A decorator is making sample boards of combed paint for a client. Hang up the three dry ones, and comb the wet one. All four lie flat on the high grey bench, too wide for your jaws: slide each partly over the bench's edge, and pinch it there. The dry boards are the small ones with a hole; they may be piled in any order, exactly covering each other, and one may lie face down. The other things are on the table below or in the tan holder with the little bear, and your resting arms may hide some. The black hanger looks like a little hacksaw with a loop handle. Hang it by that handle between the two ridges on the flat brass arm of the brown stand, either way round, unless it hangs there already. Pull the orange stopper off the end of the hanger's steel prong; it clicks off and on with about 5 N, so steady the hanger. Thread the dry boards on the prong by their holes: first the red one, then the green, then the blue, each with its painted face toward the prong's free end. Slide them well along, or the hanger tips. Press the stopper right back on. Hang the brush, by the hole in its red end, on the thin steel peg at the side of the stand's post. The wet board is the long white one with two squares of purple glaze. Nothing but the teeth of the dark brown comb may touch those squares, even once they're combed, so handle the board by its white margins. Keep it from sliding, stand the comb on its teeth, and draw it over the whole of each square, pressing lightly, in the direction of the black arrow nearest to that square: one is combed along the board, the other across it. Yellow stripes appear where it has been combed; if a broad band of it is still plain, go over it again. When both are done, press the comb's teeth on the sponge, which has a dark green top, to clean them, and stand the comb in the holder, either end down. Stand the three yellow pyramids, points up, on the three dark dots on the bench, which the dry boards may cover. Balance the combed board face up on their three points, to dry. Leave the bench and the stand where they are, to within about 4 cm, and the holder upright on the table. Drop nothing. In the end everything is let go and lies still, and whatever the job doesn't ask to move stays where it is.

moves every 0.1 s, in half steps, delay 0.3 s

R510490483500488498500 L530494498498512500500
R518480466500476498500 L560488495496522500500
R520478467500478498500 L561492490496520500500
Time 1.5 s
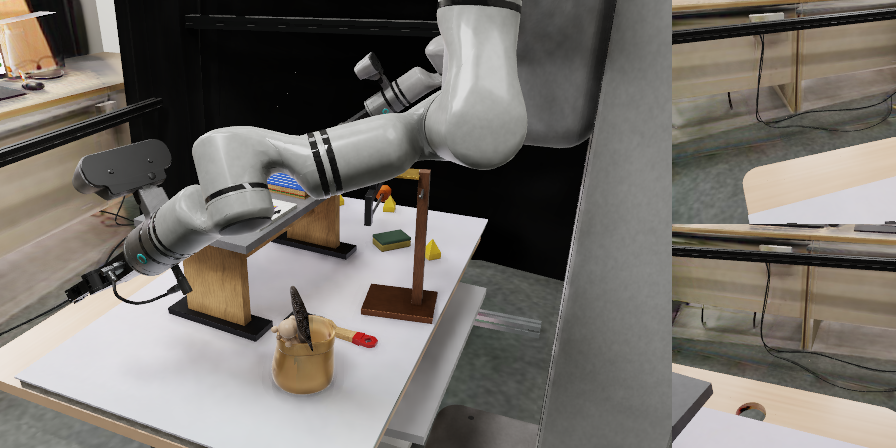C524 R487595560419558511512498599064e584534510 L422594414437558551563501577065e526533378

R522480467500478496500e538486530 L561492490494522501500e529486454
R523478461500476496500e539482537 L568488494494526501500e530482446
R525478473501478496500 L563488484494522501500
R523478471501478496500 L563488488496520500490
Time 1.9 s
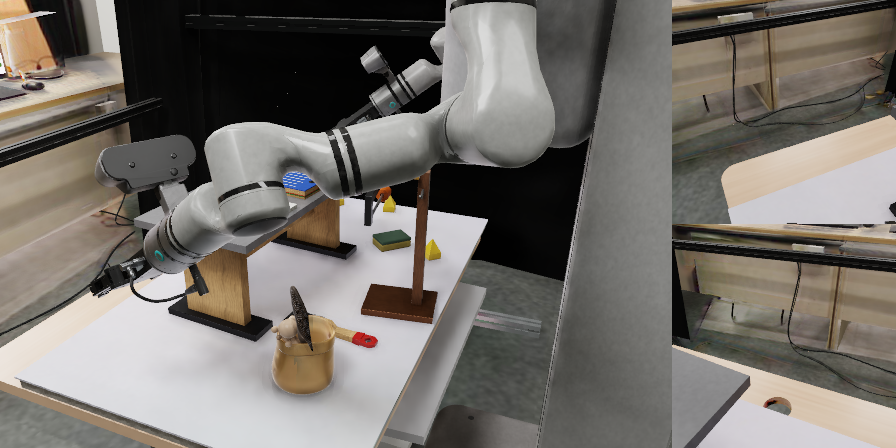C524 R489591554419559499498499600064e587533513 L433592414444559558573503568065e530533374

R522478463500476496500 L570486495496524500490
R524480463500476496500 L568486496496524500493
R524480465502476498493 L566486500498522500491e524480465
R522478463502476498493 L569484506498522498492e526478467
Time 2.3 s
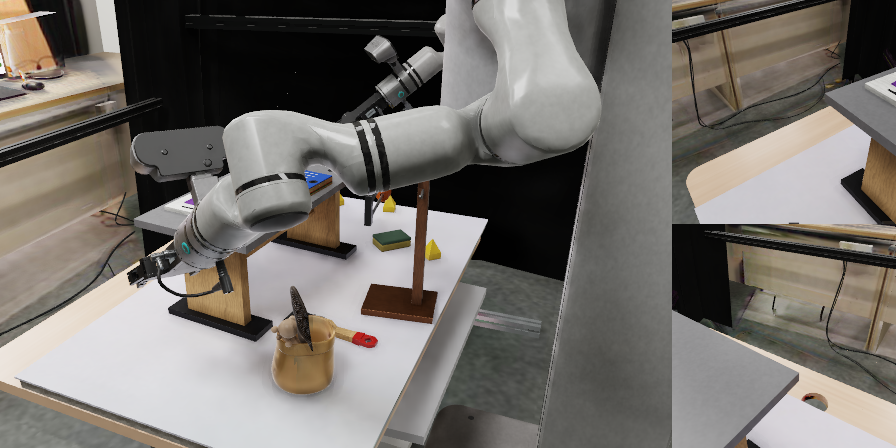C524 R494586546422561486482499598064e593530519 L446589412454560565584506554059e536529366

R522480463500476496500 L569484504496522499494
R522482463501476496500 L568484514498524500491
R521480461502476498500 L569486524500524498492
R521480459502476498500 L566484526502522498495
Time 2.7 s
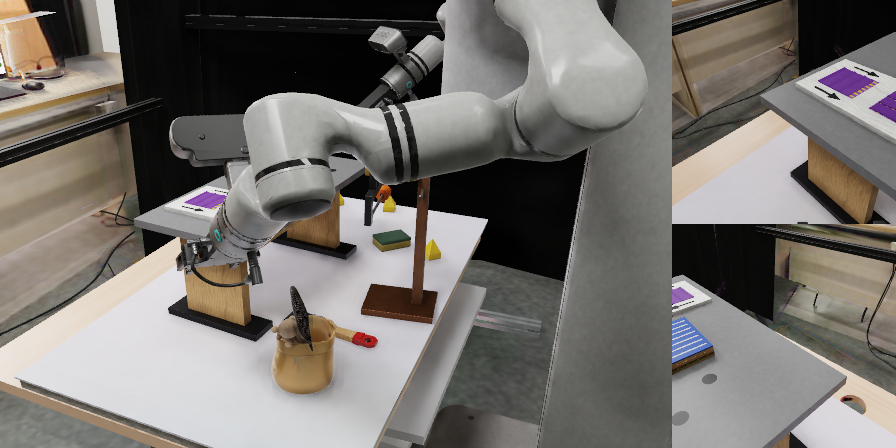C524 R498582538427563473465500594058e595528523 L460586413465561571592507539049e540526360

R519484461502476498493 L564484526502522498492
R519486459502474498493 L566486528502524498493
R519488461502476498495 L564488530504524498495
R521488457502474500495 L562490531506524497495
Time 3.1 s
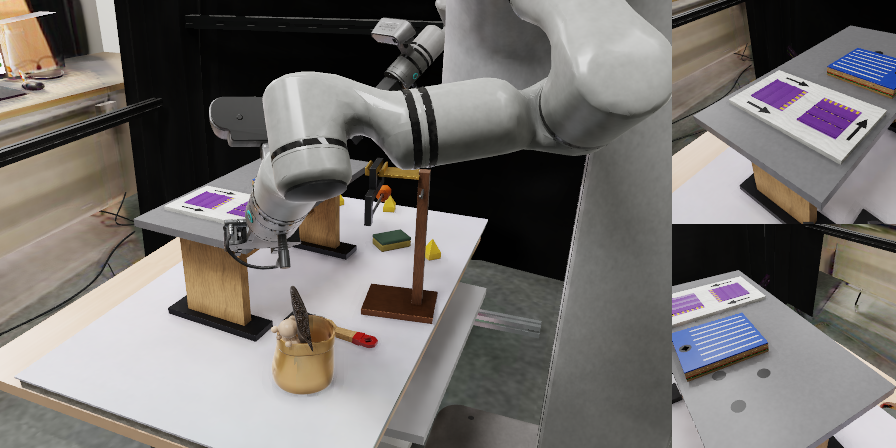C524 R503578530434565462450500586057e596526526 L473582418477562576597507523040e544524358

R524490453502472500500 L564490532506526497500
R519494461502476498500 L554492528505522495500
R519496459502474498500 L552492530507524495500
R524496451502470500500 L559492533510528497500
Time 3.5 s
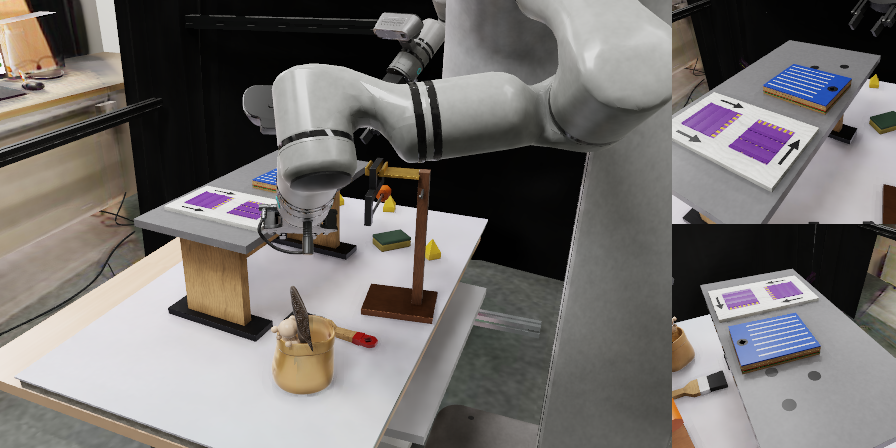C524 R507576522443566451435499576049e595524529 L487580424492559580600505506033e545523357

R517496462502478500500 L545494525508522497500
R519498461502478500495 L545496525508522497500
R526500450504470500495 L556494531510528497500
R520500463502478498500 L543494523507520495500
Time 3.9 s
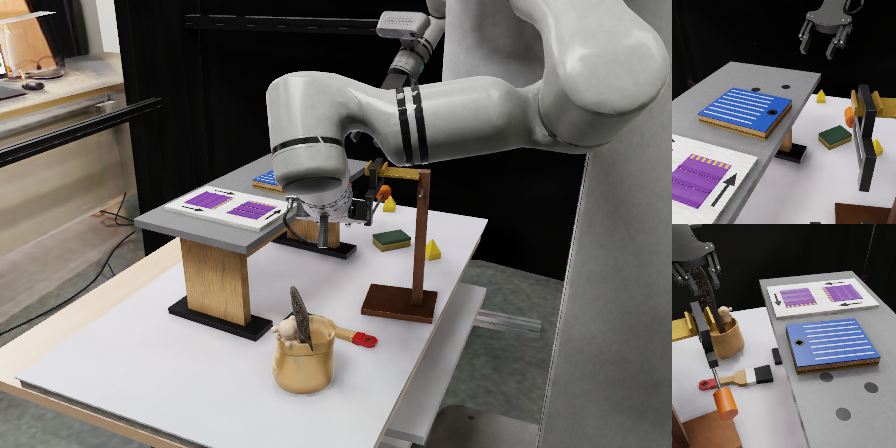C524 R512576513453567442422499562047e594523532 L498579430508555583599502489031e543523357

R516502468502480500500 L515496510504508498500
R520504463504476500500
R520504463502478500500
R509502479500488500500
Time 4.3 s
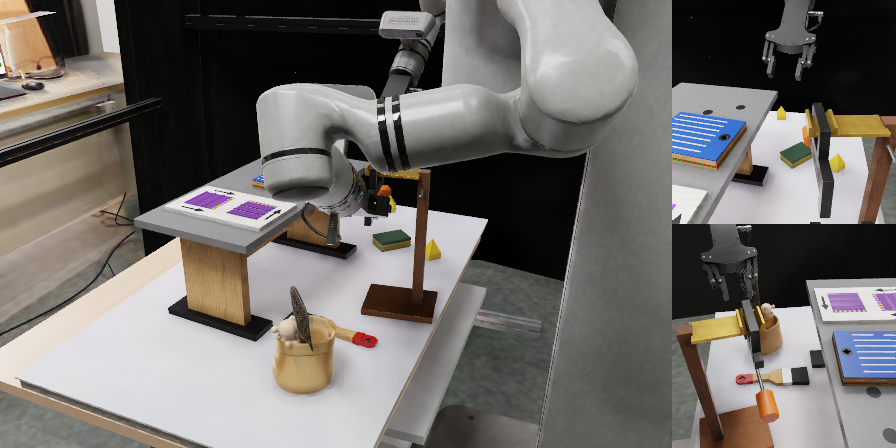C524 R516576504464568436413499549043e592523533 L506578435521551584597501475031e540524358

R508504483502490498500
R510506481502488500500
R509506479500488500500
R508506483500490498500
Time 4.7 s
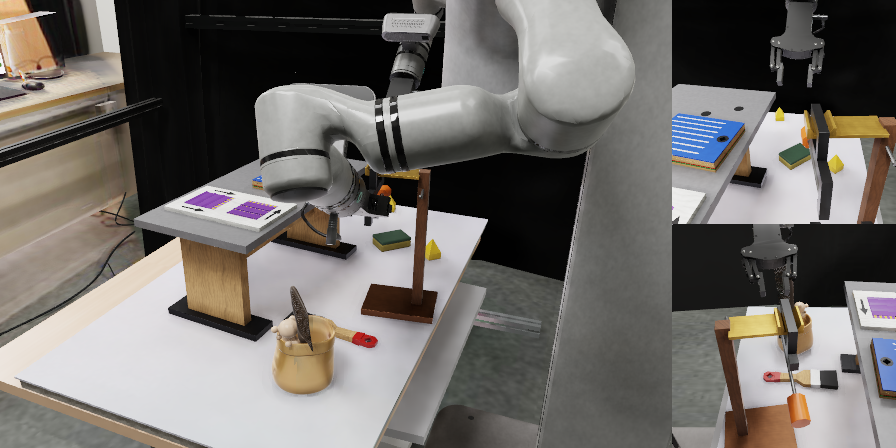C524 R519576499472569433407499538043e590523533 L506578435522550584597501475031e539525358

R504504487502492500500
R505504489502492500500
R504504487500492500500
R504504487500494500500
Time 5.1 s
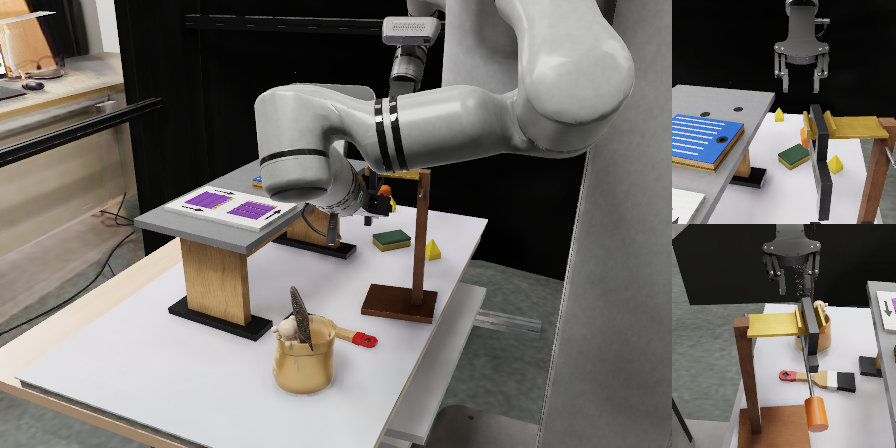C524 R521578496477570432405499531043e588523533 L507578435522550584597501474031e539525358

R505504489500494500500
R503502494
hold
hold
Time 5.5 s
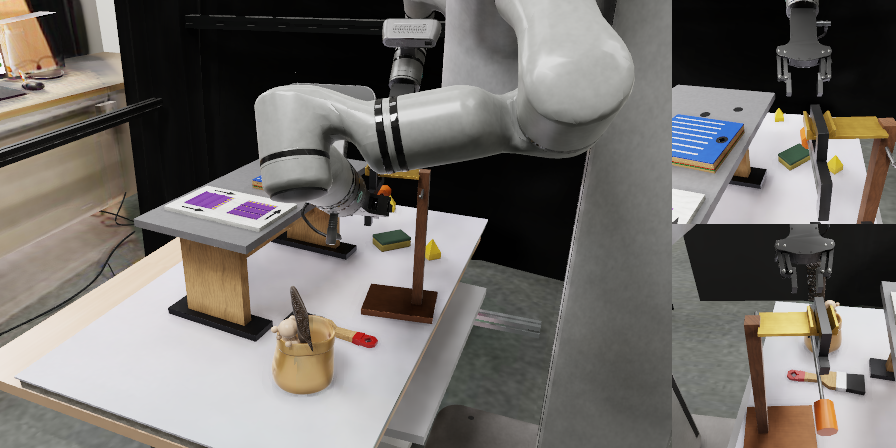C524 R521578494480570432404499527043e587524533 L507578435522550584597501474031e539525358

hold
R495510476 L503516526498498500500
R489520459498500500500 L508530547494498501500
R488514467 L505520538
R488514471496502500500 L502516530
R488518467 L504520532
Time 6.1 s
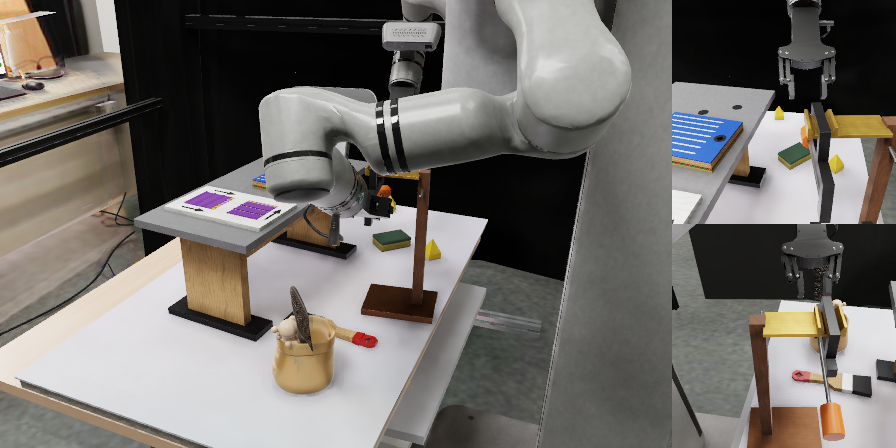C524 R521580490482570431403499525043e586524532 L507580438522551583597500475031e540525359

R490516469 L504518530498500500500
R493514477 L501516522e492500497
R494514481498502498500 L500514520e491498493
R494512483 L499512512
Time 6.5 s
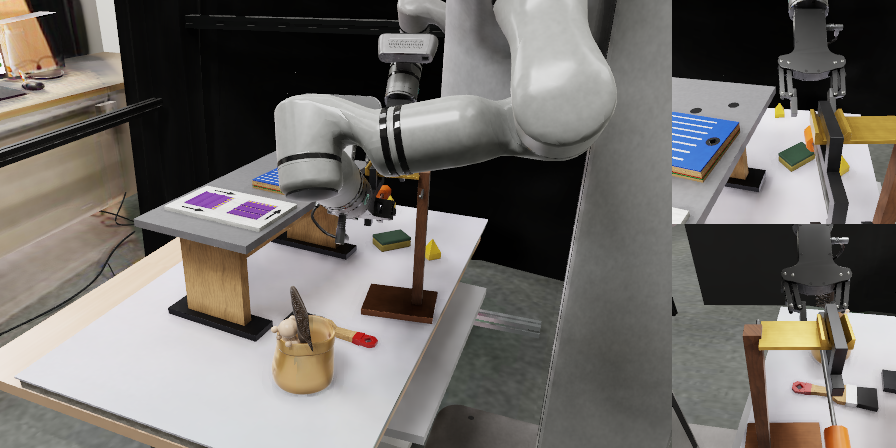C524 R519583484481569430403499525043e585527528 L509584445522552582597500475031e540528363

R494508487 L499508510
R495506489 L499506504500498500468
R495508493 L498504500500498500468
R495508493 L498502498498498500480e492492485
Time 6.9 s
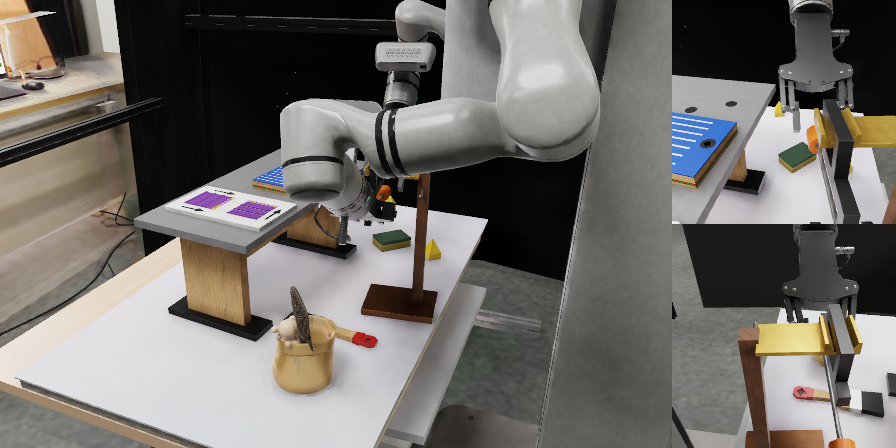C524 R518586480482568429403500525043e584528526 L510586449522553582597500474031e539528364

R497508492 L498500500498500500491e490492481
R497508492 L496500497500500500491
R497506494 L496500499500500500491
R498502498500500500466e501496510 L496502499
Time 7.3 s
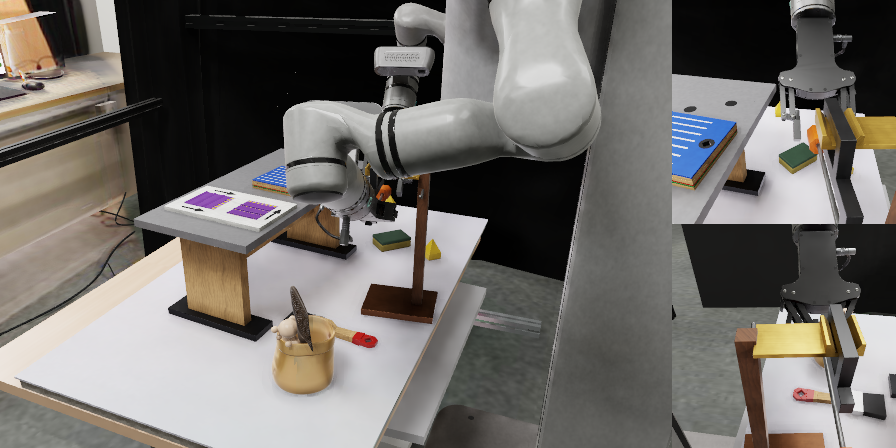C524 R518587478482568429403500525043e584529525 L510586450521553582597500475010e539528363

R498500500500500500466e501494510
R499500504500502500478
R498500502500502500490
R499500504500500500490 L498500496
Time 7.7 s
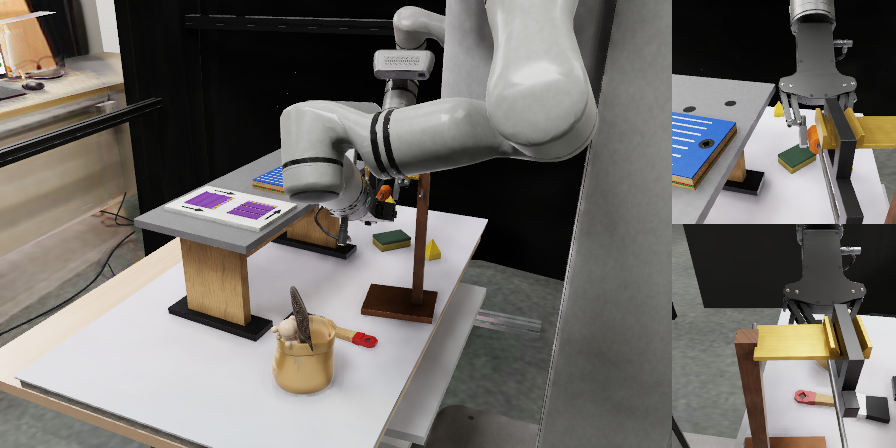C524 R517588477482568429403500525025e584529525 L510586450522553582597500474010e538527362

R499500504500500500490
hold
hold
hold
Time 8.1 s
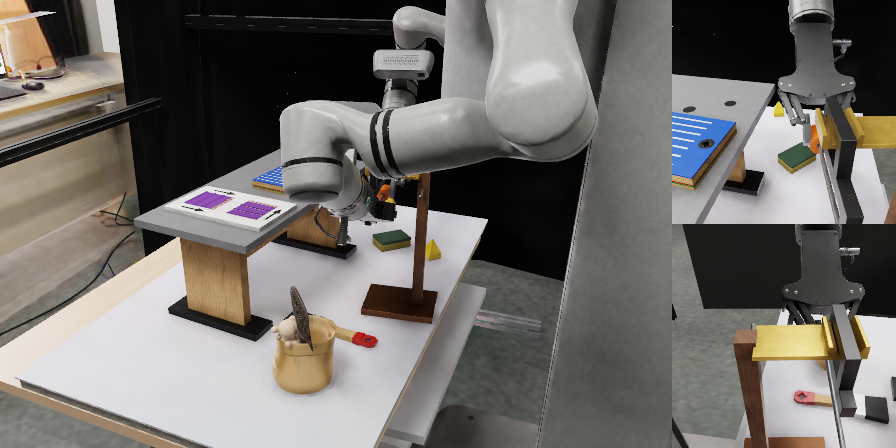C524 R517588477482568429403500525020e583529525 L510586450522553582597500474010e538527362

hold
hold
hold
hold
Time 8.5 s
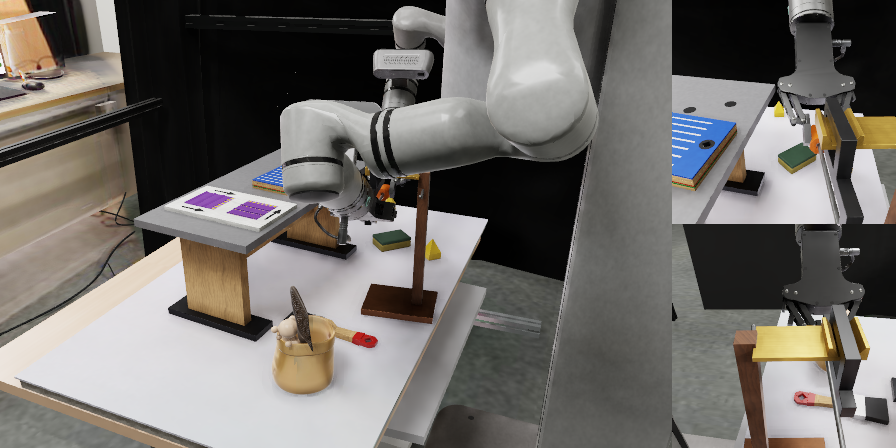C524 R517588477482568429403500525020e583529525 L510586450522553582597500474010e538527362

R500498496
R500498496
R500498496
R500498496
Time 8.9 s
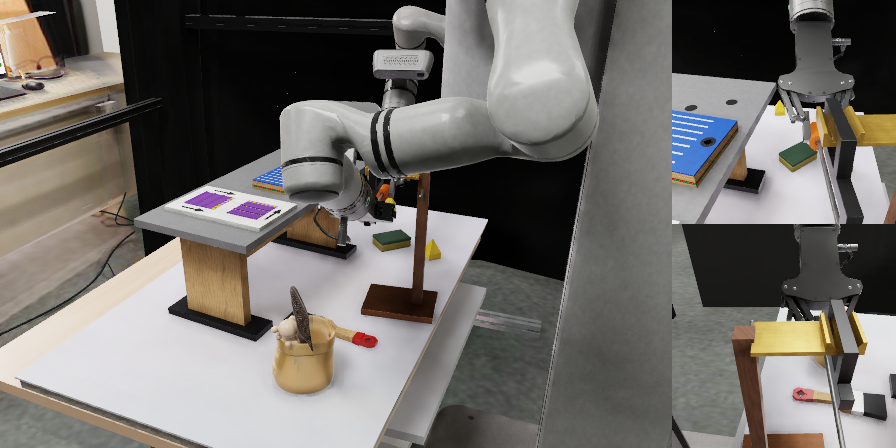C524 R517588478482568429403500525020e583529526 L509586449522553582597500475010e538527362

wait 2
R502500504
R503500512
R507500521
R508502529
R513516537500504500490
R517530542502506500490
R520552528502512498490
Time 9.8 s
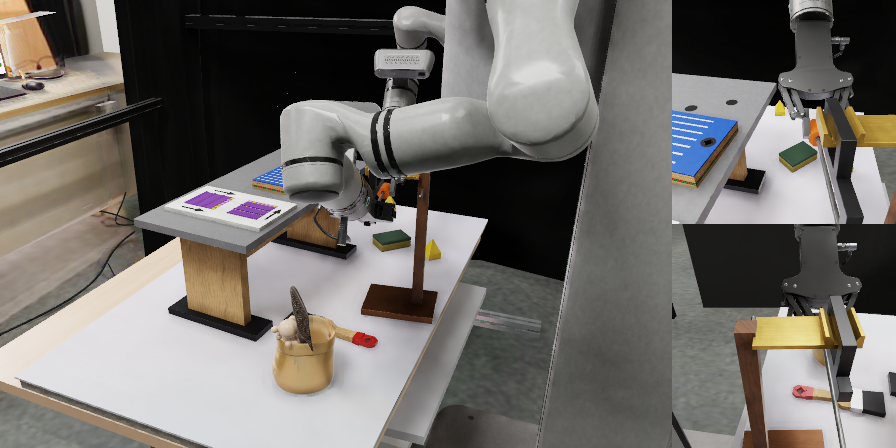C524 R518588480482568429403500525020e584528526 L509586449522553582597500475010e538527362

R514566512502516498490 Le495494489
R516572502500516496490 Le494494487
R510544499500510498490
R508546499502512498490 L498500500500500502516
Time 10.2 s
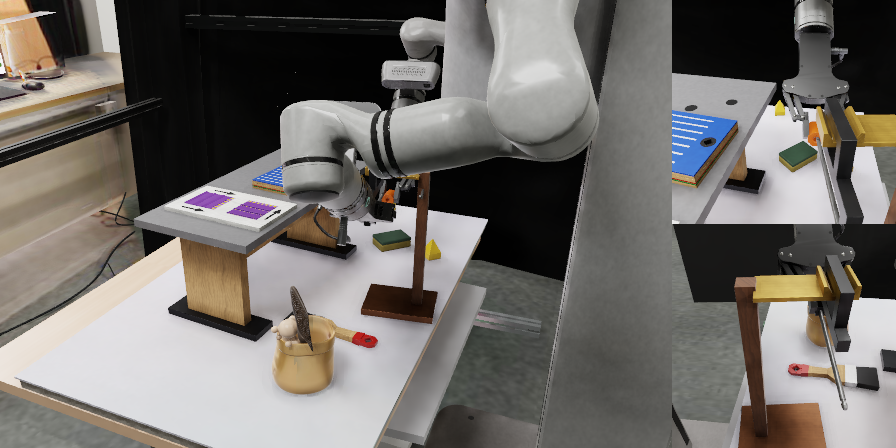C524 R521596486477569431405499530020e587528526 L510587449522553582597500475010e538527362

R508562501502514500490 L498500500500500502516
R516574502502516498490 L500500500500500500513
R508544499502512498490
R506544499502510498490 L496488482
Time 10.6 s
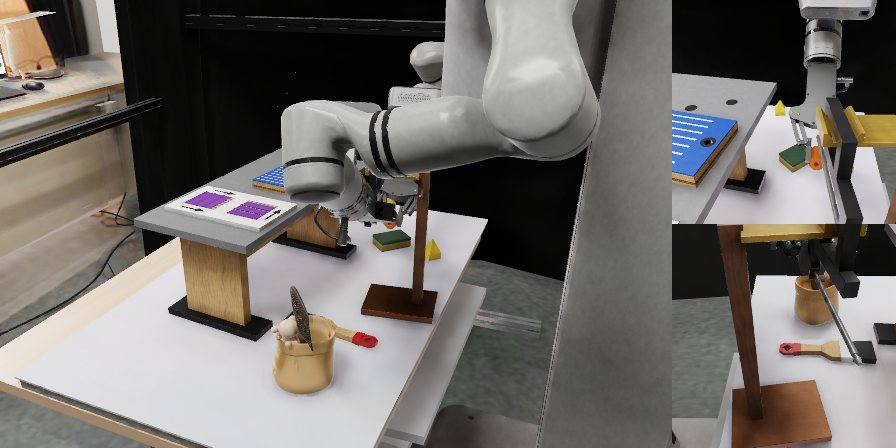C524 R522607487472569434408500539020e589530521 L510587449521553582597500475016e537526360

R506562501502512500490e489504495 L492476465
R506554501502510498490e490502499 L490478465
R500536502 L476480473488506503500
R496532499 L459474477479512507500
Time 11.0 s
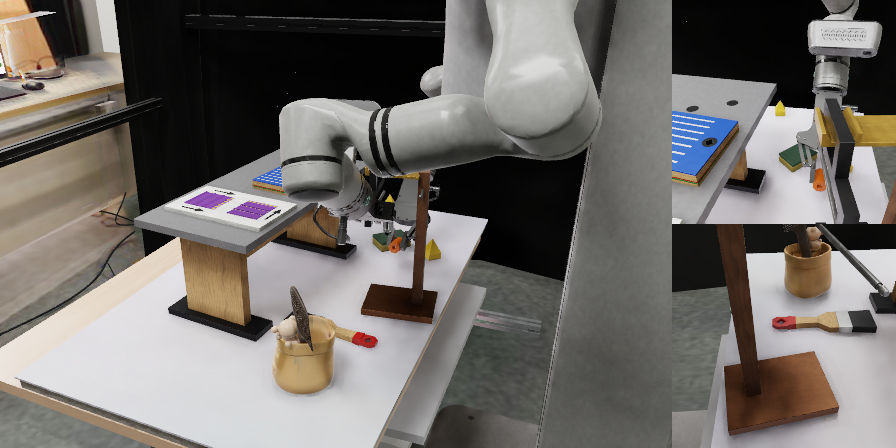C524 R525619487467571437411500546020e589531517 L509585447521553582597500475024e536526359

R498520498500502500523 L443472495473518513500
R496504499498502500523 L443478509469520514500
R498500502500500500517 L443476527470520516509
L448478535470520516509
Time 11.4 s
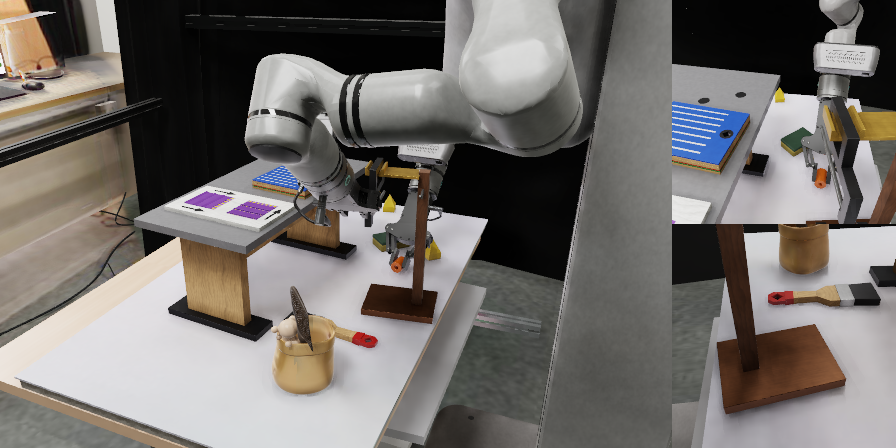C524 R525627487466571439413500549022e586532517 L503580442524562575596498471024e528523355

L451478542470518518512
R504502501e504496514 L451478544468516518508
Re504494516 L454484548468516518510
R499500506 L456490548468514518507
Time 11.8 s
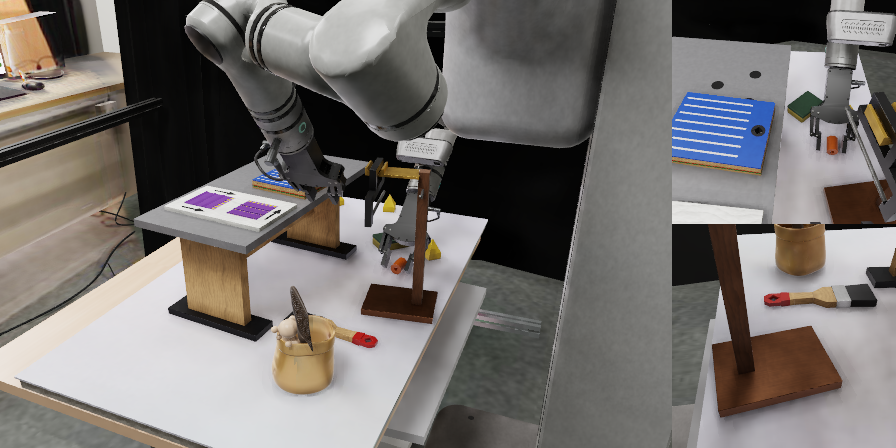C524 R525627487465571439413500549041e585532517 L492576447525579556592498461033e504520362

R499500504 L460494549470512518509
L464496549470510518506
L480496531481508510500
L485496528485508510500
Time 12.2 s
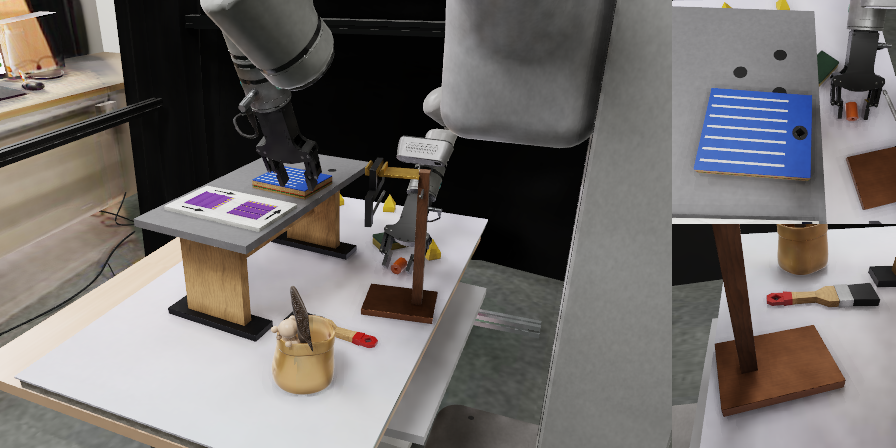C524 R525628486466571439413500549041e585531519 L482575456519592533589498455044e485513380

L481500523481504510500
L482496530483506512500
L488498518489504507500
L494498515491502507500
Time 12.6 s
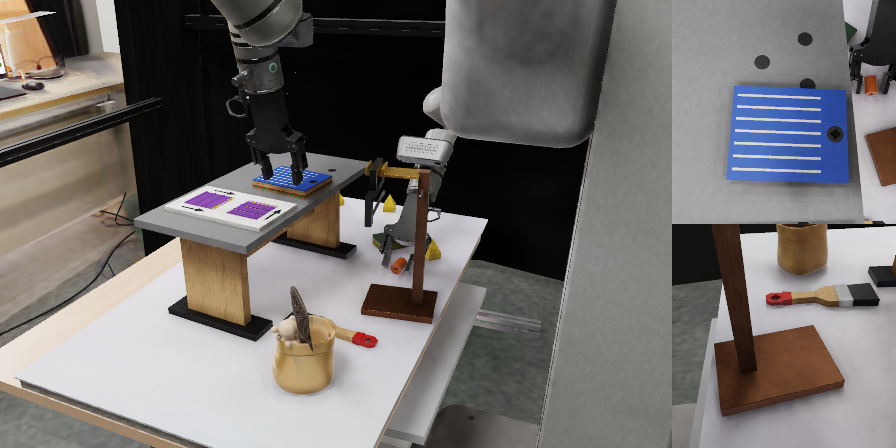C524 R525628487466571439413500549041e585531519 L477575462512598518588498452048e478507397

Re501496512 L492500513489502507500
Re502494514 L494498515491504505500
R499500506 L493498511493504505500
L495498509493502505500
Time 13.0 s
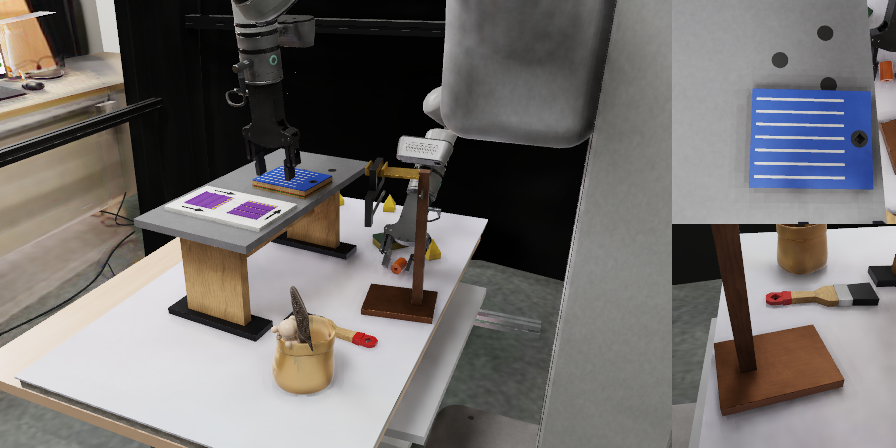C524 R525628486466571439413500549041e585531520 L474575467506600508587499450048e478502408

L495498509493502505500
L495498509493502505500
L495500509493502505500
L499500504
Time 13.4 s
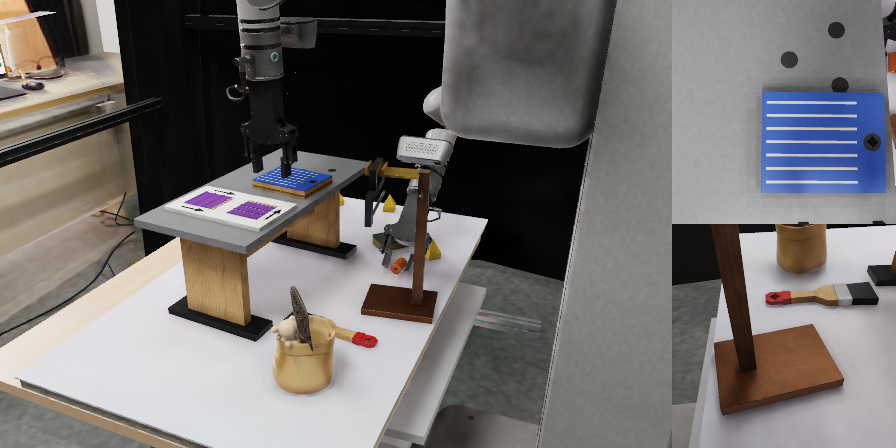C524 R525628487466571439413500549041e585531521 L472575468503600504586499450048e478500414

hold
hold
hold
R508478515 L500516502
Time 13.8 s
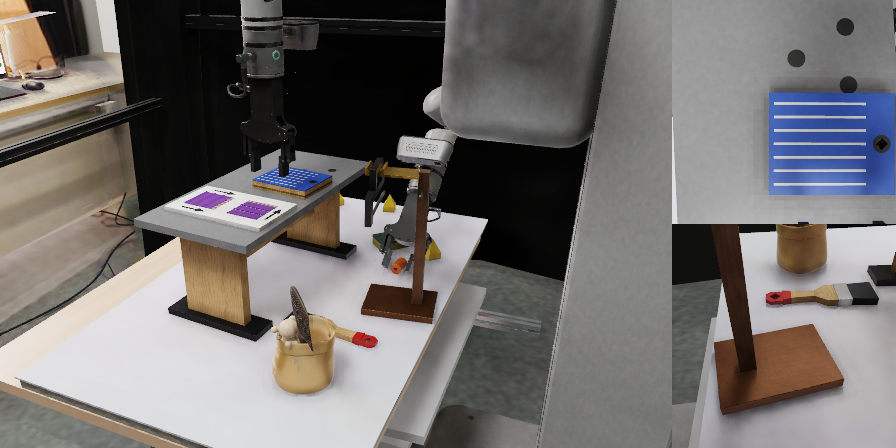C524 R525628487466571439413500549041e586530521 L472575469500600500586500449048e479498418

R518458532 L500536504
R516446534500508496500 L502536504
R507438525499516492500 L504526501
R502436518501516492500 L502522502
R504438520503516492505 L504514503
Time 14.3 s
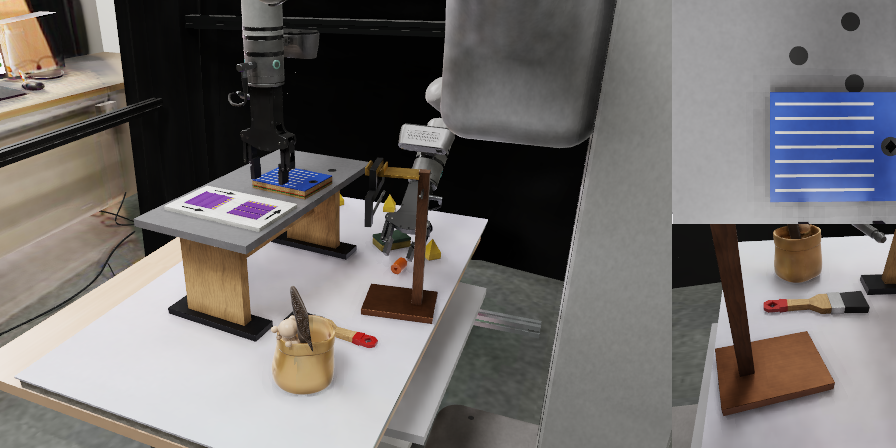C524 R526621491465571439414501551041e591528523 L471579470500600500586500449048e480499419

R502436518503516492505 L505504507
R500434518503518492500 L505500509
R501458512503510494500 L503500508
R501458512505510493500 L506500513
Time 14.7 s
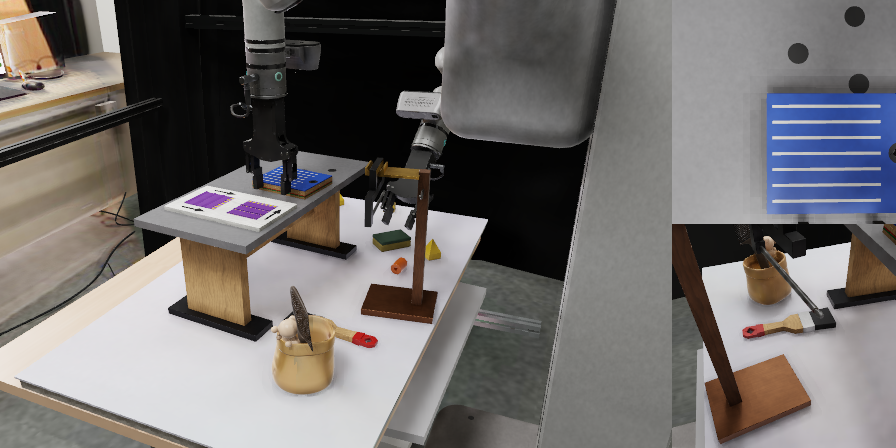C524 R525607494461573444422506562044e601524526 L472582470500600499586500449048e481501419

R500442514505518491500 L510500519e500486514
R496432517505518493500 L513498525e500484516
R501458512503510494500 L508496515
R499456510505512495500 L508498515
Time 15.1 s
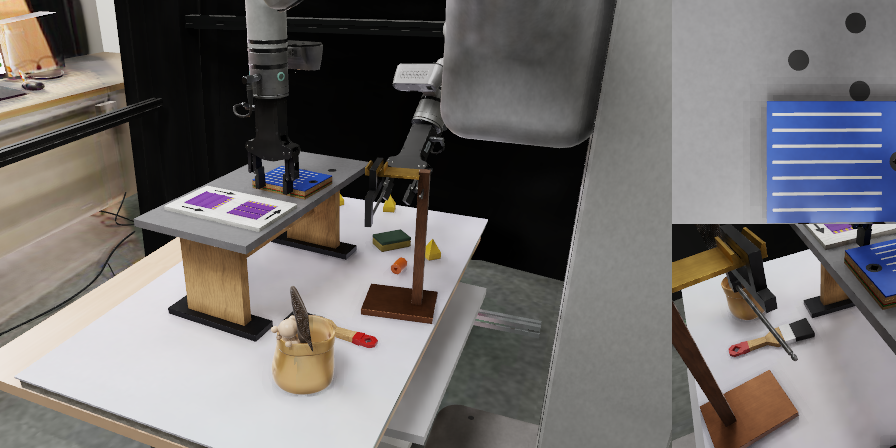C524 R524596497459576449430509571046e607520528 L473583472500600499586499449048e482500421

R496442515505520491500 L512500519
R492432515507520493500 L515500524
R496460513505510495500 L512500519
R499488504 L515498522
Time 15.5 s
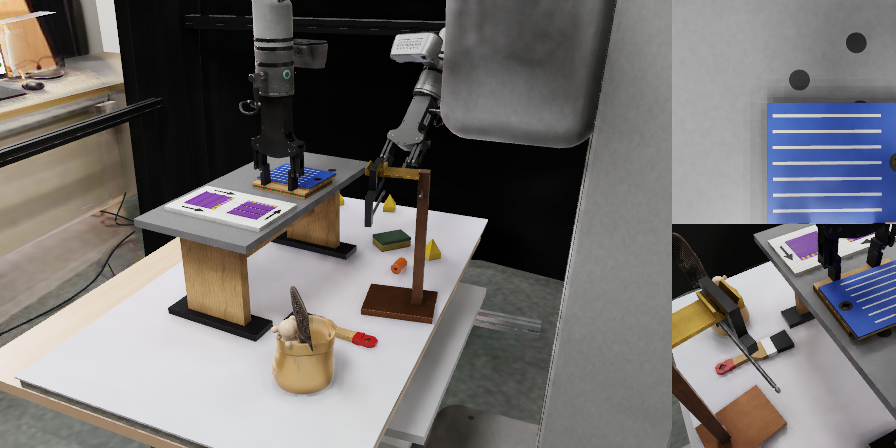C524 R523584499458579456440511579046e610516530 L475582475500600499586500449048e483498424

L518498530
L523498537
L523500535e516480530
L515500522e506482517
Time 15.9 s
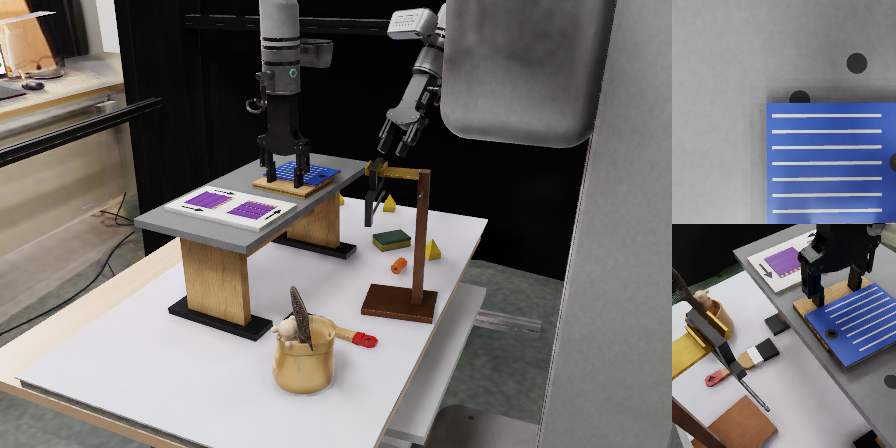C524 R522577501457581461445511583046e610515532 L477583479500600499586500449048e485497428

L510498519
L511498521
L515498522
L512498515
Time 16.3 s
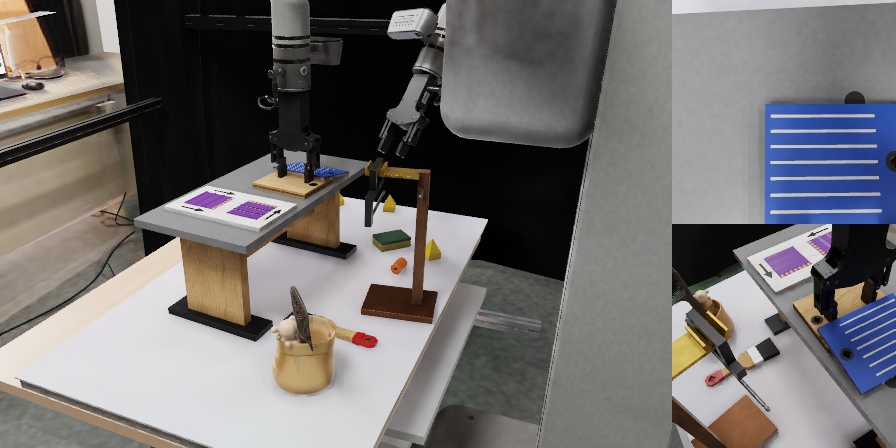C524 R522577501457581461445511583046e610515532 L480583484500600499586500449048e488494433

L507500511
L508500513
L510498515
L510498515
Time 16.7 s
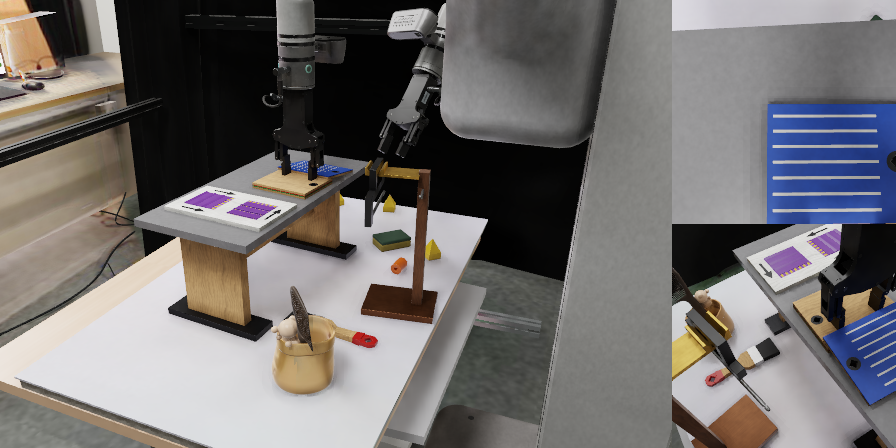C524 R522577501457581461445511583046e610515532 L482582487500600499586500449048e490493436

L510500513
L510500513e503486510
L507500509e501486506
L501496508
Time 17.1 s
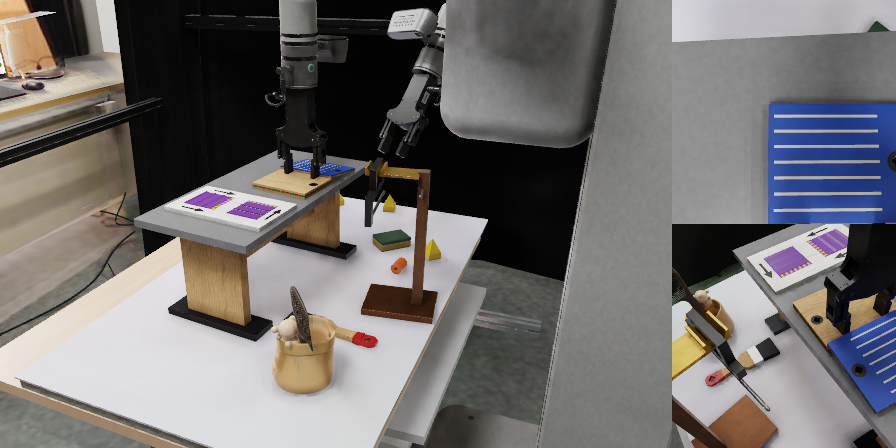C524 R522577501457581461445511583046e610515532 L483582489500600499586500449048e492492439

hold
hold
hold
L490472501506500499500
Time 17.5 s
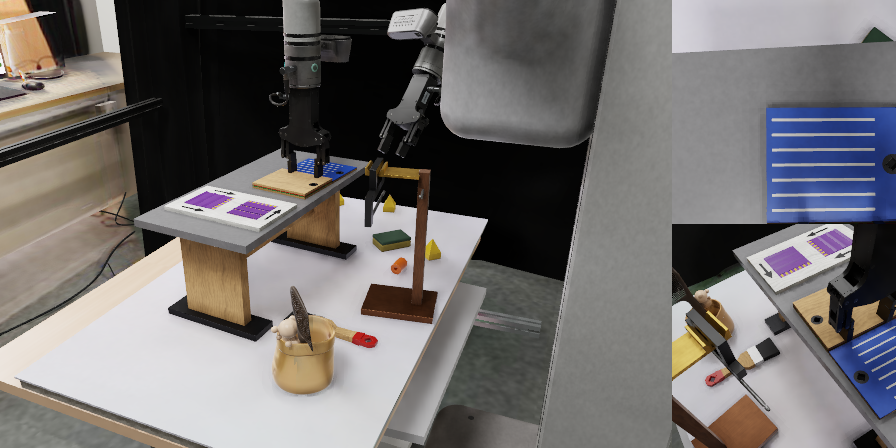C524 R522577501457581461445511583046e610515532 L484583491500600499586500449048e493490440

L478444501508502499500
R479494497499510494500 L453454510516502500500
R461490493498520486500 L443472529528504501500
R458488487501512490500 L451486526524502499500
R456488485501514488500 L443486515526502499500
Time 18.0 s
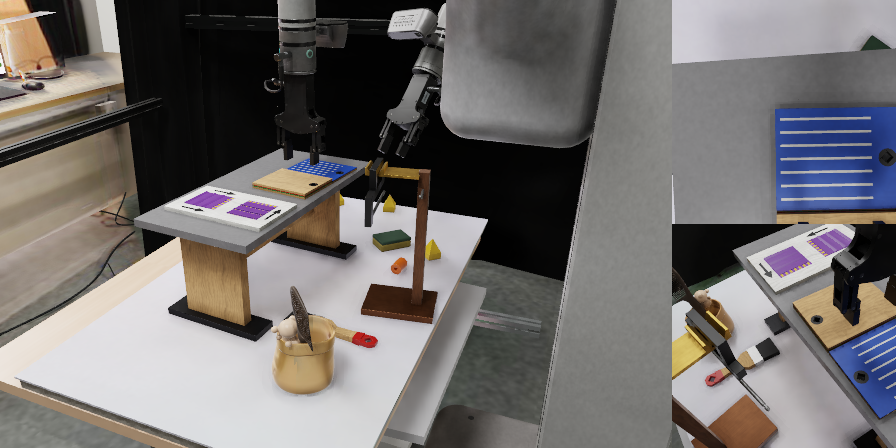C524 R521577501458583463450513586046e607516533 L481575492500600506585503447048e487489435

R445484483500524484500 L437484512534506498500
R439480477502524484500 L430486487538506497500
R440480475502524484500 L438490469536506498500
R444482475504526485500 L454496453534506502496
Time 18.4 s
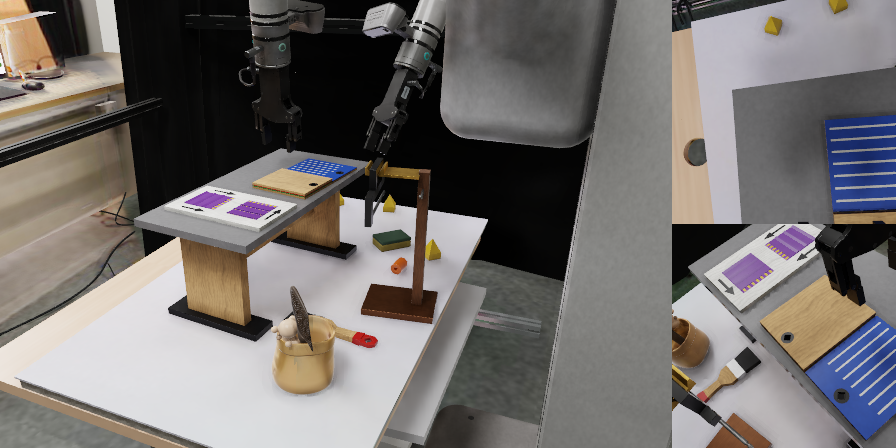C524 R513576500462587468465518592046e594520535 L471572497501597525582513444048e480490425

R446482472504526485500 L467496448537506504500
R450482470504524485500 L489502443535506508494
R452480470506526487500 L503506445534504512495
R456480467509528489500 L524510449532506516494
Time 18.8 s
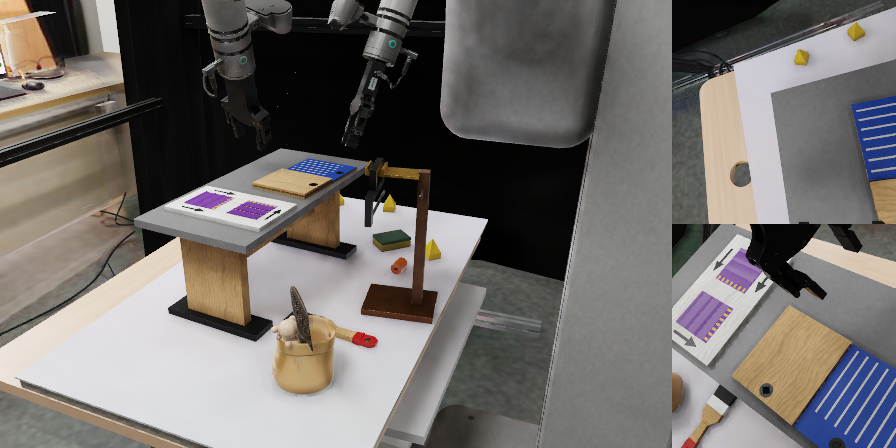C524 R502572496467592478489520597046e570523533 L461569492504587550577529444047e475499401

R458480467509528489500 L530512448530504516500
R460480467509528489500e412456471 L542512450529504519494
R462480468509528489500e416446474 L544512450529504519500
R464478472511526491500 L550510451529504521494
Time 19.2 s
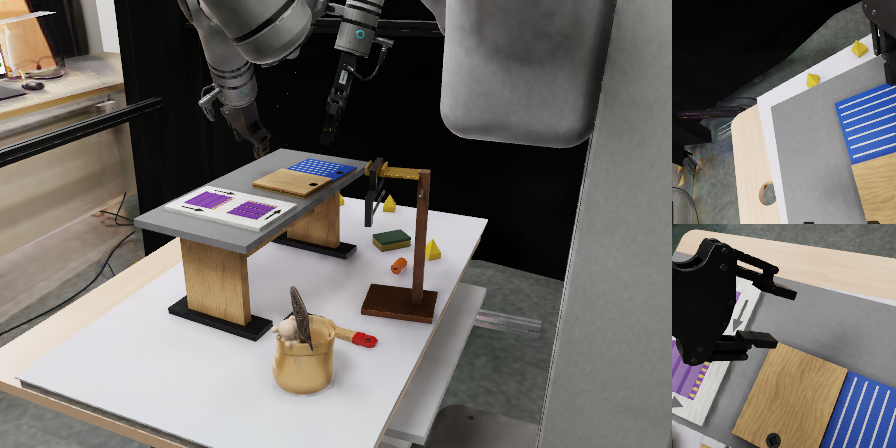C524 R493569492473596489514515598046e549521526 L464569483499571570569551449040e483510376

R468478470511528491500 L548508450529500519500
R470478465511528493500 L550510449529500519494
R472478465511528493500e443438451 L544514452524496515500
R483488476507514495500e462450485 L528506468517494508500
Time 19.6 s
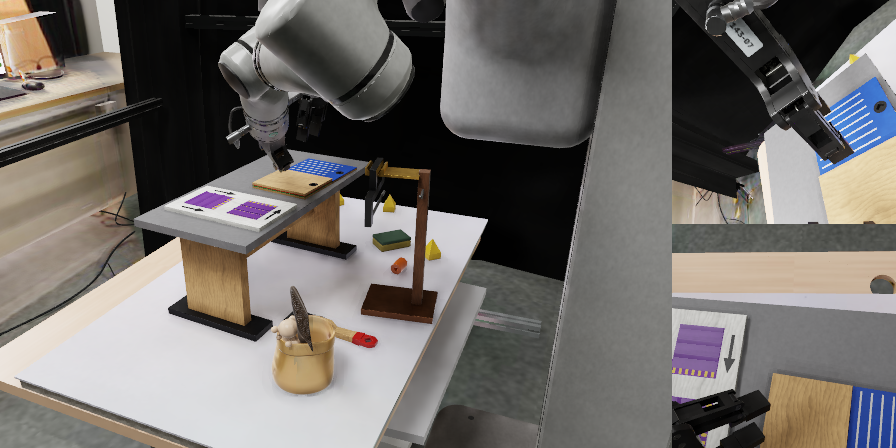C524 R485565486481598501538507592046e533512518 L474570474493554584554573458034e502517359

R489492493 L533508470519494508500
R498498502 L534510462523498523500
R500498500 L543522460525496519500
Re493478521 L535518470525494521500
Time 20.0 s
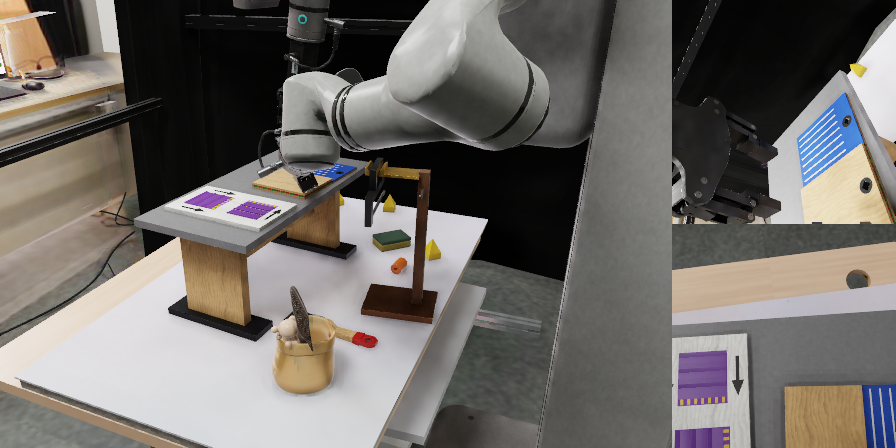C524 R481563481486599509552499585046e524503510 L482572466487540591542585469029e525522354

Re491472525 L520510485516494512500
R494496503 L518510496513494510500
R496498500 L517516494512494519500
L520520496512492515500
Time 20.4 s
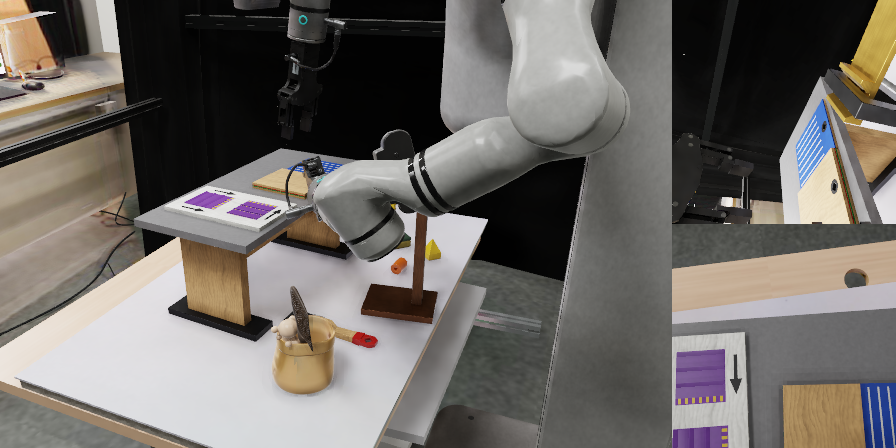C524 R482563481486599510552499585046e523501511 L489577458481523595525595482029e543527363

Re496482515 L508506501509494509500
Re496478517 L506504503505496507500e495504505
R496498502 L508506501505496511500e492502501
L510512499503496508500
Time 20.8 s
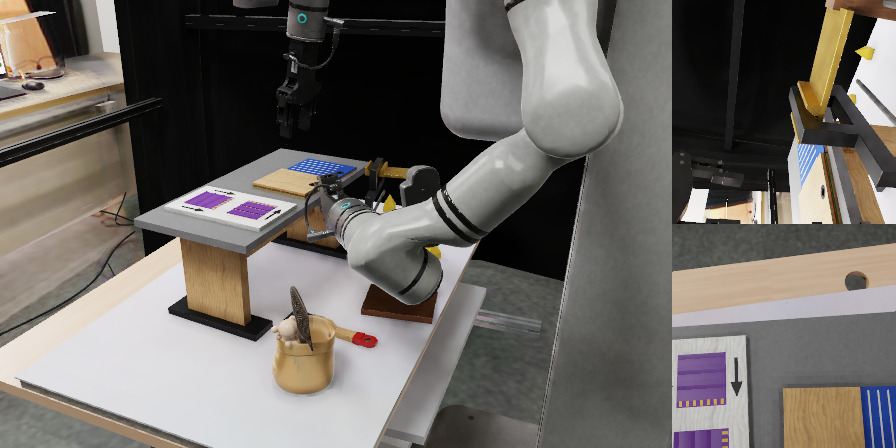C524 R481563481486599510552499585046e522499513 L492581457475514596514598489029e546529370

L506504503505496507500
L506502503505496507500
Re497488510 L506504501503496506500
Re497486510 L506504503503496508500
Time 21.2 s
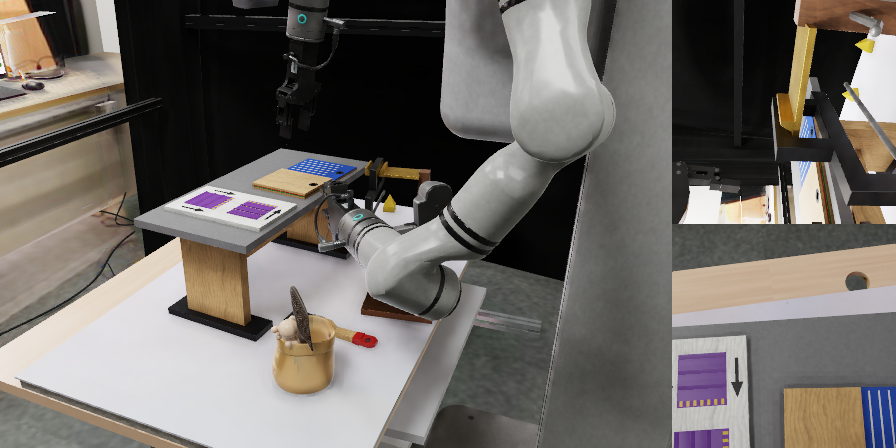C524 R481562481486599510552499586046e522496514 L494582457471510595508599492029e545530372

R498496502 L504504501503496506500e484504502
Le487502496
L496500497
hold
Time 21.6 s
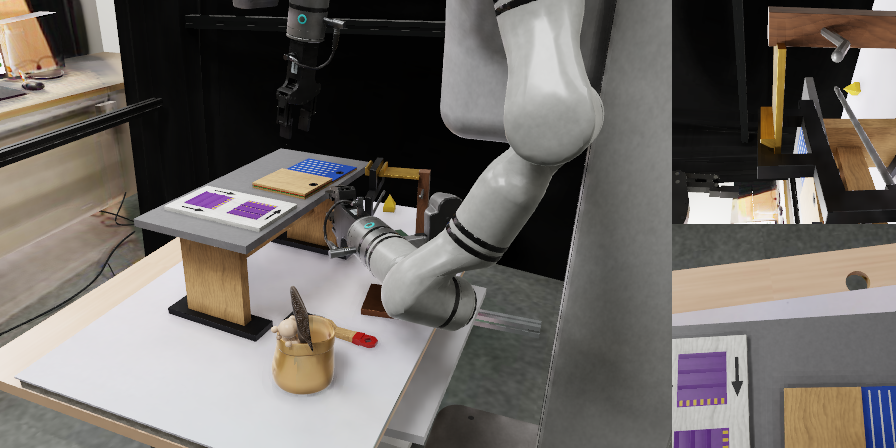C524 R481562481486599510552499586046e521495515 L496584457468507595502600494029e545531374

hold
hold
hold
R481520510
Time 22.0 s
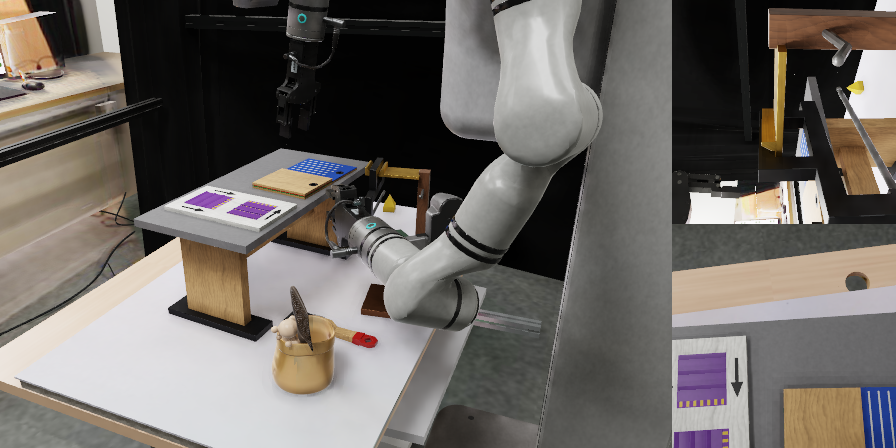C524 R481562481486599510552499586046e521494515 L496584458468506595502600494029e544531374

R463540523
R455550528
R455550526
R455550526
R455550526498502502500
R468546516
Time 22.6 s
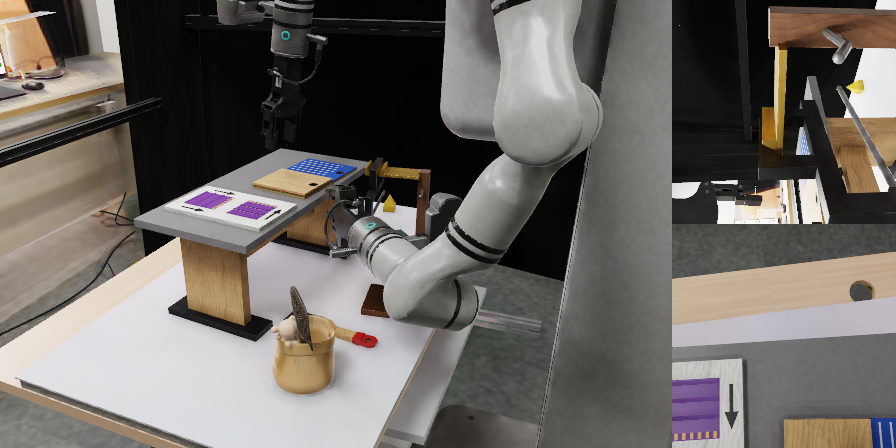C524 R472571487486599510552499586046e521496515 L496584457468506594502600494029e544531374

R479544511
R492542503
R500536498
R513522490
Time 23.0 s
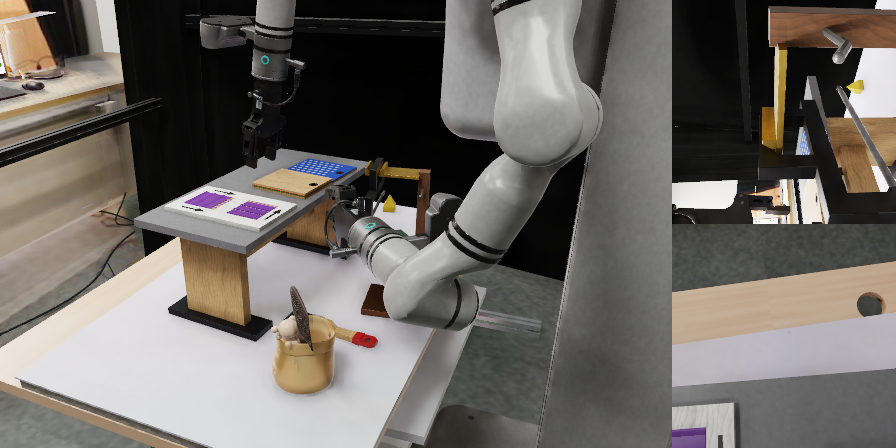C524 R465579491485598509552500585046e522497513 L496584457468506594502600494029e544531374

R519510490
R513498492e499492510
R506492499e495484509
R507490493
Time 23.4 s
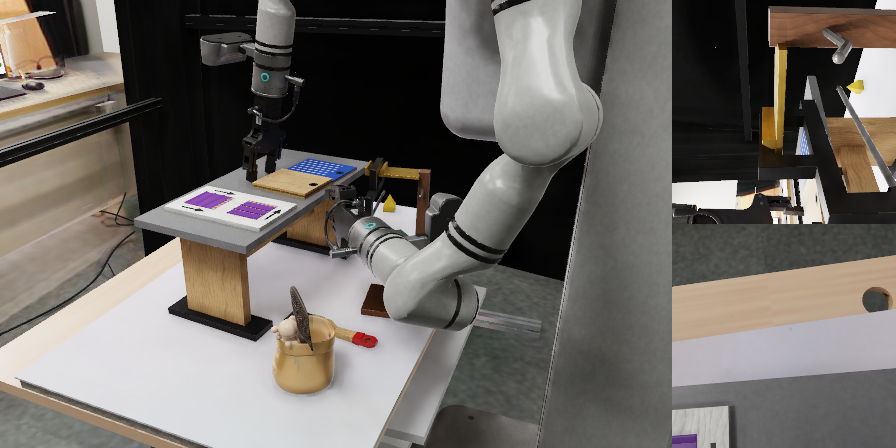C524 R466584490485598509552500585046e522499512 L496584457468506594502600494029e544531374

R521496487
R519502492
R516504496
R517502494
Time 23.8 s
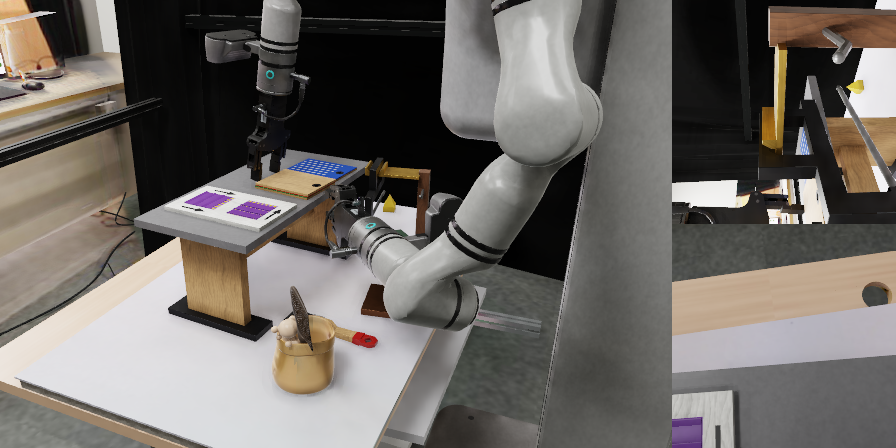C524 R468583488485598509552501585046e522498513 L496584457468506594502600494029e544531374

R519502492
R512502497
R510502499
R512502497e497490506
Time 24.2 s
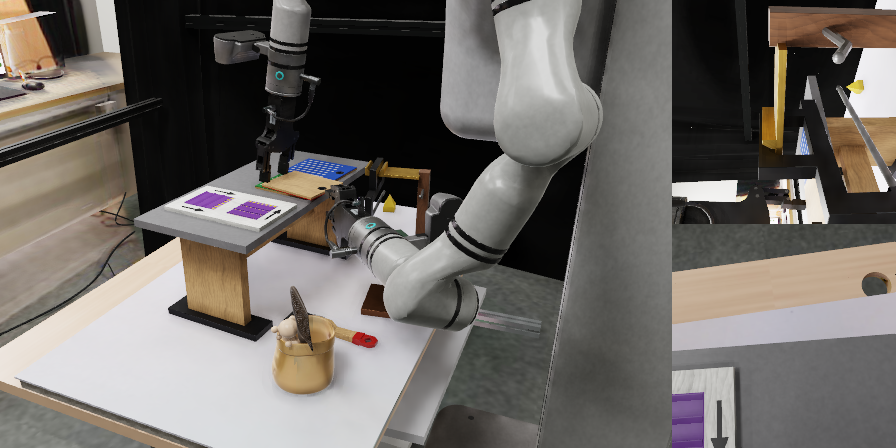C524 R472583486485598509552501585046e523499514 L496584457468506594502600494029e544531374

R512502497e497490506
R513502494
R513502494
R510502497
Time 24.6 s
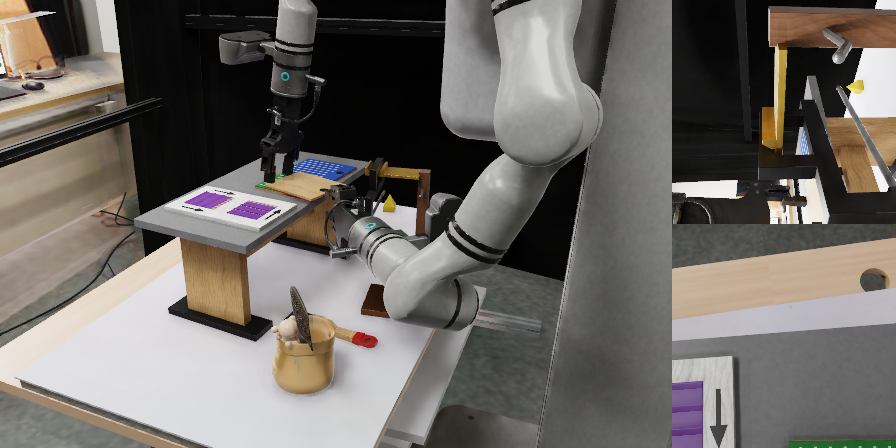C524 R474583486484598509552500585046e523499515 L496584457468506594502600494029e544531374

R504502500
hold
hold
hold
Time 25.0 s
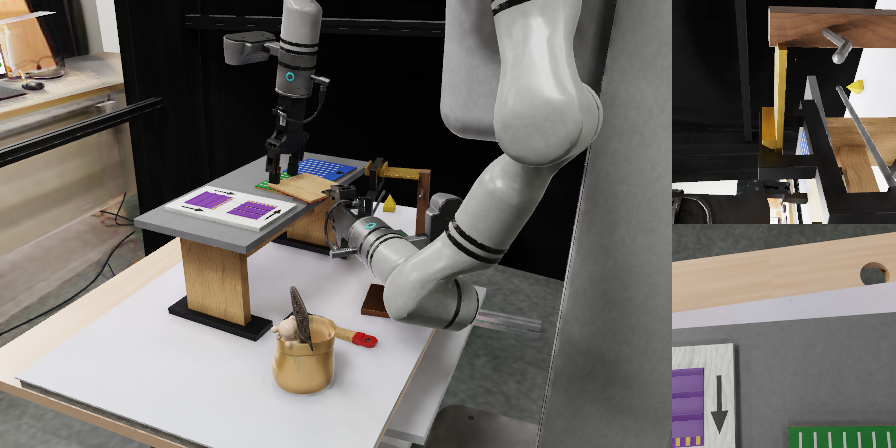C524 R475583484485598509552500585046e523499516 L496584457468506594502600494029e544531374

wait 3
R500494502
R499486504
R485488510
R469496514
R477498509
R488504501
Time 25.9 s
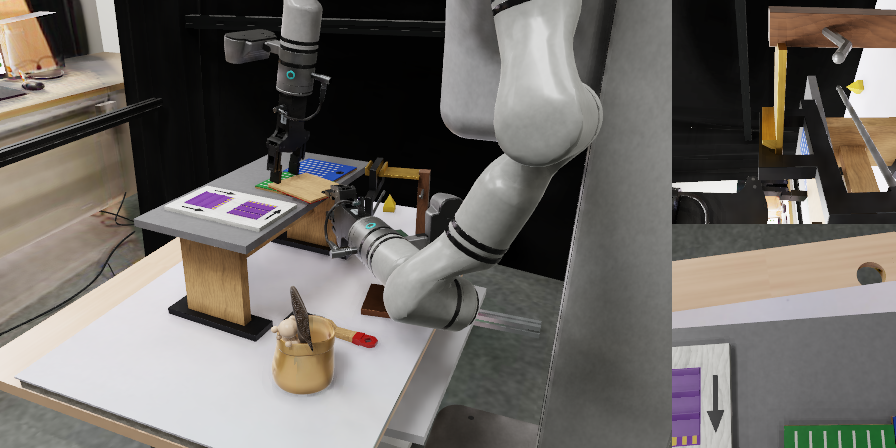C524 R476582485486599509552500585046e523498516 L496584457468506594502600494029e544531374

R492512499
R501508494
R509502491
R511500491
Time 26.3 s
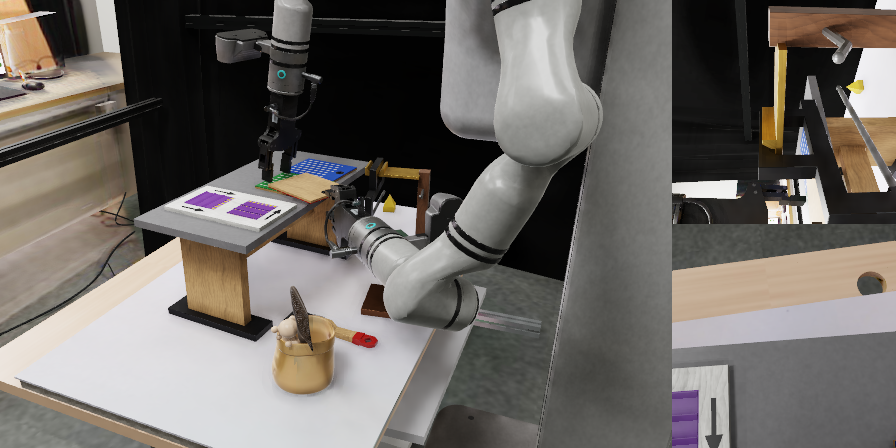C524 R472583487485598509552500585046e523498515 L496584457468506594502600494029e544531374

R509500495e497490504
R507498493e497488504
R503496494
R505496493
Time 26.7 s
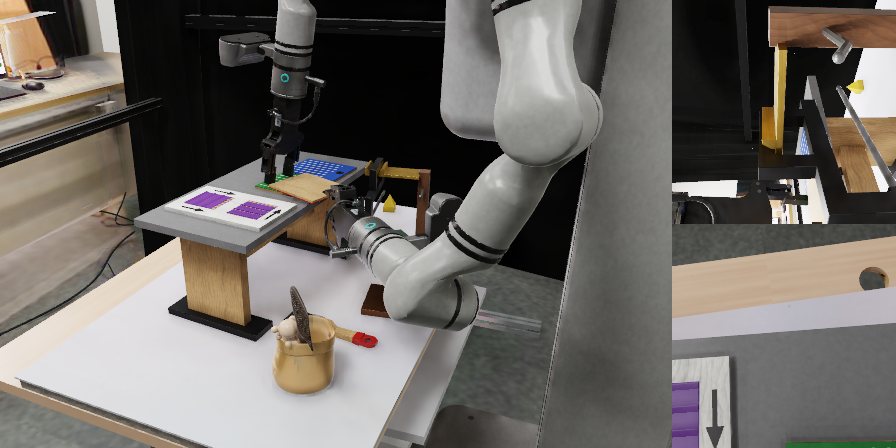C524 R474584486485598509552500585046e523498516 L496584457468506594502600494029e544531374

R507498495
hold
hold
hold
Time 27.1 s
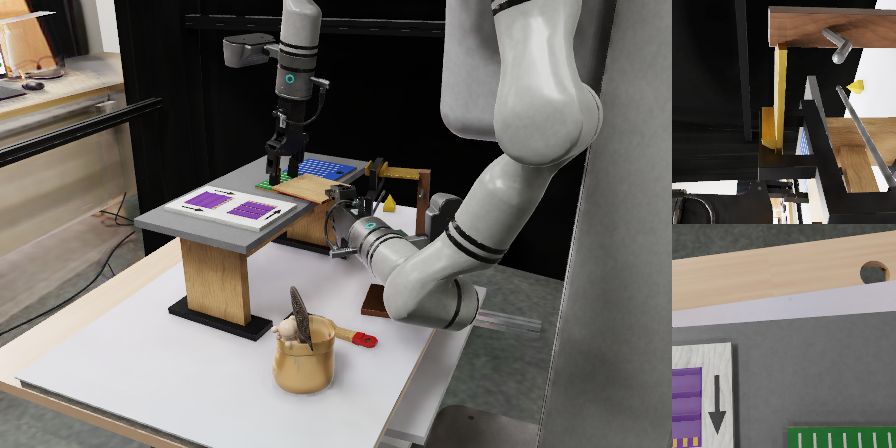C524 R476584484485599509552500585046e523498516 L496584457468506594502600494029e544531374

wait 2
L489502509502510500500
L478504519502520500500
R496488502 L475496527502516504500
R494478503 L485496528500506504500
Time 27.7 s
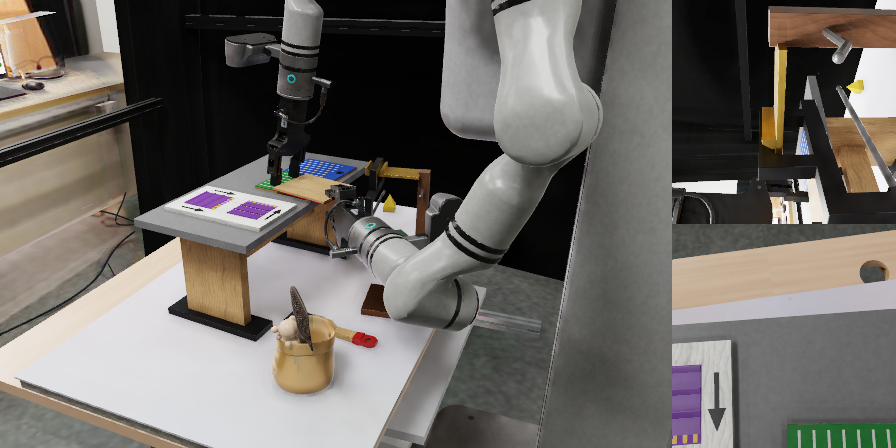C524 R476584484485598509552500585046e523498516 L496584458469506595503600494029e542531374

R492476501 L495498525
R496482499 L498496516500500500486
R498484498 L501494510502502500486
R498486498 L502494504502500500490e495496489
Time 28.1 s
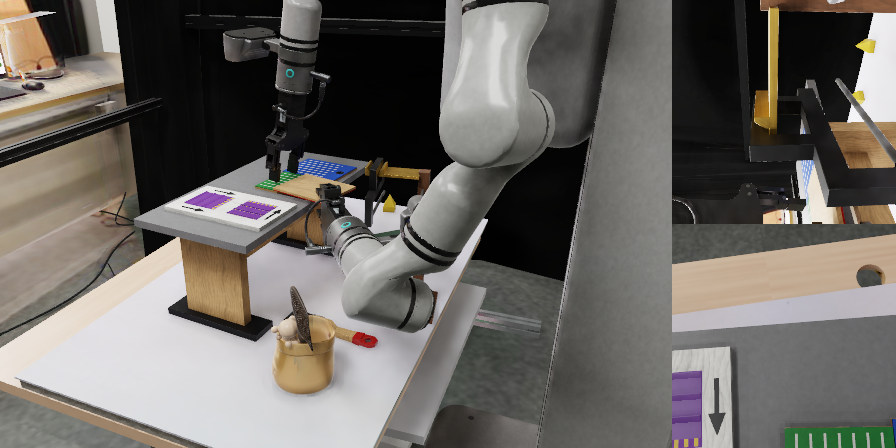C524 R475581485485598509553500585046e522496517 L492584462476506597501600495029e534533375

R498486498 L500492504e496496486
R498486498 L496496502
R498486498 L498496502
R498490498 L500496502
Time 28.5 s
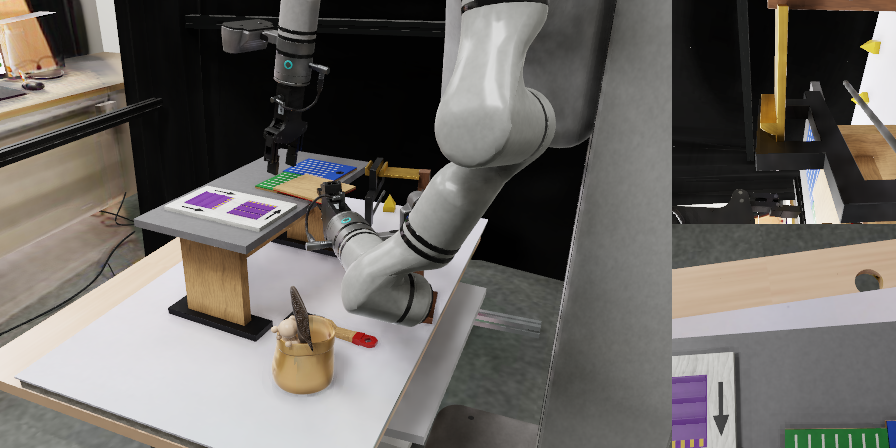C524 R475579485485598509552500585046e522495517 L492583464476505597501600495015e533533375

R500494498 L502500500500502500485
R500498496 L502500502498502498485
L502498502500500500493
hold
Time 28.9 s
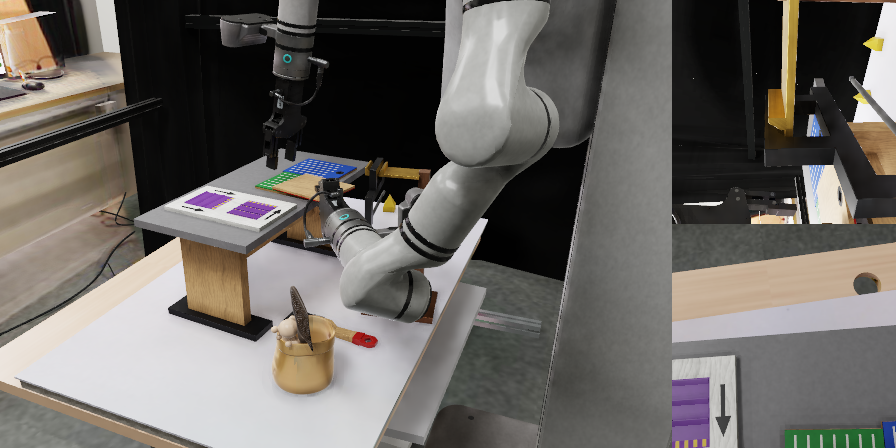C524 R475577486485598509552500585046e522494517 L491583464476505597501600495011e534533374

R500498496
R500498496
hold
hold
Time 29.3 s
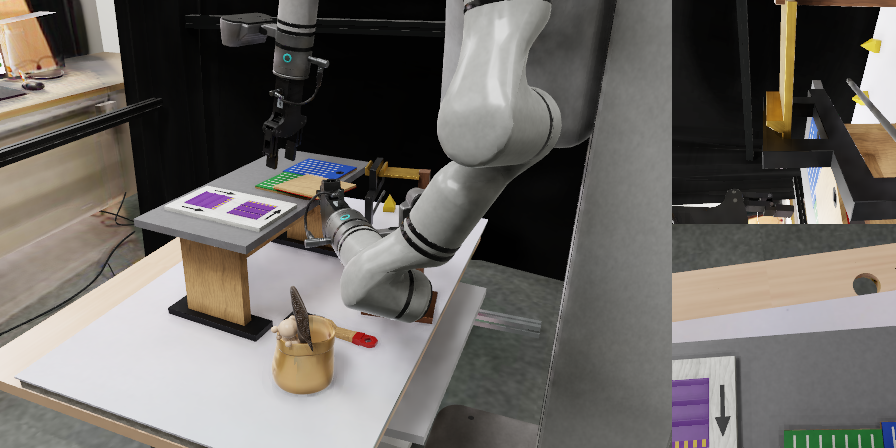C524 R475576486485598509552500585046e521493518 L492583464476505597501600495005e534532373

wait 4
R496484502502484500500 L500470500
R491468505506468499500 L500440500
R489458509506466501500 L503464494
R493458511506466501500 L503500492
R500458514508466501500 L502508498
R504458514508466501500
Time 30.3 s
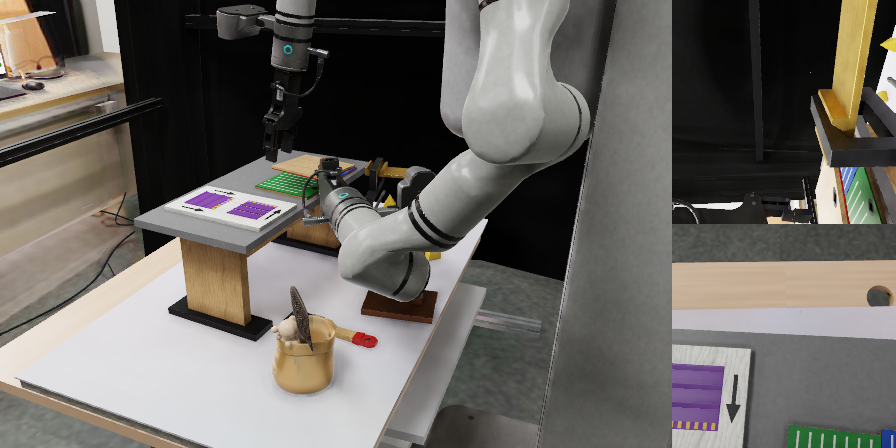C524 R474572486484598509538498592046e521491518 L491575465476503597501600497005e538531369

R506460513508464501500 Le491496489
R508460515510466501500 Le488496487
R512460515510466499500 L500504496
R512458515510466499500 L502504498
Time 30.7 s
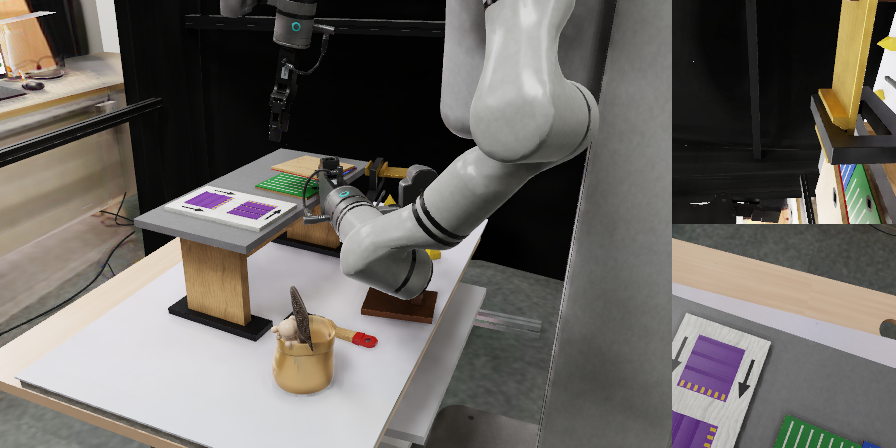C524 R474564487481598509512493599046e521485522 L492575464476504597501600496005e539530368

R514460516510466501494 L489502511498506484496
R516462516510466501494 L477502523496510470496
R518466518510466499493 L475492529496508470496
R518466518512466499500e508486515 L488488530494506468496
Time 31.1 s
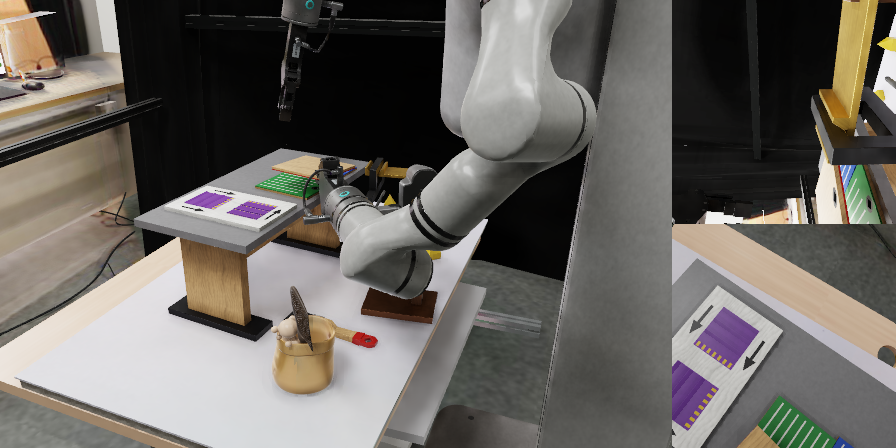C524 R477556490479597511486486598045e521480525 L491575465477505597504600495005e537529366

R521470520512468501494e508488515 L494484531494506468496
R523474519512468501500 L494484531494504468496
R525478523512468499495 L496482533494502468496
R525482523512468499500 L498480534494502468496
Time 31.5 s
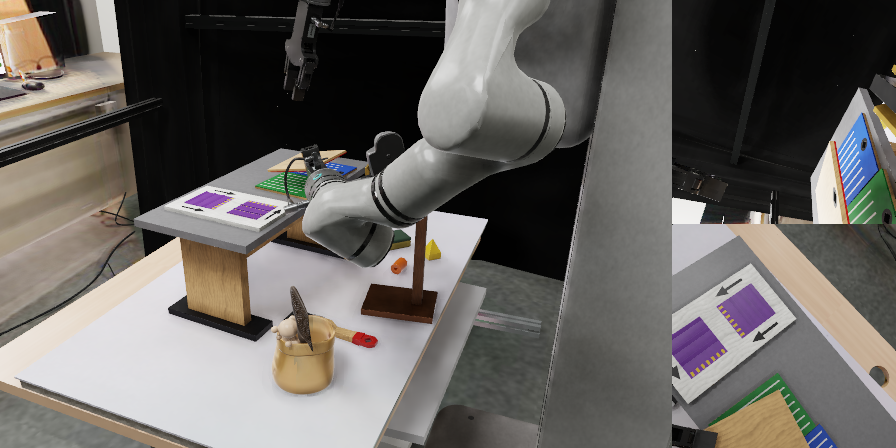C524 R481549492477596513460479589037e523475529 L488573471484512598528596493005e529528363

R526486527514468498495 L498480534492502469496
R526488527514466498500 L498480534492500469496
R526492529514468498500 L498478532492500469496
R526496531514468498500 L500478532492500469496
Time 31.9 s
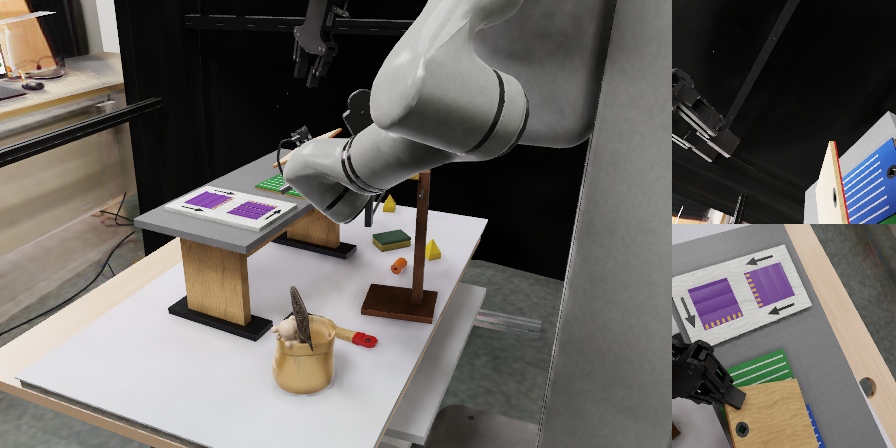C524 R486544496474595515439472574031e525472533 L487569478489519598552585489005e519525360

R524498533514468498500 L500478534492500469496
R522500534514468498500 L502478536492498469496
R518500530514472498500 L502478532493498473496
R513500527512478499500 L503480528495500476496
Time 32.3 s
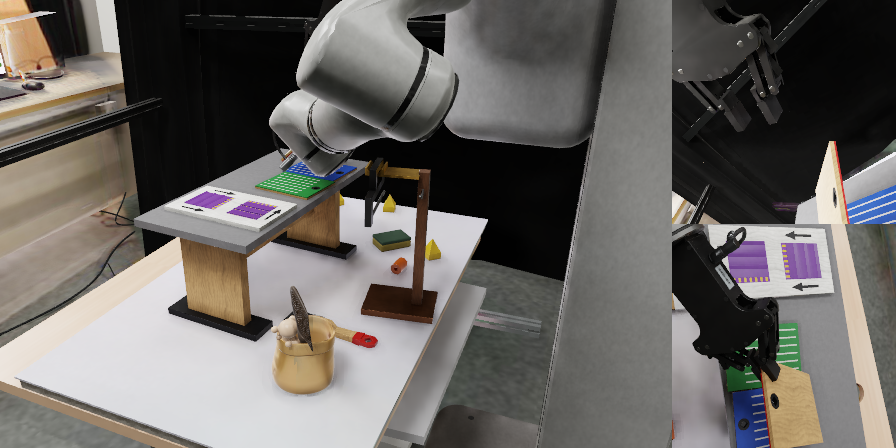C524 R491543501471594517422466553029e528470537 L487564486495526596572568486005e506520360

R511500523510480499500 L500484520496498480496
R506502513504490500500e509508511 L501492510497500490496
R503502512504494500500e507510509 L501494508497500492496
R503502510504490500500 L501496510495498491496
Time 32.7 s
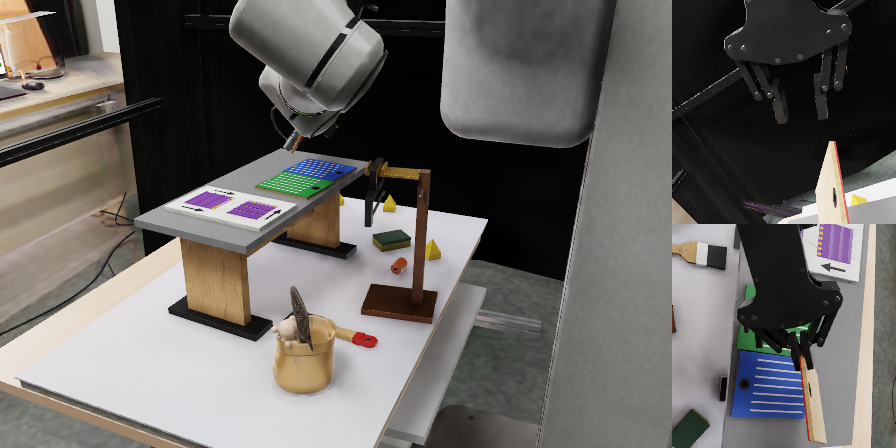C524 R495542507468593520412463530029e532469541 L487559492499531595585550485005e493515365

R505502509504490500500 L503492512497498490496
R503502512504492501500 L503494510497500492496
R503502510504492501500 L501496506497500492496
R505502509504492500500 L501494508497498492496
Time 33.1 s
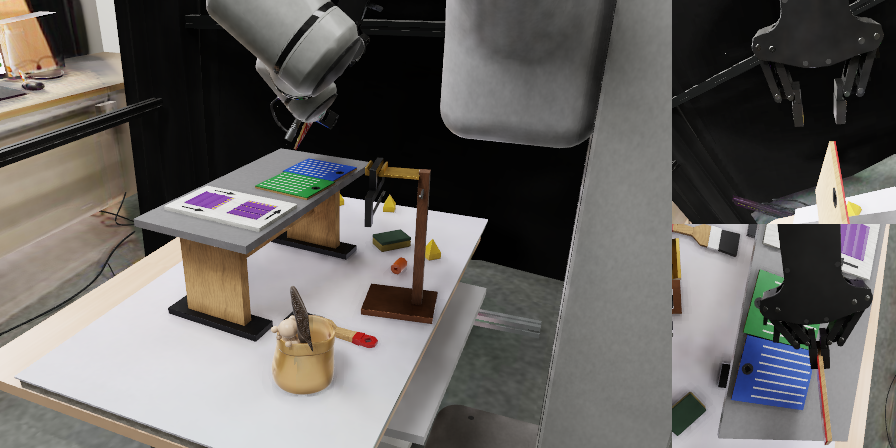C524 R496543509467592520410463524029e533469543 L488558494500532595588545484005e489512367

R503502510504492500500 L501496508497498492496
R503502508 L502496504
R500500504
hold
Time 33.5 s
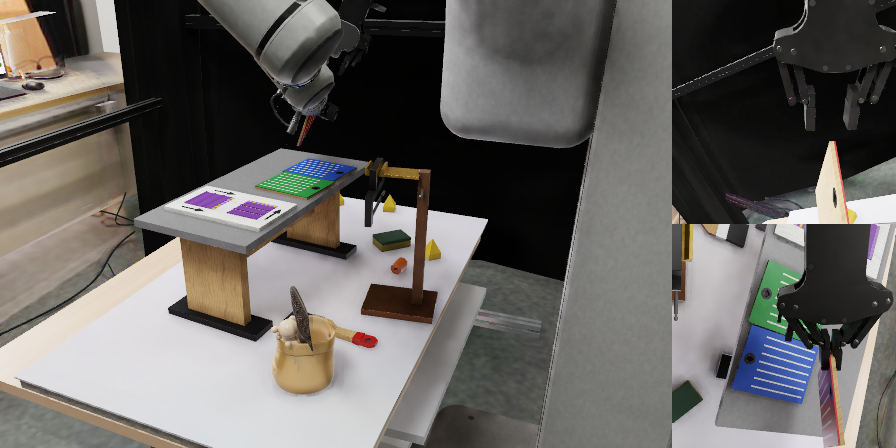C524 R496543510466592521409462517029e535469544 L488556496501534594591540485005e487511369

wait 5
R495510491502500500500
R490518481504502501500
R487518475
R490514481504498500500
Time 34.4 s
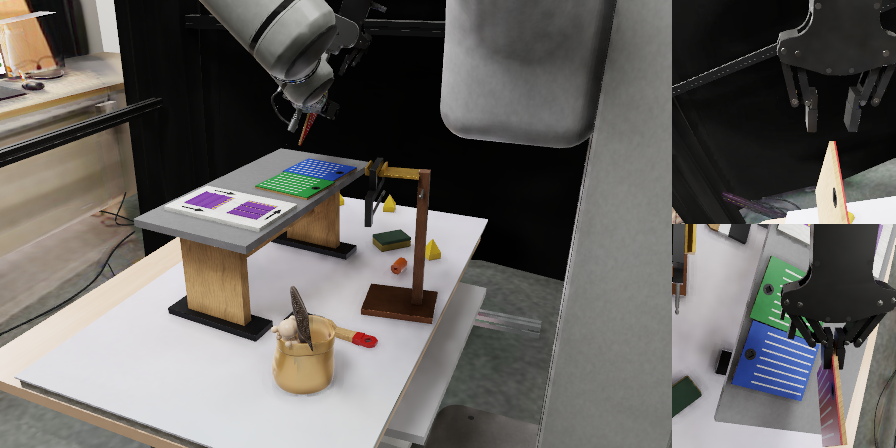C524 R496543511466591521409462516029e535469544 L488556497502534594591538484005e486510369

R495508489
R495508495
R496510500
R496512500
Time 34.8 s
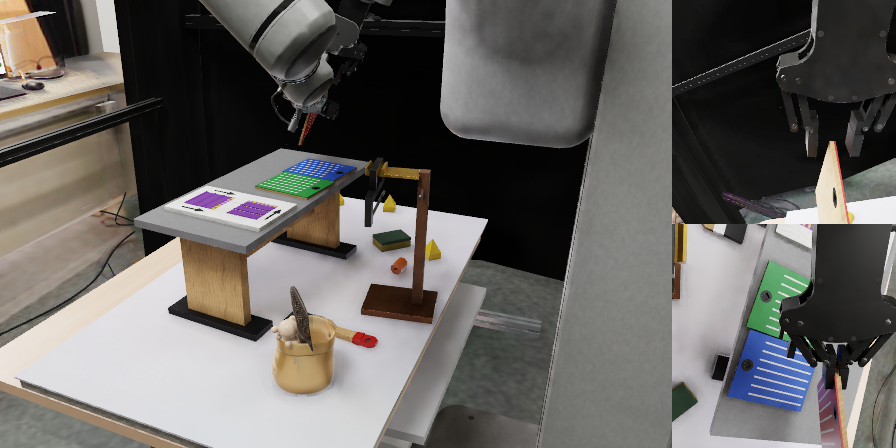C524 R494546507465591524409461516029e530471540 L488556497502534594591538484005e486510369

R496514500
R496512500
R498512500
R498508500500500500471
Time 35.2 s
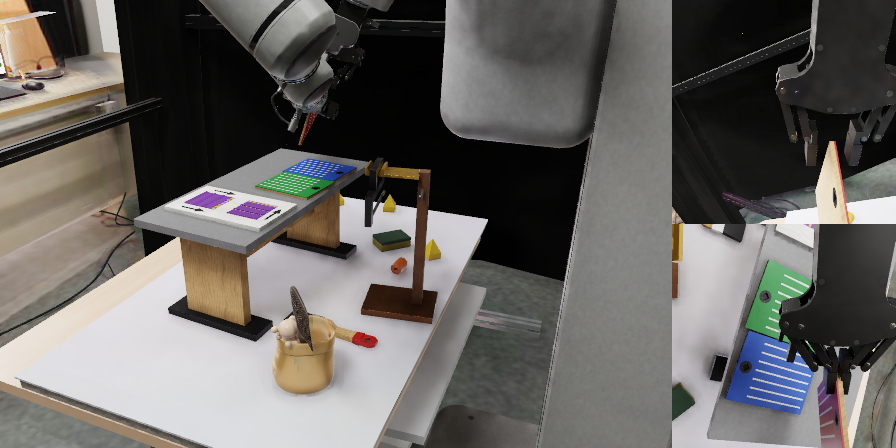C524 R493548508465591524409461515029e530473539 L488556497502534594591538484005e486510369

R500504498500500500471
R500502498500500500484
hold
hold
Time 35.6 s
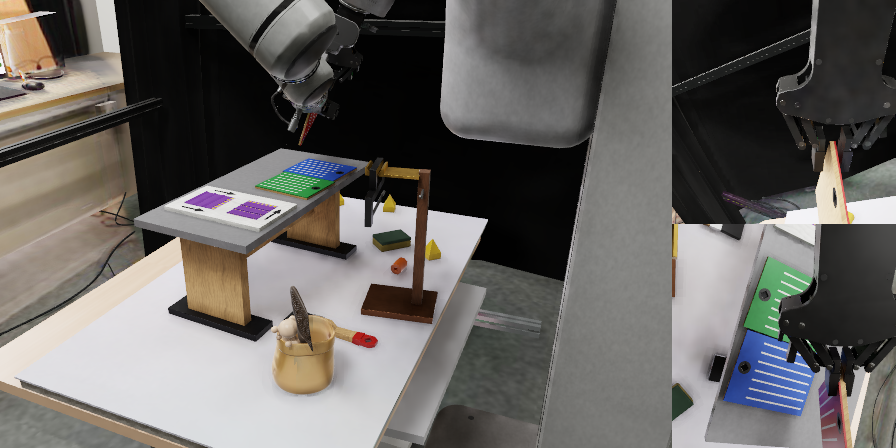C524 R493550508465591524409461516010e530474539 L488556497502534594591538484005e486510369

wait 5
L500500502500500498519
L500500502500500498519
L500500500500500500515
hold
hold
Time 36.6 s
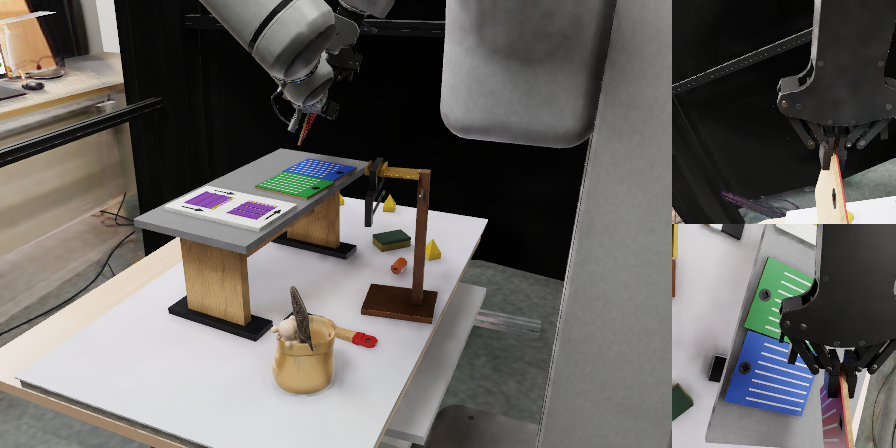C524 R493550508465591524409461516005e530474539 L488556497502534594591538484013e485510369

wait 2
L499492472
L497482444
L493484444
R511502491499490494496 L493506444493498495500
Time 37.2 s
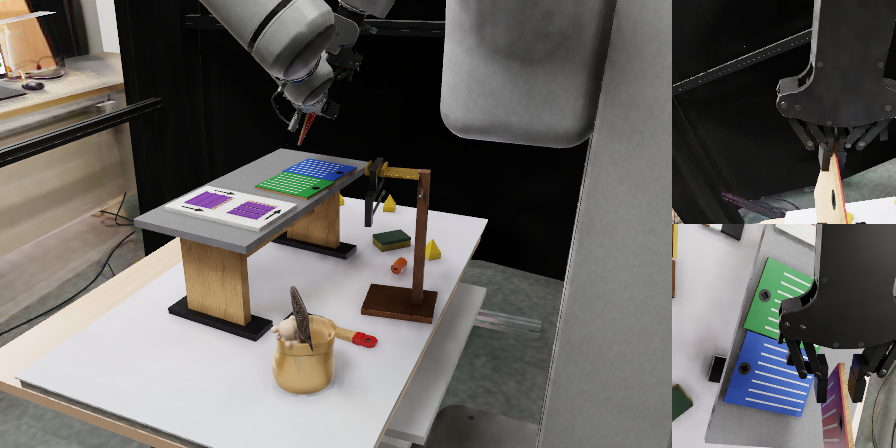C524 R492550508465591524409461516005e530474539 L488555496502534594591538484022e486509368

R520506483496480486496 L498522438488498487500
R518506486496482486496 L499526442488498487500
R517508490499486488496 L500530448488496487500
R520508485499482488496 L503540445486496484500
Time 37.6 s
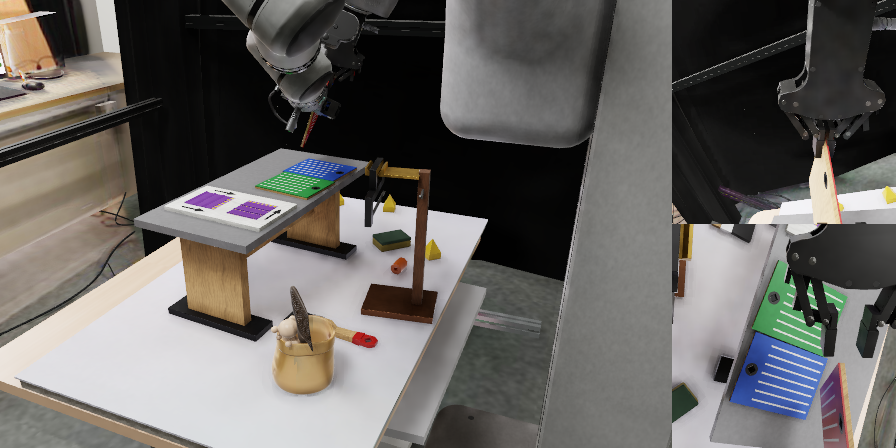C524 R494550506467592522407464511005e530474539 L488554485503537593592535483022e487504360

R520508483496480486496 L503546443486496482500
R520508485496482486496 L501546443484496484511
R521508487496482486496 L503546443484496482511
R523510487496482486496 L501544445486498484507
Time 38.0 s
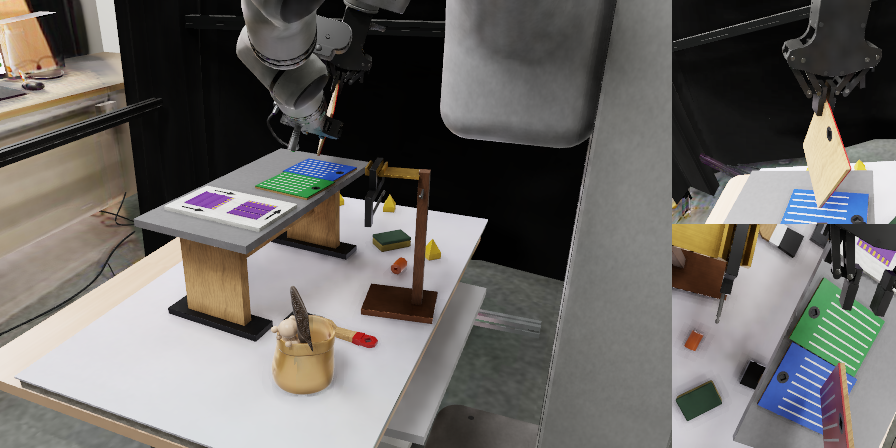C524 R498552503473595516404473497005e531473541 L489562473506545589596523483022e487497355

R521510487497482488496 L501544445484498484509
R522512485497480488496 L506544447484496482508
R520512485496482486496 L504540449484496484505e500490496
R520514485496482486496 L508542449484496484509e501494496
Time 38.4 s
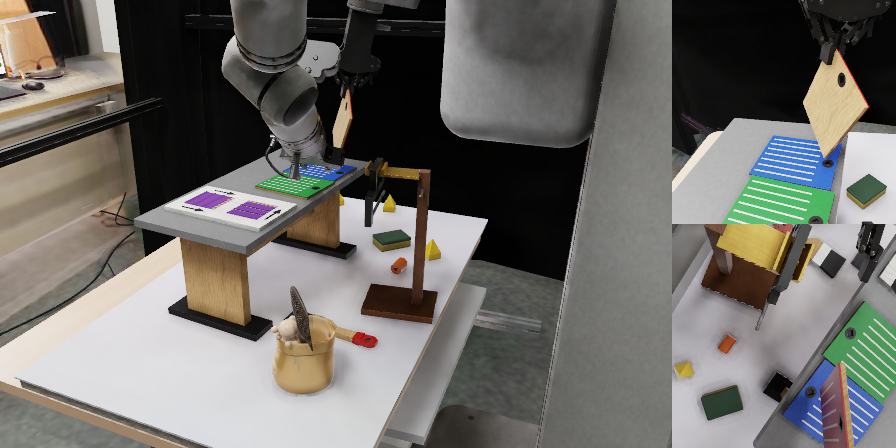C524 R502554499481598510403483484005e532473541 L491572461510554584598508483033e486493353

R522516485496480486496 L514546448484498486508
R523516487496480486496 L514546452486496484505
R523518487496480486496 L519544461486498484500
R525520487494478487496 L532548464483496480500
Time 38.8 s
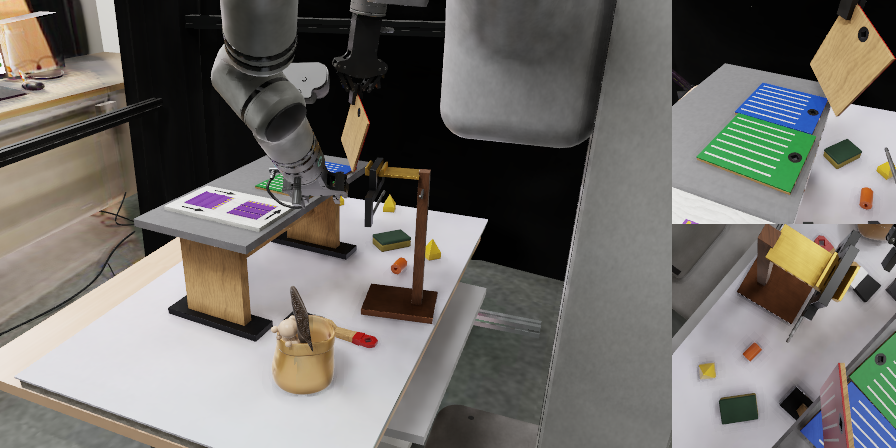C524 R506556496488599506405491469005e532475541 L493581451515562577599494486043e485490353

R523518487495480489496 L529540474488496481500e501516506
R521518489497482488496 L537538491490496481500e503528510
R521522487497478488496 L551544502488498481500
R519520488497480490496 L551540508490498481500
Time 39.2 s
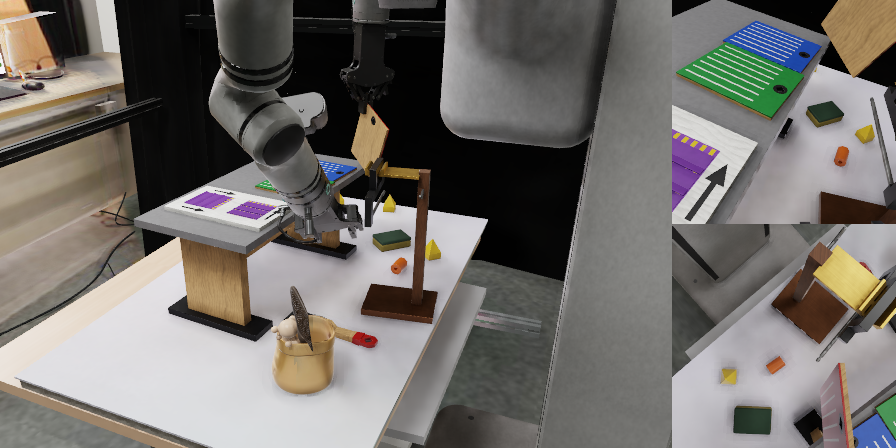C524 R510559494497600501411498455005e532477541 L498591442522568570597479490046e483491355

R517526488495476489496 L521520507495498493500
R516536486492470487496 L504504503e509510495
R511544489493468489496 Le513508488
R505546491493466491496
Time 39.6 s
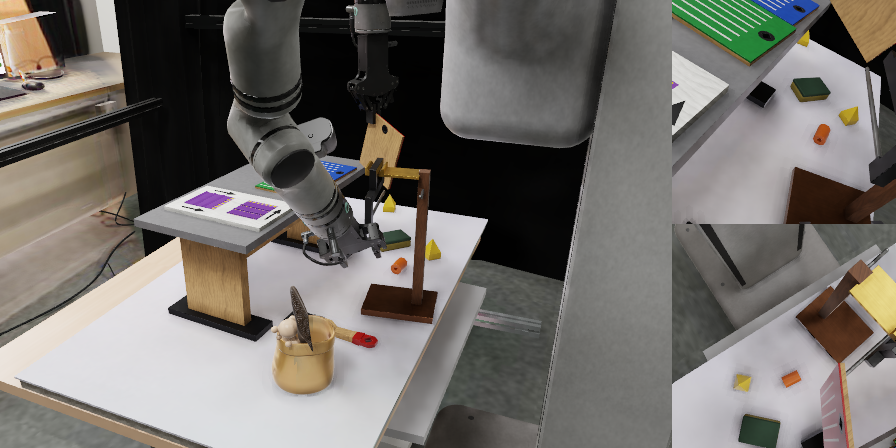C524 R514563491504600499420503441005e531480540 L507598441529570566594466495046e483496358

R500548496493468493496
R498550496493468493496
R494552499493466495496e500540482
R494552499493468495496e500540482
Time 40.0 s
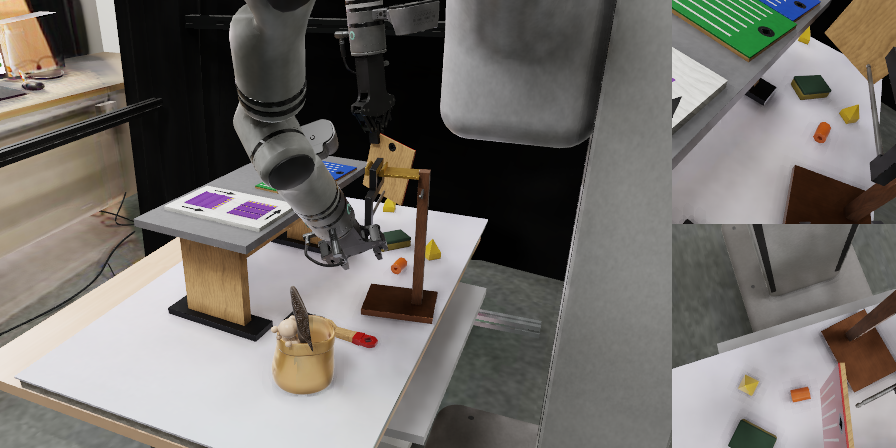C524 R515572489512599496438504422005e531485538 L507599441529570565594466495046e484497357

R500532498496482497496 Le513510490
R500528498498486498496 Le515510488
R496532500496480499496 L504502498
R498532502496482497496
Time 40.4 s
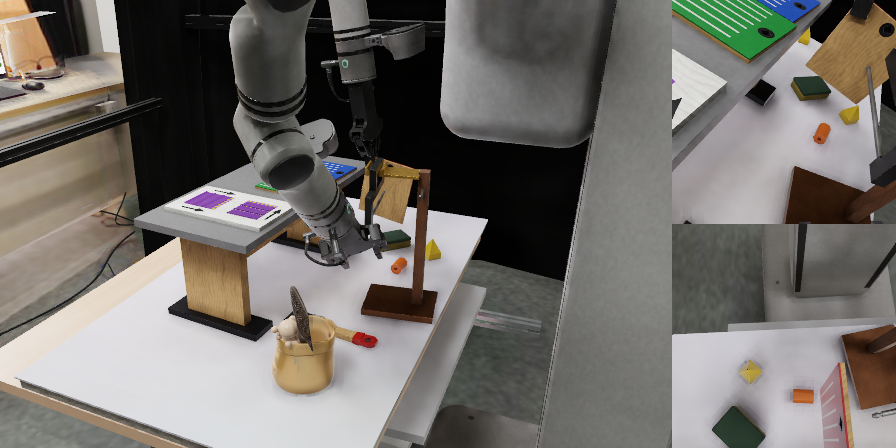C524 R513581489516598494458502409005e531492535 L506599442528570566594466496046e485498357

R500522500498488498496
R499514492500492498496
R499508488
R499506488500496500496 Le513508492
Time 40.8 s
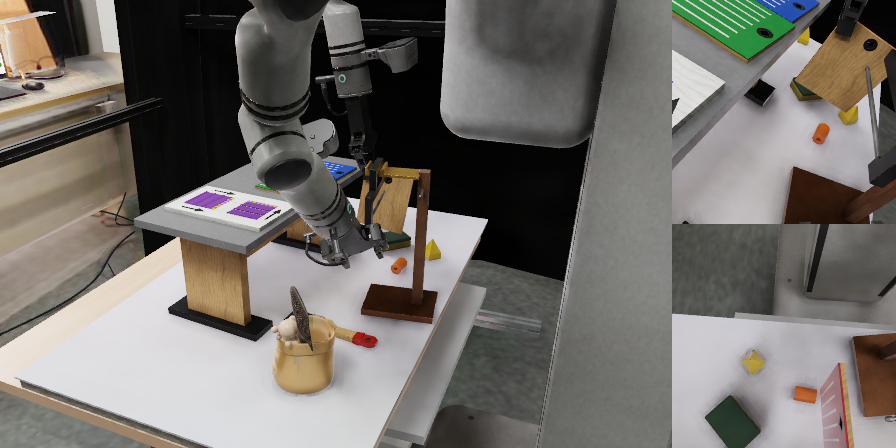C524 R512586489518598494469500405005e530494533 L507599442529570566594466495046e487499356

R499506490 Le515510490
R497506492500496500496 L504500498
R497506490
R499506490500496498496
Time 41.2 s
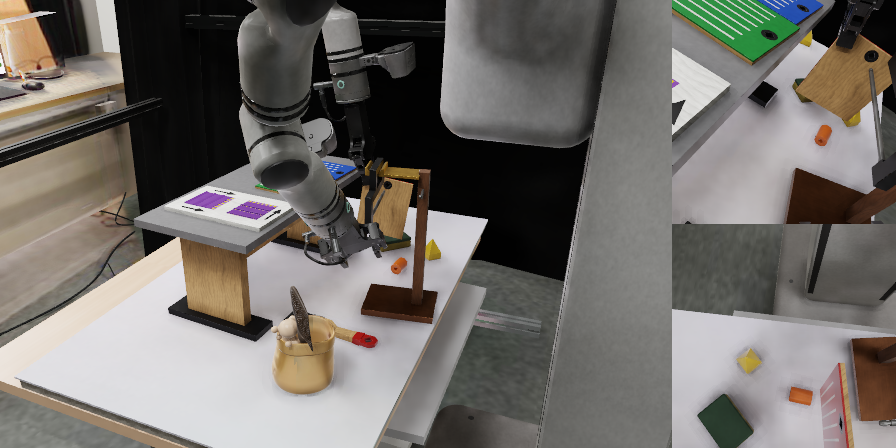C524 R512588487519598494472500404005e529495531 L506599442528570566594466496046e487499355

R499504494
hold
Le507506495
Le507506495
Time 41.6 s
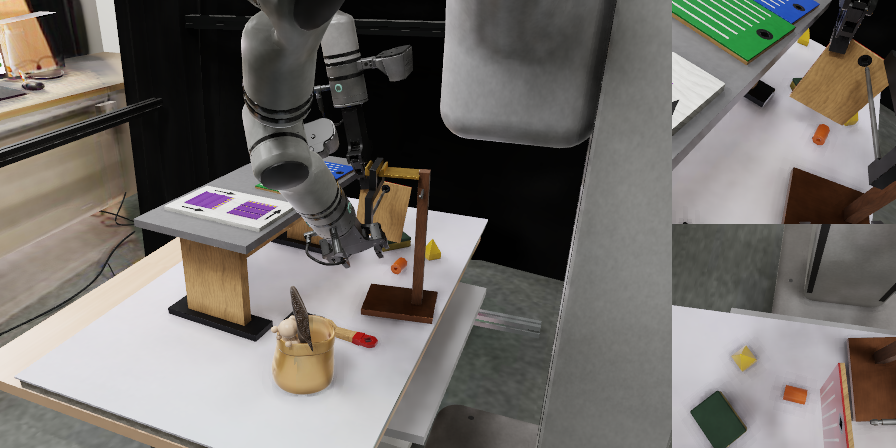C524 R511589485519598494474499403005e528496529 L507599442529570566594466495046e488500355

hold
hold
hold
hold
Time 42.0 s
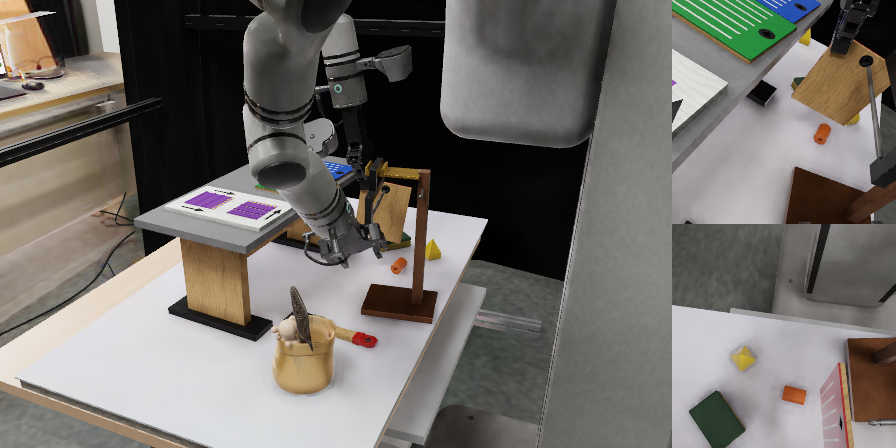C524 R511589485520598494474499403005e528496528 L507599441528570566594466495046e489500354

hold
R497498492
R494496483
R493496479
R496498480
R496498484
R497498490
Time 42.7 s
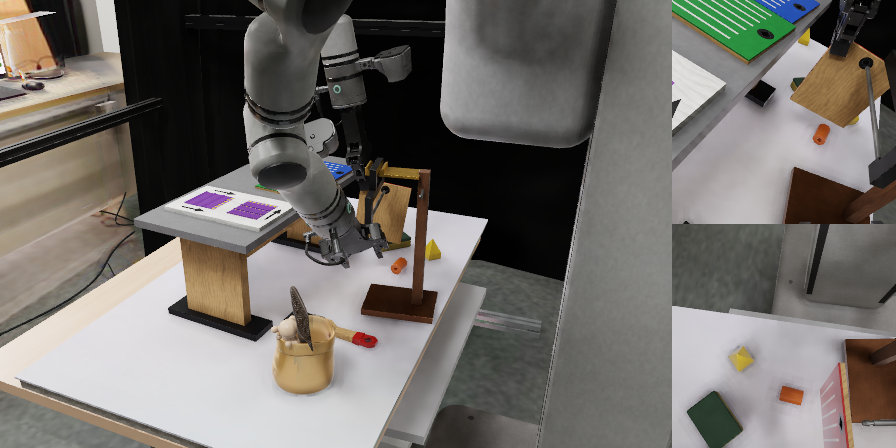C524 R510589483520598495475500403005e527496527 L507599442529570566594466495046e489500354

R497498490
R497500488
R494500485
R494498487
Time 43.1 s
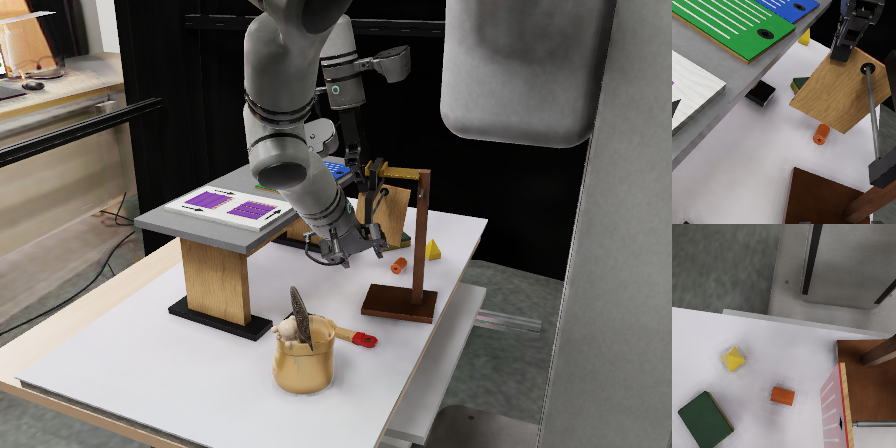C524 R510589481520598495475500403005e526496525 L507599442529570566594466495046e489500354

R497498490
R500498496
hold
hold
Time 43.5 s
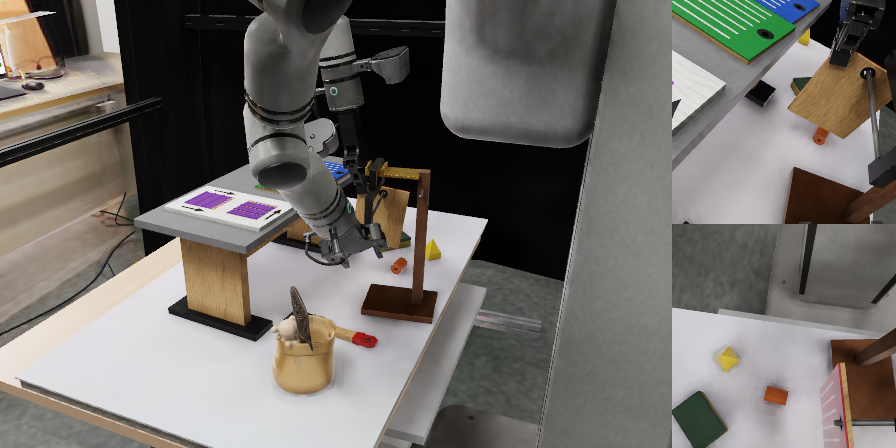C524 R509589479520598495475500403005e525496523 L507599442529570566594466495046e489500354

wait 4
R494500487
R490498471
R491498459
R493498459
R493498461
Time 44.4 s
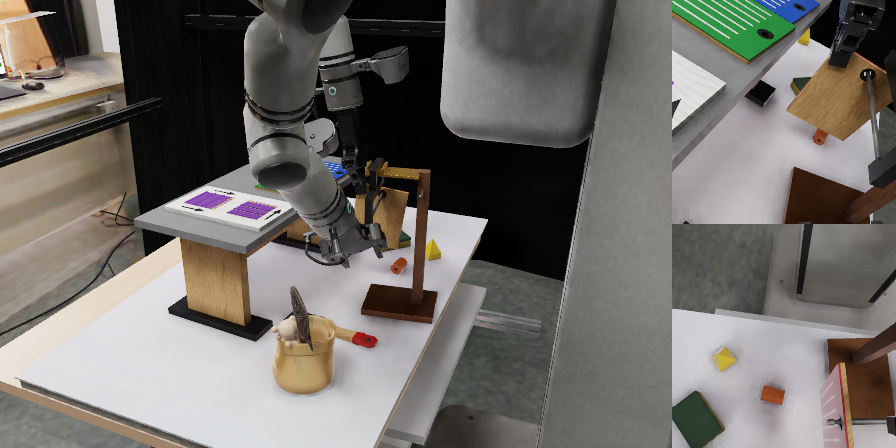C524 R508588477520598495474500403005e524496521 L507599442529570566594466495046e489500354

R493498461
R493500463
R493500463
R494500467
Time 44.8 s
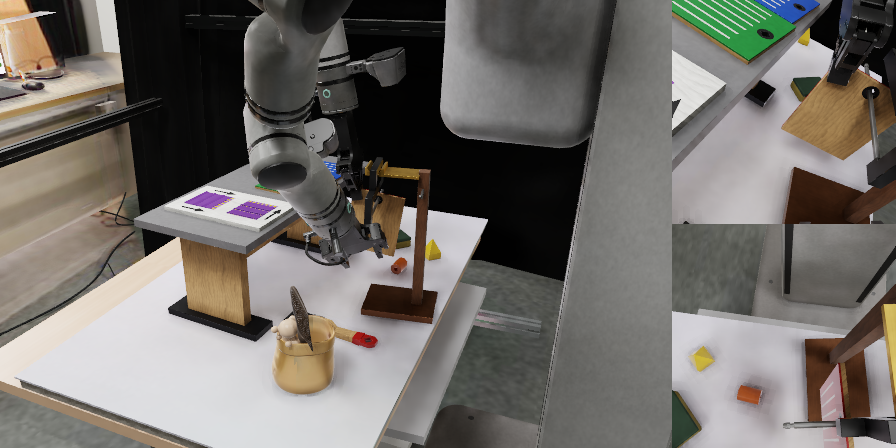C524 R506588470520598494474500403005e522496515 L507599442529570566594466495046e489500354

R496500470
R497500476
R498500484
R498500486e493486489
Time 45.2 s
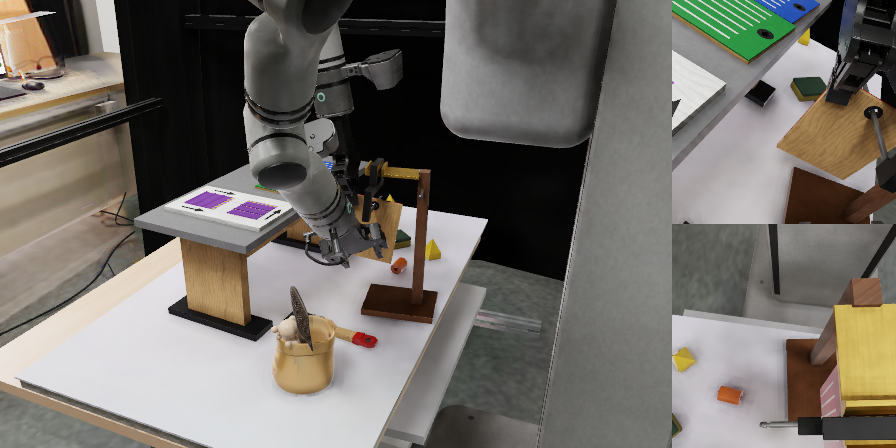C524 R505588463520598495474500403005e520496508 L507599442529570566594466495046e489500354

R498500484e492484487
R494500487
R495502489
R498502486
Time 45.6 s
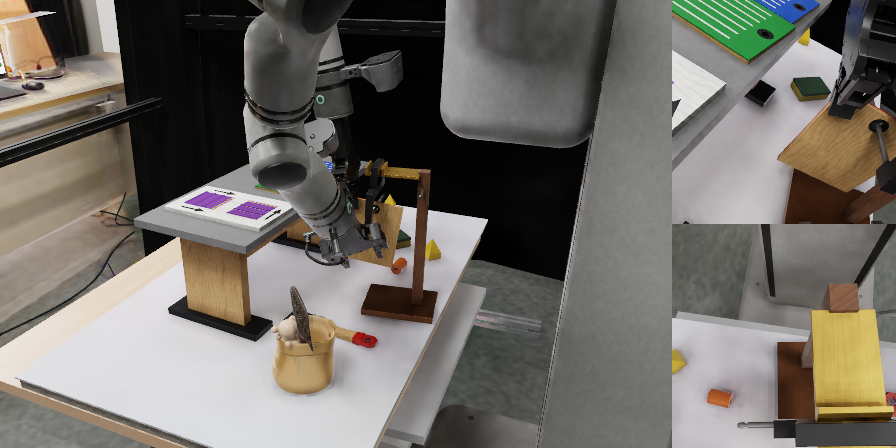C524 R505588460520598494475500403005e519495505 L507599442529570566594466495046e489500354

R499500488
R499500492
R499500494
R500502496
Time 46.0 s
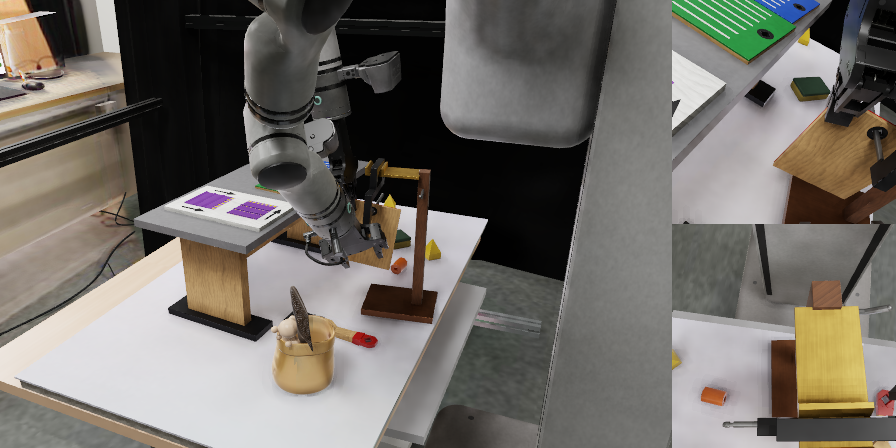C524 R504588458520598495474500403005e518494503 L507599442529570566594466495046e489500354

hold
hold
hold
hold
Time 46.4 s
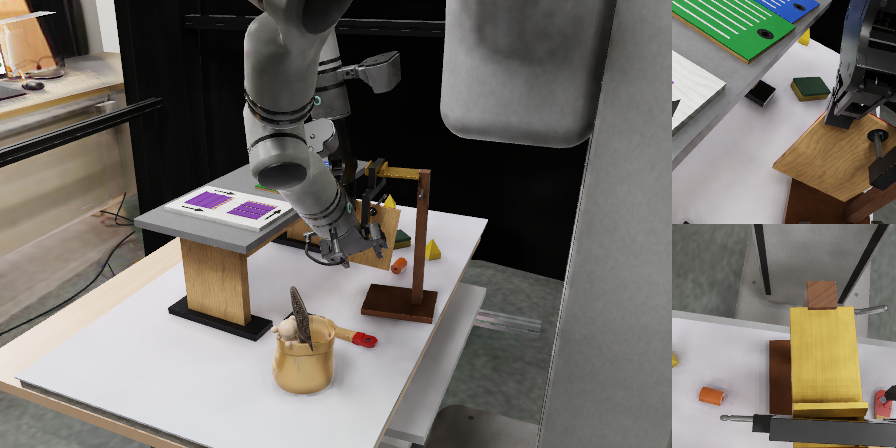C524 R503588458520598495474500403005e518494502 L507599442529570566594466495046e489500354

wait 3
R502502504
R505504507
R501504508500500500514
R497502506500502500509
R497500504500502502506
hold
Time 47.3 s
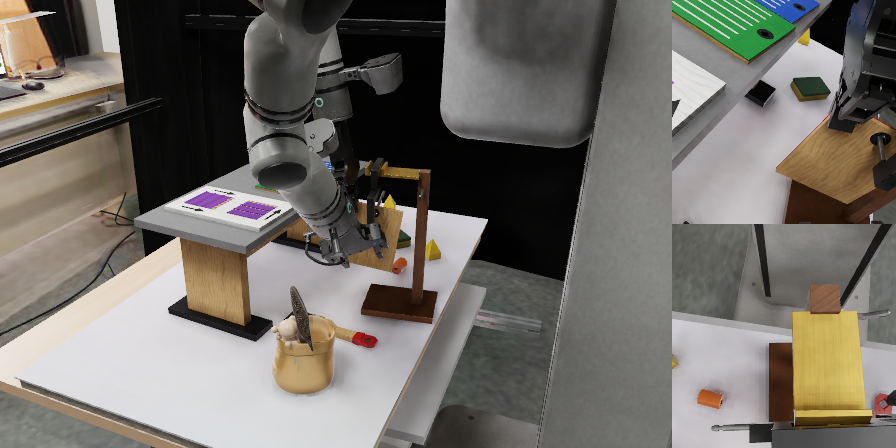C524 R504588458520598494475499403006e518494503 L507599442529570566594466495046e489500354

R499500504
R497500504
R491476505 L477484493489494495500
R487452506 L454466486477488491500
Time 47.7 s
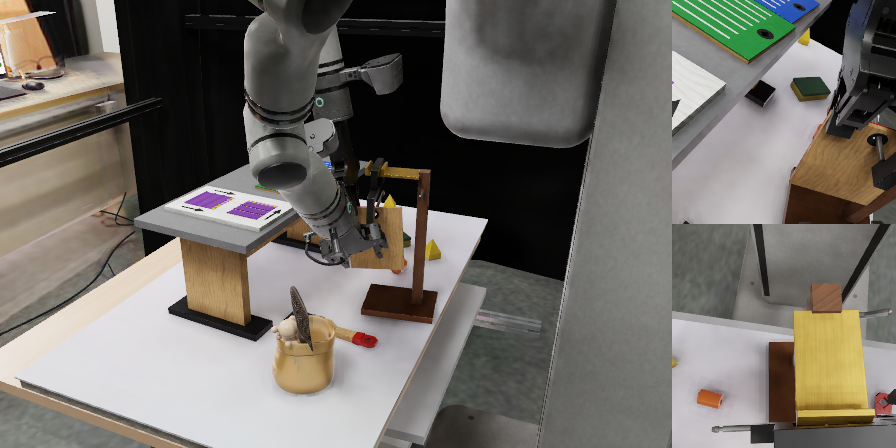C524 R504588458520598494475499403014e518494504 L507599442529570566594466495046e488500354

R484436498496500502500 L439458495477488497500
R483430492493500505500 L449460508482490498500e456436532
R485442494493502505500 L465470510488492498500e475458523
R501444488485504506500 L470470518488496501500
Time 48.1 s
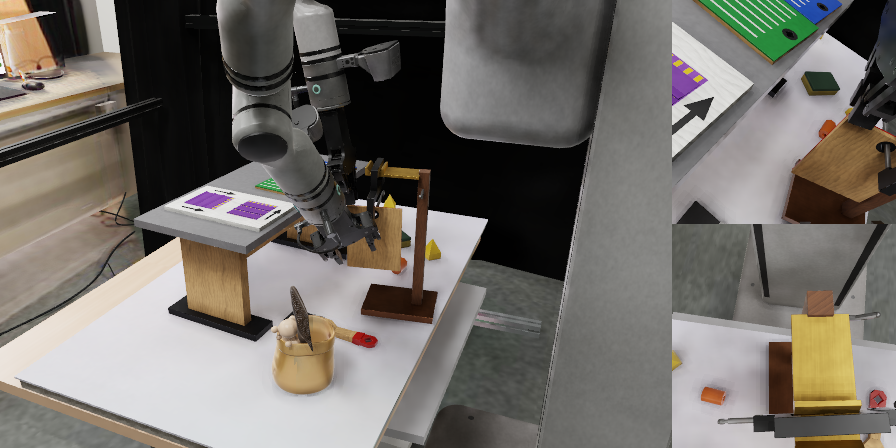C524 R503582458519598493475498403014e518491505 L503594440529575560592460505046e482492357

R516440480477504507500 L477466525485490496500
R514450484477504507500 L474466531490492499500e477458541
R519464504475508507500 L474466531486490500500e479458543
R530470514467510506500 L476458537482490498500
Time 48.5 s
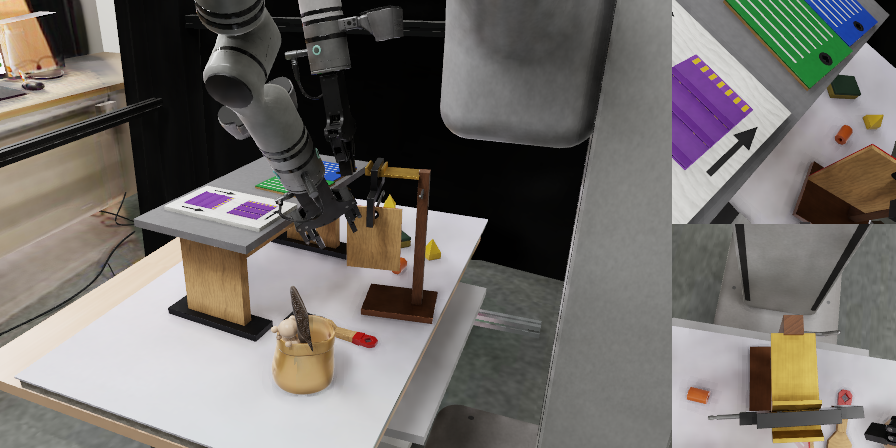C524 R503570454516597483474487404014e518486512 L497588442528580553589458517046e475481365

R527478535465514508500 L472452550482488500500
R520486544467516510500 L474454552480484502500
R509496553467516512500 L477460555479482507500
R501502554467518514500 L477464561479482509500
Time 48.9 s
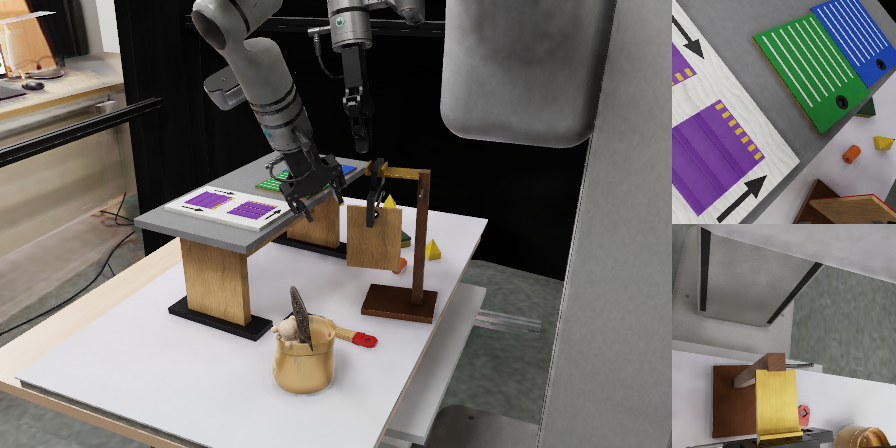C524 R509562453510592461471465411014e527489530 L492580449525585546584457533046e470471377

R497510555469520514505 L478474565479482511500
R494512551471520514505 L476482565477478513500
R494520545472522516506 L484488563480478515500
R493524541472522516500 L486490562482478514500e526496594
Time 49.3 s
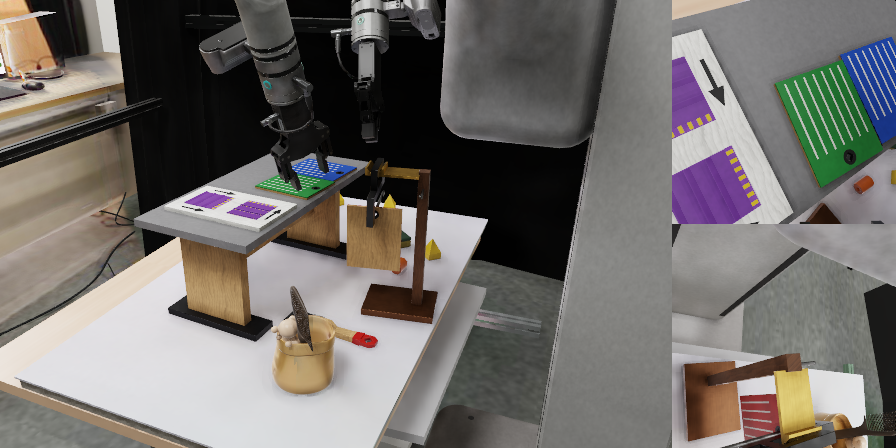C524 R510561463494578437469439427015e554499548 L486573462514593533576468557046e469460396

R494530535474524515500 L489492556482478516500e529506589
R491530527474526515500 L493494553482476518500
R497534521474526515500 L496496549484476518500
R496534519474526517500 L498494549486474520500e548520581
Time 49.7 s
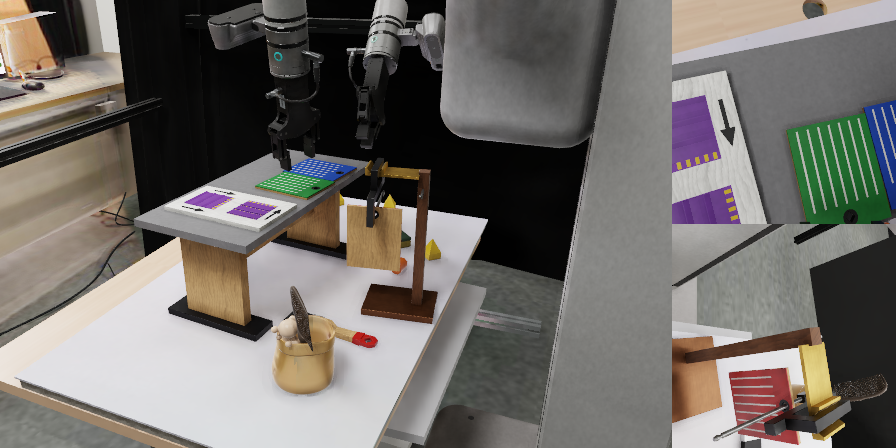C524 R508565471478564427471424442020e575507550 L482571472501598522566483573046e473458414

R498534514474528517505 L501498524491486511500e521528540
R499532512476528517505 L507502507
R501530508478528517505
R501528508478530517500
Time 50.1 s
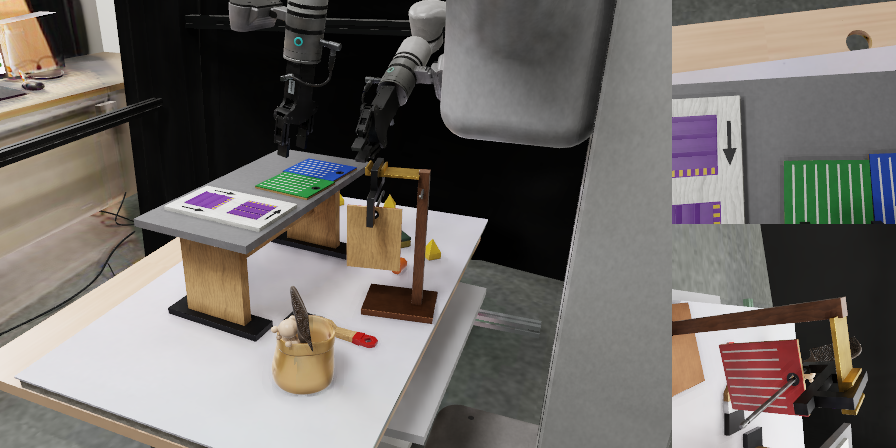C524 R506573477454544423476410463022e593519537 L481570482486598510553499585046e481460430

R500526504478530517500 Le487526490
R500522502480528515500 Le484532486
R500510498487518510500 L498502496
R500508498489518507500
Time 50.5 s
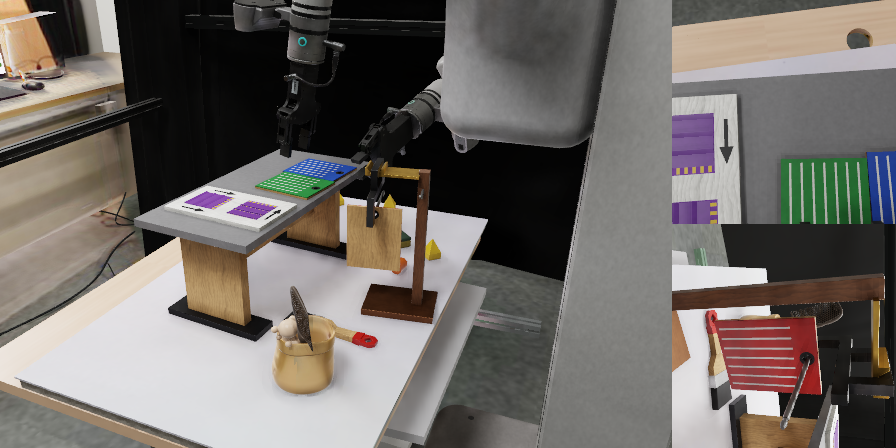C524 R507579479436528429483404478027e600525524 L481570482486598510553499585046e481461431

R500510502491520509500
R504512498491518507500 Le493520493
R500504498493512507500 Le493524493
R502504498493514507500 L500504498
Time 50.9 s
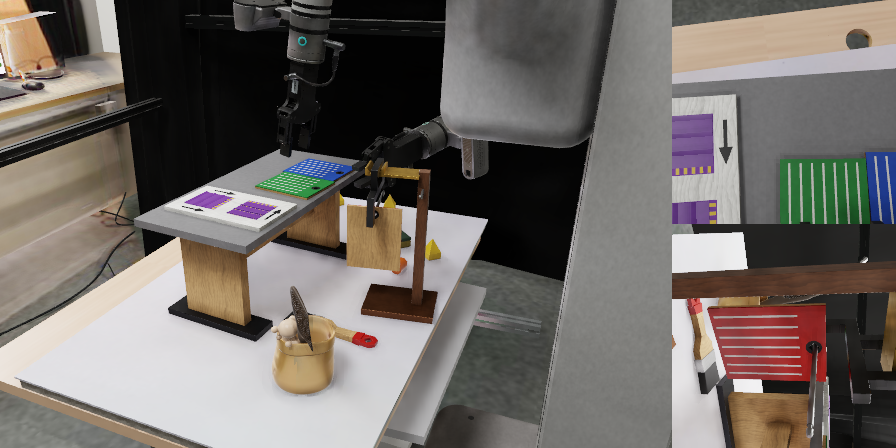C524 R507582480424517438488401488027e600529513 L481570482486599510553499585046e479465429

R502504498493516509500
R503506496491518507500
R500504498491516507500
R498500498495508505500
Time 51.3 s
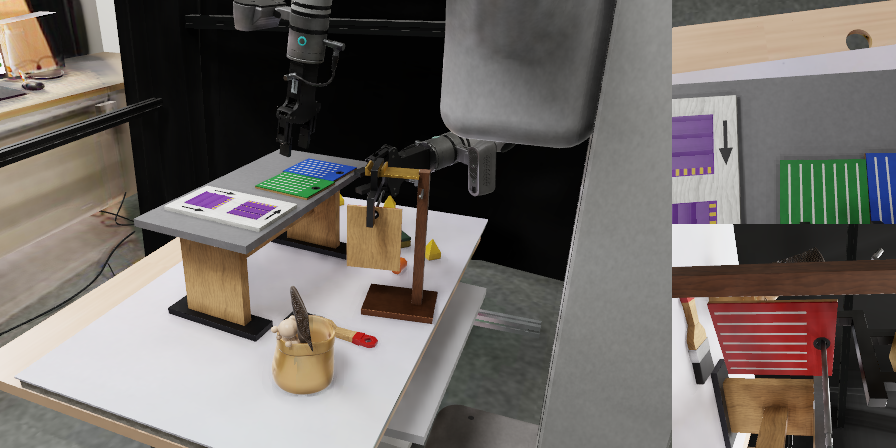C524 R508585480416509447493400494027e598532507 L481570482486599510553499585046e478468428

R496496499e501500506 Le498510496
R498496500 Le498510496
hold
hold
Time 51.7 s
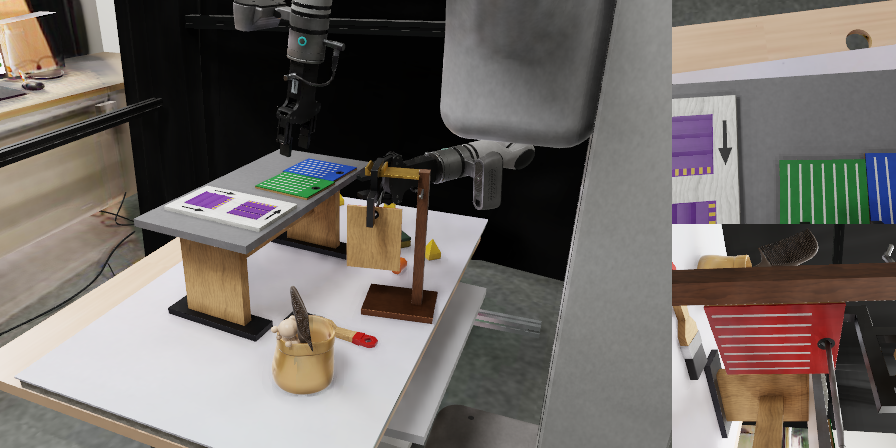C524 R508585479412505453496400498027e595533504 L481570482486598510553499585046e478468428

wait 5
L477514513
L455528528
L470524520
L476526519
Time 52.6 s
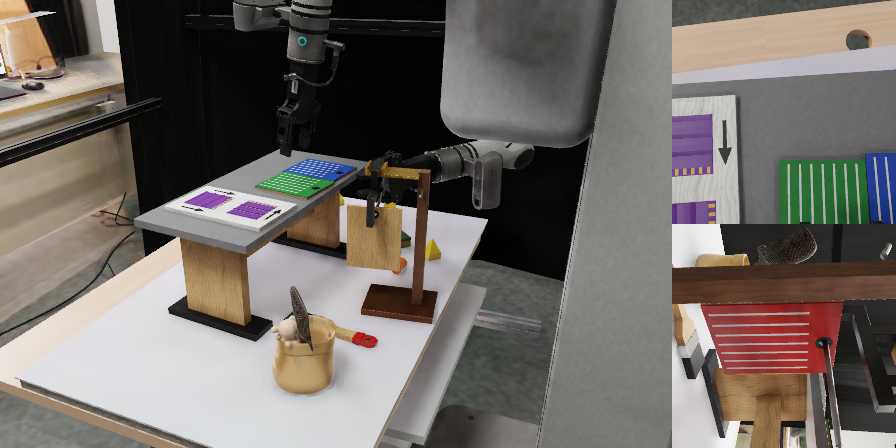C524 R508585480412505453496400498027e595533505 L480570483486598510553499585046e478470428

L459532527
L470522520
L488526516
L482536518
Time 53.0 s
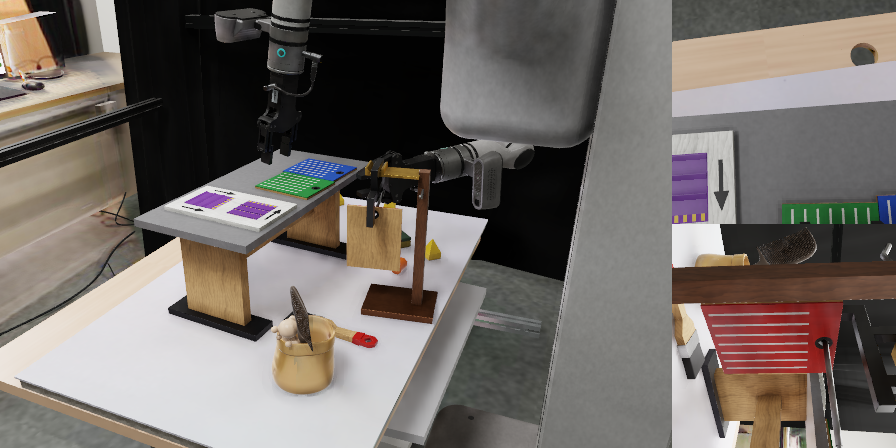C524 R508585480412505453496400498027e595533505 L471575487485598509553500585046e480475431

L489540511
L506538503
L521522493
L528506484
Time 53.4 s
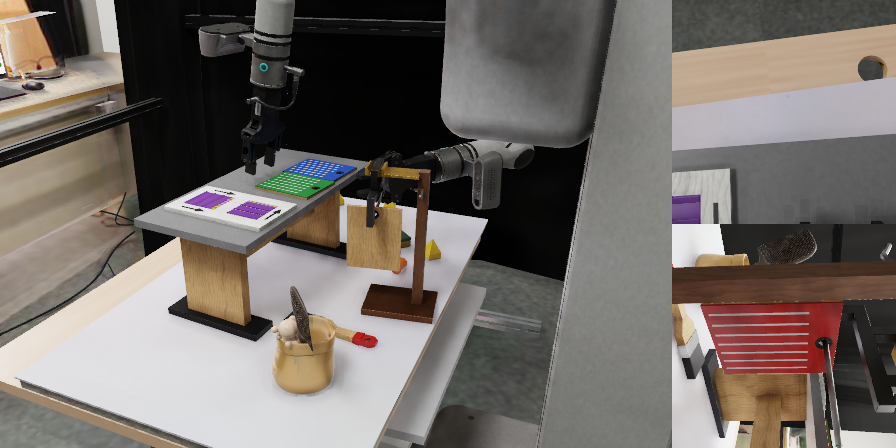C524 R508585480412505453496400498027e595533505 L465581491485598509552500585046e484481434

L515498490
L507498491
L515500488
L519500490e490506487
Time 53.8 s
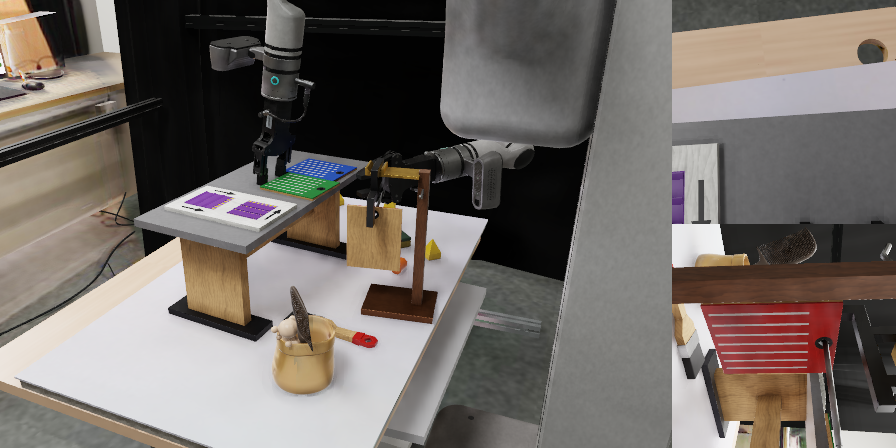C524 R508585480412505453496400498027e595533505 L470585489486599509552499585046e484483433

L505498493e495510491
L505500493
L509500493
L511500493
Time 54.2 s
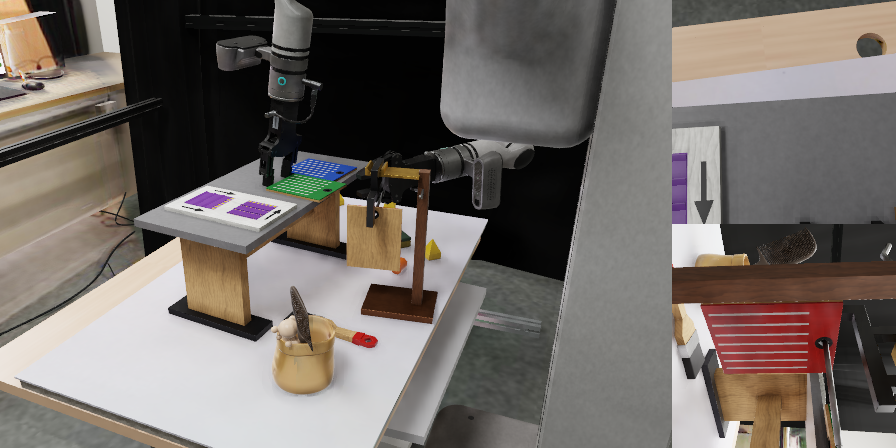C524 R508585480412505453496400498027e595533505 L472585487486599510552499585046e482483431

L507500493
L507500493
L507500493
L503500496
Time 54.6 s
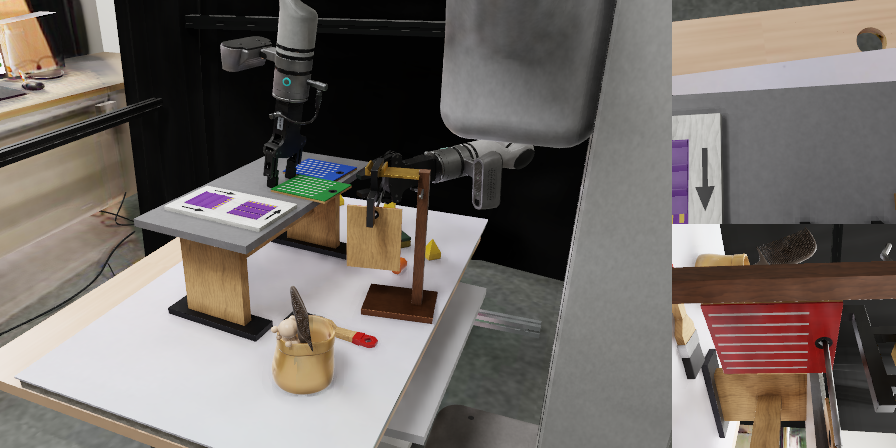C524 R508585480412505453496400498027e595533505 L475585486486599510552499585046e481483430

hold
hold
hold
hold
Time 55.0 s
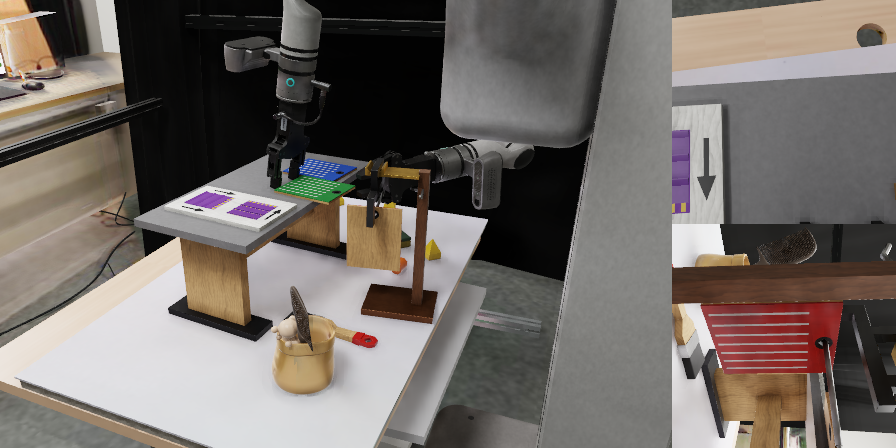C524 R508585480412505453496400498027e595533505 L476585485486599510552499585046e481482430

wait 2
R485500492 L494474503500504502500
R468502482 L487448508500508502500
R461500477 L483448508501520506500
R465500476 L486466502503532508500
R474494483500500500488 L488476498503536508500
R482488488500500500488 L483476496503534508500
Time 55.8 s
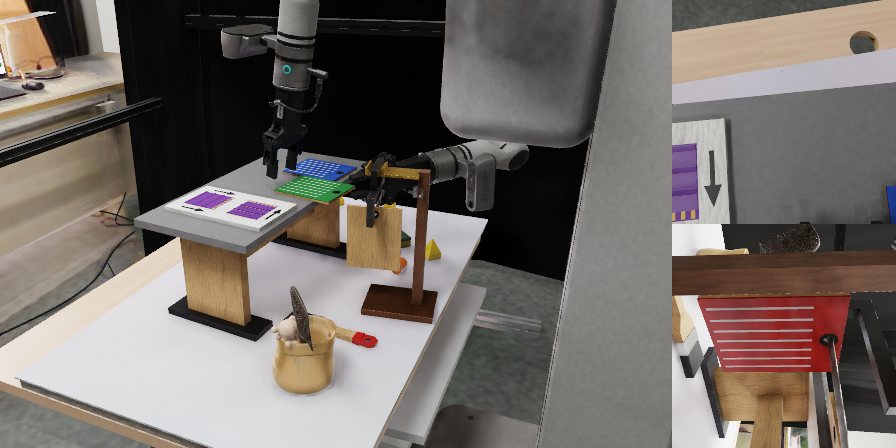C524 R503586477412505453496400497027e594533504 L474578486485598511559500581046e479478428

R493492495498500498478 L486476498501534510500
R500500496498500498484e507498511 L486476498503536510500
R502502498500500500494e504498516 L488476498503536508500e484494468
R501502506 L485478496503534508500e484496468
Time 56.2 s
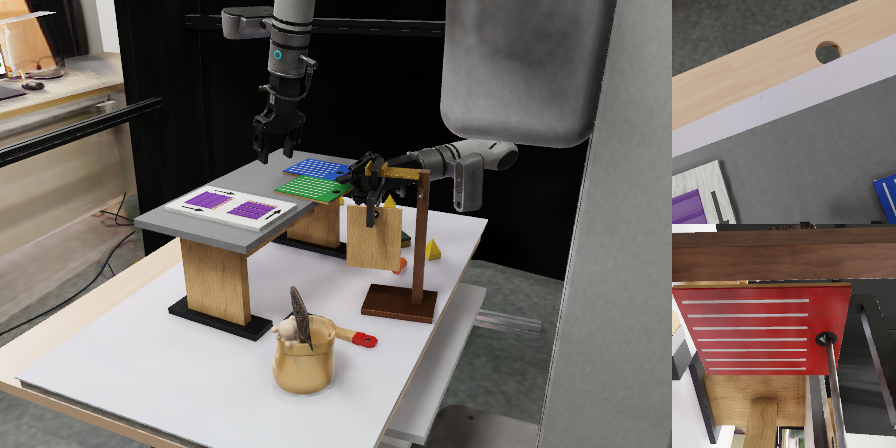C524 R499584475412505453496400497012e593534503 L472574485483597516576503564046e476475424

L487478496503534510500
L488476498503534510500
L487476496503534510496
L489478495503534510500
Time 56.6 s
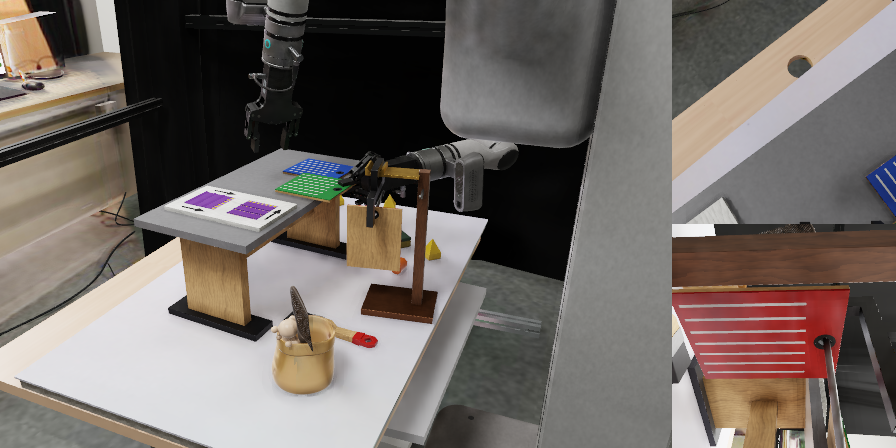C524 R499584475412505453496400498005e593533504 L470569485482596523591507541046e473472418

L489478495503534512494
Re504498514 L489476495505534511500
Re504498516 L489476495505534511495
R499502504 L489476493503532512500
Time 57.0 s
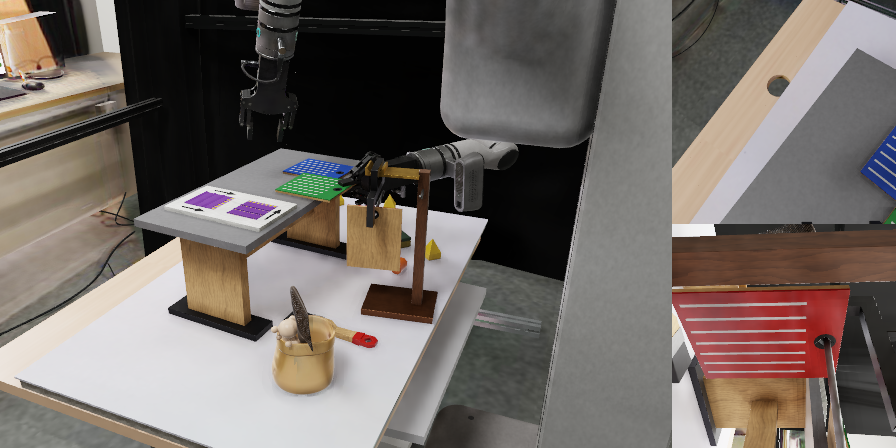C524 R499584475412505453496400498005e593533505 L468564484482594530598513516043e471469412

L491478495503534512495
L493478495505534511500e493500461
L493478493505532511495e495502458
L493478493505532511500
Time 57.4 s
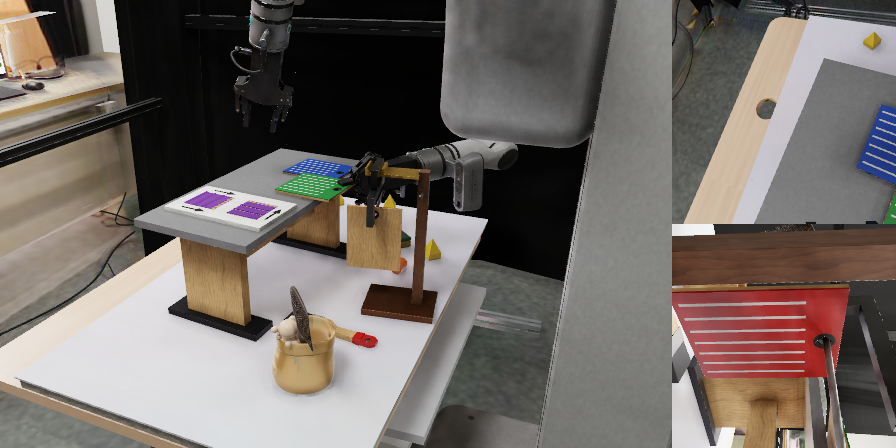C524 R499584475412505453496400498005e593533506 L467560484483591537597522490037e469466405

L493476493505532511495
Re503498512 L497476494506532513500
Re504498514 L497476494506530513500
R501502506 L497476494506532513500
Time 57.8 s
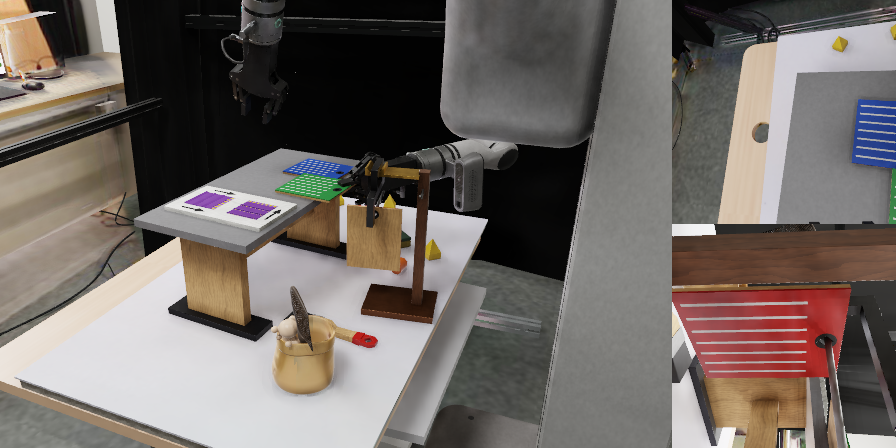C524 R499584475412505453496400498005e593533506 L466555482486588545589531467032e468465397

R502502504 L497476492506532513500
L497476492506530515500
L499476494506530515500
L501478494506530515500e504502463
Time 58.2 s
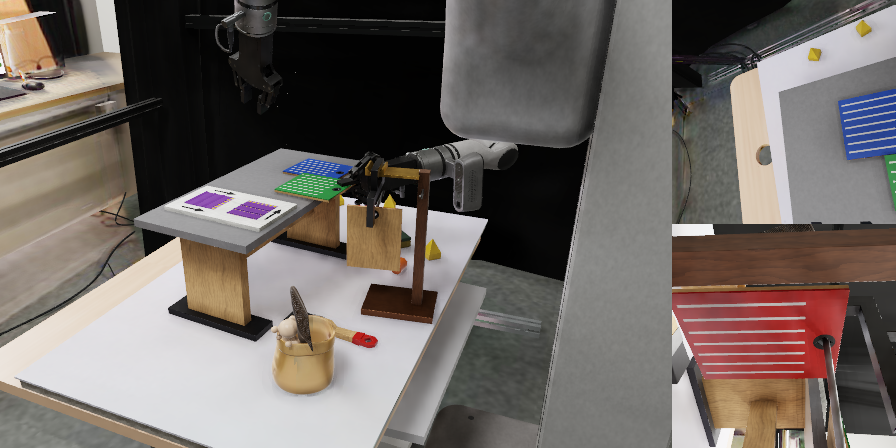C524 R499584475412505453496400498005e593533508 L466551481488585551574542447030e468462390

L500486496505516507500e503508475
L499490494503514506500
Re501498512 L501486496505520509500
Re502498514 L500486496505516509500
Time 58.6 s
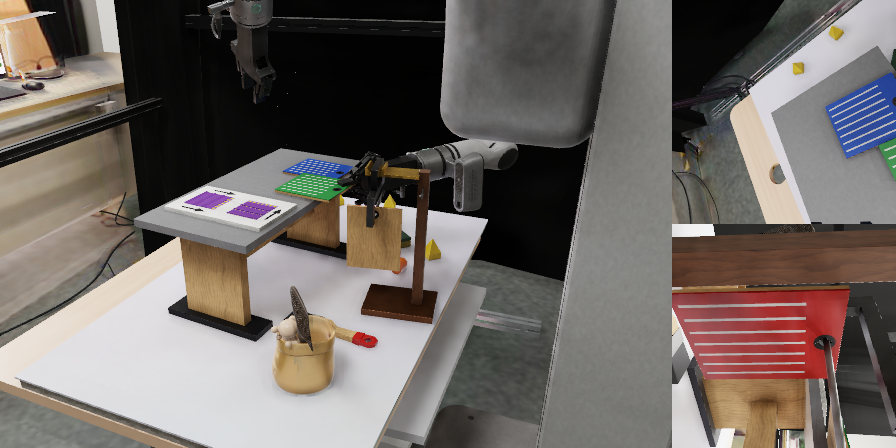C524 R499584475412505453496400498005e593533508 L466546480491582557556551435030e469461383

R497500504 L502492498503508506500
L502490500503510506500
L502488498503514508500
L501488496505514507500
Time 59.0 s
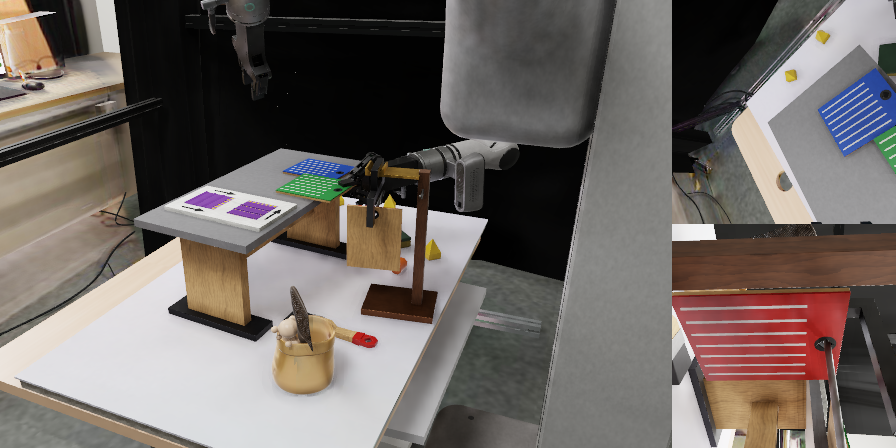C524 R499584475412505453496400498005e593532509 L466544478493580559545556430030e470461379

L502488498505516509500
L500494498502508504500
hold
hold
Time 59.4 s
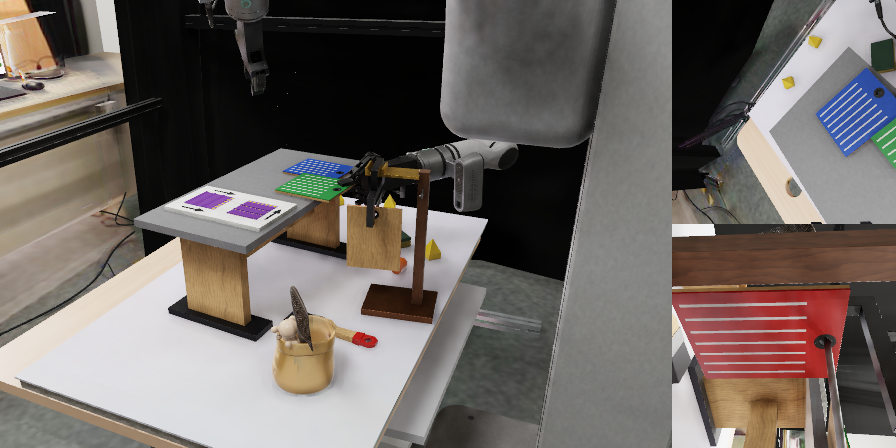C524 R499584475412505453496400498005e593532510 L466542478494578562533560427030e470461377

hold
hold
hold
hold
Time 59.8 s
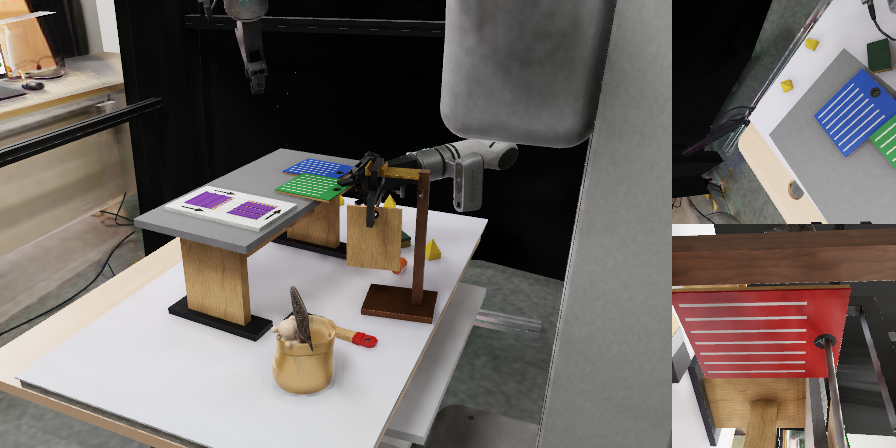C524 R499584475412505453496400498005e594532510 L467542478495578563531561427030e470461377

R499476504498502498496 L498524520
R495452511496502499496 L497546539
R500454514498500498496 L505550540
R488472532487504490496 L507524523
R472476548476508485496 L505506509
R477484539485506490496
R475482529485508490496
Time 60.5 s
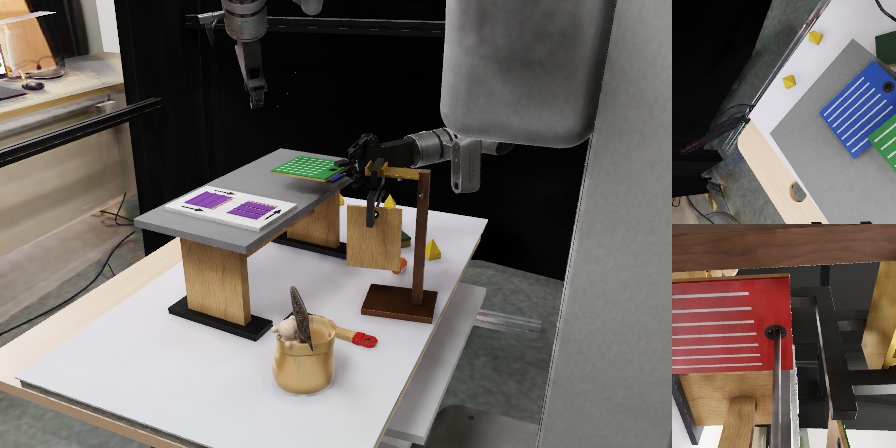C524 R497576477412504454494400503005e600530512 L466549483495578563532561427030e469466382

R469478530476512483496
R469472528473516481496
R473478526473518481496
R474478519473520481496
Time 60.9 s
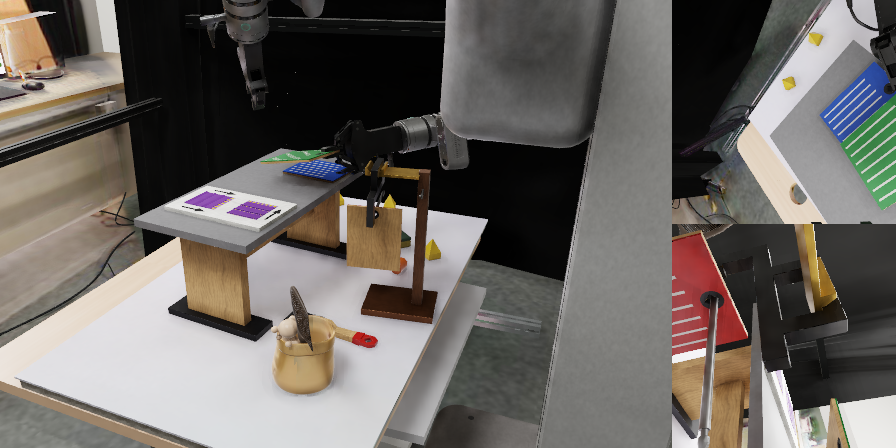C524 R491572484409507458484403519005e602528516 L466549484495578563532561427030e468467383

R474478519475520479496
R476476517475518479496
R476478517475518479496
R477478513475518481496
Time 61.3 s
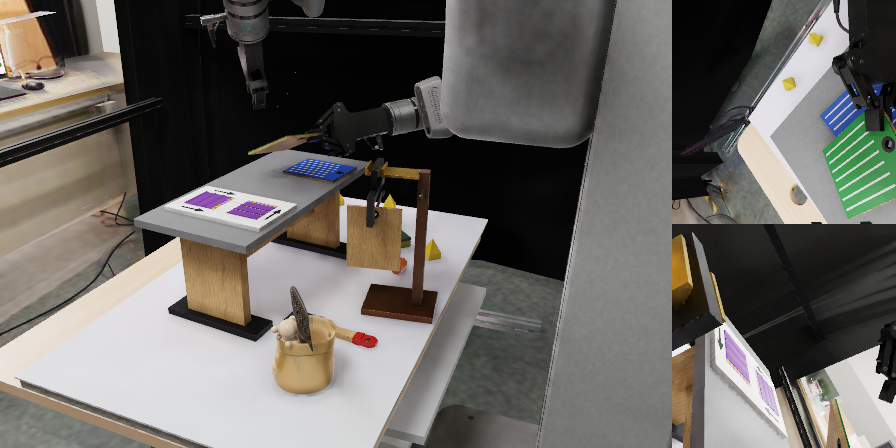C524 R484566489406512469475412541005e605526517 L466549484495578563531561427030e468467383

R481478508478514485496
R487484506482512488496
R490484503489508491496
R492486501489506493496
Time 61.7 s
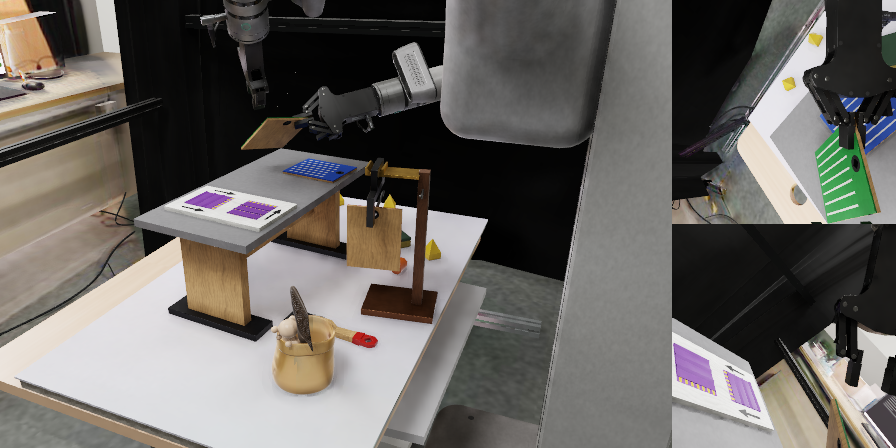C524 R479562492405521478470425559005e606525518 L466549484495578563531561427030e468467383

R492486501491506495496
R492488503493506495496
R492486503492506497496
R492488503492504497496
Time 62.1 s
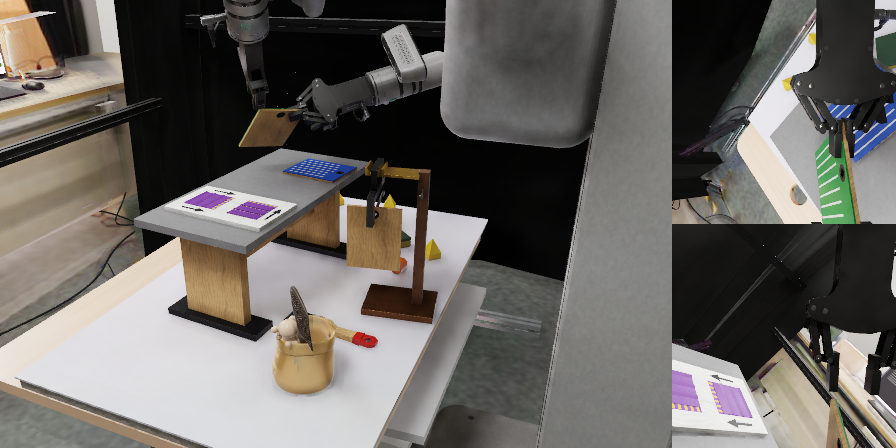C524 R477559492405526481469433568005e606525518 L466549484495578563531561427030e468467383

R492488503494504497496
R494490503
R498494502
R498496502
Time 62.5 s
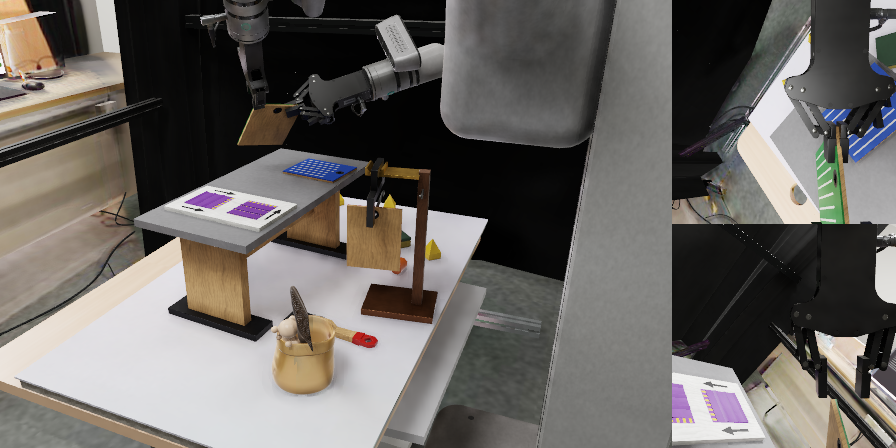C524 R476557493405528483469438572005e605526518 L466549484495578563531561427030e468467383

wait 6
L499510506500500502500
L499518512
L502518514500500502500
L501512512
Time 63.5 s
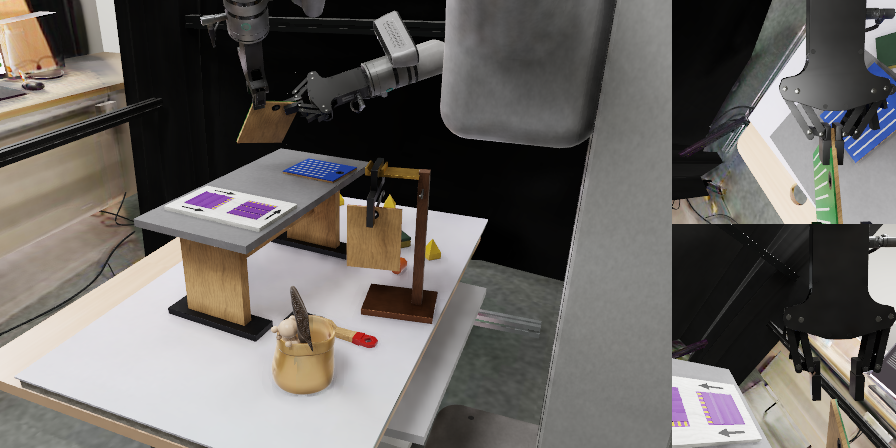C524 R476556493405528484469439573005e605526518 L466550484495578563531561427030e468467383

L501510510
L501510510
L501510508
L501508508
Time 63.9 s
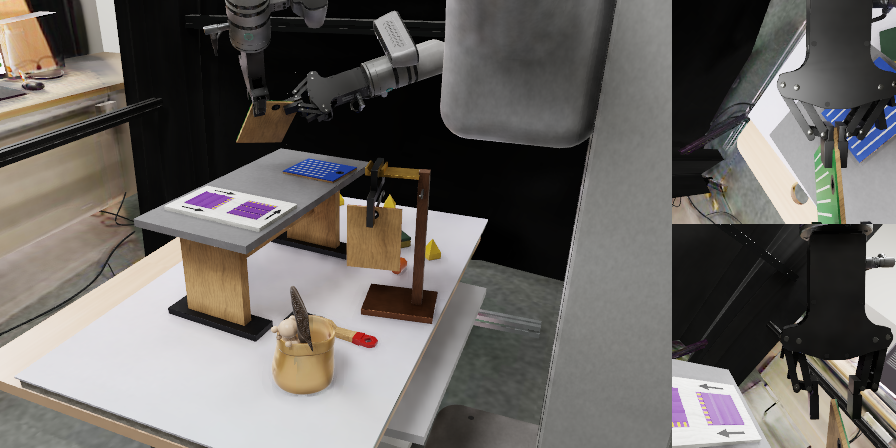C524 R476556493405528484469439573005e605526518 L466553487493578563531561427030e468470386

L501508508
L501506506
L500504502500500502470
L500500502500500502470
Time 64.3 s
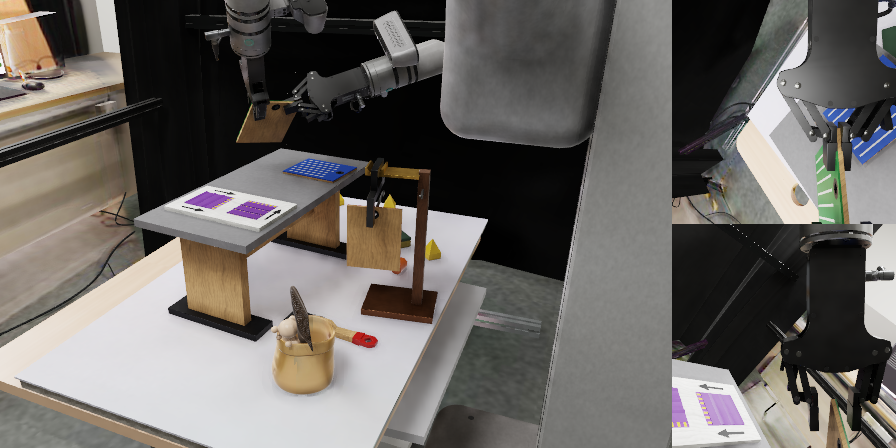C524 R476556493405528484469439573005e605526518 L465555488493578563531561427030e468471387

L504502500500502500482
hold
hold
hold
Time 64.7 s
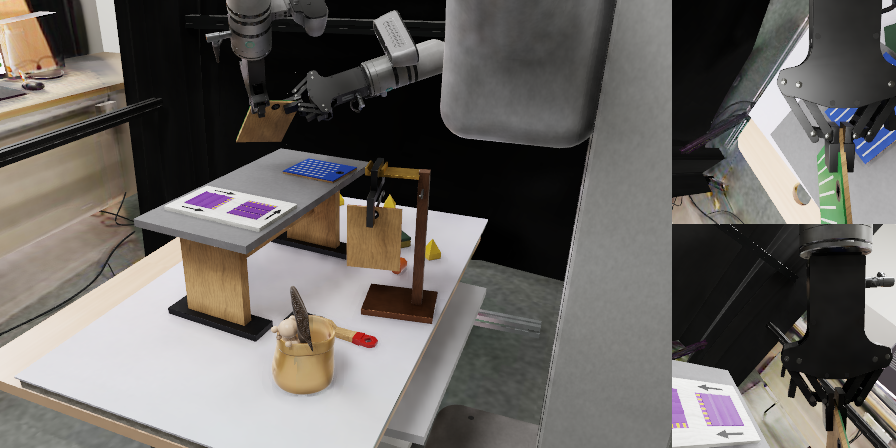C524 R475556493405528484469439573005e605526518 L465555489493577563530562428005e468472388

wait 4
R500500500498500498519
R500500500498500498519
R500500500500500500515
hold
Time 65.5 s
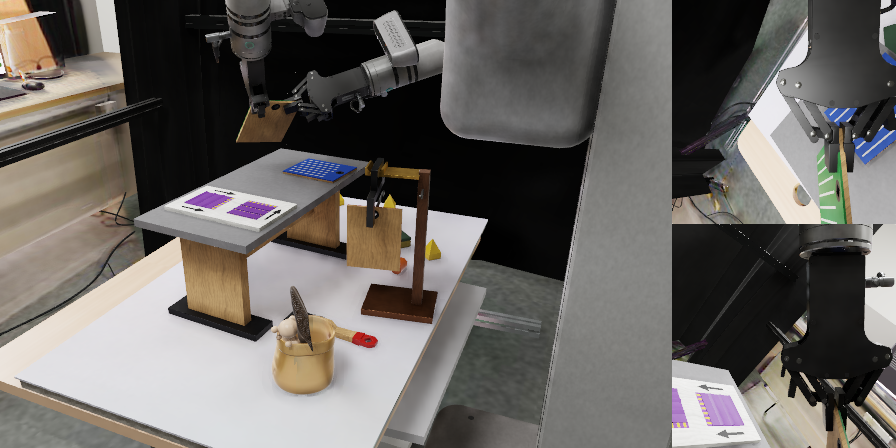C524 R475556493405528483469439573006e605526518 L465556489493577563530562427005e468472388

hold
hold
hold
R529492506
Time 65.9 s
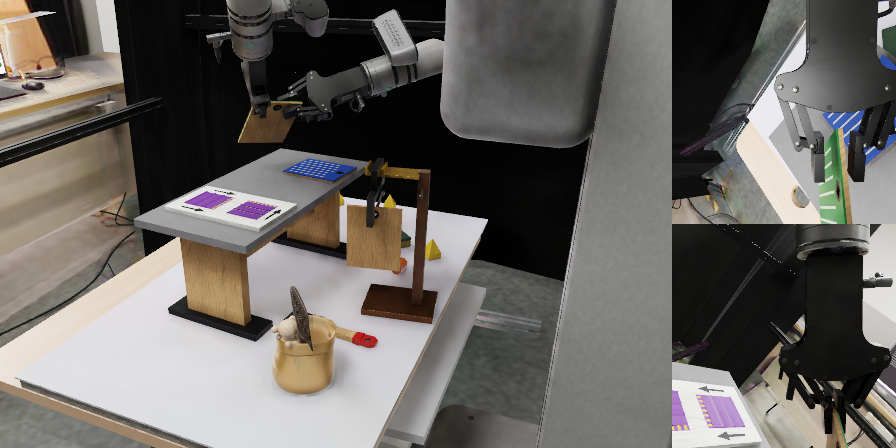C524 R475556493406528483469440573023e605525518 L466556489493577563530562427005e468472388

R558484511
R554490509
R549510520500496498500
R556520529498490498500
R548524528500492496500
R540528531500488498500 L530502496492506497496
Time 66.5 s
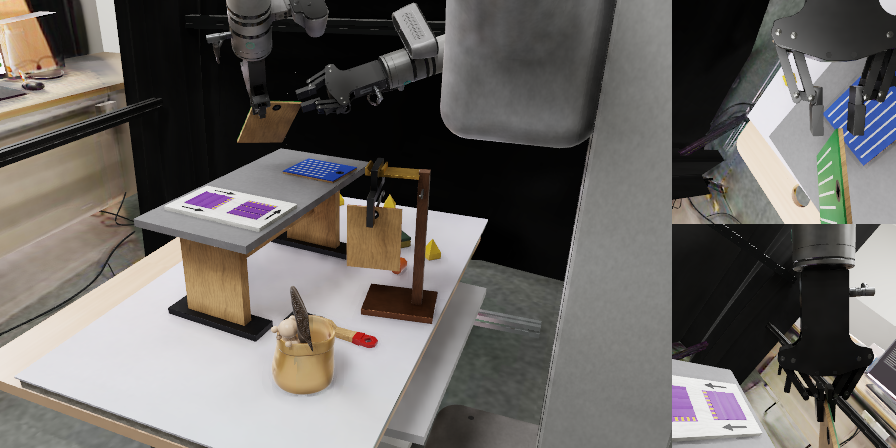C524 R484553495405527483469440573023e613520520 L466556489493577563530562427005e468472388

R541536535496484499500 L559506491483514496496
R541544541498484496500 L571506491483518496496
R541538535496482497500 L569506489483516496496
R543540535495482495500 L573506489481516494496
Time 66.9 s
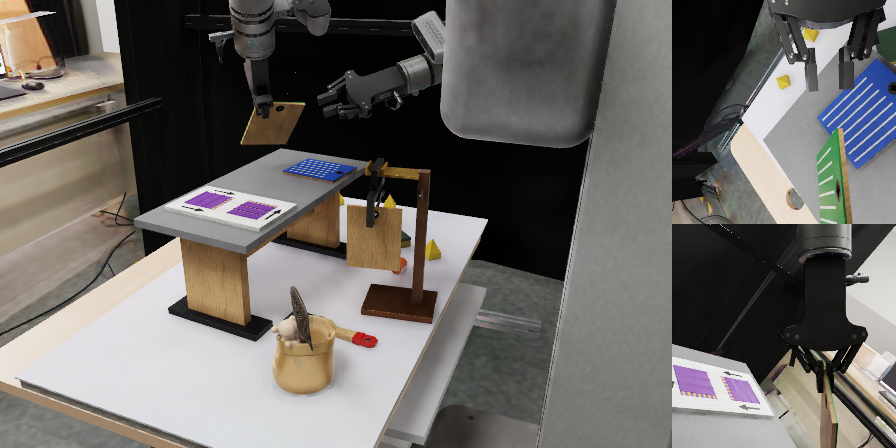C524 R493558501407527475463441572023e616512530 L469556488496580560529559424005e468471390

R539540536498484496500e478486531 L569506489483518494496
R538538534498482496500e475496523 L567506490483518494496e502502536
R542540531497480494500 L565508490481516494496
R540538529497482494500 L565508492483516494496
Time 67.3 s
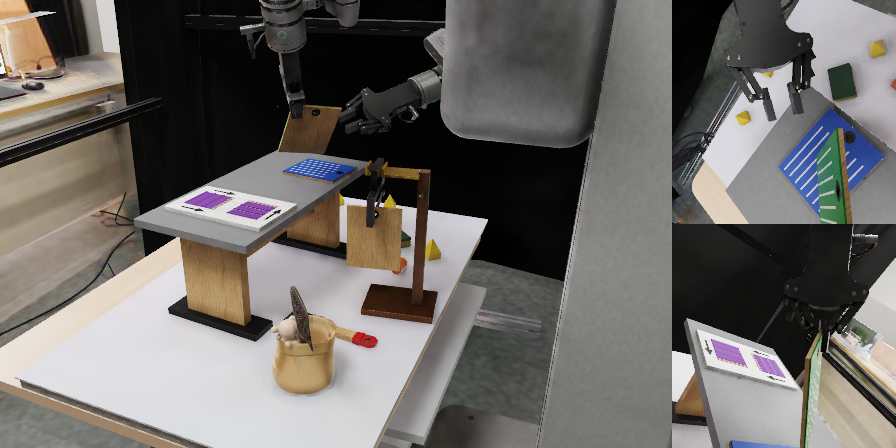C524 R502567508412529463453446570023e611505541 L483557486505587550521548415005e468468397

R540538529497482492500 L564510492483518496496
R544538527497482492500 L565514492481520494496
R533530522497484494500 L556512493483516494496
R513512506498492496500 L554524497481518494496
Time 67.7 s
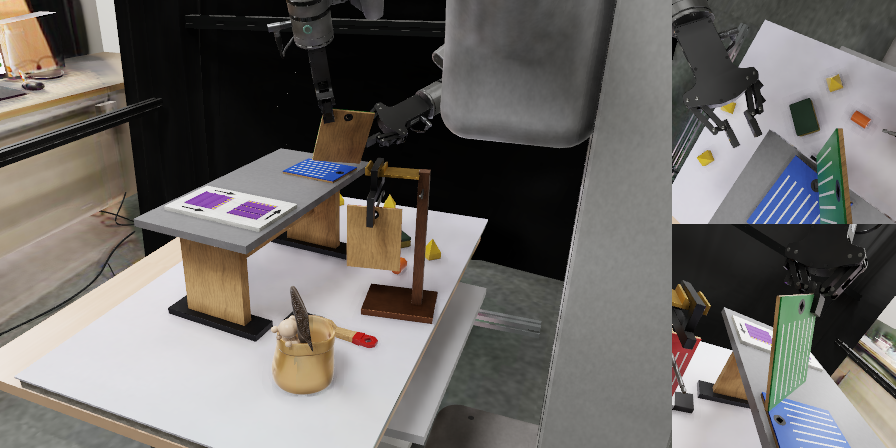C524 R511576515418532452442450564023e605505545 L496559484514592538513536408005e469468405

L557538501477524495496
L542528501485516496496
R502504504 L527538505486514500496
R502502502 L514558512482518502496
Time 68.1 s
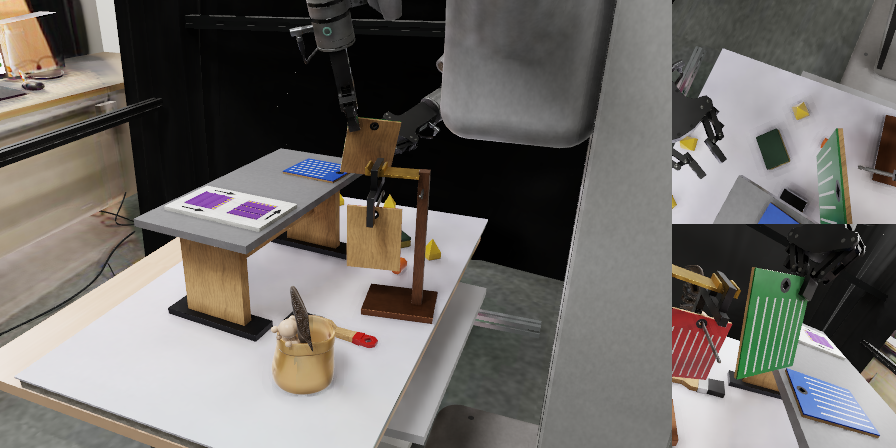C524 R516581519424534445436453560023e598507546 L507563483521595523501523403005e472470416

L521548509484516500496
L519550508486514500496
L508554513486514502496e555546554
L511544507488512501496
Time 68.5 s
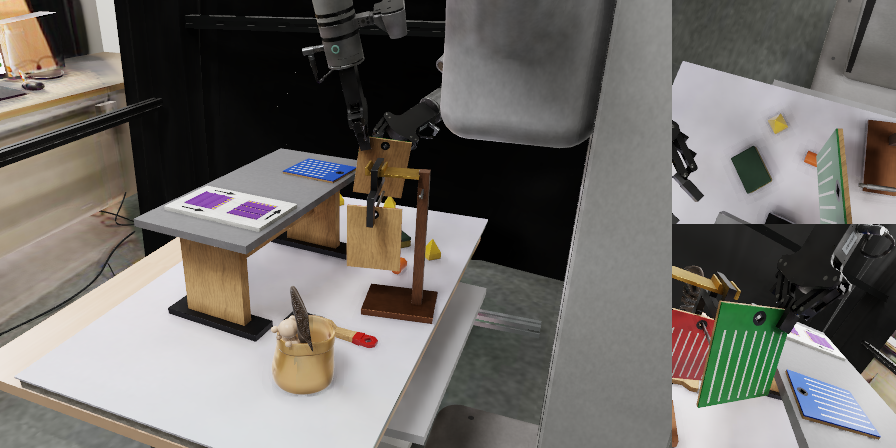C524 R516581519424534445436453560023e598507546 L511572486523597510490513401005e479477429

L512536502492510501496
L507532505494510503496
L507530505494508503496
L508524503494506501496
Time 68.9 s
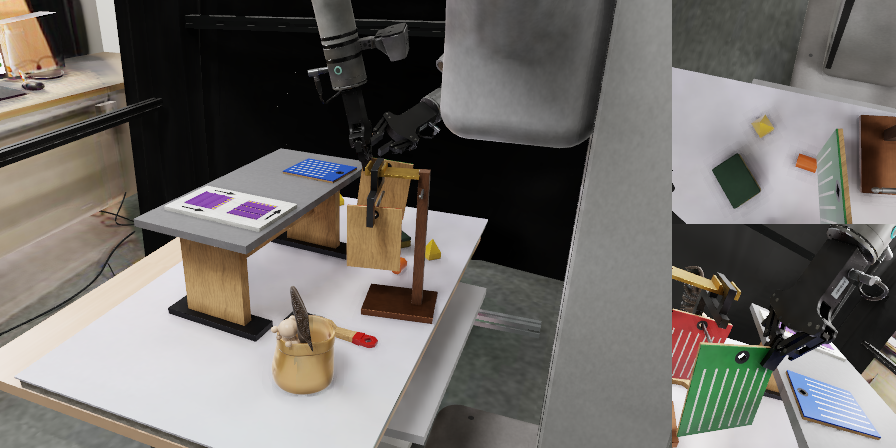C524 R516581519424534445435453560023e598507547 L512582488522597501481505402005e489484438

L508514501
L505506493
L501504488498504500496
L494504487
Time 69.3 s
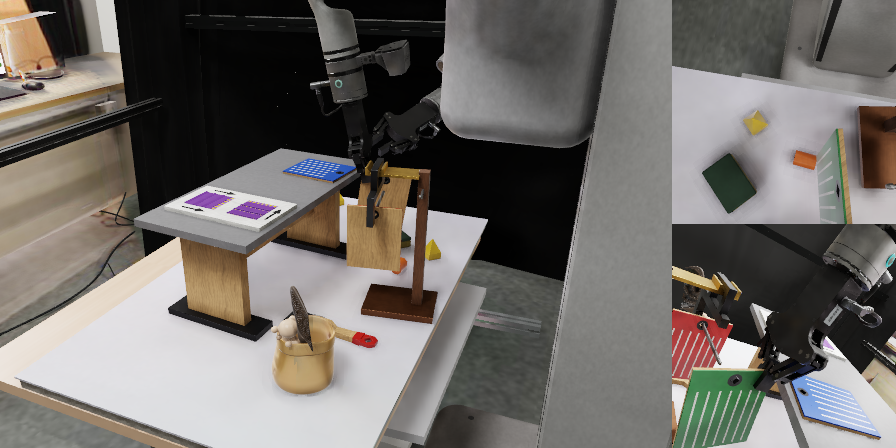C524 R516581519424534445435453560023e598507547 L512587489521598496477501403005e496488443

L495504489
L495504491
L495506489
L495504491
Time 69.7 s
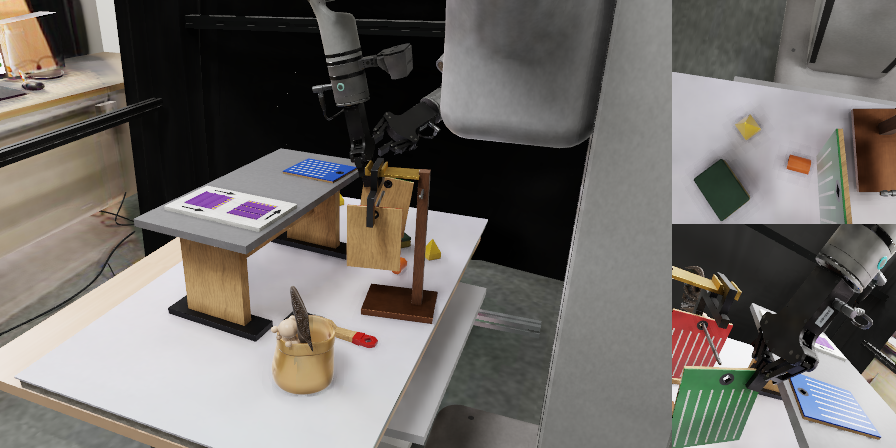C524 R516581519424534445435453560023e598507547 L512588487521598495475500403005e496489443

L495502495e500490502
Le503490506
L500496502
hold
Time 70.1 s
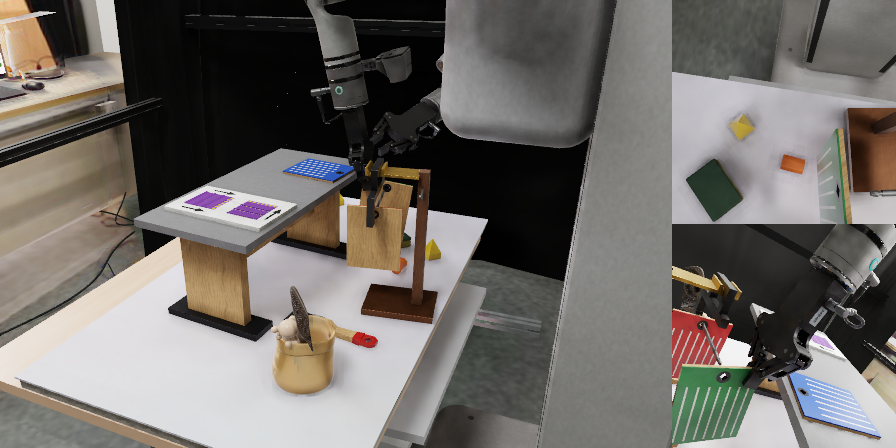C524 R516581519424534445435453560023e598507547 L511589485521598495475500403005e494489441

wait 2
L497500492500500502496
L494500483500496502496
L489500479
L488500481
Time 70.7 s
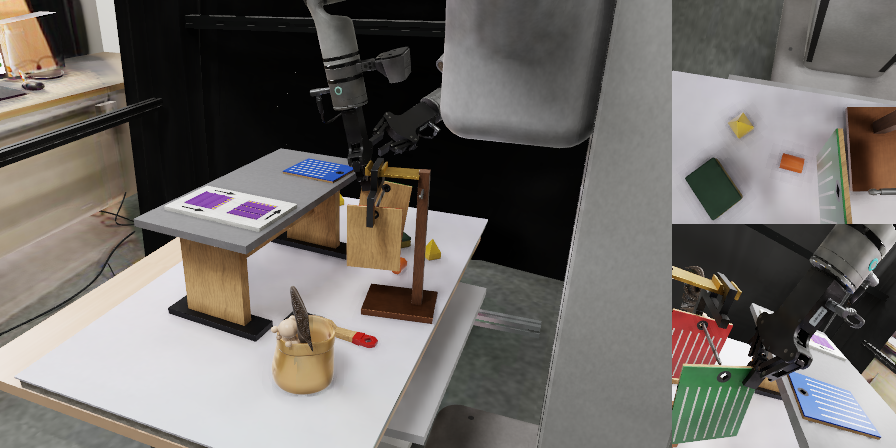C524 R516581519424534445435453560023e598507547 L511589485521598495475500403005e493487441

L492500485
L495500491
L495500493
L497502490
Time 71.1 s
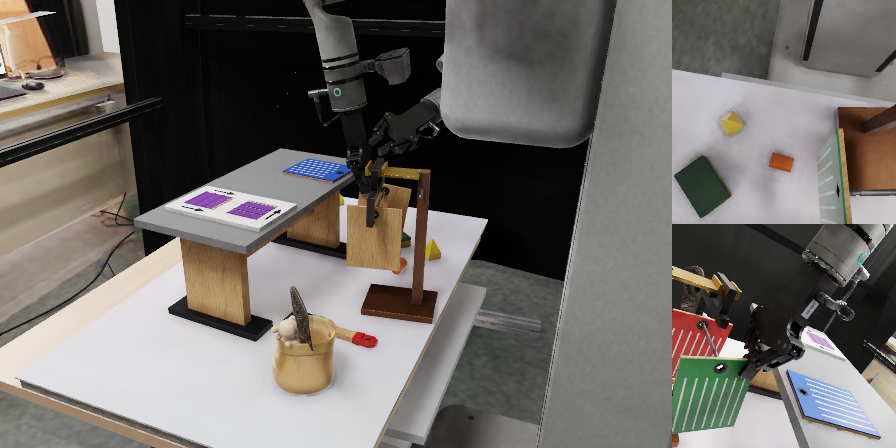C524 R516581519424534445435453560023e598507547 L510589482520598495477500403005e489486438

L495502489
L495500489
L495500491
L498502496
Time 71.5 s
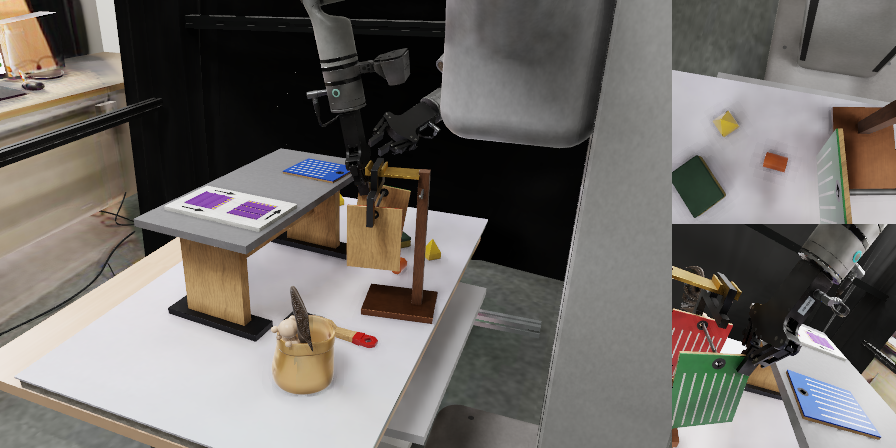C524 R516581519424534445435453560023e598507547 L510589480520598495477500403005e487486437

hold
hold
hold
L496500484
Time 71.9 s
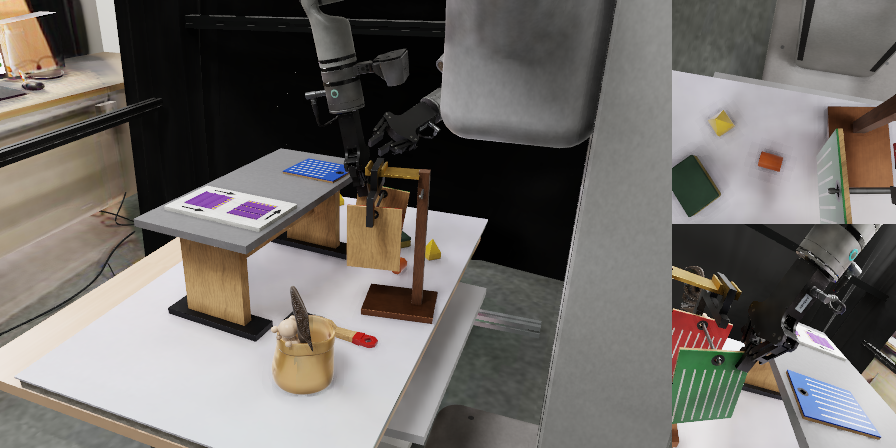C524 R516581519424534445435453560023e598507547 L509589479520598495477500403005e486485435

L492500471
L488498465
L486498467
L488498467e473508463
L488498469e477512461
L493500479
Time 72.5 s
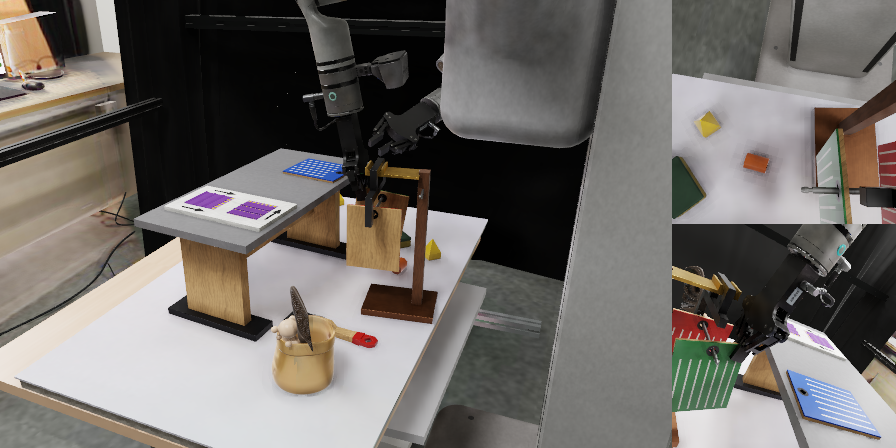C524 R516581519424534445435453560023e598507547 L508589473520598495477500403005e482484431

L494498483
L496498482
L494500481
L495500489
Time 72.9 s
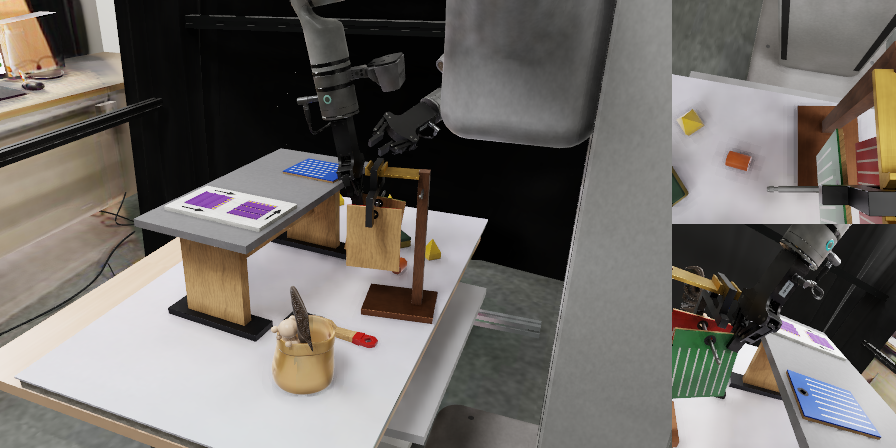C524 R516581519424534445435453560023e598507547 L507589468520598495477500403005e479485426

L497500492e494512485
L497500490e494514483
L500500486
L498498486
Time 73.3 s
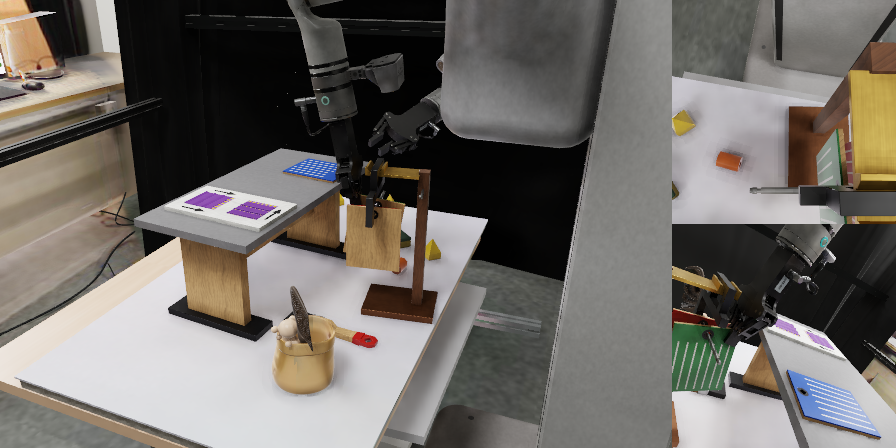C524 R516581519424534445435453560023e598507547 L506589465520598496477500403005e477485423

L497498488
L495500491
L498500496
hold
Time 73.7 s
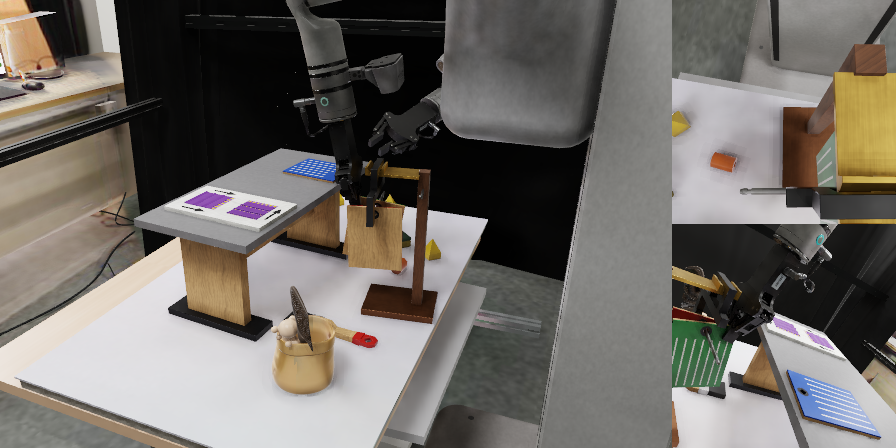C524 R516581519424534445435453560023e598507547 L506589463520598495477500403005e476487420

hold
hold
hold
hold
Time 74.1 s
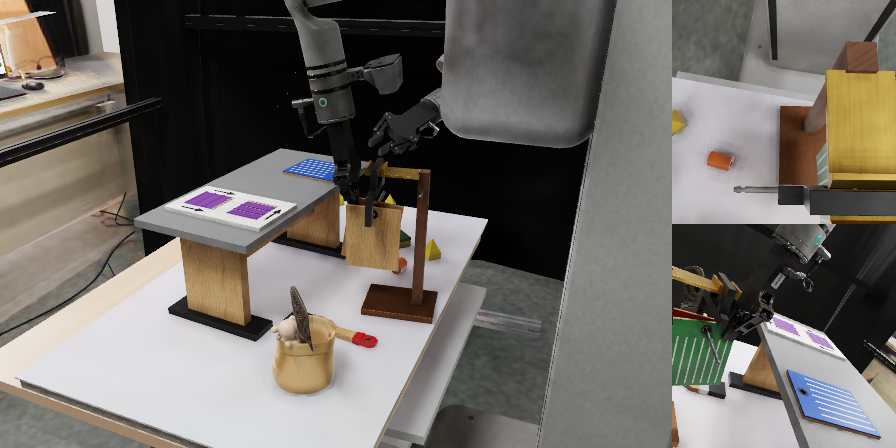C524 R516581519424534445435453560023e598507547 L505589462520598495477500403005e475486420

hold
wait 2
R503504492509500511500 L500500500500500500514
R506508483519498524500 L500500500500500500509
R509512473521500526500 L494476501500500500506
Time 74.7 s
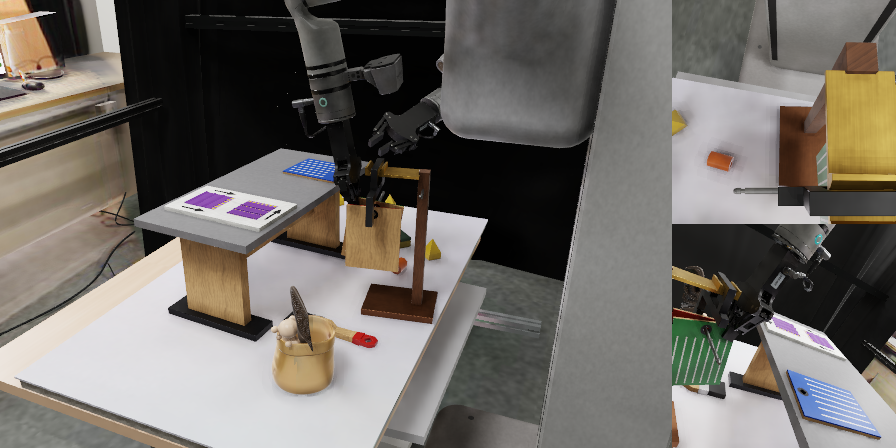C524 R516581519424534445435453560023e599507546 L505589462520598495477500403005e475486420

R507508473521500526500 L488452501
R505508473519500524500 L473450524503504506500
R503506475519502522500 L461460541505506511500
R502502480512502515500 L468474536505506509500
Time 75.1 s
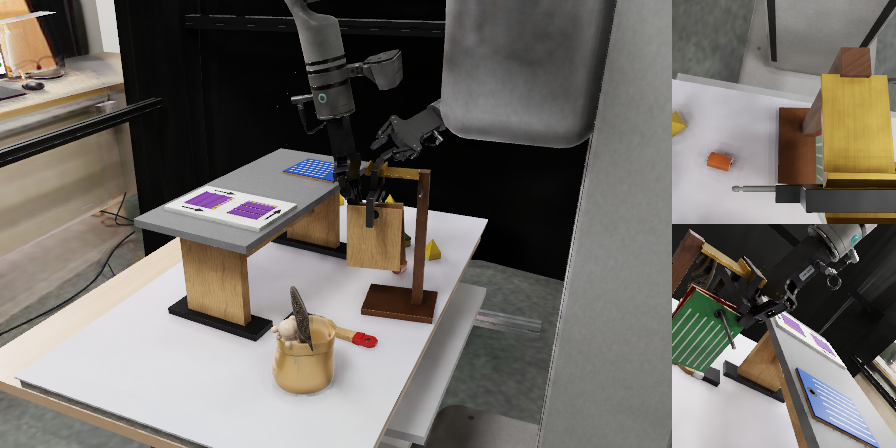C524 R518582516419530449444435551023e602511541 L505586462520598495477500403013e475485420

R502502484512502513500 L473488542504508514509
R498502484516500514500 L471496556506510517509
R502504480514500514500 L470498566508514519506e528504543
R499500488509502511500 L481498543506510513500
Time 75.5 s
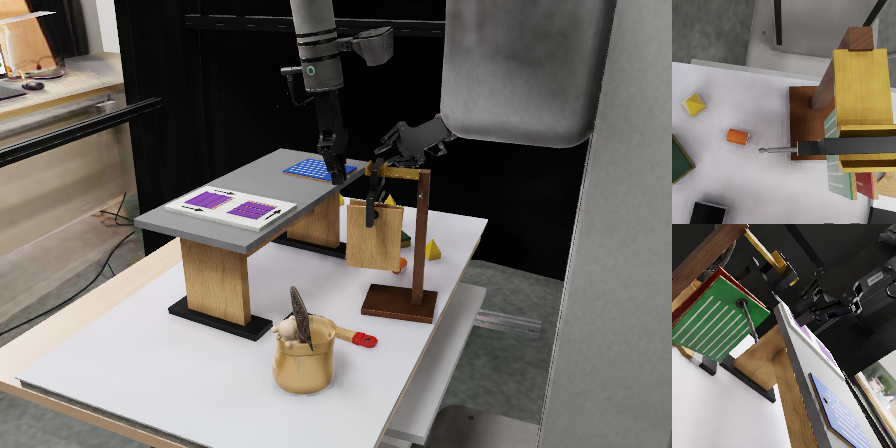C524 R518583512415525453454422542023e605515535 L498579469514599498474501404014e476480422

R500502486509502509500 L483500540504510514516
R498502484516502514500 L473498556506510517516
R499504478516502514500 L470498566509512521511
R500500484507500509500 L485500540504510514500
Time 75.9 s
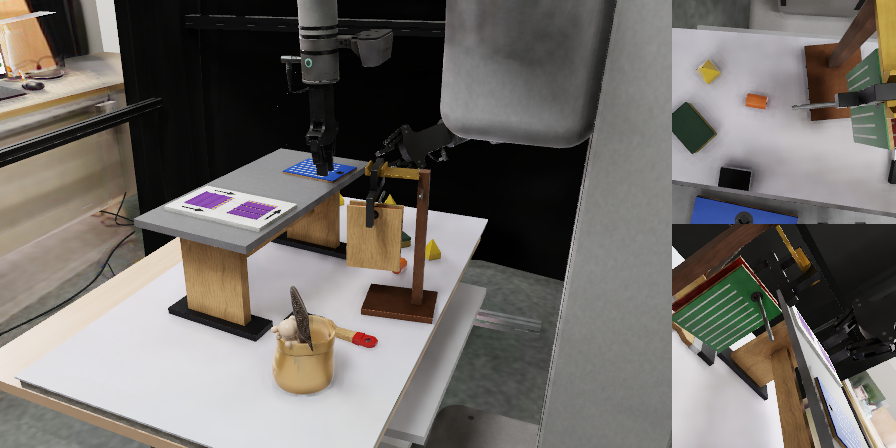C524 R518584509413522456461414534023e606518531 L492578479502600502467502406024e480479429

R500500486509502509500 L483500540504510514513
R498500484518502514500e508514467 L473498556506510519513
R497500478516502514500 L472496566509512521508
R498500484509502507500 L487498538505510511500
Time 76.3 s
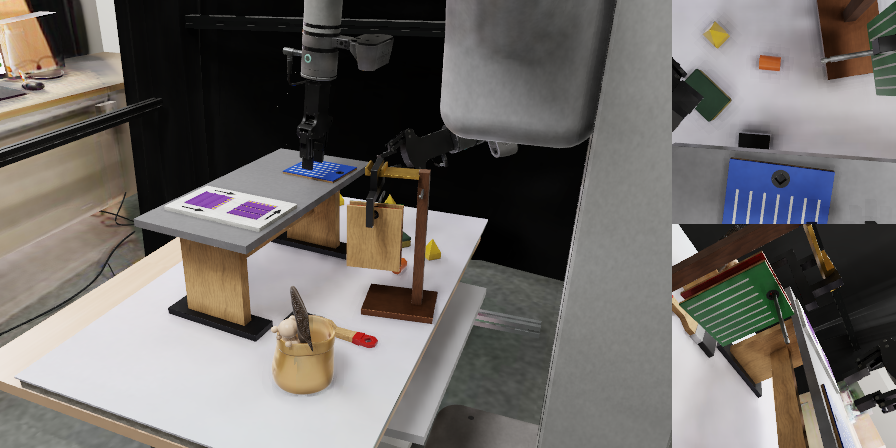C524 R519585506411519459469408526023e606521527 L487578490490599506460502408039e485479436

R498500486507502507500 L488500532505508509500
R499500490511502509500 L482498536506508513500
R498498486509502509500 L485498538506508513500
R499498488509502507500 L488498530503508510500
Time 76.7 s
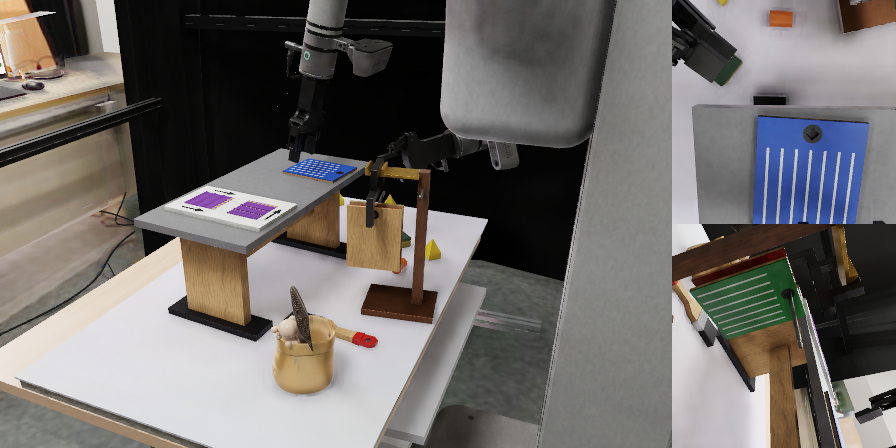C524 R518585504409516462477404515023e607523522 L481578500479597512454501411048e491480441

R499500490507502505500 L489498524503506508500
R499500492504500503500 L493500521503504508500
R499498494504500503500 L496500515501502506500
R499498492509502505500 L499500508
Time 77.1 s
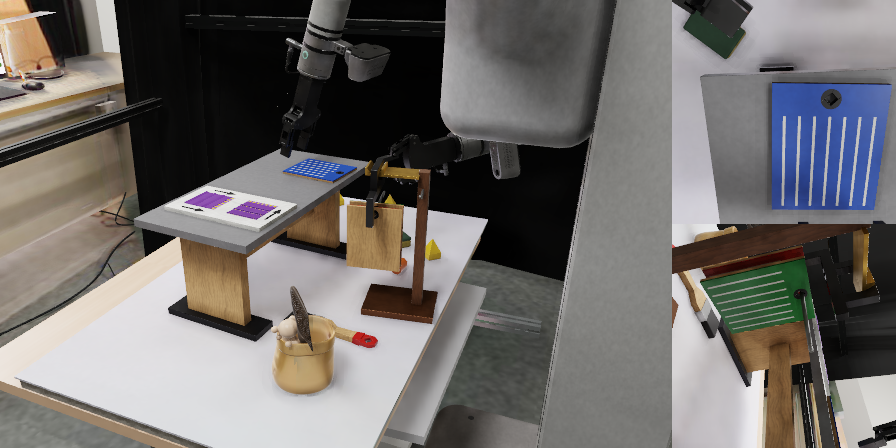C524 R518585502408514464481402510023e608524519 L479577506473595516450501413048e494480444

R497498488509502507500
R498500486509502509500
R498498486511502509500
R496496484511502507500
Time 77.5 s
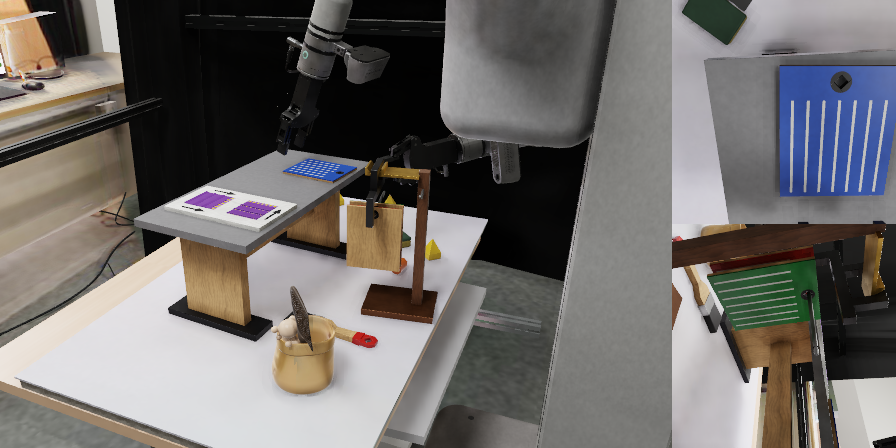C524 R518585500407513465484401505023e608525517 L477577509470594517449500414048e497481445

R497498490507502505500
hold
hold
R498498500
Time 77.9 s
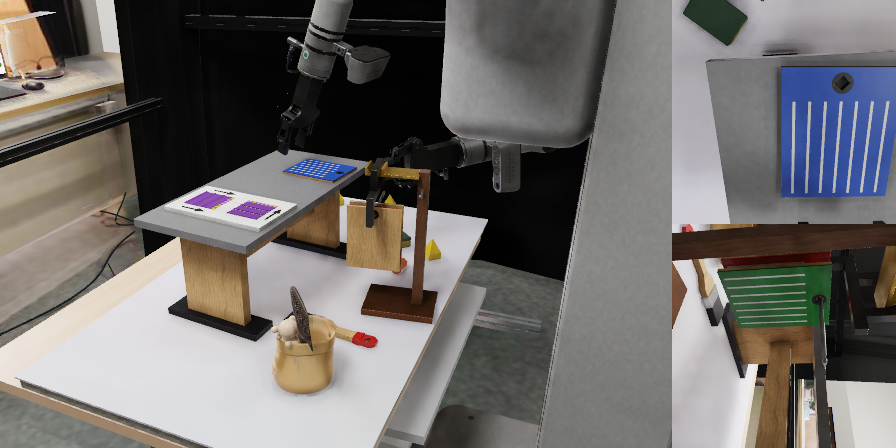C524 R518585498406511468489401497023e608526514 L478577509470594517449500414048e497481445

hold
hold
hold
hold
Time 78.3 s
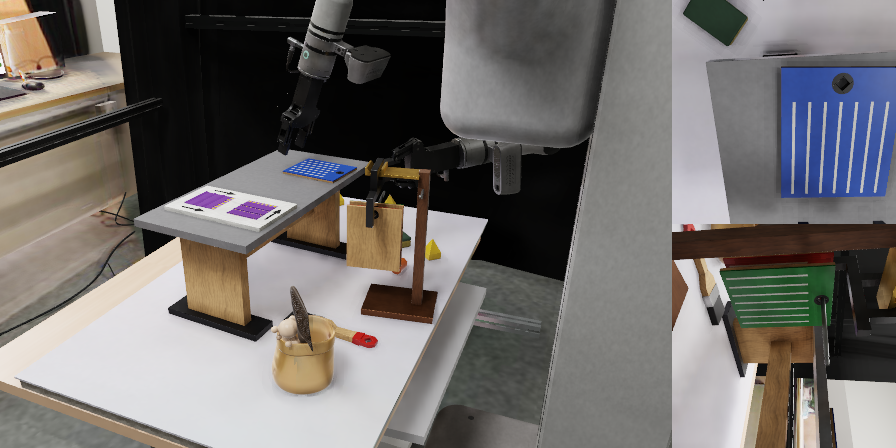C524 R518585498406511468490401497023e607526513 L478577509470594517449500414048e497481445

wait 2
L492518503
L485534508
L495540505
L506538501
L519522492
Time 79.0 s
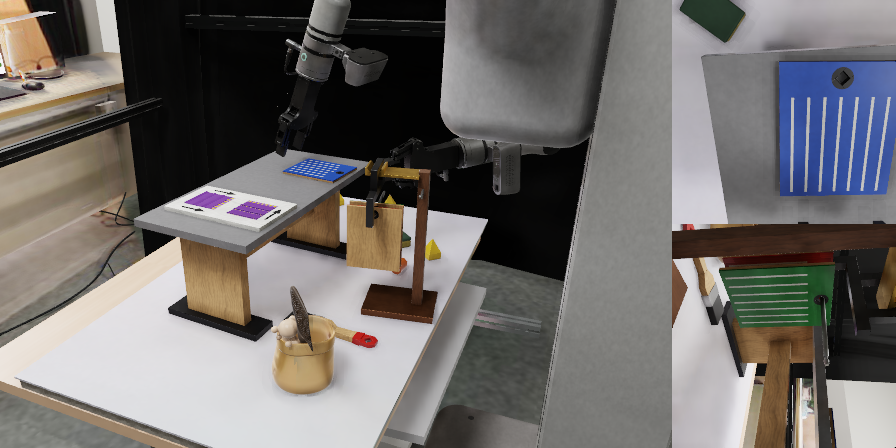C524 R518585498406510468490401497023e607526513 L476579509470594517449499414048e498483446

L528508482
L515500488
L505500489
L512500486
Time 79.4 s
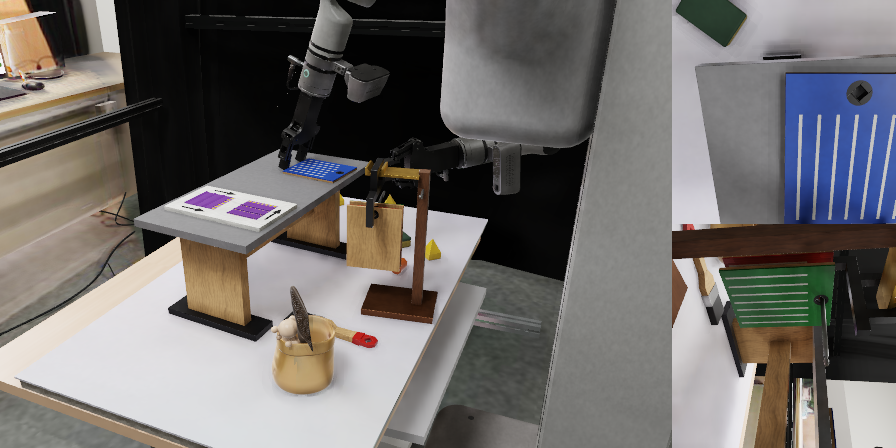C524 R518585498406510468490401497023e607526513 L479585509471594517449500414048e500486446

L516500486
L505500491
L503500494
L505500491
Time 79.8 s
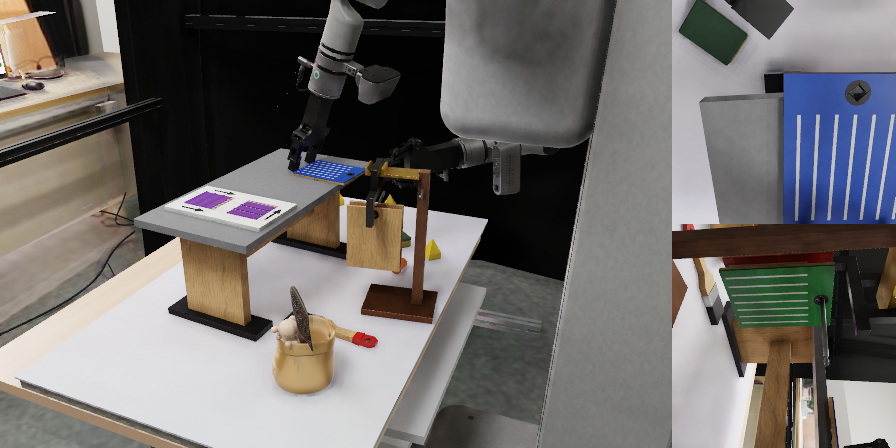C524 R518585498406510468490401497023e607526513 L482585506471594517449500414048e498485445

L507500491
L505500491
L505502493
L505502493
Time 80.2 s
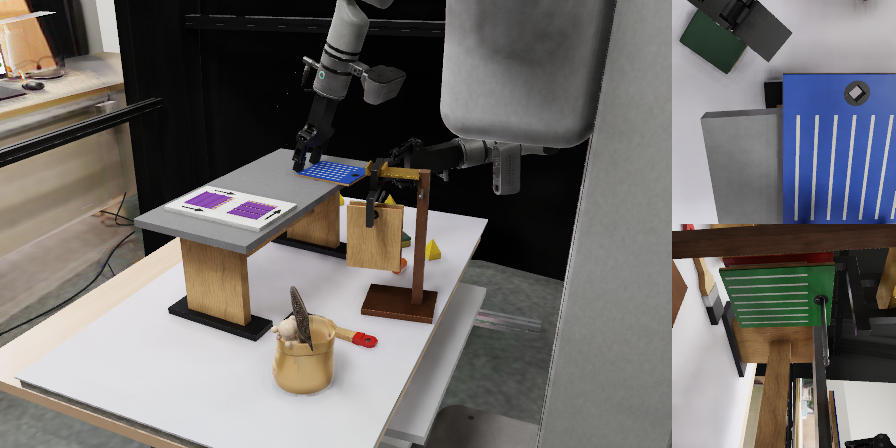C524 R518585498406510468490401497023e607526513 L485585505471594517449500414048e497484445

L503500494
L500500496
L496500499
L496500499
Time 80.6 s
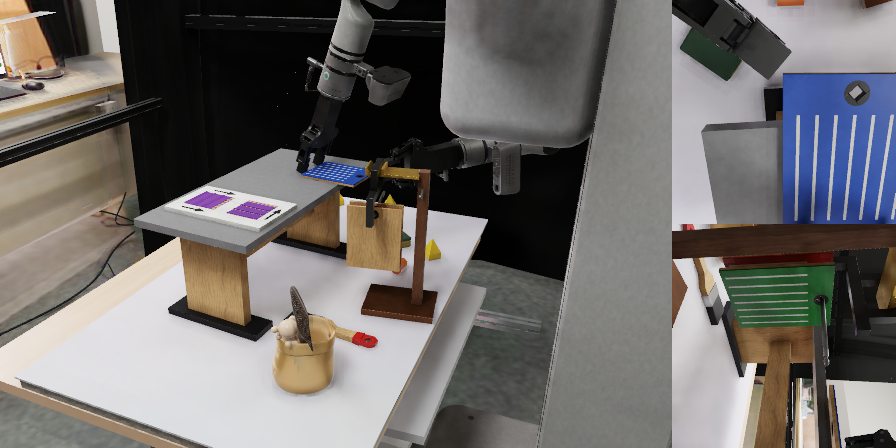C524 R518585498406510468490401497023e607526513 L486585504471594517449500414048e497484445

L496500499
L496500499
L496500499
hold
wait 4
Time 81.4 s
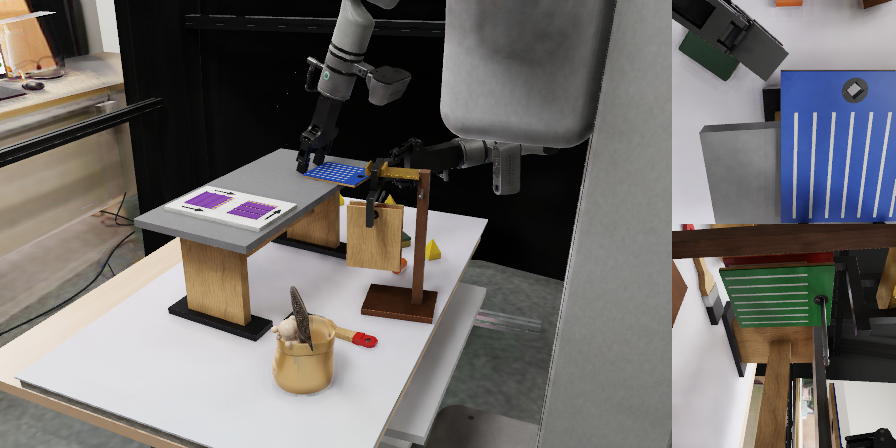C524 R518585498406510468490401497023e607526513 L486585504470594517449500414048e496483444

R483500494 L494472501502498498500
R468502488 L488446501504496498500
R462502487 L481438494509484493500
R466504488 L486448482514474486500
R472500489 L482454472516470484500
R479494493 L482454472516470484500
R489488495500500500492 L483452474518470486493
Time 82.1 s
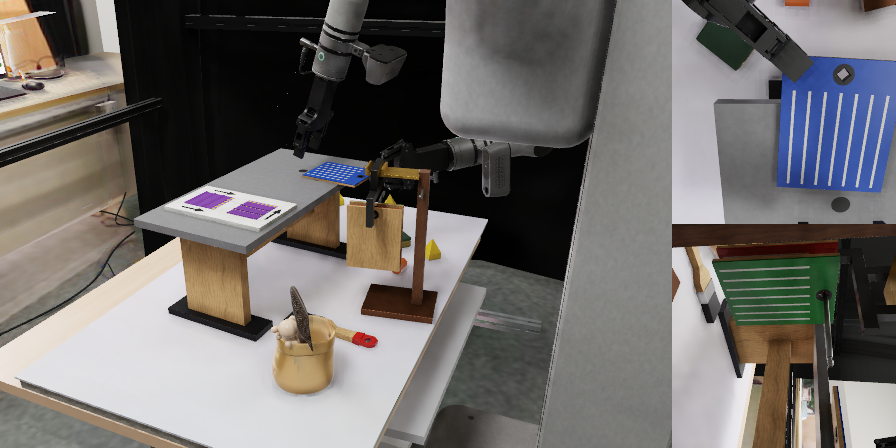C524 R512585496406510468490401496023e605527513 L484574502474595520459508409048e489476439

R500486498500500498492 L485452474518470486493
R506494501500500498480 L484452472518472486490
R506502501500500498484 L484454472518472486493e461492432
R504504500500500498494 L484454472518472486491e467496432
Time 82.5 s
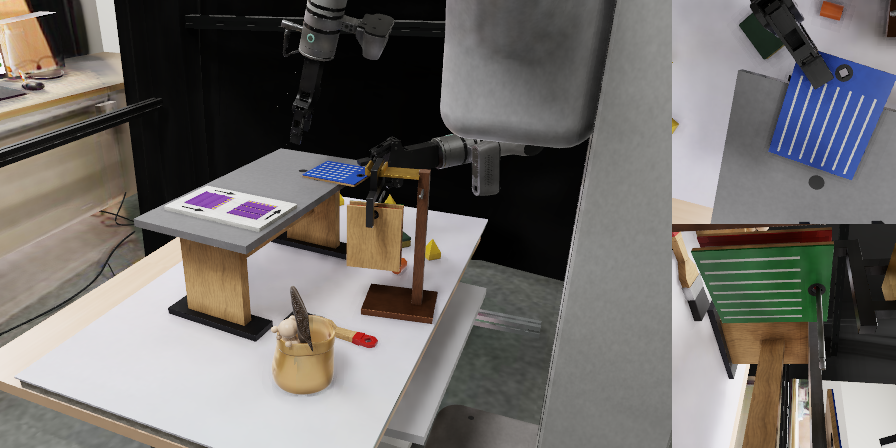C524 R508583494406509468491400497018e605527512 L482566496479595525479521405045e480471429

L484456468516470486493
L484454468516470486492
L484454468519470488495
L490474481511482493500
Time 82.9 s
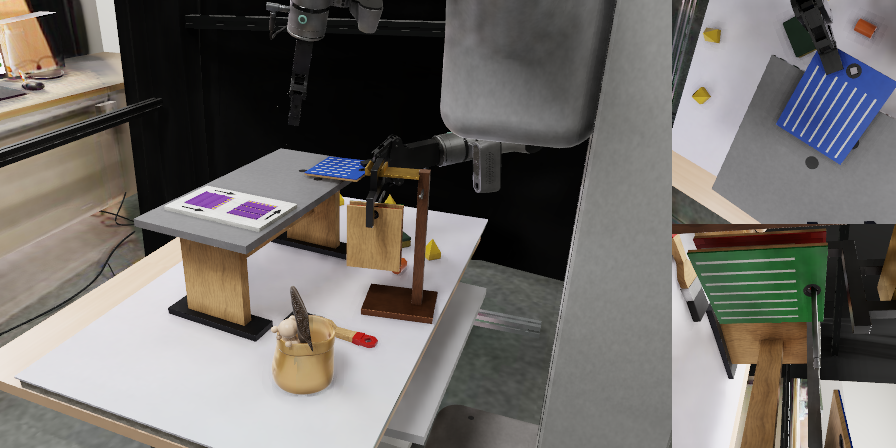C524 R509583495406510468491400497005e607527513 L480557490484593534502534406034e472468416

L490476485509486495500
L496470484513482492500
L492472483511484493500
L495484491505492495500
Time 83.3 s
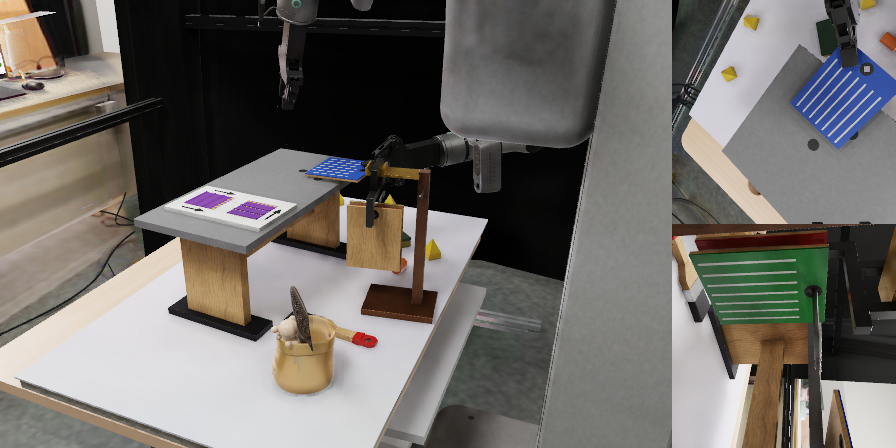C524 R509583495406510468490401497005e607526513 L478550484484590540521542412028e469466405

L497486492505492495500
L501484492507490495500
L497486492507490495500
L497488494506494497500
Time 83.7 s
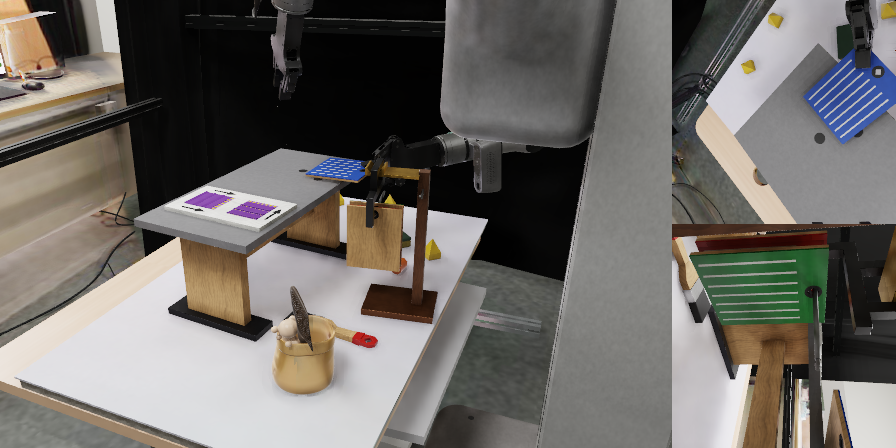C524 R509583494406510468490401497005e607526513 L477546481484589544531546417028e468464398

L498488496506494497500
L500488496506494497500
L498488496504494498500
L500488496504494498500
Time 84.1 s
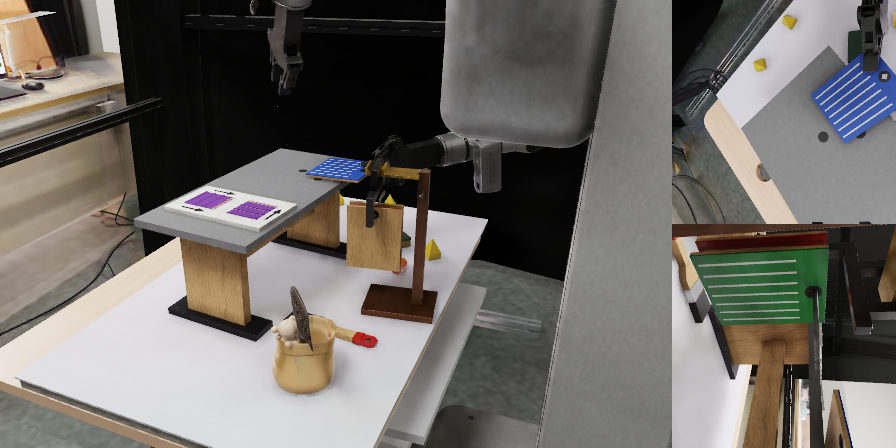C524 R509583494406510468490401497005e607526513 L476543479484587546538549421028e468464394

L500494498e499508490
Le499510494
hold
hold
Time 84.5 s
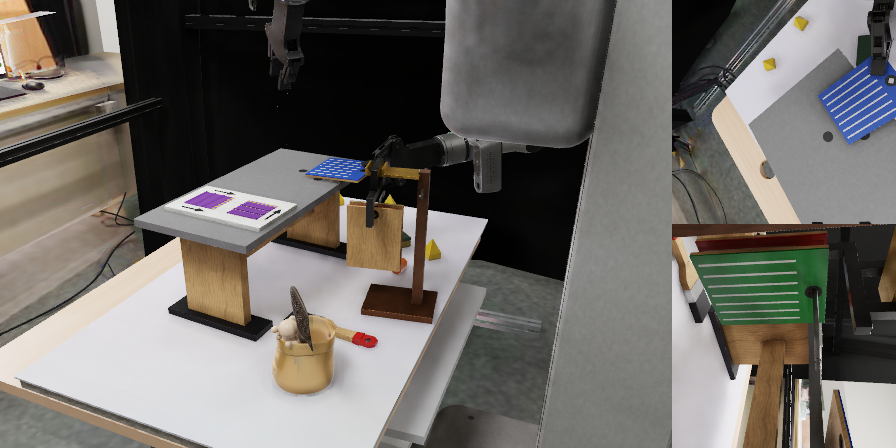C524 R509583494406510468490401497005e607526513 L476541478483586548542550424028e468463392

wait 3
R498478500 L496524515
R496456500498500500496 L490550530
R500456504 L496556529
R485474506487504490496 L502530516
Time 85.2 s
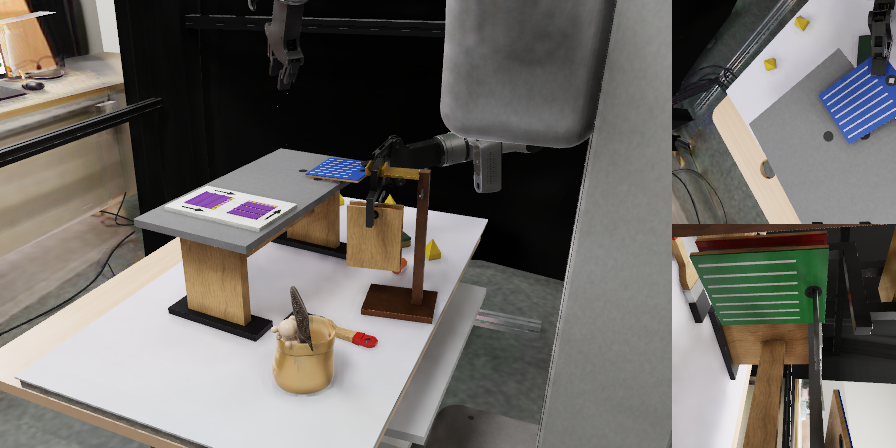C524 R508581494406510468490401497005e609525513 L475543479482586548542551425028e468466393

R467482508476506483496 L505508505
R459482509474508483496
R461486511474508483496
R461484507474508483496
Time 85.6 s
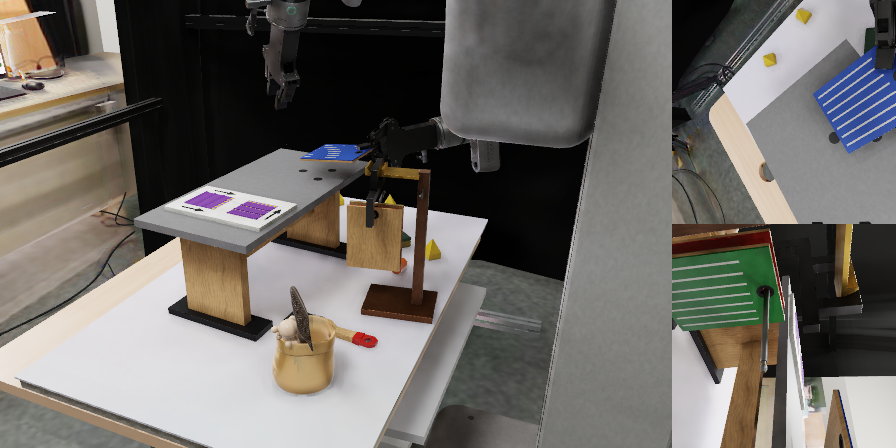C524 R506574495406512469486401506005e614522515 L474550483483586548542550425028e468471396

R461482507474508483496
R462480503474508483496
R464480502474508483496e492498519
R468480498474508483496e492498517
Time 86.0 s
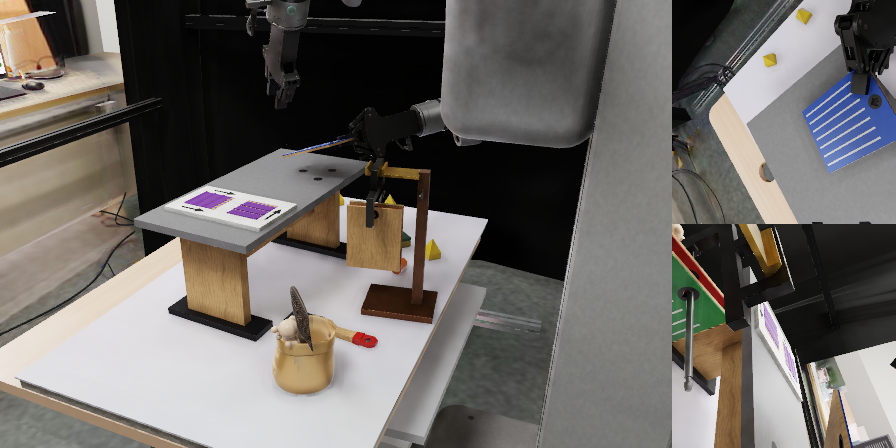C524 R498571496406518472474407527005e614520519 L474550483483586548542550425028e468471396

R469478496476508485496
R473476491474510483496
R475476491476510483496
R485486494487504490496
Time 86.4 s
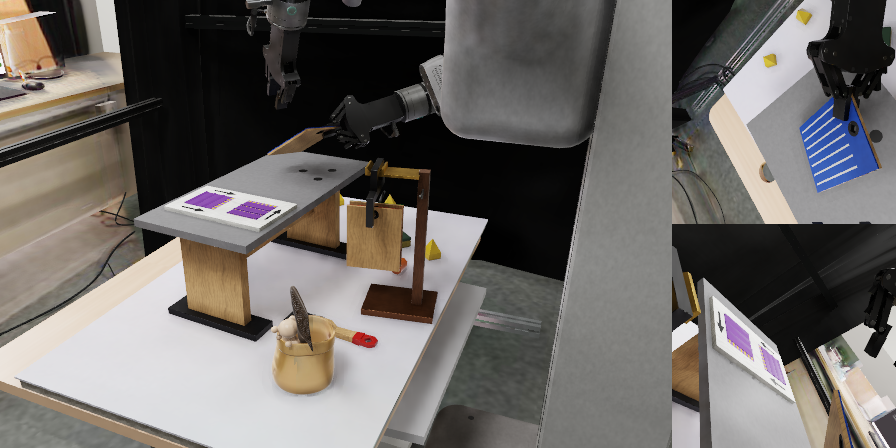C524 R490567496407524473465419548005e612519523 L474550483483586548542550425028e468471396

R487488496487504492496
R485486496482506488496
R485480492485506490496
R491492495493502495496
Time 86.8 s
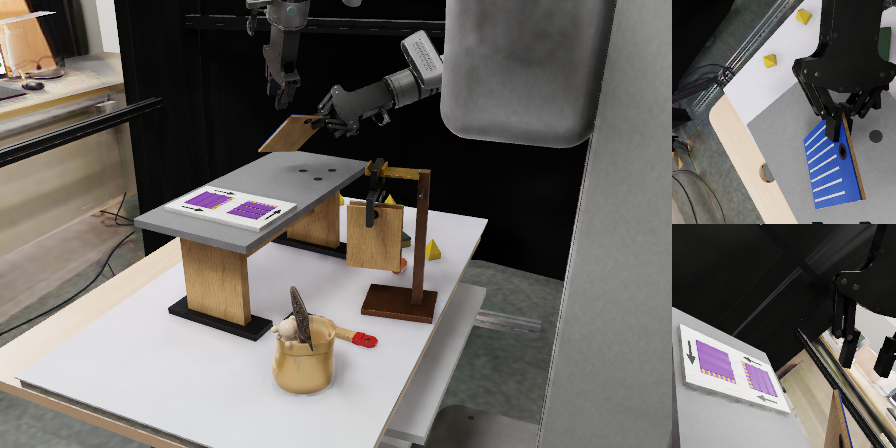C524 R486563495408530475461432561005e610518527 L474550483483586548542550425028e468471396

R492492497494502497496
R492492497491504495496
R492488497491504495496
R490488497491504495496
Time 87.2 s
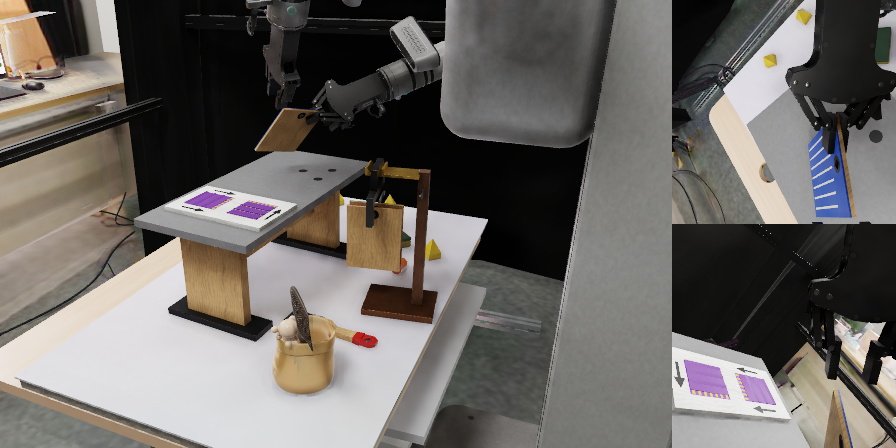C524 R484561494409533475459440569005e608518529 L474550483483586548542550425028e468471396

R490488497491502495496
R490488497491502495496
R494492501
R496496500
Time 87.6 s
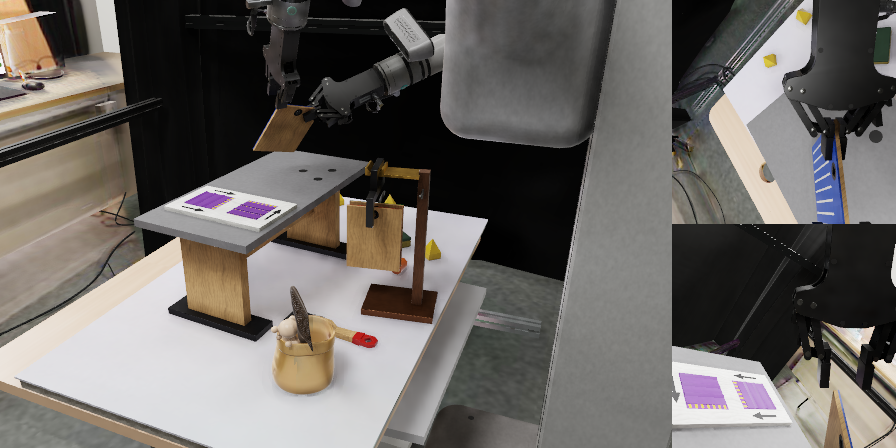C524 R483559493410536475458447574005e606519530 L474550483483586548542550425028e468471396

hold
hold
hold
hold
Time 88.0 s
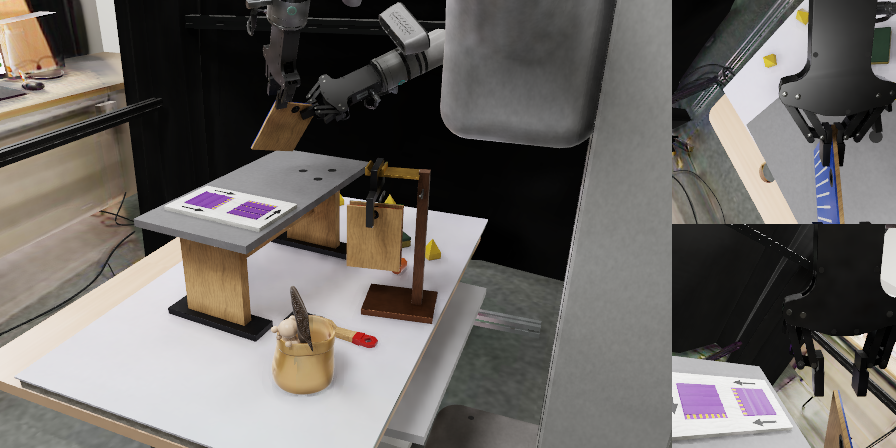C524 R482558492411537474458450575005e605518531 L474550483483586548542550425028e468471396

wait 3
L501510506
L501518510
L501518510
L499512508
L499510506
L499510504
L499512504
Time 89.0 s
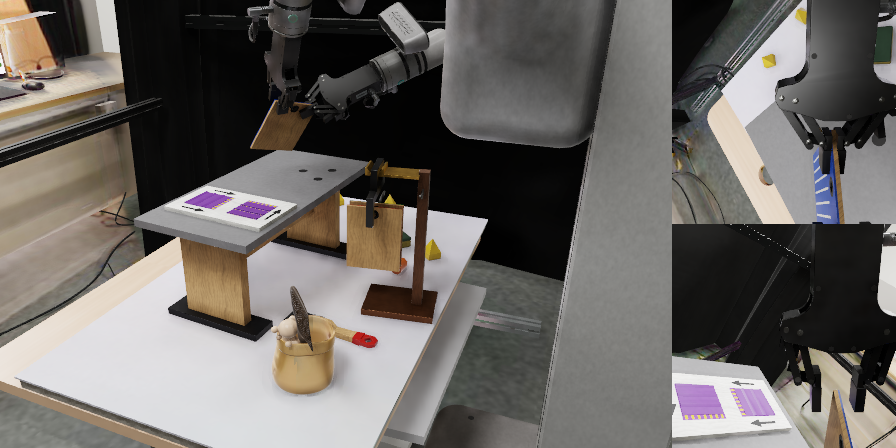C524 R482558493411537474458449575005e605519531 L475553485483586548542550424028e468473398

L497512504
L497510504
L498508502
L498504500500500500471
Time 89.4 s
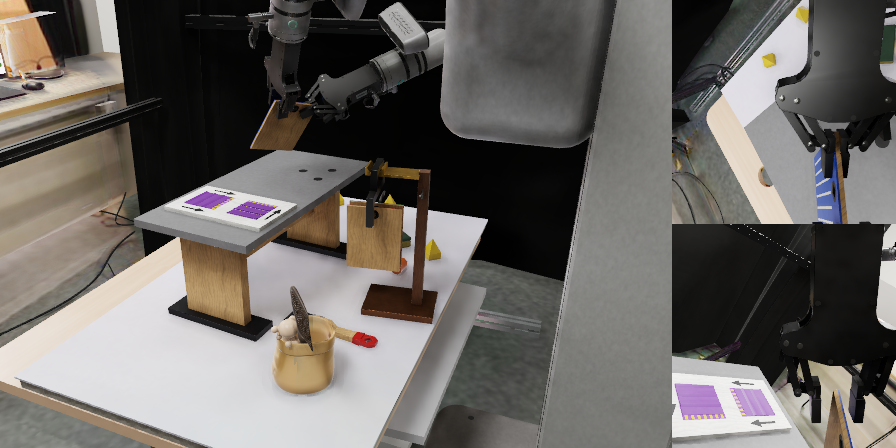C524 R482558493411537474458449575005e605519531 L474555486483586548542550424028e468474399

L498502500500500500471
L498500498500500500483
hold
hold
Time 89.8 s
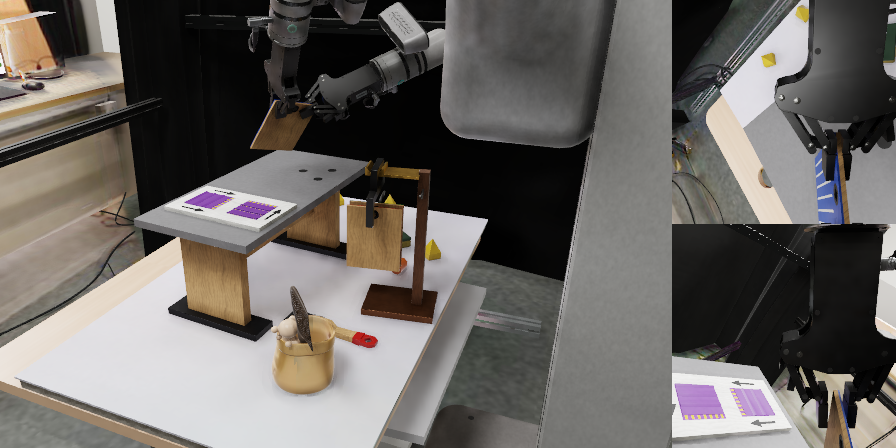C524 R482558492411537474458450575005e605519531 L474556487483586548542550424005e468475399

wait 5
R500500502500502500519
R500500502500502500519
R500502500500500500515
hold
hold
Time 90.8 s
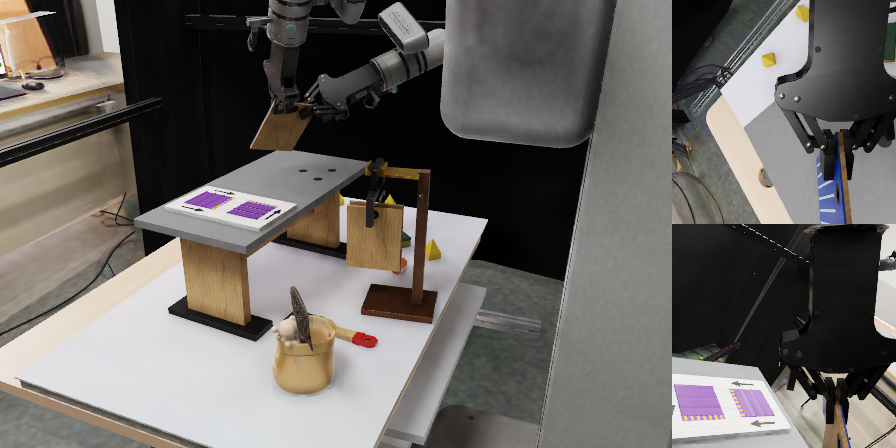C524 R482558493410537475458450576014e605519531 L474556486483586548542550424005e468475399

R501498496
R501498496
R529488504
R554478513
R550486514
R547504522498496498500
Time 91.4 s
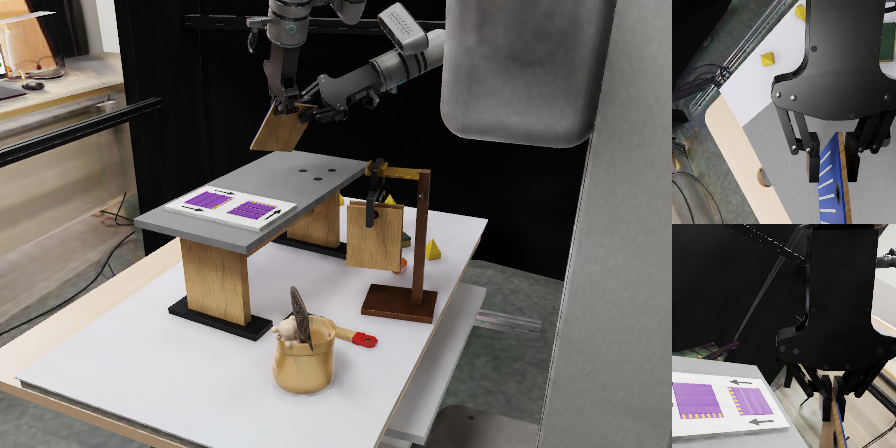C524 R483557493410536475458449576023e606518531 L474556486483586548542550424005e468475399

R554512532498492500500
R540516527500494500500
R534526528498490500505 L528504499493508495496
R534534534496486500505 L556508495487518492496
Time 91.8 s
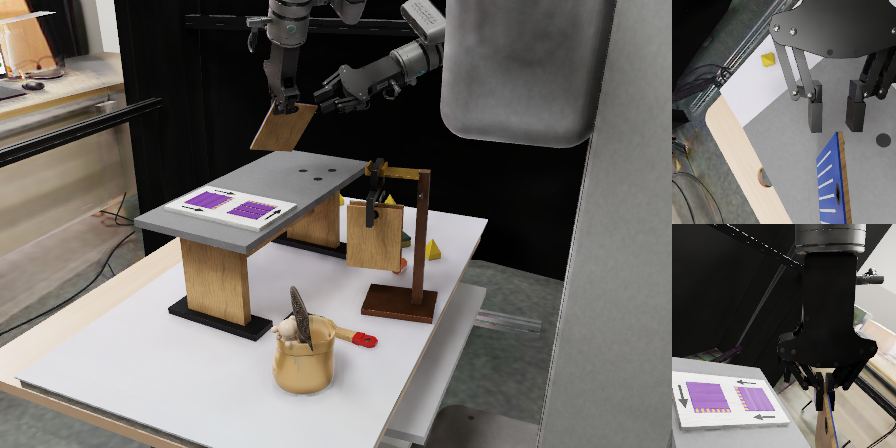C524 R492555497410535473457450575023e613510535 L474556486483586548542550424005e468475399

R533538540500488500500 L558508495487518492496
R532532532498486502509 L552506494485516490496
R536540532498484500509 L556508493485518490496
R534540532500484500506 L558504497487518490496
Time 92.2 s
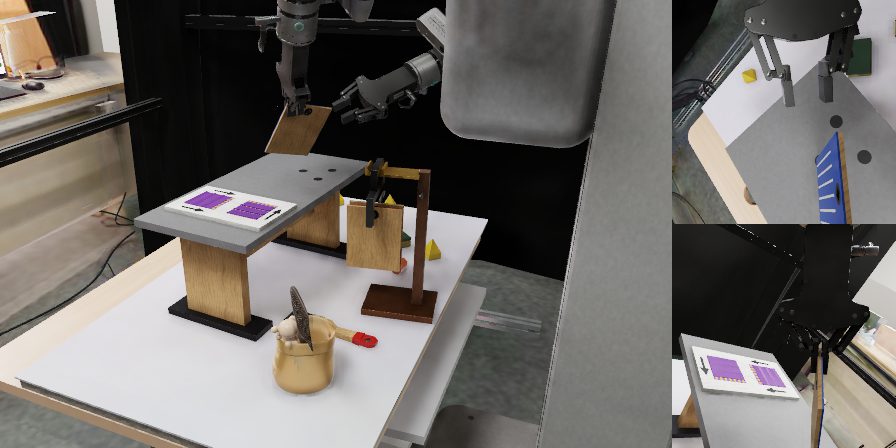C524 R500561504413535466452451573027e613501542 L481557486490589544537544419005e468474402

R536538530498484500507e475512509 L560508493485520490496
R538542530498482500506e472522503 L562508494484522488496
R531536522498486500500 L556508495487518490496
R528536517498486500500 L558512495485518490496
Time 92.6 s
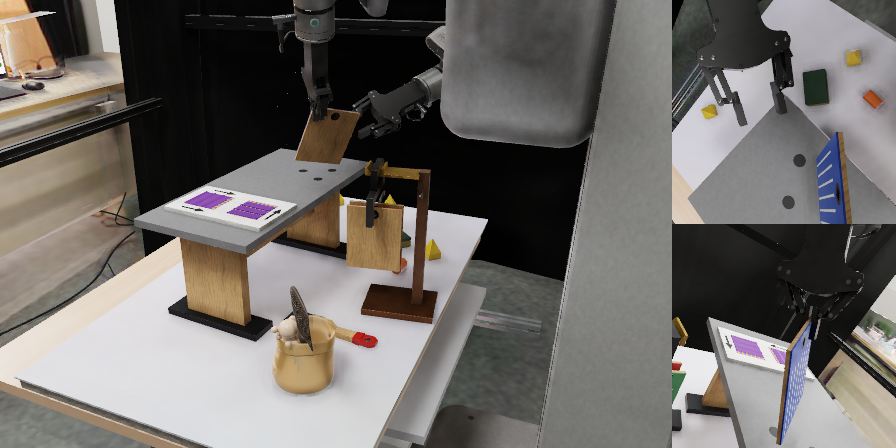C524 R507570511417534457445452568037e607500547 L491558484501594535529533410005e469473408

R533544522498482498500 L566520494480526488496
R522530513498488498500 L548514496487518492496e517522536
R502506498 L541528503487518492496e523532541
R501500490 L541548507483528492496
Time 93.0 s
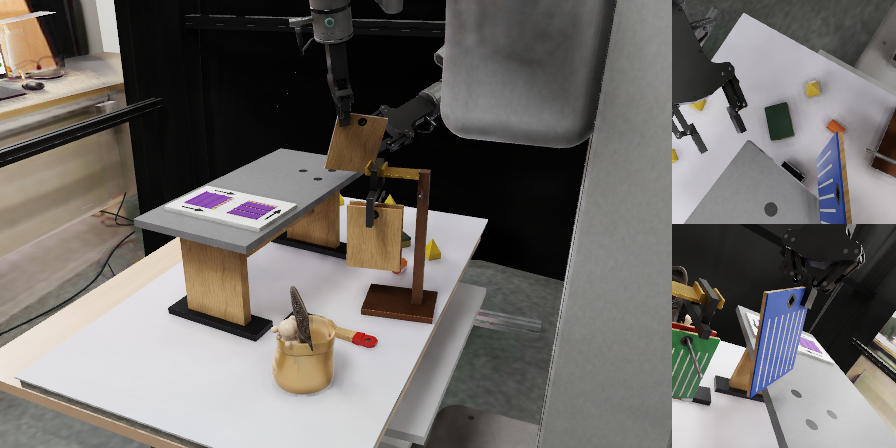C524 R515578518422535448438452562042e602504547 L503561483513597523516521404005e472474416

R501502494 L538562511483528494496
R501500494 L526568513485526496496
R501500496 L515560510488520498496
R503502496 L517550508492516499496
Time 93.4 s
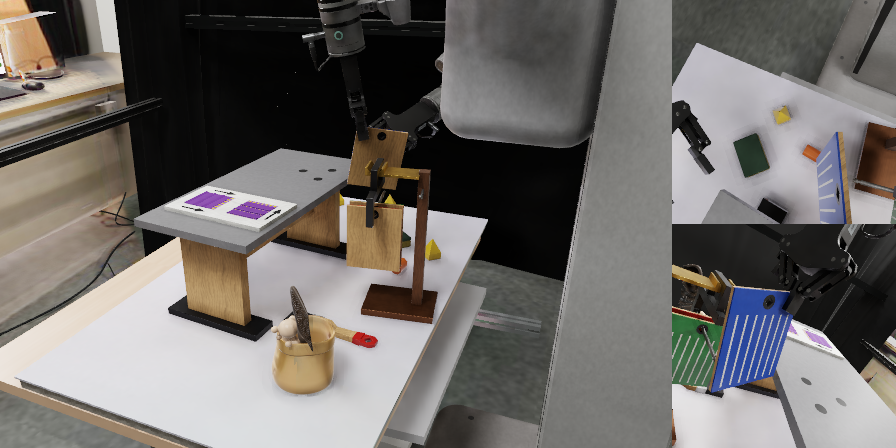C524 R516581519424534445436453560042e598507547 L510568485520597510501510401005e478480426

R504502498 L513544506494516501496
R504502498 L509540507494512501496
R504502498 L509532505496510499496
R501502496 L510522503496508499496
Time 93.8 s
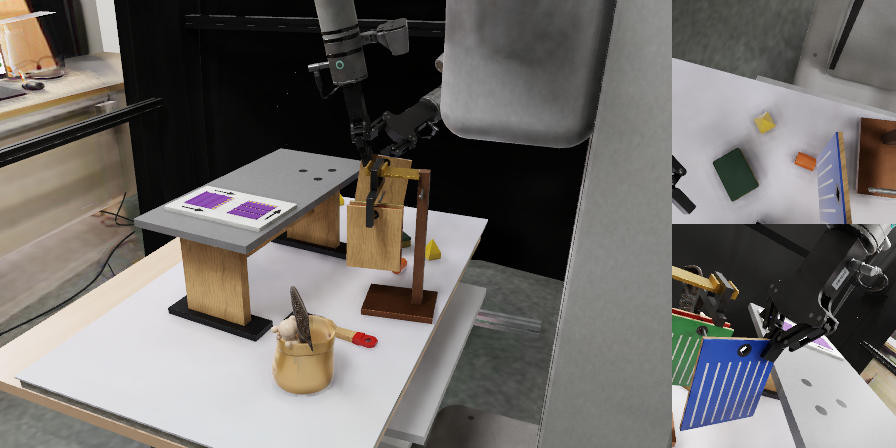C524 R516581519424534445436453560042e598507547 L511580488521598501486504401005e488487436

R501500496 L507514495
R501500496 L507510489500504498496
R501500496 L500510486
R501502496 L495508489500502500496
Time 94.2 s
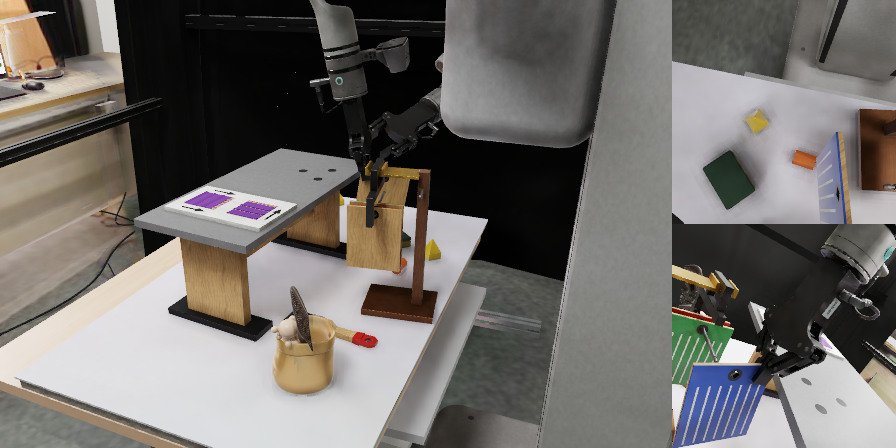C524 R516581519424534445436453560042e598507547 L512586489521598497480501402005e494490441

R501502496 L497506490e498492500
L499506492498502500496e498492502
L499504494
L501504494500502500496
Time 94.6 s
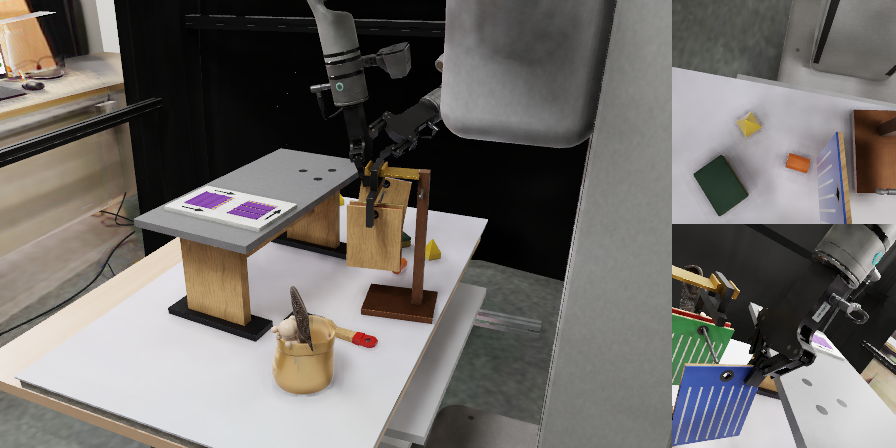C524 R516581519424534445436453560042e598507547 L512588486521598496478501402005e493491440

L501502496
hold
hold
hold
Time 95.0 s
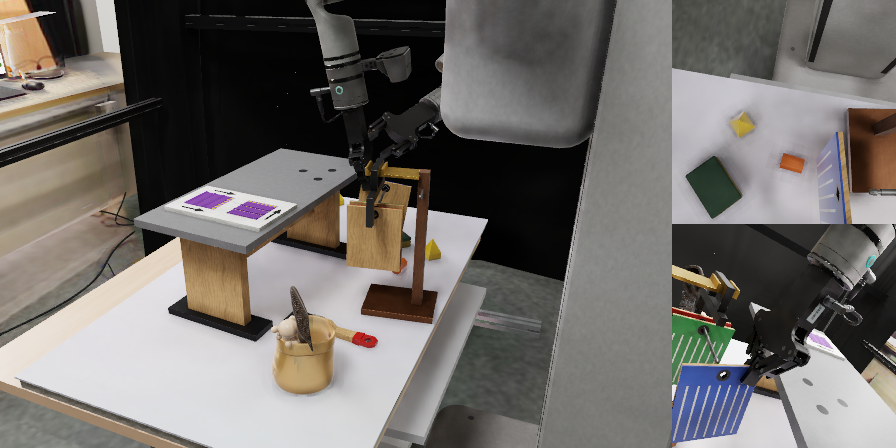C524 R516581519424534445435453560042e597507547 L511589485521598495477500403005e493490440

hold
L501500490500502500496
L498500480
L493500479
L492500483
L496500484
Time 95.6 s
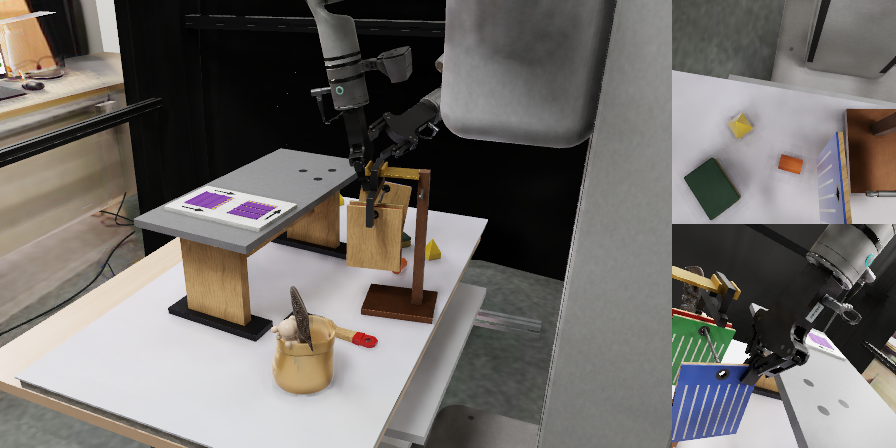C524 R516581519424534445435453560042e597507547 L512589484521598495476500403005e491490439

L497500490
L497500492
L499500490
L497502488
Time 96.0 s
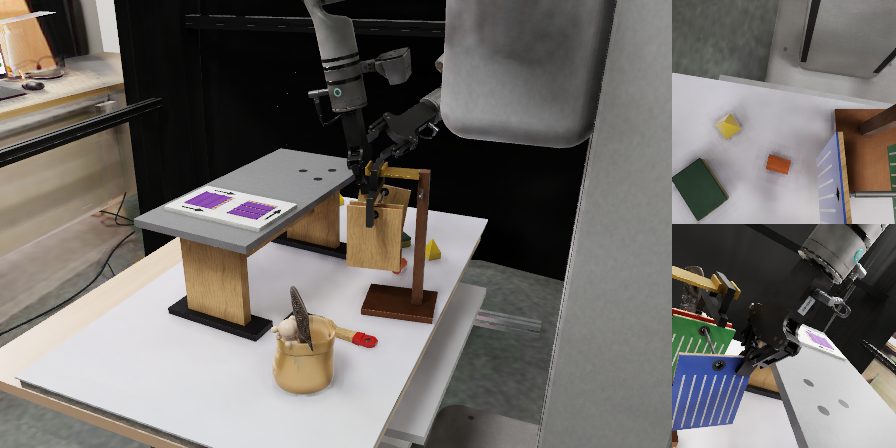C524 R516581519424534445435453560042e597507547 L511589481520598495476500403005e488490436

L497502488
L497500492e494488497
Le496488500
hold
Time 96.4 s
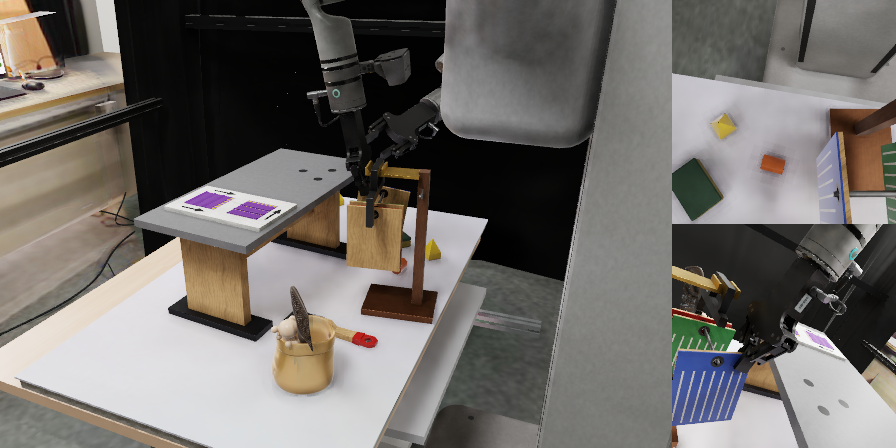C524 R516581519424534445435453560042e597507547 L510589479520598495476500403005e486489434

hold
hold
hold
hold
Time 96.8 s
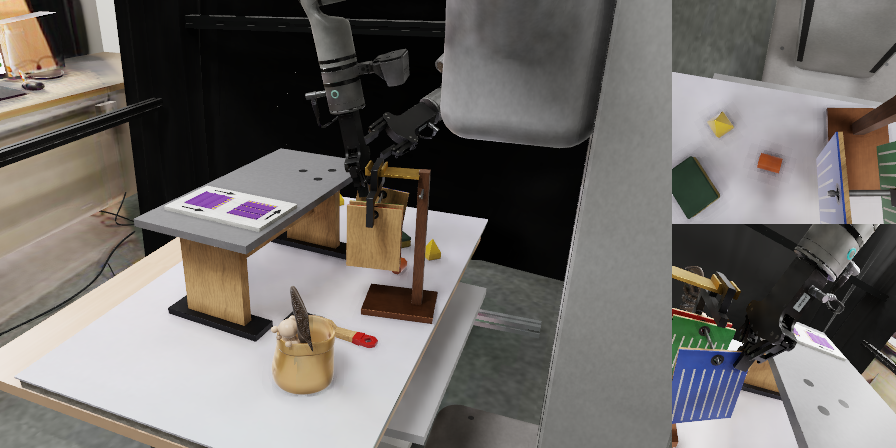C524 R516581519424534445435453560042e597507547 L510589478520598495477500403005e485488433

L498500486
L495498474
L488500469
L486500471
L492500481
L492500485
L494500483
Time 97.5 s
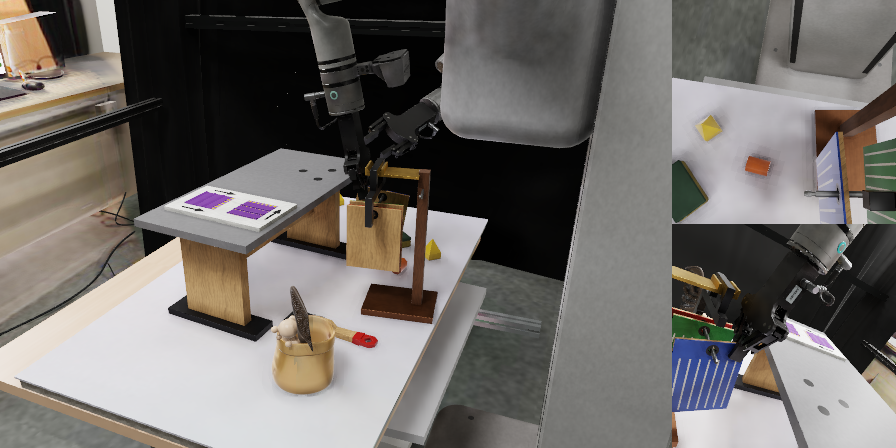C524 R516581519424534445435453560042e597507547 L509589473521598495476500403005e482487430

L494500481
L495500489
L497500490
L497502488
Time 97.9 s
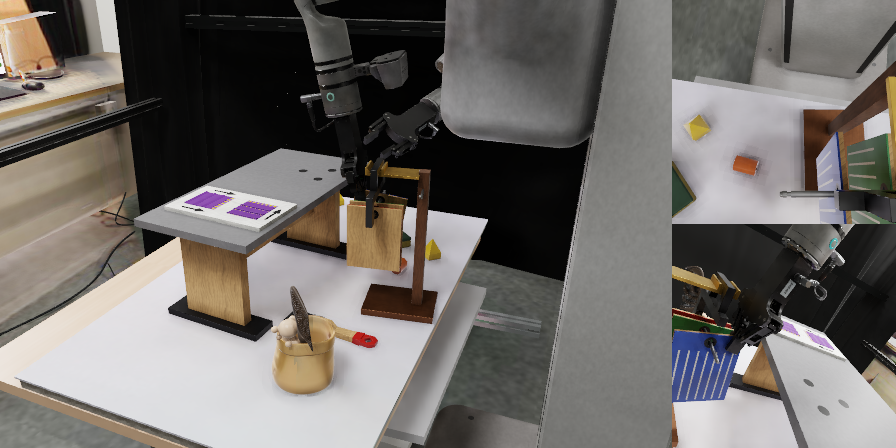C524 R516581519424534445435453560042e597507547 L508588470520598495476500403005e480487427

L496502486
L495500489
L495500489
L497500492e497510488
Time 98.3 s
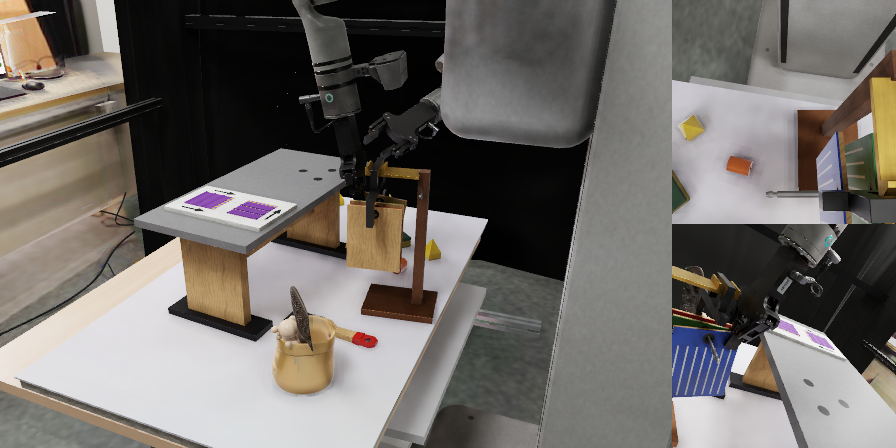C524 R516581519424534445435453560042e597507547 L508588468520598495476500403005e478486425

Le499512492
hold
hold
hold
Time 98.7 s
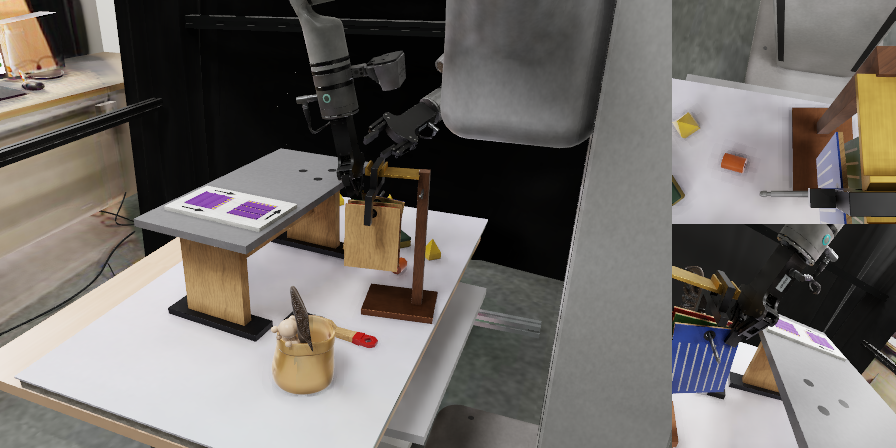C524 R516581519424534445435453560042e597507547 L507588466520598496476501403005e477487423

hold
hold
hold
hold
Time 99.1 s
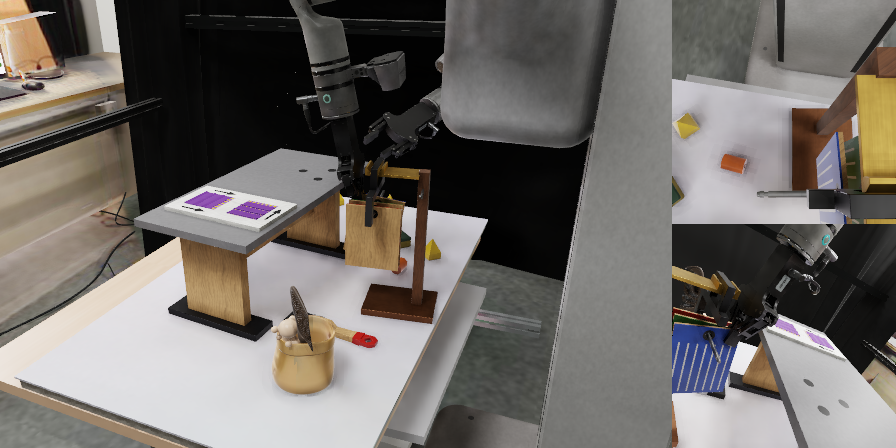C524 R516581519424534445435453560042e597507547 L507588466520598495476500403005e477487423

hold
R517524492500496486500 L500500500500502500514
R534548482501492472500 L500500500500502500509
R540556481502492468500 L492476503500500500506
R536556481502492468500 L486452504
R534556478502492468500 L476450499504490498500
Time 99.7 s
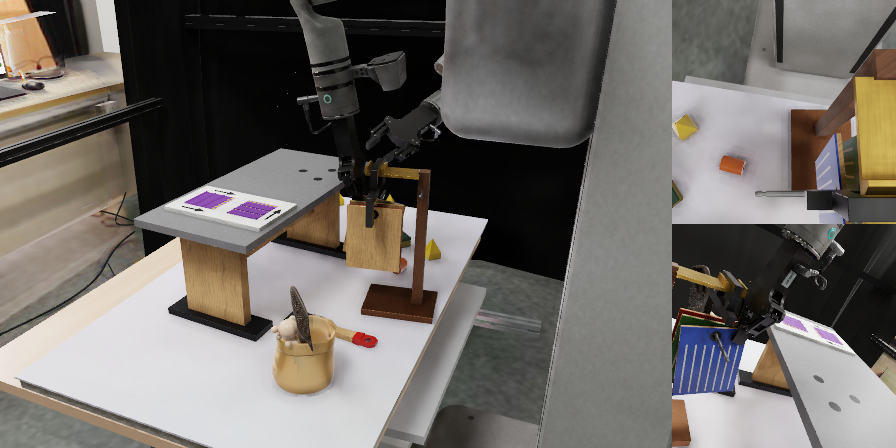C524 R518584517428539443431459559042e597506548 L507588466520598495476500403010e477487423

R531554476504490469500 L469460492505482495500
R533554472504490469500 L471484477505470491500
R531554472504492469500e474504503 L482500470507464489500
R530554468504492469500e474508499 L486508467507464489500
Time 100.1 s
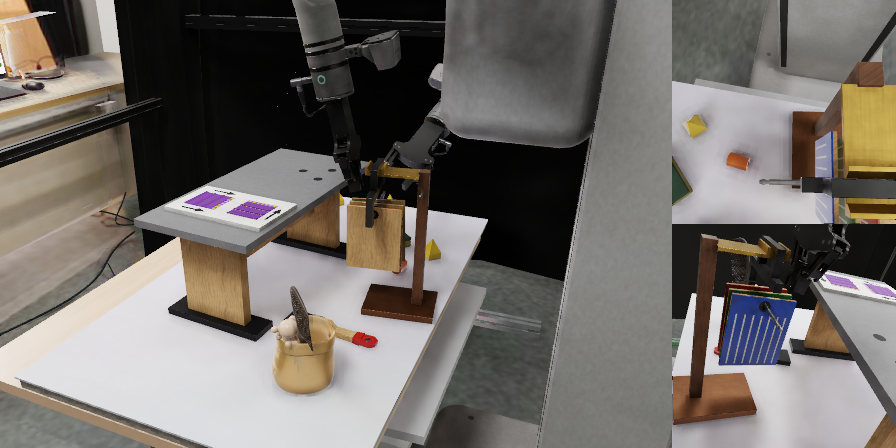C524 R526596511443555439420477555042e593503551 L505580466522597497480502402013e475483419

R530554464504490469500 L484510468507464491500
R515530478502494484500 L487506479505478495500
R497506494 L487506479505478493500e497516442
L489506477507468491500e501520423
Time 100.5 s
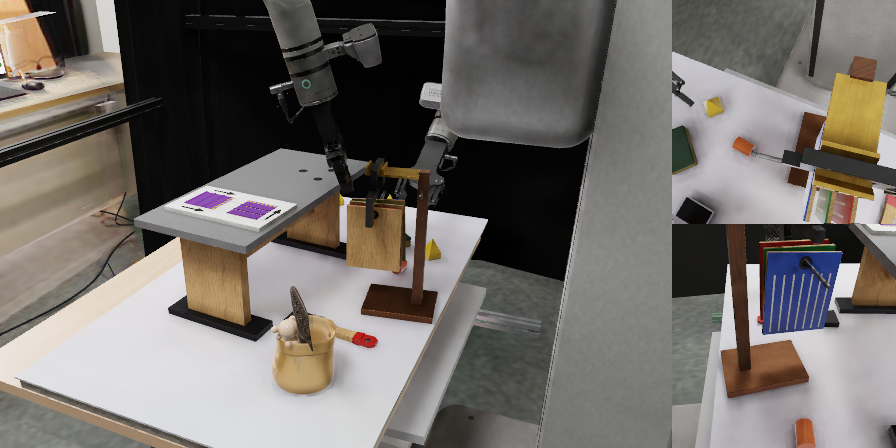C524 R534608505461568438414497550042e588504552 L502580460529595508504507400013e470484405

Re515508494 L488510465507462491506
Re517508492 L488506467509462491506
R506500497 L488506467509462491508
L490506469507462491505
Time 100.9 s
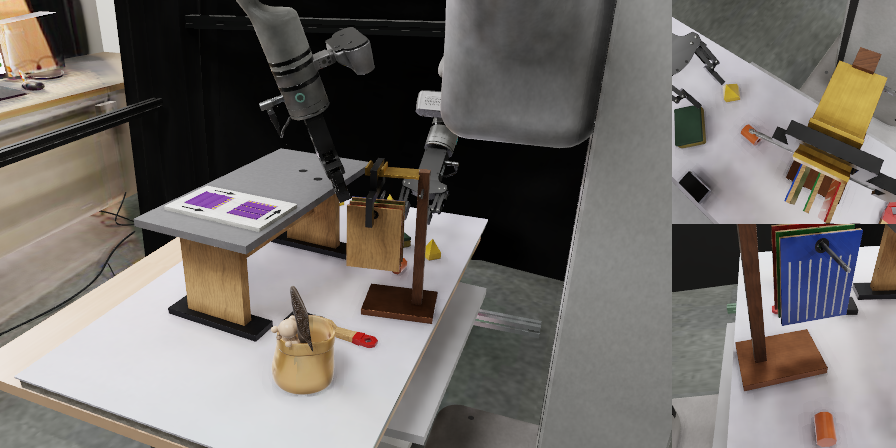C524 R534610503465570438413500549042e585504552 L500581455532593518525510404014e470487391

L496506470507462489506
L499504472509462489500
L503504473509464489505
L505504477509464489500
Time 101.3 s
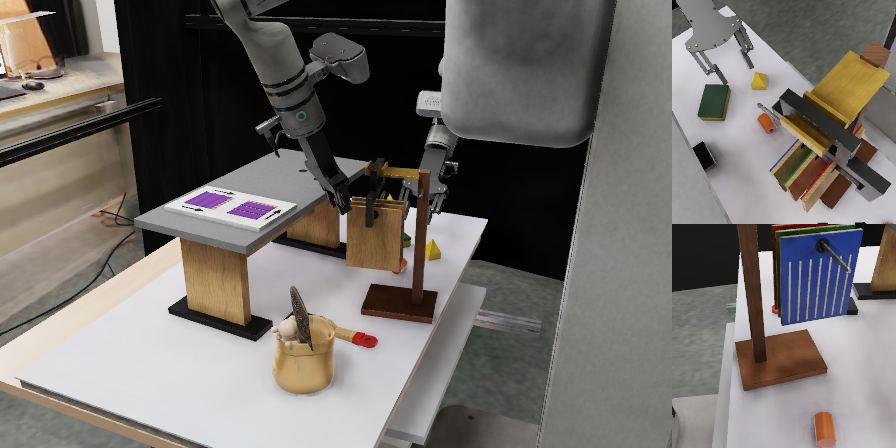C524 R535611503465570438413500549042e586505551 L499582449532589532550512414022e473488374

L510504483509464489500
Re511506495 L514504484508464487500
Re511506495 L517502488508464487500
R504502498 L519504490508464487500
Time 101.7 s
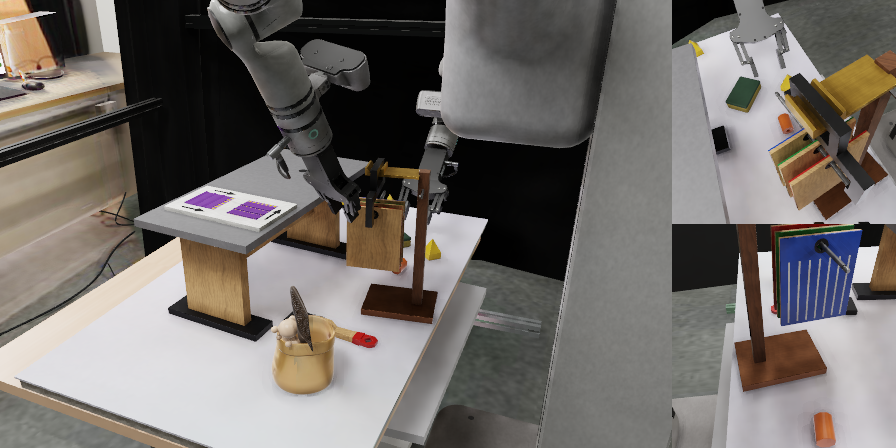C524 R534610503465570438413500549042e587505551 L501583444529583547574512434027e481490359

L520502496508468487500e555522455
L516502498508472487500e552522463
L512500502509478491500
L508500501503488496500
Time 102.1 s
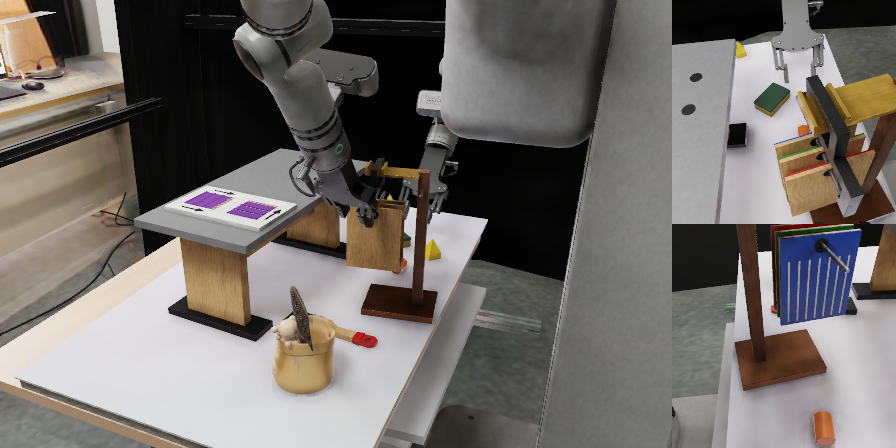C524 R535610503465570438413500549042e588506550 L505583443524578557588508452027e489492350

L508500503503490496500
L507500505505488493500
L511502505505484491500
L509502505505482491500
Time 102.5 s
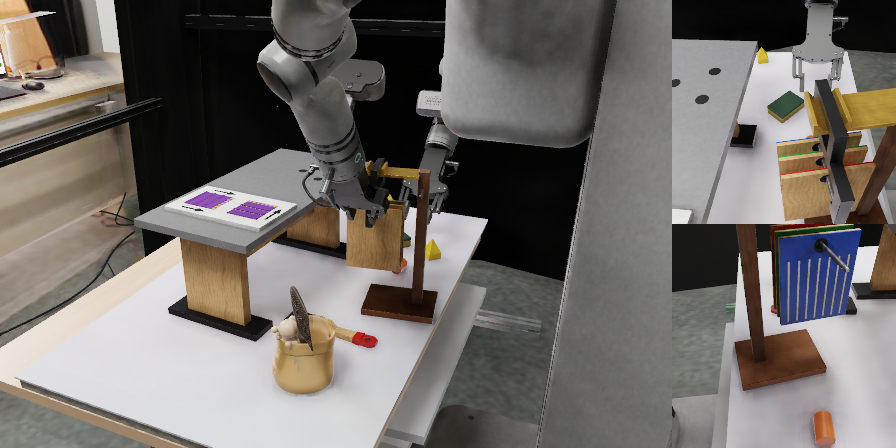C524 R535610503465570438413500549042e588506550 L507583443521574564593504465027e496495345

L508500503503490496500
L504500501
hold
hold
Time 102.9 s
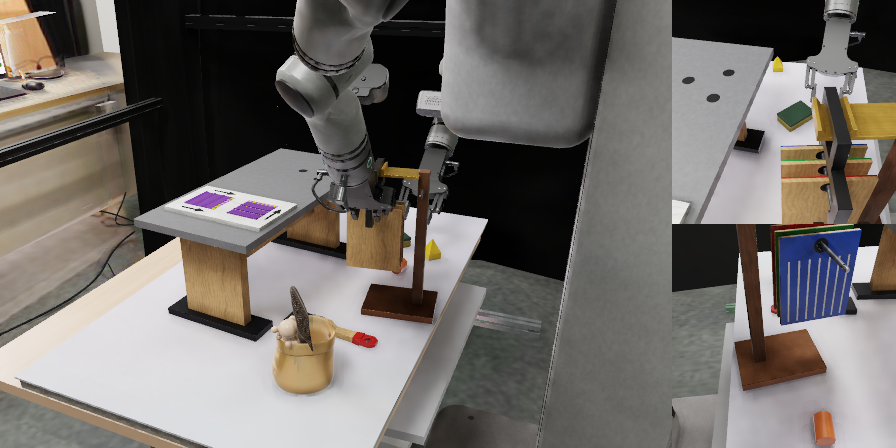C524 R535610503465570438413500549042e588506550 L509583444518571568597500474027e500497343

hold
R490520481 L501510512
R479540464 L503520522498500500500
R474548451 L505524526
R476544455 L507520521
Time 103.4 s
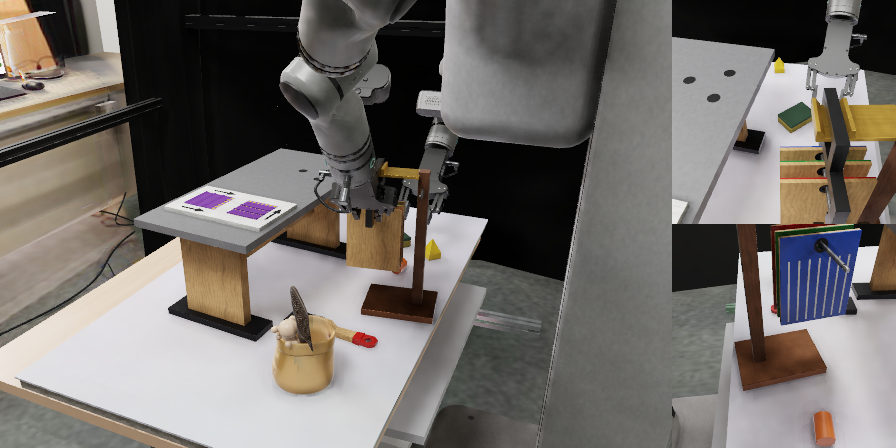C524 R534611503465570438413500549042e587507550 L509583444517571568597500475027e501498343

R484530468 L503514512
R489524475 L501506506500502500473
R489524477 L500502500498502500472
R489522477 L500502500498500500483
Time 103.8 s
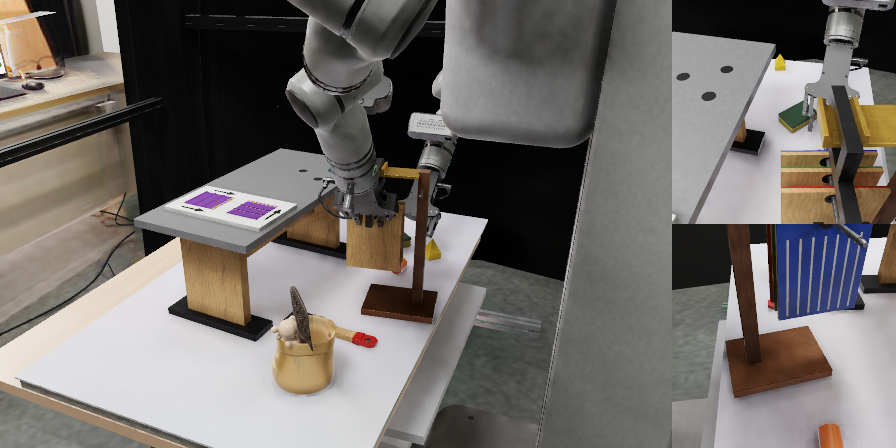C524 R530620495465570438413500549042e583515544 L510587449517571568597500475027e501503346

R490518483 L498502500500502502491
R492512485 L500502498500502500491
R492508487 L500502496500500500491
R493510491
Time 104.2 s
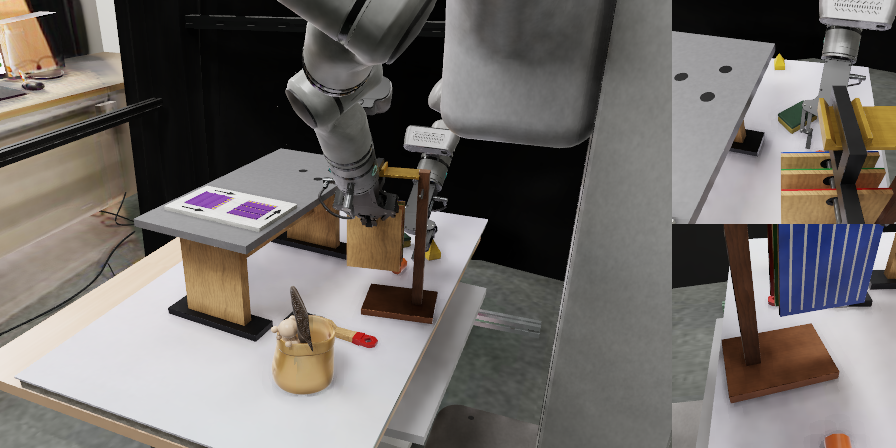C524 R528624491465570438413500549042e580519540 L510587449518572568597500475010e501504347

R493510493
R495506491
R495506493
R496504497500500500484
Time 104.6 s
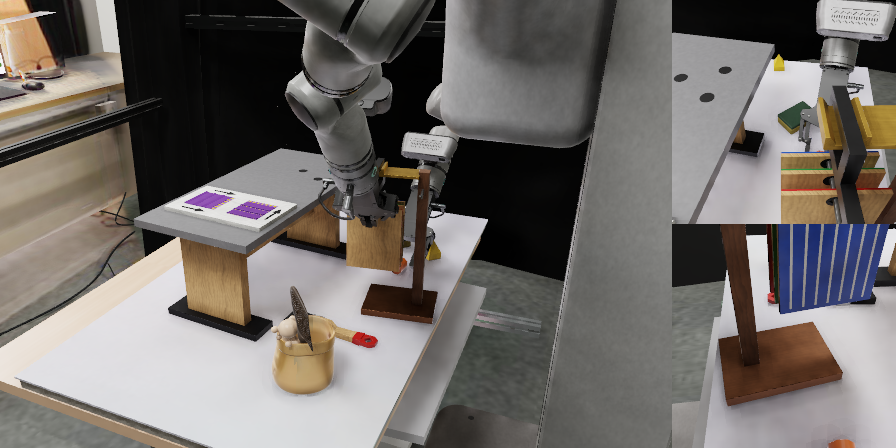C524 R527627489465570438413500549042e579521538 L510587449518571568597500475010e501504347

R498500498500500500484
R498498500500500500490
hold
hold
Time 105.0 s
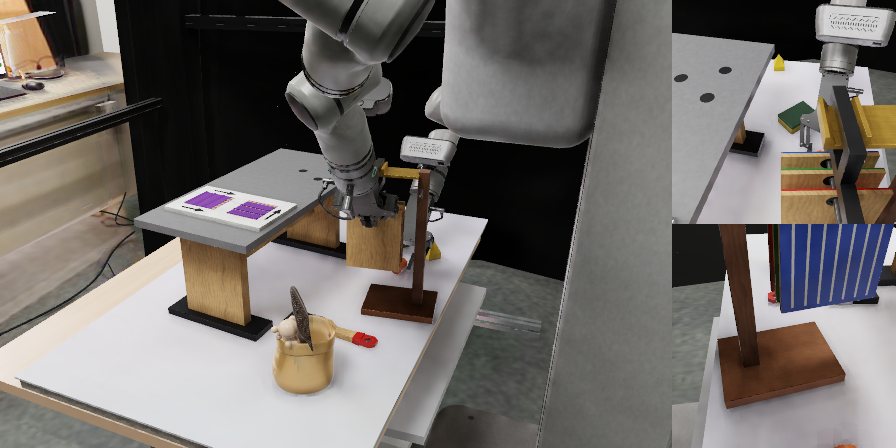C524 R526628488465570438413500549032e578522536 L510587449518571568597500475010e501504347

hold
hold
R498502500
R498504498
R500504498500498500482
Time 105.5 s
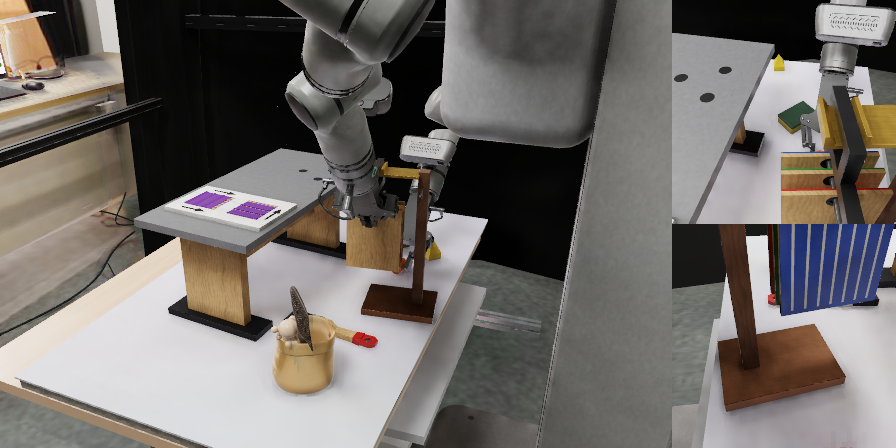C524 R526627488465570438413500549026e578522536 L510587449518571568597500475010e501504347

R500500496500498500482
R499498494500500500490e507504495
R502500498500500500490e509504495
R504502500500500500490
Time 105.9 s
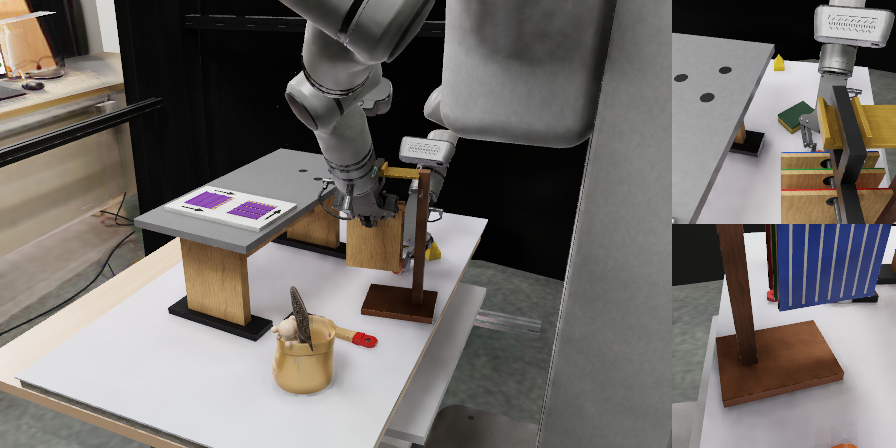C524 R526628488465570438413500549020e577522536 L510587449518571568597500475010e501504347

R501500496
R500500496
R501500496
R501500496
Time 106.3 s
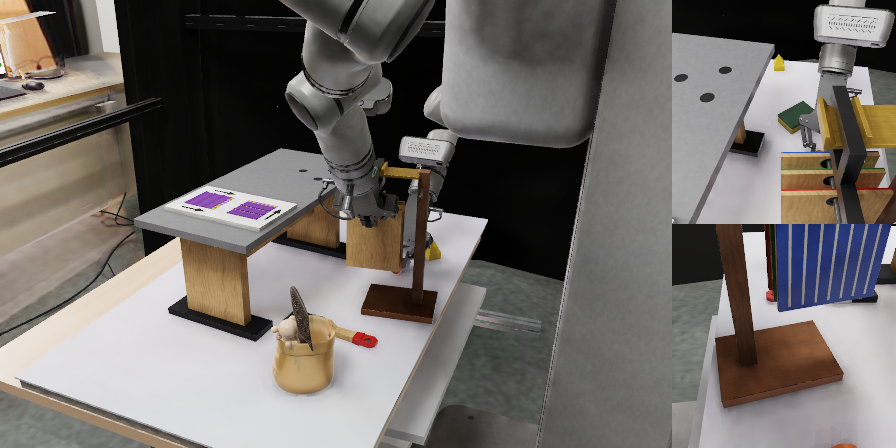C524 R526628488465571439413500549020e578523536 L510587449518571568597500475010e501504347

R500498496
R500498496
hold
hold
hold
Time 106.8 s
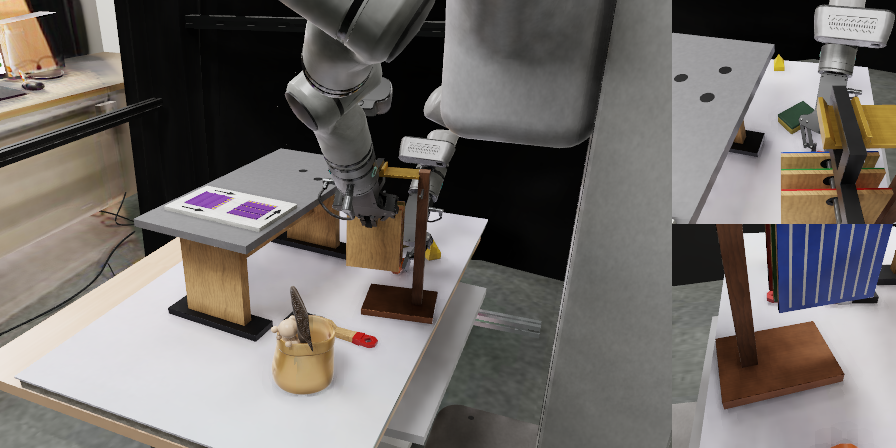C524 R526628488465571438413500549020e578523536 L510587449518571568597500475010e501504347

R500472500
R500442500
R497420510500488502490
R494412517500480502490
R484404514500476502490
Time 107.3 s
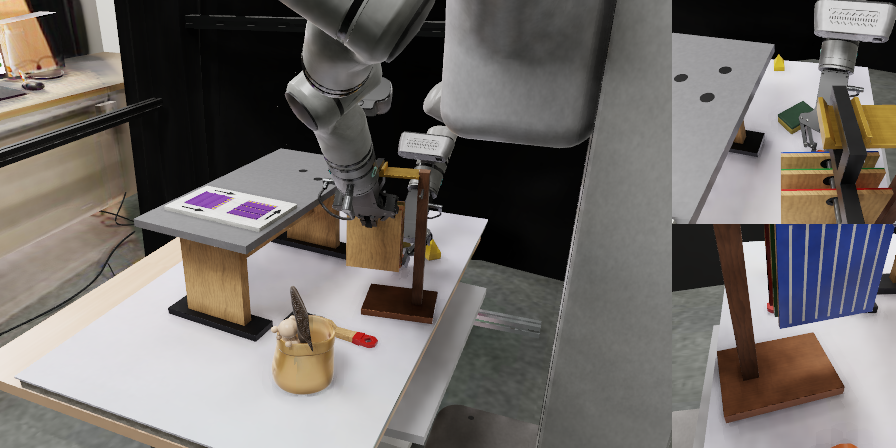C524 R525623486465570437413501549020e579520539 L510587449518571568597500475010e501504347

R485402510502476502490
R481400510502476504490e479430539
R481402512504476501490e480434531
R490444503504484501490
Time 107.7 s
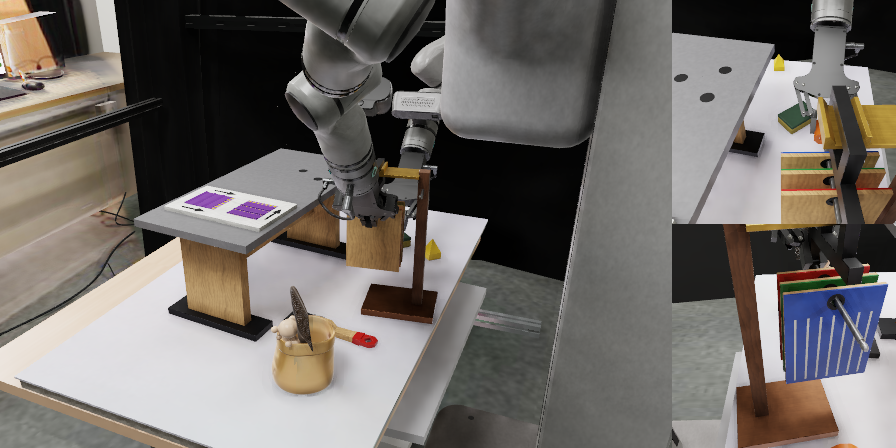C524 R523604487473568432407501538020e576506551 L510587449518571568597500475010e501504347

R493480493502494502490
R499496490
R497496490
R497498490
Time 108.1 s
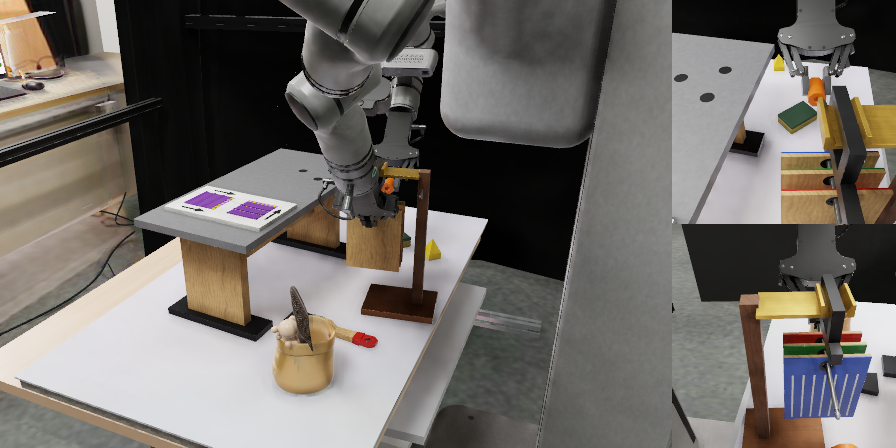C524 R520589487481569430404500526020e572496556 L510587449518571568597500475010e501504347

R497496490
R497496490500498502490
R497498494
hold
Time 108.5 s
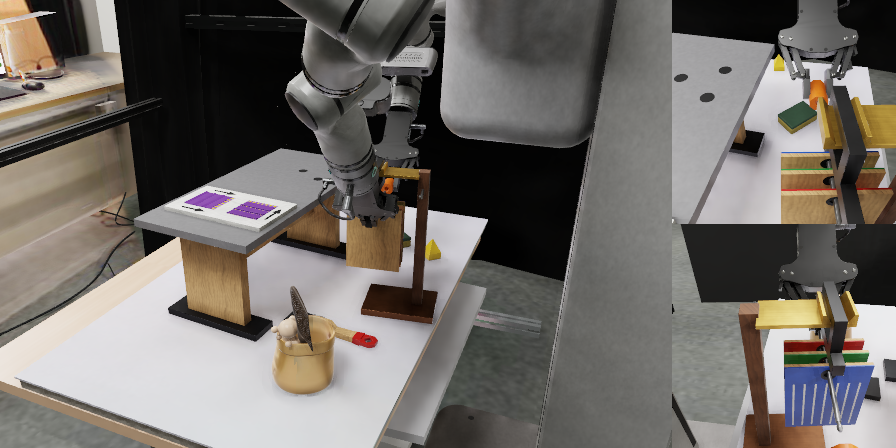C524 R520588485481569430404500526020e571495556 L510587449518571568597500475010e501504347

hold
hold
hold
R499500492
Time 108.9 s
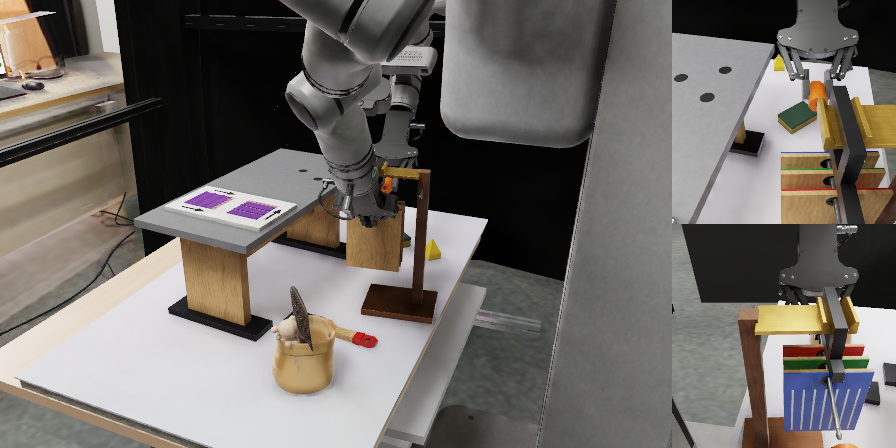C524 R519588484481569430403499526020e570495556 L510587449518571568597500475010e501504347

R498498484502500498490
R496498480
R494500483
R496502482e501512496
R496500482e503514496
R499500488
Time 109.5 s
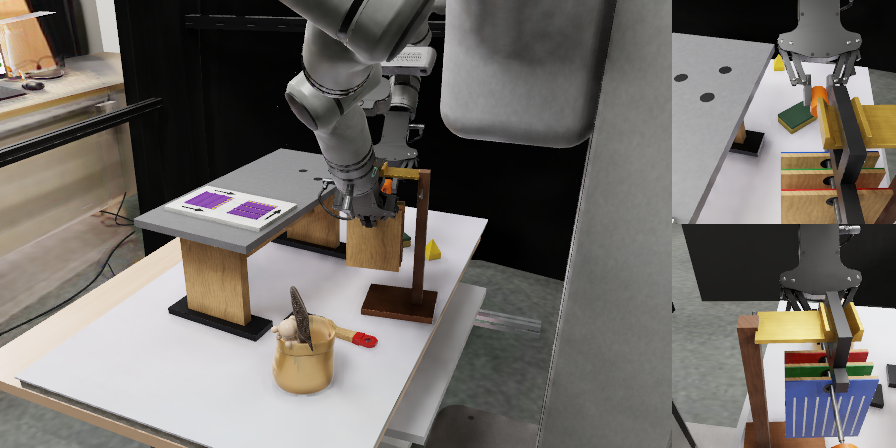C524 R518588481481570431403500526020e568495556 L510587449518571568597500475010e501504347

R499498490
R496500486
R496500486
R500500496
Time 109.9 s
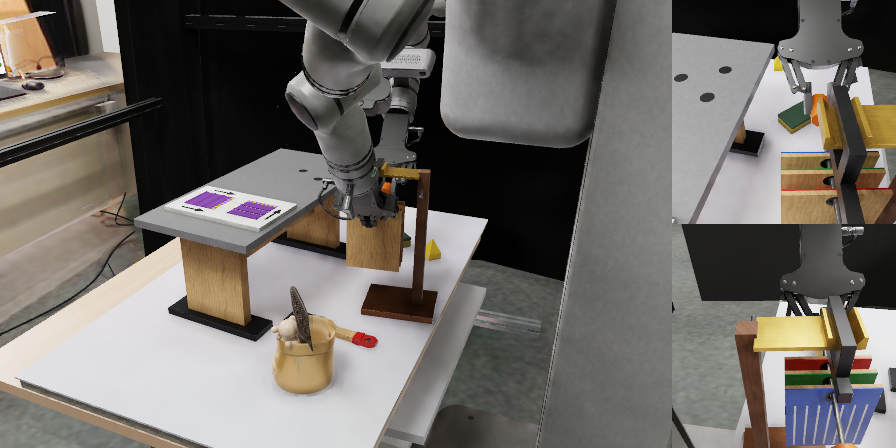C524 R518588479482570431403500526020e568496555 L510587449518571568597500475010e501504347

R502500500
hold
Re510508499
Re510508499
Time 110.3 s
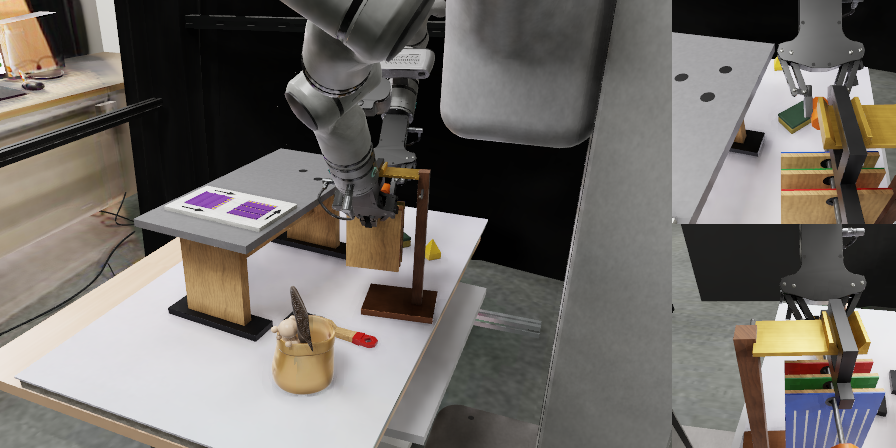C524 R518588478482570431403500526020e567496555 L510587449518571568597500475010e501504347

hold
hold
hold
R500500500500500500519 L500500502500500500516
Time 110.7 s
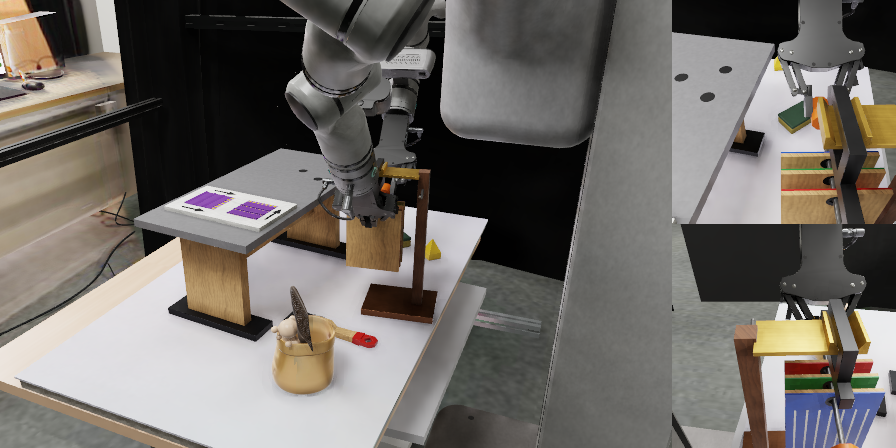C524 R518588478481570431403500526020e568497555 L510587449518571568597500475010e501504347

R500500500500500500519 L500500502500500500516
R500500500500500500514 L500498504500500500513
L499488512
L500486514
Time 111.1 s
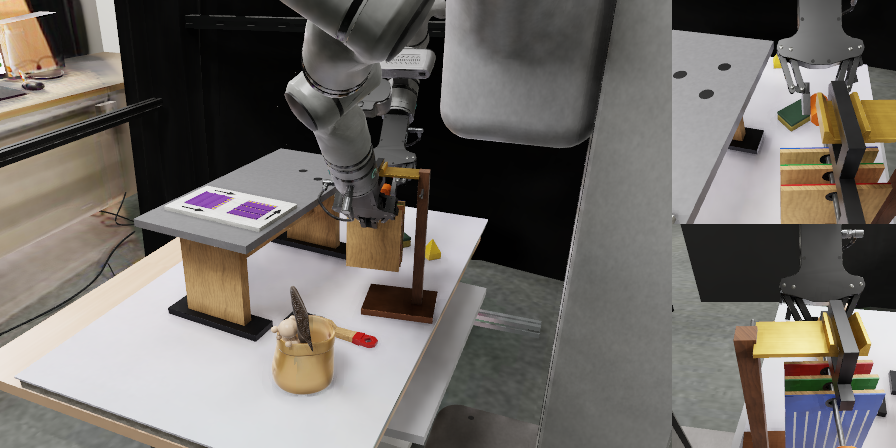C524 R518588478481570431403500526029e569497555 L510588448518572567597500474016e501504347

L498486516
L498488514
R504486514 L491468495
R507472527 L487450475504500501500
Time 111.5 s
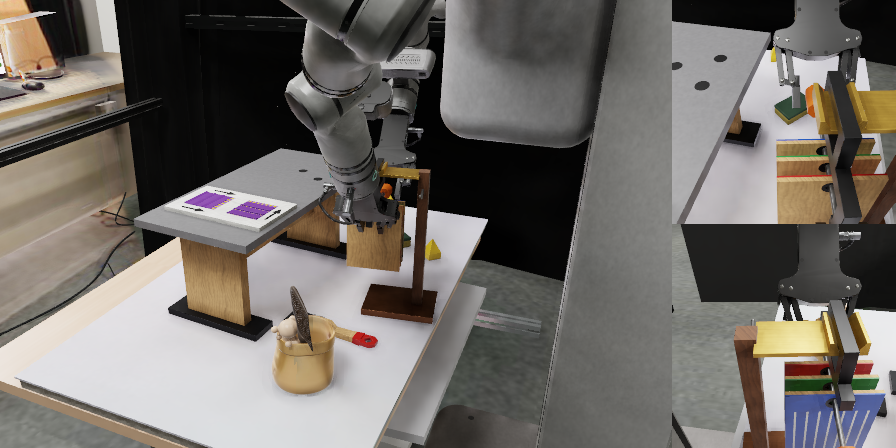C524 R518588478481570431403500526037e569497555 L510589447518573566597500474024e500503346

R509466539 L483468476501512510500
R511464543 L484494484496524517500
R512458549 L487506496496528519500
R513454553 L488510503498528520500
R509468539 L495506509499518512500
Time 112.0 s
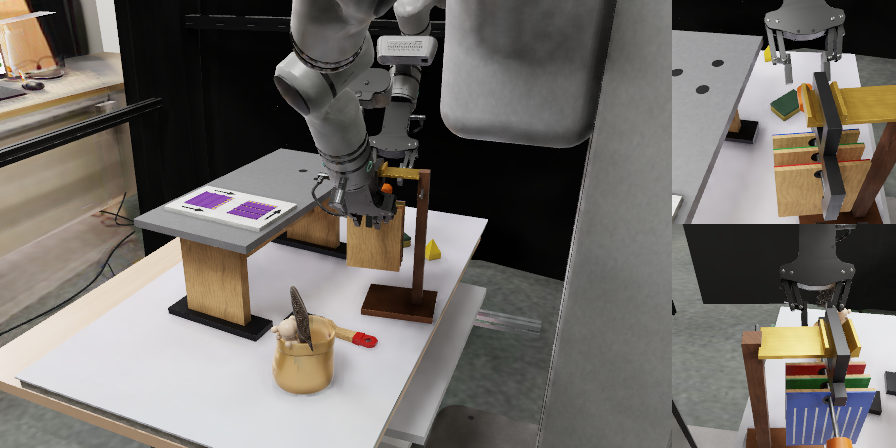C524 R520582483482570431403500525037e573492558 L508585440520576562594504465024e498496344

R504488518 L495506511499520512500
R500496504 L493512505498528516500
L491514505497532521500
L493514507497532521500
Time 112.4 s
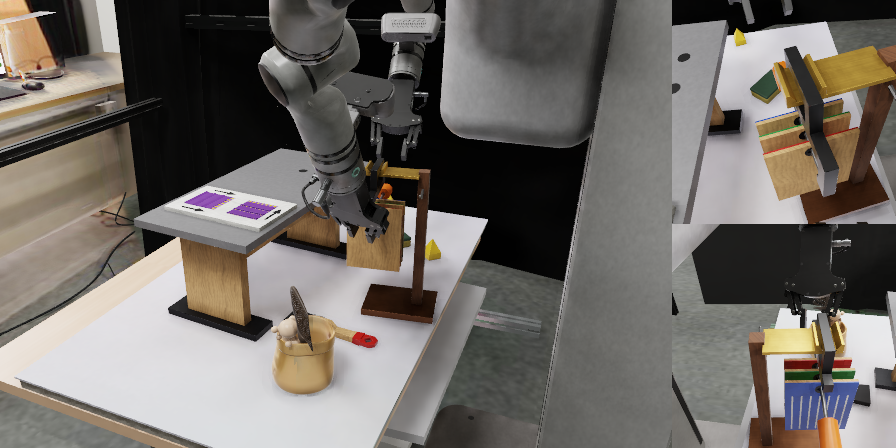C524 R521576490482570431403500526037e577486559 L507589439521580557586512451024e493495347

L493516509498532518505
L493516507498532518505
L493514507496530519505e485514526
L493514509496532517500
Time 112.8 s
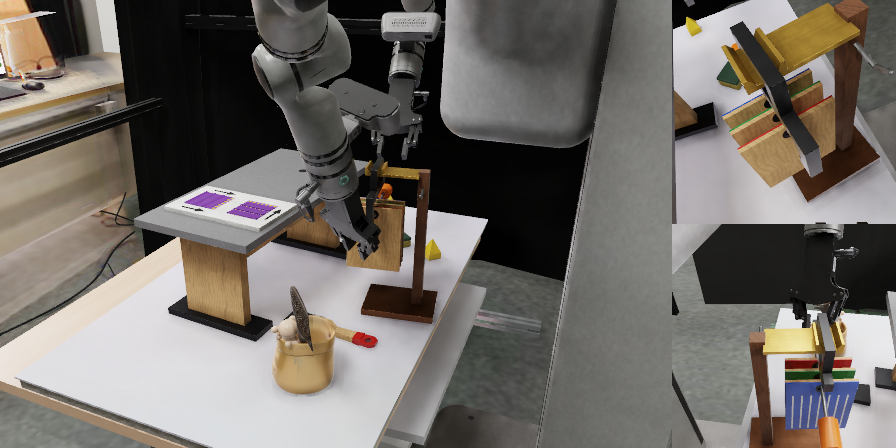C524 R521575490482570431403500526037e577486560 L505594436521586547571520432025e489496352

L493516511498532516500
L493516509496532519500
L495514509496532519500
L495514511498532516500
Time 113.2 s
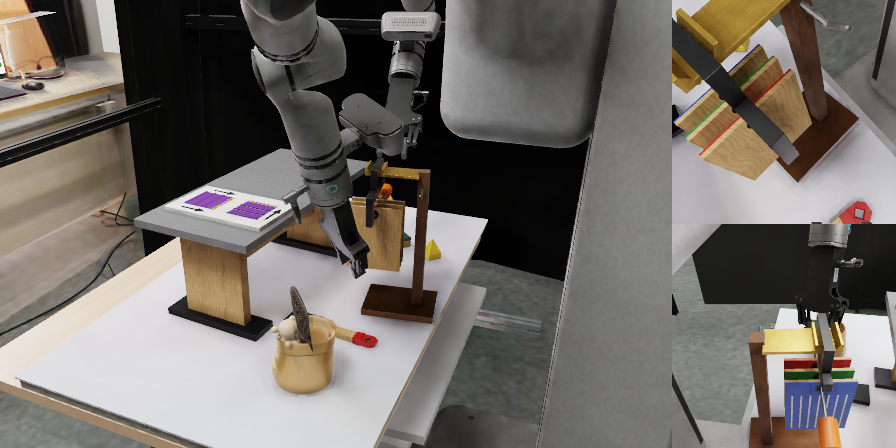C524 R521575491481570431403500526037e577486560 L503599434519591537551523417030e485498357

L495514511496534517505
L495514511496534517505e497524529
L498512514496534515505e503528526
L501514510496530515500
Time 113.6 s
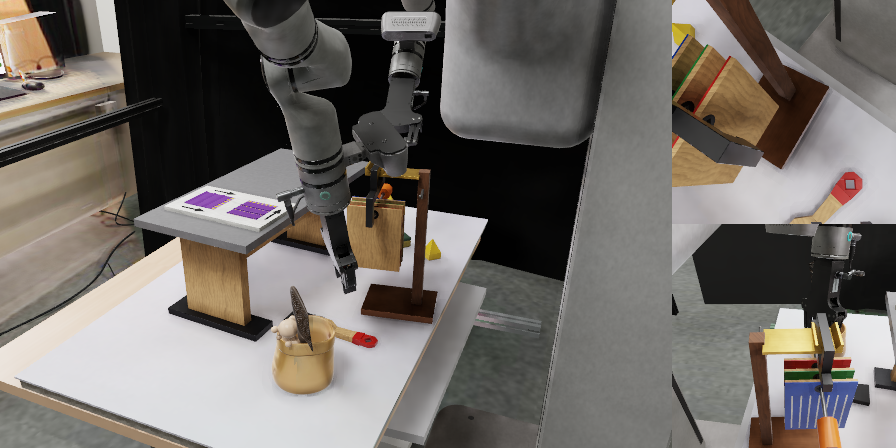C524 R521575491481570431403500526037e577486560 L500604432515595528527523407031e482500363

L500512514496532515500
L502512514496532515500
L500510518496532517500e506528532
L504508518496530515500e513532527
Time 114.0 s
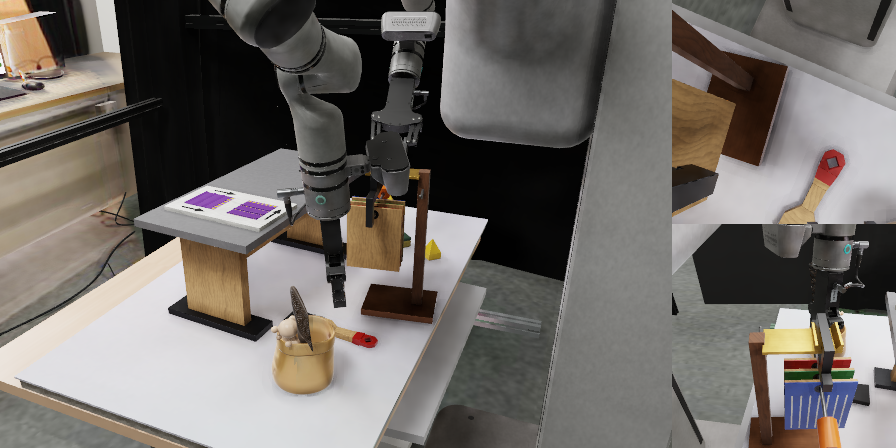C524 R521575491481570431403500526037e577486560 L498608430508598518501518402036e482504369

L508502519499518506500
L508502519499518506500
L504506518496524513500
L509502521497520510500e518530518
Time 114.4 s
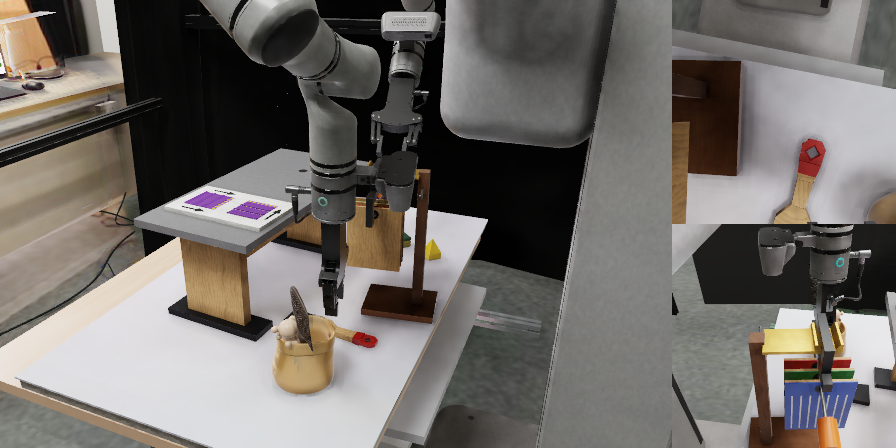C524 R521575491481570431403500526037e577486560 L497611430500599511479511403036e482508375

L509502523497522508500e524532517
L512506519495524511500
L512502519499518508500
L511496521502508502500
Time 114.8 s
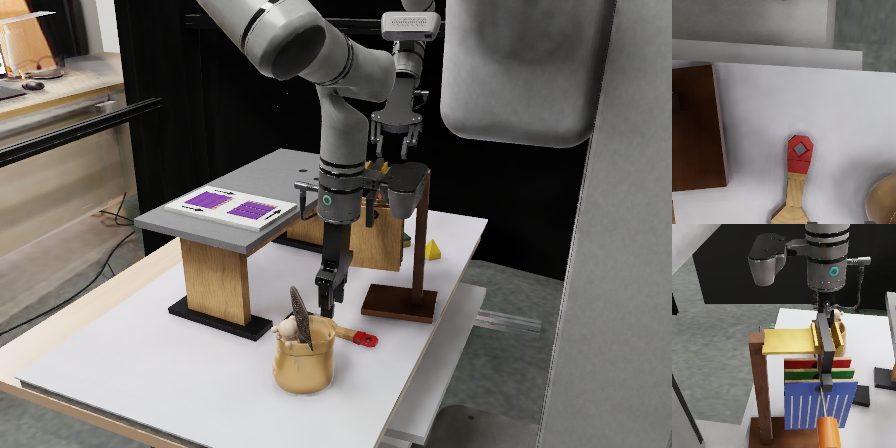C524 R521575491481570431403500526037e577486560 L496613430493600506464503407036e484512379

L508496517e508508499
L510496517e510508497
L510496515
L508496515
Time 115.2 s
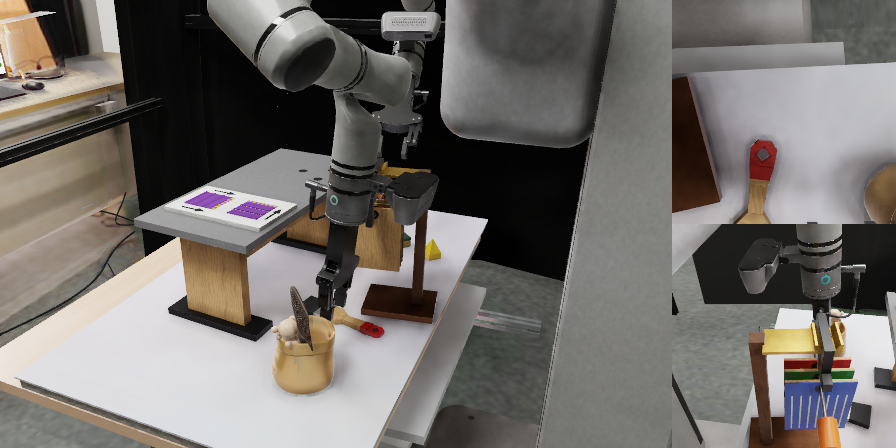C524 R521575491481570431403500526037e577486560 L496614431488599503455498411036e485515382

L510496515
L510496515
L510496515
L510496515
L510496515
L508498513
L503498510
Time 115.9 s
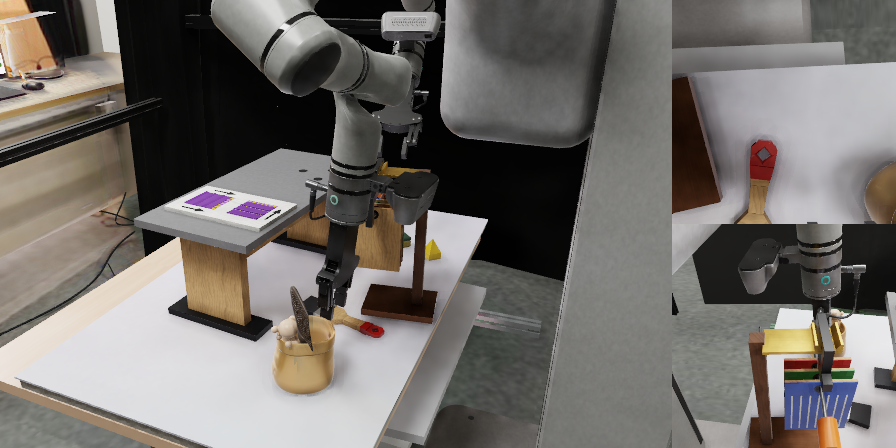C524 R521575491481570431403500526037e577486560 L496614431488599503455498411036e486516382

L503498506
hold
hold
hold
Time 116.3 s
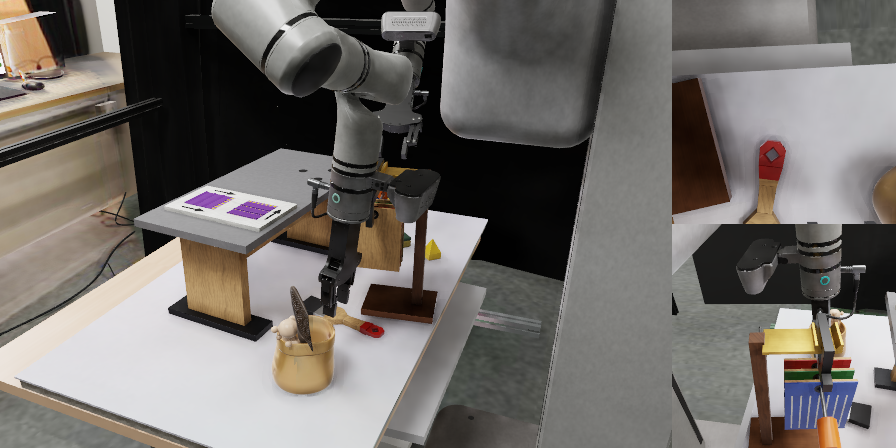C524 R521575491481570431403500526037e577486560 L497613432489599505455499411036e487516382

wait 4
L505516511510512499500
L511534523518522498500
L510542517516524500500
L513538521516524500500e538522463
L515532522512522501500e543528471
L520528518508512499500
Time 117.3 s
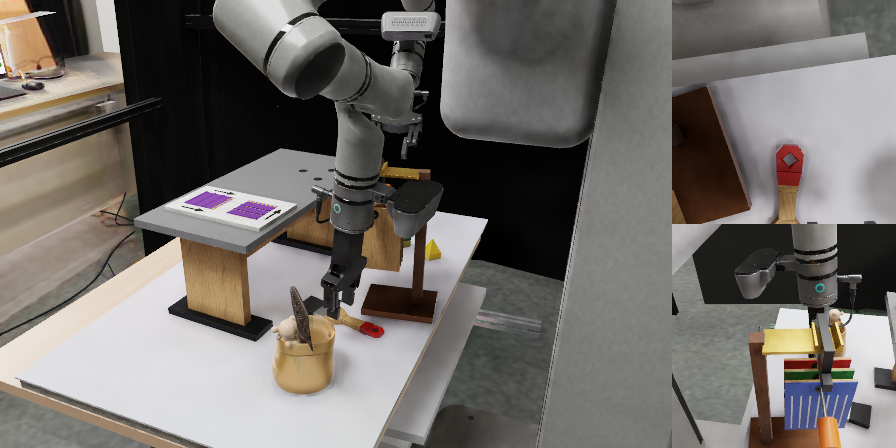C524 R521575491481570431403500526037e577486560 L499617436491599514446507416036e488517379

L514516514506508499500
L511514509502508500500
L509516509502508502500e530520496
L510514513502508502500e535522494
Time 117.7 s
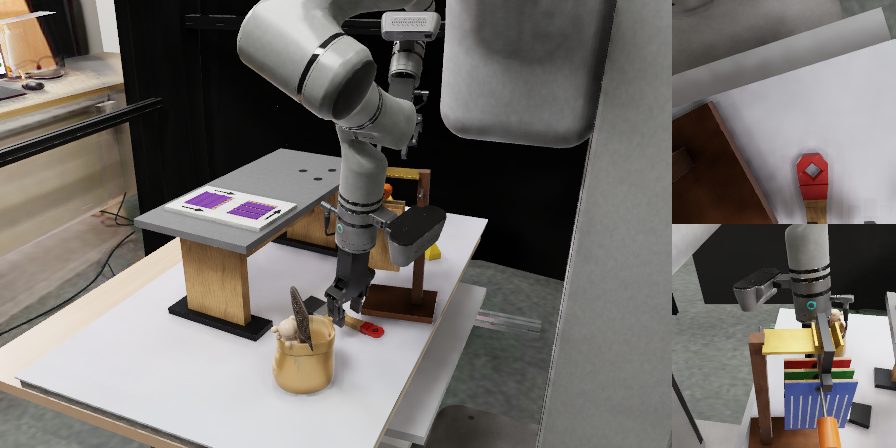C524 R521575491481570431403500526037e577486560 L502623441493597524435514426036e494521376

L511512505
L506510501498502500500
L502510502496504502500
L502512502497504504500e525516503
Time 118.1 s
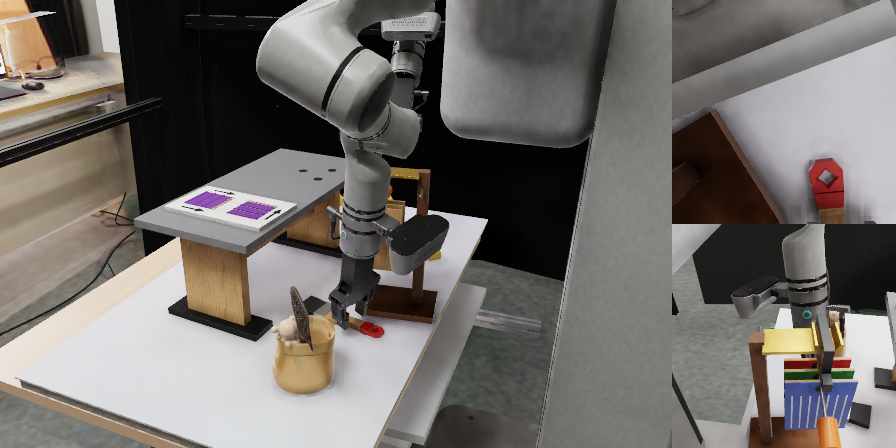C524 R521575491481570431403500526037e577486560 L504626443494596526431514429036e498523376

L502510502e530518500
L505508495498500500487
L501504496498500500487
L499502494498500500491
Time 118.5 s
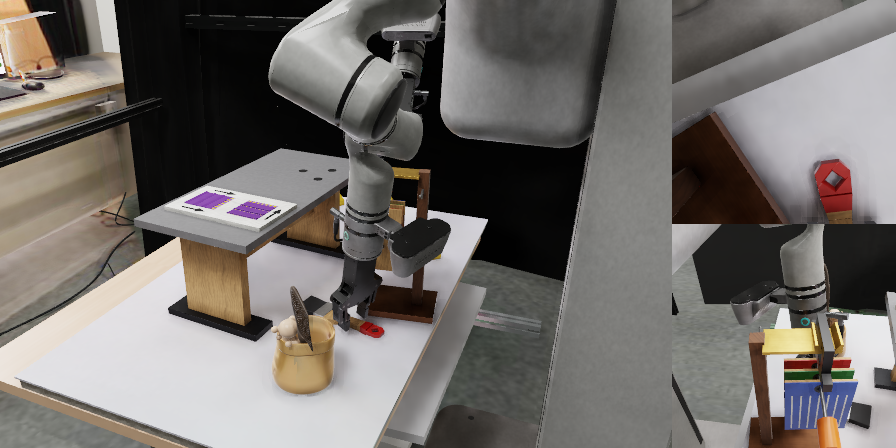C524 R521575491481570431403500526037e577486560 L504627444493597525429512431036e500525377

L498502496
L498502496
L498502496
L498502496
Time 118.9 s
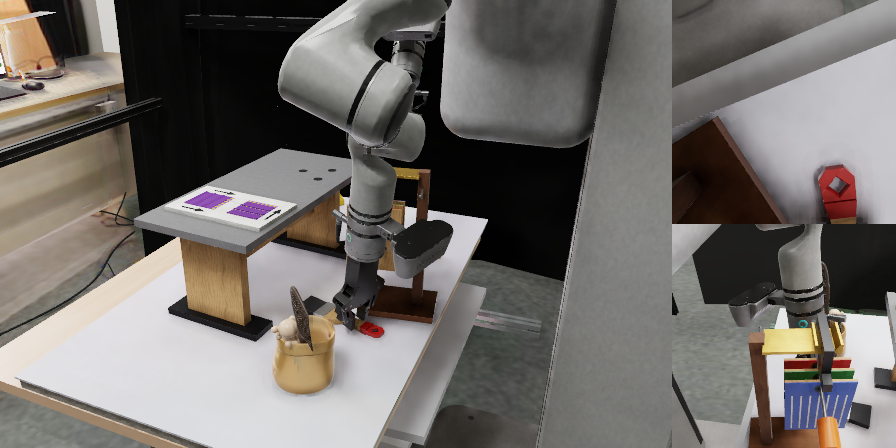C524 R521575491481570431403500526037e577486560 L505628444493597524429512431024e502526377

L498506498500500502495
L498508500500500500495
L502506500500500500484
L502502500500500500486
L502502498500500500491
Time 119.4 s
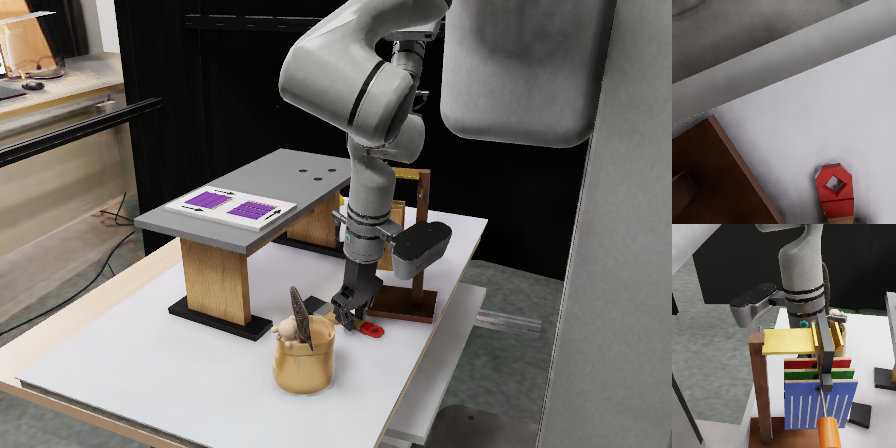C524 R521575491481570431403500526037e577486560 L504629444492597524429511431021e502526377

L502502498500500500491
L502502498500500500491
hold
hold
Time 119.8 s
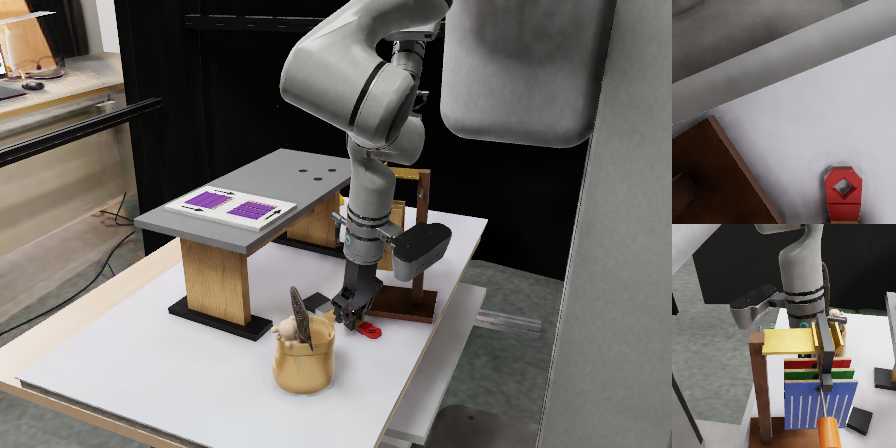C524 R521575491481570431403500526037e577486560 L504629444492597524429512431016e502526377

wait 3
L494488487
L489476473498498498490
L477468459498488496490
L468466454497480494490
L482472466498474486490
L498474484503470479490e500486470
L508474497507470477490e505490473
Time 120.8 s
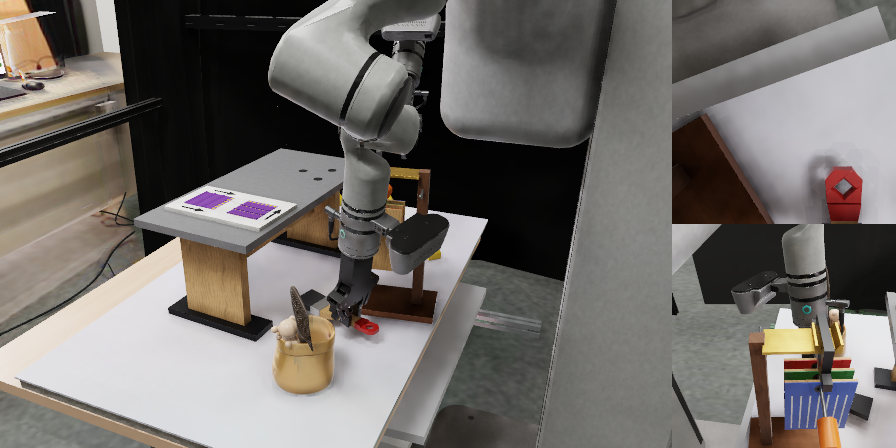C524 R521575491481570431403500526037e577486560 L502624439493597524433513427016e500524372

L512478499505472477490
L510478503507472477490
L511476505507472475490
L510476501507472475490
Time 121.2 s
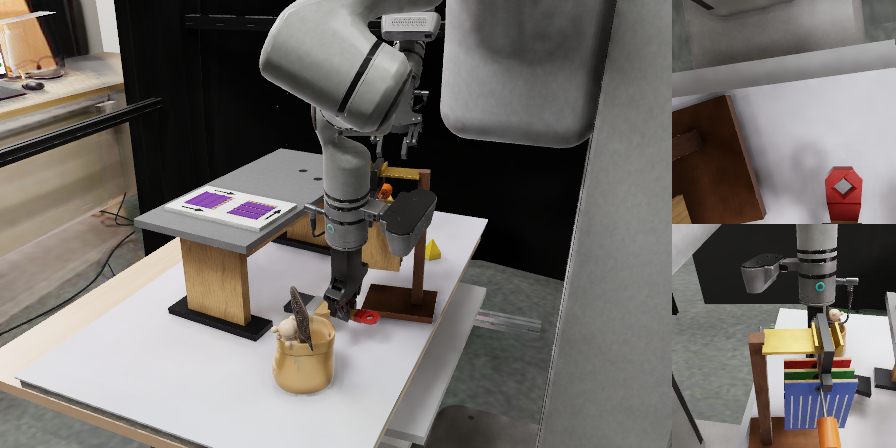C524 R521575491481570431403500526037e577486560 L501619436502597525452523415016e500520366

L510476503507472477490
L510478501507470477490
L512478501507470475490
L512478499507472475490
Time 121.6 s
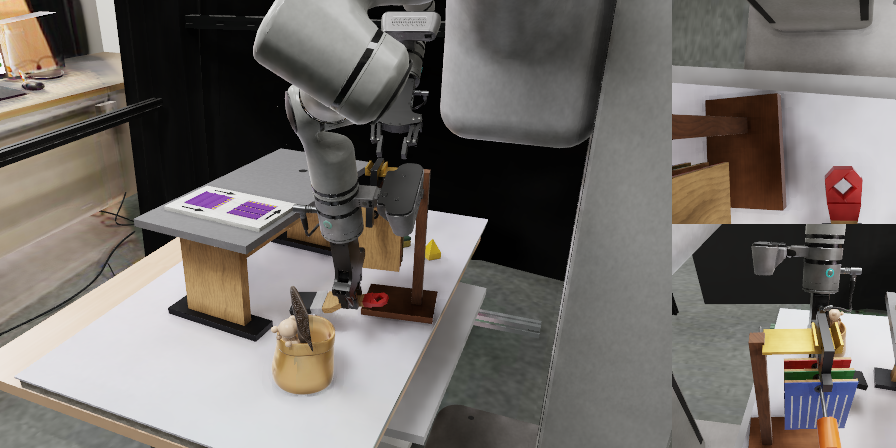C524 R521575491481570431403500526037e577486560 L504614437514594532475534409016e499518362

L510476501507472475490
L512476501507470475490
L514476500507472477490
L516474500507472477490
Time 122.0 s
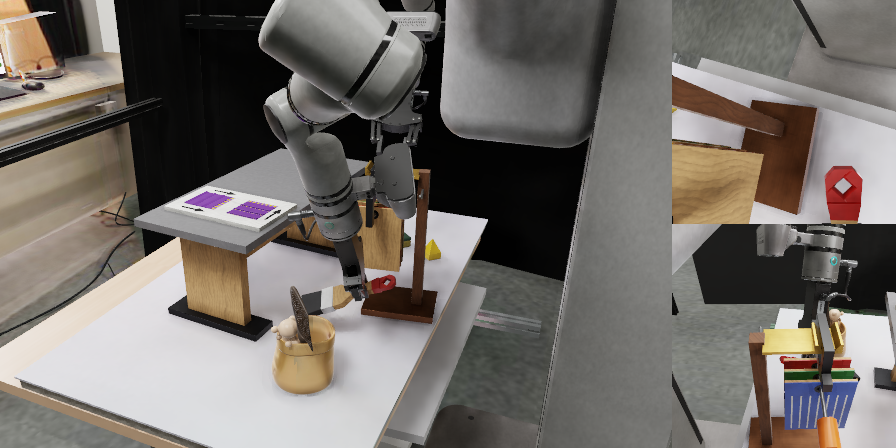C524 R521575491481570431403500526037e577486560 L508609437524588541505541409015e502515357

L514474500507470477490
L516474500507470475490
L518472500507472475490
L516474498507472477490
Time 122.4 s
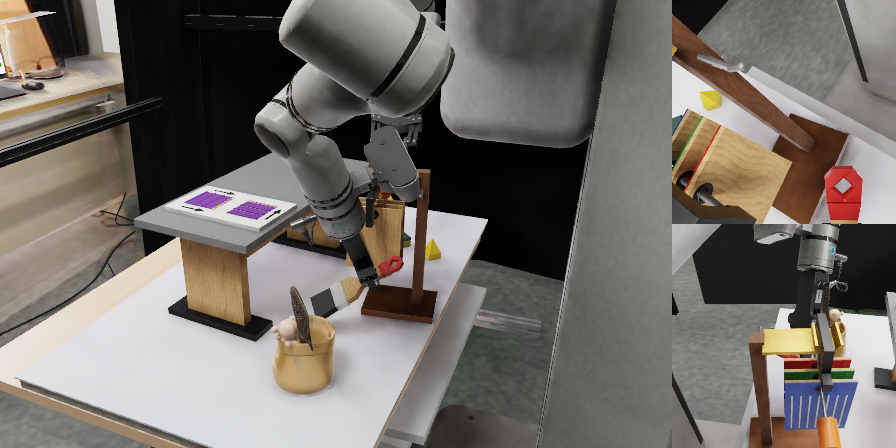C524 R521575491481570431403500526037e577486560 L510604438528582550528543414015e506514352

L518474496507472477490
L518472496507472475490
L518472496507472475490
L518474496507472475490e552498483
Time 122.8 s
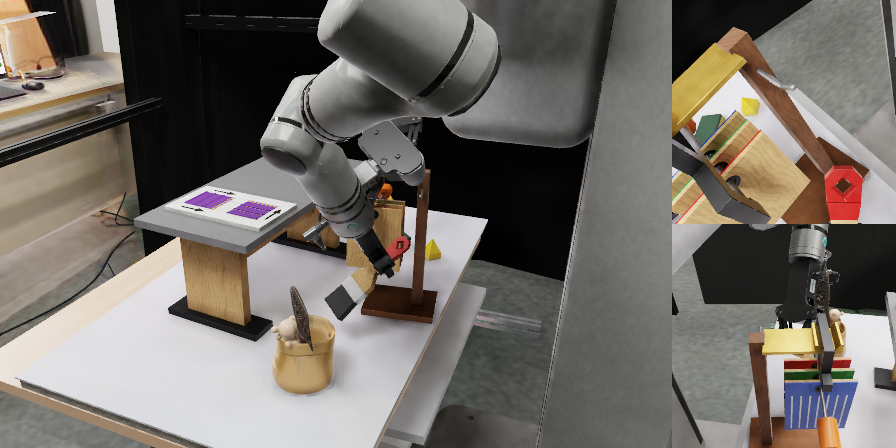C524 R521575491481570431403500526037e577486560 L514599438530574560552540425015e512513348

L520474496507472475490
L520472500509470475490
L520472498509470475490
L518472496507472475490
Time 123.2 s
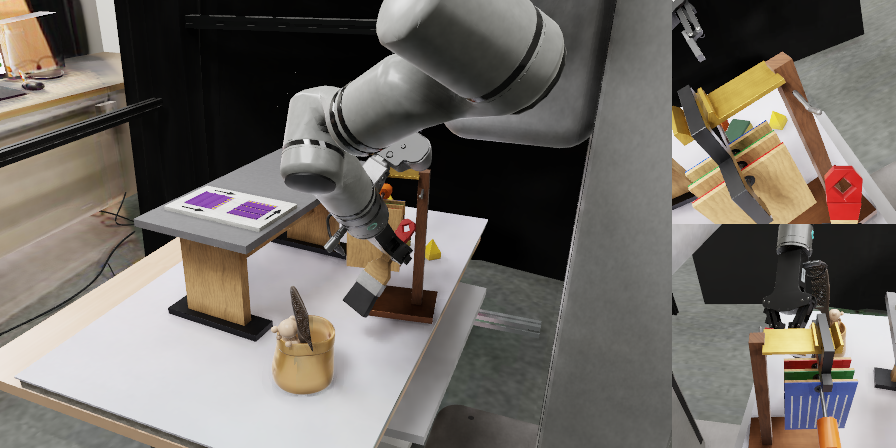C524 R521575491481570431403500526037e577486560 L517593437529565570573532439015e522512344

L518472498507472475490
L516472498509472475490
L518472498509472475490
L513484504506480483490
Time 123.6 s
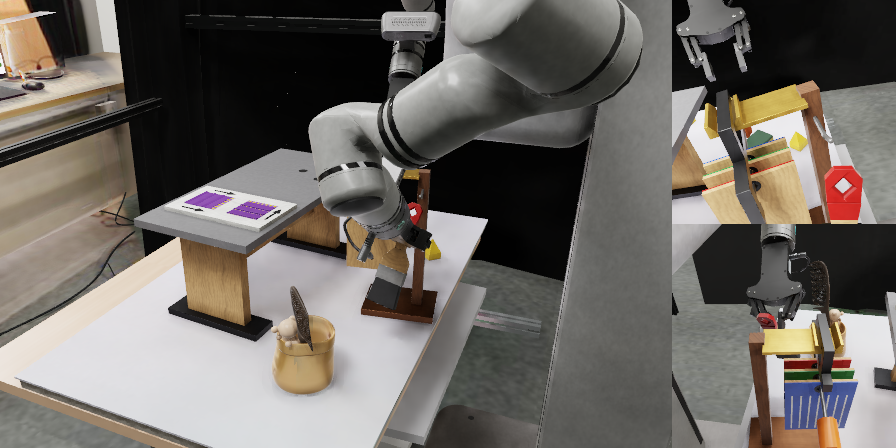C524 R521575491481570431403500526037e577486560 L521588436525556579589520458015e532511342

L509494509503490492490
L504498514501494496490
L503498512502496498490
L506498513504496498490
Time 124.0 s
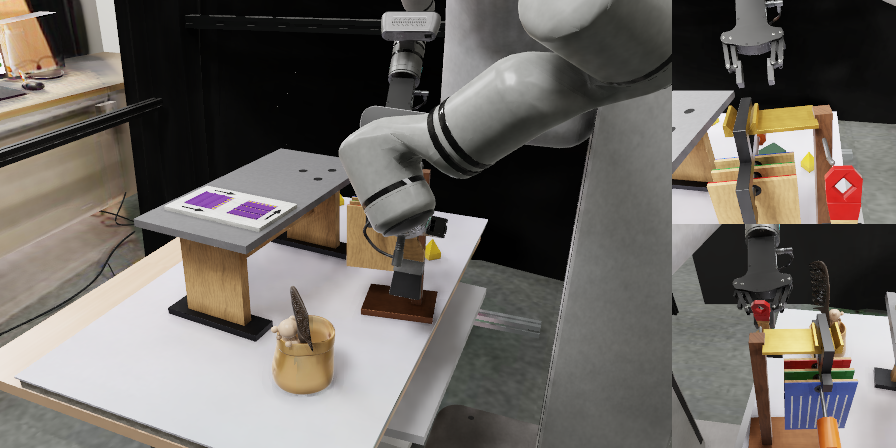C524 R521575491481570431403500526037e577486560 L524584436519549585596508474015e540509342

L506498513503496496490
L503498508
L499498504
hold
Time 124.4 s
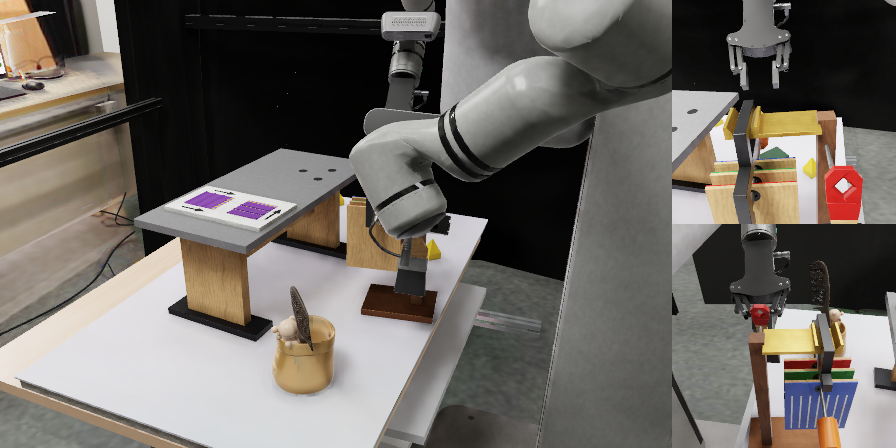C524 R521575491481570431403500526037e577486560 L525584438517548586597506477015e542510343

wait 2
L501500508
L502504514500498502490
L502506518
L504504518
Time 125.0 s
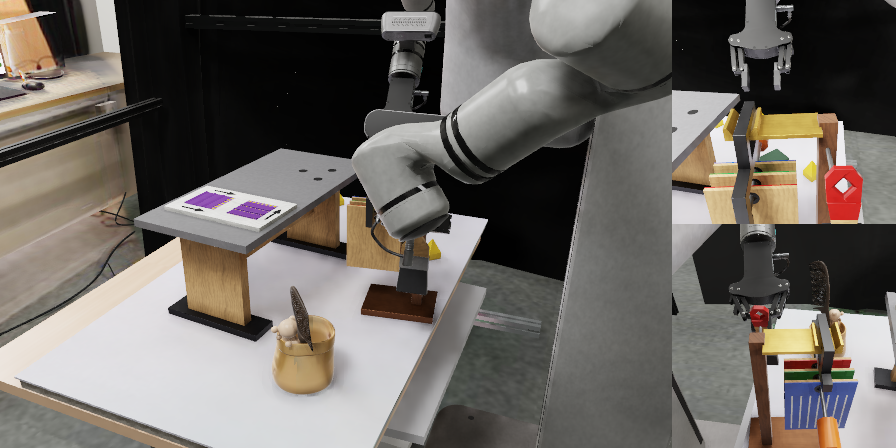C524 R521575491481570431403500526037e577486560 L526585439517547586597505478015e542511343

L504504518
L502506518
L502506518506500499490
L504506516510498497490
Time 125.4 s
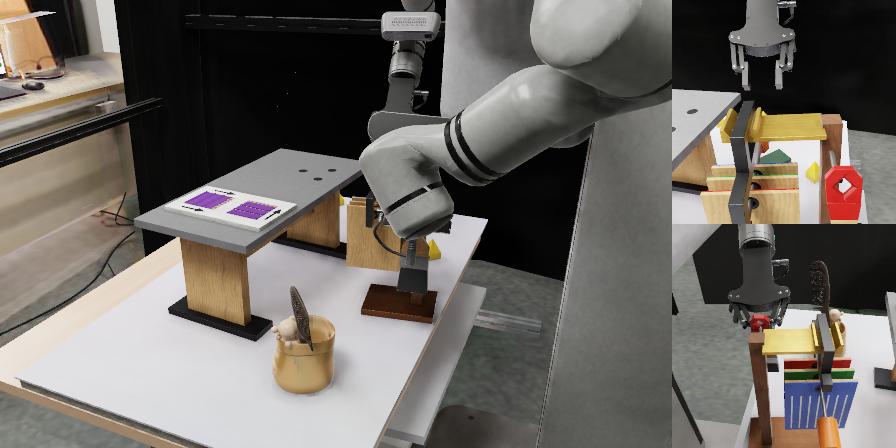C524 R521575491481570431403500526037e577486560 L526586442516548586598506479015e543512345

L501500512508498497490
L501498512512500497490
L501500512516502498490
L500498514516500496490
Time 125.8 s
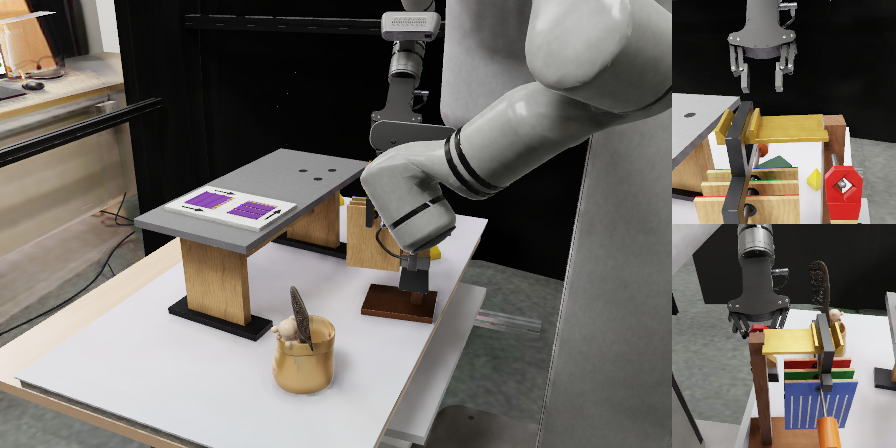C524 R521575491481570431403500526037e577486560 L527587445516544588598505480015e543515347

L502498514516500496490
L502498514518500496490
L500498514518500496490
L499498510510500499490
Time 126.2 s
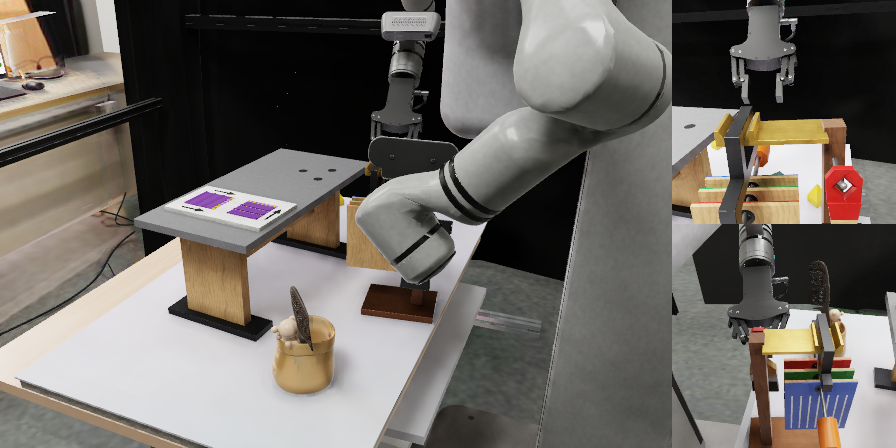C524 R521575491481570431403500526037e577486560 L528588447517535592598505480015e543519352

L499496506
hold
hold
hold
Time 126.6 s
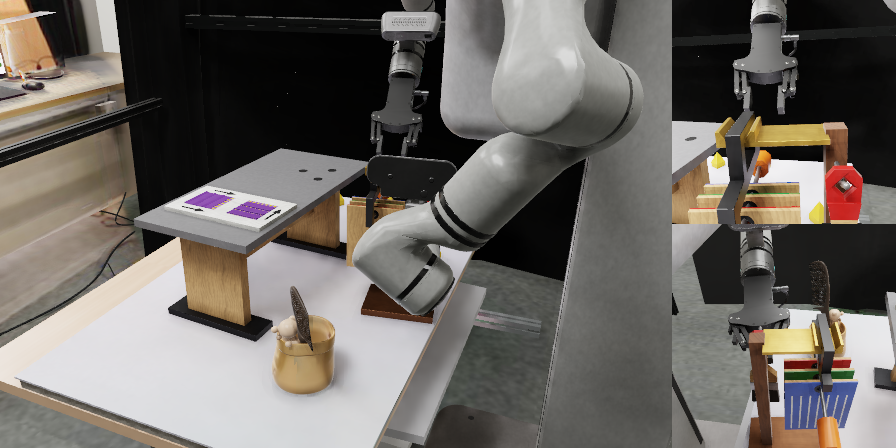C524 R521575491481570431403500526037e577486560 L528588449517527595598504481015e541523356

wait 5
R477486491502496498500 L500500500500500500518
R452472484503494496500 L500500500500500500518
R437462478506492497500 L500500500500500500514
R462476483504492498500
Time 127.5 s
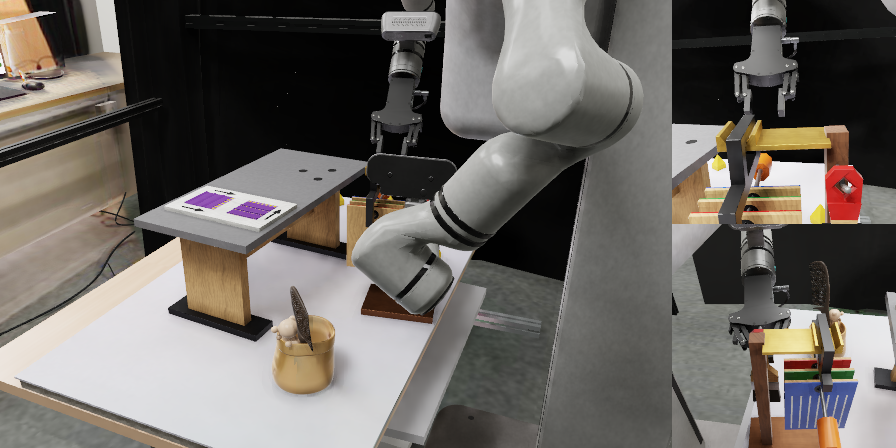C524 R521575490482570431403500526037e575485560 L528588449517527595598505481017e541523356

R463476480504492500500 L498496482
R455470477505494495500 L494492467
R442460473508492497500 L493492459
R461474481504494498500 L497496472
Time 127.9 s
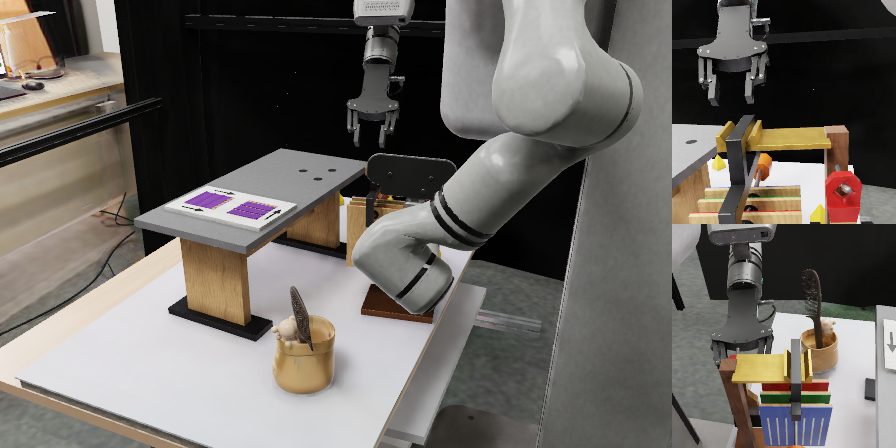C524 R511569487487573433402502522037e563481559 L528588448517527595598505481032e541523356

R463474478506494499494 L488498471491500495500
R455468475508496497494 L477496465485498492500
R444460471510494499500 L472498455483498494500
R465474480506496497500 L484502468487498496500
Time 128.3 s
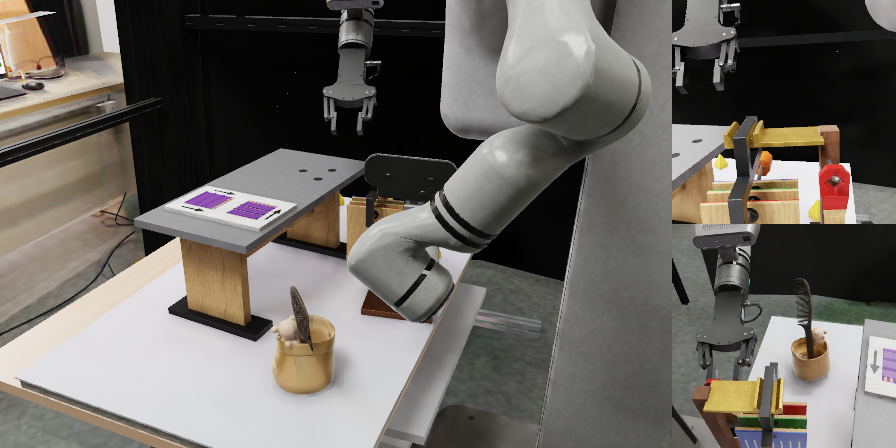C524 R501563483491576436402504519036e552477555 L526586442518527595598504481032e540520352

R467474476506496499500e461488475 L482502472485498496500
R458466473510496497500 L478500468481498492500
R447456464510494499500 L473500461477498493500
R467472474508496499500 L480502472483498496500
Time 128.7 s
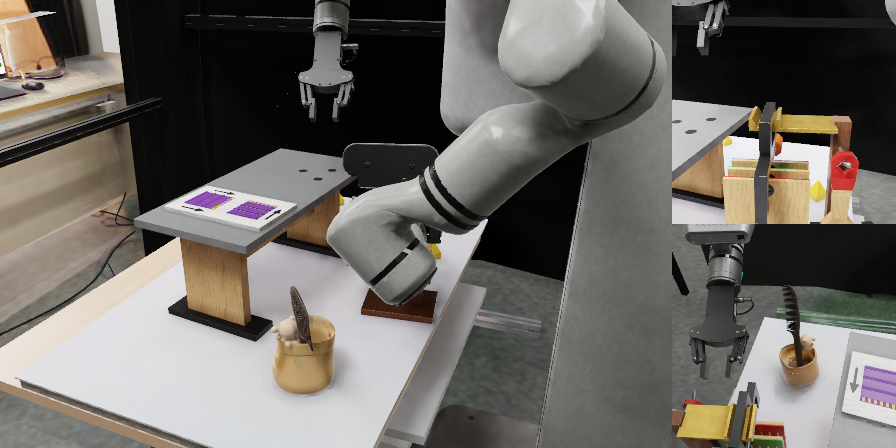C524 R492556479493580440402505517032e542472550 L522585436518535592598497482032e538515347

R469472474508498499500 L480500472485498496500
R460466473512498499500 L476498469481498492500
R451458464512498501500 L471496463477498495500
R472474473508498499500 L481500474484498498500e490478485
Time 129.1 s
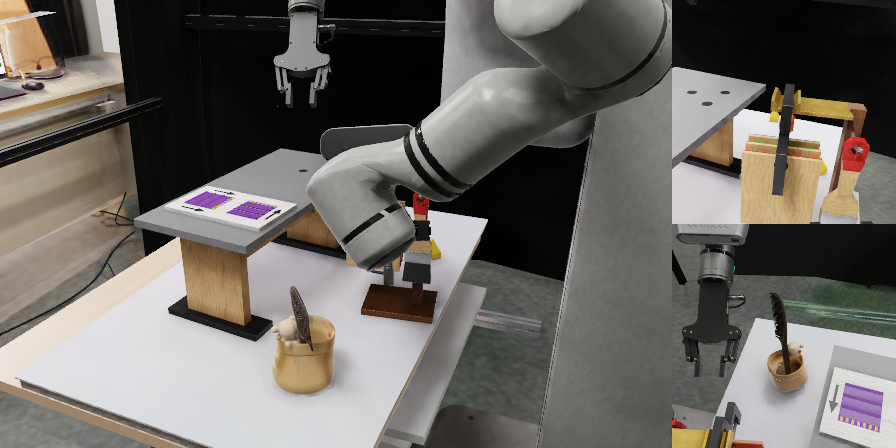C524 R484550475496583445401505516032e533467542 L518584430518545587598490485032e536509341

R492492487 L475498465479498495500e482468482
L466492454470494490500
L455490445465496494500
L459492445463496493500
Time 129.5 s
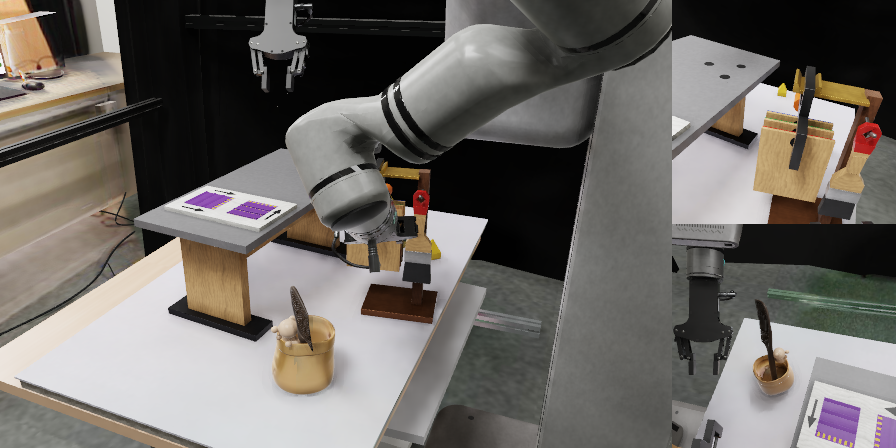C524 R476543470496587451401504516032e526462533 L513583424519556581598482489032e531502337

L461492444463496493500
L461490446463496495500
L461488448463494495500
L462486450465496496500
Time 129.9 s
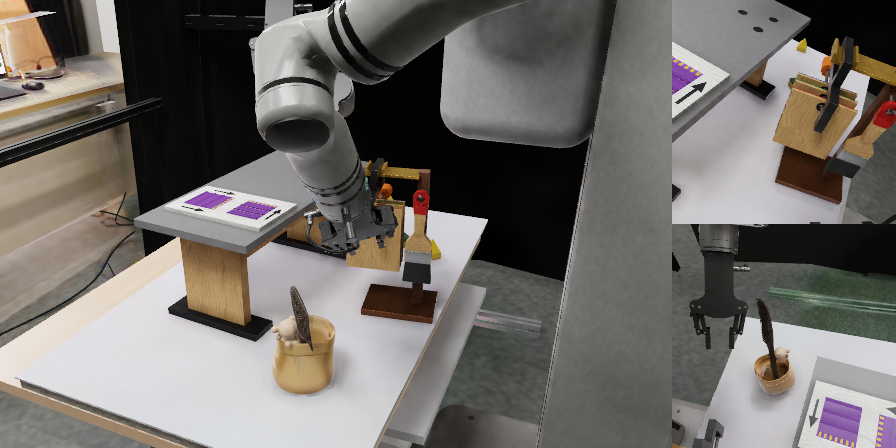C524 R476543469496587451401505516032e526462533 L506581414521572566596472500032e522491333

L462488450465496496496
L464488452465494496500
L464492456464494498500
L467494460465494496500
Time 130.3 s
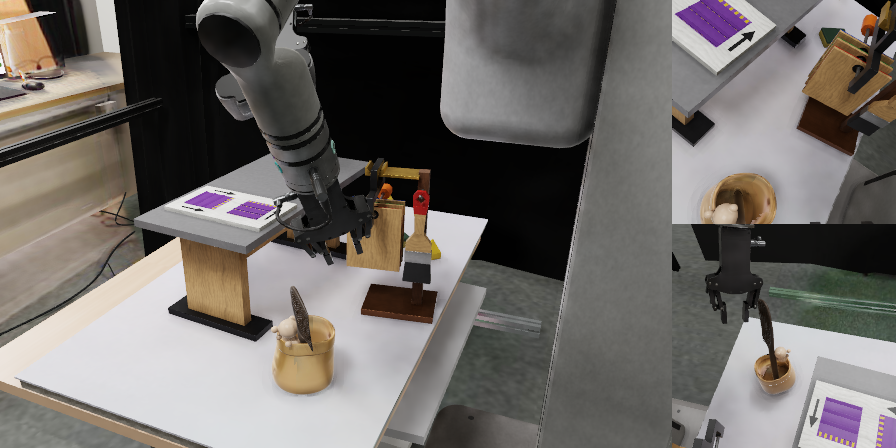C524 R476543469496587451401505516032e526462533 L498578404522585547594468514031e510479333

L479496478480500498500e473498513
L478506483482498500500
L482512482477492497500
L478510485480496498500
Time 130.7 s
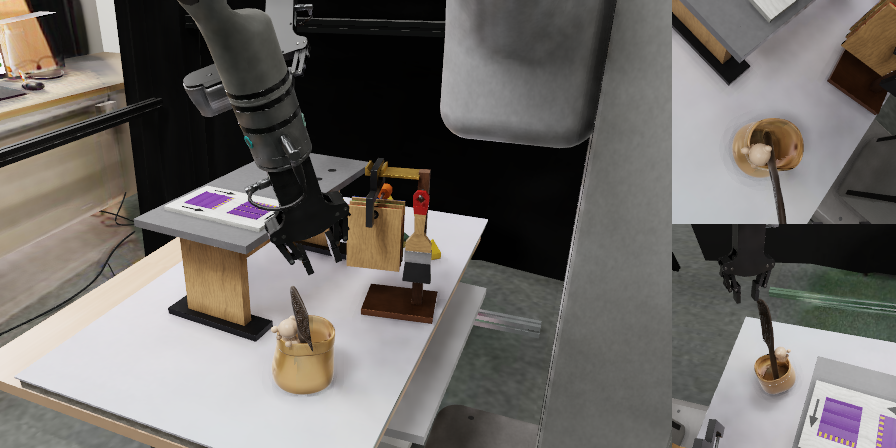C524 R476543469496587451401505516032e526462533 L492576395523594525592470526028e499473338

L483512494484498500500
L488516498486496500500
L490514499490498499500
L492512499492500499500
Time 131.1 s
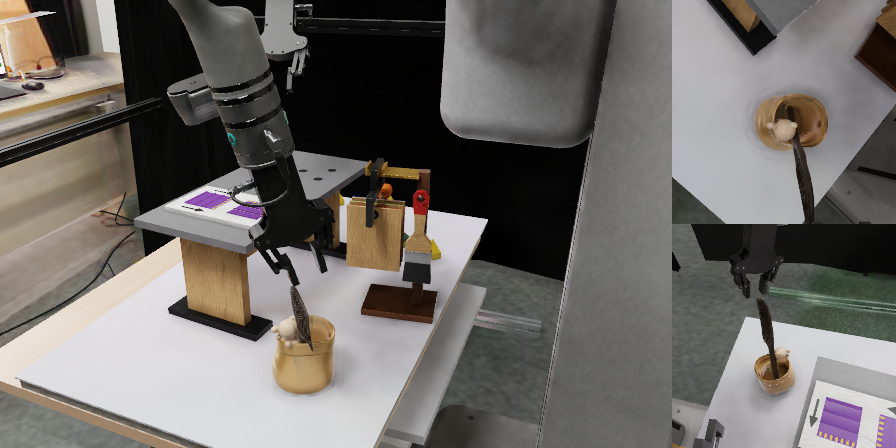C524 R476543469496587451401505516032e526462533 L489578392524596514590472534028e494475341

L494510499492498499500
L494510499492498499500
L494510497492498499500
L494508499494498499500
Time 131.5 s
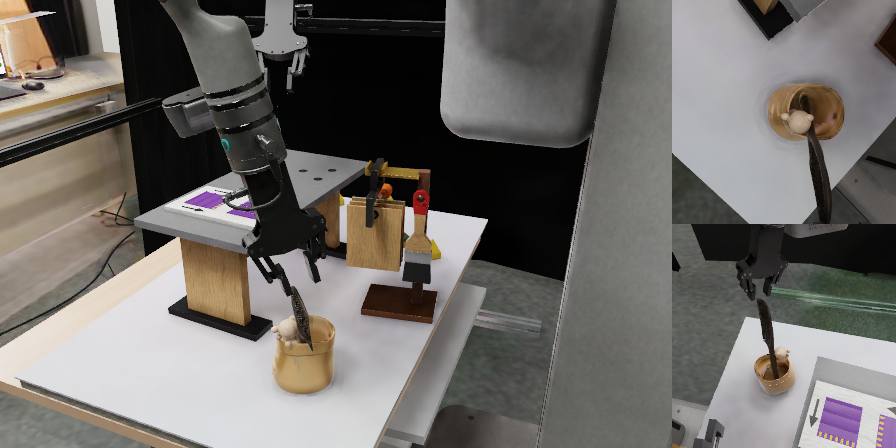C524 R476543469496587451401505516032e526462533 L487581391525597507589475538028e489477345

L496504500
hold
hold
hold
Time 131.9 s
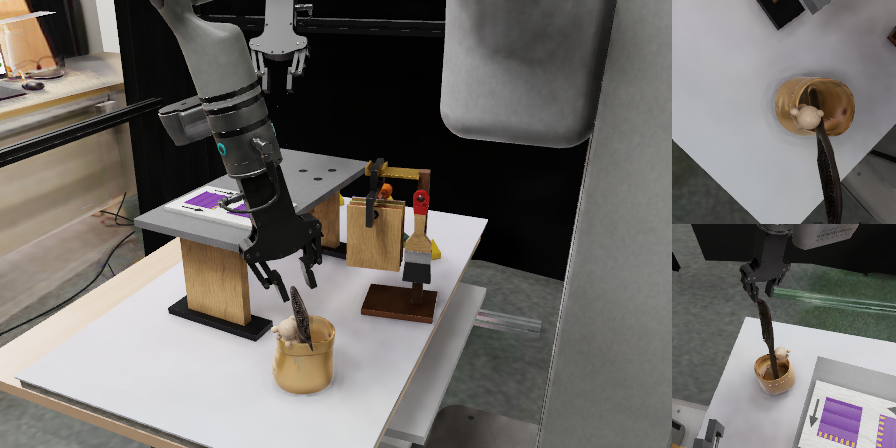C524 R476543469496587451401505516032e526462533 L486582391526597503588476541028e487479347

L497512510505506505500
L496518519509510509500
L503518522511508509500
L502514514507506507500
L503514508
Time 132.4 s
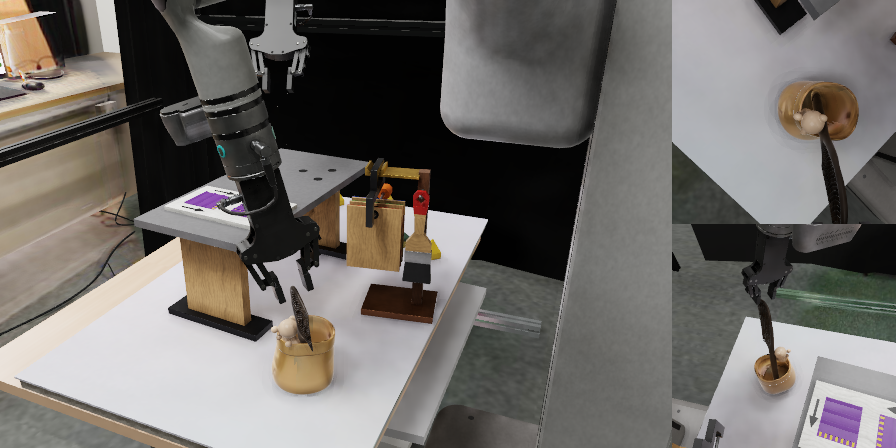C524 R476543469496587451401505516032e526462533 L485584392523597504590477538028e487480347

L503514506
L502514504
L502512502
L504512501
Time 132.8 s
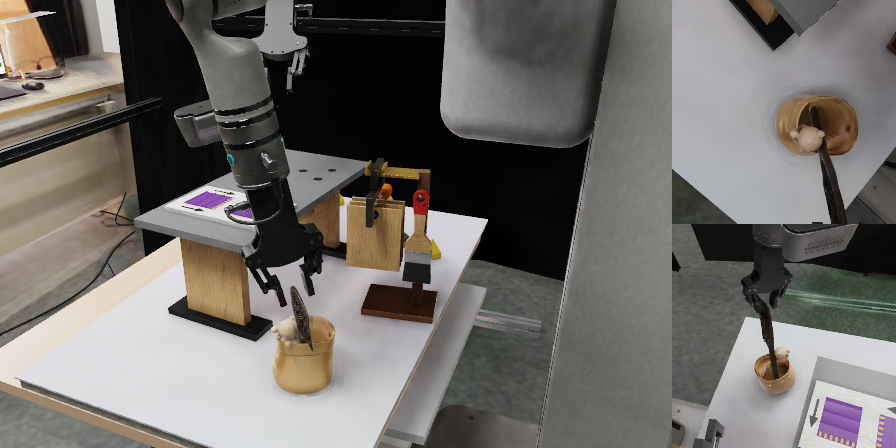C524 R476543469496587451401505516032e526462533 L486587395519598506592480533028e488482346

L504512501
L502508502
L500504500502500500471
L500502500502500500471
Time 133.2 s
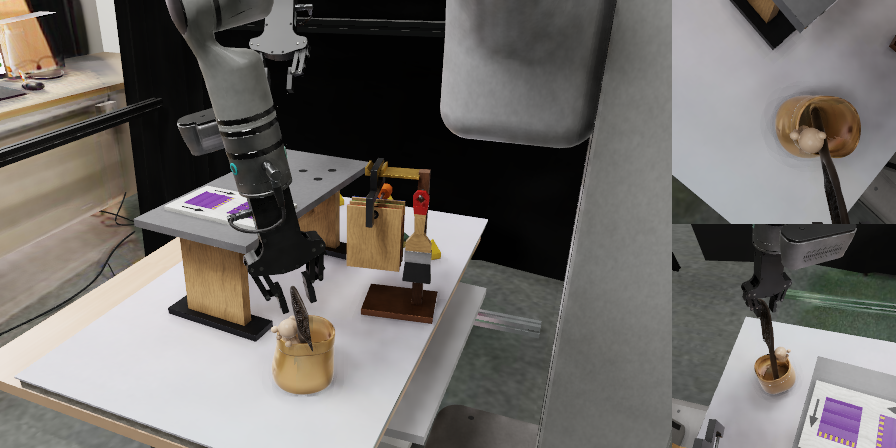C524 R476543469496587451401505516032e526462533 L486589395519598506592480533028e488484347

L500500500500500500483
L498500500500500500495
L500500500500500500495
L500500502500500500495
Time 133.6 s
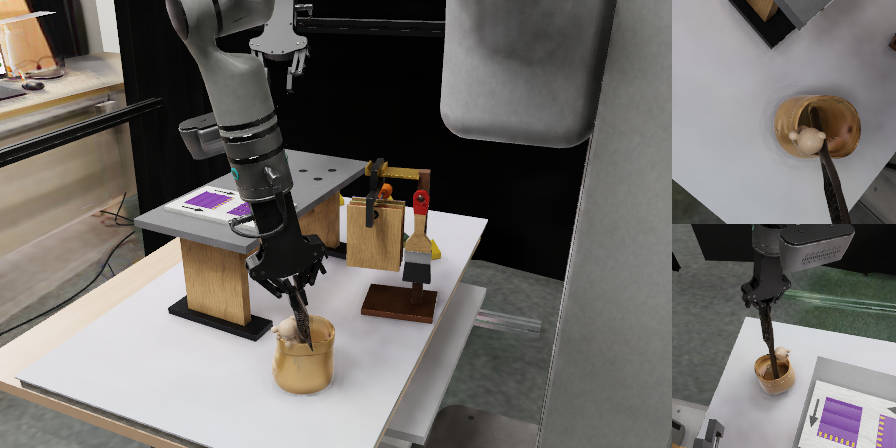C524 R476543469496587451401505516032e526462533 L486590395520598507592479533006e489484347

hold
hold
hold
hold
R502522520 L501480496
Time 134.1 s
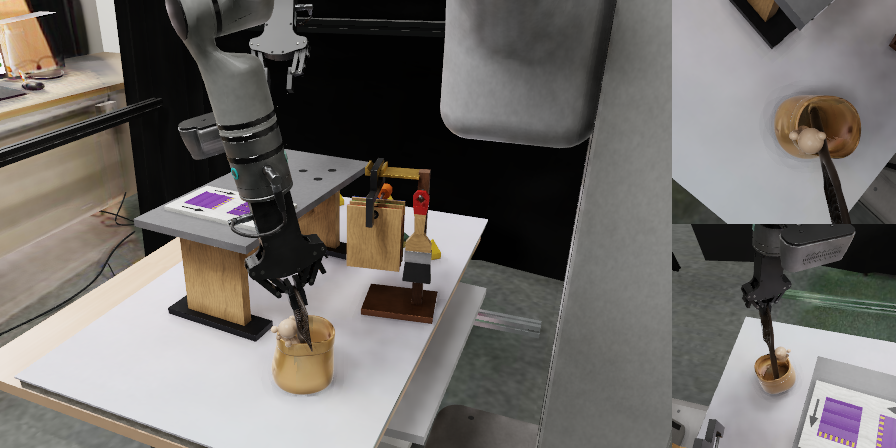C524 R476543469496587451401505516032e526463533 L486590395520598507592479533006e488484347

R507544539 L505458489
R506538535 L502468488
R506536532 L502464484
R507544539 L504446481
R506536533 L500460484
R499514512 L502458482
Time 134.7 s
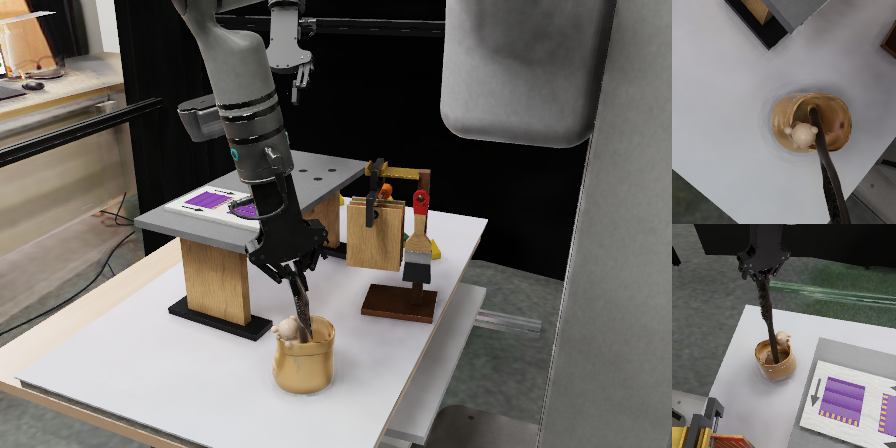C524 R478550475497587451401505515032e527466536 L487584394520598507592479533006e489479345

L506440481
L499448512510506501495
L498466547520512502495
L500478548518508502495
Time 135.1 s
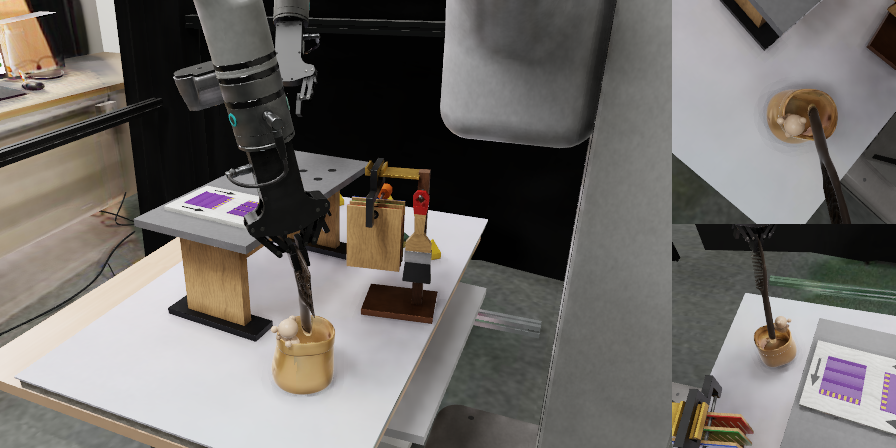C524 R479555480497587451401505516032e529469538 L487574391520598507592479532006e491471343

L500480550518508502495
L498478563525514503495
L499482555520510502495e503520496
L500482552520508500495e502524498
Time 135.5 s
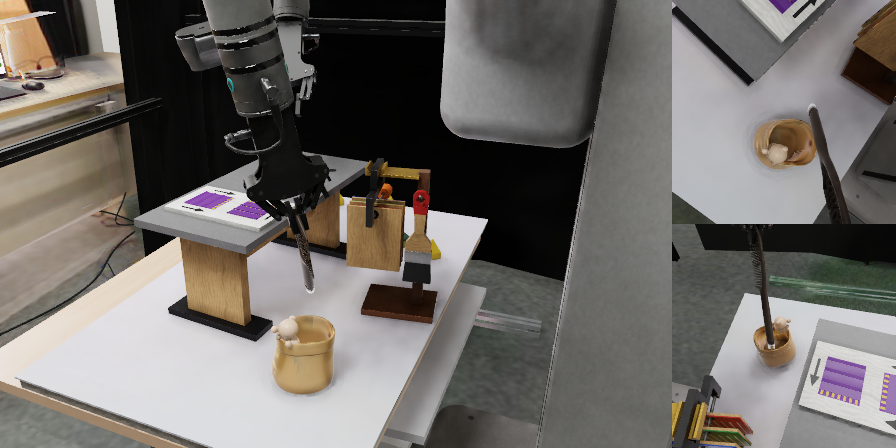C524 R479555480496587451401505516032e529469538 L487567399519597517594477523006e493467341

L500480563524512501495
L498482553520508502495
L495484555519508504495
L492484565523510505495
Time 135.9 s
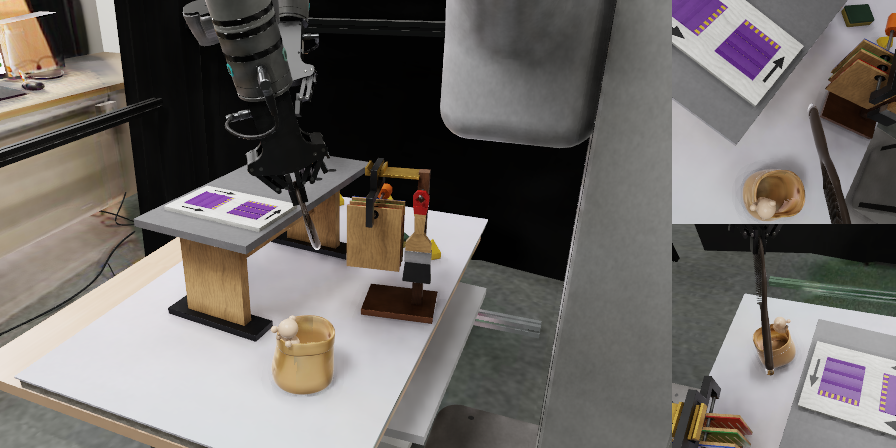C524 R478555480496587451401505516032e529469538 L487563411520593530596476510006e493470341

L492484562523510503495
L487488558521508503495
L480492567521506507495
L478492569523506507495
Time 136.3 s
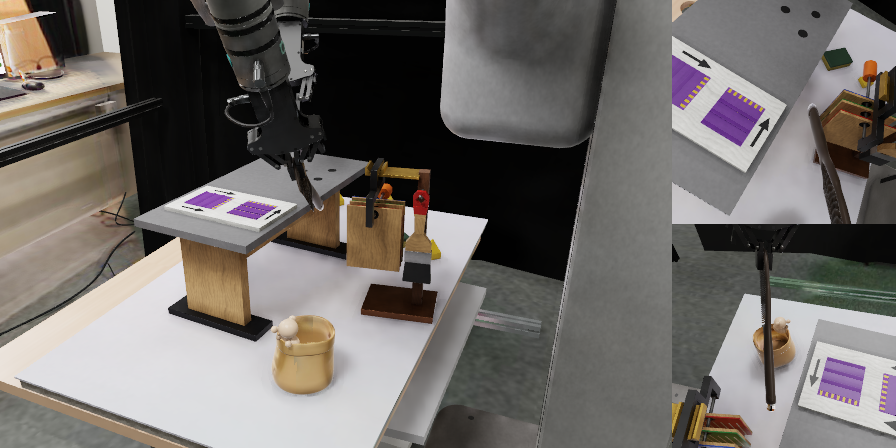C524 R478555480496587451401505516032e529469538 L486560422520588542598478500006e492475342

L478496567521506507495
L477496571521504507495
L478498567521506507495
L487498542513502504495
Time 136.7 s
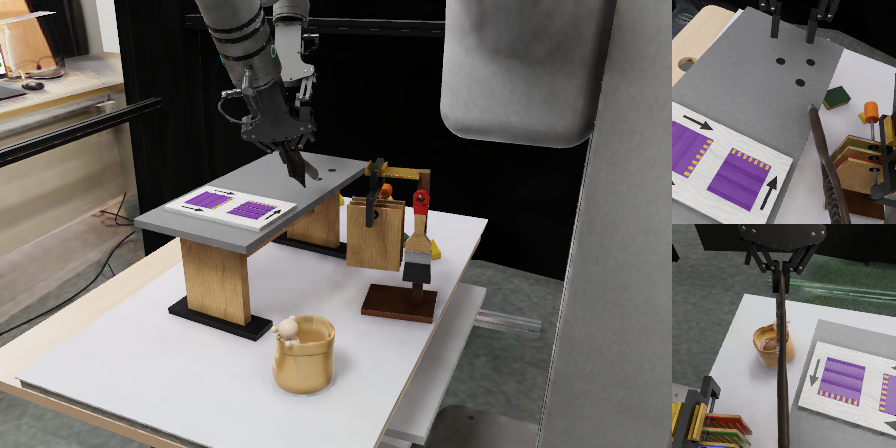C524 R478555480496587451401505516032e529469538 L482558435519582554598483492006e490482344

L490500533508500503495
L488500534511502505495e499530512
L488498534511502505495e499530512
L493498525508502503495
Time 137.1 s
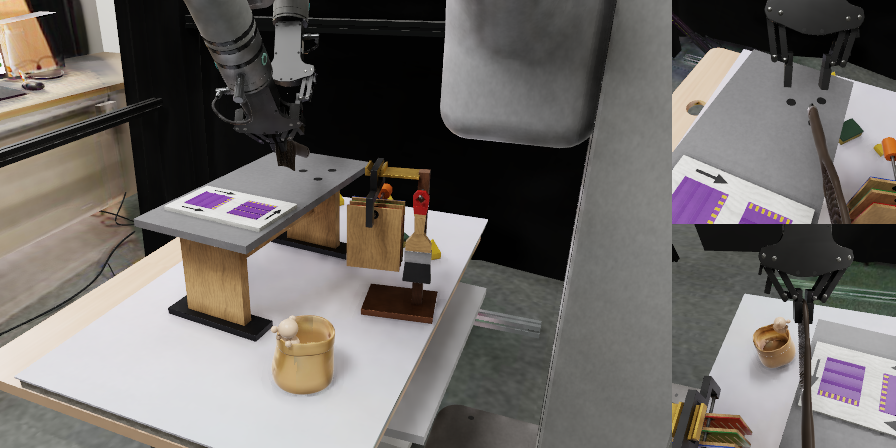C524 R478555480496587451401505516032e529469538 L478558446517576562599488488006e489489348

L493498521506502503495
L490498519506500503495
L492498515
L493500511504500501495
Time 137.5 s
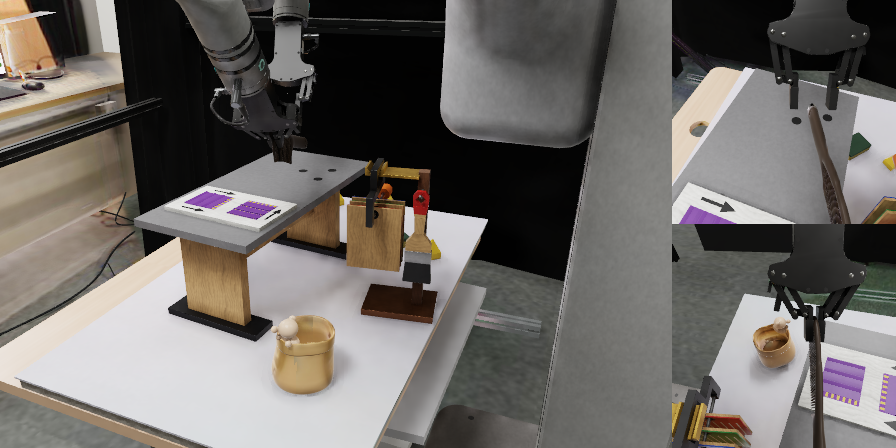C524 R478555480496587451401505516032e529469538 L477558452516573566599492485006e488493350

L494498513
L496498513504500501495
L496498513
L497500504
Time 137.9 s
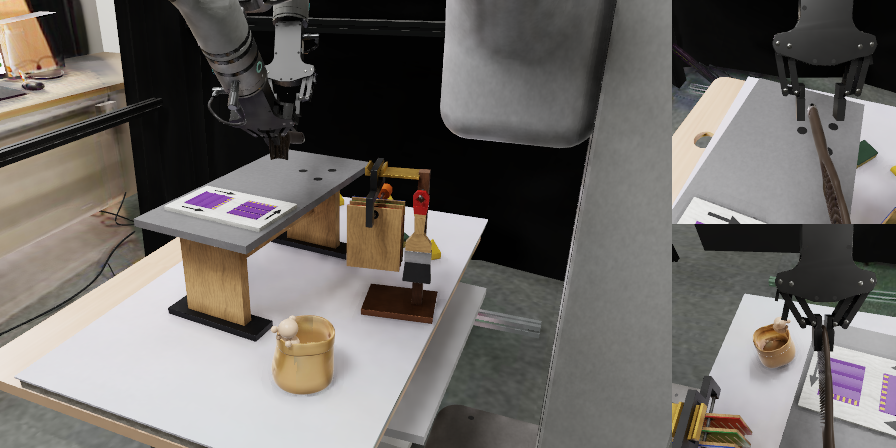C524 R478555480496587451401505516032e529469538 L475558454515571569599494484006e488495352

hold
hold
hold
hold
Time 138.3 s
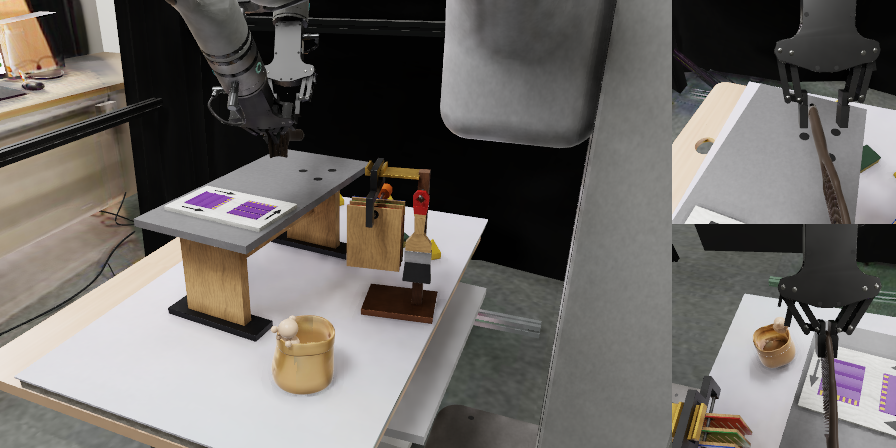C524 R478555480496587451401505516032e529469538 L475558456515570570599495484006e488496352

R499498474498500502500
R496496448496500502500
R494496436496500502500
R493496444496500502500
R499498460
R500504470498500502500
R499510474
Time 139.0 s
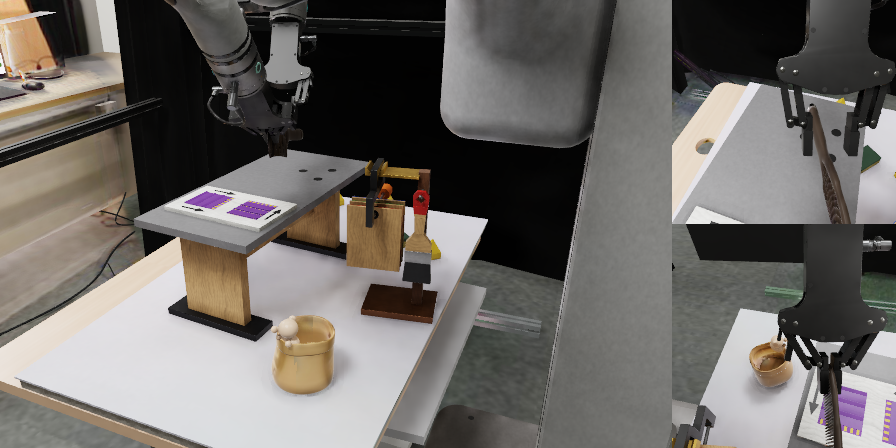C524 R477554470494586449401503517032e527469536 L475558456515570570599495484006e488496352

R500512480
R500508482
R501508488
R501510492
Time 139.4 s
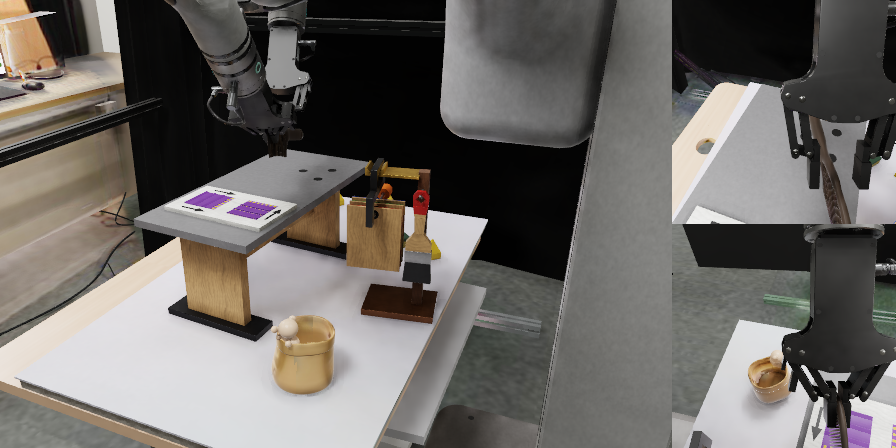C524 R476555464493585448401502517032e525470533 L475558456515570570599495484006e488496352

R500512496
R499512494
R501512494
R501508496
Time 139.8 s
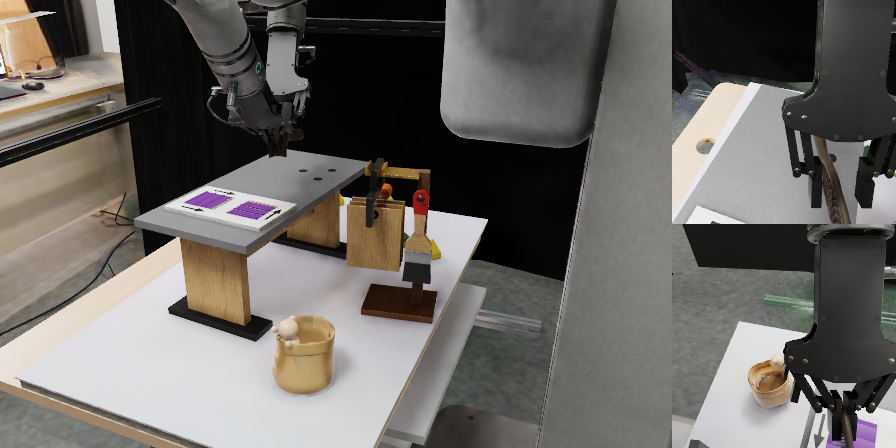C524 R476557462493585448401502517032e524471532 L475558456515570570599495484006e488496352

R500504500500500500468
R500502502500500500468
R502502502500500500481
R502502500500500498495
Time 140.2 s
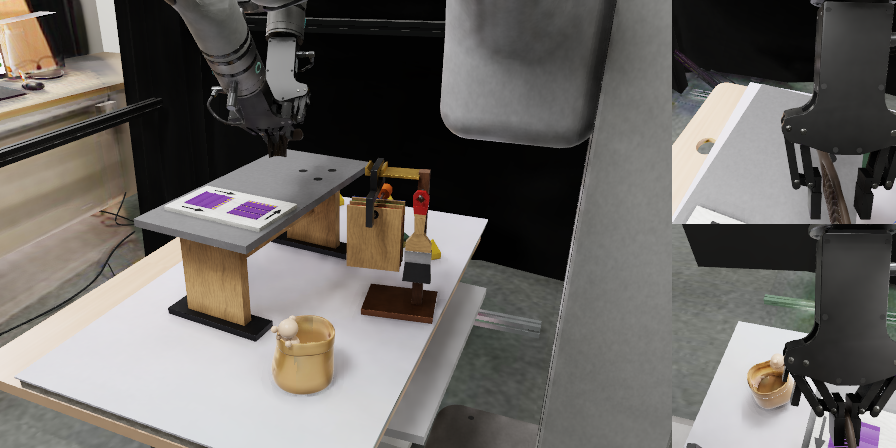C524 R476558461493585448401502516025e524472531 L475558456515570570599495484006e488496352

R502502500500500498495
R502502502500500500495
R504500501
hold
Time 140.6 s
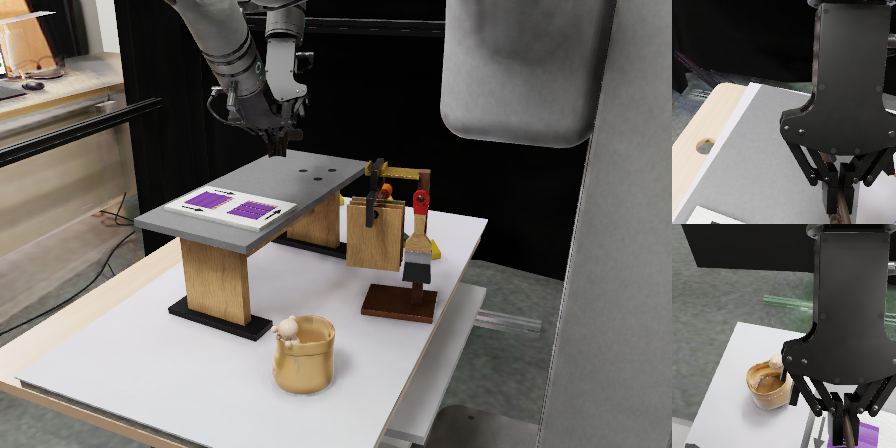C524 R476559461493585447401502517006e524472531 L475558456515570570599495484006e488496352

hold
hold
L500500502500500500518
L498500502500500500518
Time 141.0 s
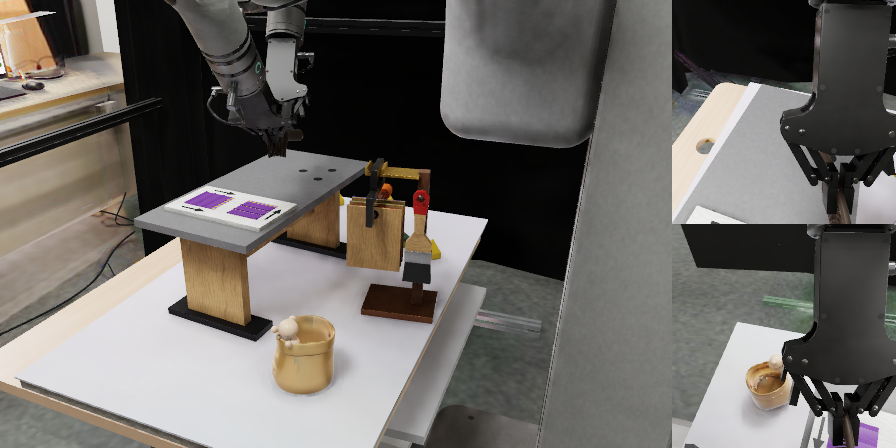C524 R476559461492585447401502517006e524472531 L475558456515570570599495484006e488496352

L500500500500500500515
hold
hold
hold
hold
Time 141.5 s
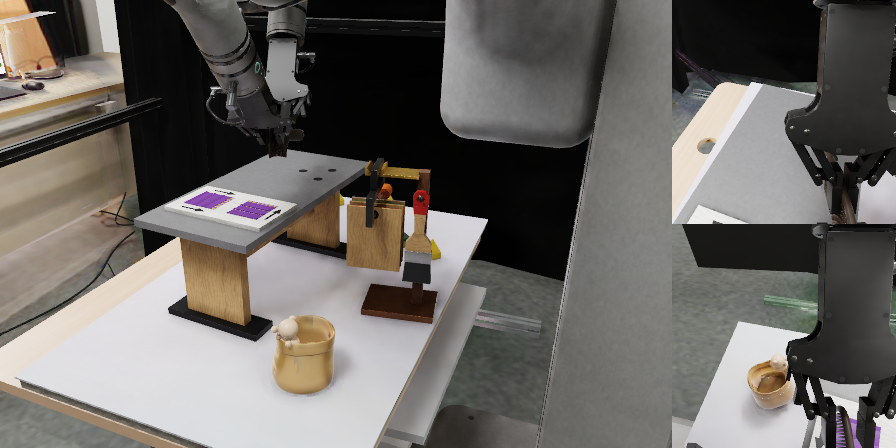C524 R476559461493585447401502516006e524472531 L475558456514570570599495485022e488495352

L496480480
L491458459
L493466459
L501500456502490502500
L506524449506480501500
R470512506510508503495 L507552457506472501489
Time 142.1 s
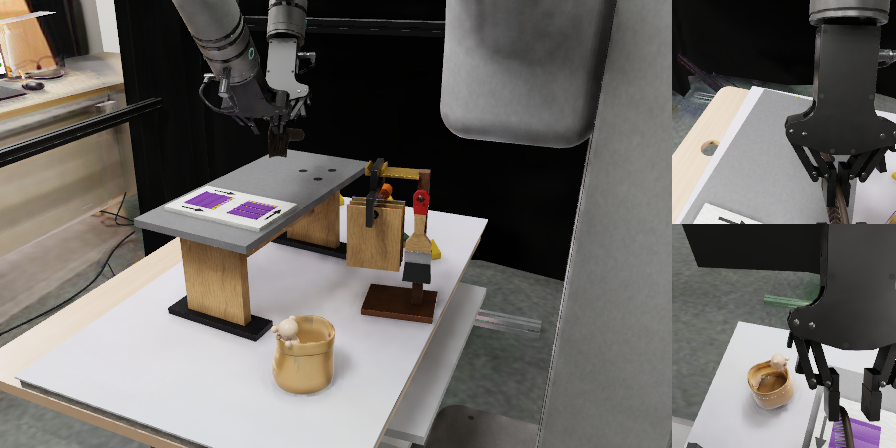C524 R476559461493585447401502516006e524472531 L473553452514570570599495485023e490493349

R443522511519518508495 L507566473508470503489
R454516502513512510495 L510548487506480501492
R454516502513510510495 L508546501508478499492
R440524507519516510495 L504554514512474502493
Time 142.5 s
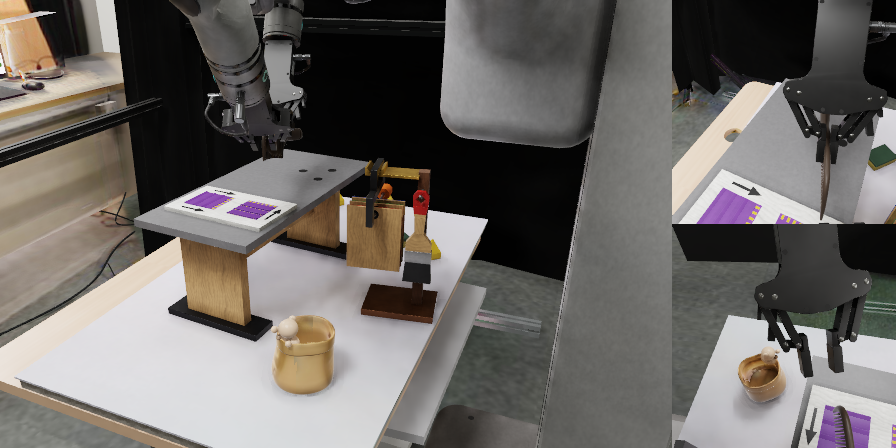C524 R472561463489587452403500522006e523471529 L474559444502567574600498499017e502495341

R456514499513510508495e486510467 L511544509508482501500
R460516499513508510495e488516471 L504542520508480501496
R449524510517516510495 L502548530510474503500
R462516501513510508495 L509538523508482501500e556550527
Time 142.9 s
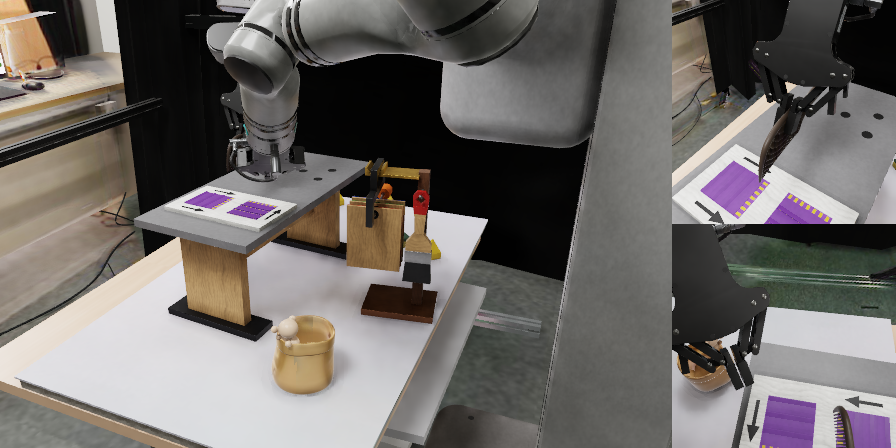C524 R461564464479591464406491533006e519470521 L475569444489562578599499515003e516504340

R469512496511506509495 L500524516504492501500e529532523
R466514502511510509495e492520471 L496522515
R468512500511508509495e495524474 L500522514
R478516501509506505495 L499516512
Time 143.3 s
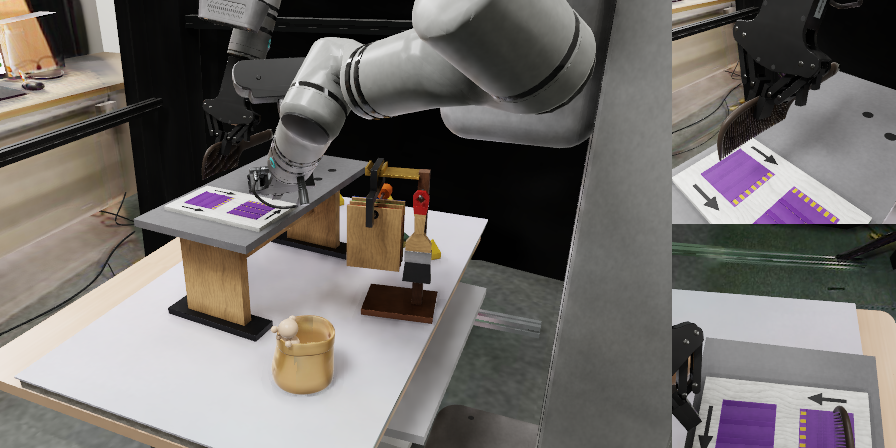C524 R453568466471592476410482541006e517471515 L475577448478558579596500527000e525512344

R490510497 L501508508
R496510497502500502495 L501502506
R496514499
R496514497502500502495
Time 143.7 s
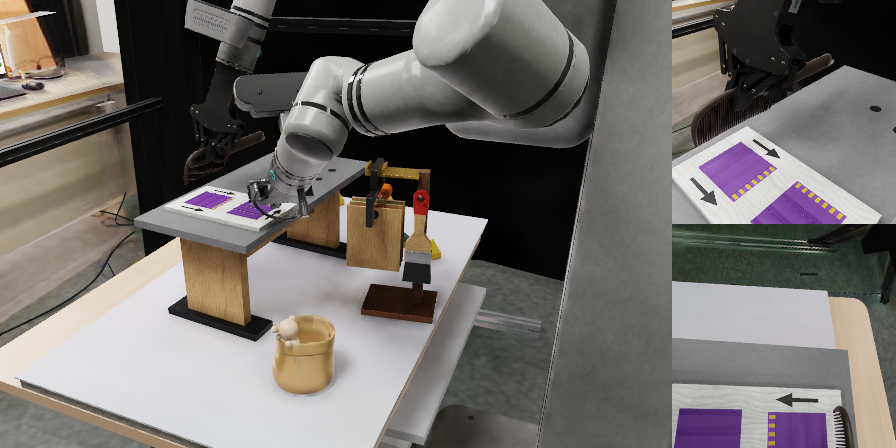C524 R447570468465592484414475545006e515475510 L475581449477558578596500528000e526515346

R498514496
R498512496502500502495e502524500
R496512497e502526502
R500516498
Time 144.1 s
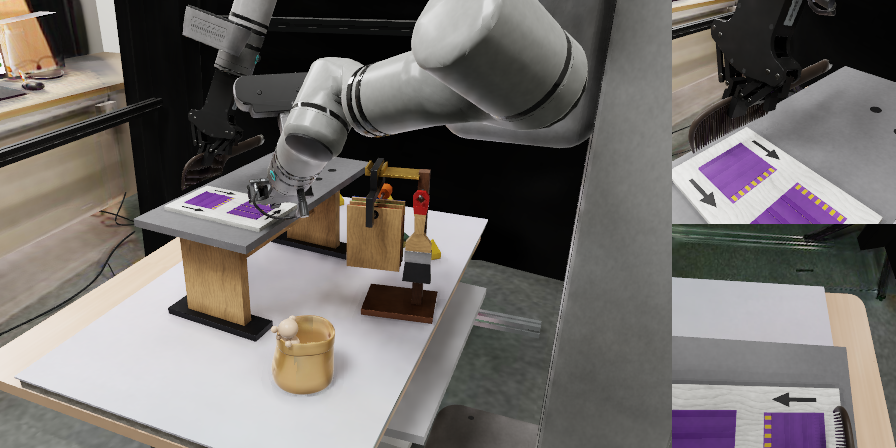C524 R446572468464592486415474546006e515476508 L475581450477557579596500528000e525515346

R502510498
R501504496
R500502496
R499502494
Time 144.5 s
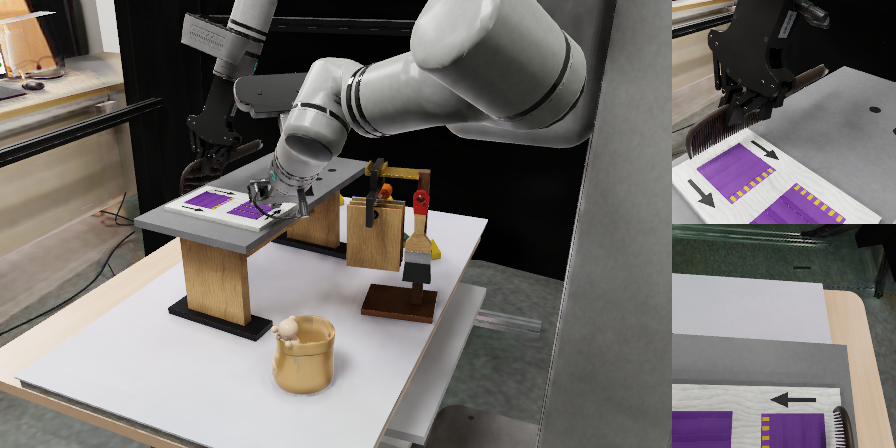C524 R445575468463592487415473546006e516480508 L475581450477557579596500528000e525516347

R501502494
R501500494
R500500496
hold
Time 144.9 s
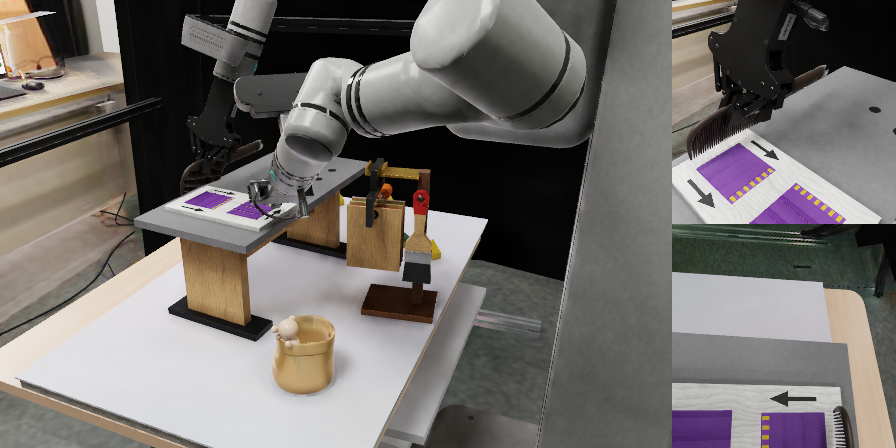C524 R445575468464592487415473546006e516480507 L475581450477557579596500528000e525516347

R500500496
R501500496
R501500496
hold
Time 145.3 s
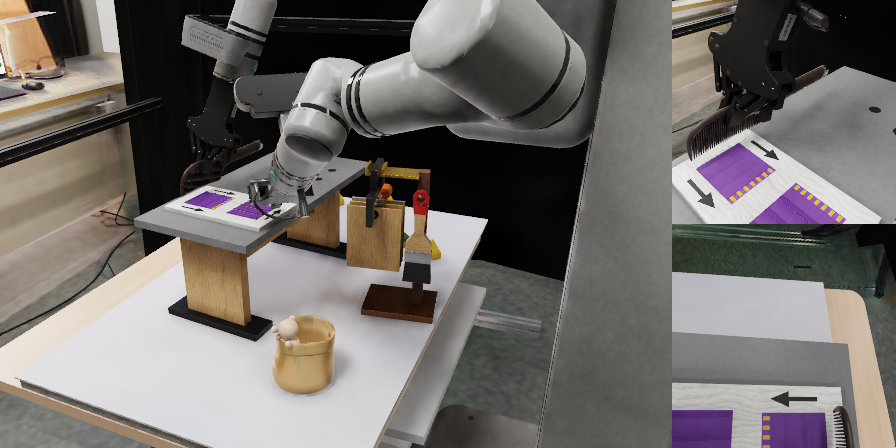C524 R445575468464592487415473546006e516480507 L475581450477557579596500528000e525516347

hold
hold
hold
R497506494 L500506502
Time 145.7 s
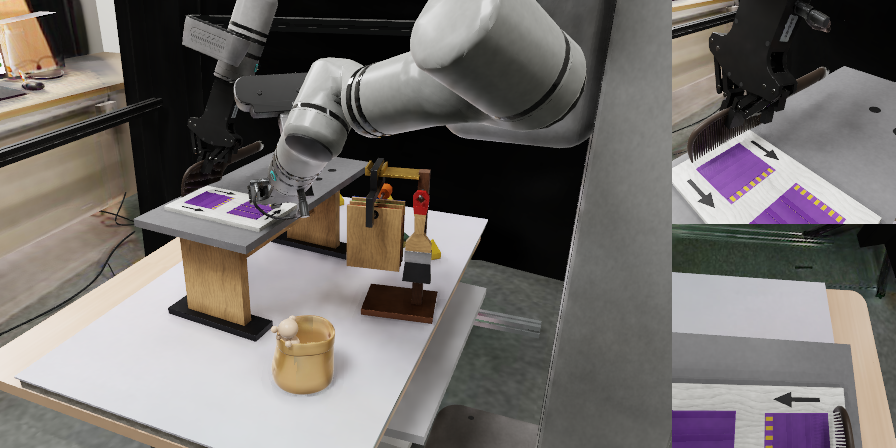C524 R445575468464592486415473545006e516480507 L475581450477557579596500528000e525516347

R495512493498500502495 L499512504
R499512492 L499510504
R504512498 L500506502
R502512498 L502508500
R502512498 L502508498
R504510498 L503508496
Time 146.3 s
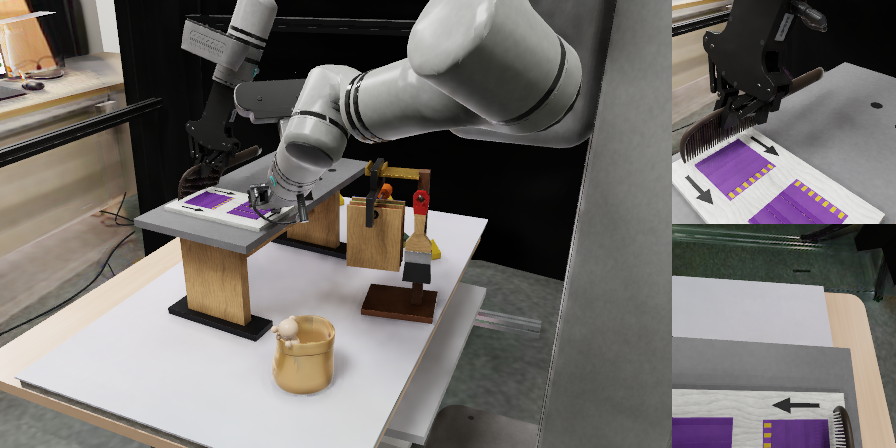C524 R445576467462592486416473546006e516481507 L475583450477558578596500528000e525517348

R506508499 L505510493
R506508499 L505512493
R506508499 L505512493
R506508499 L505512493
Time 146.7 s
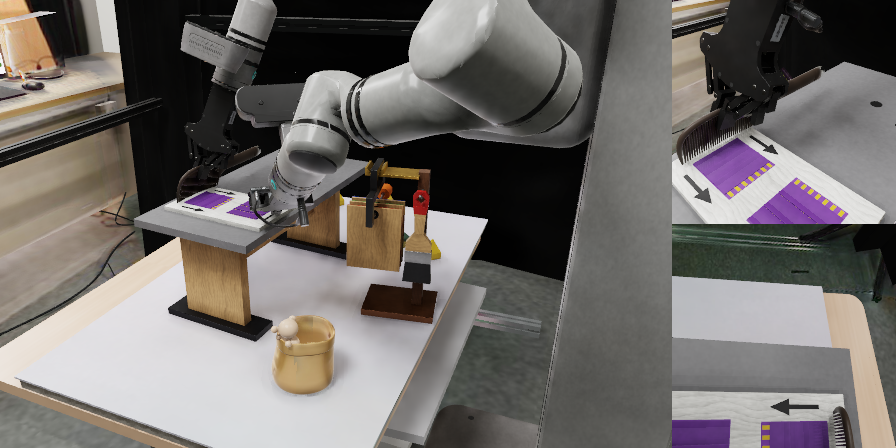C524 R444577467462591486416472546006e516482507 L475583451477557579596501528000e525517348

R506508499 L505510493
R506508499 L505510491
R506508499 L507512491
R506508499 L507512491
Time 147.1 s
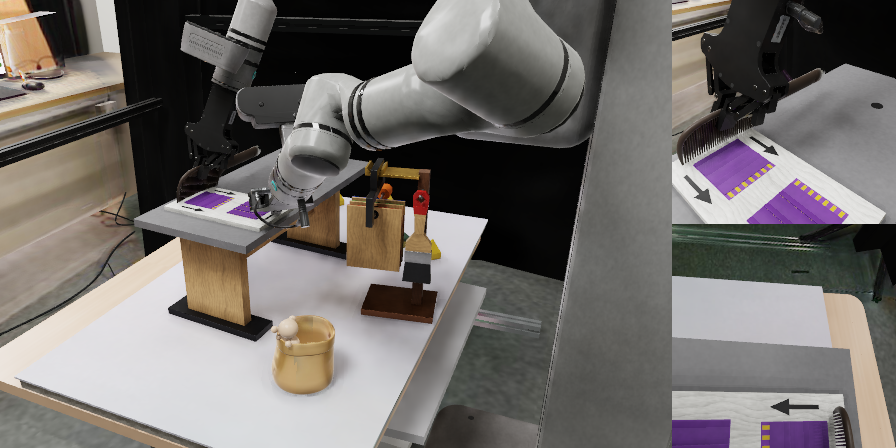C524 R444577467462591486416472546006e516482507 L475583451476556579596501528000e526517348

R506508499 L505510491
R508508499 L505512491
R508508499 L505512491
R506508499 L505512491
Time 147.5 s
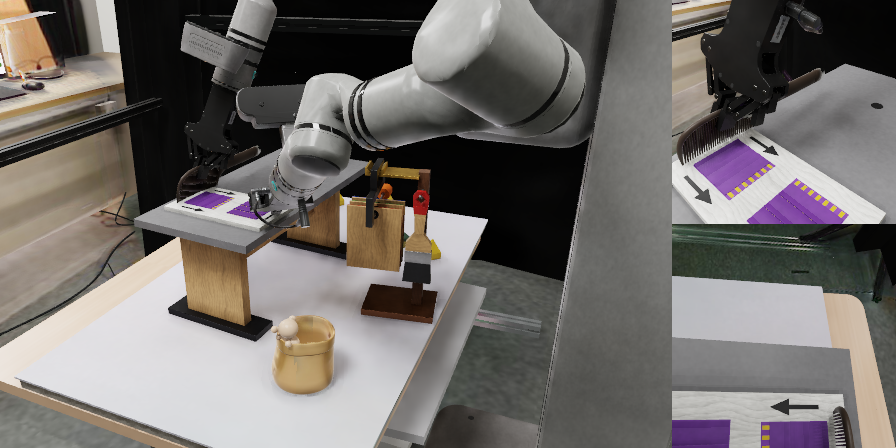C524 R444577467462591486416472546006e516482507 L475583451476556579596501528000e526517348

R506508499 L505512491
R508508499 L505510491
R508508499 L507510491
R508504499 L507512491
R508500499 L505512491
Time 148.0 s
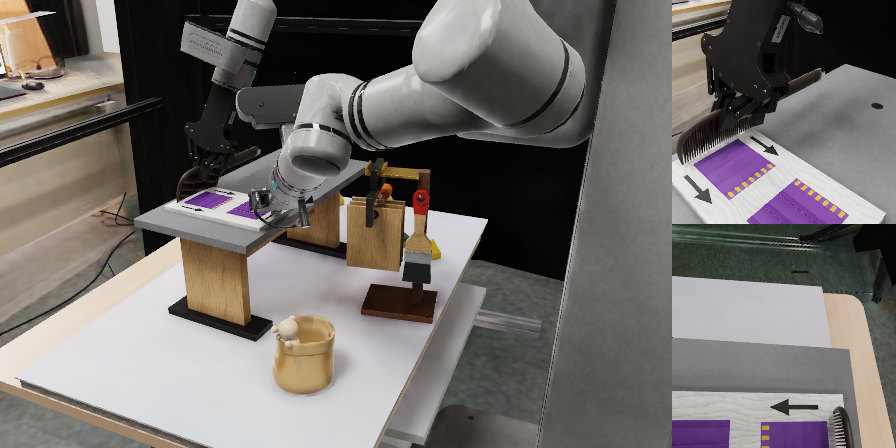C524 R444577467462591486416472546006e516482507 L475583451476556579596501528000e526517348

R514500496 L505512491
R515500494500500496495 L505510493
R517500492 L505510493
R521502489497500494495 L507512491
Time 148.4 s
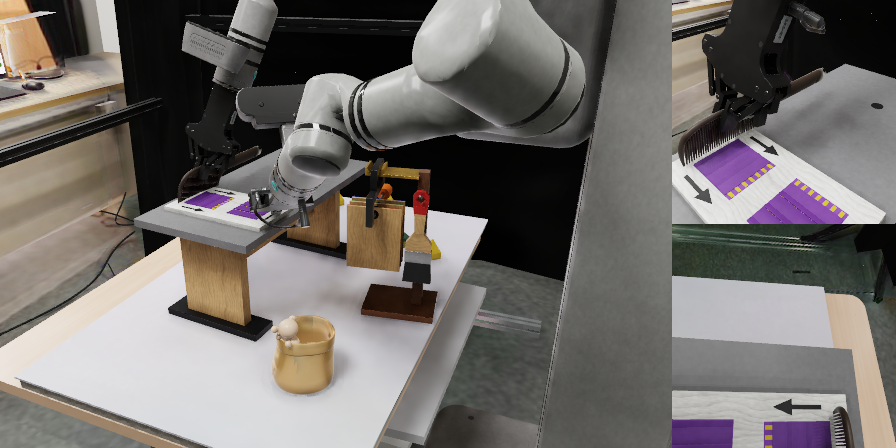C524 R445577466462591485416472546006e516482507 L475583451476556579596501528000e526517348

R521502489497498494495 L507512491
R521502491497500494495 L505510491
R523502489497500494495 L505510491
R525502489497500492495 L505512491
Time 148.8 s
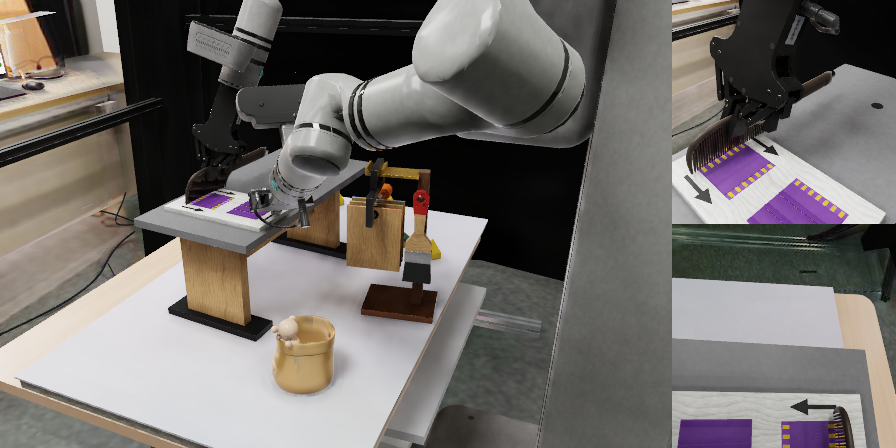C524 R448577465464592484415475546006e516481508 L475583451476556579596501528000e526517348

R527502487497500492495 L505512491
R527502487497500494495 L505510493
R527500489497500494495e503506508 L505510491
R527500489497500492495e503508508 L507512491
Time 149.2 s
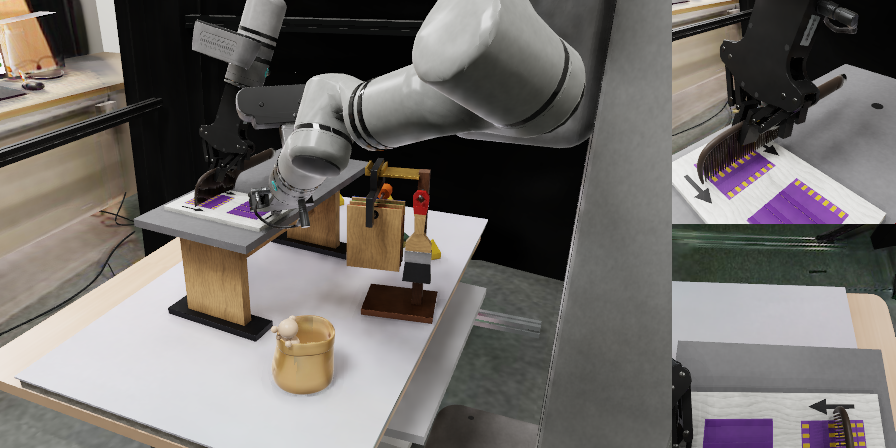C524 R452577463468593482414479547006e516481509 L475583451476556579596501528000e526517348

R523500491499500494495 L507512491
R523500489499498494495 L505510491
R517498492 L505512491
R510484497 L505512491
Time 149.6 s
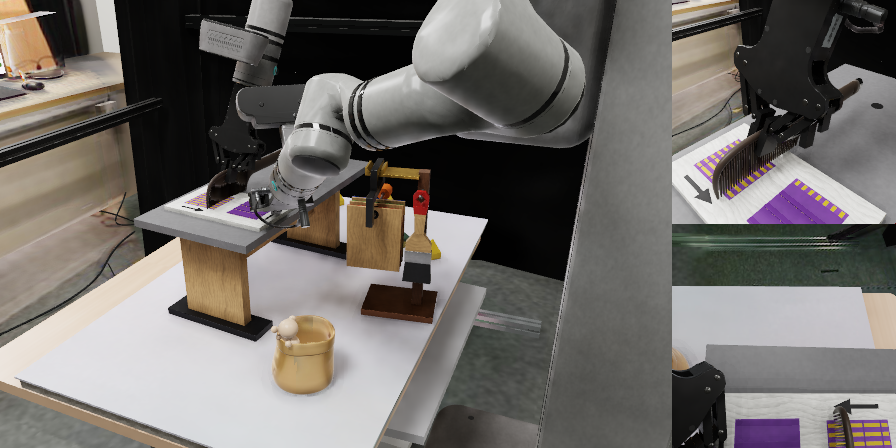C524 R457577460472594481414484548006e516481510 L475583451476556579596501528000e526517348

R504470498500500498495 L505510491
R500478500 L505512491
R500492500 L505512491
L505510491
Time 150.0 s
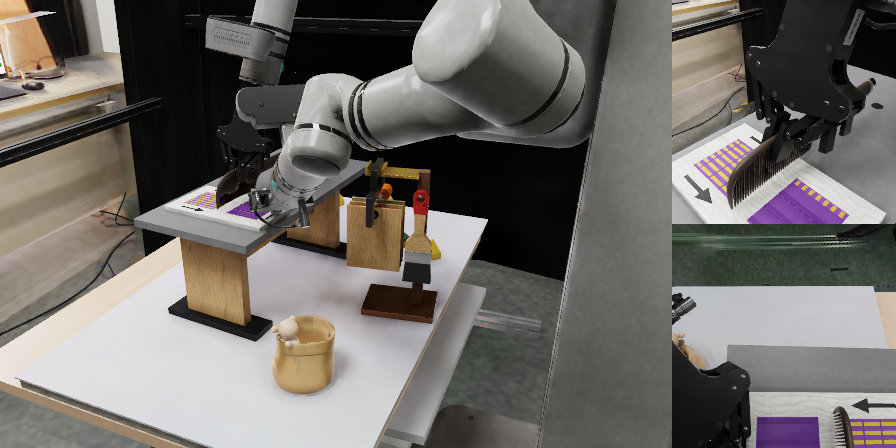C524 R460575459474594480413486547006e516480511 L475583451476556579596501528000e526517348

L505510491
L505512491
L507512491
L507512491
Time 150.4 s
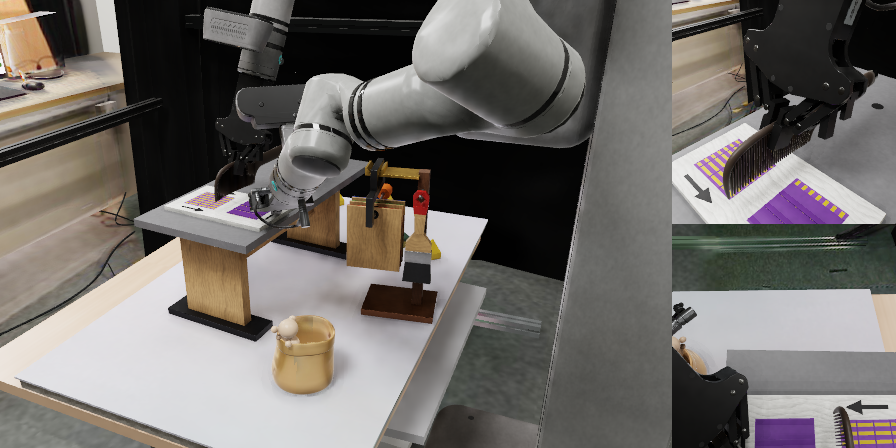C524 R460573459474594480413486547006e516478511 L475583451476556579596500529000e526517348

L505510491
L505510491
L505512491
L505512491
L505510491
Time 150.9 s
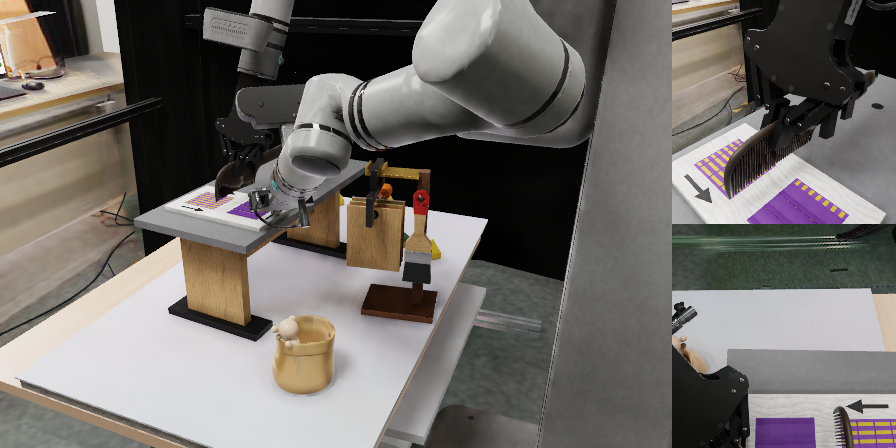C524 R460573459474595480413486547006e516478511 L475583451476556579596500528000e526517348

L505510491
R502492498498516496495 L502502498
R505482495497532494495 L496494502
R507480491499534494495 L501480492
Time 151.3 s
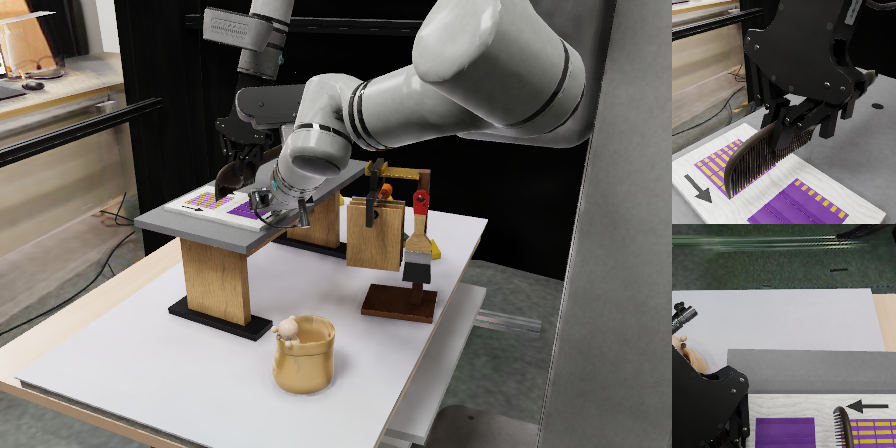C524 R460573459474595480413486547006e516478511 L475583451476556579596500529000e526517348

R505482493501534492495 L508466481
R505486491499536492495 L512464466
R506488483497536494495 L515466460
R508492481496534497495 L509482473
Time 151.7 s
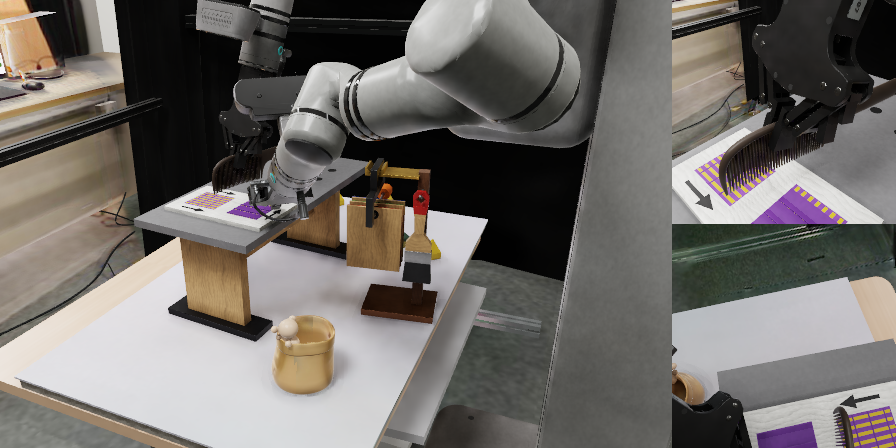C524 R460570458475595484425491566006e515475509 L475580450477557579596500528000e525515347

R506496483496534497495 L504498487
R506500485496534497495
R506500483496536497495
R508502483496534497495
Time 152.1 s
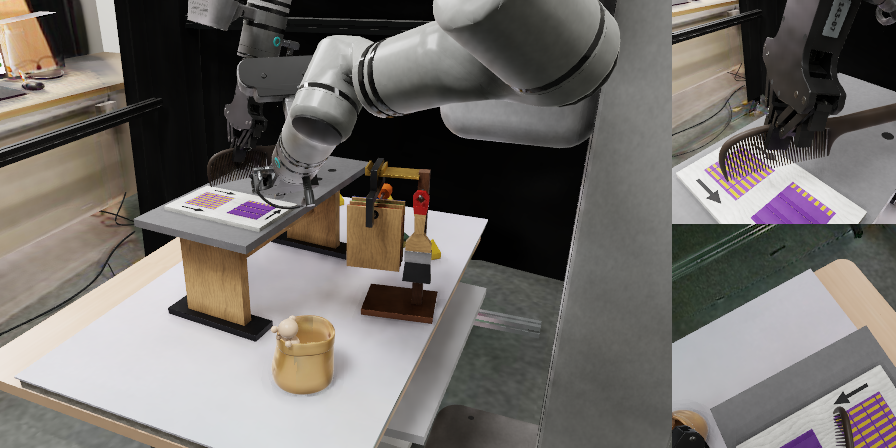C524 R461567455475596488447496584006e514472504 L477575445477557579596500528000e528510342

R508502483496534499495
R508504485496534499495
R508504485494534499495e501510488
R506506487492536501495e501512492 L479504478502506500500
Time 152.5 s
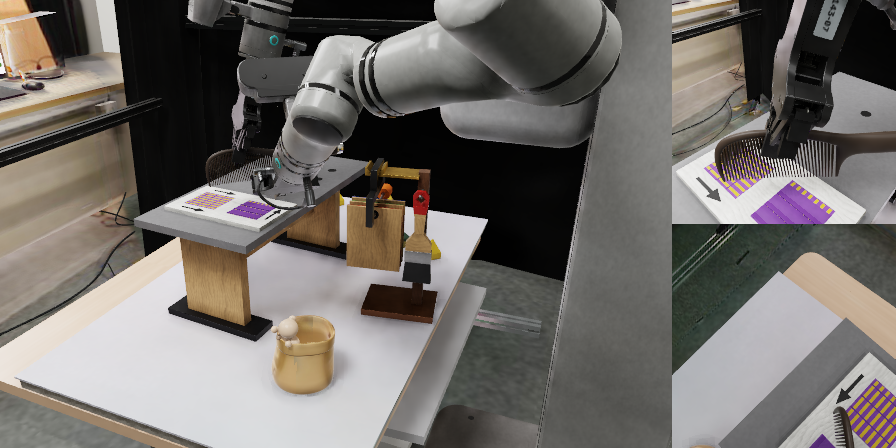C524 R462566452474596492476502597006e514472499 L477575445477557579596500528000e527510342

R508508487492534501495 L460510457504512500500
R507506491496518500495 L466506468503504496500
R505506491496516502495 L467504490509508495500
R505508489494528503495 L448510488514516500500
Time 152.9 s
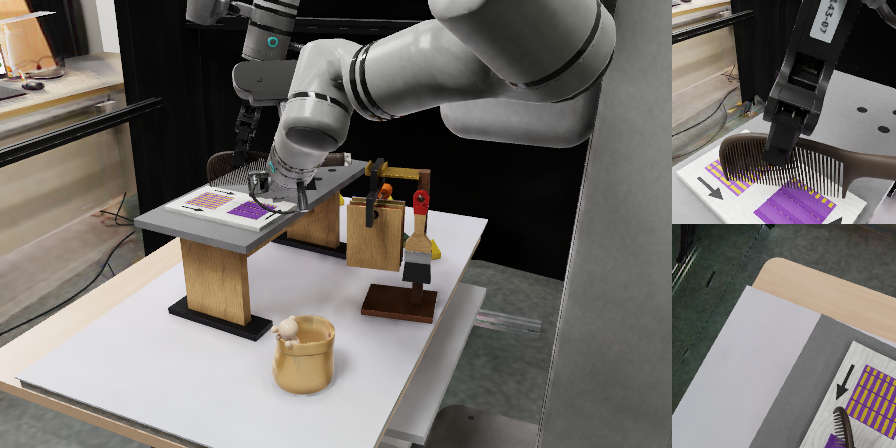C524 R463567450472596493500507600006e514472497 L474576441480557580597501524000e526510342

R507506491496518502495 L453502494512508501500
R507508491494520503495 L463494523514512498500
R505510491490530503495 L452498532516516502500
R503508494494518503495 L459494529514510502500
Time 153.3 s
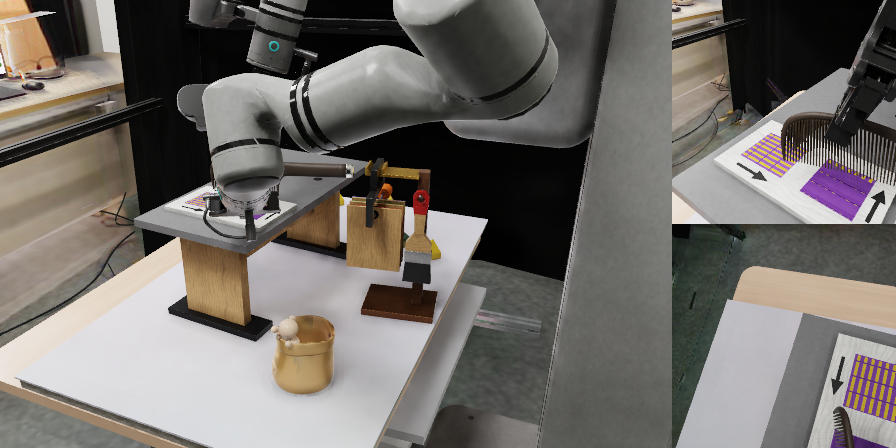C524 R464567448470595495517511598006e514472495 L465578436485553584598500517000e519513346

R505508493496512502495 L478490535512510501500
R503508494497516504495 L478492535510510501500
R505508493496514502495 L476490537512508501500
R505506493496512502495 L482492530510506501500
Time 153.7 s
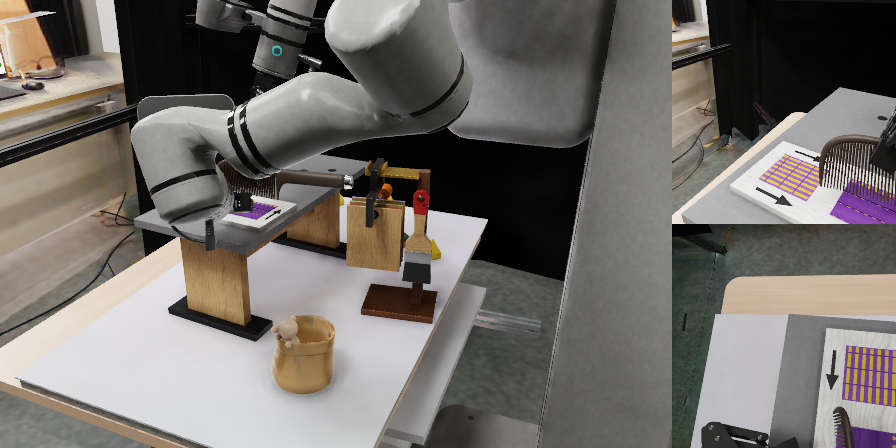C524 R465569447467594496533516593006e514472495 L457578440492545589600500509000e509517354

R503506496496508502495 L488494520506504499500
R503512496498504500495 L494500517
R502516498 L498508514
R504516498498504500495 L500508514
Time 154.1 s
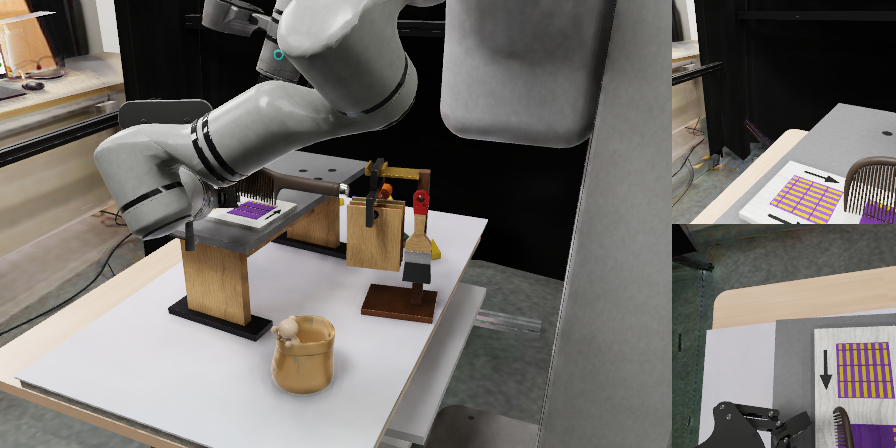C524 R465569446465593497542519588006e514473494 L453577445496539592600500504000e501519361

R504516498 L499508512
R504514500500502500495 L497508510502502500500
R504514498 L497510510
R502514498498502500495 L500506514
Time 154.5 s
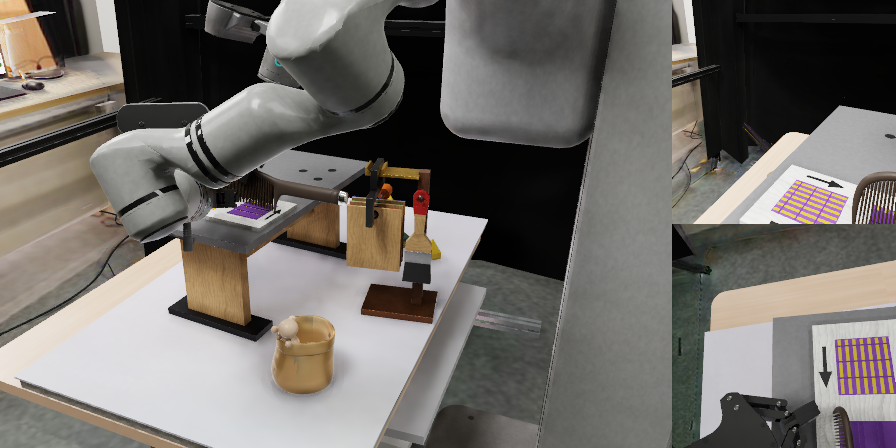C524 R465572446464593497545520587006e514474493 L453578448497538593600500504000e499519364

R502510498 L501502510
R502506500 L499502504
R504504498
R504504498
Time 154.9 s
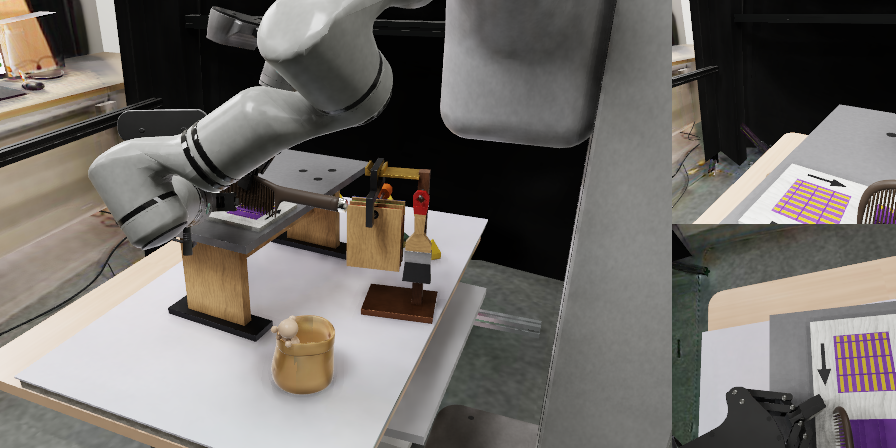C524 R465574446464593497546521586006e514475493 L452580449498537593600499503000e497520367

R502504498
R502504500
R502504500
R502504498
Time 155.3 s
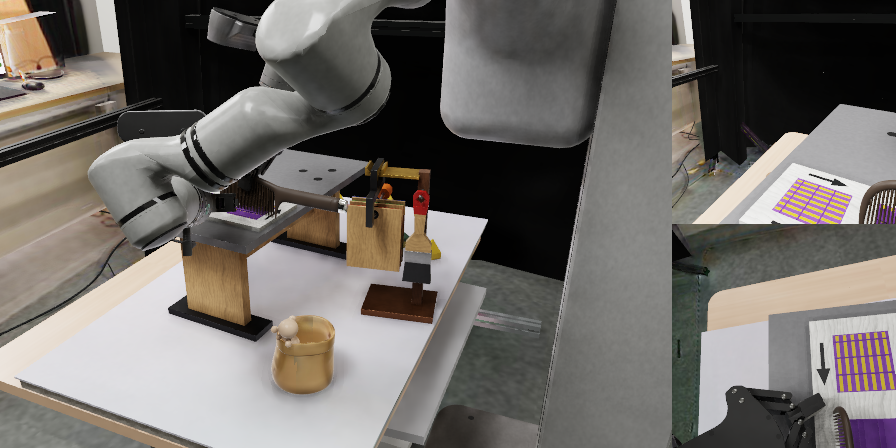C524 R465574446464593497546521586006e514476493 L452580449498537593600499503000e497520368

hold
hold
hold
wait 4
R500506502500500500505 L500508504500500502505
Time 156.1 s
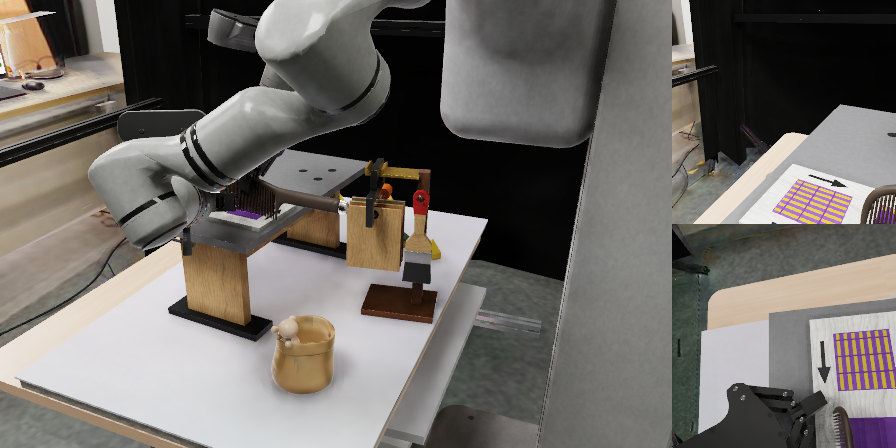C524 R465574446464593496546521586006e514476493 L452580450498537593600499503000e497520368

R500512502 L501514506
R502510500 L503510506
R502510498 L500506502
R500510500 L500508498
R500508500 L502508500
R500506500 L502510500
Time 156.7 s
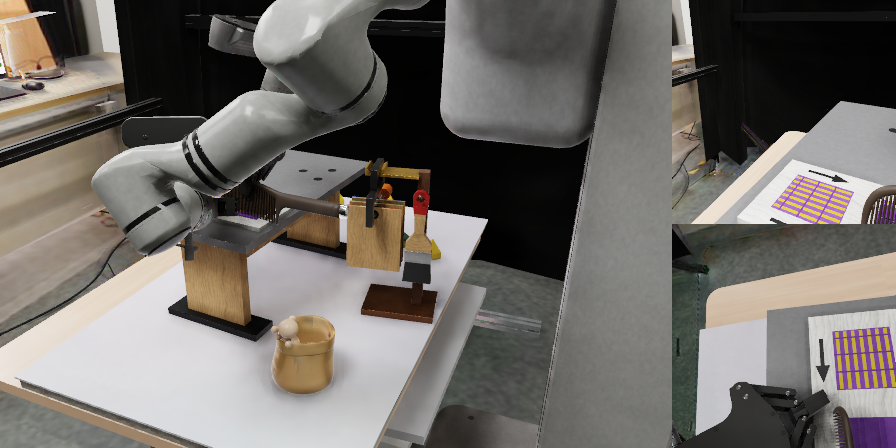C524 R466576446464593496546521586006e515477493 L452583450497537593600500503000e496520370

R502504502 L503514496
R504504501 L503514494
R504504501 L503514496
R504504501 L503514496
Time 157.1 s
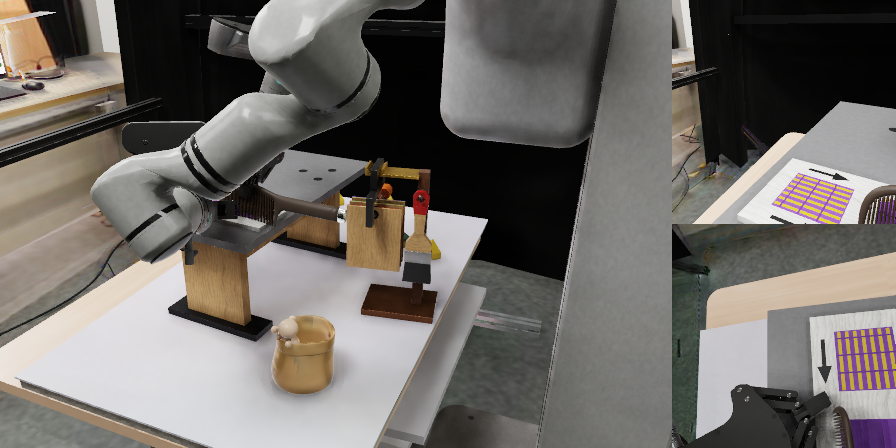C524 R465577446464593496546522586006e515478492 L452583450497536593600501503000e495520372

R504504501 L503514496
R504504501 L503514496
R504504501 L503514494
R504504501 L503514494
R504504501 L503514496
R504504501 L503514496
R504504501 L503514494
R504504501 L503514494
R504504501 L503514496
R504504501 L503514496
R504504501 L503514494
R504502501 L503514494
R506498503 L503514496
R509498509504502498500 L503514496
R508500515 L503514494
R508500519506500497500 L503514494
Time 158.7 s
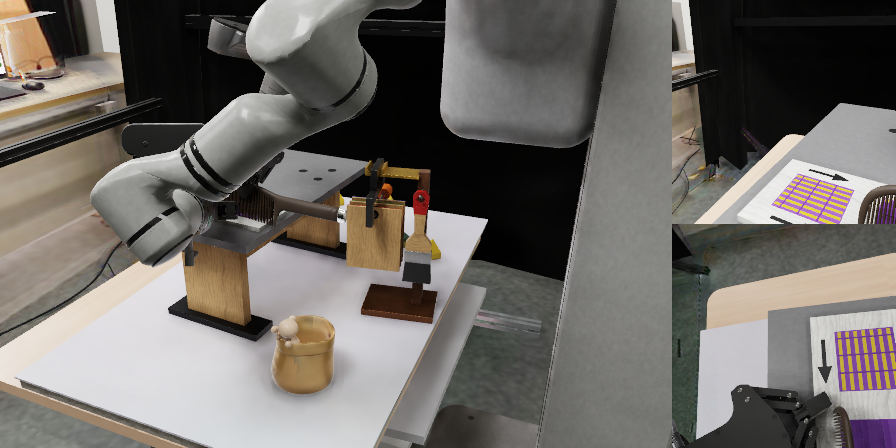C524 R465577446464593496546522586006e515478492 L452583450497535594600501503000e495520373

R511500521508500497500 L503514494
R511500525509502495500 L503514494
R511500525509502495500 L501514494
R511500525509502495500 L501514494
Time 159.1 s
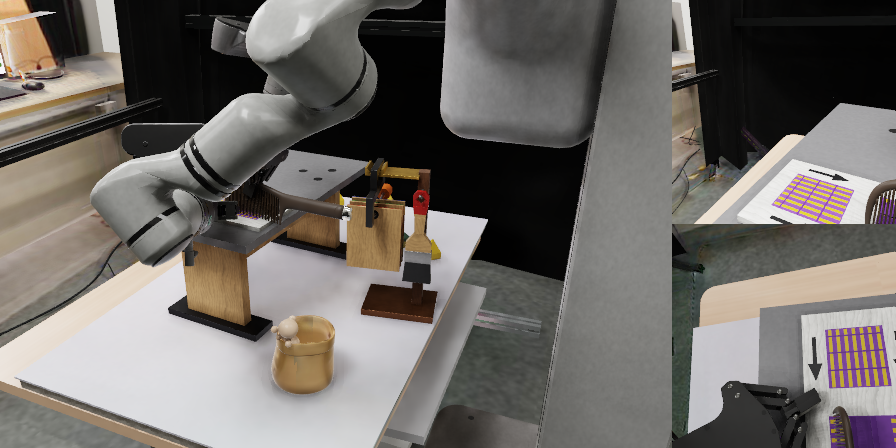C524 R467577448465594499546519587006e515477493 L452583450497535594600501503000e495520373

R513500523509500495500 L501514494
R513500525509500495500 L501514494
R513500523507500495500e500506504 L501514494
R515500524507502495500e501506506 L501514494
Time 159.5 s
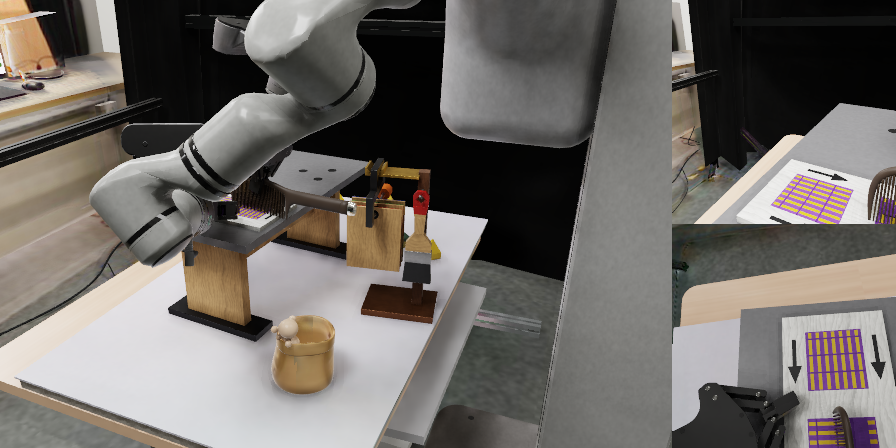C524 R469577452468595504547512587006e515476492 L452583450498535594600501502000e494520373

R515498524509502495500 L501514494
R515496522509500495500 L501514494
R512496519507500495500 L501514494
R508496513 L501514494
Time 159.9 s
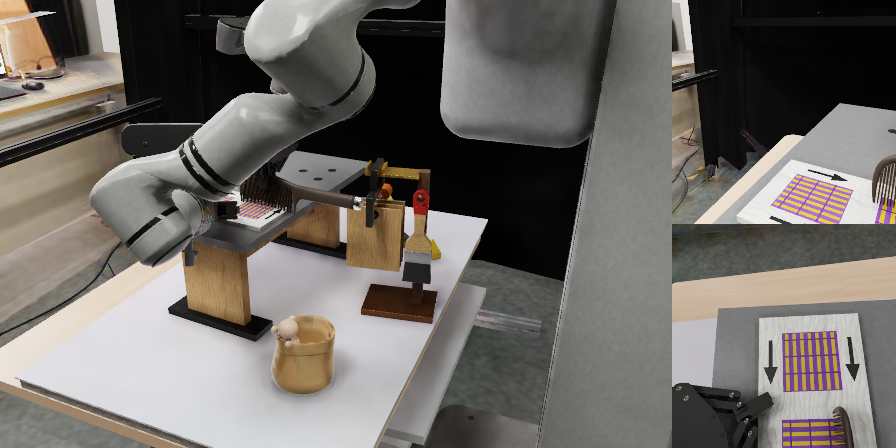C524 R471577457471595510547506588006e515477493 L452583450498535594600501502000e494520373

R501482508 L501514494
R501470506 L501514494
R498476502 L501514494
R498490502 L501514494
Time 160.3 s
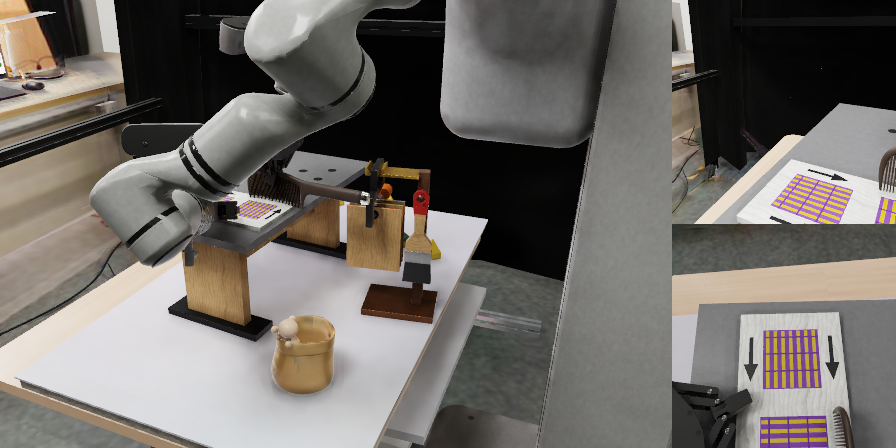C524 R473576460473595514547501588006e514476492 L452583450498535594600501502000e494520373

L501514494
L501514494
L501514494
L501514494
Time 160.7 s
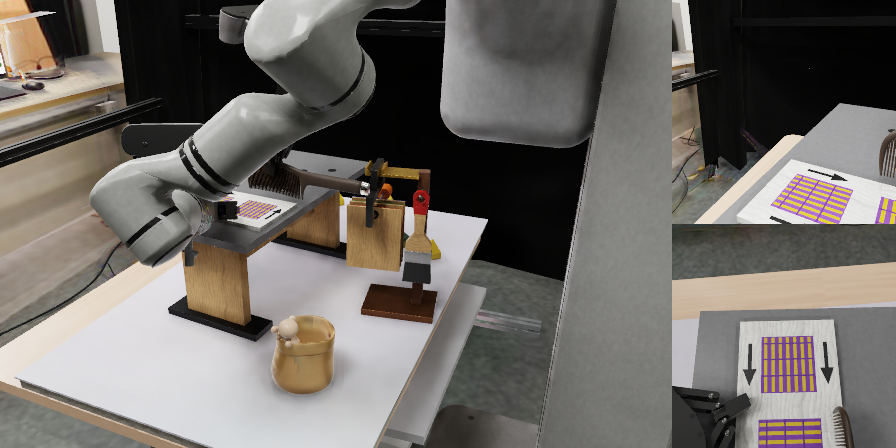C524 R473573460473595514547501588006e514473495 L452583450498535594600501502000e495520373

L501514494
L501514494
L501514494
L501514494
L501514494
L501514494
L501514494
R513478510492496487490 L500504500496500499490
R529456521485492476495 L499492504
R531456542483492474495 L501482490
R541468551483488474495 L501472476
R527484537490496483495 L499484478
R529494537490496487495 L501486472
R545498541488486485495 L504480463
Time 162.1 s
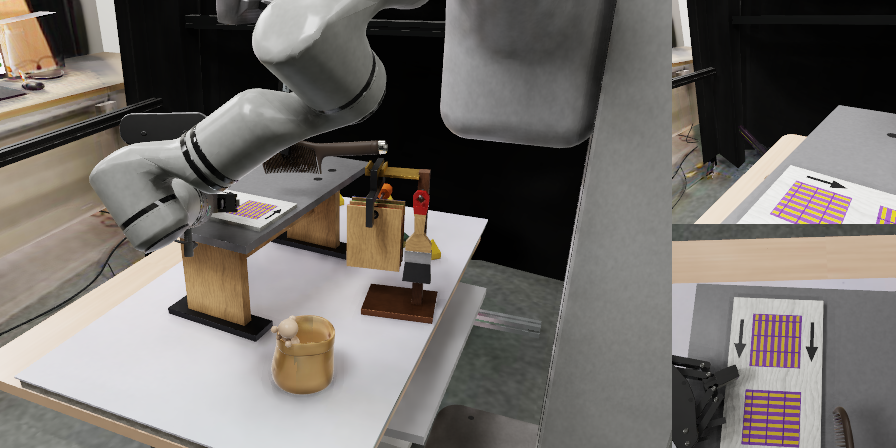C524 R480566464489599502540502592006e515470506 L452580450498536593600500502000e497520369

R542498549490490485495 L502480464
R544500543488490487495 L500486480
R554504542488488487495 L499492494
R558508545488488487495 L500494500
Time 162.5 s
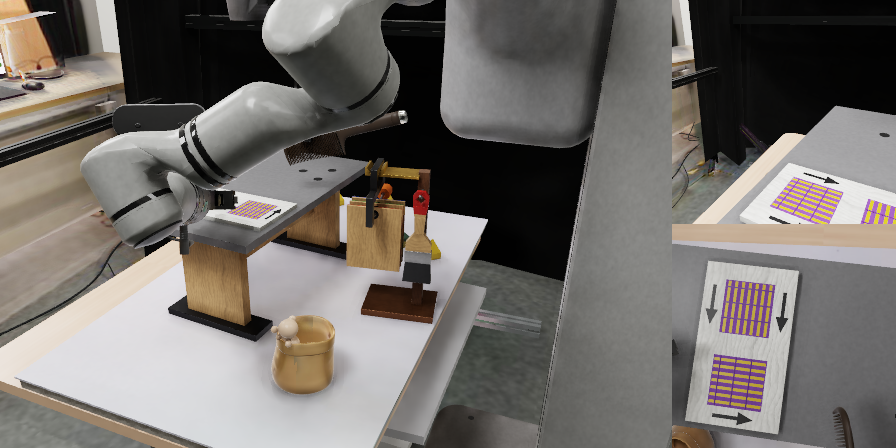C524 R488564473500600494533505594006e518470519 L453577444498537593600500502000e499518364

R560510541489488489495e538526560 L500496500
R561514539491490491495e539528558 L500496500
R561518539491490491495 L500496500
R557524537491490493495 L500496500
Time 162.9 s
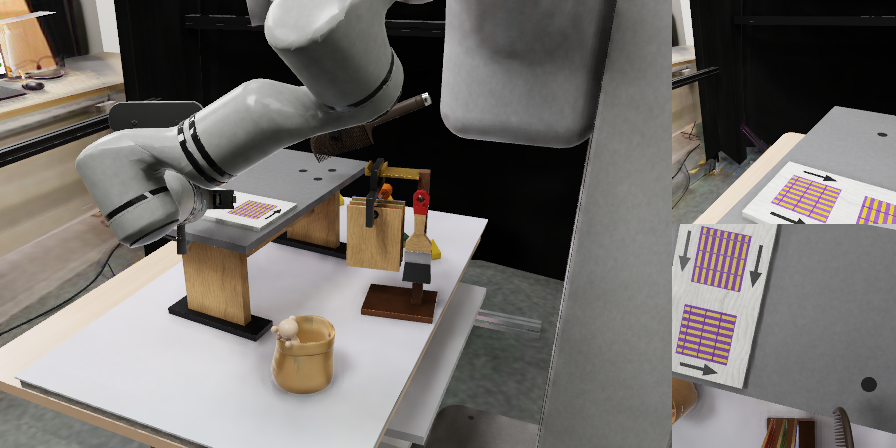C524 R499564480509599486524511597006e524473531 L453576442498537593600500502000e499518362

R557532535491492495495 L500496500
R557536533492492497495 L500496500
R550546528492494501495
R543554523492494503495
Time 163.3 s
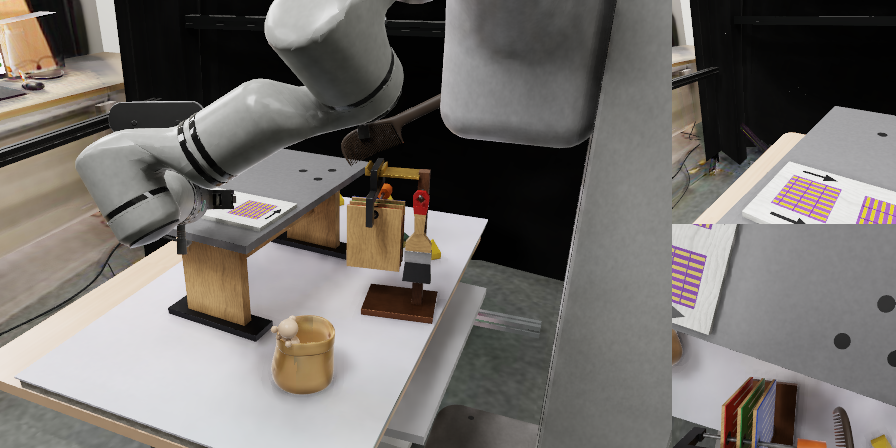C524 R511568488516597481516516597006e532478541 L453576442498537593600500502000e499518362

R543556521494494503495
R533560522495496507495
R523566523495498511495
R519568526496498513495
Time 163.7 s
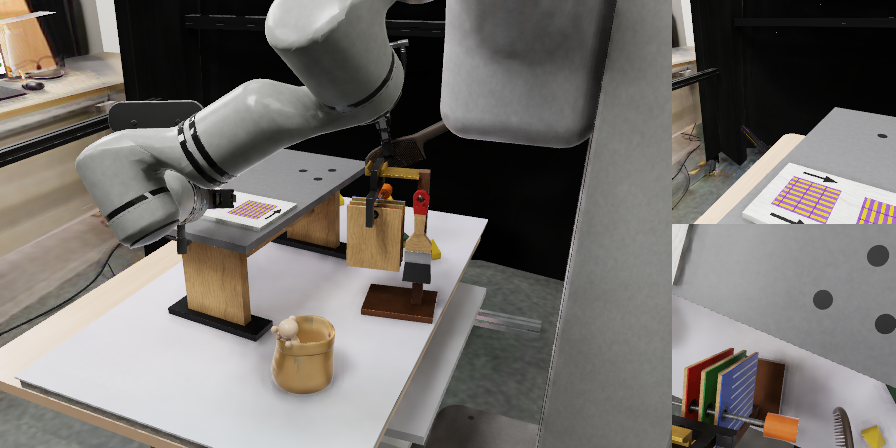C524 R521578493517596477510522597006e542483549 L453576442498537593600500502000e499518362

R512564531496500517495e569540520
R503560540497502521495e577536519
R501556542499502522495
R501552544501506524495
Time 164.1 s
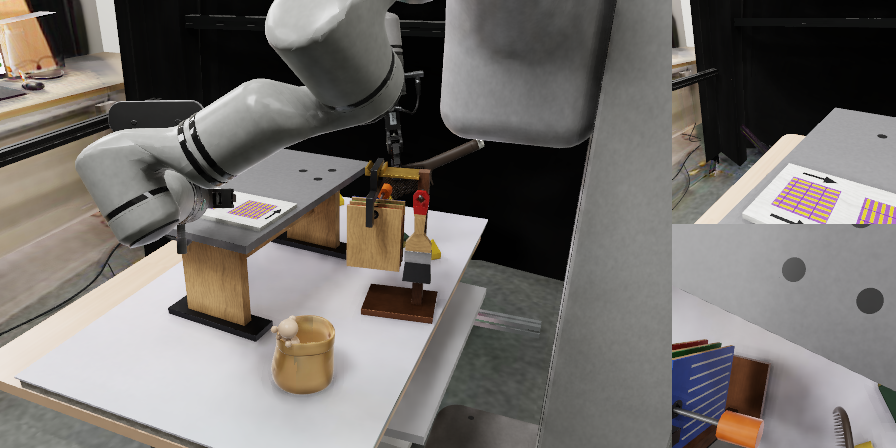C524 R525591498509596474505526597006e553490553 L453576442498537593600500502000e499518362

R501542542501506522495
R503534538500504518495
R501524526499502512495
R504518520501502512495
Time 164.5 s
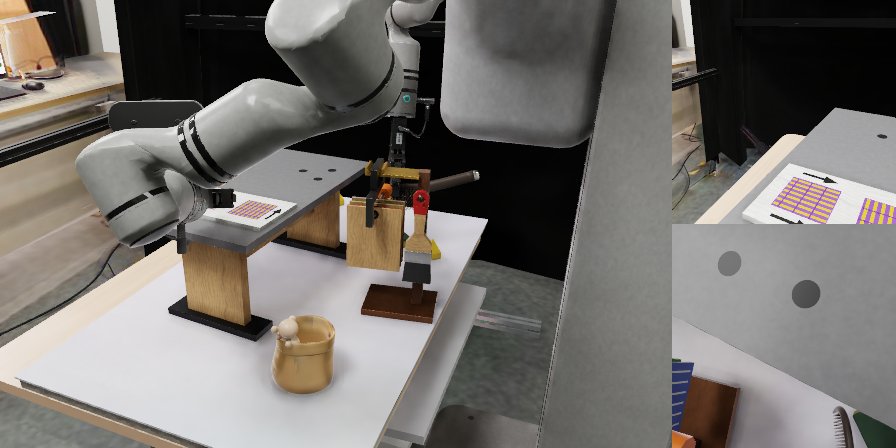C524 R524601506492596473502527596006e567495556 L453576442498537593600500502000e499518362

R500516518501504512495
R506516519501502510495
R504514518501502508495
R504512514501502506495
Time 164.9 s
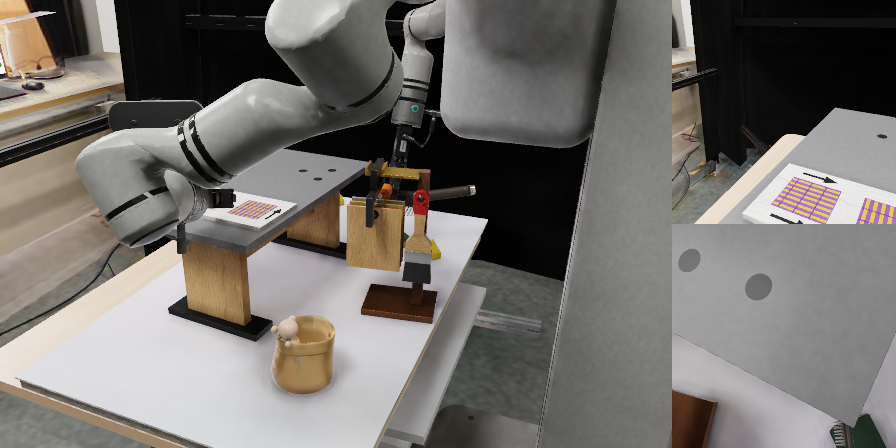C524 R524606512481595474501527596006e575497556 L453576442498537593600500502000e499518362

R501510510501500506495
R503508510501500506495
R503508510501502506495
R503510510501502506495
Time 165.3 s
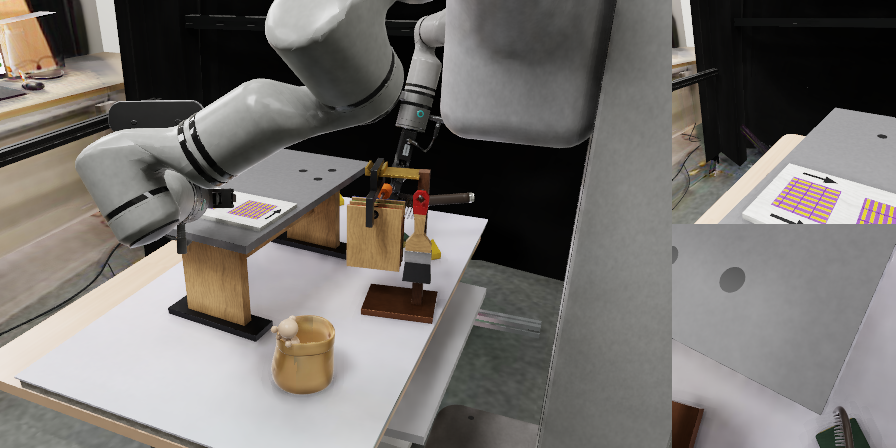C524 R524608515476594475501526596006e580498556 L453576442498537593600500502000e499518362

R503508508
R504504501
hold
hold
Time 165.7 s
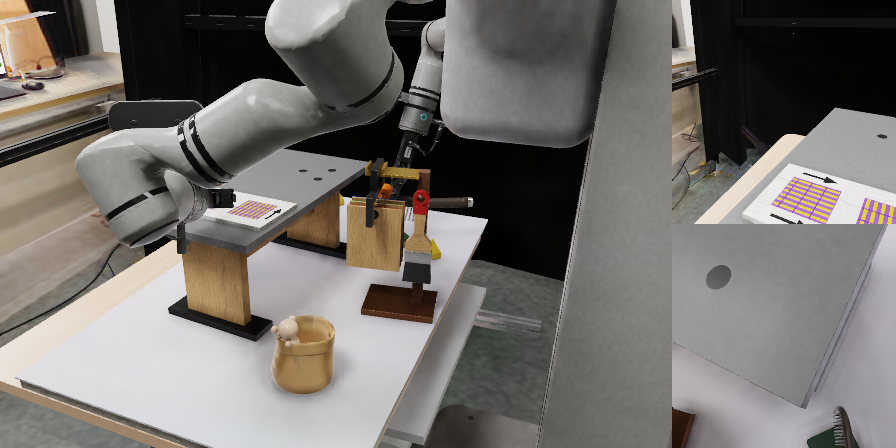C524 R524609517472593475500526597006e583498555 L453576442498537593600500502000e499518362

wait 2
R500518500500500500504
R498532500
R498532496
R493518493
R495514495
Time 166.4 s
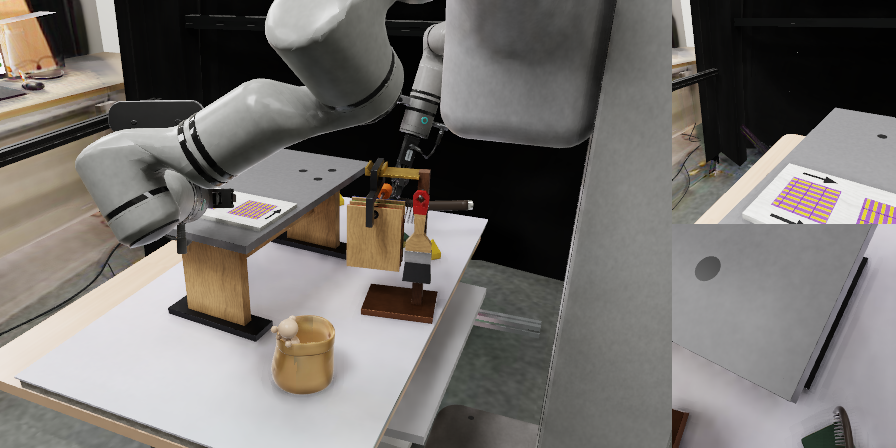C524 R525612517472593476501525597006e583499555 L453576442498537593600500502000e499518362

R496516497
R498516496
R498512496
R498506496e505512493
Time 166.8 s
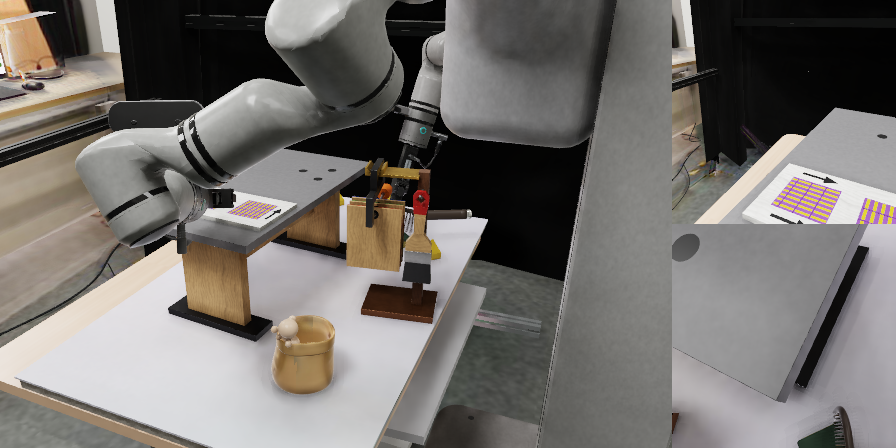C524 R524616517472593476501526597006e581502553 L453576442498537593600500502000e499518362

R498508496e507514491
R501512496
R503514496
R504510498
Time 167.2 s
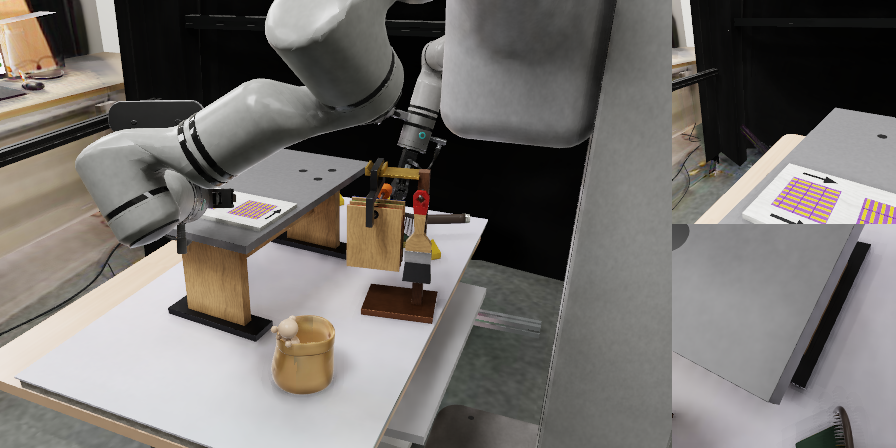C524 R523618517471593476500526597006e581504552 L453576442498537593600500502000e499518362

R504508498
R506508497
R506508497
R506508499
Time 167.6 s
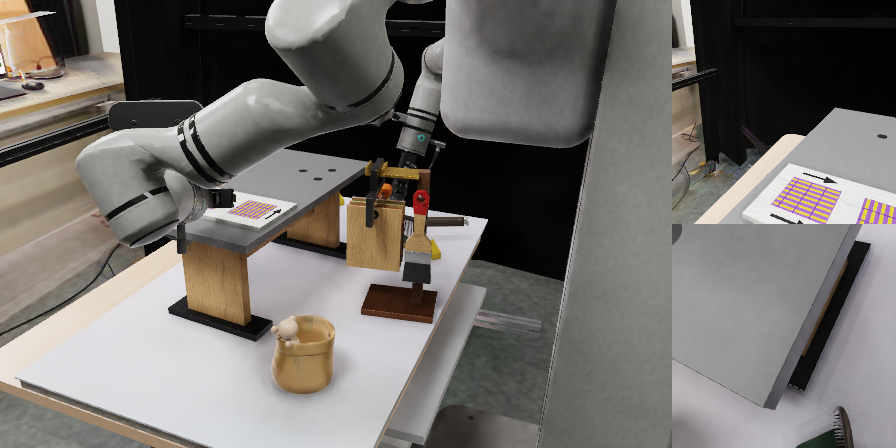C524 R523619517471592475500526597006e581505552 L453576442498537593600500502000e499518362

R506506499
R508506499
R508508499
R508508499
R508508499
R508506499
R508506501
R508508501
R510478499500498498490 L509488507499512510500
R510448497500496498495 L518476512498522520500
R504458501 L513482510500518514500
R509466491499484504495 L515486506500518514514
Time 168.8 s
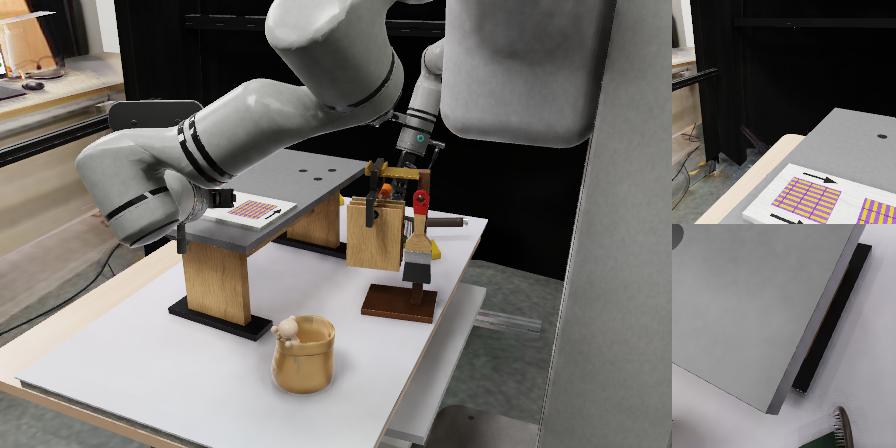C524 R523619516471592475500527596006e582505552 L453576443499537593600501501000e499518362

R518460470493470505495 L521480509498524520505
R516452464489468507495 L524472513499530522505
R510452469487470508495e511472511 L522474513499530524500
R510450470487472508495e523484503 L520474514501528524510
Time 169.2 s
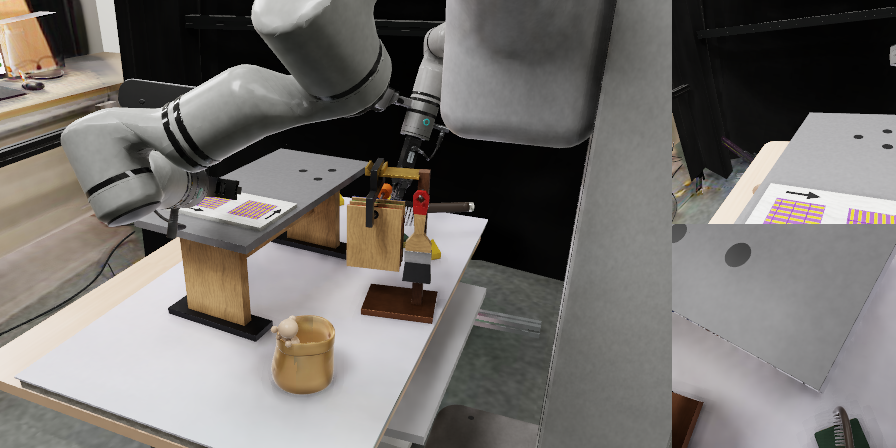C524 R526610513472591470490528595006e583499555 L456571444507537593598514487004e496516362

R512448470485474510495 L522476511501530522509
R505444475485472512495 L522476511499530522515
R494438481485474512495 L522474511499530524511
R476436487488476514495 L522476511501528522516
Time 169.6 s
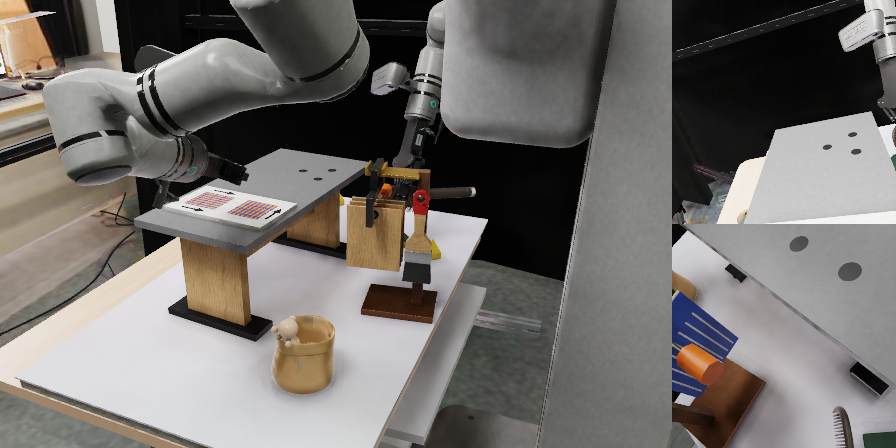C524 R528599506475586456465534587006e585493557 L461566447520539590590530467009e492513363

R470440486488476514495 L517480510500526520511
R475458491491484509495 L513486506500518514506
R470462482491486509495 L511486507500518514511
R460456471490482513495 L515486506500520516510
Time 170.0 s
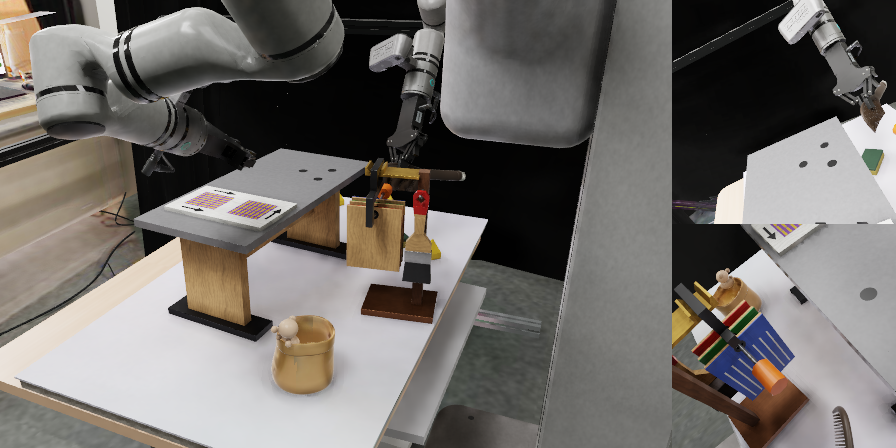C524 R525587502477579443444537574006e587492557 L465560449531543585575544451027e488509365

R454456469490484515495 L513484508502520516506
R459460465492484513495 L513486506500520514511
R458458457492482513495 L513486506500520514510
R456454451490482515495 L513484508502520516507
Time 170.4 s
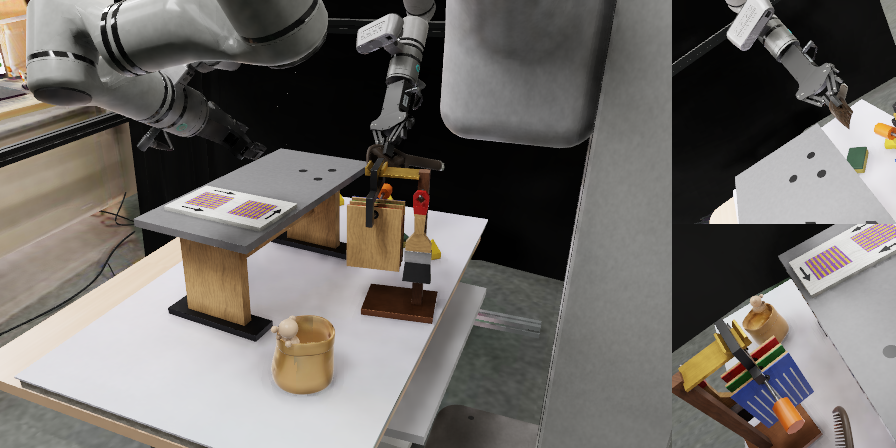C524 R518578499477573436433536565006e582492558 L468557451537546581563552442039e485507366

R460454451490484515495 L513486506500520516510
R462454450490484515495 L513486506500520516509
R462452450490484515495 L513484506500520516506
R478472468495492509495 L506492503499512508500
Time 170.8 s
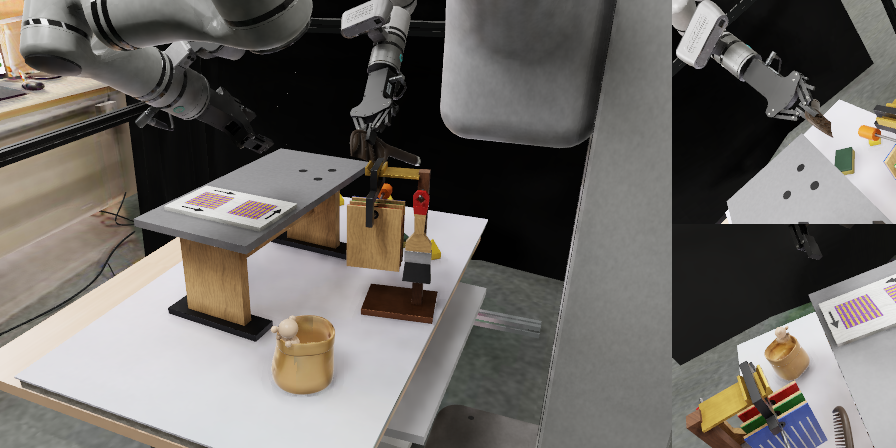C524 R510570491478567429423533554006e576494557 L471554452543550575548558434050e482504368

R480470468495492511495e487514492 L506492503501512510506
R473462459494488515495e481518490 L511490505502518514506
R469452447490486517495 L513484506500522516500
R467456446490486517495 L511484507500520516500
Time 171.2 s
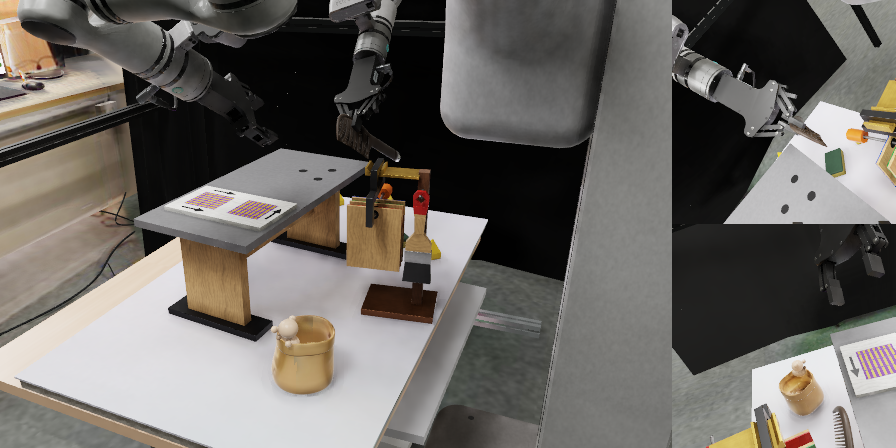C524 R504562483479561424416528546006e570496556 L473551453547553571535562430057e480501370

R463458446490488519495 L513484506502522516500
R468462450490488519495 L513486506500520514500
R480476470493494511495 L507492505499512508500
R483486474493494511495 L504494503501510508500
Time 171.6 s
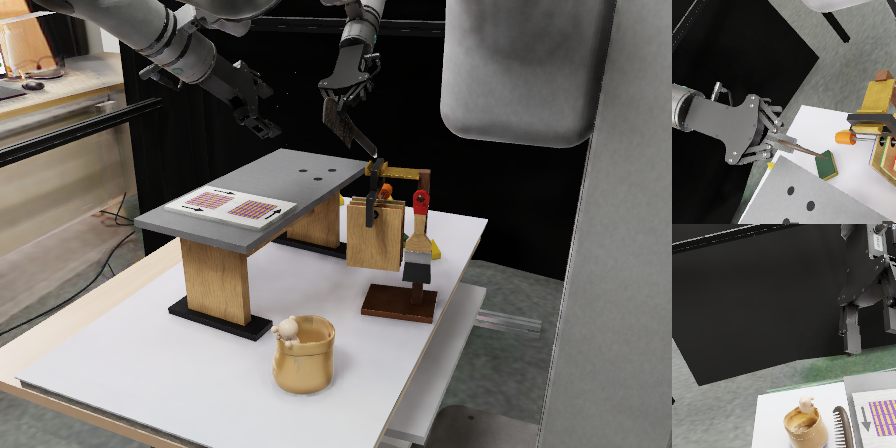C524 R497554474479555419409519537006e565499554 L475548454550558564518566427062e477499372

R478488470494492513495 L506494501501512510500
R478486466494494513495 L508490503501514510500
R482486472495494511495 L506494503499512508500
R485492480495496509495 L504496503499508508500
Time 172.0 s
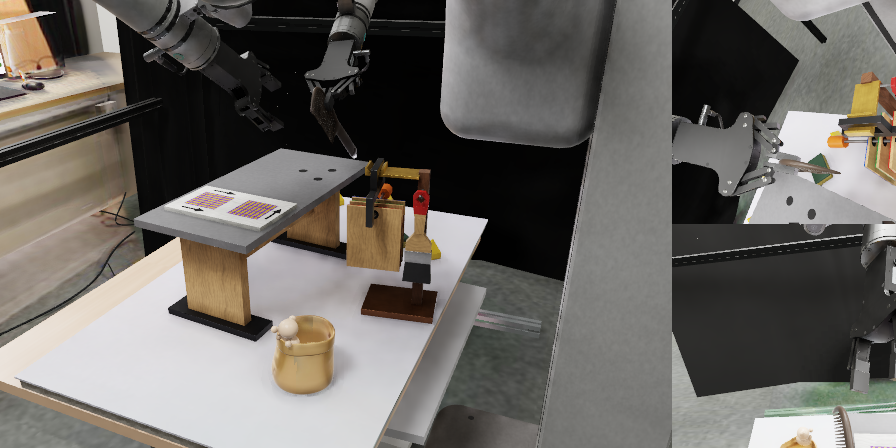C524 R493550467478549416406511531006e561502551 L477546455552561560507567426062e475497374

R488492483497496506495 L502496502501506506500
R495494491 L502494502501508506500
R497496494 L504492503501510508500
L505492505499512510500
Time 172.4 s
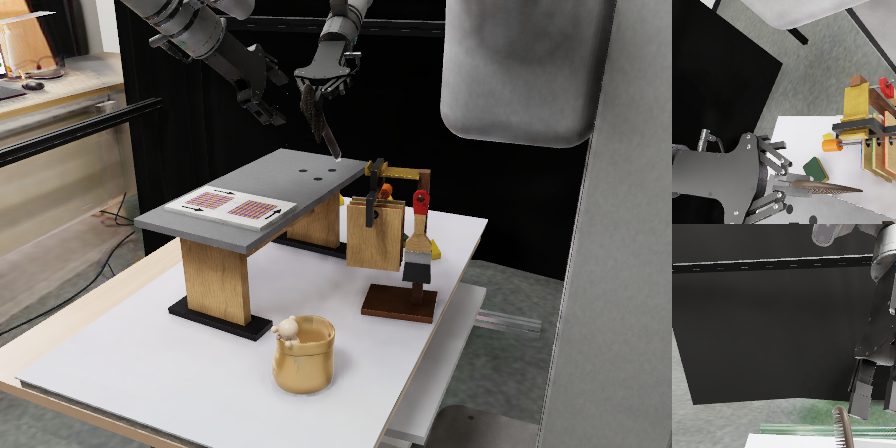C524 R489548463478545413404506528006e558504548 L478544456553563556498568426062e474495376

R500498496 L504494503499512510500
L506492503501512510500e496498515
L506496501501508506500
L504498503
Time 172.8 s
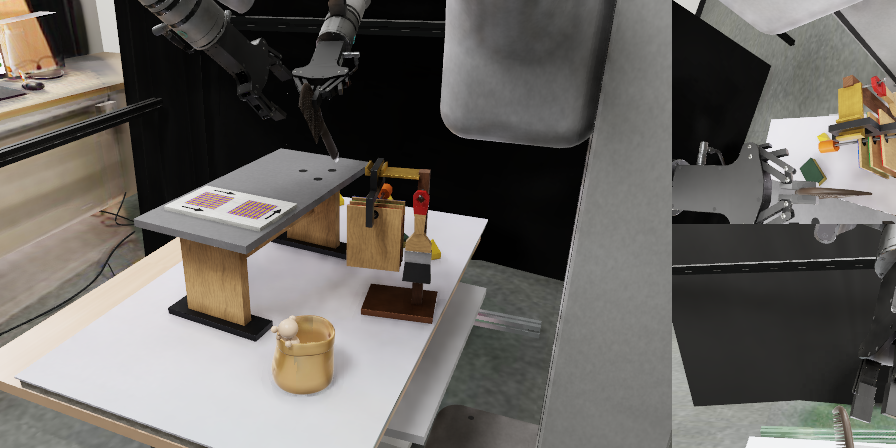C524 R489548462478544413404505527006e557504548 L479543457553566553489567427062e473493377

hold
hold
hold
L516504498
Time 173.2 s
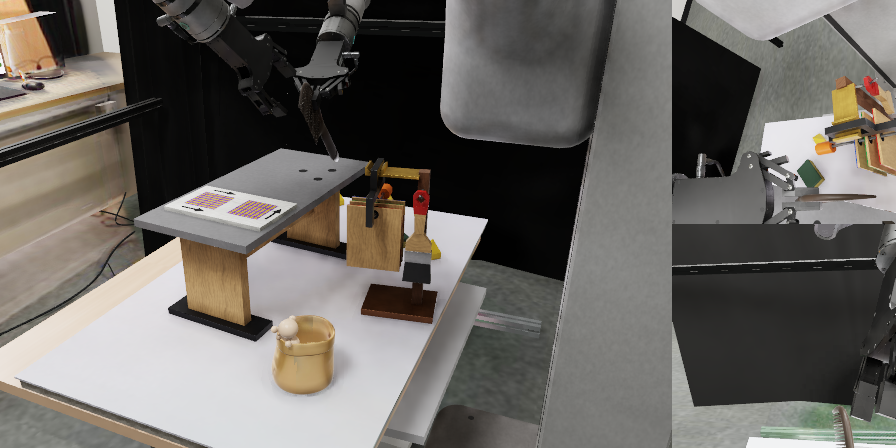C524 R489548462478544413404505527006e557505548 L480542457553568551484567428062e473494378

L528506497502502502500
L526508497
L520506498
L512504499
L506508503
L505510505
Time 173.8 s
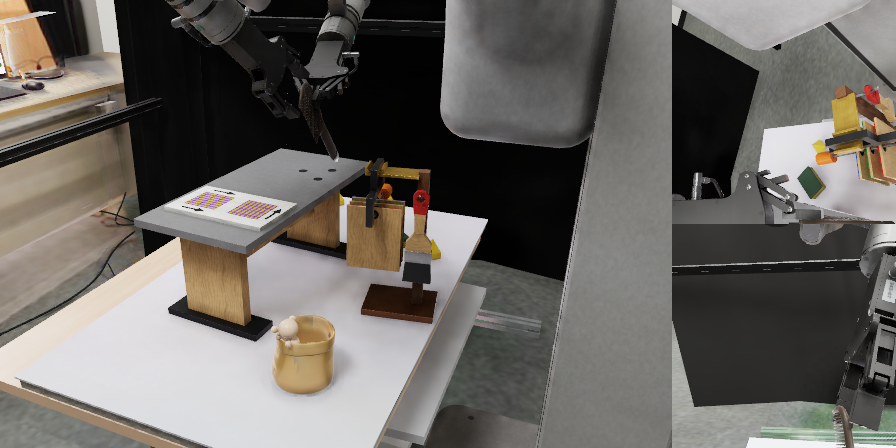C524 R489548462478544413404505527006e557505548 L485543456553568551482568429062e474495375

L507510505
L505510505
L505510507
L507510507
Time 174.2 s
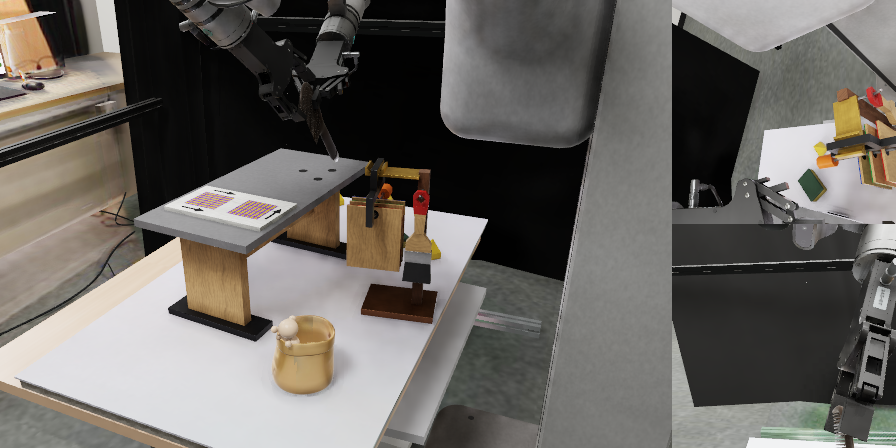C524 R489548462478544413404505527006e557505548 L487544457553568551482568429062e475497375

L506506503
L502504500500500502474
L500502500500500502474
L498502500500500500483
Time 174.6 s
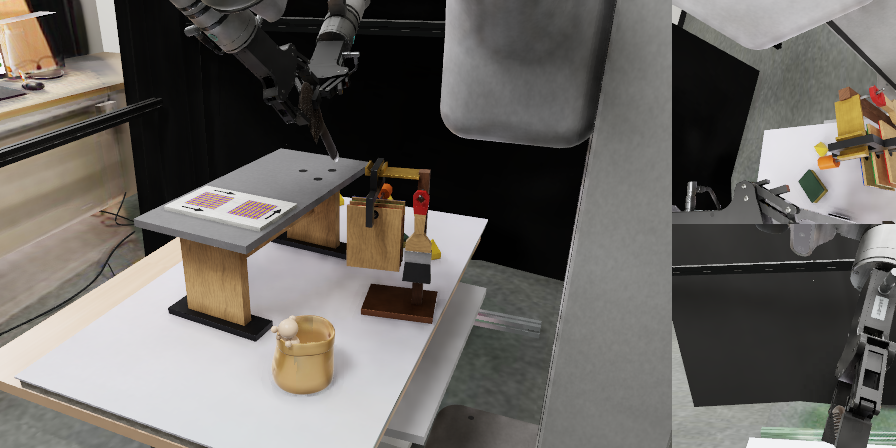C524 R489548462478544413404505527006e557505548 L488545458553567551482568429062e476498375

L498502500500500500486
L498502500500500500486
L498502500500498500486
hold
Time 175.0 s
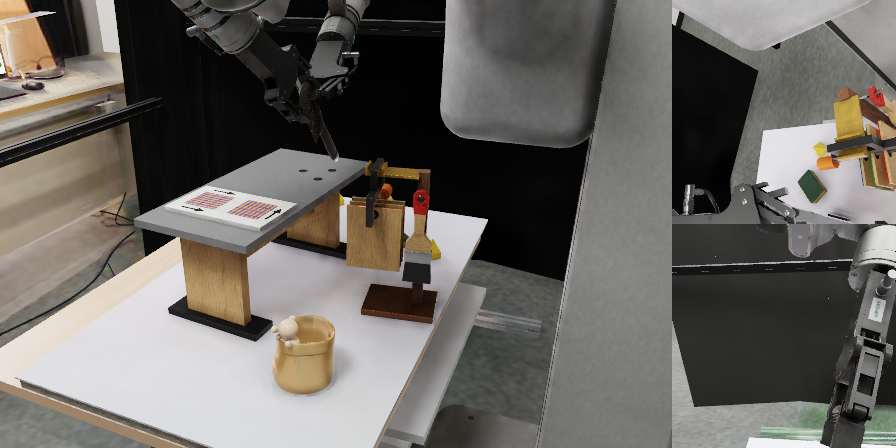C524 R489548462478544413404505527006e557505548 L488546458553568551481568429051e476498375

hold
hold
hold
R500500500500500500520
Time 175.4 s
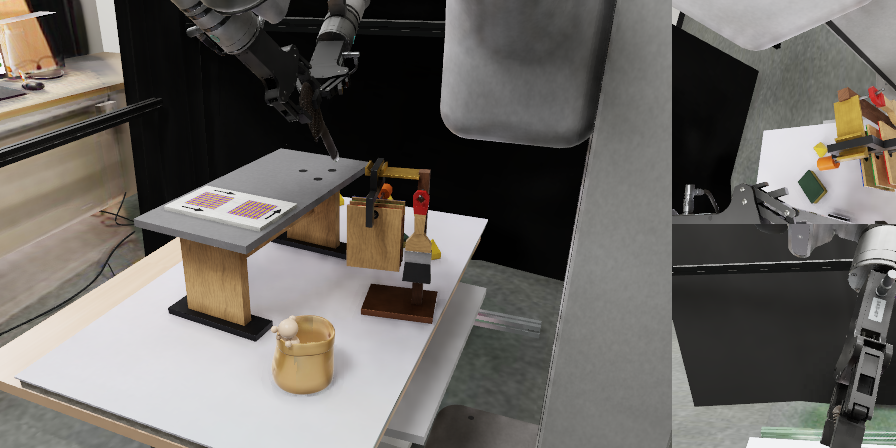C524 R489548462478544413404505527006e557505548 L488546458553568551481568429051e476498375

R500500500500500500520
R500500500500500500515
hold
hold
hold
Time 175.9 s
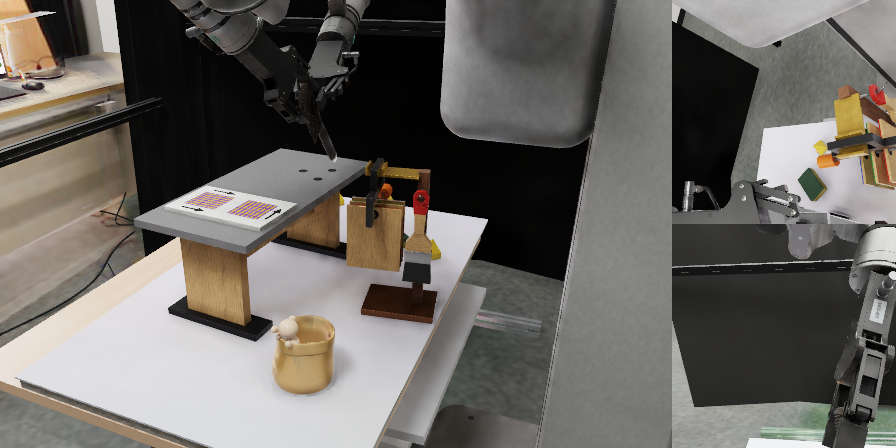C524 R489548462478544413404505527023e557505548 L488546458553568551482568429051e476498375

hold
R507486527
R515474553
R513476559
R514502561508498503500 L501496478494502503490
R512522567515496508500 L500492454489502507490
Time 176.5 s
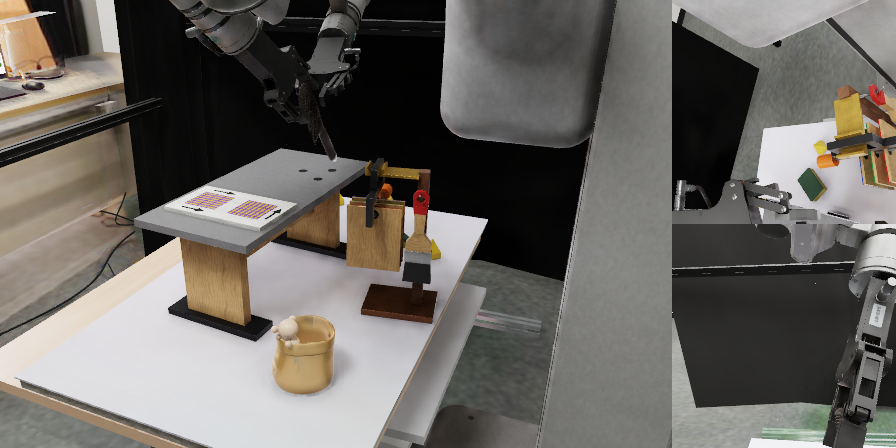C524 R490545465478544413404505526024e558503549 L488546458553568551482568429051e476498374

R512528567517496508500 L500490448489500509490
R512534563519494510500 L498492450491498509490
R512540563522494511500 L498492450489500507490
R512544565521494509500 L498492448489500507490
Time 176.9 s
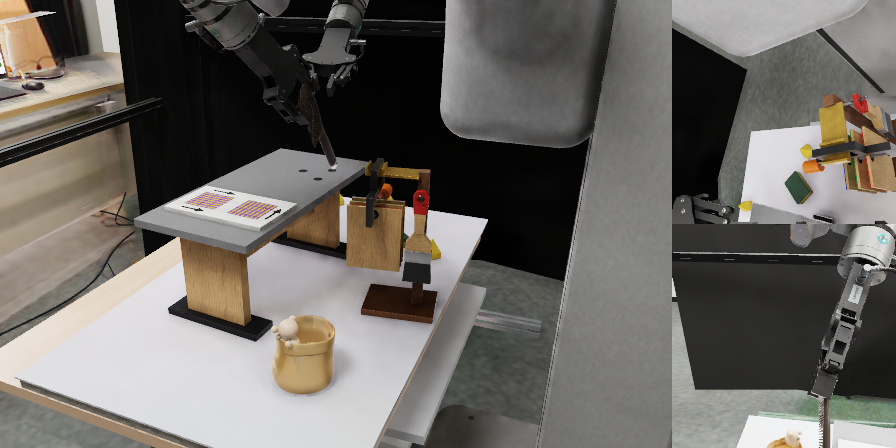C524 R492546477478548415403499524024e562500552 L488545452551572547479564426051e476495371

R512542565521494509500 L498492448489500509490
R512542565523492509500 L499496446487500510490
R512542565523492509500 L498496448487500510490
R512544565523492507506e510502503 L500500450489500509490
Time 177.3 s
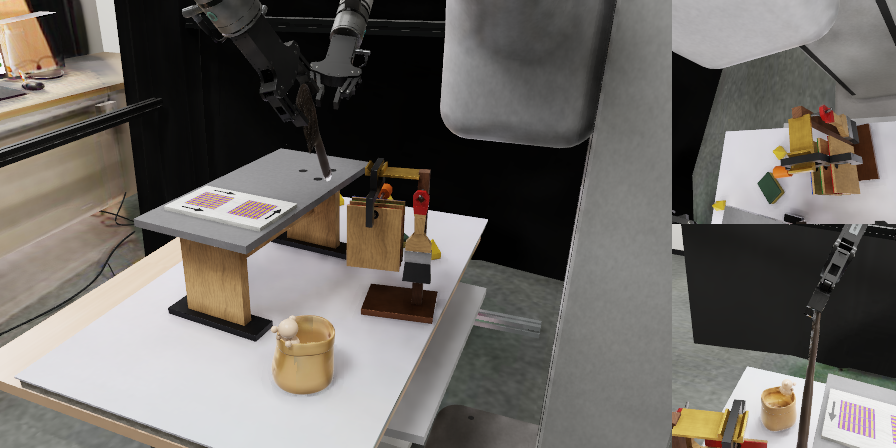C524 R494554489478558422402488518024e564497554 L488544442546578542476557421051e477491365

R514544565523494507506e512502501 L502506449489500509490
R511540559521494507500 L502508449487498510490
R510540561523492507505 L500512452487498510490
R508542565525492507505 L502516451489500509490
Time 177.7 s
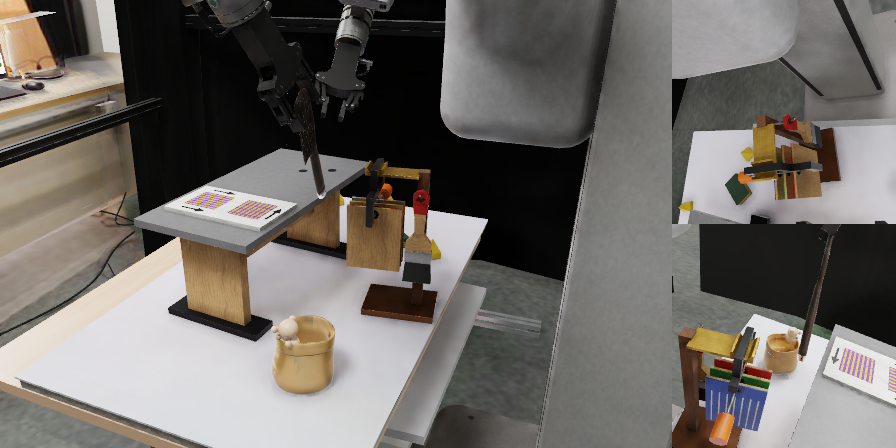C524 R496562502478569431403478509028e566496555 L488543431541584535472548417051e479487359

R508538562523492507500 L503516455489500509490
R508538564525492505505 L505520455489498509490
R508542565527492505500 L505524457489500509490e518506482
R507536558523494505500 L503524461489500507490e516508486
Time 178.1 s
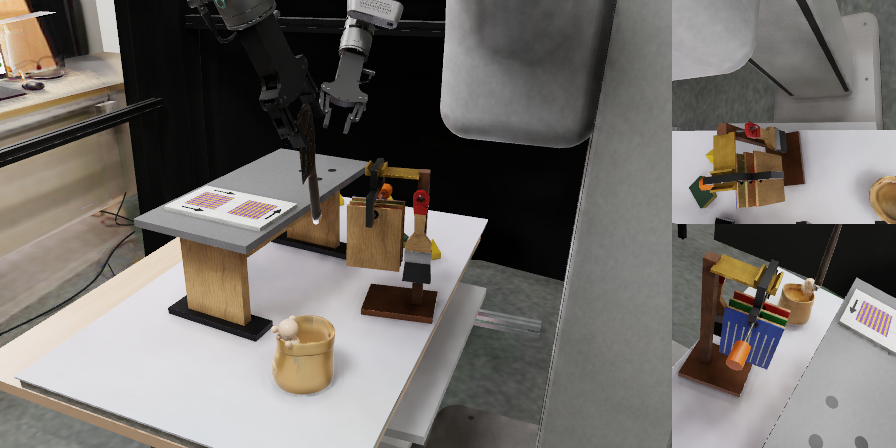C524 R498570514478578442404472498034e567495556 L489546421536589527470539413051e483484353

R505536558525494505500 L505526463489500507490
R506542562529490504500 L509530457489498509490
R504534552523492503500 L505524463491498507490
R502536550525492503508 L505526461489500507490
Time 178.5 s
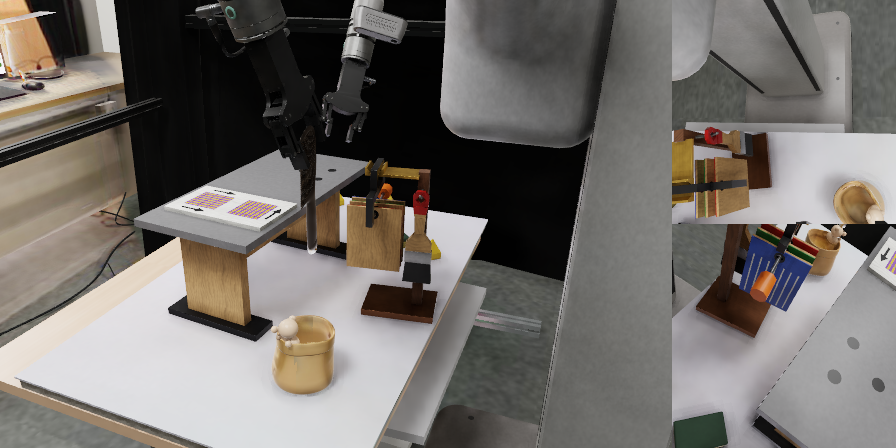C524 R499578525477586455406469488038e568495556 L490551413530593520468530410051e486484349

R501544556529490503508 L507530457487500510490
R501536542522492501505 L508524465491500507490
R497536539522492501500 L502510486
R496544547529490503500
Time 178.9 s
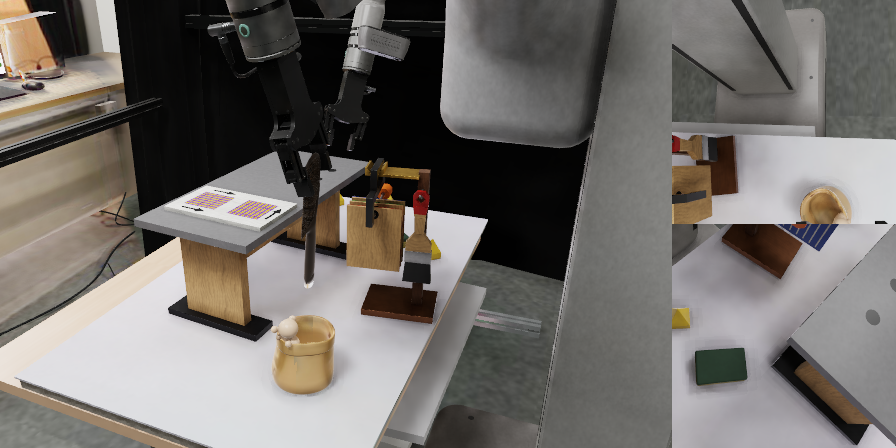C524 R500586537478593470408470476043e568495556 L492556404525596512466520408051e489484346

R496534537522492501500e497518492
R496534535522490501506e495520491
R498546547528490501506
R500536534522492499500
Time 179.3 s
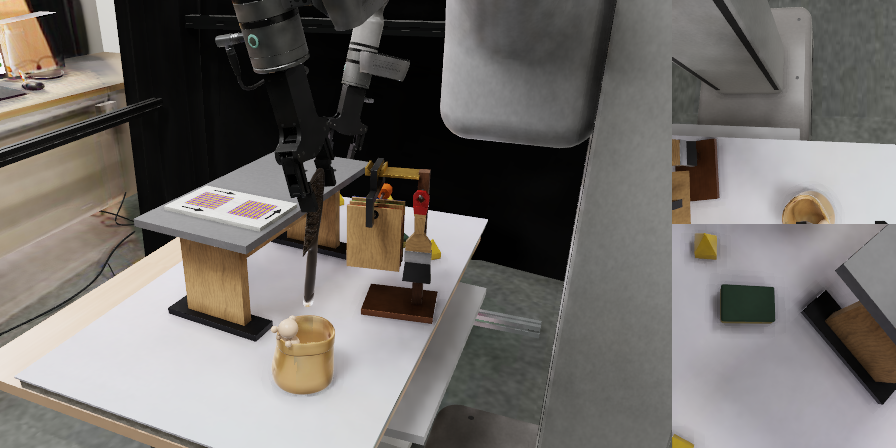C524 R499594546478596486410474465046e567496555 L493559401523597510466517408051e491484344

R494532533522492501500
R494544545531490502500
R500534532520492500500
R497528525518490500500
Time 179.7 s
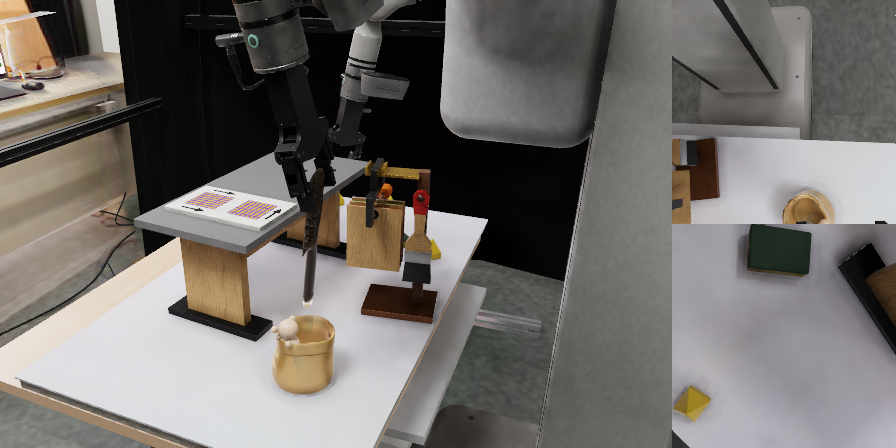C524 R499601554478598501413481456051e565500553 L492559401522597510466517408051e491484344

R494528535522490501500
R498530531522490499500
R498518518512496501500
R498516512510496501500
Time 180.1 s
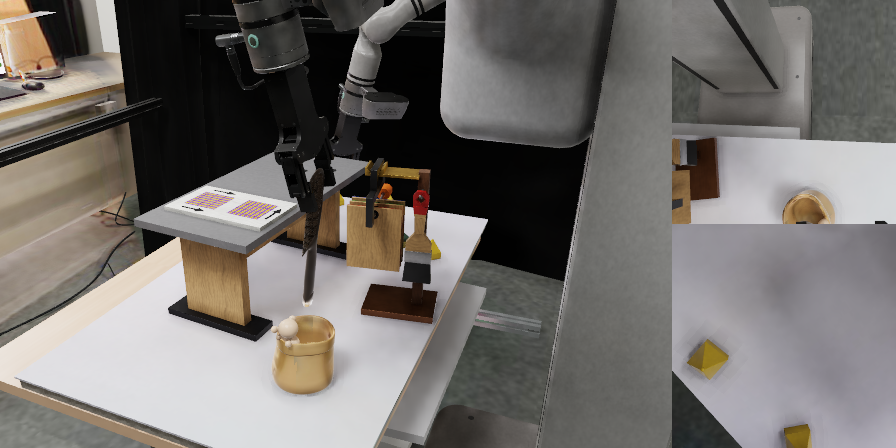C524 R498608561477596516416488448051e563503551 L492559401522597510466517408051e491484344

R500516518512496501500
R504518516510496499500
R502514514508496499500
R501510512508496499500
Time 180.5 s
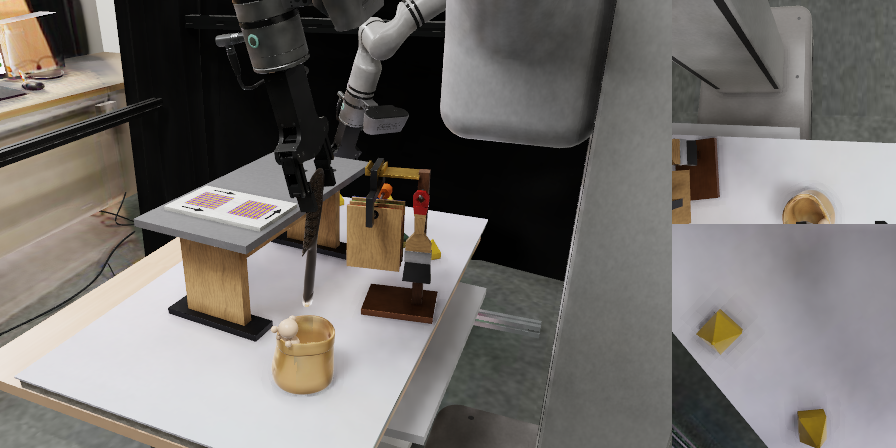C524 R497612566476594525418494443051e562506549 L492559401522597510466517408051e491484344

R501508508506498501500
R501510508506498501500
R503510510506498499500
R503510510506498499500
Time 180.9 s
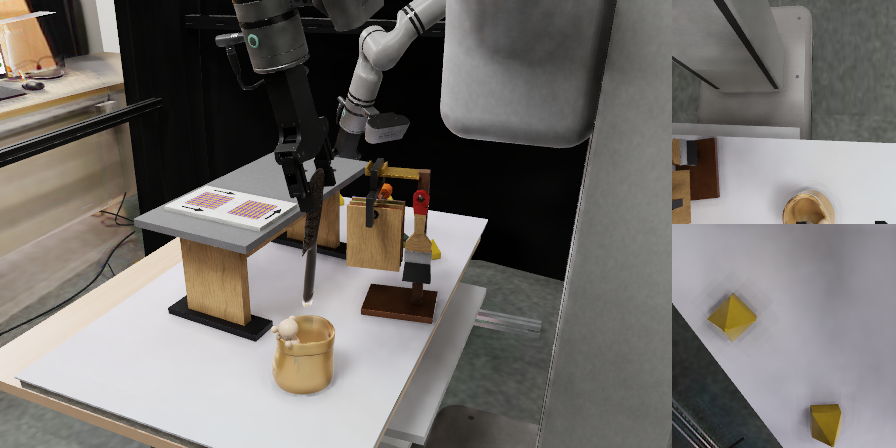C524 R497615568475592530419497441051e561508547 L492559401522597510466517408051e491484344

R501506506
R502504502
hold
hold
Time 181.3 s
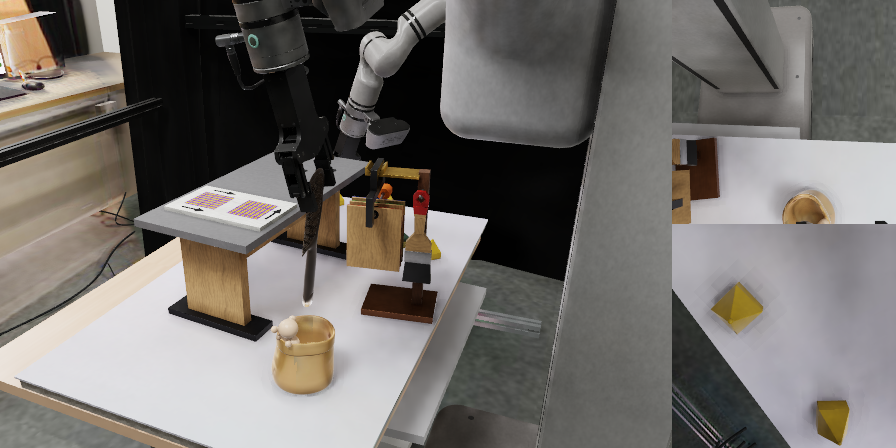C524 R497616570474591533420499440051e561510546 L492559401522597510466517408051e491484344

hold
hold
hold
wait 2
R503522496 L498528502
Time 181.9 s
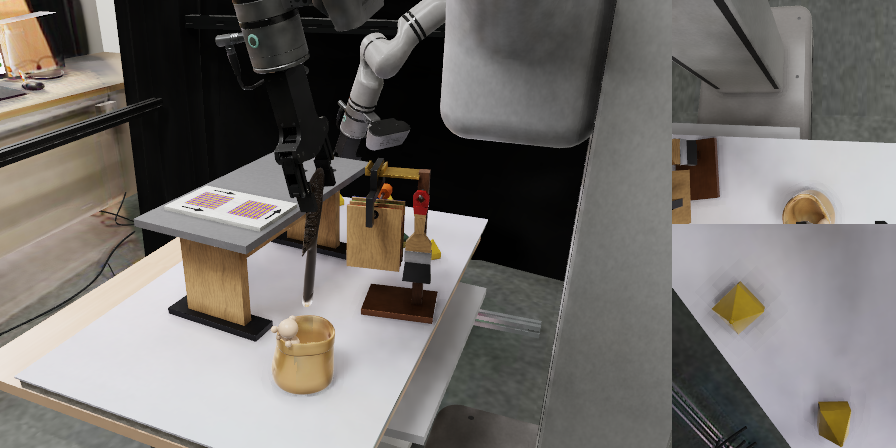C524 R497616570474591534420500440051e560510545 L492559401522597510466517408051e492485344

R507544489 L499554504
R506548487 L503564506
R499542492 L503562506502500500490
R494532501 L506558499510500503490
R488526499 L509556493517498506490
R490514499498498500481 L512554486517496506490
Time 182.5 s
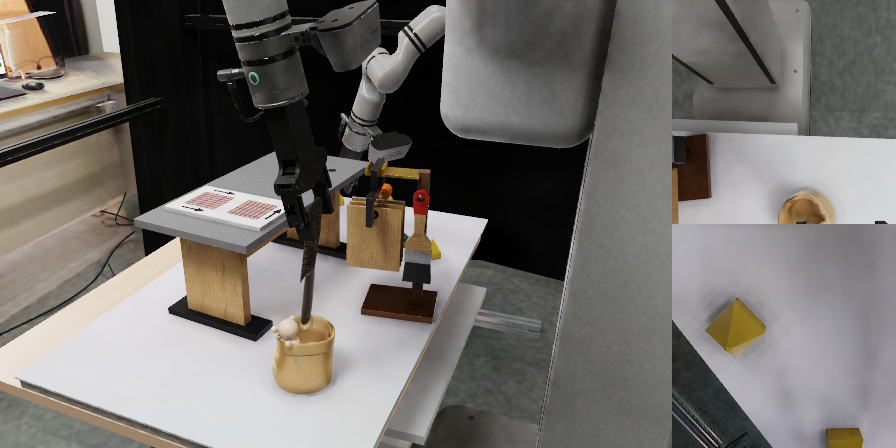C524 R499624570475591534420500440051e559514541 L492569402522597510466517408051e494490344

R493504495498498500481 L513550488517498506490
R496498499500500500488 L509530491508498503490
R496500500500500500493 L509522491506498501490
R496502500500500500495 L505524493511500505490
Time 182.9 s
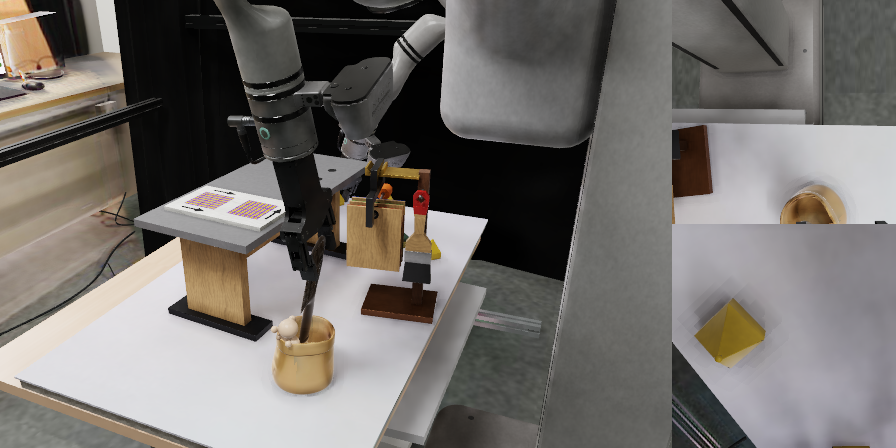C524 R498629570475591533420500439040e556516537 L492580401517596521464525410051e505495339

R498500498500500500482 L507526489511496505490
R496500497500500500484 L507522491511496505490
R498498500500500500488 L505520493510498503490
R498498500500500500488 L505516493508498501490
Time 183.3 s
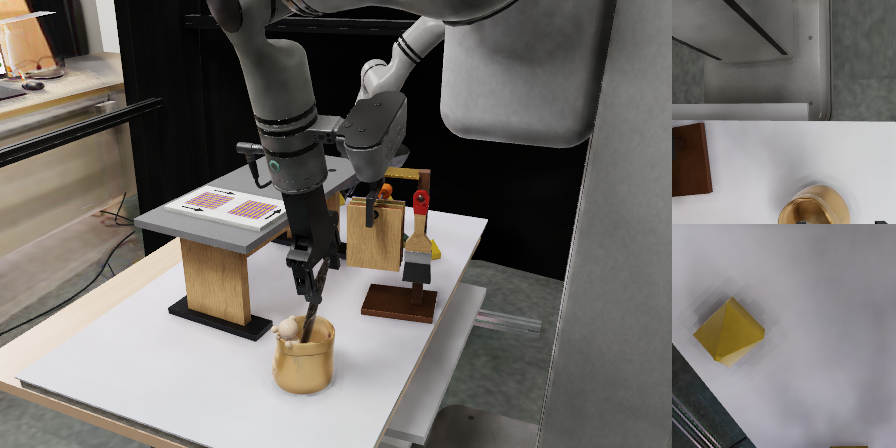C524 R498629570475591533420500440027e555516537 L494585399513595527463530412051e514497336

R500498500500500500488 L503512496506498501490
L504508500
L504508500504500501490
R500498504 L504508500506500503490
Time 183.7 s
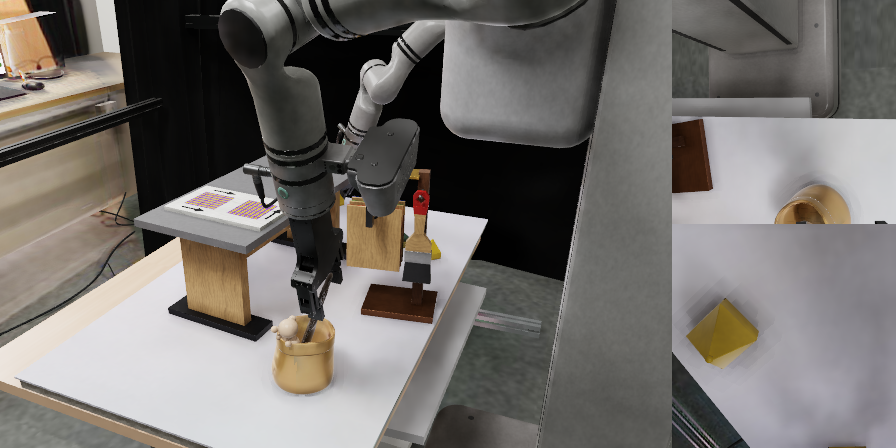C524 R497629570474591533420500439026e555516537 L494589397511594533463535414051e522497335

R500498504 L504510500506498501490
L504510500506498501490
L502506500
hold
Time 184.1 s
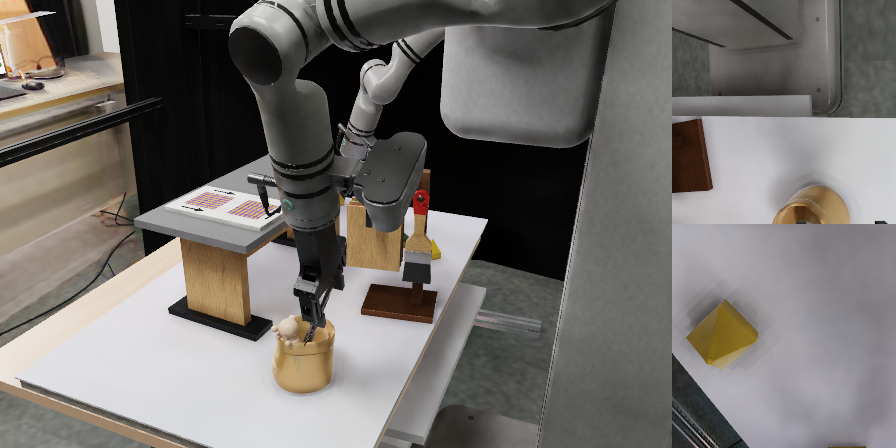C524 R497629570475591533420500439026e555516537 L495590396509593536462537415051e525497334

hold
hold
hold
R498470500 L500500502502500500514
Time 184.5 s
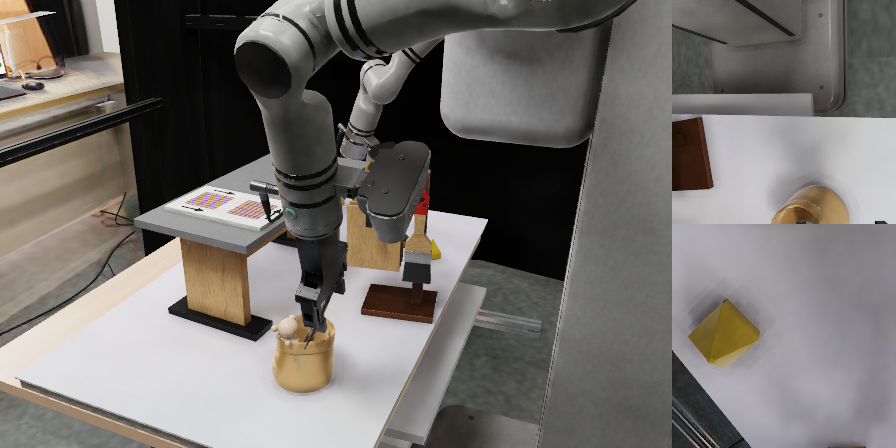C524 R498629570475591533420500440026e555516537 L495591396508592538462538416051e527497334

R498440500 L500500502500500500513
R501456510 L502500500500500500511
R495460505499502494490 L501486494
R480448484497502488490 L499472488
R461436481495502489490 L498468484
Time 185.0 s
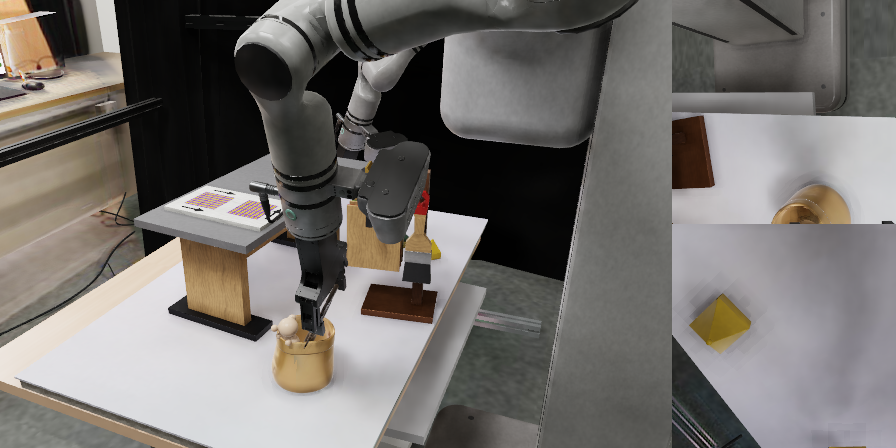C524 R496622569474591533421499439026e557512542 L495591396508592538462538416062e527497334

R467442476497502488490 L496468486
R466442470499504488490 L493468489
R465444464499504488490 L491468489
R467446460499502490490 L473482511500502502500
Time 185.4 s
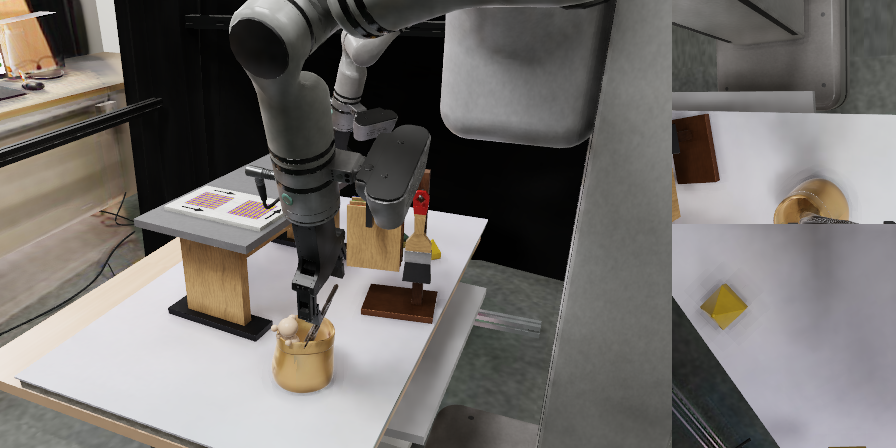C524 R493612567483593531420505441026e552506544 L494586395508592539462539416063e527494333

R472448455499502492490 L454494534501502506500
R474448455499502492490 L443500545501502508500
R476446453499502494490 L445500547501502508500
R480446452500502496490 L446500549501502506500
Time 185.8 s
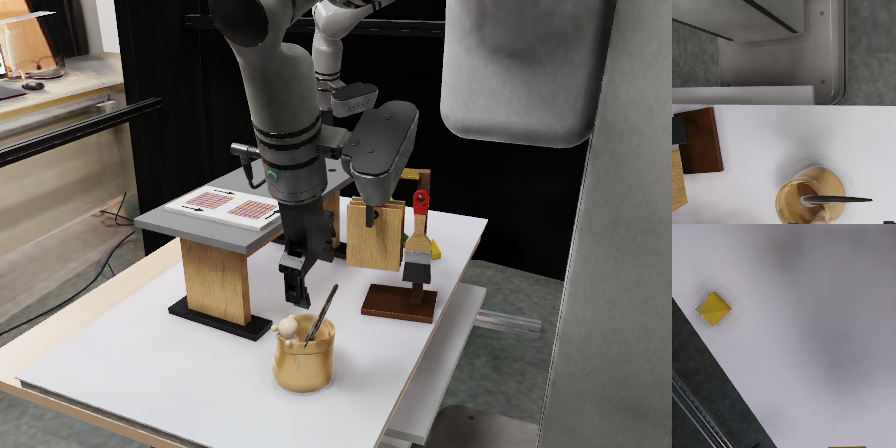C524 R487600561491595531419511443026e542500541 L490581396507592539462539416063e524491332

R482448452501500496490 L447500547501504506500
R484448452 L448498549501504508500
R487452443 L448498549501502508500
R489456445500500500490 L448496549501502508500
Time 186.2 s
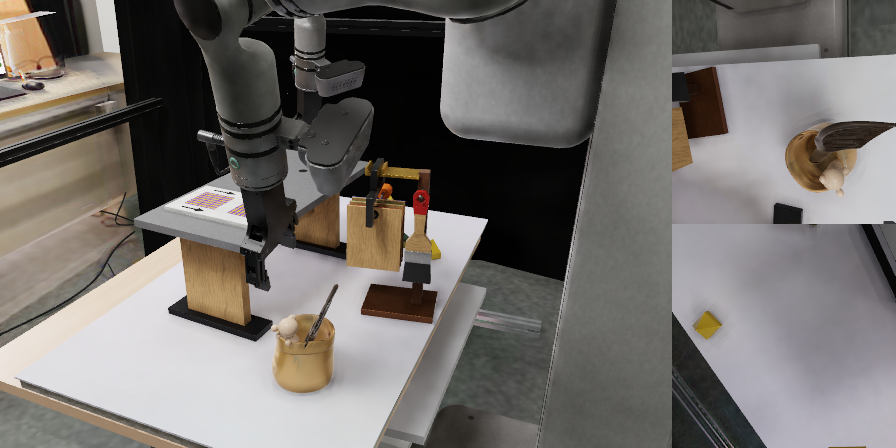C524 R483589552496595531418515445026e535495538 L478581405502592540460538416063e514497337

R491466443502500504490 L450494549499502508495
R494478432503498508490e490508483 L450494553499502508495
R497486428503496506490e489514479 L450494553499502508500
R499492428501496508490 L452490552497502508500
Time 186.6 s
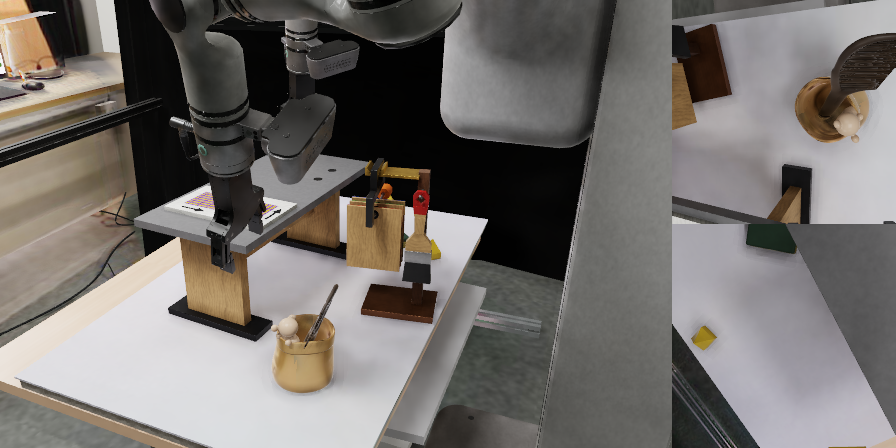C524 R481579541497595532417515446026e530491535 L467581415498591541458536417063e504500343

R501498423501494510490 L454488552497502508500
R503502427501494510490 L454486552497502508500
R505504427501496510490 L456486552495502509494
R507506427501496512490 L457482558495504509494
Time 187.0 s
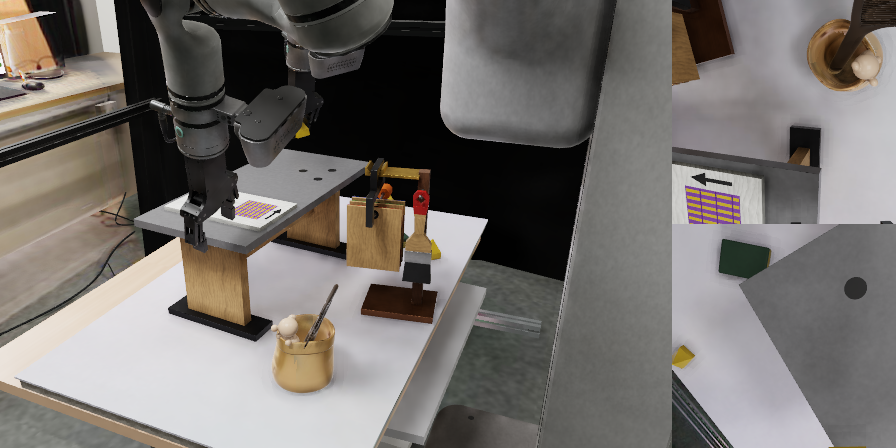C524 R480576527490594534417511445026e528493531 L457579426492591540456533416059e495503351

R507508425501494512490 L459482558495504509495
R506516439501494510490 L461484559493502509500
R506526451499494508490 L465488563491502509500
R507530459499496508490 L470486564491502509500
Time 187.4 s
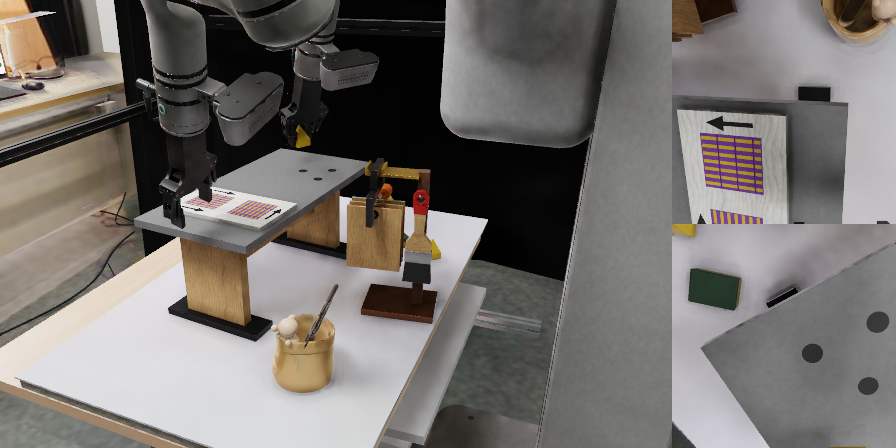C524 R481577512482592534417505444026e527496526 L448576436488592538454528416054e485503361

R506528471 L474490568489502509500
R504524485 L478496569487502510500
R500520498 L484496566487502510500
R500514498 L491496541491502507500
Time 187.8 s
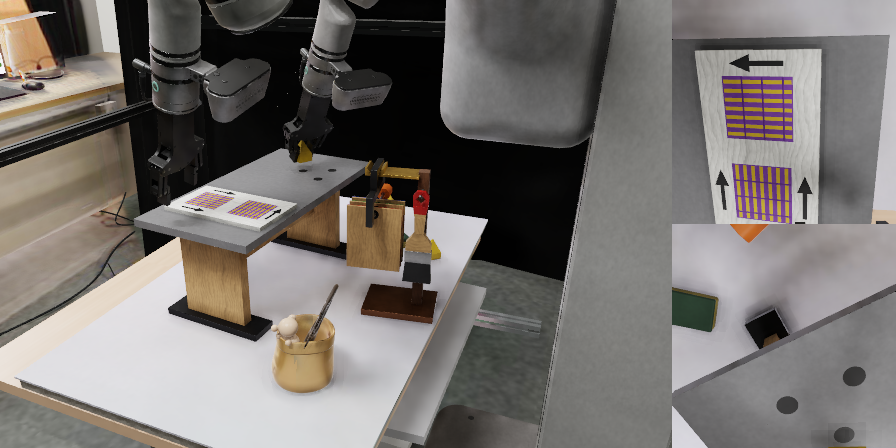C524 R482581504475591534419500442026e526500522 L440574449482593532453520414053e478501375

R501508496500498498519 L496502533493500507500
R501504496500498498519 L496510529491498507500
R501502494498500500514 L500508534491500507500
R501502494 L499506526493500505500
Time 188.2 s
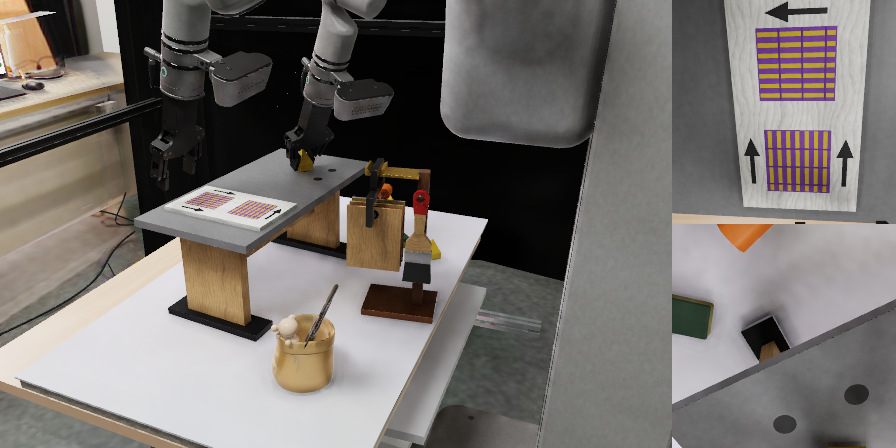C524 R482584503475591534419500442027e527502521 L437574459477594525452511413053e474499389

R500502496 L500504520495500505500
L500504514495500505500
L499502512
L497502508
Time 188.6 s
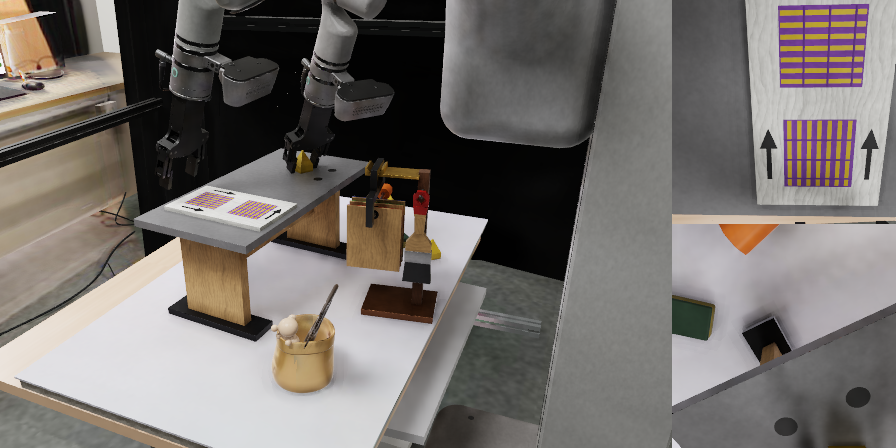C524 R482585503476591534419500441043e527502520 L437576465473594520452505412053e474499398

Re494490499 L497502508496500502500
Re494490499 L497502510497500504500
L499500512
L499500506
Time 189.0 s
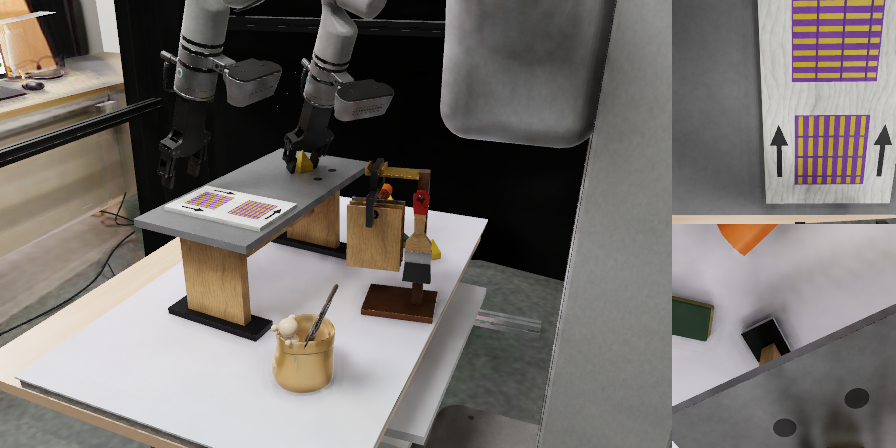C524 R482585503475591533419500441043e527502521 L437577468471594518452502412053e474499402

hold
hold
hold
hold
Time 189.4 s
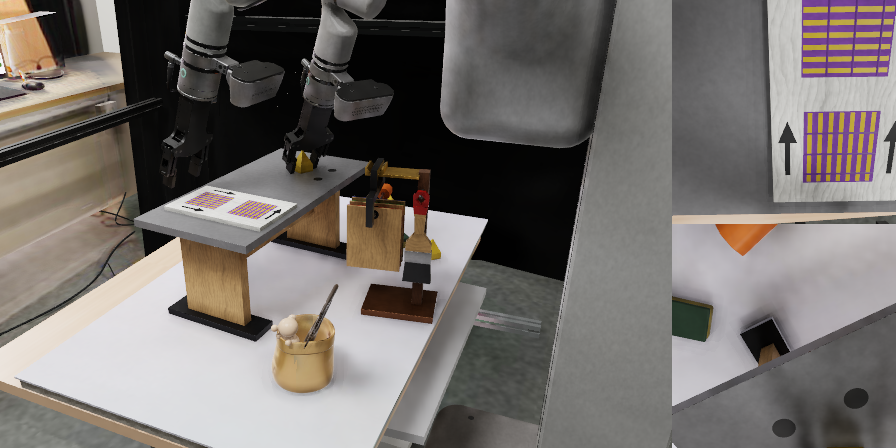C524 R482585503475591533419500441043e526501521 L437577469471594517452501412053e475499404

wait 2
R507472491 L494510501
R514444480 L488518503
R513436478 L489520507
R535452492498500498500 L495518509
R557464501493504495500 L500518504
R553476506493504495500 L502514502
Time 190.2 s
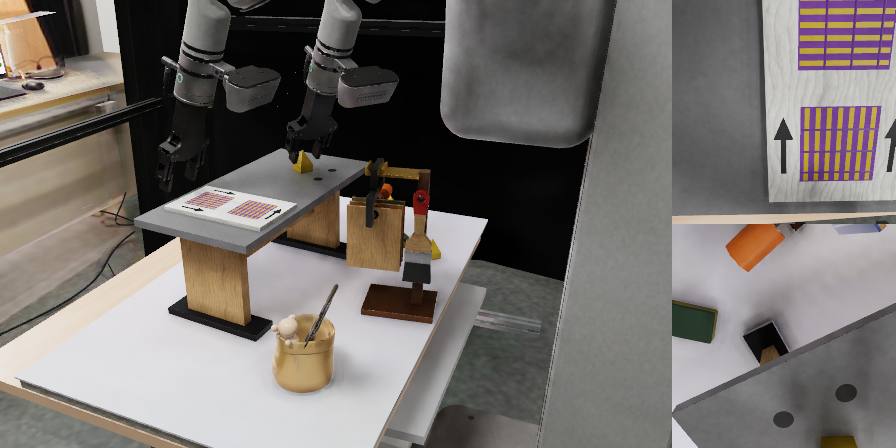C524 R484578500475591533419499441043e525499521 L435580469470594517453501412053e475500405

R552490512493504495505 L502514500
R564502514489506493505 L502514498
R571504519489508493500 L504516498
R571506519489506493500 L507510495
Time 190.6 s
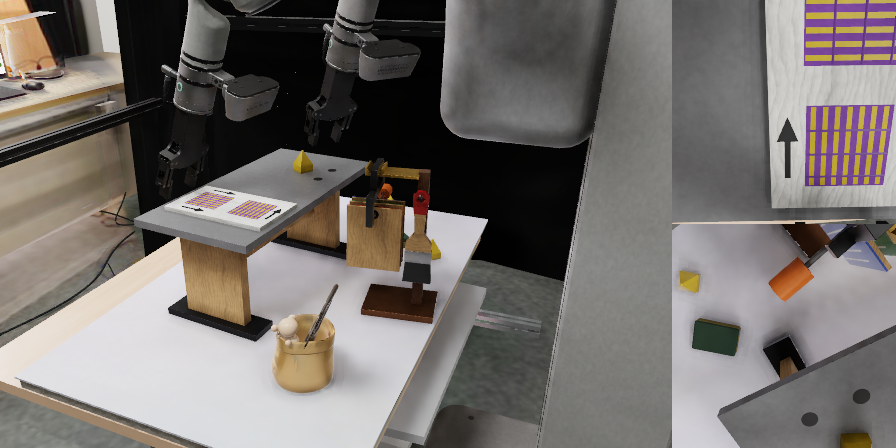C524 R494571499478593530418499443044e527497525 L435583470470594517452501412053e476501406

R571508519489506493500 L513504492
R571508519489508493500e542498547 L513502490
R569518518487508492500e548500548 L513502488
R564528516487506492500 L515502488
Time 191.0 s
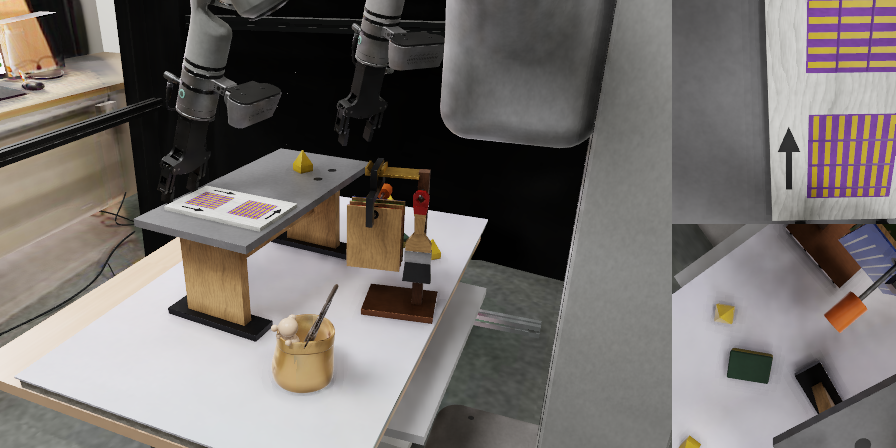C524 R508572502483596523416498446047e534500534 L436585470470594517452501412053e477502406

R562532514489508493500 L513502488
R552544512489508493500 L512502486
R543556509487506494500 L512502486
R539558509487506494500 L515504488
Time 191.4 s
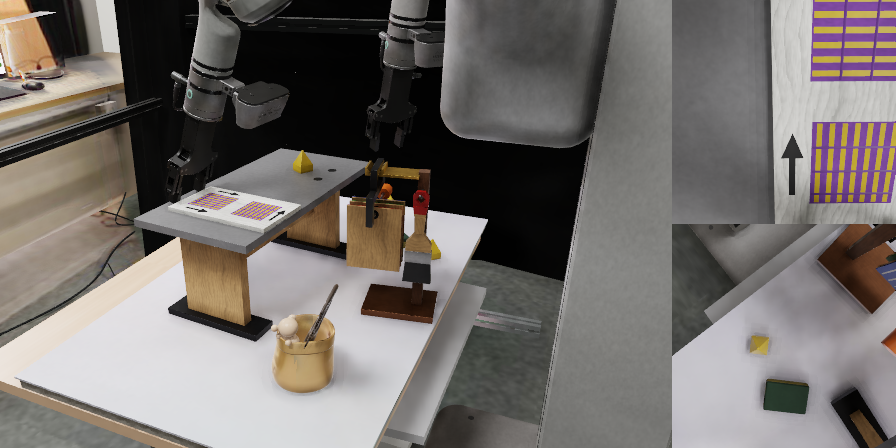C524 R522576505490598514413498451047e544501543 L439584469470594518452501412053e477503404

R535562508489508493500 L513502488
R527566507491508493500 L515502488
R523568503491506495500 L512502486
R522568501489506495500 L514502486
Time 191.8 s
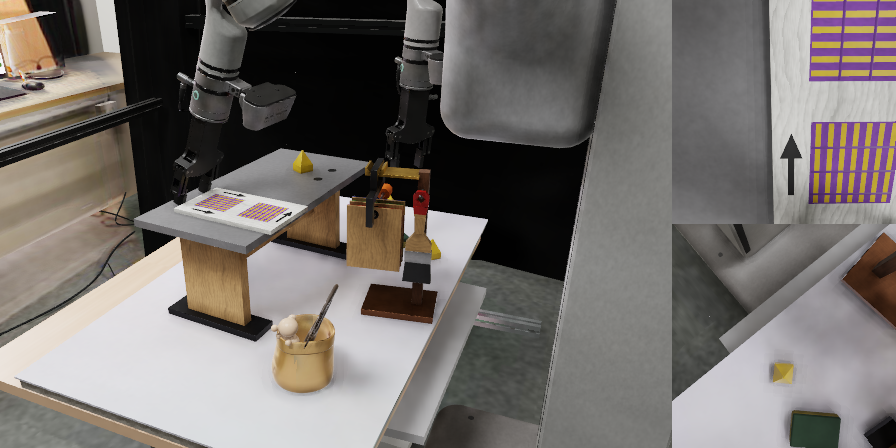C524 R531587506495600506411498454047e558505548 L441585467470594518452501412053e477504402

R524568501489506495500 L513502488
R521562503491506495500 L513502488
R514538500494504497500 L509502491
R511530495494504497500 L503502494
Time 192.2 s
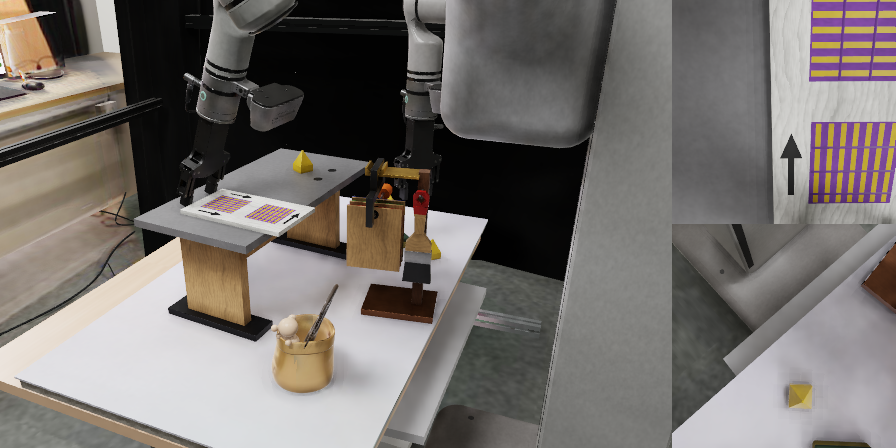C524 R535602507499600499409499458047e567508549 L444584466470594518452501412053e477505400

R514534496494502497500 L500502496
R512532499e519516490 L500502496
R509524495496502499500e515516490 L500502496
R505520493
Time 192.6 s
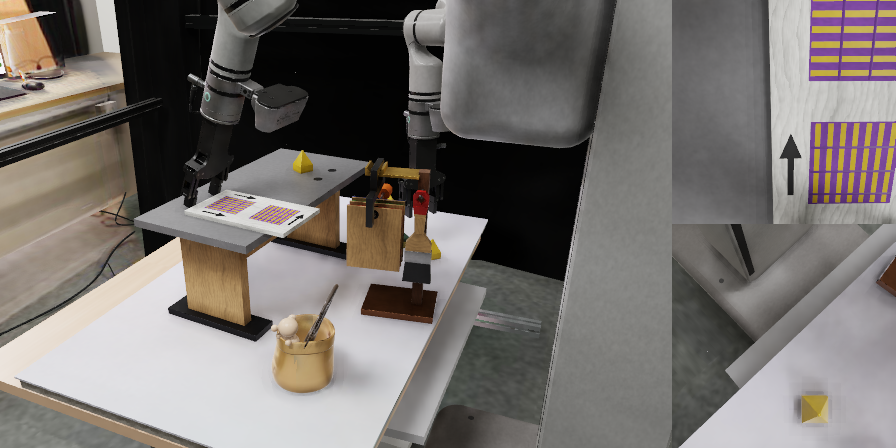C524 R538610508501600495408499460047e571510548 L445585465470594517452501412053e477505399

R503516496496502499500
R505514495
R504512498
R503510496498500498500
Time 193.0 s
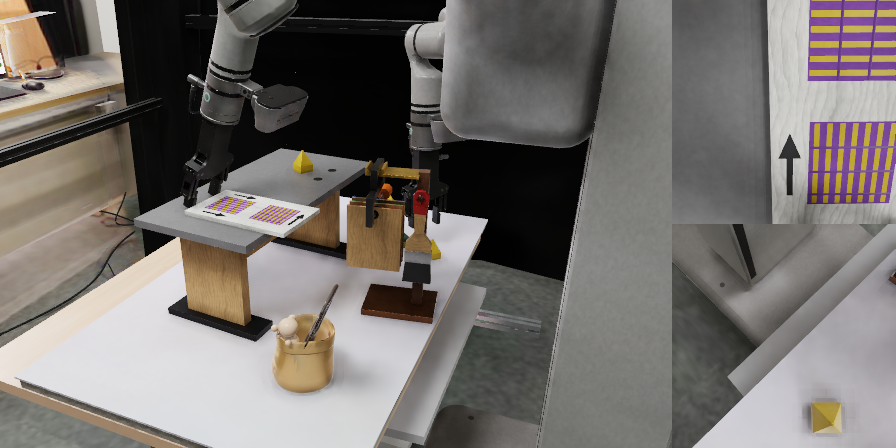C524 R540615508503600492408499461047e573512547 L445585465470594517452501412053e477505398

R504510498
R503510496
R503508496
R501504496
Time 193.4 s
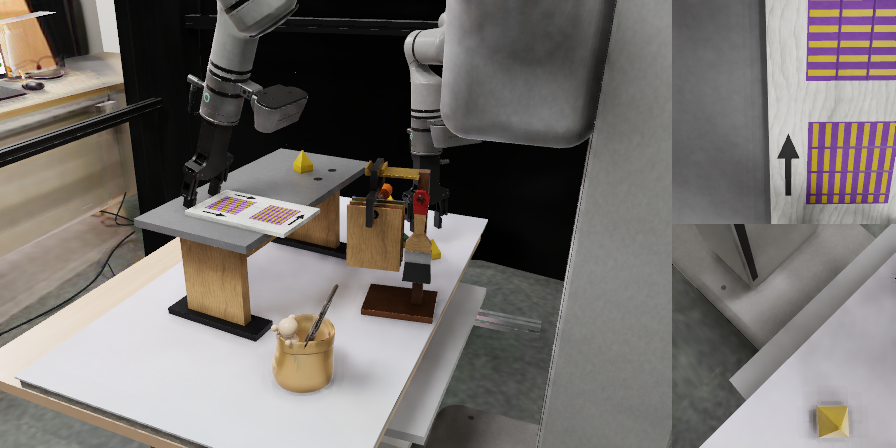C524 R541618508504600491407500462047e574513546 L445585465470594517452501412053e477505398

hold
hold
R506514483
R511526472
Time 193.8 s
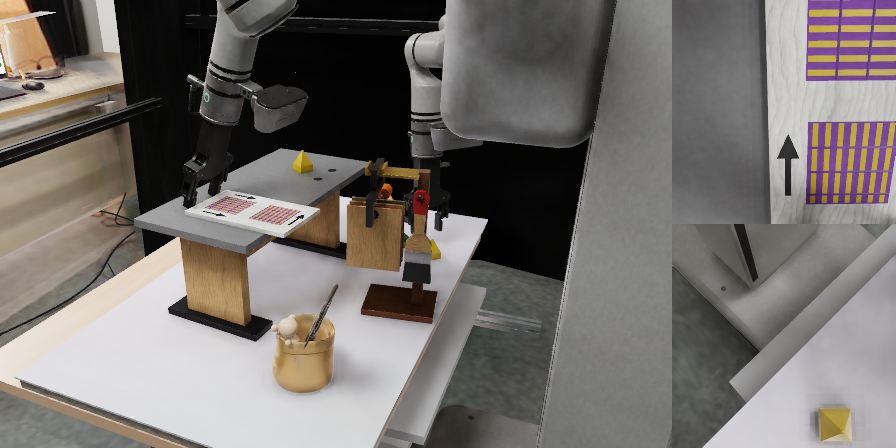C524 R541619508504600491407500462048e574513545 L445585465470594517452501412053e477505398

R511522472498502498500
R504520481
R502520488
R502518488
R503514492
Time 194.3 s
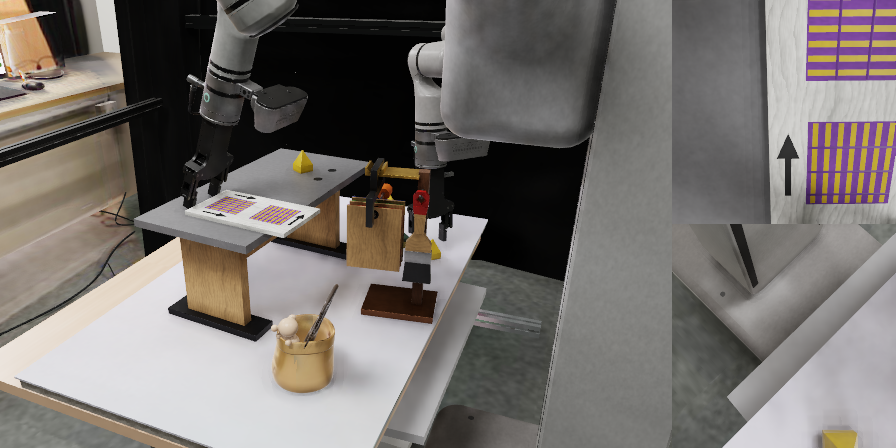C524 R543623504504599491407500462048e574516543 L445585465470594517452501412053e477505398

R501512494
R501512496
R500512496
R500512496
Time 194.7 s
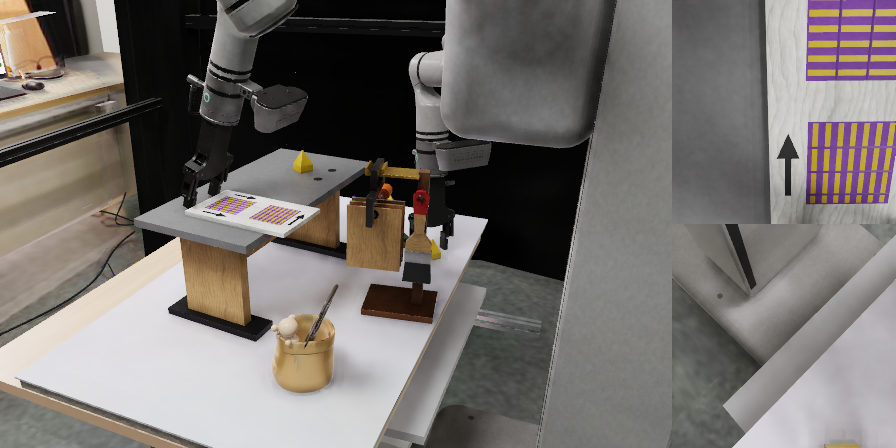C524 R543626502504599490407500463048e574518541 L445585465470594517452501412053e477505398

R500510496
R500504498498500502484
R500500498500500500484
R502500502500500500490
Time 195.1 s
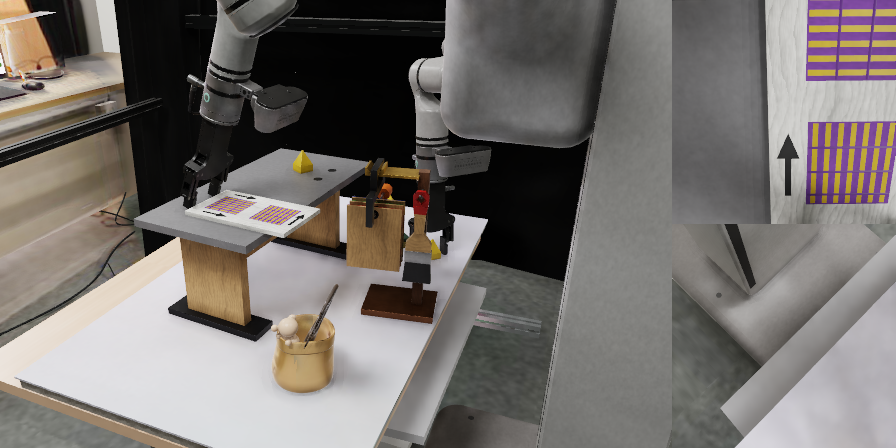C524 R543629502504599490407500463048e574519539 L445585465470594517452501412053e477505398

hold
hold
hold
hold
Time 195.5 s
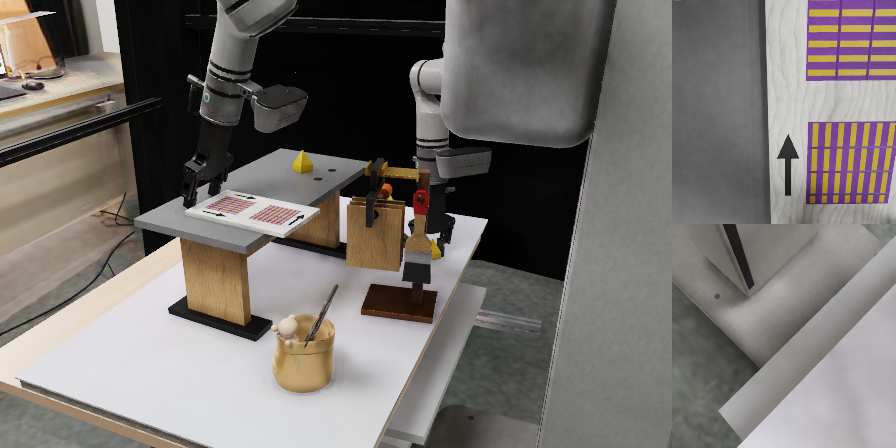C524 R543629501504599490407500463032e574520539 L445585465470594517452501412053e477505398

hold
R500502500
R500502500500500500481
R500502500500500500481
R500502498500500500488
R500500498500500500489
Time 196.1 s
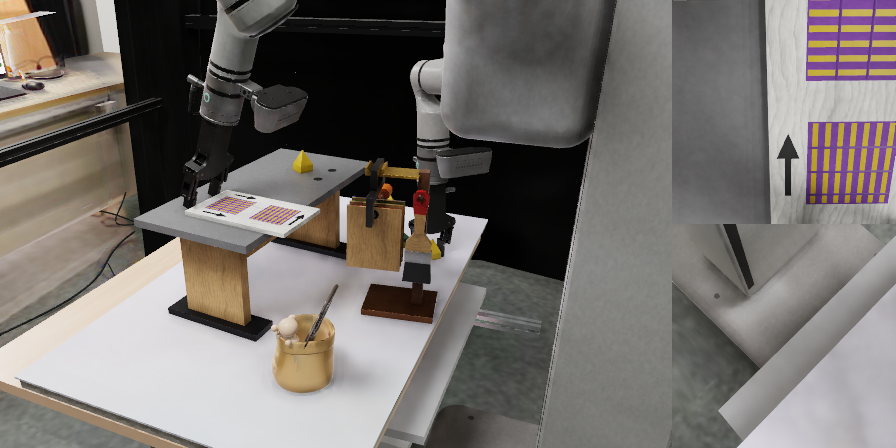C524 R543629502504599490407500463029e574520539 L445585465470594517452501412053e477505398

R500500498500500500489
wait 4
R498470498 L493472505
R496438499 L485446508
R477432507498498498490 L484444502510500497500
R465440508498498496490 L490460487517502490500
R454440504498498496490 L491472473521500487500
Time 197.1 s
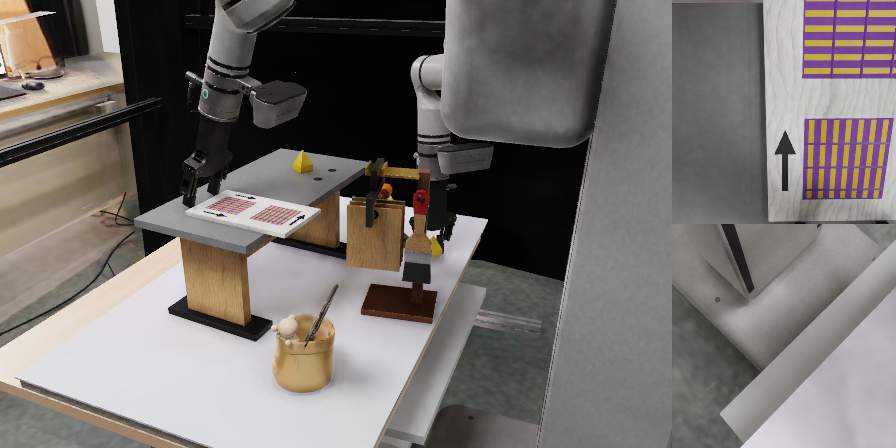C524 R543623500503599489407499463025e573518541 L444580465471594517453501412053e476503396

R458440499498498496490 L495478472523498487500
R457440497498498498490 L501484472523498487500
R459440495498498496490 L503486471523498487500
R474464499 L502490482513498492500
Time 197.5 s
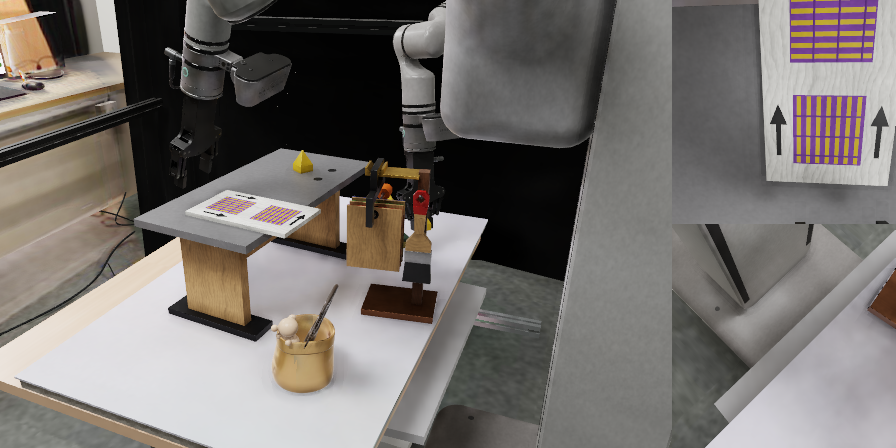C524 R535611500506599487408501462025e567513545 L443574461479593530452517414053e475501387

R475464495e480492498 L504494481513496492500
R472448489e469488498 L512492484521498489500
R461438477498498500490 L510496470523496487500
R476464487 L506496483513498494500
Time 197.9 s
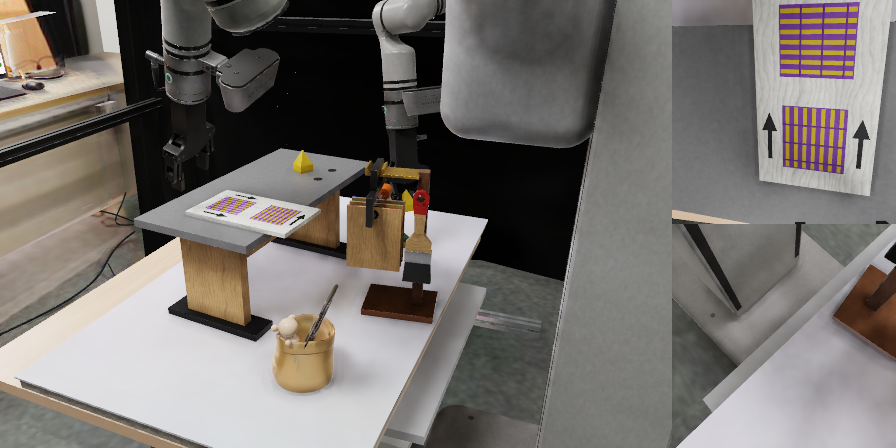C524 R530603499508599486408502461025e560509546 L444572457485591539454529416053e478502376

R474464489 L508498483513496494494
R468452484 L516494484521496491494
R455442479 L516500470523494489500
R476466487 L510498483515496494500
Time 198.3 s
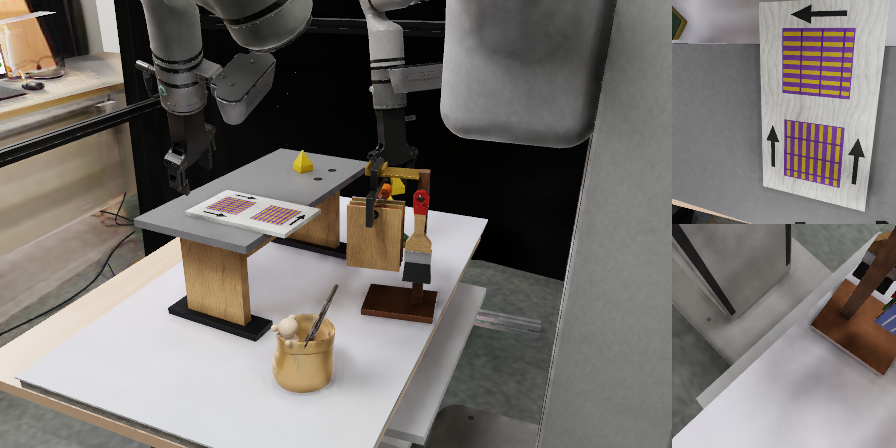C524 R524593496509599485408502461025e554506545 L447571453490586550457542420052e483505367

R469470490502500500490 L512500482515492492500
R454462488 L518494482521494493500
R439454481502500502490 L525500473523492491500
R438472488502500504490 L527498474523490491494
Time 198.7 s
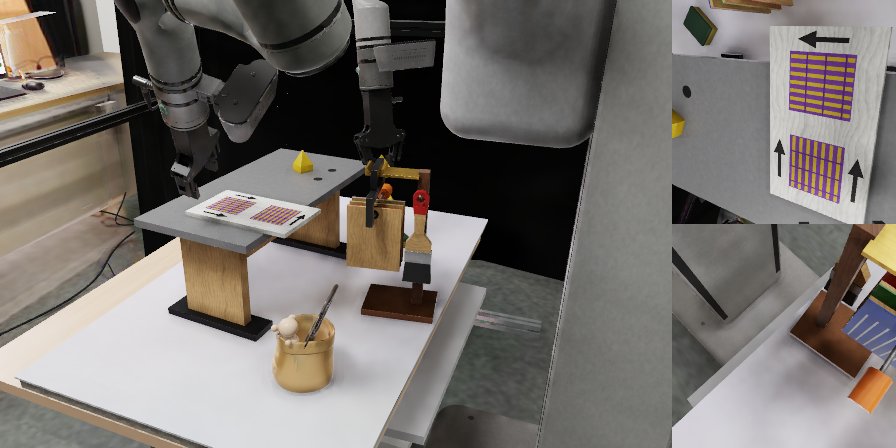C524 R517585494509599486408502461025e546503543 L450571449494579561461554425047e491508359

R430486491502502504490 L529500472523488491494
R427492493502504504490 L529498474523488491500
R428504489503502506490 L535498472525484491500
R430518491503502506490 L540498469527482491500
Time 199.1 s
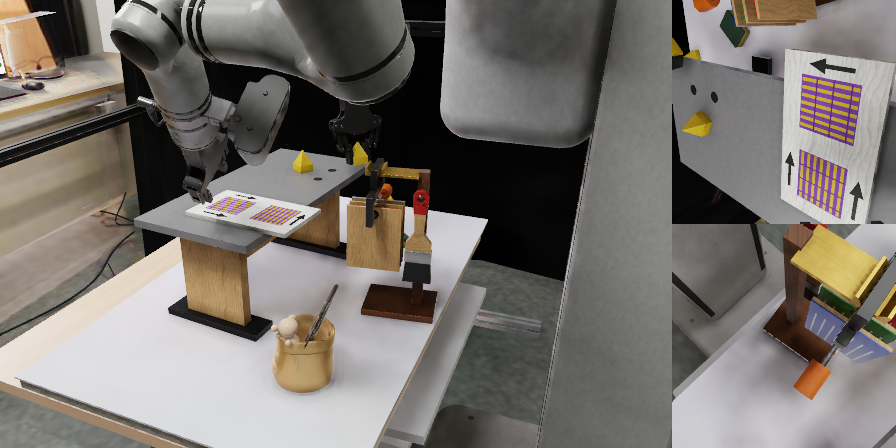C524 R505579492508599488407502462025e537498538 L456571443495569572468567433044e502512353

R451516494 L533500476521486491500
R479520495 L535500475523482493493
R496526497 L545498472528478495493
R502522498 L559504469529474490493
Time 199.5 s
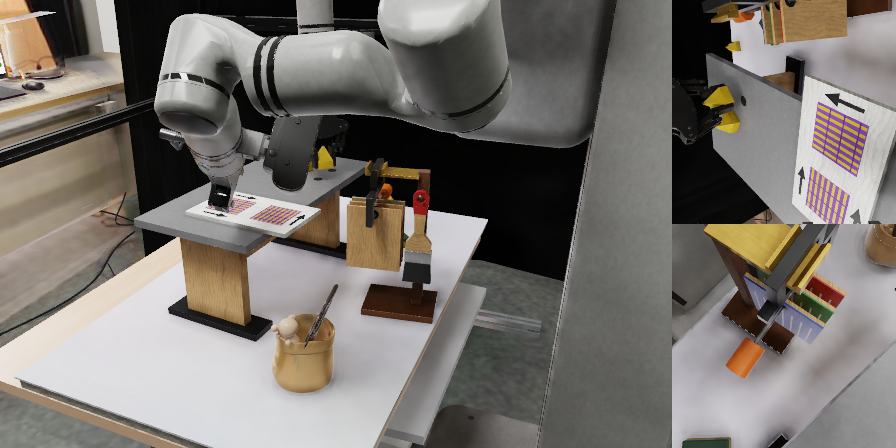C524 R491581491504599490407500464025e530497531 L463570438491556583477580444042e519516349

R500514498 L555500473530472494500
R500506498 L554504481528470495495e611516553
L553506485528468495500
R500500500500500500519 L548512496526466497500
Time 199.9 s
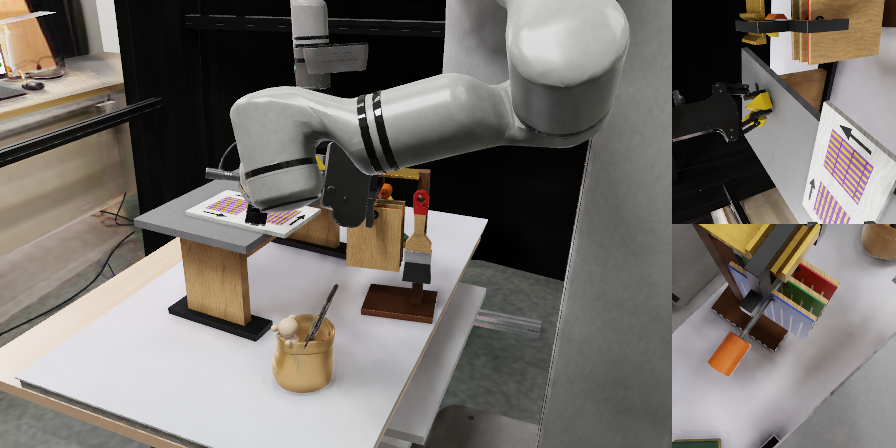C524 R490585491504599490407500464025e529498529 L473570432480540590487589457035e538520352

R498500500500500502519 L544516501524466497500
R498500500500500502514 L538522511524466497500
L530528518524464499500
L519528526520468500500e517510552
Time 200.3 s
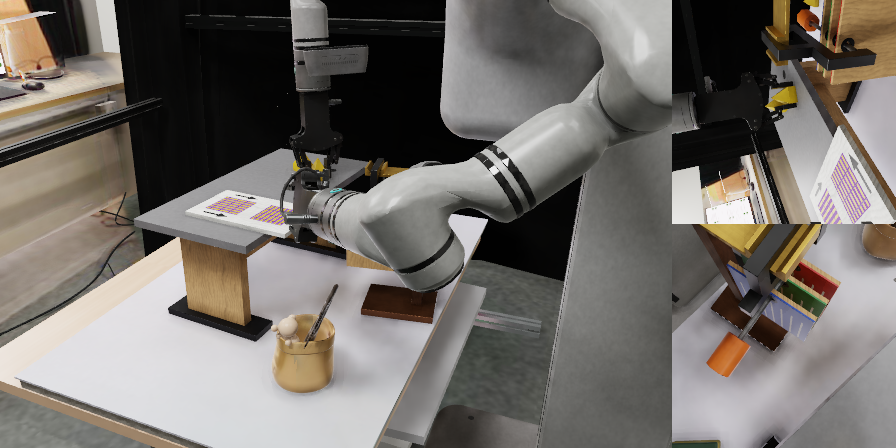C524 R490585490504599490407500464035e530499529 L484572430461524589495596472031e557522364

L509526525516472498500e502508532
L504524516512478497500
L501512510508488497500
L497508510506492499500
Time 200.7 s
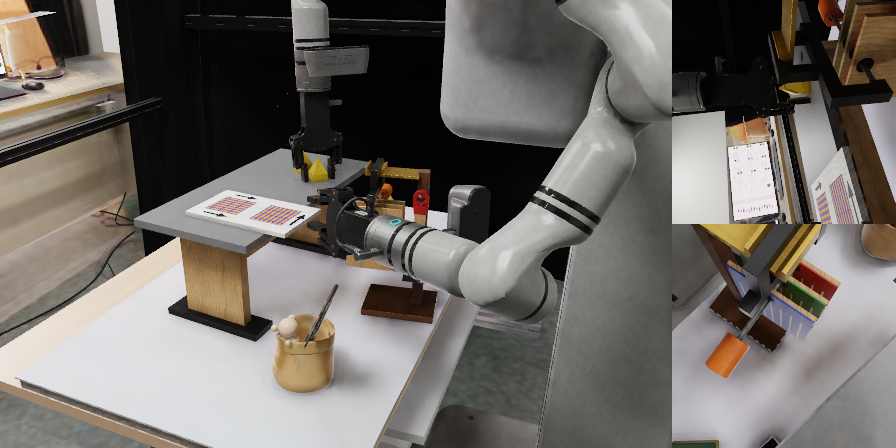C524 R490585490503599490407499464043e530499529 L490578433441511580500599486031e564524377

L497514508506490499500
L498512512506490499500e484510500
L497508510506492499500
L497510504504494500500
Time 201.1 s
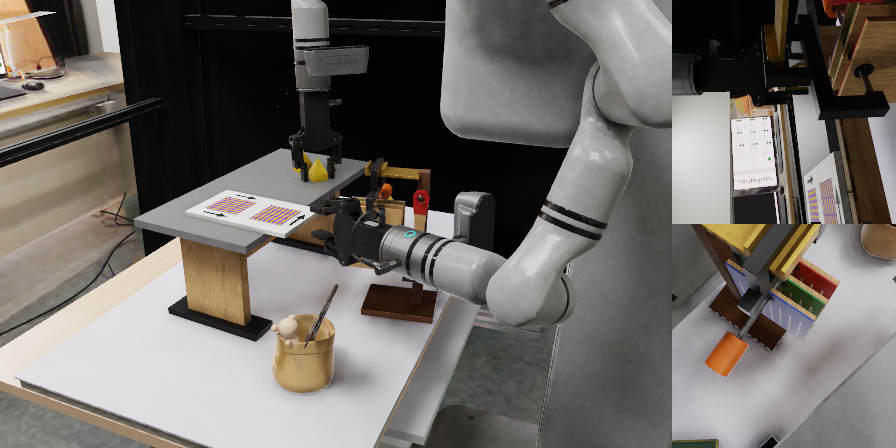C524 R490585490503599490407499464043e530499529 L491582435434509574503600491031e563526381

L497508508504494500500
L497506508504494500500
L499508508504494500500
L499504506
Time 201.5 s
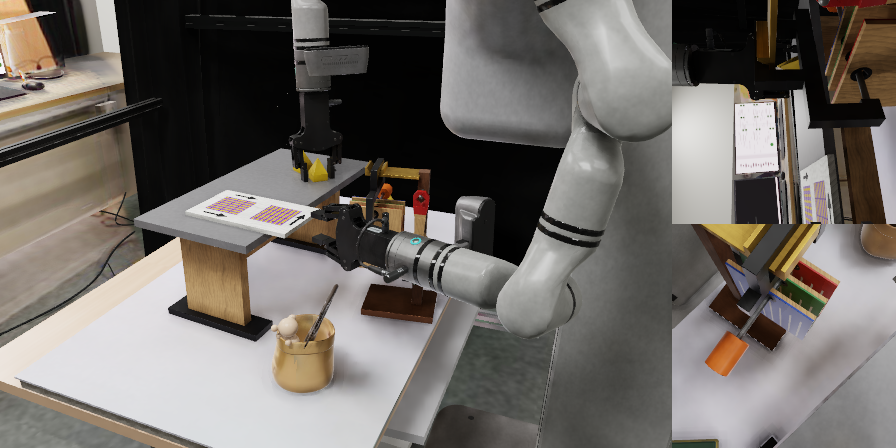C524 R490585490503599490407499464043e530499529 L491584437430506571503600494031e559528381

L496500502
hold
hold
hold
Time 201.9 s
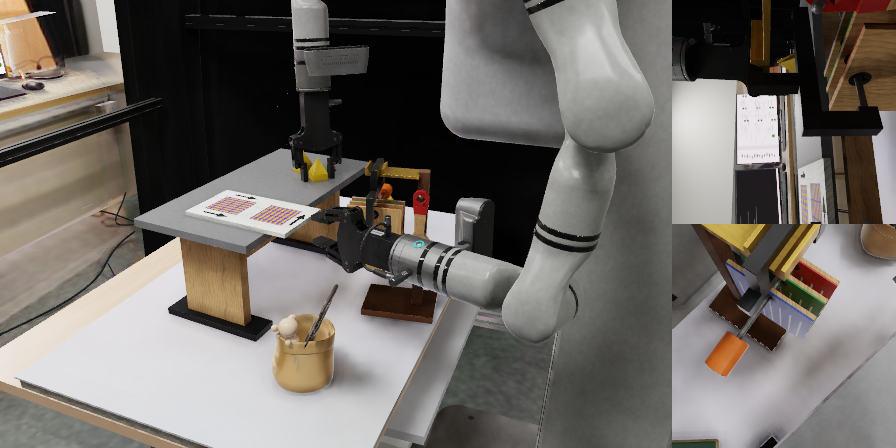C524 R490585490503599490407499464043e530499529 L491585438427505568504600496031e557529381

R500468502
R499434506
R494424529502502500500
R496430551502506498500
R500454566502510498500
R503476572502510498500
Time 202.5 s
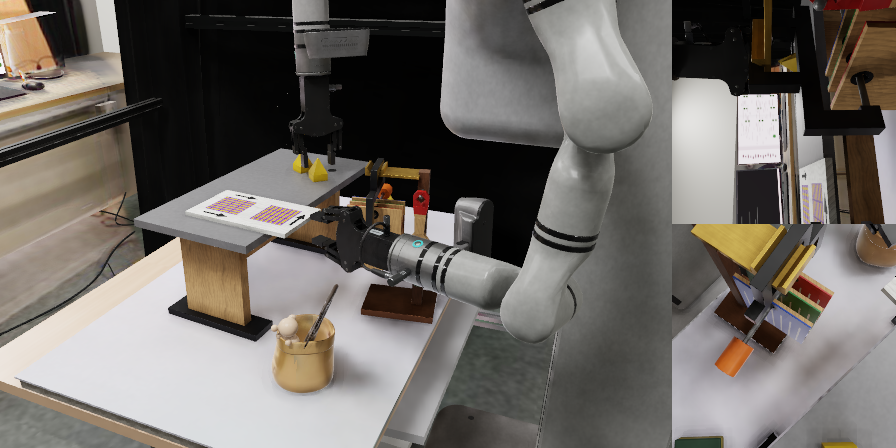C524 R490577491504599489406500465043e529495531 L491585438427505568504600497031e556529381

R507490572501510496500
R509502569502512498500
R515512569502512498500
R514518567500512498500
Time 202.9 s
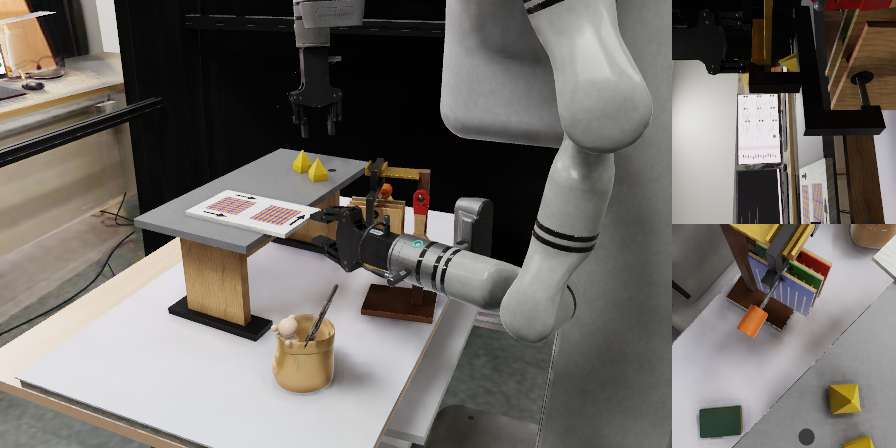C524 R490569504505599490405502470043e532490538 L491585438427505569504600497031e556529381

R516522565500512498500
R520528564502512498500
R522530562502512498500
R526534559504512498505
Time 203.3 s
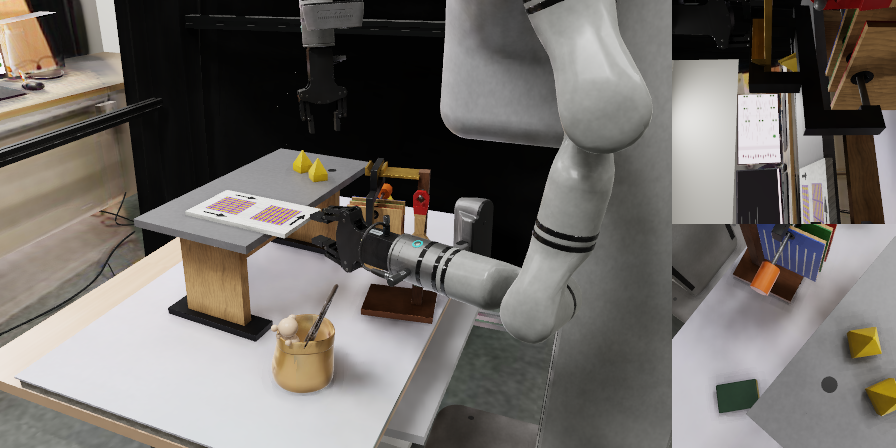C524 R493572518506599490402503478043e538490543 L491585438427505568504600497031e556529381

R527538557504512498505
R529538555502512498500
R530540551502512500500
R532546548504512500500
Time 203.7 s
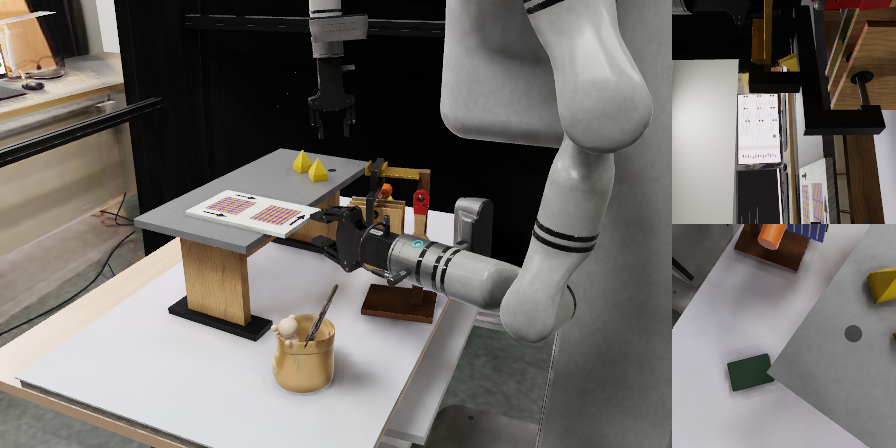C524 R498578530506599491401505486046e544492547 L491585438427505568504600497031e556529381

R532546546504510500500e531528504
R534546544504510500500
R535550538504512500500
R535548536504510500500
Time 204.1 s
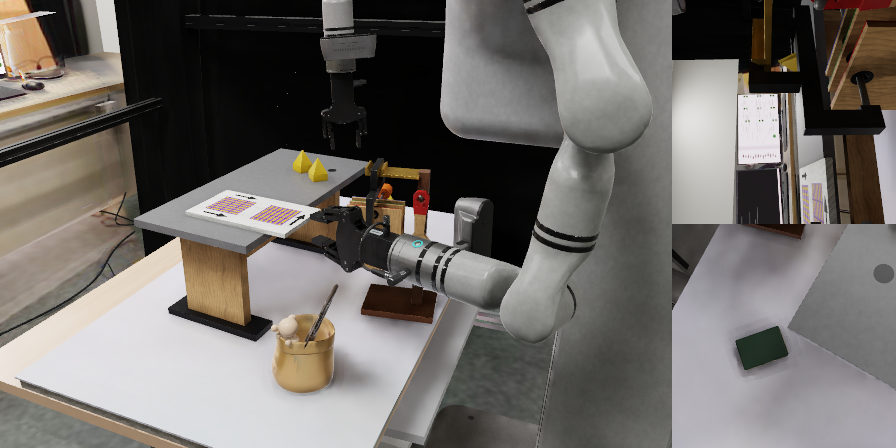C524 R504587540506600493400506495048e550496549 L491585438427505568504600497031e556529381

R539548536504510501500
R541548535506510501500
R543548537506510501500
R541546535504510501500
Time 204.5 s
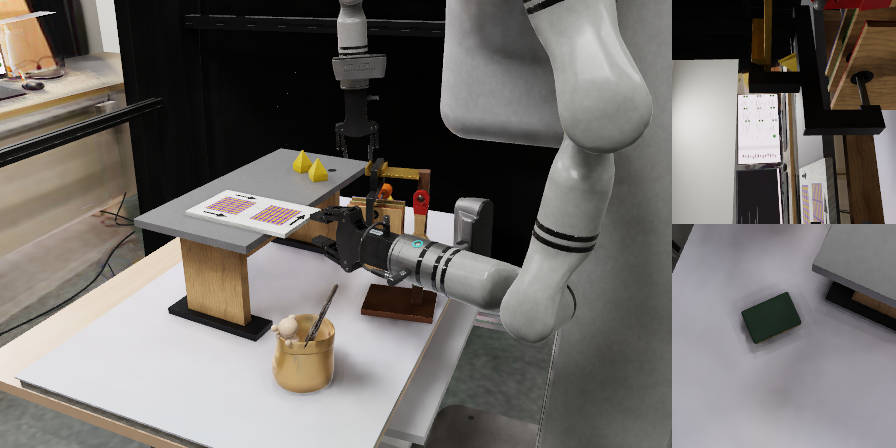C524 R510596549505600495400505503048e557501550 L491585438427505568504600497031e556529381

R545548535506510501500
R538544532506510501500
R524528517502506502500
R520522512502504502500
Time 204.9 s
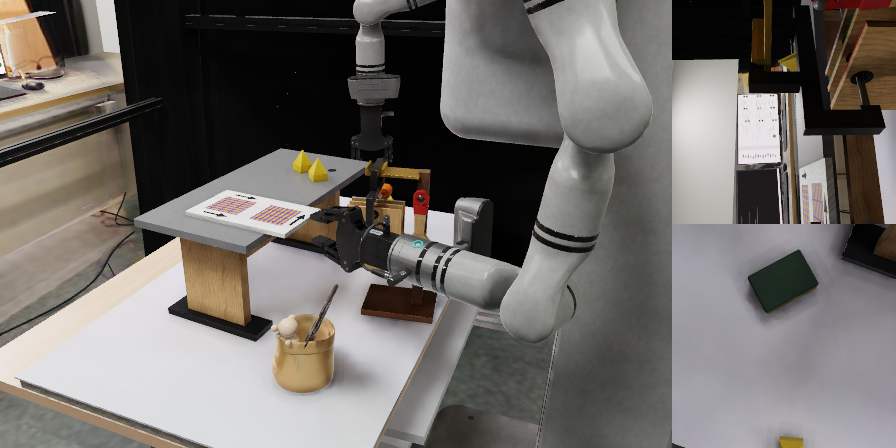C524 R519606556503600499401503511048e564504550 L491585438427505568504600497031e556529381

R520524514502504502500
R520524514502504500500
R515520510502504500500
R511516505
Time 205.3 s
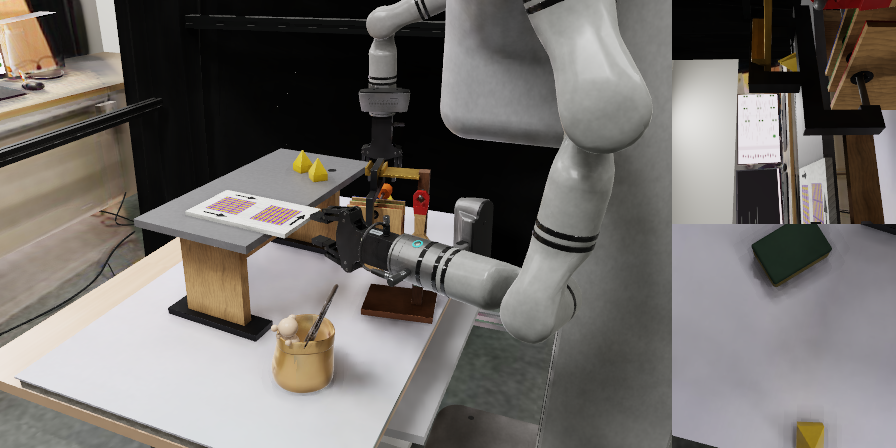C524 R524612561502600502401502516048e568507550 L491585438427505568504600497031e556529381

R511514505502502502500
R509512505
R508510503
R508510503502502500500
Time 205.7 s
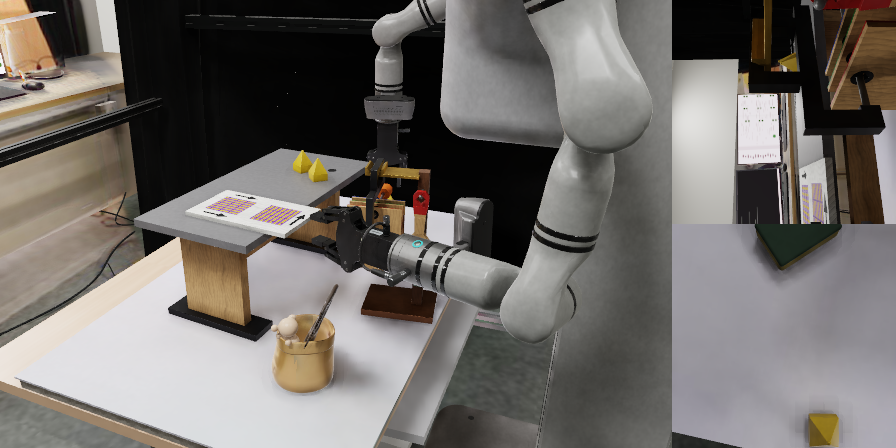C524 R527615563501600503402501518048e570508549 L491585438427505568504600497031e556529381

R508510503
R506508501
R502504500
hold
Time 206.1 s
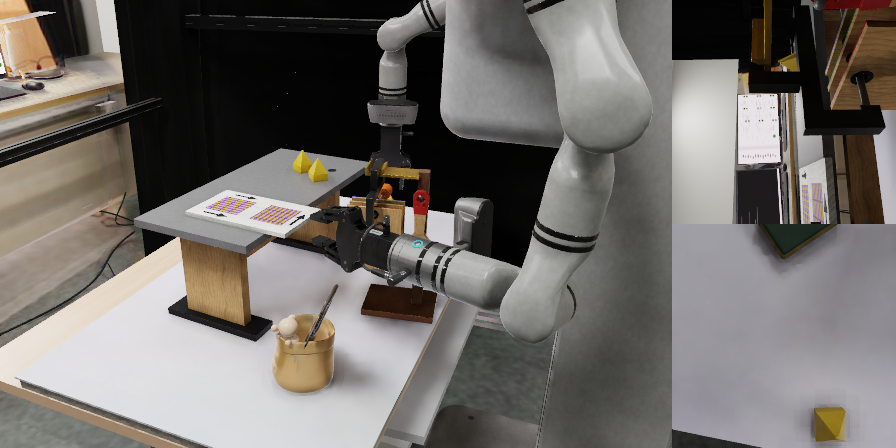C524 R529617565501600505402500520048e572509549 L491585438427505568504600497031e556529381

hold
hold
hold
hold
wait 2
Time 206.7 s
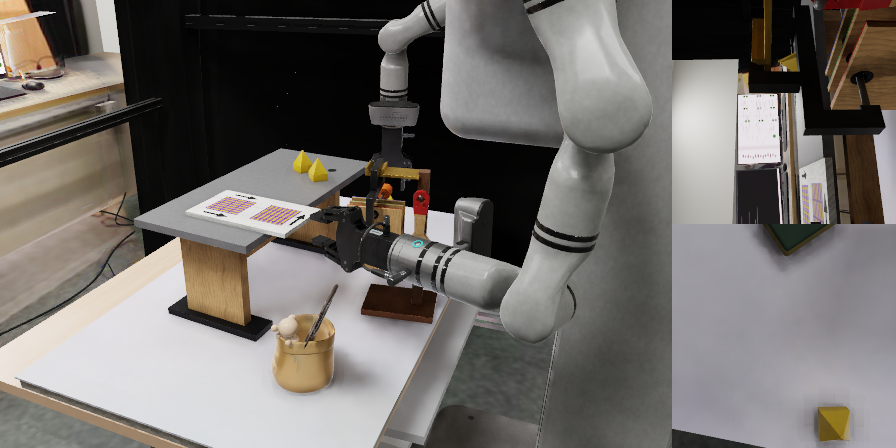C524 R529618565501600505402500520048e572509549 L491585438427505568504600497031e556529381

R499518488
R495530478
R495528476
R494522487
R497522492
R495520493
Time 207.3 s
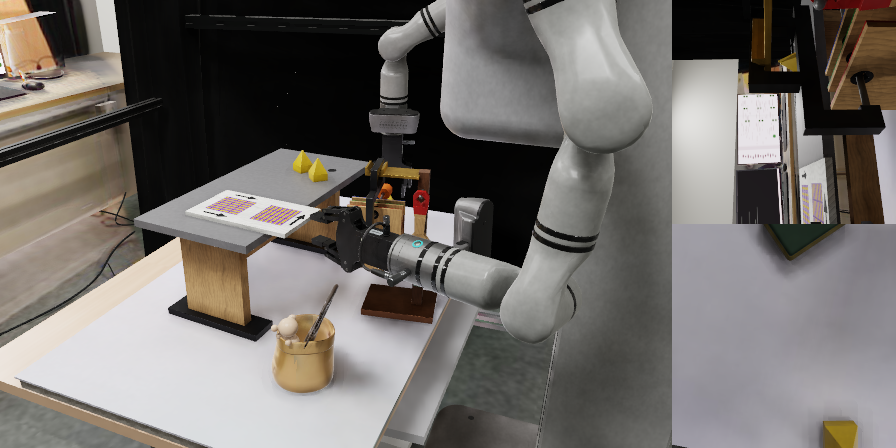C524 R529622562501600505402500520048e571511547 L491585438427505568504600497031e556529381

R495514493
R498510496
R498512500
R498512500
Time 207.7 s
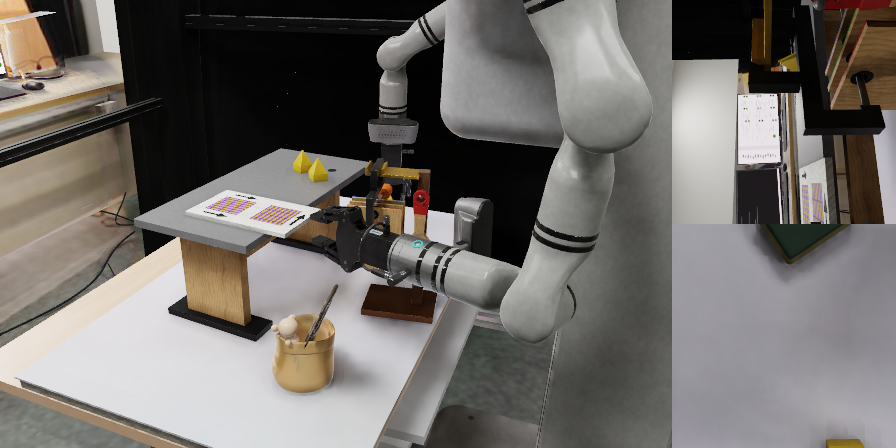C524 R529626561501600505402500520048e569514545 L491585438427505568504600497031e556529381

R496512497
R496508499
R496504499500500502484
R496500499500500502484
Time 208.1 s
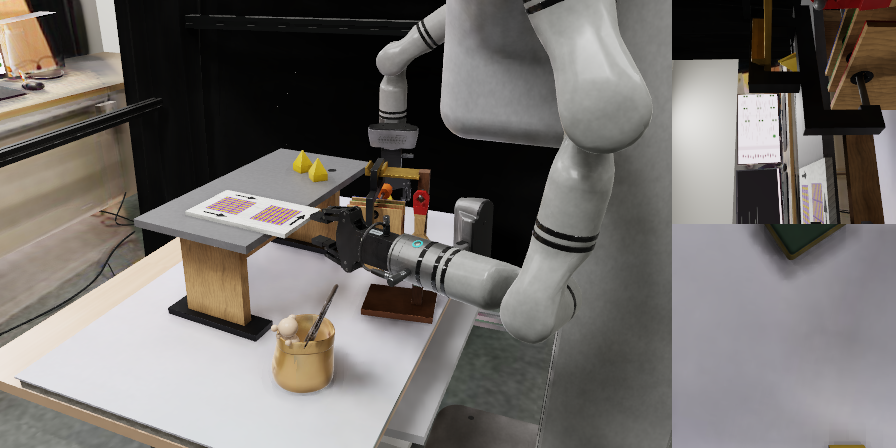C524 R529629561501600505402500520048e568515543 L491585438427505568504600497031e556529381

R500500498500500500490
hold
hold
hold
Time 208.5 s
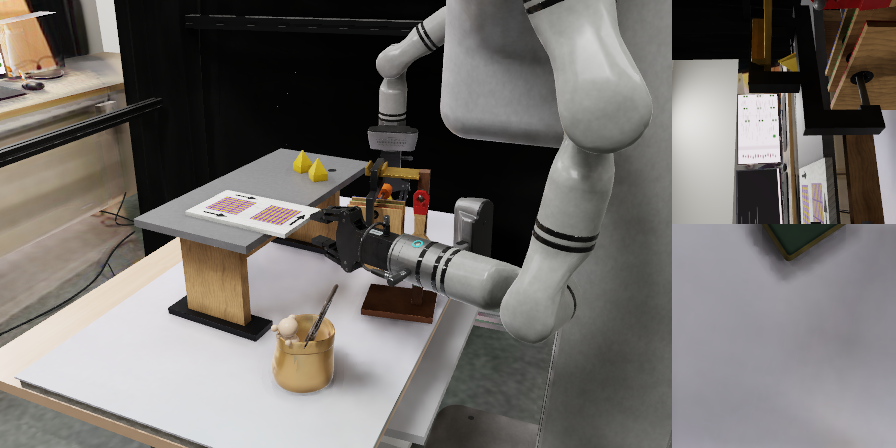C524 R528629560501600505402500519033e567515543 L491585438427505568504600497031e556529381

hold
R500502500
hold
R498502500500500500481
R498500500500500500481
R498500498500500502488
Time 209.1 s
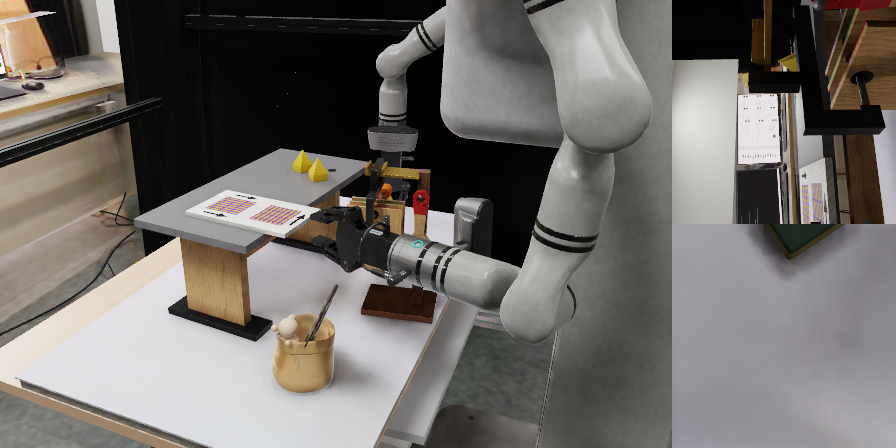C524 R529630560501600505402500520032e567515543 L491585438427505568504600497031e556529381

R498500498498500502488
R500500502500500500488
R500500504
hold
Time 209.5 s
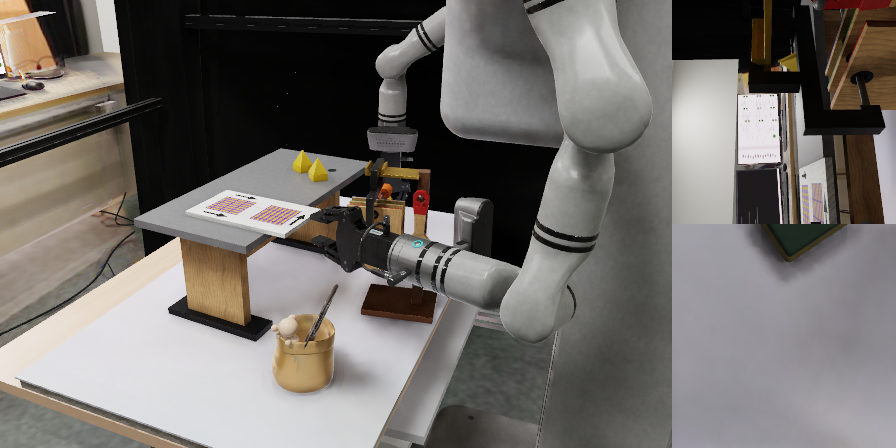C524 R528630560501600505402500519025e567515542 L491585438427505568504600497031e556529381

hold
hold
R498470498 L489500511
R498440496 L477500525
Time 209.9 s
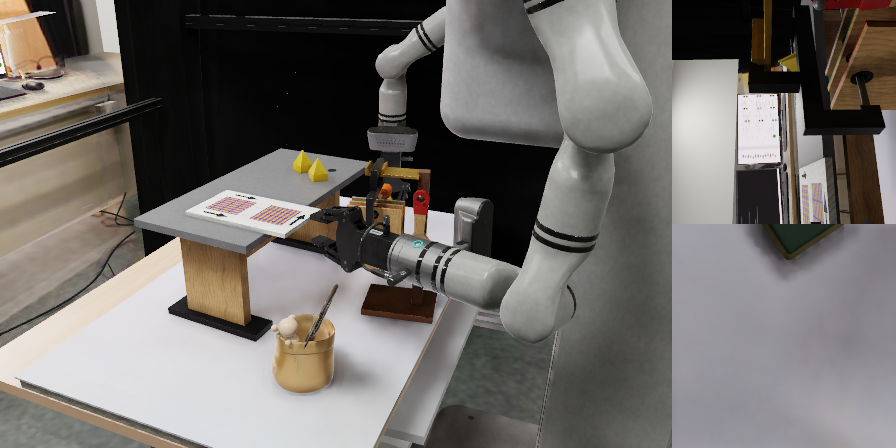C524 R528630560501600505402500520026e567515543 L491585438427505568504600497031e556529381

R503452508500502500490 L480498521
R496460497501510496490 L486498514
R476452473500516496490 L486500514
R459444465498514498490 L482498518
R478466487500510498490 L487498512
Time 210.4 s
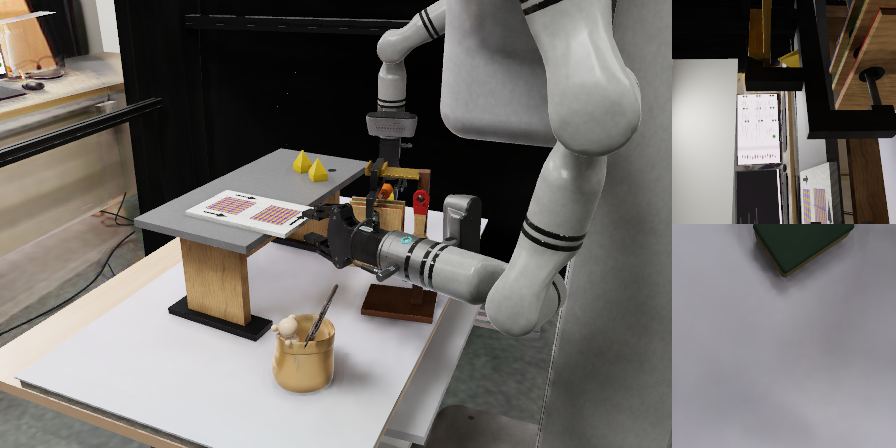C524 R528621559502600505402501522026e570512546 L487585441427505568504600496031e555529381

R479466480500510498490 L491496507500500500493
R478454468500516496490 L493494509500500500493
R463444464500514500490 L495494509500500500495
R479464480500508500490 L497496504e492500487
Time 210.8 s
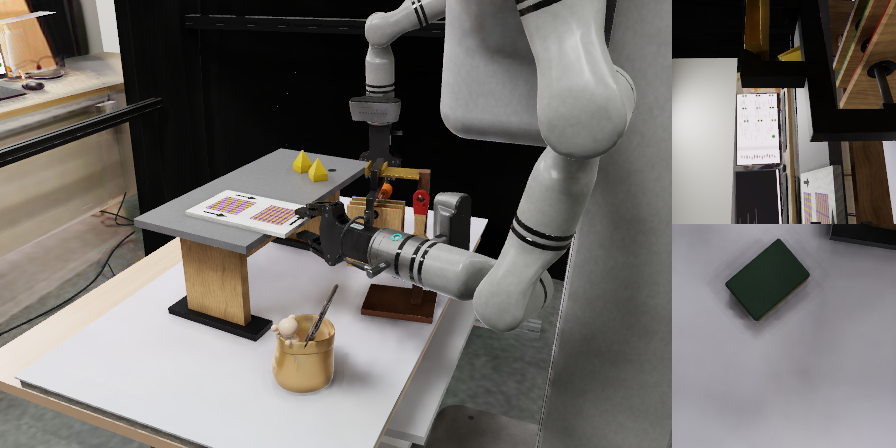C524 R522613553504600503405503532026e567509548 L485585443427505568504600496030e554530381

R481464478500510500490 L498494502500500500492e494498481
R478452468502516498490 L498494498500500500492
R467444460500514500490 L500490500500500500494
R479466476500508500490 L502494498
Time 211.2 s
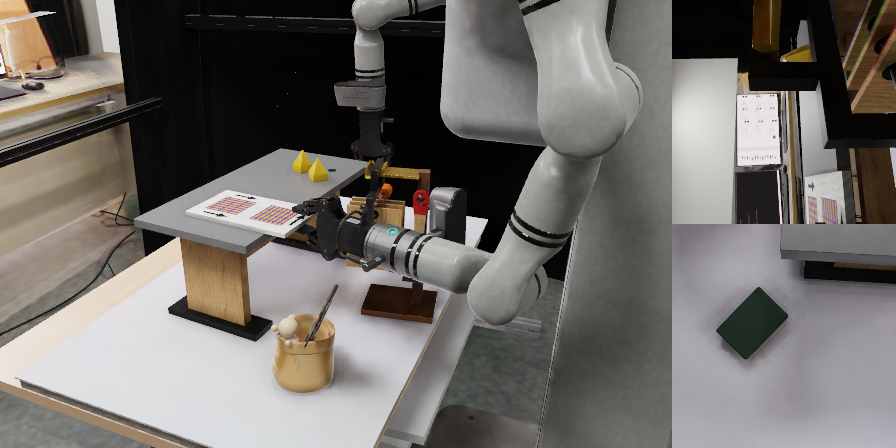C524 R518604547506600503409504541026e563507548 L484584445427506569504600496023e555529379

R481466474500510500490 L502498498500500500482
R479454464502516500490 L502500500500500500483
R470446453500514500490 L502500502502500500492e489502489
R482468470500508500490 L500500502502500500494e486502488
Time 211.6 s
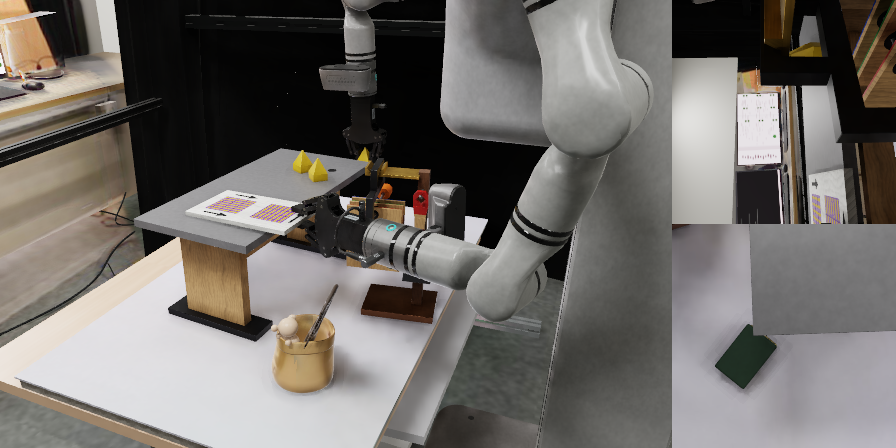C524 R513596541507600503414505550025e558505548 L483583445427506568504600496013e555529377

R482470468500508502490e480502488 L498498498500500500494
R481460458500514500490 L500498498500500502494
R471452447500516502490
R482470466500508502490
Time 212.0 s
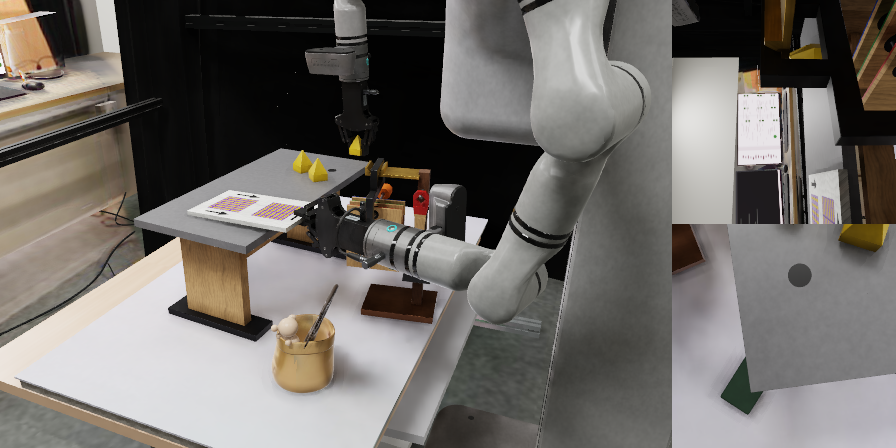C524 R509587534507600503419504559025e553503547 L484583445427505568504600497006e553529376

R481482460498508502490
R479484446500516502490 Le492500487
R469482431500516502490 Le490500485
R481490458500508502490
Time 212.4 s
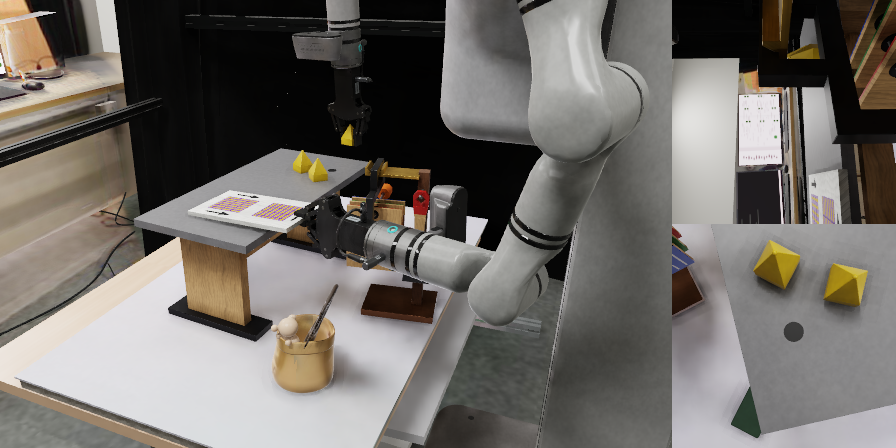C524 R505580526507600503425503566025e547503544 L484583445427505569504600497006e553529376

R482498456500508502490
R481504448502514502490
R478504440500510502490
R484504454500508502490
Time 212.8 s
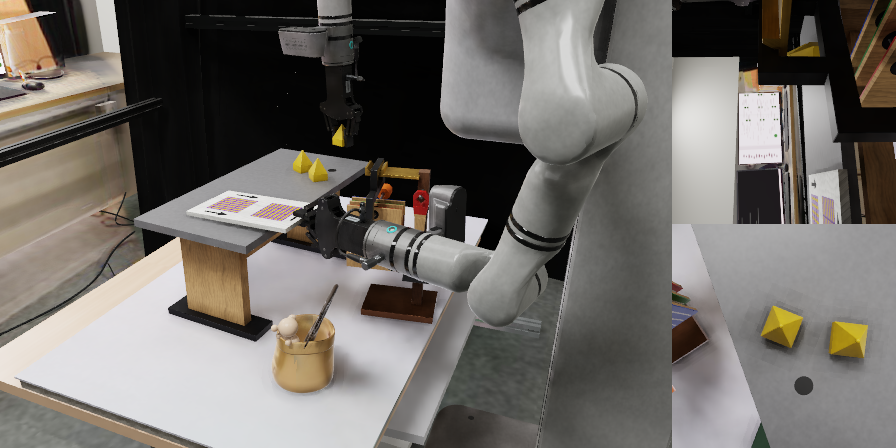C524 R501578516506600503433502574025e541503538 L484583445427505568504600497006e552529375

R490512467500506502490
R493520479 Le492498487
R494520485500504500490 Le490498487
R494514487
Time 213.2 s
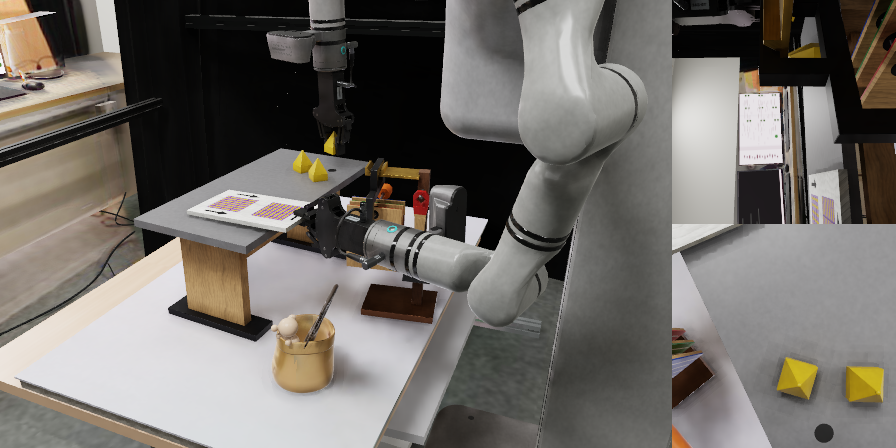C524 R497579506505600503439500579025e536505532 L484583445427505568504600497006e551529374

R497512488
R497508492
R498508496
R498510498
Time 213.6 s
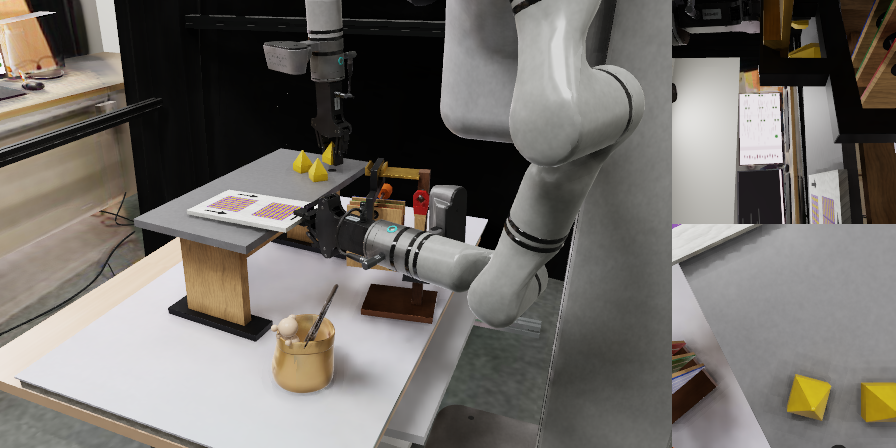C524 R496583503505600503441500580026e535507529 L484583445427505568504600497006e550529373

R498512498
R500514498 Le491498489
R500508500 Le490500487
R502502500500502502519
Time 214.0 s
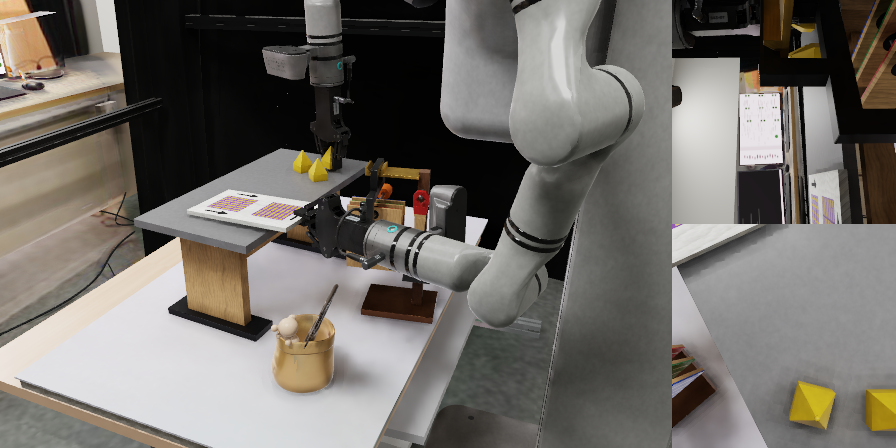C524 R496584502505600503441500581026e535507528 L484583445427505568504600497006e550529373

R500500500500502502519
R500502502500500500514
hold
hold
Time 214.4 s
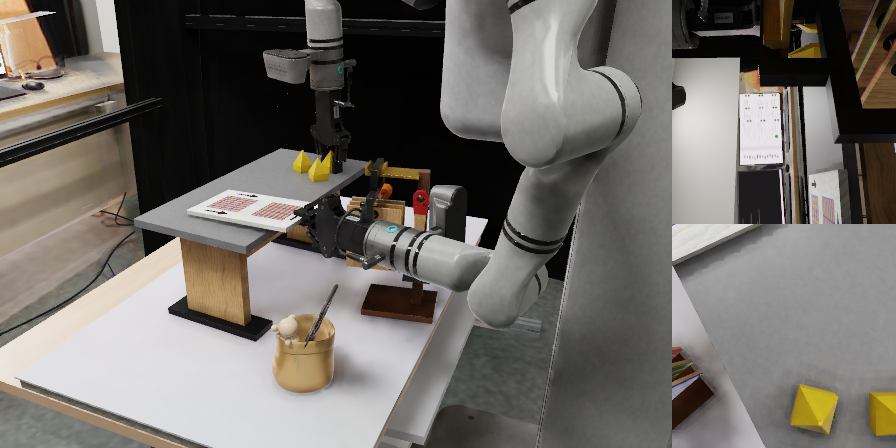C524 R496586502504600503441500581035e535508528 L484583445427505568504600497006e549530372

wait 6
R500462498 L500470502500504500494
R498426498 L500440504
R504424518497500504500 L504458500498514500494
R519440538495500507500 L508488503498526500494
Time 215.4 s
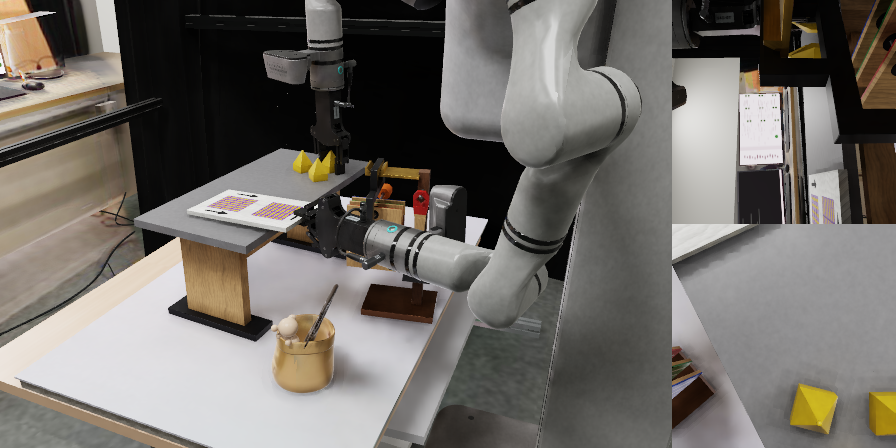C524 R496585502505600503441500581043e536507529 L483582445428504569503600497006e548529371

R524456545497502506500 L505494505498526502494
R526464547497502506500 L503488512500524502494
R531466555495502509500 L504488514500524500494
R534466560495502509500 L504488516500526502494
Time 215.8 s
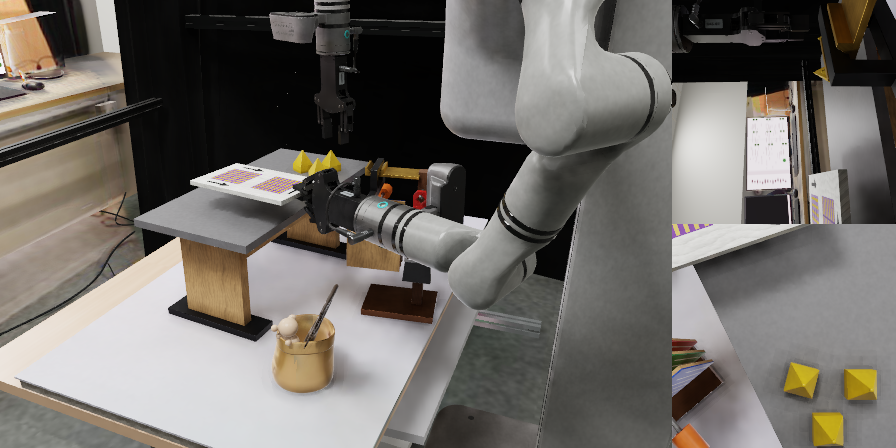C524 R498571506501600500441500580043e538503535 L484574446436503577502600498006e547525361

R534466560495502509500e568474558 L504488518498526502494
R534466560493502509500e571470556 L505486522498526502494
R532466561493502509500 L505488522500526502494
R521482536 L506488533498532500494
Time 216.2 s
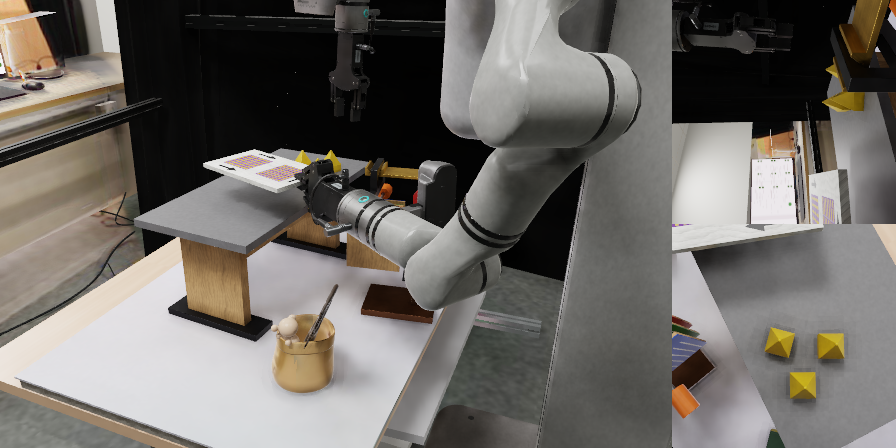C524 R504564516495600496441500580043e548502545 L485571449451502587501600499006e537523356

R509496511 L507484543498536500494
R500498498 L511484557498538502494e429496513
L514492567496538502494e429502527
L507498543496522502494
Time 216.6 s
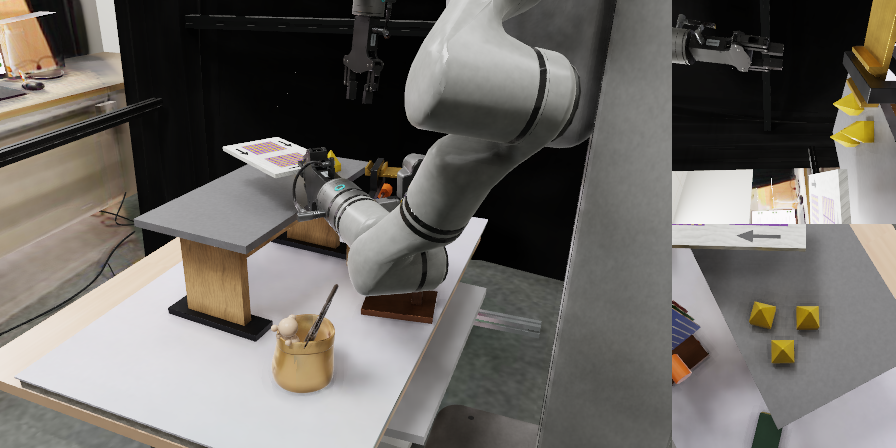C524 R509559525490599493441500581043e559498553 L486567455470502595501600498006e525521353

Re501488506 L509502541498516502494
Re503488506 L516510548496518499494
L515506553498520500494
L508504529498512500494
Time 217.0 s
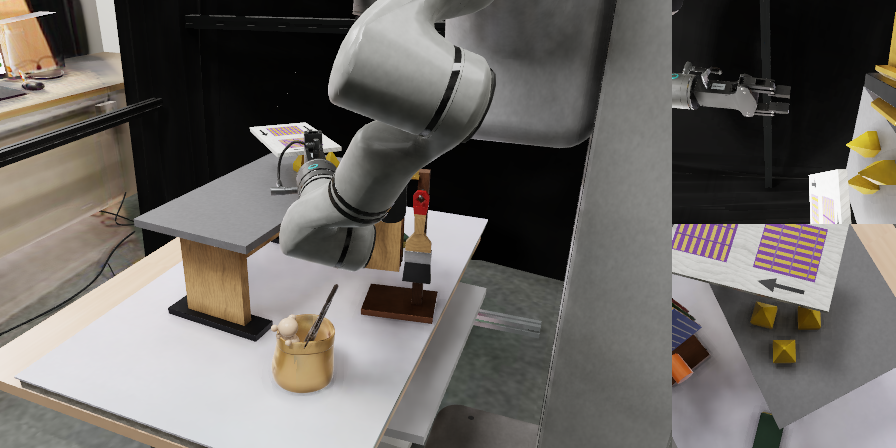C524 R509559524490599493441500581043e559498553 L488565466491503600500600497006e512521357

L509504523498508500494
L511510523496508500494
L509510523496508500494
L506510519
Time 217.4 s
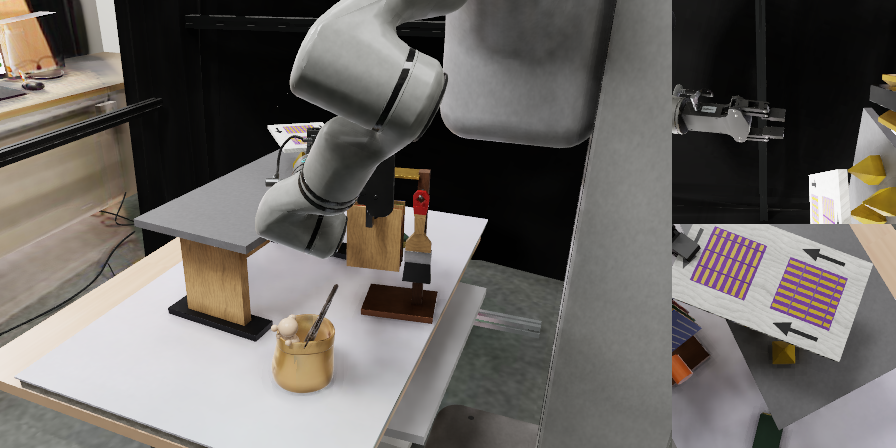C524 R508559524490599493441500581043e560496553 L491566474501504600500600496006e505522363

L504508516498504500494
L506508513
L503506512498504500494
L503508510
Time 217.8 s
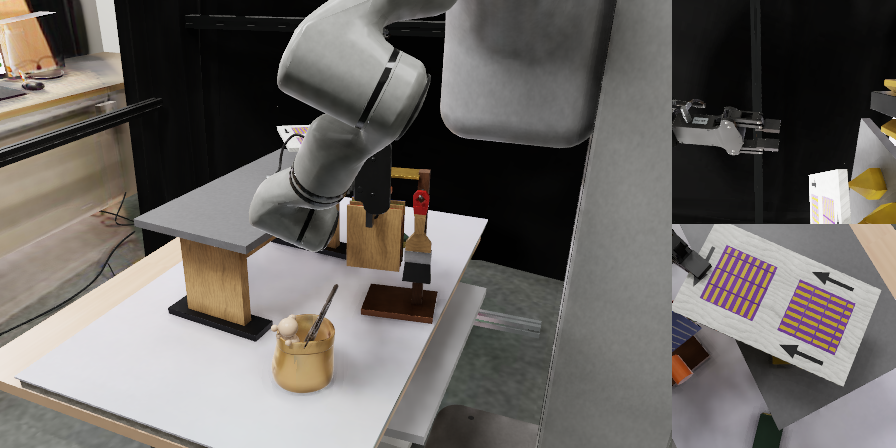C524 R508559524490599493441500581043e560496553 L492568478506506600499600494006e503522366

L501506510498504498494
L503504512
L503502508e505506505
L500504502
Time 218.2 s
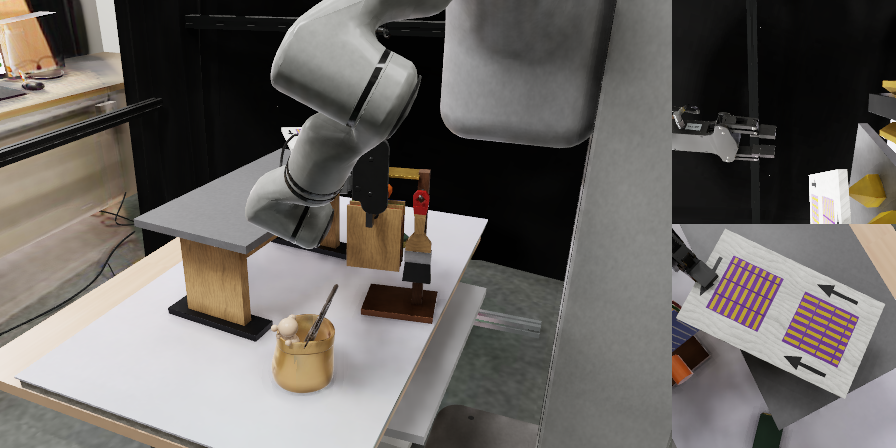C524 R508559524490599493441500581043e560496553 L493569480508507599499600493006e502523368

L498504498
hold
hold
L496504499
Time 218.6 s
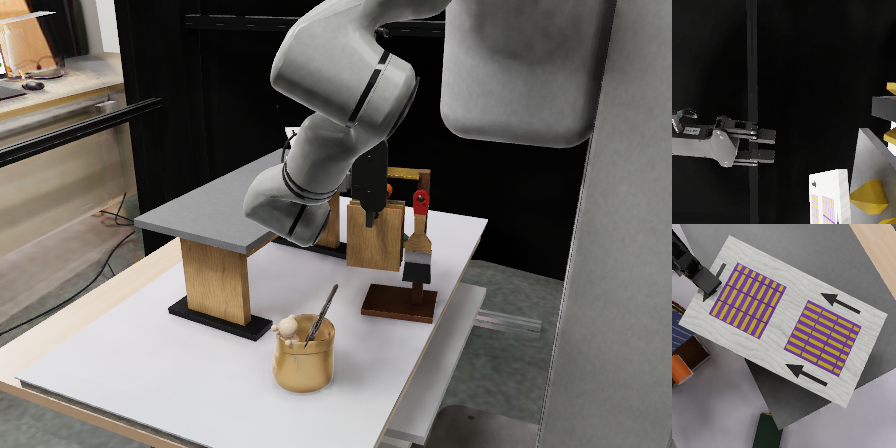C524 R508559524490599493441500581043e560496553 L494569481510507599499600493006e501523369

L496504499
L498502498
hold
hold
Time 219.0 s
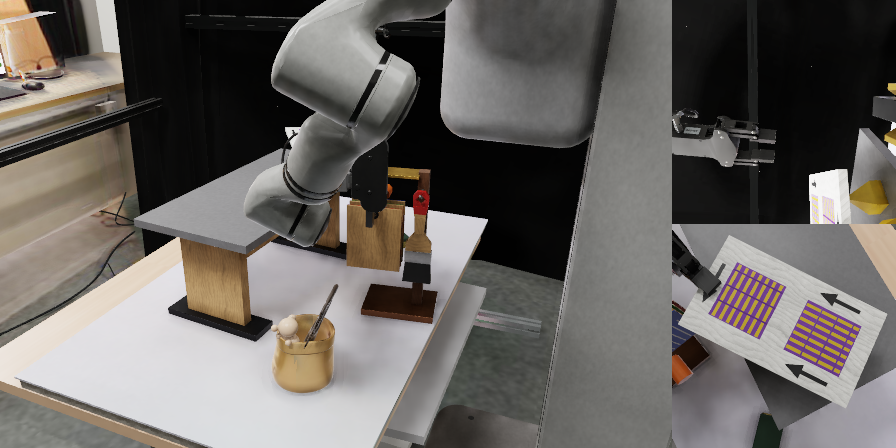C524 R508559524490599493441500581043e560496553 L494569481510507599500600493006e502523369

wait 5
L498510500
L498516500
L502512504
L503506506
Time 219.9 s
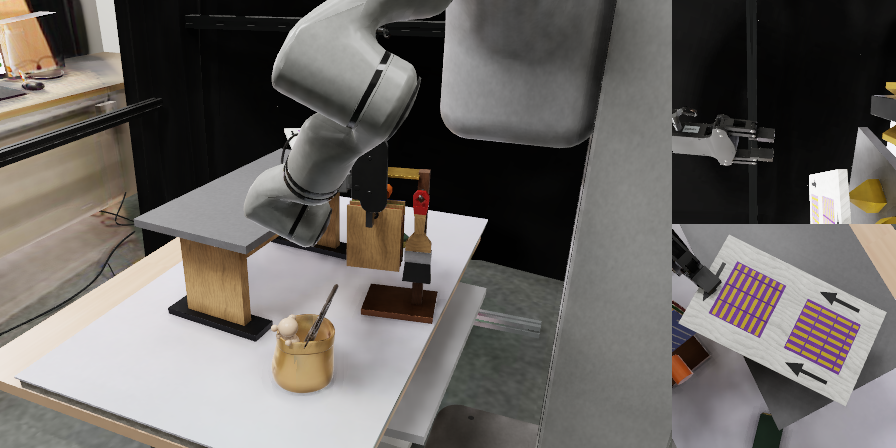C524 R508559524490599493441500581043e560496553 L493570481509508599500600492006e502523369

L500508504
L502508502
L502508502
L502506504
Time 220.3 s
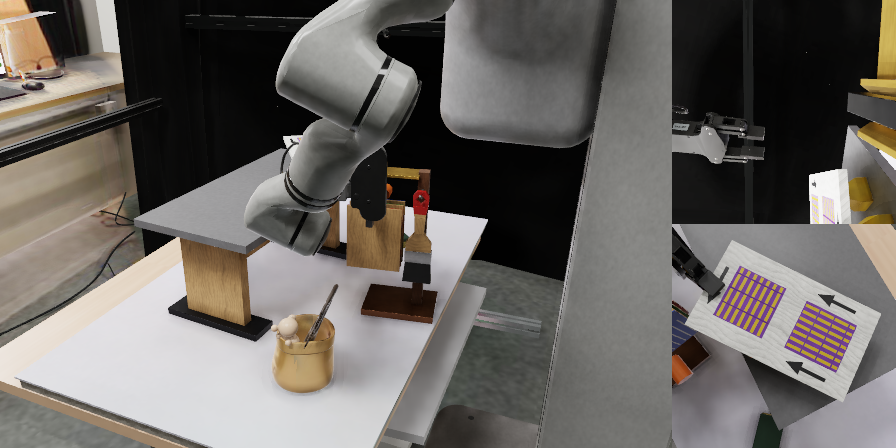C524 R508559524490599493441500581043e560496553 L493573481509508599500600492006e502525372

L502502504
hold
hold
hold
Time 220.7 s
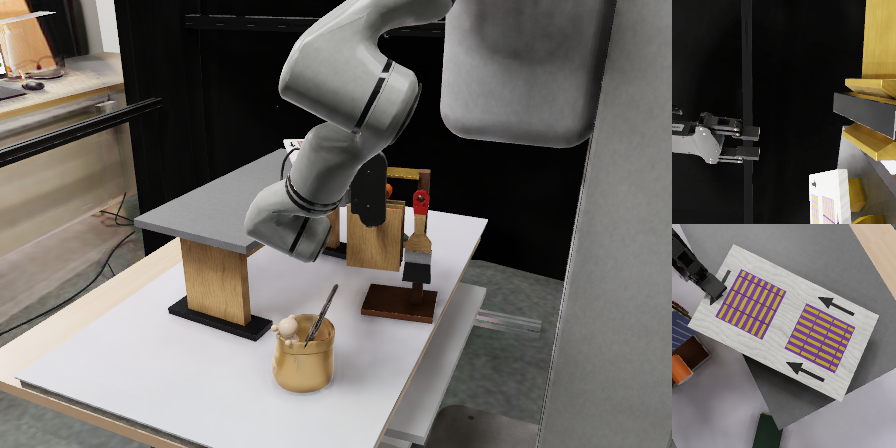C524 R508559524490599493441500581043e560496553 L493574481509508599500600492006e503525373

L500500502500500502514
L500500502500500500505
hold
hold
hold
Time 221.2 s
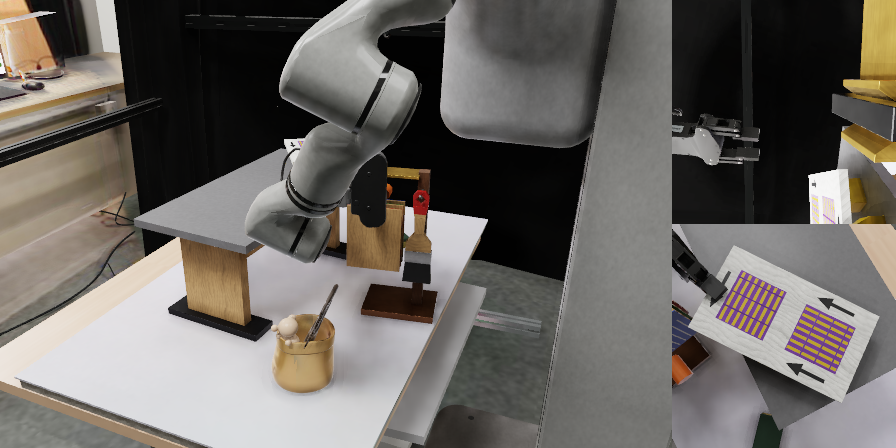C524 R508559524490599493441500581043e560496553 L493574481509507599500600493010e503526374

hold
hold
L500500500500500500521
L500500500500500500521
L500500500500500500514
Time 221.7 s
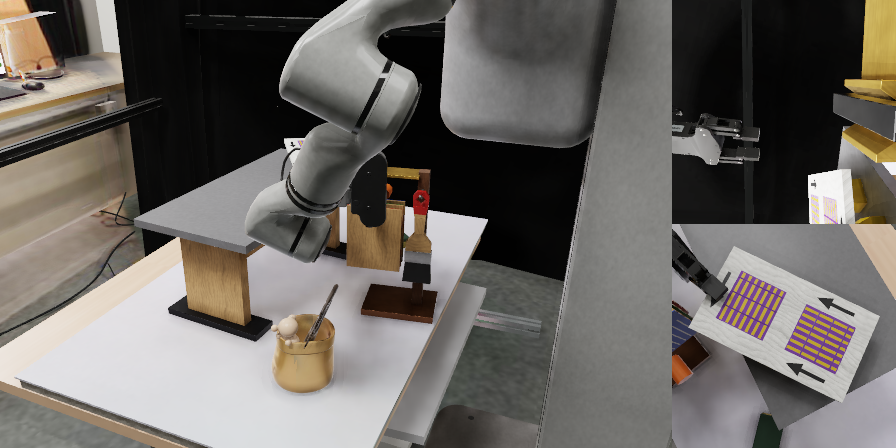C524 R508559524490599493441500581043e560496553 L493574481509507599500600493011e503526374

hold
hold
hold
hold
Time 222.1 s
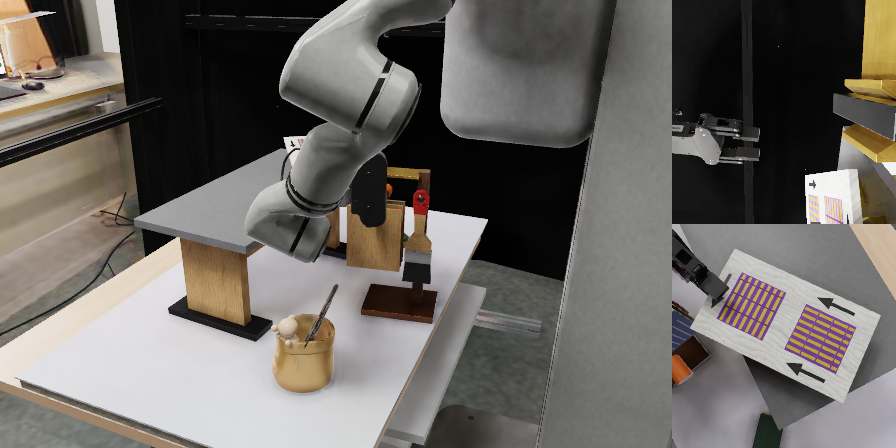C524 R508559524490599493441500581043e560496553 L493574481509507599500600493031e503526374

L498500482
L497500462
L496494450
L496486454
L498488466
L497476460
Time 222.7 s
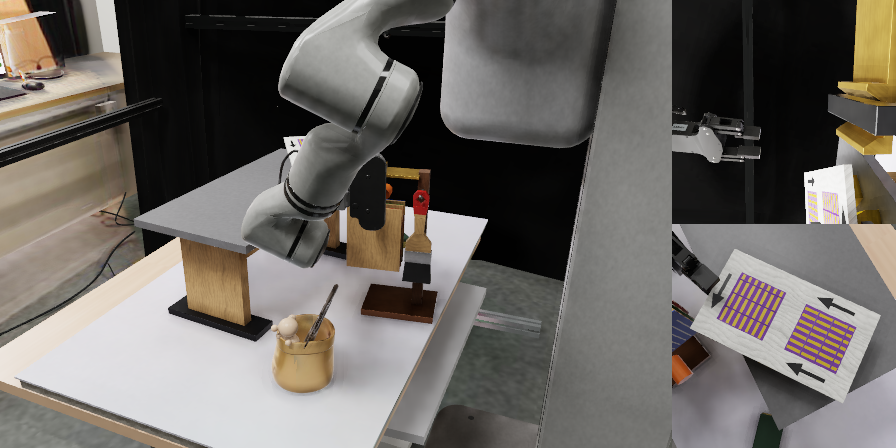C524 R508559524490599493441500581043e560496553 L493574477509507599500600493031e503525371

L498458452
L494478465
L494500485
L498502496
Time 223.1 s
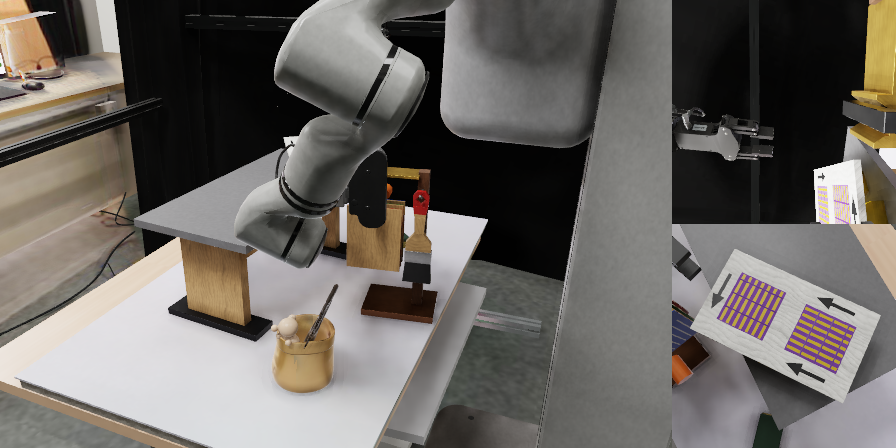C524 R508559524490599493441500581043e560496553 L493568470510506599500600494031e503521364

hold
hold
hold
hold
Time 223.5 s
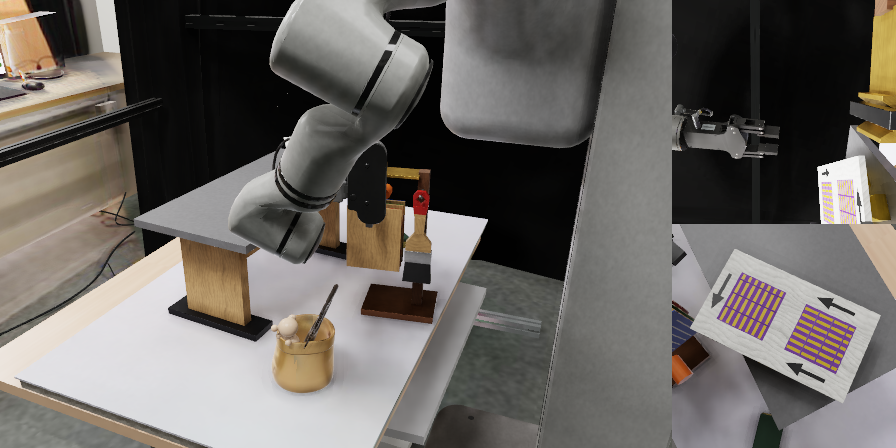C524 R508559524490599493441500581043e560496553 L492567467510507599500600493031e502518360

hold
hold
hold
hold
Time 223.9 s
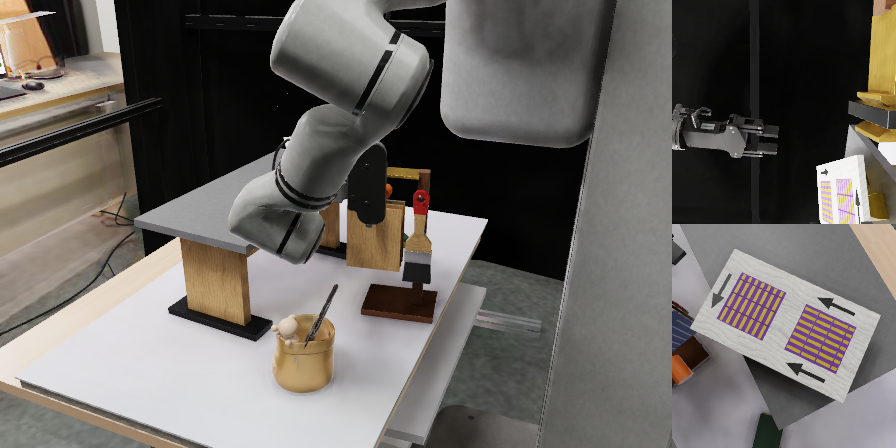C524 R508559524490599493441500581043e560496553 L492567466510507599500600493031e503518360

hold
hold
hold
hold
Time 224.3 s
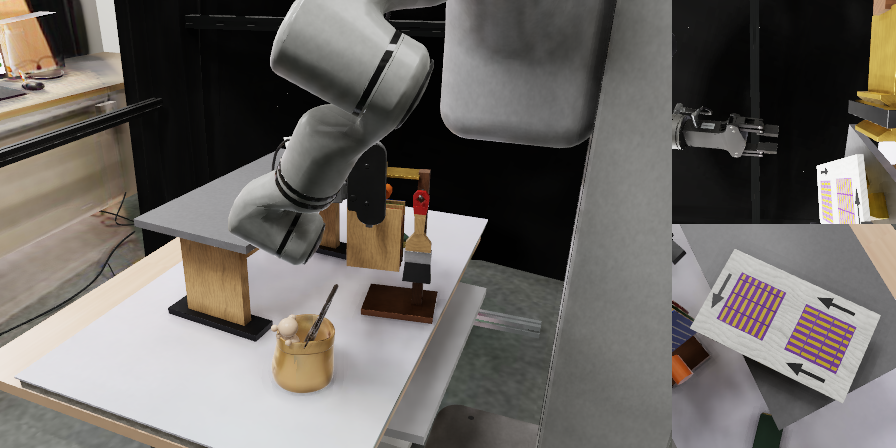C524 R508559524490599493441500581043e560496553 L492567466509507599500600493031e503518360

done
